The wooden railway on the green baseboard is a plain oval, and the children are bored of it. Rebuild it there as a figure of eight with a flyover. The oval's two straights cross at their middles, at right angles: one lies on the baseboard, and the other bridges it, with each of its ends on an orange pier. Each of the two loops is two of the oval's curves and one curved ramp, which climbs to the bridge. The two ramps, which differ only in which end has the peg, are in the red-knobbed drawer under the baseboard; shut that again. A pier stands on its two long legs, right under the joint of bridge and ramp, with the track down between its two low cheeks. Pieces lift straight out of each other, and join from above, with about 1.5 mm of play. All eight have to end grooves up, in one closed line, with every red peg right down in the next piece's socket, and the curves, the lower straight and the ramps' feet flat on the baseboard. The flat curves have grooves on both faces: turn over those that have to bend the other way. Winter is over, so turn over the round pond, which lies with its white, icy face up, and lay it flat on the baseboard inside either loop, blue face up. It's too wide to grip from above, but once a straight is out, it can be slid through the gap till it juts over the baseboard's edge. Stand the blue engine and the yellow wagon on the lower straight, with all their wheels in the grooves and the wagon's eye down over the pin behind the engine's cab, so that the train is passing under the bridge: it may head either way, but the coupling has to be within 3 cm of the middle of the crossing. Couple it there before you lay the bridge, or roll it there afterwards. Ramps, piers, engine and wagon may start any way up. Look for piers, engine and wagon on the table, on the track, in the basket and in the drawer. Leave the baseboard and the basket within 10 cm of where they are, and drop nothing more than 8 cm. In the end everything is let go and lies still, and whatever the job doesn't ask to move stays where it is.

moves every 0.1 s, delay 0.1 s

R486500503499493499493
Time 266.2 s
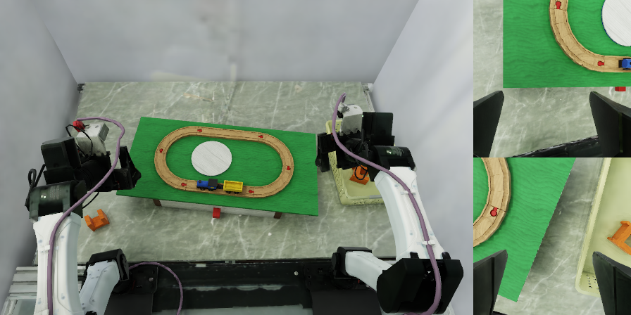C558 R572692369478574564596503529089 L432684351523564574596475492089

R471500506498485497493
R458500508497478496488
R453496510498476495493
R469489509501483496495
R468488507502483496492
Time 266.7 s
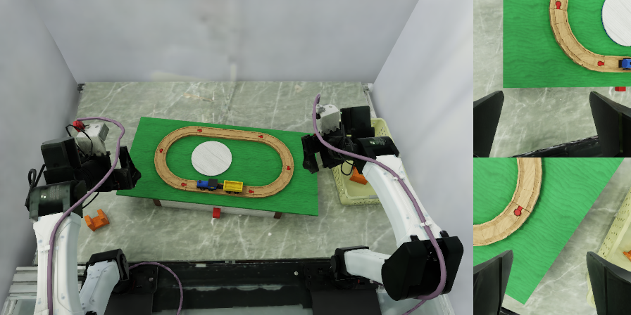C558 R560695370469578554588502548076 L432684351523564574596475492089

R466490505501482496492
R471491505501485497495
R466494503501483497493
R465494501501482496493
R469492501502484497495
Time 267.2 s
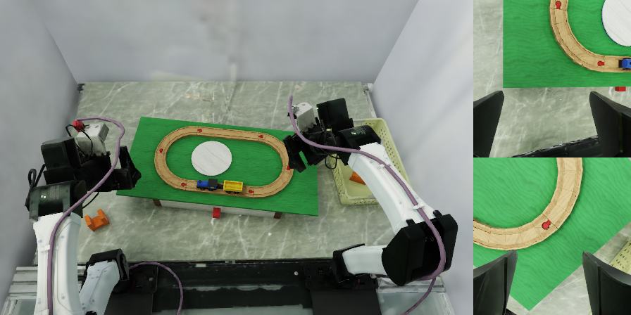C558 R548696370462581545577500564065 L432684351523564574596475492089

R463493500502482497492
R463495498501482497493
R467494499501484498495
R463495496501483497500
R462496493501482497500
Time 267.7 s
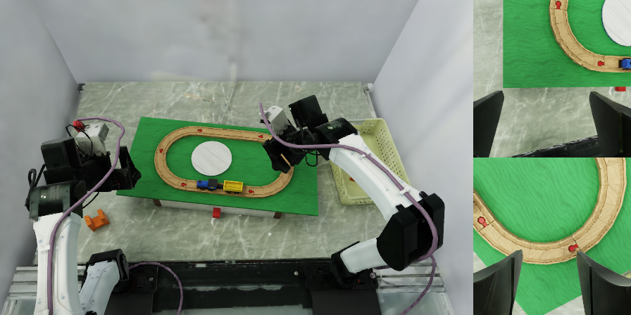C558 R534697369457583535560498580055 L432684351523564574596475492089

R465494493501484498500
R462496491501482498500
R463497489501482497500
R466497490501484498500
R462498486501482498500
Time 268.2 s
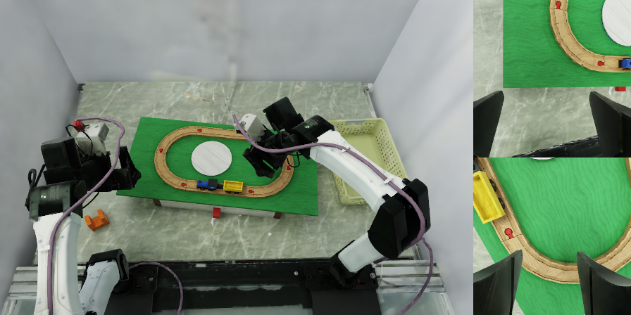C558 R521699364454585525542496591055 L432684351523564574596475492089

R466498486501483498500
R466498486501483498500
R475496490502488499500
R480496491501490500500
R483495492501492500500
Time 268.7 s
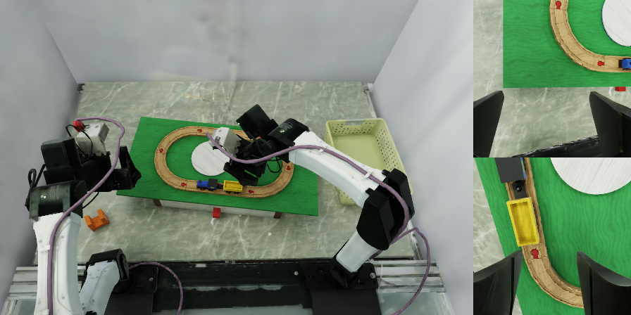C558 R509701358454587515523495597055 L432684351523564574596475492089

R481495492501491500500
R481496492501492500500
R485495494501493500500
R487494495501494500500
R487493496501494501500
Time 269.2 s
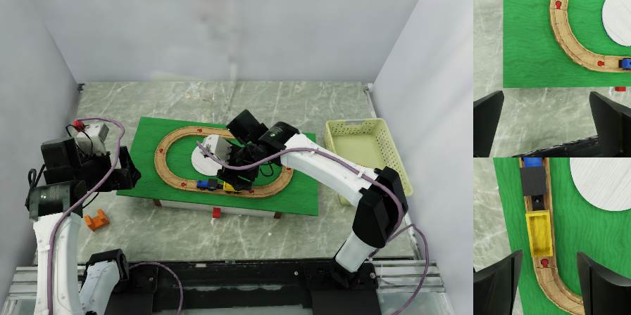C558 R505702355454588512516495599055 L432684351523564574596475492089

R487494496501494501500
R487495495501494501500
R489495497501495501500
R491493498501496501500
R493492500501497501500
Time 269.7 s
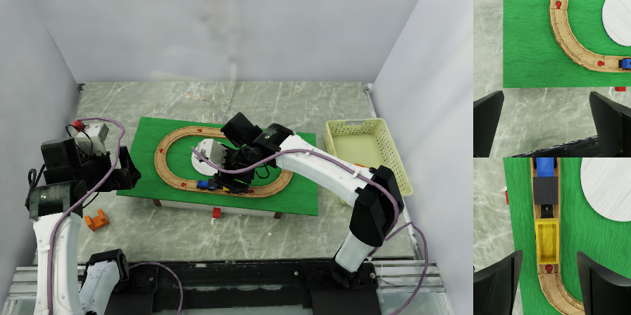C558 R503703353454588510511495599055 L432684351523564574596475492089

R493492501
R494492500
R494493500
R495494499
R497496499
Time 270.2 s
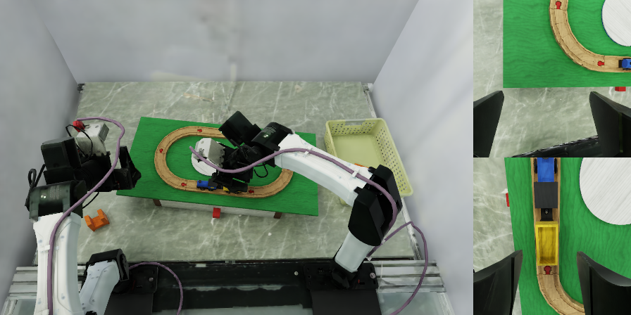C558 R501702354454588510510494599055 L432684351523564574596475492089

hold
hold
hold
hold
hold
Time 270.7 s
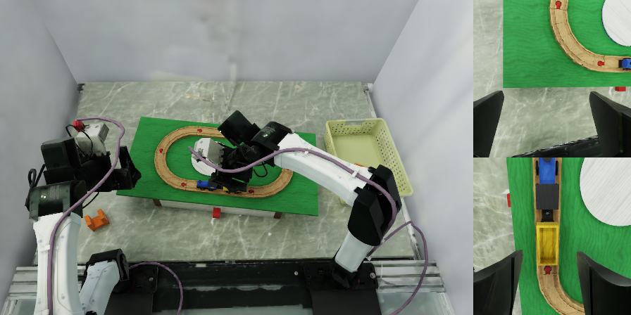C558 R501701353454588509509494599055 L432684351523564574596475492089

hold
R499507499498500499500
R498513499497500498500
R498515499496501497500
R499515499496501497500
R499512499497501498500
R500510499498501498500
R500508499
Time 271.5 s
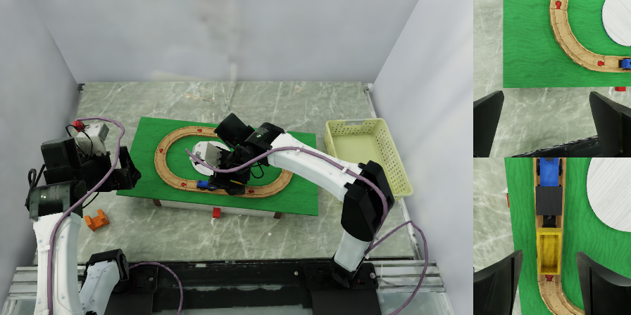C558 R501706353457590506508498600055 L432684351523564574596475492089

R500509499498501499500
R500510499498501498500
R500512499498501498500
R500511499498501498500
R500507499
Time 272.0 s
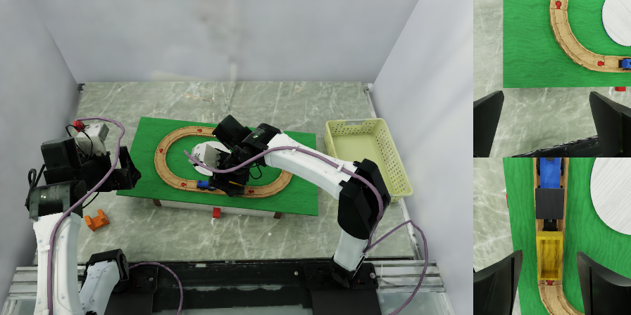C558 R500709353459591504508499600055 L432684351523564574596475492089

R501505499
R501503499
R501503500
R501503500
R501503500
R500503499
R500503499
R501503500
R501503499
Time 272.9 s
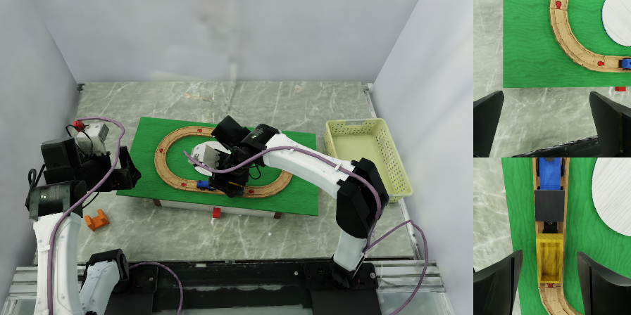C558 R500709353459591504509500600055 L432684351523564574596475492089

R501503499
R501502499
hold
hold
hold
R500500500500500500460
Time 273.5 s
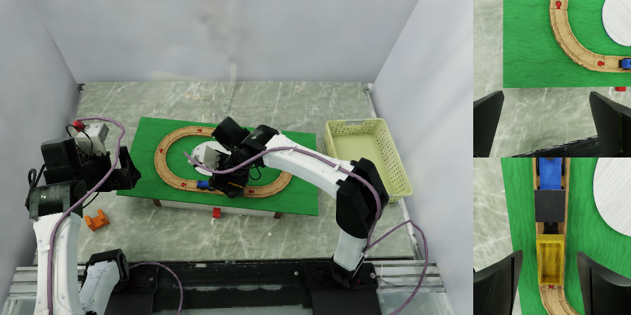C558 R500710353460591503509500600055 L432684351523564574596475492089

R501500500500500500460
R501500500500500500471
R501500500500500500490
R500499500500500500490
R501499500500500500490
R500495500501500501490
R501491500502500502490
R501486500503500503490
R501480500504500504490
R501473500505500506490
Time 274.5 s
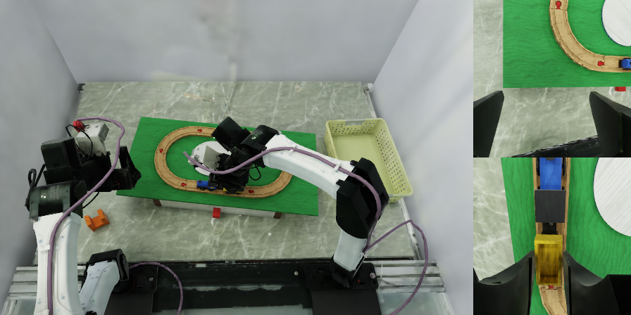C558 R500710353459591503509500600025 L432684351523564574596475492089

R501466500506500508490
R501470500506500507490
R501476500504500505490
R501485500503500503490
R501490500
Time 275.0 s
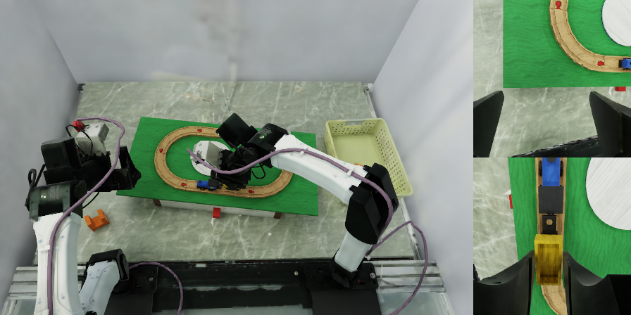C558 R501704353455589507509496600025 L432684351523564574596475492089

R501490500
R501490501
R501490501
R501491501
R500493500
R500496501
hold
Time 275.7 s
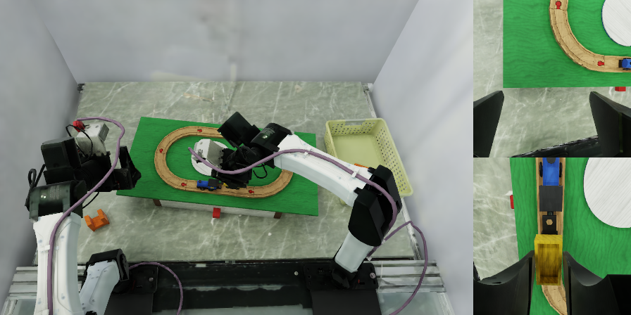C558 R501702352453588509509495599025 L432684351523564574596475492089

hold
hold
hold
R499499502
R499499502
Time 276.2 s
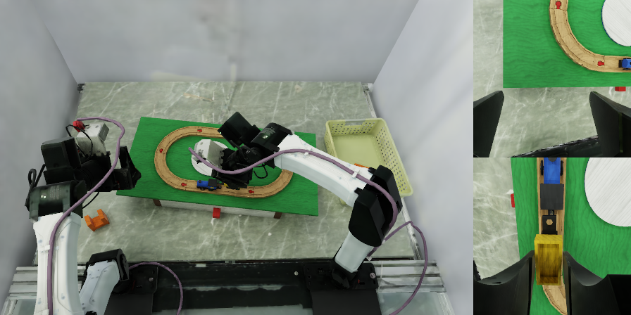C558 R501701352453588508509495599025 L432684351523564573596475492089

hold
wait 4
R503485503503501504490
R505469506506502508490
R516463514508506510490
R525461521509509510490
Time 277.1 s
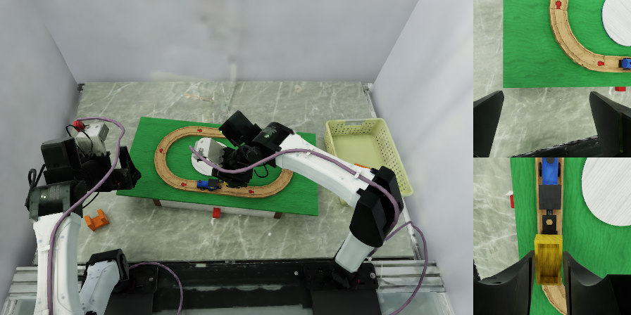C558 R501699353451587511510494599025 L432684351523564573596475492089

R532466526508511510490
R535477525507512507490
R536486522505512505490
R537490519505511505490
R526496512503508503490
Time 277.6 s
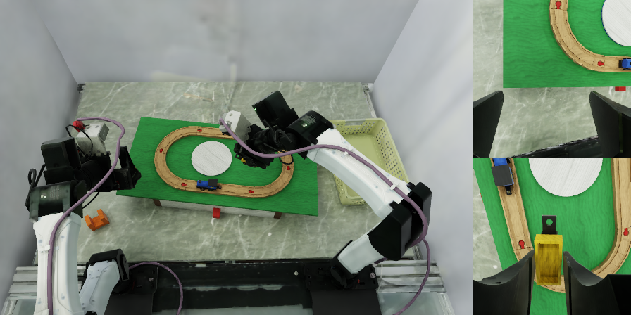C558 R514686363446579528528486595025 L432684351523564573596475492089

R527497511504508504490
R529496511505508504490
R537496513505511504490
R529495511505509504490
R527495509506508504490
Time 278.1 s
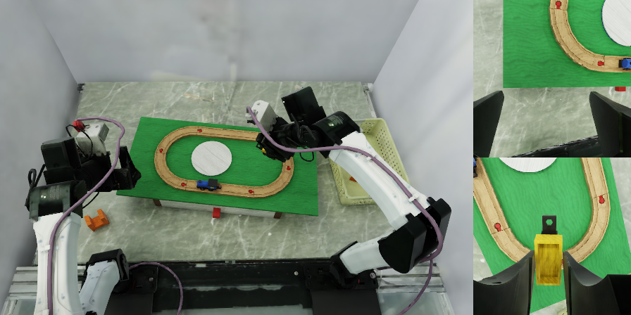C558 R528682369449576540543482589025 L432684351523564573596475492089

R529498508505509504490
R538499509505511503490
R530499509505509503490
R528499506506508503490
R530501504506509503490
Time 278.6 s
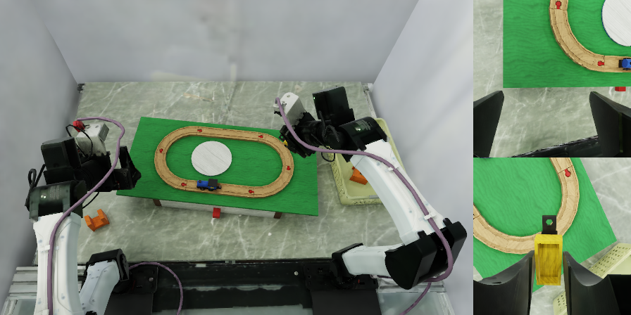C558 R542679372454572552556479580025 L432684351523564573596475492089

R539502503506512503490
R530501504505509502490
R528501502506509502490
R530504501506509502490
R538508498506512502490
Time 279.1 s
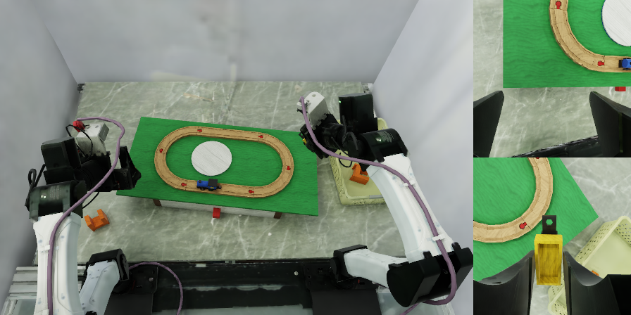C558 R555677372461568562568476569025 L432684351523564573596475492089

R544507496506515501490
R541507494507514501490
R538509494507513501490
R538513492506514500490
R537515490506514500490
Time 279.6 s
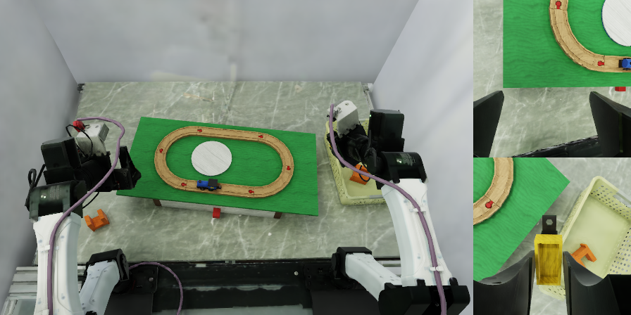C558 R573679368476564573582472550025 L432684351523564573596475492089

R534515490505513500490
R535517488505514499490
R534519488505514499490
R532521488505513499490
R531523486504514499490
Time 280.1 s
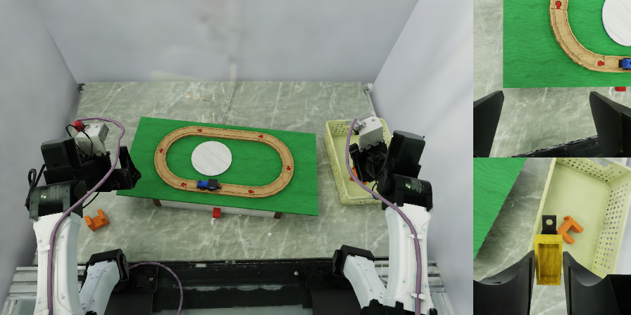C558 R590685360497560580591469527025 L432684351523564573596475492089

R530525485504514499490
R527525485504513499490
R527528483503514499490
R525529483503514499490
R524531484503514499490
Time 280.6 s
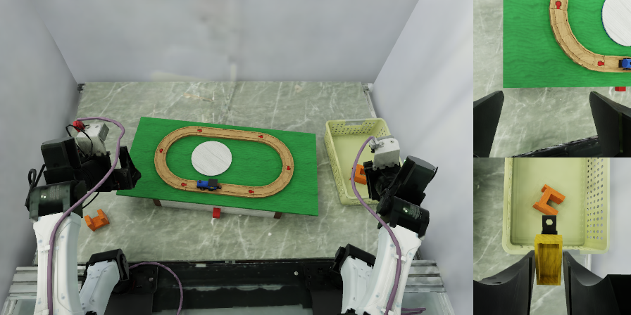C558 R601693350516558580594467505025 L432684351523564573596475492089

R523534483502514499490
R523535482502514499490
R523535482501515499490
R521538482499514500490
R518541484497512502490
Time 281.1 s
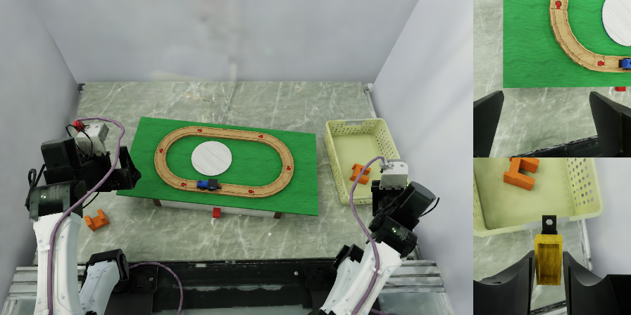C558 R609705341533557575593467484025 L432684351523564573596475492089

R516536487497510503490
R512534492494507506490
R508531497492504509490
R505526501493501508490
R503527501491500510490
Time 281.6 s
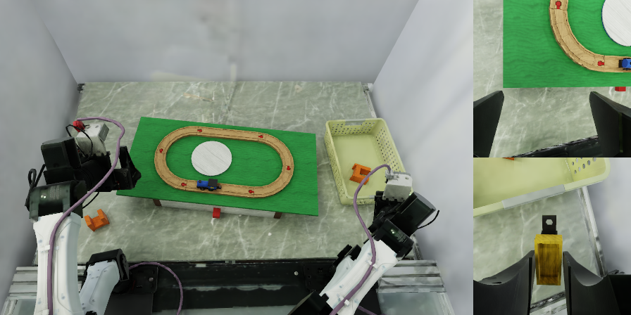C558 R613715336536566566593472477025 L432684351523564573596475492089

R503523501491500510490
R503521502491500510490
R504513503495500506490
R506506505497500503490
R507502505499500501490
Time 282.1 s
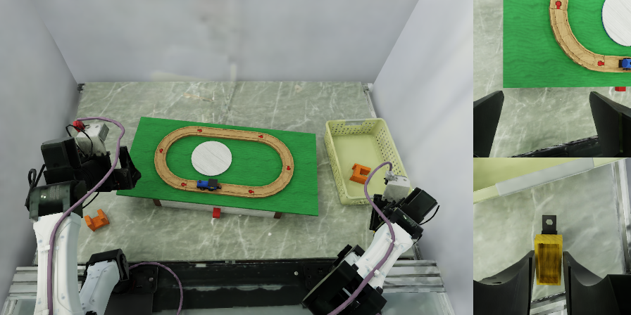C558 R611725335524580555597485480025 L432684351523564573596475492089

R507503505497500503490
R507506505496500504490
R506508504495500505490
R505508503496500504490
R505503503
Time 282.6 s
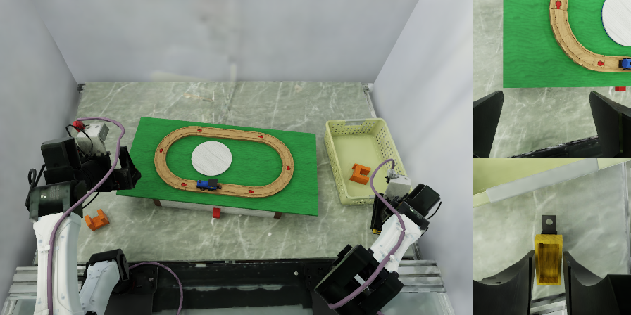C558 R612728335517585549598492481025 L432684351523564573596475492089

R505501503
R505499503
R505499503
R505499503
R505500503
R504500503
R503500502
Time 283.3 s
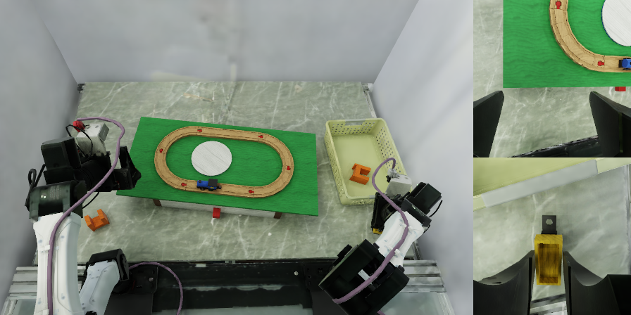C558 R612728336517586549598492481025 L432684351523564573596475492089

R503500501
hold
hold
hold
hold
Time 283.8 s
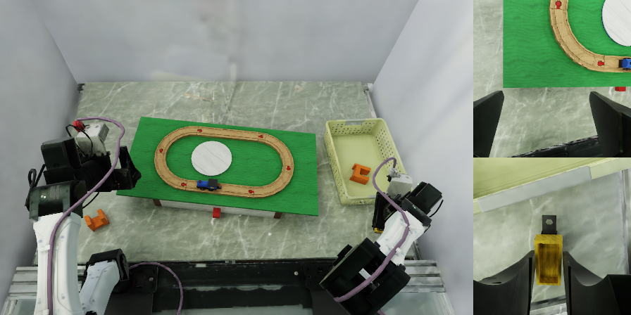C558 R613728336518585549598491481025 L432684351523564573596475492089

hold
R499506499497500503490
R499511499494501507490
R499514499492501508490
R499512500493501508490
R499508500495500506490
R499506500496500505490
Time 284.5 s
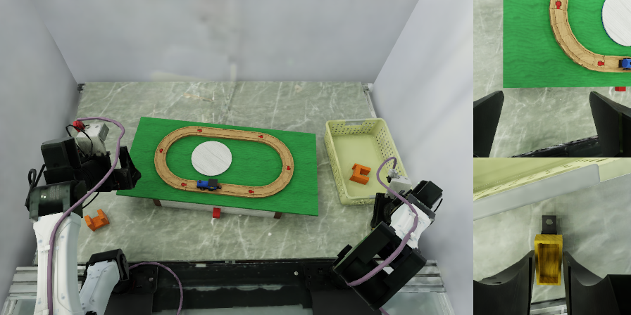C558 R613732336511590542598497481025 L432684351523564573596475492089

R499504501498500503490
R498502500
R497502499
R496502499
R496502499499500502516
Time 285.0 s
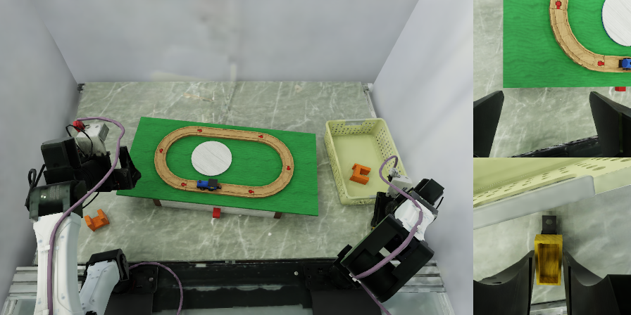C558 R614733336509591540598499481025 L432684351523564573596475492089

R496502498499500502516
R496502498499500502514
R497502498
R496502499
R497502498
R497501499
R498493499504501496500
R498486499509500491500
R498479499513500486508
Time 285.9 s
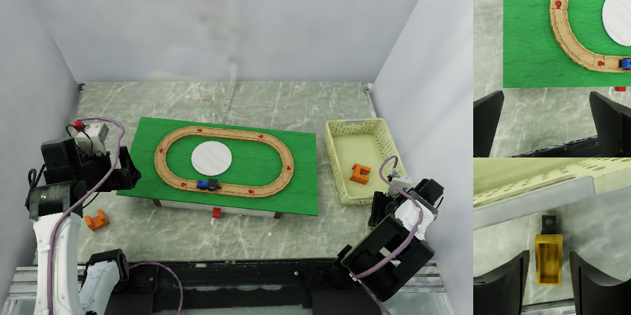C558 R614732336510590541598498481040 L432684351523564573596475492089

R497478498514500485508
R496480498514500486510
R496483498513500487505
R495492497508500492500
R495500498504500497500
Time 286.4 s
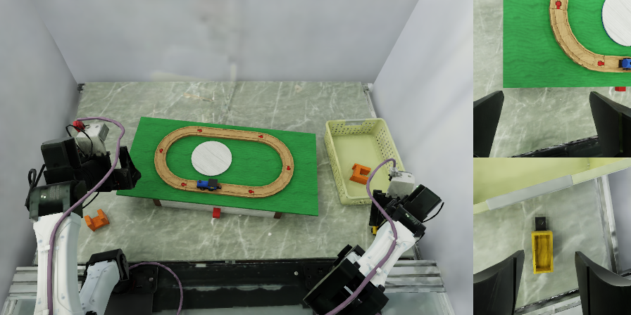C558 R615721337529575559595480478052 L432684351523564573596475492089

R495507498
R495511498498500503500
R495510498499500503500
R496509498
R497507498
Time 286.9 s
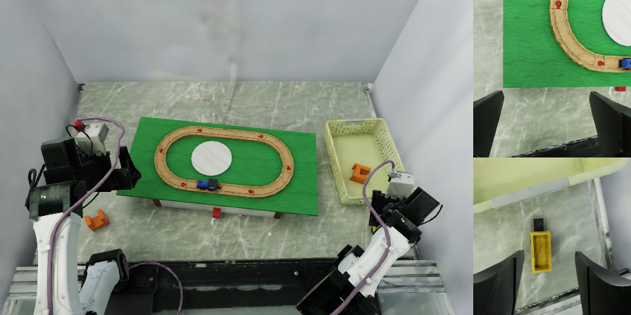C558 R614721337531574560595478478052 L432684351523564573596475492089

R498504500
hold
hold
hold
hold
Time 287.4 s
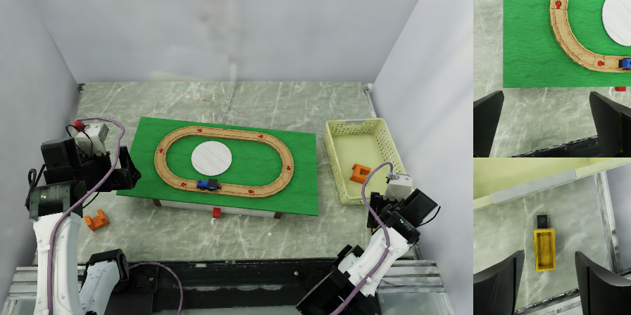C558 R614722336530574560595479478052 L432684351523564573596475492089

hold
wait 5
R501480513502495497500
R501462526505491495500
R499444539507486494500
R497431546508485493500
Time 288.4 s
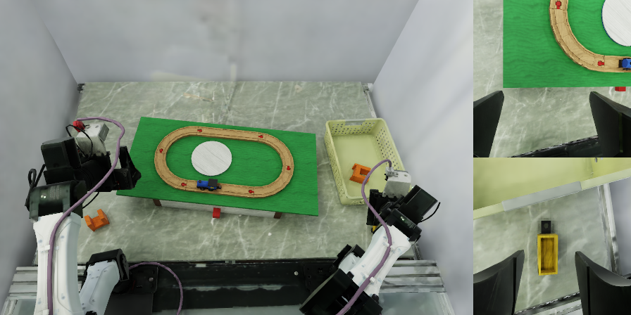C558 R613718340527573563596479483052 L432684351523564573596475492089

R490431546508484494500
R483437544506483496500
R478442541505483497500
R474445540504483498500
R468448540504483499500
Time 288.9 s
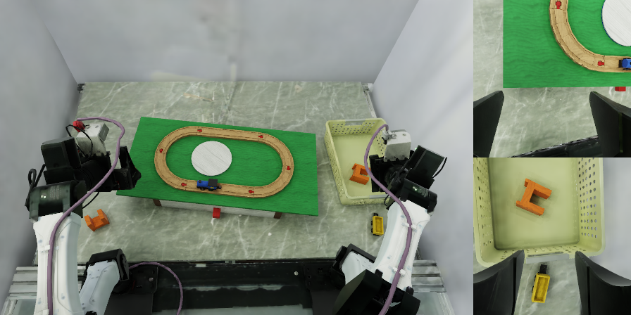C558 R608695359515565575596473504052 L432684351523564573596475492089

R463450539504482499500
R463457533503484500500
R465464527502486500500
R468469522501488500500
R478477513500492500500
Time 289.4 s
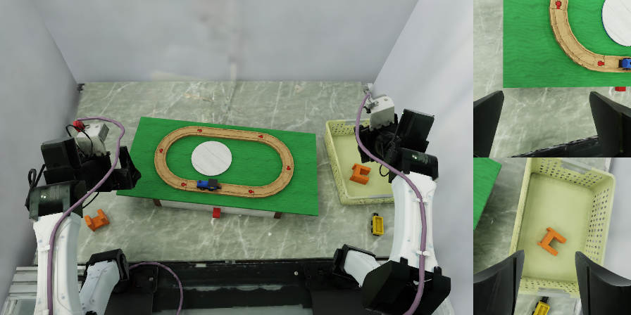C558 R594680375496561579592472526052 L432684351523564573596475492089

R476478512500492500500
R473479512500491500500
R464476517501488500500
R474480513501492500500
R473482511501492500500
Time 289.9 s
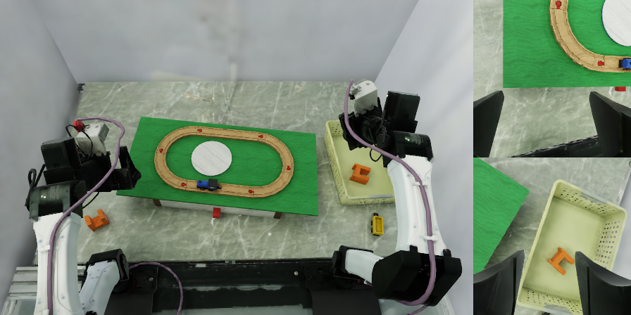C558 R581674383483561577587473541052 L432684351523564573596475492089

R470483510500491500500
R461480513500488500500
R471482510500492499500
R471486507499492500500
R468488504499492500500
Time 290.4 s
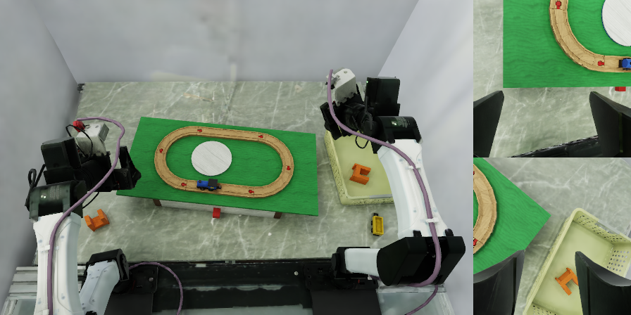C558 R569671387472562574581474552052 L432684351523564573596475492089

R460487506499489499500
R470489504499492499500
R471491503499493499500
R469493501498493499500
R460492501498490499500
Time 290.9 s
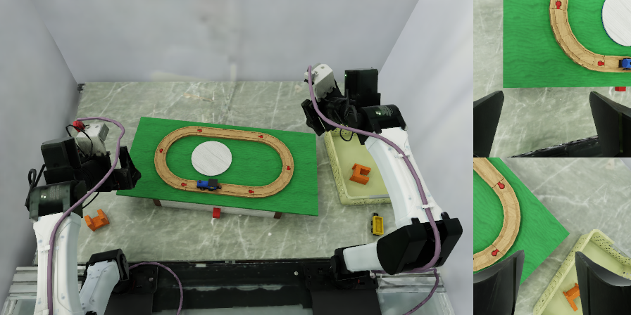C558 R556671389463563568574476563052 L432684351523564573596475492089

R469492501499492499500
R472495499498493498500
R470496497497493498500
R461496496497491498500
R469496496498493498500
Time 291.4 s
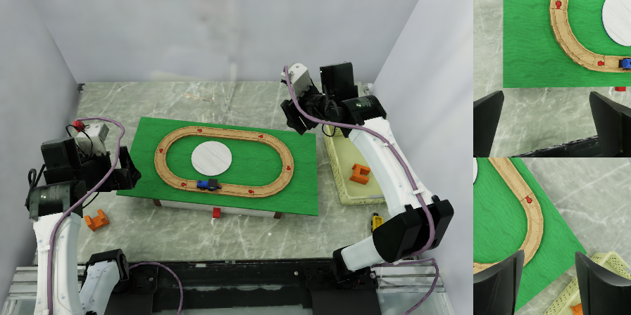C558 R541672389455566560564478573052 L432684351523564573596475492089

R472499494498494497500
R472500492497494497500
R465501492497492497500
R472499493498493497500
R474502491498494497500
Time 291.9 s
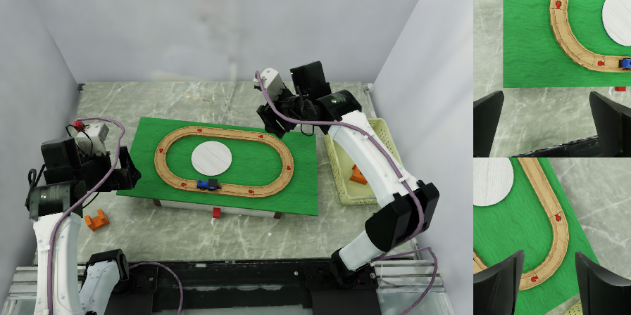C558 R526675386448570549553481583052 L432684351523564573596475492089

R474503489498494497500
R466503486497492496500
R473501489498494497500
R475504489498494496500
R477506486498494495500
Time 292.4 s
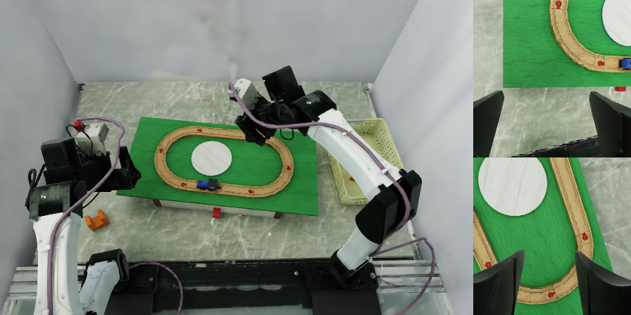C558 R513680381445574539542485589052 L432684351523564573596475492089

R471508483497492495500
R476504486498494496500
R478506485498495495500
R479506483498495495500
R473509479497493494500
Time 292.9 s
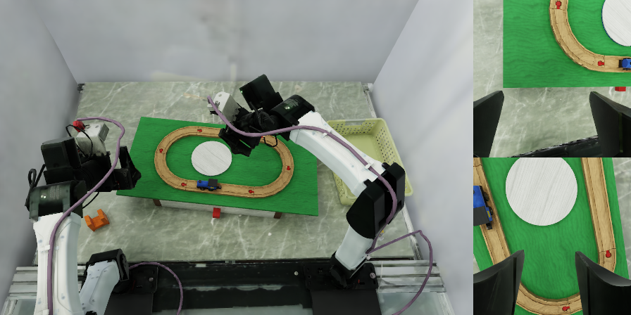C558 R503686375444578529532488594052 L432684351523564573596475492089

R479506483498494495500
R482509482498494494500
R484510480498495494500
R481510478498494494500
R483509480498494494500
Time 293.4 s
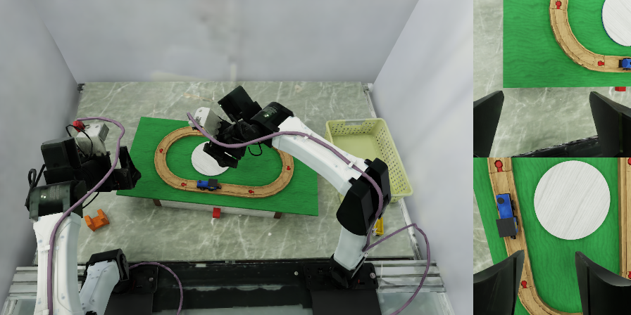C558 R493692365446582518521492598052 L432684351523564573596475492089

R488509483498495494500
R493506487499497495500
R494503488500497495500
R494503488500497495500
R496504490500498495500
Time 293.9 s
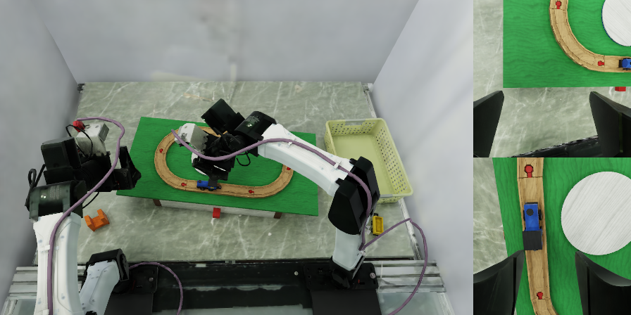C558 R488697359448585512514495599052 L432684351523564573596475492089

R498502493500499495500
R499500495500499496500
R499500495501499496500
R499499495501499496500
R498499494501499496500
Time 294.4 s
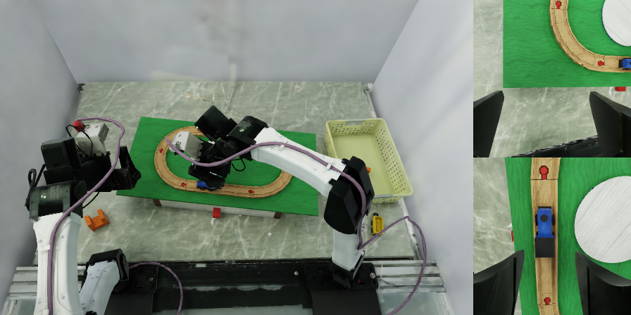C558 R486700355451587508510497599052 L432684351523564573596475492089

R500498496501500497500
R501496499501500497500
R502495501502501498500
R502494501502501498500
R502494501502501498500
R503494501502501498500
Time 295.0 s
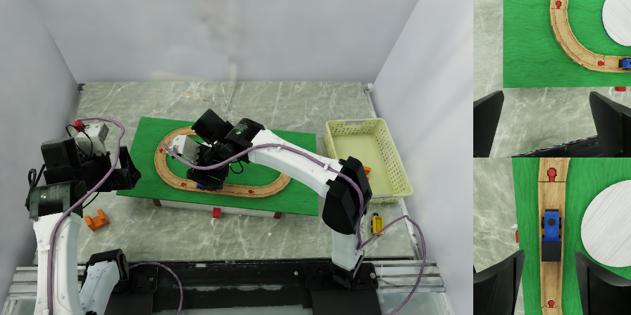C558 R485701354451587507509497600052 L432684351523564573596475492089

R502494501
R502496501
R501498500
hold
hold
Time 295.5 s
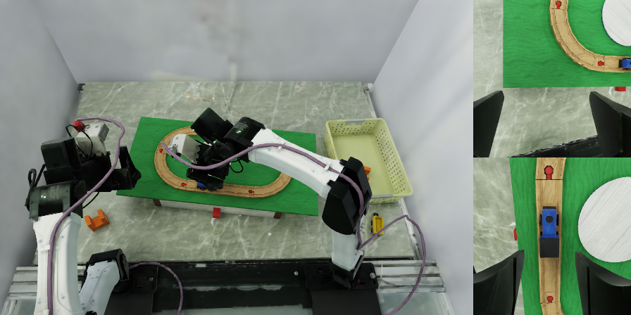C558 R486700354453588509510495599052 L432684351523564573596475492089

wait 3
R499507501499500498500
R499514501498500497500
R500517500497500496500
R501519499497500496500
R502516499497500497500
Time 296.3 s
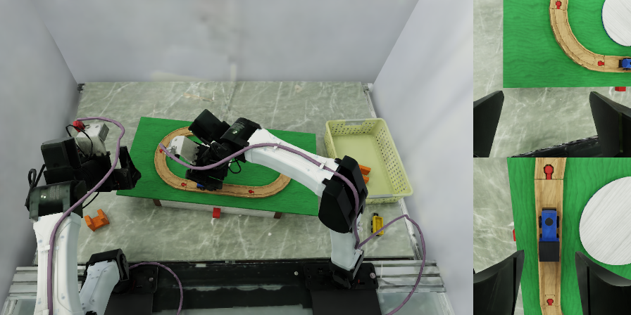C558 R485703355455589507510497599052 L432684351523564573596475492089

R502514499498500497500
R502512499498500497500
R502513499498500497500
R502514499498500497500
R502514499498500497500
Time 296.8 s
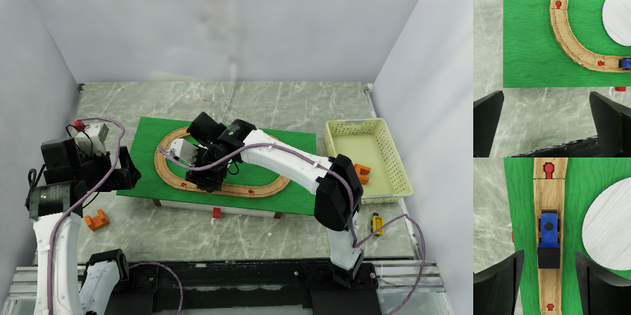C558 R485707355458590506510498600052 L432684351523564573596475492089

R502513498498500497500
R502510498
R502508498
R502506498
R502505499
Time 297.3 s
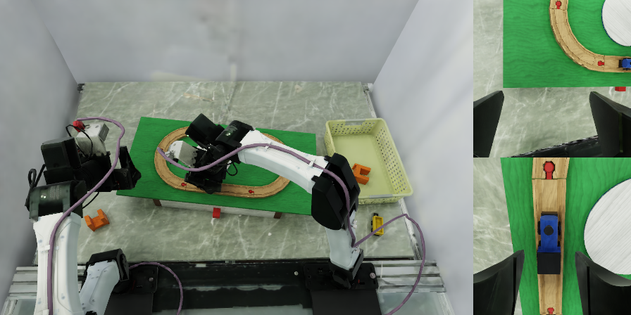C558 R485709355459591505510499600052 L432684351523564573596475492089

R502505499
R502505499
R502505499
R502504499
R502503499
R502503499
R502503499
R502503499
R501502499
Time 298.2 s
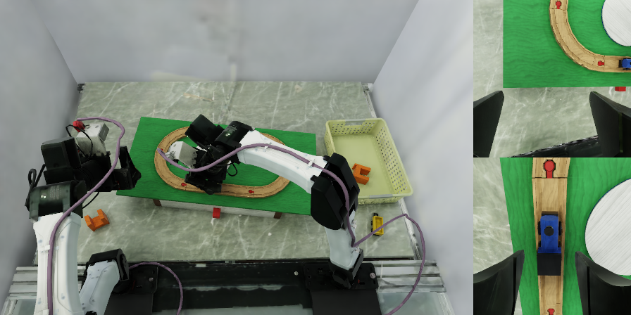C558 R486709354460591504510500600052 L432684351523564573596475492089

hold
hold
hold
R500500500500500500460
R500500500500500500460
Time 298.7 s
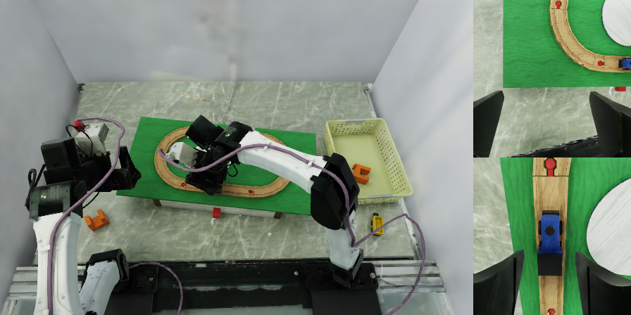C558 R486710354460592504510500600046 L432684351523564573596475492089

R500499500500500500471
R500500500500500500490
R500499500500500501489
R500499500500500501489
R500492500501500502490
R500485500502500504490
R500475500504500506490
R500466500505500508490
R499466500505500508490
R499468501505500507490
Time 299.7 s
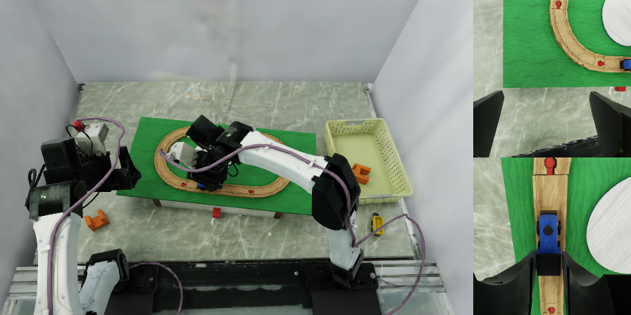C558 R486708354459591505510499600024 L432684351523564573596475492089

R499474501504500506490
R499480501503500505490
R499481501503500505490
R499481501503500505490
R499482501503500505490
R499486501502500504490
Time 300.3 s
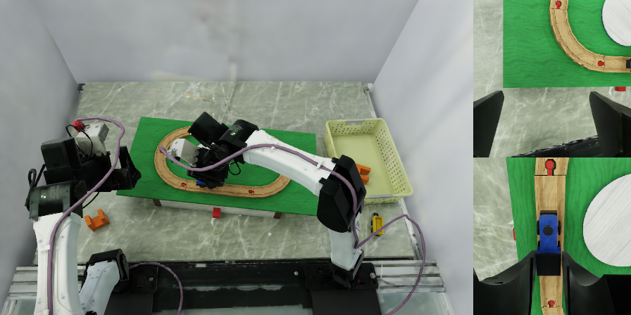C558 R486704354456590507510497599024 L432684351523564573596475492089

R498493501
R498500501
R498503501
R498502501
R498502501
R498502501
R497502501
R497502500
R497502500
R498502501
R498502501
R499502501
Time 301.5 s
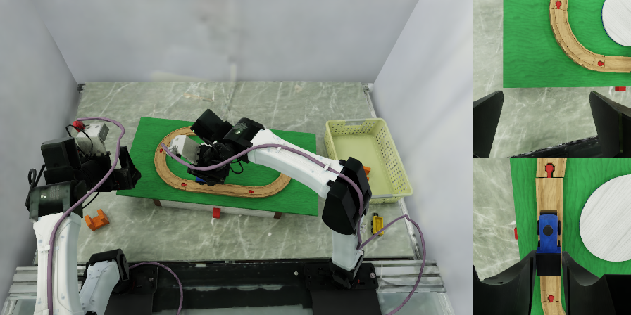C558 R486701354453588508510496599024 L432684351523564573596475492089

R499502500
hold
hold
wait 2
R500495515501504501490
R501490529503508503490
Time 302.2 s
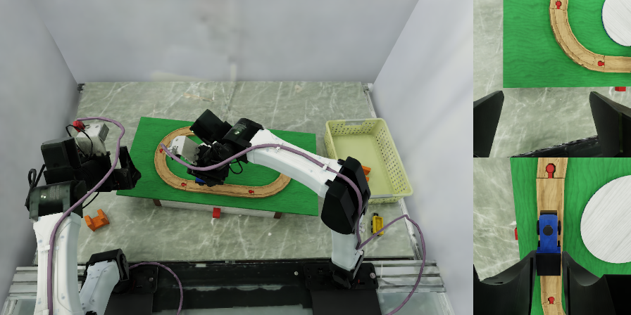C558 R486701354454588508510496599024 L432684351523564573596475492089

R503486541503511504490
R510488547503514504490
R512491548503515504490
R514494545502515503490
R515496545502515502490
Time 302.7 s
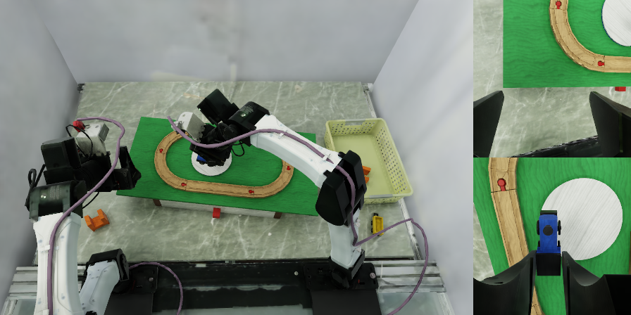C558 R487697369450585517524494597024 L432684351523564573596475492089

R516496546503515502490
R519497546503515502490
R522498545503516502490
R524499546503516501490
R525500546504516501490
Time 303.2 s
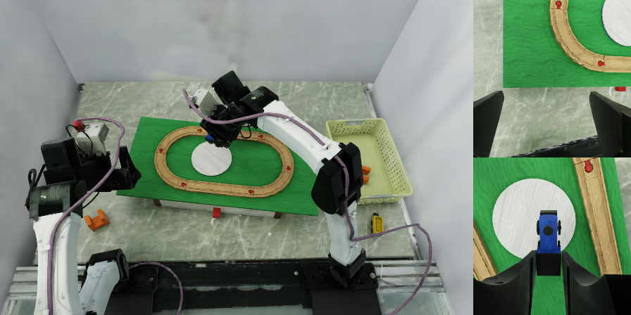C558 R492696386450583527540495591024 L432684351523564573596475492089

R528501545503516500490
R530503543503516500490
R531503542503516500490
R533505540502517500490
R534507539502516499490
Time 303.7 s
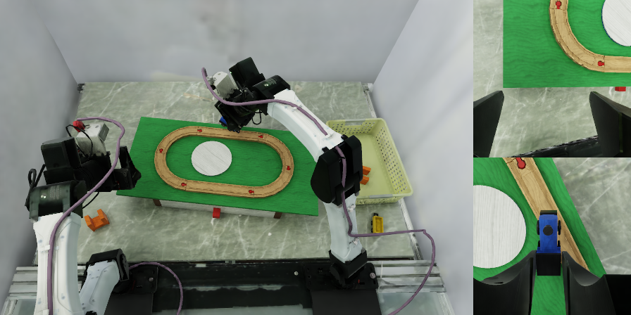C558 R502698402454581536556495583024 L432684351523564573596475492089

R535507539502516499490
R537509537501516499490
R539510535501516499490
R540511533501516499490
R541512531501516498490
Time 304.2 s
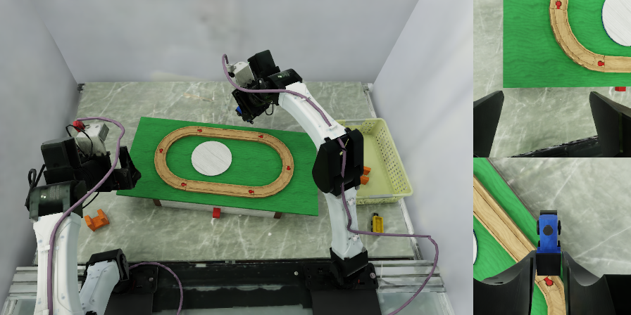C558 R516702416461582543571497570024 L432684351523564573596475492089

R541513530500515498490
R541513528500515498490
R542515526500515498490
R544517523499515497490
R544517522499515497490
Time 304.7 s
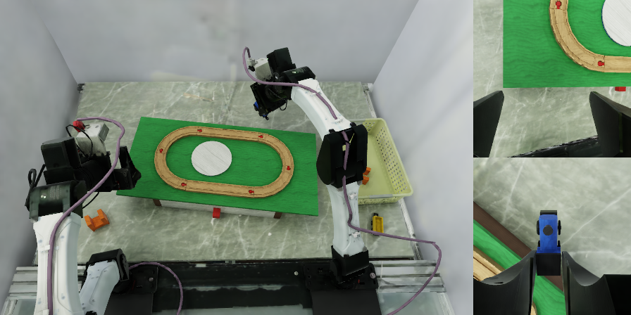C558 R529708424468583546581498559024 L432684351523564573596475492089

R545520519498515497490
R545521517498515497490
R545520516498515497490
R533514511499511497490
R529516508498510497490
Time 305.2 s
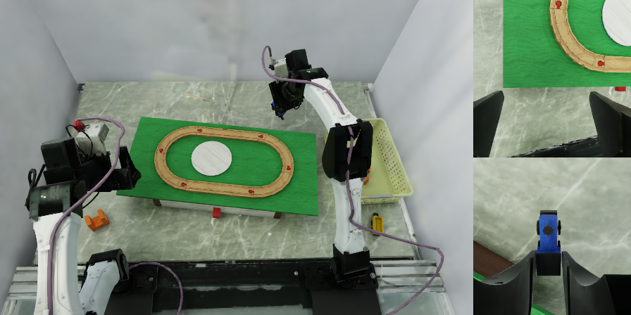C558 R544715431476585547589500545024 L432684351523564573596475492089

R525516505497508497490
R525516504498508497490
R523516503497507497490
R522513503498507497490
R517514502498506497490
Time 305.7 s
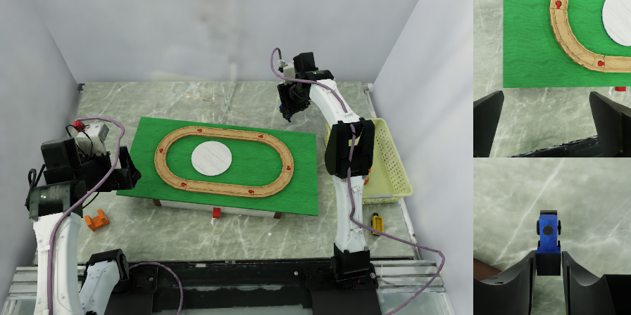C558 R551721433480587546592501539024 L432684351523564573596475492089

R512514501498504497490
R509513500498503497490
R508513500498503496490
R509513500498503496490
R509513500498503496490
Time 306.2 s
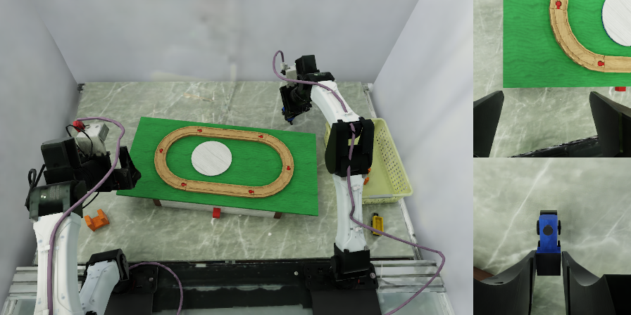C558 R553725433481588544593502537024 L432684351523564573596475492089

R509510500498503497490
R508506501499503497490
R508502501500503497490
R508500501501503497490
R509499501501503497490
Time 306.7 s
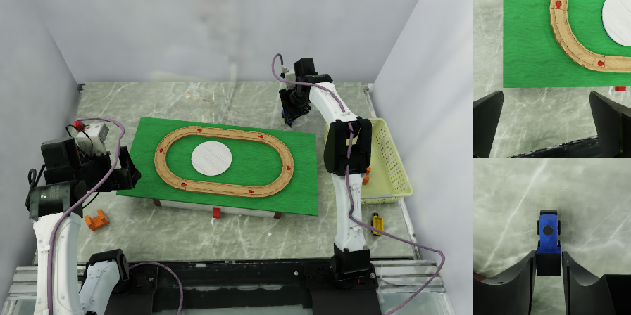C558 R553728433481589542593502536024 L432684351523564573596475492089

R508499501501503497490
R508500500500502497490
R506500499
R504500499
R502500498
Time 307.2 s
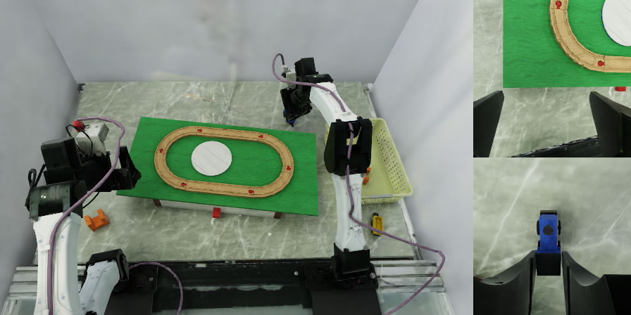C558 R555728433484589543594500535024 L432684351523564573596475492089

hold
hold
hold
R499500498
R500500498
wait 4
R499505498498500500490
R499511499496500500490
R500513499496500500490
R499516499496500500490
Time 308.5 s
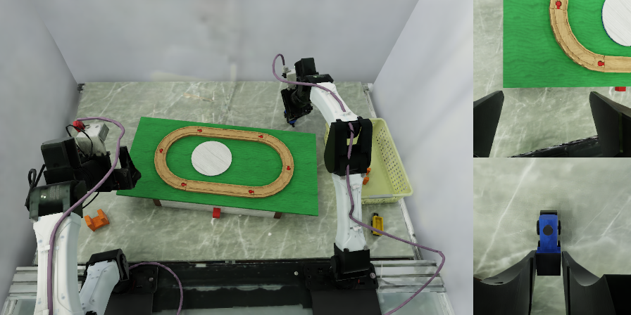C558 R555728433485589542594499534024 L432684351523564573596475492089

R499516501496500500490
R500515501497500500490
R500512502
R500509502
R500507503
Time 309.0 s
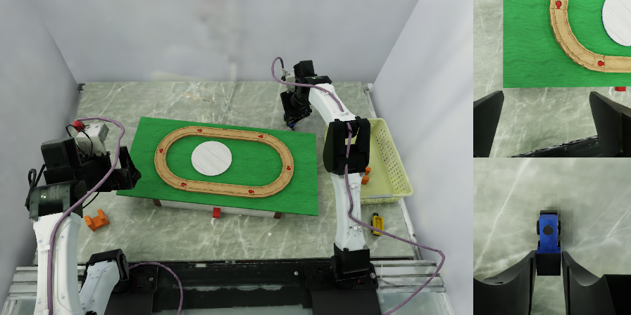C558 R555731432486591540594500534024 L432684351523564573596475492089

R500507503
R499507503499500500516
R499507503499500500516
R500506502499500500514
R500504501
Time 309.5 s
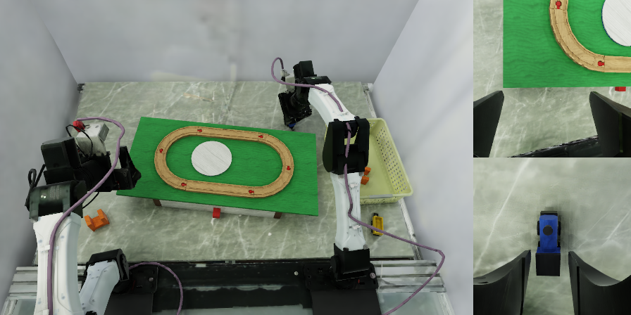C558 R555733433486591540594500534038 L432684351523564573596475492089

hold
hold
hold
R500488500502500501506
R500477499504500501506
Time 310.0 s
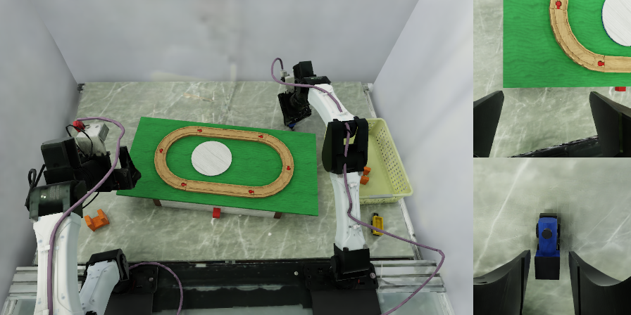C558 R555733433486591539594500534039 L432684351523564573596475492089

R500466499506500501510
R499456499508500501506
R499457499507500501505
R499462499507500501500
R499473498504500501500
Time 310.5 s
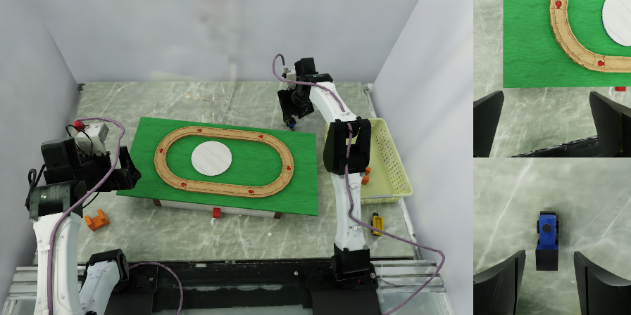C558 R555728434485589542594499534050 L432684351523564573596475492089

R499481497503500501500
R499483497
R499482498503500501500
R499483498
R499487498
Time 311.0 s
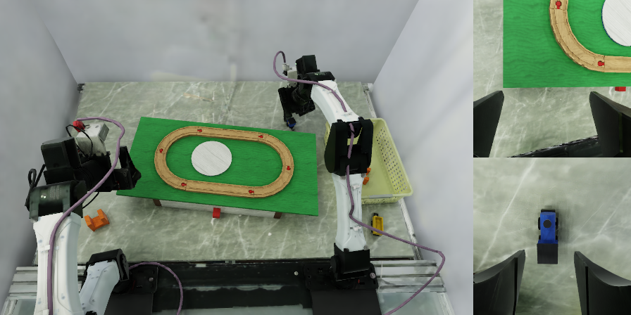C558 R555724434485588544594499534050 L432684351523564573596475492089

R499494498
R499502498
R499507499
R499507499
R499506500
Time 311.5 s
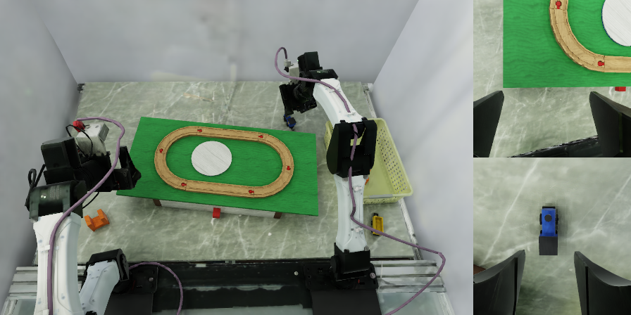C558 R555721433485588546594499534050 L432684351523564573596475492089

R499505501
R499503501
R499503501
R499503501
R499503501
R499503501
R505491494 L505501503499505502500
R510480486501500500500 L510501506499510504500
R515469478502500501500 L513502509498514506500
R519455473504501501500 L516500511499517507492
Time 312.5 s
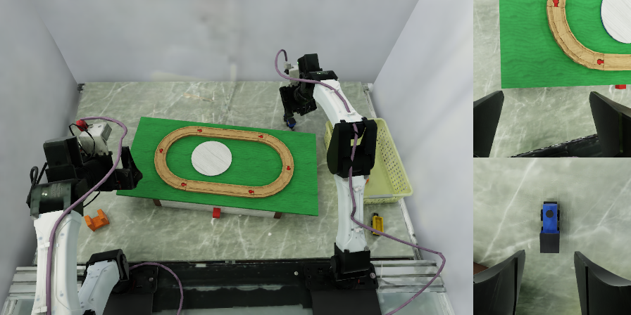C558 R557723429485590542594501533050 L434686351526567570596476487089

R520442475507501501500 L515496512501517508492
R518442476508500501500 L515495511502517508494
R517452471506499500500 L516495511502517508495
R517463465503499500500 L516495511503518508500
R517470463 L516496511503517508500
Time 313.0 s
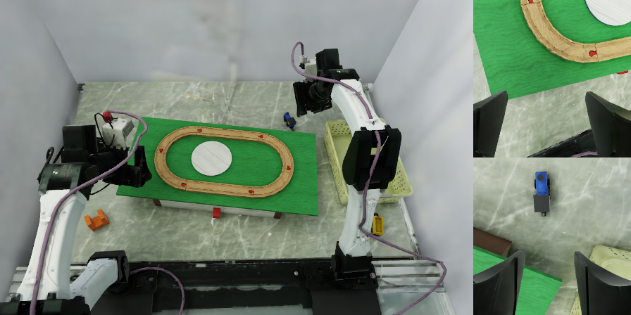C558 R563706421484586549595500530050 L440687355535571561593480469078

R516471462502499500500 L517497510503517508500
R516470460 L518497510503518508500
R515471459502499500500 L518496511503517508500
R514472458503499500500 L518498511503517508492
R513476456503499500500 L520499509503518508492
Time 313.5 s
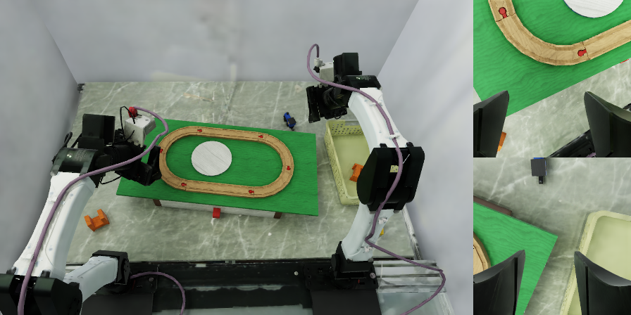C558 R569696408484584551596501529050 L448689357542574552585487450076

R513481455 L519499508503517507494
R512483455502498499500 L520499508504518507495
R511486454502498499500 L521500508504518507495
R510490453501499499500 L522500507504518506500
R509493452502499500500 L523500507504518506495
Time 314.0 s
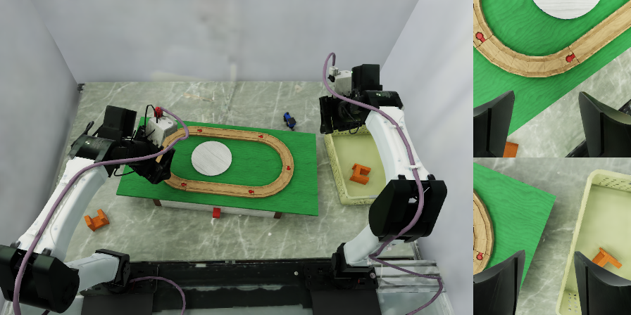C558 R574689390484582555596500527050 L457691359547578540571493430065

R509495452 L523500507504518506500
R508498453501499500500 L523500506504518506500
R506501454502498499500 L524501505504518506500
R505505453502498499500 L525503504504518506500
R504509453 L524503503504518505500
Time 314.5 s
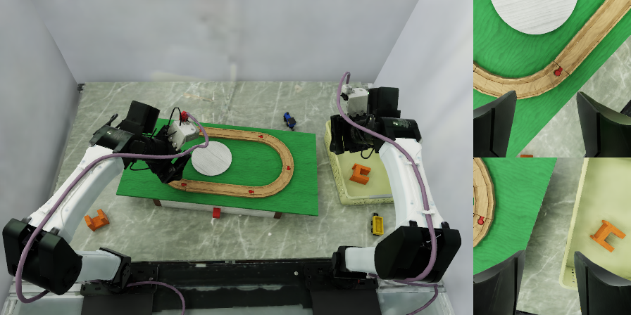C558 R577687374484579559597500526050 L465694360550581531556497418061

R503506469 L529504502504520506500
R501504484 L533506501504523506500
R500505495 L539507499505525507500
R500507497497498500500 L539510496505526507500
R500507497497499500500 L537510495505525506500
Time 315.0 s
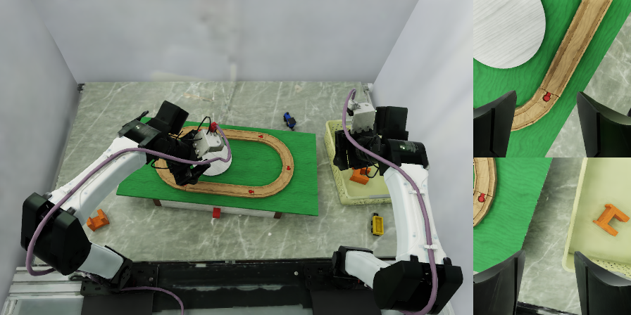C558 R578687365484577561597499526050 L478698359551584518532501405061

R501506497497499500500 L532508496505522505500
R500504498 L527505497505519504500
R500502499 L517501500504513502500
L514500500504511502500
L513500499504509501500
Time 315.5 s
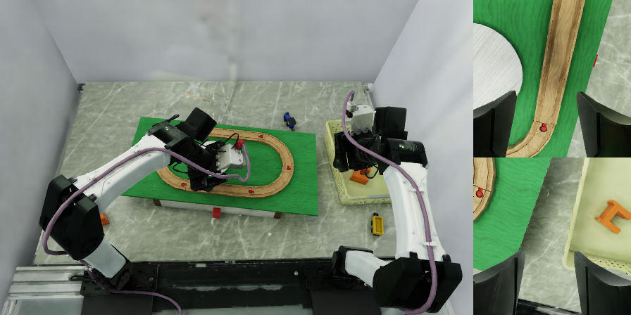C558 R578689365484579559596500527050 L489703356549587508508504400061

L514501498503509502500
L514501497502509502500
L512501499502508501500
L510500499502507501500
L510500498502507501500
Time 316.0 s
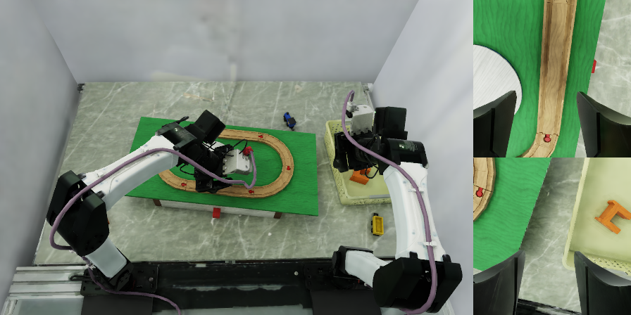C558 R578689365484579559596500527050 L493704355548588505498506400061

L511500497502507501500
L509499499502505501500
L506498500502504501500
L504497502
L503496502
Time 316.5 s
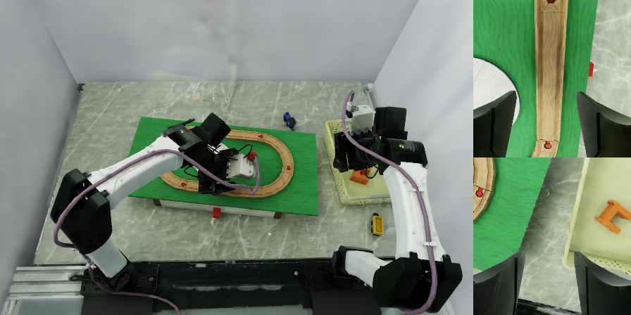C558 R578689365484579559596500527050 L495705354547588503494507400061

L503497501
L503497501
L502498501
L500499500
hold
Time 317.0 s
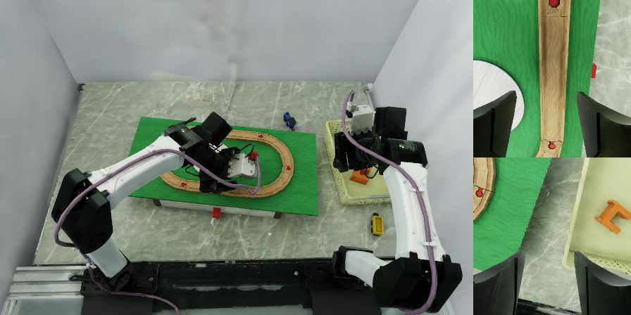C558 R578689364484579559596500527050 L496704355548588504492509401061

L499500499
L499501498
L499501498
L499501498
hold
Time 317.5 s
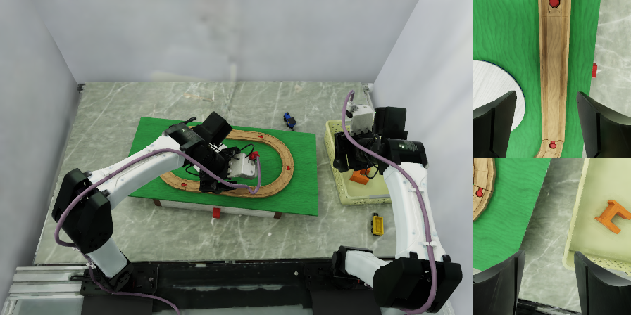C558 R578689364484579559596500527050 L496704355548588504492509401061

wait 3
L501508499497499502500
L502515498495499503500
L502517498495499504500
L501516498495499503500
L501511498496499502500
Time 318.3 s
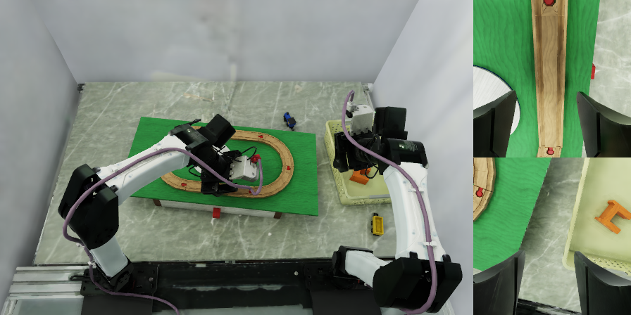C558 R578689364484579559596500527050 L496709354544590500491504401061

L501509499497499502500
L501508499497499501500
L501508499497499501500
L501507499497499501500
L501508499497499501500
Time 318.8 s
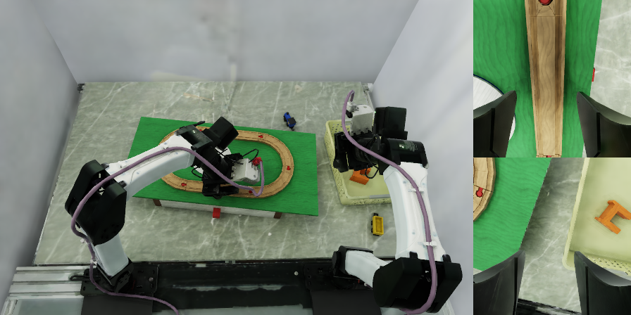C558 R578689364484579559596500527050 L496713354542591497491501400061

L501507499497499501500
L501504499
hold
hold
hold
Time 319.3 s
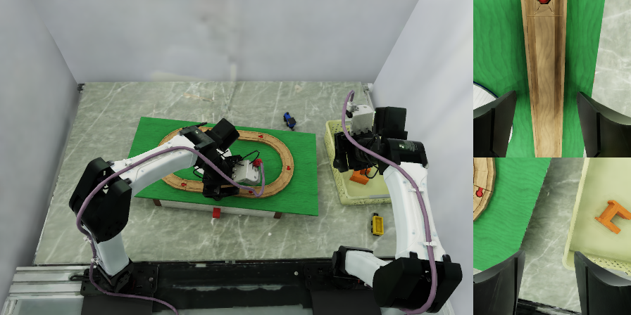C558 R578689364484579559596500527050 L496715354540592495491499400061

hold
hold
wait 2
L501499499499499500461
L501499500499499500461
L500500499499500500473
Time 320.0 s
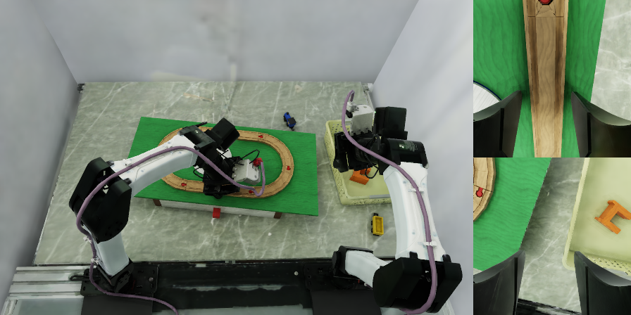C558 R578689364484579559596500527050 L496715354540591495492499400041

L500501499500500500490
L500500499500500500490
L500500499500500500490
L500496499501500499490
L500492500502500498490
L500487500503500497490
L500481500505500495490
L500473500506500494490
L500466500508500492490
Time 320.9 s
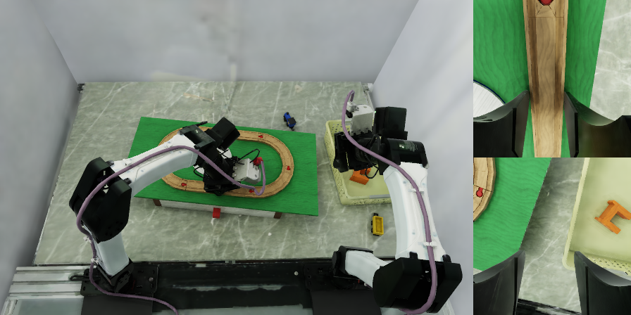C558 R578689364484579559596500527050 L497713354541591496492499400033

L500472500507500494490
L500481500505500495490
L500490500503500497490
L500494500
L499494500
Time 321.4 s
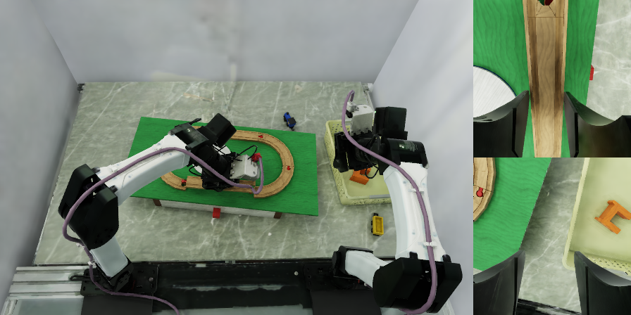C558 R578689364484579559596500527050 L497707354545589500492504400033

L499494500
L499494500
L499495500
hold
L499502500
L500504500
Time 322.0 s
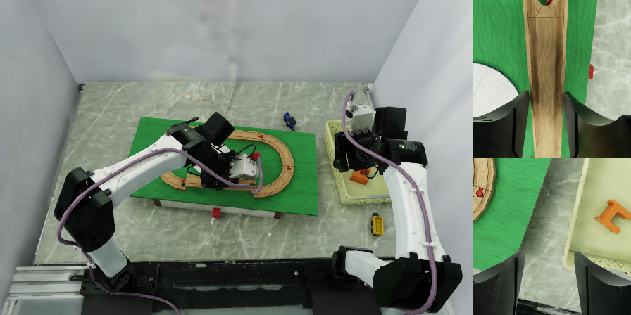C558 R578689364484579559596500527050 L497705354547588502492507401033

L500503500
L501502500
L501502500
hold
hold
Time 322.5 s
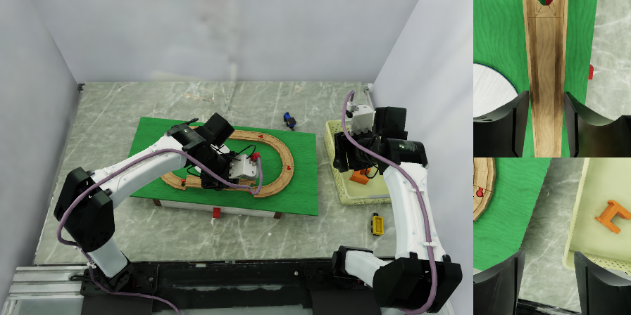C558 R578689364484579559596500527050 L497705354547588502492507401033

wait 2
L495494513501494500490
L491487525502487498490
L491485527503486498490
L486480536505482497490
L485476541506479496490
L487478535506483497490
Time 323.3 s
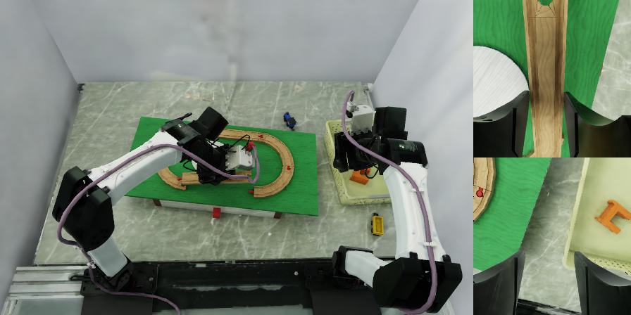C558 R578689364484579559596500527050 L493703360548587509507506400033

L483476538507481496490
L481476538507479496490
L484478532506483497490
L479475536507480497490
L476474536508478496490
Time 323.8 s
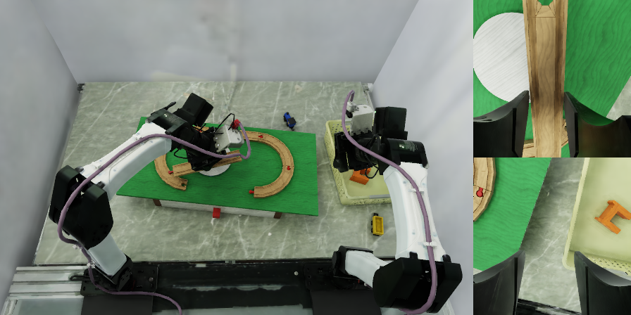C558 R578689364484579559596500527050 L486700370547586520528507404033

L469475539507475496490
L463474541507472496490
L461475538507472496490
L461475536508472496490
L459477533507472497490
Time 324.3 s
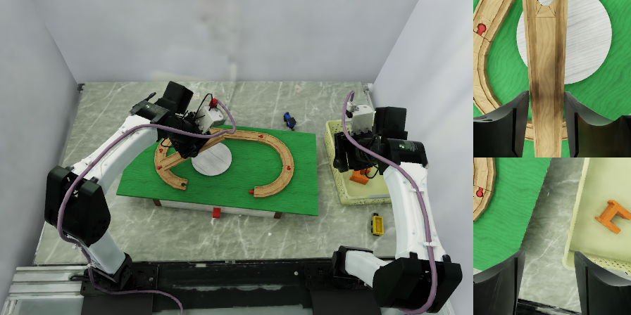C558 R578689364484579559596500527050 L474698380541585533554506416033

L457479530506472497490
L456484526505471498490
L455487524505471498490
L454490520504471498490
L452494516503472498490
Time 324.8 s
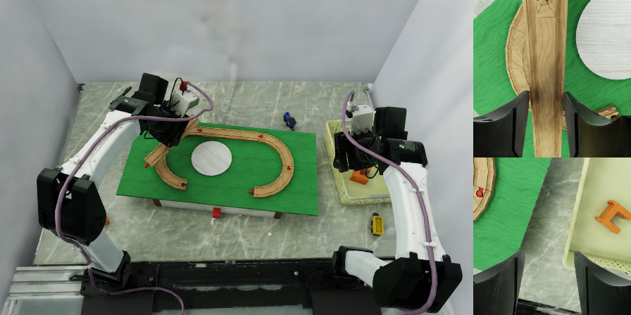C558 R578689364484579559596500527050 L457696389530583547580504441033

L450501510501472499490
L450505507500472499490
L451507504500472500490
L454506502500473500490
L465502502501479501490
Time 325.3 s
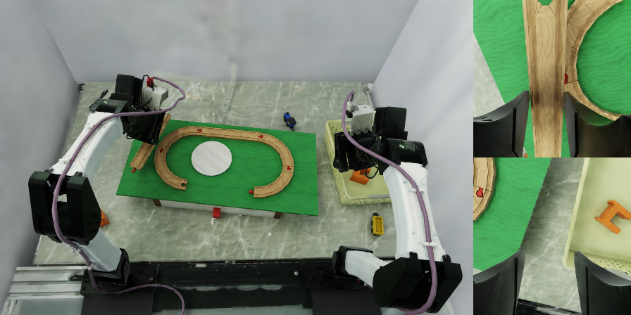C558 R578689364484579559596500527050 L440702389516586549595500470033

L471502502501483501490
L476503501501486501490
L477505500500487502490
L479504500500488502490
L484504502500492503490
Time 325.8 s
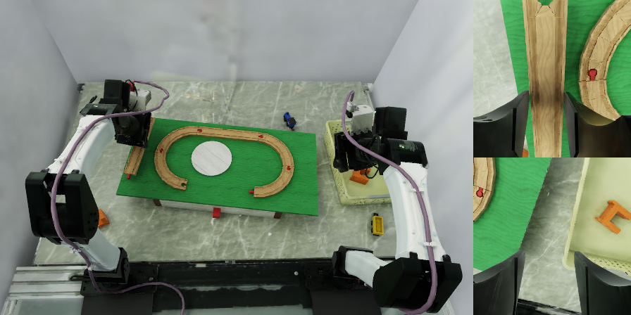C558 R578689364484579559596500527050 L433705388510587548599498484033

L488505503500494503490
L489507503499496503490
L490509503499496503490
L490511503498496503490
L490514503497496503490
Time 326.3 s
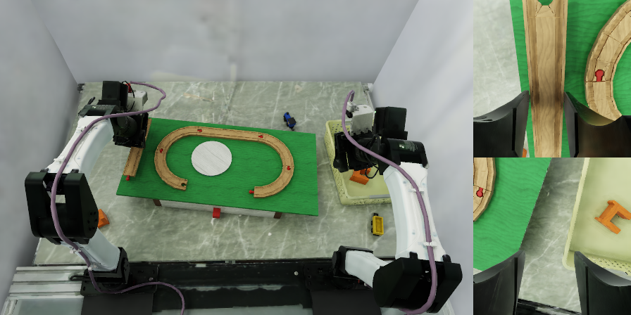C558 R578689364484579559596500527050 L431706388508588547599497488033

L490512503497497503490
L491508503498497503490
L491505503499497503490
L491504503500497503490
L491504503500497503490
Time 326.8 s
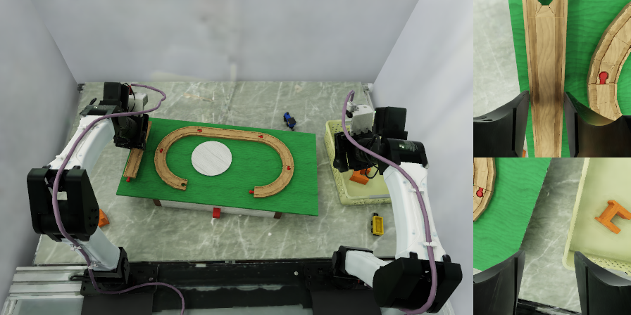C558 R578689364484579559596500527050 L431708388508589546599497488033

L491504503500497503490
L493503503500498503490
L495503502
L497502501
hold
hold
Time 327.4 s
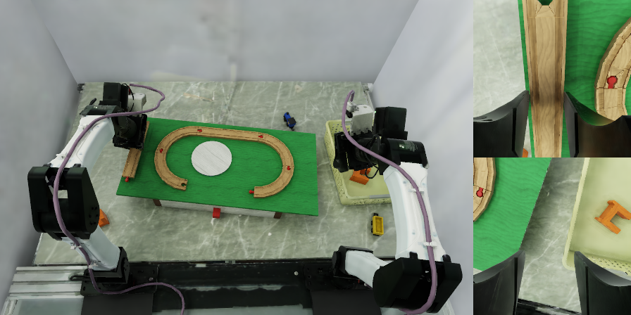C558 R578689364484579559596500527050 L429709388505589546600499491033

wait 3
L500505500498500499490
L500510501496500499490
L500512501495500499490
L500512502495500500490
L501507502497500500490
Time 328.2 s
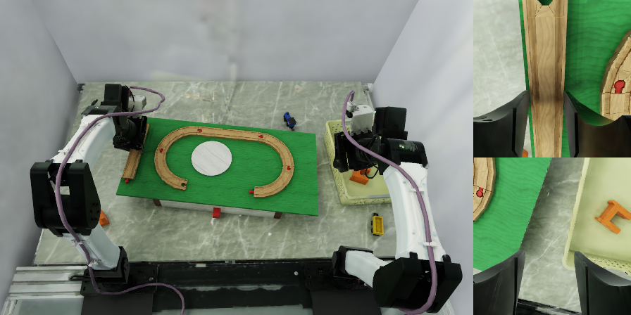C558 R578689364484579559596500527050 L428714388504591541600499491033

L501503502498500500490
L501500502
L501500502
L501500502
L501500502
L501500502499500499516
L501500502499500499516
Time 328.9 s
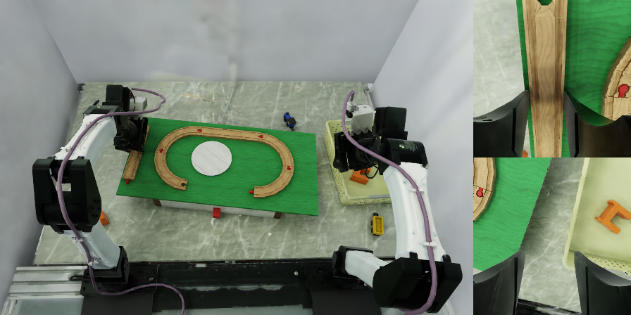C558 R578689364484579559596500527050 L428715389504591541600499491034

L501500501499500500514
L502499500
L502499499
hold
hold
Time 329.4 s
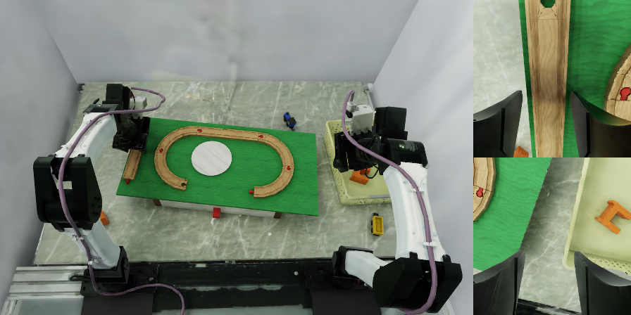C558 R578689364484579559596500527050 L428715389504592540600499492048

L501488500504500499506
L501476500507500499506
L501465500511500499510
L502454500514501499507
L502459500513501500505
L501471500509501500500
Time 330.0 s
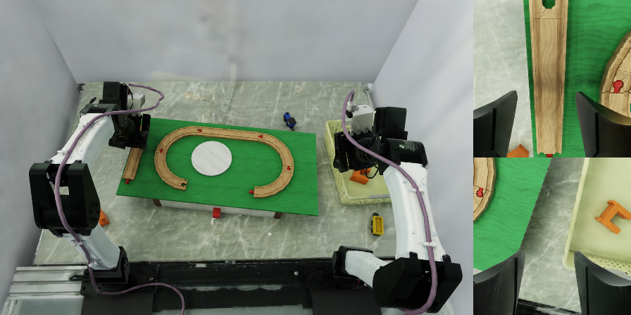C558 R578689364484579559596500527050 L428709389504589546600500492059

L501485500505501500500
L500491500503500500500
L501491500503501500500
L500491500503501500500
L500491500503500500500
L500492500
L501493500
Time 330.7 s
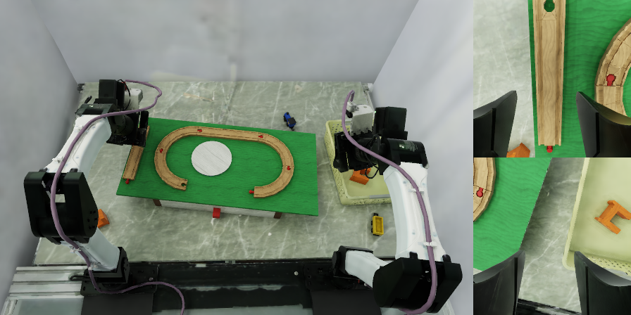C558 R578689365484579559596500527050 L428705389504587549600500492060

L500496500
hold
hold
hold
L500502501
hold
L500502501
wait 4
L514501506499499499507
L528500512498498499507
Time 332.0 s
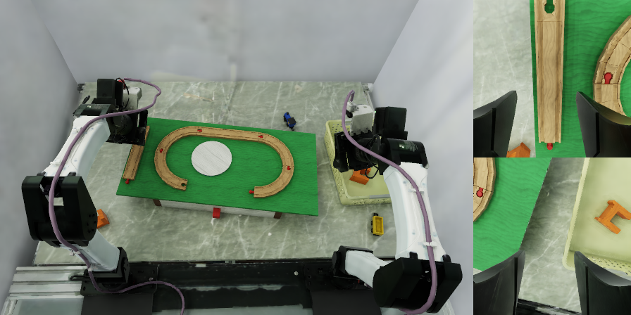C558 R578689365484579559596500527050 L428703389504586551600500492061

L535499516497497499505
L539501515497495499507
L536503512496492500507
L532504509496491501505
L534504508496491501507
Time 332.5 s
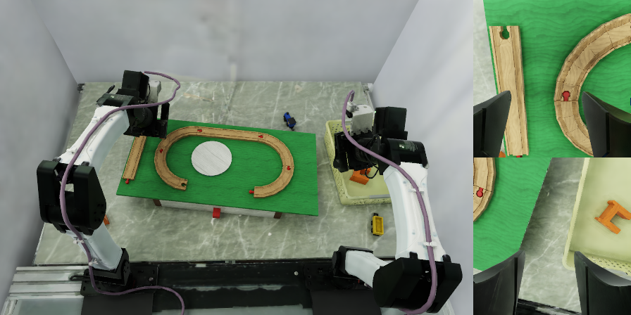C558 R578689365484579559596500527050 L445702396506586550600497492073

L535505507497491501507
L532505505497491501505
L534506504498491502505
L535506503498491502505
L532506502498492502500
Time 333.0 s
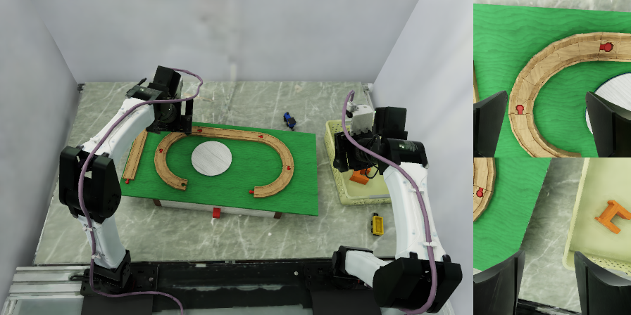C558 R578689365484579559596500527050 L459703399505587549600497497082

L535507500499492502500
L533507499499492502500
L530507499499492503500
L519506499499493503500
L513506498499493503500
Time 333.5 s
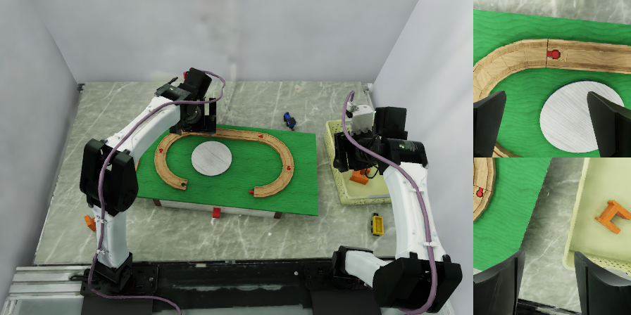C558 R578689365484579559596500527050 L476705400503587549600496500084

L509505497500493503500
L511504498500494503500
L511505498500495503500
L510505498500496503500
L506505499500496504500
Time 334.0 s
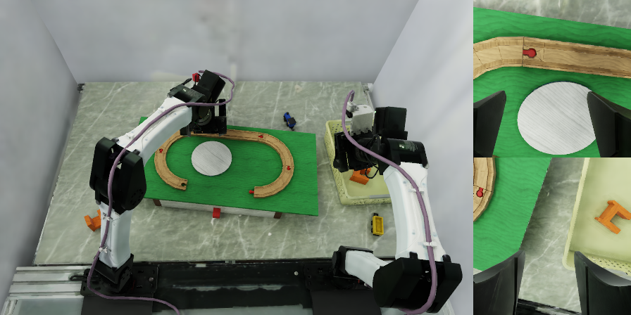C558 R578689365484579559596500527050 L482705399502587549600496504084

L504505499500496504500
L504504500500496504500
L504505499500496504500
L502504499500497503500
L499504499500497503500
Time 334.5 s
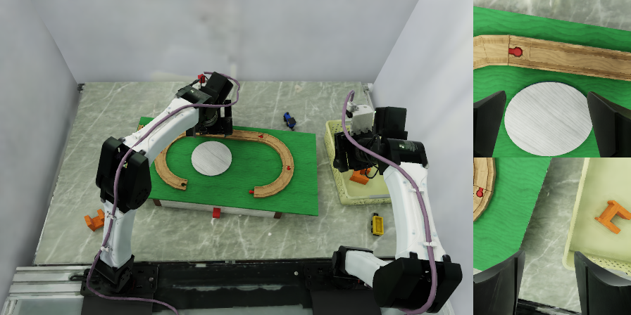C558 R578689365484579559596500527050 L486706399501587550600496506084

L497504499500497503500
L496504500500497504500
L496503500500498504500
L495504500500498504500
L496503500499499503500
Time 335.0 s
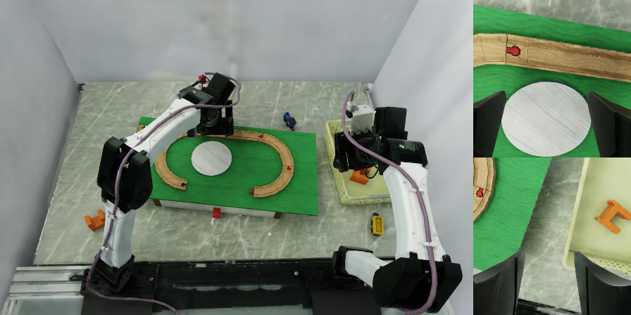C558 R578689365484579559596500527050 L486706399499587550600497507084

L497502500
hold
hold
hold
hold
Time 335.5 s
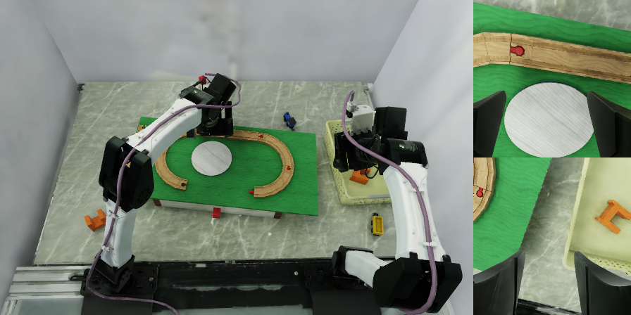C558 R578689365484579559596500527050 L485707399497587549600499508084

hold
L501508500501500500500
L502517499
L502521499
L502523498501500500500
L502518500
L502516501
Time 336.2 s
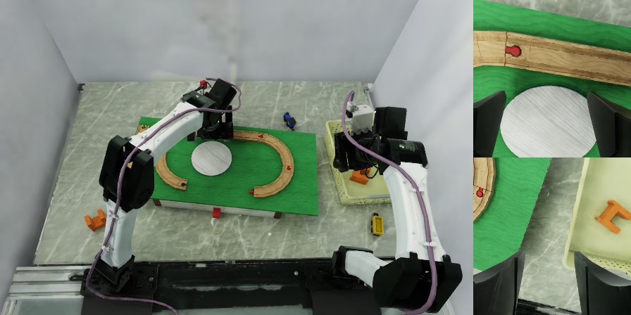C558 R578689365484579559596500527050 L485712398496587549600500508084

L502511501
L501508500
L502505495
L501506489
L502505480
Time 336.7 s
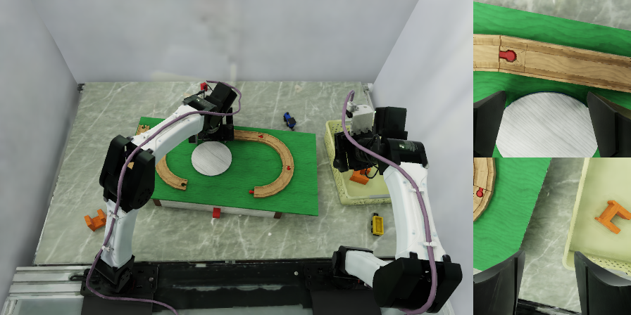C558 R578689365484579559596500527050 L486714398496586550600500508084

L504503473
L505504465
L506504461
L505504461
L503504462
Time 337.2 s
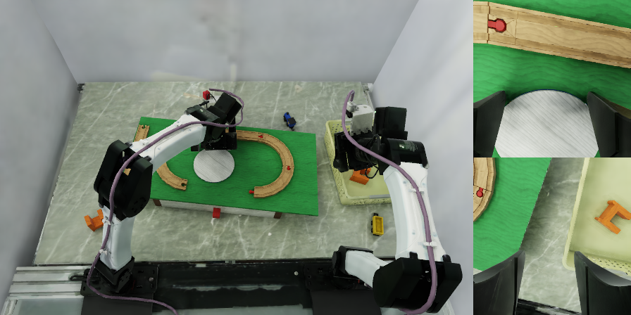C558 R578689365484579559596500527050 L488714391496585552600499508084

L502505462
L501505462
L501504462497500500500
L501504462497500500500
L500504463497500500500
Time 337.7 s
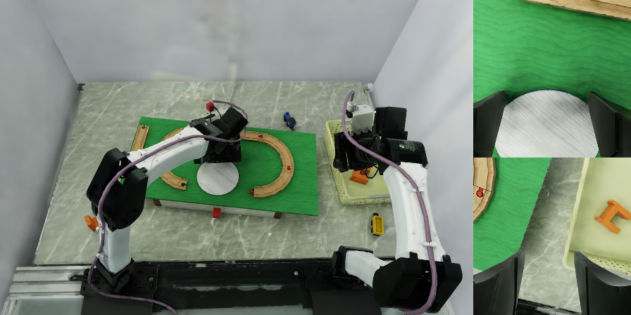C558 R578689365484579559596500527050 L492714379497585553600499508084

L498504465497499500500
L496504469496499500500
L494503477496499500500
L493503479496499501500
L493503480497499501500
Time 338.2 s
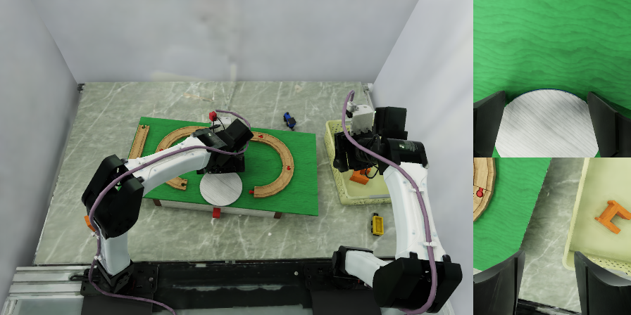C558 R578689365484579559596500527050 L494714373497585553600498508084

L494503478497500501500
L494503477497500501500
L493503478497500501500
L493503480497500501500
L492503483497500501500
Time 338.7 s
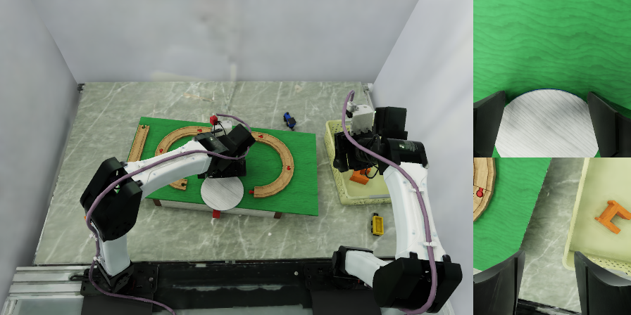C558 R578689365484579559596500527050 L495714369497585553600498509084

L492503486497500501500
L491503488497500501500
L491503488497501501500
L491503488497501501500
L491503488497501501500
L493503490497501501500
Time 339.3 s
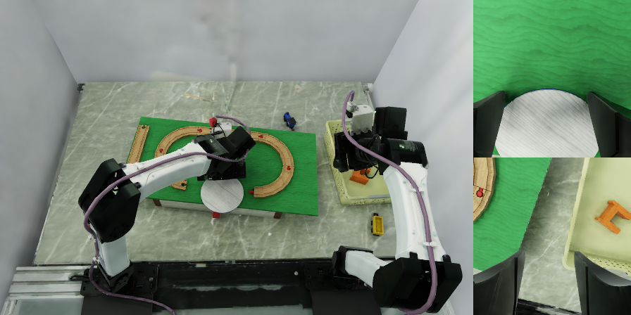C558 R578689365484579559596500527050 L494714367497585552600498509084

L496502493
L498502495
L499502497
L499502497
L499502498
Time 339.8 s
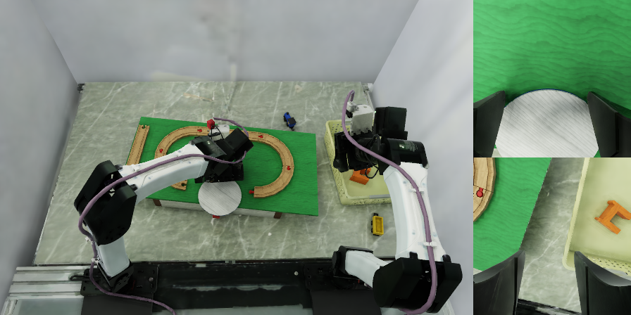C558 R578689365484579559596500527050 L493714366497586551600498509084

L499502498
L500502498
L500502498
L499502499
L500502499
L500502499
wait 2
L499501505
L497501511
L497492514
L498483515
L498469515
L502455516503499499500
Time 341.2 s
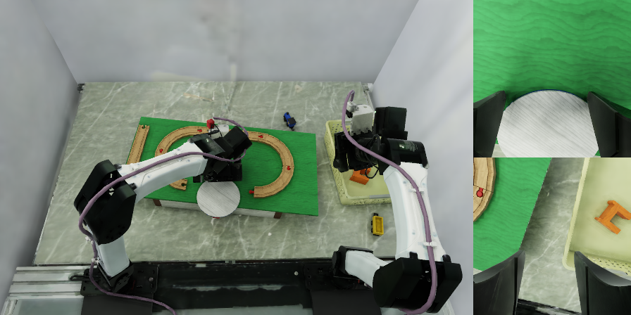C558 R578689365484579559596500527050 L491713365497588547600500507084

L504461516505499499500
L502474514505498499500
L500488512504498500500
L501491513504498499500
L504490516505498498500
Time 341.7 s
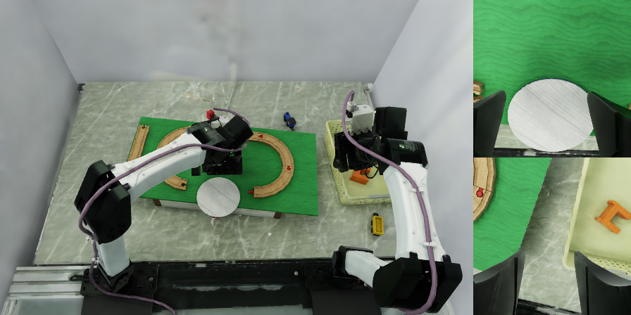C558 R578689365484579559596500527050 L491706365496589546600501506084

L505489517506498497500
L505490516506498497500
L503493513505499498500
L503496510504499499500
L502497508503499499500
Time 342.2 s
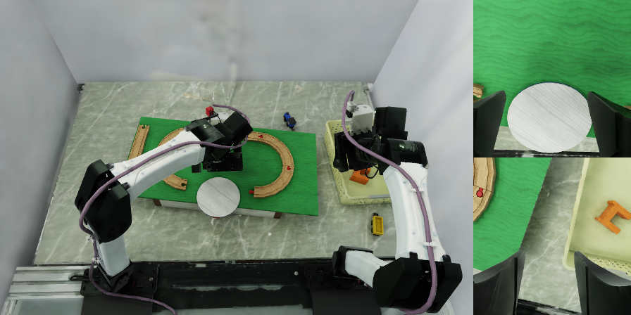C558 R578689365484579559596500527050 L492704368497588548600499507084

L502498505
L500499502
hold
hold
hold
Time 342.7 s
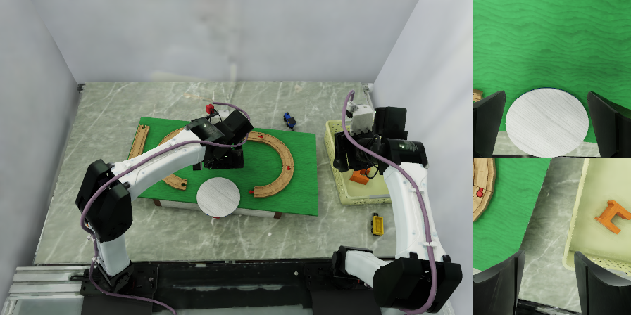C558 R578689365484579559596500527050 L492703369497587550600499508084

hold
R499491501503500499500 L486496502499501500500
R497483502506499498500 L472492506498502500500
R495475503509499497500 L461489508497503500500
R486482505505497494500 L455486503497504498500
R479494508500496491500 L456484496497507497500
R475507509494496489500 L459486492496508497500
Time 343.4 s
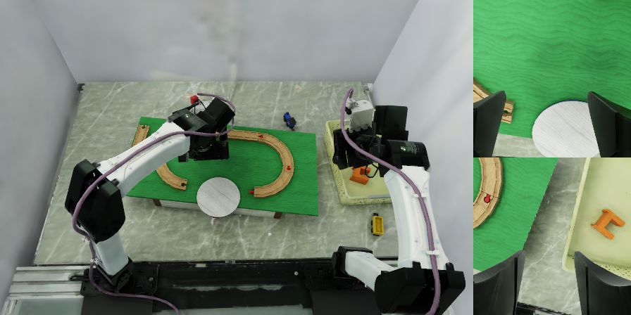C558 R575683365484575564595495531050 L480700375495587549599500510084

R475516509492497487494 L461488491496509497500
R476518508492499484494 L461491490496509497500
R476516506494499483495 L461494487496510497500
R475512504497499483500 L461493485497510497500
R475512502498499482500 L462492483498511497500
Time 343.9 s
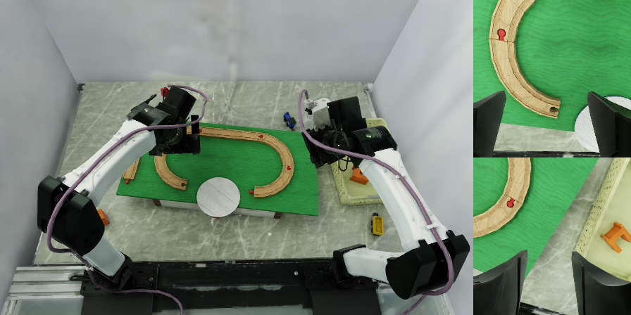C558 R560688368487582556588484544045 L462695375499587549600498507084

R476511501500499482500 L464493482499511497500
R475509500501499482494 L464494479500511497500
R476508498503499481494 L465495478500511497500
R476506497504499482500 L467496477501512497500
R476505494506498482500 L468496476502512498500
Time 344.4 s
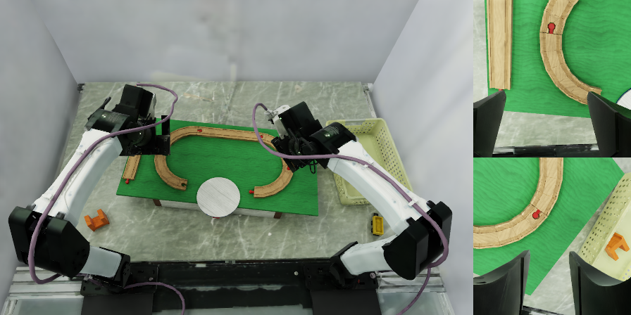C558 R545692368496583556579468553039 L444690371502586551600496503084

R477505493507498482500 L469498473503513498500
R478504492508498482500 L471499472504513498500
R477502491510497483494 L472499470505514500500
R477501490511497483494 L474499469507515501500
R478500488512497484500 L477501470507515501500
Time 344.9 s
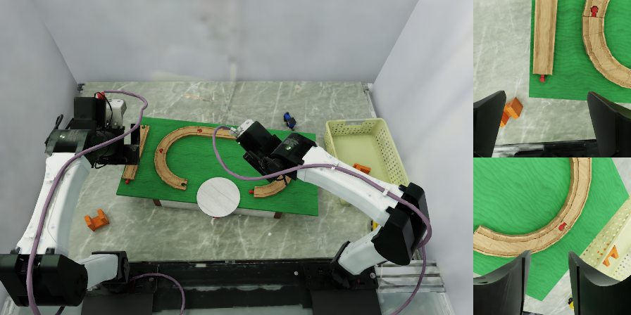C558 R531695363503579562566452558036 L427687363503582557600498497084

R476498486514496485500 L489503478505513500500
R476498484515496485500 L503505487502512499500
R480496485515496486500 L512508494499511497500
R479495484516496487500 L514511496497509496500
R480494483517496488500 L513511496497507495500
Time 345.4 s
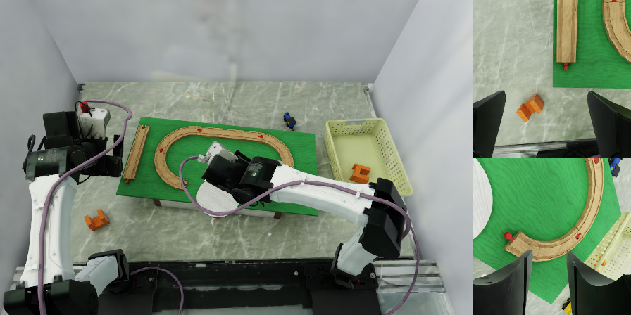C558 R516696355502570572552438559034 L419684358503578563600503491084

R482493483517496489500 L512511495497506495500
R481493480518494489500 L511509496498505496500
R482492478519494490500 L508505497499503497500
R483491479519494491500 L505501499
R482492476519494492500 L502499499
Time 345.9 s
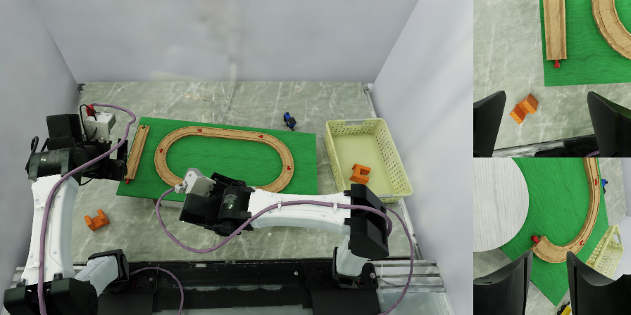C558 R503696343496557582539425554034 L422687357510579561599499485084

R484493474520493492500
R488493478519494493500
R489499478519494491500
R490503481519494490500
R492513484518495487500
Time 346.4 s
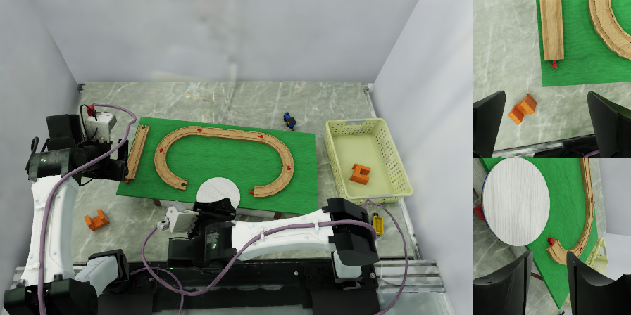C558 R494698332488545589529416546034 L422687357510578561599499485084

R494520486517495485500
R499525494514498484500
R503525501513499484500
R505522504511500485500
R505510504510500489500
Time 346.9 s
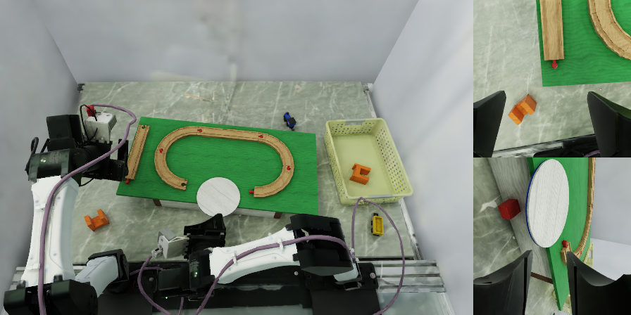C558 R492710328490539591513409540034 L422687356510578561599499485084

R505507504509500490500
R505506504509500491500
R505506504509499491500
R505505504509499491500
R505503504509499491500
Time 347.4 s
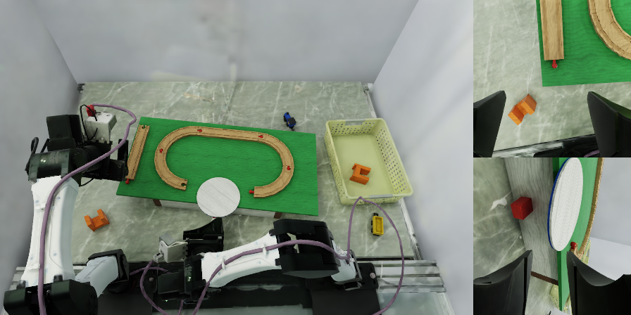C558 R492716328493539592507408539034 L422687356510578561599499485084

R505503504509499491500
R505503503508499491500
R504503503508499491500
R504499503508499493500
R504496503508499494500
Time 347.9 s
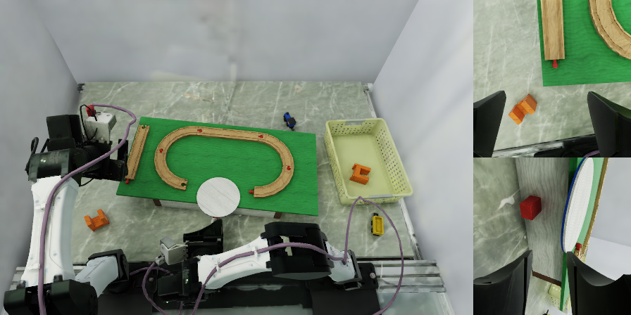C558 R492720328494538592502408538034 L422687356510579561599499485084

R504493503508499494500
R504492503508499495500
R504492503508499494500
R506493503508498494500
R505493503507498494500
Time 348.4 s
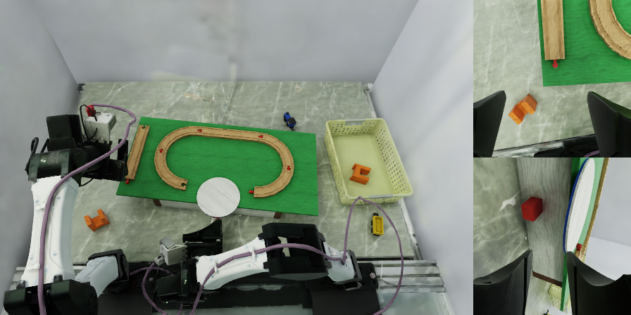C558 R492720328495536593501407536034 L422687356510579561599499485084

R504494502505499496500
R504496502504499496500
R504499501502500497500
R502501501
R502502500
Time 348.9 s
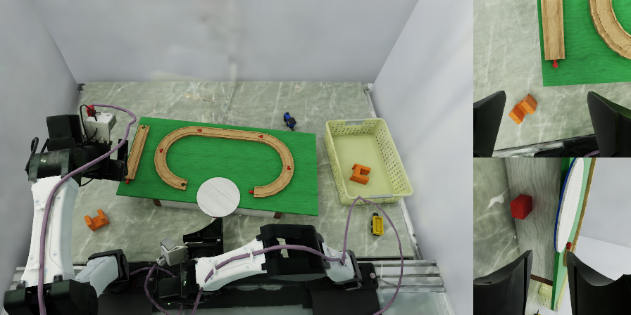C558 R493718329495532595498405531034 L422687356510579561599499485084

R501502500
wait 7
R500501507
R499501514
R498500521
R495496525
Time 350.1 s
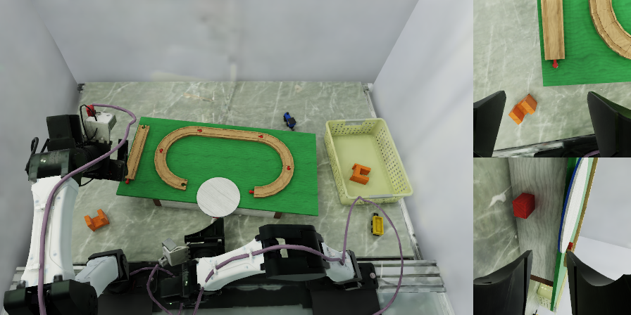C558 R494720330495531595495405531034 L422687356510579561599499485084

R492491527499500503500
R490487526499499505500
R489485518499498506500
R490486510500498506500
R490487504500498506490
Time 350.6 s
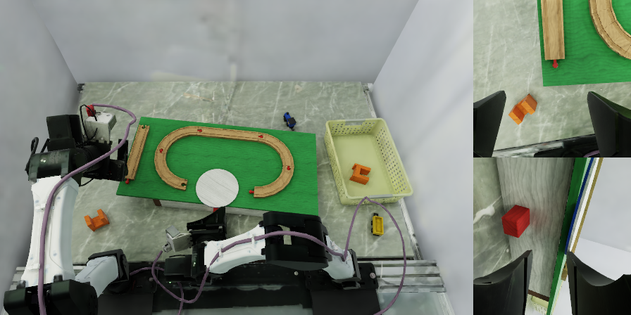C558 R494721339497532595493405532034 L422687356510579561599499485084

R492488502500499505490
R494487502500499505486
R495485502500499504492
R495481502500499504491
R497479503499500503500
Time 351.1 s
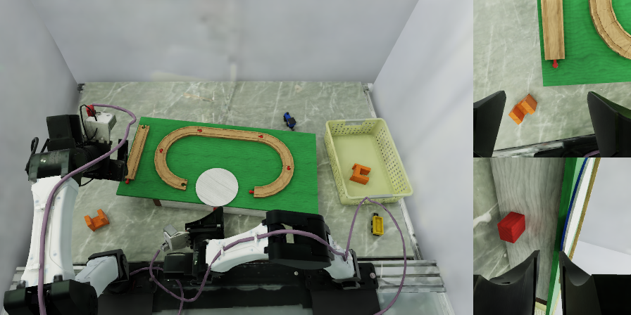C558 R493719339495532595494405532017 L422687356510579561599499485084

R498480503499500502494
R499480504
R498478504
R498477504
R498481503499501501490
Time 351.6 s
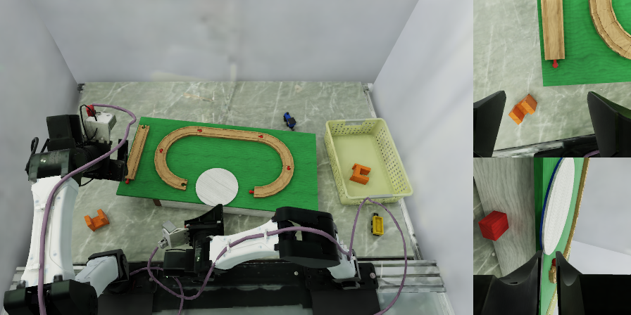C558 R493714340494532595496405531010 L422687356510579561599499485084

R497486502499501501490
R497490502
R497492502
R497492502
R496492502
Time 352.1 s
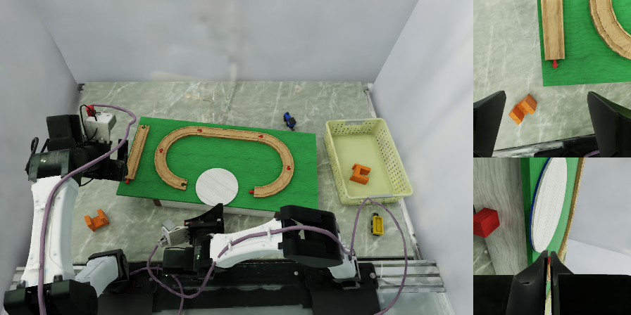C558 R493712340495532595494405531000 L422687356510579561599499485084

R497494502
R498496501
hold
hold
hold
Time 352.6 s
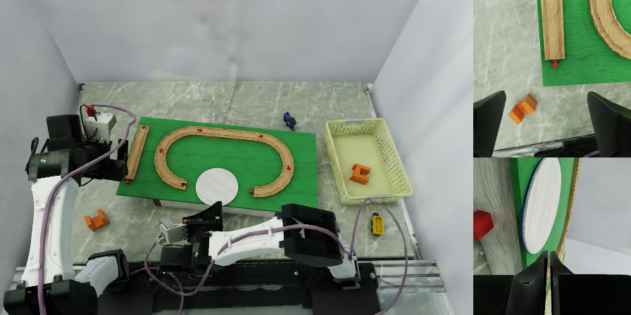C558 R492710341495532595496405531000 L422687356510579561599499485084

R500501499499500501535
R500501499499500501535
R500501499500500501529
hold
hold
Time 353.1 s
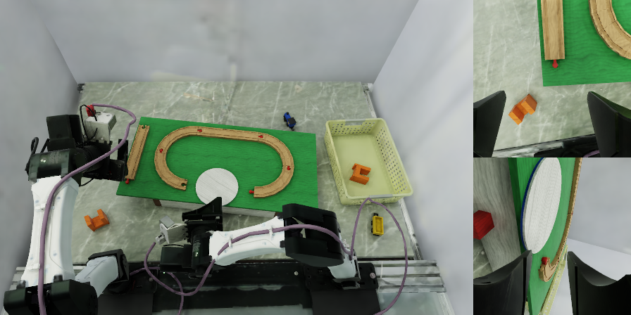C558 R492710340495532594497405532035 L422687356510579561599499485084

hold
hold
R501498493
R501496486
R501494482
R501495480
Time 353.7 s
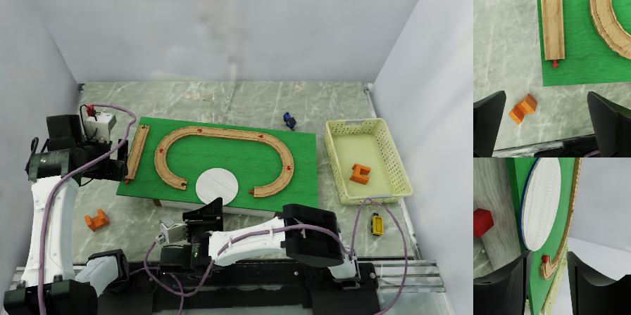C558 R492709339495533594499405533035 L422687356510579561599499485084

R503498482
R505503489501500496500
R504505492501500495500
R503506492501500495500
R501505490501500495500
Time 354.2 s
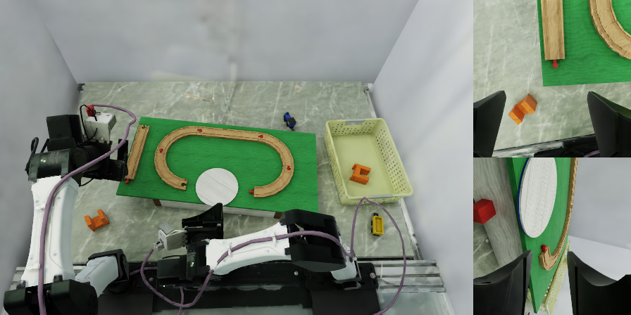C558 R493705334494533594501406533035 L422687356510579561599499485084

R500505488501500495500
R501508488501500495500
R502510492501500494500
R503512495501500493500
R502511498501500494500
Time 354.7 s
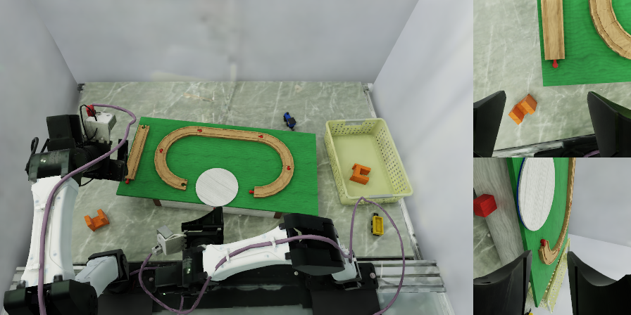C558 R493703331494533594502406533035 L422687356510579561599499485084

R500511498501499494500
R499512498501499494500
R499512498501499494500
R499511498501499494500
R500506499501499496500
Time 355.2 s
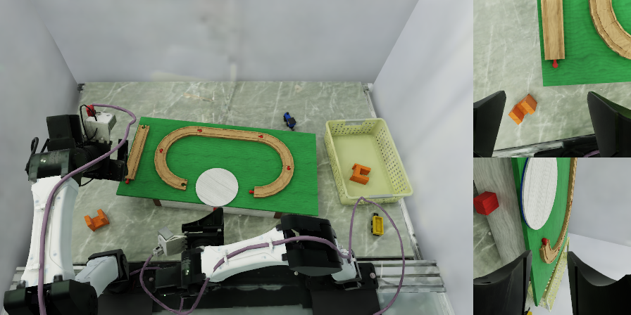C558 R493705331495532594500405532035 L422687356510579561599499485084

hold
R500498500
R500498500
R501498500
R500498500
R501498501
R501498501
R501498501
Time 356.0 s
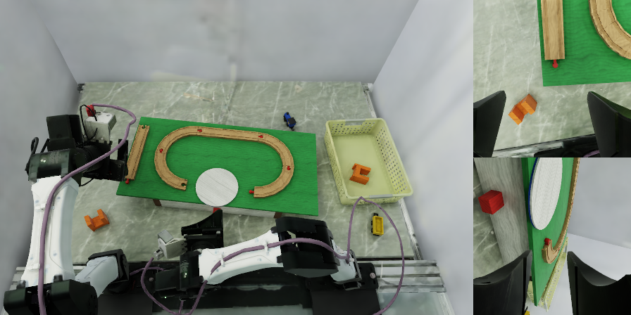C558 R493707330495532595497405532035 L422687356510579561599499485084

hold
hold
R497495505497503507506
R494491509494507514506
R492487514491510520511
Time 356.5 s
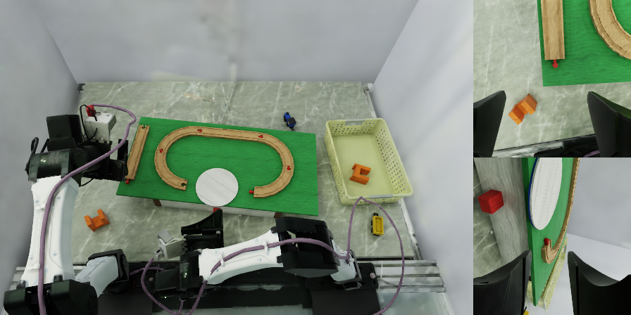C558 R493707330495532594497405532038 L422687356510579561599499485084

R490483516489512526507
R492483518487513527511
R491484516487513528507
R490486515486513528512
R490487515486513528507
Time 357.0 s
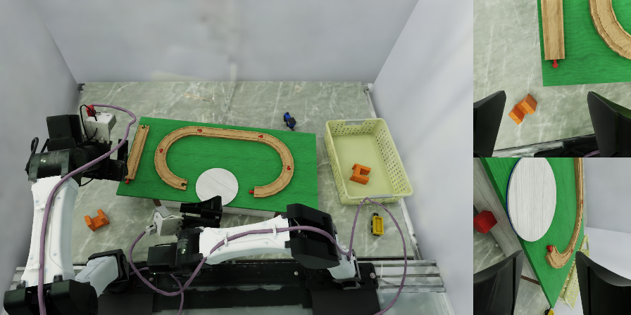C558 R490702337499540592523411539054 L422687356510579561599499485084

R491488516486513528511
R491487516486513528507
R491487517486513529511
R490487517487513529507
R491488517487513529511
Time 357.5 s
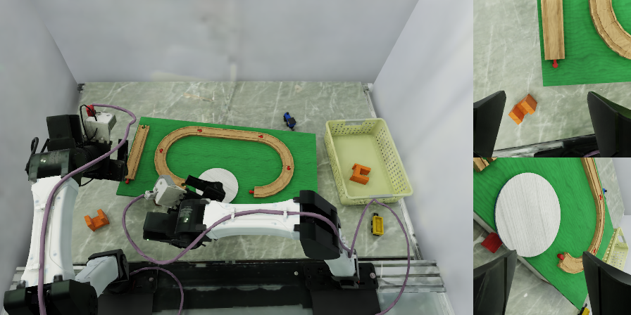C558 R488698344502552586551426544070 L422687356510579561599499485084

R489488518487514529507
R489489518486514529510
R488489520487514530506
R491493520486515528500
R491495520486515528500
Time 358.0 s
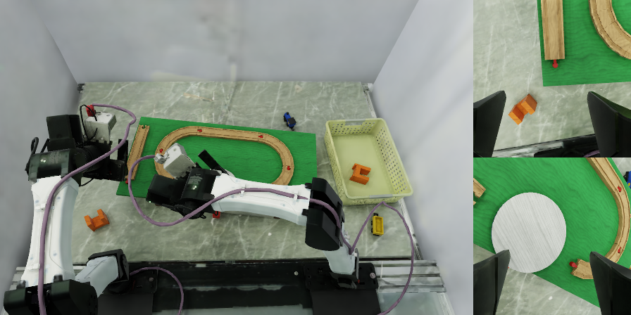C558 R488696353502562578574447540083 L422687356510579561599499485084

R490497521486516528500
R491500521486516527500
R491506521486517526500
R491510522485517525500
R491515522485517523500
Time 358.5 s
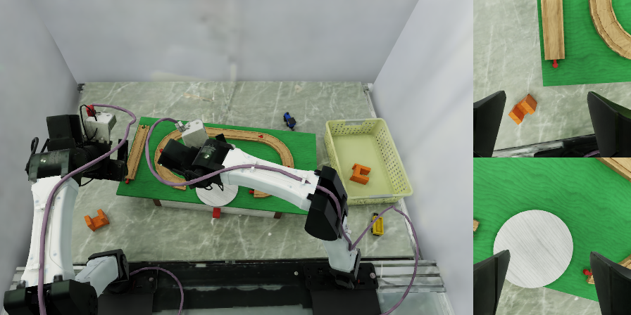C558 R489696362502573568592472528083 L422687356510579561599499485084

R491519520485516520500
R489521516487513517500
R488522511489510513500
R488519507490508511500
R488517507492507510500
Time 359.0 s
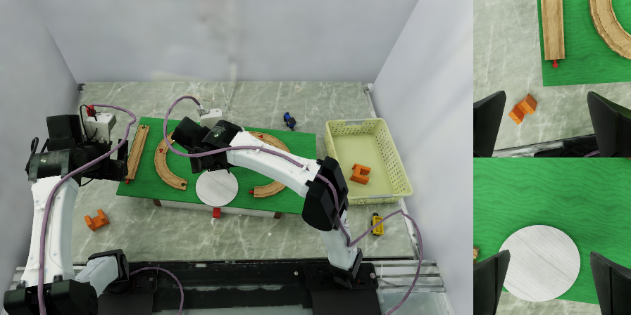C558 R492701369502582558598488513083 L422687356510579561599499485084

R489515507493507509500
R490513508494506509500
R491512507494506508500
R491512508494505508500
R491513508494505508500
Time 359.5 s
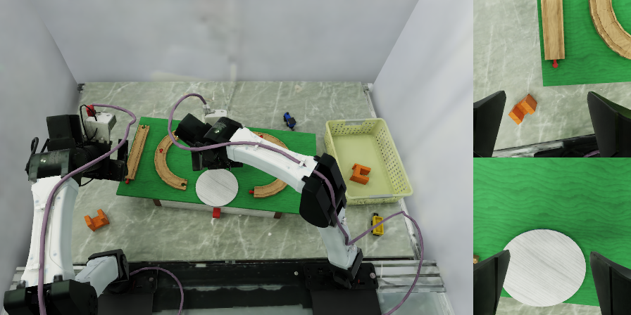C558 R492705370503585552600493506083 L422687356510579561599499485084

R490512506495504507500
R489509505497503506500
R488507504498502506500
R488506504498501506500
R489506503498501505500
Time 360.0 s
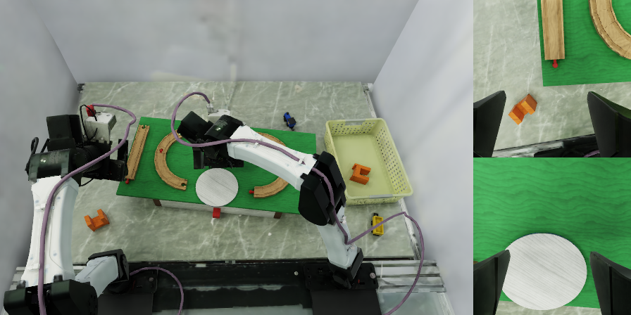C558 R493706371503586551600494504083 L422687356510579561599499485084

R488506504498501505500
R490506504498501505500
R492503504499501504500
R496499503500501503500
R498497502
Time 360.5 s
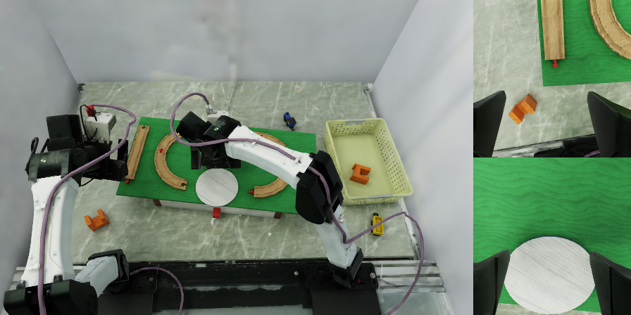C558 R490709372500588548600498503083 L422687356510579561599499485084

R499497501
R500498500
hold
hold
hold
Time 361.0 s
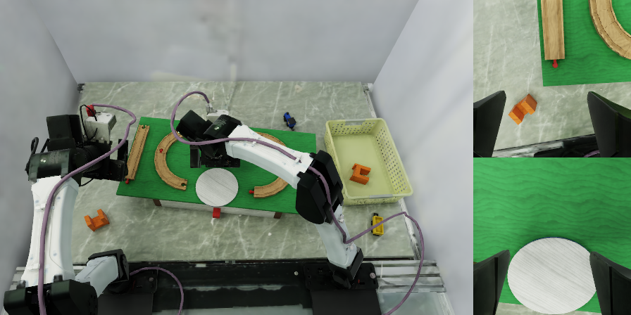C558 R490708372499587549600500502083 L422687356510579561599499485084

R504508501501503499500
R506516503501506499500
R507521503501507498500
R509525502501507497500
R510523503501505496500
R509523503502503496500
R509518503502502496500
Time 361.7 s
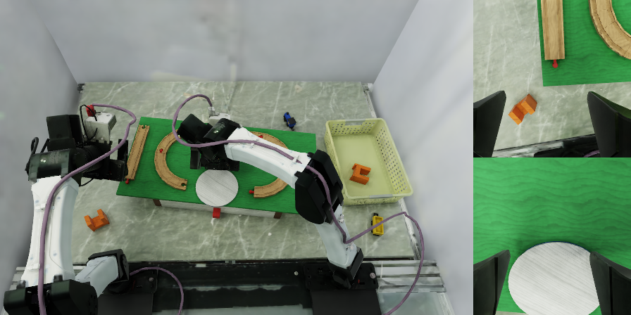C558 R489712372500587549600502497083 L422687356510579561599499485084

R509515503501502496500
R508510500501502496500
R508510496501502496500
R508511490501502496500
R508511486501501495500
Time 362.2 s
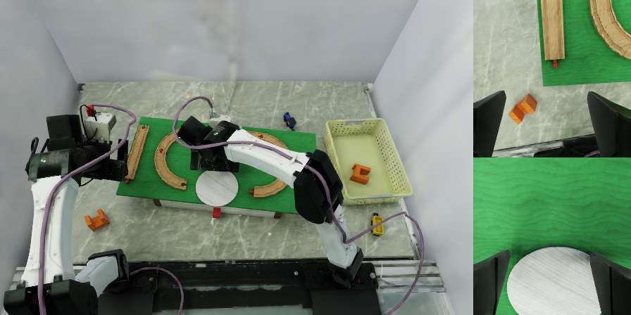C558 R489714373500587549600502496083 L422687356510579561599499485084

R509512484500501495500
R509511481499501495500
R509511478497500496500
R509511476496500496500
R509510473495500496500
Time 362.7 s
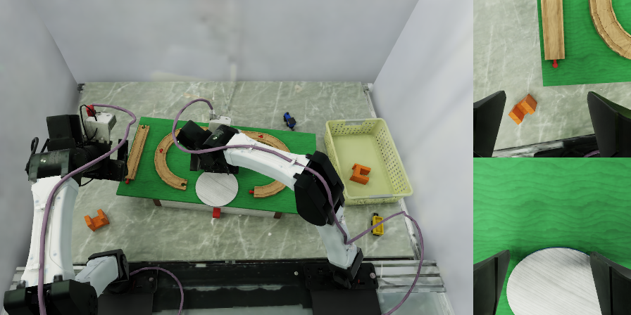C558 R489714373502584554600502494083 L422687356510579561599499485084

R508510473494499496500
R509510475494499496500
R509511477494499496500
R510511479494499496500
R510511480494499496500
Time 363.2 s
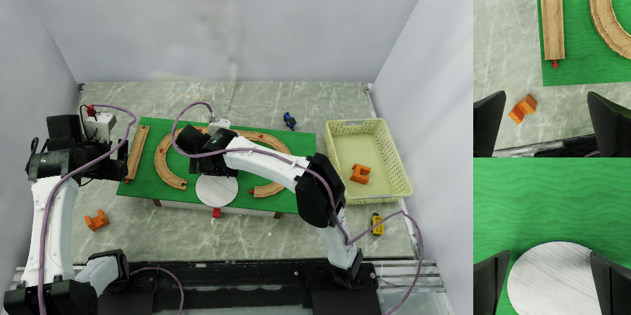C558 R489714370502584555600502494083 L422687356510579561599499485084

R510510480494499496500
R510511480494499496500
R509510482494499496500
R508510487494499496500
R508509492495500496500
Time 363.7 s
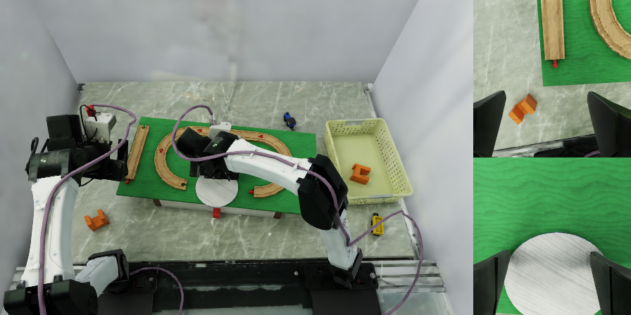C558 R490714368501584554600502495083 L422687356510579561599499485084

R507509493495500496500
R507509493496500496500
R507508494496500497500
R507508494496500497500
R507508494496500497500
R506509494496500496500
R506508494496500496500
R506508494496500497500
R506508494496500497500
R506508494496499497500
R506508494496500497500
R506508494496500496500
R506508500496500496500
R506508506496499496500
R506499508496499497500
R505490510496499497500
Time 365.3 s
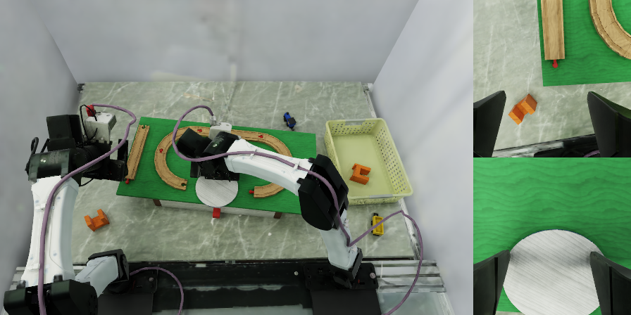C558 R490714367502585553600501494083 L422687356510579561599499485084

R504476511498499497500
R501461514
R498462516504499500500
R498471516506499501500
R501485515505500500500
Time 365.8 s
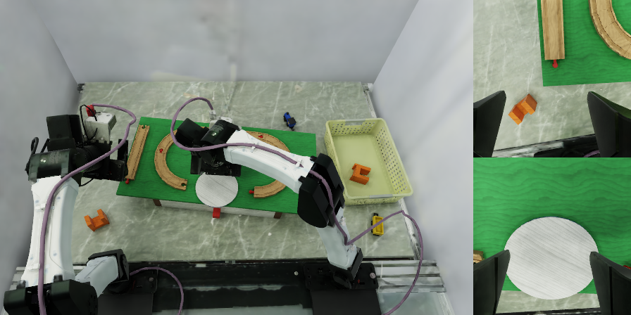C558 R491707365504589546600499495083 L422687356510579561599499485084

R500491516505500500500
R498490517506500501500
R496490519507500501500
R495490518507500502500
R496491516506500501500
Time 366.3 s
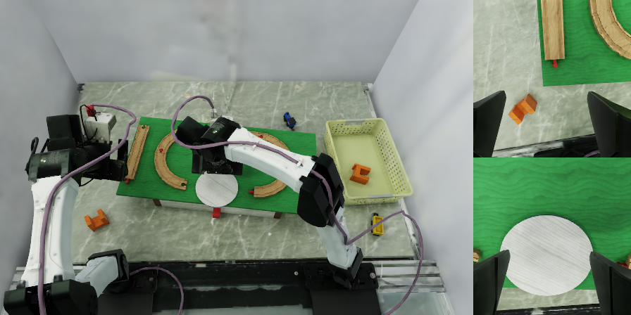C558 R492706366505589546600497495083 L422687356510579561599499485084

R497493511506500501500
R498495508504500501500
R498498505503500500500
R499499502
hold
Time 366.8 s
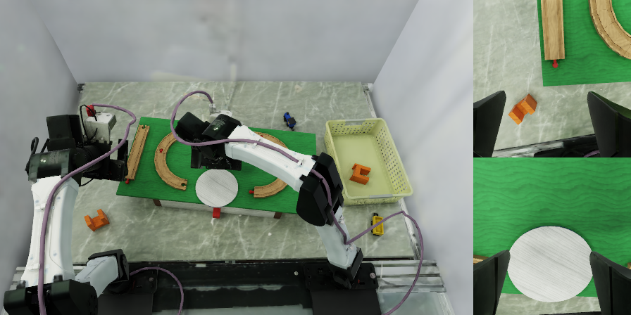C558 R491705369504587550600498495083 L422687356510579561599499485084

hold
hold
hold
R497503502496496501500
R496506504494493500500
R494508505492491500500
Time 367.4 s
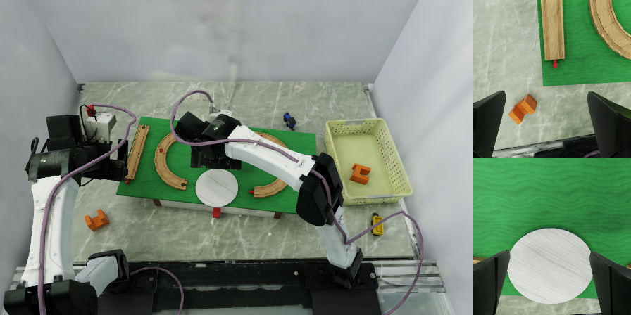C558 R491704370504586550600497496083 L422687356510579561599499485084

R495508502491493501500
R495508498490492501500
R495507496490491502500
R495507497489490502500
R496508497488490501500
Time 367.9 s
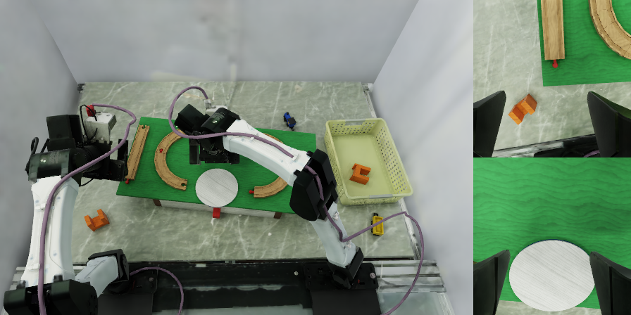C558 R489707374500589545600498505083 L422687356510579561599499485084

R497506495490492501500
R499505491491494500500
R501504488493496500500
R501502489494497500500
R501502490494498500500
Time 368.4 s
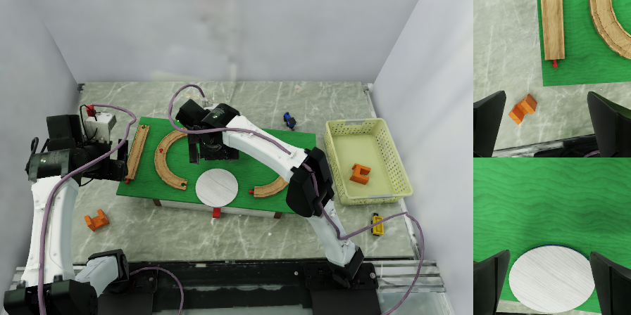C558 R488708375497591542600498510083 L422687356510579561599499485084

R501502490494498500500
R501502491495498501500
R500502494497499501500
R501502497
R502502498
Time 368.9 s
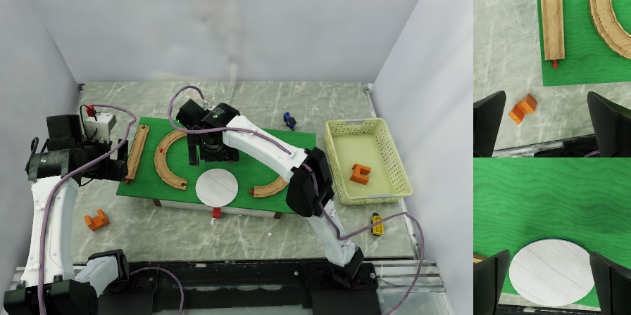C558 R488708373496593538599500512083 L422687356510579561599499485084

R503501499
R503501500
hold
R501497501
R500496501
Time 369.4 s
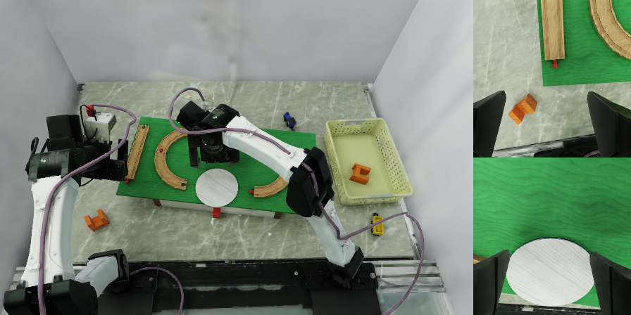C558 R489709372497593536599499512083 L422687356510579561599499485084

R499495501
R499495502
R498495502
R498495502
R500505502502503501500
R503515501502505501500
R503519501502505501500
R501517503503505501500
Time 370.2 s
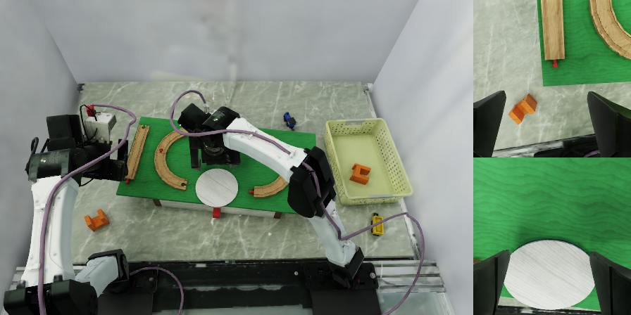C558 R490712371498594535599498511083 L422687356510579561599499485084

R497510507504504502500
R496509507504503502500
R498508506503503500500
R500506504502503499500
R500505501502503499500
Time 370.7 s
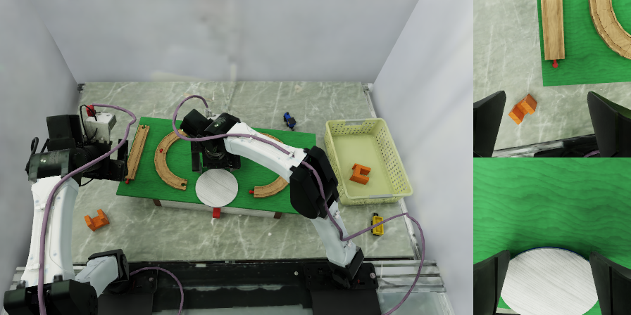C558 R490716372496593537600500509083 L422687356510579561599499485084

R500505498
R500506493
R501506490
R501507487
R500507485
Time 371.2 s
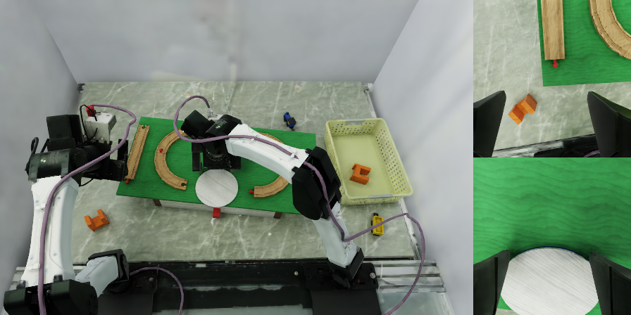C558 R490716371496592539600501507083 L422687356510579561599499485084

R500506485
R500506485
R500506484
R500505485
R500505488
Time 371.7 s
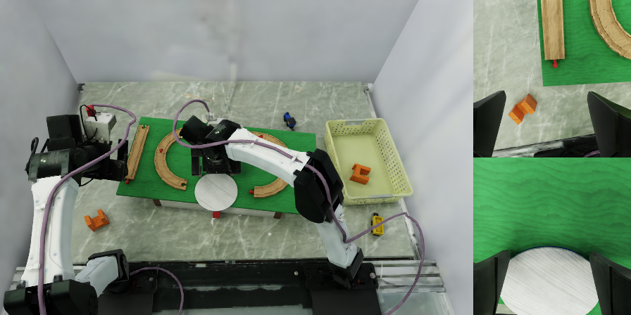C558 R490716368496592540600501507084 L422687356510579561599499485084

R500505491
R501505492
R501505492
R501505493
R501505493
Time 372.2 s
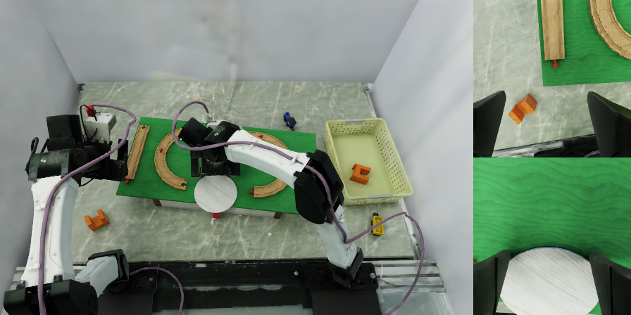C558 R489716367496592540600501506084 L422687356510579561599499485084

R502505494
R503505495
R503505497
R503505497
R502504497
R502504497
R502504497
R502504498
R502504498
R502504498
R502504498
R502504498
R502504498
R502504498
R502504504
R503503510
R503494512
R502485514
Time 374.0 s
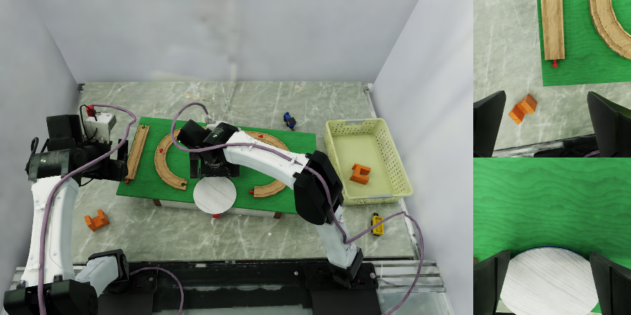C558 R489716366497592540600501506084 L422687356510579561599499485084

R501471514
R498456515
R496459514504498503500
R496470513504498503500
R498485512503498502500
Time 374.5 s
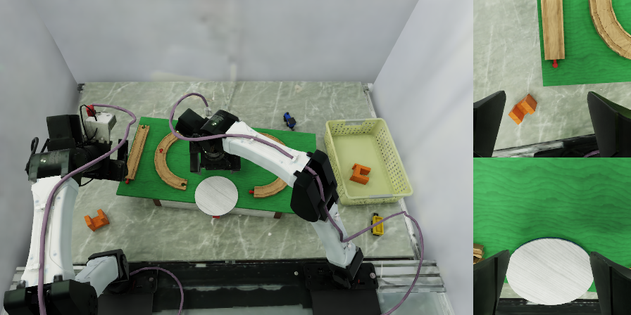C558 R490708366500593536600498505084 L422687356510579561599499485084

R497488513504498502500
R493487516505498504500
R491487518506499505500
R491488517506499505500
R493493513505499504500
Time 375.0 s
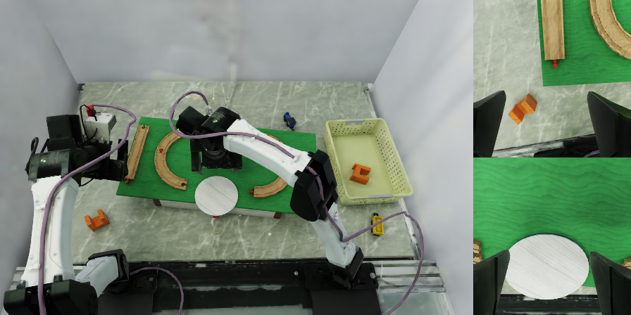C558 R491706367500594535600498506084 L422687356510579561599499485084

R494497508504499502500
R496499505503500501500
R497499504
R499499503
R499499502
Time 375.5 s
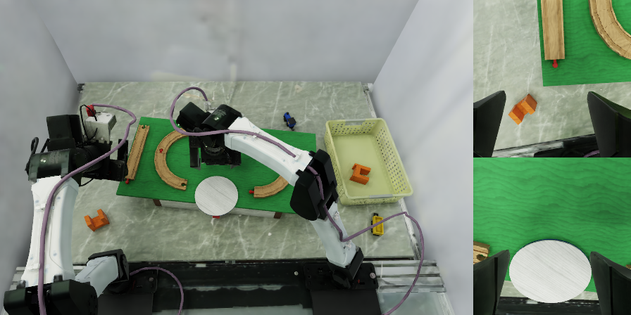C558 R490705369498593537600500507084 L422687356510579561599499485084

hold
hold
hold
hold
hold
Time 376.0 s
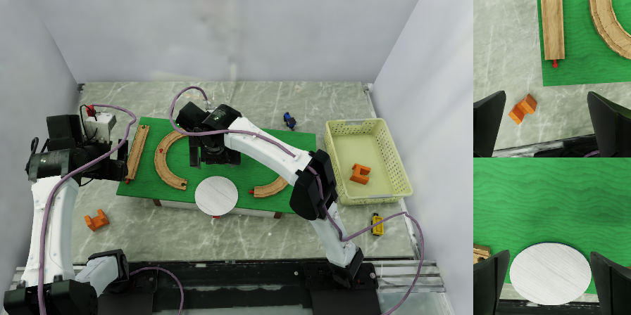C558 R490705370498592539600499507084 L422687356510579561599499485084

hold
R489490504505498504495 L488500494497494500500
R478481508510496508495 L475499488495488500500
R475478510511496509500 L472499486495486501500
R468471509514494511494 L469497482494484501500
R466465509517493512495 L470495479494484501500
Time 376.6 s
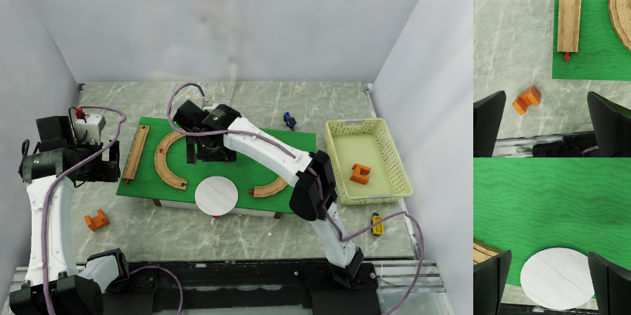C558 R484701372492589546600505509078 L415688353503581558600499497084

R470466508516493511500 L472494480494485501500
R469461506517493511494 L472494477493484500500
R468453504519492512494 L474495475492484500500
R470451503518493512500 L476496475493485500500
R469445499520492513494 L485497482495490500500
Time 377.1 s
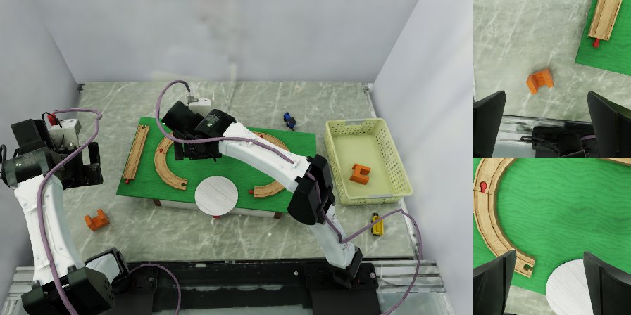C558 R474696374482580557598511517069 L405687347493585553599498517084

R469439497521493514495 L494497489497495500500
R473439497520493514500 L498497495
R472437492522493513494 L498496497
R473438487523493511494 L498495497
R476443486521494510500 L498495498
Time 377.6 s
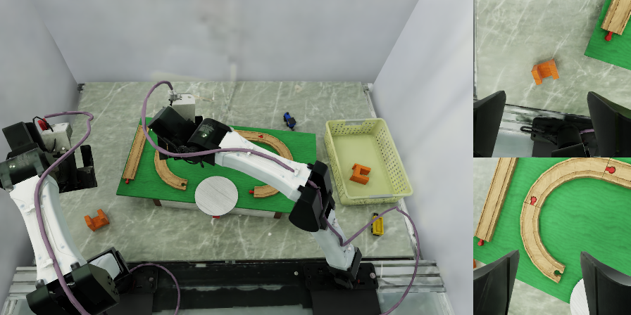C558 R463685372469566569595516528061 L403687344490586549598498522084

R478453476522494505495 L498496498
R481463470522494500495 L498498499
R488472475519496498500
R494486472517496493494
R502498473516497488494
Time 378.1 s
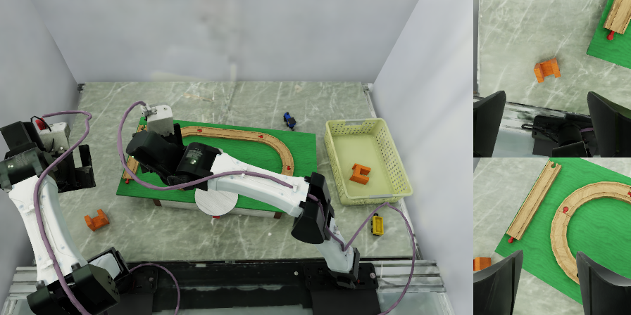C558 R452676361461549578591509540054 L403686343489586549597499523084

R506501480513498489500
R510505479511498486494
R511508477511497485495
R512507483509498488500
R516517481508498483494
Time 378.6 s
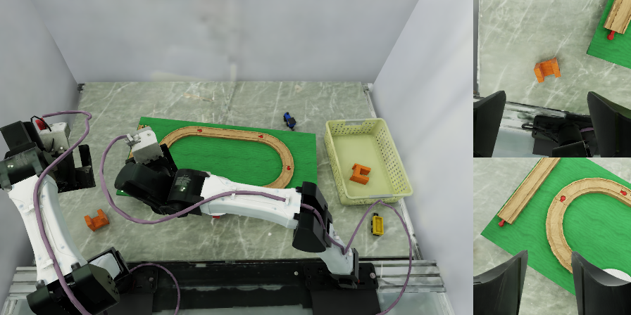C558 R453683352466545583589487544044 L403686343489587549597499523084

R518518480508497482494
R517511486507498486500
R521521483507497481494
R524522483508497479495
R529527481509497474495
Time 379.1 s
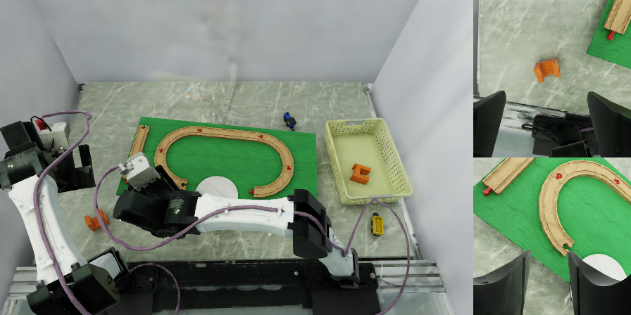C558 R456691345471545585583467545035 L403686343489587549597499523084

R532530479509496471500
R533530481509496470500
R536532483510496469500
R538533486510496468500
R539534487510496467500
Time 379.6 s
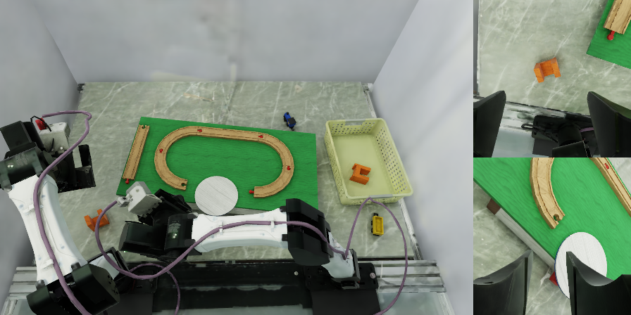C558 R464700337478544587567442546033 L403686343489587549597499523084

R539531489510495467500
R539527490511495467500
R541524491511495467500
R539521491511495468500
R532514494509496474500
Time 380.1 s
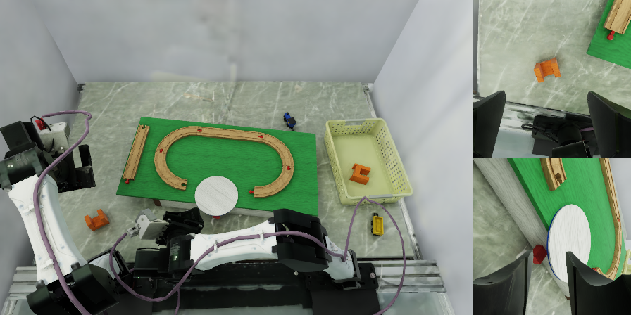C558 R475711333487541590541419542033 L403686343489587549597499523084

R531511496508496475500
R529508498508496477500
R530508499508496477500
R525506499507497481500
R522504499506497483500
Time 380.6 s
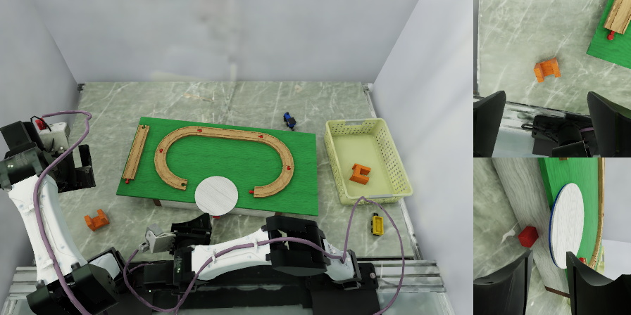C558 R483715331491537592521410538033 L403686343489587549597499523084

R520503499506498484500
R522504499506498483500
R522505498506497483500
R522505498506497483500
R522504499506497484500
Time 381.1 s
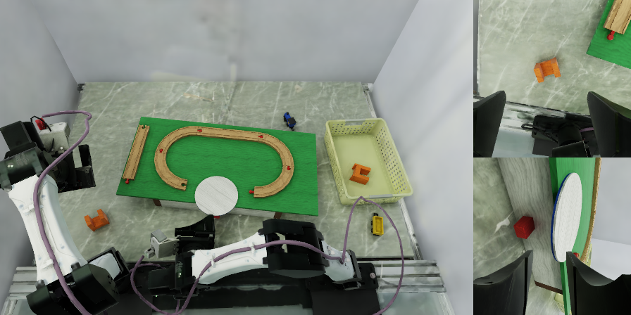C558 R486717330493535593511407536033 L403686343489587549597499523084

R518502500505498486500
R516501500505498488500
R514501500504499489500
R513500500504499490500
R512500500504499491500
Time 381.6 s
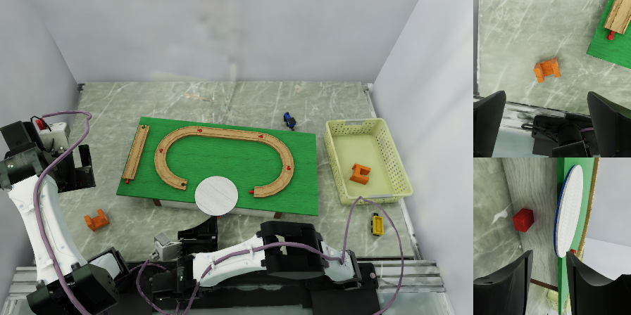C558 R489718330494534594504406534033 L403686343489587549597499523084

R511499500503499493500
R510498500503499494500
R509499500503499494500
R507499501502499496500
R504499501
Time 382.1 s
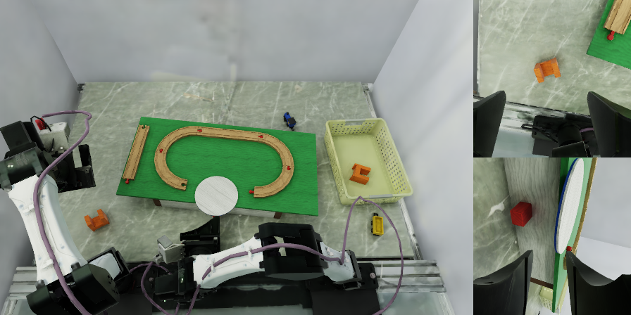C558 R491718330495532595498405532033 L403686343489586549597499523084

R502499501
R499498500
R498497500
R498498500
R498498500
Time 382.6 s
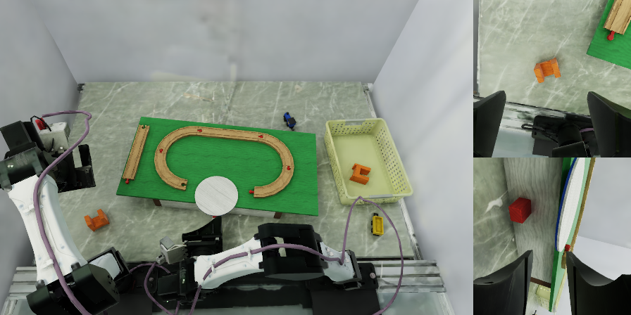C558 R492718330496531595496405531033 L403686343489586549597499523084

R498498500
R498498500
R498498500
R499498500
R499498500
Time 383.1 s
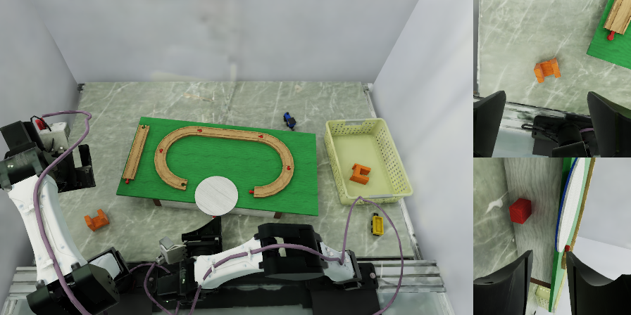C558 R492718330495531595496405531033 L403686343489586549597499523084

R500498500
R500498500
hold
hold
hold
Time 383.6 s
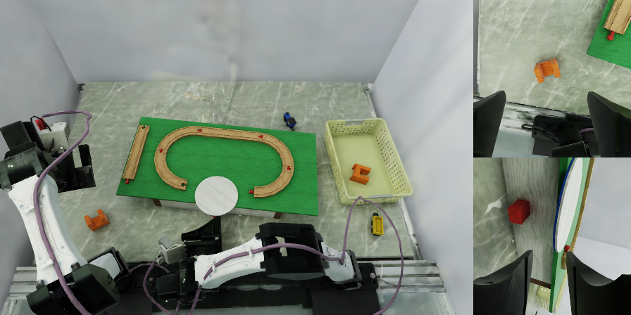C558 R492717330495531595497405531033 L403686343489586549597499523084

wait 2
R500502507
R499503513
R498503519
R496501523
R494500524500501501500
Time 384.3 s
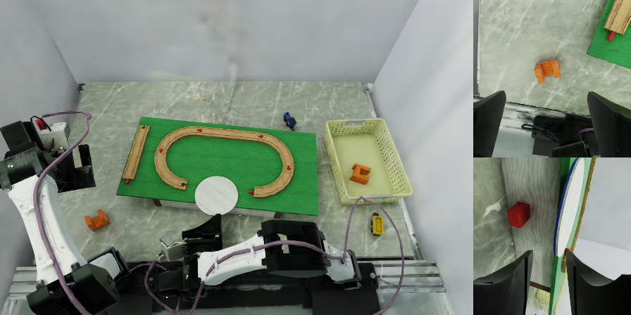C558 R492718333495531595496405531033 L403686343489586549597499523084

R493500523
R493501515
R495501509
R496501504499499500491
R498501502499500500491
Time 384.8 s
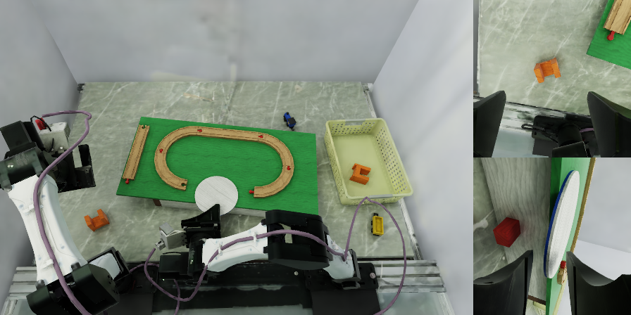C558 R491718339495531595497405531031 L403686343489586549597499523084

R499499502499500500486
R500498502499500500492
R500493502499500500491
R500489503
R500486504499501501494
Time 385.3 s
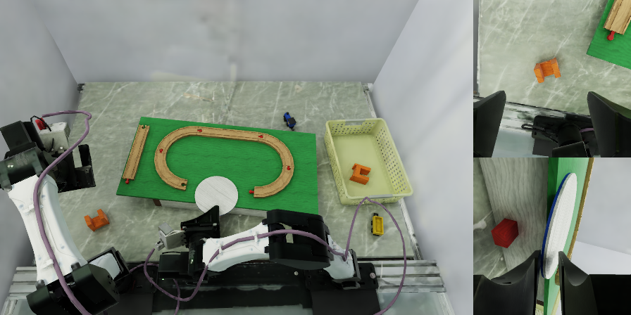C558 R490717339494531595497405531014 L403686343489586549597499523084

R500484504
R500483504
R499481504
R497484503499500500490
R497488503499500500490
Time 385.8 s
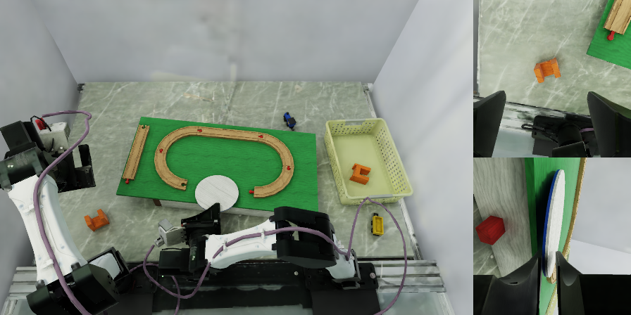C558 R491712340495531595497405531008 L403686343489586549597499523084

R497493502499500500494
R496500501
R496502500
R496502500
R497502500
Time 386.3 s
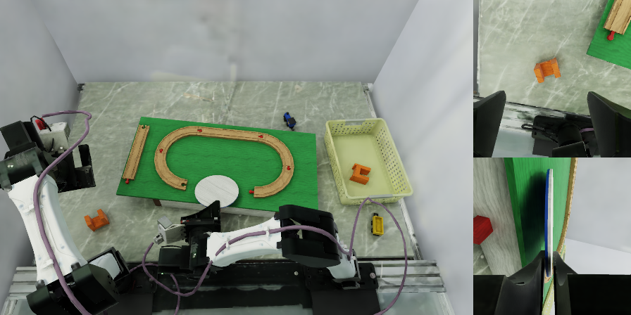C558 R491709341495529595498404529005 L403686343489586549597499523084

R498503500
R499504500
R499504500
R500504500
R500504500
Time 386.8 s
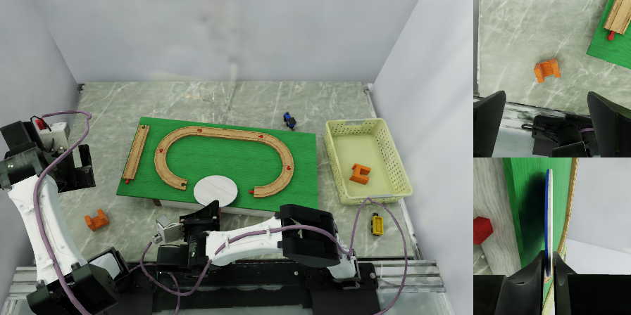C558 R490709341495531595498405531005 L403686343489586549597499523084

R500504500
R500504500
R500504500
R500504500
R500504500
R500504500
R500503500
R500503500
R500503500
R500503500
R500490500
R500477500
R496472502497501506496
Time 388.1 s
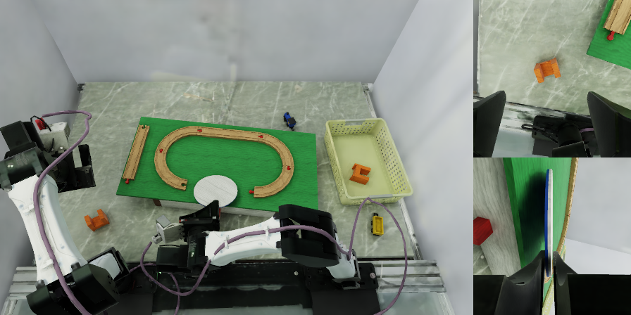C558 R490709341495531595497405531005 L403686343489586549597499523084

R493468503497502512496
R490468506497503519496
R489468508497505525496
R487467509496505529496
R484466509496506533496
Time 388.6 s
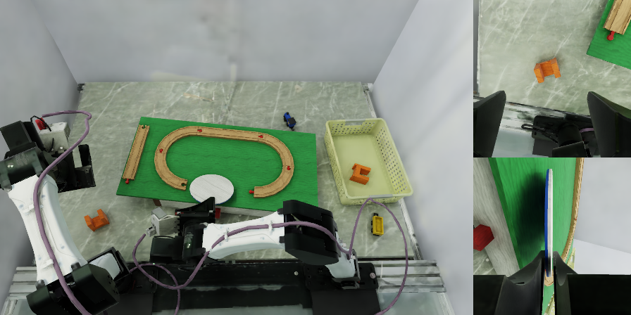C558 R487706343495539592509408539005 L403686343489586549597499523084

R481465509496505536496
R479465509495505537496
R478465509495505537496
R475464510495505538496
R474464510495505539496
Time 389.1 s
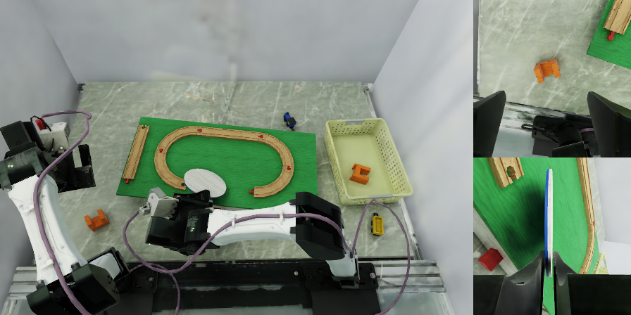C558 R482703346490544589535417544005 L403686343489586549597499523084

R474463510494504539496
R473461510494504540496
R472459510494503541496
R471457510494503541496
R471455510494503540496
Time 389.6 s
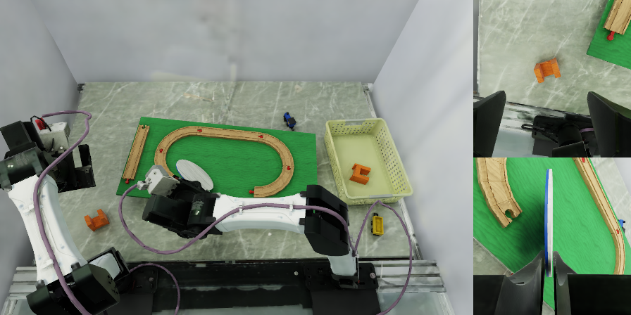C558 R476699351481547586561437548005 L403686343489586549597499523084

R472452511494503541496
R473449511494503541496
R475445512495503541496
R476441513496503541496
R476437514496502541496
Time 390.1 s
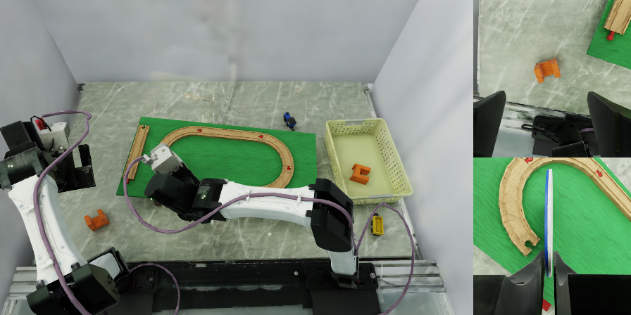C558 R468695356470549582580466550005 L403686343489586549597499523084

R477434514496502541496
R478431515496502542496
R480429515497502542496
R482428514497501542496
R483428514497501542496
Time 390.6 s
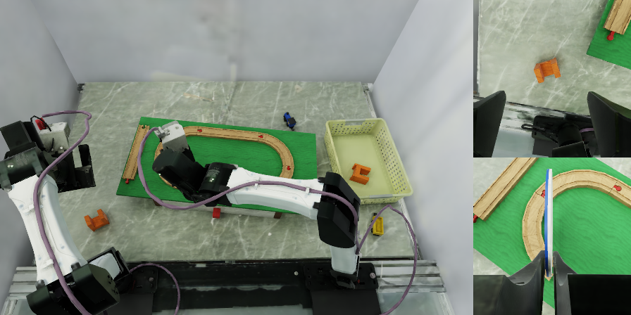C558 R462688363457546577588502548005 L403686343489586549597499523084

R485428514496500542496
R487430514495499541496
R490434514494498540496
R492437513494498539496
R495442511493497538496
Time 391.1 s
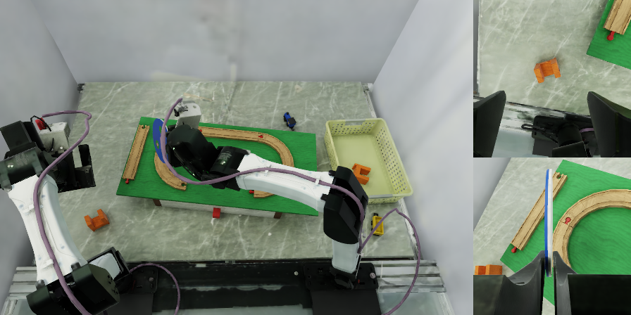C558 R458679370445540574583534543005 L403686343489586549597499523084

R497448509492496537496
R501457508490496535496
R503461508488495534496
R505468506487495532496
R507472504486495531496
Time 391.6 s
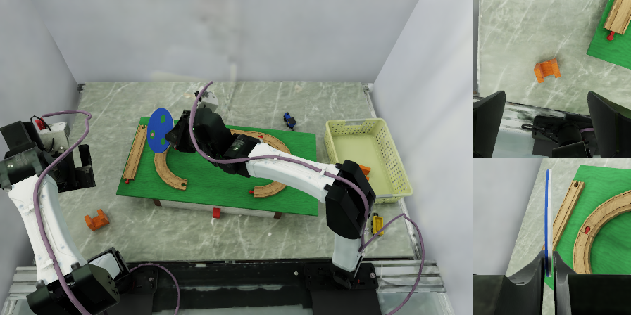C558 R459678377435536566569565533005 L403686343489586549597499523084

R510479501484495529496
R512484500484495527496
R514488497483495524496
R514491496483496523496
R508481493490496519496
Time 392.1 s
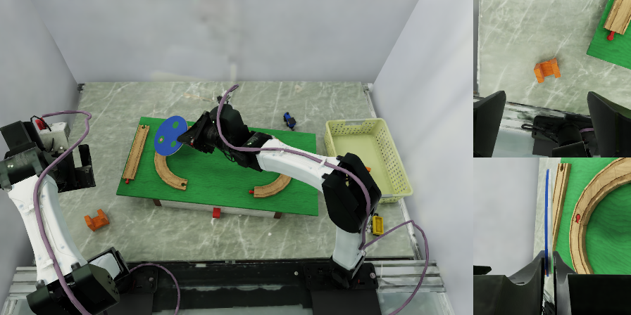C558 R466689381428542555555583509005 L403686343489586549597499523084

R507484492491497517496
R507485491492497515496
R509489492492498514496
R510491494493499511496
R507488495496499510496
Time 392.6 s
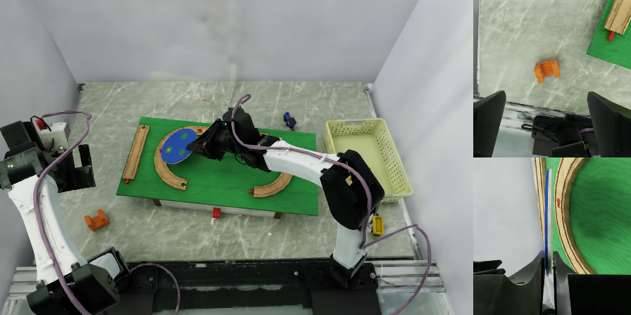C558 R472698380424547545548587489005 L403686343489586549597499523084

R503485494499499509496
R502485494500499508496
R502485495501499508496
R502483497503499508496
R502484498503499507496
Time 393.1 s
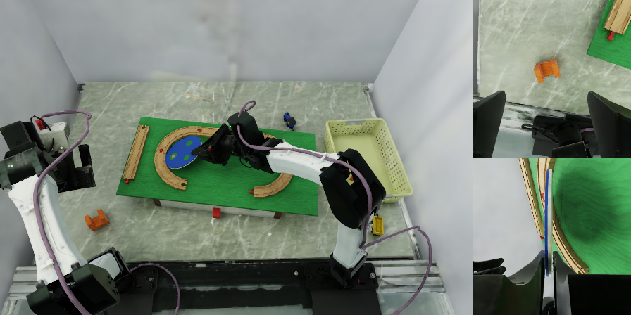C558 R474702378423550540546586479005 L403686343489586549597499523084

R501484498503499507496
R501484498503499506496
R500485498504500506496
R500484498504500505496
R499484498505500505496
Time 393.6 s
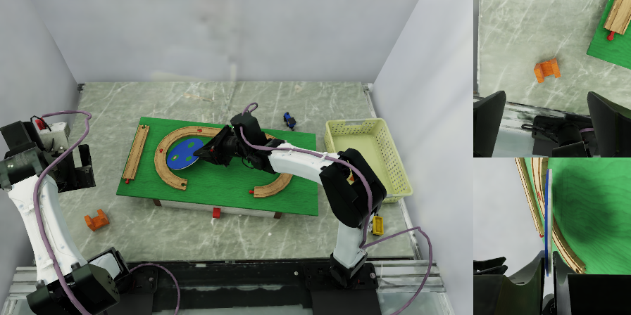C558 R476703378423550539544587476005 L403686343489586549597499523084

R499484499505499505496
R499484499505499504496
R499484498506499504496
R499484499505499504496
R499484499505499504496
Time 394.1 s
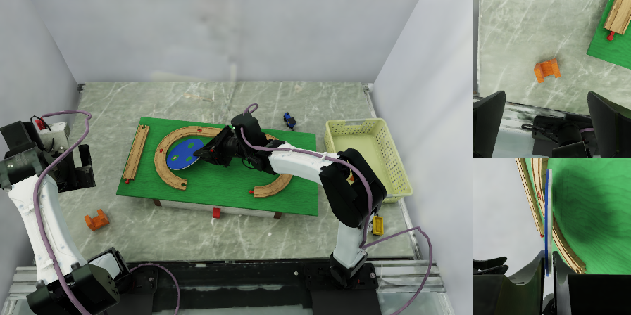C558 R476703378422549539543587476005 L403686343489586549597499523084

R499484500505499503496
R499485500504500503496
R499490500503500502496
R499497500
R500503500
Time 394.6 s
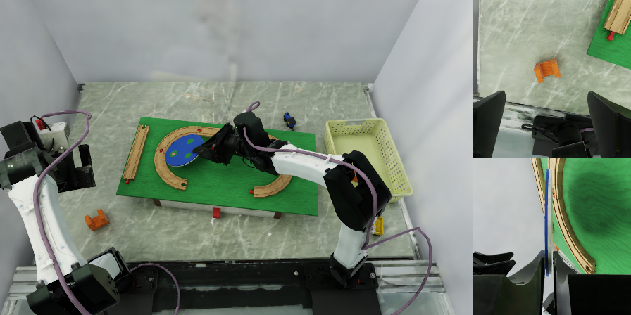C558 R475698378420544541540590480005 L403686343489586549597499523084

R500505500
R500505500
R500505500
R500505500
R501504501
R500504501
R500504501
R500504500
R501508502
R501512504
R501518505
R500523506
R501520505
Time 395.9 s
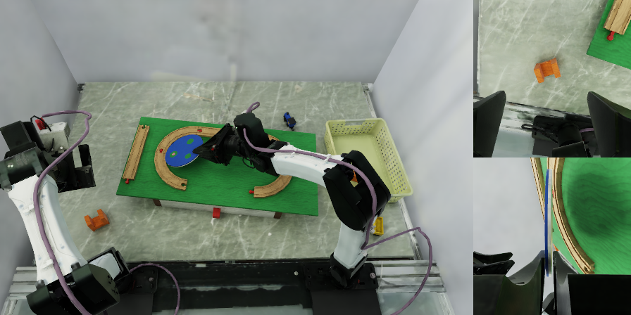C558 R475700378420545541540590480005 L403686343489586549597499523084

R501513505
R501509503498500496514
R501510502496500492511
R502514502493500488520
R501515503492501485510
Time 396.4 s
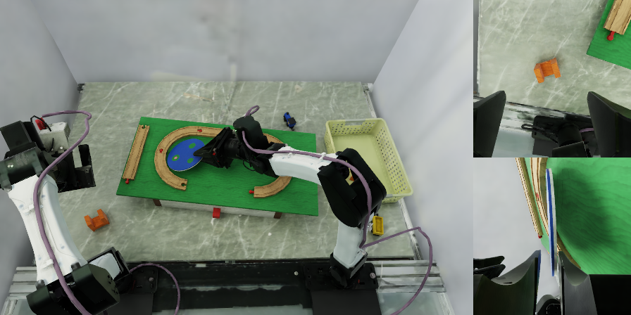C558 R476705378422548539543588479017 L403686343489586549597499523084

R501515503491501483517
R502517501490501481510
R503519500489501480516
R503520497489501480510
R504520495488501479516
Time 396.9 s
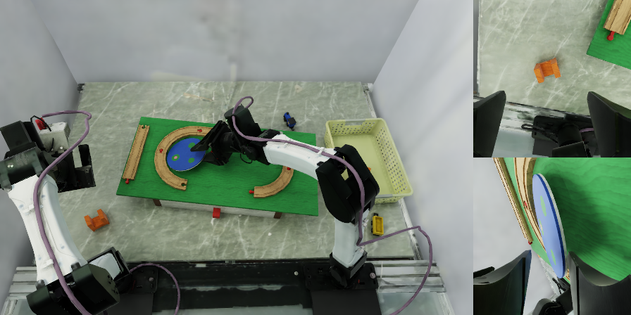C558 R475706380430562535556578473040 L403686343489586549597499523084

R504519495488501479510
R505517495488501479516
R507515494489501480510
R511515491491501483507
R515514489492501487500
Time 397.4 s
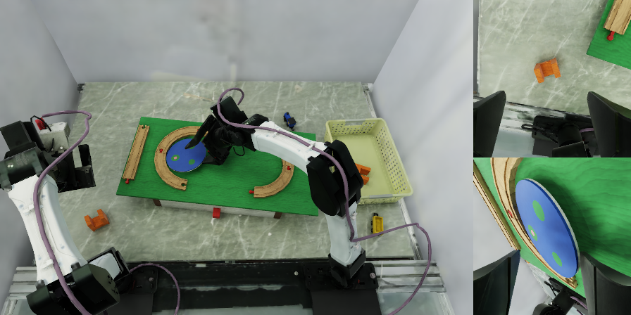C558 R474708381443577529569564466061 L403686343489586549597499523084

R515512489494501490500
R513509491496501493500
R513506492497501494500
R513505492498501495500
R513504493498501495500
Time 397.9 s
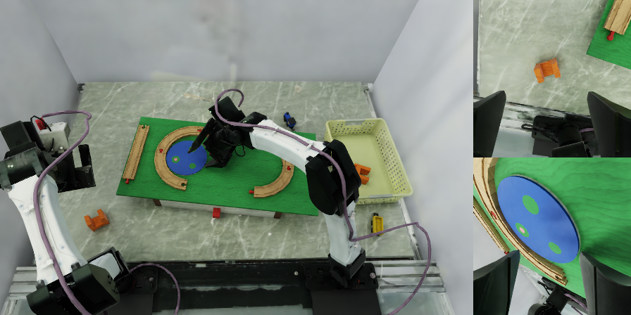C558 R477711379448581526573558464062 L403686343489586549597499523084

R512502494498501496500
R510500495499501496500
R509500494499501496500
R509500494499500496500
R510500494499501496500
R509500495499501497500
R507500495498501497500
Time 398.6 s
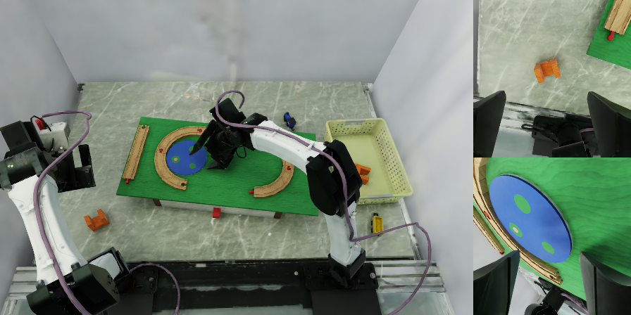C558 R479712378450583525574556463062 L403686343489586549597499523084

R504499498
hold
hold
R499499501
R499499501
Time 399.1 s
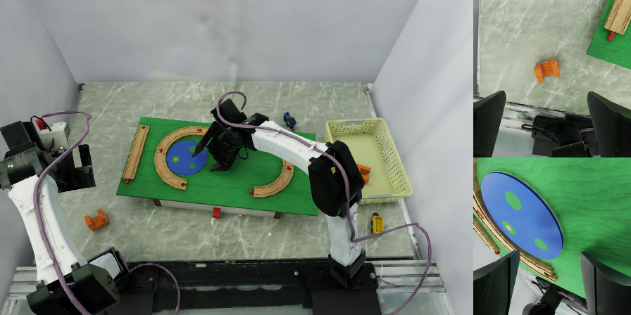C558 R480712377451584524575555462062 L403686343489586549597499523084

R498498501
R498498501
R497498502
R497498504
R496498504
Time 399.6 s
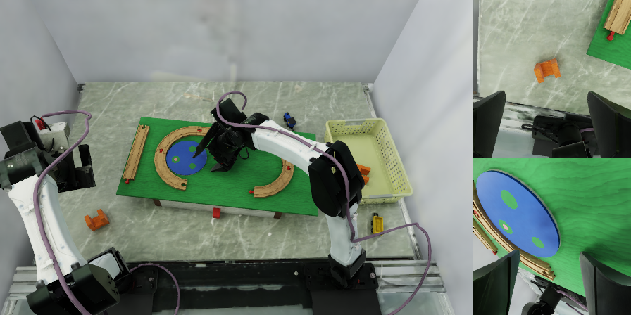C558 R480712376452585523576553462062 L403686343489586549597499523084

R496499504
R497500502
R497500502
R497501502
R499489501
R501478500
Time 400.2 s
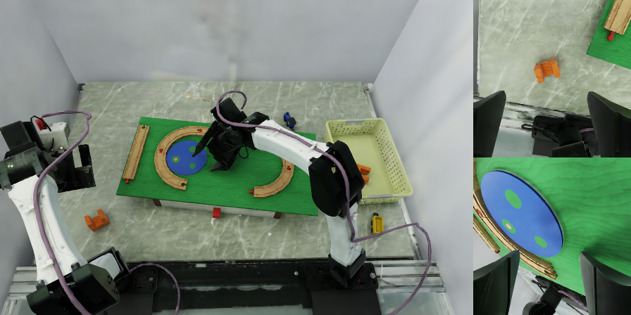C558 R480711377452584524575554462062 L403686343489586549597499523084

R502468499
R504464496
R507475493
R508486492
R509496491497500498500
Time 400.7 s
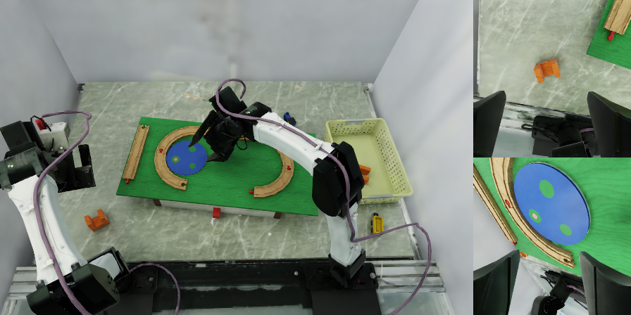C558 R478701379449582526574557464062 L403686343489586549597499523084

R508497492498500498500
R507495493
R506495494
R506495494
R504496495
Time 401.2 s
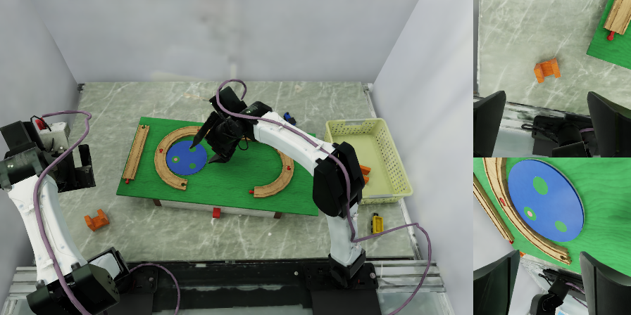C558 R479701377451583525575555463062 L403686343489586549597499523084

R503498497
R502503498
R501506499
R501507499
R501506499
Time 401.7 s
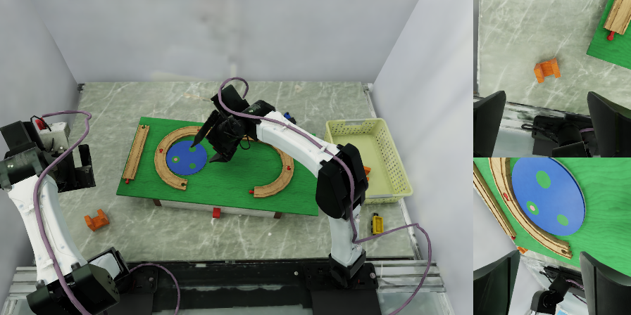C558 R480699377450583525574556463062 L403686343489586549597499523084

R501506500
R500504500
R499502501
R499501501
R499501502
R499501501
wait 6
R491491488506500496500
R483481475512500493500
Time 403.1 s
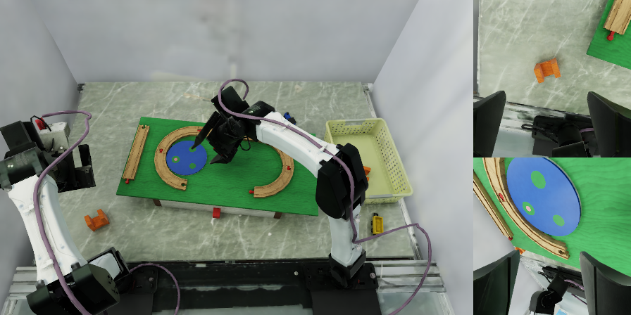C558 R481700376452584525575555463062 L403686343489586549597499523084

R482479463516500489494
R484475453518499487494
R495473467516502490495
R508480473516504489500
R515490473515505486500
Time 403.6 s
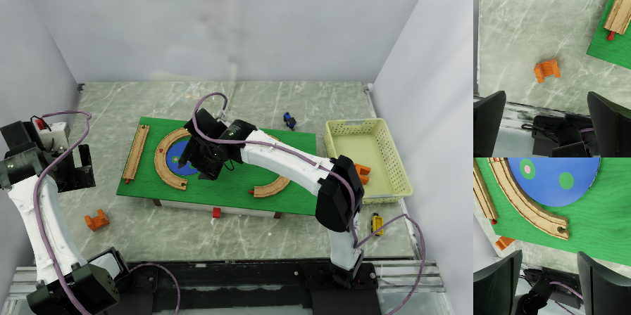C558 R472698360460585535584549477056 L403686343489586549597499523084

R517496478513505487500
R520504471512503485494
R525509470513503483494
R525507478511504485500
R528507477512503485500
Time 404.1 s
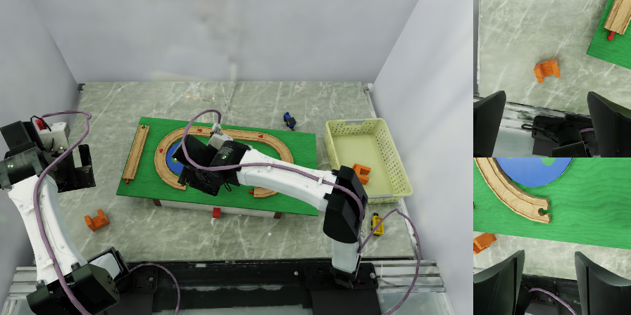C558 R476700349474584547591538483051 L403686343489586549597499523084

R532508479513502484500
R531506483512502486500
R531510484512501485500
R531513487512500484500
R528510493510501487500
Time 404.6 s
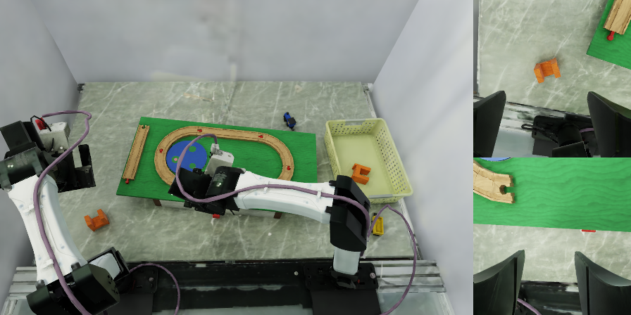C558 R483707340486582556597523489051 L403686343489586549597499523084

R523514495507501487500
R517514499506502489500
R516518500505502488500
R515524499504501487500
R514526499502501487500
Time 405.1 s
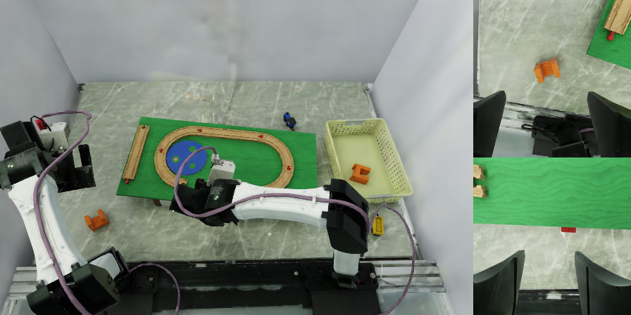C558 R487712338494580560599514492051 L403686343489586549597499523084

R513523500502501488500
R511518501502501490500
R510515501502501491500
R510514501502501491500
R510514501503501491500
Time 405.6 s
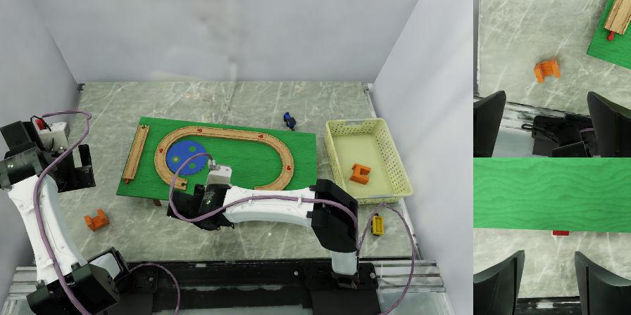C558 R488718338500581559599507492051 L403686343489586549597499523084

R509513501503501491500
R508509501503501493500
R508506501503501494500
R507502501503501495500
R507501501503501496500
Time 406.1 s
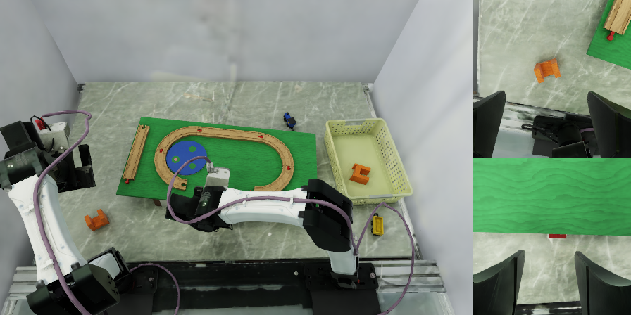C558 R488722338503581559600503492051 L403686343489586549597499523084

R507501501503501496500
R507501501503501496500
R507502501503501496500
R506502500502501496500
R505502500501501497500
R503501500
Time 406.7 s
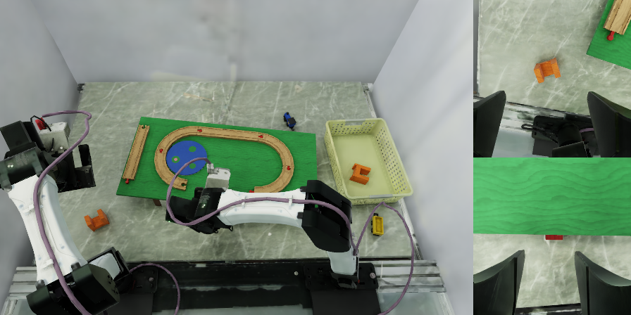C558 R490722338505579561600501491051 L403686343489586549597499523084

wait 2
R498499500
R498499500
R498499501
R498499500
R498499500
R498499500
R498499500
R498499500
R499505504
R500512507
R500517510
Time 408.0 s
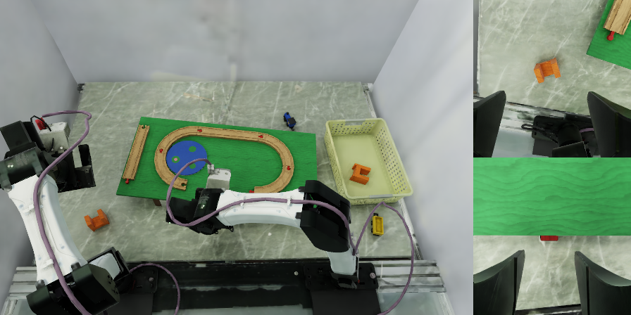C558 R490722338507579561600499490051 L403686343489586549597499523084

R502523511
R504527513
R504528513
R503521509
R502514505
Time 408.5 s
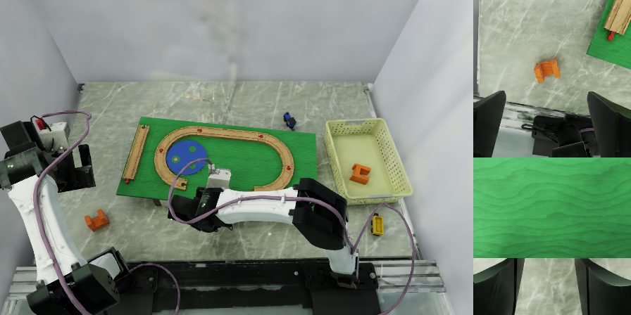C558 R490728341507579561599500489051 L403686343489586549597499523084

R502509502
R503508502
R503508501499499499460
R503508501499499499460
R503506502499499499471
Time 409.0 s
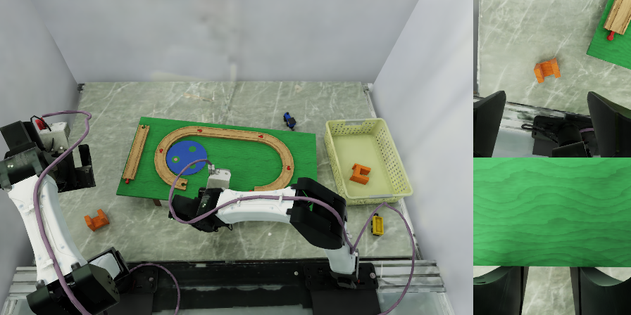C558 R491730342506579561600499491030 L403686343489586549597499523084

R500505502499500501489
R500505502499500501489
R500505502499500501489
R499505494
R498505486
R497505471
R496505459
R496505460
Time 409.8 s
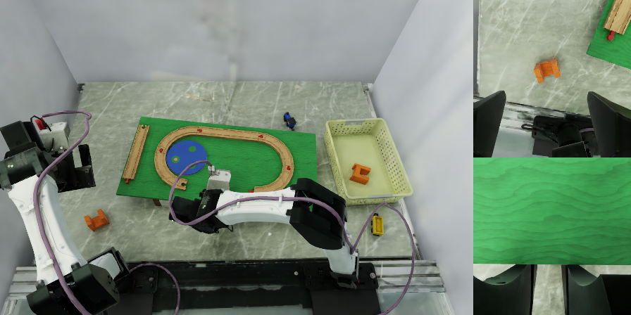C558 R491730339507578562600499491022 L403686343489586549597499523084

R496505455
R496505454
R496505460
R496505455497500500490
R495505455496501500490
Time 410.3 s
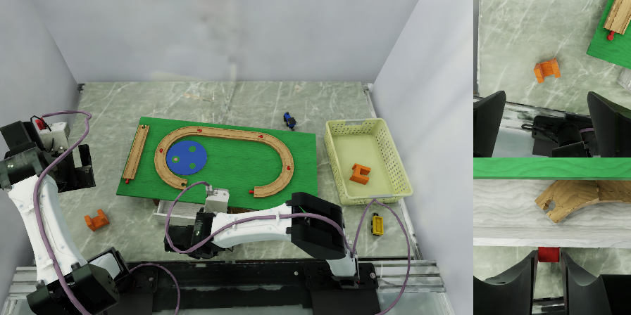C558 R489730326505577563600500491022 L403686343489586549597499523084

R496505459496501499490
R496505460496501499490
R497504464496501499490
R497504467496501499490
R496505470496501500490
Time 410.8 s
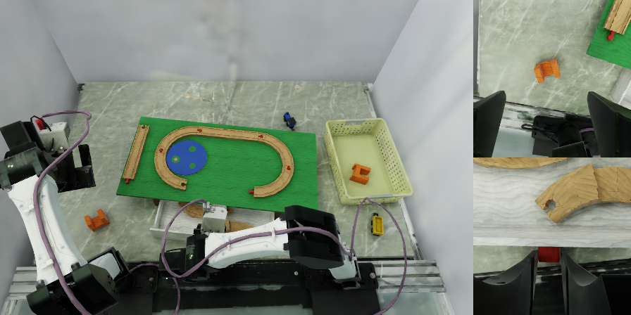C558 R488730315505577564600500491022 L403686343489586549597499523084

R497504474496501500490
R497504477495501500490
R497504478495501500490
R497504477495501500490
R497504477495501500490
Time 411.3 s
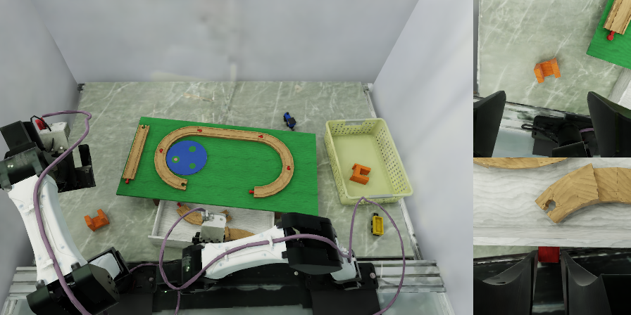C558 R488730311505577564600500491022 L403686343489586549597499523084

R497504476495501500490
R497504479495501500490
R497504482495501500490
R498504485495501500490
R498504486495501500490
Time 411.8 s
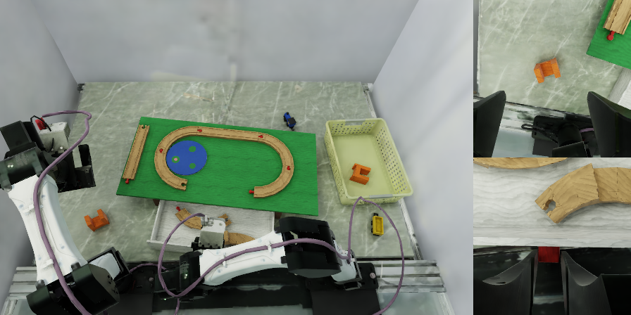C558 R487730308505577564600500491022 L403686343489586549597499523084

R498504486495501500490
R498504486495501500490
R498504487495501500490
R498504490496501500490
R498504494497501500490
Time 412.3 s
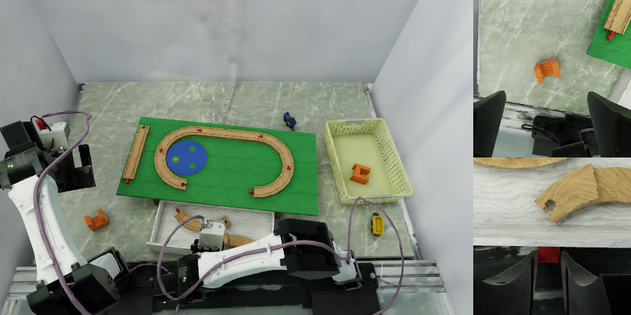C558 R487730306506577564600500491022 L403686343489586549597499523084

R499504496
R500503497
R500503498
R500503498
R500503498
R500503498
R500503498
R500503498
R500503498
R500503498
R500503498
R500503498498500500524
R500503498498500500524
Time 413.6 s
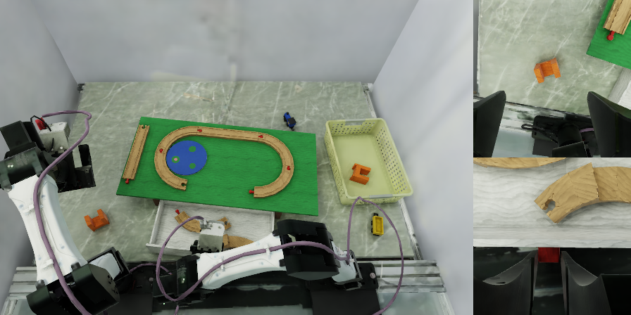C558 R487730304506579561600499490024 L403686343489586549597499523084

R500502500500500500521
R504493507504499499500
R505490510506499499500
R505490510506499499500
R505490510506499499500
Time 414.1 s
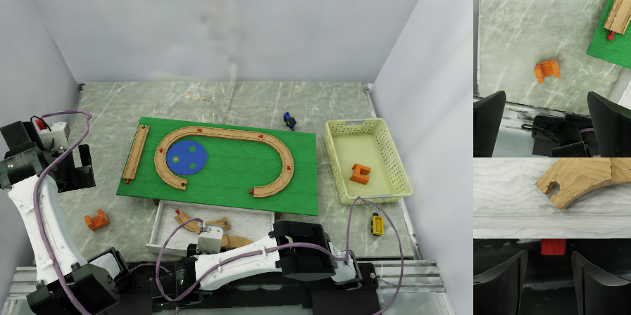C558 R486734302506582557599500490045 L403686343489586549597499523084

R505477505505499503500
R505465500503499507500
R504452499501500511500
R502445499500500515500
R503448511501500509514
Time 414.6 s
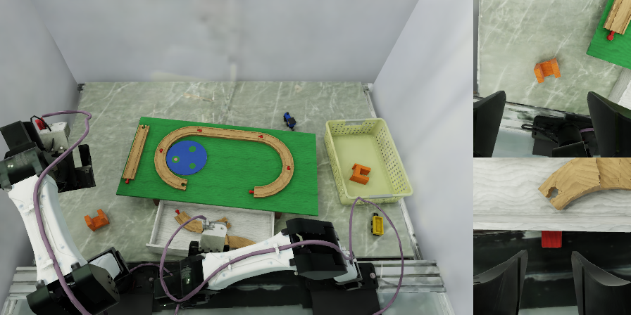C558 R486725302500581559599507491045 L403686343489586549597499523084

R505456521502500501514
R507465534505500490531
R505467544507500484522
R505478535506499485515
R508494521504498486500
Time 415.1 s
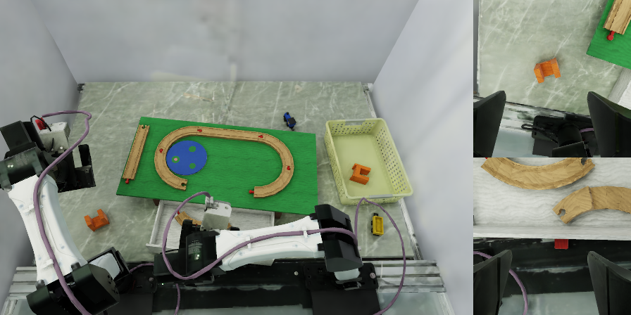C558 R485706312500579562599509488080 L403686343489586549597499523084

R510503508502497489500
R505503503501498493500
R500502502501498496500
R498502502501499497500
R497502502
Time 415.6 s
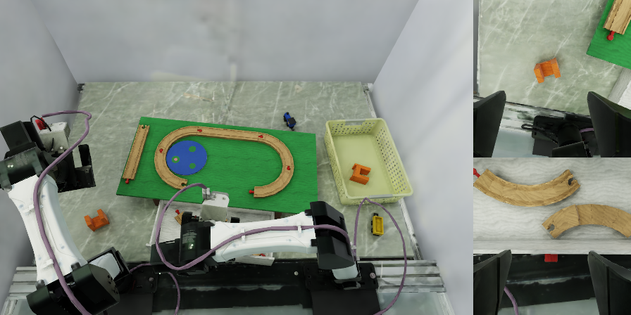C558 R489707314506578563599501490080 L403686343489586549597499523084

R497500502
R499499501
hold
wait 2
R507498513498501499500 L506497510499505500500
R515496525495503498500 L513494521498510500500
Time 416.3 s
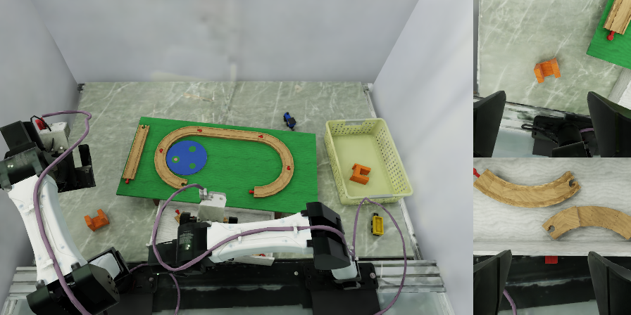C558 R488707315507577563600499491080 L403686343489586549597499523084

R522494536493504496500 L517490531497515500500
R519494528493503498500 L512490524498511500500
R521493522491501499500 L514490521498510501494
R523493518489500500500 L518491521498511501494
R526494521487501500500 L525489528498514501495
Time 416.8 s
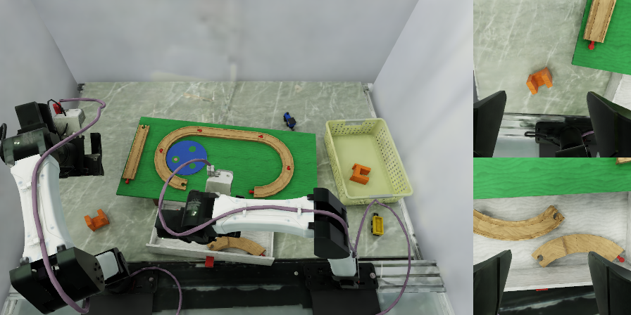C558 R495705328515578560599491486080 L409684354499588547600499506079

R530493527487502501500 L529491530497515501500
R531493527487502502500 L530493528497514501500
R530494522486500502500 L532494527497514501500
R530494520487499504500 L533495525497513501494
R530495519487499504500 L535496524497513502494
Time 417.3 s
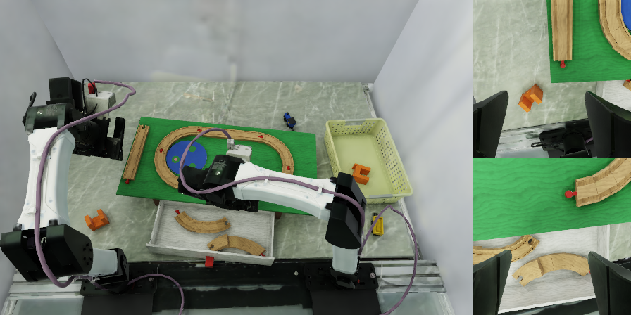C558 R507702342522583551597487480080 L421682366508589544599498485077

R531495517487498505500 L536497522497513502500
R531494516488498506500 L538498519497513502500
R532495515489497507500 L539498517497512502500
R532495513490497508500 L539500515497512502500
R532494512491497509500 L540501513497511502494
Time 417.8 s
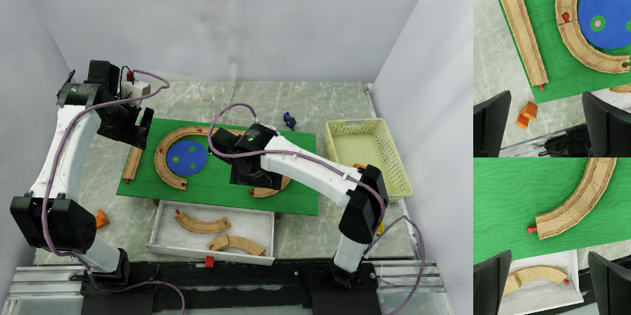C558 R524699353524589539596483479080 L439682376517591538593499463073

R531494511492496509500 L540502511497511502494
R531495511493496510500 L541502510497511503495
R532495509494495510500 L542503507497511503500
R532496507495495511500 L542504505498511503500
R532495507496495511500 L541505503497510503500
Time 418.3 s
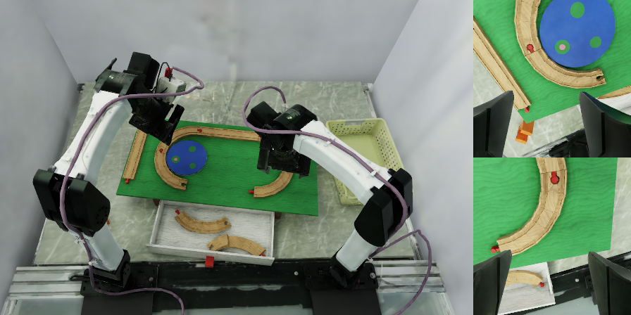C558 R540696359522592532596485478080 L455684381521592533585499448067

R532495505497494512500 L541505501498510503494
R531495505499494512500 L542505500498510503494
R531496503500493511500 L542507497498510503500
R531496502502492511500 L542507495498510503500
R531496501503492511500 L541508493498509503500
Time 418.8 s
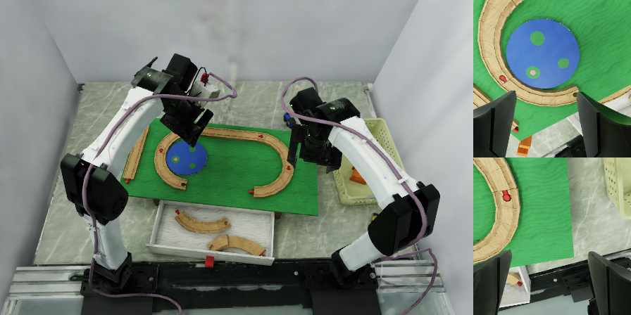C558 R558693362517595527597490477080 L473687382524593526575499434061

R531496501504492511500 L541508492498509503500
R530496500506492510500 L540508490498509503500
R530496499508491509500 L540509489499509503500
R530496498509490509500 L539510487499509504500
R530495497511490507500 L539510484499509504500
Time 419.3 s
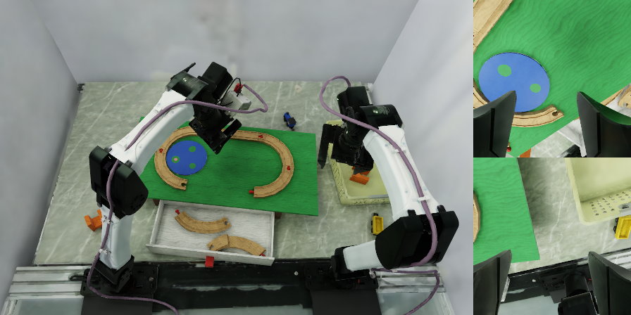C558 R577690360512595529597495478080 L491691379526594521564499423061

R529495497513490506500 L539510483499509504500
R529496496513489505500 L537511482499509504500
R529496495515489503500 L535511480499509504500
R529495495516489501500 L534511479499508504500
R528496495516489499500 L534512477499508504500
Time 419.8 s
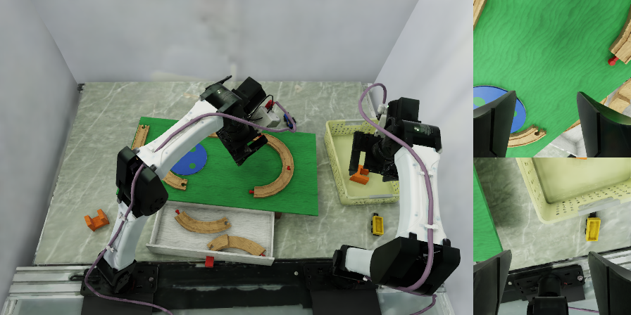C558 R594688353511593536598497479080 L508696372527595516551500414061

R515496502514489500500 L533512475499508503500
R504497510512489501500 L532513474499508504500
R494500516510490502500 L529512475499508504500
R492501517509492503500 L521508483500505503500
R492501516508494504500 L515508484500504503500
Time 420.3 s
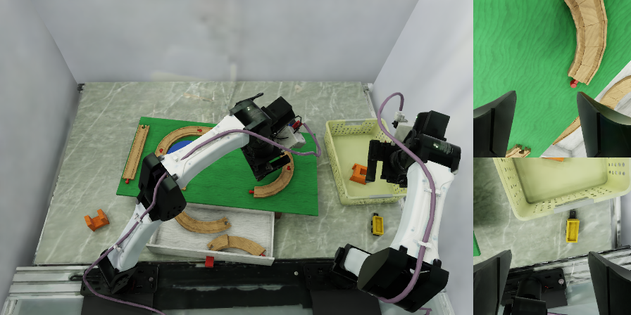C558 R602687349512590542598495483080 L522701363527596511539500408061

R492500515508495504500 L509506485500503503500
R493499514508496504500 L510504486501503503500
R495498511507497503500 L510505488501502503500
R497497508505498501500 L510505489500502502500
R498498505503499500500 L507505490500501503500
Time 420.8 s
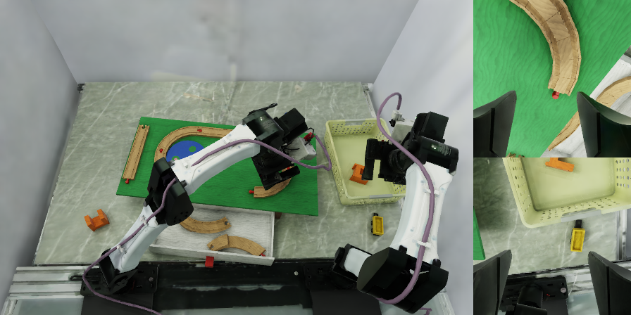C558 R600688352507588547599499488080 L528704358526596510533501406061

R499499502 L504503492500501502500
L504502493
L504502492500501502500
R500501498 L505503492
R500501498 L503503494
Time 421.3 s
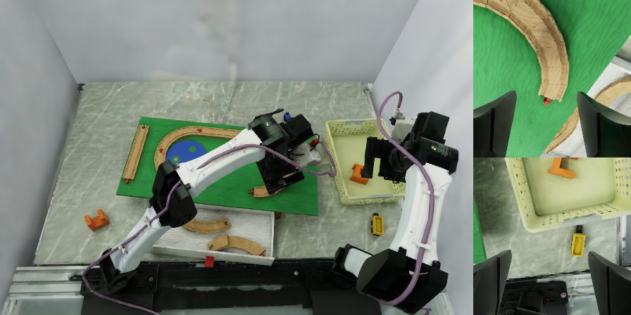C558 R600687353507586550599499488080 L531705355526596509531501405061

R500501498 L500502496
R500501498 L498501497
R500501498 L498500498
R501501498 L498501498
R501501498 L498500498
R501501498 L498500498
R501501498
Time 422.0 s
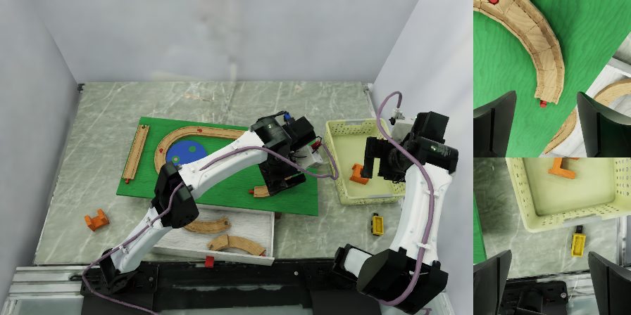C558 R600687353507586550599499489080 L531705354525596509531501405061

R501501498
R501501498
hold
hold
L500508500499501502500
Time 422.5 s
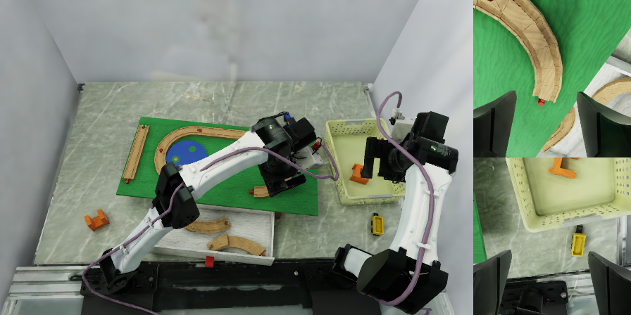C558 R600687353507587550599499489080 L531705354524597509531501405061

L500515500499502504500
L500517500498502504500
L499517499498502504500
L499513499499502503500
L500509500499502502500
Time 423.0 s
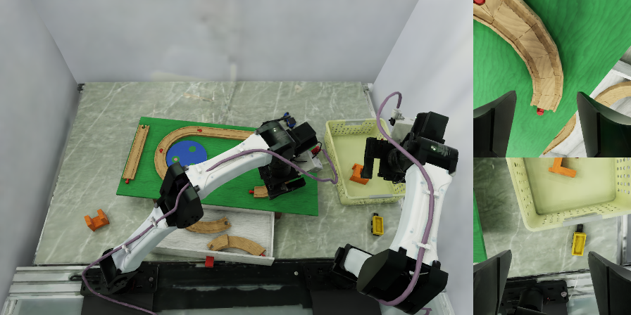C558 R600687353506587549599499489080 L531711354520598507531500405061

L500508500
L500511500499502503500
L499510500499502503500
L499509500
L499507499
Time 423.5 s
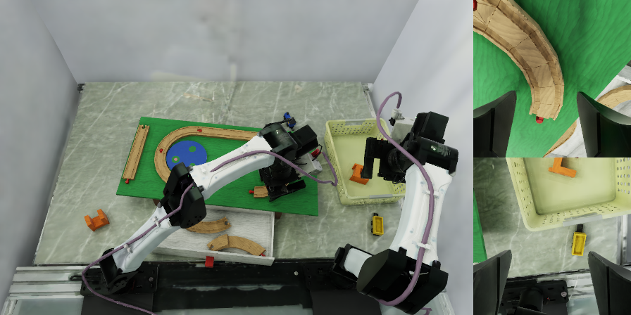C558 R600687353506587549599499489080 L531714354517598505531499405061

L499504499
L499504499
L499504499
L498504500
L498504500
hold
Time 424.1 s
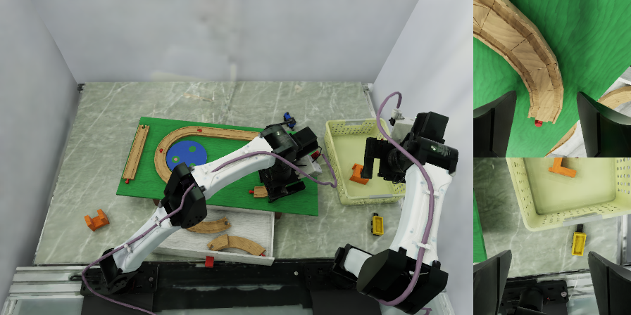C558 R600687353506587549599499489080 L531716354517599504531499405061

hold
hold
hold
hold
L500499501500500501461
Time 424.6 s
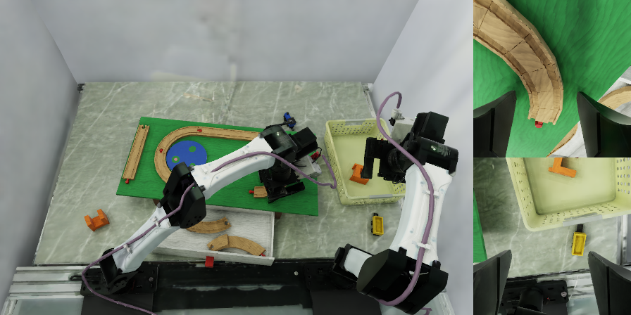C558 R600687353506587549599499489080 L531716353517598504529499404061

L500499501500500501461
L500499501500499501473
L500499500499499500490
L500499499499499500490
L500499499499499500490
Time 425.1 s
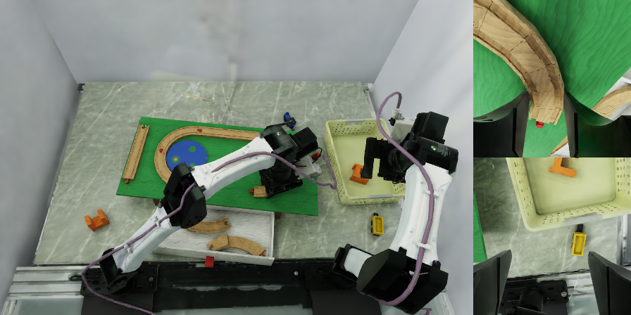C558 R600687353506587549599499489080 L531716354516599505529500404033

L500495500500499499490
L500491500
L500486500502499497490
L501481501502499496490
L500477500503499495490
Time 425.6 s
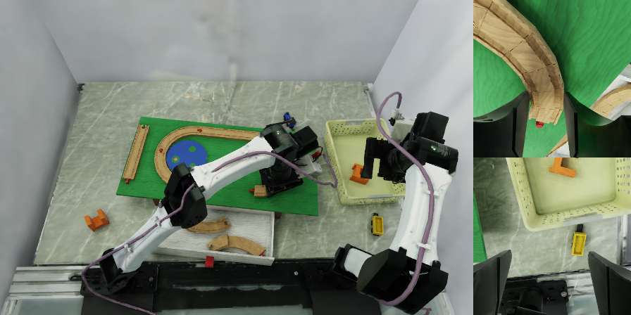C558 R600687353506587549599499489080 L531714354517598505529500404033

L500470500504499493490
L500470500504499493490
L500471500503499493490
L500476500503499494490
L500482500502499496490
L500485500502499496490
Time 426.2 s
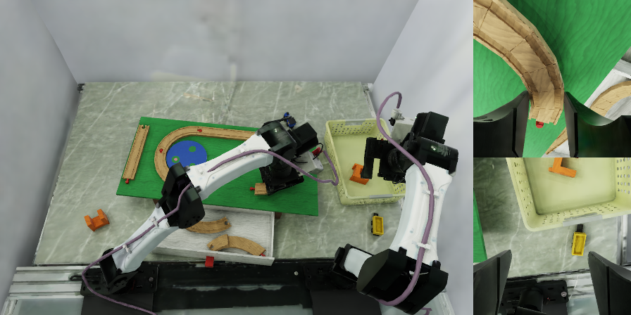C558 R600687353506587549599499489080 L531711354520598507529501404033

L500485500502499496490
L500485500502499496490
L501487500502499497490
L502494501
L501502500
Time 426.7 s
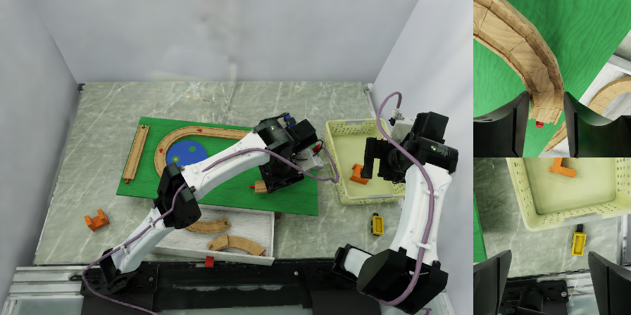C558 R600687353506587549599499489080 L531706354523597509529502404033

L501505501
L501505500
L501505500
L500505500
L500505500
L500504500
L500504500
L500504500
L500504500
L499501502495494498490
L497498505492488495490
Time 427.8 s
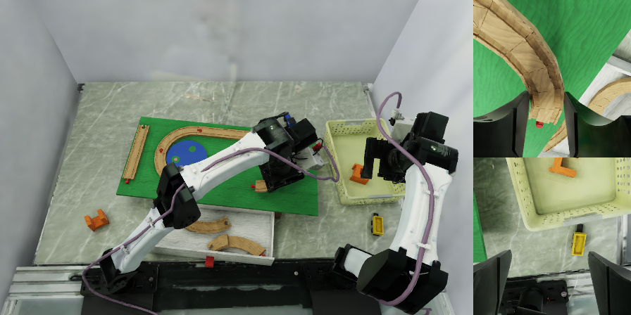C558 R600687353506587549599499489080 L531706354523597509530502405033

L496496508489482492490
L495494509487479490490
L495492509485478488490
L497486506485478487490
L499476505486478484490
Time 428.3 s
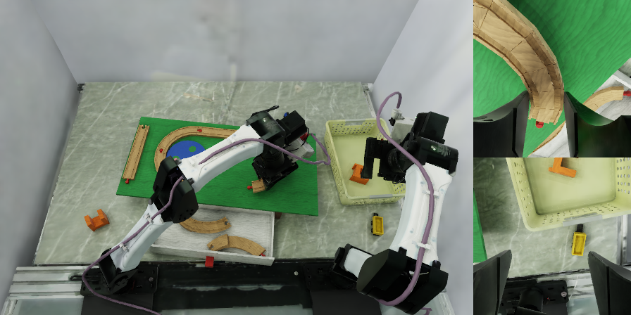C558 R600687353506587549599499489080 L528710358526596501552487416033

L501469505487478483490
R495500515504497502500 L501468504489480484490
R491499530509495503500 L502469503490483485490
R488499544513492504500 L501473502490485486490
R489498539512493504500 L502477499492490489490
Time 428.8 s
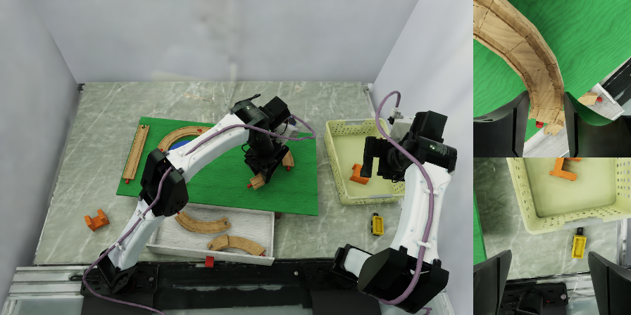C558 R599688355505586551600499491080 L527706361537593498568471432033

R486495543514493505500 L501477500492490489490
R483492546516492505500 L501475502493489488490
R477492552517490506500 L499474502492488488490
R474491554518488508493 L497471505491486487490
R472490554519488508493 L498469506491486486490
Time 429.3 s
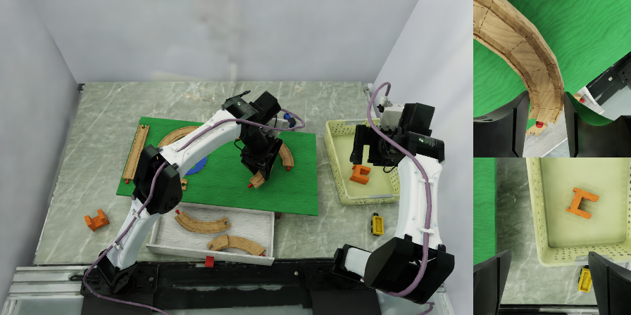C558 R594688369497579561600504501079 L526705363544590494575460446033

R471488551519488508495 L498470505491487486490
R467486550519487508500 L498470504490487486490
R465484549519487509500 L498469504490487486490
R466484546518487509500 L498469503490488487490
R462483543518486509495 L497468504490487486490
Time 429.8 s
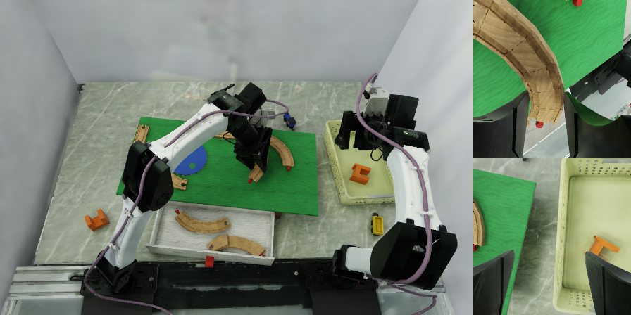C558 R583687385481566572598510517073 L523701367553584493579447468033

R459482541519485510495 L496467504489487486490
R461482536518486509500 L496468503490488486490
R458481533518485510500 L496466504489488486490
R456480532518484510500 L495466504489488485490
R458480528517485509500 L495467503490489486490
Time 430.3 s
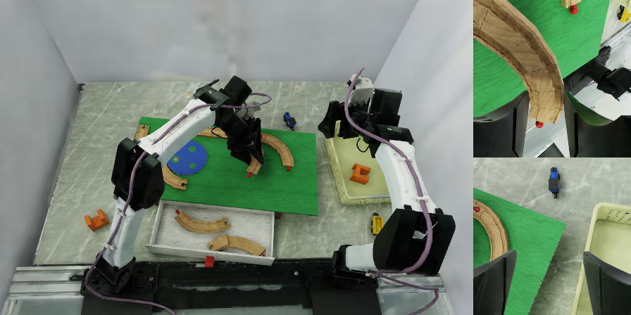C558 R570685396464552577593515533069 L520697370562578493577437490033

R455480525517483509494 L493466503489489486490
R453479522517483509494 L493463504489489485490
R457479519516484509500 L494465502490490486490
R454480515516483509500 L492465502489490486490
R452479513516482510500 L491463503488489485490
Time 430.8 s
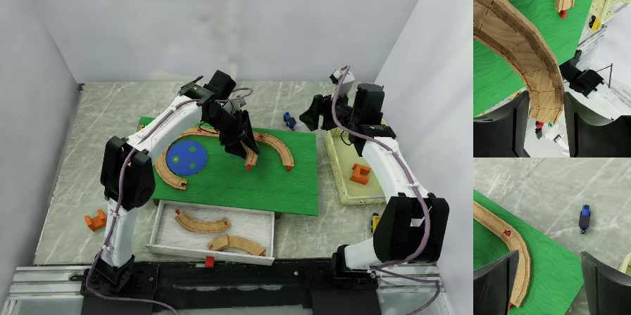C558 R557683402449539576586516549063 L517693373570572493572431510033

R457480510514483509500 L492465502489491486490
R454480506515482509500 L489464503488491485490
R452479503515481509500 L488462503488491484490
R457481501514483508500 L489465500489492486490
R454481497514481508500 L487463500489492485490
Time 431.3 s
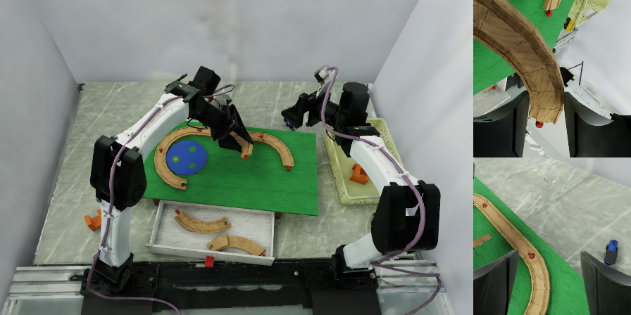C558 R540680405431524568572516567063 L512687377578562494560428533033

R454481494515480509500 L486460501488492484490
R460483493513483508500 L488463499490493485490
R457484489514481508500 L485462500488493485490
R456483485514480508500 L483461500487493484490
R462484486513482507500 L485464498489494485490
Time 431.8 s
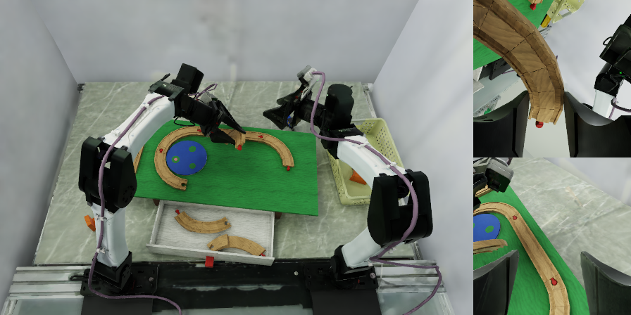C558 R528678403419512558559513580063 L507682380584554496548428550033

R460486481513481507500 L481463498488494485490
R460486478513480507500 L480461497487494484490
R465488479512483506500 L483463496489496485490
R465489476512482506500 L480463496488495484490
R468490475512482506500 L481464495489496485490
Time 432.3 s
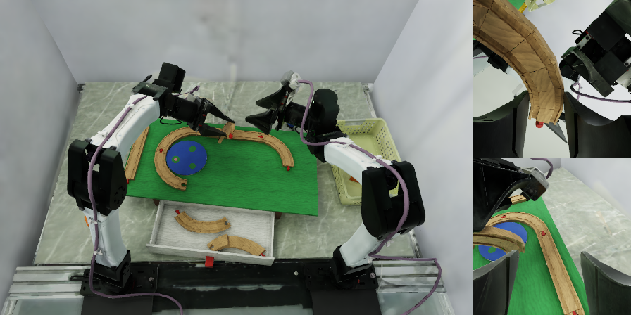C558 R513676396408500539539505592063 L499676382590543499532433567033

R470491475511483506500 L480465494489497485490
R478493480509487505500 L485468494493499487490
R482493481507488504500 L487470492494500488490
R485493483507490503500 L489473491495500489490
R485495483506490503500 L488474490495500489490
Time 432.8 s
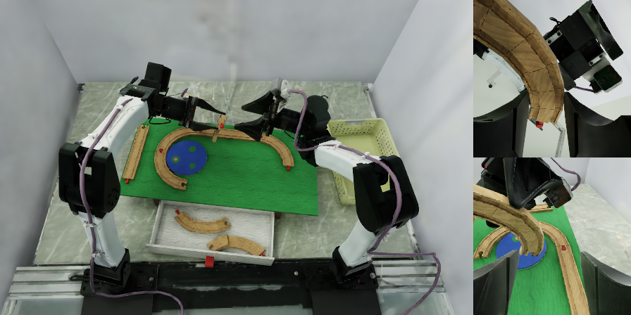C558 R505674390404492525525499597063 L494671383594534501521440577033

R486497484505491503500 L487474491496500490490
R488499486504492502500 L489475491497501490490
R490499488504493502500 L490476491498502491490
R490499488504493502500 L491478491498502492490
R490499488503493502500 L491479491498502492490
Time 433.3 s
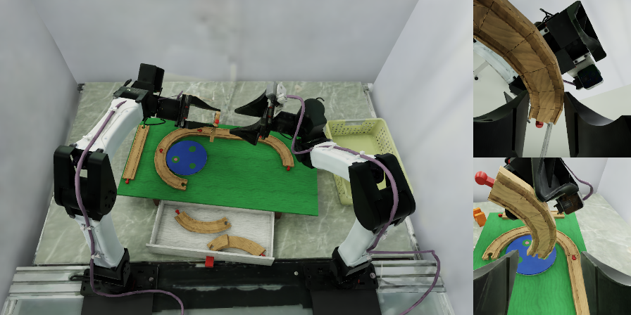C558 R502674386402490517518495598063 L492669384595530502516444581033

R491500489503494502500 L491479490498501492490
R493500491502495501500 L492480490499502493490
R495500493501496501500 L494481489500502493490
R496500495501497501500 L495481490502503494490
R497500496 L496482490502503494490
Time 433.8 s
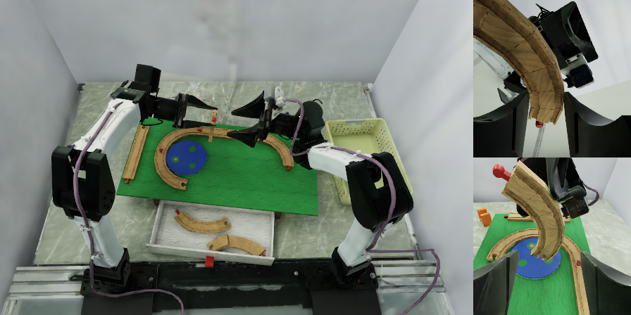C558 R500673384402488513514492599063 L490668384596528502514446583033

R497501496 L496482490502503494490
R497502496 L496482490502503495490
R497502497 L496484491502502495490
R498501498 L497489493501502497490
L499496496
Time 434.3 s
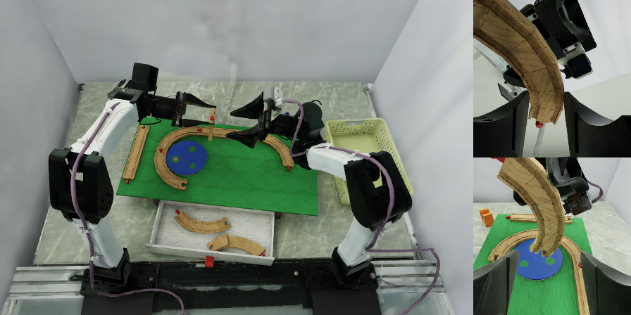C558 R499674383401487511512492599063 L489664382597524501513444582033

hold
L500504501
L500504502
L500504502
L500504502
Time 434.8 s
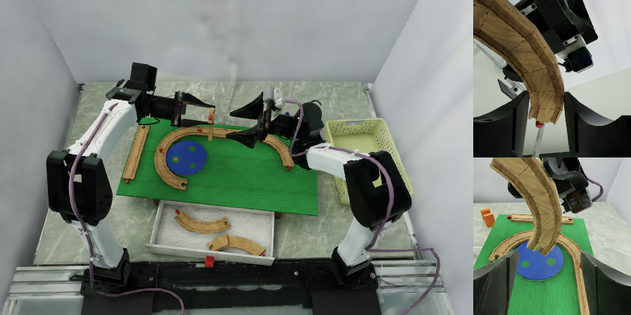C558 R499674383401487511512492599063 L489662381597523500513444582033

L500503503
L500503503
L501502503
L501502503
L501501503
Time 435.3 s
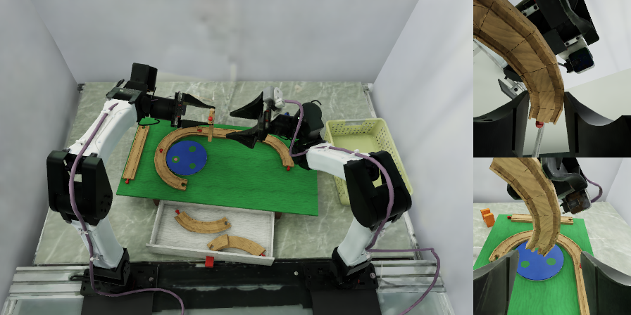C558 R499674383401487511512492599063 L489663381597523500513445582033

L500500503
L500499502
hold
hold
hold
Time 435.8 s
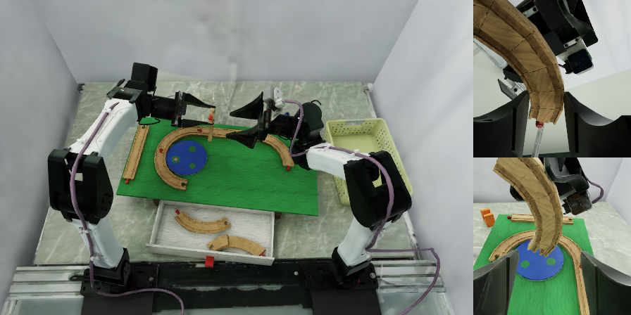C558 R499674382401487511512492599063 L489663381597523500513445582033

R491498500
R483497500
R481496501
R481494506
R485492511501504500500
R487491513502504500500
R489492511502504500500
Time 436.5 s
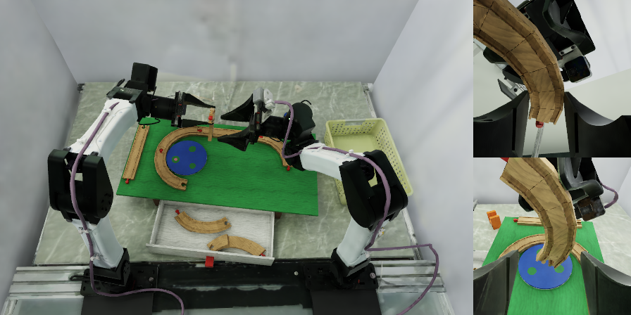C558 R493674380401488508509493599063 L489663381597523500513445582033

R490493511502504500500
R490494511501504500500
R489493510502503500500
R489492510502503501500
R492492510502503501500
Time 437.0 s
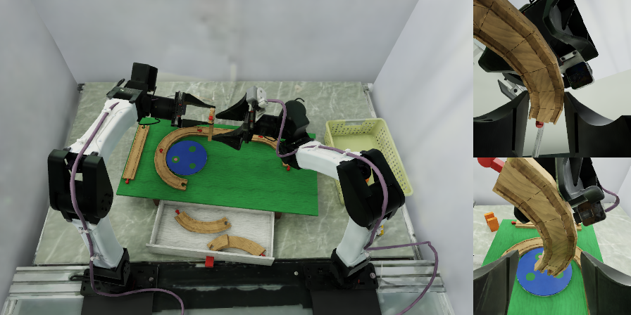C558 R489674381401489509509494599063 L489663381597523500513445582033

R495492509502503501500
R497492509502503501500
R497491509502503501500
R497491508502503501500
R497491508503503501500
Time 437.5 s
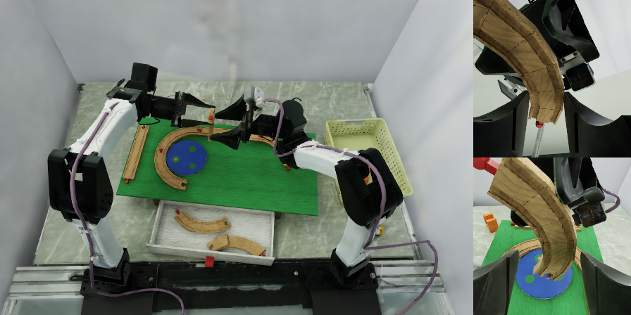C558 R488674381401489509510494599063 L489663381597523500513445582033

R498493506502502501500
R499497505
R500500503
hold
hold
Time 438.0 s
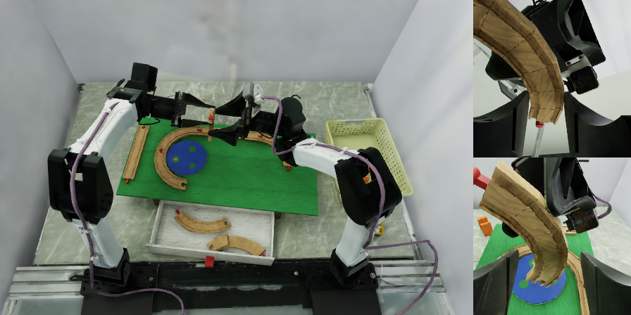C558 R487672383401488511512492599063 L489663381597523500513445582033

hold
hold
R501499499501500500460
R501499499501500500460
R500499499501500500470
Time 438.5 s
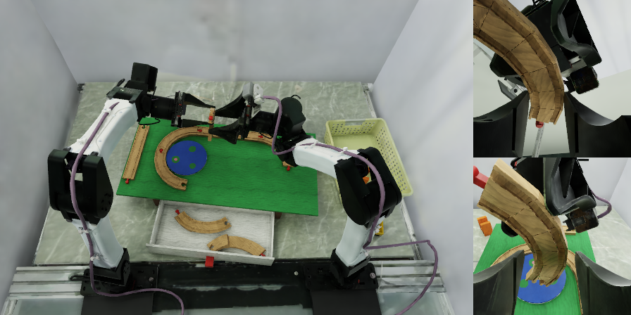C558 R487672384401488512513492599033 L489663381597523500513445582033

R500499498500499500490
R500499498500499500490
R500499498500499500490
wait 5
L500500500501500500528
L500500500501500500528
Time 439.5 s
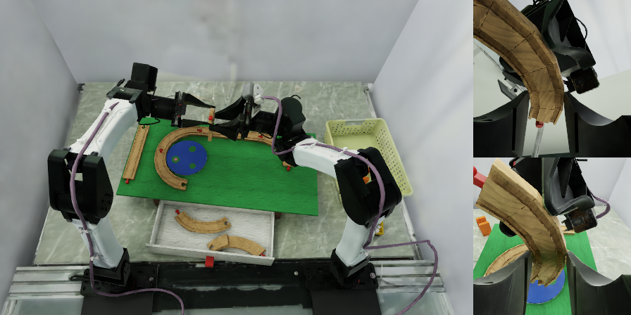C558 R487672383401488512513492599033 L489663381597523500513445582035

L500500500500500500523
hold
hold
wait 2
L490498500
L481496500
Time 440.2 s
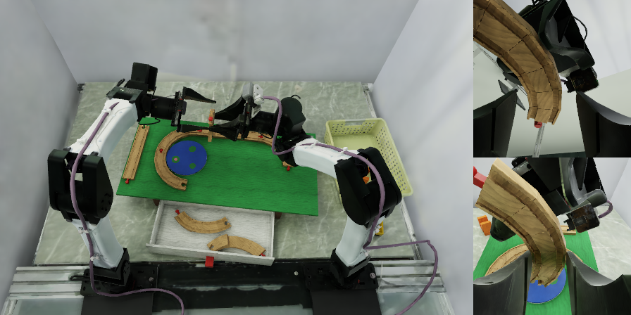C558 R487672383401488511512492599033 L489663381597523500513444582060

L475496500
L481501498497501499500
L486506496494502499500
L490507494493503498500
L490504496493503498500
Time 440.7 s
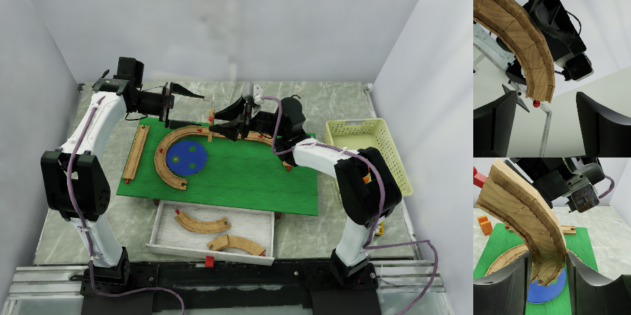C558 R487672383401488511512492599033 L481660382597525504513440579060

L489502497494502497500
L490501497494502497500
L491502496493502497500
L491501497494502496500
L492501497493502496500
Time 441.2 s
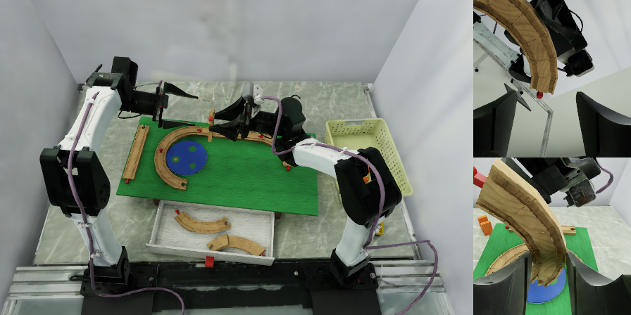C558 R487672383401488511512492599033 L477660382596526503514440579060

L495501497493502496500
L498501498493502496500
L500501498494502496500
L500501499494502496500
L500501500494501496500
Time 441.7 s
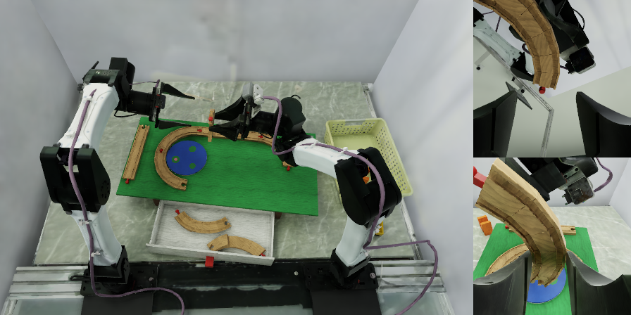C558 R487672383401488511512492599033 L476660381596527502515440579060

L500501500494501496500
L500502500494501496500
L500501499495500497500
L500501500497500498500
hold
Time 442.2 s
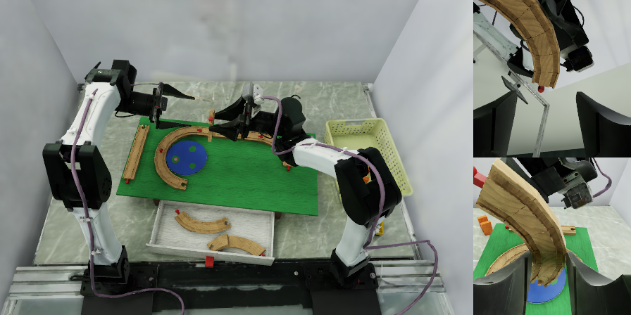C558 R487672383401488511512492599033 L476660382597523500514444581060

hold
hold
L500502499
hold
hold
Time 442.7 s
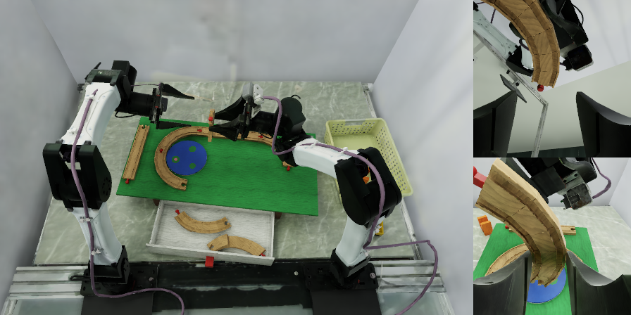C558 R487672383401488511512492599033 L476660381597523500513444582060

hold
hold
hold
hold
hold
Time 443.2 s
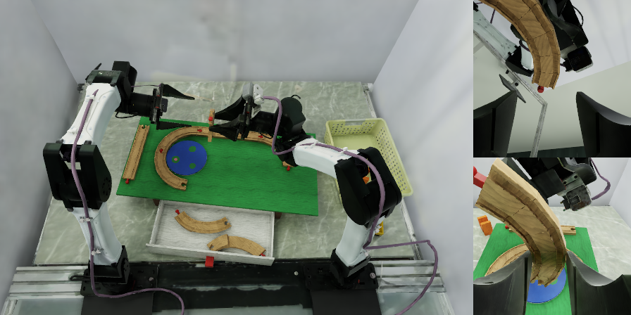C558 R487672383401488511512492599033 L476661382597523500513445582060

R503497512494505499490 L496502495508500505500
R505495524488510497490 L493506491514500509500
R508495532482514496490 L489510487520500513500
R511497535479516495490 L487513485524500515500
R515505534476517494490 L486516486526500517500
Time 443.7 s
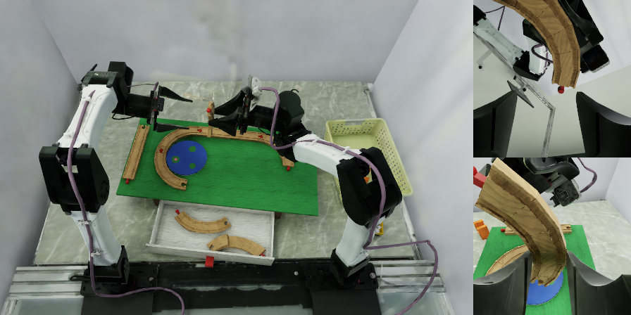C558 R487669389402492520520501598033 L473661379596528504516437576060

R518511533475518493490 L485520488527501518500
R519516529474518493490 L484522490527501520500
R520517526475517493490 L483523492527502520500
R522517522475517493490 L482523493526502521500
R524517520476517492490 L481523493526503522500
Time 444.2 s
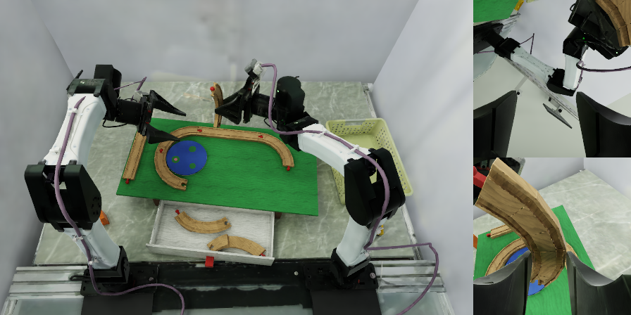C558 R492672398407506537538523590033 L469665373590542512527424558060

R526518516476517492490 L479524494526503523500
R528519512477517492490 L478524494526503523500
R529520508477516492490 L476524495525503524500
R530521506477516491490 L474523496524503524500
R531522503478516491490 L473522498524504525500
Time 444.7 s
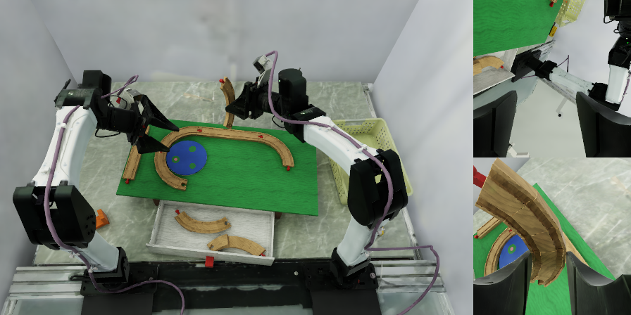C558 R502679404419529551559541570033 L462671368579557524548419534060

R532522500478516490490 L471523499523504525500
R533524495478516490490 L470523499522504526500
R534524493478516490490 L468523500522504526500
R535523489479516490490 L466521501521505527500
R536523487479515489490 L464520501521505528500
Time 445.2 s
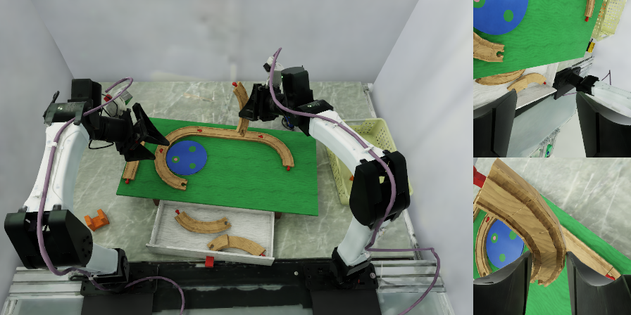C558 R512687403434551555575546547033 L454676364566567534566426516060

R536522484479515489490 L463520502520505529500
R537521482479515488490 L462520501519505529500
R538521477479515488490 L461518502518505529500
R539521474479514487490 L459516502517504530500
R539520471479514487490 L458515502516504531500
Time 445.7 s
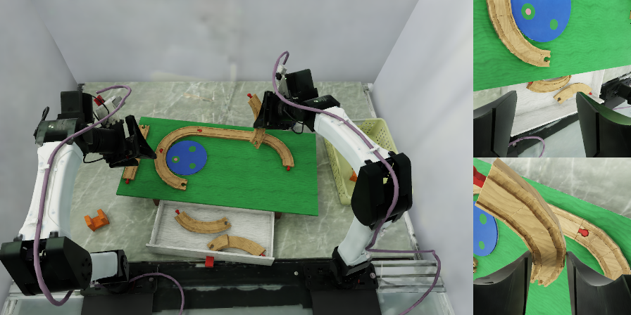C558 R525696397454574549589542520033 L443682360547575546585447498060

R540518469479514487490 L457514501515504531500
R540517466479514486490 L456512501514504532500
R540516463479513486490 L455511501513504532500
R530510472484509489490 L464507504509503525500
R530509470484509489490 L464506504508502525500
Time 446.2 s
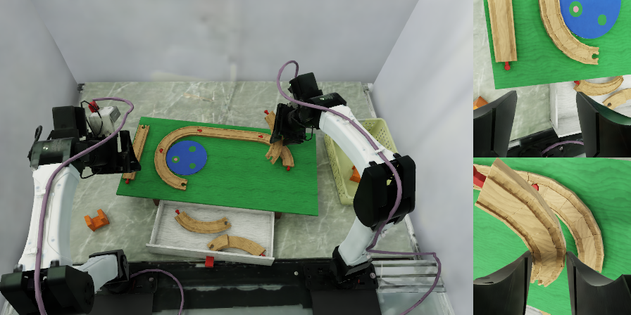C558 R538702386474590536596529498033 L432686356527579556596475488060

R531508468483509488490 L462505503508502526500
R526507472486508490490 L467506502507502523500
R528506469485508490490 L474502504505501517500
R527505469485508490490 L482499508504500512500
R527505469485507490490 L486500510502500509500
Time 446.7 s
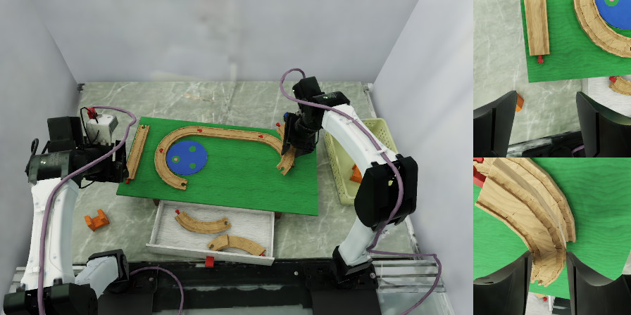C558 R546704378487596525598517487033 L426687354515579560598493484060

R526506472486506491490 L488500510502499507500
R523507475488505492490 L490500509501499507500
R521507479489504493490 L492500508501499505500
R518508481491504494490 L494500506501500503500
R516510483492503495490 L497499504
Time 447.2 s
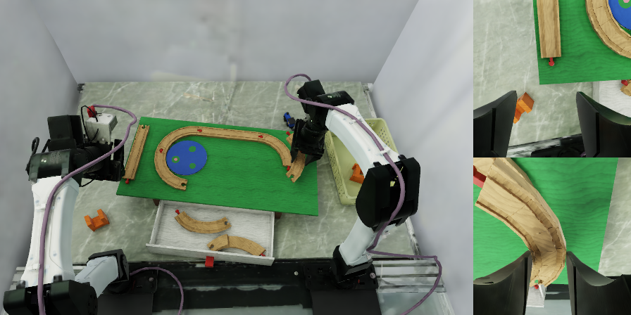C558 R552705373495598517598508481033 L423687356511579560599498485060

R515512486493502496490 L500498502
R514514486493502497490
R514515488493501497490
R513515490494500498490
R510512492495500498490
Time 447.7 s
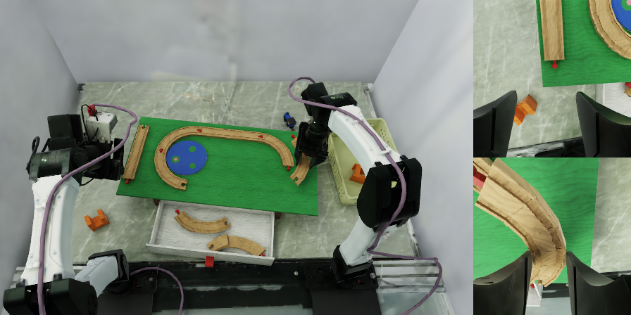C558 R556706372498599514597505478033 L423687357510579561599499485060

R508511492495499498490
R506509493496499498490
R505509492496499498490
R505509492496499499490
R505509492495499499490
R505507493496499499490
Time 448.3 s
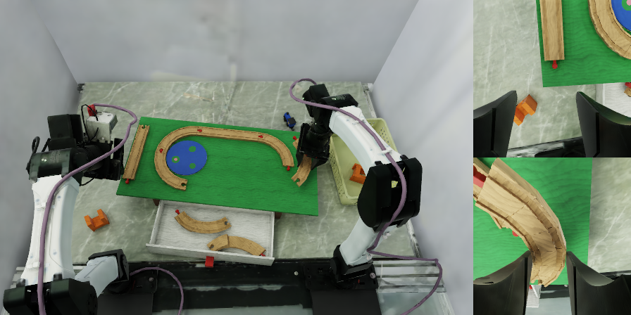C558 R557708371499599512597504478033 L423687357510579561599499485060

R503504496497499499490
R502504496
R501503497
R500503497
R500502497
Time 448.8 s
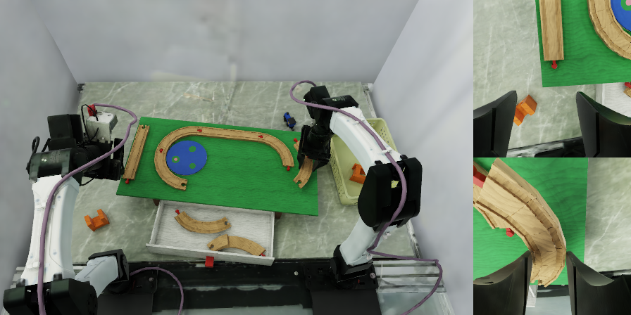C558 R558708370499599512598504479033 L423687357510579561599499484060

R500502497
R500502498
R500502499
R500502499
R500502500
hold
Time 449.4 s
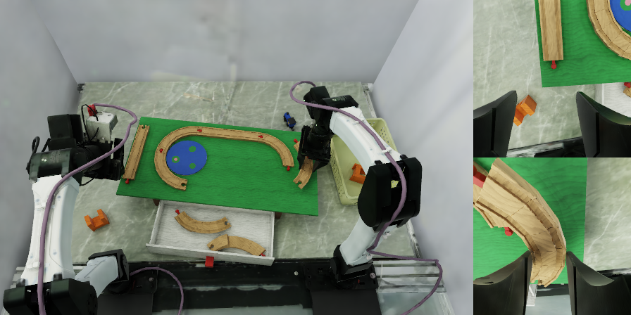C558 R558709370499599511598503479033 L423687357511579561599499484060

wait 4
R502501501
R504503501500501500490
R505504502
R507506502
R508507502500501500490
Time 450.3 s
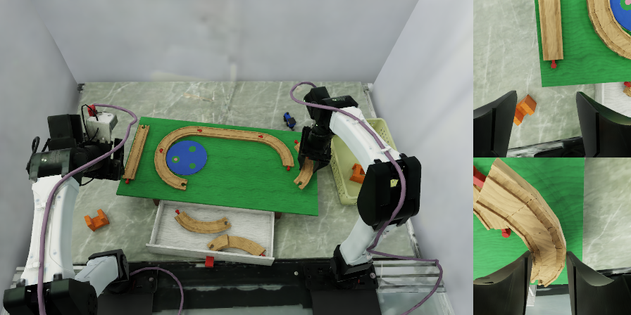C558 R559709370500600509597503478033 L423687357511579561599499484060

R508507502
R505505504
R502503505
R500502506503500501490
R500502506503500501490
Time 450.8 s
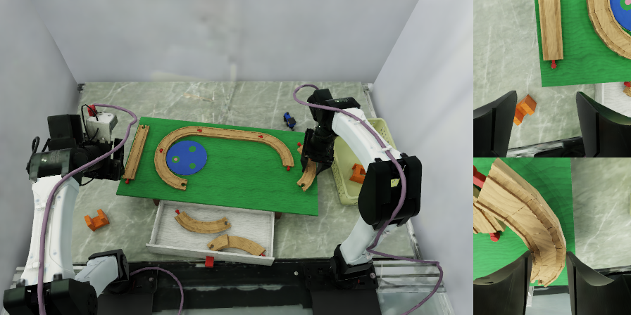C558 R561711369500600507597502477033 L423687357511579561599499484060

R500501505
R500500506
R500500505
R500499504
hold
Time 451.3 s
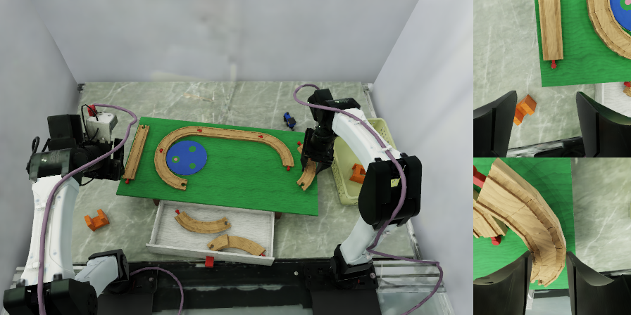C558 R561712370500600509597502477033 L423687357511579561599499484060

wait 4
R499502499499500500490
R500505499498500500490
R500507499497500500490
R500510498496500499490
R499512498495500499490
R499513498495500499490
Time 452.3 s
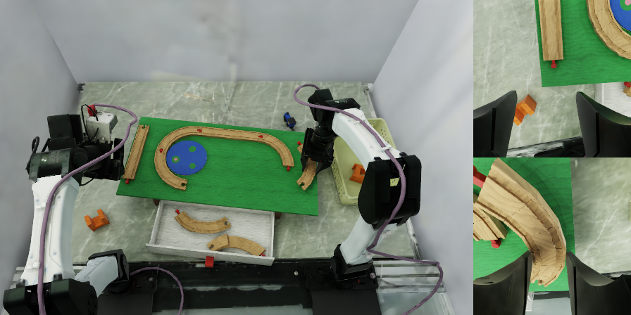C558 R561713370500600508597502477033 L423687357511579561599499484060

R499510499496500499490
R499507499497500500490
R499505499
R499504499
R499504499
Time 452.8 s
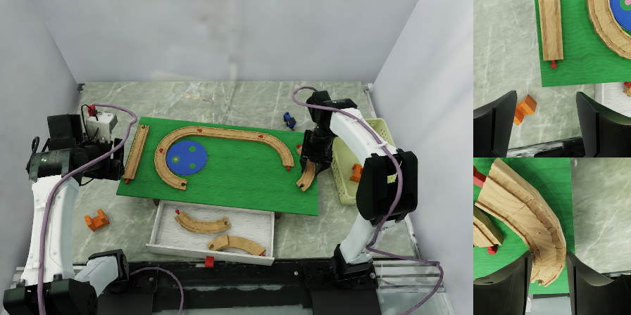C558 R561715370500600506597501477033 L423687357511579561599499484060

R499504499
R499503499
R499502499
hold
hold
hold
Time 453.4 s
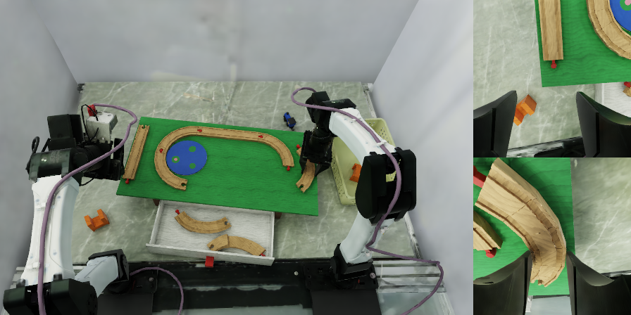C558 R561715370501600505597500477033 L423687357511579561599499484060

R499502499499500500490
R499505499498500499490
R500504499
R500503499
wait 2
R500500499500500500516
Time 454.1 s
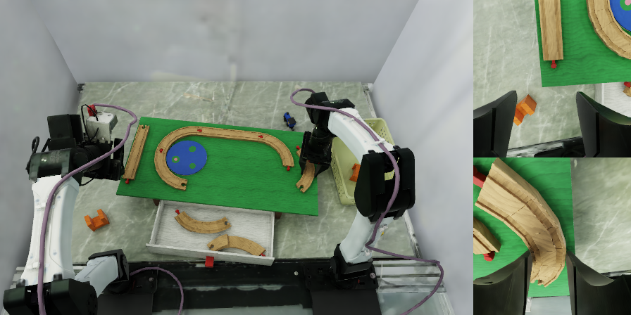C558 R561717370501600503597500477033 L423687357511579561599499484060

R500500499500500500516
R500500499500500500514
hold
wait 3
R500489501504500501506
R500477501509500502506
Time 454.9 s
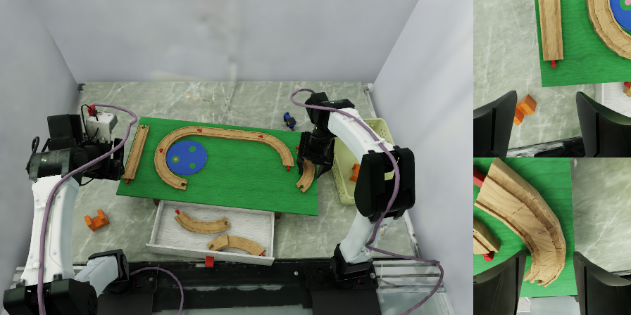C558 R561717370501600503597500477048 L423687357511579561599499484060

R500467501513500502511
R499457502517500503507
R499464503514500503505
R500478502508500502500
R500490502503500501500
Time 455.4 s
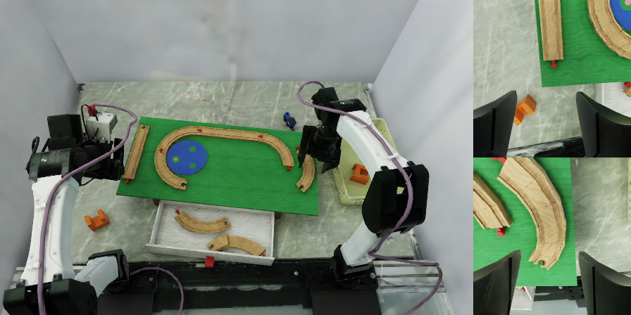C558 R561707370498599517597506477060 L423687357511579561599499484060

R499495502
R499495502
R499495502
R499495502
R499495502
R500495502
R500495502
R500496502
R500497501
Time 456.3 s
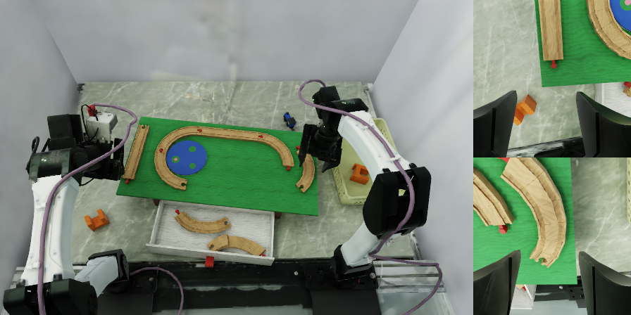C558 R561706370498599517597506477060 L423687357511579561599499484060

hold
hold
R493499509503492499500
R485500518504485498500
R478500525505478497500
R472504529505474497500
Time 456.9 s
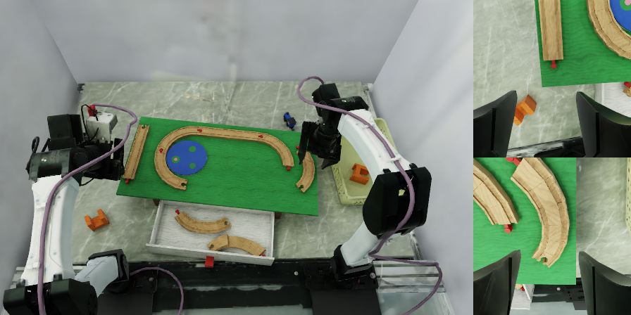C558 R559704372497598520598506484060 L423687357511579561599499484060

R473509528504475496500
R476509526504477497500
R479507523505480497500
R485506518504486498500
R487507515503489498500
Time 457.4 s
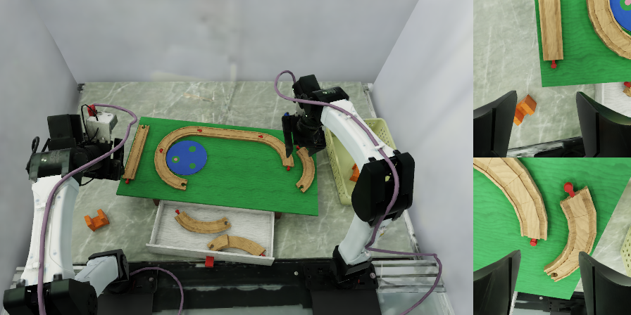C558 R551704380494597523599503512060 L423687357511579561599499484060

R487507514503491499500
R487508514503491499500
R487508514503491499500
R487508514502492499500
R487507514503492499500
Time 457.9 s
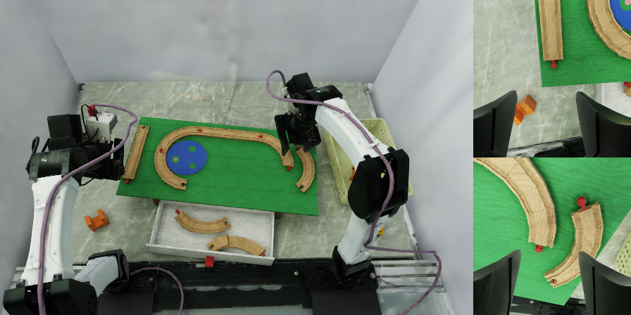C558 R547704383493597525597501523060 L423687357511579561599499484060

R486508513502492499500
R489508511502494499500
R491507510502496500500
R494508508
R495507507
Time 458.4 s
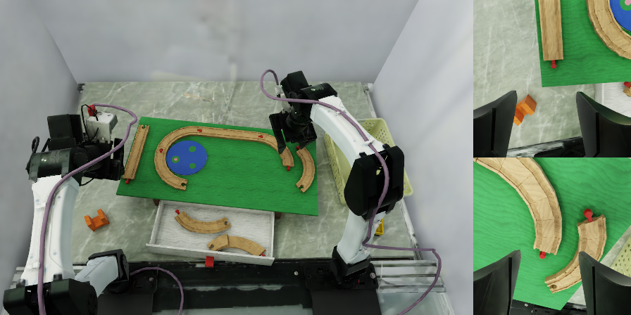C558 R545704384492596526596500528060 L423687357511579561599499484060

R495508507
R495508507
R495507506
R497506503
R498504501
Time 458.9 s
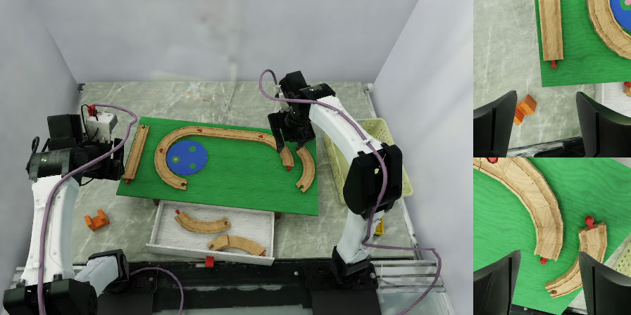C558 R544706386491596527596500529060 L423687357511579561599499484060

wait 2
R501501498
R501501498
R501501498
R501501498
R501501498
R501501498
R501501498
R501501498
R501509498496499498500
R500516498494499497500
R500517498493499497500
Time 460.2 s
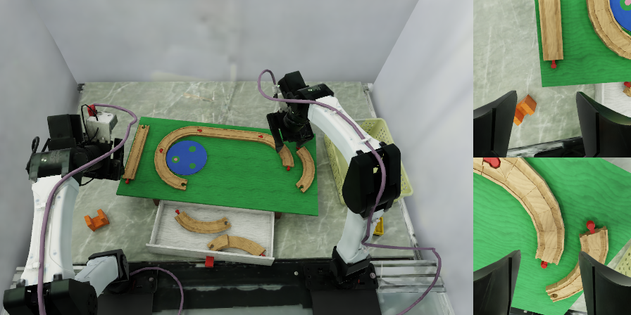C558 R544707387491596526595500530060 L423687357511579561599499484060

R500516498493499497500
R501510498495500498500
R500506499497500499500
R500503500
R500503500498500499500
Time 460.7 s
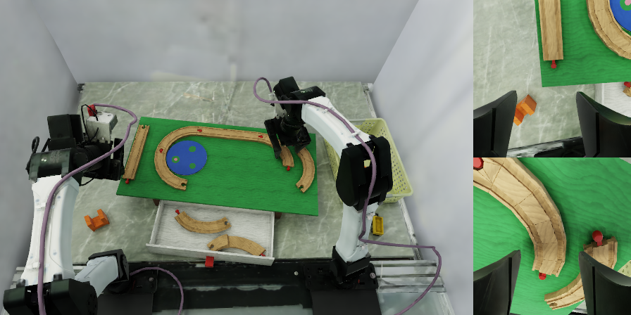C558 R544714386494598519595500530060 L423687357511579561599499484060

R500505500497500499500
R500508500496500499500
R500506500497500499500
hold
hold
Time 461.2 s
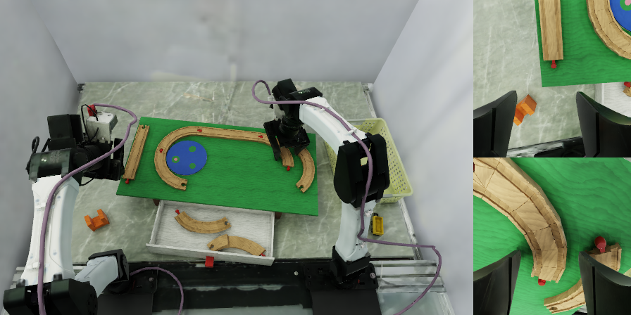C558 R544716385495599516595499530060 L423687357511579561599499484060

hold
hold
R500500501499500499462
R500500501499500500462
R500499501500500500473
R500500500500500500490
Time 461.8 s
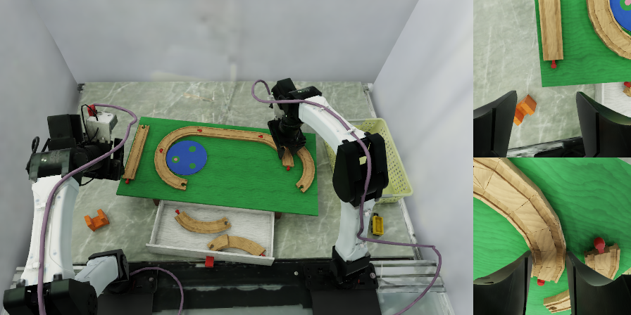C558 R544716386496599515595499531033 L423687357511579561599499484060

R500500500500500500490
R500500500500500500490
R500496500501500500490
R500492500502500501490
R500486501504500502490
R499481501506500502490
R500473501508500503490
R500465501510500504490
R500466501510500504490
R500470501509500503490
R500478500506500502490
R500484500505500502490
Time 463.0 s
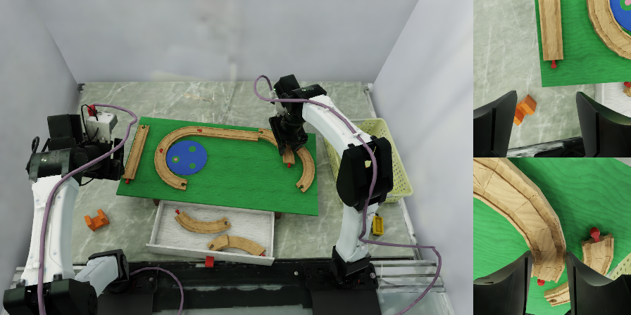C558 R544711386494598520595499531033 L423687357511579561599499484060

R500485500504500502490
R499485501505500502490
R499486501505500502490
R500488501504500501490
R500493501
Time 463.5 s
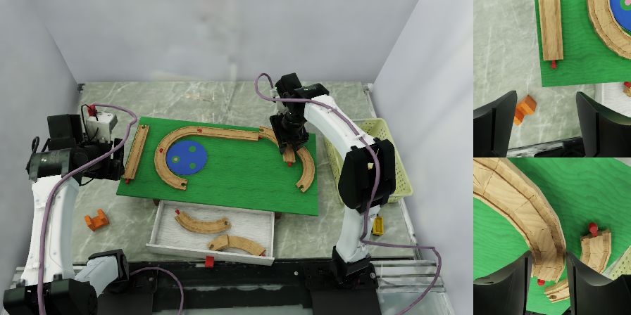C558 R544708386493597523595499531033 L423687357511579561599499484060

hold
R499503501
R499503501
R499503501
R499503501
R499503501
R499503501
R499503501
R499503501
R500503501
R493501496498500505490 L508498513503501496500
R487498492497500511490 L517495525507502492500
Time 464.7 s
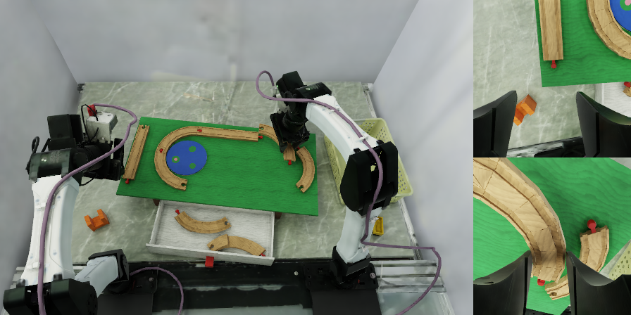C558 R544707386493597524595500531033 L423687357511579561599499484060

R484495489496500514490 L522494534510502489500
R480493486495500517490 L529491540512504485500
R479491484495500519490 L533490542513505483500
R480490483496500519490 L533491539511505483500
R480487481496500520490 L537491538511507482500
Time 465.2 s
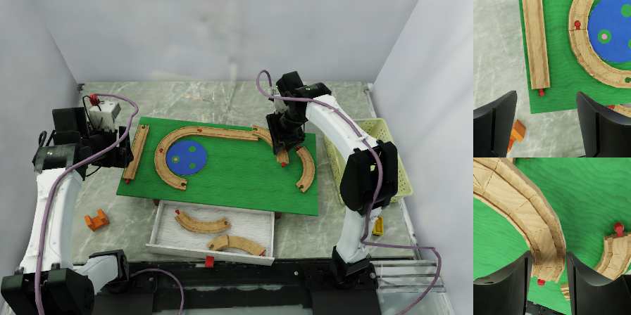C558 R537707383479596518593514533033 L429684367520570569598490482060

R480483481496501521490 L539491536511508481500
R482482484497501520490 L537491531510508482500
R481481483496501521490 L540491529509509482500
R480480481495500522490 L543492527509510481500
R482482482496500520490 L539494523507509483500
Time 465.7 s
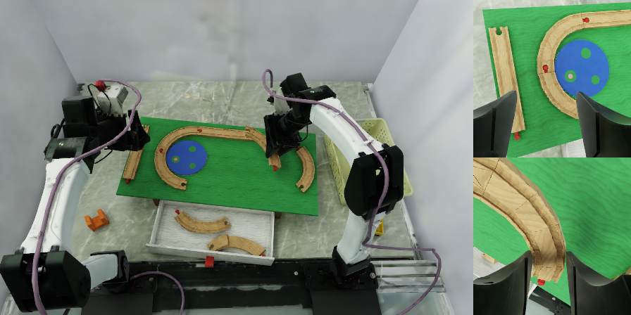C558 R530703377458590511588536532033 L441679380539554575592474471060

R482479480496500521490 L541493520507511482500
R481476479495499523490 L543490519507512481500
R484477482496499520490 L538493515506511483500
R484474481495499522490 L542493512505514482500
R483472478494498524490 L545491509505515482500
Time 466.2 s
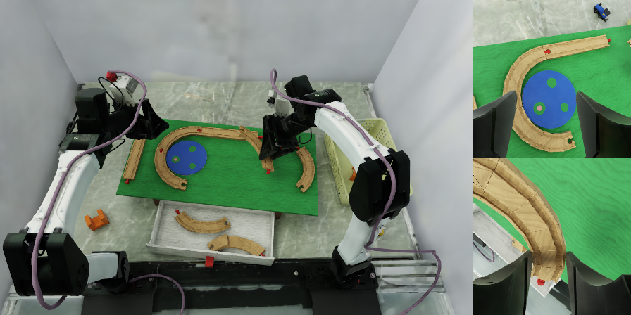C558 R525698372443582506579553530033 L452676387554540574583461460060

R486476480495498520490 L538493506504513485500
R486471478495498522490 L542492502504516484500
R485467477494497524490 L543491499504517483500
R486463472493496527490 L549490495504521482500
R486459471492495529490 L552492491503523482500
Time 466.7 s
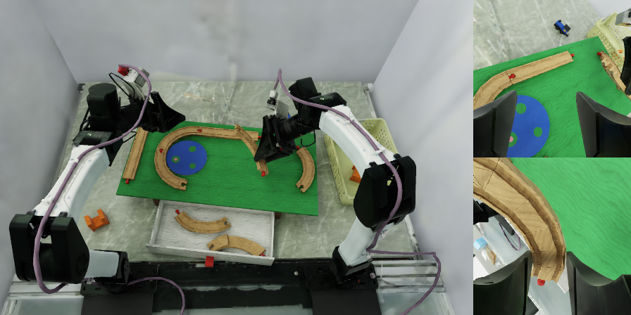C558 R520691366428569499566570528033 L466671390571524566568451445060

R488457470492494530490 L550492485503525482500
R490455469491493530490 L548492480503526483500
R494464476493495523490 L545494474502527485500
R497474482495496517490 L543495470502527486500
R499483488497498511490 L537498467501527488500
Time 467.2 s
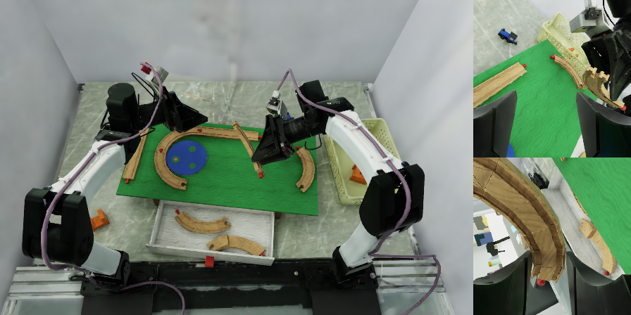C558 R516680359413548490545586524033 L483667386590506544539443428060

R501489491498499508490 L531502468500524491500
R502491492498499507490 L524504470500521493500
R502491492499499506490 L516505478499515496500
R502492493499500505490 L512507480499513497500
R500493495500500504490 L510510482498511498500
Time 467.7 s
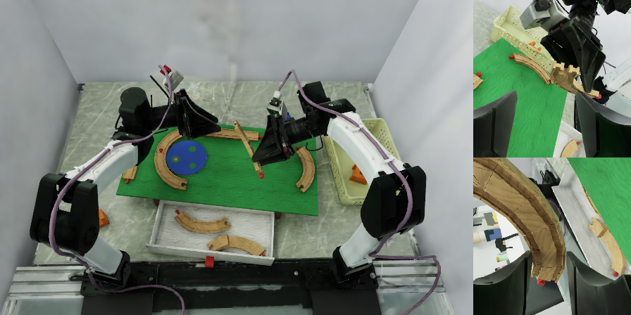C558 R516677357410542488539590522033 L493665378598495520513442420060

R500496498 L511512482498510498500
L510513483497509499500
R500502502 L509514485497509500500
R500503502 L508513487497508500500
R500503501 L508514487496508500500
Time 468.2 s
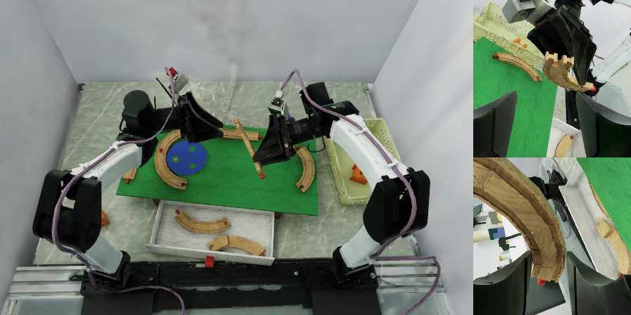C558 R516676356409539488536591522033 L495665374599493511505443418060

R500503501 L508513488496507500500
R500503501 L506512490496505500500
R500503501 L505512493496503500500
R500503501 L504512495496502501500
R500503501 L503514496496502501500
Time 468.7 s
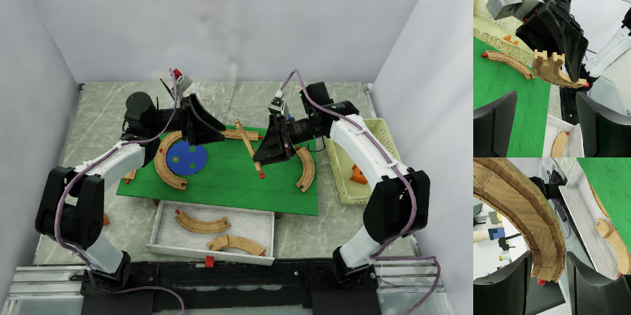C558 R516676356409539488536591522033 L496664371600491505499444417060

R500503501 L503515496496502501500
R500503501 L503515496495501501500
R500503501 L503513497496501501500
R500503501 L502507498
R500502501
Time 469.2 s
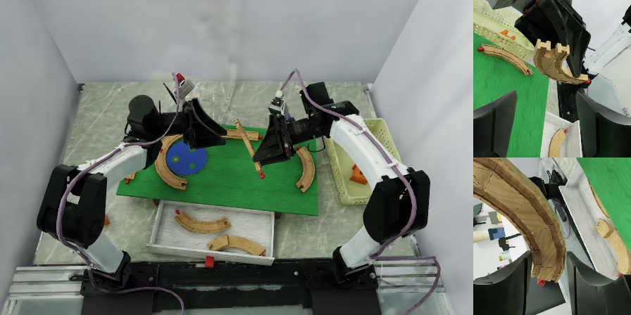C558 R516676356409539488536591522033 L497668370600493503498441419060

R500502501
hold
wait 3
L510500500
L517500500
L520500501
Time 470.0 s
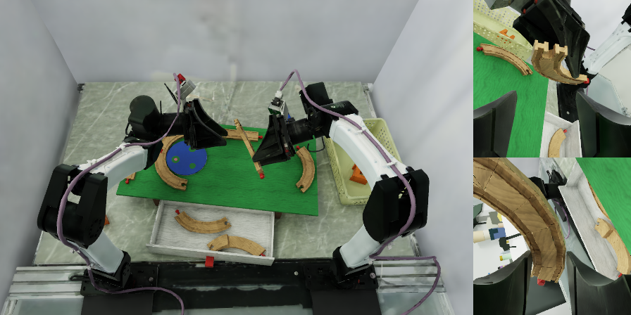C558 R516676356409539488536591522033 L498668370600493502498441420060

L519499504
L515496508501498500500
L514493509502498500500
L511491509503498500500
L510490508504498500500
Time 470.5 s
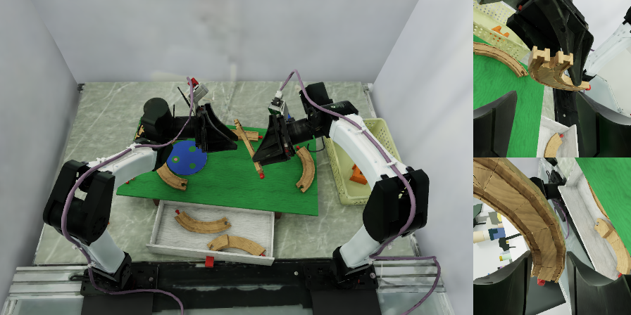C558 R516676356409539488536591522033 L505670369600493501497438422060

L510491507504498500500
L511491507503498500500
L512491507503498499500
L509491507503498499500
L506491507504498499500
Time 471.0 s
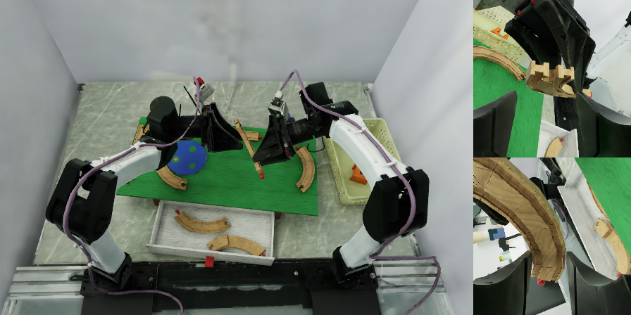C558 R516676356409540488537590522033 L508670369600494501497438422060

L503490507504498499500
L502489507504498499500
L502489506504498499500
L502489506504498499500
L502491505504499499500
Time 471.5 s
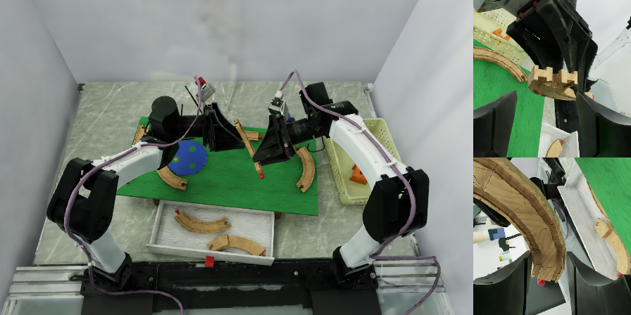C558 R516676356409540488537590522033 L509669370600493502498439421060

L501495503
hold
hold
hold
hold
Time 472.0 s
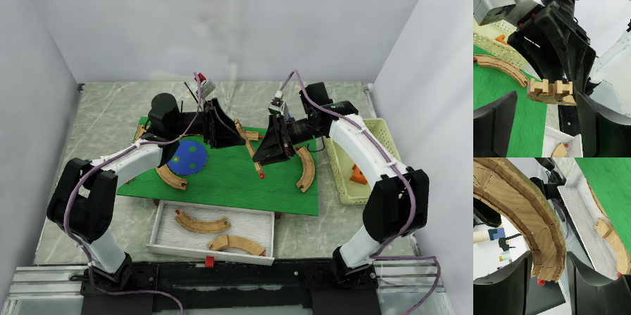C558 R516676356409540488537590522033 L509668371600493503498441420060

hold
L500501500500500500462
L500501500500500500462
L500500500500500500473
L500500500500500500489
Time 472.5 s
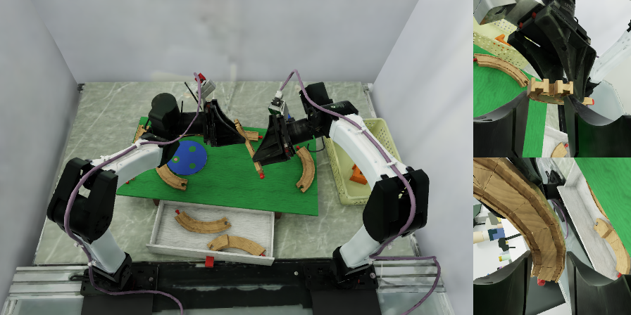C558 R516676357409540488537590522033 L509668371600493502498440420033

L500500500500500500489
L500500500500500500489
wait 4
R500499499500500500528
R500499499500500500528
R500499499500500500524
hold
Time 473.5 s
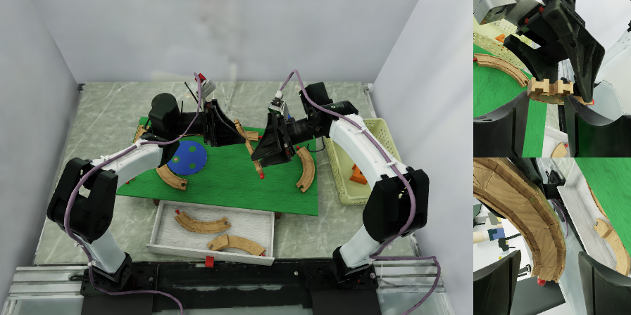C558 R516676357409540488537590522060 L509668371600493502498440420033

hold
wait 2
R510496501
R518493502
R523490503
R518493502
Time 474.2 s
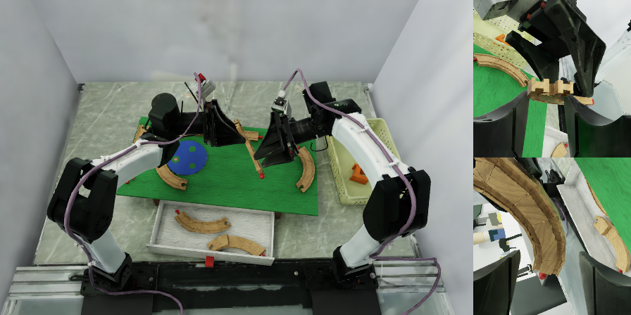C558 R519675357409541490538590521060 L509668371600493502498440420033

R514495499499497501500
R511496497499496502500
R511494499499497502500
R511494498500498503500
R510494497500498503500
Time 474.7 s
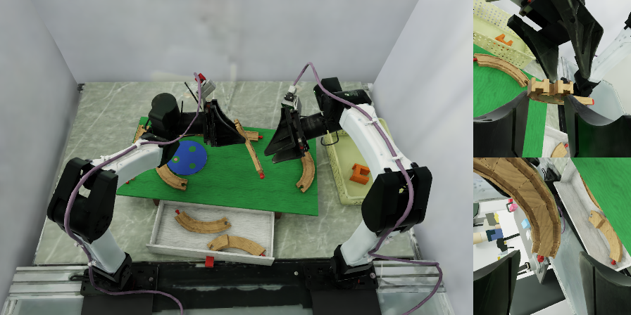C558 R525673358410542489539589522060 L509668371600493502498440420033

R509494498500498503500
R508493500500498503500
R507494500499498503500
R504495499499498503500
R502496499499499503500
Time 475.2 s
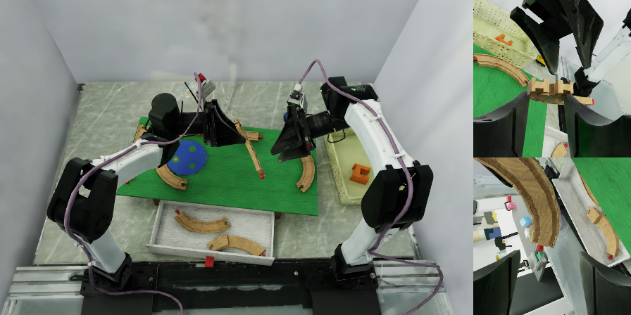C558 R529672358410543489539589523060 L509668371600493502498440420033

R500496499499499504500
R499496500500499504500
R499496500500499504500
R499497501500500503500
R499497501
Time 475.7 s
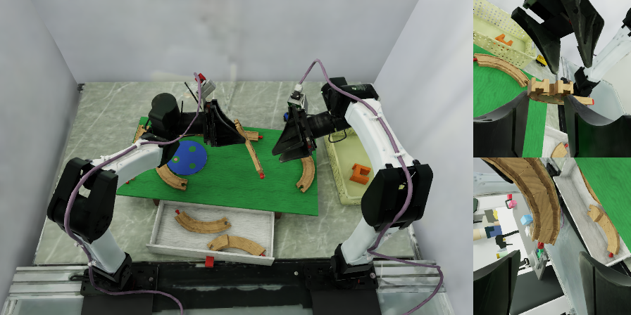C558 R529672358410542488538590523060 L509668371600493502498440420033

R500498501
hold
hold
hold
hold
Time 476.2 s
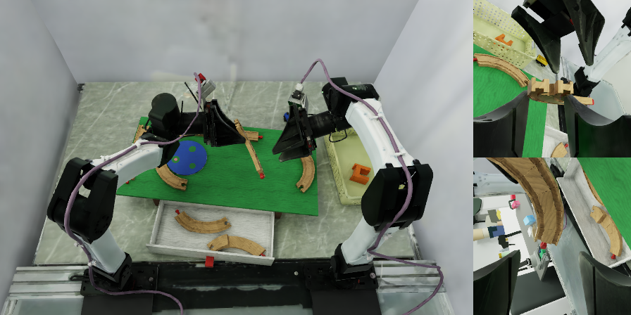C558 R529671358409540488537590522060 L509668371600493502498440420033

hold
R508508501505501495500 L504503503492499502490
R516514501511503489500 L509506506484498504490
R525521503516505484500 L513508509477497505490
R530526501519506479500 L514511510473496506490
R534526502521507476500 L514514509470495507490
R535527505522507475500 L513515509469495508490
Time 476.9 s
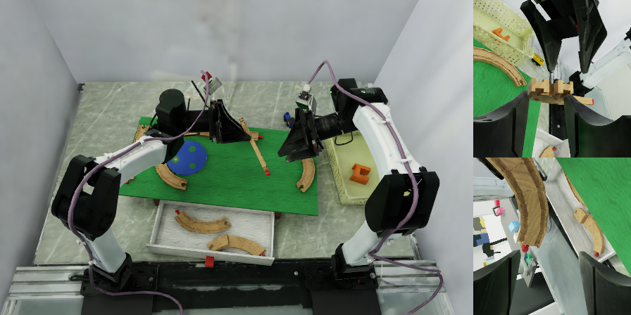C558 R534674359413549497546584529060 L513669373600498505502428430033

R538529508521508474500 L513515508469494508490
R540530510520509473500 L512515507469494509490
R543528511519510472500 L512517506469494509490
R545525512519511472500 L511517505469494509490
R547522512519512472500 L511517504470494509490
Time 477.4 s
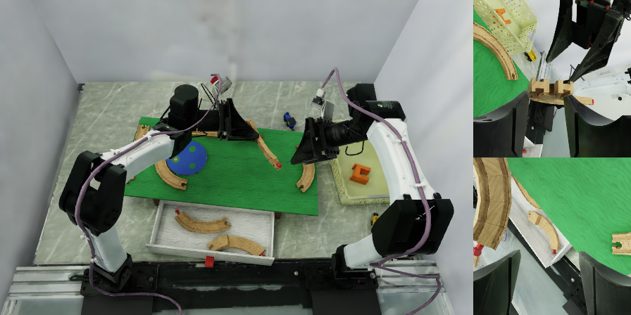C558 R546681360428567516567563540060 L518674376599510511513410458033

R548520513519513472500 L510518502470493510490
R550518513518513472500 L510517501471493510490
R551515513518514472500 L510517500471493510490
R554513513517515472500 L509518499471493511490
R555510512517515472500 L508520499471492511490
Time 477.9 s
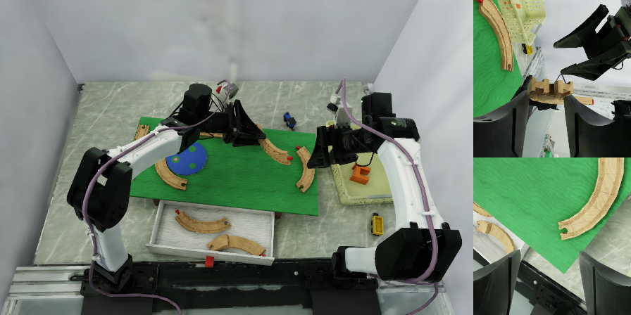C558 R560686361450578538585535540060 L522679377596524513526404489033

R556507511516516472500 L507520497471492512490
R557504510516517472500 L506520496471491512490
R544503509512513478500 L506520495472491512490
R531502509509510484500 L505520494472491513490
R520502509506507489500 L504521493473491513490
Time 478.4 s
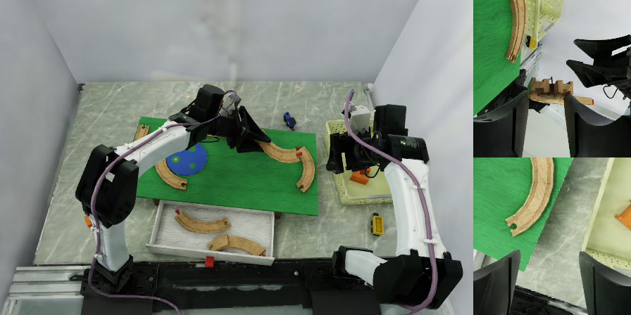C558 R574688362475580554595509531060 L525686376590541512538410521033

R515503508505505492500 L503521492473490514490
R513503506504505493500 L501521490473490514490
R512503506504504494500 L500521489473490515490
R510501505503504494500 L499520488474489516490
R507499504503503496500 L498521487475489516490
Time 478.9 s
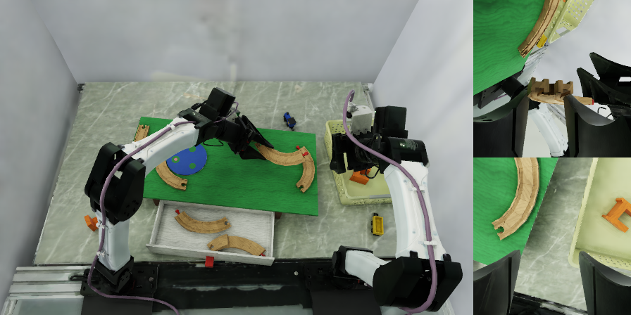C558 R577689363481580557596503528060 L527692373581558507548427549033

R505498503502502497500 L496521485475489517490
R502499501 L494521484475489518490
L493520483476488519490
L491520481476488519490
R499501499 L489520479477488520490
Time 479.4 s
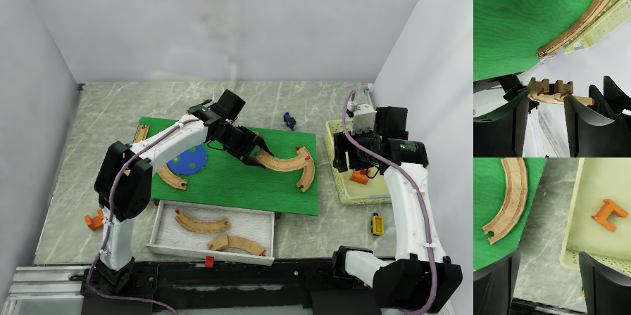C558 R579688364486579559597498526060 L527698369568574500553451569033

R498501499 L487520479477487521490
R498501499 L485519479478487522490
R498501499 L484518477478487523490
R498501499 L486514481483490517490
R499501499 L489514482485492515490
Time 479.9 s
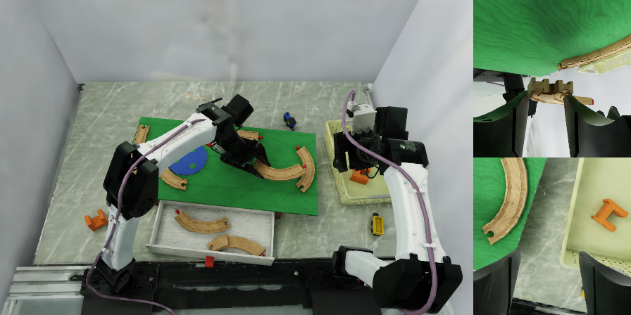C558 R579688364486579559597498526060 L524703363550586491552479583033

R499501499 L490514483488493512490
L493513485489494511490
R499501499 L496512486491495508490
R499501499 L498512488493496506490
L500511490494496504490
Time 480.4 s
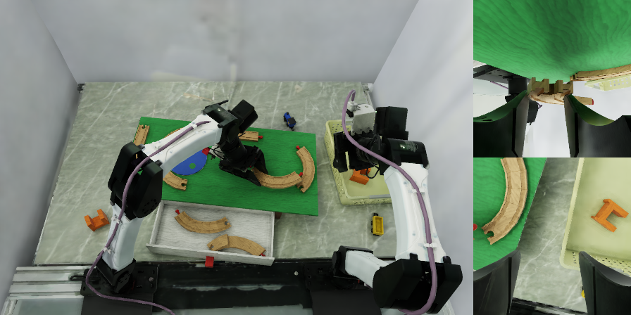C558 R579688364486579559597498526060 L523706358541590485549492587033

L501512490495497503490
L501514490495497503490
L499514491495498503490
L498513492495498503490
L497511494495498502490
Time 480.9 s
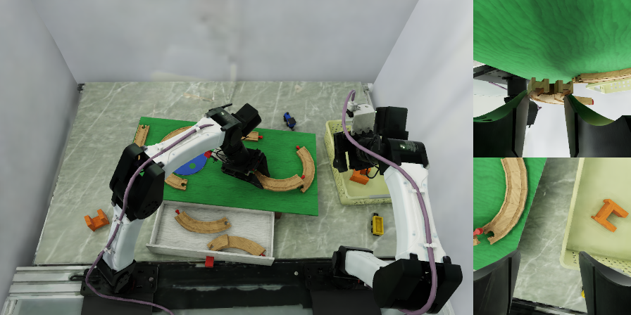C558 R579688364486579559597498526060 L524707357541590485548492587033

L496511494495498502490
L496511494495498503490
L495511493495498503490
L496508494495498502490
L497506495496499502490
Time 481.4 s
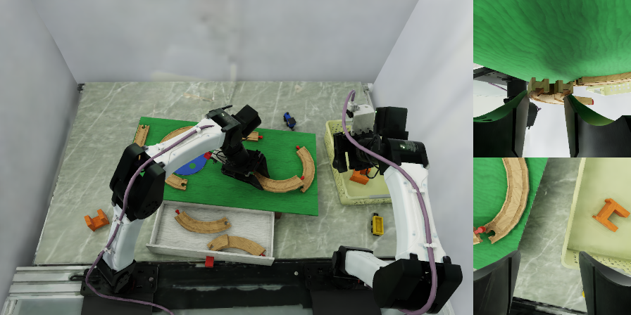C558 R579688364485579559597499526060 L524709357540590485547494588033

L499502497
hold
hold
L500499498
L500499498
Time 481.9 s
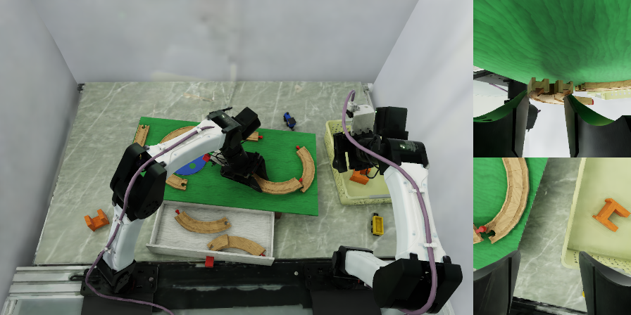C558 R579688364485579559597499526060 L523710356539591483546497589033

hold
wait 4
L502501500
L504503499
L505504498
L506505497
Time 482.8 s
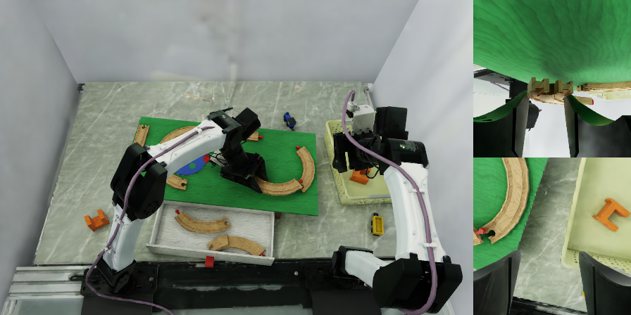C558 R579688364485579559597499526060 L523711355538591481547498588033

L507505497
L505505498
L503505499
L501505500
L501504502
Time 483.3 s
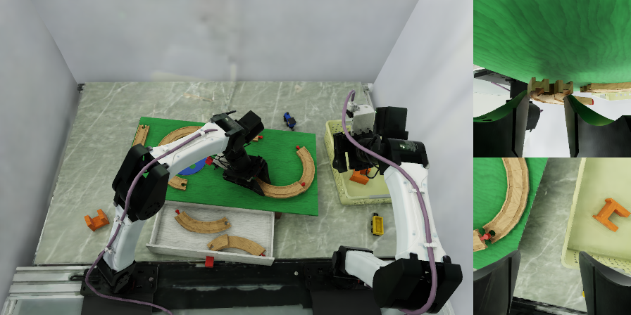C558 R579688364485579559597499526060 L525711353538590481547498588033

L501504502
L501503501
L500502501
hold
hold
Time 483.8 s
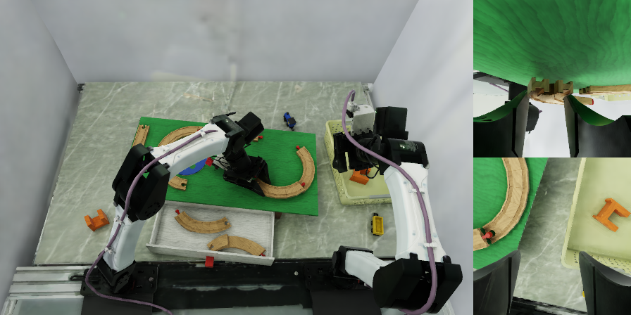C558 R579688364485579559597499526060 L525712354539590482547498588033

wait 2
L499502500
L499505500499500501490
L499505500
L500506500499500502490
L500509500
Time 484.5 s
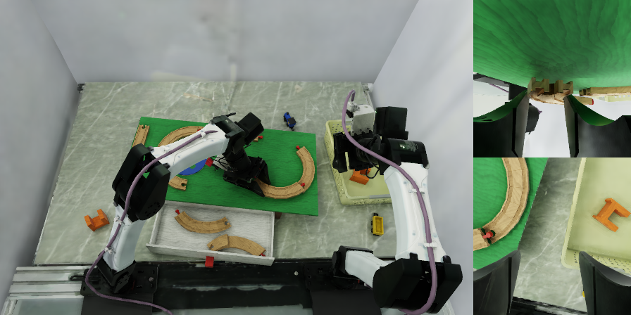C558 R579688364485579559597499526060 L525713354539590482547498588033

L500509500
L500506501
L499504501
L499504501
L499504501
L499504501
L499504501
L499503500
L499503500
L499503500
L499503500
L499503500
L499503500
L498503500
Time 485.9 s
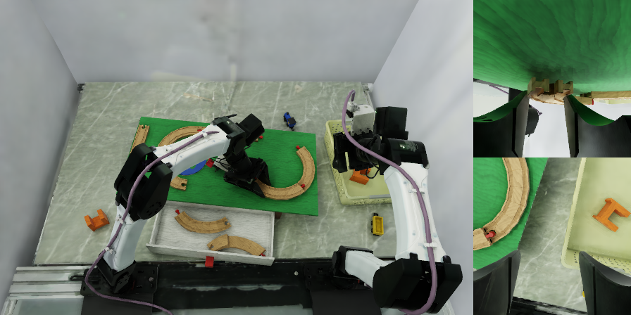C558 R579688364485579559597499526060 L526714354538590481547499588033

L498502500
L499498499
L500495499
L500495499
L500495499499500499516
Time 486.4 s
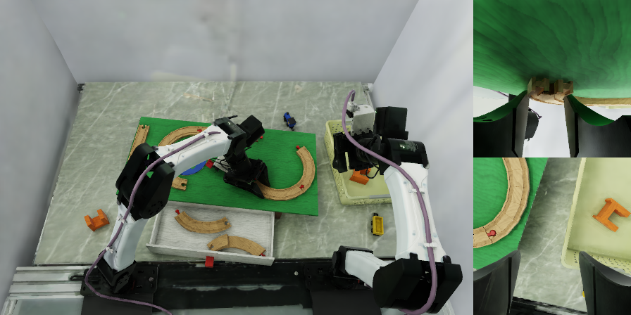C558 R579688364485579559597499526060 L525716354537591481547500588033

L500495499499500500516
L500495499500500499514
L501495500
L501495501
L501495500
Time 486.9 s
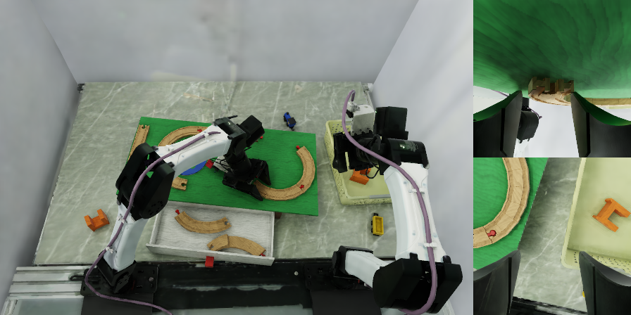C558 R579688364485579559597499526060 L525716354536591481547500588048

L501495500
L501484500502500497506
L501473500504500495506
L501462501506500493510
L502454501508500491506
L502464501506500493500
L502477501504500495500
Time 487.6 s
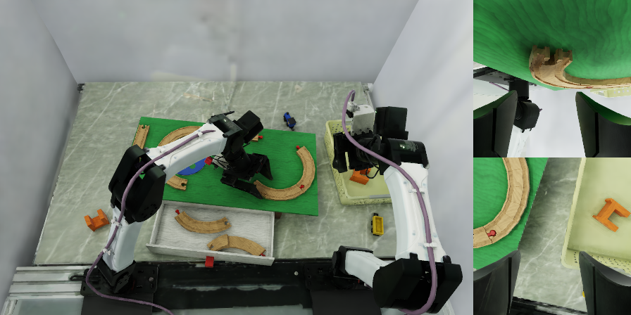C558 R579688364485579559597499526060 L525708353541590485547494588059

L502489502502500497500
L502494502
L502494502
L503494501
L503494501
L503494501
L502494502
L502495502
L502495502
L502495502
L502496502
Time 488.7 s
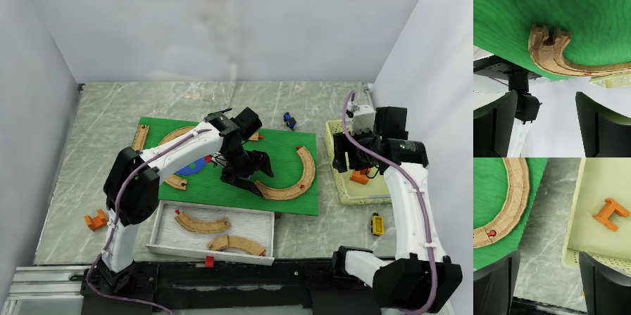C558 R579688364485579559597499526060 L525705353543589486546492588059

L501498501
hold
hold
hold
hold
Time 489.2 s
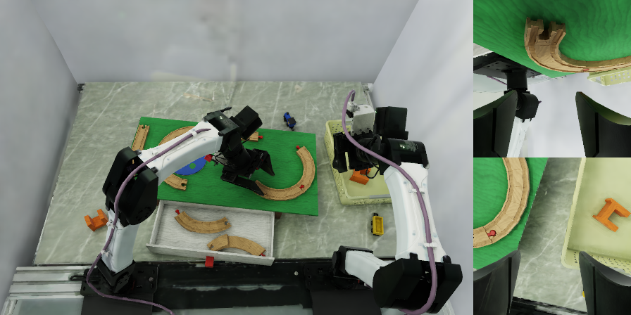C558 R579688364485579559597499526060 L525704354544589487546490588059

hold
L500502499
hold
L499502499
L499502500
hold
R493496510500494499500 L487496507504503499500
R486491520499489498500 L475491514509506498500
R482487527499485497500 L467487518513508498500
R477483531500482497500 L459485520516510498500
R476483529500481496500 L457488518518512499500
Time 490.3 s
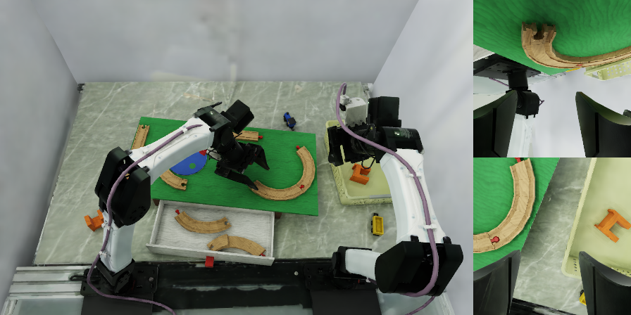C558 R576688370482581555594498533060 L520700358547588492548482586059

R475485526499481496500 L458495515517513501500
R472489526499480496500 L456498514518513503500
R471492525498479496500 L455499515519514504500
R471493522498480497500 L457500512518513504500
R468495523498479497500 L456499512519514505500
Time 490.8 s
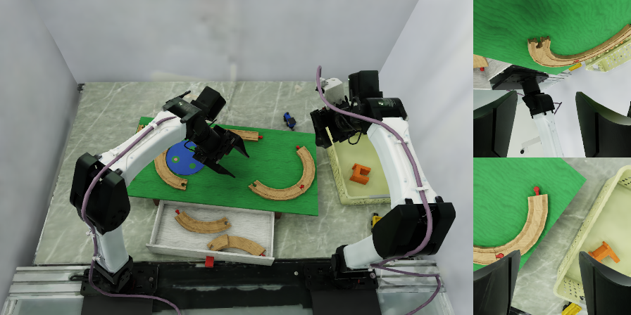C558 R565684384473584548583495555060 L503693364549587505557463573059

R466497522499479497500 L454500511520514506500
R467498520499480497500 L457502510518513506500
R465501519499479497500 L456503509518513507500
R463503518499479497500 L456503509519513508500
R464503517499480497500 L458504508518513508500
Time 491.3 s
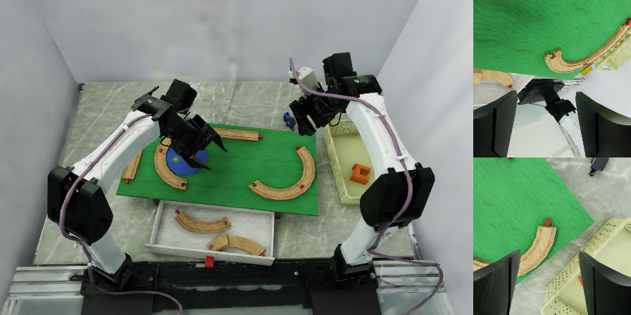C558 R554686393468585541571493570060 L489689366548586516565453559059

R461506515498480497500 L457504507518513509500
R460508513498480498500 L457504506518513510500
R460509512499480498500 L457505506517512511500
R458512509498479498500 L457506504517512512500
R458512507499479498500 L457506504517512512500
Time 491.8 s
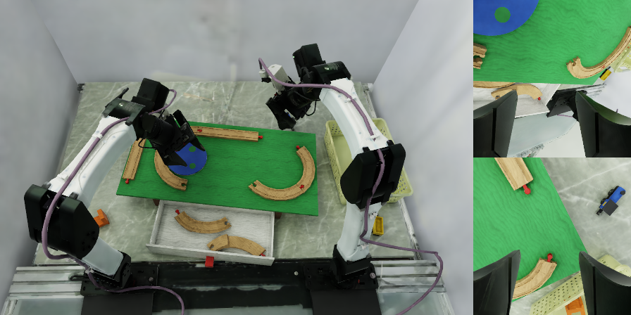C558 R539690401463587531553492584060 L474687367544585528574448541059

R457513506499479498500 L457507503516512513500
R457516503498480499500 L457507503516512514500
R457517501498480499500 L458507502515512515500
R457518499498480499500 L458508501515512515500
R470511496499485499500 L470508502511509512500
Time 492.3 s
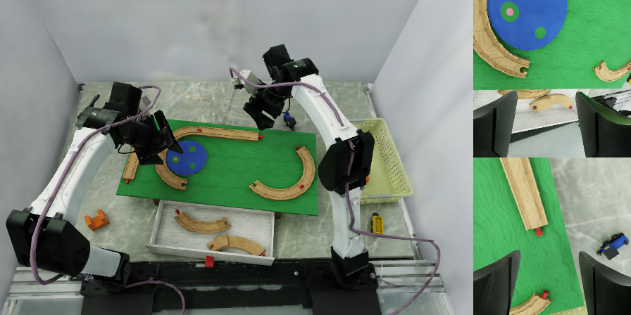C558 R523698405459589522533492594060 L459686366539584539584450523059

R470512494499485499500 L469508502510509513500
R469513493499484499500 L468508501510509514500
R462516495499482500500 L462510500511509516500
R469515494498485500500 L469509501509507513500
R482510491497490500500 L467507499510509515500
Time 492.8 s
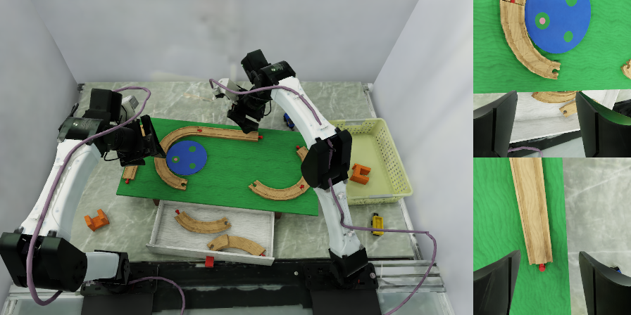C558 R511704406458589515517491598060 L448685364532582547590459510059

R495501491497494500500 L461507498511510518500
R499493493499496501500 L464509499509509517500
R499492495500497502500 L462508497509509518500
R499495495499497501500 L465508497509509518500
R499495495 L464511496507508518500
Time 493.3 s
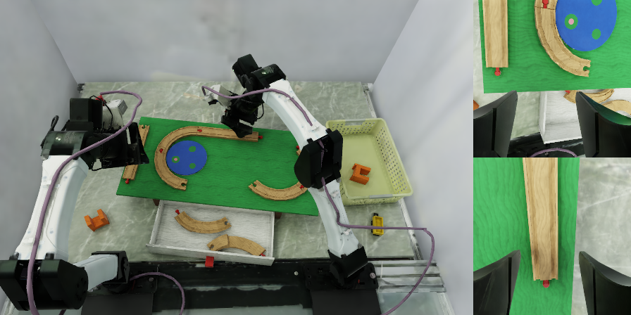C558 R507707404458590511511493599060 L438684361525580554596472498059

R500495496 L473509499505507515500
R500496498 L477507501505507514500
R500498499 L479508502503506512500
L479509500503505512500
R500498501 L480508501502504511500
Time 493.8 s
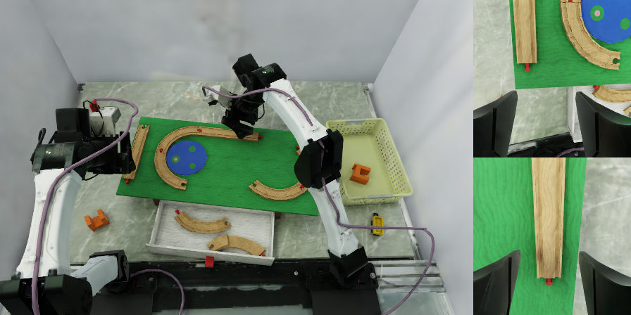C558 R507706403457590509509494599060 L430685358518579559598485490059

R499498501 L483508501502504510500
R499498501 L483508502501503509500
L484509502501502509500
L484508502501502509500
L486508503501502507500
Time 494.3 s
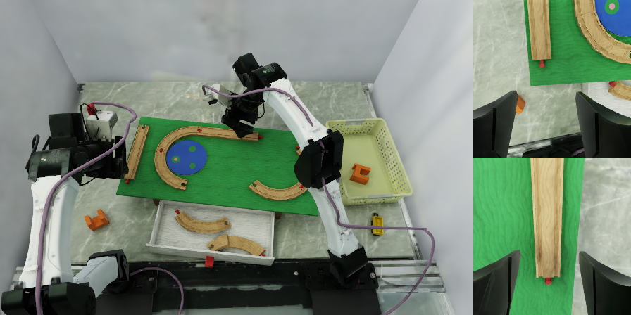C558 R507706403457590510509493599060 L426685356514578561599493486059

L488507504500501506500
L491507506500501504500
L493507506499501504500
L494507506499501503500
L494507506499500503500
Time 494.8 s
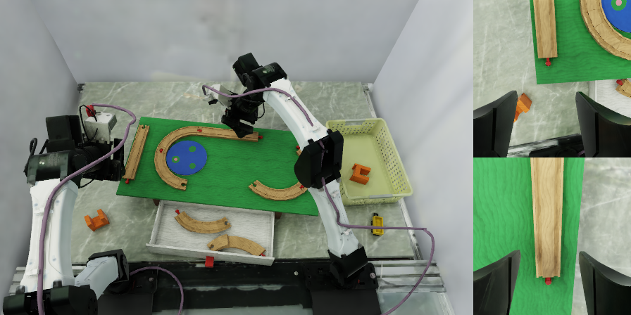C558 R507706403457590510509493599060 L424685355512578562599497485059

L494507506
L495506504
L497504503
hold
hold
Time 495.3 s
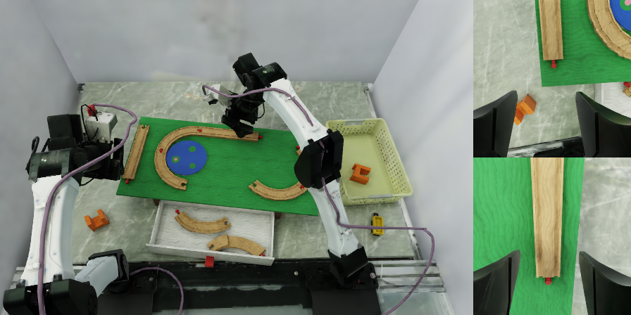C558 R507706403457590510509493599060 L423687357510579561599499485059

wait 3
R501509500499501499500
R501515500498501499500
R502518500497501498500
R501519500497501498500
R500518501
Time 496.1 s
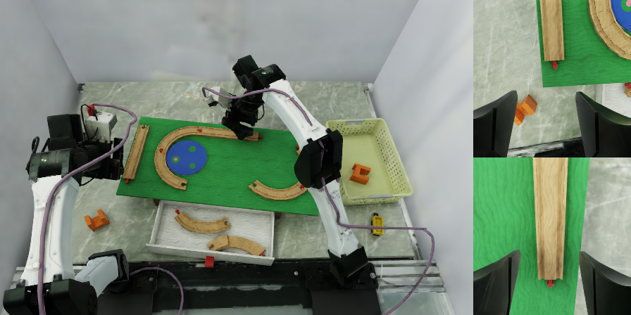C558 R508708402458590508509495600060 L423687357510578561599499485059

R500520501497501499500
R500520501497501498500
R499516503
R499517503498501499500
R500517503
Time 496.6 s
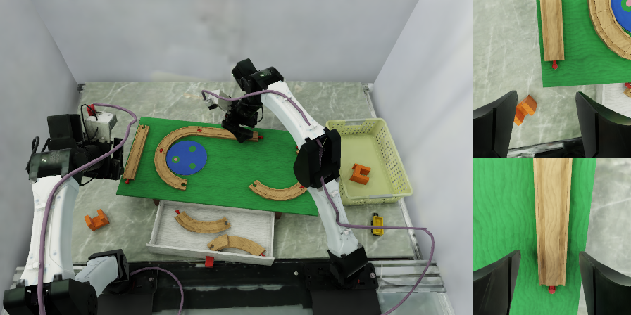C558 R508711402459591506509498600060 L423687357510578561599499485059

R499515503498501499500
R500514502
R500512502
R500508501
R500505502
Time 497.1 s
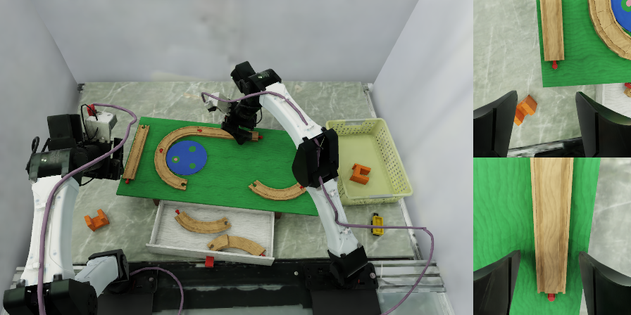C558 R508714402460592504509499600060 L423687357510578561599499485059

R500505502
R500505501
R500504502
R500503501
R500504501
R501503500
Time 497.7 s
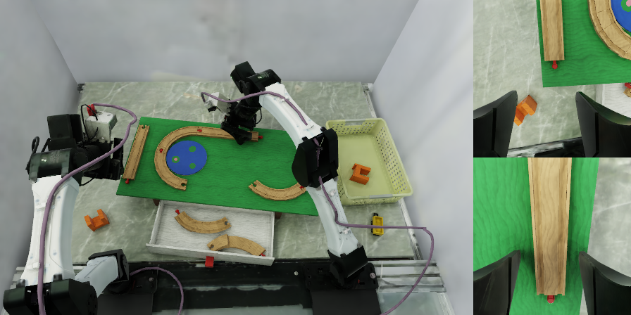C558 R507715403460591505509499600060 L423687357510578561599499485059

R501503500
R501502499
hold
hold
hold
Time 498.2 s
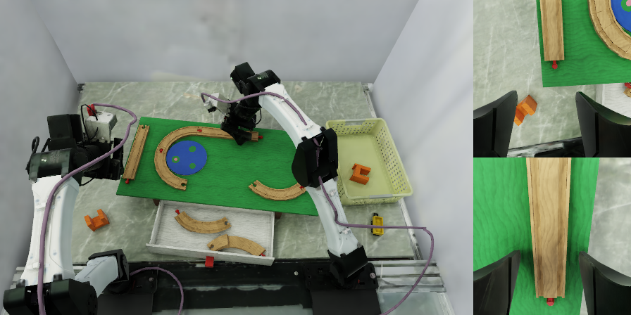C558 R507716403460592504509499600060 L423687357510579561599499485059

hold
R501500499500500500462
R501500500500500500462
R501500498499500499472
R501500498499500499490
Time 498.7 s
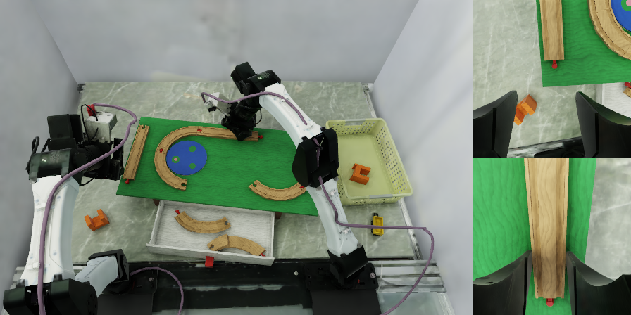C558 R507716403459591505510499600033 L423687357510579561599499485059

R501500498499500499490
R501500498499500499490
R501496498500500500490
R501492498501500500490
R501486498502500501490
R501481498503500501490
R501473498505500502490
R501465498506500503490
R501466498506500503490
R500466499506500503490
R499467501507500504490
R499469502507500504490
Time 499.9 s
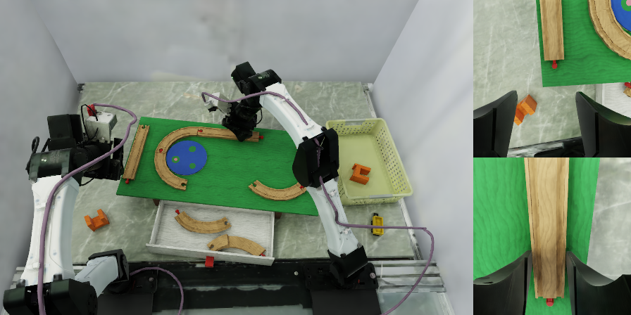C558 R508715402460592504510500600033 L423687357510579561599499485059

R498469502507500504490
R498469502507500504490
R498472502507500503490
R499480502505500502490
R499491502
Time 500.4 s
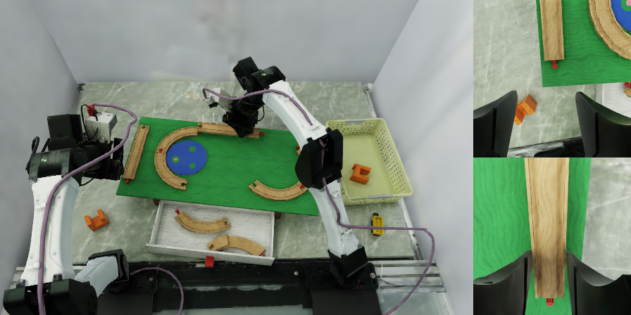C558 R508707402457590509510494599033 L423687357510579561599499485059

R499502502
R499506502
R499506502
R500506503
R499506502
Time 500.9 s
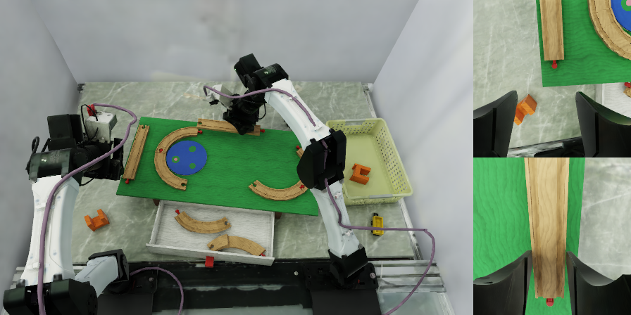C558 R508706402457590510510493599033 L423687357510579561599499485059

R499506502
R499506501
R499506502
R499506501
R500505500
R500503499
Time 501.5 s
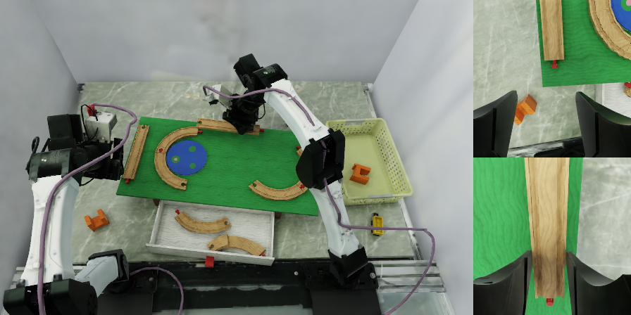C558 R508707403457590510510493599033 L423687357510579561599499485059

hold
hold
R500497491499508500490
R500493483498516500490
R501488475498523501490
R498472472502527503490
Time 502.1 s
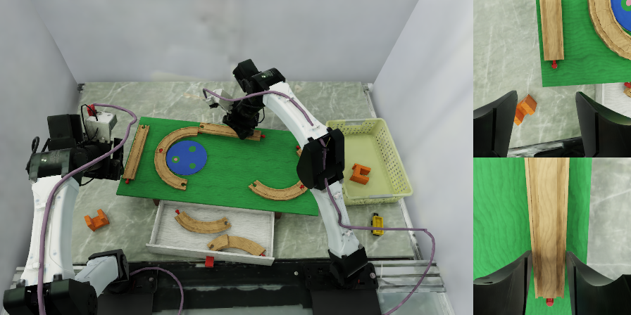C558 R509712400461592508518499598033 L423687357510579561599499485059

R497463473506529506490
R498465474507530507490
R501474475506531507490
R502482476505531508490
R503487475505531509490
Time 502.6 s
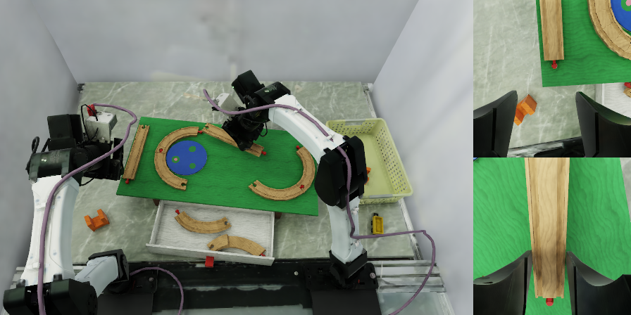C558 R510706386465591521552500586033 L423687357510579561599499485059

R504488477505529509490
R501486486506522509490
R498486491507518508490
R496491494507515507490
R497495491505513506490
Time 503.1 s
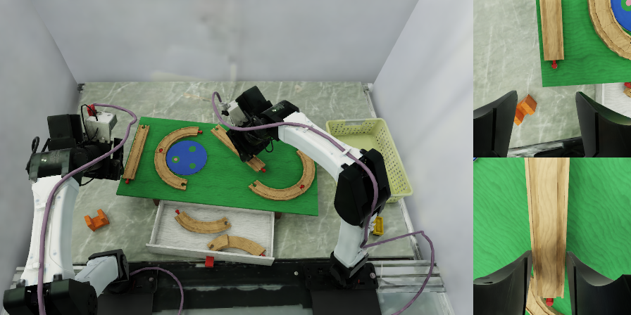C558 R512706377467590530571503571033 L423687357510579561599499485059

R497494493505509505490
R496492497506506505490
R495492499506504504490
R494494499506502503490
R494495498505501503490
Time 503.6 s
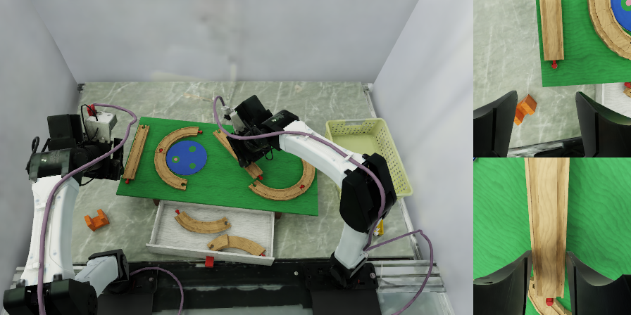C558 R511708374468589533577504564033 L423687357510579561599499485059

R494496497505501502490
R496495498505501502490
R497492499505501502490
R498491500505501502490
R500490501505501502490
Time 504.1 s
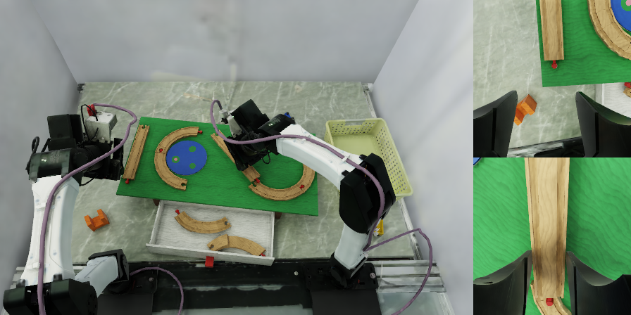C558 R509710373468589533577504563033 L423687357510579561599499485059

R500490501505500502490
R500490501505500502490
R499490501504500502490
R499493501503500502490
R499497501
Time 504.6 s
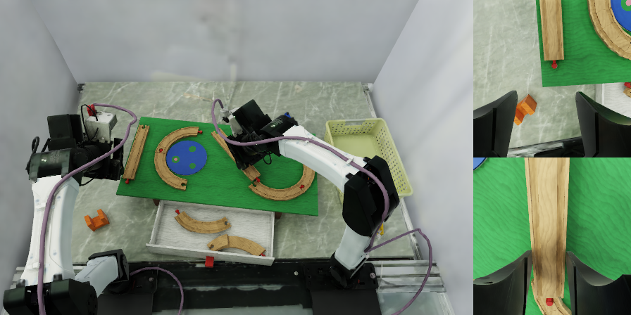C558 R509707373466586537577503563033 L423687357510579561599499485059

hold
R501503500
R500502500
R500502500
R500502500
R500502500
hold
R500502500
R500502500
hold
R498503499
R496505498
R496505497
R494507497
R494509497
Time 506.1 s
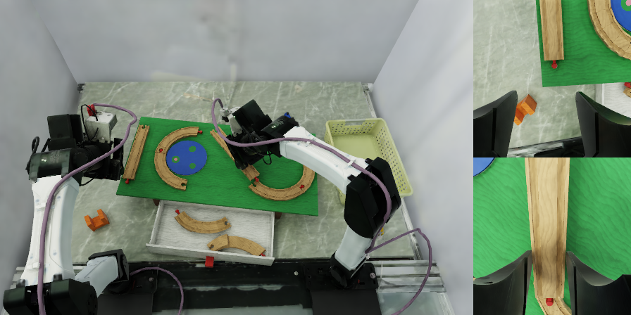C558 R508707373465586537577504564033 L423687357510579561599499485059

R495509497
R497509498
R498508500
R499507501
R499507501
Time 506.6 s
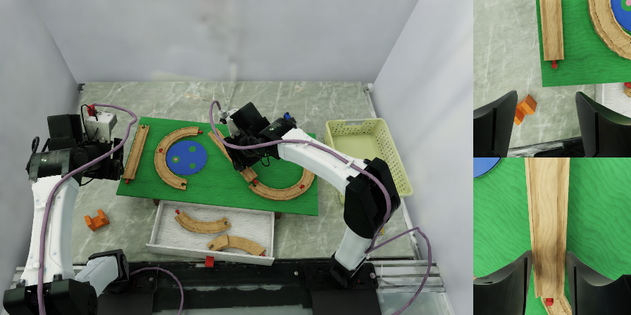C558 R507707372465586537577504564033 L423687357510579561599499485059

R499507501
R500507500
R500505500
R500502499
hold
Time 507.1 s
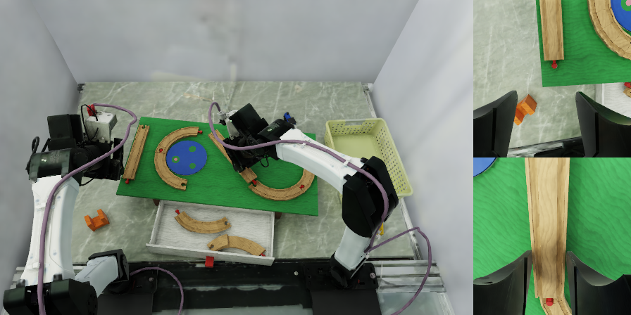C558 R507709372466586537577503563033 L423687357510579561599499485059

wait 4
R500502500500499499490
R500506500499499498490
R500506500
R500508500
R500508500499499498490
R500506500
R500508500499499498490
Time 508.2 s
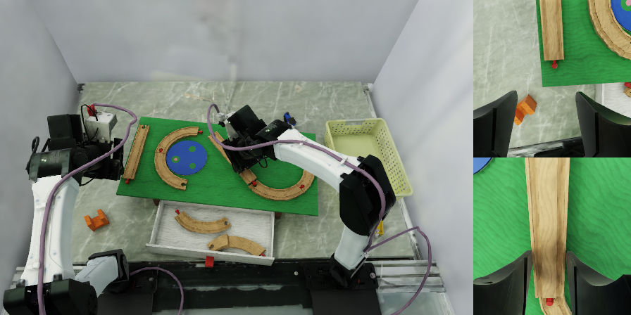C558 R507711372467587536577503563033 L423687357510579561599499485059

R501510500498499498490
R501509500
R501508499
R501508499
R501508499
R501508499
R501508500
R501508499
R501506499
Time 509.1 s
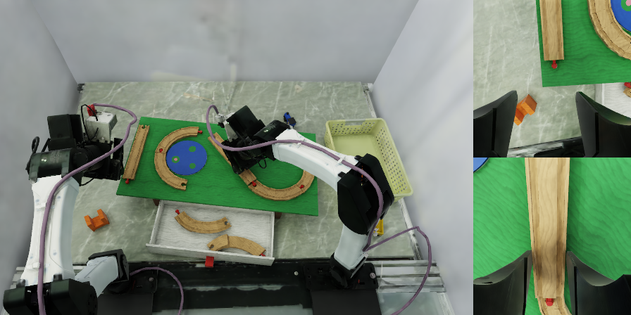C558 R507713372468588535577503563033 L423687357510579561599499485059

hold
R500496499
R501496500
R500496500
R500497499
R500497499
R500497499
R501497500
R501497500
R501497500
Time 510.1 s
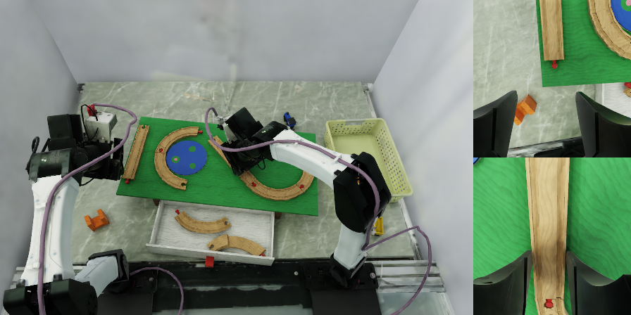C558 R507715372469589534577502564033 L423687357510579561599499485059

R500497499
R500497499500501500516
R500497500500501500516
R501497500500501500514
R500497500
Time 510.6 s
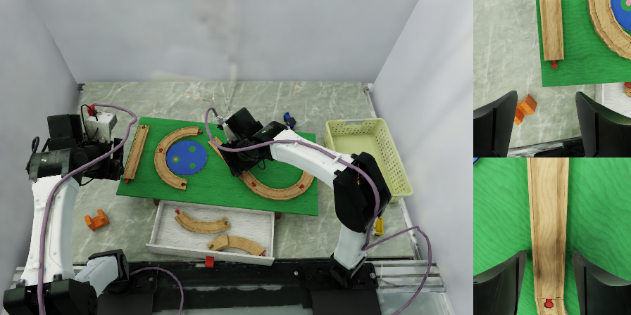C558 R507715372469589534577502564048 L423687357510579561599499485059

R500497500
R500497500
R499497501
R499485501503500503506
R499474501505500505506
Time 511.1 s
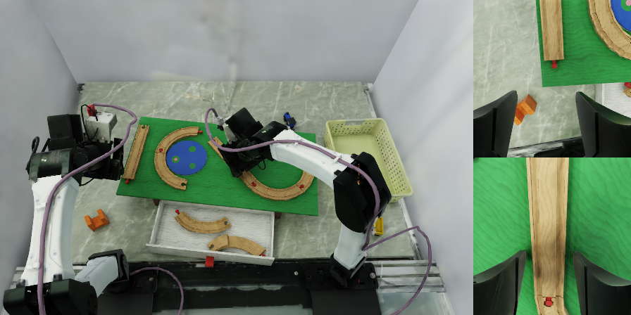C558 R508715371470589534577502564049 L423687357510579561599499485059

R499463501508500507510
R498459501509500508506
R498472502506500506505
R498488502503501503500
R498500503
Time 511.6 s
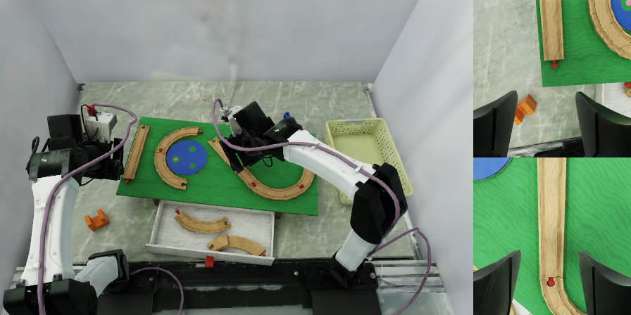C558 R508702371462583541577503564059 L423687357510579561599499485059

R497503502
R498503503
R498503503
R498503503
R498503503
R498503503
R498503503
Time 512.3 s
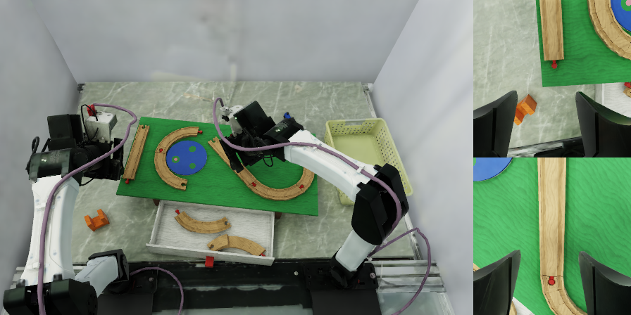C558 R508702371462583541577503564060 L423687357510579561599499485059

R498503503
R499501502
R499500502
R499498502
R499498502
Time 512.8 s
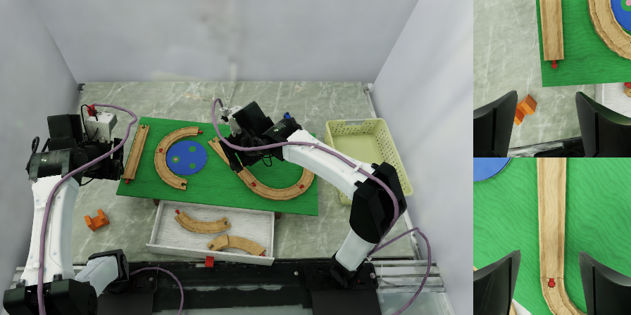C558 R507703372463583541577503564060 L423687357510579561599499485059

R499498502
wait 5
L506501514502505500500
L512503527503510500500
L516504541505514500500
L514500536506512500500
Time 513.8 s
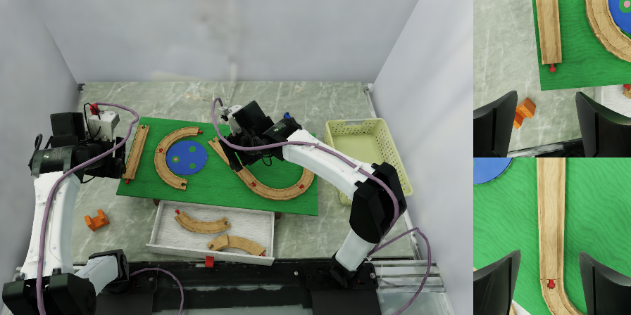C558 R507703372462583542577503563060 L425690361514580558598497480059

L515495539509513500500
L518492542511514500500
L523493549512517500500
L519491541511514500500
L520490541512514500500
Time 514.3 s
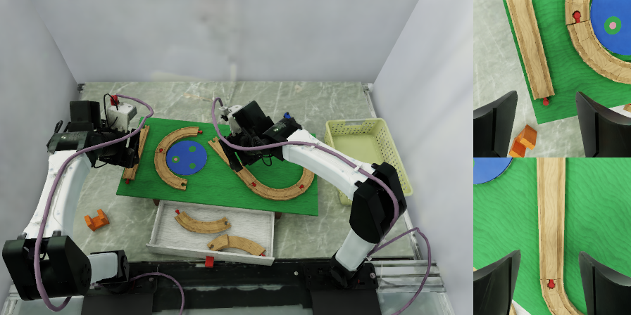C558 R507703372462583542577503563060 L431695371523579557594496467059

L523489542513514500500
L528491547514516500500
L523492539512513500500
L524493538512514499500
L526492539513514499500
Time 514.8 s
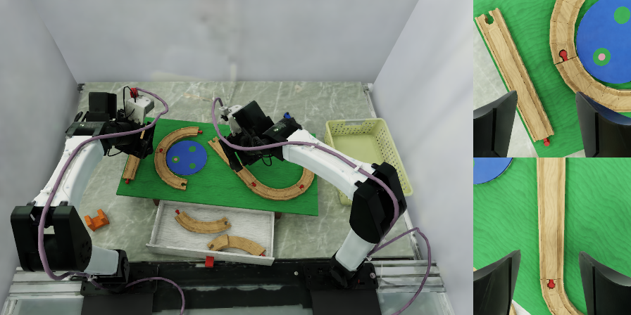C558 R507703372462583542577503563060 L438698382533576557588497453059

L531494542513516499500
L527494535512514499500
L524492531511512499500
L521489528512510499500
L521489527511510499500
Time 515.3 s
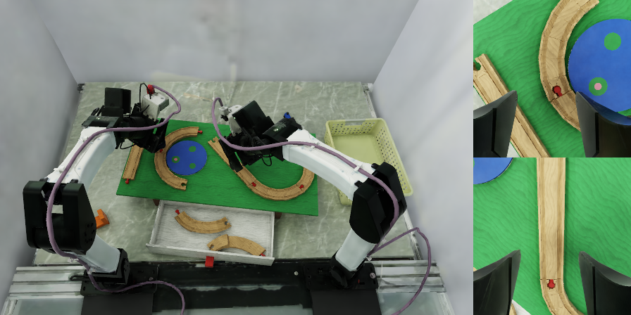C558 R507703372462583542577503563060 L447702392542572556581499441059

L520491524510509499500
L516491521509508499500
L514489519509507499500
L513487518509507499500
L513487518509506499500
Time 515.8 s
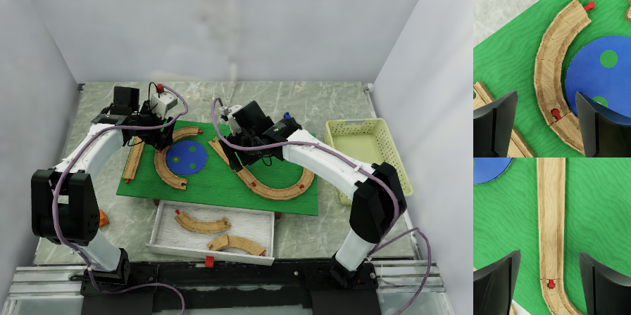C558 R507703372462583542577503563060 L451705395546570555577500436059

L513488517508506499500
L513489517508506499500
L511488515507505499500
L508487514507504499500
L506486512507503499500
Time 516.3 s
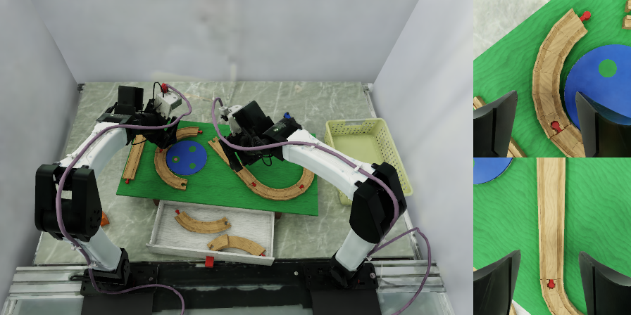C558 R507703372462583542577503563060 L454706398548569554574501433059

L506485511507503499500
L505486511506503500500
L505486510506503500500
L505488509505503500500
L503493505503502500500
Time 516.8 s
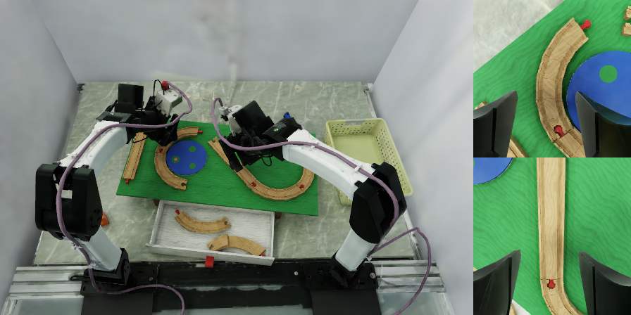C558 R507703372462583542577503563060 L455703400549566556573503432059

L502498502
hold
hold
hold
hold
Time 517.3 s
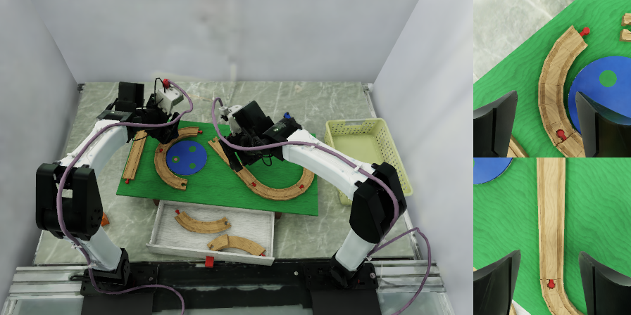C558 R507703372462583542577503563060 L456702401550565557572505431059

hold
L500509500498500500500
L501516500496501500500
L501518499495501500500
L501518499495501500500
L500513499496501500500
L500511499497501500500
L500509499
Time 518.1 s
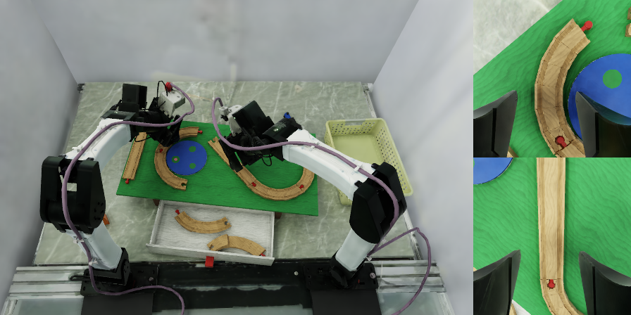C558 R507703372462583542577503563060 L456708401551568553572501430059

L500509499497501500500
L500509498
L500511499497500501500
L499510498497500501500
L499507498
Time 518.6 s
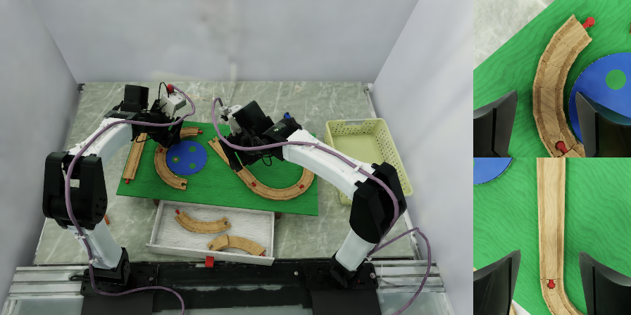C558 R507703372462583542577503563060 L456711401551570551571499430059

L499505498
L499502498
L499502498
L499502498
L499502498
L499502498
L499502498
L499502498
L499502498
L499502498
L499502498
L499502498
L499502498499500500463
L499501499499500500463
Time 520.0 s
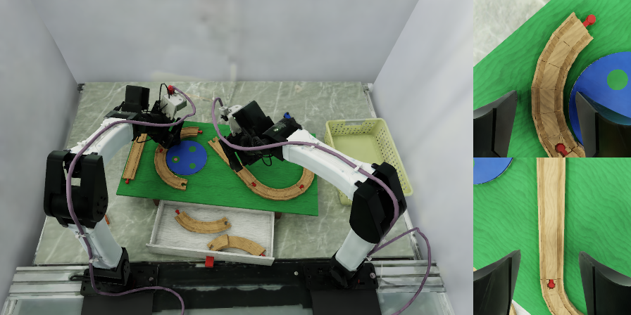C558 R507703372462583542577503563060 L456712401551570550571499429054

L499502499499500500473
L499501499499500500490
L499501499499500500490
L499501499499500500490
L499497499500500500490
L499493499501500500490
L499488499503500500490
L499482499504500499490
L499474499506500499490
L499467499509500499490
L500468501509500499490
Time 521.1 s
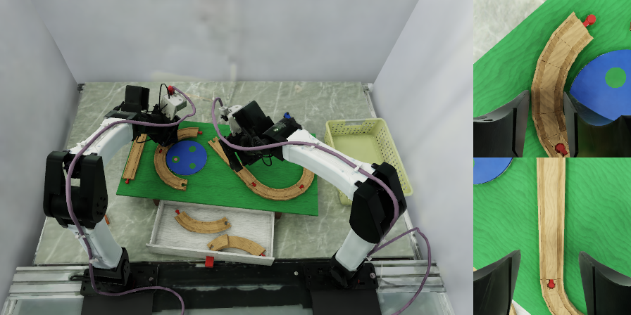C558 R507703372462583542577503563060 L456711400551571550571499429033

L500472502508500499490
L500481502506499499490
L500486502505499499490
L500486503505499499490
L500486503505499499490
L500487503504499499490
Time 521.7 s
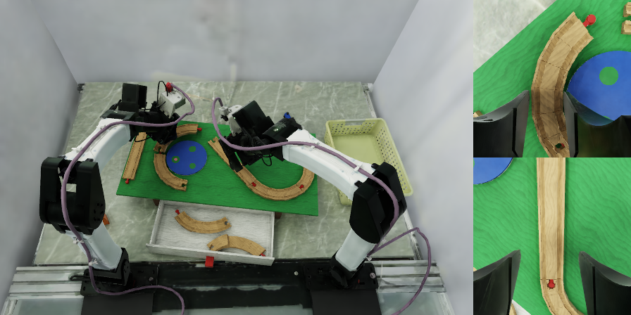C558 R507703372462583542577503563060 L456707400551568552571502429033

L500490503504499499490
L500495503
L500499503
L500502501
L500503500
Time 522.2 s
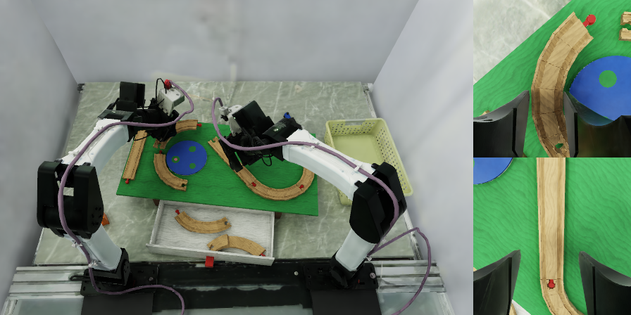C558 R507703372462583542577503563060 L456703401551565556571505429033

L500504499
L499504498
L500503498
L500502499
hold
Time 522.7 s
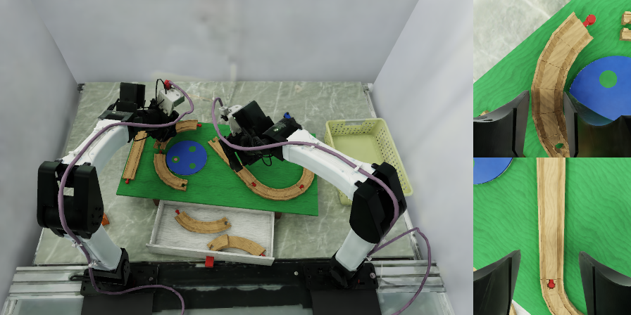C558 R507703372462583542577503563060 L456704401551566556571504430033

hold
L502500505498508503490
L504499509497515506490
L507498514496522508490
L510500513495528508490
L510504506493530506490
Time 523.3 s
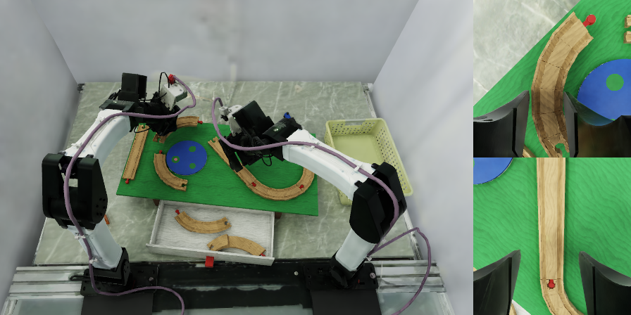C558 R507703372462583542577503563060 L457701405553568551564508423033

L511505500492532505490
L511505495493533503490
L510504493493533501490
L510504489493533498490
L511504487493532496490
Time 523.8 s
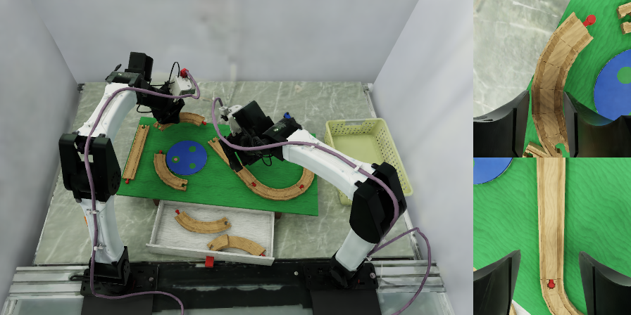C558 R507703372462583542577503563060 L460700411561574529534509406033

L513507483493529494490
L515509481493524494490
L513508480494518494490
L512507483494512495490
L512506486495508495490
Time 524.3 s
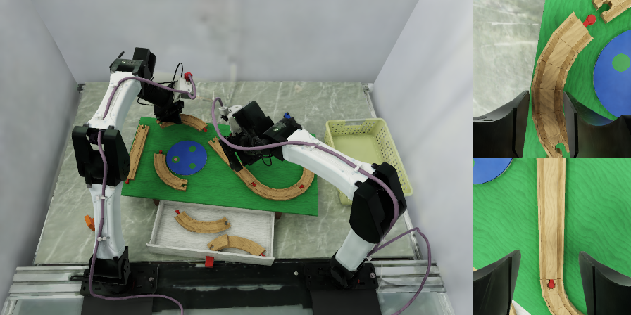C558 R507703372462583542577503563060 L463702411567573511509507401033

L513507490496505495490
L513509491496504495490
L515511491496504495490
L514508491496504496490
L512503492497503496490
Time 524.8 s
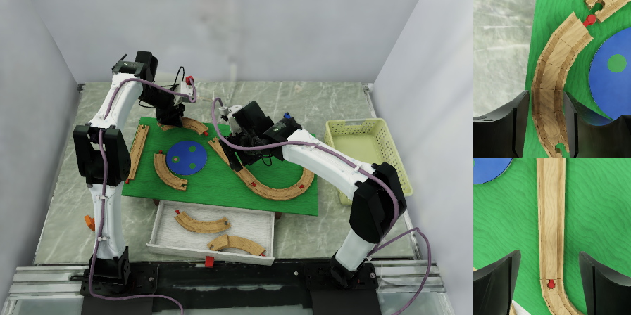C558 R507703372462583542577503563060 L464705409568573508506506400033

L510501493497503496490
L508501492496503496490
L508501492496503496490
L508501492496503496490
L507501492496502496490
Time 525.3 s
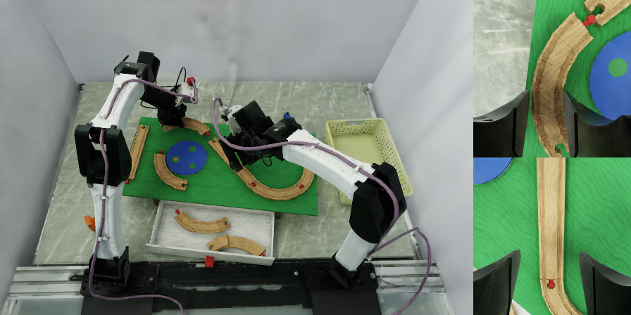C558 R507703372462583542577503563060 L465705409568572508505506400033

L505502493496502497490
L503503495497501498490
L501503497
L500503500
L500503501
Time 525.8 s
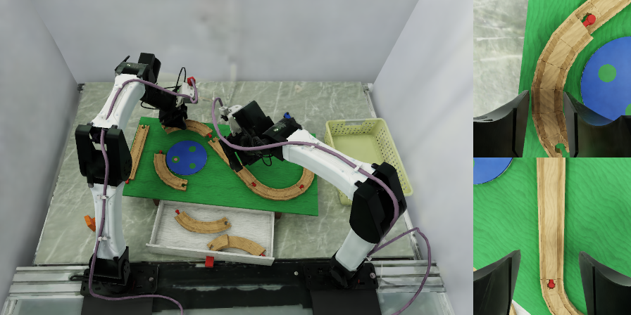C558 R507703372462583542577503563060 L467705407571570504504502400033

L499502501
hold
L499498501
L500498501
L499498501
L499498501
L499499501
L500498501
L500498501
L501501501
L503503500
L505504500
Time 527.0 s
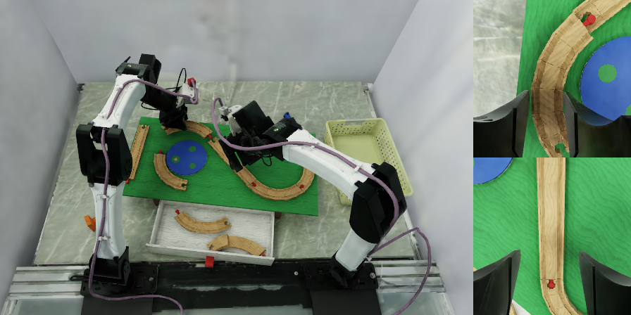C558 R507703372462583542577503563060 L467706407571570504504502400033

L506506498
L507505498
L505503499
L502500499
hold
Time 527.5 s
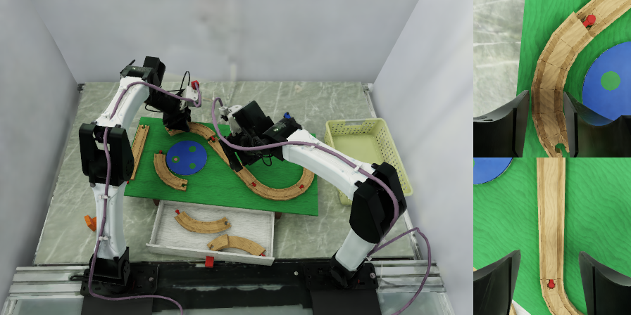C558 R507703372462583542577503563060 L470708408571570503502503400033

hold
L499499498
L499499498
L499498498
L499497499
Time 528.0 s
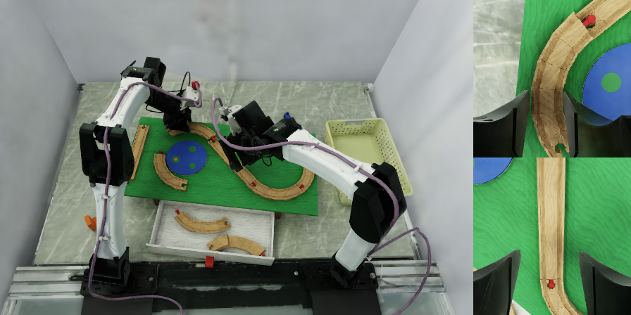C558 R507703372462583542577503563060 L470709407571570503503502400033

L499495500
L499495500
L499495500
L499497500
hold
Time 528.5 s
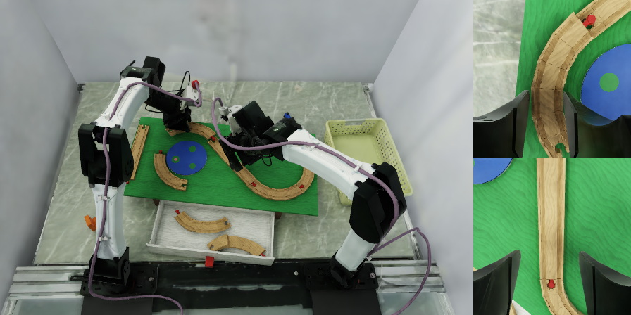C558 R507703372462583542577503563060 L470707407571570504504502400033

L500502500
L500503500
L500502500
L500505500
L500508500498501500490
L500509500
L500511500
L500514500497501501490
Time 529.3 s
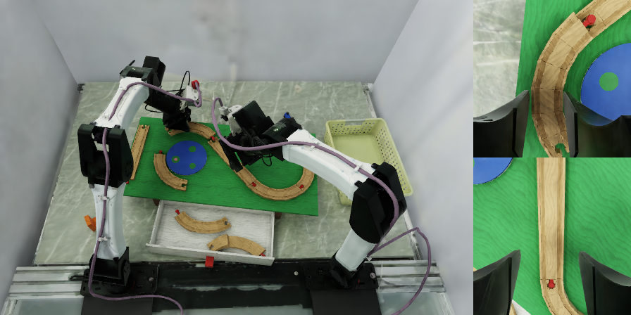C558 R507703372462583542577503563060 L469708407571571504504502400033

L500514500497501501490
L500514500497501501490
L500514500497501500490
L500514500497501500490
L500513500497501500490
L500510500
L500504500
L500498500
L500496500
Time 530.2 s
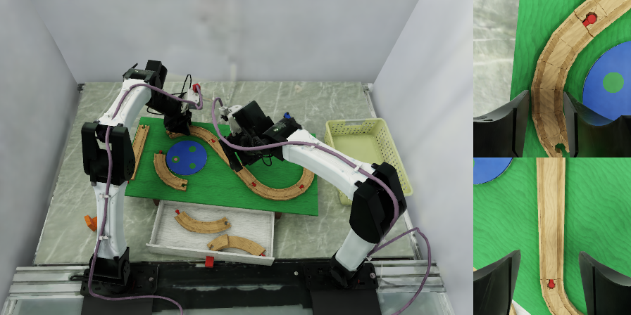C558 R507703372462583542577503563060 L469712407570571502503499400033

L500496500
L500496500
L500496501
L501496501
L501496501
L501497501
L500498501
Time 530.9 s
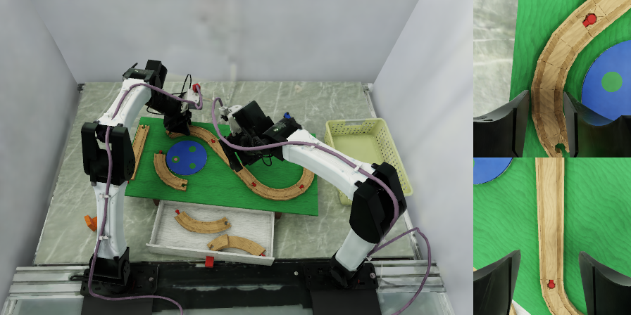C558 R507703372462583542577503563060 L469711407570571501503499400033

L500497501
L501500501
L501503501499500500490
L501503501
L500503501
L500505499
L500506499
L500506499498500500516
L500506499498500500516
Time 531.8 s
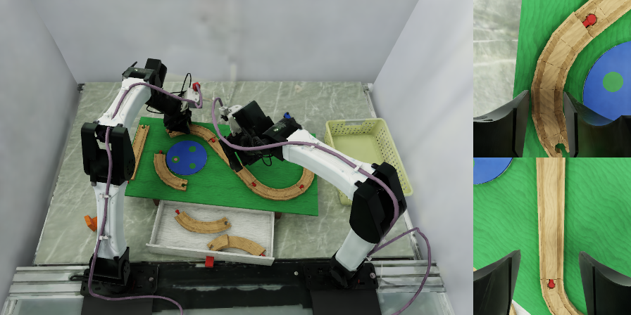C558 R507703372462583542577503563060 L469711407570571502503500400033

L500506499498500500514
L500505499
L500503499
L501500500
hold
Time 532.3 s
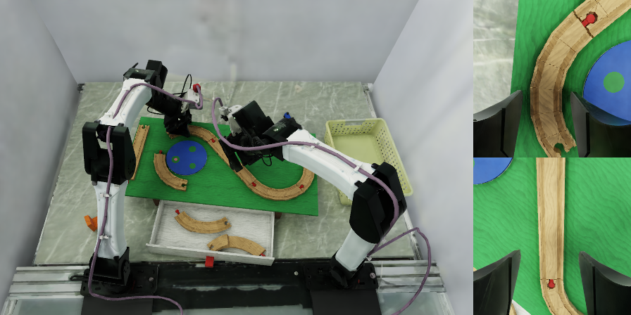C558 R507703372462583542577503563060 L469712407570571501503498400047

L501488500503500499506
L500477500506500499506
L500467499508500499510
L500456499511499498507
L500457499511499498505
L500463499509500499500
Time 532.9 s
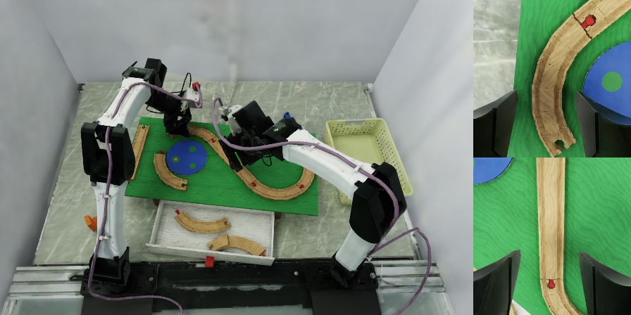C558 R507703372462583542577503563060 L469707407571570504503503400059

L500477499506500499500
L500488499503500500500
L500490499
L500490499
L500490499
L500490499
L500491499
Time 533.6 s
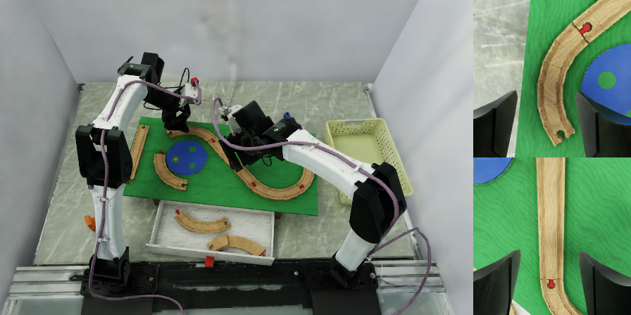C558 R507703372462583542577503563060 L469703407571570506503506400059

L500493499
L500497500
hold
L500503500
L500503500
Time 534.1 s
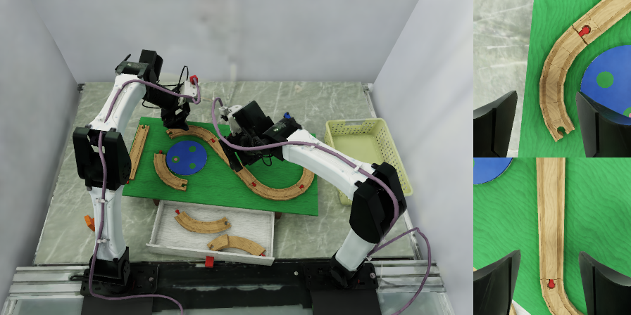C558 R507703372462583542577503563060 L470700407571570508503509400059

L500503500
L500503500
L500503501
L499503501
L499503501
L499503501
R514496504500502500500 L498503496497495502500
R528492508500504500500 L497503492494491505500
R538489510500505500500 L496503488492488507500
R548486509501506500500 L495501486492486508500
R549485503501505500500 L494498486493485508500
R546486499500503500500 L492498488494484509500
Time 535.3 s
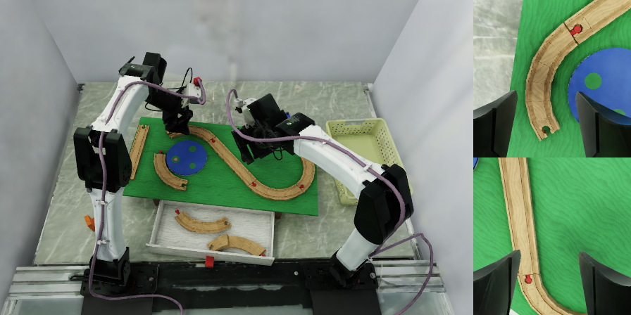C558 R518700378466582546582502557060 L470702403567574507511500401059

R546488496499503500500 L492500489494483509500
R546490494499503500500 L492502489494482509500
R546493491498503500500 L492503489494482508500
R546492488499503500500 L491502490495481508500
R545492487499503500500 L491500491496480508500
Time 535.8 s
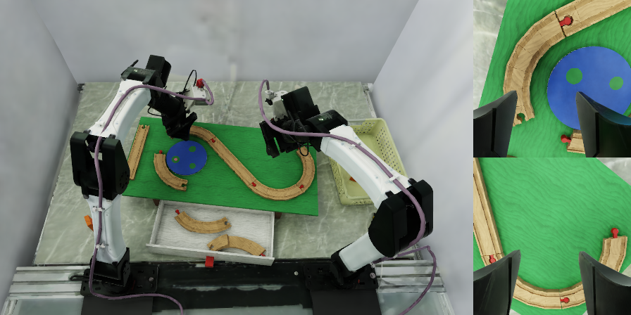C558 R536695380471581550587501549060 L468702398558581511528493404059

R544493486499503500500 L491500491496480508500
R543493484499504500500 L491500491497480507500
R543495481499504500500 L491501491497480507500
R542496479499504500500 L490501491497480507500
R541497476499504500500 L491500492498480507500
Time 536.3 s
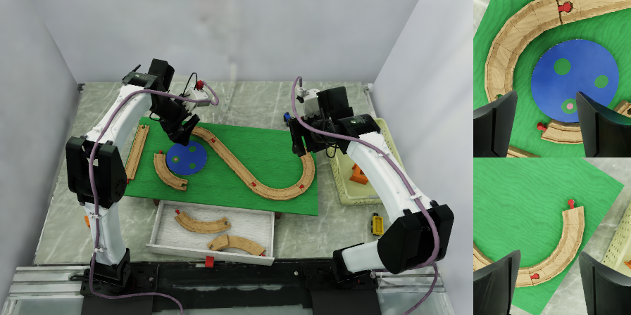C558 R554691378476580555592500540060 L466702393548587515547489412059

R540497475499504501500 L491501492499479507500
R538498474499504501500 L491501492499479507500
R536499471499504501500 L491501493500479506500
R534500469499504500500 L491500494501479506500
R532501468499504500500 L491501494501479505500
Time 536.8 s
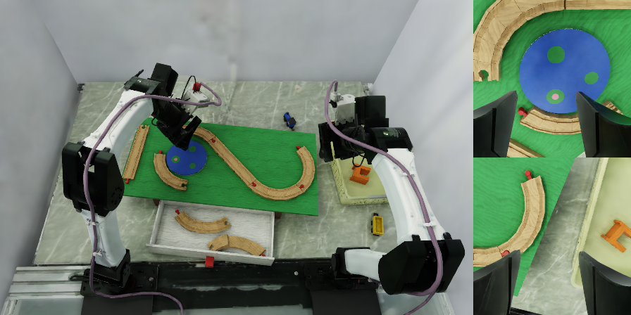C558 R574688370485579560596498527060 L465703388536591520567490426059

R519503475 L490501492502476506500
R506505484 L490500492503473506500
R496507491497496502500 L489501491504471506500
R494507493497496502500 L488500492505470505500
R495507494497497502500 L487500493506469505500
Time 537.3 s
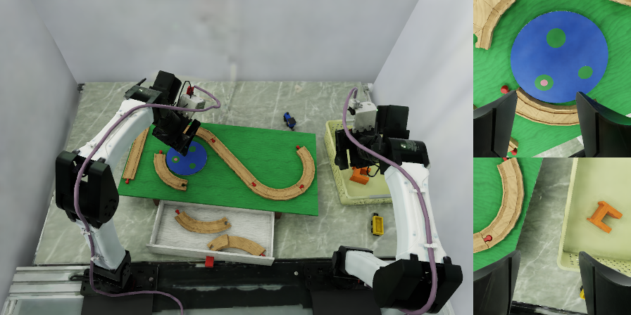C558 R580687366488578561597497523060 L462703382524593527584495446059

R495507494497497502500 L487501494506468504500
R496506495498498502500 L488501496508468504500
R497503497 L488502496509468503500
R498501498 L487501497510468502500
L486501498511467502500
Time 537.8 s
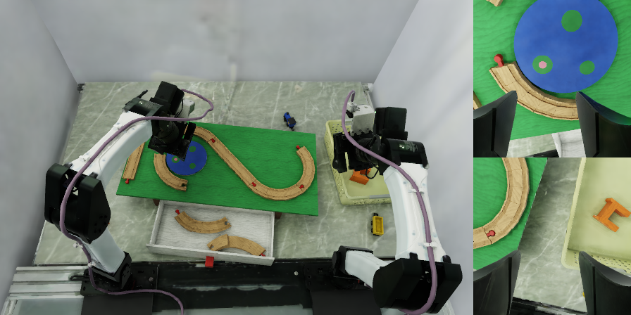C558 R579689364485580559597499526060 L460703377511593535596499472059

L486500499512467501500
L486501499513468501500
L486501500514468500500
L485500501515469500500
L485499502516469499500
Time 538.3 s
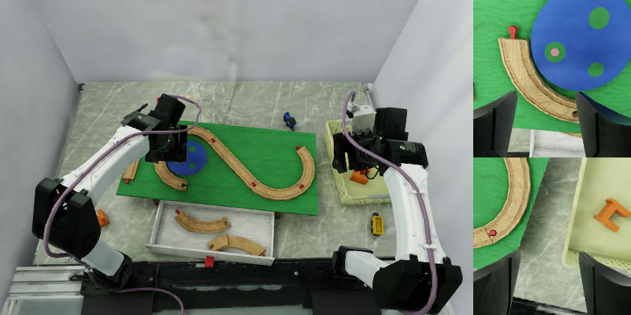C558 R579688364485579559597499526060 L457703373497589545600501505059

L484499502517469499500
L486500505514476499500
L486500506514477499500
L486500506514478499500
L487501505513480500500
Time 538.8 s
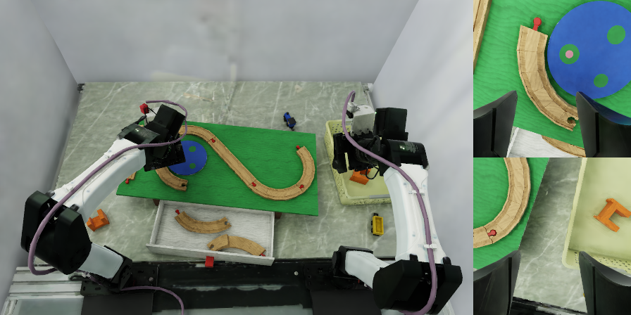C558 R579688364485579559597499526060 L454703371486584553595496531059

L486499504514479499500
L486498505515478498500
L485499504514480499500
L488499505512485500500
L490499507509490501500
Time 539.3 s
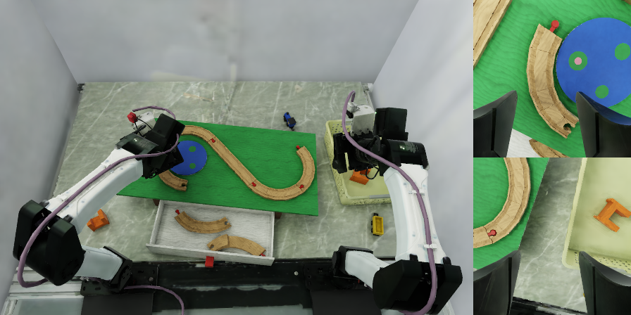C558 R579688364485579559597499526060 L451702369478579558587489548059

L491500507507493502500
L492501506505494503500
L492502505505495503500
L492502505505495503500
L493502504504496503500
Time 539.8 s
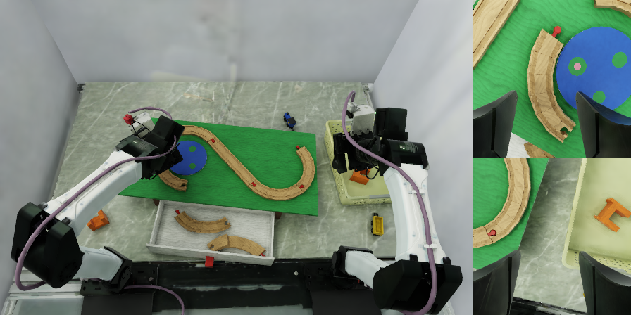C558 R579688364485579559597499526060 L451702370476576560585486552059

L495499504503497502500
L498498503
hold
hold
hold
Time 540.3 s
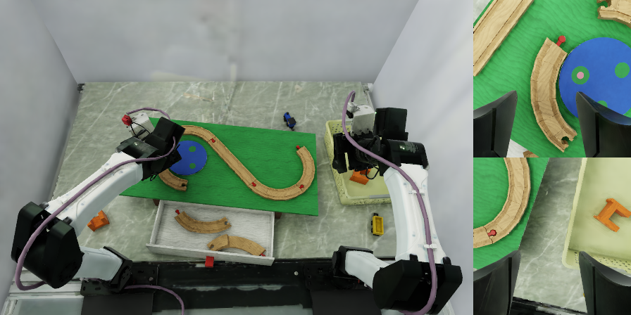C558 R579688364485579559597499526060 L449702371472574562583486554059

hold
L500509499496501502500
L501516499494501503500
L501519499493501503500
L501522499492501504500
L500521499492501504500
L500519499493501503500
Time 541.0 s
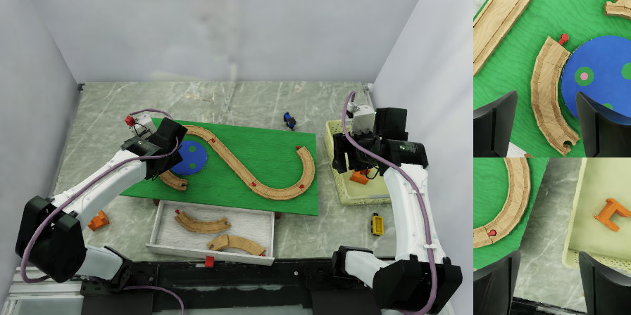C558 R579688364485579559597499526060 L449705371470575559583490554059

L500516499493501503500
L500515499494501503500
L500515499494501503500
L500515499494501503500
L500514499494501502500
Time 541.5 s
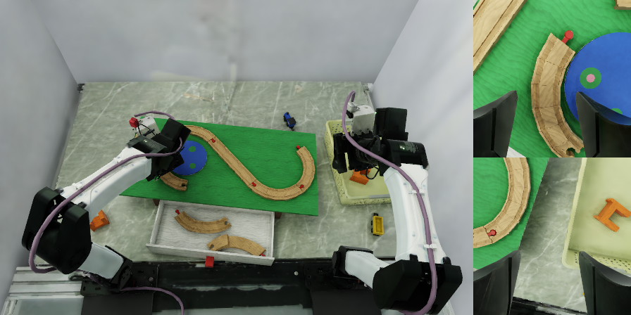C558 R579688364485579559597499526060 L449710371468577555583496555059

L500511499495501502500
L500509499496501501500
L500507499497501501500
L500506499497501501500
L500507499497501501500
L500507499496501501500
L500506499497501501500
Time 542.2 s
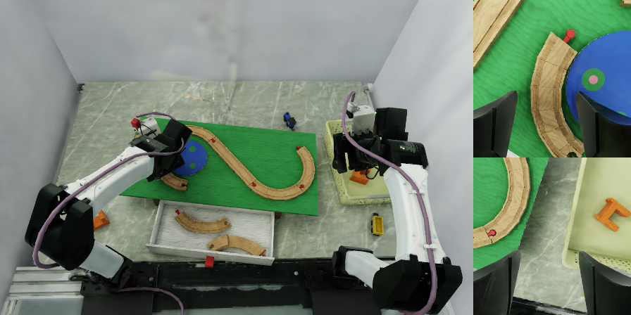C558 R579688364485579559597499526060 L449711371467578553584497555059

L500504499
hold
hold
hold
hold
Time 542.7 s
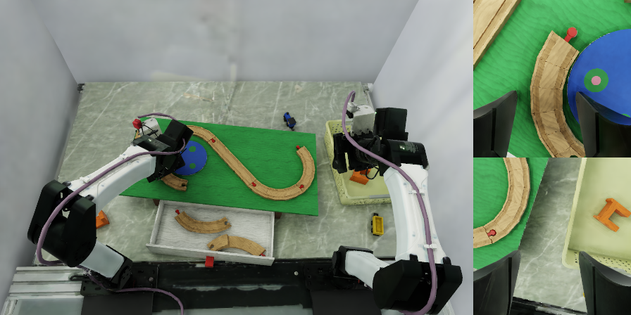C558 R579688364485579559597499526060 L449713371467579552584499555059

hold
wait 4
L501500499499500500462
L501500499499500500462
L500500499499500500473
L499499499500500501490
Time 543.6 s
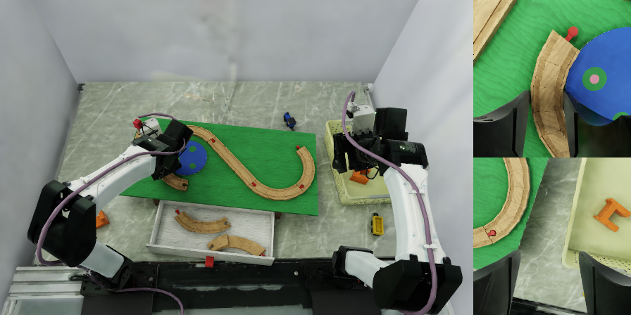C558 R579688364485579559597499526060 L450713371468579552584499554033

L499499499500500501490
L499499499500500501490
L498492500502499499490
L498485500504499498490
L499475500508500496490
L500465501512500494490
L502468504512500494490
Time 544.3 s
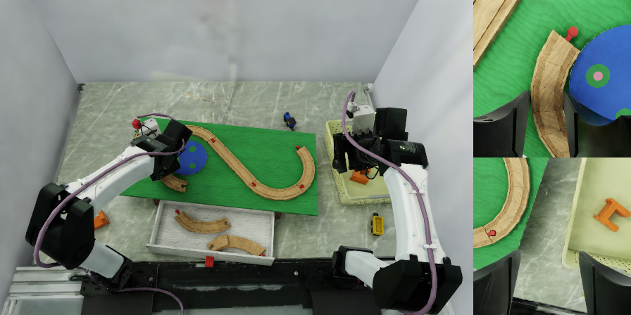C558 R579688364485579559597499526060 L449711370468579553584498554033

L501479504509499495490
L501491504505499498490
L501495505503499499490
L502495505503499499490
L501495505503499499490
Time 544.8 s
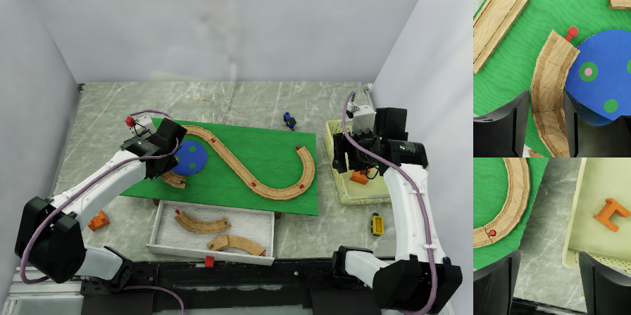C558 R579688364485579559597499526060 L449705369471577557584492553033

L502495505503499498490
L502495505503499498490
L502495505503500499490
L502495505503500499490
L502495505503500499490
L501496504
L501497502
L500498501
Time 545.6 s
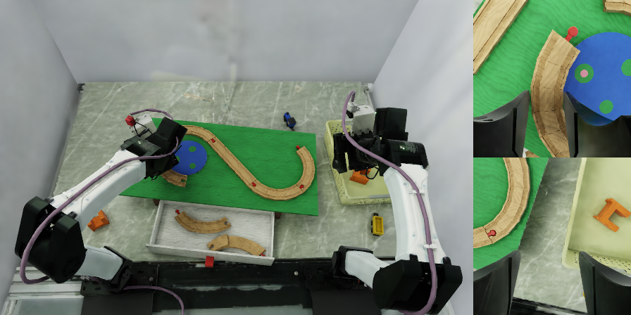C558 R579688364485579559597499526060 L450705370472576559584490553033

hold
L498499500
hold
hold
hold
hold
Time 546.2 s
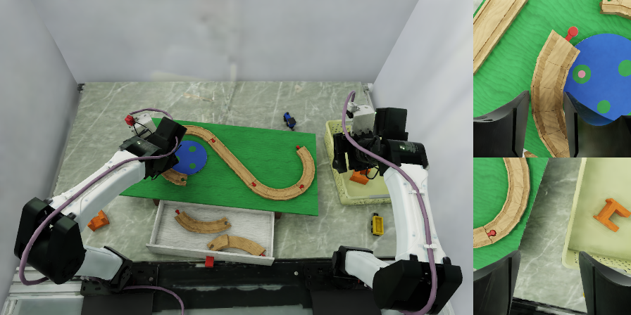C558 R579688364485579559597499526060 L450704371472575560584489553033

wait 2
L501501504497507501490
L503502510495514501490
L505501515493520501490
L507501518493525501490
L510503520493528501490
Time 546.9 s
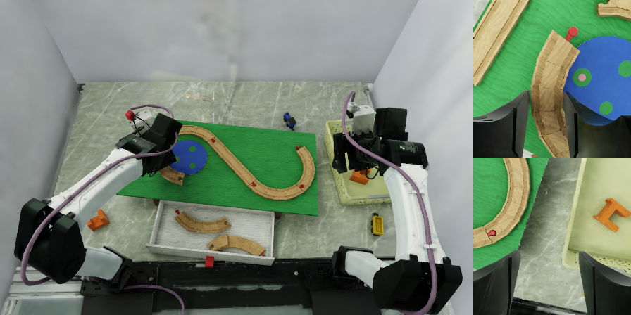C558 R579688364485579559597499526060 L449703373476576561588491546033

L511505519494530501490
L511504521495531501490
L511501523497531501490
L510499524499532502490
L510498525501532502490
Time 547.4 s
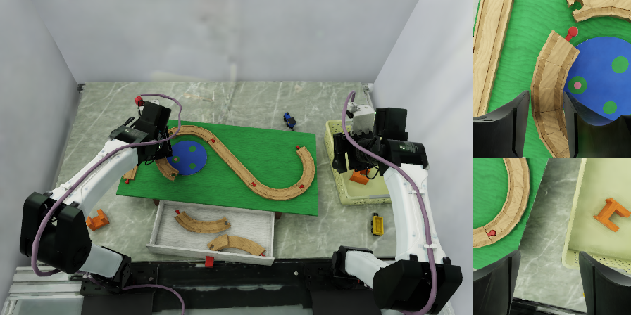C558 R579688364485579559597499526060 L449703380491579561598496519033

L508498524503531502490
L508497525504530502490
L508498519503524500490
L507500517503520500490
L505503515503517499490
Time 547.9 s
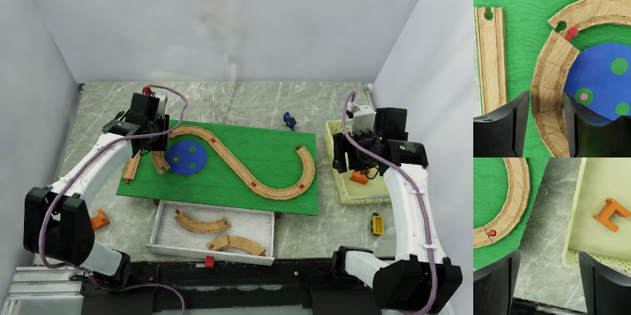C558 R579688364485579559597499526060 L447701387505577564600501491033

L504505513502514499490
L503508510501510498490
L504511507500508497490
L503512505499507497490
L502515504499506497490
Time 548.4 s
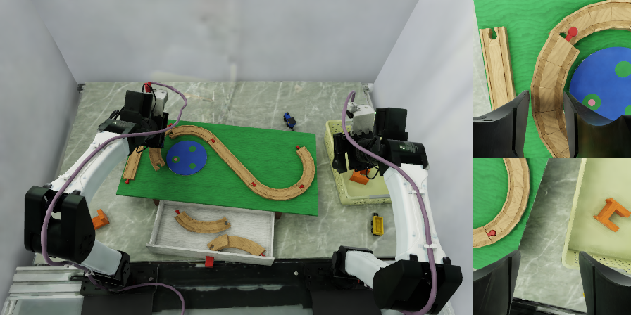C558 R579688364485579559597499526060 L446700390510574566598503481033

L501518502498505497490
L503519500497505497490
L505518498496504497490
L506516498496504497490
L507516498496504497490
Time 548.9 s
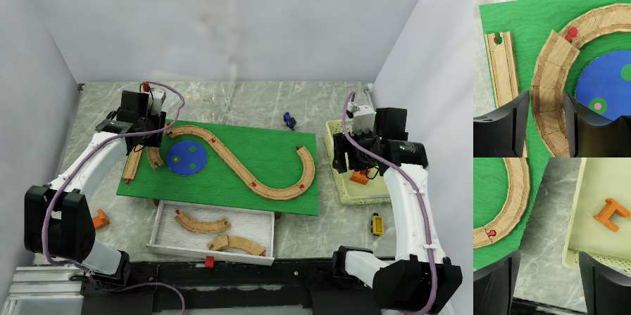C558 R579688364485579559597499526060 L444701391510574567598504481033

L507515498497504497490
L507515498497504497490
L505514497497503498490
L504508498498502498490
L502503500
hold
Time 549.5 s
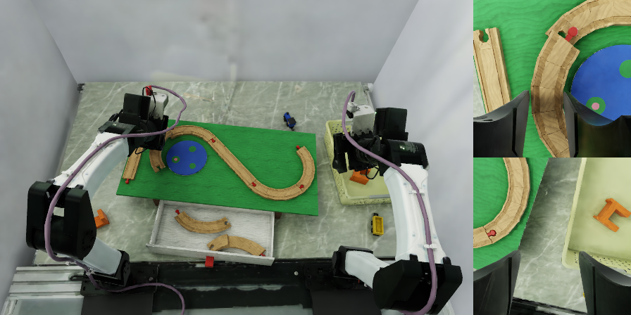C558 R579688364485579559597499526060 L446705391514576564597501478033

hold
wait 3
L497502500
L494503501
L494504501
L494504502
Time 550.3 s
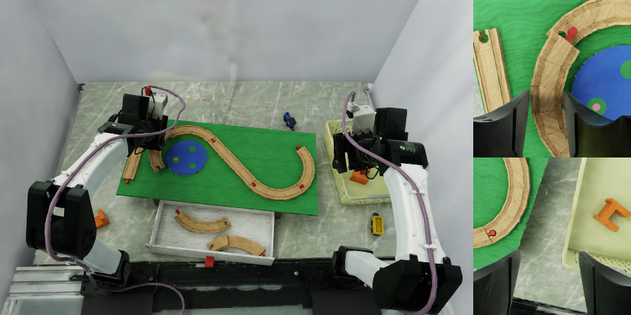C558 R579688364485579559597499526060 L445706391514575564598500478033

L495504502
L495504501
L497503501
L500502501
hold
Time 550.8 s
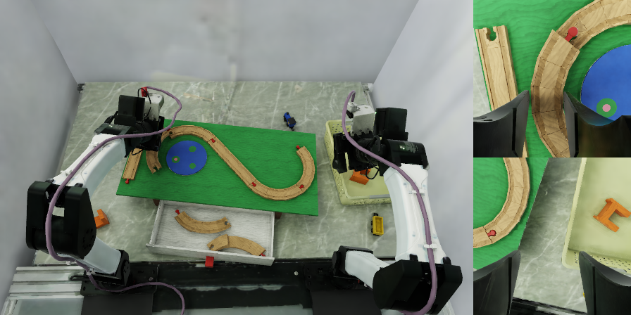C558 R579688364485579559597499526060 L443707391514575564598500478033

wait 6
L503497499
L506495499
L508493499
L509491499
L507491499
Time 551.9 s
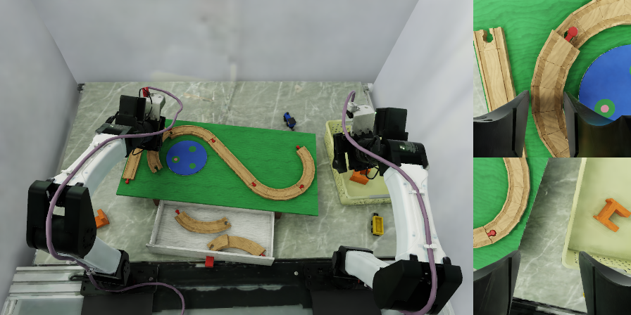C558 R579688364485579559597499526060 L444707391515575564597500477033

L503491500
L498493501
L495495502
L495495502
L494497503
L492499503
L492500503
L493500503
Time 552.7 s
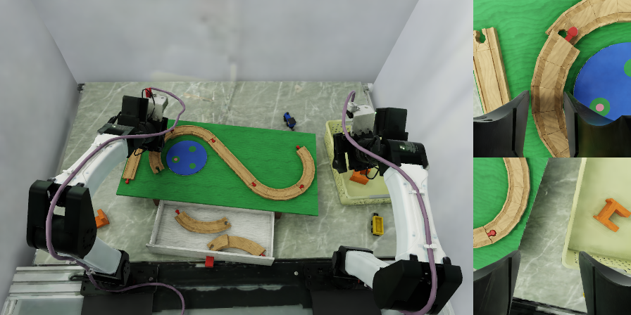C558 R579688364485579559597499526060 L445707391516575564597500476033

L496500502
L497500501
L497500500
L497500500
L498500500
hold
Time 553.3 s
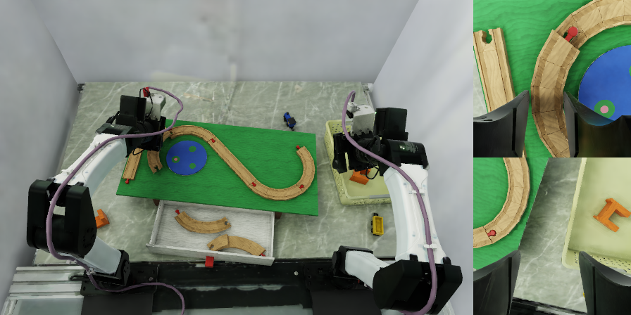C558 R579688364485579559597499526060 L444707392515575564597500477033

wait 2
L500503499499500501490
L500506500498500501490
L500506500
L500508500497500501490
L500508500
L500506500
L500506499498500501490
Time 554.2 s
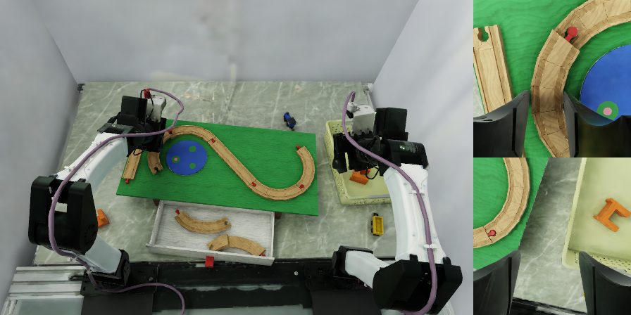C558 R579688364485579559597499526060 L444710391515577562597500477033

L500507500497500501490
L500506500
L500504500
hold
hold
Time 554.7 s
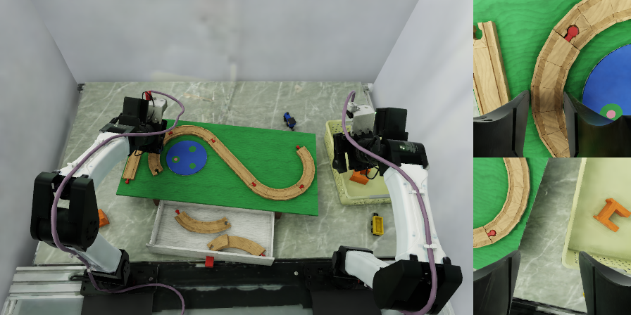C558 R579688364485579559597499526060 L444712391514579560597500477033

hold
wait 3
L500498500
L500498501
L500497502
L500497502
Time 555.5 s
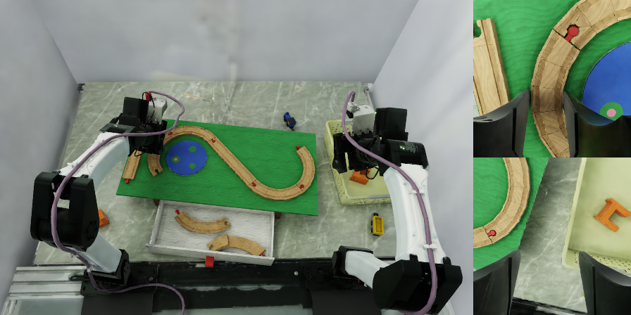C558 R579688364485579559597499526060 L444713391514579560597500477033

L500497502
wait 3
L500502500
L500505500499501500490
L500505500
L500505500
L500503500
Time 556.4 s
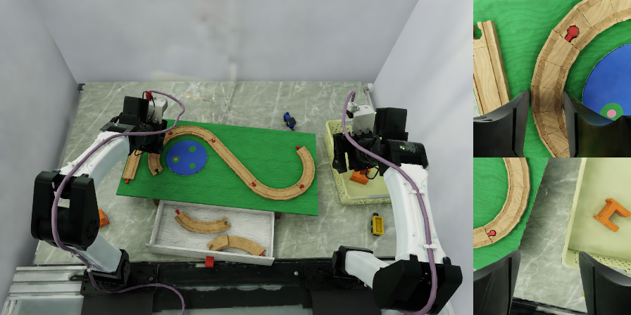C558 R579688364485579559597499526060 L444713391514579559597500477033

hold
L500501500500500500516
L500501500500500500516
L500501500500500500514
hold
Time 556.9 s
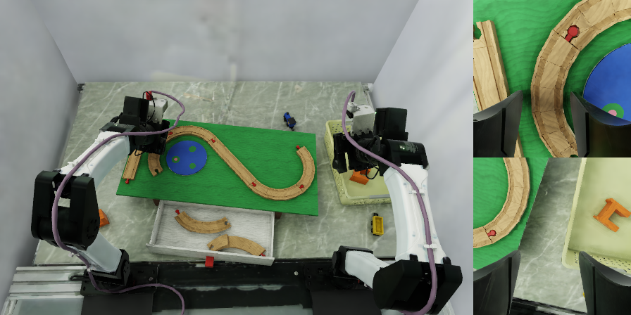C558 R579688364485579559597499526060 L444713391514579559597500477048

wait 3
L500490500503500499506
L500478500507500499506
L500467500510500498510
L500456500513500498506
L500463500511500498500
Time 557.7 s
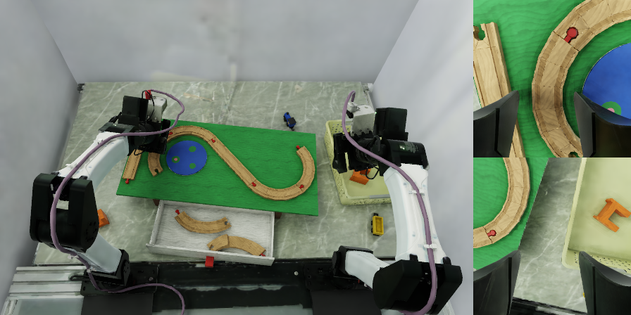C558 R579688364485579559597499526060 L444708391515576563597501477058

L500475500508500499500
L500488500504500499500
L500492500
L500492500
L500492500
L500493500
L500493500
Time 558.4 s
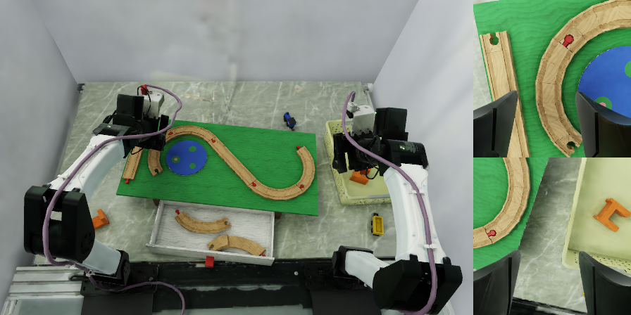C558 R579688364485579559597499526060 L444703391515573567597501477059

L500495500
hold
hold
hold
hold
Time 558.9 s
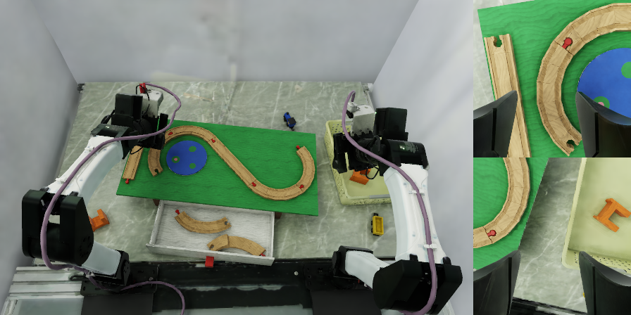C558 R579688364485579559597499526060 L444701391516571569597501477059

L500502500
L500502500
L500502499
L501502499
L501502499
L500502499
L484487508504494499500
L468473516509489498500
L455468515510485499507
L453465511510484499507
L456465507510485499505
L457474499506484499500
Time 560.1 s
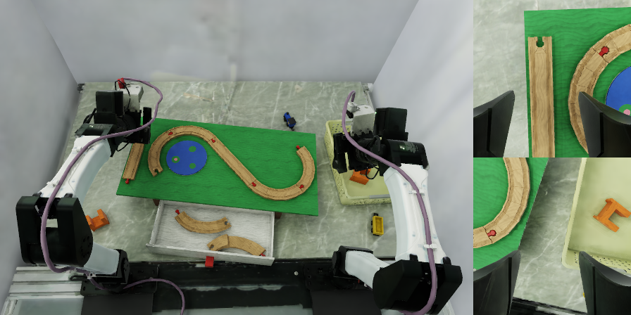C558 R579688364485579559597499526060 L429696394505567574600501492065

L456483492502483499500
L457490487500483499500
L461499478495484498506
L464507471492485498506
L468515465489485497505
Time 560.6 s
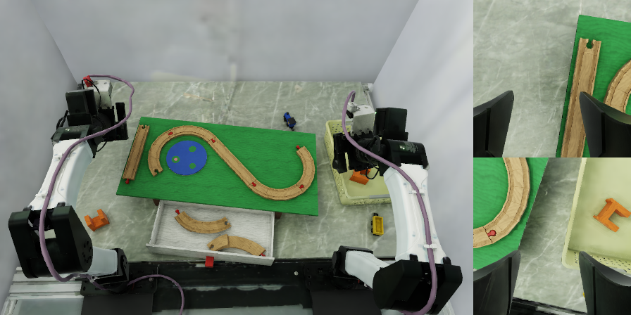C558 R579688364485579559597499526060 L412692390492565575599500511070

L473523460486486497500
L478530455484486496500
L481533453482487495500
L485533451482487494500
L488532450481487494500
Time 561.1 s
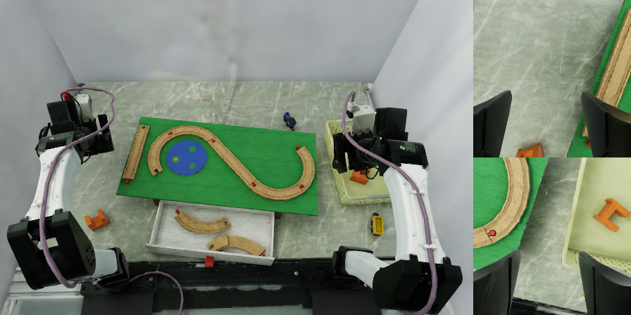C558 R579688364485579559597499526060 L403698379485574565597498524071

L491531450481488494500
L495530448481489494500
L497530447480489493500
L500529447481489493500
L503527446480489493500
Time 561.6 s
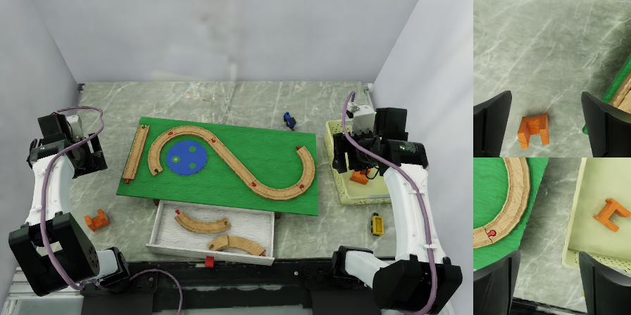C558 R579688364485579559597499526060 L399707364483585549593497536071

L506526446480490493500
L507524448480491493500
L507518458484493494500
L508516462485494494500
L509513465487494495500
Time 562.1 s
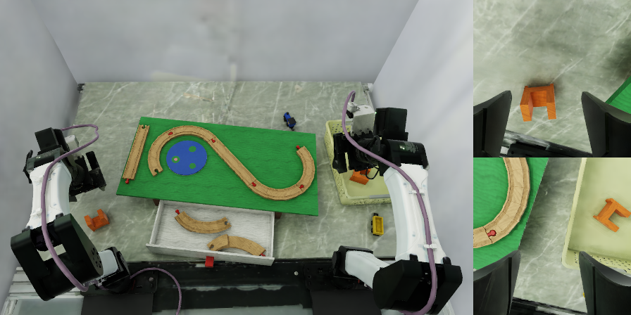C558 R579688364485579559597499526060 L400715350487594533589497545071

L509512466487495495500
L509511468488495495500
L508510471488496496500
L508509473489496496500
L508509475489496496500
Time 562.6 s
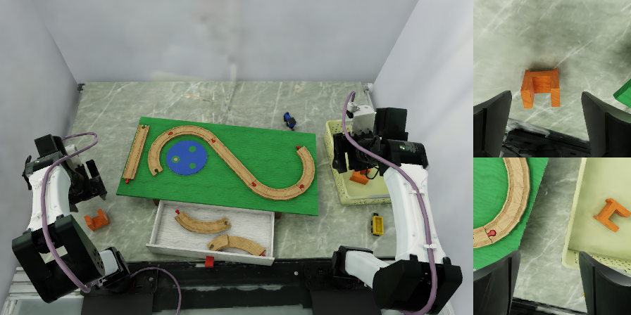C558 R579688364485579559597499526060 L401717344489596526588497548071

L507508475490496497500
L507508475490496497500
L507507477490496497500
L506506480491497498500
L505505482492497498500
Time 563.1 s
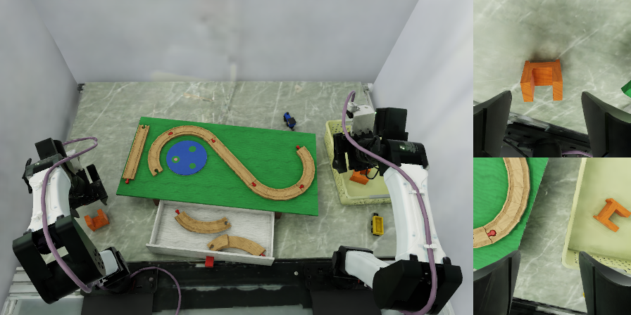C558 R579688364485579559597499526060 L402718341491597522587497550071

L505505483493497498500
L505505484493498498500
L505504484493498498500
L504503486494498499500
L503502490495498499500
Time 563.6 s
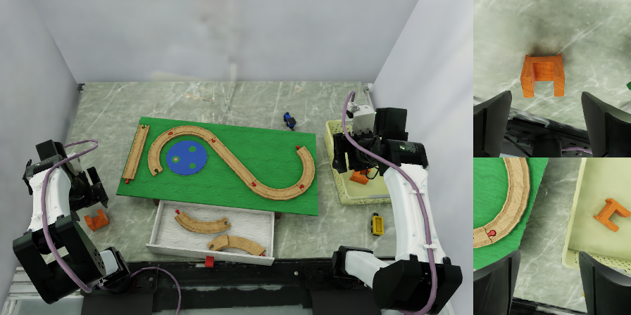C558 R579688364485579559597499526060 L403719339492598519586498551071

L501501494
hold
hold
L499500502
L499500502
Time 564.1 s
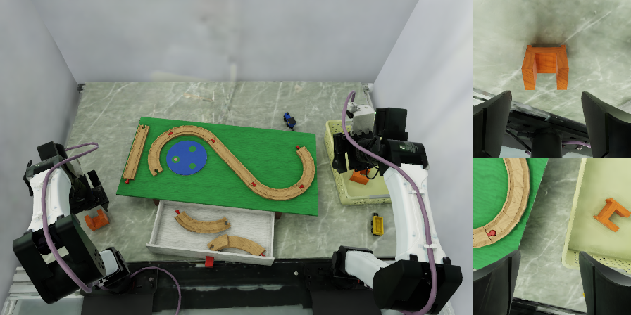C558 R579688364485579559597499526060 L403720336492599514585499552071

L499500502
L499500502
L499500502
L499500502
L499500502
L499500502
L499500502
L499499503
L499499503
L499499502
L499499502
L500499502
L500499502
hold
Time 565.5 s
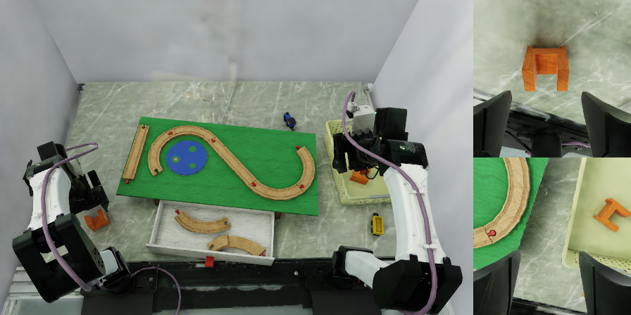C558 R579688364485579559597499526060 L403720336492599514585499552071

L500507500497501498500
L499514499493501496500
L499516499492501495500
L499516499492501495500
L498511501494501496500
L498509502495501497500
L498507502496501497500
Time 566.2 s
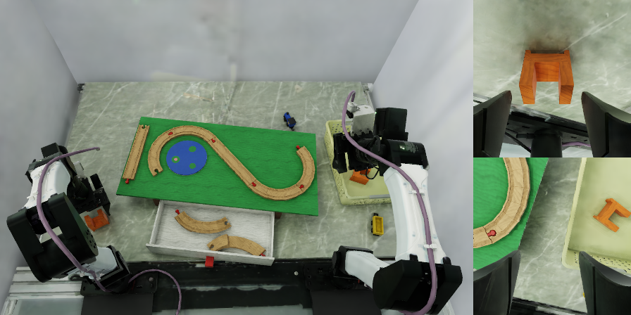C558 R579688364485579559597499526060 L403727336499600503585500553071

L499506501496502498500
L499506501495502497500
L499507501495502497500
L500506500495502497500
L501503499497502498500
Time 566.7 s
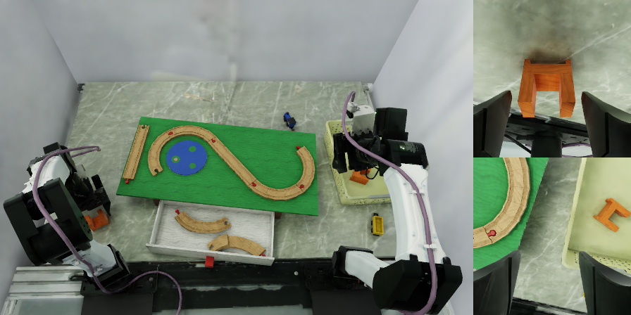C558 R579688364485579559597499526060 L402730336502600498585500553071

hold
hold
hold
hold
hold
L501499498
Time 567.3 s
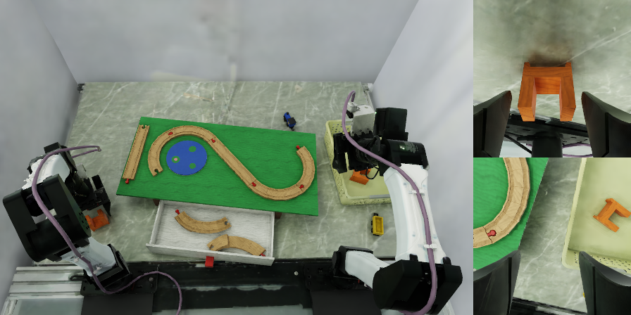C558 R579688364485579559597499526060 L402730337502600497585500553071

L501500498
hold
hold
hold
hold
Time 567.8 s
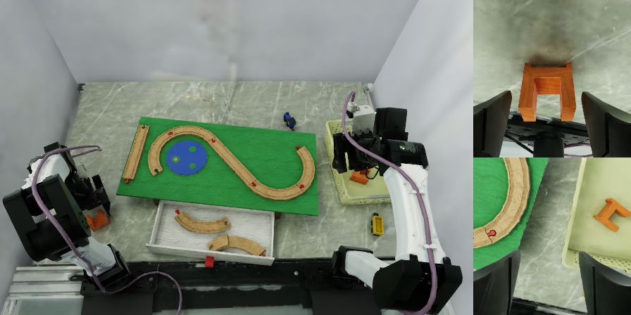C558 R579688364485579559597499526060 L402730337502600497586500552071

hold
L501500499499500500466
L501500499499500500466
L501500500500499500476
L500500499500499500490
L500500500500499500489
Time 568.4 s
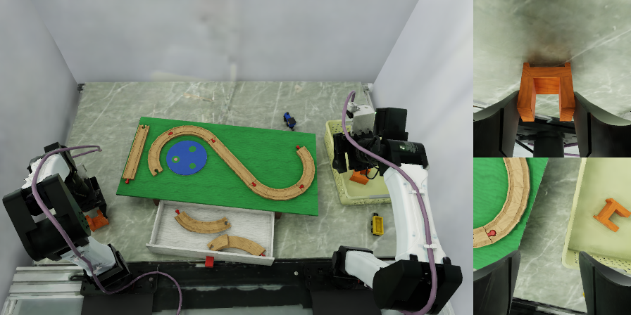C558 R579688364485579559597499526060 L402730336503600496586500552049

L500500500500499500489
L500492500504499502490
L500485500508500505490
L500476501514500508490
L500469500518500511490
L502480496512499507490
L503493494505499503490
L503505493
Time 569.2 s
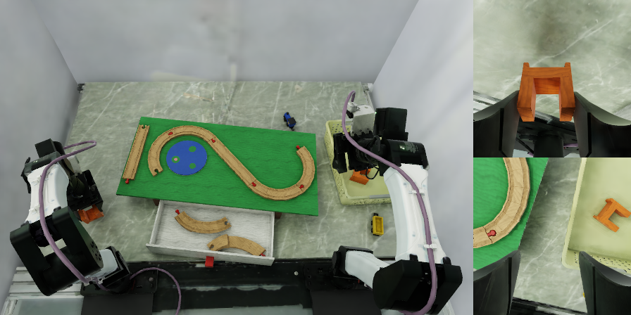C558 R579688364485579559597499526060 L401719338492599515586499552049

L503509493
L503508494
L503508494
L502506496
L501504499
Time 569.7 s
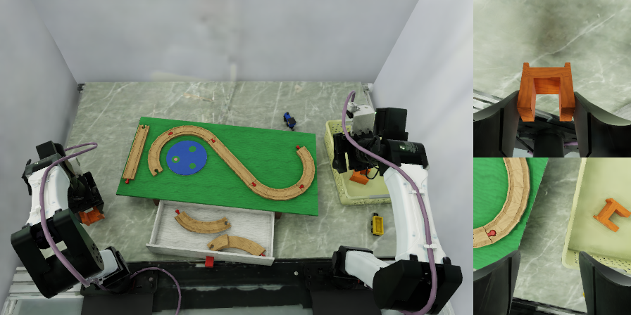C558 R579688364485579559597499526060 L402721336493599512586499552049

L499501501
L499501502
L498500502
L499500502
hold
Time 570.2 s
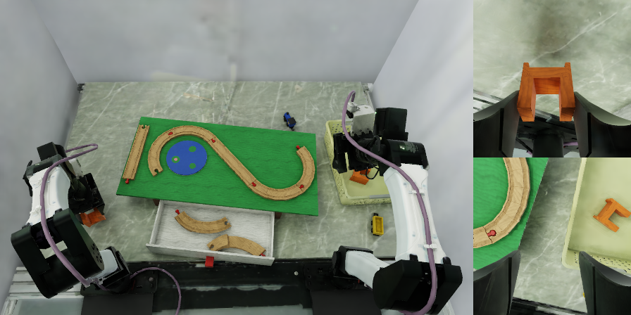C558 R579688364485579559597499526060 L402721336493599512585499552049

hold
hold
hold
R489497508500500507500 L498496515506502502490
R478495516500501513500 L496492530512503504490
R473493519500501515500 L495491535514503504490
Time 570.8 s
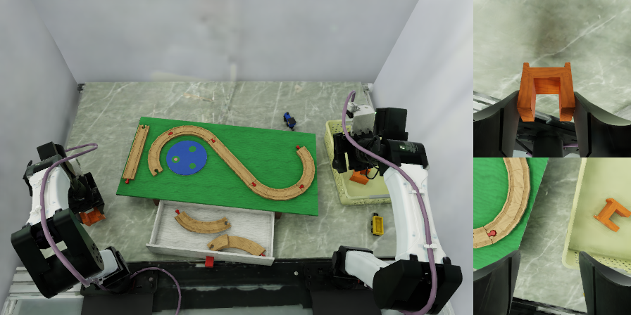C558 R578689364484579559597500525060 L402721337492599514585499552049

R466488524501500518500 L496486544518504505490
R463482526502501521500 L497482550521505504490
R466481524502501520500 L498480549521505504490
R463482523501500521500 L499475553523505504490
R461482522500500521500 L501470556524505504490
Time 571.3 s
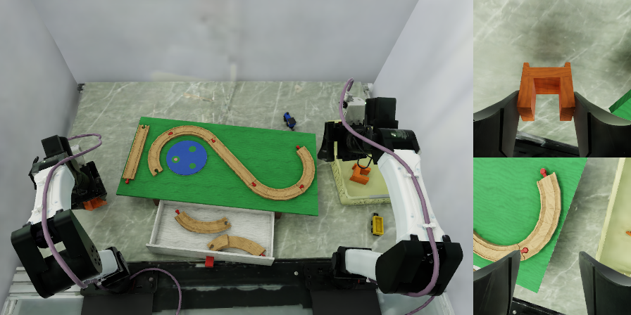C558 R567687371469577556595521523060 L402720349489595531588495547049

R463482520500500520500 L501469555523505503490
R462481520499500521500 L504465557525506503490
R461480520498500521500 L506462557526507502490
R463480518498499520500 L507464552524507502490
R461480517497498520500 L510459553525507502490
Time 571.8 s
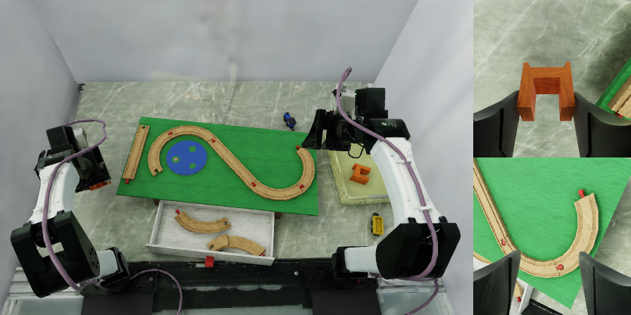C558 R556685376456572554589540521060 L404715362489587548591489540049

R460480515496498521500 L512456554526508501490
R463480514496498520500 L512456551525508501490
R461479513495497520500 L515452551526509501490
R461479512494497520500 L518450551527509500490
R463479511494497519500 L519451547526509500490
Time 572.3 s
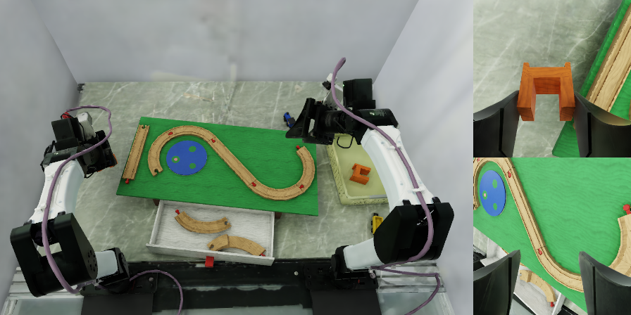C558 R543681381440565547578560517060 L409708376494575566594482529049

R462479509493496519500 L522448546526510499490
R462479508492496520500 L524444545527510499490
R464479507493496518500 L524445542526510499490
R463480506491495518500 L527443540527511498490
R463479505490495518500 L530441537527512498490
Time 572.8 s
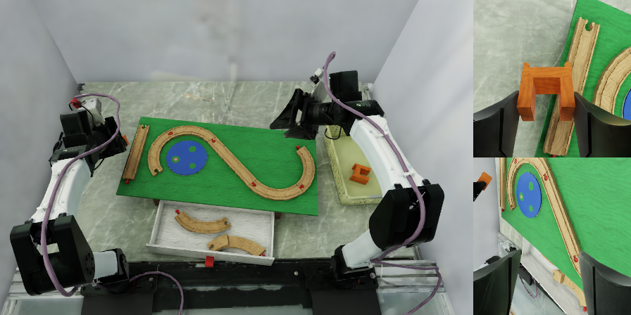C558 R531678384428558539566575510060 L418699386503561579596476515049

R466479504491495517500 L529442534526511498490
R466480502490494517500 L534440531526513497490
R466480500489494517500 L536439528526513496490
R468480501490494516500 L535440525525513496490
R467481500489493516500 L538439521525514496490
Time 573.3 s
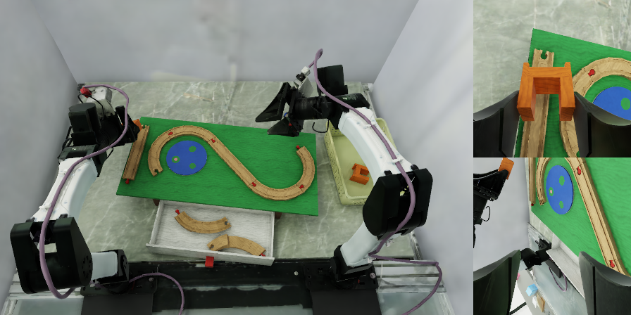C558 R521675385419551529554584502060 L428692393515547587596471500049

R468481499488492516500 L540439518525514495490
R470481498489492515500 L539441515524514495490
R470481497488492514500 L542442511524515495490
R470481495487491514500 L544443507523516494490
R472481495488491513500 L542447504522515494490
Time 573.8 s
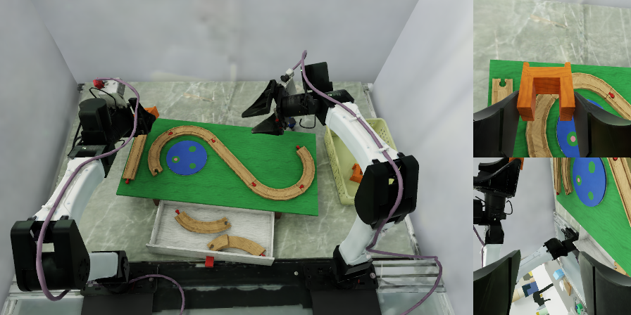C558 R511672385411542517541591491060 L441682397530532590592467481049

R473483494487491513500 L545450498521516494490
R474484493486491512500 L545453494520517493490
R475484493486491511500 L544459491518517493490
R482485495491492509500 L544463486517518493490
R490487496495494507500 L545465482516518493490
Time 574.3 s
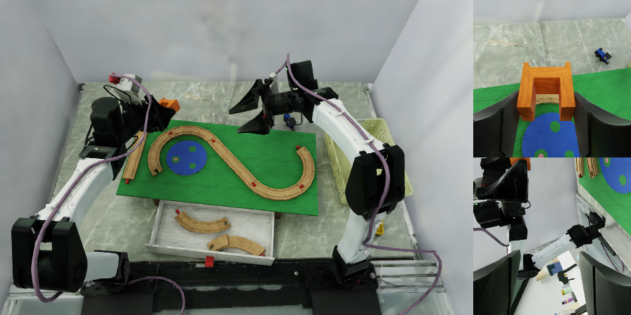C558 R502670383406534504533592478060 L457674396548517586585465460049

R496489497498496505500 L544466480515518493490
R497489498499497504500 L544468476514518493490
R498491498500497504500 L542470474514518493490
R498491498500497504500 L539473473513518493490
R498493499501497503500 L528473478512514494490
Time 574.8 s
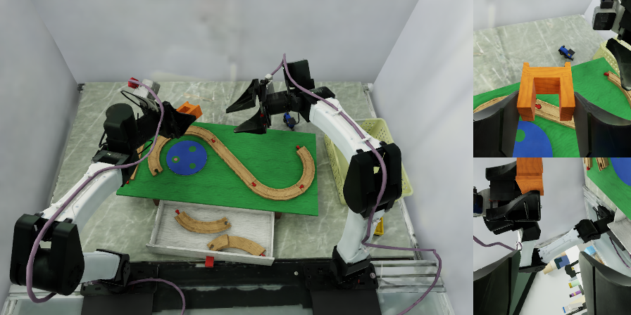C558 R500668383405531501530592475060 L474672389567507574571462440049

R499495499 L522475480510512495490
L519478481509510495490
L519482480508510496490
R500503500 L517483481507509496490
R500503500 L514482484508508496490
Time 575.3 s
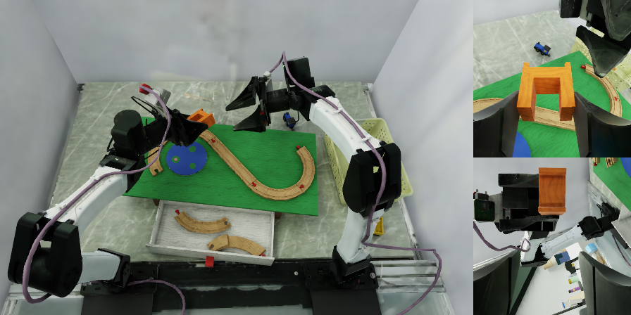C558 R500666383404529499528593476060 L480672384574504567563461433049

R500503500 L511480487508507496490
R500502500 L511480487508506496490
L510480488508506497490
L510482488508506497490
L509482488507505497490
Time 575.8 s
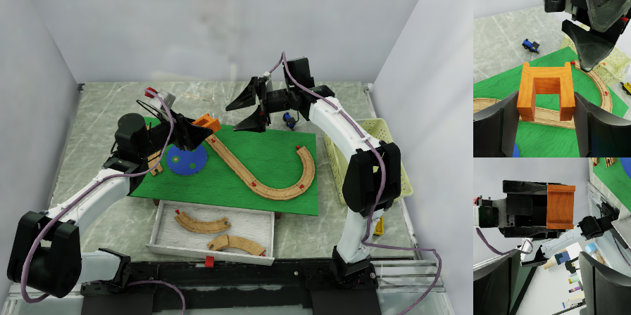C558 R500666383404529499528593476060 L484673381578503563558460430049

L507482490507504497490
L505481492508504497490
L503480494508503497490
L503480495508502497490
L502480495508502498490
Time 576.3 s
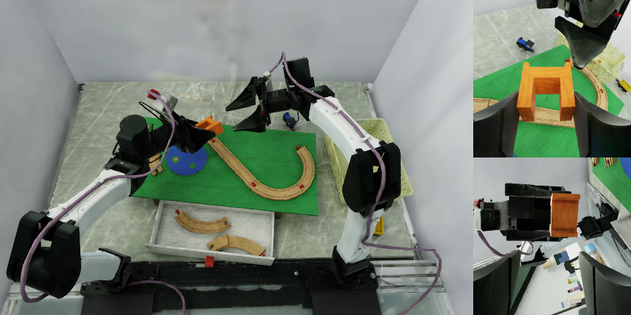C558 R500666383404529499528593477060 L485673379579503561556459428049

L502481495508502498490
L502482496507502498490
L502487497505502498490
L502494499
L501498500
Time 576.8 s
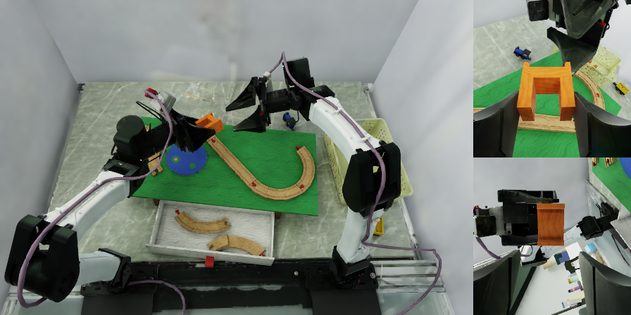C558 R500666383404529499528593476060 L486668378581497559554463424049

hold
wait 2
R490502500
R482503499500501501500
R480503500
R481504502
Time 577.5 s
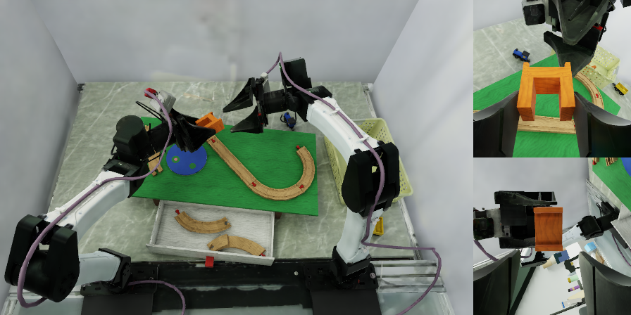C558 R496666381404529497528593477060 L486668378581496559554463424049

R485507505
R487509506500503500500
R489510505
R490509504
R491508505
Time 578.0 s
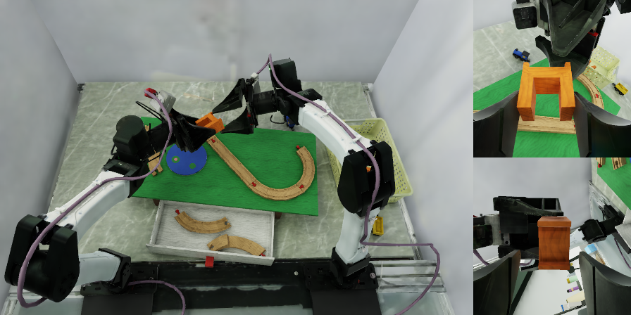C558 R491667381404528498528593478060 L486668378581496559554463424049

R491508505
R491508505
R493507504
R496505504
R498503504
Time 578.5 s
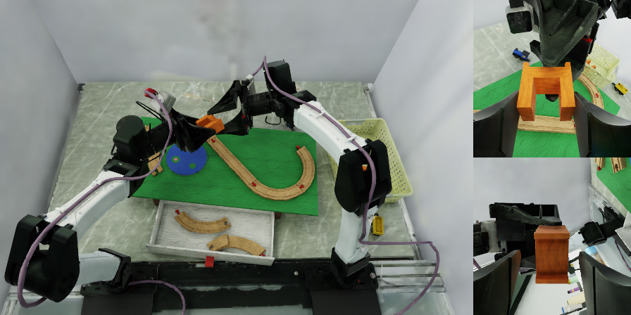C558 R488668381404529498528593477060 L486668378581497559554463424049

R499503504
R499504504
R499504503
R500504502
R500502501
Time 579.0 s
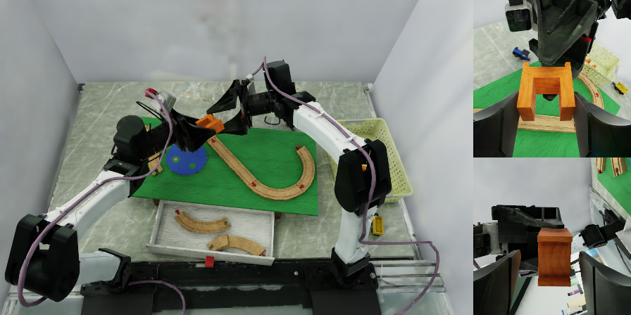C558 R488669382404528499528593477060 L486668378581497559554462424049

hold
hold
hold
R500501499499500500460
R500501499499500500460
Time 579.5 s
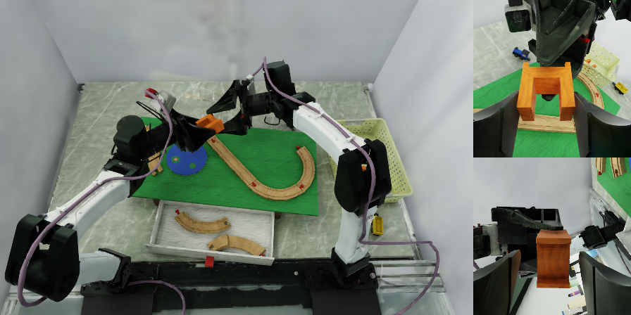C558 R488669382404528500528593477054 L486668378581497559554462424049

R500501499499500500471
R500498499500500501490
R500498499500499501490
R500498499500499501489
R500497499
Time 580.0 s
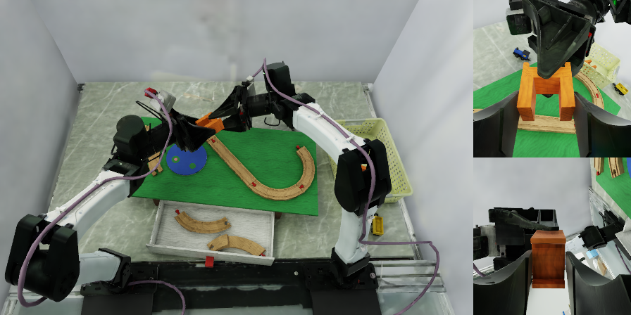C558 R488670382404529500528593476031 L486668378581497559554462425049

R500497499
R500497499
R500497499
R500498500
R500498499
R500498499
R500497499
R500498500
R500498500
R500498499
R500498500
R500498499
R500498500 L500499499500500500528
R500498500 L500499499501500500528
R500498500 L500499500500500500523
R500498502
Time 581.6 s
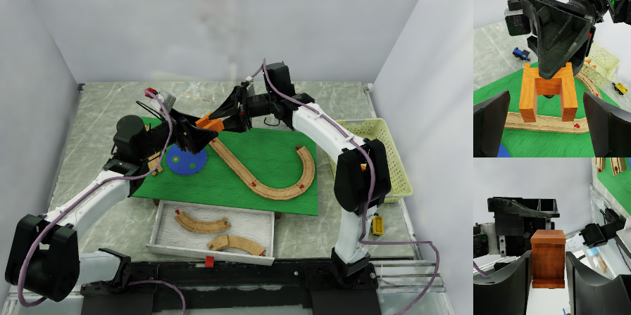C558 R488670382404528498527593476031 L486668378581497559554462425076

R500498502
R500498502
R500499502
R500500502 L491501494
L484502489
L479503485
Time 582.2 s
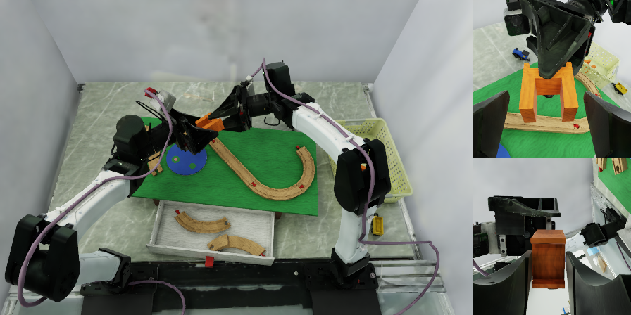C558 R488669382404527498527593477031 L486667378581497558553463424076

L481507486
L484514487497500502500
L487519489495500502500
L486521489494500502500
L487519489495500502500
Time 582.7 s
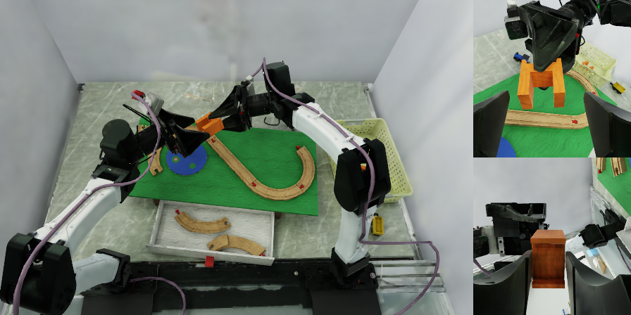C558 R488670382404528499527593477031 L480664374581493558553465423076

L488517490495500502500
L489518490495500502500
L489519491495499502500
L489519492495499501500
L492519494495499501500
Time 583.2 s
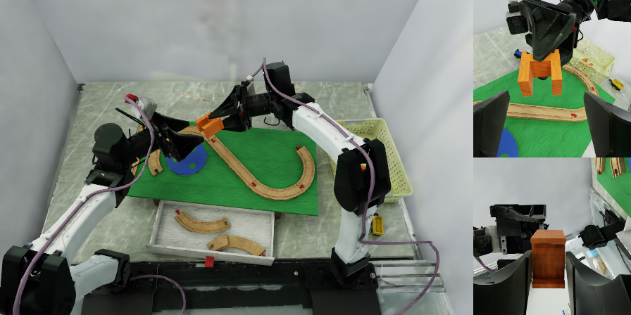C558 R488670382404528499527593477031 L477664371581493558553466422076

L494518496495499501500
L496517497495500501500
L496517497495499501500
L496517498495499501500
L495517498495499501500
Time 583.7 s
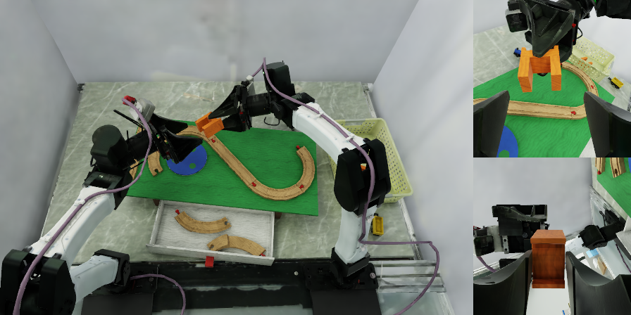C558 R488670382404528499527593477031 L477665370581494558553466422076

L496514498495499501500
L497508499497499501500
L499503499
hold
hold
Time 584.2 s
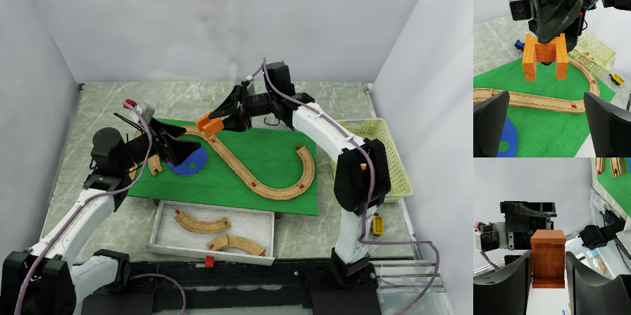C558 R488670382404528499527593477031 L475668370581497559554463424076

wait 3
R500507502507502496490 L490504509497494504500
R500514505514504493490 L479509517495488508500
R501521507520504489490 L468512523492484511500
R503524507523504487490 L463508525493481514500
R506525506525504485490 L461505522493481515500
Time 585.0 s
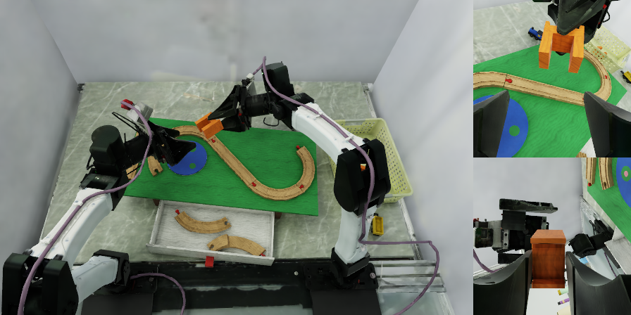C558 R487673384406533505532594485031 L470674373575507566563460433076

R508525506526503483490 L460509517492482517500
R511525505526502482490 L458512510491483518500
R513527504525501481490 L456512506490484519500
R515529505524501480490 L455511500489485519500
R517530504523500478490 L455510496489486520500
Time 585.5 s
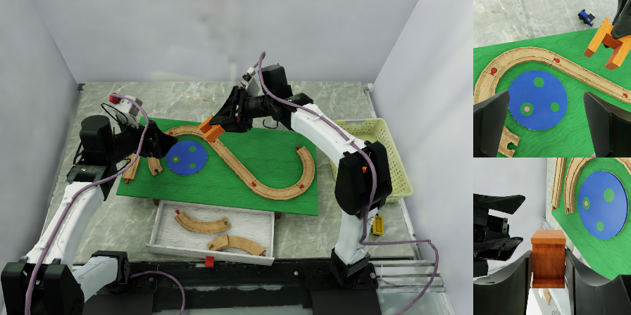C558 R489680387413545519547588511031 L455679378556529578582466454076

R520530504522499477490 L455510489488487520500
R521529504522498477490 L456509484487489520500
R524527504521498476490 L457508478485490520500
R525526503521497476490 L457507474485491520500
R526524502519496475490 L460506469483493520500
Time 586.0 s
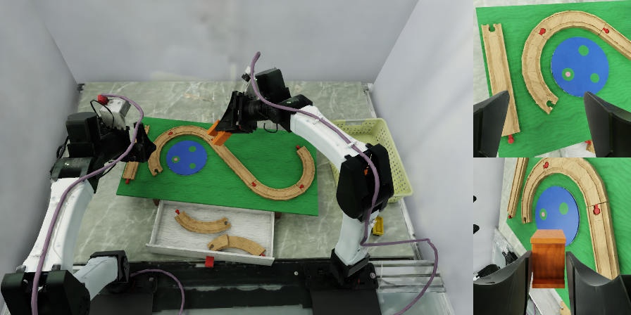C558 R494688390424557531565569532031 L439685373534553578594479473076

R527523502519496475490 L460506465483494519500
R522519500514496480490 L472502473487496515500
R523517500513496481490 L474501470487497514500
R524516500513496480490 L474500466486498514500
R522515499511496482490 L477495472489498512500
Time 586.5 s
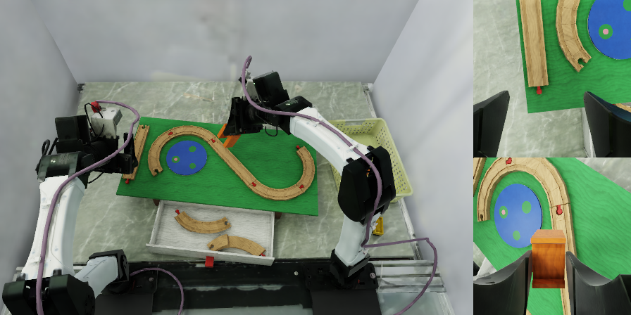C558 R501694392437567540577544547031 L427689361517574565598492484076

R523514498511495480490 L484493481493499509500
R526514498512494478490 L493493491497501506500
R530514498513493476490 L496493497499501504500
R532513499514493474490 L497491501501501503500
R526510498510495480490 L498490502502501502500
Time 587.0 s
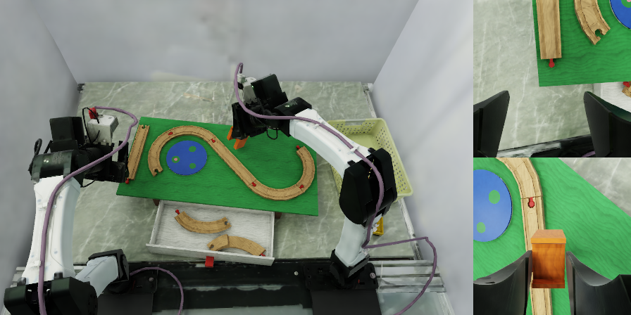C558 R506697392448572545580522556031 L423690356511580559599497485076

R524511499508496483490 L498489503503501502500
R523513499506496485490 L499490504
R522514499505497487490 L499494503
R520513500503498490490 L500498501
R518511500502499493490
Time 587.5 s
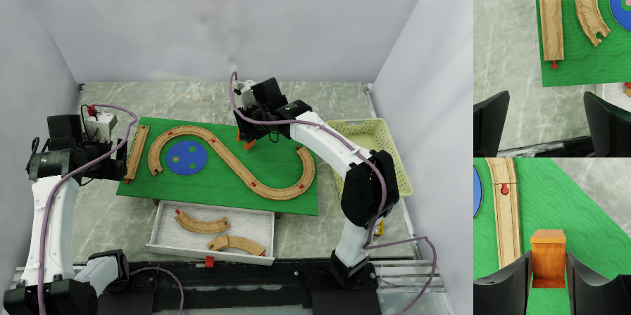C558 R512700393457575549578505562031 L423687357510578561599499484076

R516510501502499495490
R516510502502500496490
R516510504502500496490
R512506504503501498490
R509503504503500498490
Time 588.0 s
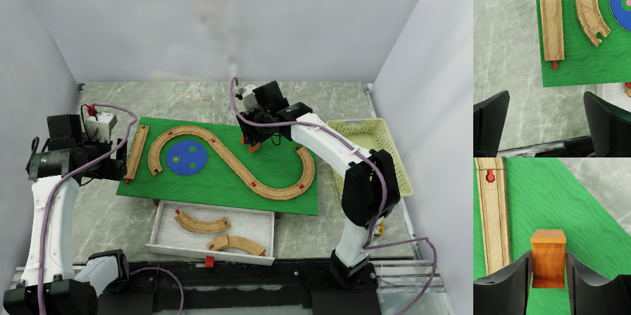C558 R515703393459578548577502563031 L422687357510578561599500484076

R507502503
R506500503
R506500503
R506500503
R506501502
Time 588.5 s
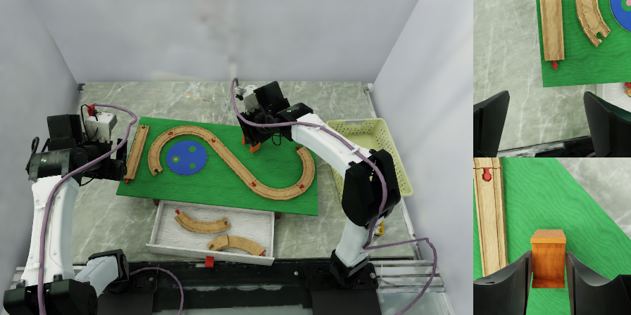C558 R515703393459577548577501564031 L422687357510578561599500484076

R505500501
R503500501
hold
hold
hold
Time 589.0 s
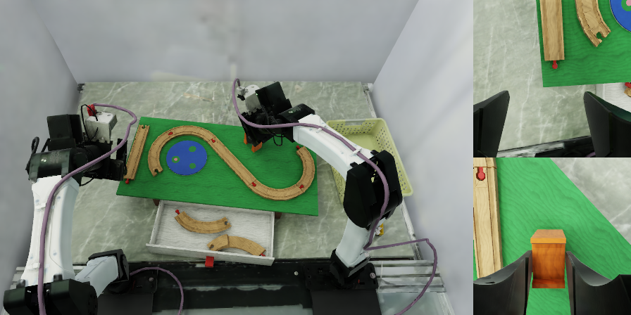C558 R517703394460577550577499563031 L422687357510578561599500484076

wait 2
R502503501
R504504503
R505505503
R505506504500501500490
R503507503
R502506503
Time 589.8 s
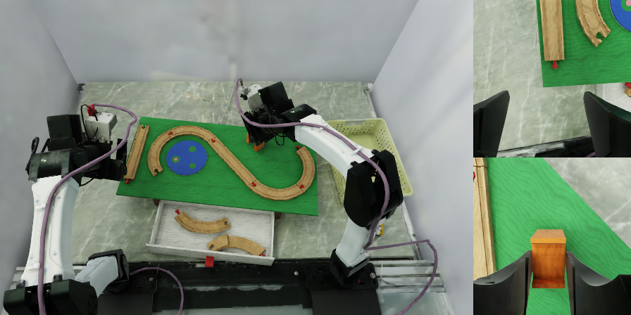C558 R519704395461577551578498562031 L422687357510578561599500484076

R501504503
R500503502
R499503500
R498504499
R498503499
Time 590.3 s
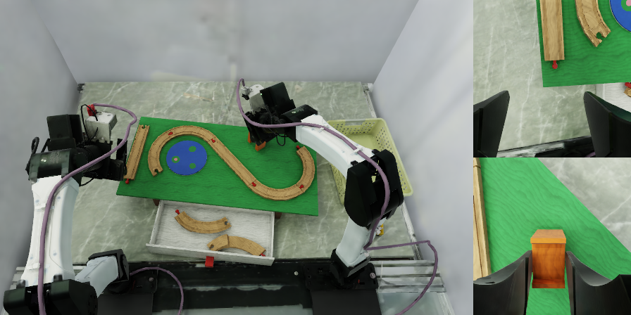C558 R520705396462577552579498562031 L422687357510579561599499484076

R498503499
R498503499
R498503500
R499502500
R499503500
R499503500
R499502500
R499502500
R499502500
R499502500
R499502500
R499502500
R497499498
R494496497
R492494495499499501490
R491492495
R492492495
R493492496
R497494499
R500496500
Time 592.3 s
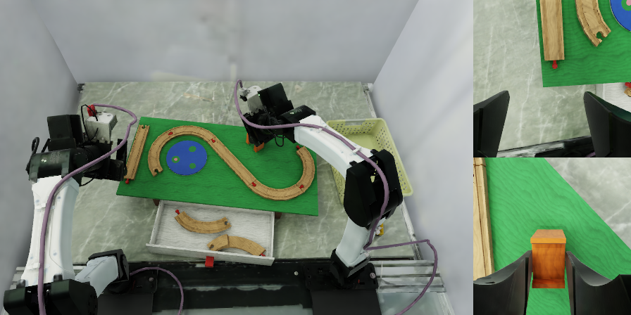C558 R519705395461577551578498563031 L422687357510578561599499484076

R500497501
R502499502
R503501502
R502501502
R502501502
R501501501
hold
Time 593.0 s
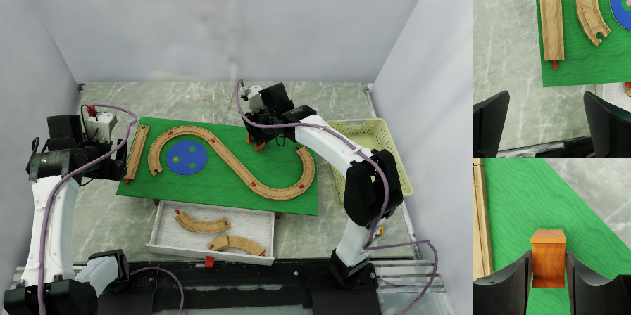C558 R519705395461577551578498563031 L422687357510578561599499484076

hold
hold
hold
hold
hold
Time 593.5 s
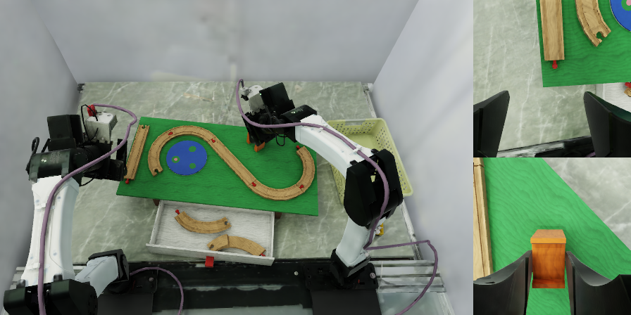C558 R519705395460577551578499563031 L422687357510578561599499484076

hold
R500503500
R501505500499500499490
R501507500
R501509499498500498490
R501506499
R501504499
R501502499
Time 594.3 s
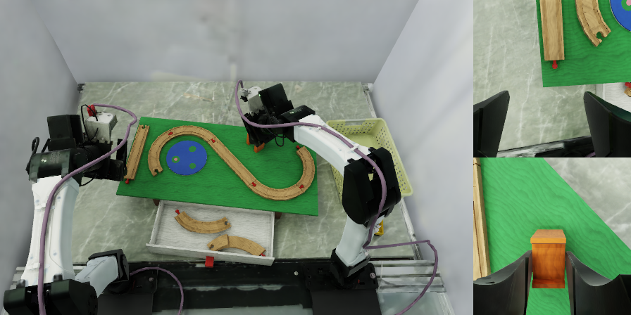C558 R519707396461577550578499563031 L422687357510578561599499484076

hold
R501501499500500499516
R501501499500500499516
R501501499500500499514
hold
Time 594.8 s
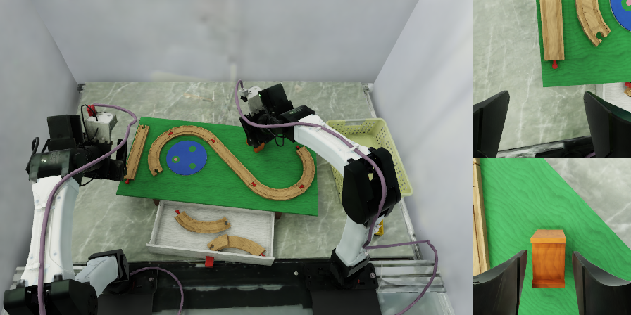C558 R519707396461578550578499563046 L422687357510578561599499484076

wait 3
R501490498502500501506
R501478498505500503506
R502466498507500504510
R501454497510500506506
R501456498509500505505
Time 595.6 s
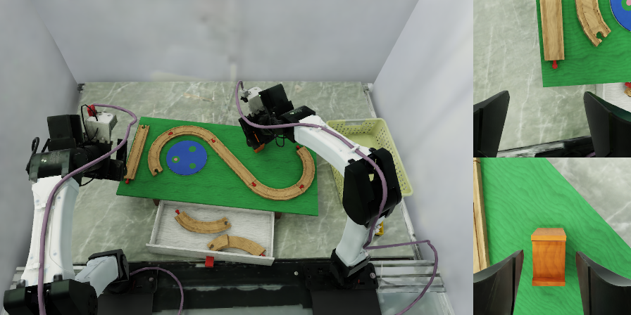C558 R519706395461577550578499563055 L422687357510578561599499484076

R501466499507500504500
R501478499504500502500
R500485500503500502500
R500486500503500502500
R501486500503500502500
R500486500503500502500
R500487500
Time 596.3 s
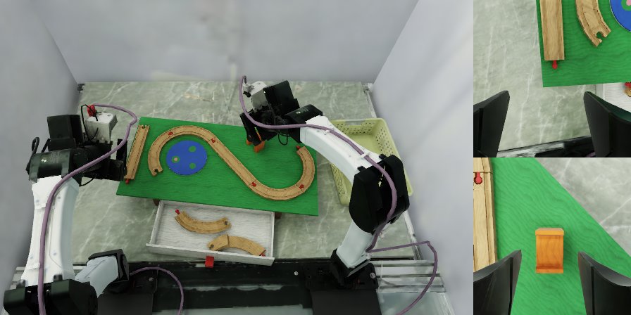C558 R519699395458573554578498563058 L422687357510578561599499484076

R500490500
R500494500
hold
hold
hold
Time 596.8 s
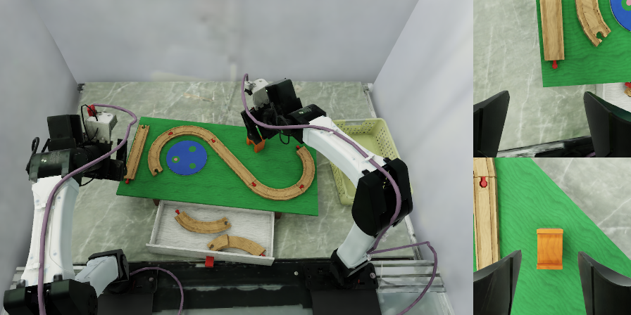C558 R520696395457571556578497563058 L422687357510578561599499484076

R509494512503499498500
R518488522508499497500
R526483531511498495500
R530485533512497494506
R531485532512495492506
R531487532512494491500
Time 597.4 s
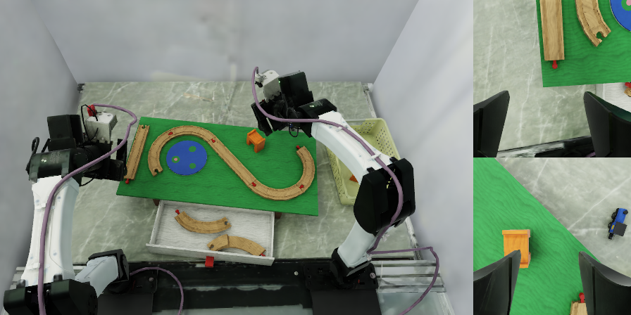C558 R531692404462568563578487561063 L422687357510578561599499484076

R519492524509494493500
R521496522508494492500
R524500521507494491500
R532501523507494490500
R525501521506496492500
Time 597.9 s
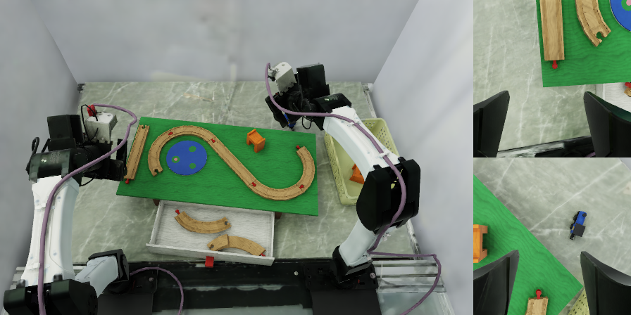C558 R541689410466565567574474563063 L422687357510578561599499484076

R526504519505496492506
R526506517504494490506
R533508517503494489500
R527509515502495491500
R529513512500495491500
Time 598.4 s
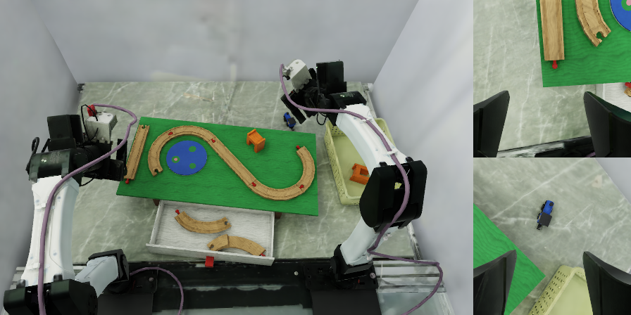C558 R556688415472564571569462562069 L422687357510578561599499484076

R528517508498494490500
R534520507497494489500
R527520505496495491500
R528524501494495491505
R528527497493494491505
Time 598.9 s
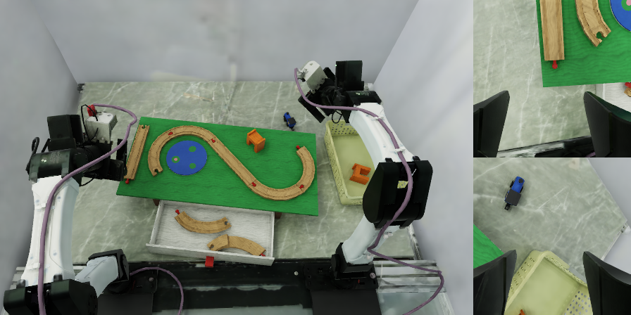C558 R570689417478566572563453562069 L422687357510578561599499484076

R533530494491493490500
R526528495492495493500
R526534490489494493500
R524537486487493493500
R528542482485493493500
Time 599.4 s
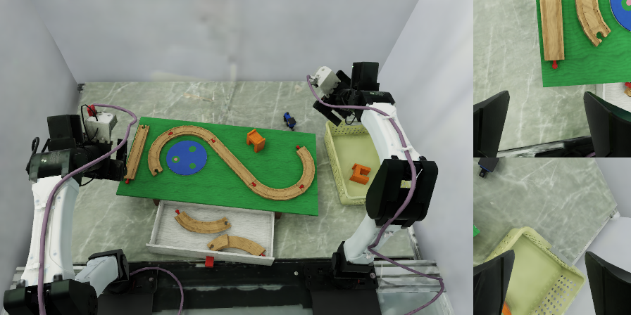C558 R583692416483571569554448566073 L422687357510578561599499484076

R522539484487494495500
R521542480485494496500
R519545475484493497500
R523551470481492497500
R517548473483494498500
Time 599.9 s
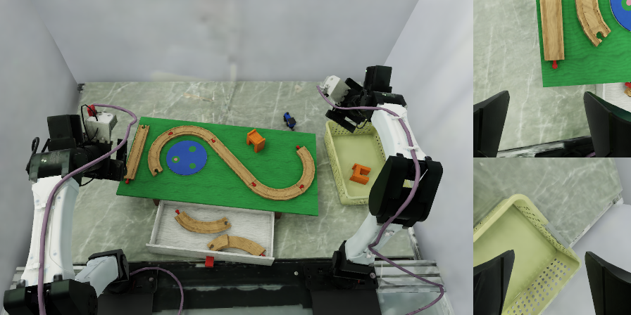C558 R594696412487577563548449572073 L422687357510578561599499484076

R515548470482494499500
R511548467482493500500
R515550461480492501500
R511545467482493502500
R509544463481493503500
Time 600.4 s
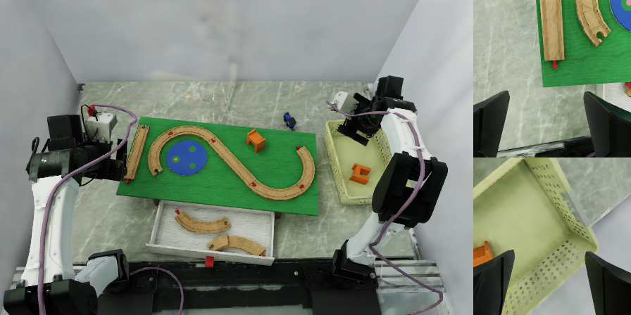C558 R604705403489585552542456579073 L422687357510578561599499484076

R504545460481492505500
R503548455479492506500
R501543460481493506500
R498539462482494507500
R493536465484494507500
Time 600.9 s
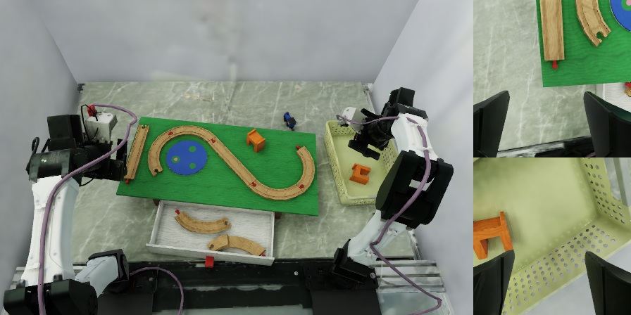C558 R611713393488591540537467587073 L422687357510578561599499484076

R491536465484495508500
R491534466484496508500
R490530470486496508500
R489528473487497508500
R488528474487497508500
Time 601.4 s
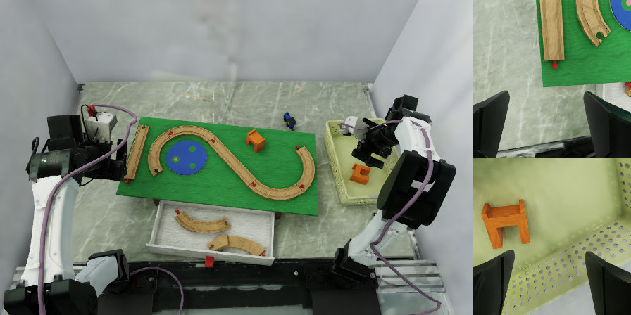C558 R613716387486593533535474590073 L422687357510578561599499484076

R489527475487497508500
R489527475487498508500
R489528474487498509500
R488526476488498508500
R487525479489498508500
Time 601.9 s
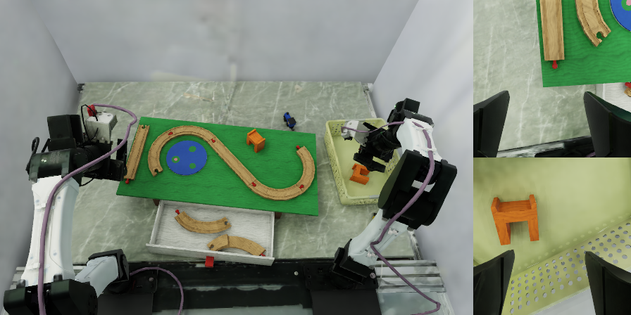C558 R614718384484594529534477591073 L422687357510578561599499484076

R486523481490499508500
R486522483490499507500
R487522483490499507500
R487521483490499507500
R488519485491499507500
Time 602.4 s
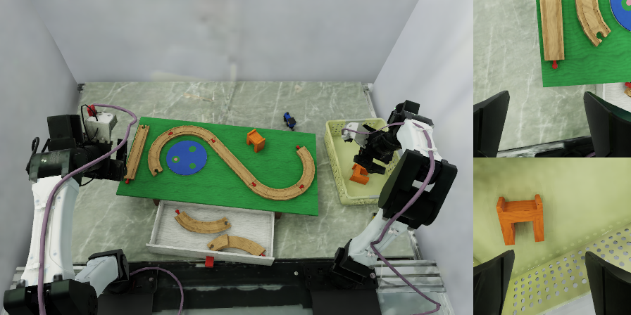C558 R612721382482595525533482592073 L422687357510578561599499484076

R491512489494499505500
R495504495498500502500
R498500499
hold
R501497502
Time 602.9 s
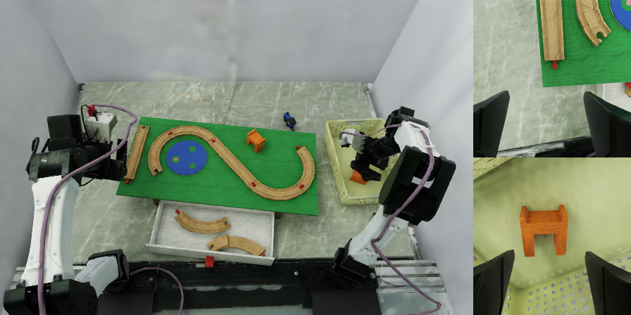C558 R610725378477595519534489594073 L422687357510578561599499484076

R501497502
R501497502
R501497502
R502497502
R502497502
R502497502
R501497502
R500505500499500501500
R499512498497500501500
R499516497496500502500
R498520497495500502500
R499522498494500503500
R499523498494500503500
R499520498495500502500
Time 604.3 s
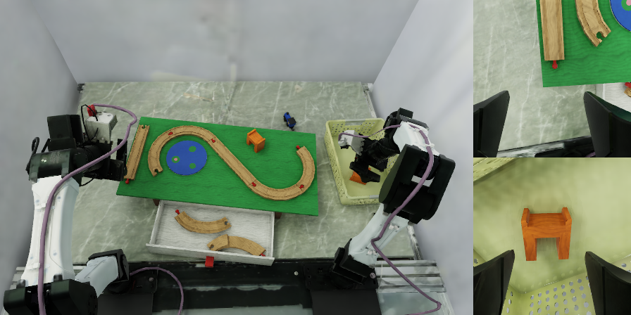C558 R610727378476596517534492594073 L422687357510578561599499484076

R499517499495500502500
R499517499495500502500
R500519499494500502500
R500517500495500502500
R501512501497500501500
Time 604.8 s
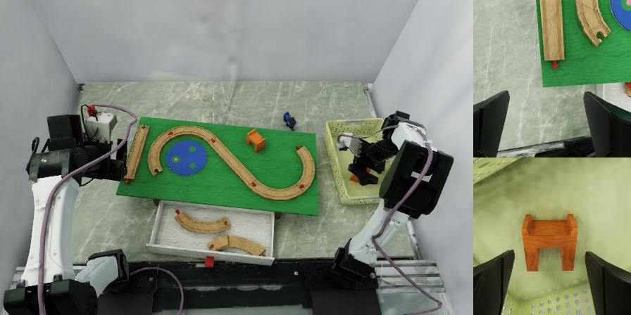C558 R610732377475596513534497594073 L422687357510578561599499484076

R501508502
R502507502
R501507502
R501507501
R501506501
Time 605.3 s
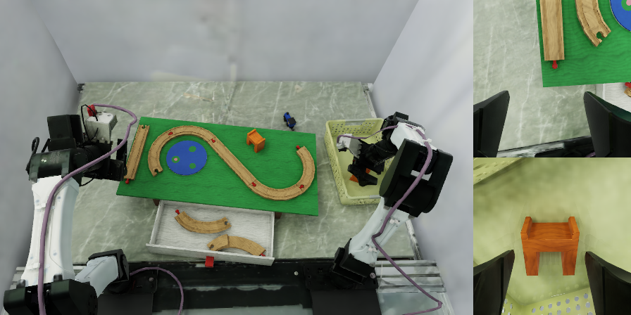C558 R610733377474596512534497594073 L422687357510578561599499484076

R501504501
R501501502
R502499503
R502498503
R502498502
R501498502
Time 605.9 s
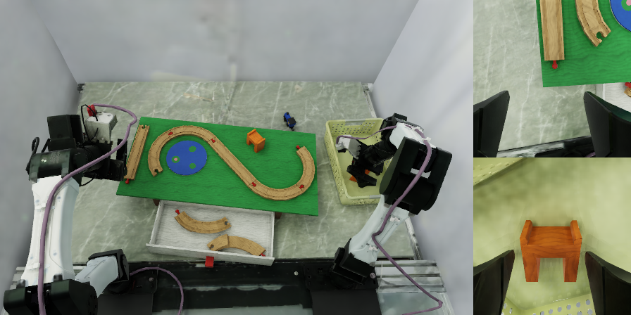C558 R610734377474596511534498594073 L422687357510578561599499484076

hold
hold
hold
hold
R500500499499500500465
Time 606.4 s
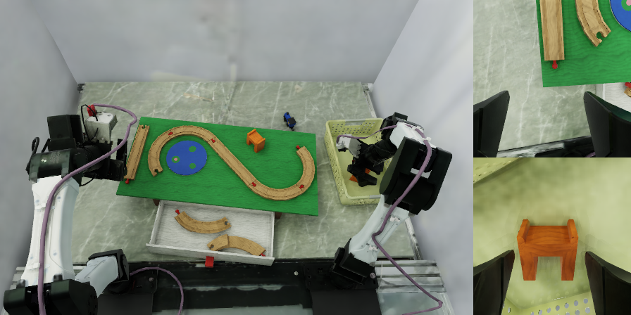C558 R610734378474596512534498594073 L422687357510578561599499484076

R500500499499500500465
R500500499499501500474
R500501498499500500490
R500501498499500500489
R500501498499500500489
R500493498501500499490
R500486498504500498490
R500476498507500497490
R500467498509500496490
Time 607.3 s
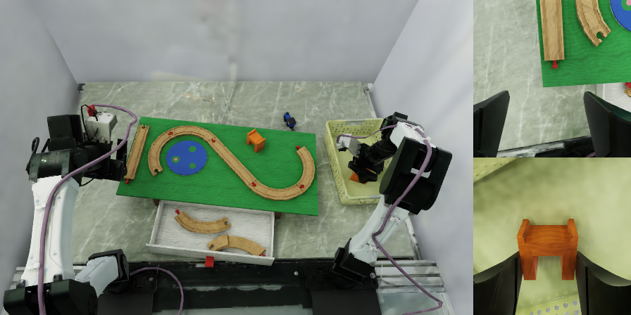C558 R610733378474596512534497594049 L422687357510578561599499484076

R499470497508500496490
R498481495505500498490
R497494492
R496500491
R496501491
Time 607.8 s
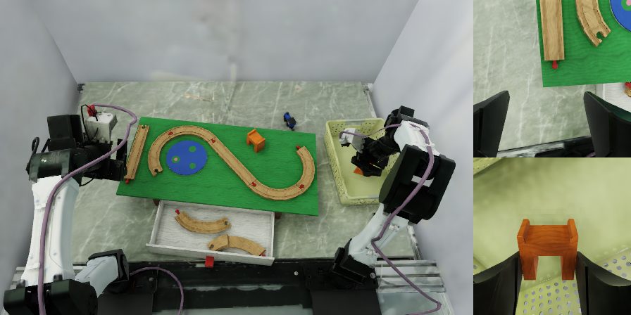C558 R611725380478595521534488593049 L422687357510578561599499484076

R496501491
R497499492
R499496497
R500494500
R500496501
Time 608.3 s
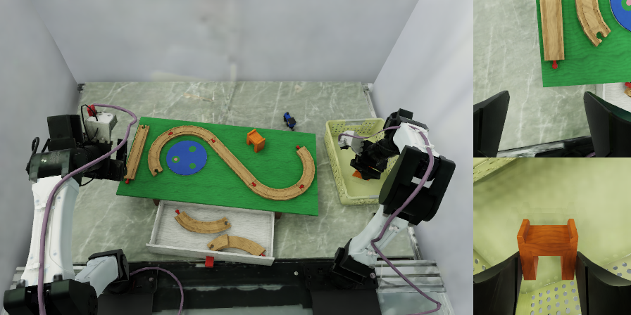C558 R610725378477595519534489593049 L422687357510578561599499484076

hold
hold
hold
R497488518507499500490 L513486510502498496500
R494475537514498500490 L527473520505496493500
R489466547518496500490 L536466525506495490493
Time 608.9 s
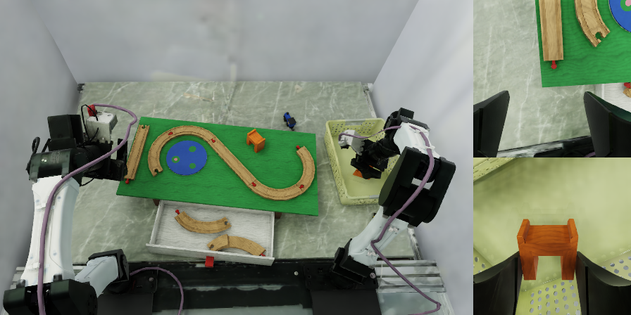C558 R610725378478595520534488593049 L424686357511578561599498484076

R485458555522495501490 L537464525507493489493
R484458555523495502490 L531468522506491488495
R481458551522496503490 L533472519505490488500
R479457549522495504490 L535472519504490487500
R477455548522495504490 L536473518504491487500
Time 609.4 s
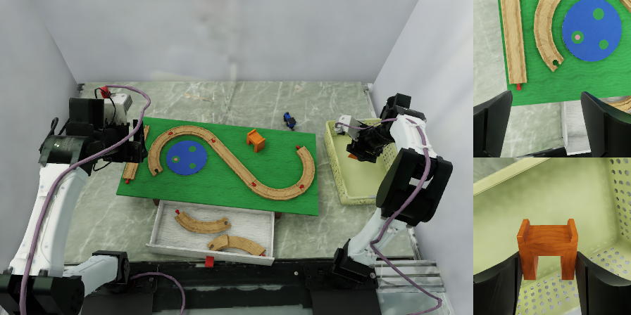C558 R604716391475591534529474592049 L439677364520573565598486485070

R474453547522494505490 L537474516503491486493
R472451545522494505490 L538476514502491486493
R470450544521493506490 L540477512502491486495
R467450540521492507490 L541479510501491485500
R465449538521492507490 L542480509500491485500
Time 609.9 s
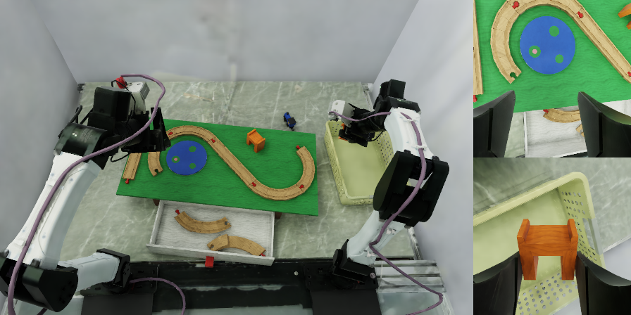C558 R594704402467582547524459588049 L457671367529569566595470490063

R464450535520492508490 L541481508499491485500
R461449531520491508490 L543483506499491486495
R459447530520490509490 L543486503498491486495
R459447526519490509490 L542487501497491486500
R456447523518489510490 L542489500497491486500
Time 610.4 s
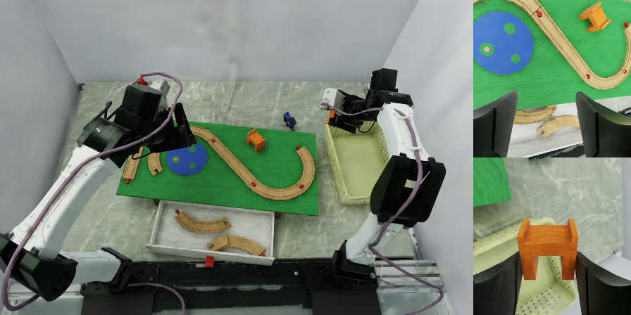C558 R582695408457574552520451585050 L473669366536569563590457495059

R454449520517489511490 L542490499496491487500
R453450516516488512490 L542492497496491488500
R451453511514488512490 L541494494495491488500
R450453508513487513490 L540496493495491489500
R450455505513487513490 L539497491495491489500
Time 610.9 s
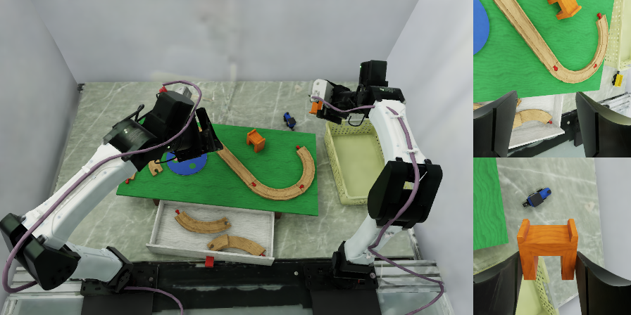C558 R567686410444564552516446583050 L489670361542569558584446503059

R449458500511486513490 L538501490494491490500
R449460496509486513490 L536504488494490491500
R449463493508486513490 L534507487493491492500
R450468489505486513490 L523505494496491495500
R451471485503486514490 L511503502498492497500
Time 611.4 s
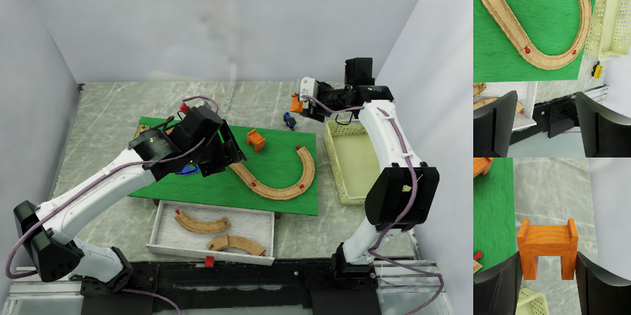C558 R550680406430556544510447584050 L504673353547571553578439512059

R453475483502486514490 L503501507500493499500
R454481478499485513490 L500499508501495499500
R455487473497485513490 L500499507501496500500
R458493471495486512490 L500499507502496500500
R461498466491486511490 L500500506502497500500
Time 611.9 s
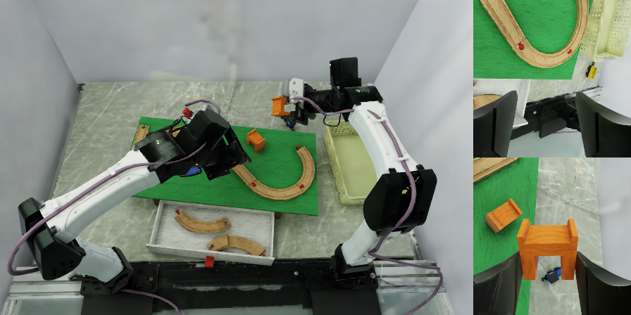C558 R535676397418549530503451587050 L505674353546571553576438517059

R463499465490486511490 L500499505
R466499466490487510490 L500499503
R469503462488487510490
R470505460486487509490
R474504462487488509490
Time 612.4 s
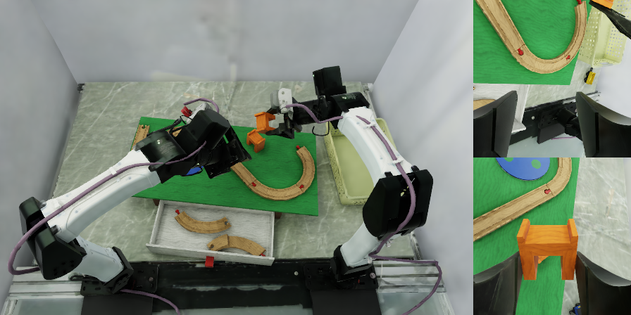C558 R524679385411545512494464593050 L505673355545570556576437517059

R475505460485489508490
R478505460485489507490
R480504462486490507490
R485500472490492506490
R489500476491494506490
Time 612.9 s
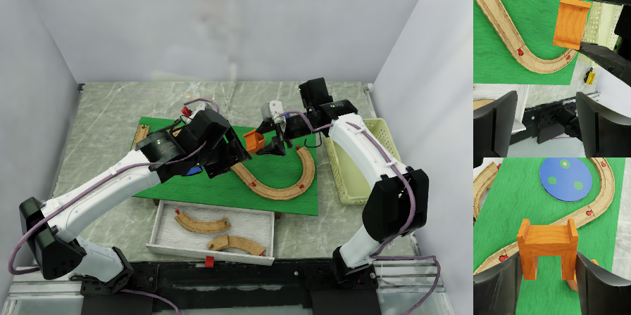C558 R517684371409542495485480597050 L505673355545570556576437517059

R490499479492494505490
R491500479492494505490
R490499480492495505490
R491499483493495505490
R492499485494496505490
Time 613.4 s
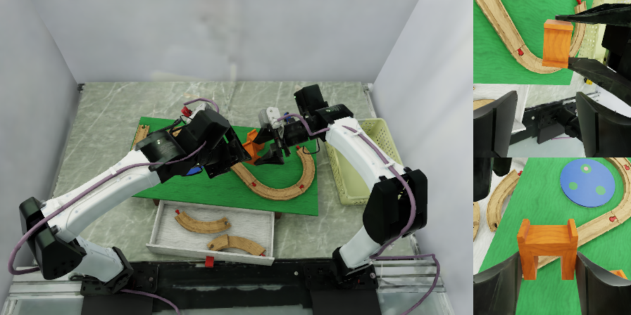C558 R516686365410541487482490598050 L505673355545570556576437517059

R492497486495496505490
R492498486495496505490
R492497487495496505490
R493495490496496505490
R493494492497496505490
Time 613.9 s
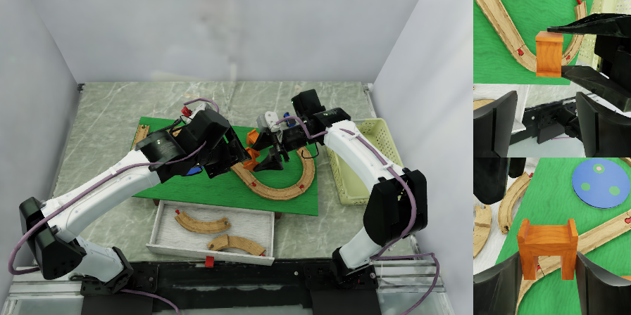C558 R515688362410540484481494598050 L505673355545570556576437517059

R494494494498497505490
R494494495499497505490
R494494496499497505490
R494494496499497505490
R494495496499497504490
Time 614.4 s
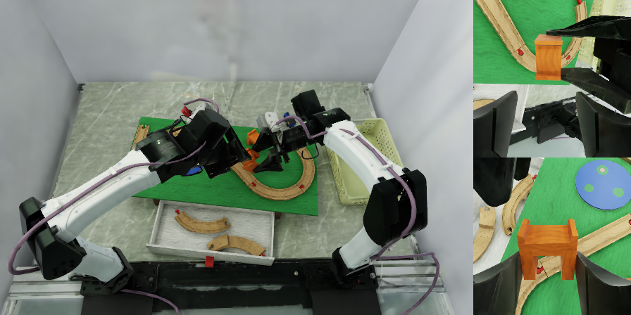C558 R514687360409538483479496598050 L505673355545570556576437517059

R495496498500498503490
R497498500
R499499502
R500500503
R500501503
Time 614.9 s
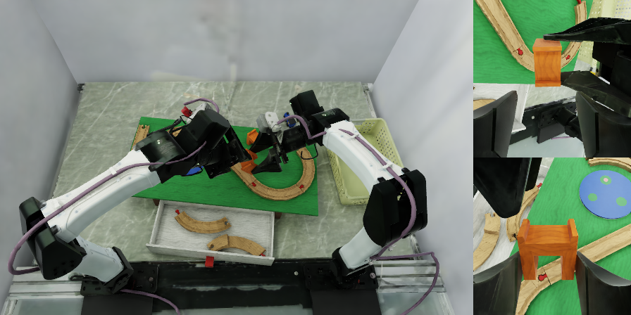C558 R513686359409536480478496597050 L506673355545570556576437517059

R500501503
R500501503
R500501502
R501501501
R501502501
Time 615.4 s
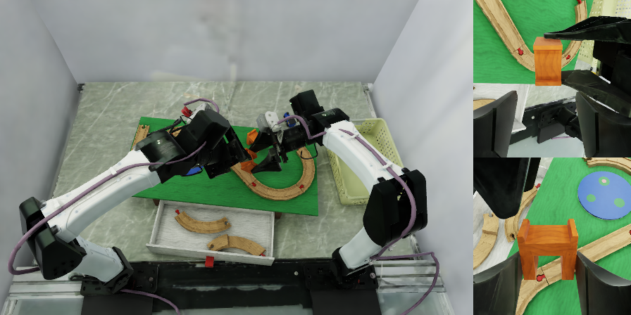C558 R513686359408535481478495597049 L506673355545570555576437517059

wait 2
L505507506500500501500
L509513511
L510514512500501502500
L511512512
L509507512
L508503512
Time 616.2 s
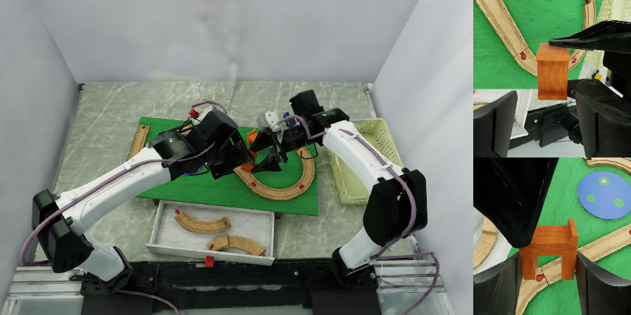C558 R513686360408535481478495597049 L508679357543573553578440519059

L506502511
L505503510
L505503509
L504503509
L504504509
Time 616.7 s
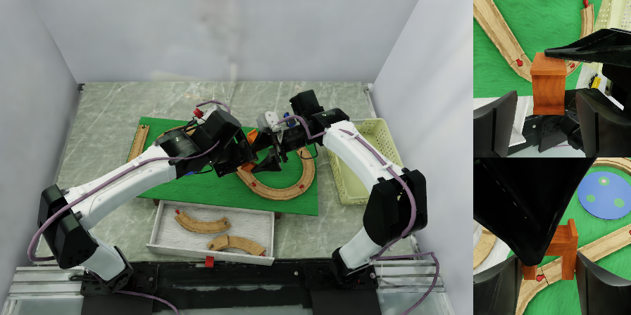C558 R513686360408535481478495597049 L511682360544572554577439518059

L503502508
L502500506
L502499505
L501498504
L500498504
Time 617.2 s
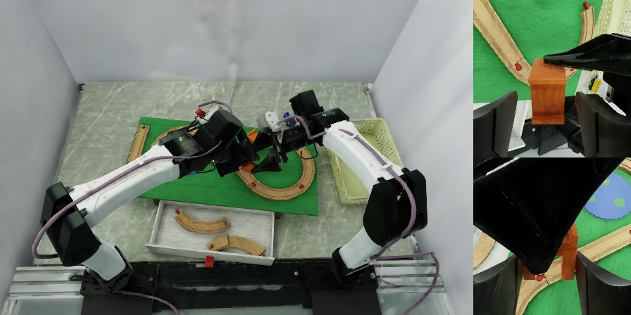C558 R513686359408535481477495597049 L512683361544572554577439518059

L500498504
L500498503
L500499503
L500499502
L500499502
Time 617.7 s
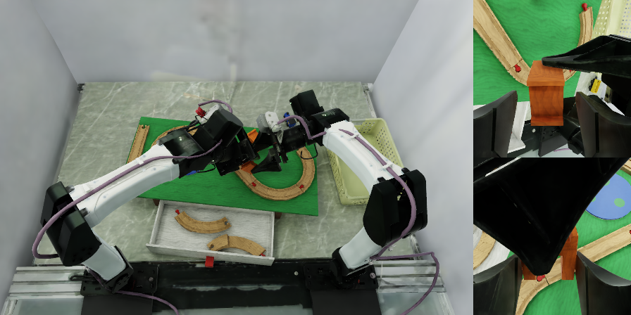C558 R513686359409535481478495597049 L512683361544571554577439517059

hold
hold
hold
hold
L500499499500500500461
L500499499500500500461
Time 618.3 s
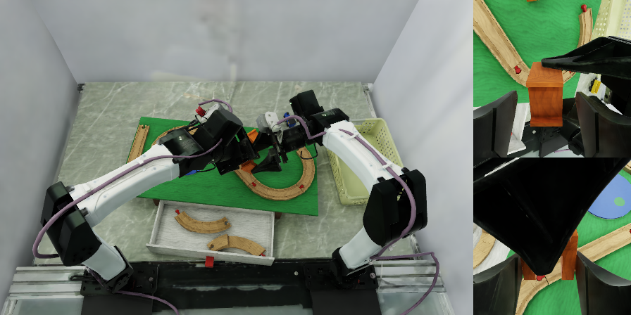C558 R513686360409536481478495597049 L512683362544571555577439516047

L500499499500500500473
L500499499500500500489
L500499500500500500489
L500499500500500500489
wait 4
R500499500500500500528
R500499500500500500528
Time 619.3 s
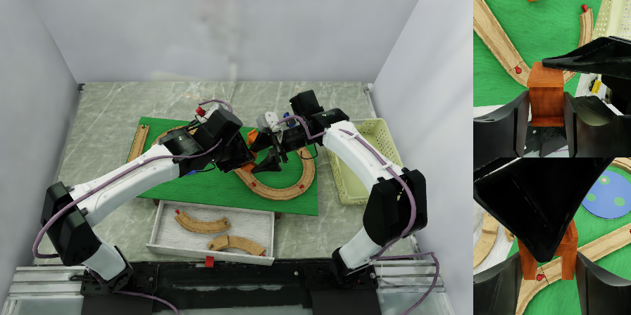C558 R513686360409536481478495597052 L512683362544571555578439516031

R500500500500500500523
hold
hold
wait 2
R510496502
R518494504
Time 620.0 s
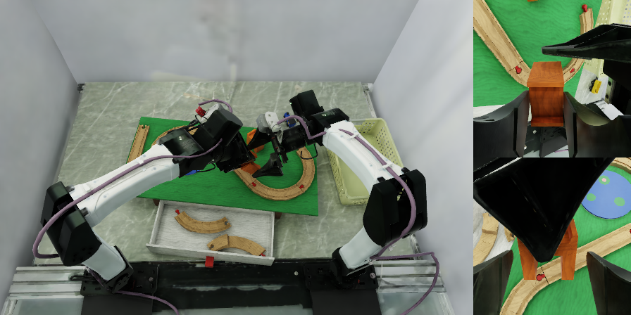C558 R513686359409536481478495597076 L512683362544571555578439516031

R523491505
R517488504
R513486500502498502500
R510485498501497502500
R510485500501498503500
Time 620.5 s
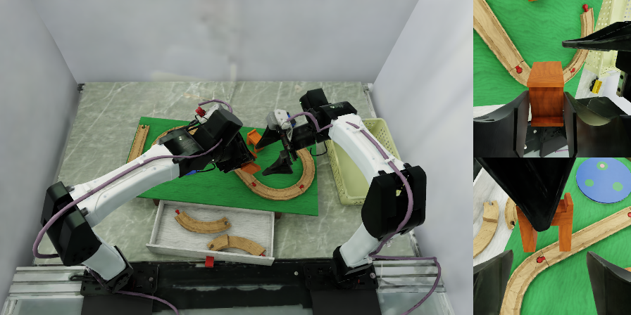C558 R520686361409538481479497598076 L511683362544571555578439517031

R510485501501499503500
R509487499501499503500
R507485499501498503500
R506485501501498504500
R506486501501499504500
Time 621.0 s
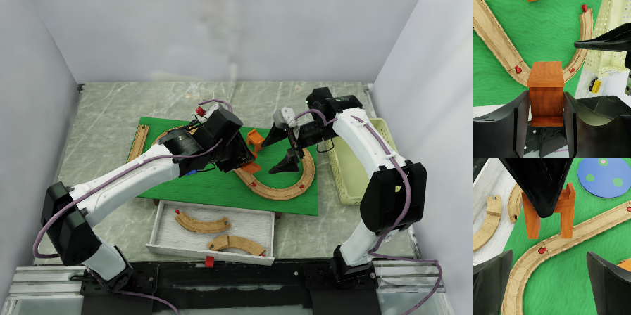C558 R524685362410539481478496597076 L512682362544571555578439516031

R504488500500499504500
R501487499500499504500
R498487499501499504500
R498487500501500504500
R498487500501500504500
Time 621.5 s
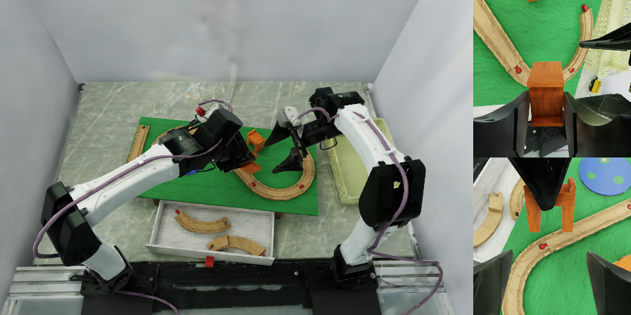C558 R526685362410539480477497597076 L512682362544571555578439516031

R498488500501500504500
R498488500501500504500
R498491500500501503500
R499494500
R499496500
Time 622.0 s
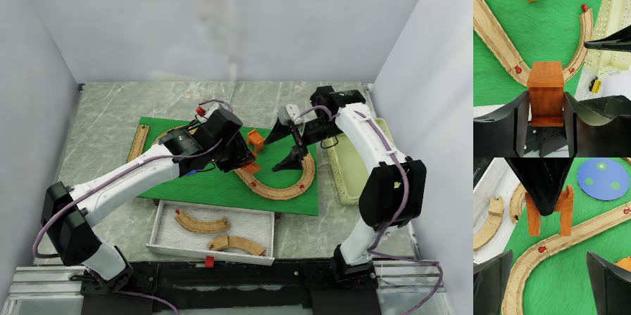C558 R526682362409536480477496597076 L512682362544571555578439516031

R500497500
hold
hold
hold
R510504500499505494500 L493509501495495505490
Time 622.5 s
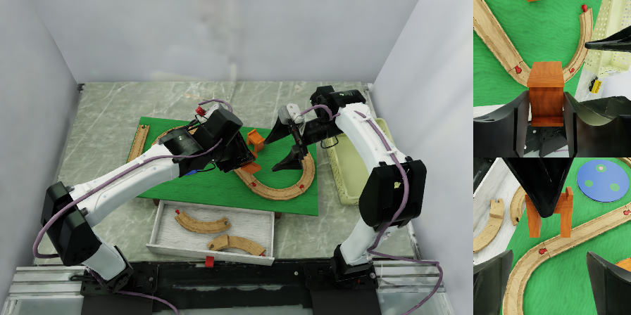C558 R526682362409536480477497597076 L512682362544571555578439516031

R520509500497509488500 L486519502491491510490
R528513500496514482500 L478527502488486515490
R534520499494517478500 L470533502486483518490
R536526499492519476500 L464532500486481520490
R537528502491521476500 L461529499487480521490
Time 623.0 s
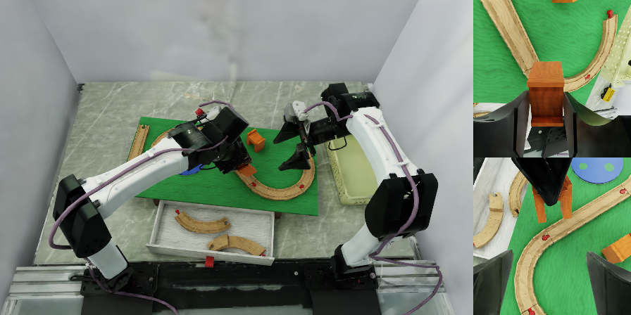C558 R532680362411544490490501599076 L508688363531581550582451529031

R538528505491523477500 L458525497488480522490
R538527505491524478500 L456524495488481524490
R538525506492525479500 L453521494489481525490
R538524506493526480500 L451519492490481526490
R538522507494527481500 L452518493491484524490
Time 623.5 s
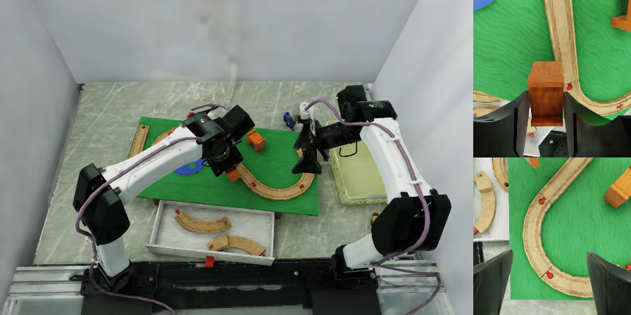C558 R544684362423563509520511597076 L497697363500592540583478552031

R539521507495528482500 L454516494493486522490
R539519508496528484500 L460517500495490517490
R538518508496529485500 L465517504498493512490
R538517508496530486500 L474513503499495509490
R538516508497530486500 L479512500499497508490
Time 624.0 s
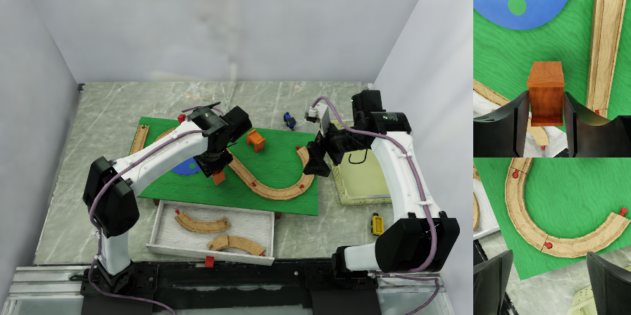C558 R555686362437573527551512585076 L488701364483593533579493561031

R538514508498531487500 L485508497499498507490
R538513508499531488500 L487507496499499506490
R538512508500531489500 L487507496499499506490
R538511509500531490500 L487507496499499506490
R530511509500524491500 L488506496499499506490
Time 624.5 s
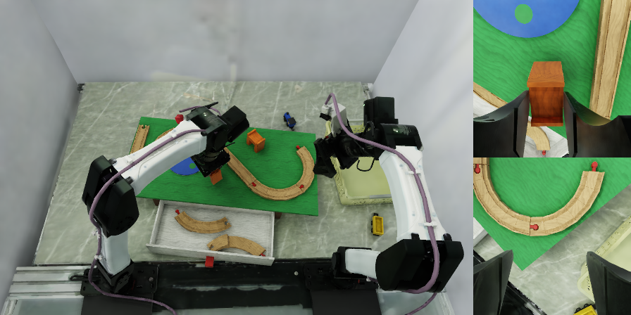C558 R565687362455578543577509564076 L486702364481592533579494562031

R529510510501523492500 L491504496499499504490
R527510509502521492500 L493501497
R528510508502521492500 L496501497
R524508508502516492500 L498499498
R522507509502515493500 L499499499
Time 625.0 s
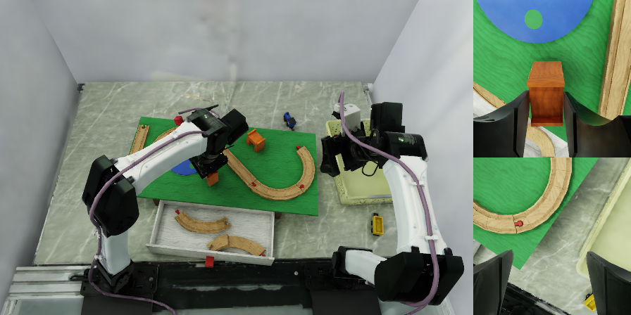C558 R570687362467579551588506547076 L485703364478592533579497562031

R521508509502514493500
R522508508502515493500
R523508508503515493500
R523507508503516493500
R520508509503513494500
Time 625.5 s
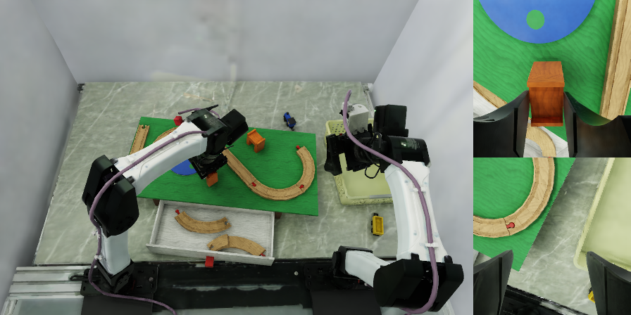C558 R574686362475579556593505535076 L484703363477592533578498562031

R517508509502509494500
R515508509502506494500
R513508509501505494500
R512508509501504494500
R512508509501504493500
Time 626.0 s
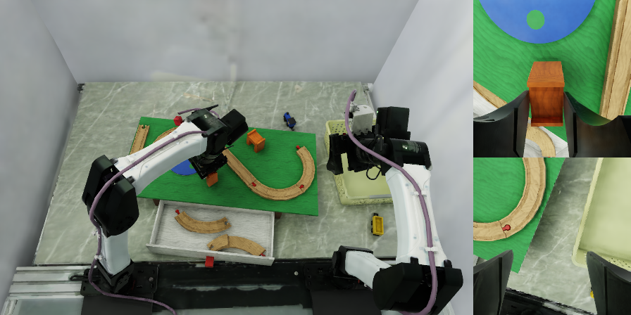C558 R576686362479579558595504529076 L484703364477592532578497562031

R511508508501504494500
R508506506501503495500
R505503505500502497500
R502501503
hold
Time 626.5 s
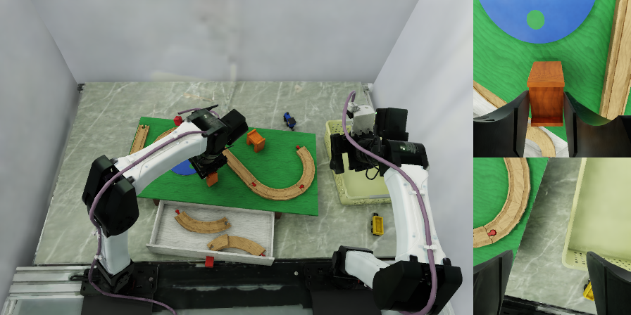C558 R579688364485579559597499526076 L484703364477592532578497562031

hold
R498498499
R498498499
R498498499
R498498499
R498498499
R498498499
R499498499
R499498499
R499498499
L498502501
L496504503
L495505503500499500490
L495507503
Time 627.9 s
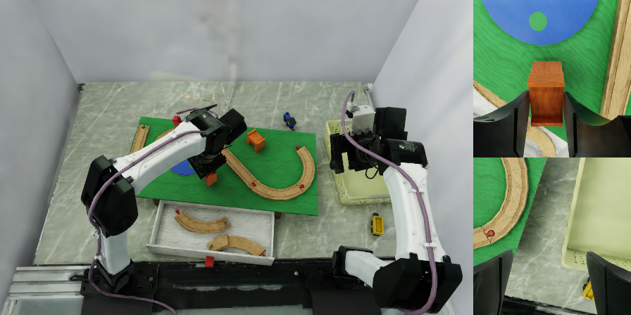C558 R579689364486580559597498525076 L482704364476592532577498563031

L497507504
L497507505
L499505505
L501503503
L502501502
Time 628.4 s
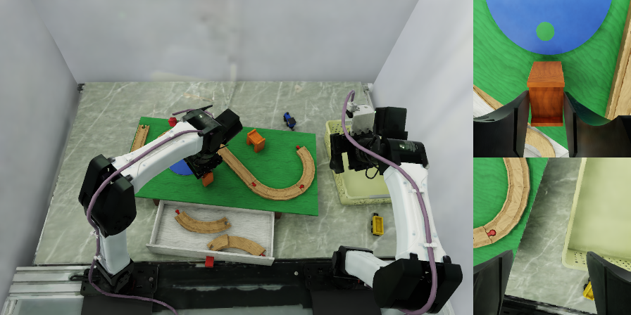C558 R579688364485580559597499526076 L481705365476592531576498565031

L502502501
L502502501
L502502501
L502501500
hold
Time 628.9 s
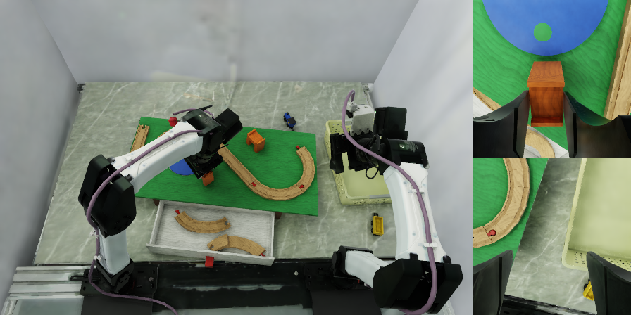C558 R579688364485580559597499526076 L481706365476592532577497564031

hold
hold
L503498498
L505495496
L506493495
L508491495
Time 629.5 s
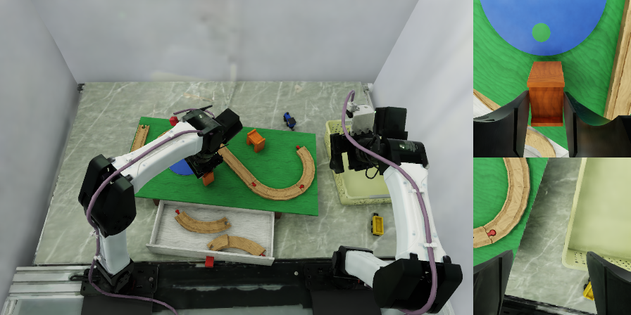C558 R579688364485580559597499526076 L481706365477592532578497563031

L508491496
L506491499
L502497501
L500500504
L500500504
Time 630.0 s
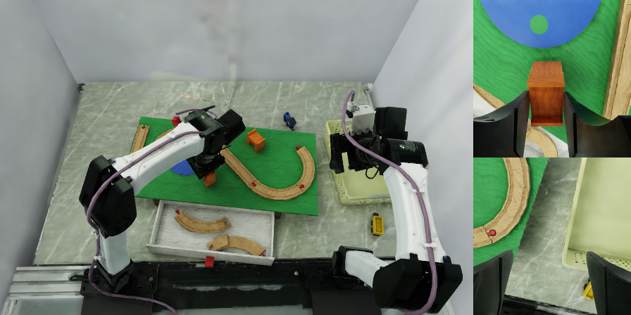C558 R579688364485579559597499526076 L483704364477592533579497562031

L498502505
L497505505
L497505505
L497505504
L498503503
L499503502
L499503502
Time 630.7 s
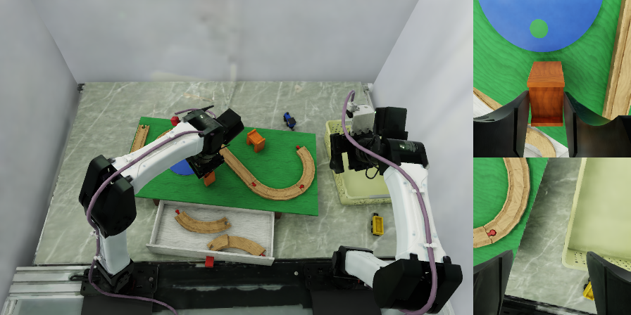C558 R579688364485579559597499526076 L482705365477592533578497563031

L499503501
L499503501
L499503501
L499502501
L500502500
L500502500
L500502500
L500502500
L500502500
L500502500
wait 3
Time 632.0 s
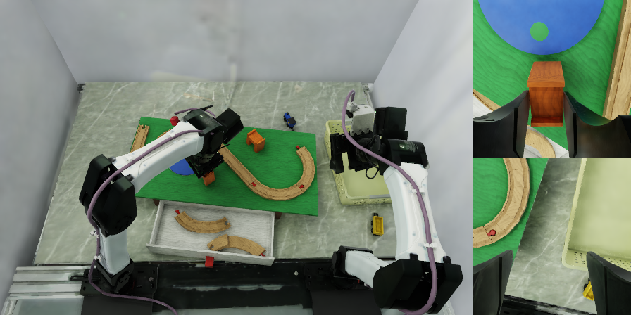C558 R579688364485579559597499526076 L482706365477592532578497563031

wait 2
L500502500
L500504500499500501490
L500506500
L500507500498500502490
L500505500
L500503500
hold
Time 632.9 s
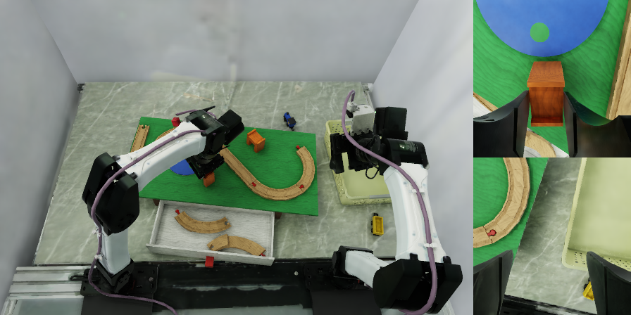C558 R579688364485579559597499526076 L482707365476592531578500563031

hold
L500501500500500500516
L500501500500500500516
L500501500500500500514
hold
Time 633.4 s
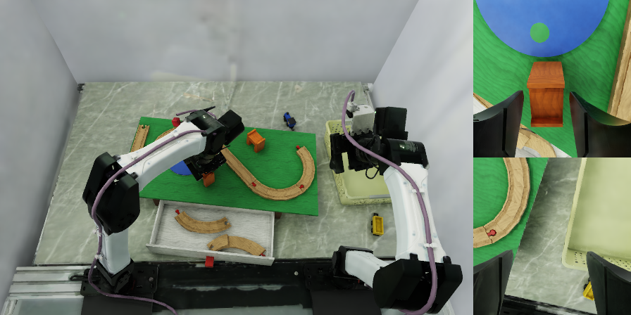C558 R579688364485579559597499526076 L482708365475592530578500563046

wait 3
L500487499503500497506
L499476499506500495506
L499465498509500492510
L498455498511500490506
L498463498509500491500
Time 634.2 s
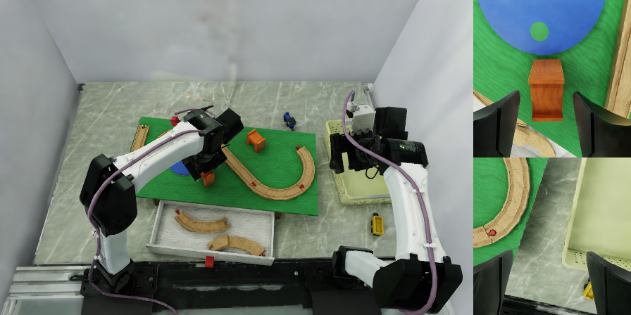C558 R579688364485579559597499526076 L482702365479591535577494563057

L499476499506500495500
L500489499503500498500
L500495500
L500495500
L500495500
L500495500
L500495500
L500495500
L499496500
L499496500
L499496501
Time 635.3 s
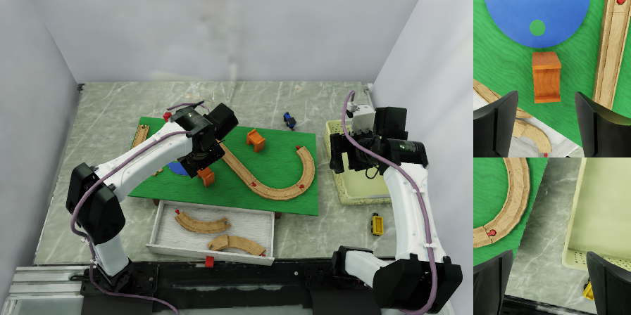C558 R579688364485579559597499526076 L481697365483591539577488562057

L499498501
L500500501
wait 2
L493498488500508501500
L488495476499515501500
L484496467499522502500
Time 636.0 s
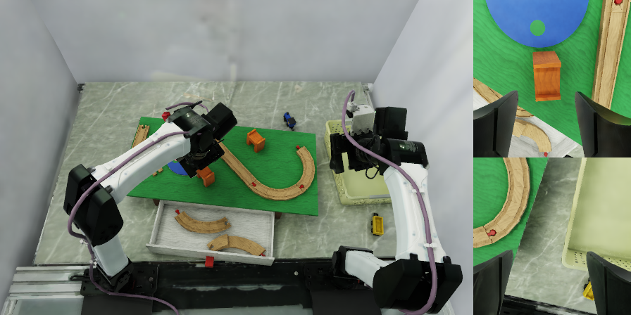C558 R579688364485579559597499526076 L480696363484590540578487561057

L487495465499527502500
L492502467498530502500
L495509470496531503500
L496513472496531504500
L497513474496531503500
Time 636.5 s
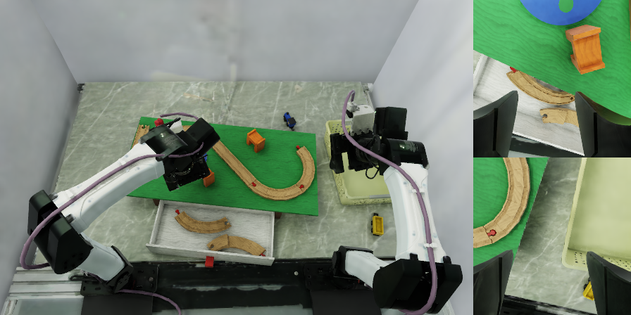C558 R579688364485579559597499526076 L472694350492590543593491535057

L498513475497532503500
L499513477498532503500
L501514479498532503500
L501515480498532503500
L502516482498532503500
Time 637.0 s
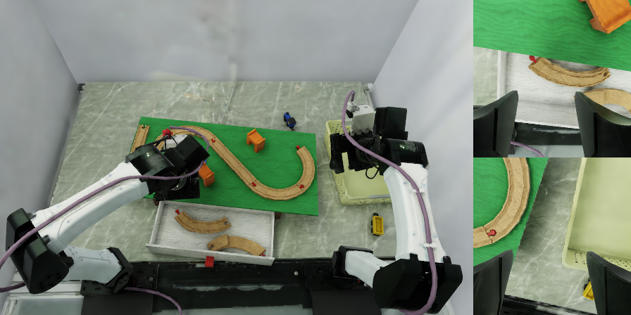C558 R579688364485579559597499526076 L469697342501590543600497505057

L503516483498532503500
L505516485499532503500
L505516487499532503500
L506517488499532504500
L507517489499532504500
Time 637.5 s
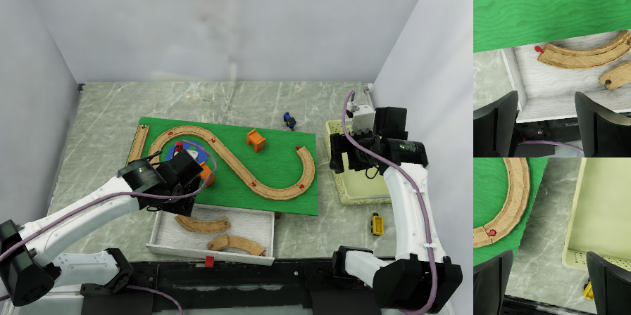C558 R579688364485579559597499526076 L466702335509591540595504470057

L508517490499532504500
L509517491499532503500
L510516493500532503500
L511516494500532503500
L513516494500532503500
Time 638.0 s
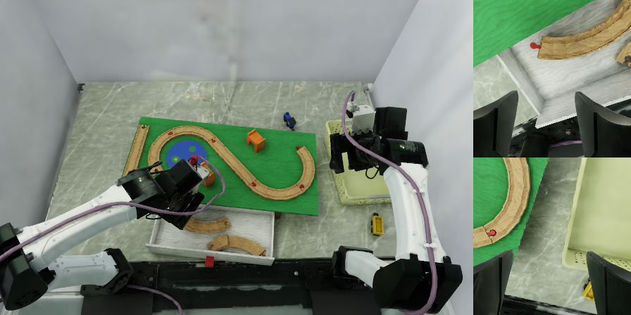C558 R579688364485579559597499526076 L466707332514592536581510443057

L513516495500532503500
L514516496500532503500
L515516496500532503500
L517516497500532503500
L518517497499532503500
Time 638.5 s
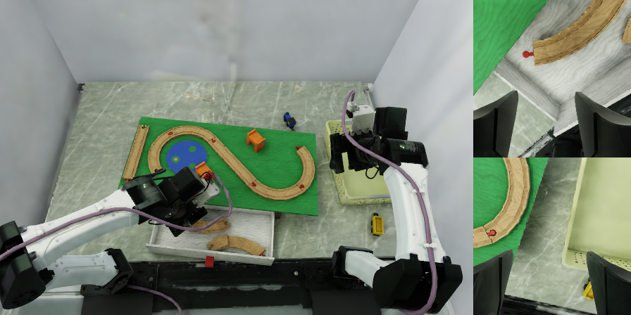C558 R579688364485579559597499526076 L467711331519593532558516420057

L519519497499531503500
L519520497498531504500
L520520497498532504500
L521519497498532503500
L522519497498532503500
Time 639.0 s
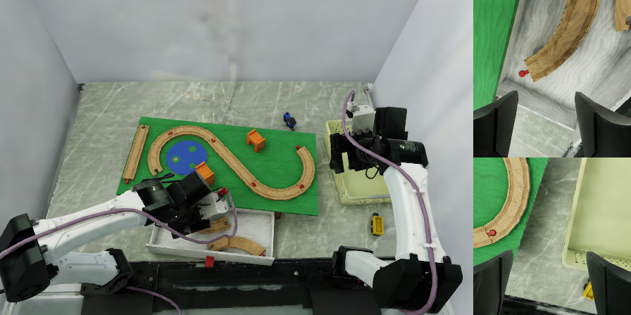C558 R579688364485579559597499526076 L471715331522594526528520406057

L522518497498530502500
L520516497498525502500
L519515497497521501500
L518513496497517500500
L518513497497516500500
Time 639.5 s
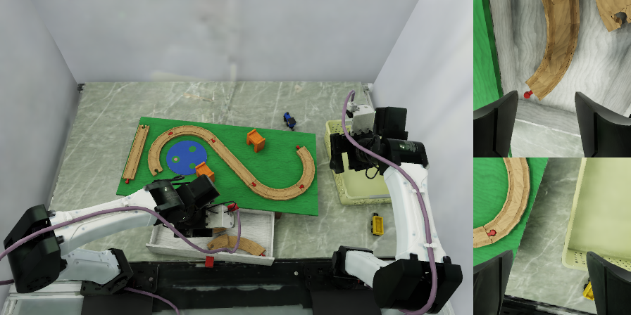C558 R579688364485579559597499526076 L475719331522595521500521402057

L518512497497515499500
L519511497497515499500
L517509497497513499500
L516508496496510498500
L514505496496507497500
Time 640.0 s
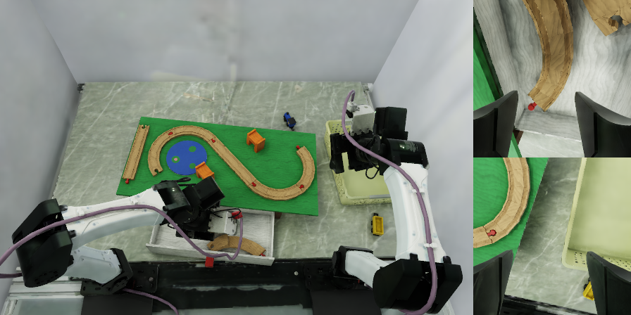C558 R579688364485579559597499526076 L477722332521596518488521403057

L514504496496505496500
L513503496497505496500
L513503497497504496500
L511503497497504497500
L508502498498503498500
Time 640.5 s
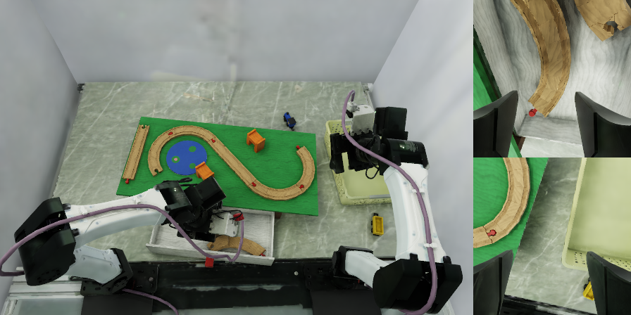C558 R579688364485579559597499526076 L478722331523596515484519403057

L505500499
L503498500
L502498501
L501498501
hold
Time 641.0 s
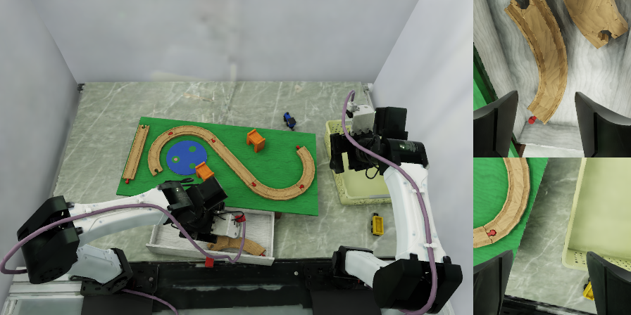C558 R579688364485579559597499526076 L480723330525596513482518403057

hold
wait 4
L499508500498499504500
L500515500496498508500
L499517499496498509500
L497518499496498509500
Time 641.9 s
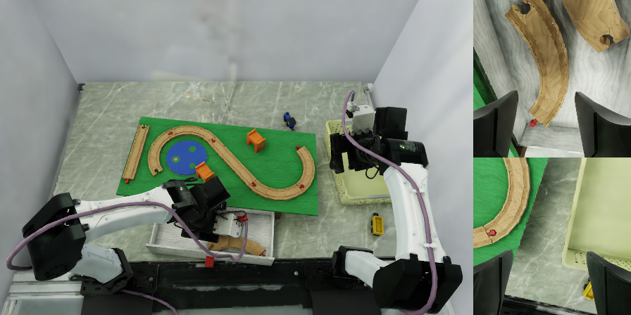C558 R579688364485579559597499526076 L482726331521597510481514403057

L496514499497498507500
L496511500498498506500
L496509500498498506500
L496509499498498505500
L496509500498498505500
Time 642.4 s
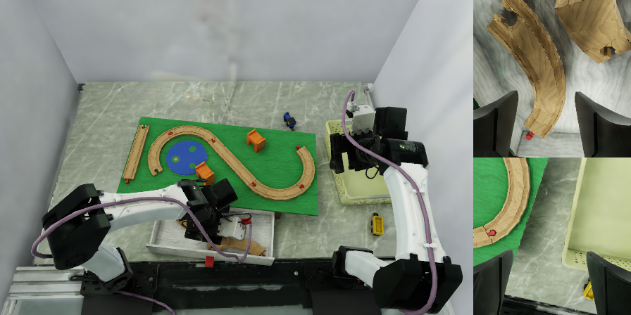C558 R579688364485579559597499526076 L481730331515599507480510403057

L495510499498498506500
L495509499498498506500
L496506499499498504500
L495503499499498503500
L495502499499498502500
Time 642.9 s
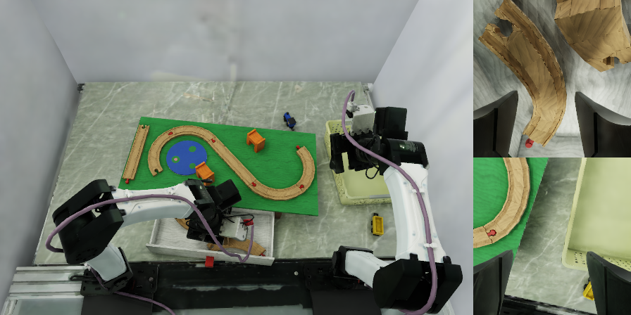C558 R579688364485579559597499526076 L482733331511599505480507402057

L495502499500498502500
L495502499500498502500
L495502499500498502500
L495502499
L495502499
L496502498
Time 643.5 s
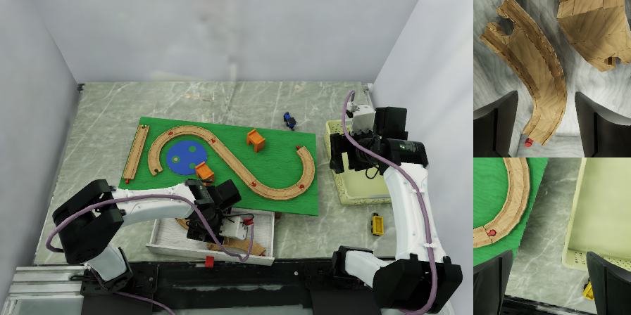C558 R579688364485579559597499526076 L481733331511599506481508402057

L496502498
L496502498
L497502498
L497502498
L497501498
L498501499
L498501499
L498501499
L499501499
hold
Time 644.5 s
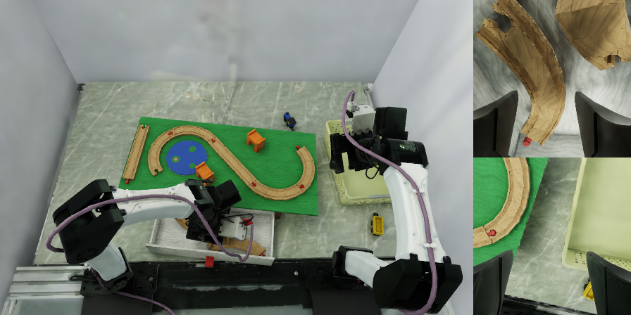C558 R579688364485579559597499526076 L481733331510599506481507402057

hold
hold
L500500500500500500464
L500500500500500500464
L500500500500500500475
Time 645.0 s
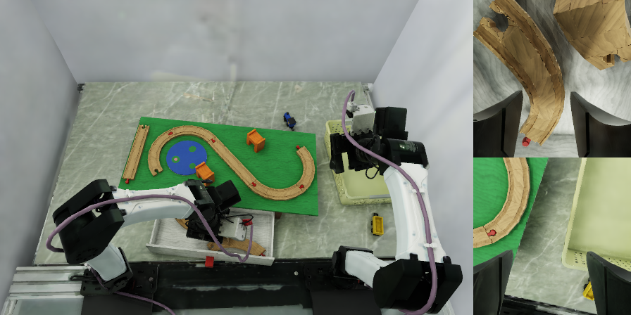C558 R579688364485579559597499526076 L480733330509599505481507402033

L500500500500500500489
L500500500500500500489
L500500500500500500489
L500493500501500497490
L501485500503500494490
L501476500505500490490
L503466502508500486490
L504471502507500488490
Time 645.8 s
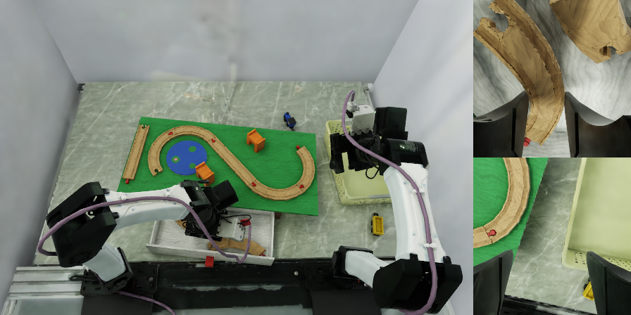C558 R579688364485579559597499526076 L480730330513599508482510402033

L503482502504500492490
L502494501501500497490
hold
L501498501
L502498501
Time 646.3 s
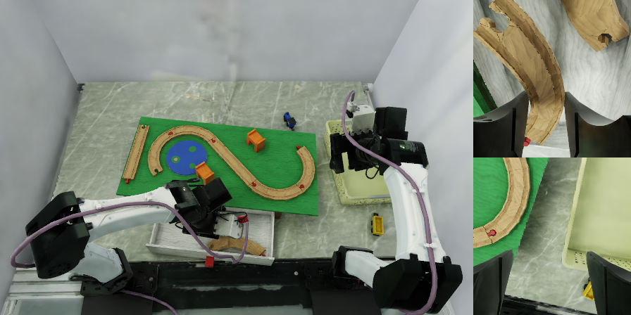C558 R579688364485579559597499526076 L480725330521597512483515403033

L502498501
L502498500
L502498501
L502498500
L502498500
L502498500
L502498500
L501489500503500494490
L500479500506500490490
L500469500508500486490
L501465501509500485490
L501467501508500486490
L499471500507500487490
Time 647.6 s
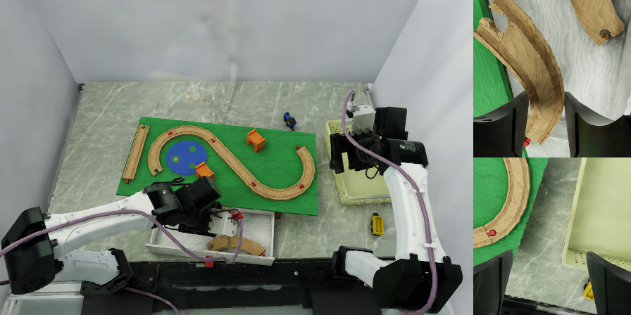C558 R579688364485579559597499526076 L481714330535591520486527405033

L498474501506500489490
L497475504505500490490
L496477510503501492490
L496478515501502494490
L496478521499504497490
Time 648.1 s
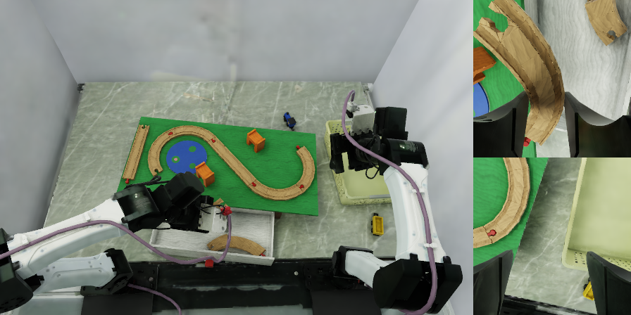C558 R579688364485579559597499526076 L479704331548584526491534407033

L499474526498506498490
L498477531495509500490
L496483534492510502490
L492487534490511501490
L490488533489511498490
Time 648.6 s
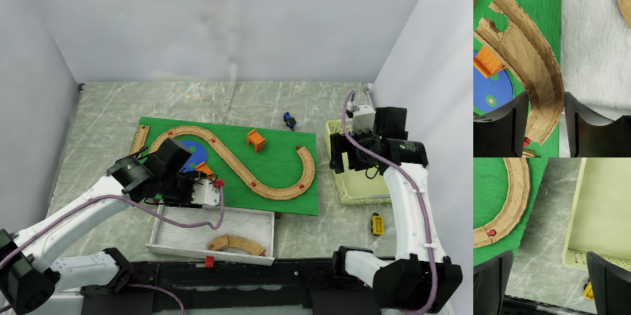C558 R579688364485579559597499526076 L475697343548585521490528405033

L490491528489511495490
L491493524490510493490
L496503514490509494490
L500511507489508496490
L502515502490507498490
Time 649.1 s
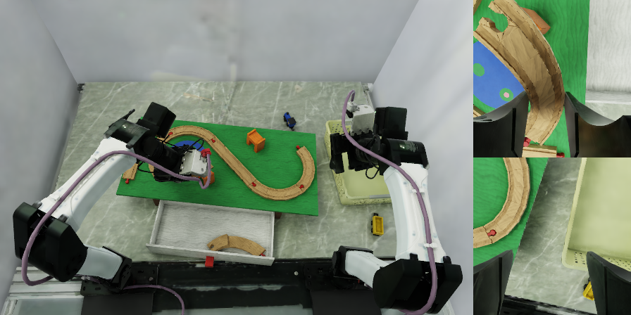C558 R579688364485579559597499526076 L469697355551586507486516402033

L502514501492505499490
L501510502495503498490
L501505502498502498490
L500505502498502498490
L498507502498502498490
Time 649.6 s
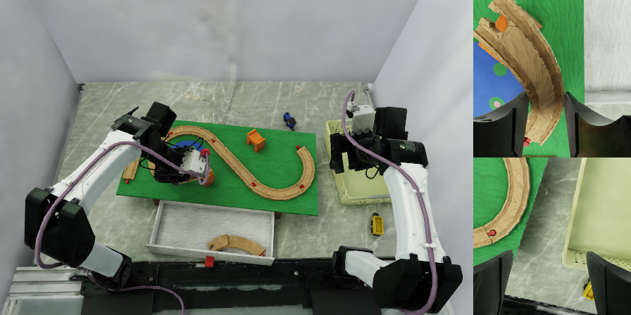C558 R579688364485579559597499526076 L468701356550586499483509402033

L497509502498501498490
L496511502497501498490
L496513501497501499490
L498511501498502498490
L500509500498502498490
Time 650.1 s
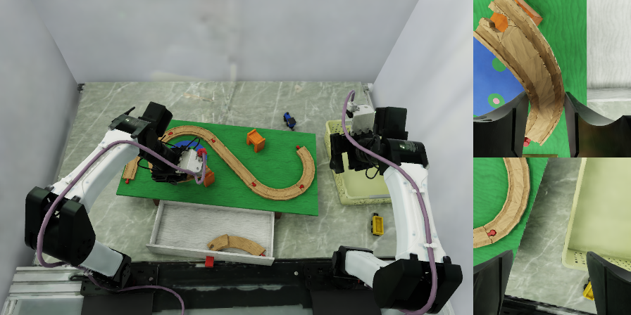C558 R579688364485579559597499526076 L466703357550586499483508402033

L502507500498501498490
L503505500
L503505500
L503505500
L502505500
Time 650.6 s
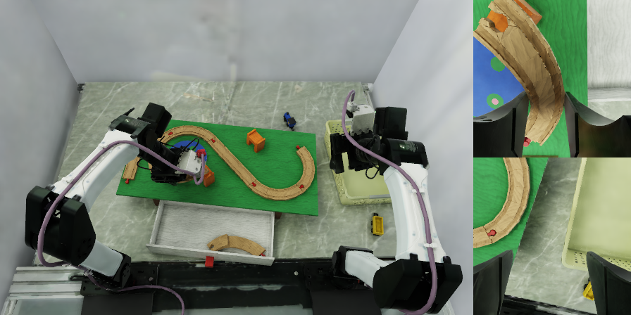C558 R579688364485579559597499526076 L466704357551586498482508402033

L501504500
hold
hold
hold
hold
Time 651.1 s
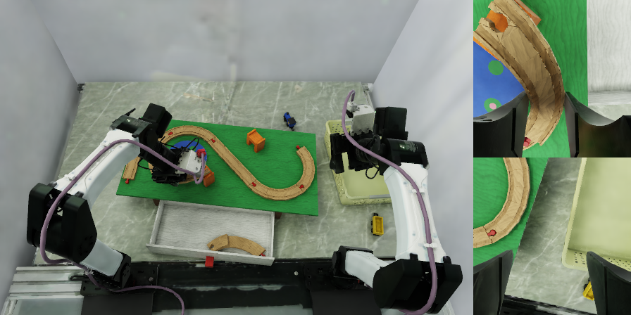C558 R579688364485579559597499526076 L466705357552585496482507402033

hold
L498502500
L496504501
L495506501500501500490
L495506502
L495506503
L496505503
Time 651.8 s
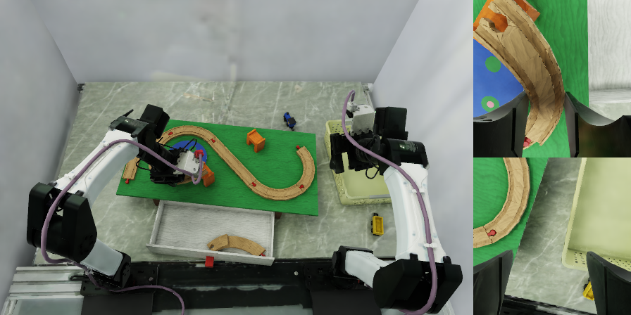C558 R579688364485579559597499526076 L465706357552585496482507402033

L498504502
L499502500
hold
hold
hold
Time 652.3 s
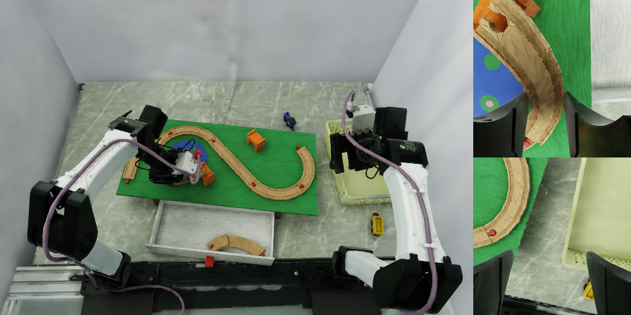C558 R579688364485579559597499526076 L464708358552585496481507402033

hold
L500503500499500501490
L500506500498500501490
L500509500497500502490
L500510500496500502490
L500507499497500501490
L500504499
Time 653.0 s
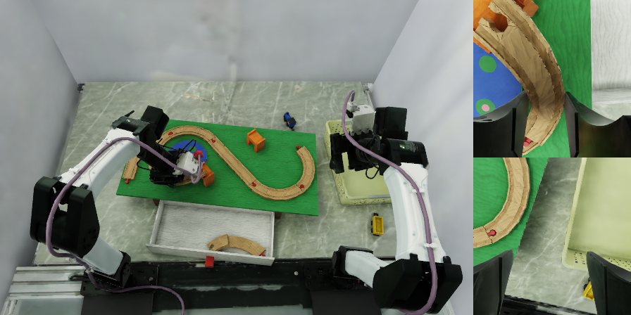C558 R579688364485579559597499526076 L464710358551586494481504402033

L500503500
hold
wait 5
L500502499499500501490
L500503499
L500503499
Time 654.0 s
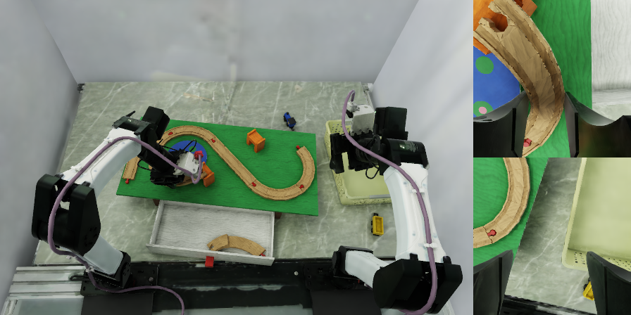C558 R579688364485579559597499526076 L464711358551586492481502402033

L500502499
hold
hold
L500501500499500501516
L499501500499500501516
L499501500499500501514
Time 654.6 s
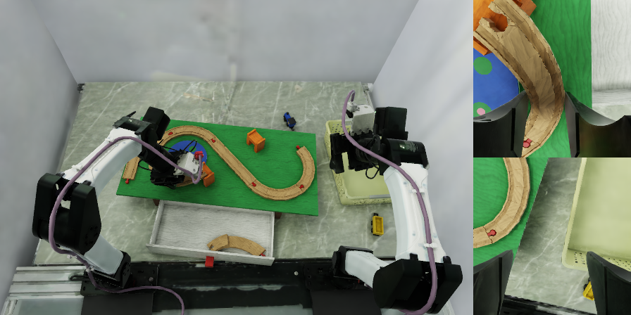C558 R579688364485579559597499526076 L464712357551586492481502402047

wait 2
L499498500
L499498501
L499487501505500499506
L500475501510500497506
L500465501514500496510
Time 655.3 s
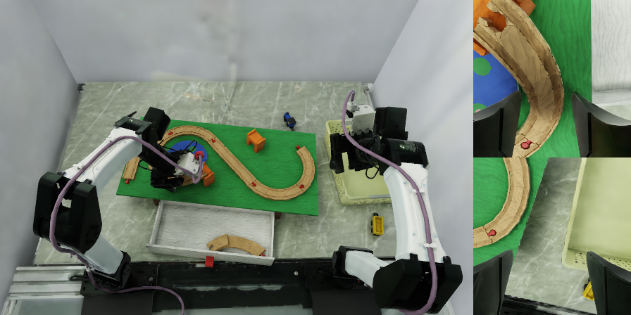C558 R579688364485579559597499526076 L464712357551586492481502402052

L500456501518500495506
L499466501514500496500
L499480501508500498500
L499492502503500500500
L500496502
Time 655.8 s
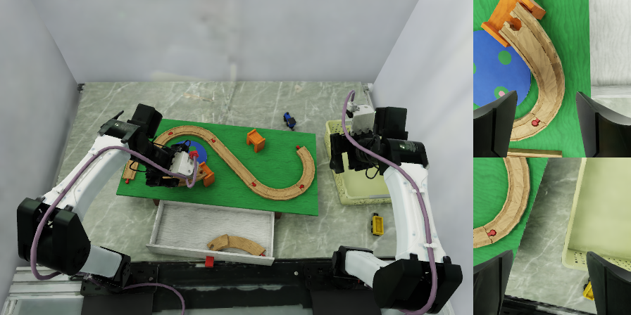C558 R579688364485579559597499526076 L464701357554584504481516403059

L500496502
L500496503
L500496503
L500496503
L500497502
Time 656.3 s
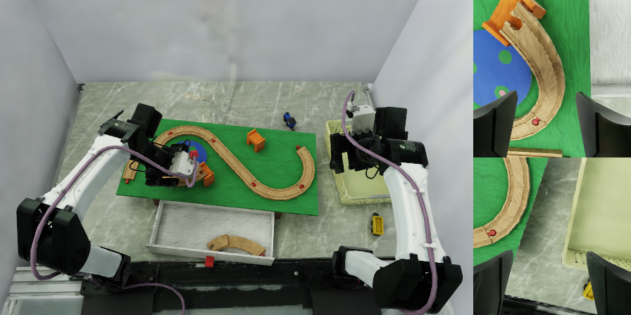C558 R579688364485579559597499526076 L464701357554584504481517403059

hold
hold
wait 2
L512482499505498497500
L524463498510496494500
L538450492511494491500
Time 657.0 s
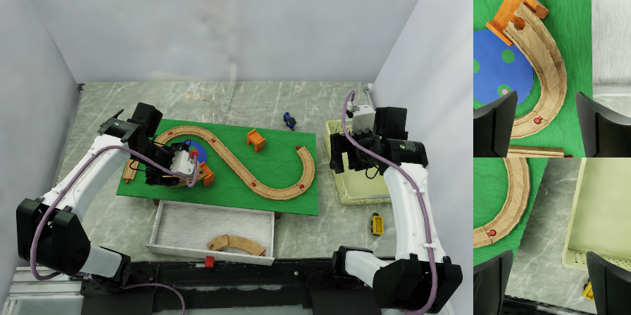C558 R579688364485579559597499526076 L466698357554584506481519404059

L545444489511491488500
L545459486504488488494
L542476484497487490494
L538488486493486491495
L536499486490486494500
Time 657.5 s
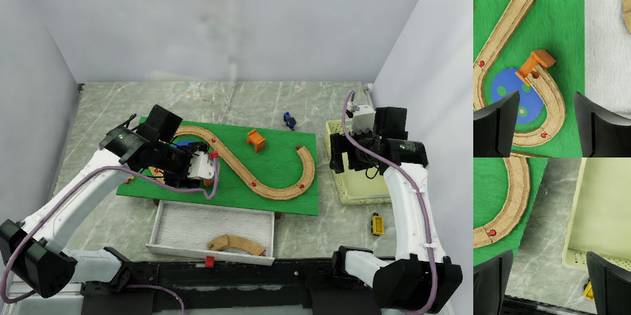C558 R579688364485579559597499526076 L482684348562577513488526404054

L536507486489487495500
L535513485488488497500
L532523485487488500500
L528531484486488502500
L524536483485489504500
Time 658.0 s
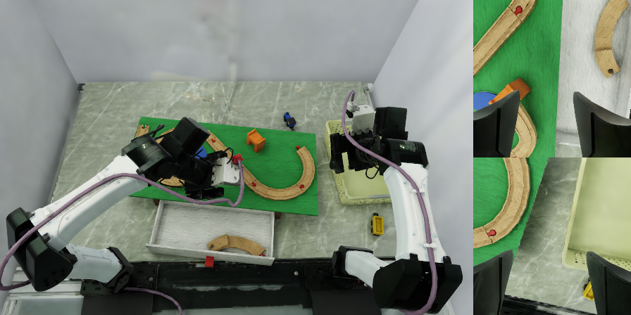C558 R579688364485579559597499526076 L493687341562578508496514401054

L519541481485489506500
L517543480486490508500
L515544480487491508500
L512545479488491509500
L509546479489491510500
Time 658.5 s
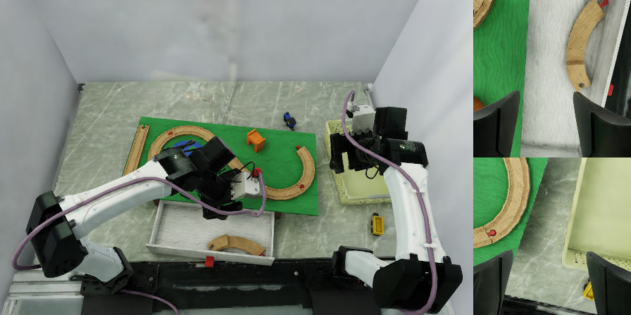C558 R579688364485579559597499526076 L500700332553585498503496400054

L506543480490492510500
L505533486493493507500
L501529489495493506500
L500526491496494506500
L499527490496495506500
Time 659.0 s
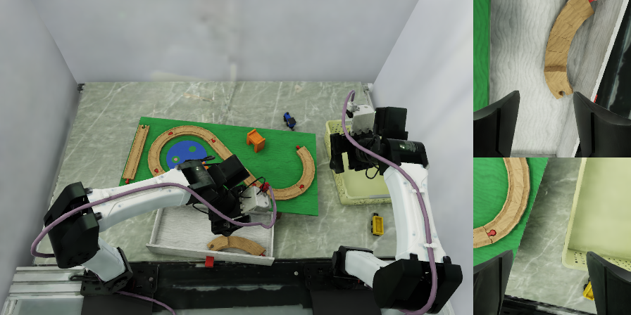C558 R579688364485579559597499526076 L502712325544590492511486402054

L498527491496496506500
L497524492497496505500
L497520494497497504500
L499518494498497504500
L498519494498497504500
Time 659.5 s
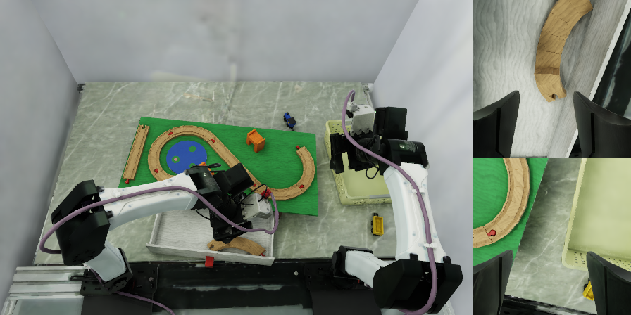C558 R579688364485579559597499526076 L502717323539591489514483402054

L498520493498498504500
L497519494498498504500
L497516496498498503500
L497513497499498502500
L497511498
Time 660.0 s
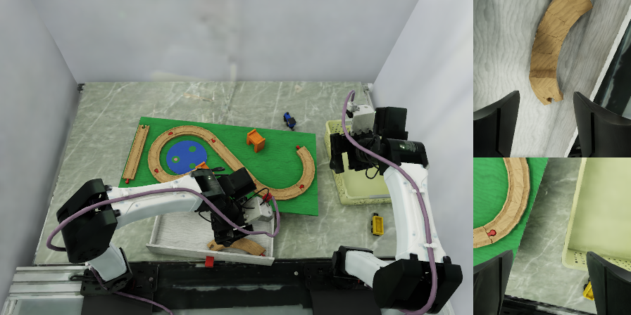C558 R579688364485579559597499526076 L502719321536592488515481403054

L498511498
L498510498
L498510498
L498509498
L499506499
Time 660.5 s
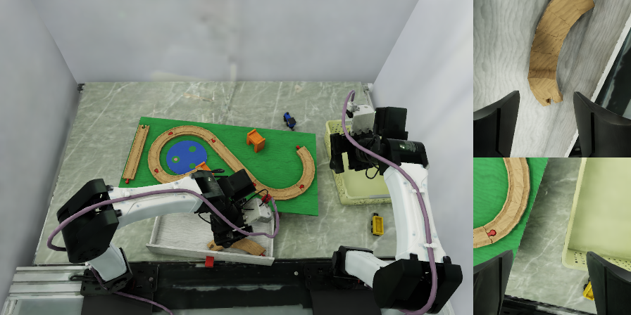C558 R579688364485579559597499526076 L501721320535593488516481403054

L500503500
hold
hold
hold
hold
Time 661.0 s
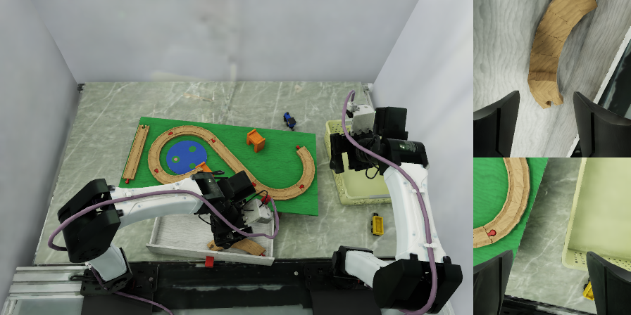C558 R579688364485579559597499526076 L501722321536593488517481403054

L500508499498500504500
L500515499496501506500
L501516499496501507500
L502512500496501505500
L505505501498501503500
L507501502498501501500
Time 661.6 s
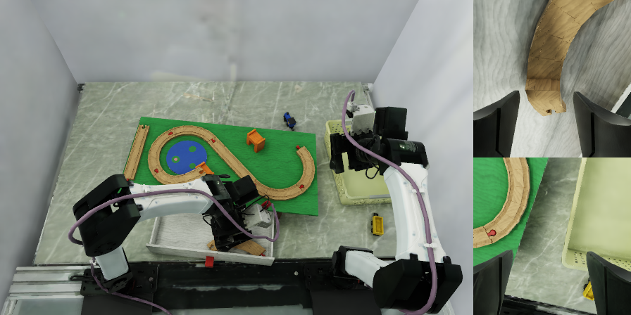C558 R579688364485579559597499526076 L500730320527595484518478404054

L508499502499501501500
L507499502499501501500
L506499502499501501500
L506500502498501501500
L505500502
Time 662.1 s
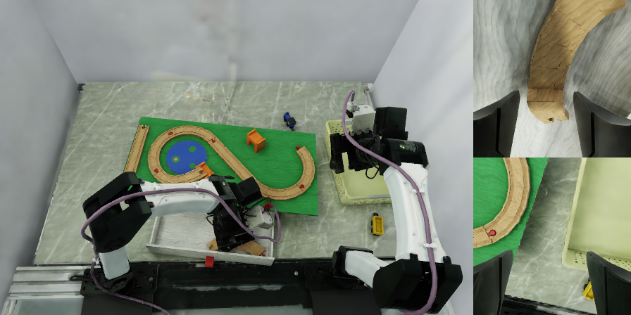C558 R579688364485579559597499526076 L500733320524595482519477405053

L505498502
L505498502
L505498501
L505498501
L505498501
L505498501
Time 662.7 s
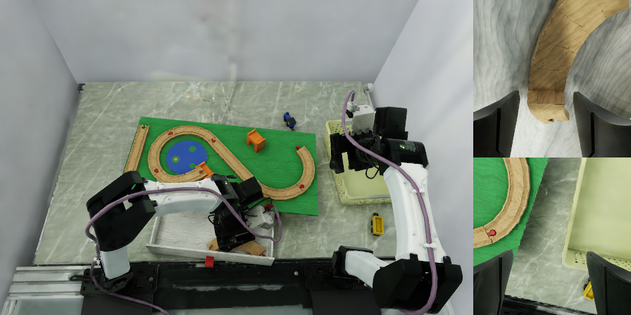C558 R579688364485579559597499526076 L500733320522596481520476405053

L505498501
L504498501
L504498501
L503498501
L502498500
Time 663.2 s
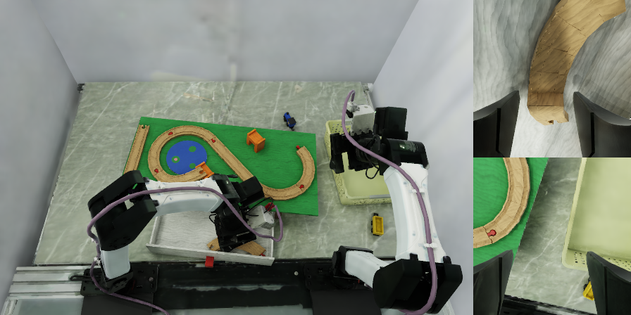C558 R579688364485579559597499526076 L501733320523595480519476405053

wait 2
L498499500
L498499500
L498499500
L498499500
L498499500
L498499499
L498499499
L498499500500499502468
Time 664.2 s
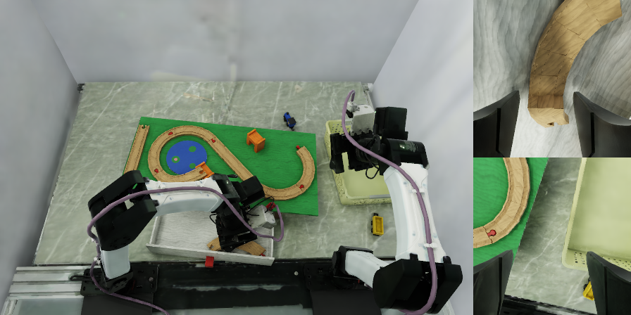C558 R579688364485579559597499526076 L502733320524595480518476405053

L498499500500499501468
L499499500501499501478
L499500500501499501489
L499501500501499501489
L499500501500499501489
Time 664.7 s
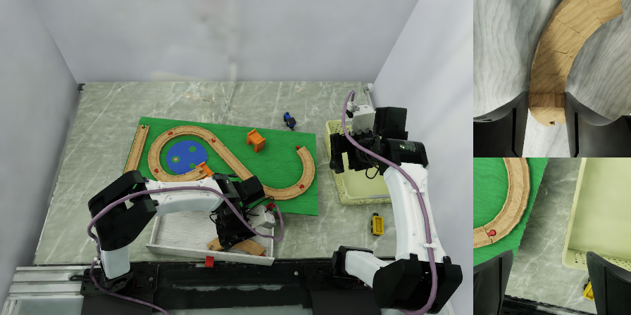C558 R579688364485579559597499526076 L502732320523595480518476405033

L499493501501499498490
L500486500503500496490
L500476500504500492490
L500468500506500489490
L499475499504500492490
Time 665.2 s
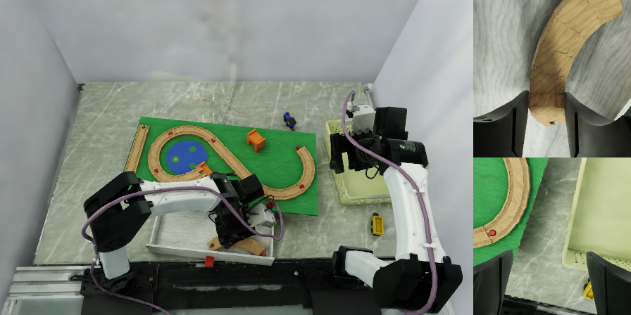C558 R579688364485579559597499526076 L502729321527595483517478404033

L496488498502500496490
L494502497
L493506497
L494506497
L494506497
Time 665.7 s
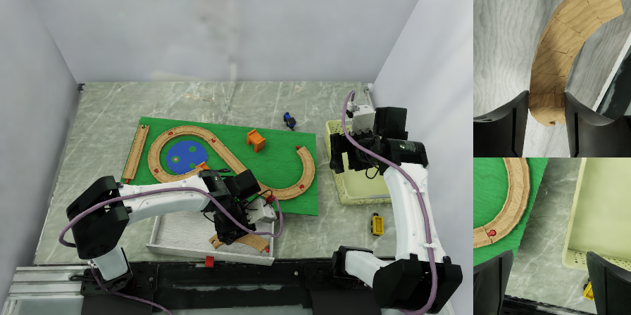C558 R579688364485579559597499526076 L503723321533593486516480403033

L495505497
L497503499
hold
hold
L502499501
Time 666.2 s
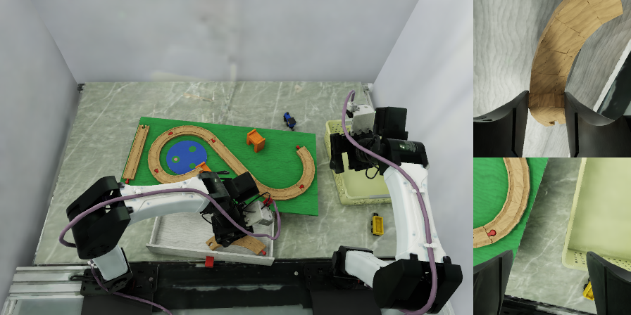C558 R579688364485579559597499526076 L501724320531594485516479404033

L502499501
L502499501
L502499501
L502499501
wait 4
R486499502498496507500 L506486504503500492490
R471498504496491513500 L511473508506501485490
R458496505493488520495 L516460512509503479490
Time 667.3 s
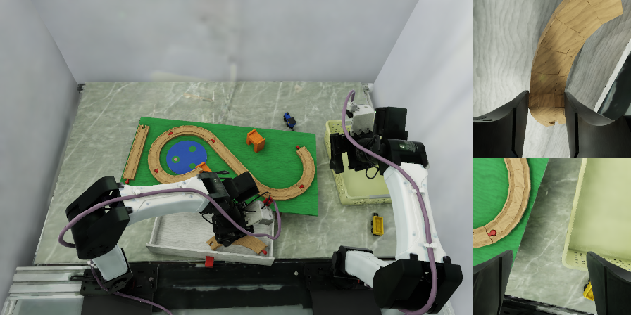C558 R578688364484579559596500527076 L502723320534593486516480403033

R449493504491486524495 L520454515511504475490
R446489500490486526493 L521455516511505475490
R446487496489486526500 L520458515511506476490
R446485493488486527495 L518457514512507476490
R447484492487486527500 L518455514513508476490
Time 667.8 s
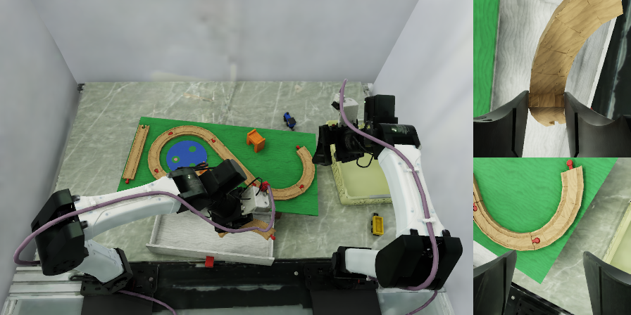C558 R563687367457577547588525540068 L507706325558581498510491401033

R448482489486486527495 L516452514514508475490
R450480488485487527500 L517450514515508475490
R451477486484487527494 L514450513516508476490
R453474486483487527500 L513449513517508476490
R455472485482487527500 L511448512518508477490
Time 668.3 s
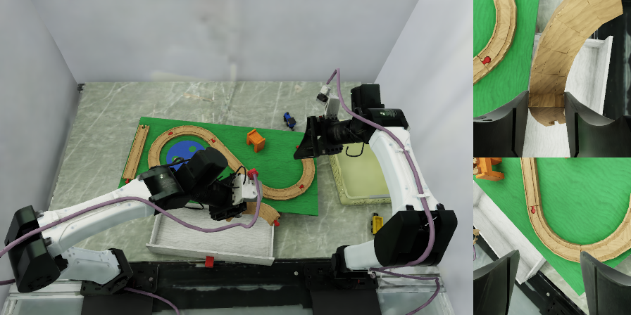C558 R546682366430566526569555546060 L510687330580560508503508400033

R457471484481488527500 L510447512519508477490
R459469483480488527500 L509446511521508477490
R461467483480488527500 L507447510522508478490
R464464484479488527500 L505447509523507478490
R466463484479488527500 L504446509523507479490
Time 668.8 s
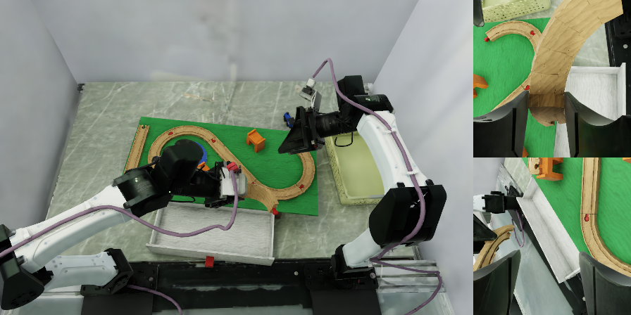C558 R532674364413548506546578542060 L510670334592536513502530405033

R469461485478489527500 L502446508524507479490
R471460486477489527500 L501446508525506480490
R479467488481492521500 L499449507526506481490
R487475490486494515500 L498450507527505482490
R494481491490497510500 L498453507528505483490
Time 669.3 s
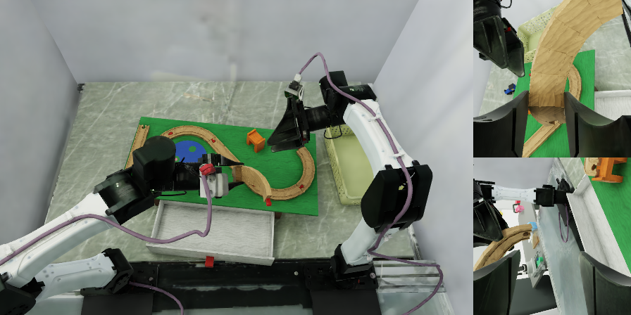C558 R524666362405529490525592530060 L508655336598514515506551414033

R496484492493498507500 L498455507529504484490
R497487494494498506500 L498459508530504485490
R497488494494498505500 L498462509530503486490
R497490495495498505500 L498467512531502487490
R498494497497498503500 L500471514532501488490
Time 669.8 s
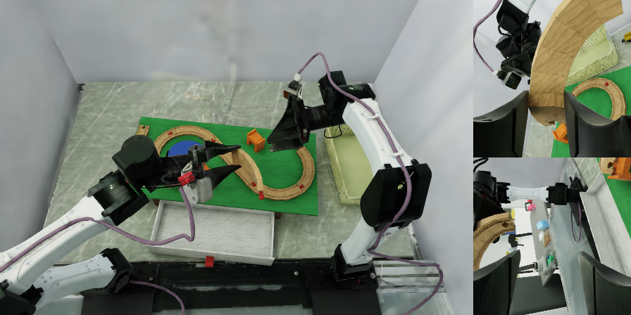C558 R523663361403523488519595526060 L506643338599494513513573432033

R499499498 L502481520532501490490
L505491525532500493490
L508505531530500496490
L509514533529500497490
L508515529526500498490
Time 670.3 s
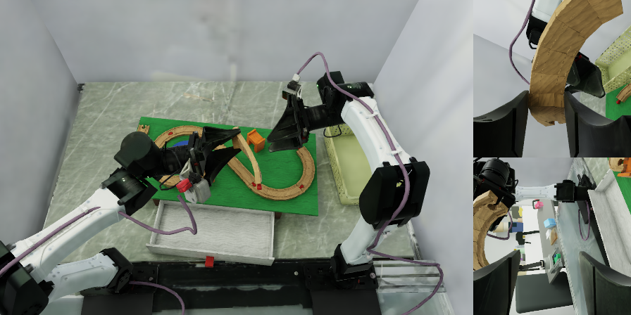C558 R523662360403520486517596524060 L507642348598483508519590461033

L507520526522500499490
L506521524519500500490
L505523524517500500490
L504521520513500501490
L503521516510500501490
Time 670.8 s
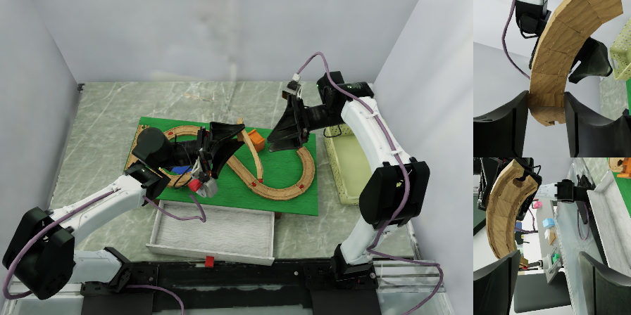C558 R523662360403520486517596525060 L509652357599484505517596477033

L503517512508500501490
L503517512506500501490
L503519513503499501490
L502518512
L501516511502499501490
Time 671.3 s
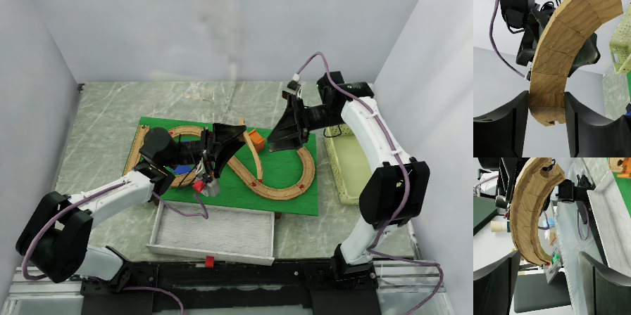C558 R523662360403520486517596525060 L510658361599486503515597482033

L501514510
L501513510
L501514510501499502490
L501515510
L501513509
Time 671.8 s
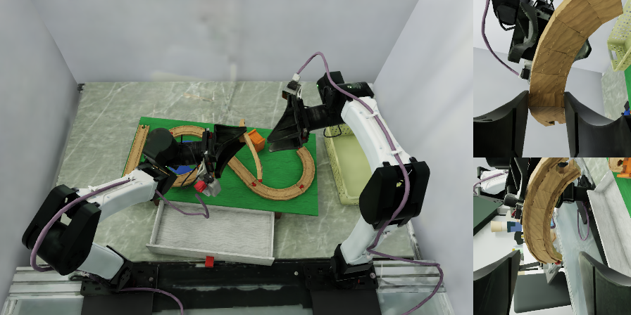C558 R523662360403520486517596525060 L510662363599486503514598484033

L501511508
L501509507
L500507506
L500507506
L500507506
L500507505
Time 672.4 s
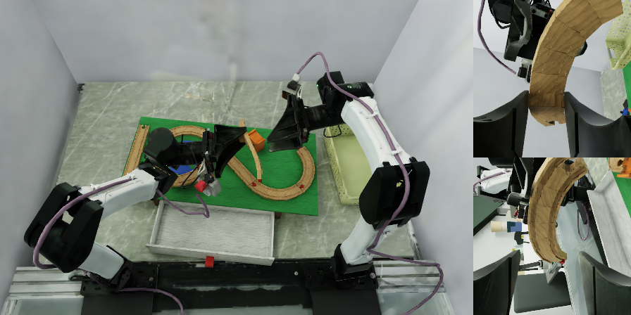C558 R523662360403520486517596525060 L510663363599487503513598484033

L500504504
L500501501
hold
hold
hold
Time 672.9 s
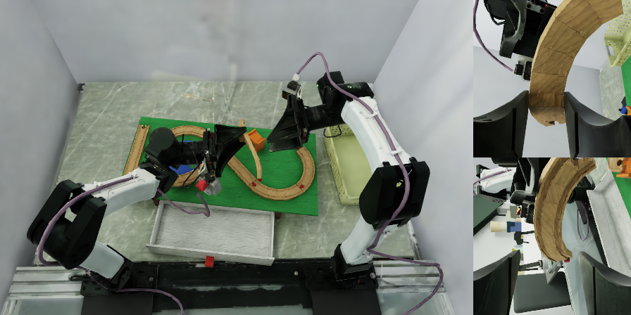C558 R523662360403521486517595525060 L510664364599488504513598484033

hold
R490500498499501501500
R483501496
R481501495
R481497497503502502500
R484496502504503502500
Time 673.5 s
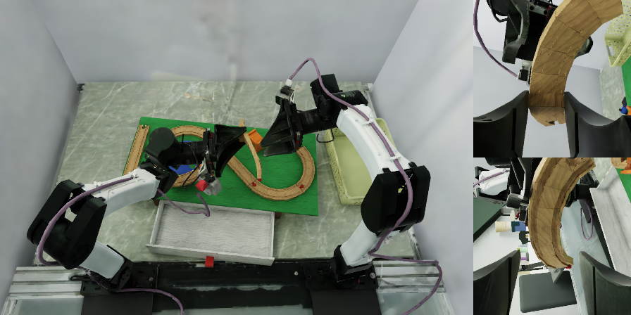C558 R519664358403521485517596521060 L510664364599488504513598484033

R486498502504503502500
R488498503504502502500
R490498503504501501500
R491499502503501501500
R491500500503501501500
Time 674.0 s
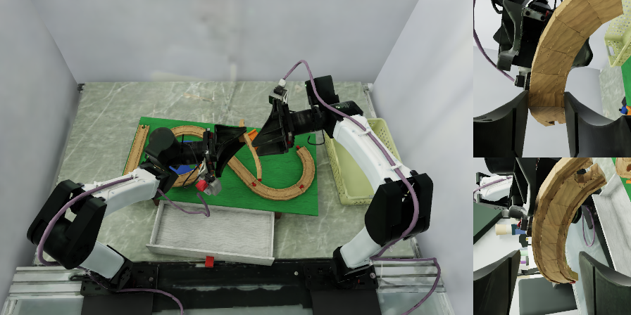C558 R514663358403520486517596521060 L510665364599488504513598484033

R490501499503501501500
R493500499503501501500
R496498500504501501500
R499497500505501501500
R500498499505501501500
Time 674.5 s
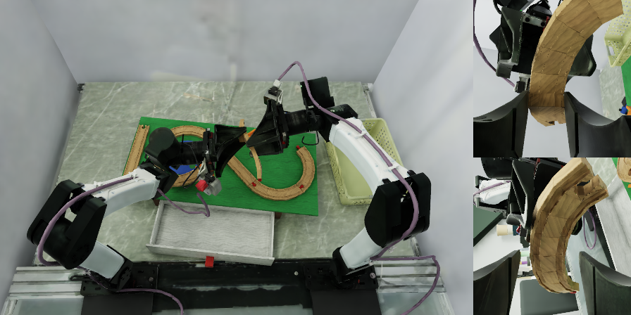C558 R511664358403520486517597520060 L510665364599488504513598484033

R500498498504501501500
R500498498504501501500
R500498498504500501500
hold
hold
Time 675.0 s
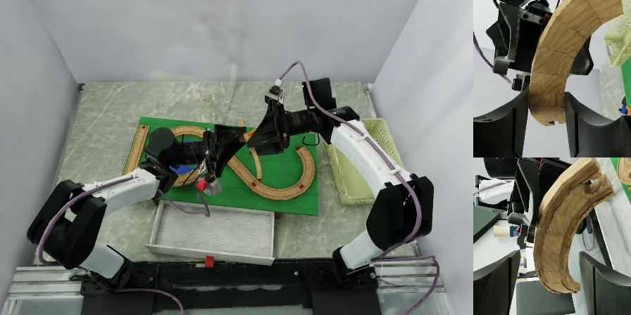C558 R511663358403519488516596523060 L510665364599488504513598484033

hold
R500502500
R500502500
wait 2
R500502500499500500462
R500502500499500500462
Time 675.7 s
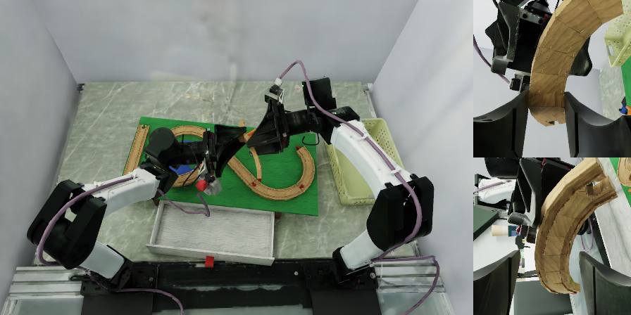C558 R511663358403519488516596524054 L510665364599488504513598484033

R500501500499500500473
R500499500499500500489
R500499500499500500489
R500499500499500500489
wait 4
L500501501500500500528
L500501501500500500528
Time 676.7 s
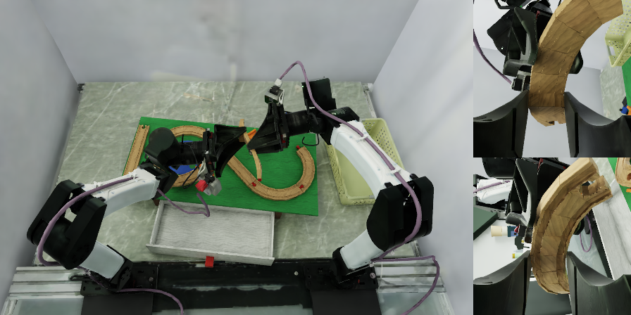C558 R511664358403520488516596524034 L510664364599487504513598485035

L500501500500500500523
hold
hold
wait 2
L489502500
L481503499
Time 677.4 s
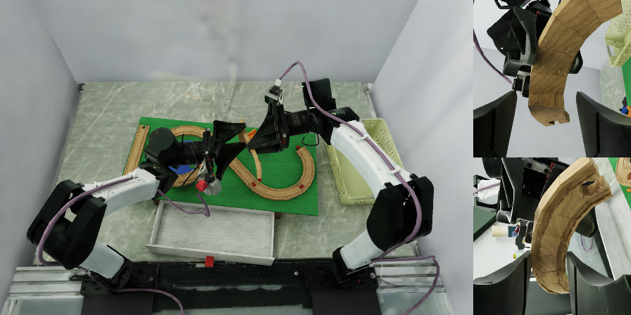C558 R511664358403520488516596524034 L510665364599487504513598484060

L475503498
L481495495
L484490492503503498500
L487490491503504498500
L486494492502503499500
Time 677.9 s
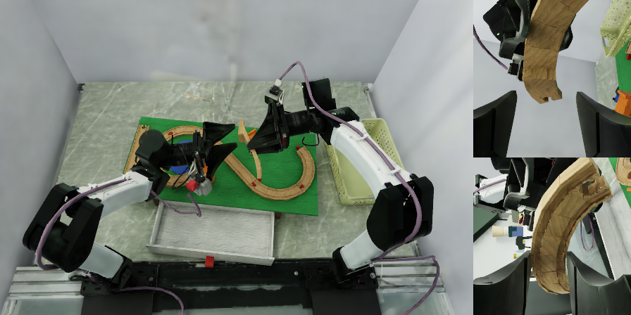C558 R511664358403520488517596523034 L503667366599489506512598483060

L487494493502503499500
L488494493502503499500
L489494493502503499500
L489495493502502499500
L490494493502502499500
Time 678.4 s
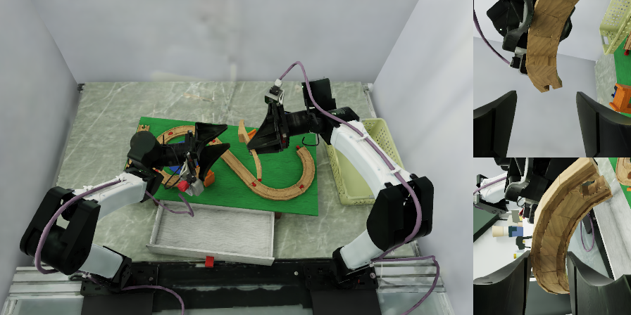C558 R511664358403520488517596523034 L498668365599489506512598482060

L493493493503502499500
L496493494502503499500
L498494495502503499500
L498495495
L498496496
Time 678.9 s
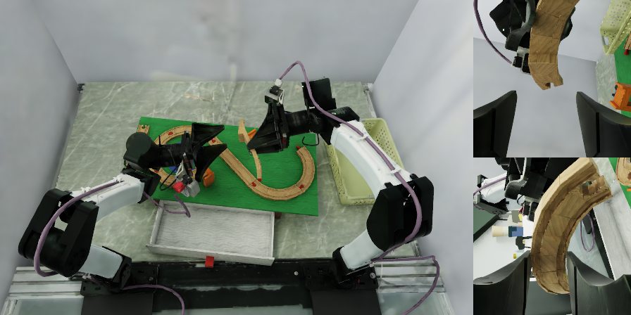C558 R511664358403520488516596523034 L497667365599488505513598483060

L498497497
L499497497
L499498498
hold
hold
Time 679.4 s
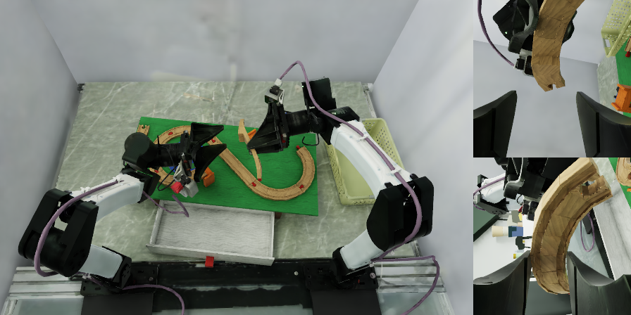C558 R511664358403520488516596523034 L497666364599487503513598484060

hold
hold
R497494514498505498490 L496501508495496500500
R494489528496510495490 L492503517490493501500
R493487534496513494490 L491504521487491501500
R493490541492517491490 L487506527482488501500
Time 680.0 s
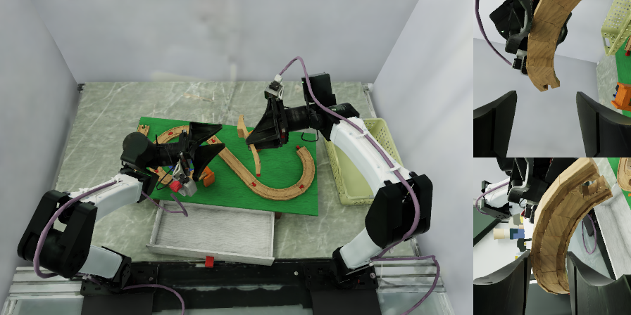C558 R510661361403520490518596522034 L495666365599488505513597481060

R495495543488521490490 L486505531480486501500
R496498547485524489490 L482503535478484501500
R498502547483525488490 L480501536477483501500
R500505545481526488490 L478502534477483500500
R502507544481526489490 L477504532476483500500
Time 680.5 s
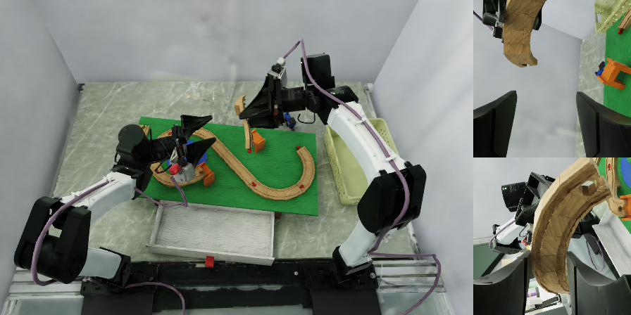C558 R507656376405529507530595507034 L489669374597493523516591462060

R504511541480526489490 L476506529476483500500
R505513539480526489490 L476506528476483500500
R507516537479525490490 L474505524477482499500
R509519535479525490490 L473505522477482499500
R511521532479525490490 L471506519477482499500
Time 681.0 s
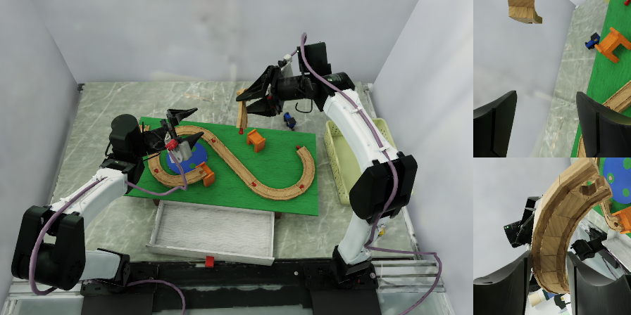C558 R506658388412543521538590478034 L480672383590502543526577442060

R512523531480525490490 L471505517478482499500
R514524528480525490490 L470506514478482499500
R516525527480524489490 L470507511479482499500
R517527524480524489490 L469506509479482498500
R518529523480524489490 L468506507479482498500
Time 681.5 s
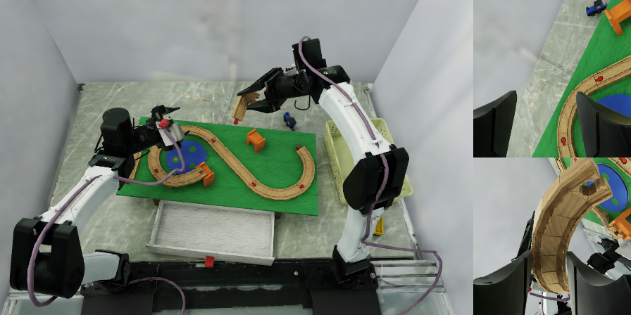C558 R508665398425559529538575447034 L467677387577516561543558430060

R521532519480524488490 L467505504480482498500
R522533517480524488490 L467504501480481498500
R524533515480524487490 L468504497480481498500
R525534513480523487490 L468504495481481498500
R527535510480523486490 L468504492481481498500
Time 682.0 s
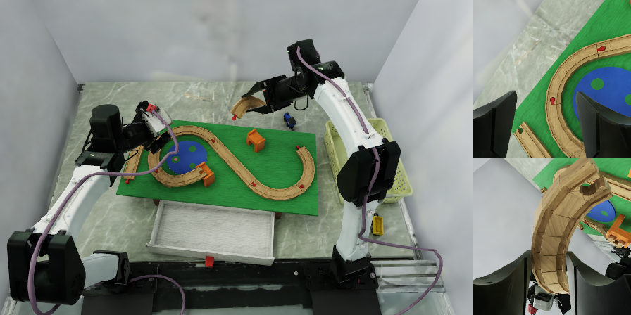C558 R513675402439574529531556423034 L455681387563531571560538430060

R528536507480523486490 L467504490481481498500
R530537503480523485490 L468503487481481498500
R530536501480522484490 L468502484482481498500
R532536499481521483490 L469503481482480498500
R533536497481521483490 L470503479482480498500
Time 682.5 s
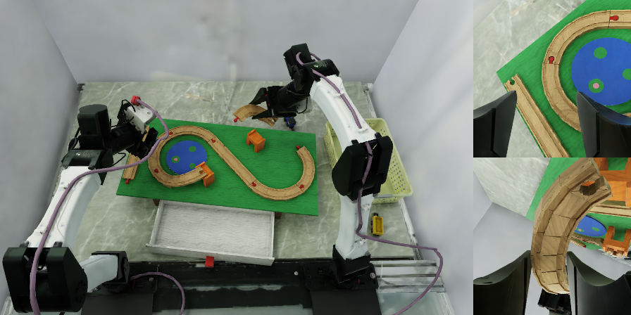C558 R519686403455587521520533408034 L443685382546547575577521440060

R535537491480520482490 L470502476482480499500
R536536488480520481490 L470501475482480499500
R536533488482517482490 L471500471482480499500
R536531489484515484490 L473500469482480499500
R534528493489511487490 L476499467483481499500
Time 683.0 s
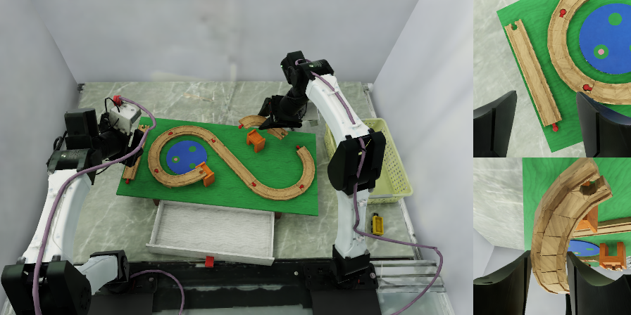C558 R525696400470595510508513401034 L433687373530561573589508456060

R531524496493508490490 L479499469485483499500
R528523497495505492490 L482498473487485500500
R522520496495504493490 L489496482492490500500
R517514497497503493490 L491494486494492501500
R513511497498502494490 L492493489495493501500
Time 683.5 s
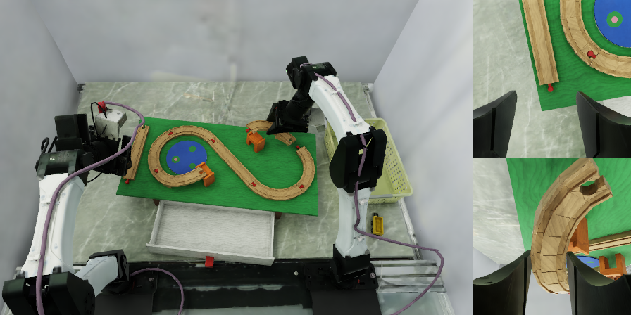C558 R532701400476597505502505400034 L426689362518574565596500474060

R512510497498502494490 L492492490496494501500
R512510497498502494490 L492491491497494501500
R512510497498502494490 L493491492497495501500
R511510497498502495490 L494491493498496501500
R508507497499501496490 L494490494498496501500
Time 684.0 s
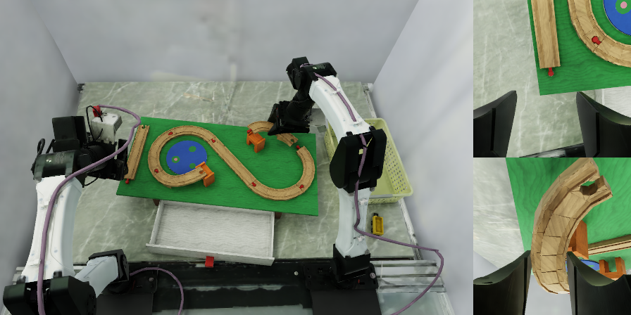C558 R533703400478598504502505400034 L424689358513577562598499480060

R506503499 L494491494498496501500
R502498501 L496490497
R500496501 L497490500
R499496501 L498490502
R499496500 L498490503
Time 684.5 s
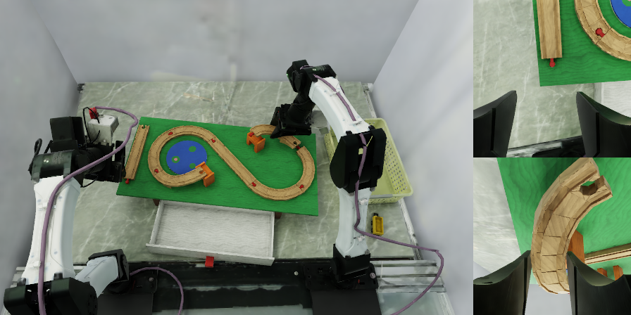C558 R535705399482598503501503400034 L423690356511580559599498485060

R499496500 L498490503
R499496500 L498490504
R499496500 L498491503
R499496499 L499496502
R499496499
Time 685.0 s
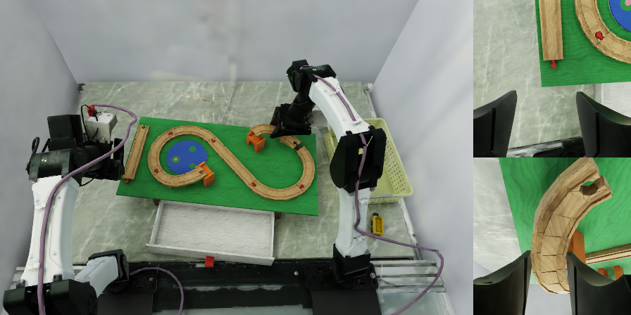C558 R535705399482598503501504400034 L423687357510578561599499485060

R499496499
R499496500
R499497500
hold
hold
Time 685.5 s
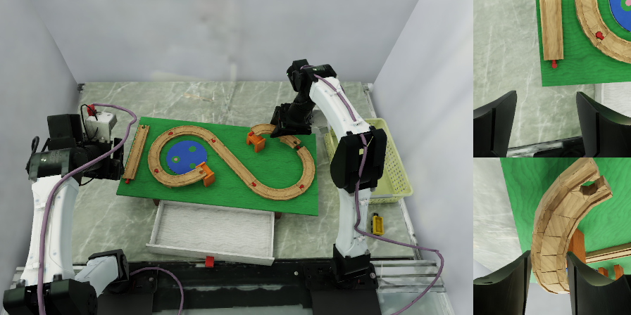C558 R535704399481598504501504400034 L423687357510579561599499485060

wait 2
R502501501
R504503502
R506505502
R508507501
R509510500
R508509500
R506507500
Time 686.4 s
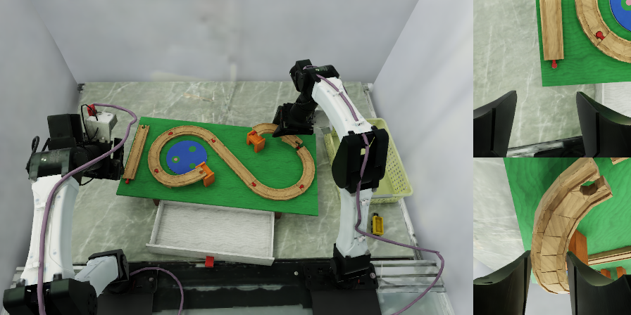C558 R537705400481598505499505400034 L423687357510579561599499485060

R503506499
R502505498
R501505498
R501505497
R501505497
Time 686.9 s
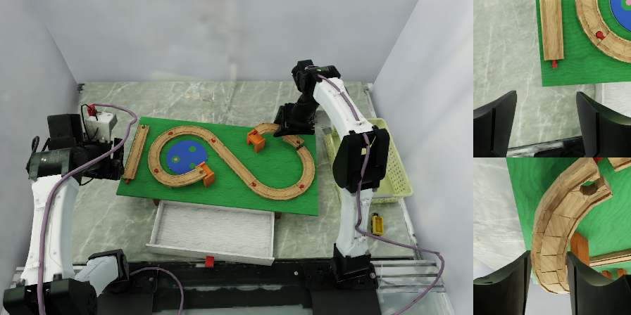C558 R538705401481598505499505400034 L423687357510579561599499485060

R501505498
R501503499
R501502500
hold
hold
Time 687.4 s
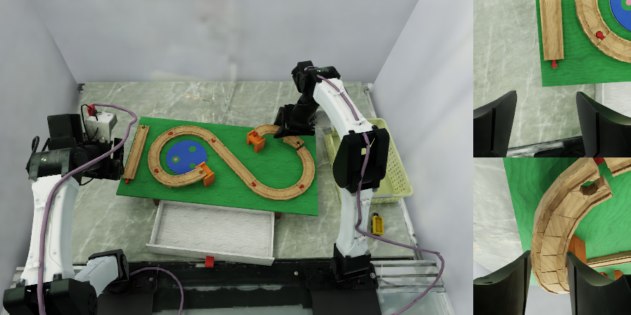C558 R538706400482598504501505400034 L423687357510579561599499485060

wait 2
R500504500498501500490
R500507500
R500508500497501500490
R500511500496501500490
R499513500496501499490
R499514500496501499490
R499514501496501499490
R499514500496501499490
R499514500496501499490
R499514500496501499490
R499514500496501499490
R499514500496501499490
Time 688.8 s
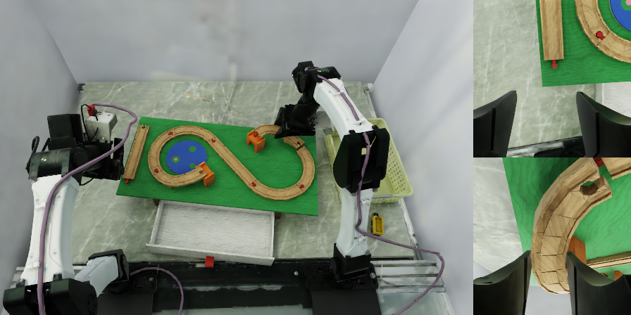C558 R538707400482598504501504400033 L423687357510579561599499485060

R499513500496501499490
R499509500
R499503500
R499498501
R500497501
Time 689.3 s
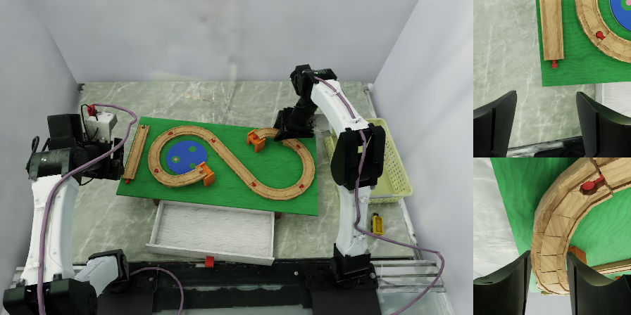C558 R538711400483598500500500400033 L423687357510579561599499485060

R500497501
R500497501
R499497500
R500497500
R500497501
R500497501
R500497500
R499500500
R500503501499499500490
R500503501
R500503501
R500503500
R500504499
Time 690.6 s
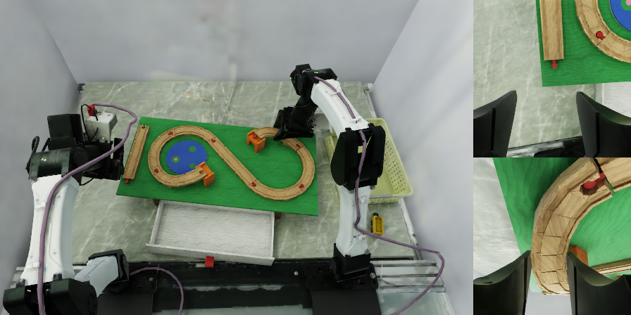C558 R538710401482598501500501400033 L423687357510579561599499485060

R500504499499499500516
R500502498499500500516
R500501499500500500514
hold
hold
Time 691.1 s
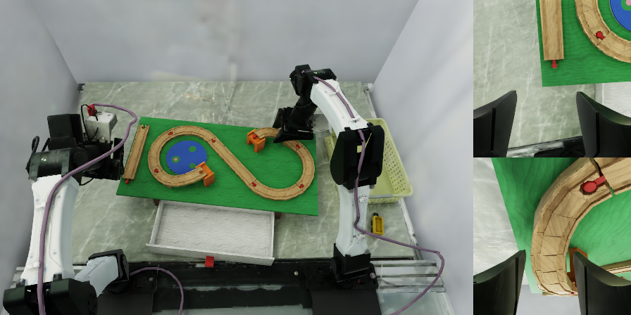C558 R538711401483598500500500400048 L423687357510579561599499485060

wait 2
R500489498503500501506
R501478498506500502506
R500467498509500502510
R500456498512500503506
R499460499511499503500
R500471499508500502500
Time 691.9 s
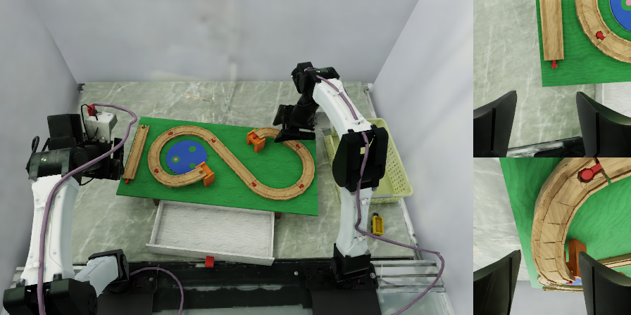C558 R538706400482598505500505400059 L423687357510579561599499485060

R500483499504500501500
R500490499
R500490499
R500490499
R500490499
R500491500
R500491500
R500493500
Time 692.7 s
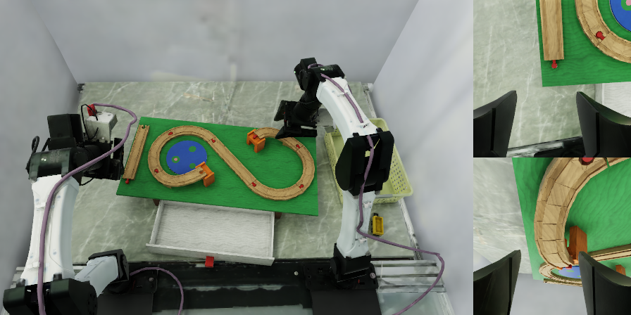C558 R538701400481598509500509400059 L423687357510579561599499485060

R499495500
R499498501
hold
hold
hold
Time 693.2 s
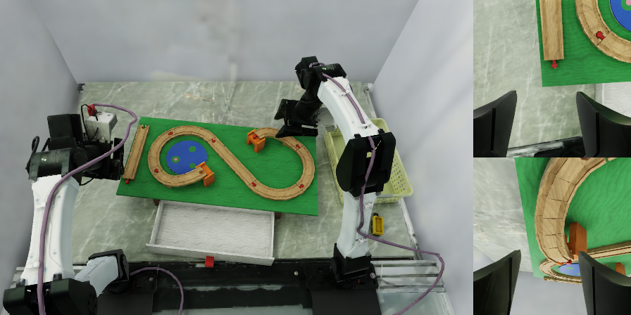C558 R538700400480598510500510400059 L423687357510579561599499485060

R500498507505494500500
R499495513510488500500
R499494519514482499500
R499494523517479498500
R500496526518477497500
R502500527518477495500
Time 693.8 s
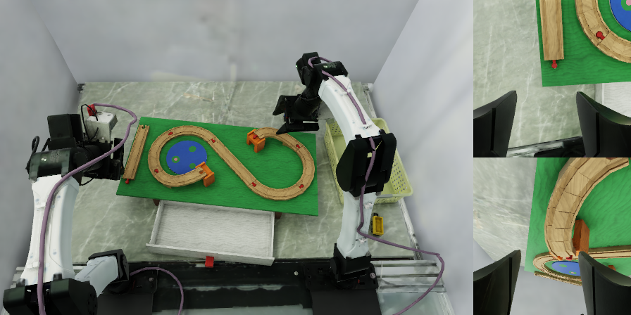C558 R538697403479596516514520403059 L423687357510579561599499485060

R503503528518477494500
R503506529518477493500
R504509529517476492495
R505511530517476491495
R507514531516477490495
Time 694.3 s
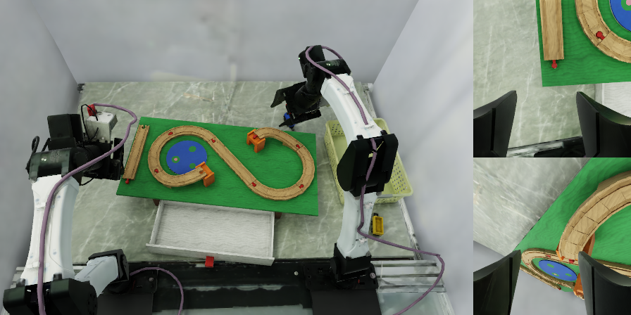C558 R538694408476593529540537416057 L423687357510579561599499485060

R508519532516477489500
R509521532515477488500
R509522532515477487500
R510522532515477486500
R511522533516478485500
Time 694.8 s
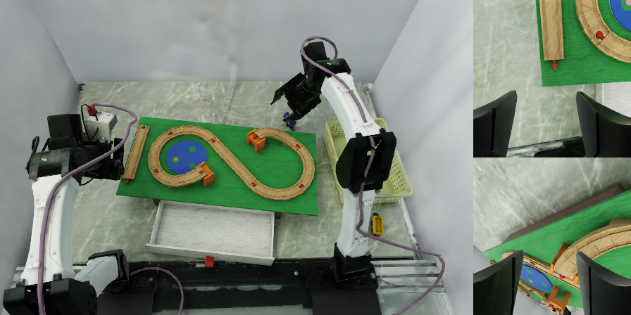C558 R539695414475589538564544438054 L423687357510579561599499485060

R513523533516478485500
R514524533516478484500
R515527532515478484500
R515531531513478483500
R516535529512478482500
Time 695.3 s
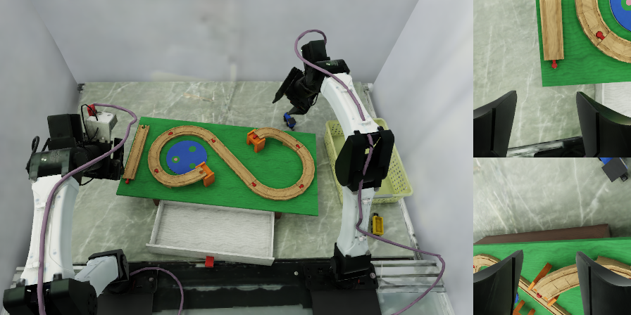C558 R542697421476585547585542468054 L423687357510579561599499485060

R516538528511478482500
R517539527511479481500
R518541525510479481500
R519544524509479480500
R520546523509479480500
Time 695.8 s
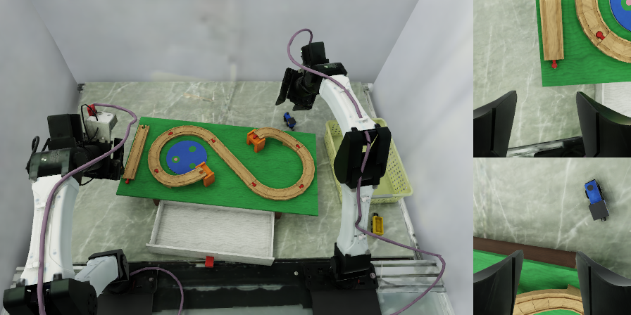C558 R546702426477583551595530494054 L423687357510579561599499485060

R520547522508479481500
R519545520507481482500
R516540519506484485500
R514538516505487487500
R512536513503490489500
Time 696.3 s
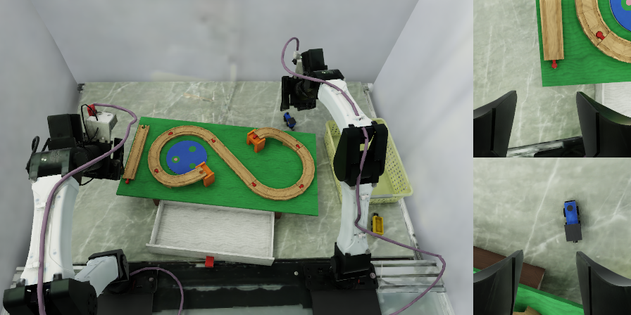C558 R551710430479582553597513518054 L423687357510579561599499485060

R511535511502492490500
R510534510502493491500
R510535509501494492500
R511535508501494492500
R510533509501495493500
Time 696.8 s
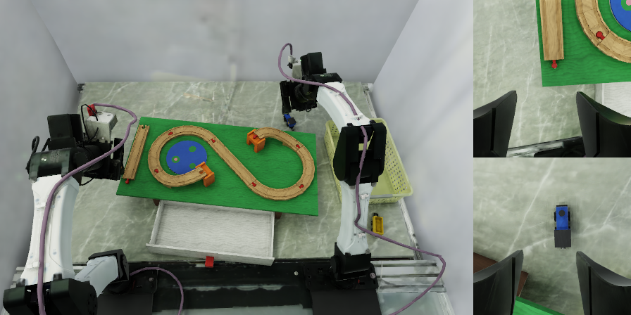C558 R552714431480582554595504530054 L423687357510579561599499485060

R509531508501497494500
R507529507500499496500
R506527507500500497500
R506526507
R505526506
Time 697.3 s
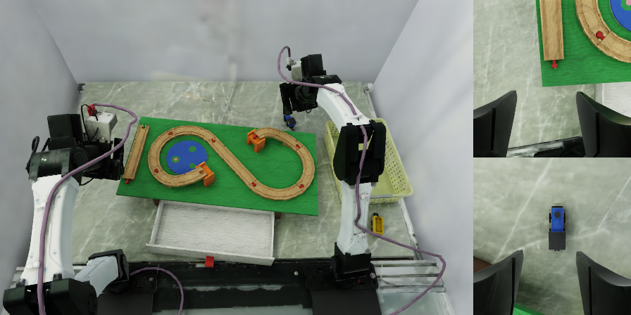C558 R553715431481582554594501533054 L423687357510579561599499485060

R505526506
R505524505
R504516504
R502504504
R500495504
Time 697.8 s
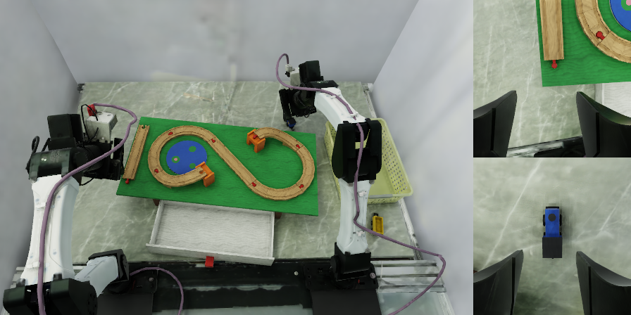C558 R555723432483583552595499532054 L423687357510579561599499485060

R499493503
R499494501
R499495500
R499495499
R499495500
R499496499
R499496500
R499496499
R499496499
R499496500
R499496500
R499496500
R499504500499500500500
R499510500497499500500
R499515500496499499500
R499519501496499499500
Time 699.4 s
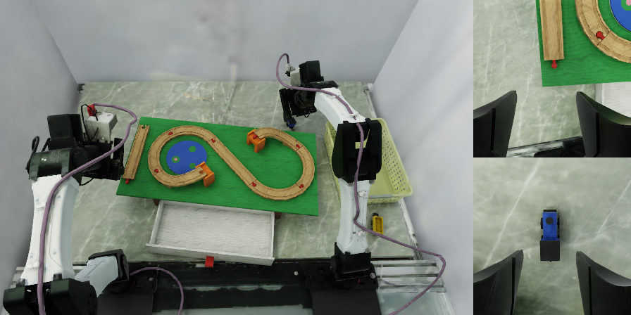C558 R555723433483583554595499532054 L423687357510579561599499485060

R499522501495499499500
R500527499494500499500
R500528499494500499500
R500527498494500499500
R500526499495500499500
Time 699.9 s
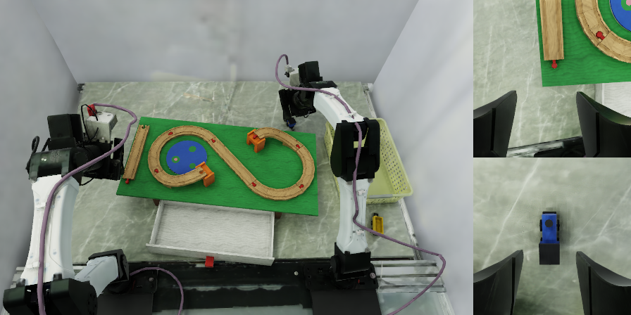C558 R555725433483584552595499532054 L423687357510579561599499485060

R501525499495500499500
R501522500495500499500
R500519500496500500500
R500517500496500500500
R500516499497500500500
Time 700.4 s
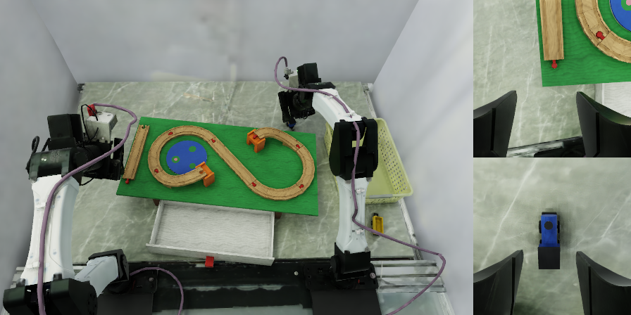C558 R555728433483585551595499532054 L423687357510579561599499485060

R500516499497500500500
R500516499497500499500
R500515499497500499500
R500511499
R500504500
R500497501
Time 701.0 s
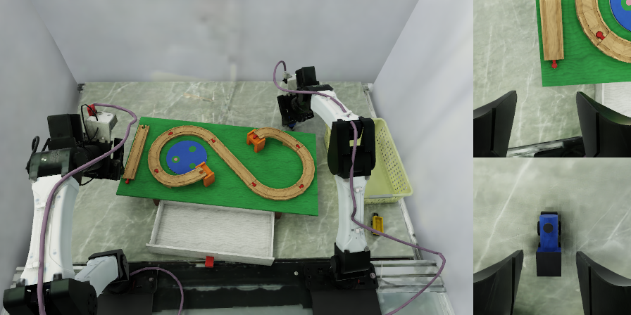C558 R555733432484586548595500532054 L423687357510579561599499485060

R500496502
R500496501
R500497501
hold
R501498500
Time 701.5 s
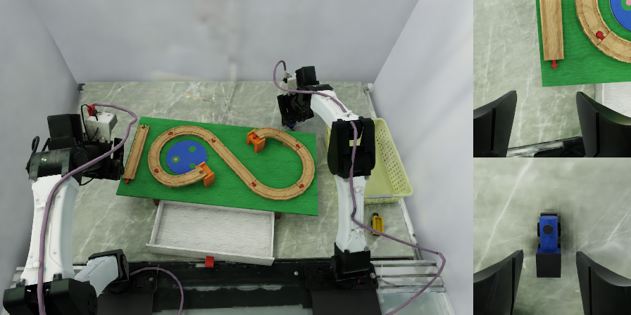C558 R555732433484586548595500532054 L423687357510579561599499485060

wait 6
R500499500500500501460
R500499500500500501460
R500499500500500500470
R498499499500499500489
R498499499500499500489
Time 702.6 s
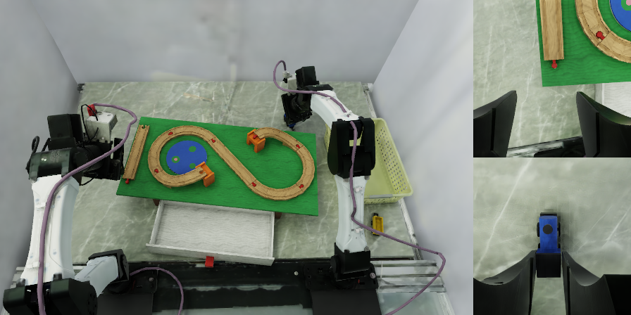C558 R555732433484586548595499532023 L423687357510579561599499485060

R500499500500500500489
R500491500501500501490
R500484500503500501490
R500475500504500501490
R499465500506500501490
R499466500506500501490
R499472500506500501490
R500482500504500501490
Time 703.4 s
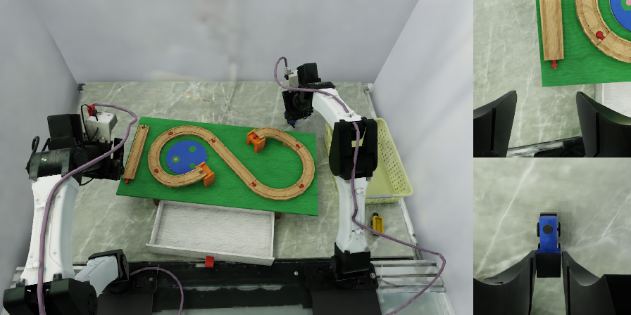C558 R555727433484585551595499532024 L423687357510579561599499485060

R500492498
R500496498
R499497498
R500497498
R500496499
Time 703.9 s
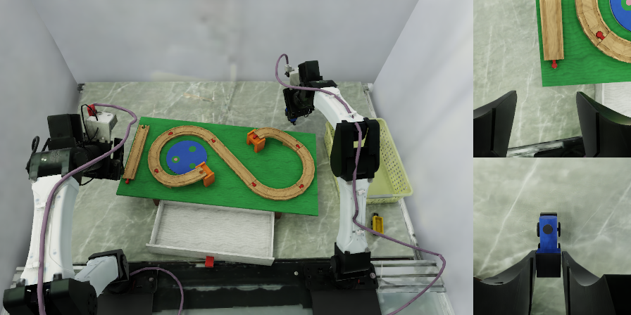C558 R555725432484584552595499532024 L423687357510579561599499485060

R500496501
R499496503
R499498502
hold
hold
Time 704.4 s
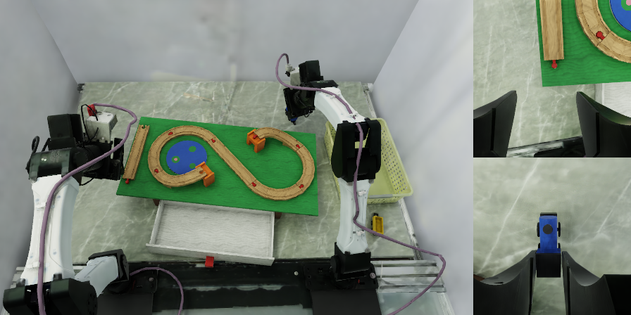C558 R555724433483583553595498532024 L423687357510579561599499485060

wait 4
R489480501504498501490
R478460502508497502490
R466442500511495503490
R456431498513494503490
R451430493512494504490
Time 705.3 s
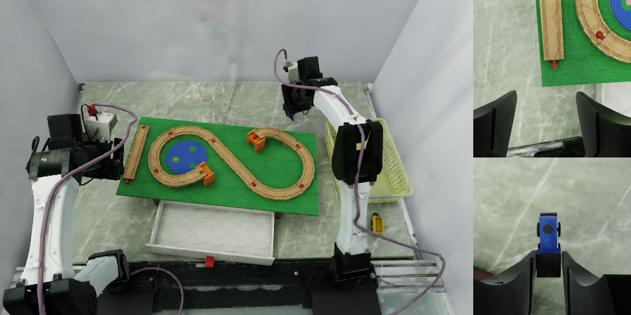C558 R550715433481579558594497535024 L423687357510579561599499485060

R451434489510494504490
R453442480507495504490
R454449475505495504490
R458461471503496503490
R462469471501496503490
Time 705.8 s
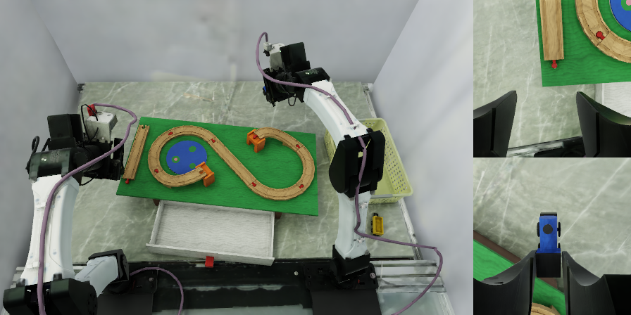C558 R530692427469570565589497545024 L423687357510579561599499485060

R466475472500496502490
R479486481
R480494479497498500490
R478499476496498499490
R472500469495497499490
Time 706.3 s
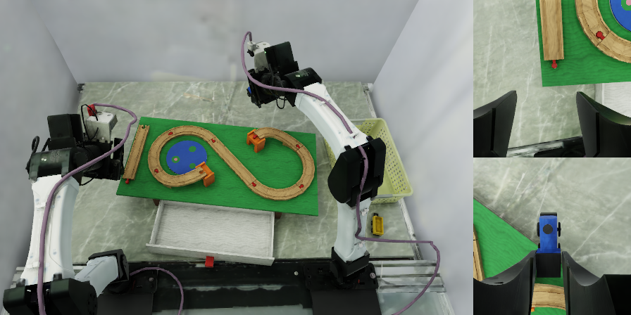C558 R519685418463568564586498551024 L423687357510579561599499485060

R477500474496497499490
R479509471494497498490
R484519470491498496490
R482528465489498494490
R486524473490498495490
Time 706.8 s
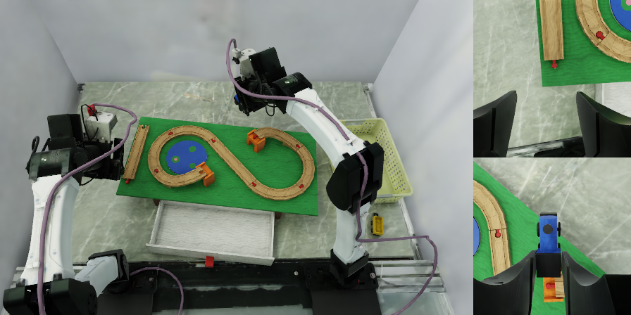C558 R509684408460570559582500557024 L423687357510579561599499485060

R486527471490498494490
R490529471490498494490
R490535468489498492490
R493530473490499493490
R493525476492499494490
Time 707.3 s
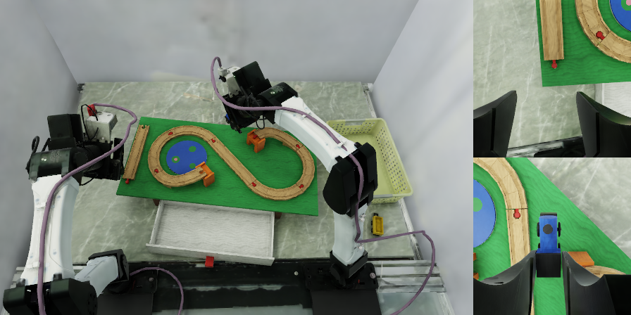C558 R502693396461578548578501562024 L423687357510579561599499485060

R496524482493500495490
R498526483493501494490
R497523484494501495490
R497519487495501496490
R498519489495501496490
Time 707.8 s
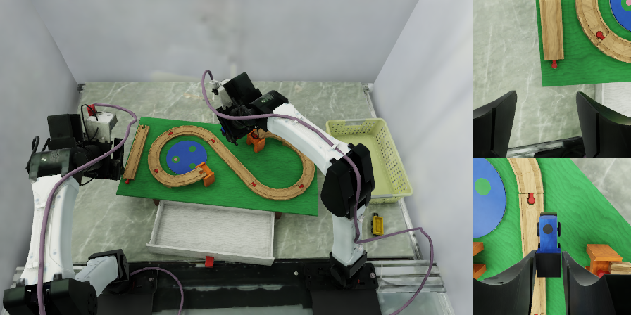C558 R500698390463582544577501563024 L423687357510579561599499485060

R498516492497502497490
R497515493497502497490
R495516493498501497490
R494513495
R495513496
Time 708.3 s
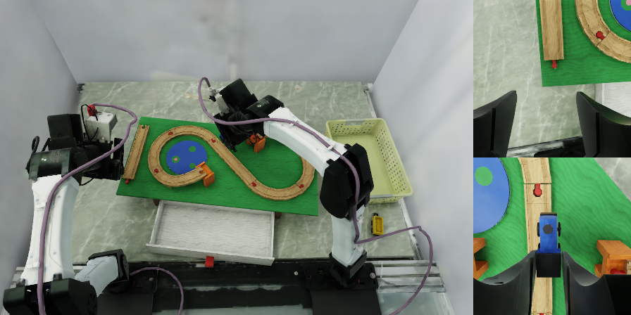C558 R499702387464584542577501563024 L423687357510579561599499485060

R497511498
R498509500
R498507500
R499507500
R499507500
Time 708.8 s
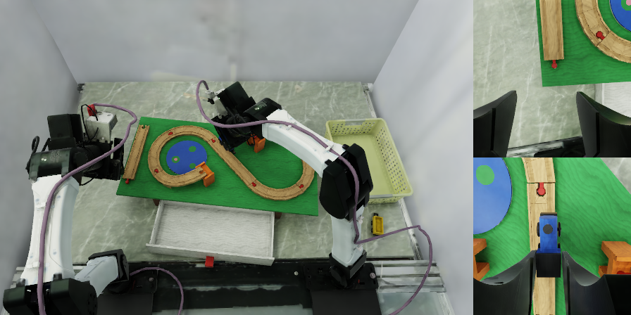C558 R499703387465584542577501563023 L423687357510579561599499485060

R499507499
R500506500
R500506500
R500506500
R500506500
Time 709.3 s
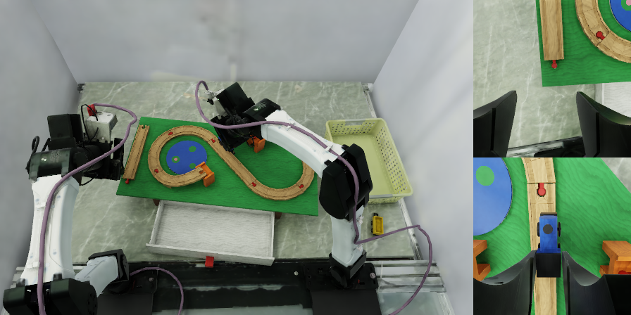C558 R498703387465584543578501563023 L423687357510579561599499485060

R500506500
R500505500
R500504500
hold
hold
hold
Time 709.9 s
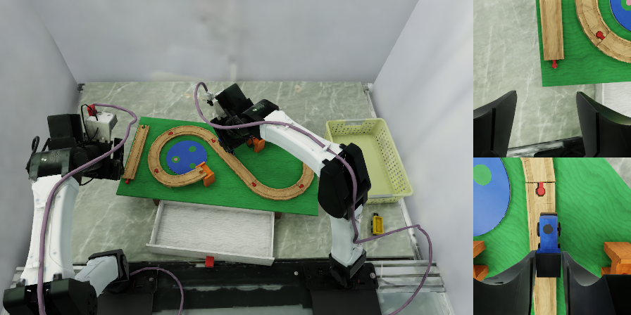C558 R498705386466584542578501563023 L423687357510579561599499485060

hold
R498501499
R497503497
R496505497
R495507496
R494507496
R495505498
R496503499
R498502501
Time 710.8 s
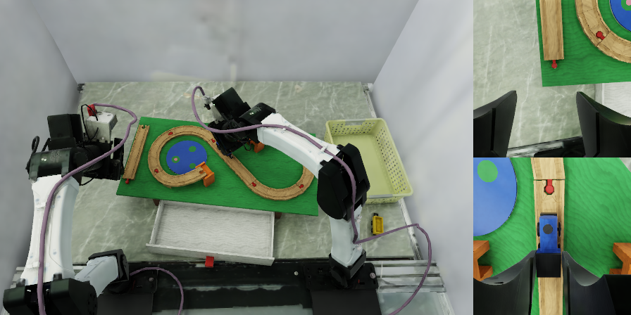C558 R496707385466585541577501563023 L423687357510579561599499485060

R500502501
R500502501
R500502501
hold
hold
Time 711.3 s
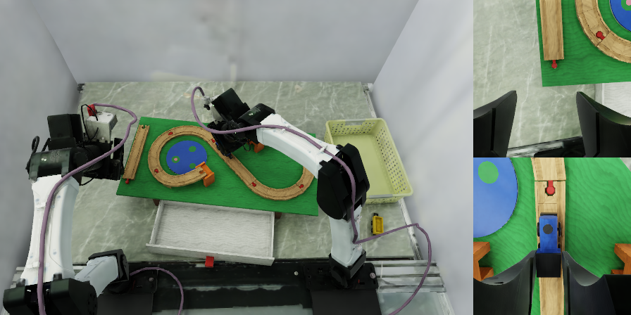C558 R496707385466584541578501563023 L423687357510579561599499485060

hold
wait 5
R500503500
R500505500499500499490
R500507500
R500507500498500499490
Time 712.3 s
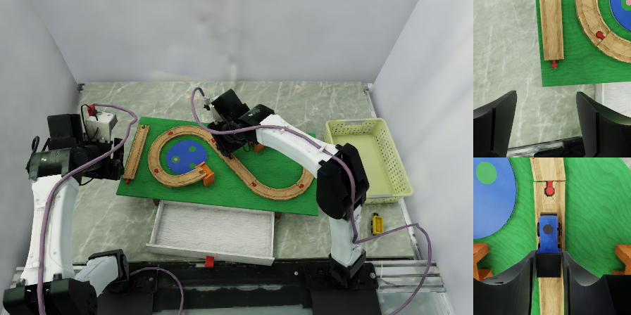C558 R496708385466585541578501563023 L423687357510579561599499485060

R500504500
hold
hold
hold
hold
R500499500500500500516
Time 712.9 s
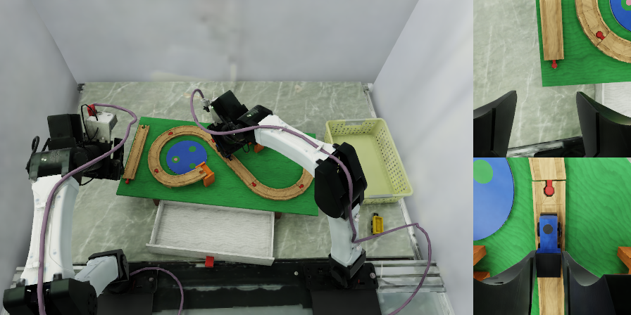C558 R496710385467585541578500563023 L423687357510579561599499485060

R500499500500500500516
R500499500500500500514
hold
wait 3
R500488499502500502506
R501476499504500504506
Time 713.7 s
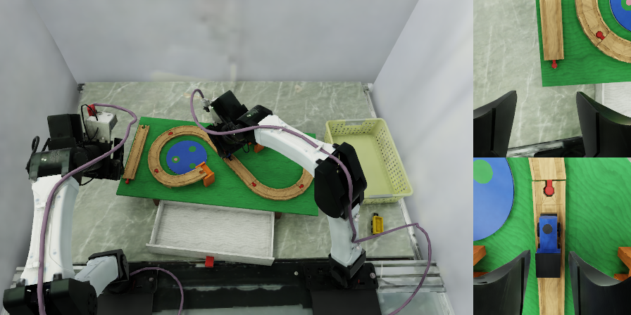C558 R496710385467585540578500562039 L423687357510579561599499485060

R501465499506500506510
R502454498508500508506
R501456498507500507505
R501462498506500506500
R501474499504500504500
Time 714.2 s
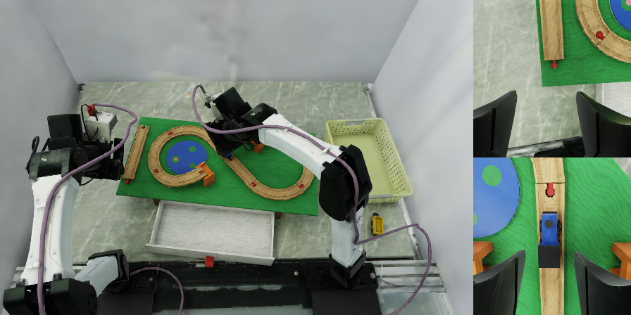C558 R496704385464583544578501562049 L423687357510579561599499485060

R501482499503500503500
R501482499503500503500
R501482499503500503500
R501483499503500503500
R501485499502500503500
R501490499
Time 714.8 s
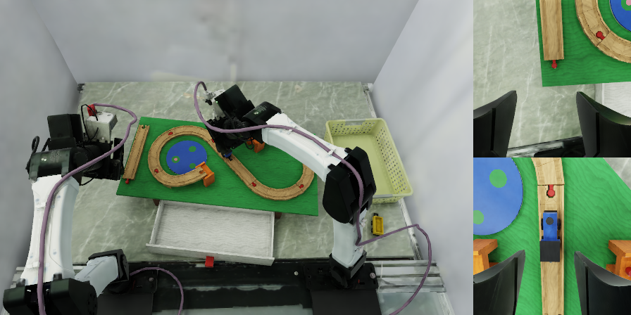C558 R496700385462581545578501562050 L423687357510579561599499485060

R500498500
R499503500
R499504500
R499504500
R499503500
R499503501
R499503501
R499503501
R499504500
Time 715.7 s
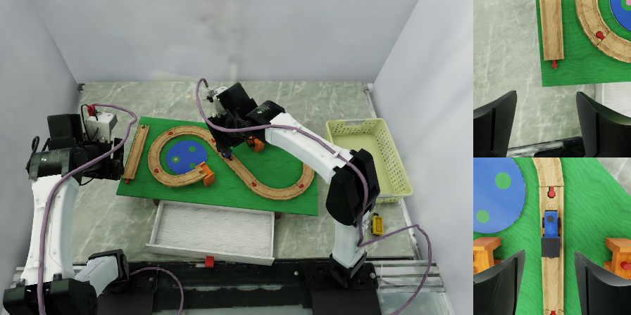C558 R496697384461579547578502562050 L423687357510579561599499485060

R500505500
R500505500
R512485509503502502500
R524466518507504504500
R539451525510506506500
R550438527514507507500
R555431521516506507500
R556431516517505507500
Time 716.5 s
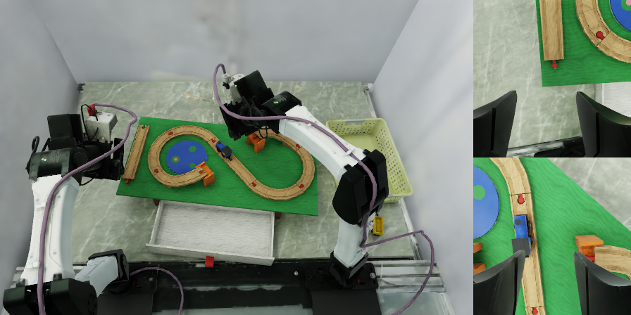C558 R510687394463574556584501554050 L423687357510579561599499485060

R557440510516505505500
R560450508515506503500
R555463503512505500500
R549473499510504499500
R543479498509503499500
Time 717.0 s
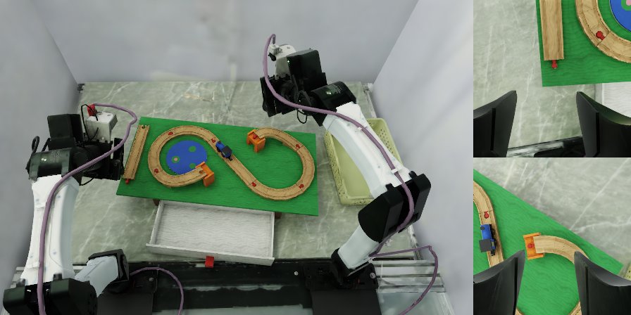C558 R530668399466562571590499544050 L423687357510579561599499485060

R528488496506501498500
R529488496507501498500
R532486495508502498500
R540485493508503498500
R533484495508503498500
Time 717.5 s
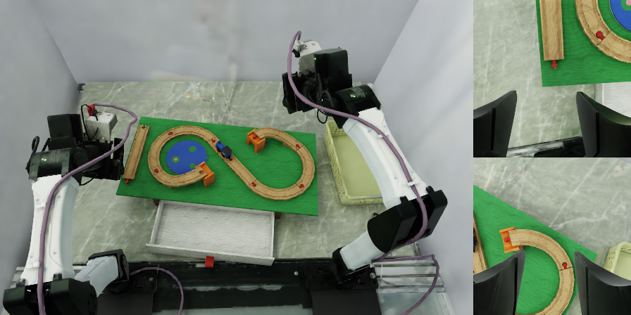C558 R546663398472558577593495538050 L423687357510579561599499485060

R532484494509503498500
R532489491508503497500
R539491490507504496500
R532491493507503497500
R531491491507503497500
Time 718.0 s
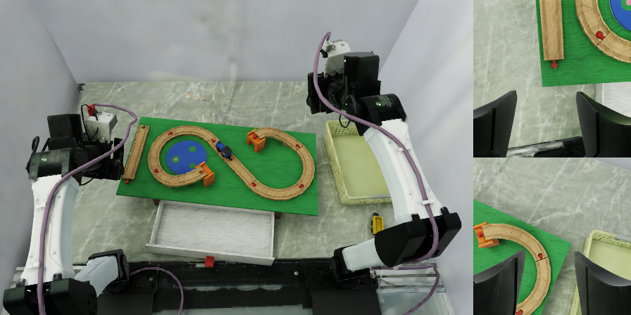C558 R561658396481553582595491528050 L423687357510579561599499485060

R531496488506503496500
R538499485506505495500
R530497490506504496500
R529498488506503495500
R530501487505503495500
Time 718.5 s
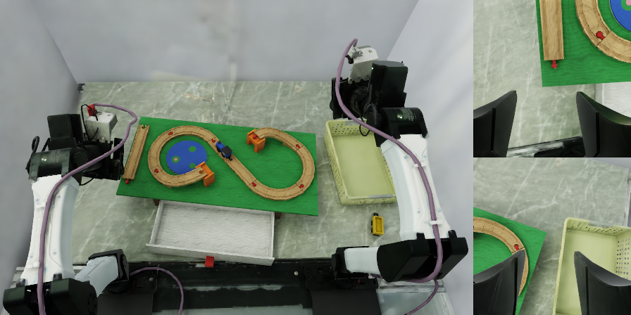C558 R573657391488551585597487521050 L423687357510579561599499485060

R537507483504505494500
R529504487504504495500
R525505486504503495500
R525509485503503495500
R531516481502505494500
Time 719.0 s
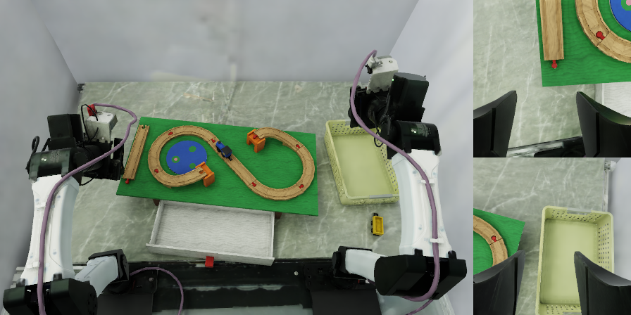C558 R584659385497550586598483513050 L423687357510579561599499485060

R526512486502504495500
R522512486502503495500
R522515485501503495500
R527524479499505494500
R521518484500503495500
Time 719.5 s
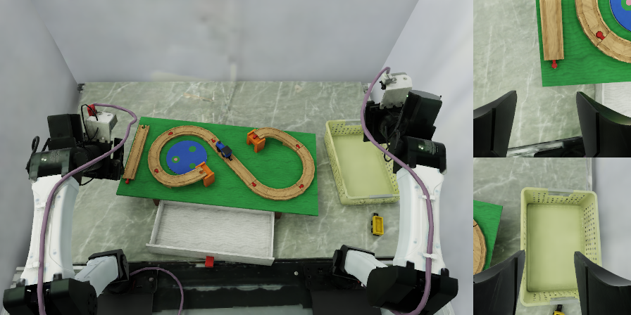C558 R597667377509553585598480502050 L423687357510579561599499485060

R518518485500503495500
R518521484499503496500
R522530479498504496500
R517523484498503496500
R514523485499502496500
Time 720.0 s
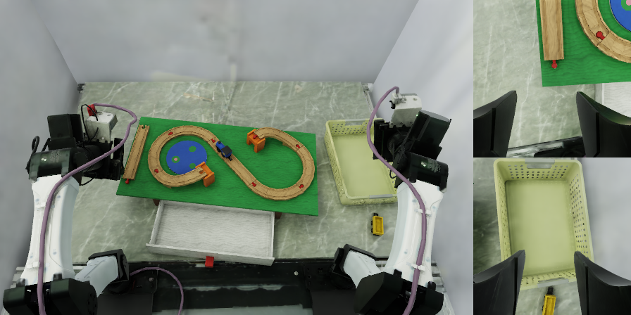C558 R605675369517556581597477495050 L423687357510579561599499485060

R513525485498502496500
R515534479496503497500
R513526484497502497500
R511526484498502498500
R509529483497502498500
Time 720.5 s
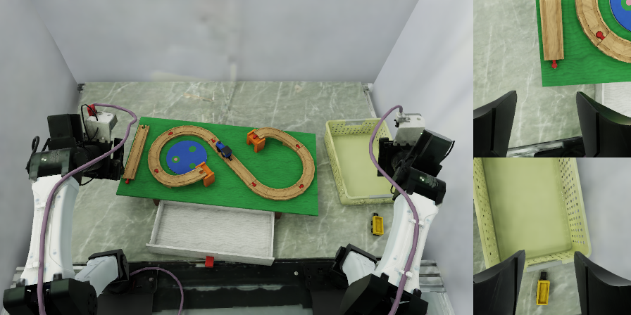C558 R610684361523560577596476490050 L423687357510579561599499485060

R511538478496503499500
R508529484497502499500
R506529485497501499500
R505530484497501499500
R506538479495502500500
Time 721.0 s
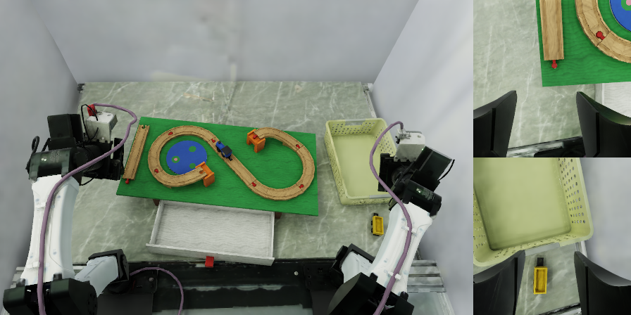C558 R614696353528565571596476485050 L423687357510579561599499485060

R505531483496501500500
R502531485496501500500
R500533484496501501500
R500539480496501502500
R501532483497501501500
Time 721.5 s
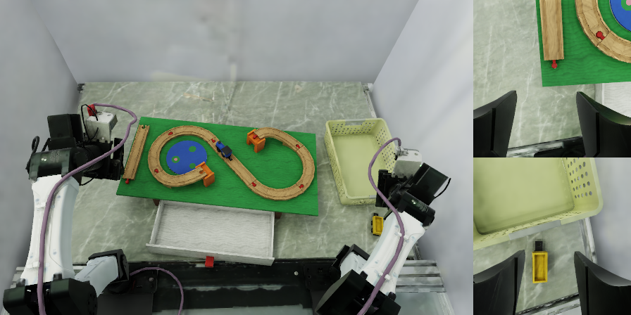C558 R615707345530571564596477481050 L423687357510579561599499485060

R499528487497500501500
R497523492498498500500
R496523492498499501500
R496522492
R497519493499499501500
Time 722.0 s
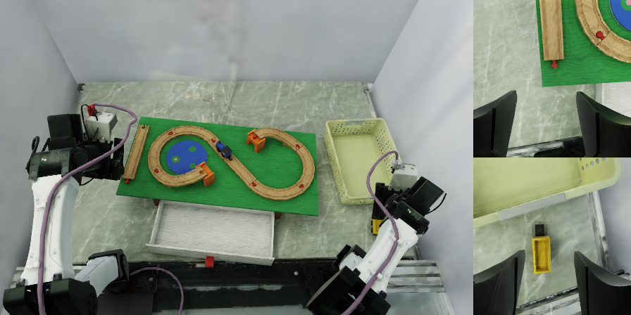C558 R615715339530575559595480478050 L423687357510579561599499485060

R498517495
R498515496499498500500
R497515496
R497515496499498500500
R497515496
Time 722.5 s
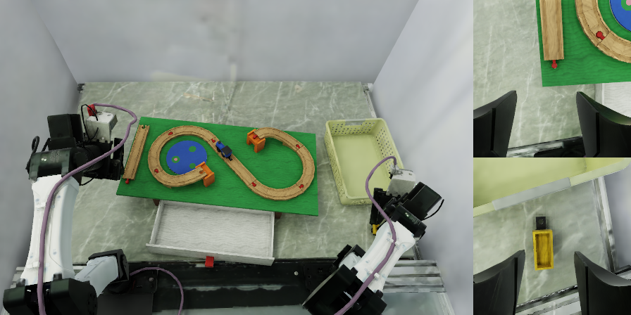C558 R614719337529577557595480477050 L423687357510579561599499485060

R498513497
R498511499
R499508500
R499507501
R498507501
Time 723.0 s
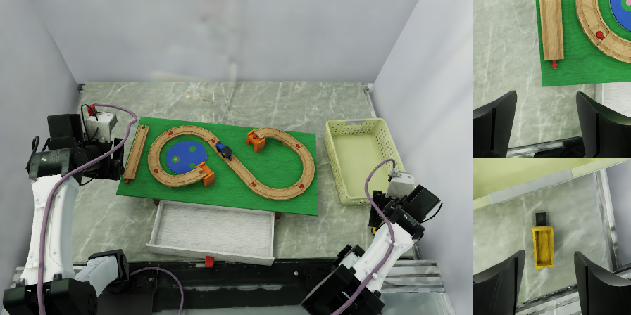C558 R614721336529577556595480477050 L423687357510579561599499485060

R498508501
R498506501
R499503501
hold
hold
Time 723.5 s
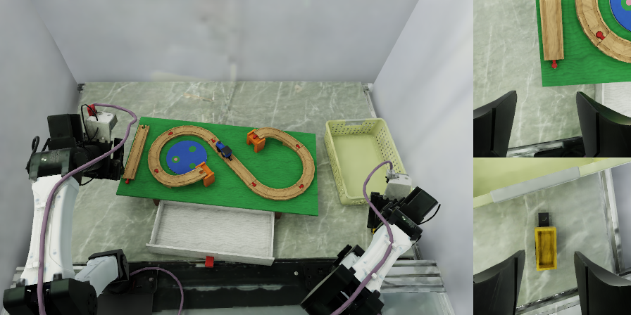C558 R614723336528577557596480479050 L423687357510579561599499485060

hold
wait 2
R500509499495501507500
R501516500491501511500
R501514500491500511500
R502511503492500510500
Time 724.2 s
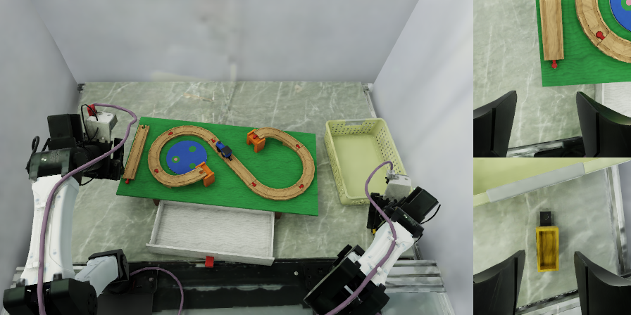C558 R613727335523582553597486480050 L423687357510579561599499485060

R507500506496500505500
R509496509497500504500
R508496507497500503500
R506497506497500503500
R506497506498500503500
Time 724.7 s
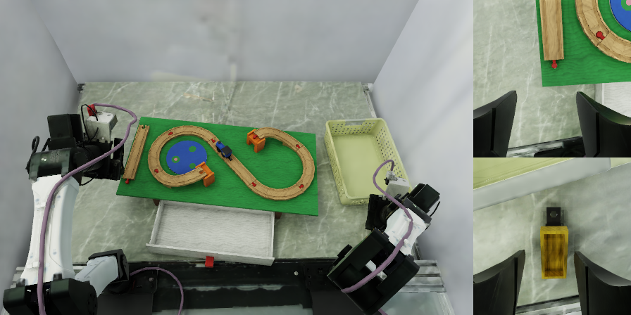C558 R612732335513589544598495481050 L423687357510579561599499485060

R506499506497500504500
R505501505496500504500
R505498505498500502500
R506494506
R506491506
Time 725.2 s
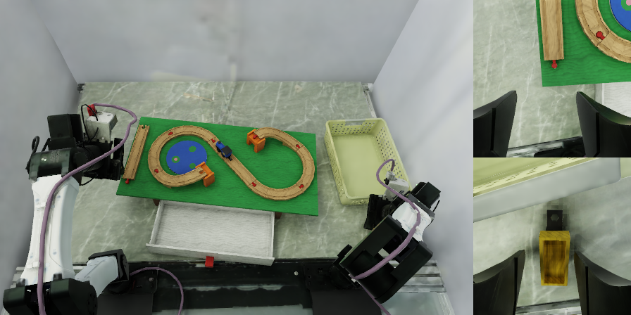C558 R612735334508592539598500481050 L423687357510579561599499485060

R506491506
R506492506
R506492505
R504493504
R501497501
R498500499
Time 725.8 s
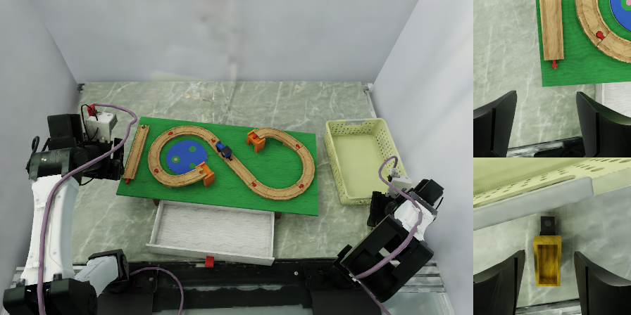C558 R614733336510591541598498481050 L423687357510579561599499485060

R498501497
R498501497
R498501498
R499500498
R499500499
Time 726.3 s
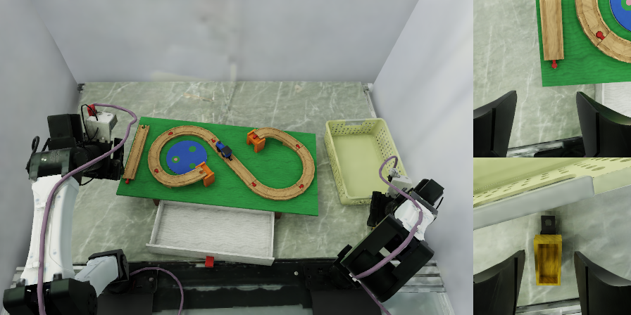C558 R614733336509591540598499481050 L423687357510579561599499485060

hold
hold
hold
R501500500500500500464
R501500500500500500464
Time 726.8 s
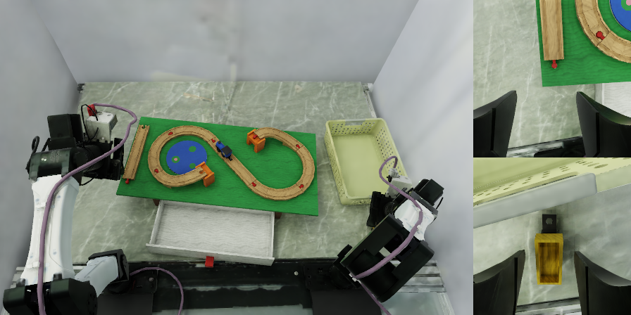C558 R614733336508591540598499481040 L423687357510579561599499485060

R501500500500500500474
R500500500500500500489
R500500500500500500489
R500500500500500500489
R501492500504500495490
R501484501509500490490
R501476501513500485490
R498474499516500482490
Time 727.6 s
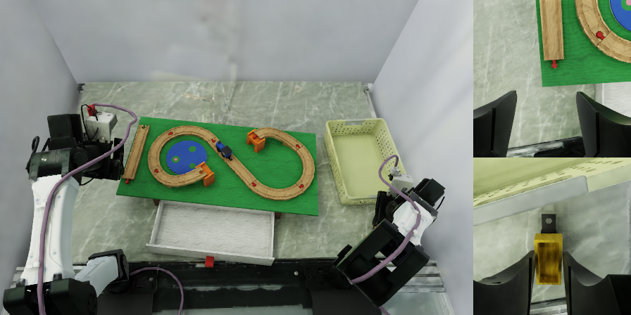C558 R615727337517587547598492481026 L423687357510579561599499485060

R495489496510500489490
R494501495504500496490
R495510496
R494514496497499503490
R495512496498499502490
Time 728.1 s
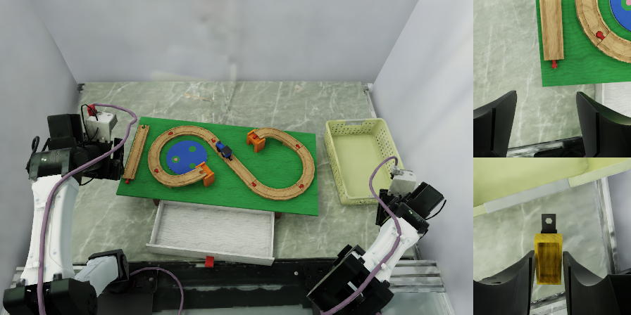C558 R615722337526579556596483479026 L423687357510579561599499485060

R496509497
R497508498
R499503500
hold
R502498502
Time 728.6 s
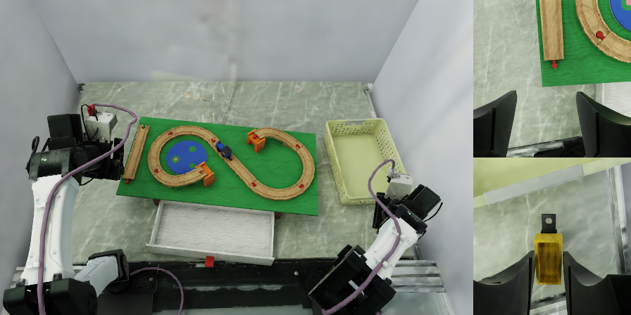C558 R614725336524581554597485480026 L423687357510579561599499485060

R501499502
R501499502
R501499502
hold
hold
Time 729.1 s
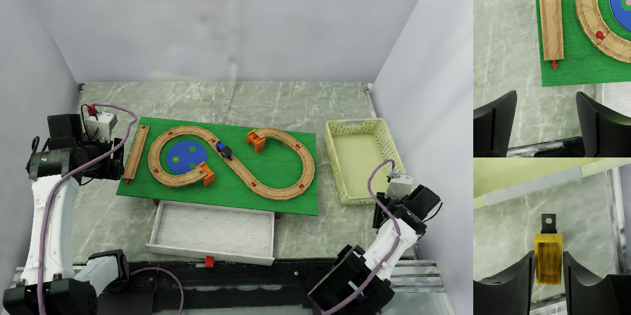C558 R614725336524580554597484480026 L423687357510579561599499485060

hold
hold
hold
R500491500505500495490
R501481500510500489490
R500473501515500484490
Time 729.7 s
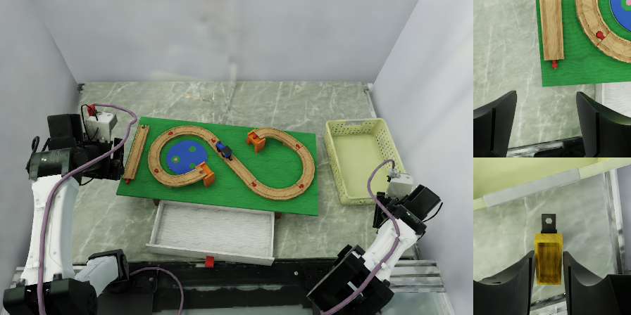C558 R614724336526579556596482479026 L423687357510579561599499485060

R500469501516500483490
R496471504514498486490
R493473507512497490490
R486473512508494496490
R481471517506491499490
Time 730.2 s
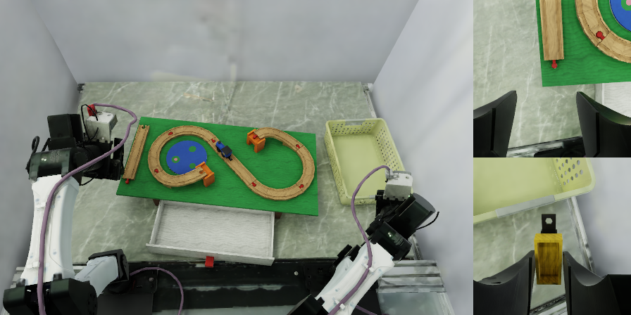C558 R614710338541556572590465476026 L423687357510579561599499485060

R476464524503488504490
R474454529502488506490
R470453534499487509490
R466458537496486511490
R467466532494489511490
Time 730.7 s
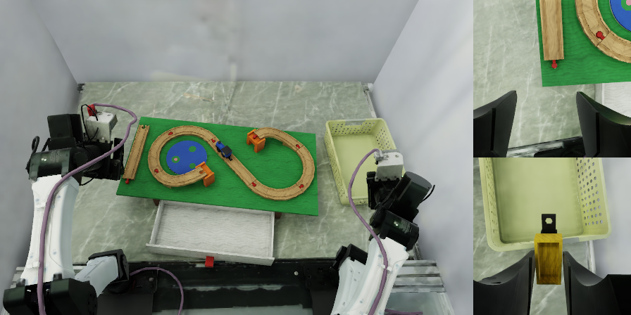C558 R600696352516556581596471501026 L423687357510579561599499485060

R469472528493492509490
R472476523494494508490
R471478521494495506490
R471478521495495505490
R469479521494495505490
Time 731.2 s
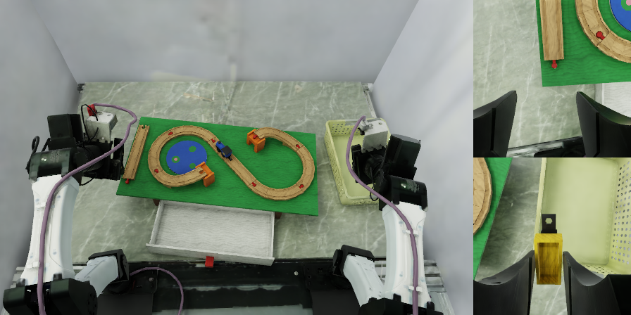C558 R588689363497563577596481519026 L423687357510579561599499485060

R468482520494495504490
R467483519494495504490
R466484518494495503490
R465485517494496503490
R464486516494496502490
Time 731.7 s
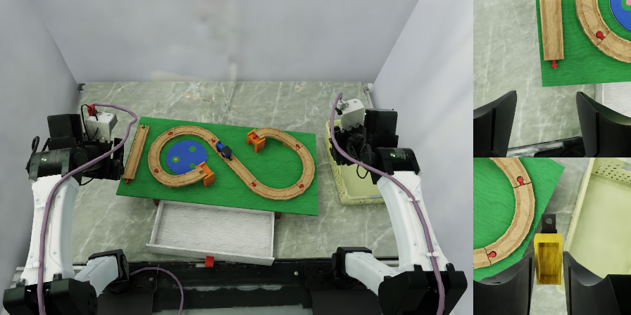C558 R572684372482569571593488535026 L423687357510579561599499485060

R464488515494496502490
R463490512494496501490
R462491511494497501490
R461492509495497500490
R461493507495497500490
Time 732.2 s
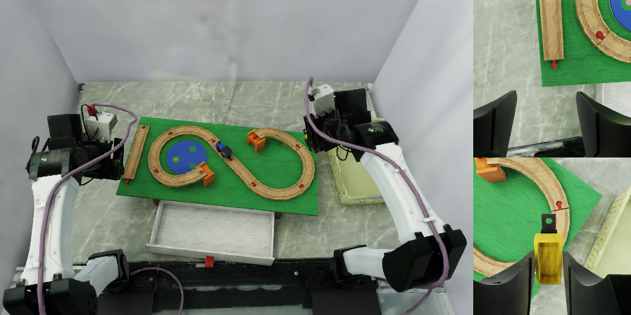C558 R555682377472573562588493548026 L423687357510579561599499485060

R461494506495497500490
R461494505495497499490
R460495503496497499490
R460496501496498499490
R461498499496498498490
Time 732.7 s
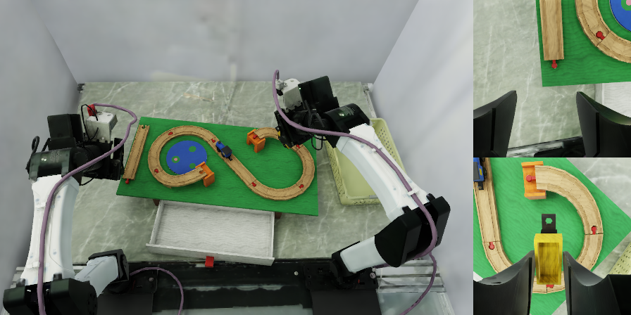C558 R536682379464576554581497558026 L423687357510579561599499485060

R461499498496498498490
R461501496496498498490
R464502495496499497490
R468509495495499496490
R472515496494500494490
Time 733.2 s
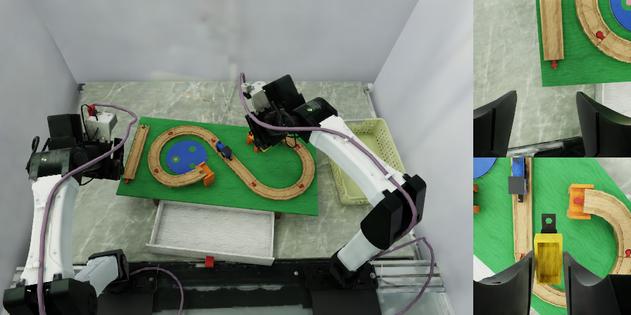C558 R519685377460580545575500566026 L423687357510579561599499485060

R483525497492501492490
R493529498492503491490
R500524500493504492490
R502519500495504494490
R501516499497504494490
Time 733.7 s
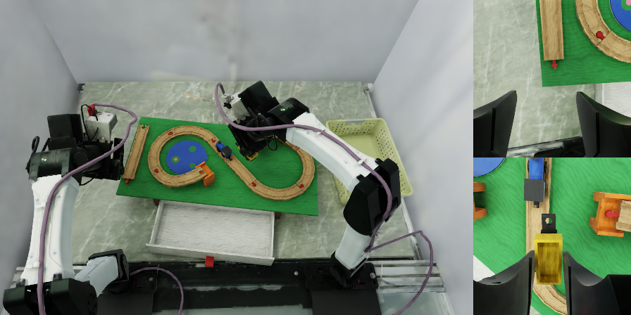C558 R511695376465586536573502568026 L423687357510579561599499485060

R500515498497504495490
R500514498498503495490
R499514498498503496490
R499512498499503496490
R498512498500504496490
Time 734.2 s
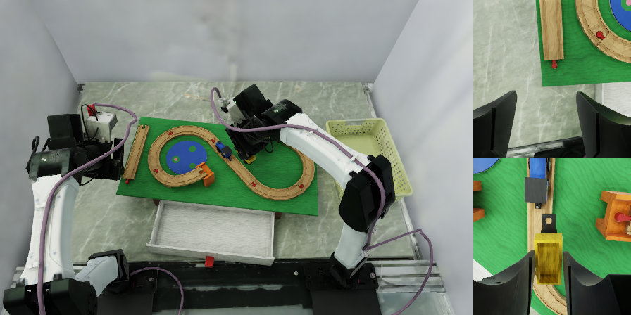C558 R510699375467588533573502568026 L423687357510579561599499485060

R496512498500504497490
R496512499500504497490
R498510501500504497490
R501508502500504497490
R503506502501503497490
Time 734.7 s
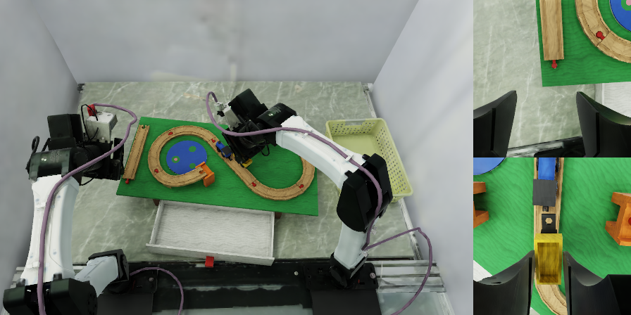C558 R508701374467589532573502568026 L423687357510579561599499485060

R503505502501503497490
R503505502501503497490
R503504501501503497490
R503504501500503497490
R502503500500502498490
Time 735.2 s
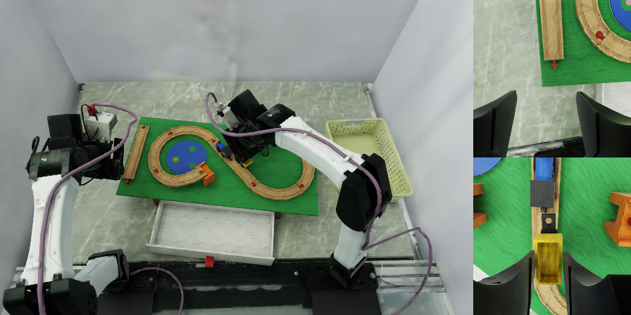C558 R508702374469589534574501567026 L423687357510579561599499485060

R502503500
hold
hold
hold
hold
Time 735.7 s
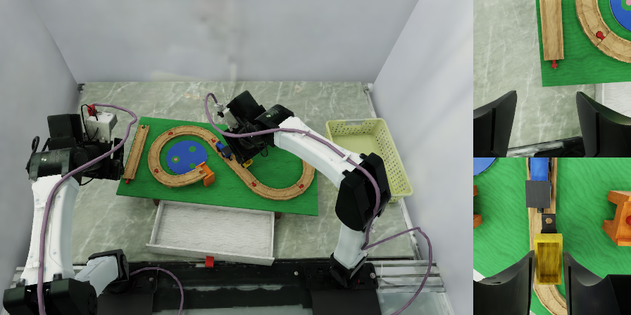C558 R509703374470589534575500566026 L423687357510579561599499485060

R498502498
R496504498
R495505498
R493506498
R493506499
R493506500
R494504501
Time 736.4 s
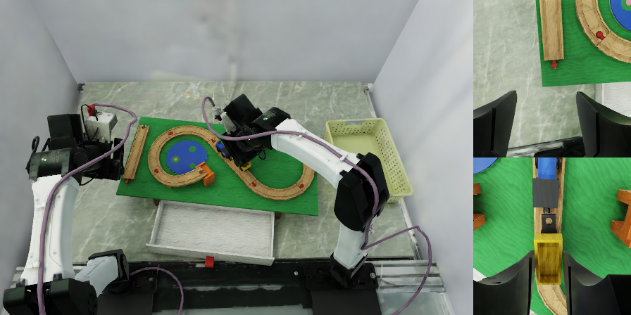C558 R507705373471590533575500566026 L423687357510579561599499485060

R496502502
R497500503
R498500503
R498499502
R498499502
R499499502
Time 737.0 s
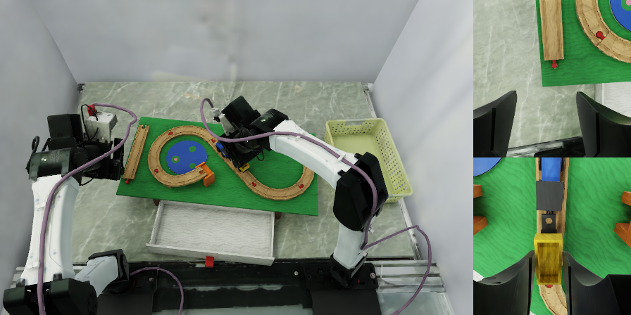C558 R506706373471590533575500566026 L423687357510579561599499485060

hold
hold
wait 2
R503499498
R506499495
R508495500
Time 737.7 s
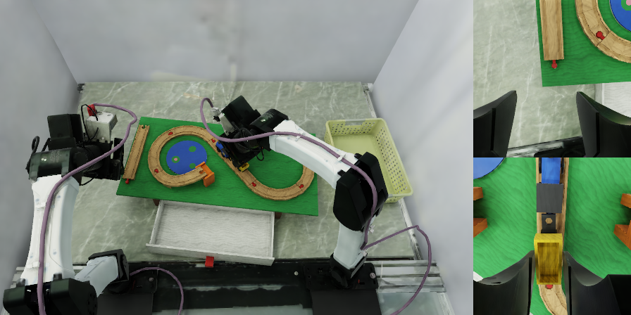C558 R506706373471589534575500566026 L423687357510579561599499485060

R509488506500501500490
R507484507
R505484506
R502489503
R500493500
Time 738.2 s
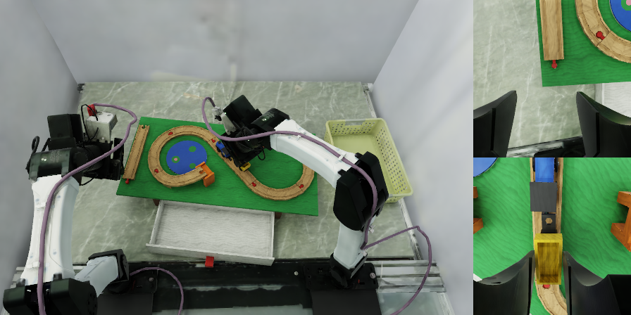C558 R507706373471590534576500565026 L423687357510579561599499485060

R498494499
R497496499
R496498499
R495499499
R496498499
R497497500
R498496501
R498496501
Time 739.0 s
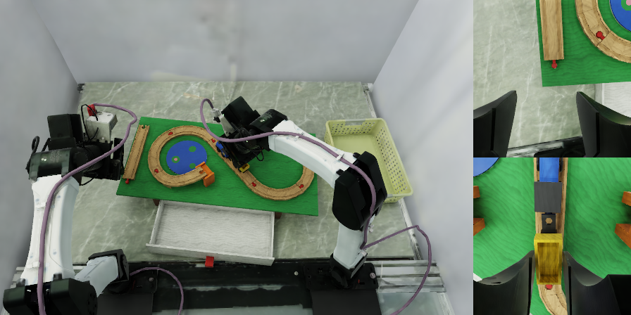C558 R506707373471590533576500565026 L423687357510579561599499485060

R498496502
R498496501
R498496501
R498496501
R498496501
R499496502
R499497502
R500498501
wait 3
R501503500
R501506500499500499490
R501506500
R501509500498500498490
R501511500498500498490
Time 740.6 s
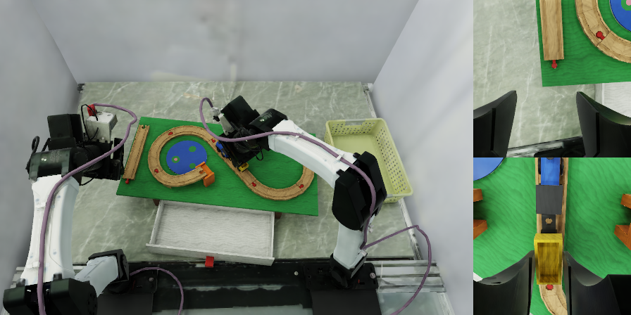C558 R506706373471590534576500565026 L423687357510579561599499485060

R501513500498500497490
R501513500498500497490
R501510500
R500507500
R500504499
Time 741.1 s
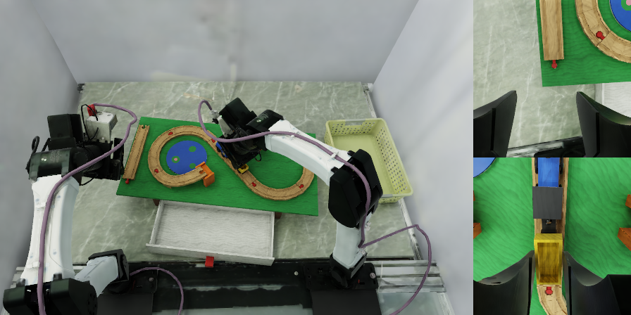C558 R506710373474591532576499565026 L423687357510579561599499485060

R500503499
R500503499
R500503499
R500503499
R500503499
R500503499
R501503499
R501502499
R501502499
R501502499
R501502499
R501502499
R501502499
R501502499
R501502499
R501502499
R501502499
R501502499499500500516
R501501500499500500516
R500500500499500500514
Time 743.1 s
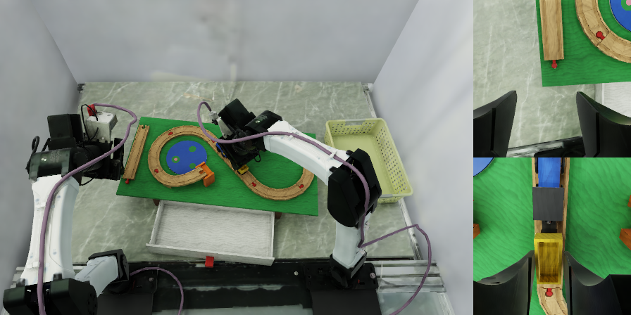C558 R506710373474591532576499565033 L423687357510579561599499485060

hold
hold
hold
R500498500
R501487500502500503506
R501475499505500505506
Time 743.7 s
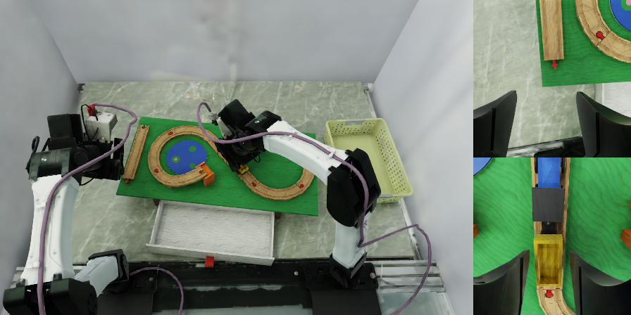C558 R506711373474591531576499565041 L423687357510579561599499485060

R501464499507500507510
R501454498509500509506
R501458498508500508500
R501468498506500506500
R501481499503500504500
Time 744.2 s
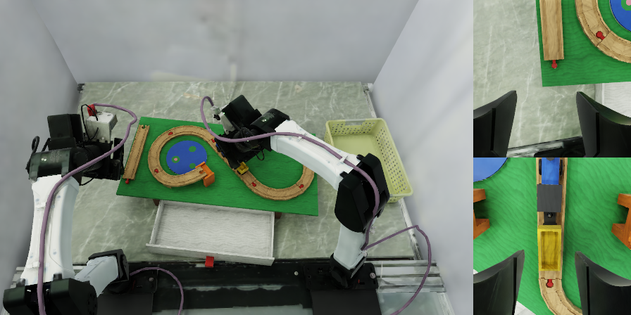C558 R506703373469588536576499565051 L423687357510579561599499485060

R501488499502500503500
R501488499502500503500
R500488498502500502500
R500489499
R500493499
R500497500
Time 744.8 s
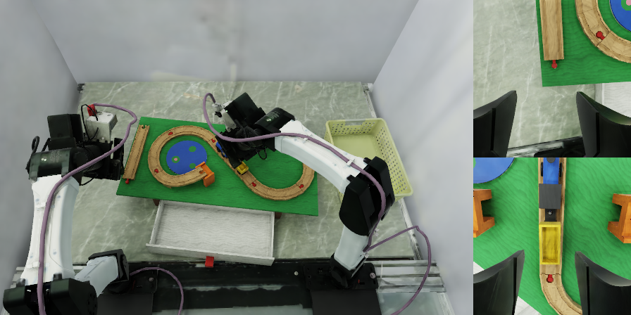C558 R506699373467586538576500565051 L423687357510579561599499485060

hold
hold
hold
hold
hold
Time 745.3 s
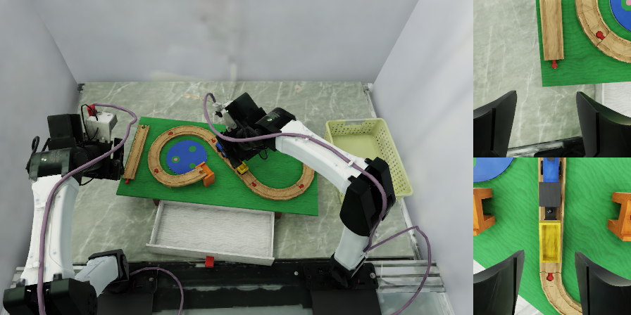C558 R506699372468587538576500565051 L423687357510579561599499485060

R513496505500502501500 L515500502498500498490
R527493509501504501500 L530500504496499495490
R539491511501505501500 L542500505494498494493
R548491509501506501500 L545501503493495493489
R548496503500504500500 L542500501493492494490
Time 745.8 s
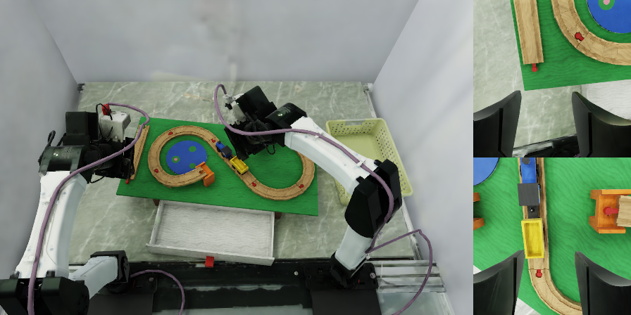C558 R515694378468584544581500559051 L434689358516581556598494480048

R547502499498503499500 L541501498493491495493
R532507497497500498500 L526499499495491497500
R532508496497500498500 L525501496495491497490
R534509494497501498500 L527502493495491498490
R542508493497502498500 L536504490494492498492
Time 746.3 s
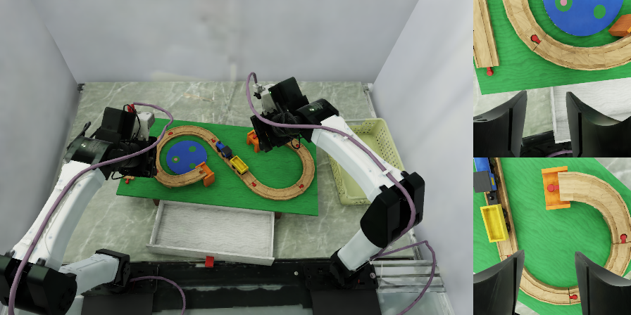C558 R528690380470583547585501553051 L447690357518584550598488484034

R533506494498502498500 L528502493496493499500
R533505492499501499500 L525503492496491500489
R533508489498501499500 L525504489496491500490
R540510487497502499500 L532506485496492501493
R532509491498502499500 L524504489497493501500
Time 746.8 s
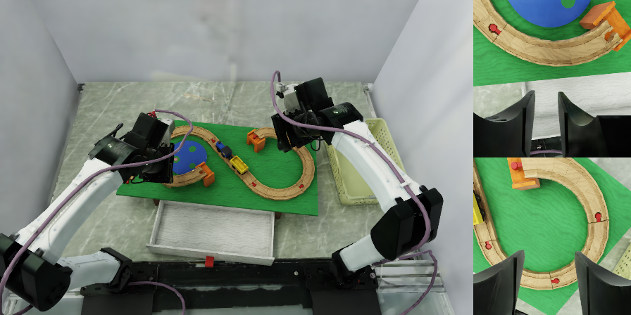C558 R542688379473582550588501547051 L461694352519588544598486487020

R531508489498501499500 L521505488497491501490
R531510486498501499500 L521506486498491502490
R538512483498503499500 L527508480498491503493
R530511486498502499500 L521506484499493503500
R528511484498502499500 L517508484499492503489
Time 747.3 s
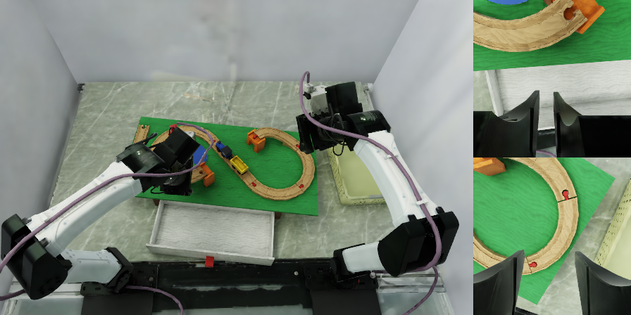C558 R557686376477580555592500538051 L474698344518590540598486488011

R528512483498502499500 L516509482500491503489
R535515479497503499500 L520512476501492504495
R528514483497502499500 L514511480500494504500
R525513482498502499500 L509514480501492506500
R524515479498502500500 L506517478502491506500
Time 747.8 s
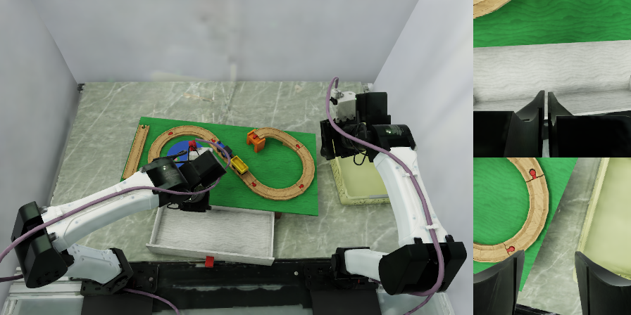C558 R571684371483578560596498529051 L484701335516591539599486491000

R531518474498504500500 L508521470503492508500
R524515480498502500500 L503519476502494507500
R510514488 L498520478504493507500
R498515496496495500500 L496521477506493507500
R495518498495495501500 L498524470508494508500
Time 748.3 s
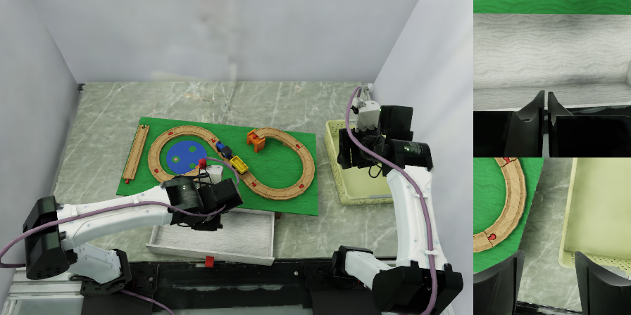C558 R580684365488576564597497522051 L490706324512590541599490493000

R496518498495496501500 L497520477506495507500
R496518498494496501500 L493521480508494507500
R497515499495497501500 L489521480510494506500
R498509501497498500500 L489523475512495506500
R499505500 L489519479511496506500
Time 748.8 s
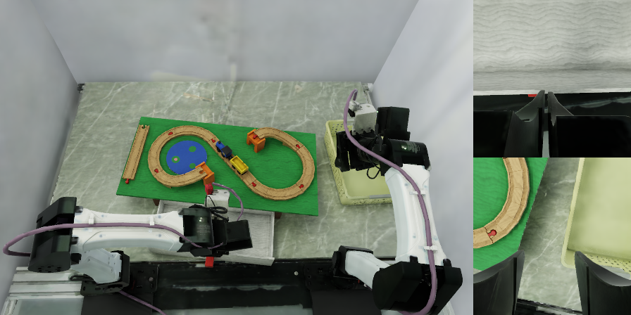C558 R579687364485579560597499525051 L493713311510589544599493491000

L486516488512495504500
L483513494512496503500
L482513495512497503500
L484511496511498503500
L487508499511498503500
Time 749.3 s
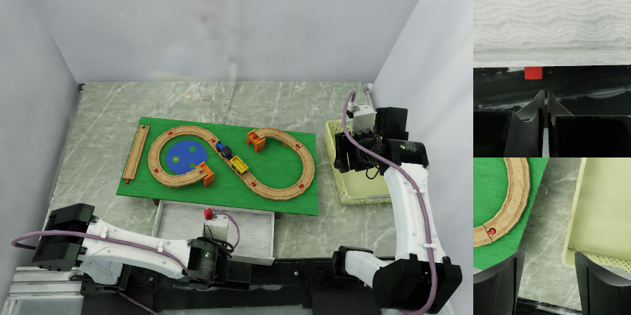C558 R579688364485579559597499526051 L492719302510586551599495490000

L487508502511498503500
L487507503510498504500
L487507504510498503500
L487506504509498503500
L486506504510499504500
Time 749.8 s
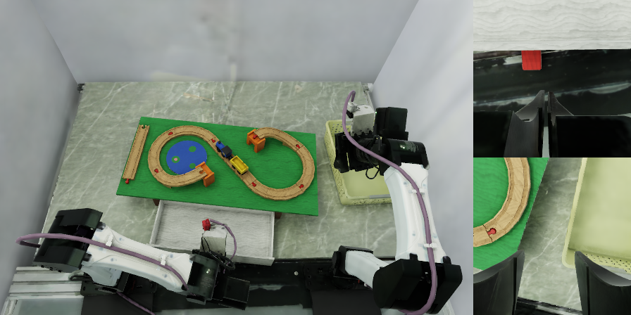C558 R579688364485579559597499526051 L491721298511583554599494490000

L487504506509499504500
L488503509508499504500
L487502511508499505500
L487501512507499505500
L487501511507499505500
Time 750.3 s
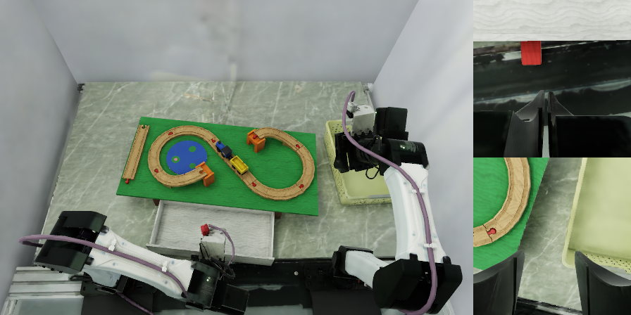C558 R579688364485579559597499526051 L491722296511582556599493491000

L487501511507500505500
L488501510507500505500
L491501507505500504500
L495500504503500502500
L498500501
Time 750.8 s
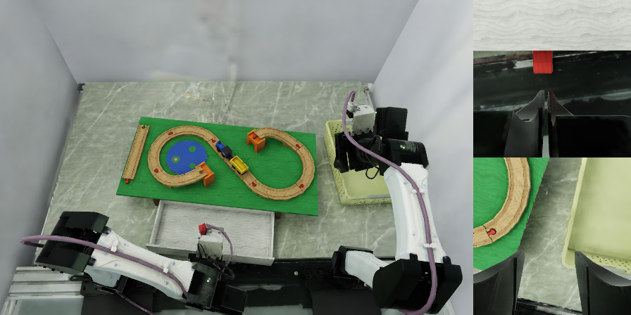C558 R579688364485579559597499526051 L488722299508579561600498491000

hold
hold
L501509499
L501518499
L502522501
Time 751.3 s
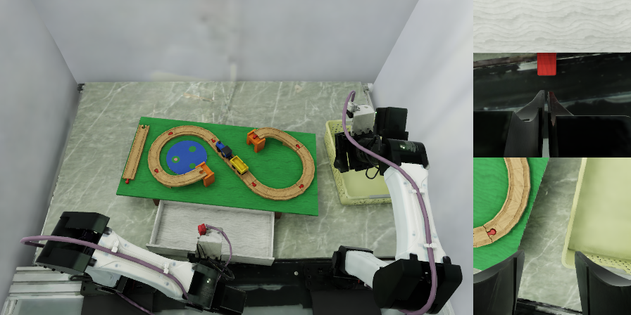C558 R579688364485579559597499526051 L487723299506578562600499491000

L506522503
L511513508498500496500
L512507513498500496500
L513503522499501497500
L512501528499502497500
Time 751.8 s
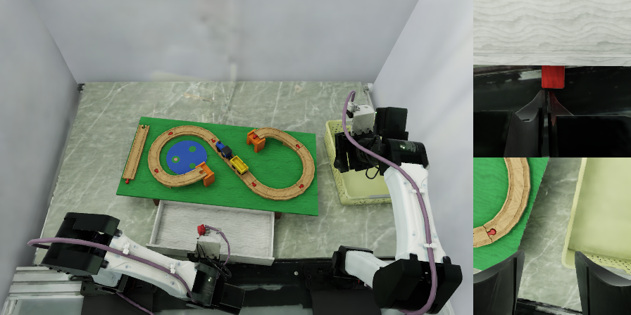C558 R579688364485579559597499526051 L486730302505579562600500492000

L513499535500503497500
L514496541500503497500
L516494544500504496500
L516494546500505496500
L516494545501506496500
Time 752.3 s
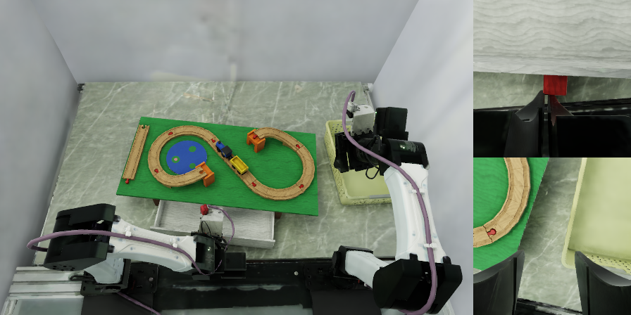C558 R579688364485579559597499526051 L487731318501579561600502496000

L516494540500506496500
L517495529500507496500
L517495524500506496500
L517496521499506496500
L517496520499505495500
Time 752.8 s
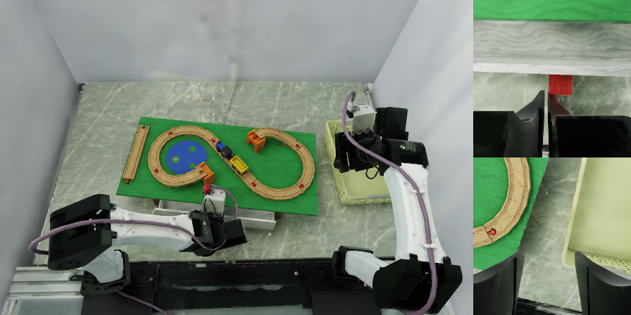C558 R579688364485579559597499526051 L487731329501579562600503494000

L518496519499504495500
L518495516500504494500
L519495515500503494500
L521494512500503493500
L521494512499503493500
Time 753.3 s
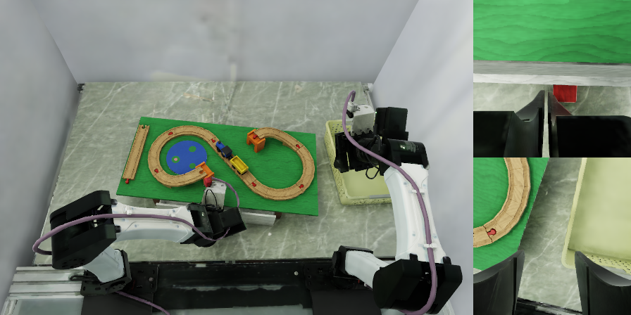C558 R579688364485579559597499526051 L486731335501579562600505493000

L521493512499503493500
L522492514499503492500
L523491512499503492500
L524491509500503491500
L524491507500503491500
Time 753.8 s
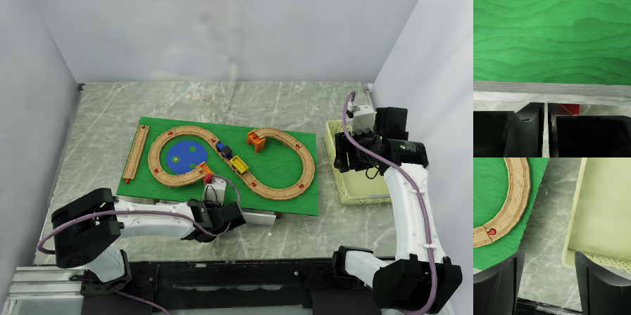C558 R579688364485579559597499526051 L486732337500579561600506492000

L523491506500503492500
L523491506500502491500
L523491506500502491500
L522491505500502491500
L522491505500501491500
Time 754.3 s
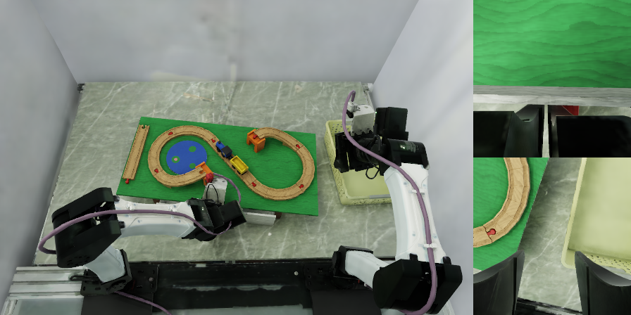C558 R579688364485579559597499526051 L486732338500579561599507491000

L521492504501501491500
L520492504501500491500
L519494502501500491500
L518494502501500491500
L517494503502500492500
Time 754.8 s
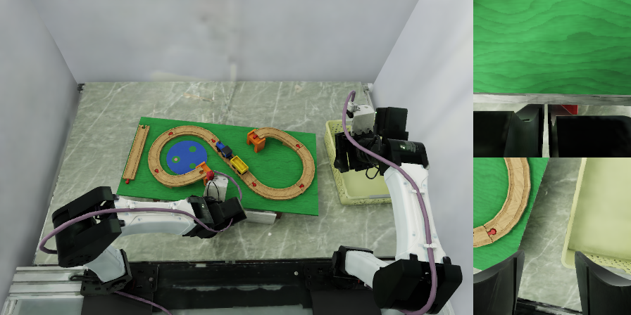C558 R579688364485579559597499526051 L487731339501580560599506491000

L515495502502500493500
L513495502501500493500
L510497501501500495500
L507498499500500496500
L504499499
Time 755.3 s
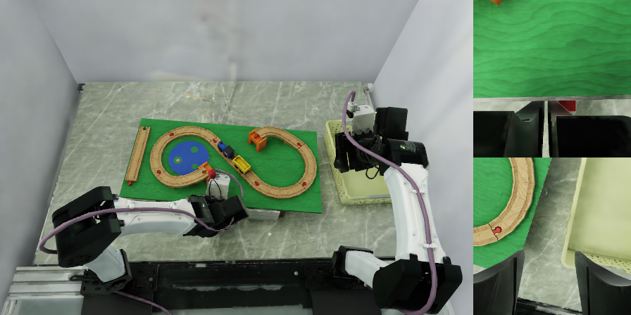C558 R579688364485579559597499526051 L490730340505579562600501491000

L502499498
L502500498
L501500498
L501500498
L501500498
L501500498
L501500498
L501500498
L501500498
L501500498
L501495490500500499514
L501489483500500499508
L501475480499500499529
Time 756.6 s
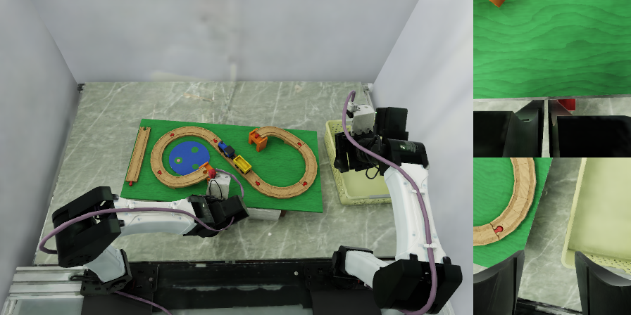C558 R579688364485579559597499526051 L491730340505578562600501491004

L499462479498500499522
L494467487498498501518
L489479492499498502500
L460508494498497516500
L445528494497498525500
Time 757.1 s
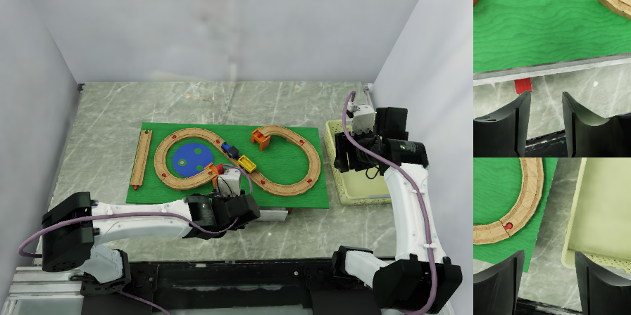C558 R579688364485579559597499526051 L506713335525573563597477488030

L443529495497498526500
L443529495497498527500
L444528494497498526500
L449523494498499524500
L457517496498499520500
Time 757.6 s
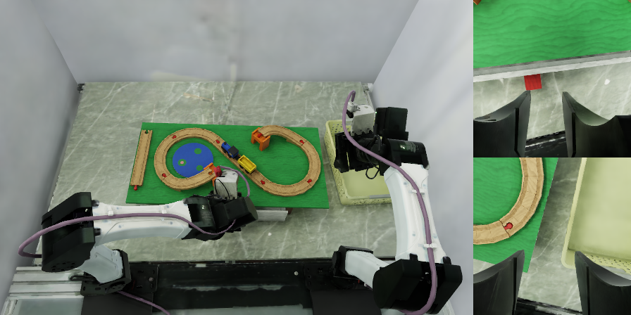C558 R579688364485579559597499526051 L502717334520576562598483489030

L466511497499499517500
L474507497498500513500
L480505496498500510500
L485504496498501508500
L490503496498501506500
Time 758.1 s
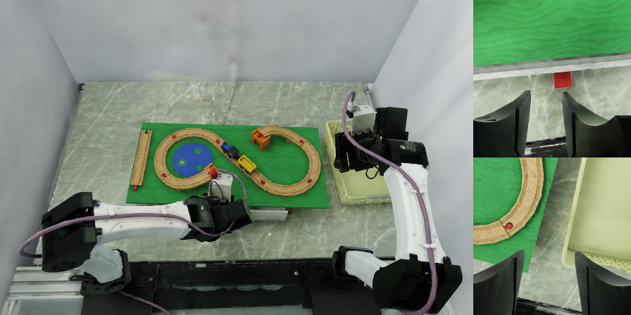C558 R579688364485579559597499526051 L494719334509578562599496490030

L494502497499500503500
L498501499
hold
L502500500
L502499500
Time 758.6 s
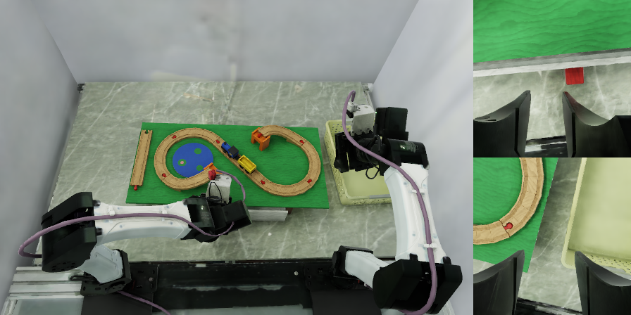C558 R579688364485579559597499526051 L492720333507579561599499490030

L502499500
L502499500
L502499500
L502499500
L502499500
L502499500
L506503496500498499490
L511506492500497499490
L515509490500495499483
L519509488500494499489
L521506490500493498483
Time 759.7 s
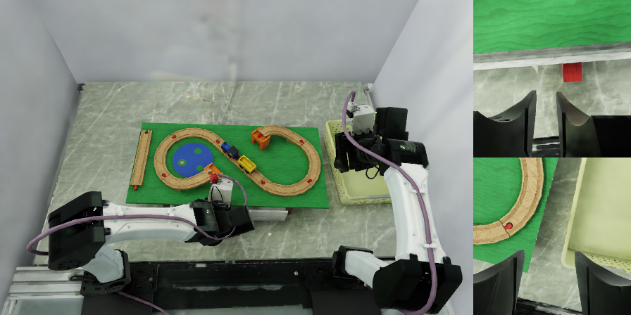C558 R579688364485579559597499526051 L494724331504579561600501493010

L520504492501493497489
L514506496501494498500
L509509500501496499500
L506510504501497499500
L507511506
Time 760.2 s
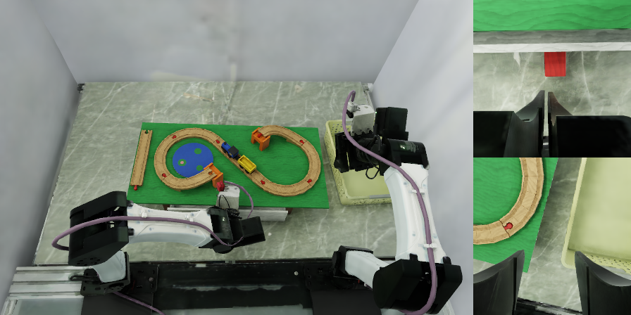C558 R579688364485579559597499526051 L498727329501579561600500498000

L507508506
L504506504
L501504507
L499503511
L498503515
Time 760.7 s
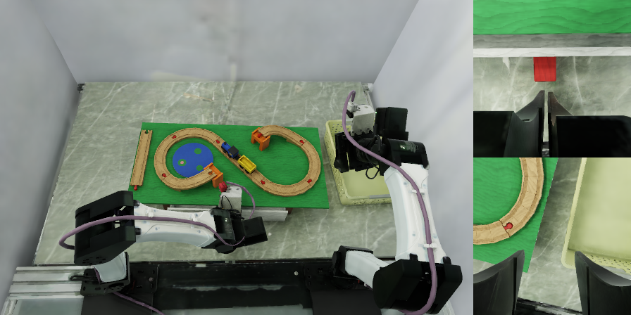C558 R579688364485579559597499526051 L500729330503579562600497499000

L498504516
L499504511
L500504509500502502500
L500504509499502502500
L500504510
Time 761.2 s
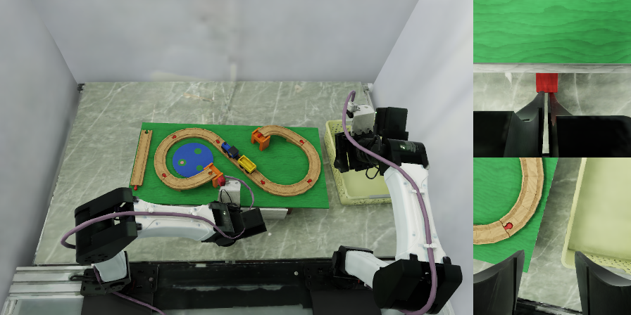C558 R579688364485579559597499526051 L500729334503578562600496500000

L500504511
L500504510499502502500
L501504509499502502500
L502503507
L502503504
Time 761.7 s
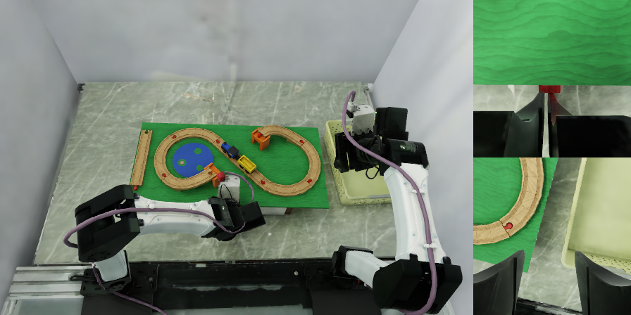C558 R579688364485579559597499526051 L499729338502578562600498501000

L503501503
L504501502
L504501502
L504501502
L504500502
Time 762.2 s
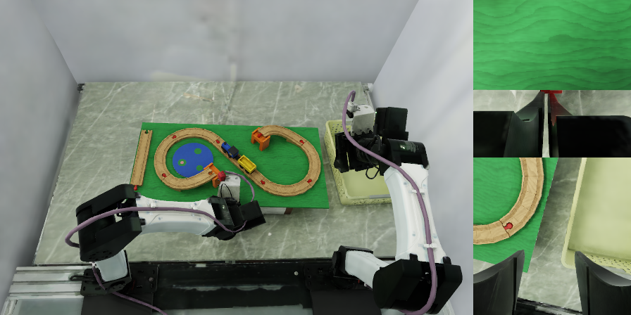C558 R579688364485579559597499526051 L499730338501578562600499500000

L504499501
L505498501
L504498501
L504498501
L502498501
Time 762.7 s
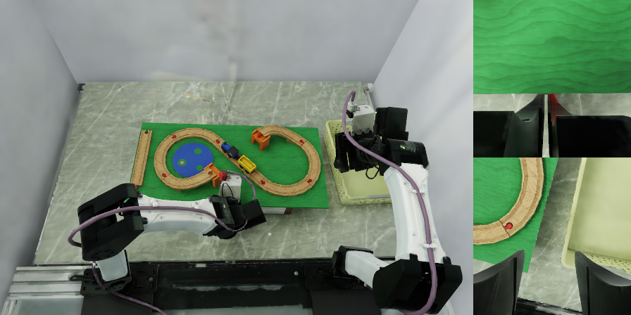C558 R579688364485579559597499526051 L499730338501579561600499499000

L502498501
L501498501
L501498501
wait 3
L500496494
L500494487
L500484483500500500515
L498474481500500500515
L494465482500499501529
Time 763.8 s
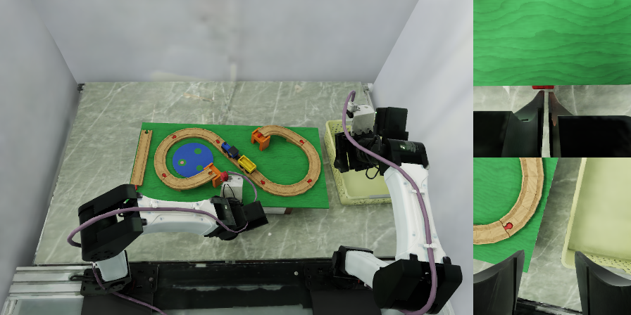C558 R579688364485579559597499526051 L502728336503579561600497498014

L491460483500499501516
L488471487500499503511
L486485489500499504500
L484497492500499505500
L486500493500499505500
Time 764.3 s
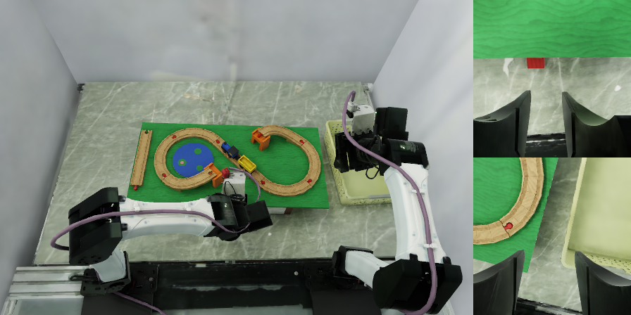C558 R579688364485579559597499526051 L503718334505579562600495499029

L488500494500500504500
L489500494500500504500
L491499495
L493499496
L495500498
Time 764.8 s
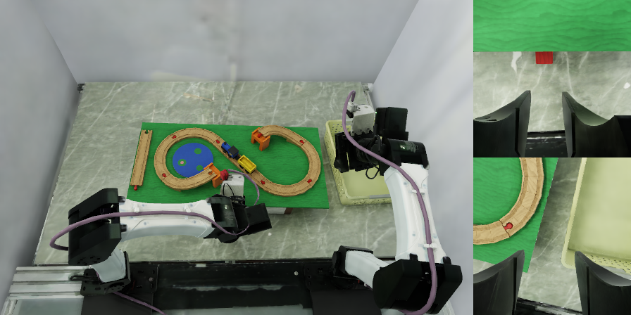C558 R579688364485579559597499526051 L501718332502579562600498499029

L497501499
L498502500
L498503500
L499503500
L499503500
L499502500
hold
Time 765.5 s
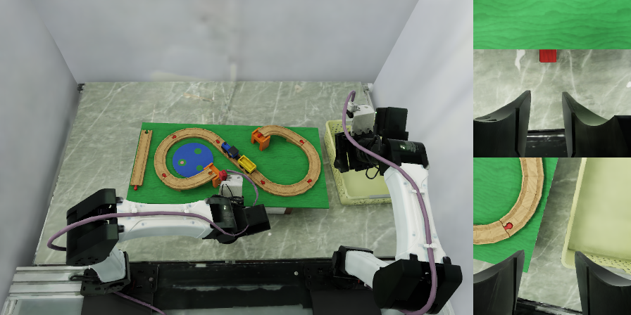C558 R579688364485579559597499526051 L500717332501579562600499500029

hold
hold
hold
L507483512500500494505
L513466524500499489505
L515450535501499485507
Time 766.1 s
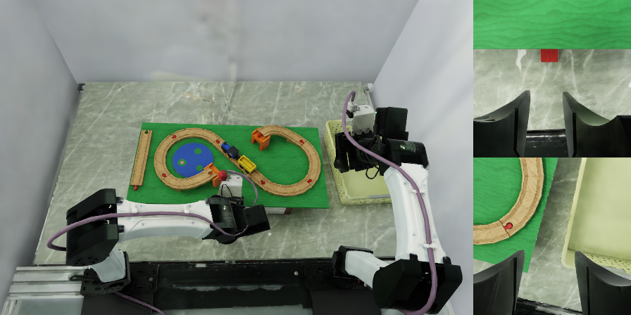C558 R579688364485579559597499526051 L499717333501579562600499500032

L517438543501500482500
L512437543502502483507
L506440542502504485505
L499444542503505488508
L494445542504506489505
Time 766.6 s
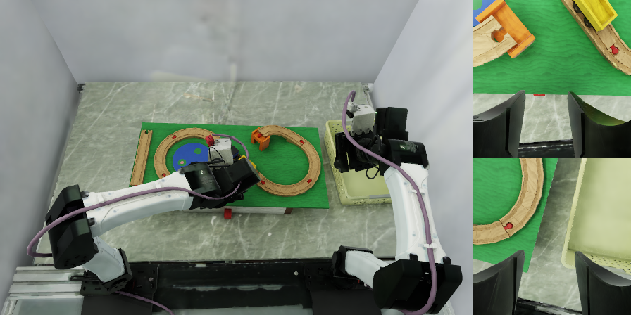C558 R579688364485579559597499526051 L499698350510575565598482506042

L488447542506506491507
L482448542507507492505
L480455538507507495508
L480461534507508496505
L483466529507508497500
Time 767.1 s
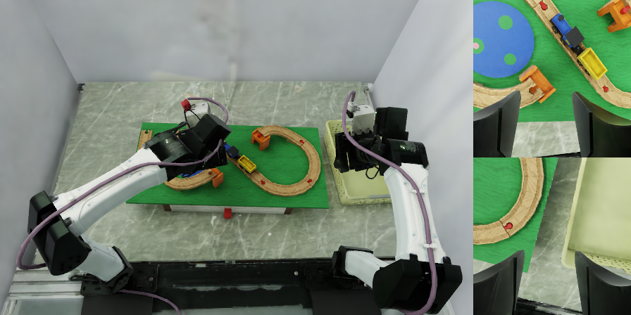C558 R579688364485579559597499526051 L486682367512571570597476507054

L481473526506508498505
L478475527506508499500
L477476526506508499500
L475481525505508500500
L474487522505508501500
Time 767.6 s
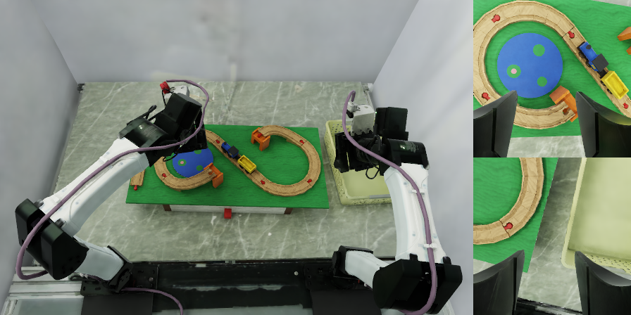C558 R579688364485579559597499526051 L472680376509571570598481506059

L474491521504508502500
L473499518502508503500
L472507515500508504500
L472513512499508505500
L473517509498508504500
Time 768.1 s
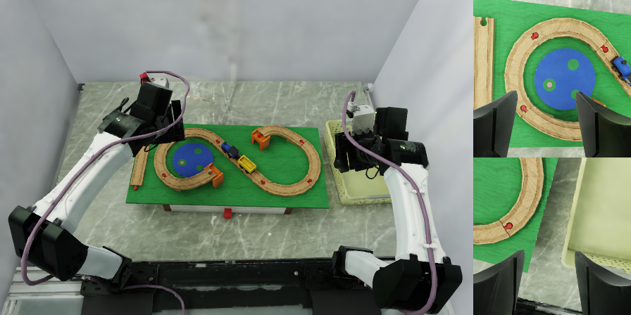C558 R579688364485579559597499526051 L458681381505572569599487506059

L474518507497508503500
L475517507497508503500
L476519505497508502500
L477522503496508502500
L480523501496508501500
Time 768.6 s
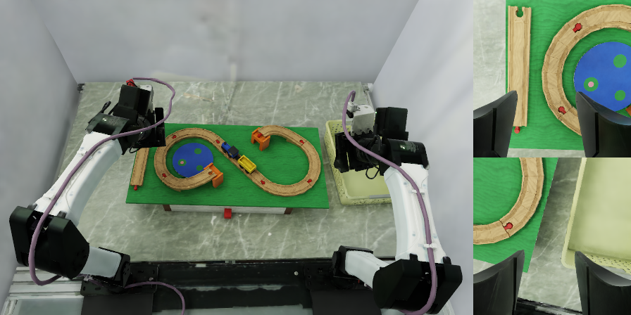C558 R579688364485579559597499526051 L443691380499579562600496506059

L488514503498507500500
L494512503499507499500
L497511504499507498500
L497513502499506497500
L497512503499505497500
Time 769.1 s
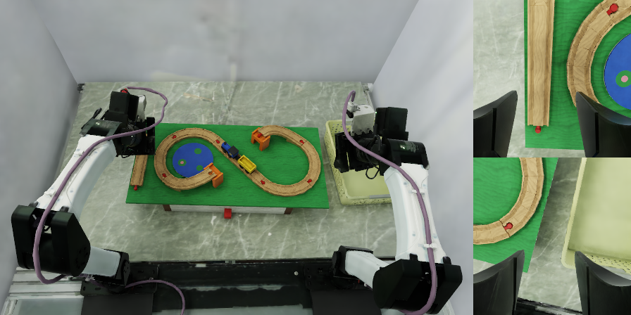C558 R579688364485579559597499526051 L436699378498583556600500504059

L500509504499505497500
L502506505500505497500
L502506506500505497500
L501508505500505497500
L501509505500504497500
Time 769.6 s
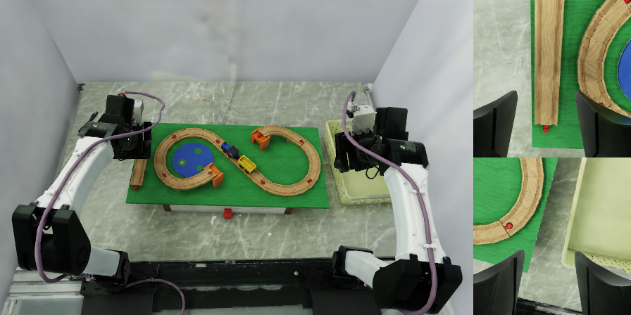C558 R579688364485579559597499526051 L433702376498585552600501503059

L501509505500504497500
L504506506501504497500
L505503508501504496500
L506501509502504496500
L506501509502504496500
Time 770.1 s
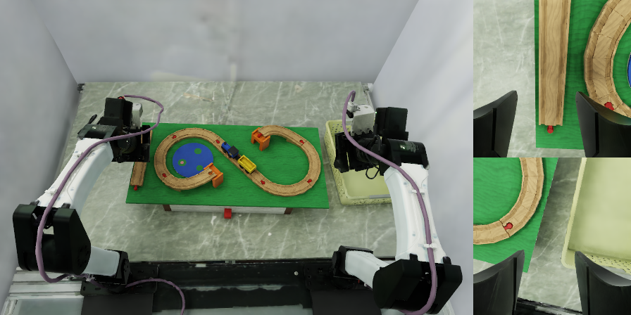C558 R579688364485579559597499526051 L432704375497586551600502503059

L506501509502504496500
L506501509502504496500
L505501507501503497500
L504501505
L503500503
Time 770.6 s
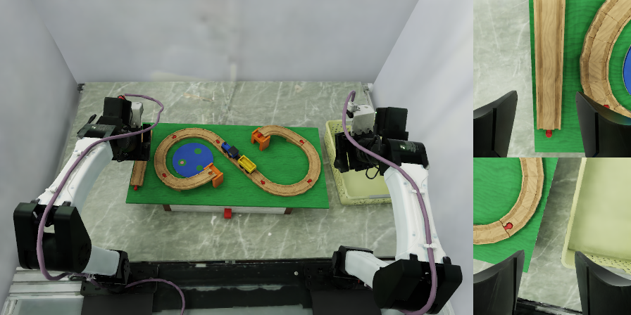C558 R579688364485579559597499526051 L433705376501586552600499500059

L501498502
L500497502
L500498501
L500498501
L499498501
L499498501
L500498501
L500498501
L499498501
L499498501
L499506502498500501500
L499513503495500501500
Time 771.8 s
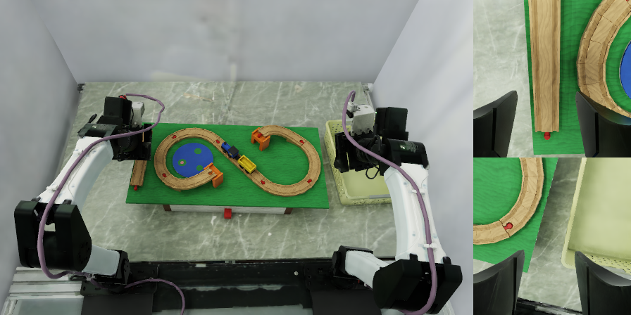C558 R579688364485579559597499526051 L433705377502585552600498499059

L499517503494500501500
L499517502494500501500
L499512501496500501500
L499509501497500501500
L499506501
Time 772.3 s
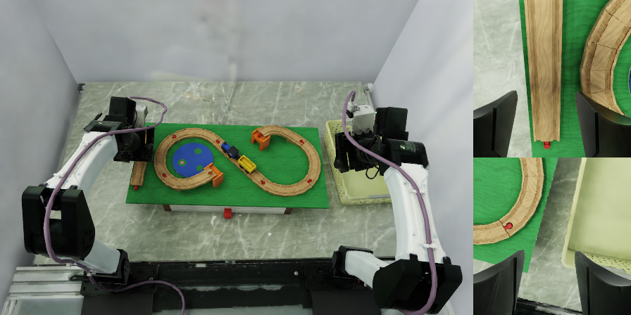C558 R579688364485579559597499526051 L433711378502589545600498499059

L499506501498500501500
L499507501498500501500
L499509501497500501500
L499508500
L499504500
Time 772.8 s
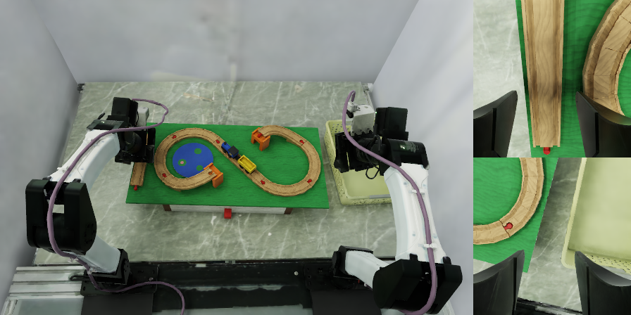C558 R579688364485579559597499526051 L433714378502591542600499499059

hold
hold
hold
L499500501500500500463
L499500501500500500463
L499499500500500500474
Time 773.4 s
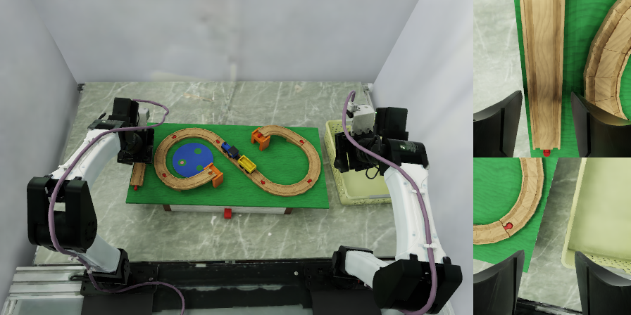C558 R579688364485579559597499526051 L433715378501591541600499499041

L499500500500500500490
L499500500500500500490
L499500500500500500490
L500492500503500500490
L500485500505500500490
L500475501509500500490
L500465501512500499490
L500469500511500499490
L500479500508500500490
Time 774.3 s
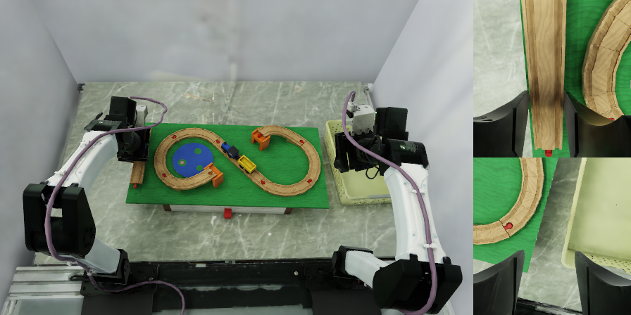C558 R579688364485579559597499526051 L433710378502589546600499499033

L500490499504500500490
L500496499
L500496499
L500496499
L500496500
L500497499
L500498499
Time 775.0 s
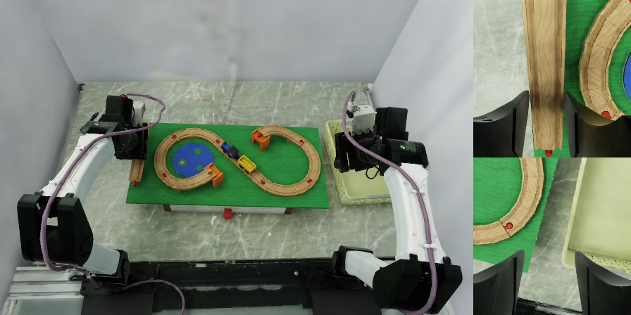C558 R579688364485579559597499526051 L433706378502586550600498499033

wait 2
L500503500
L501503499
L513497505498505500490
L526492510498510500490
L536486515497514500490
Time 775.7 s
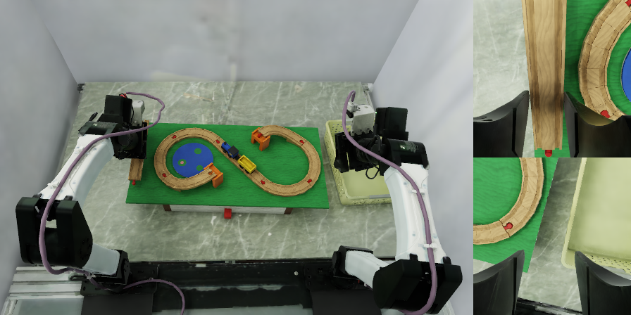C558 R579688364485579559597499526051 L434704379503586552600499497033

L544485516497517500490
L544488512496517501490
L543491507494517501490
L545493503494517501490
L546493502494517500490
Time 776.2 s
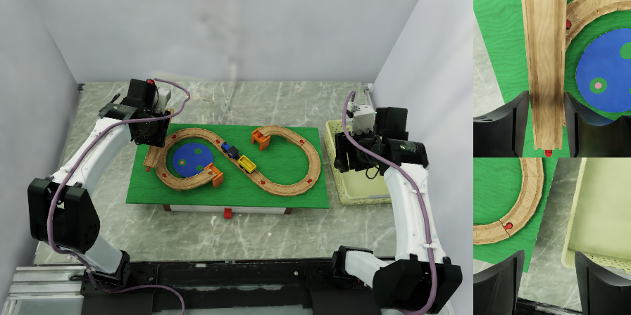C558 R579688364485579559597499526051 L449698386511585552598501478033

L546494499494517500490
L547495497494517500490
L548496495494517500490
L547497493494517501490
L548497491494517501490
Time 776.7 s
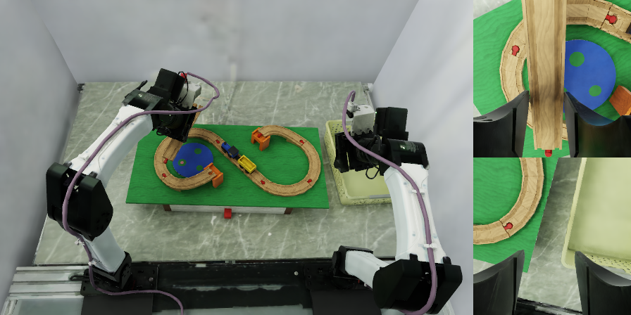C558 R579688364485579559597499526051 L467694388520586547591501459033

L547498490494517501490
L546499489494517501490
L546500485494517501490
L544501483494516501490
L541502482494515502490
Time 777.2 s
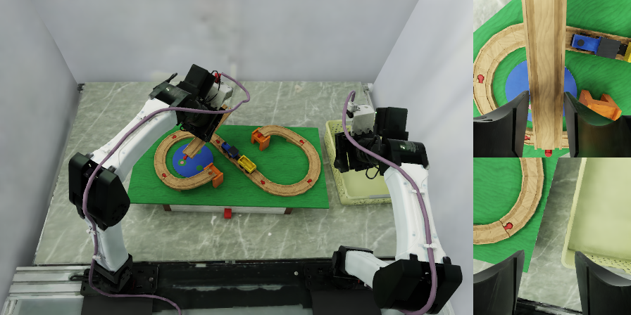C558 R579688364485579559597499526051 L485691387528587541581502441033

L529503485494511501490
L524506486494509501490
L519508486494507501490
L520508487495507501490
L520508488496507501490
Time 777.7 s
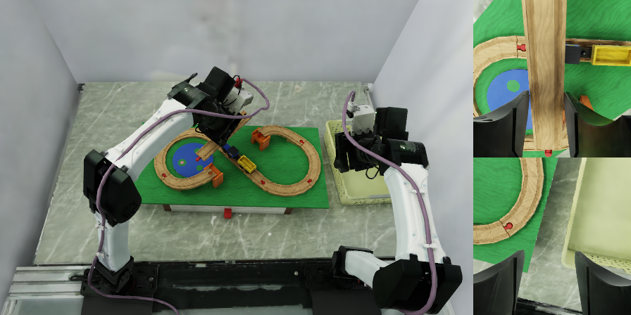C558 R579688364485579559597499526051 L495691383532588536573501432033

L516507489496506501490
L512508491496504501490
L509508492496503500490
L509510492496502500490
L510512491496502500490
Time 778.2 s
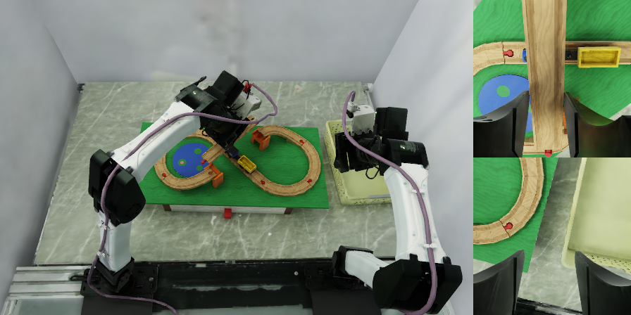C558 R579688364485579559597499526051 L499692381533588534570502429033

L511514490496501500490
L509514492496501500490
L506513493496500500490
L504510495496500500490
L503510496496500500490
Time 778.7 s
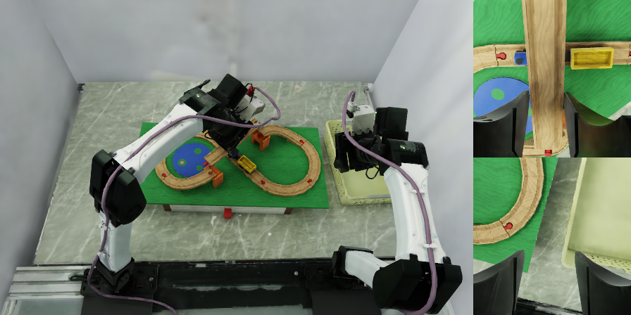C558 R579688364485579559597499526051 L501693380534588534569502427033

L503509495496500500490
L503509495496500500490
L503509495496500500490
L503508496497500500490
L503507497
L502505498
hold
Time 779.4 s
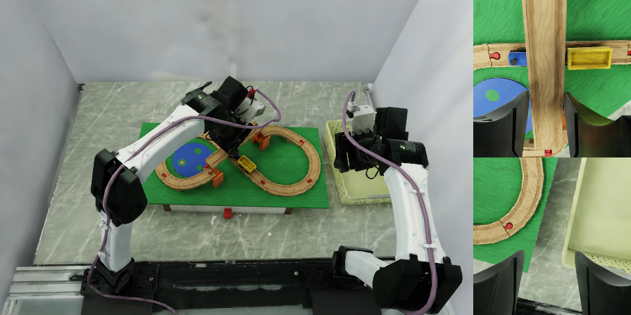C558 R579688364485579559597499526051 L502695379534589531569500427033

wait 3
L501501499
L503503497
L504504496
L505503496
L505502497
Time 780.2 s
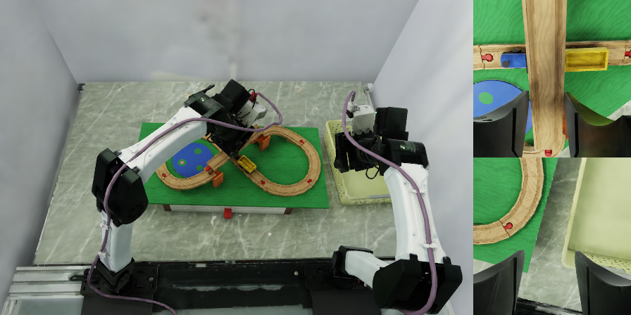C558 R579688364485579559597499526051 L503697377534589530568499427033

L504501499
hold
L500498501
L499498502
L498498502
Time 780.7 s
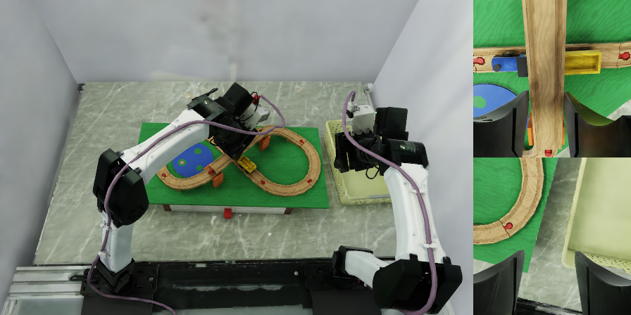C558 R579688364485579559597499526051 L505698376535589530568498427033

L498498502
L498498501
L499498501
L499498500
L499497500
L500498500
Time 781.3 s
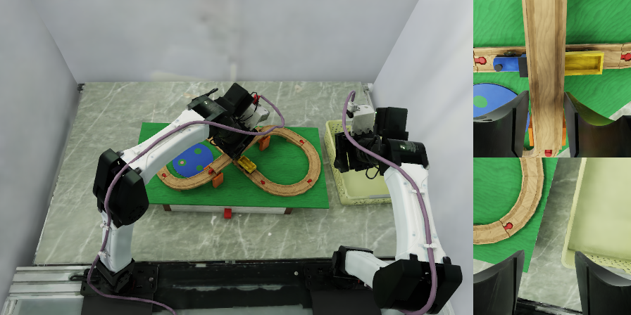C558 R579688364485579559597499526051 L505698377534589530569499427033

L500498500
L500498500
L500498500
L500501500499500500490
L500504500499500501490
L500506500498500501490
L500510500498499502490
L501512500497500502490
L500515501497500503490
L501515501497500503490
L500514501497500503490
L500512500497500502490
L500509500498500502490
L500509500
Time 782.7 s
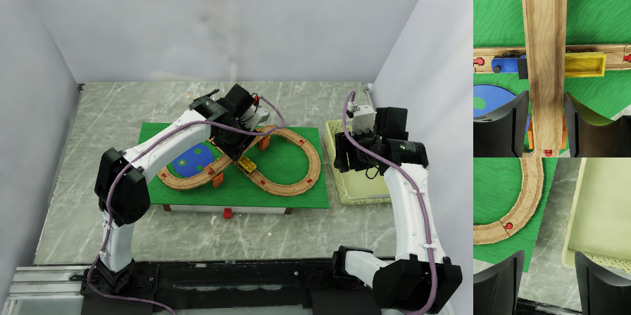C558 R579688364485579559597499526051 L505700377533590530569499427033

L500509500
L500508500
L500506500
L500502500
hold
L500498500
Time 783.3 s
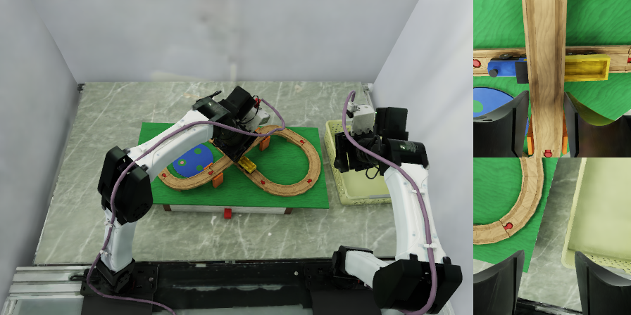C558 R579688364485579559597499526051 L505703377531591528569499427033

L500498500
L500498500
L500498500
L500498500
L500498500
L500498500
L501498500
L501500500
L501502500499500500490
L501502500
L501502500
L500502501
L500502501
L500501501500500500516
L500501501500500500516
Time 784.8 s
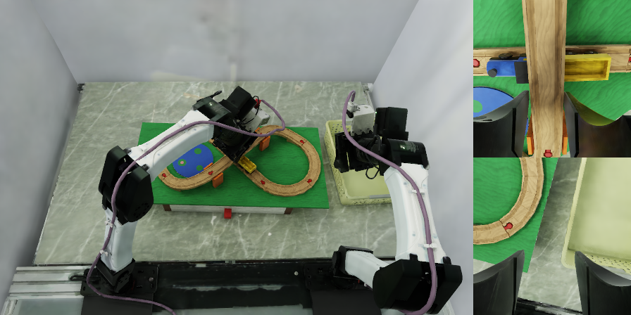C558 R579688364485579559597499526051 L505703377531591527569499427034

L500501501500500500514
hold
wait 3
L500489500502500498506
L499477499505500496506
L498466498507500494510
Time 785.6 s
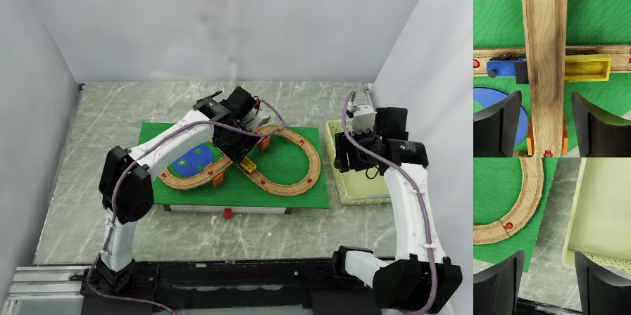C558 R579688364485579559597499526051 L505703377531591527569499427051

L497456497509500492506
L497458497508500493500
L498466498507500494500
L498479499504500496500
L498488498502500498500
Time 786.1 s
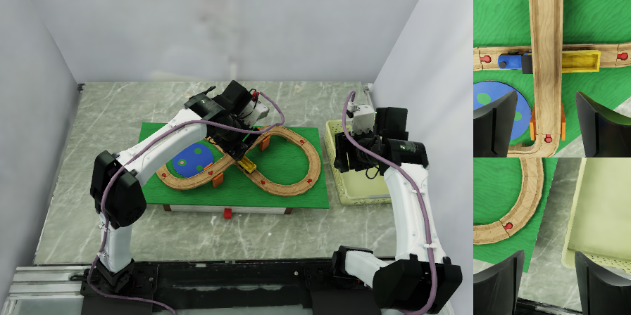C558 R579688364485579559597499526051 L505695377535588533569499427059

L498489498
L498489498
L498489498
L498490498
L499492498
L499497499
hold
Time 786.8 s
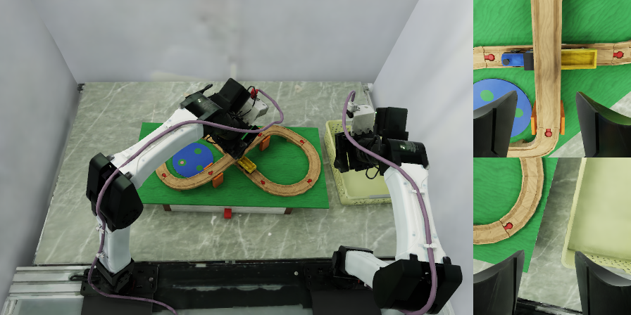C558 R579688364485579559597499526051 L504691376537586535569500427059

L500503500
L500503500
L500503500
L501503500
L501503500
L501503500
L500503500
L500503500
L486499504500497500500
L472495507500495500500
L460491509501493499500
L465490507501494499500
L464488503502495499500
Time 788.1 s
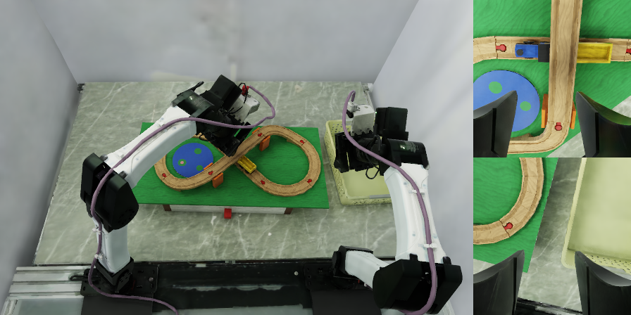C558 R579688364485579559597499526051 L497691379535587536573499432059

L465490501501496499500
L458494500500495499500
L452493501501493499500
L450493499501492499500
L453493497502493499500
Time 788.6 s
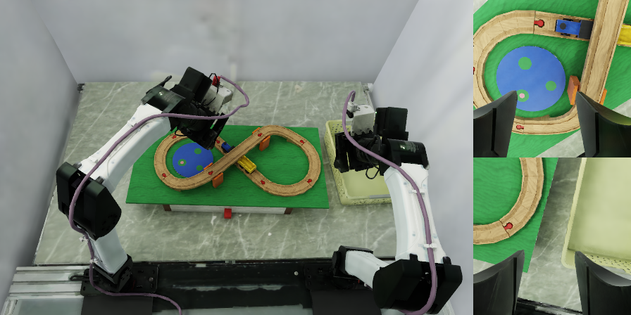C558 R579688364485579559597499526051 L480686380532585542581499441059

L454494495502494499500
L454497493501494499500
L455498492501494499500
L456499490502493499500
L456500487502493499500
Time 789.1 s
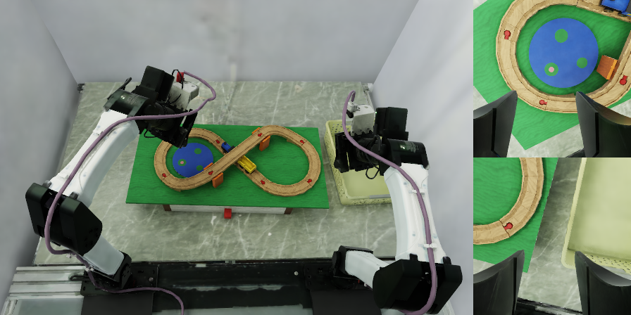C558 R579688364485579559597499526051 L463683379528584547587499451059

L457501486502493499500
L458501485502493499500
L459503483502493499500
L460505481502493499500
L461507479502492499500
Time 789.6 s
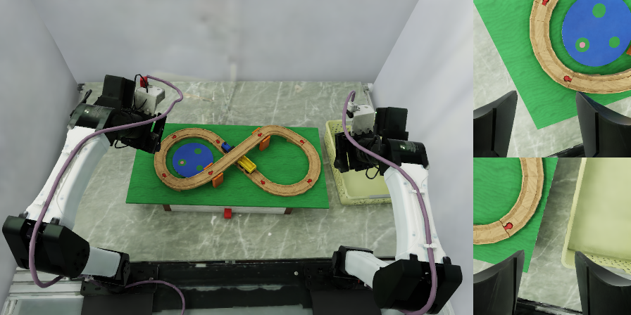C558 R579688364485579559597499526051 L445682373522582553593499463059

L463508477503492499500
L467509478502493499500
L477508485502496500500
L483507488502497500500
L487510488501497500500
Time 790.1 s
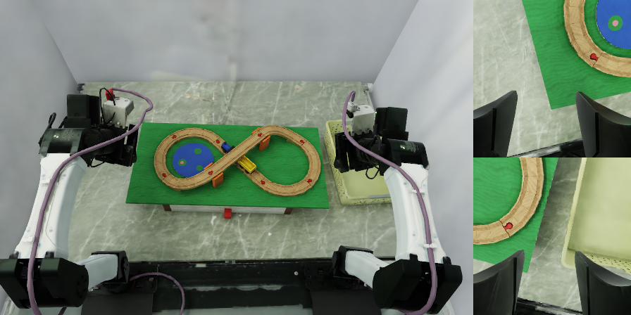C558 R579688364485579559597499526051 L431683364515580558597499476059

L486511488501497499500
L487509490501497500500
L490507493501498500500
L493508495501499500500
L493509495
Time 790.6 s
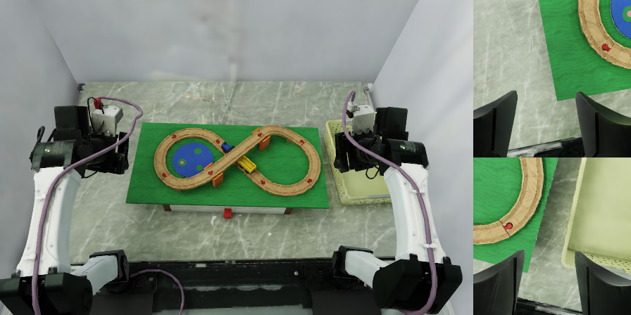C558 R579688364485579559597499526051 L426684359511579560598499482059

L493509495501499500500
L493507496
L494507497501499500500
L496506499
L499507501
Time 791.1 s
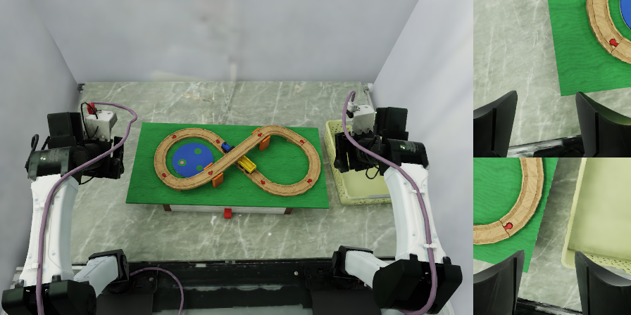C558 R579688364485579559597499526051 L423685356509579561599500485059

L500506502
L500506502
L500506502
L500506502
L500505502
L500502502
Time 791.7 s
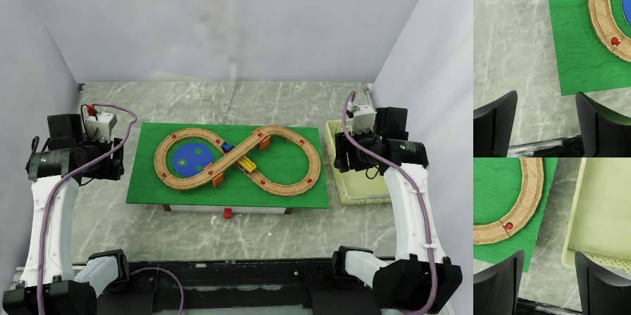C558 R579688364485579559597499526051 L423687356510579561599499485059

L500500502
hold
hold
hold
hold
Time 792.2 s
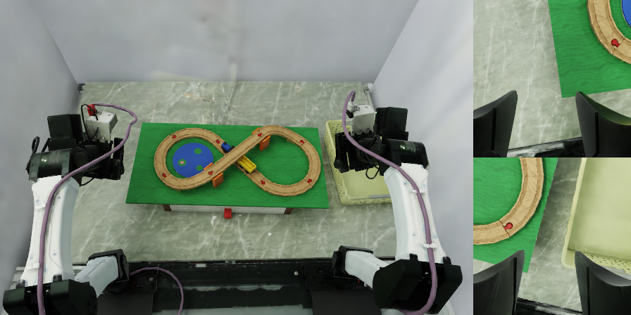C558 R579688364485579559597499526051 L423687357510578561599500485059

hold
hold
hold
hold
hold
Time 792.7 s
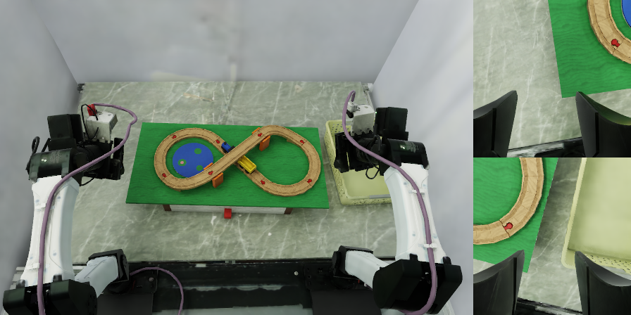C558 R579688364485579559597499526051 L423687357510578561599500485059

hold
hold
hold
hold
hold
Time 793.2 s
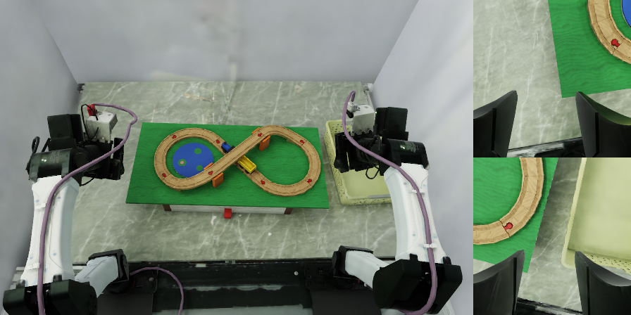C558 R579688364485579559597499526051 L423687357510578561599500485059

done
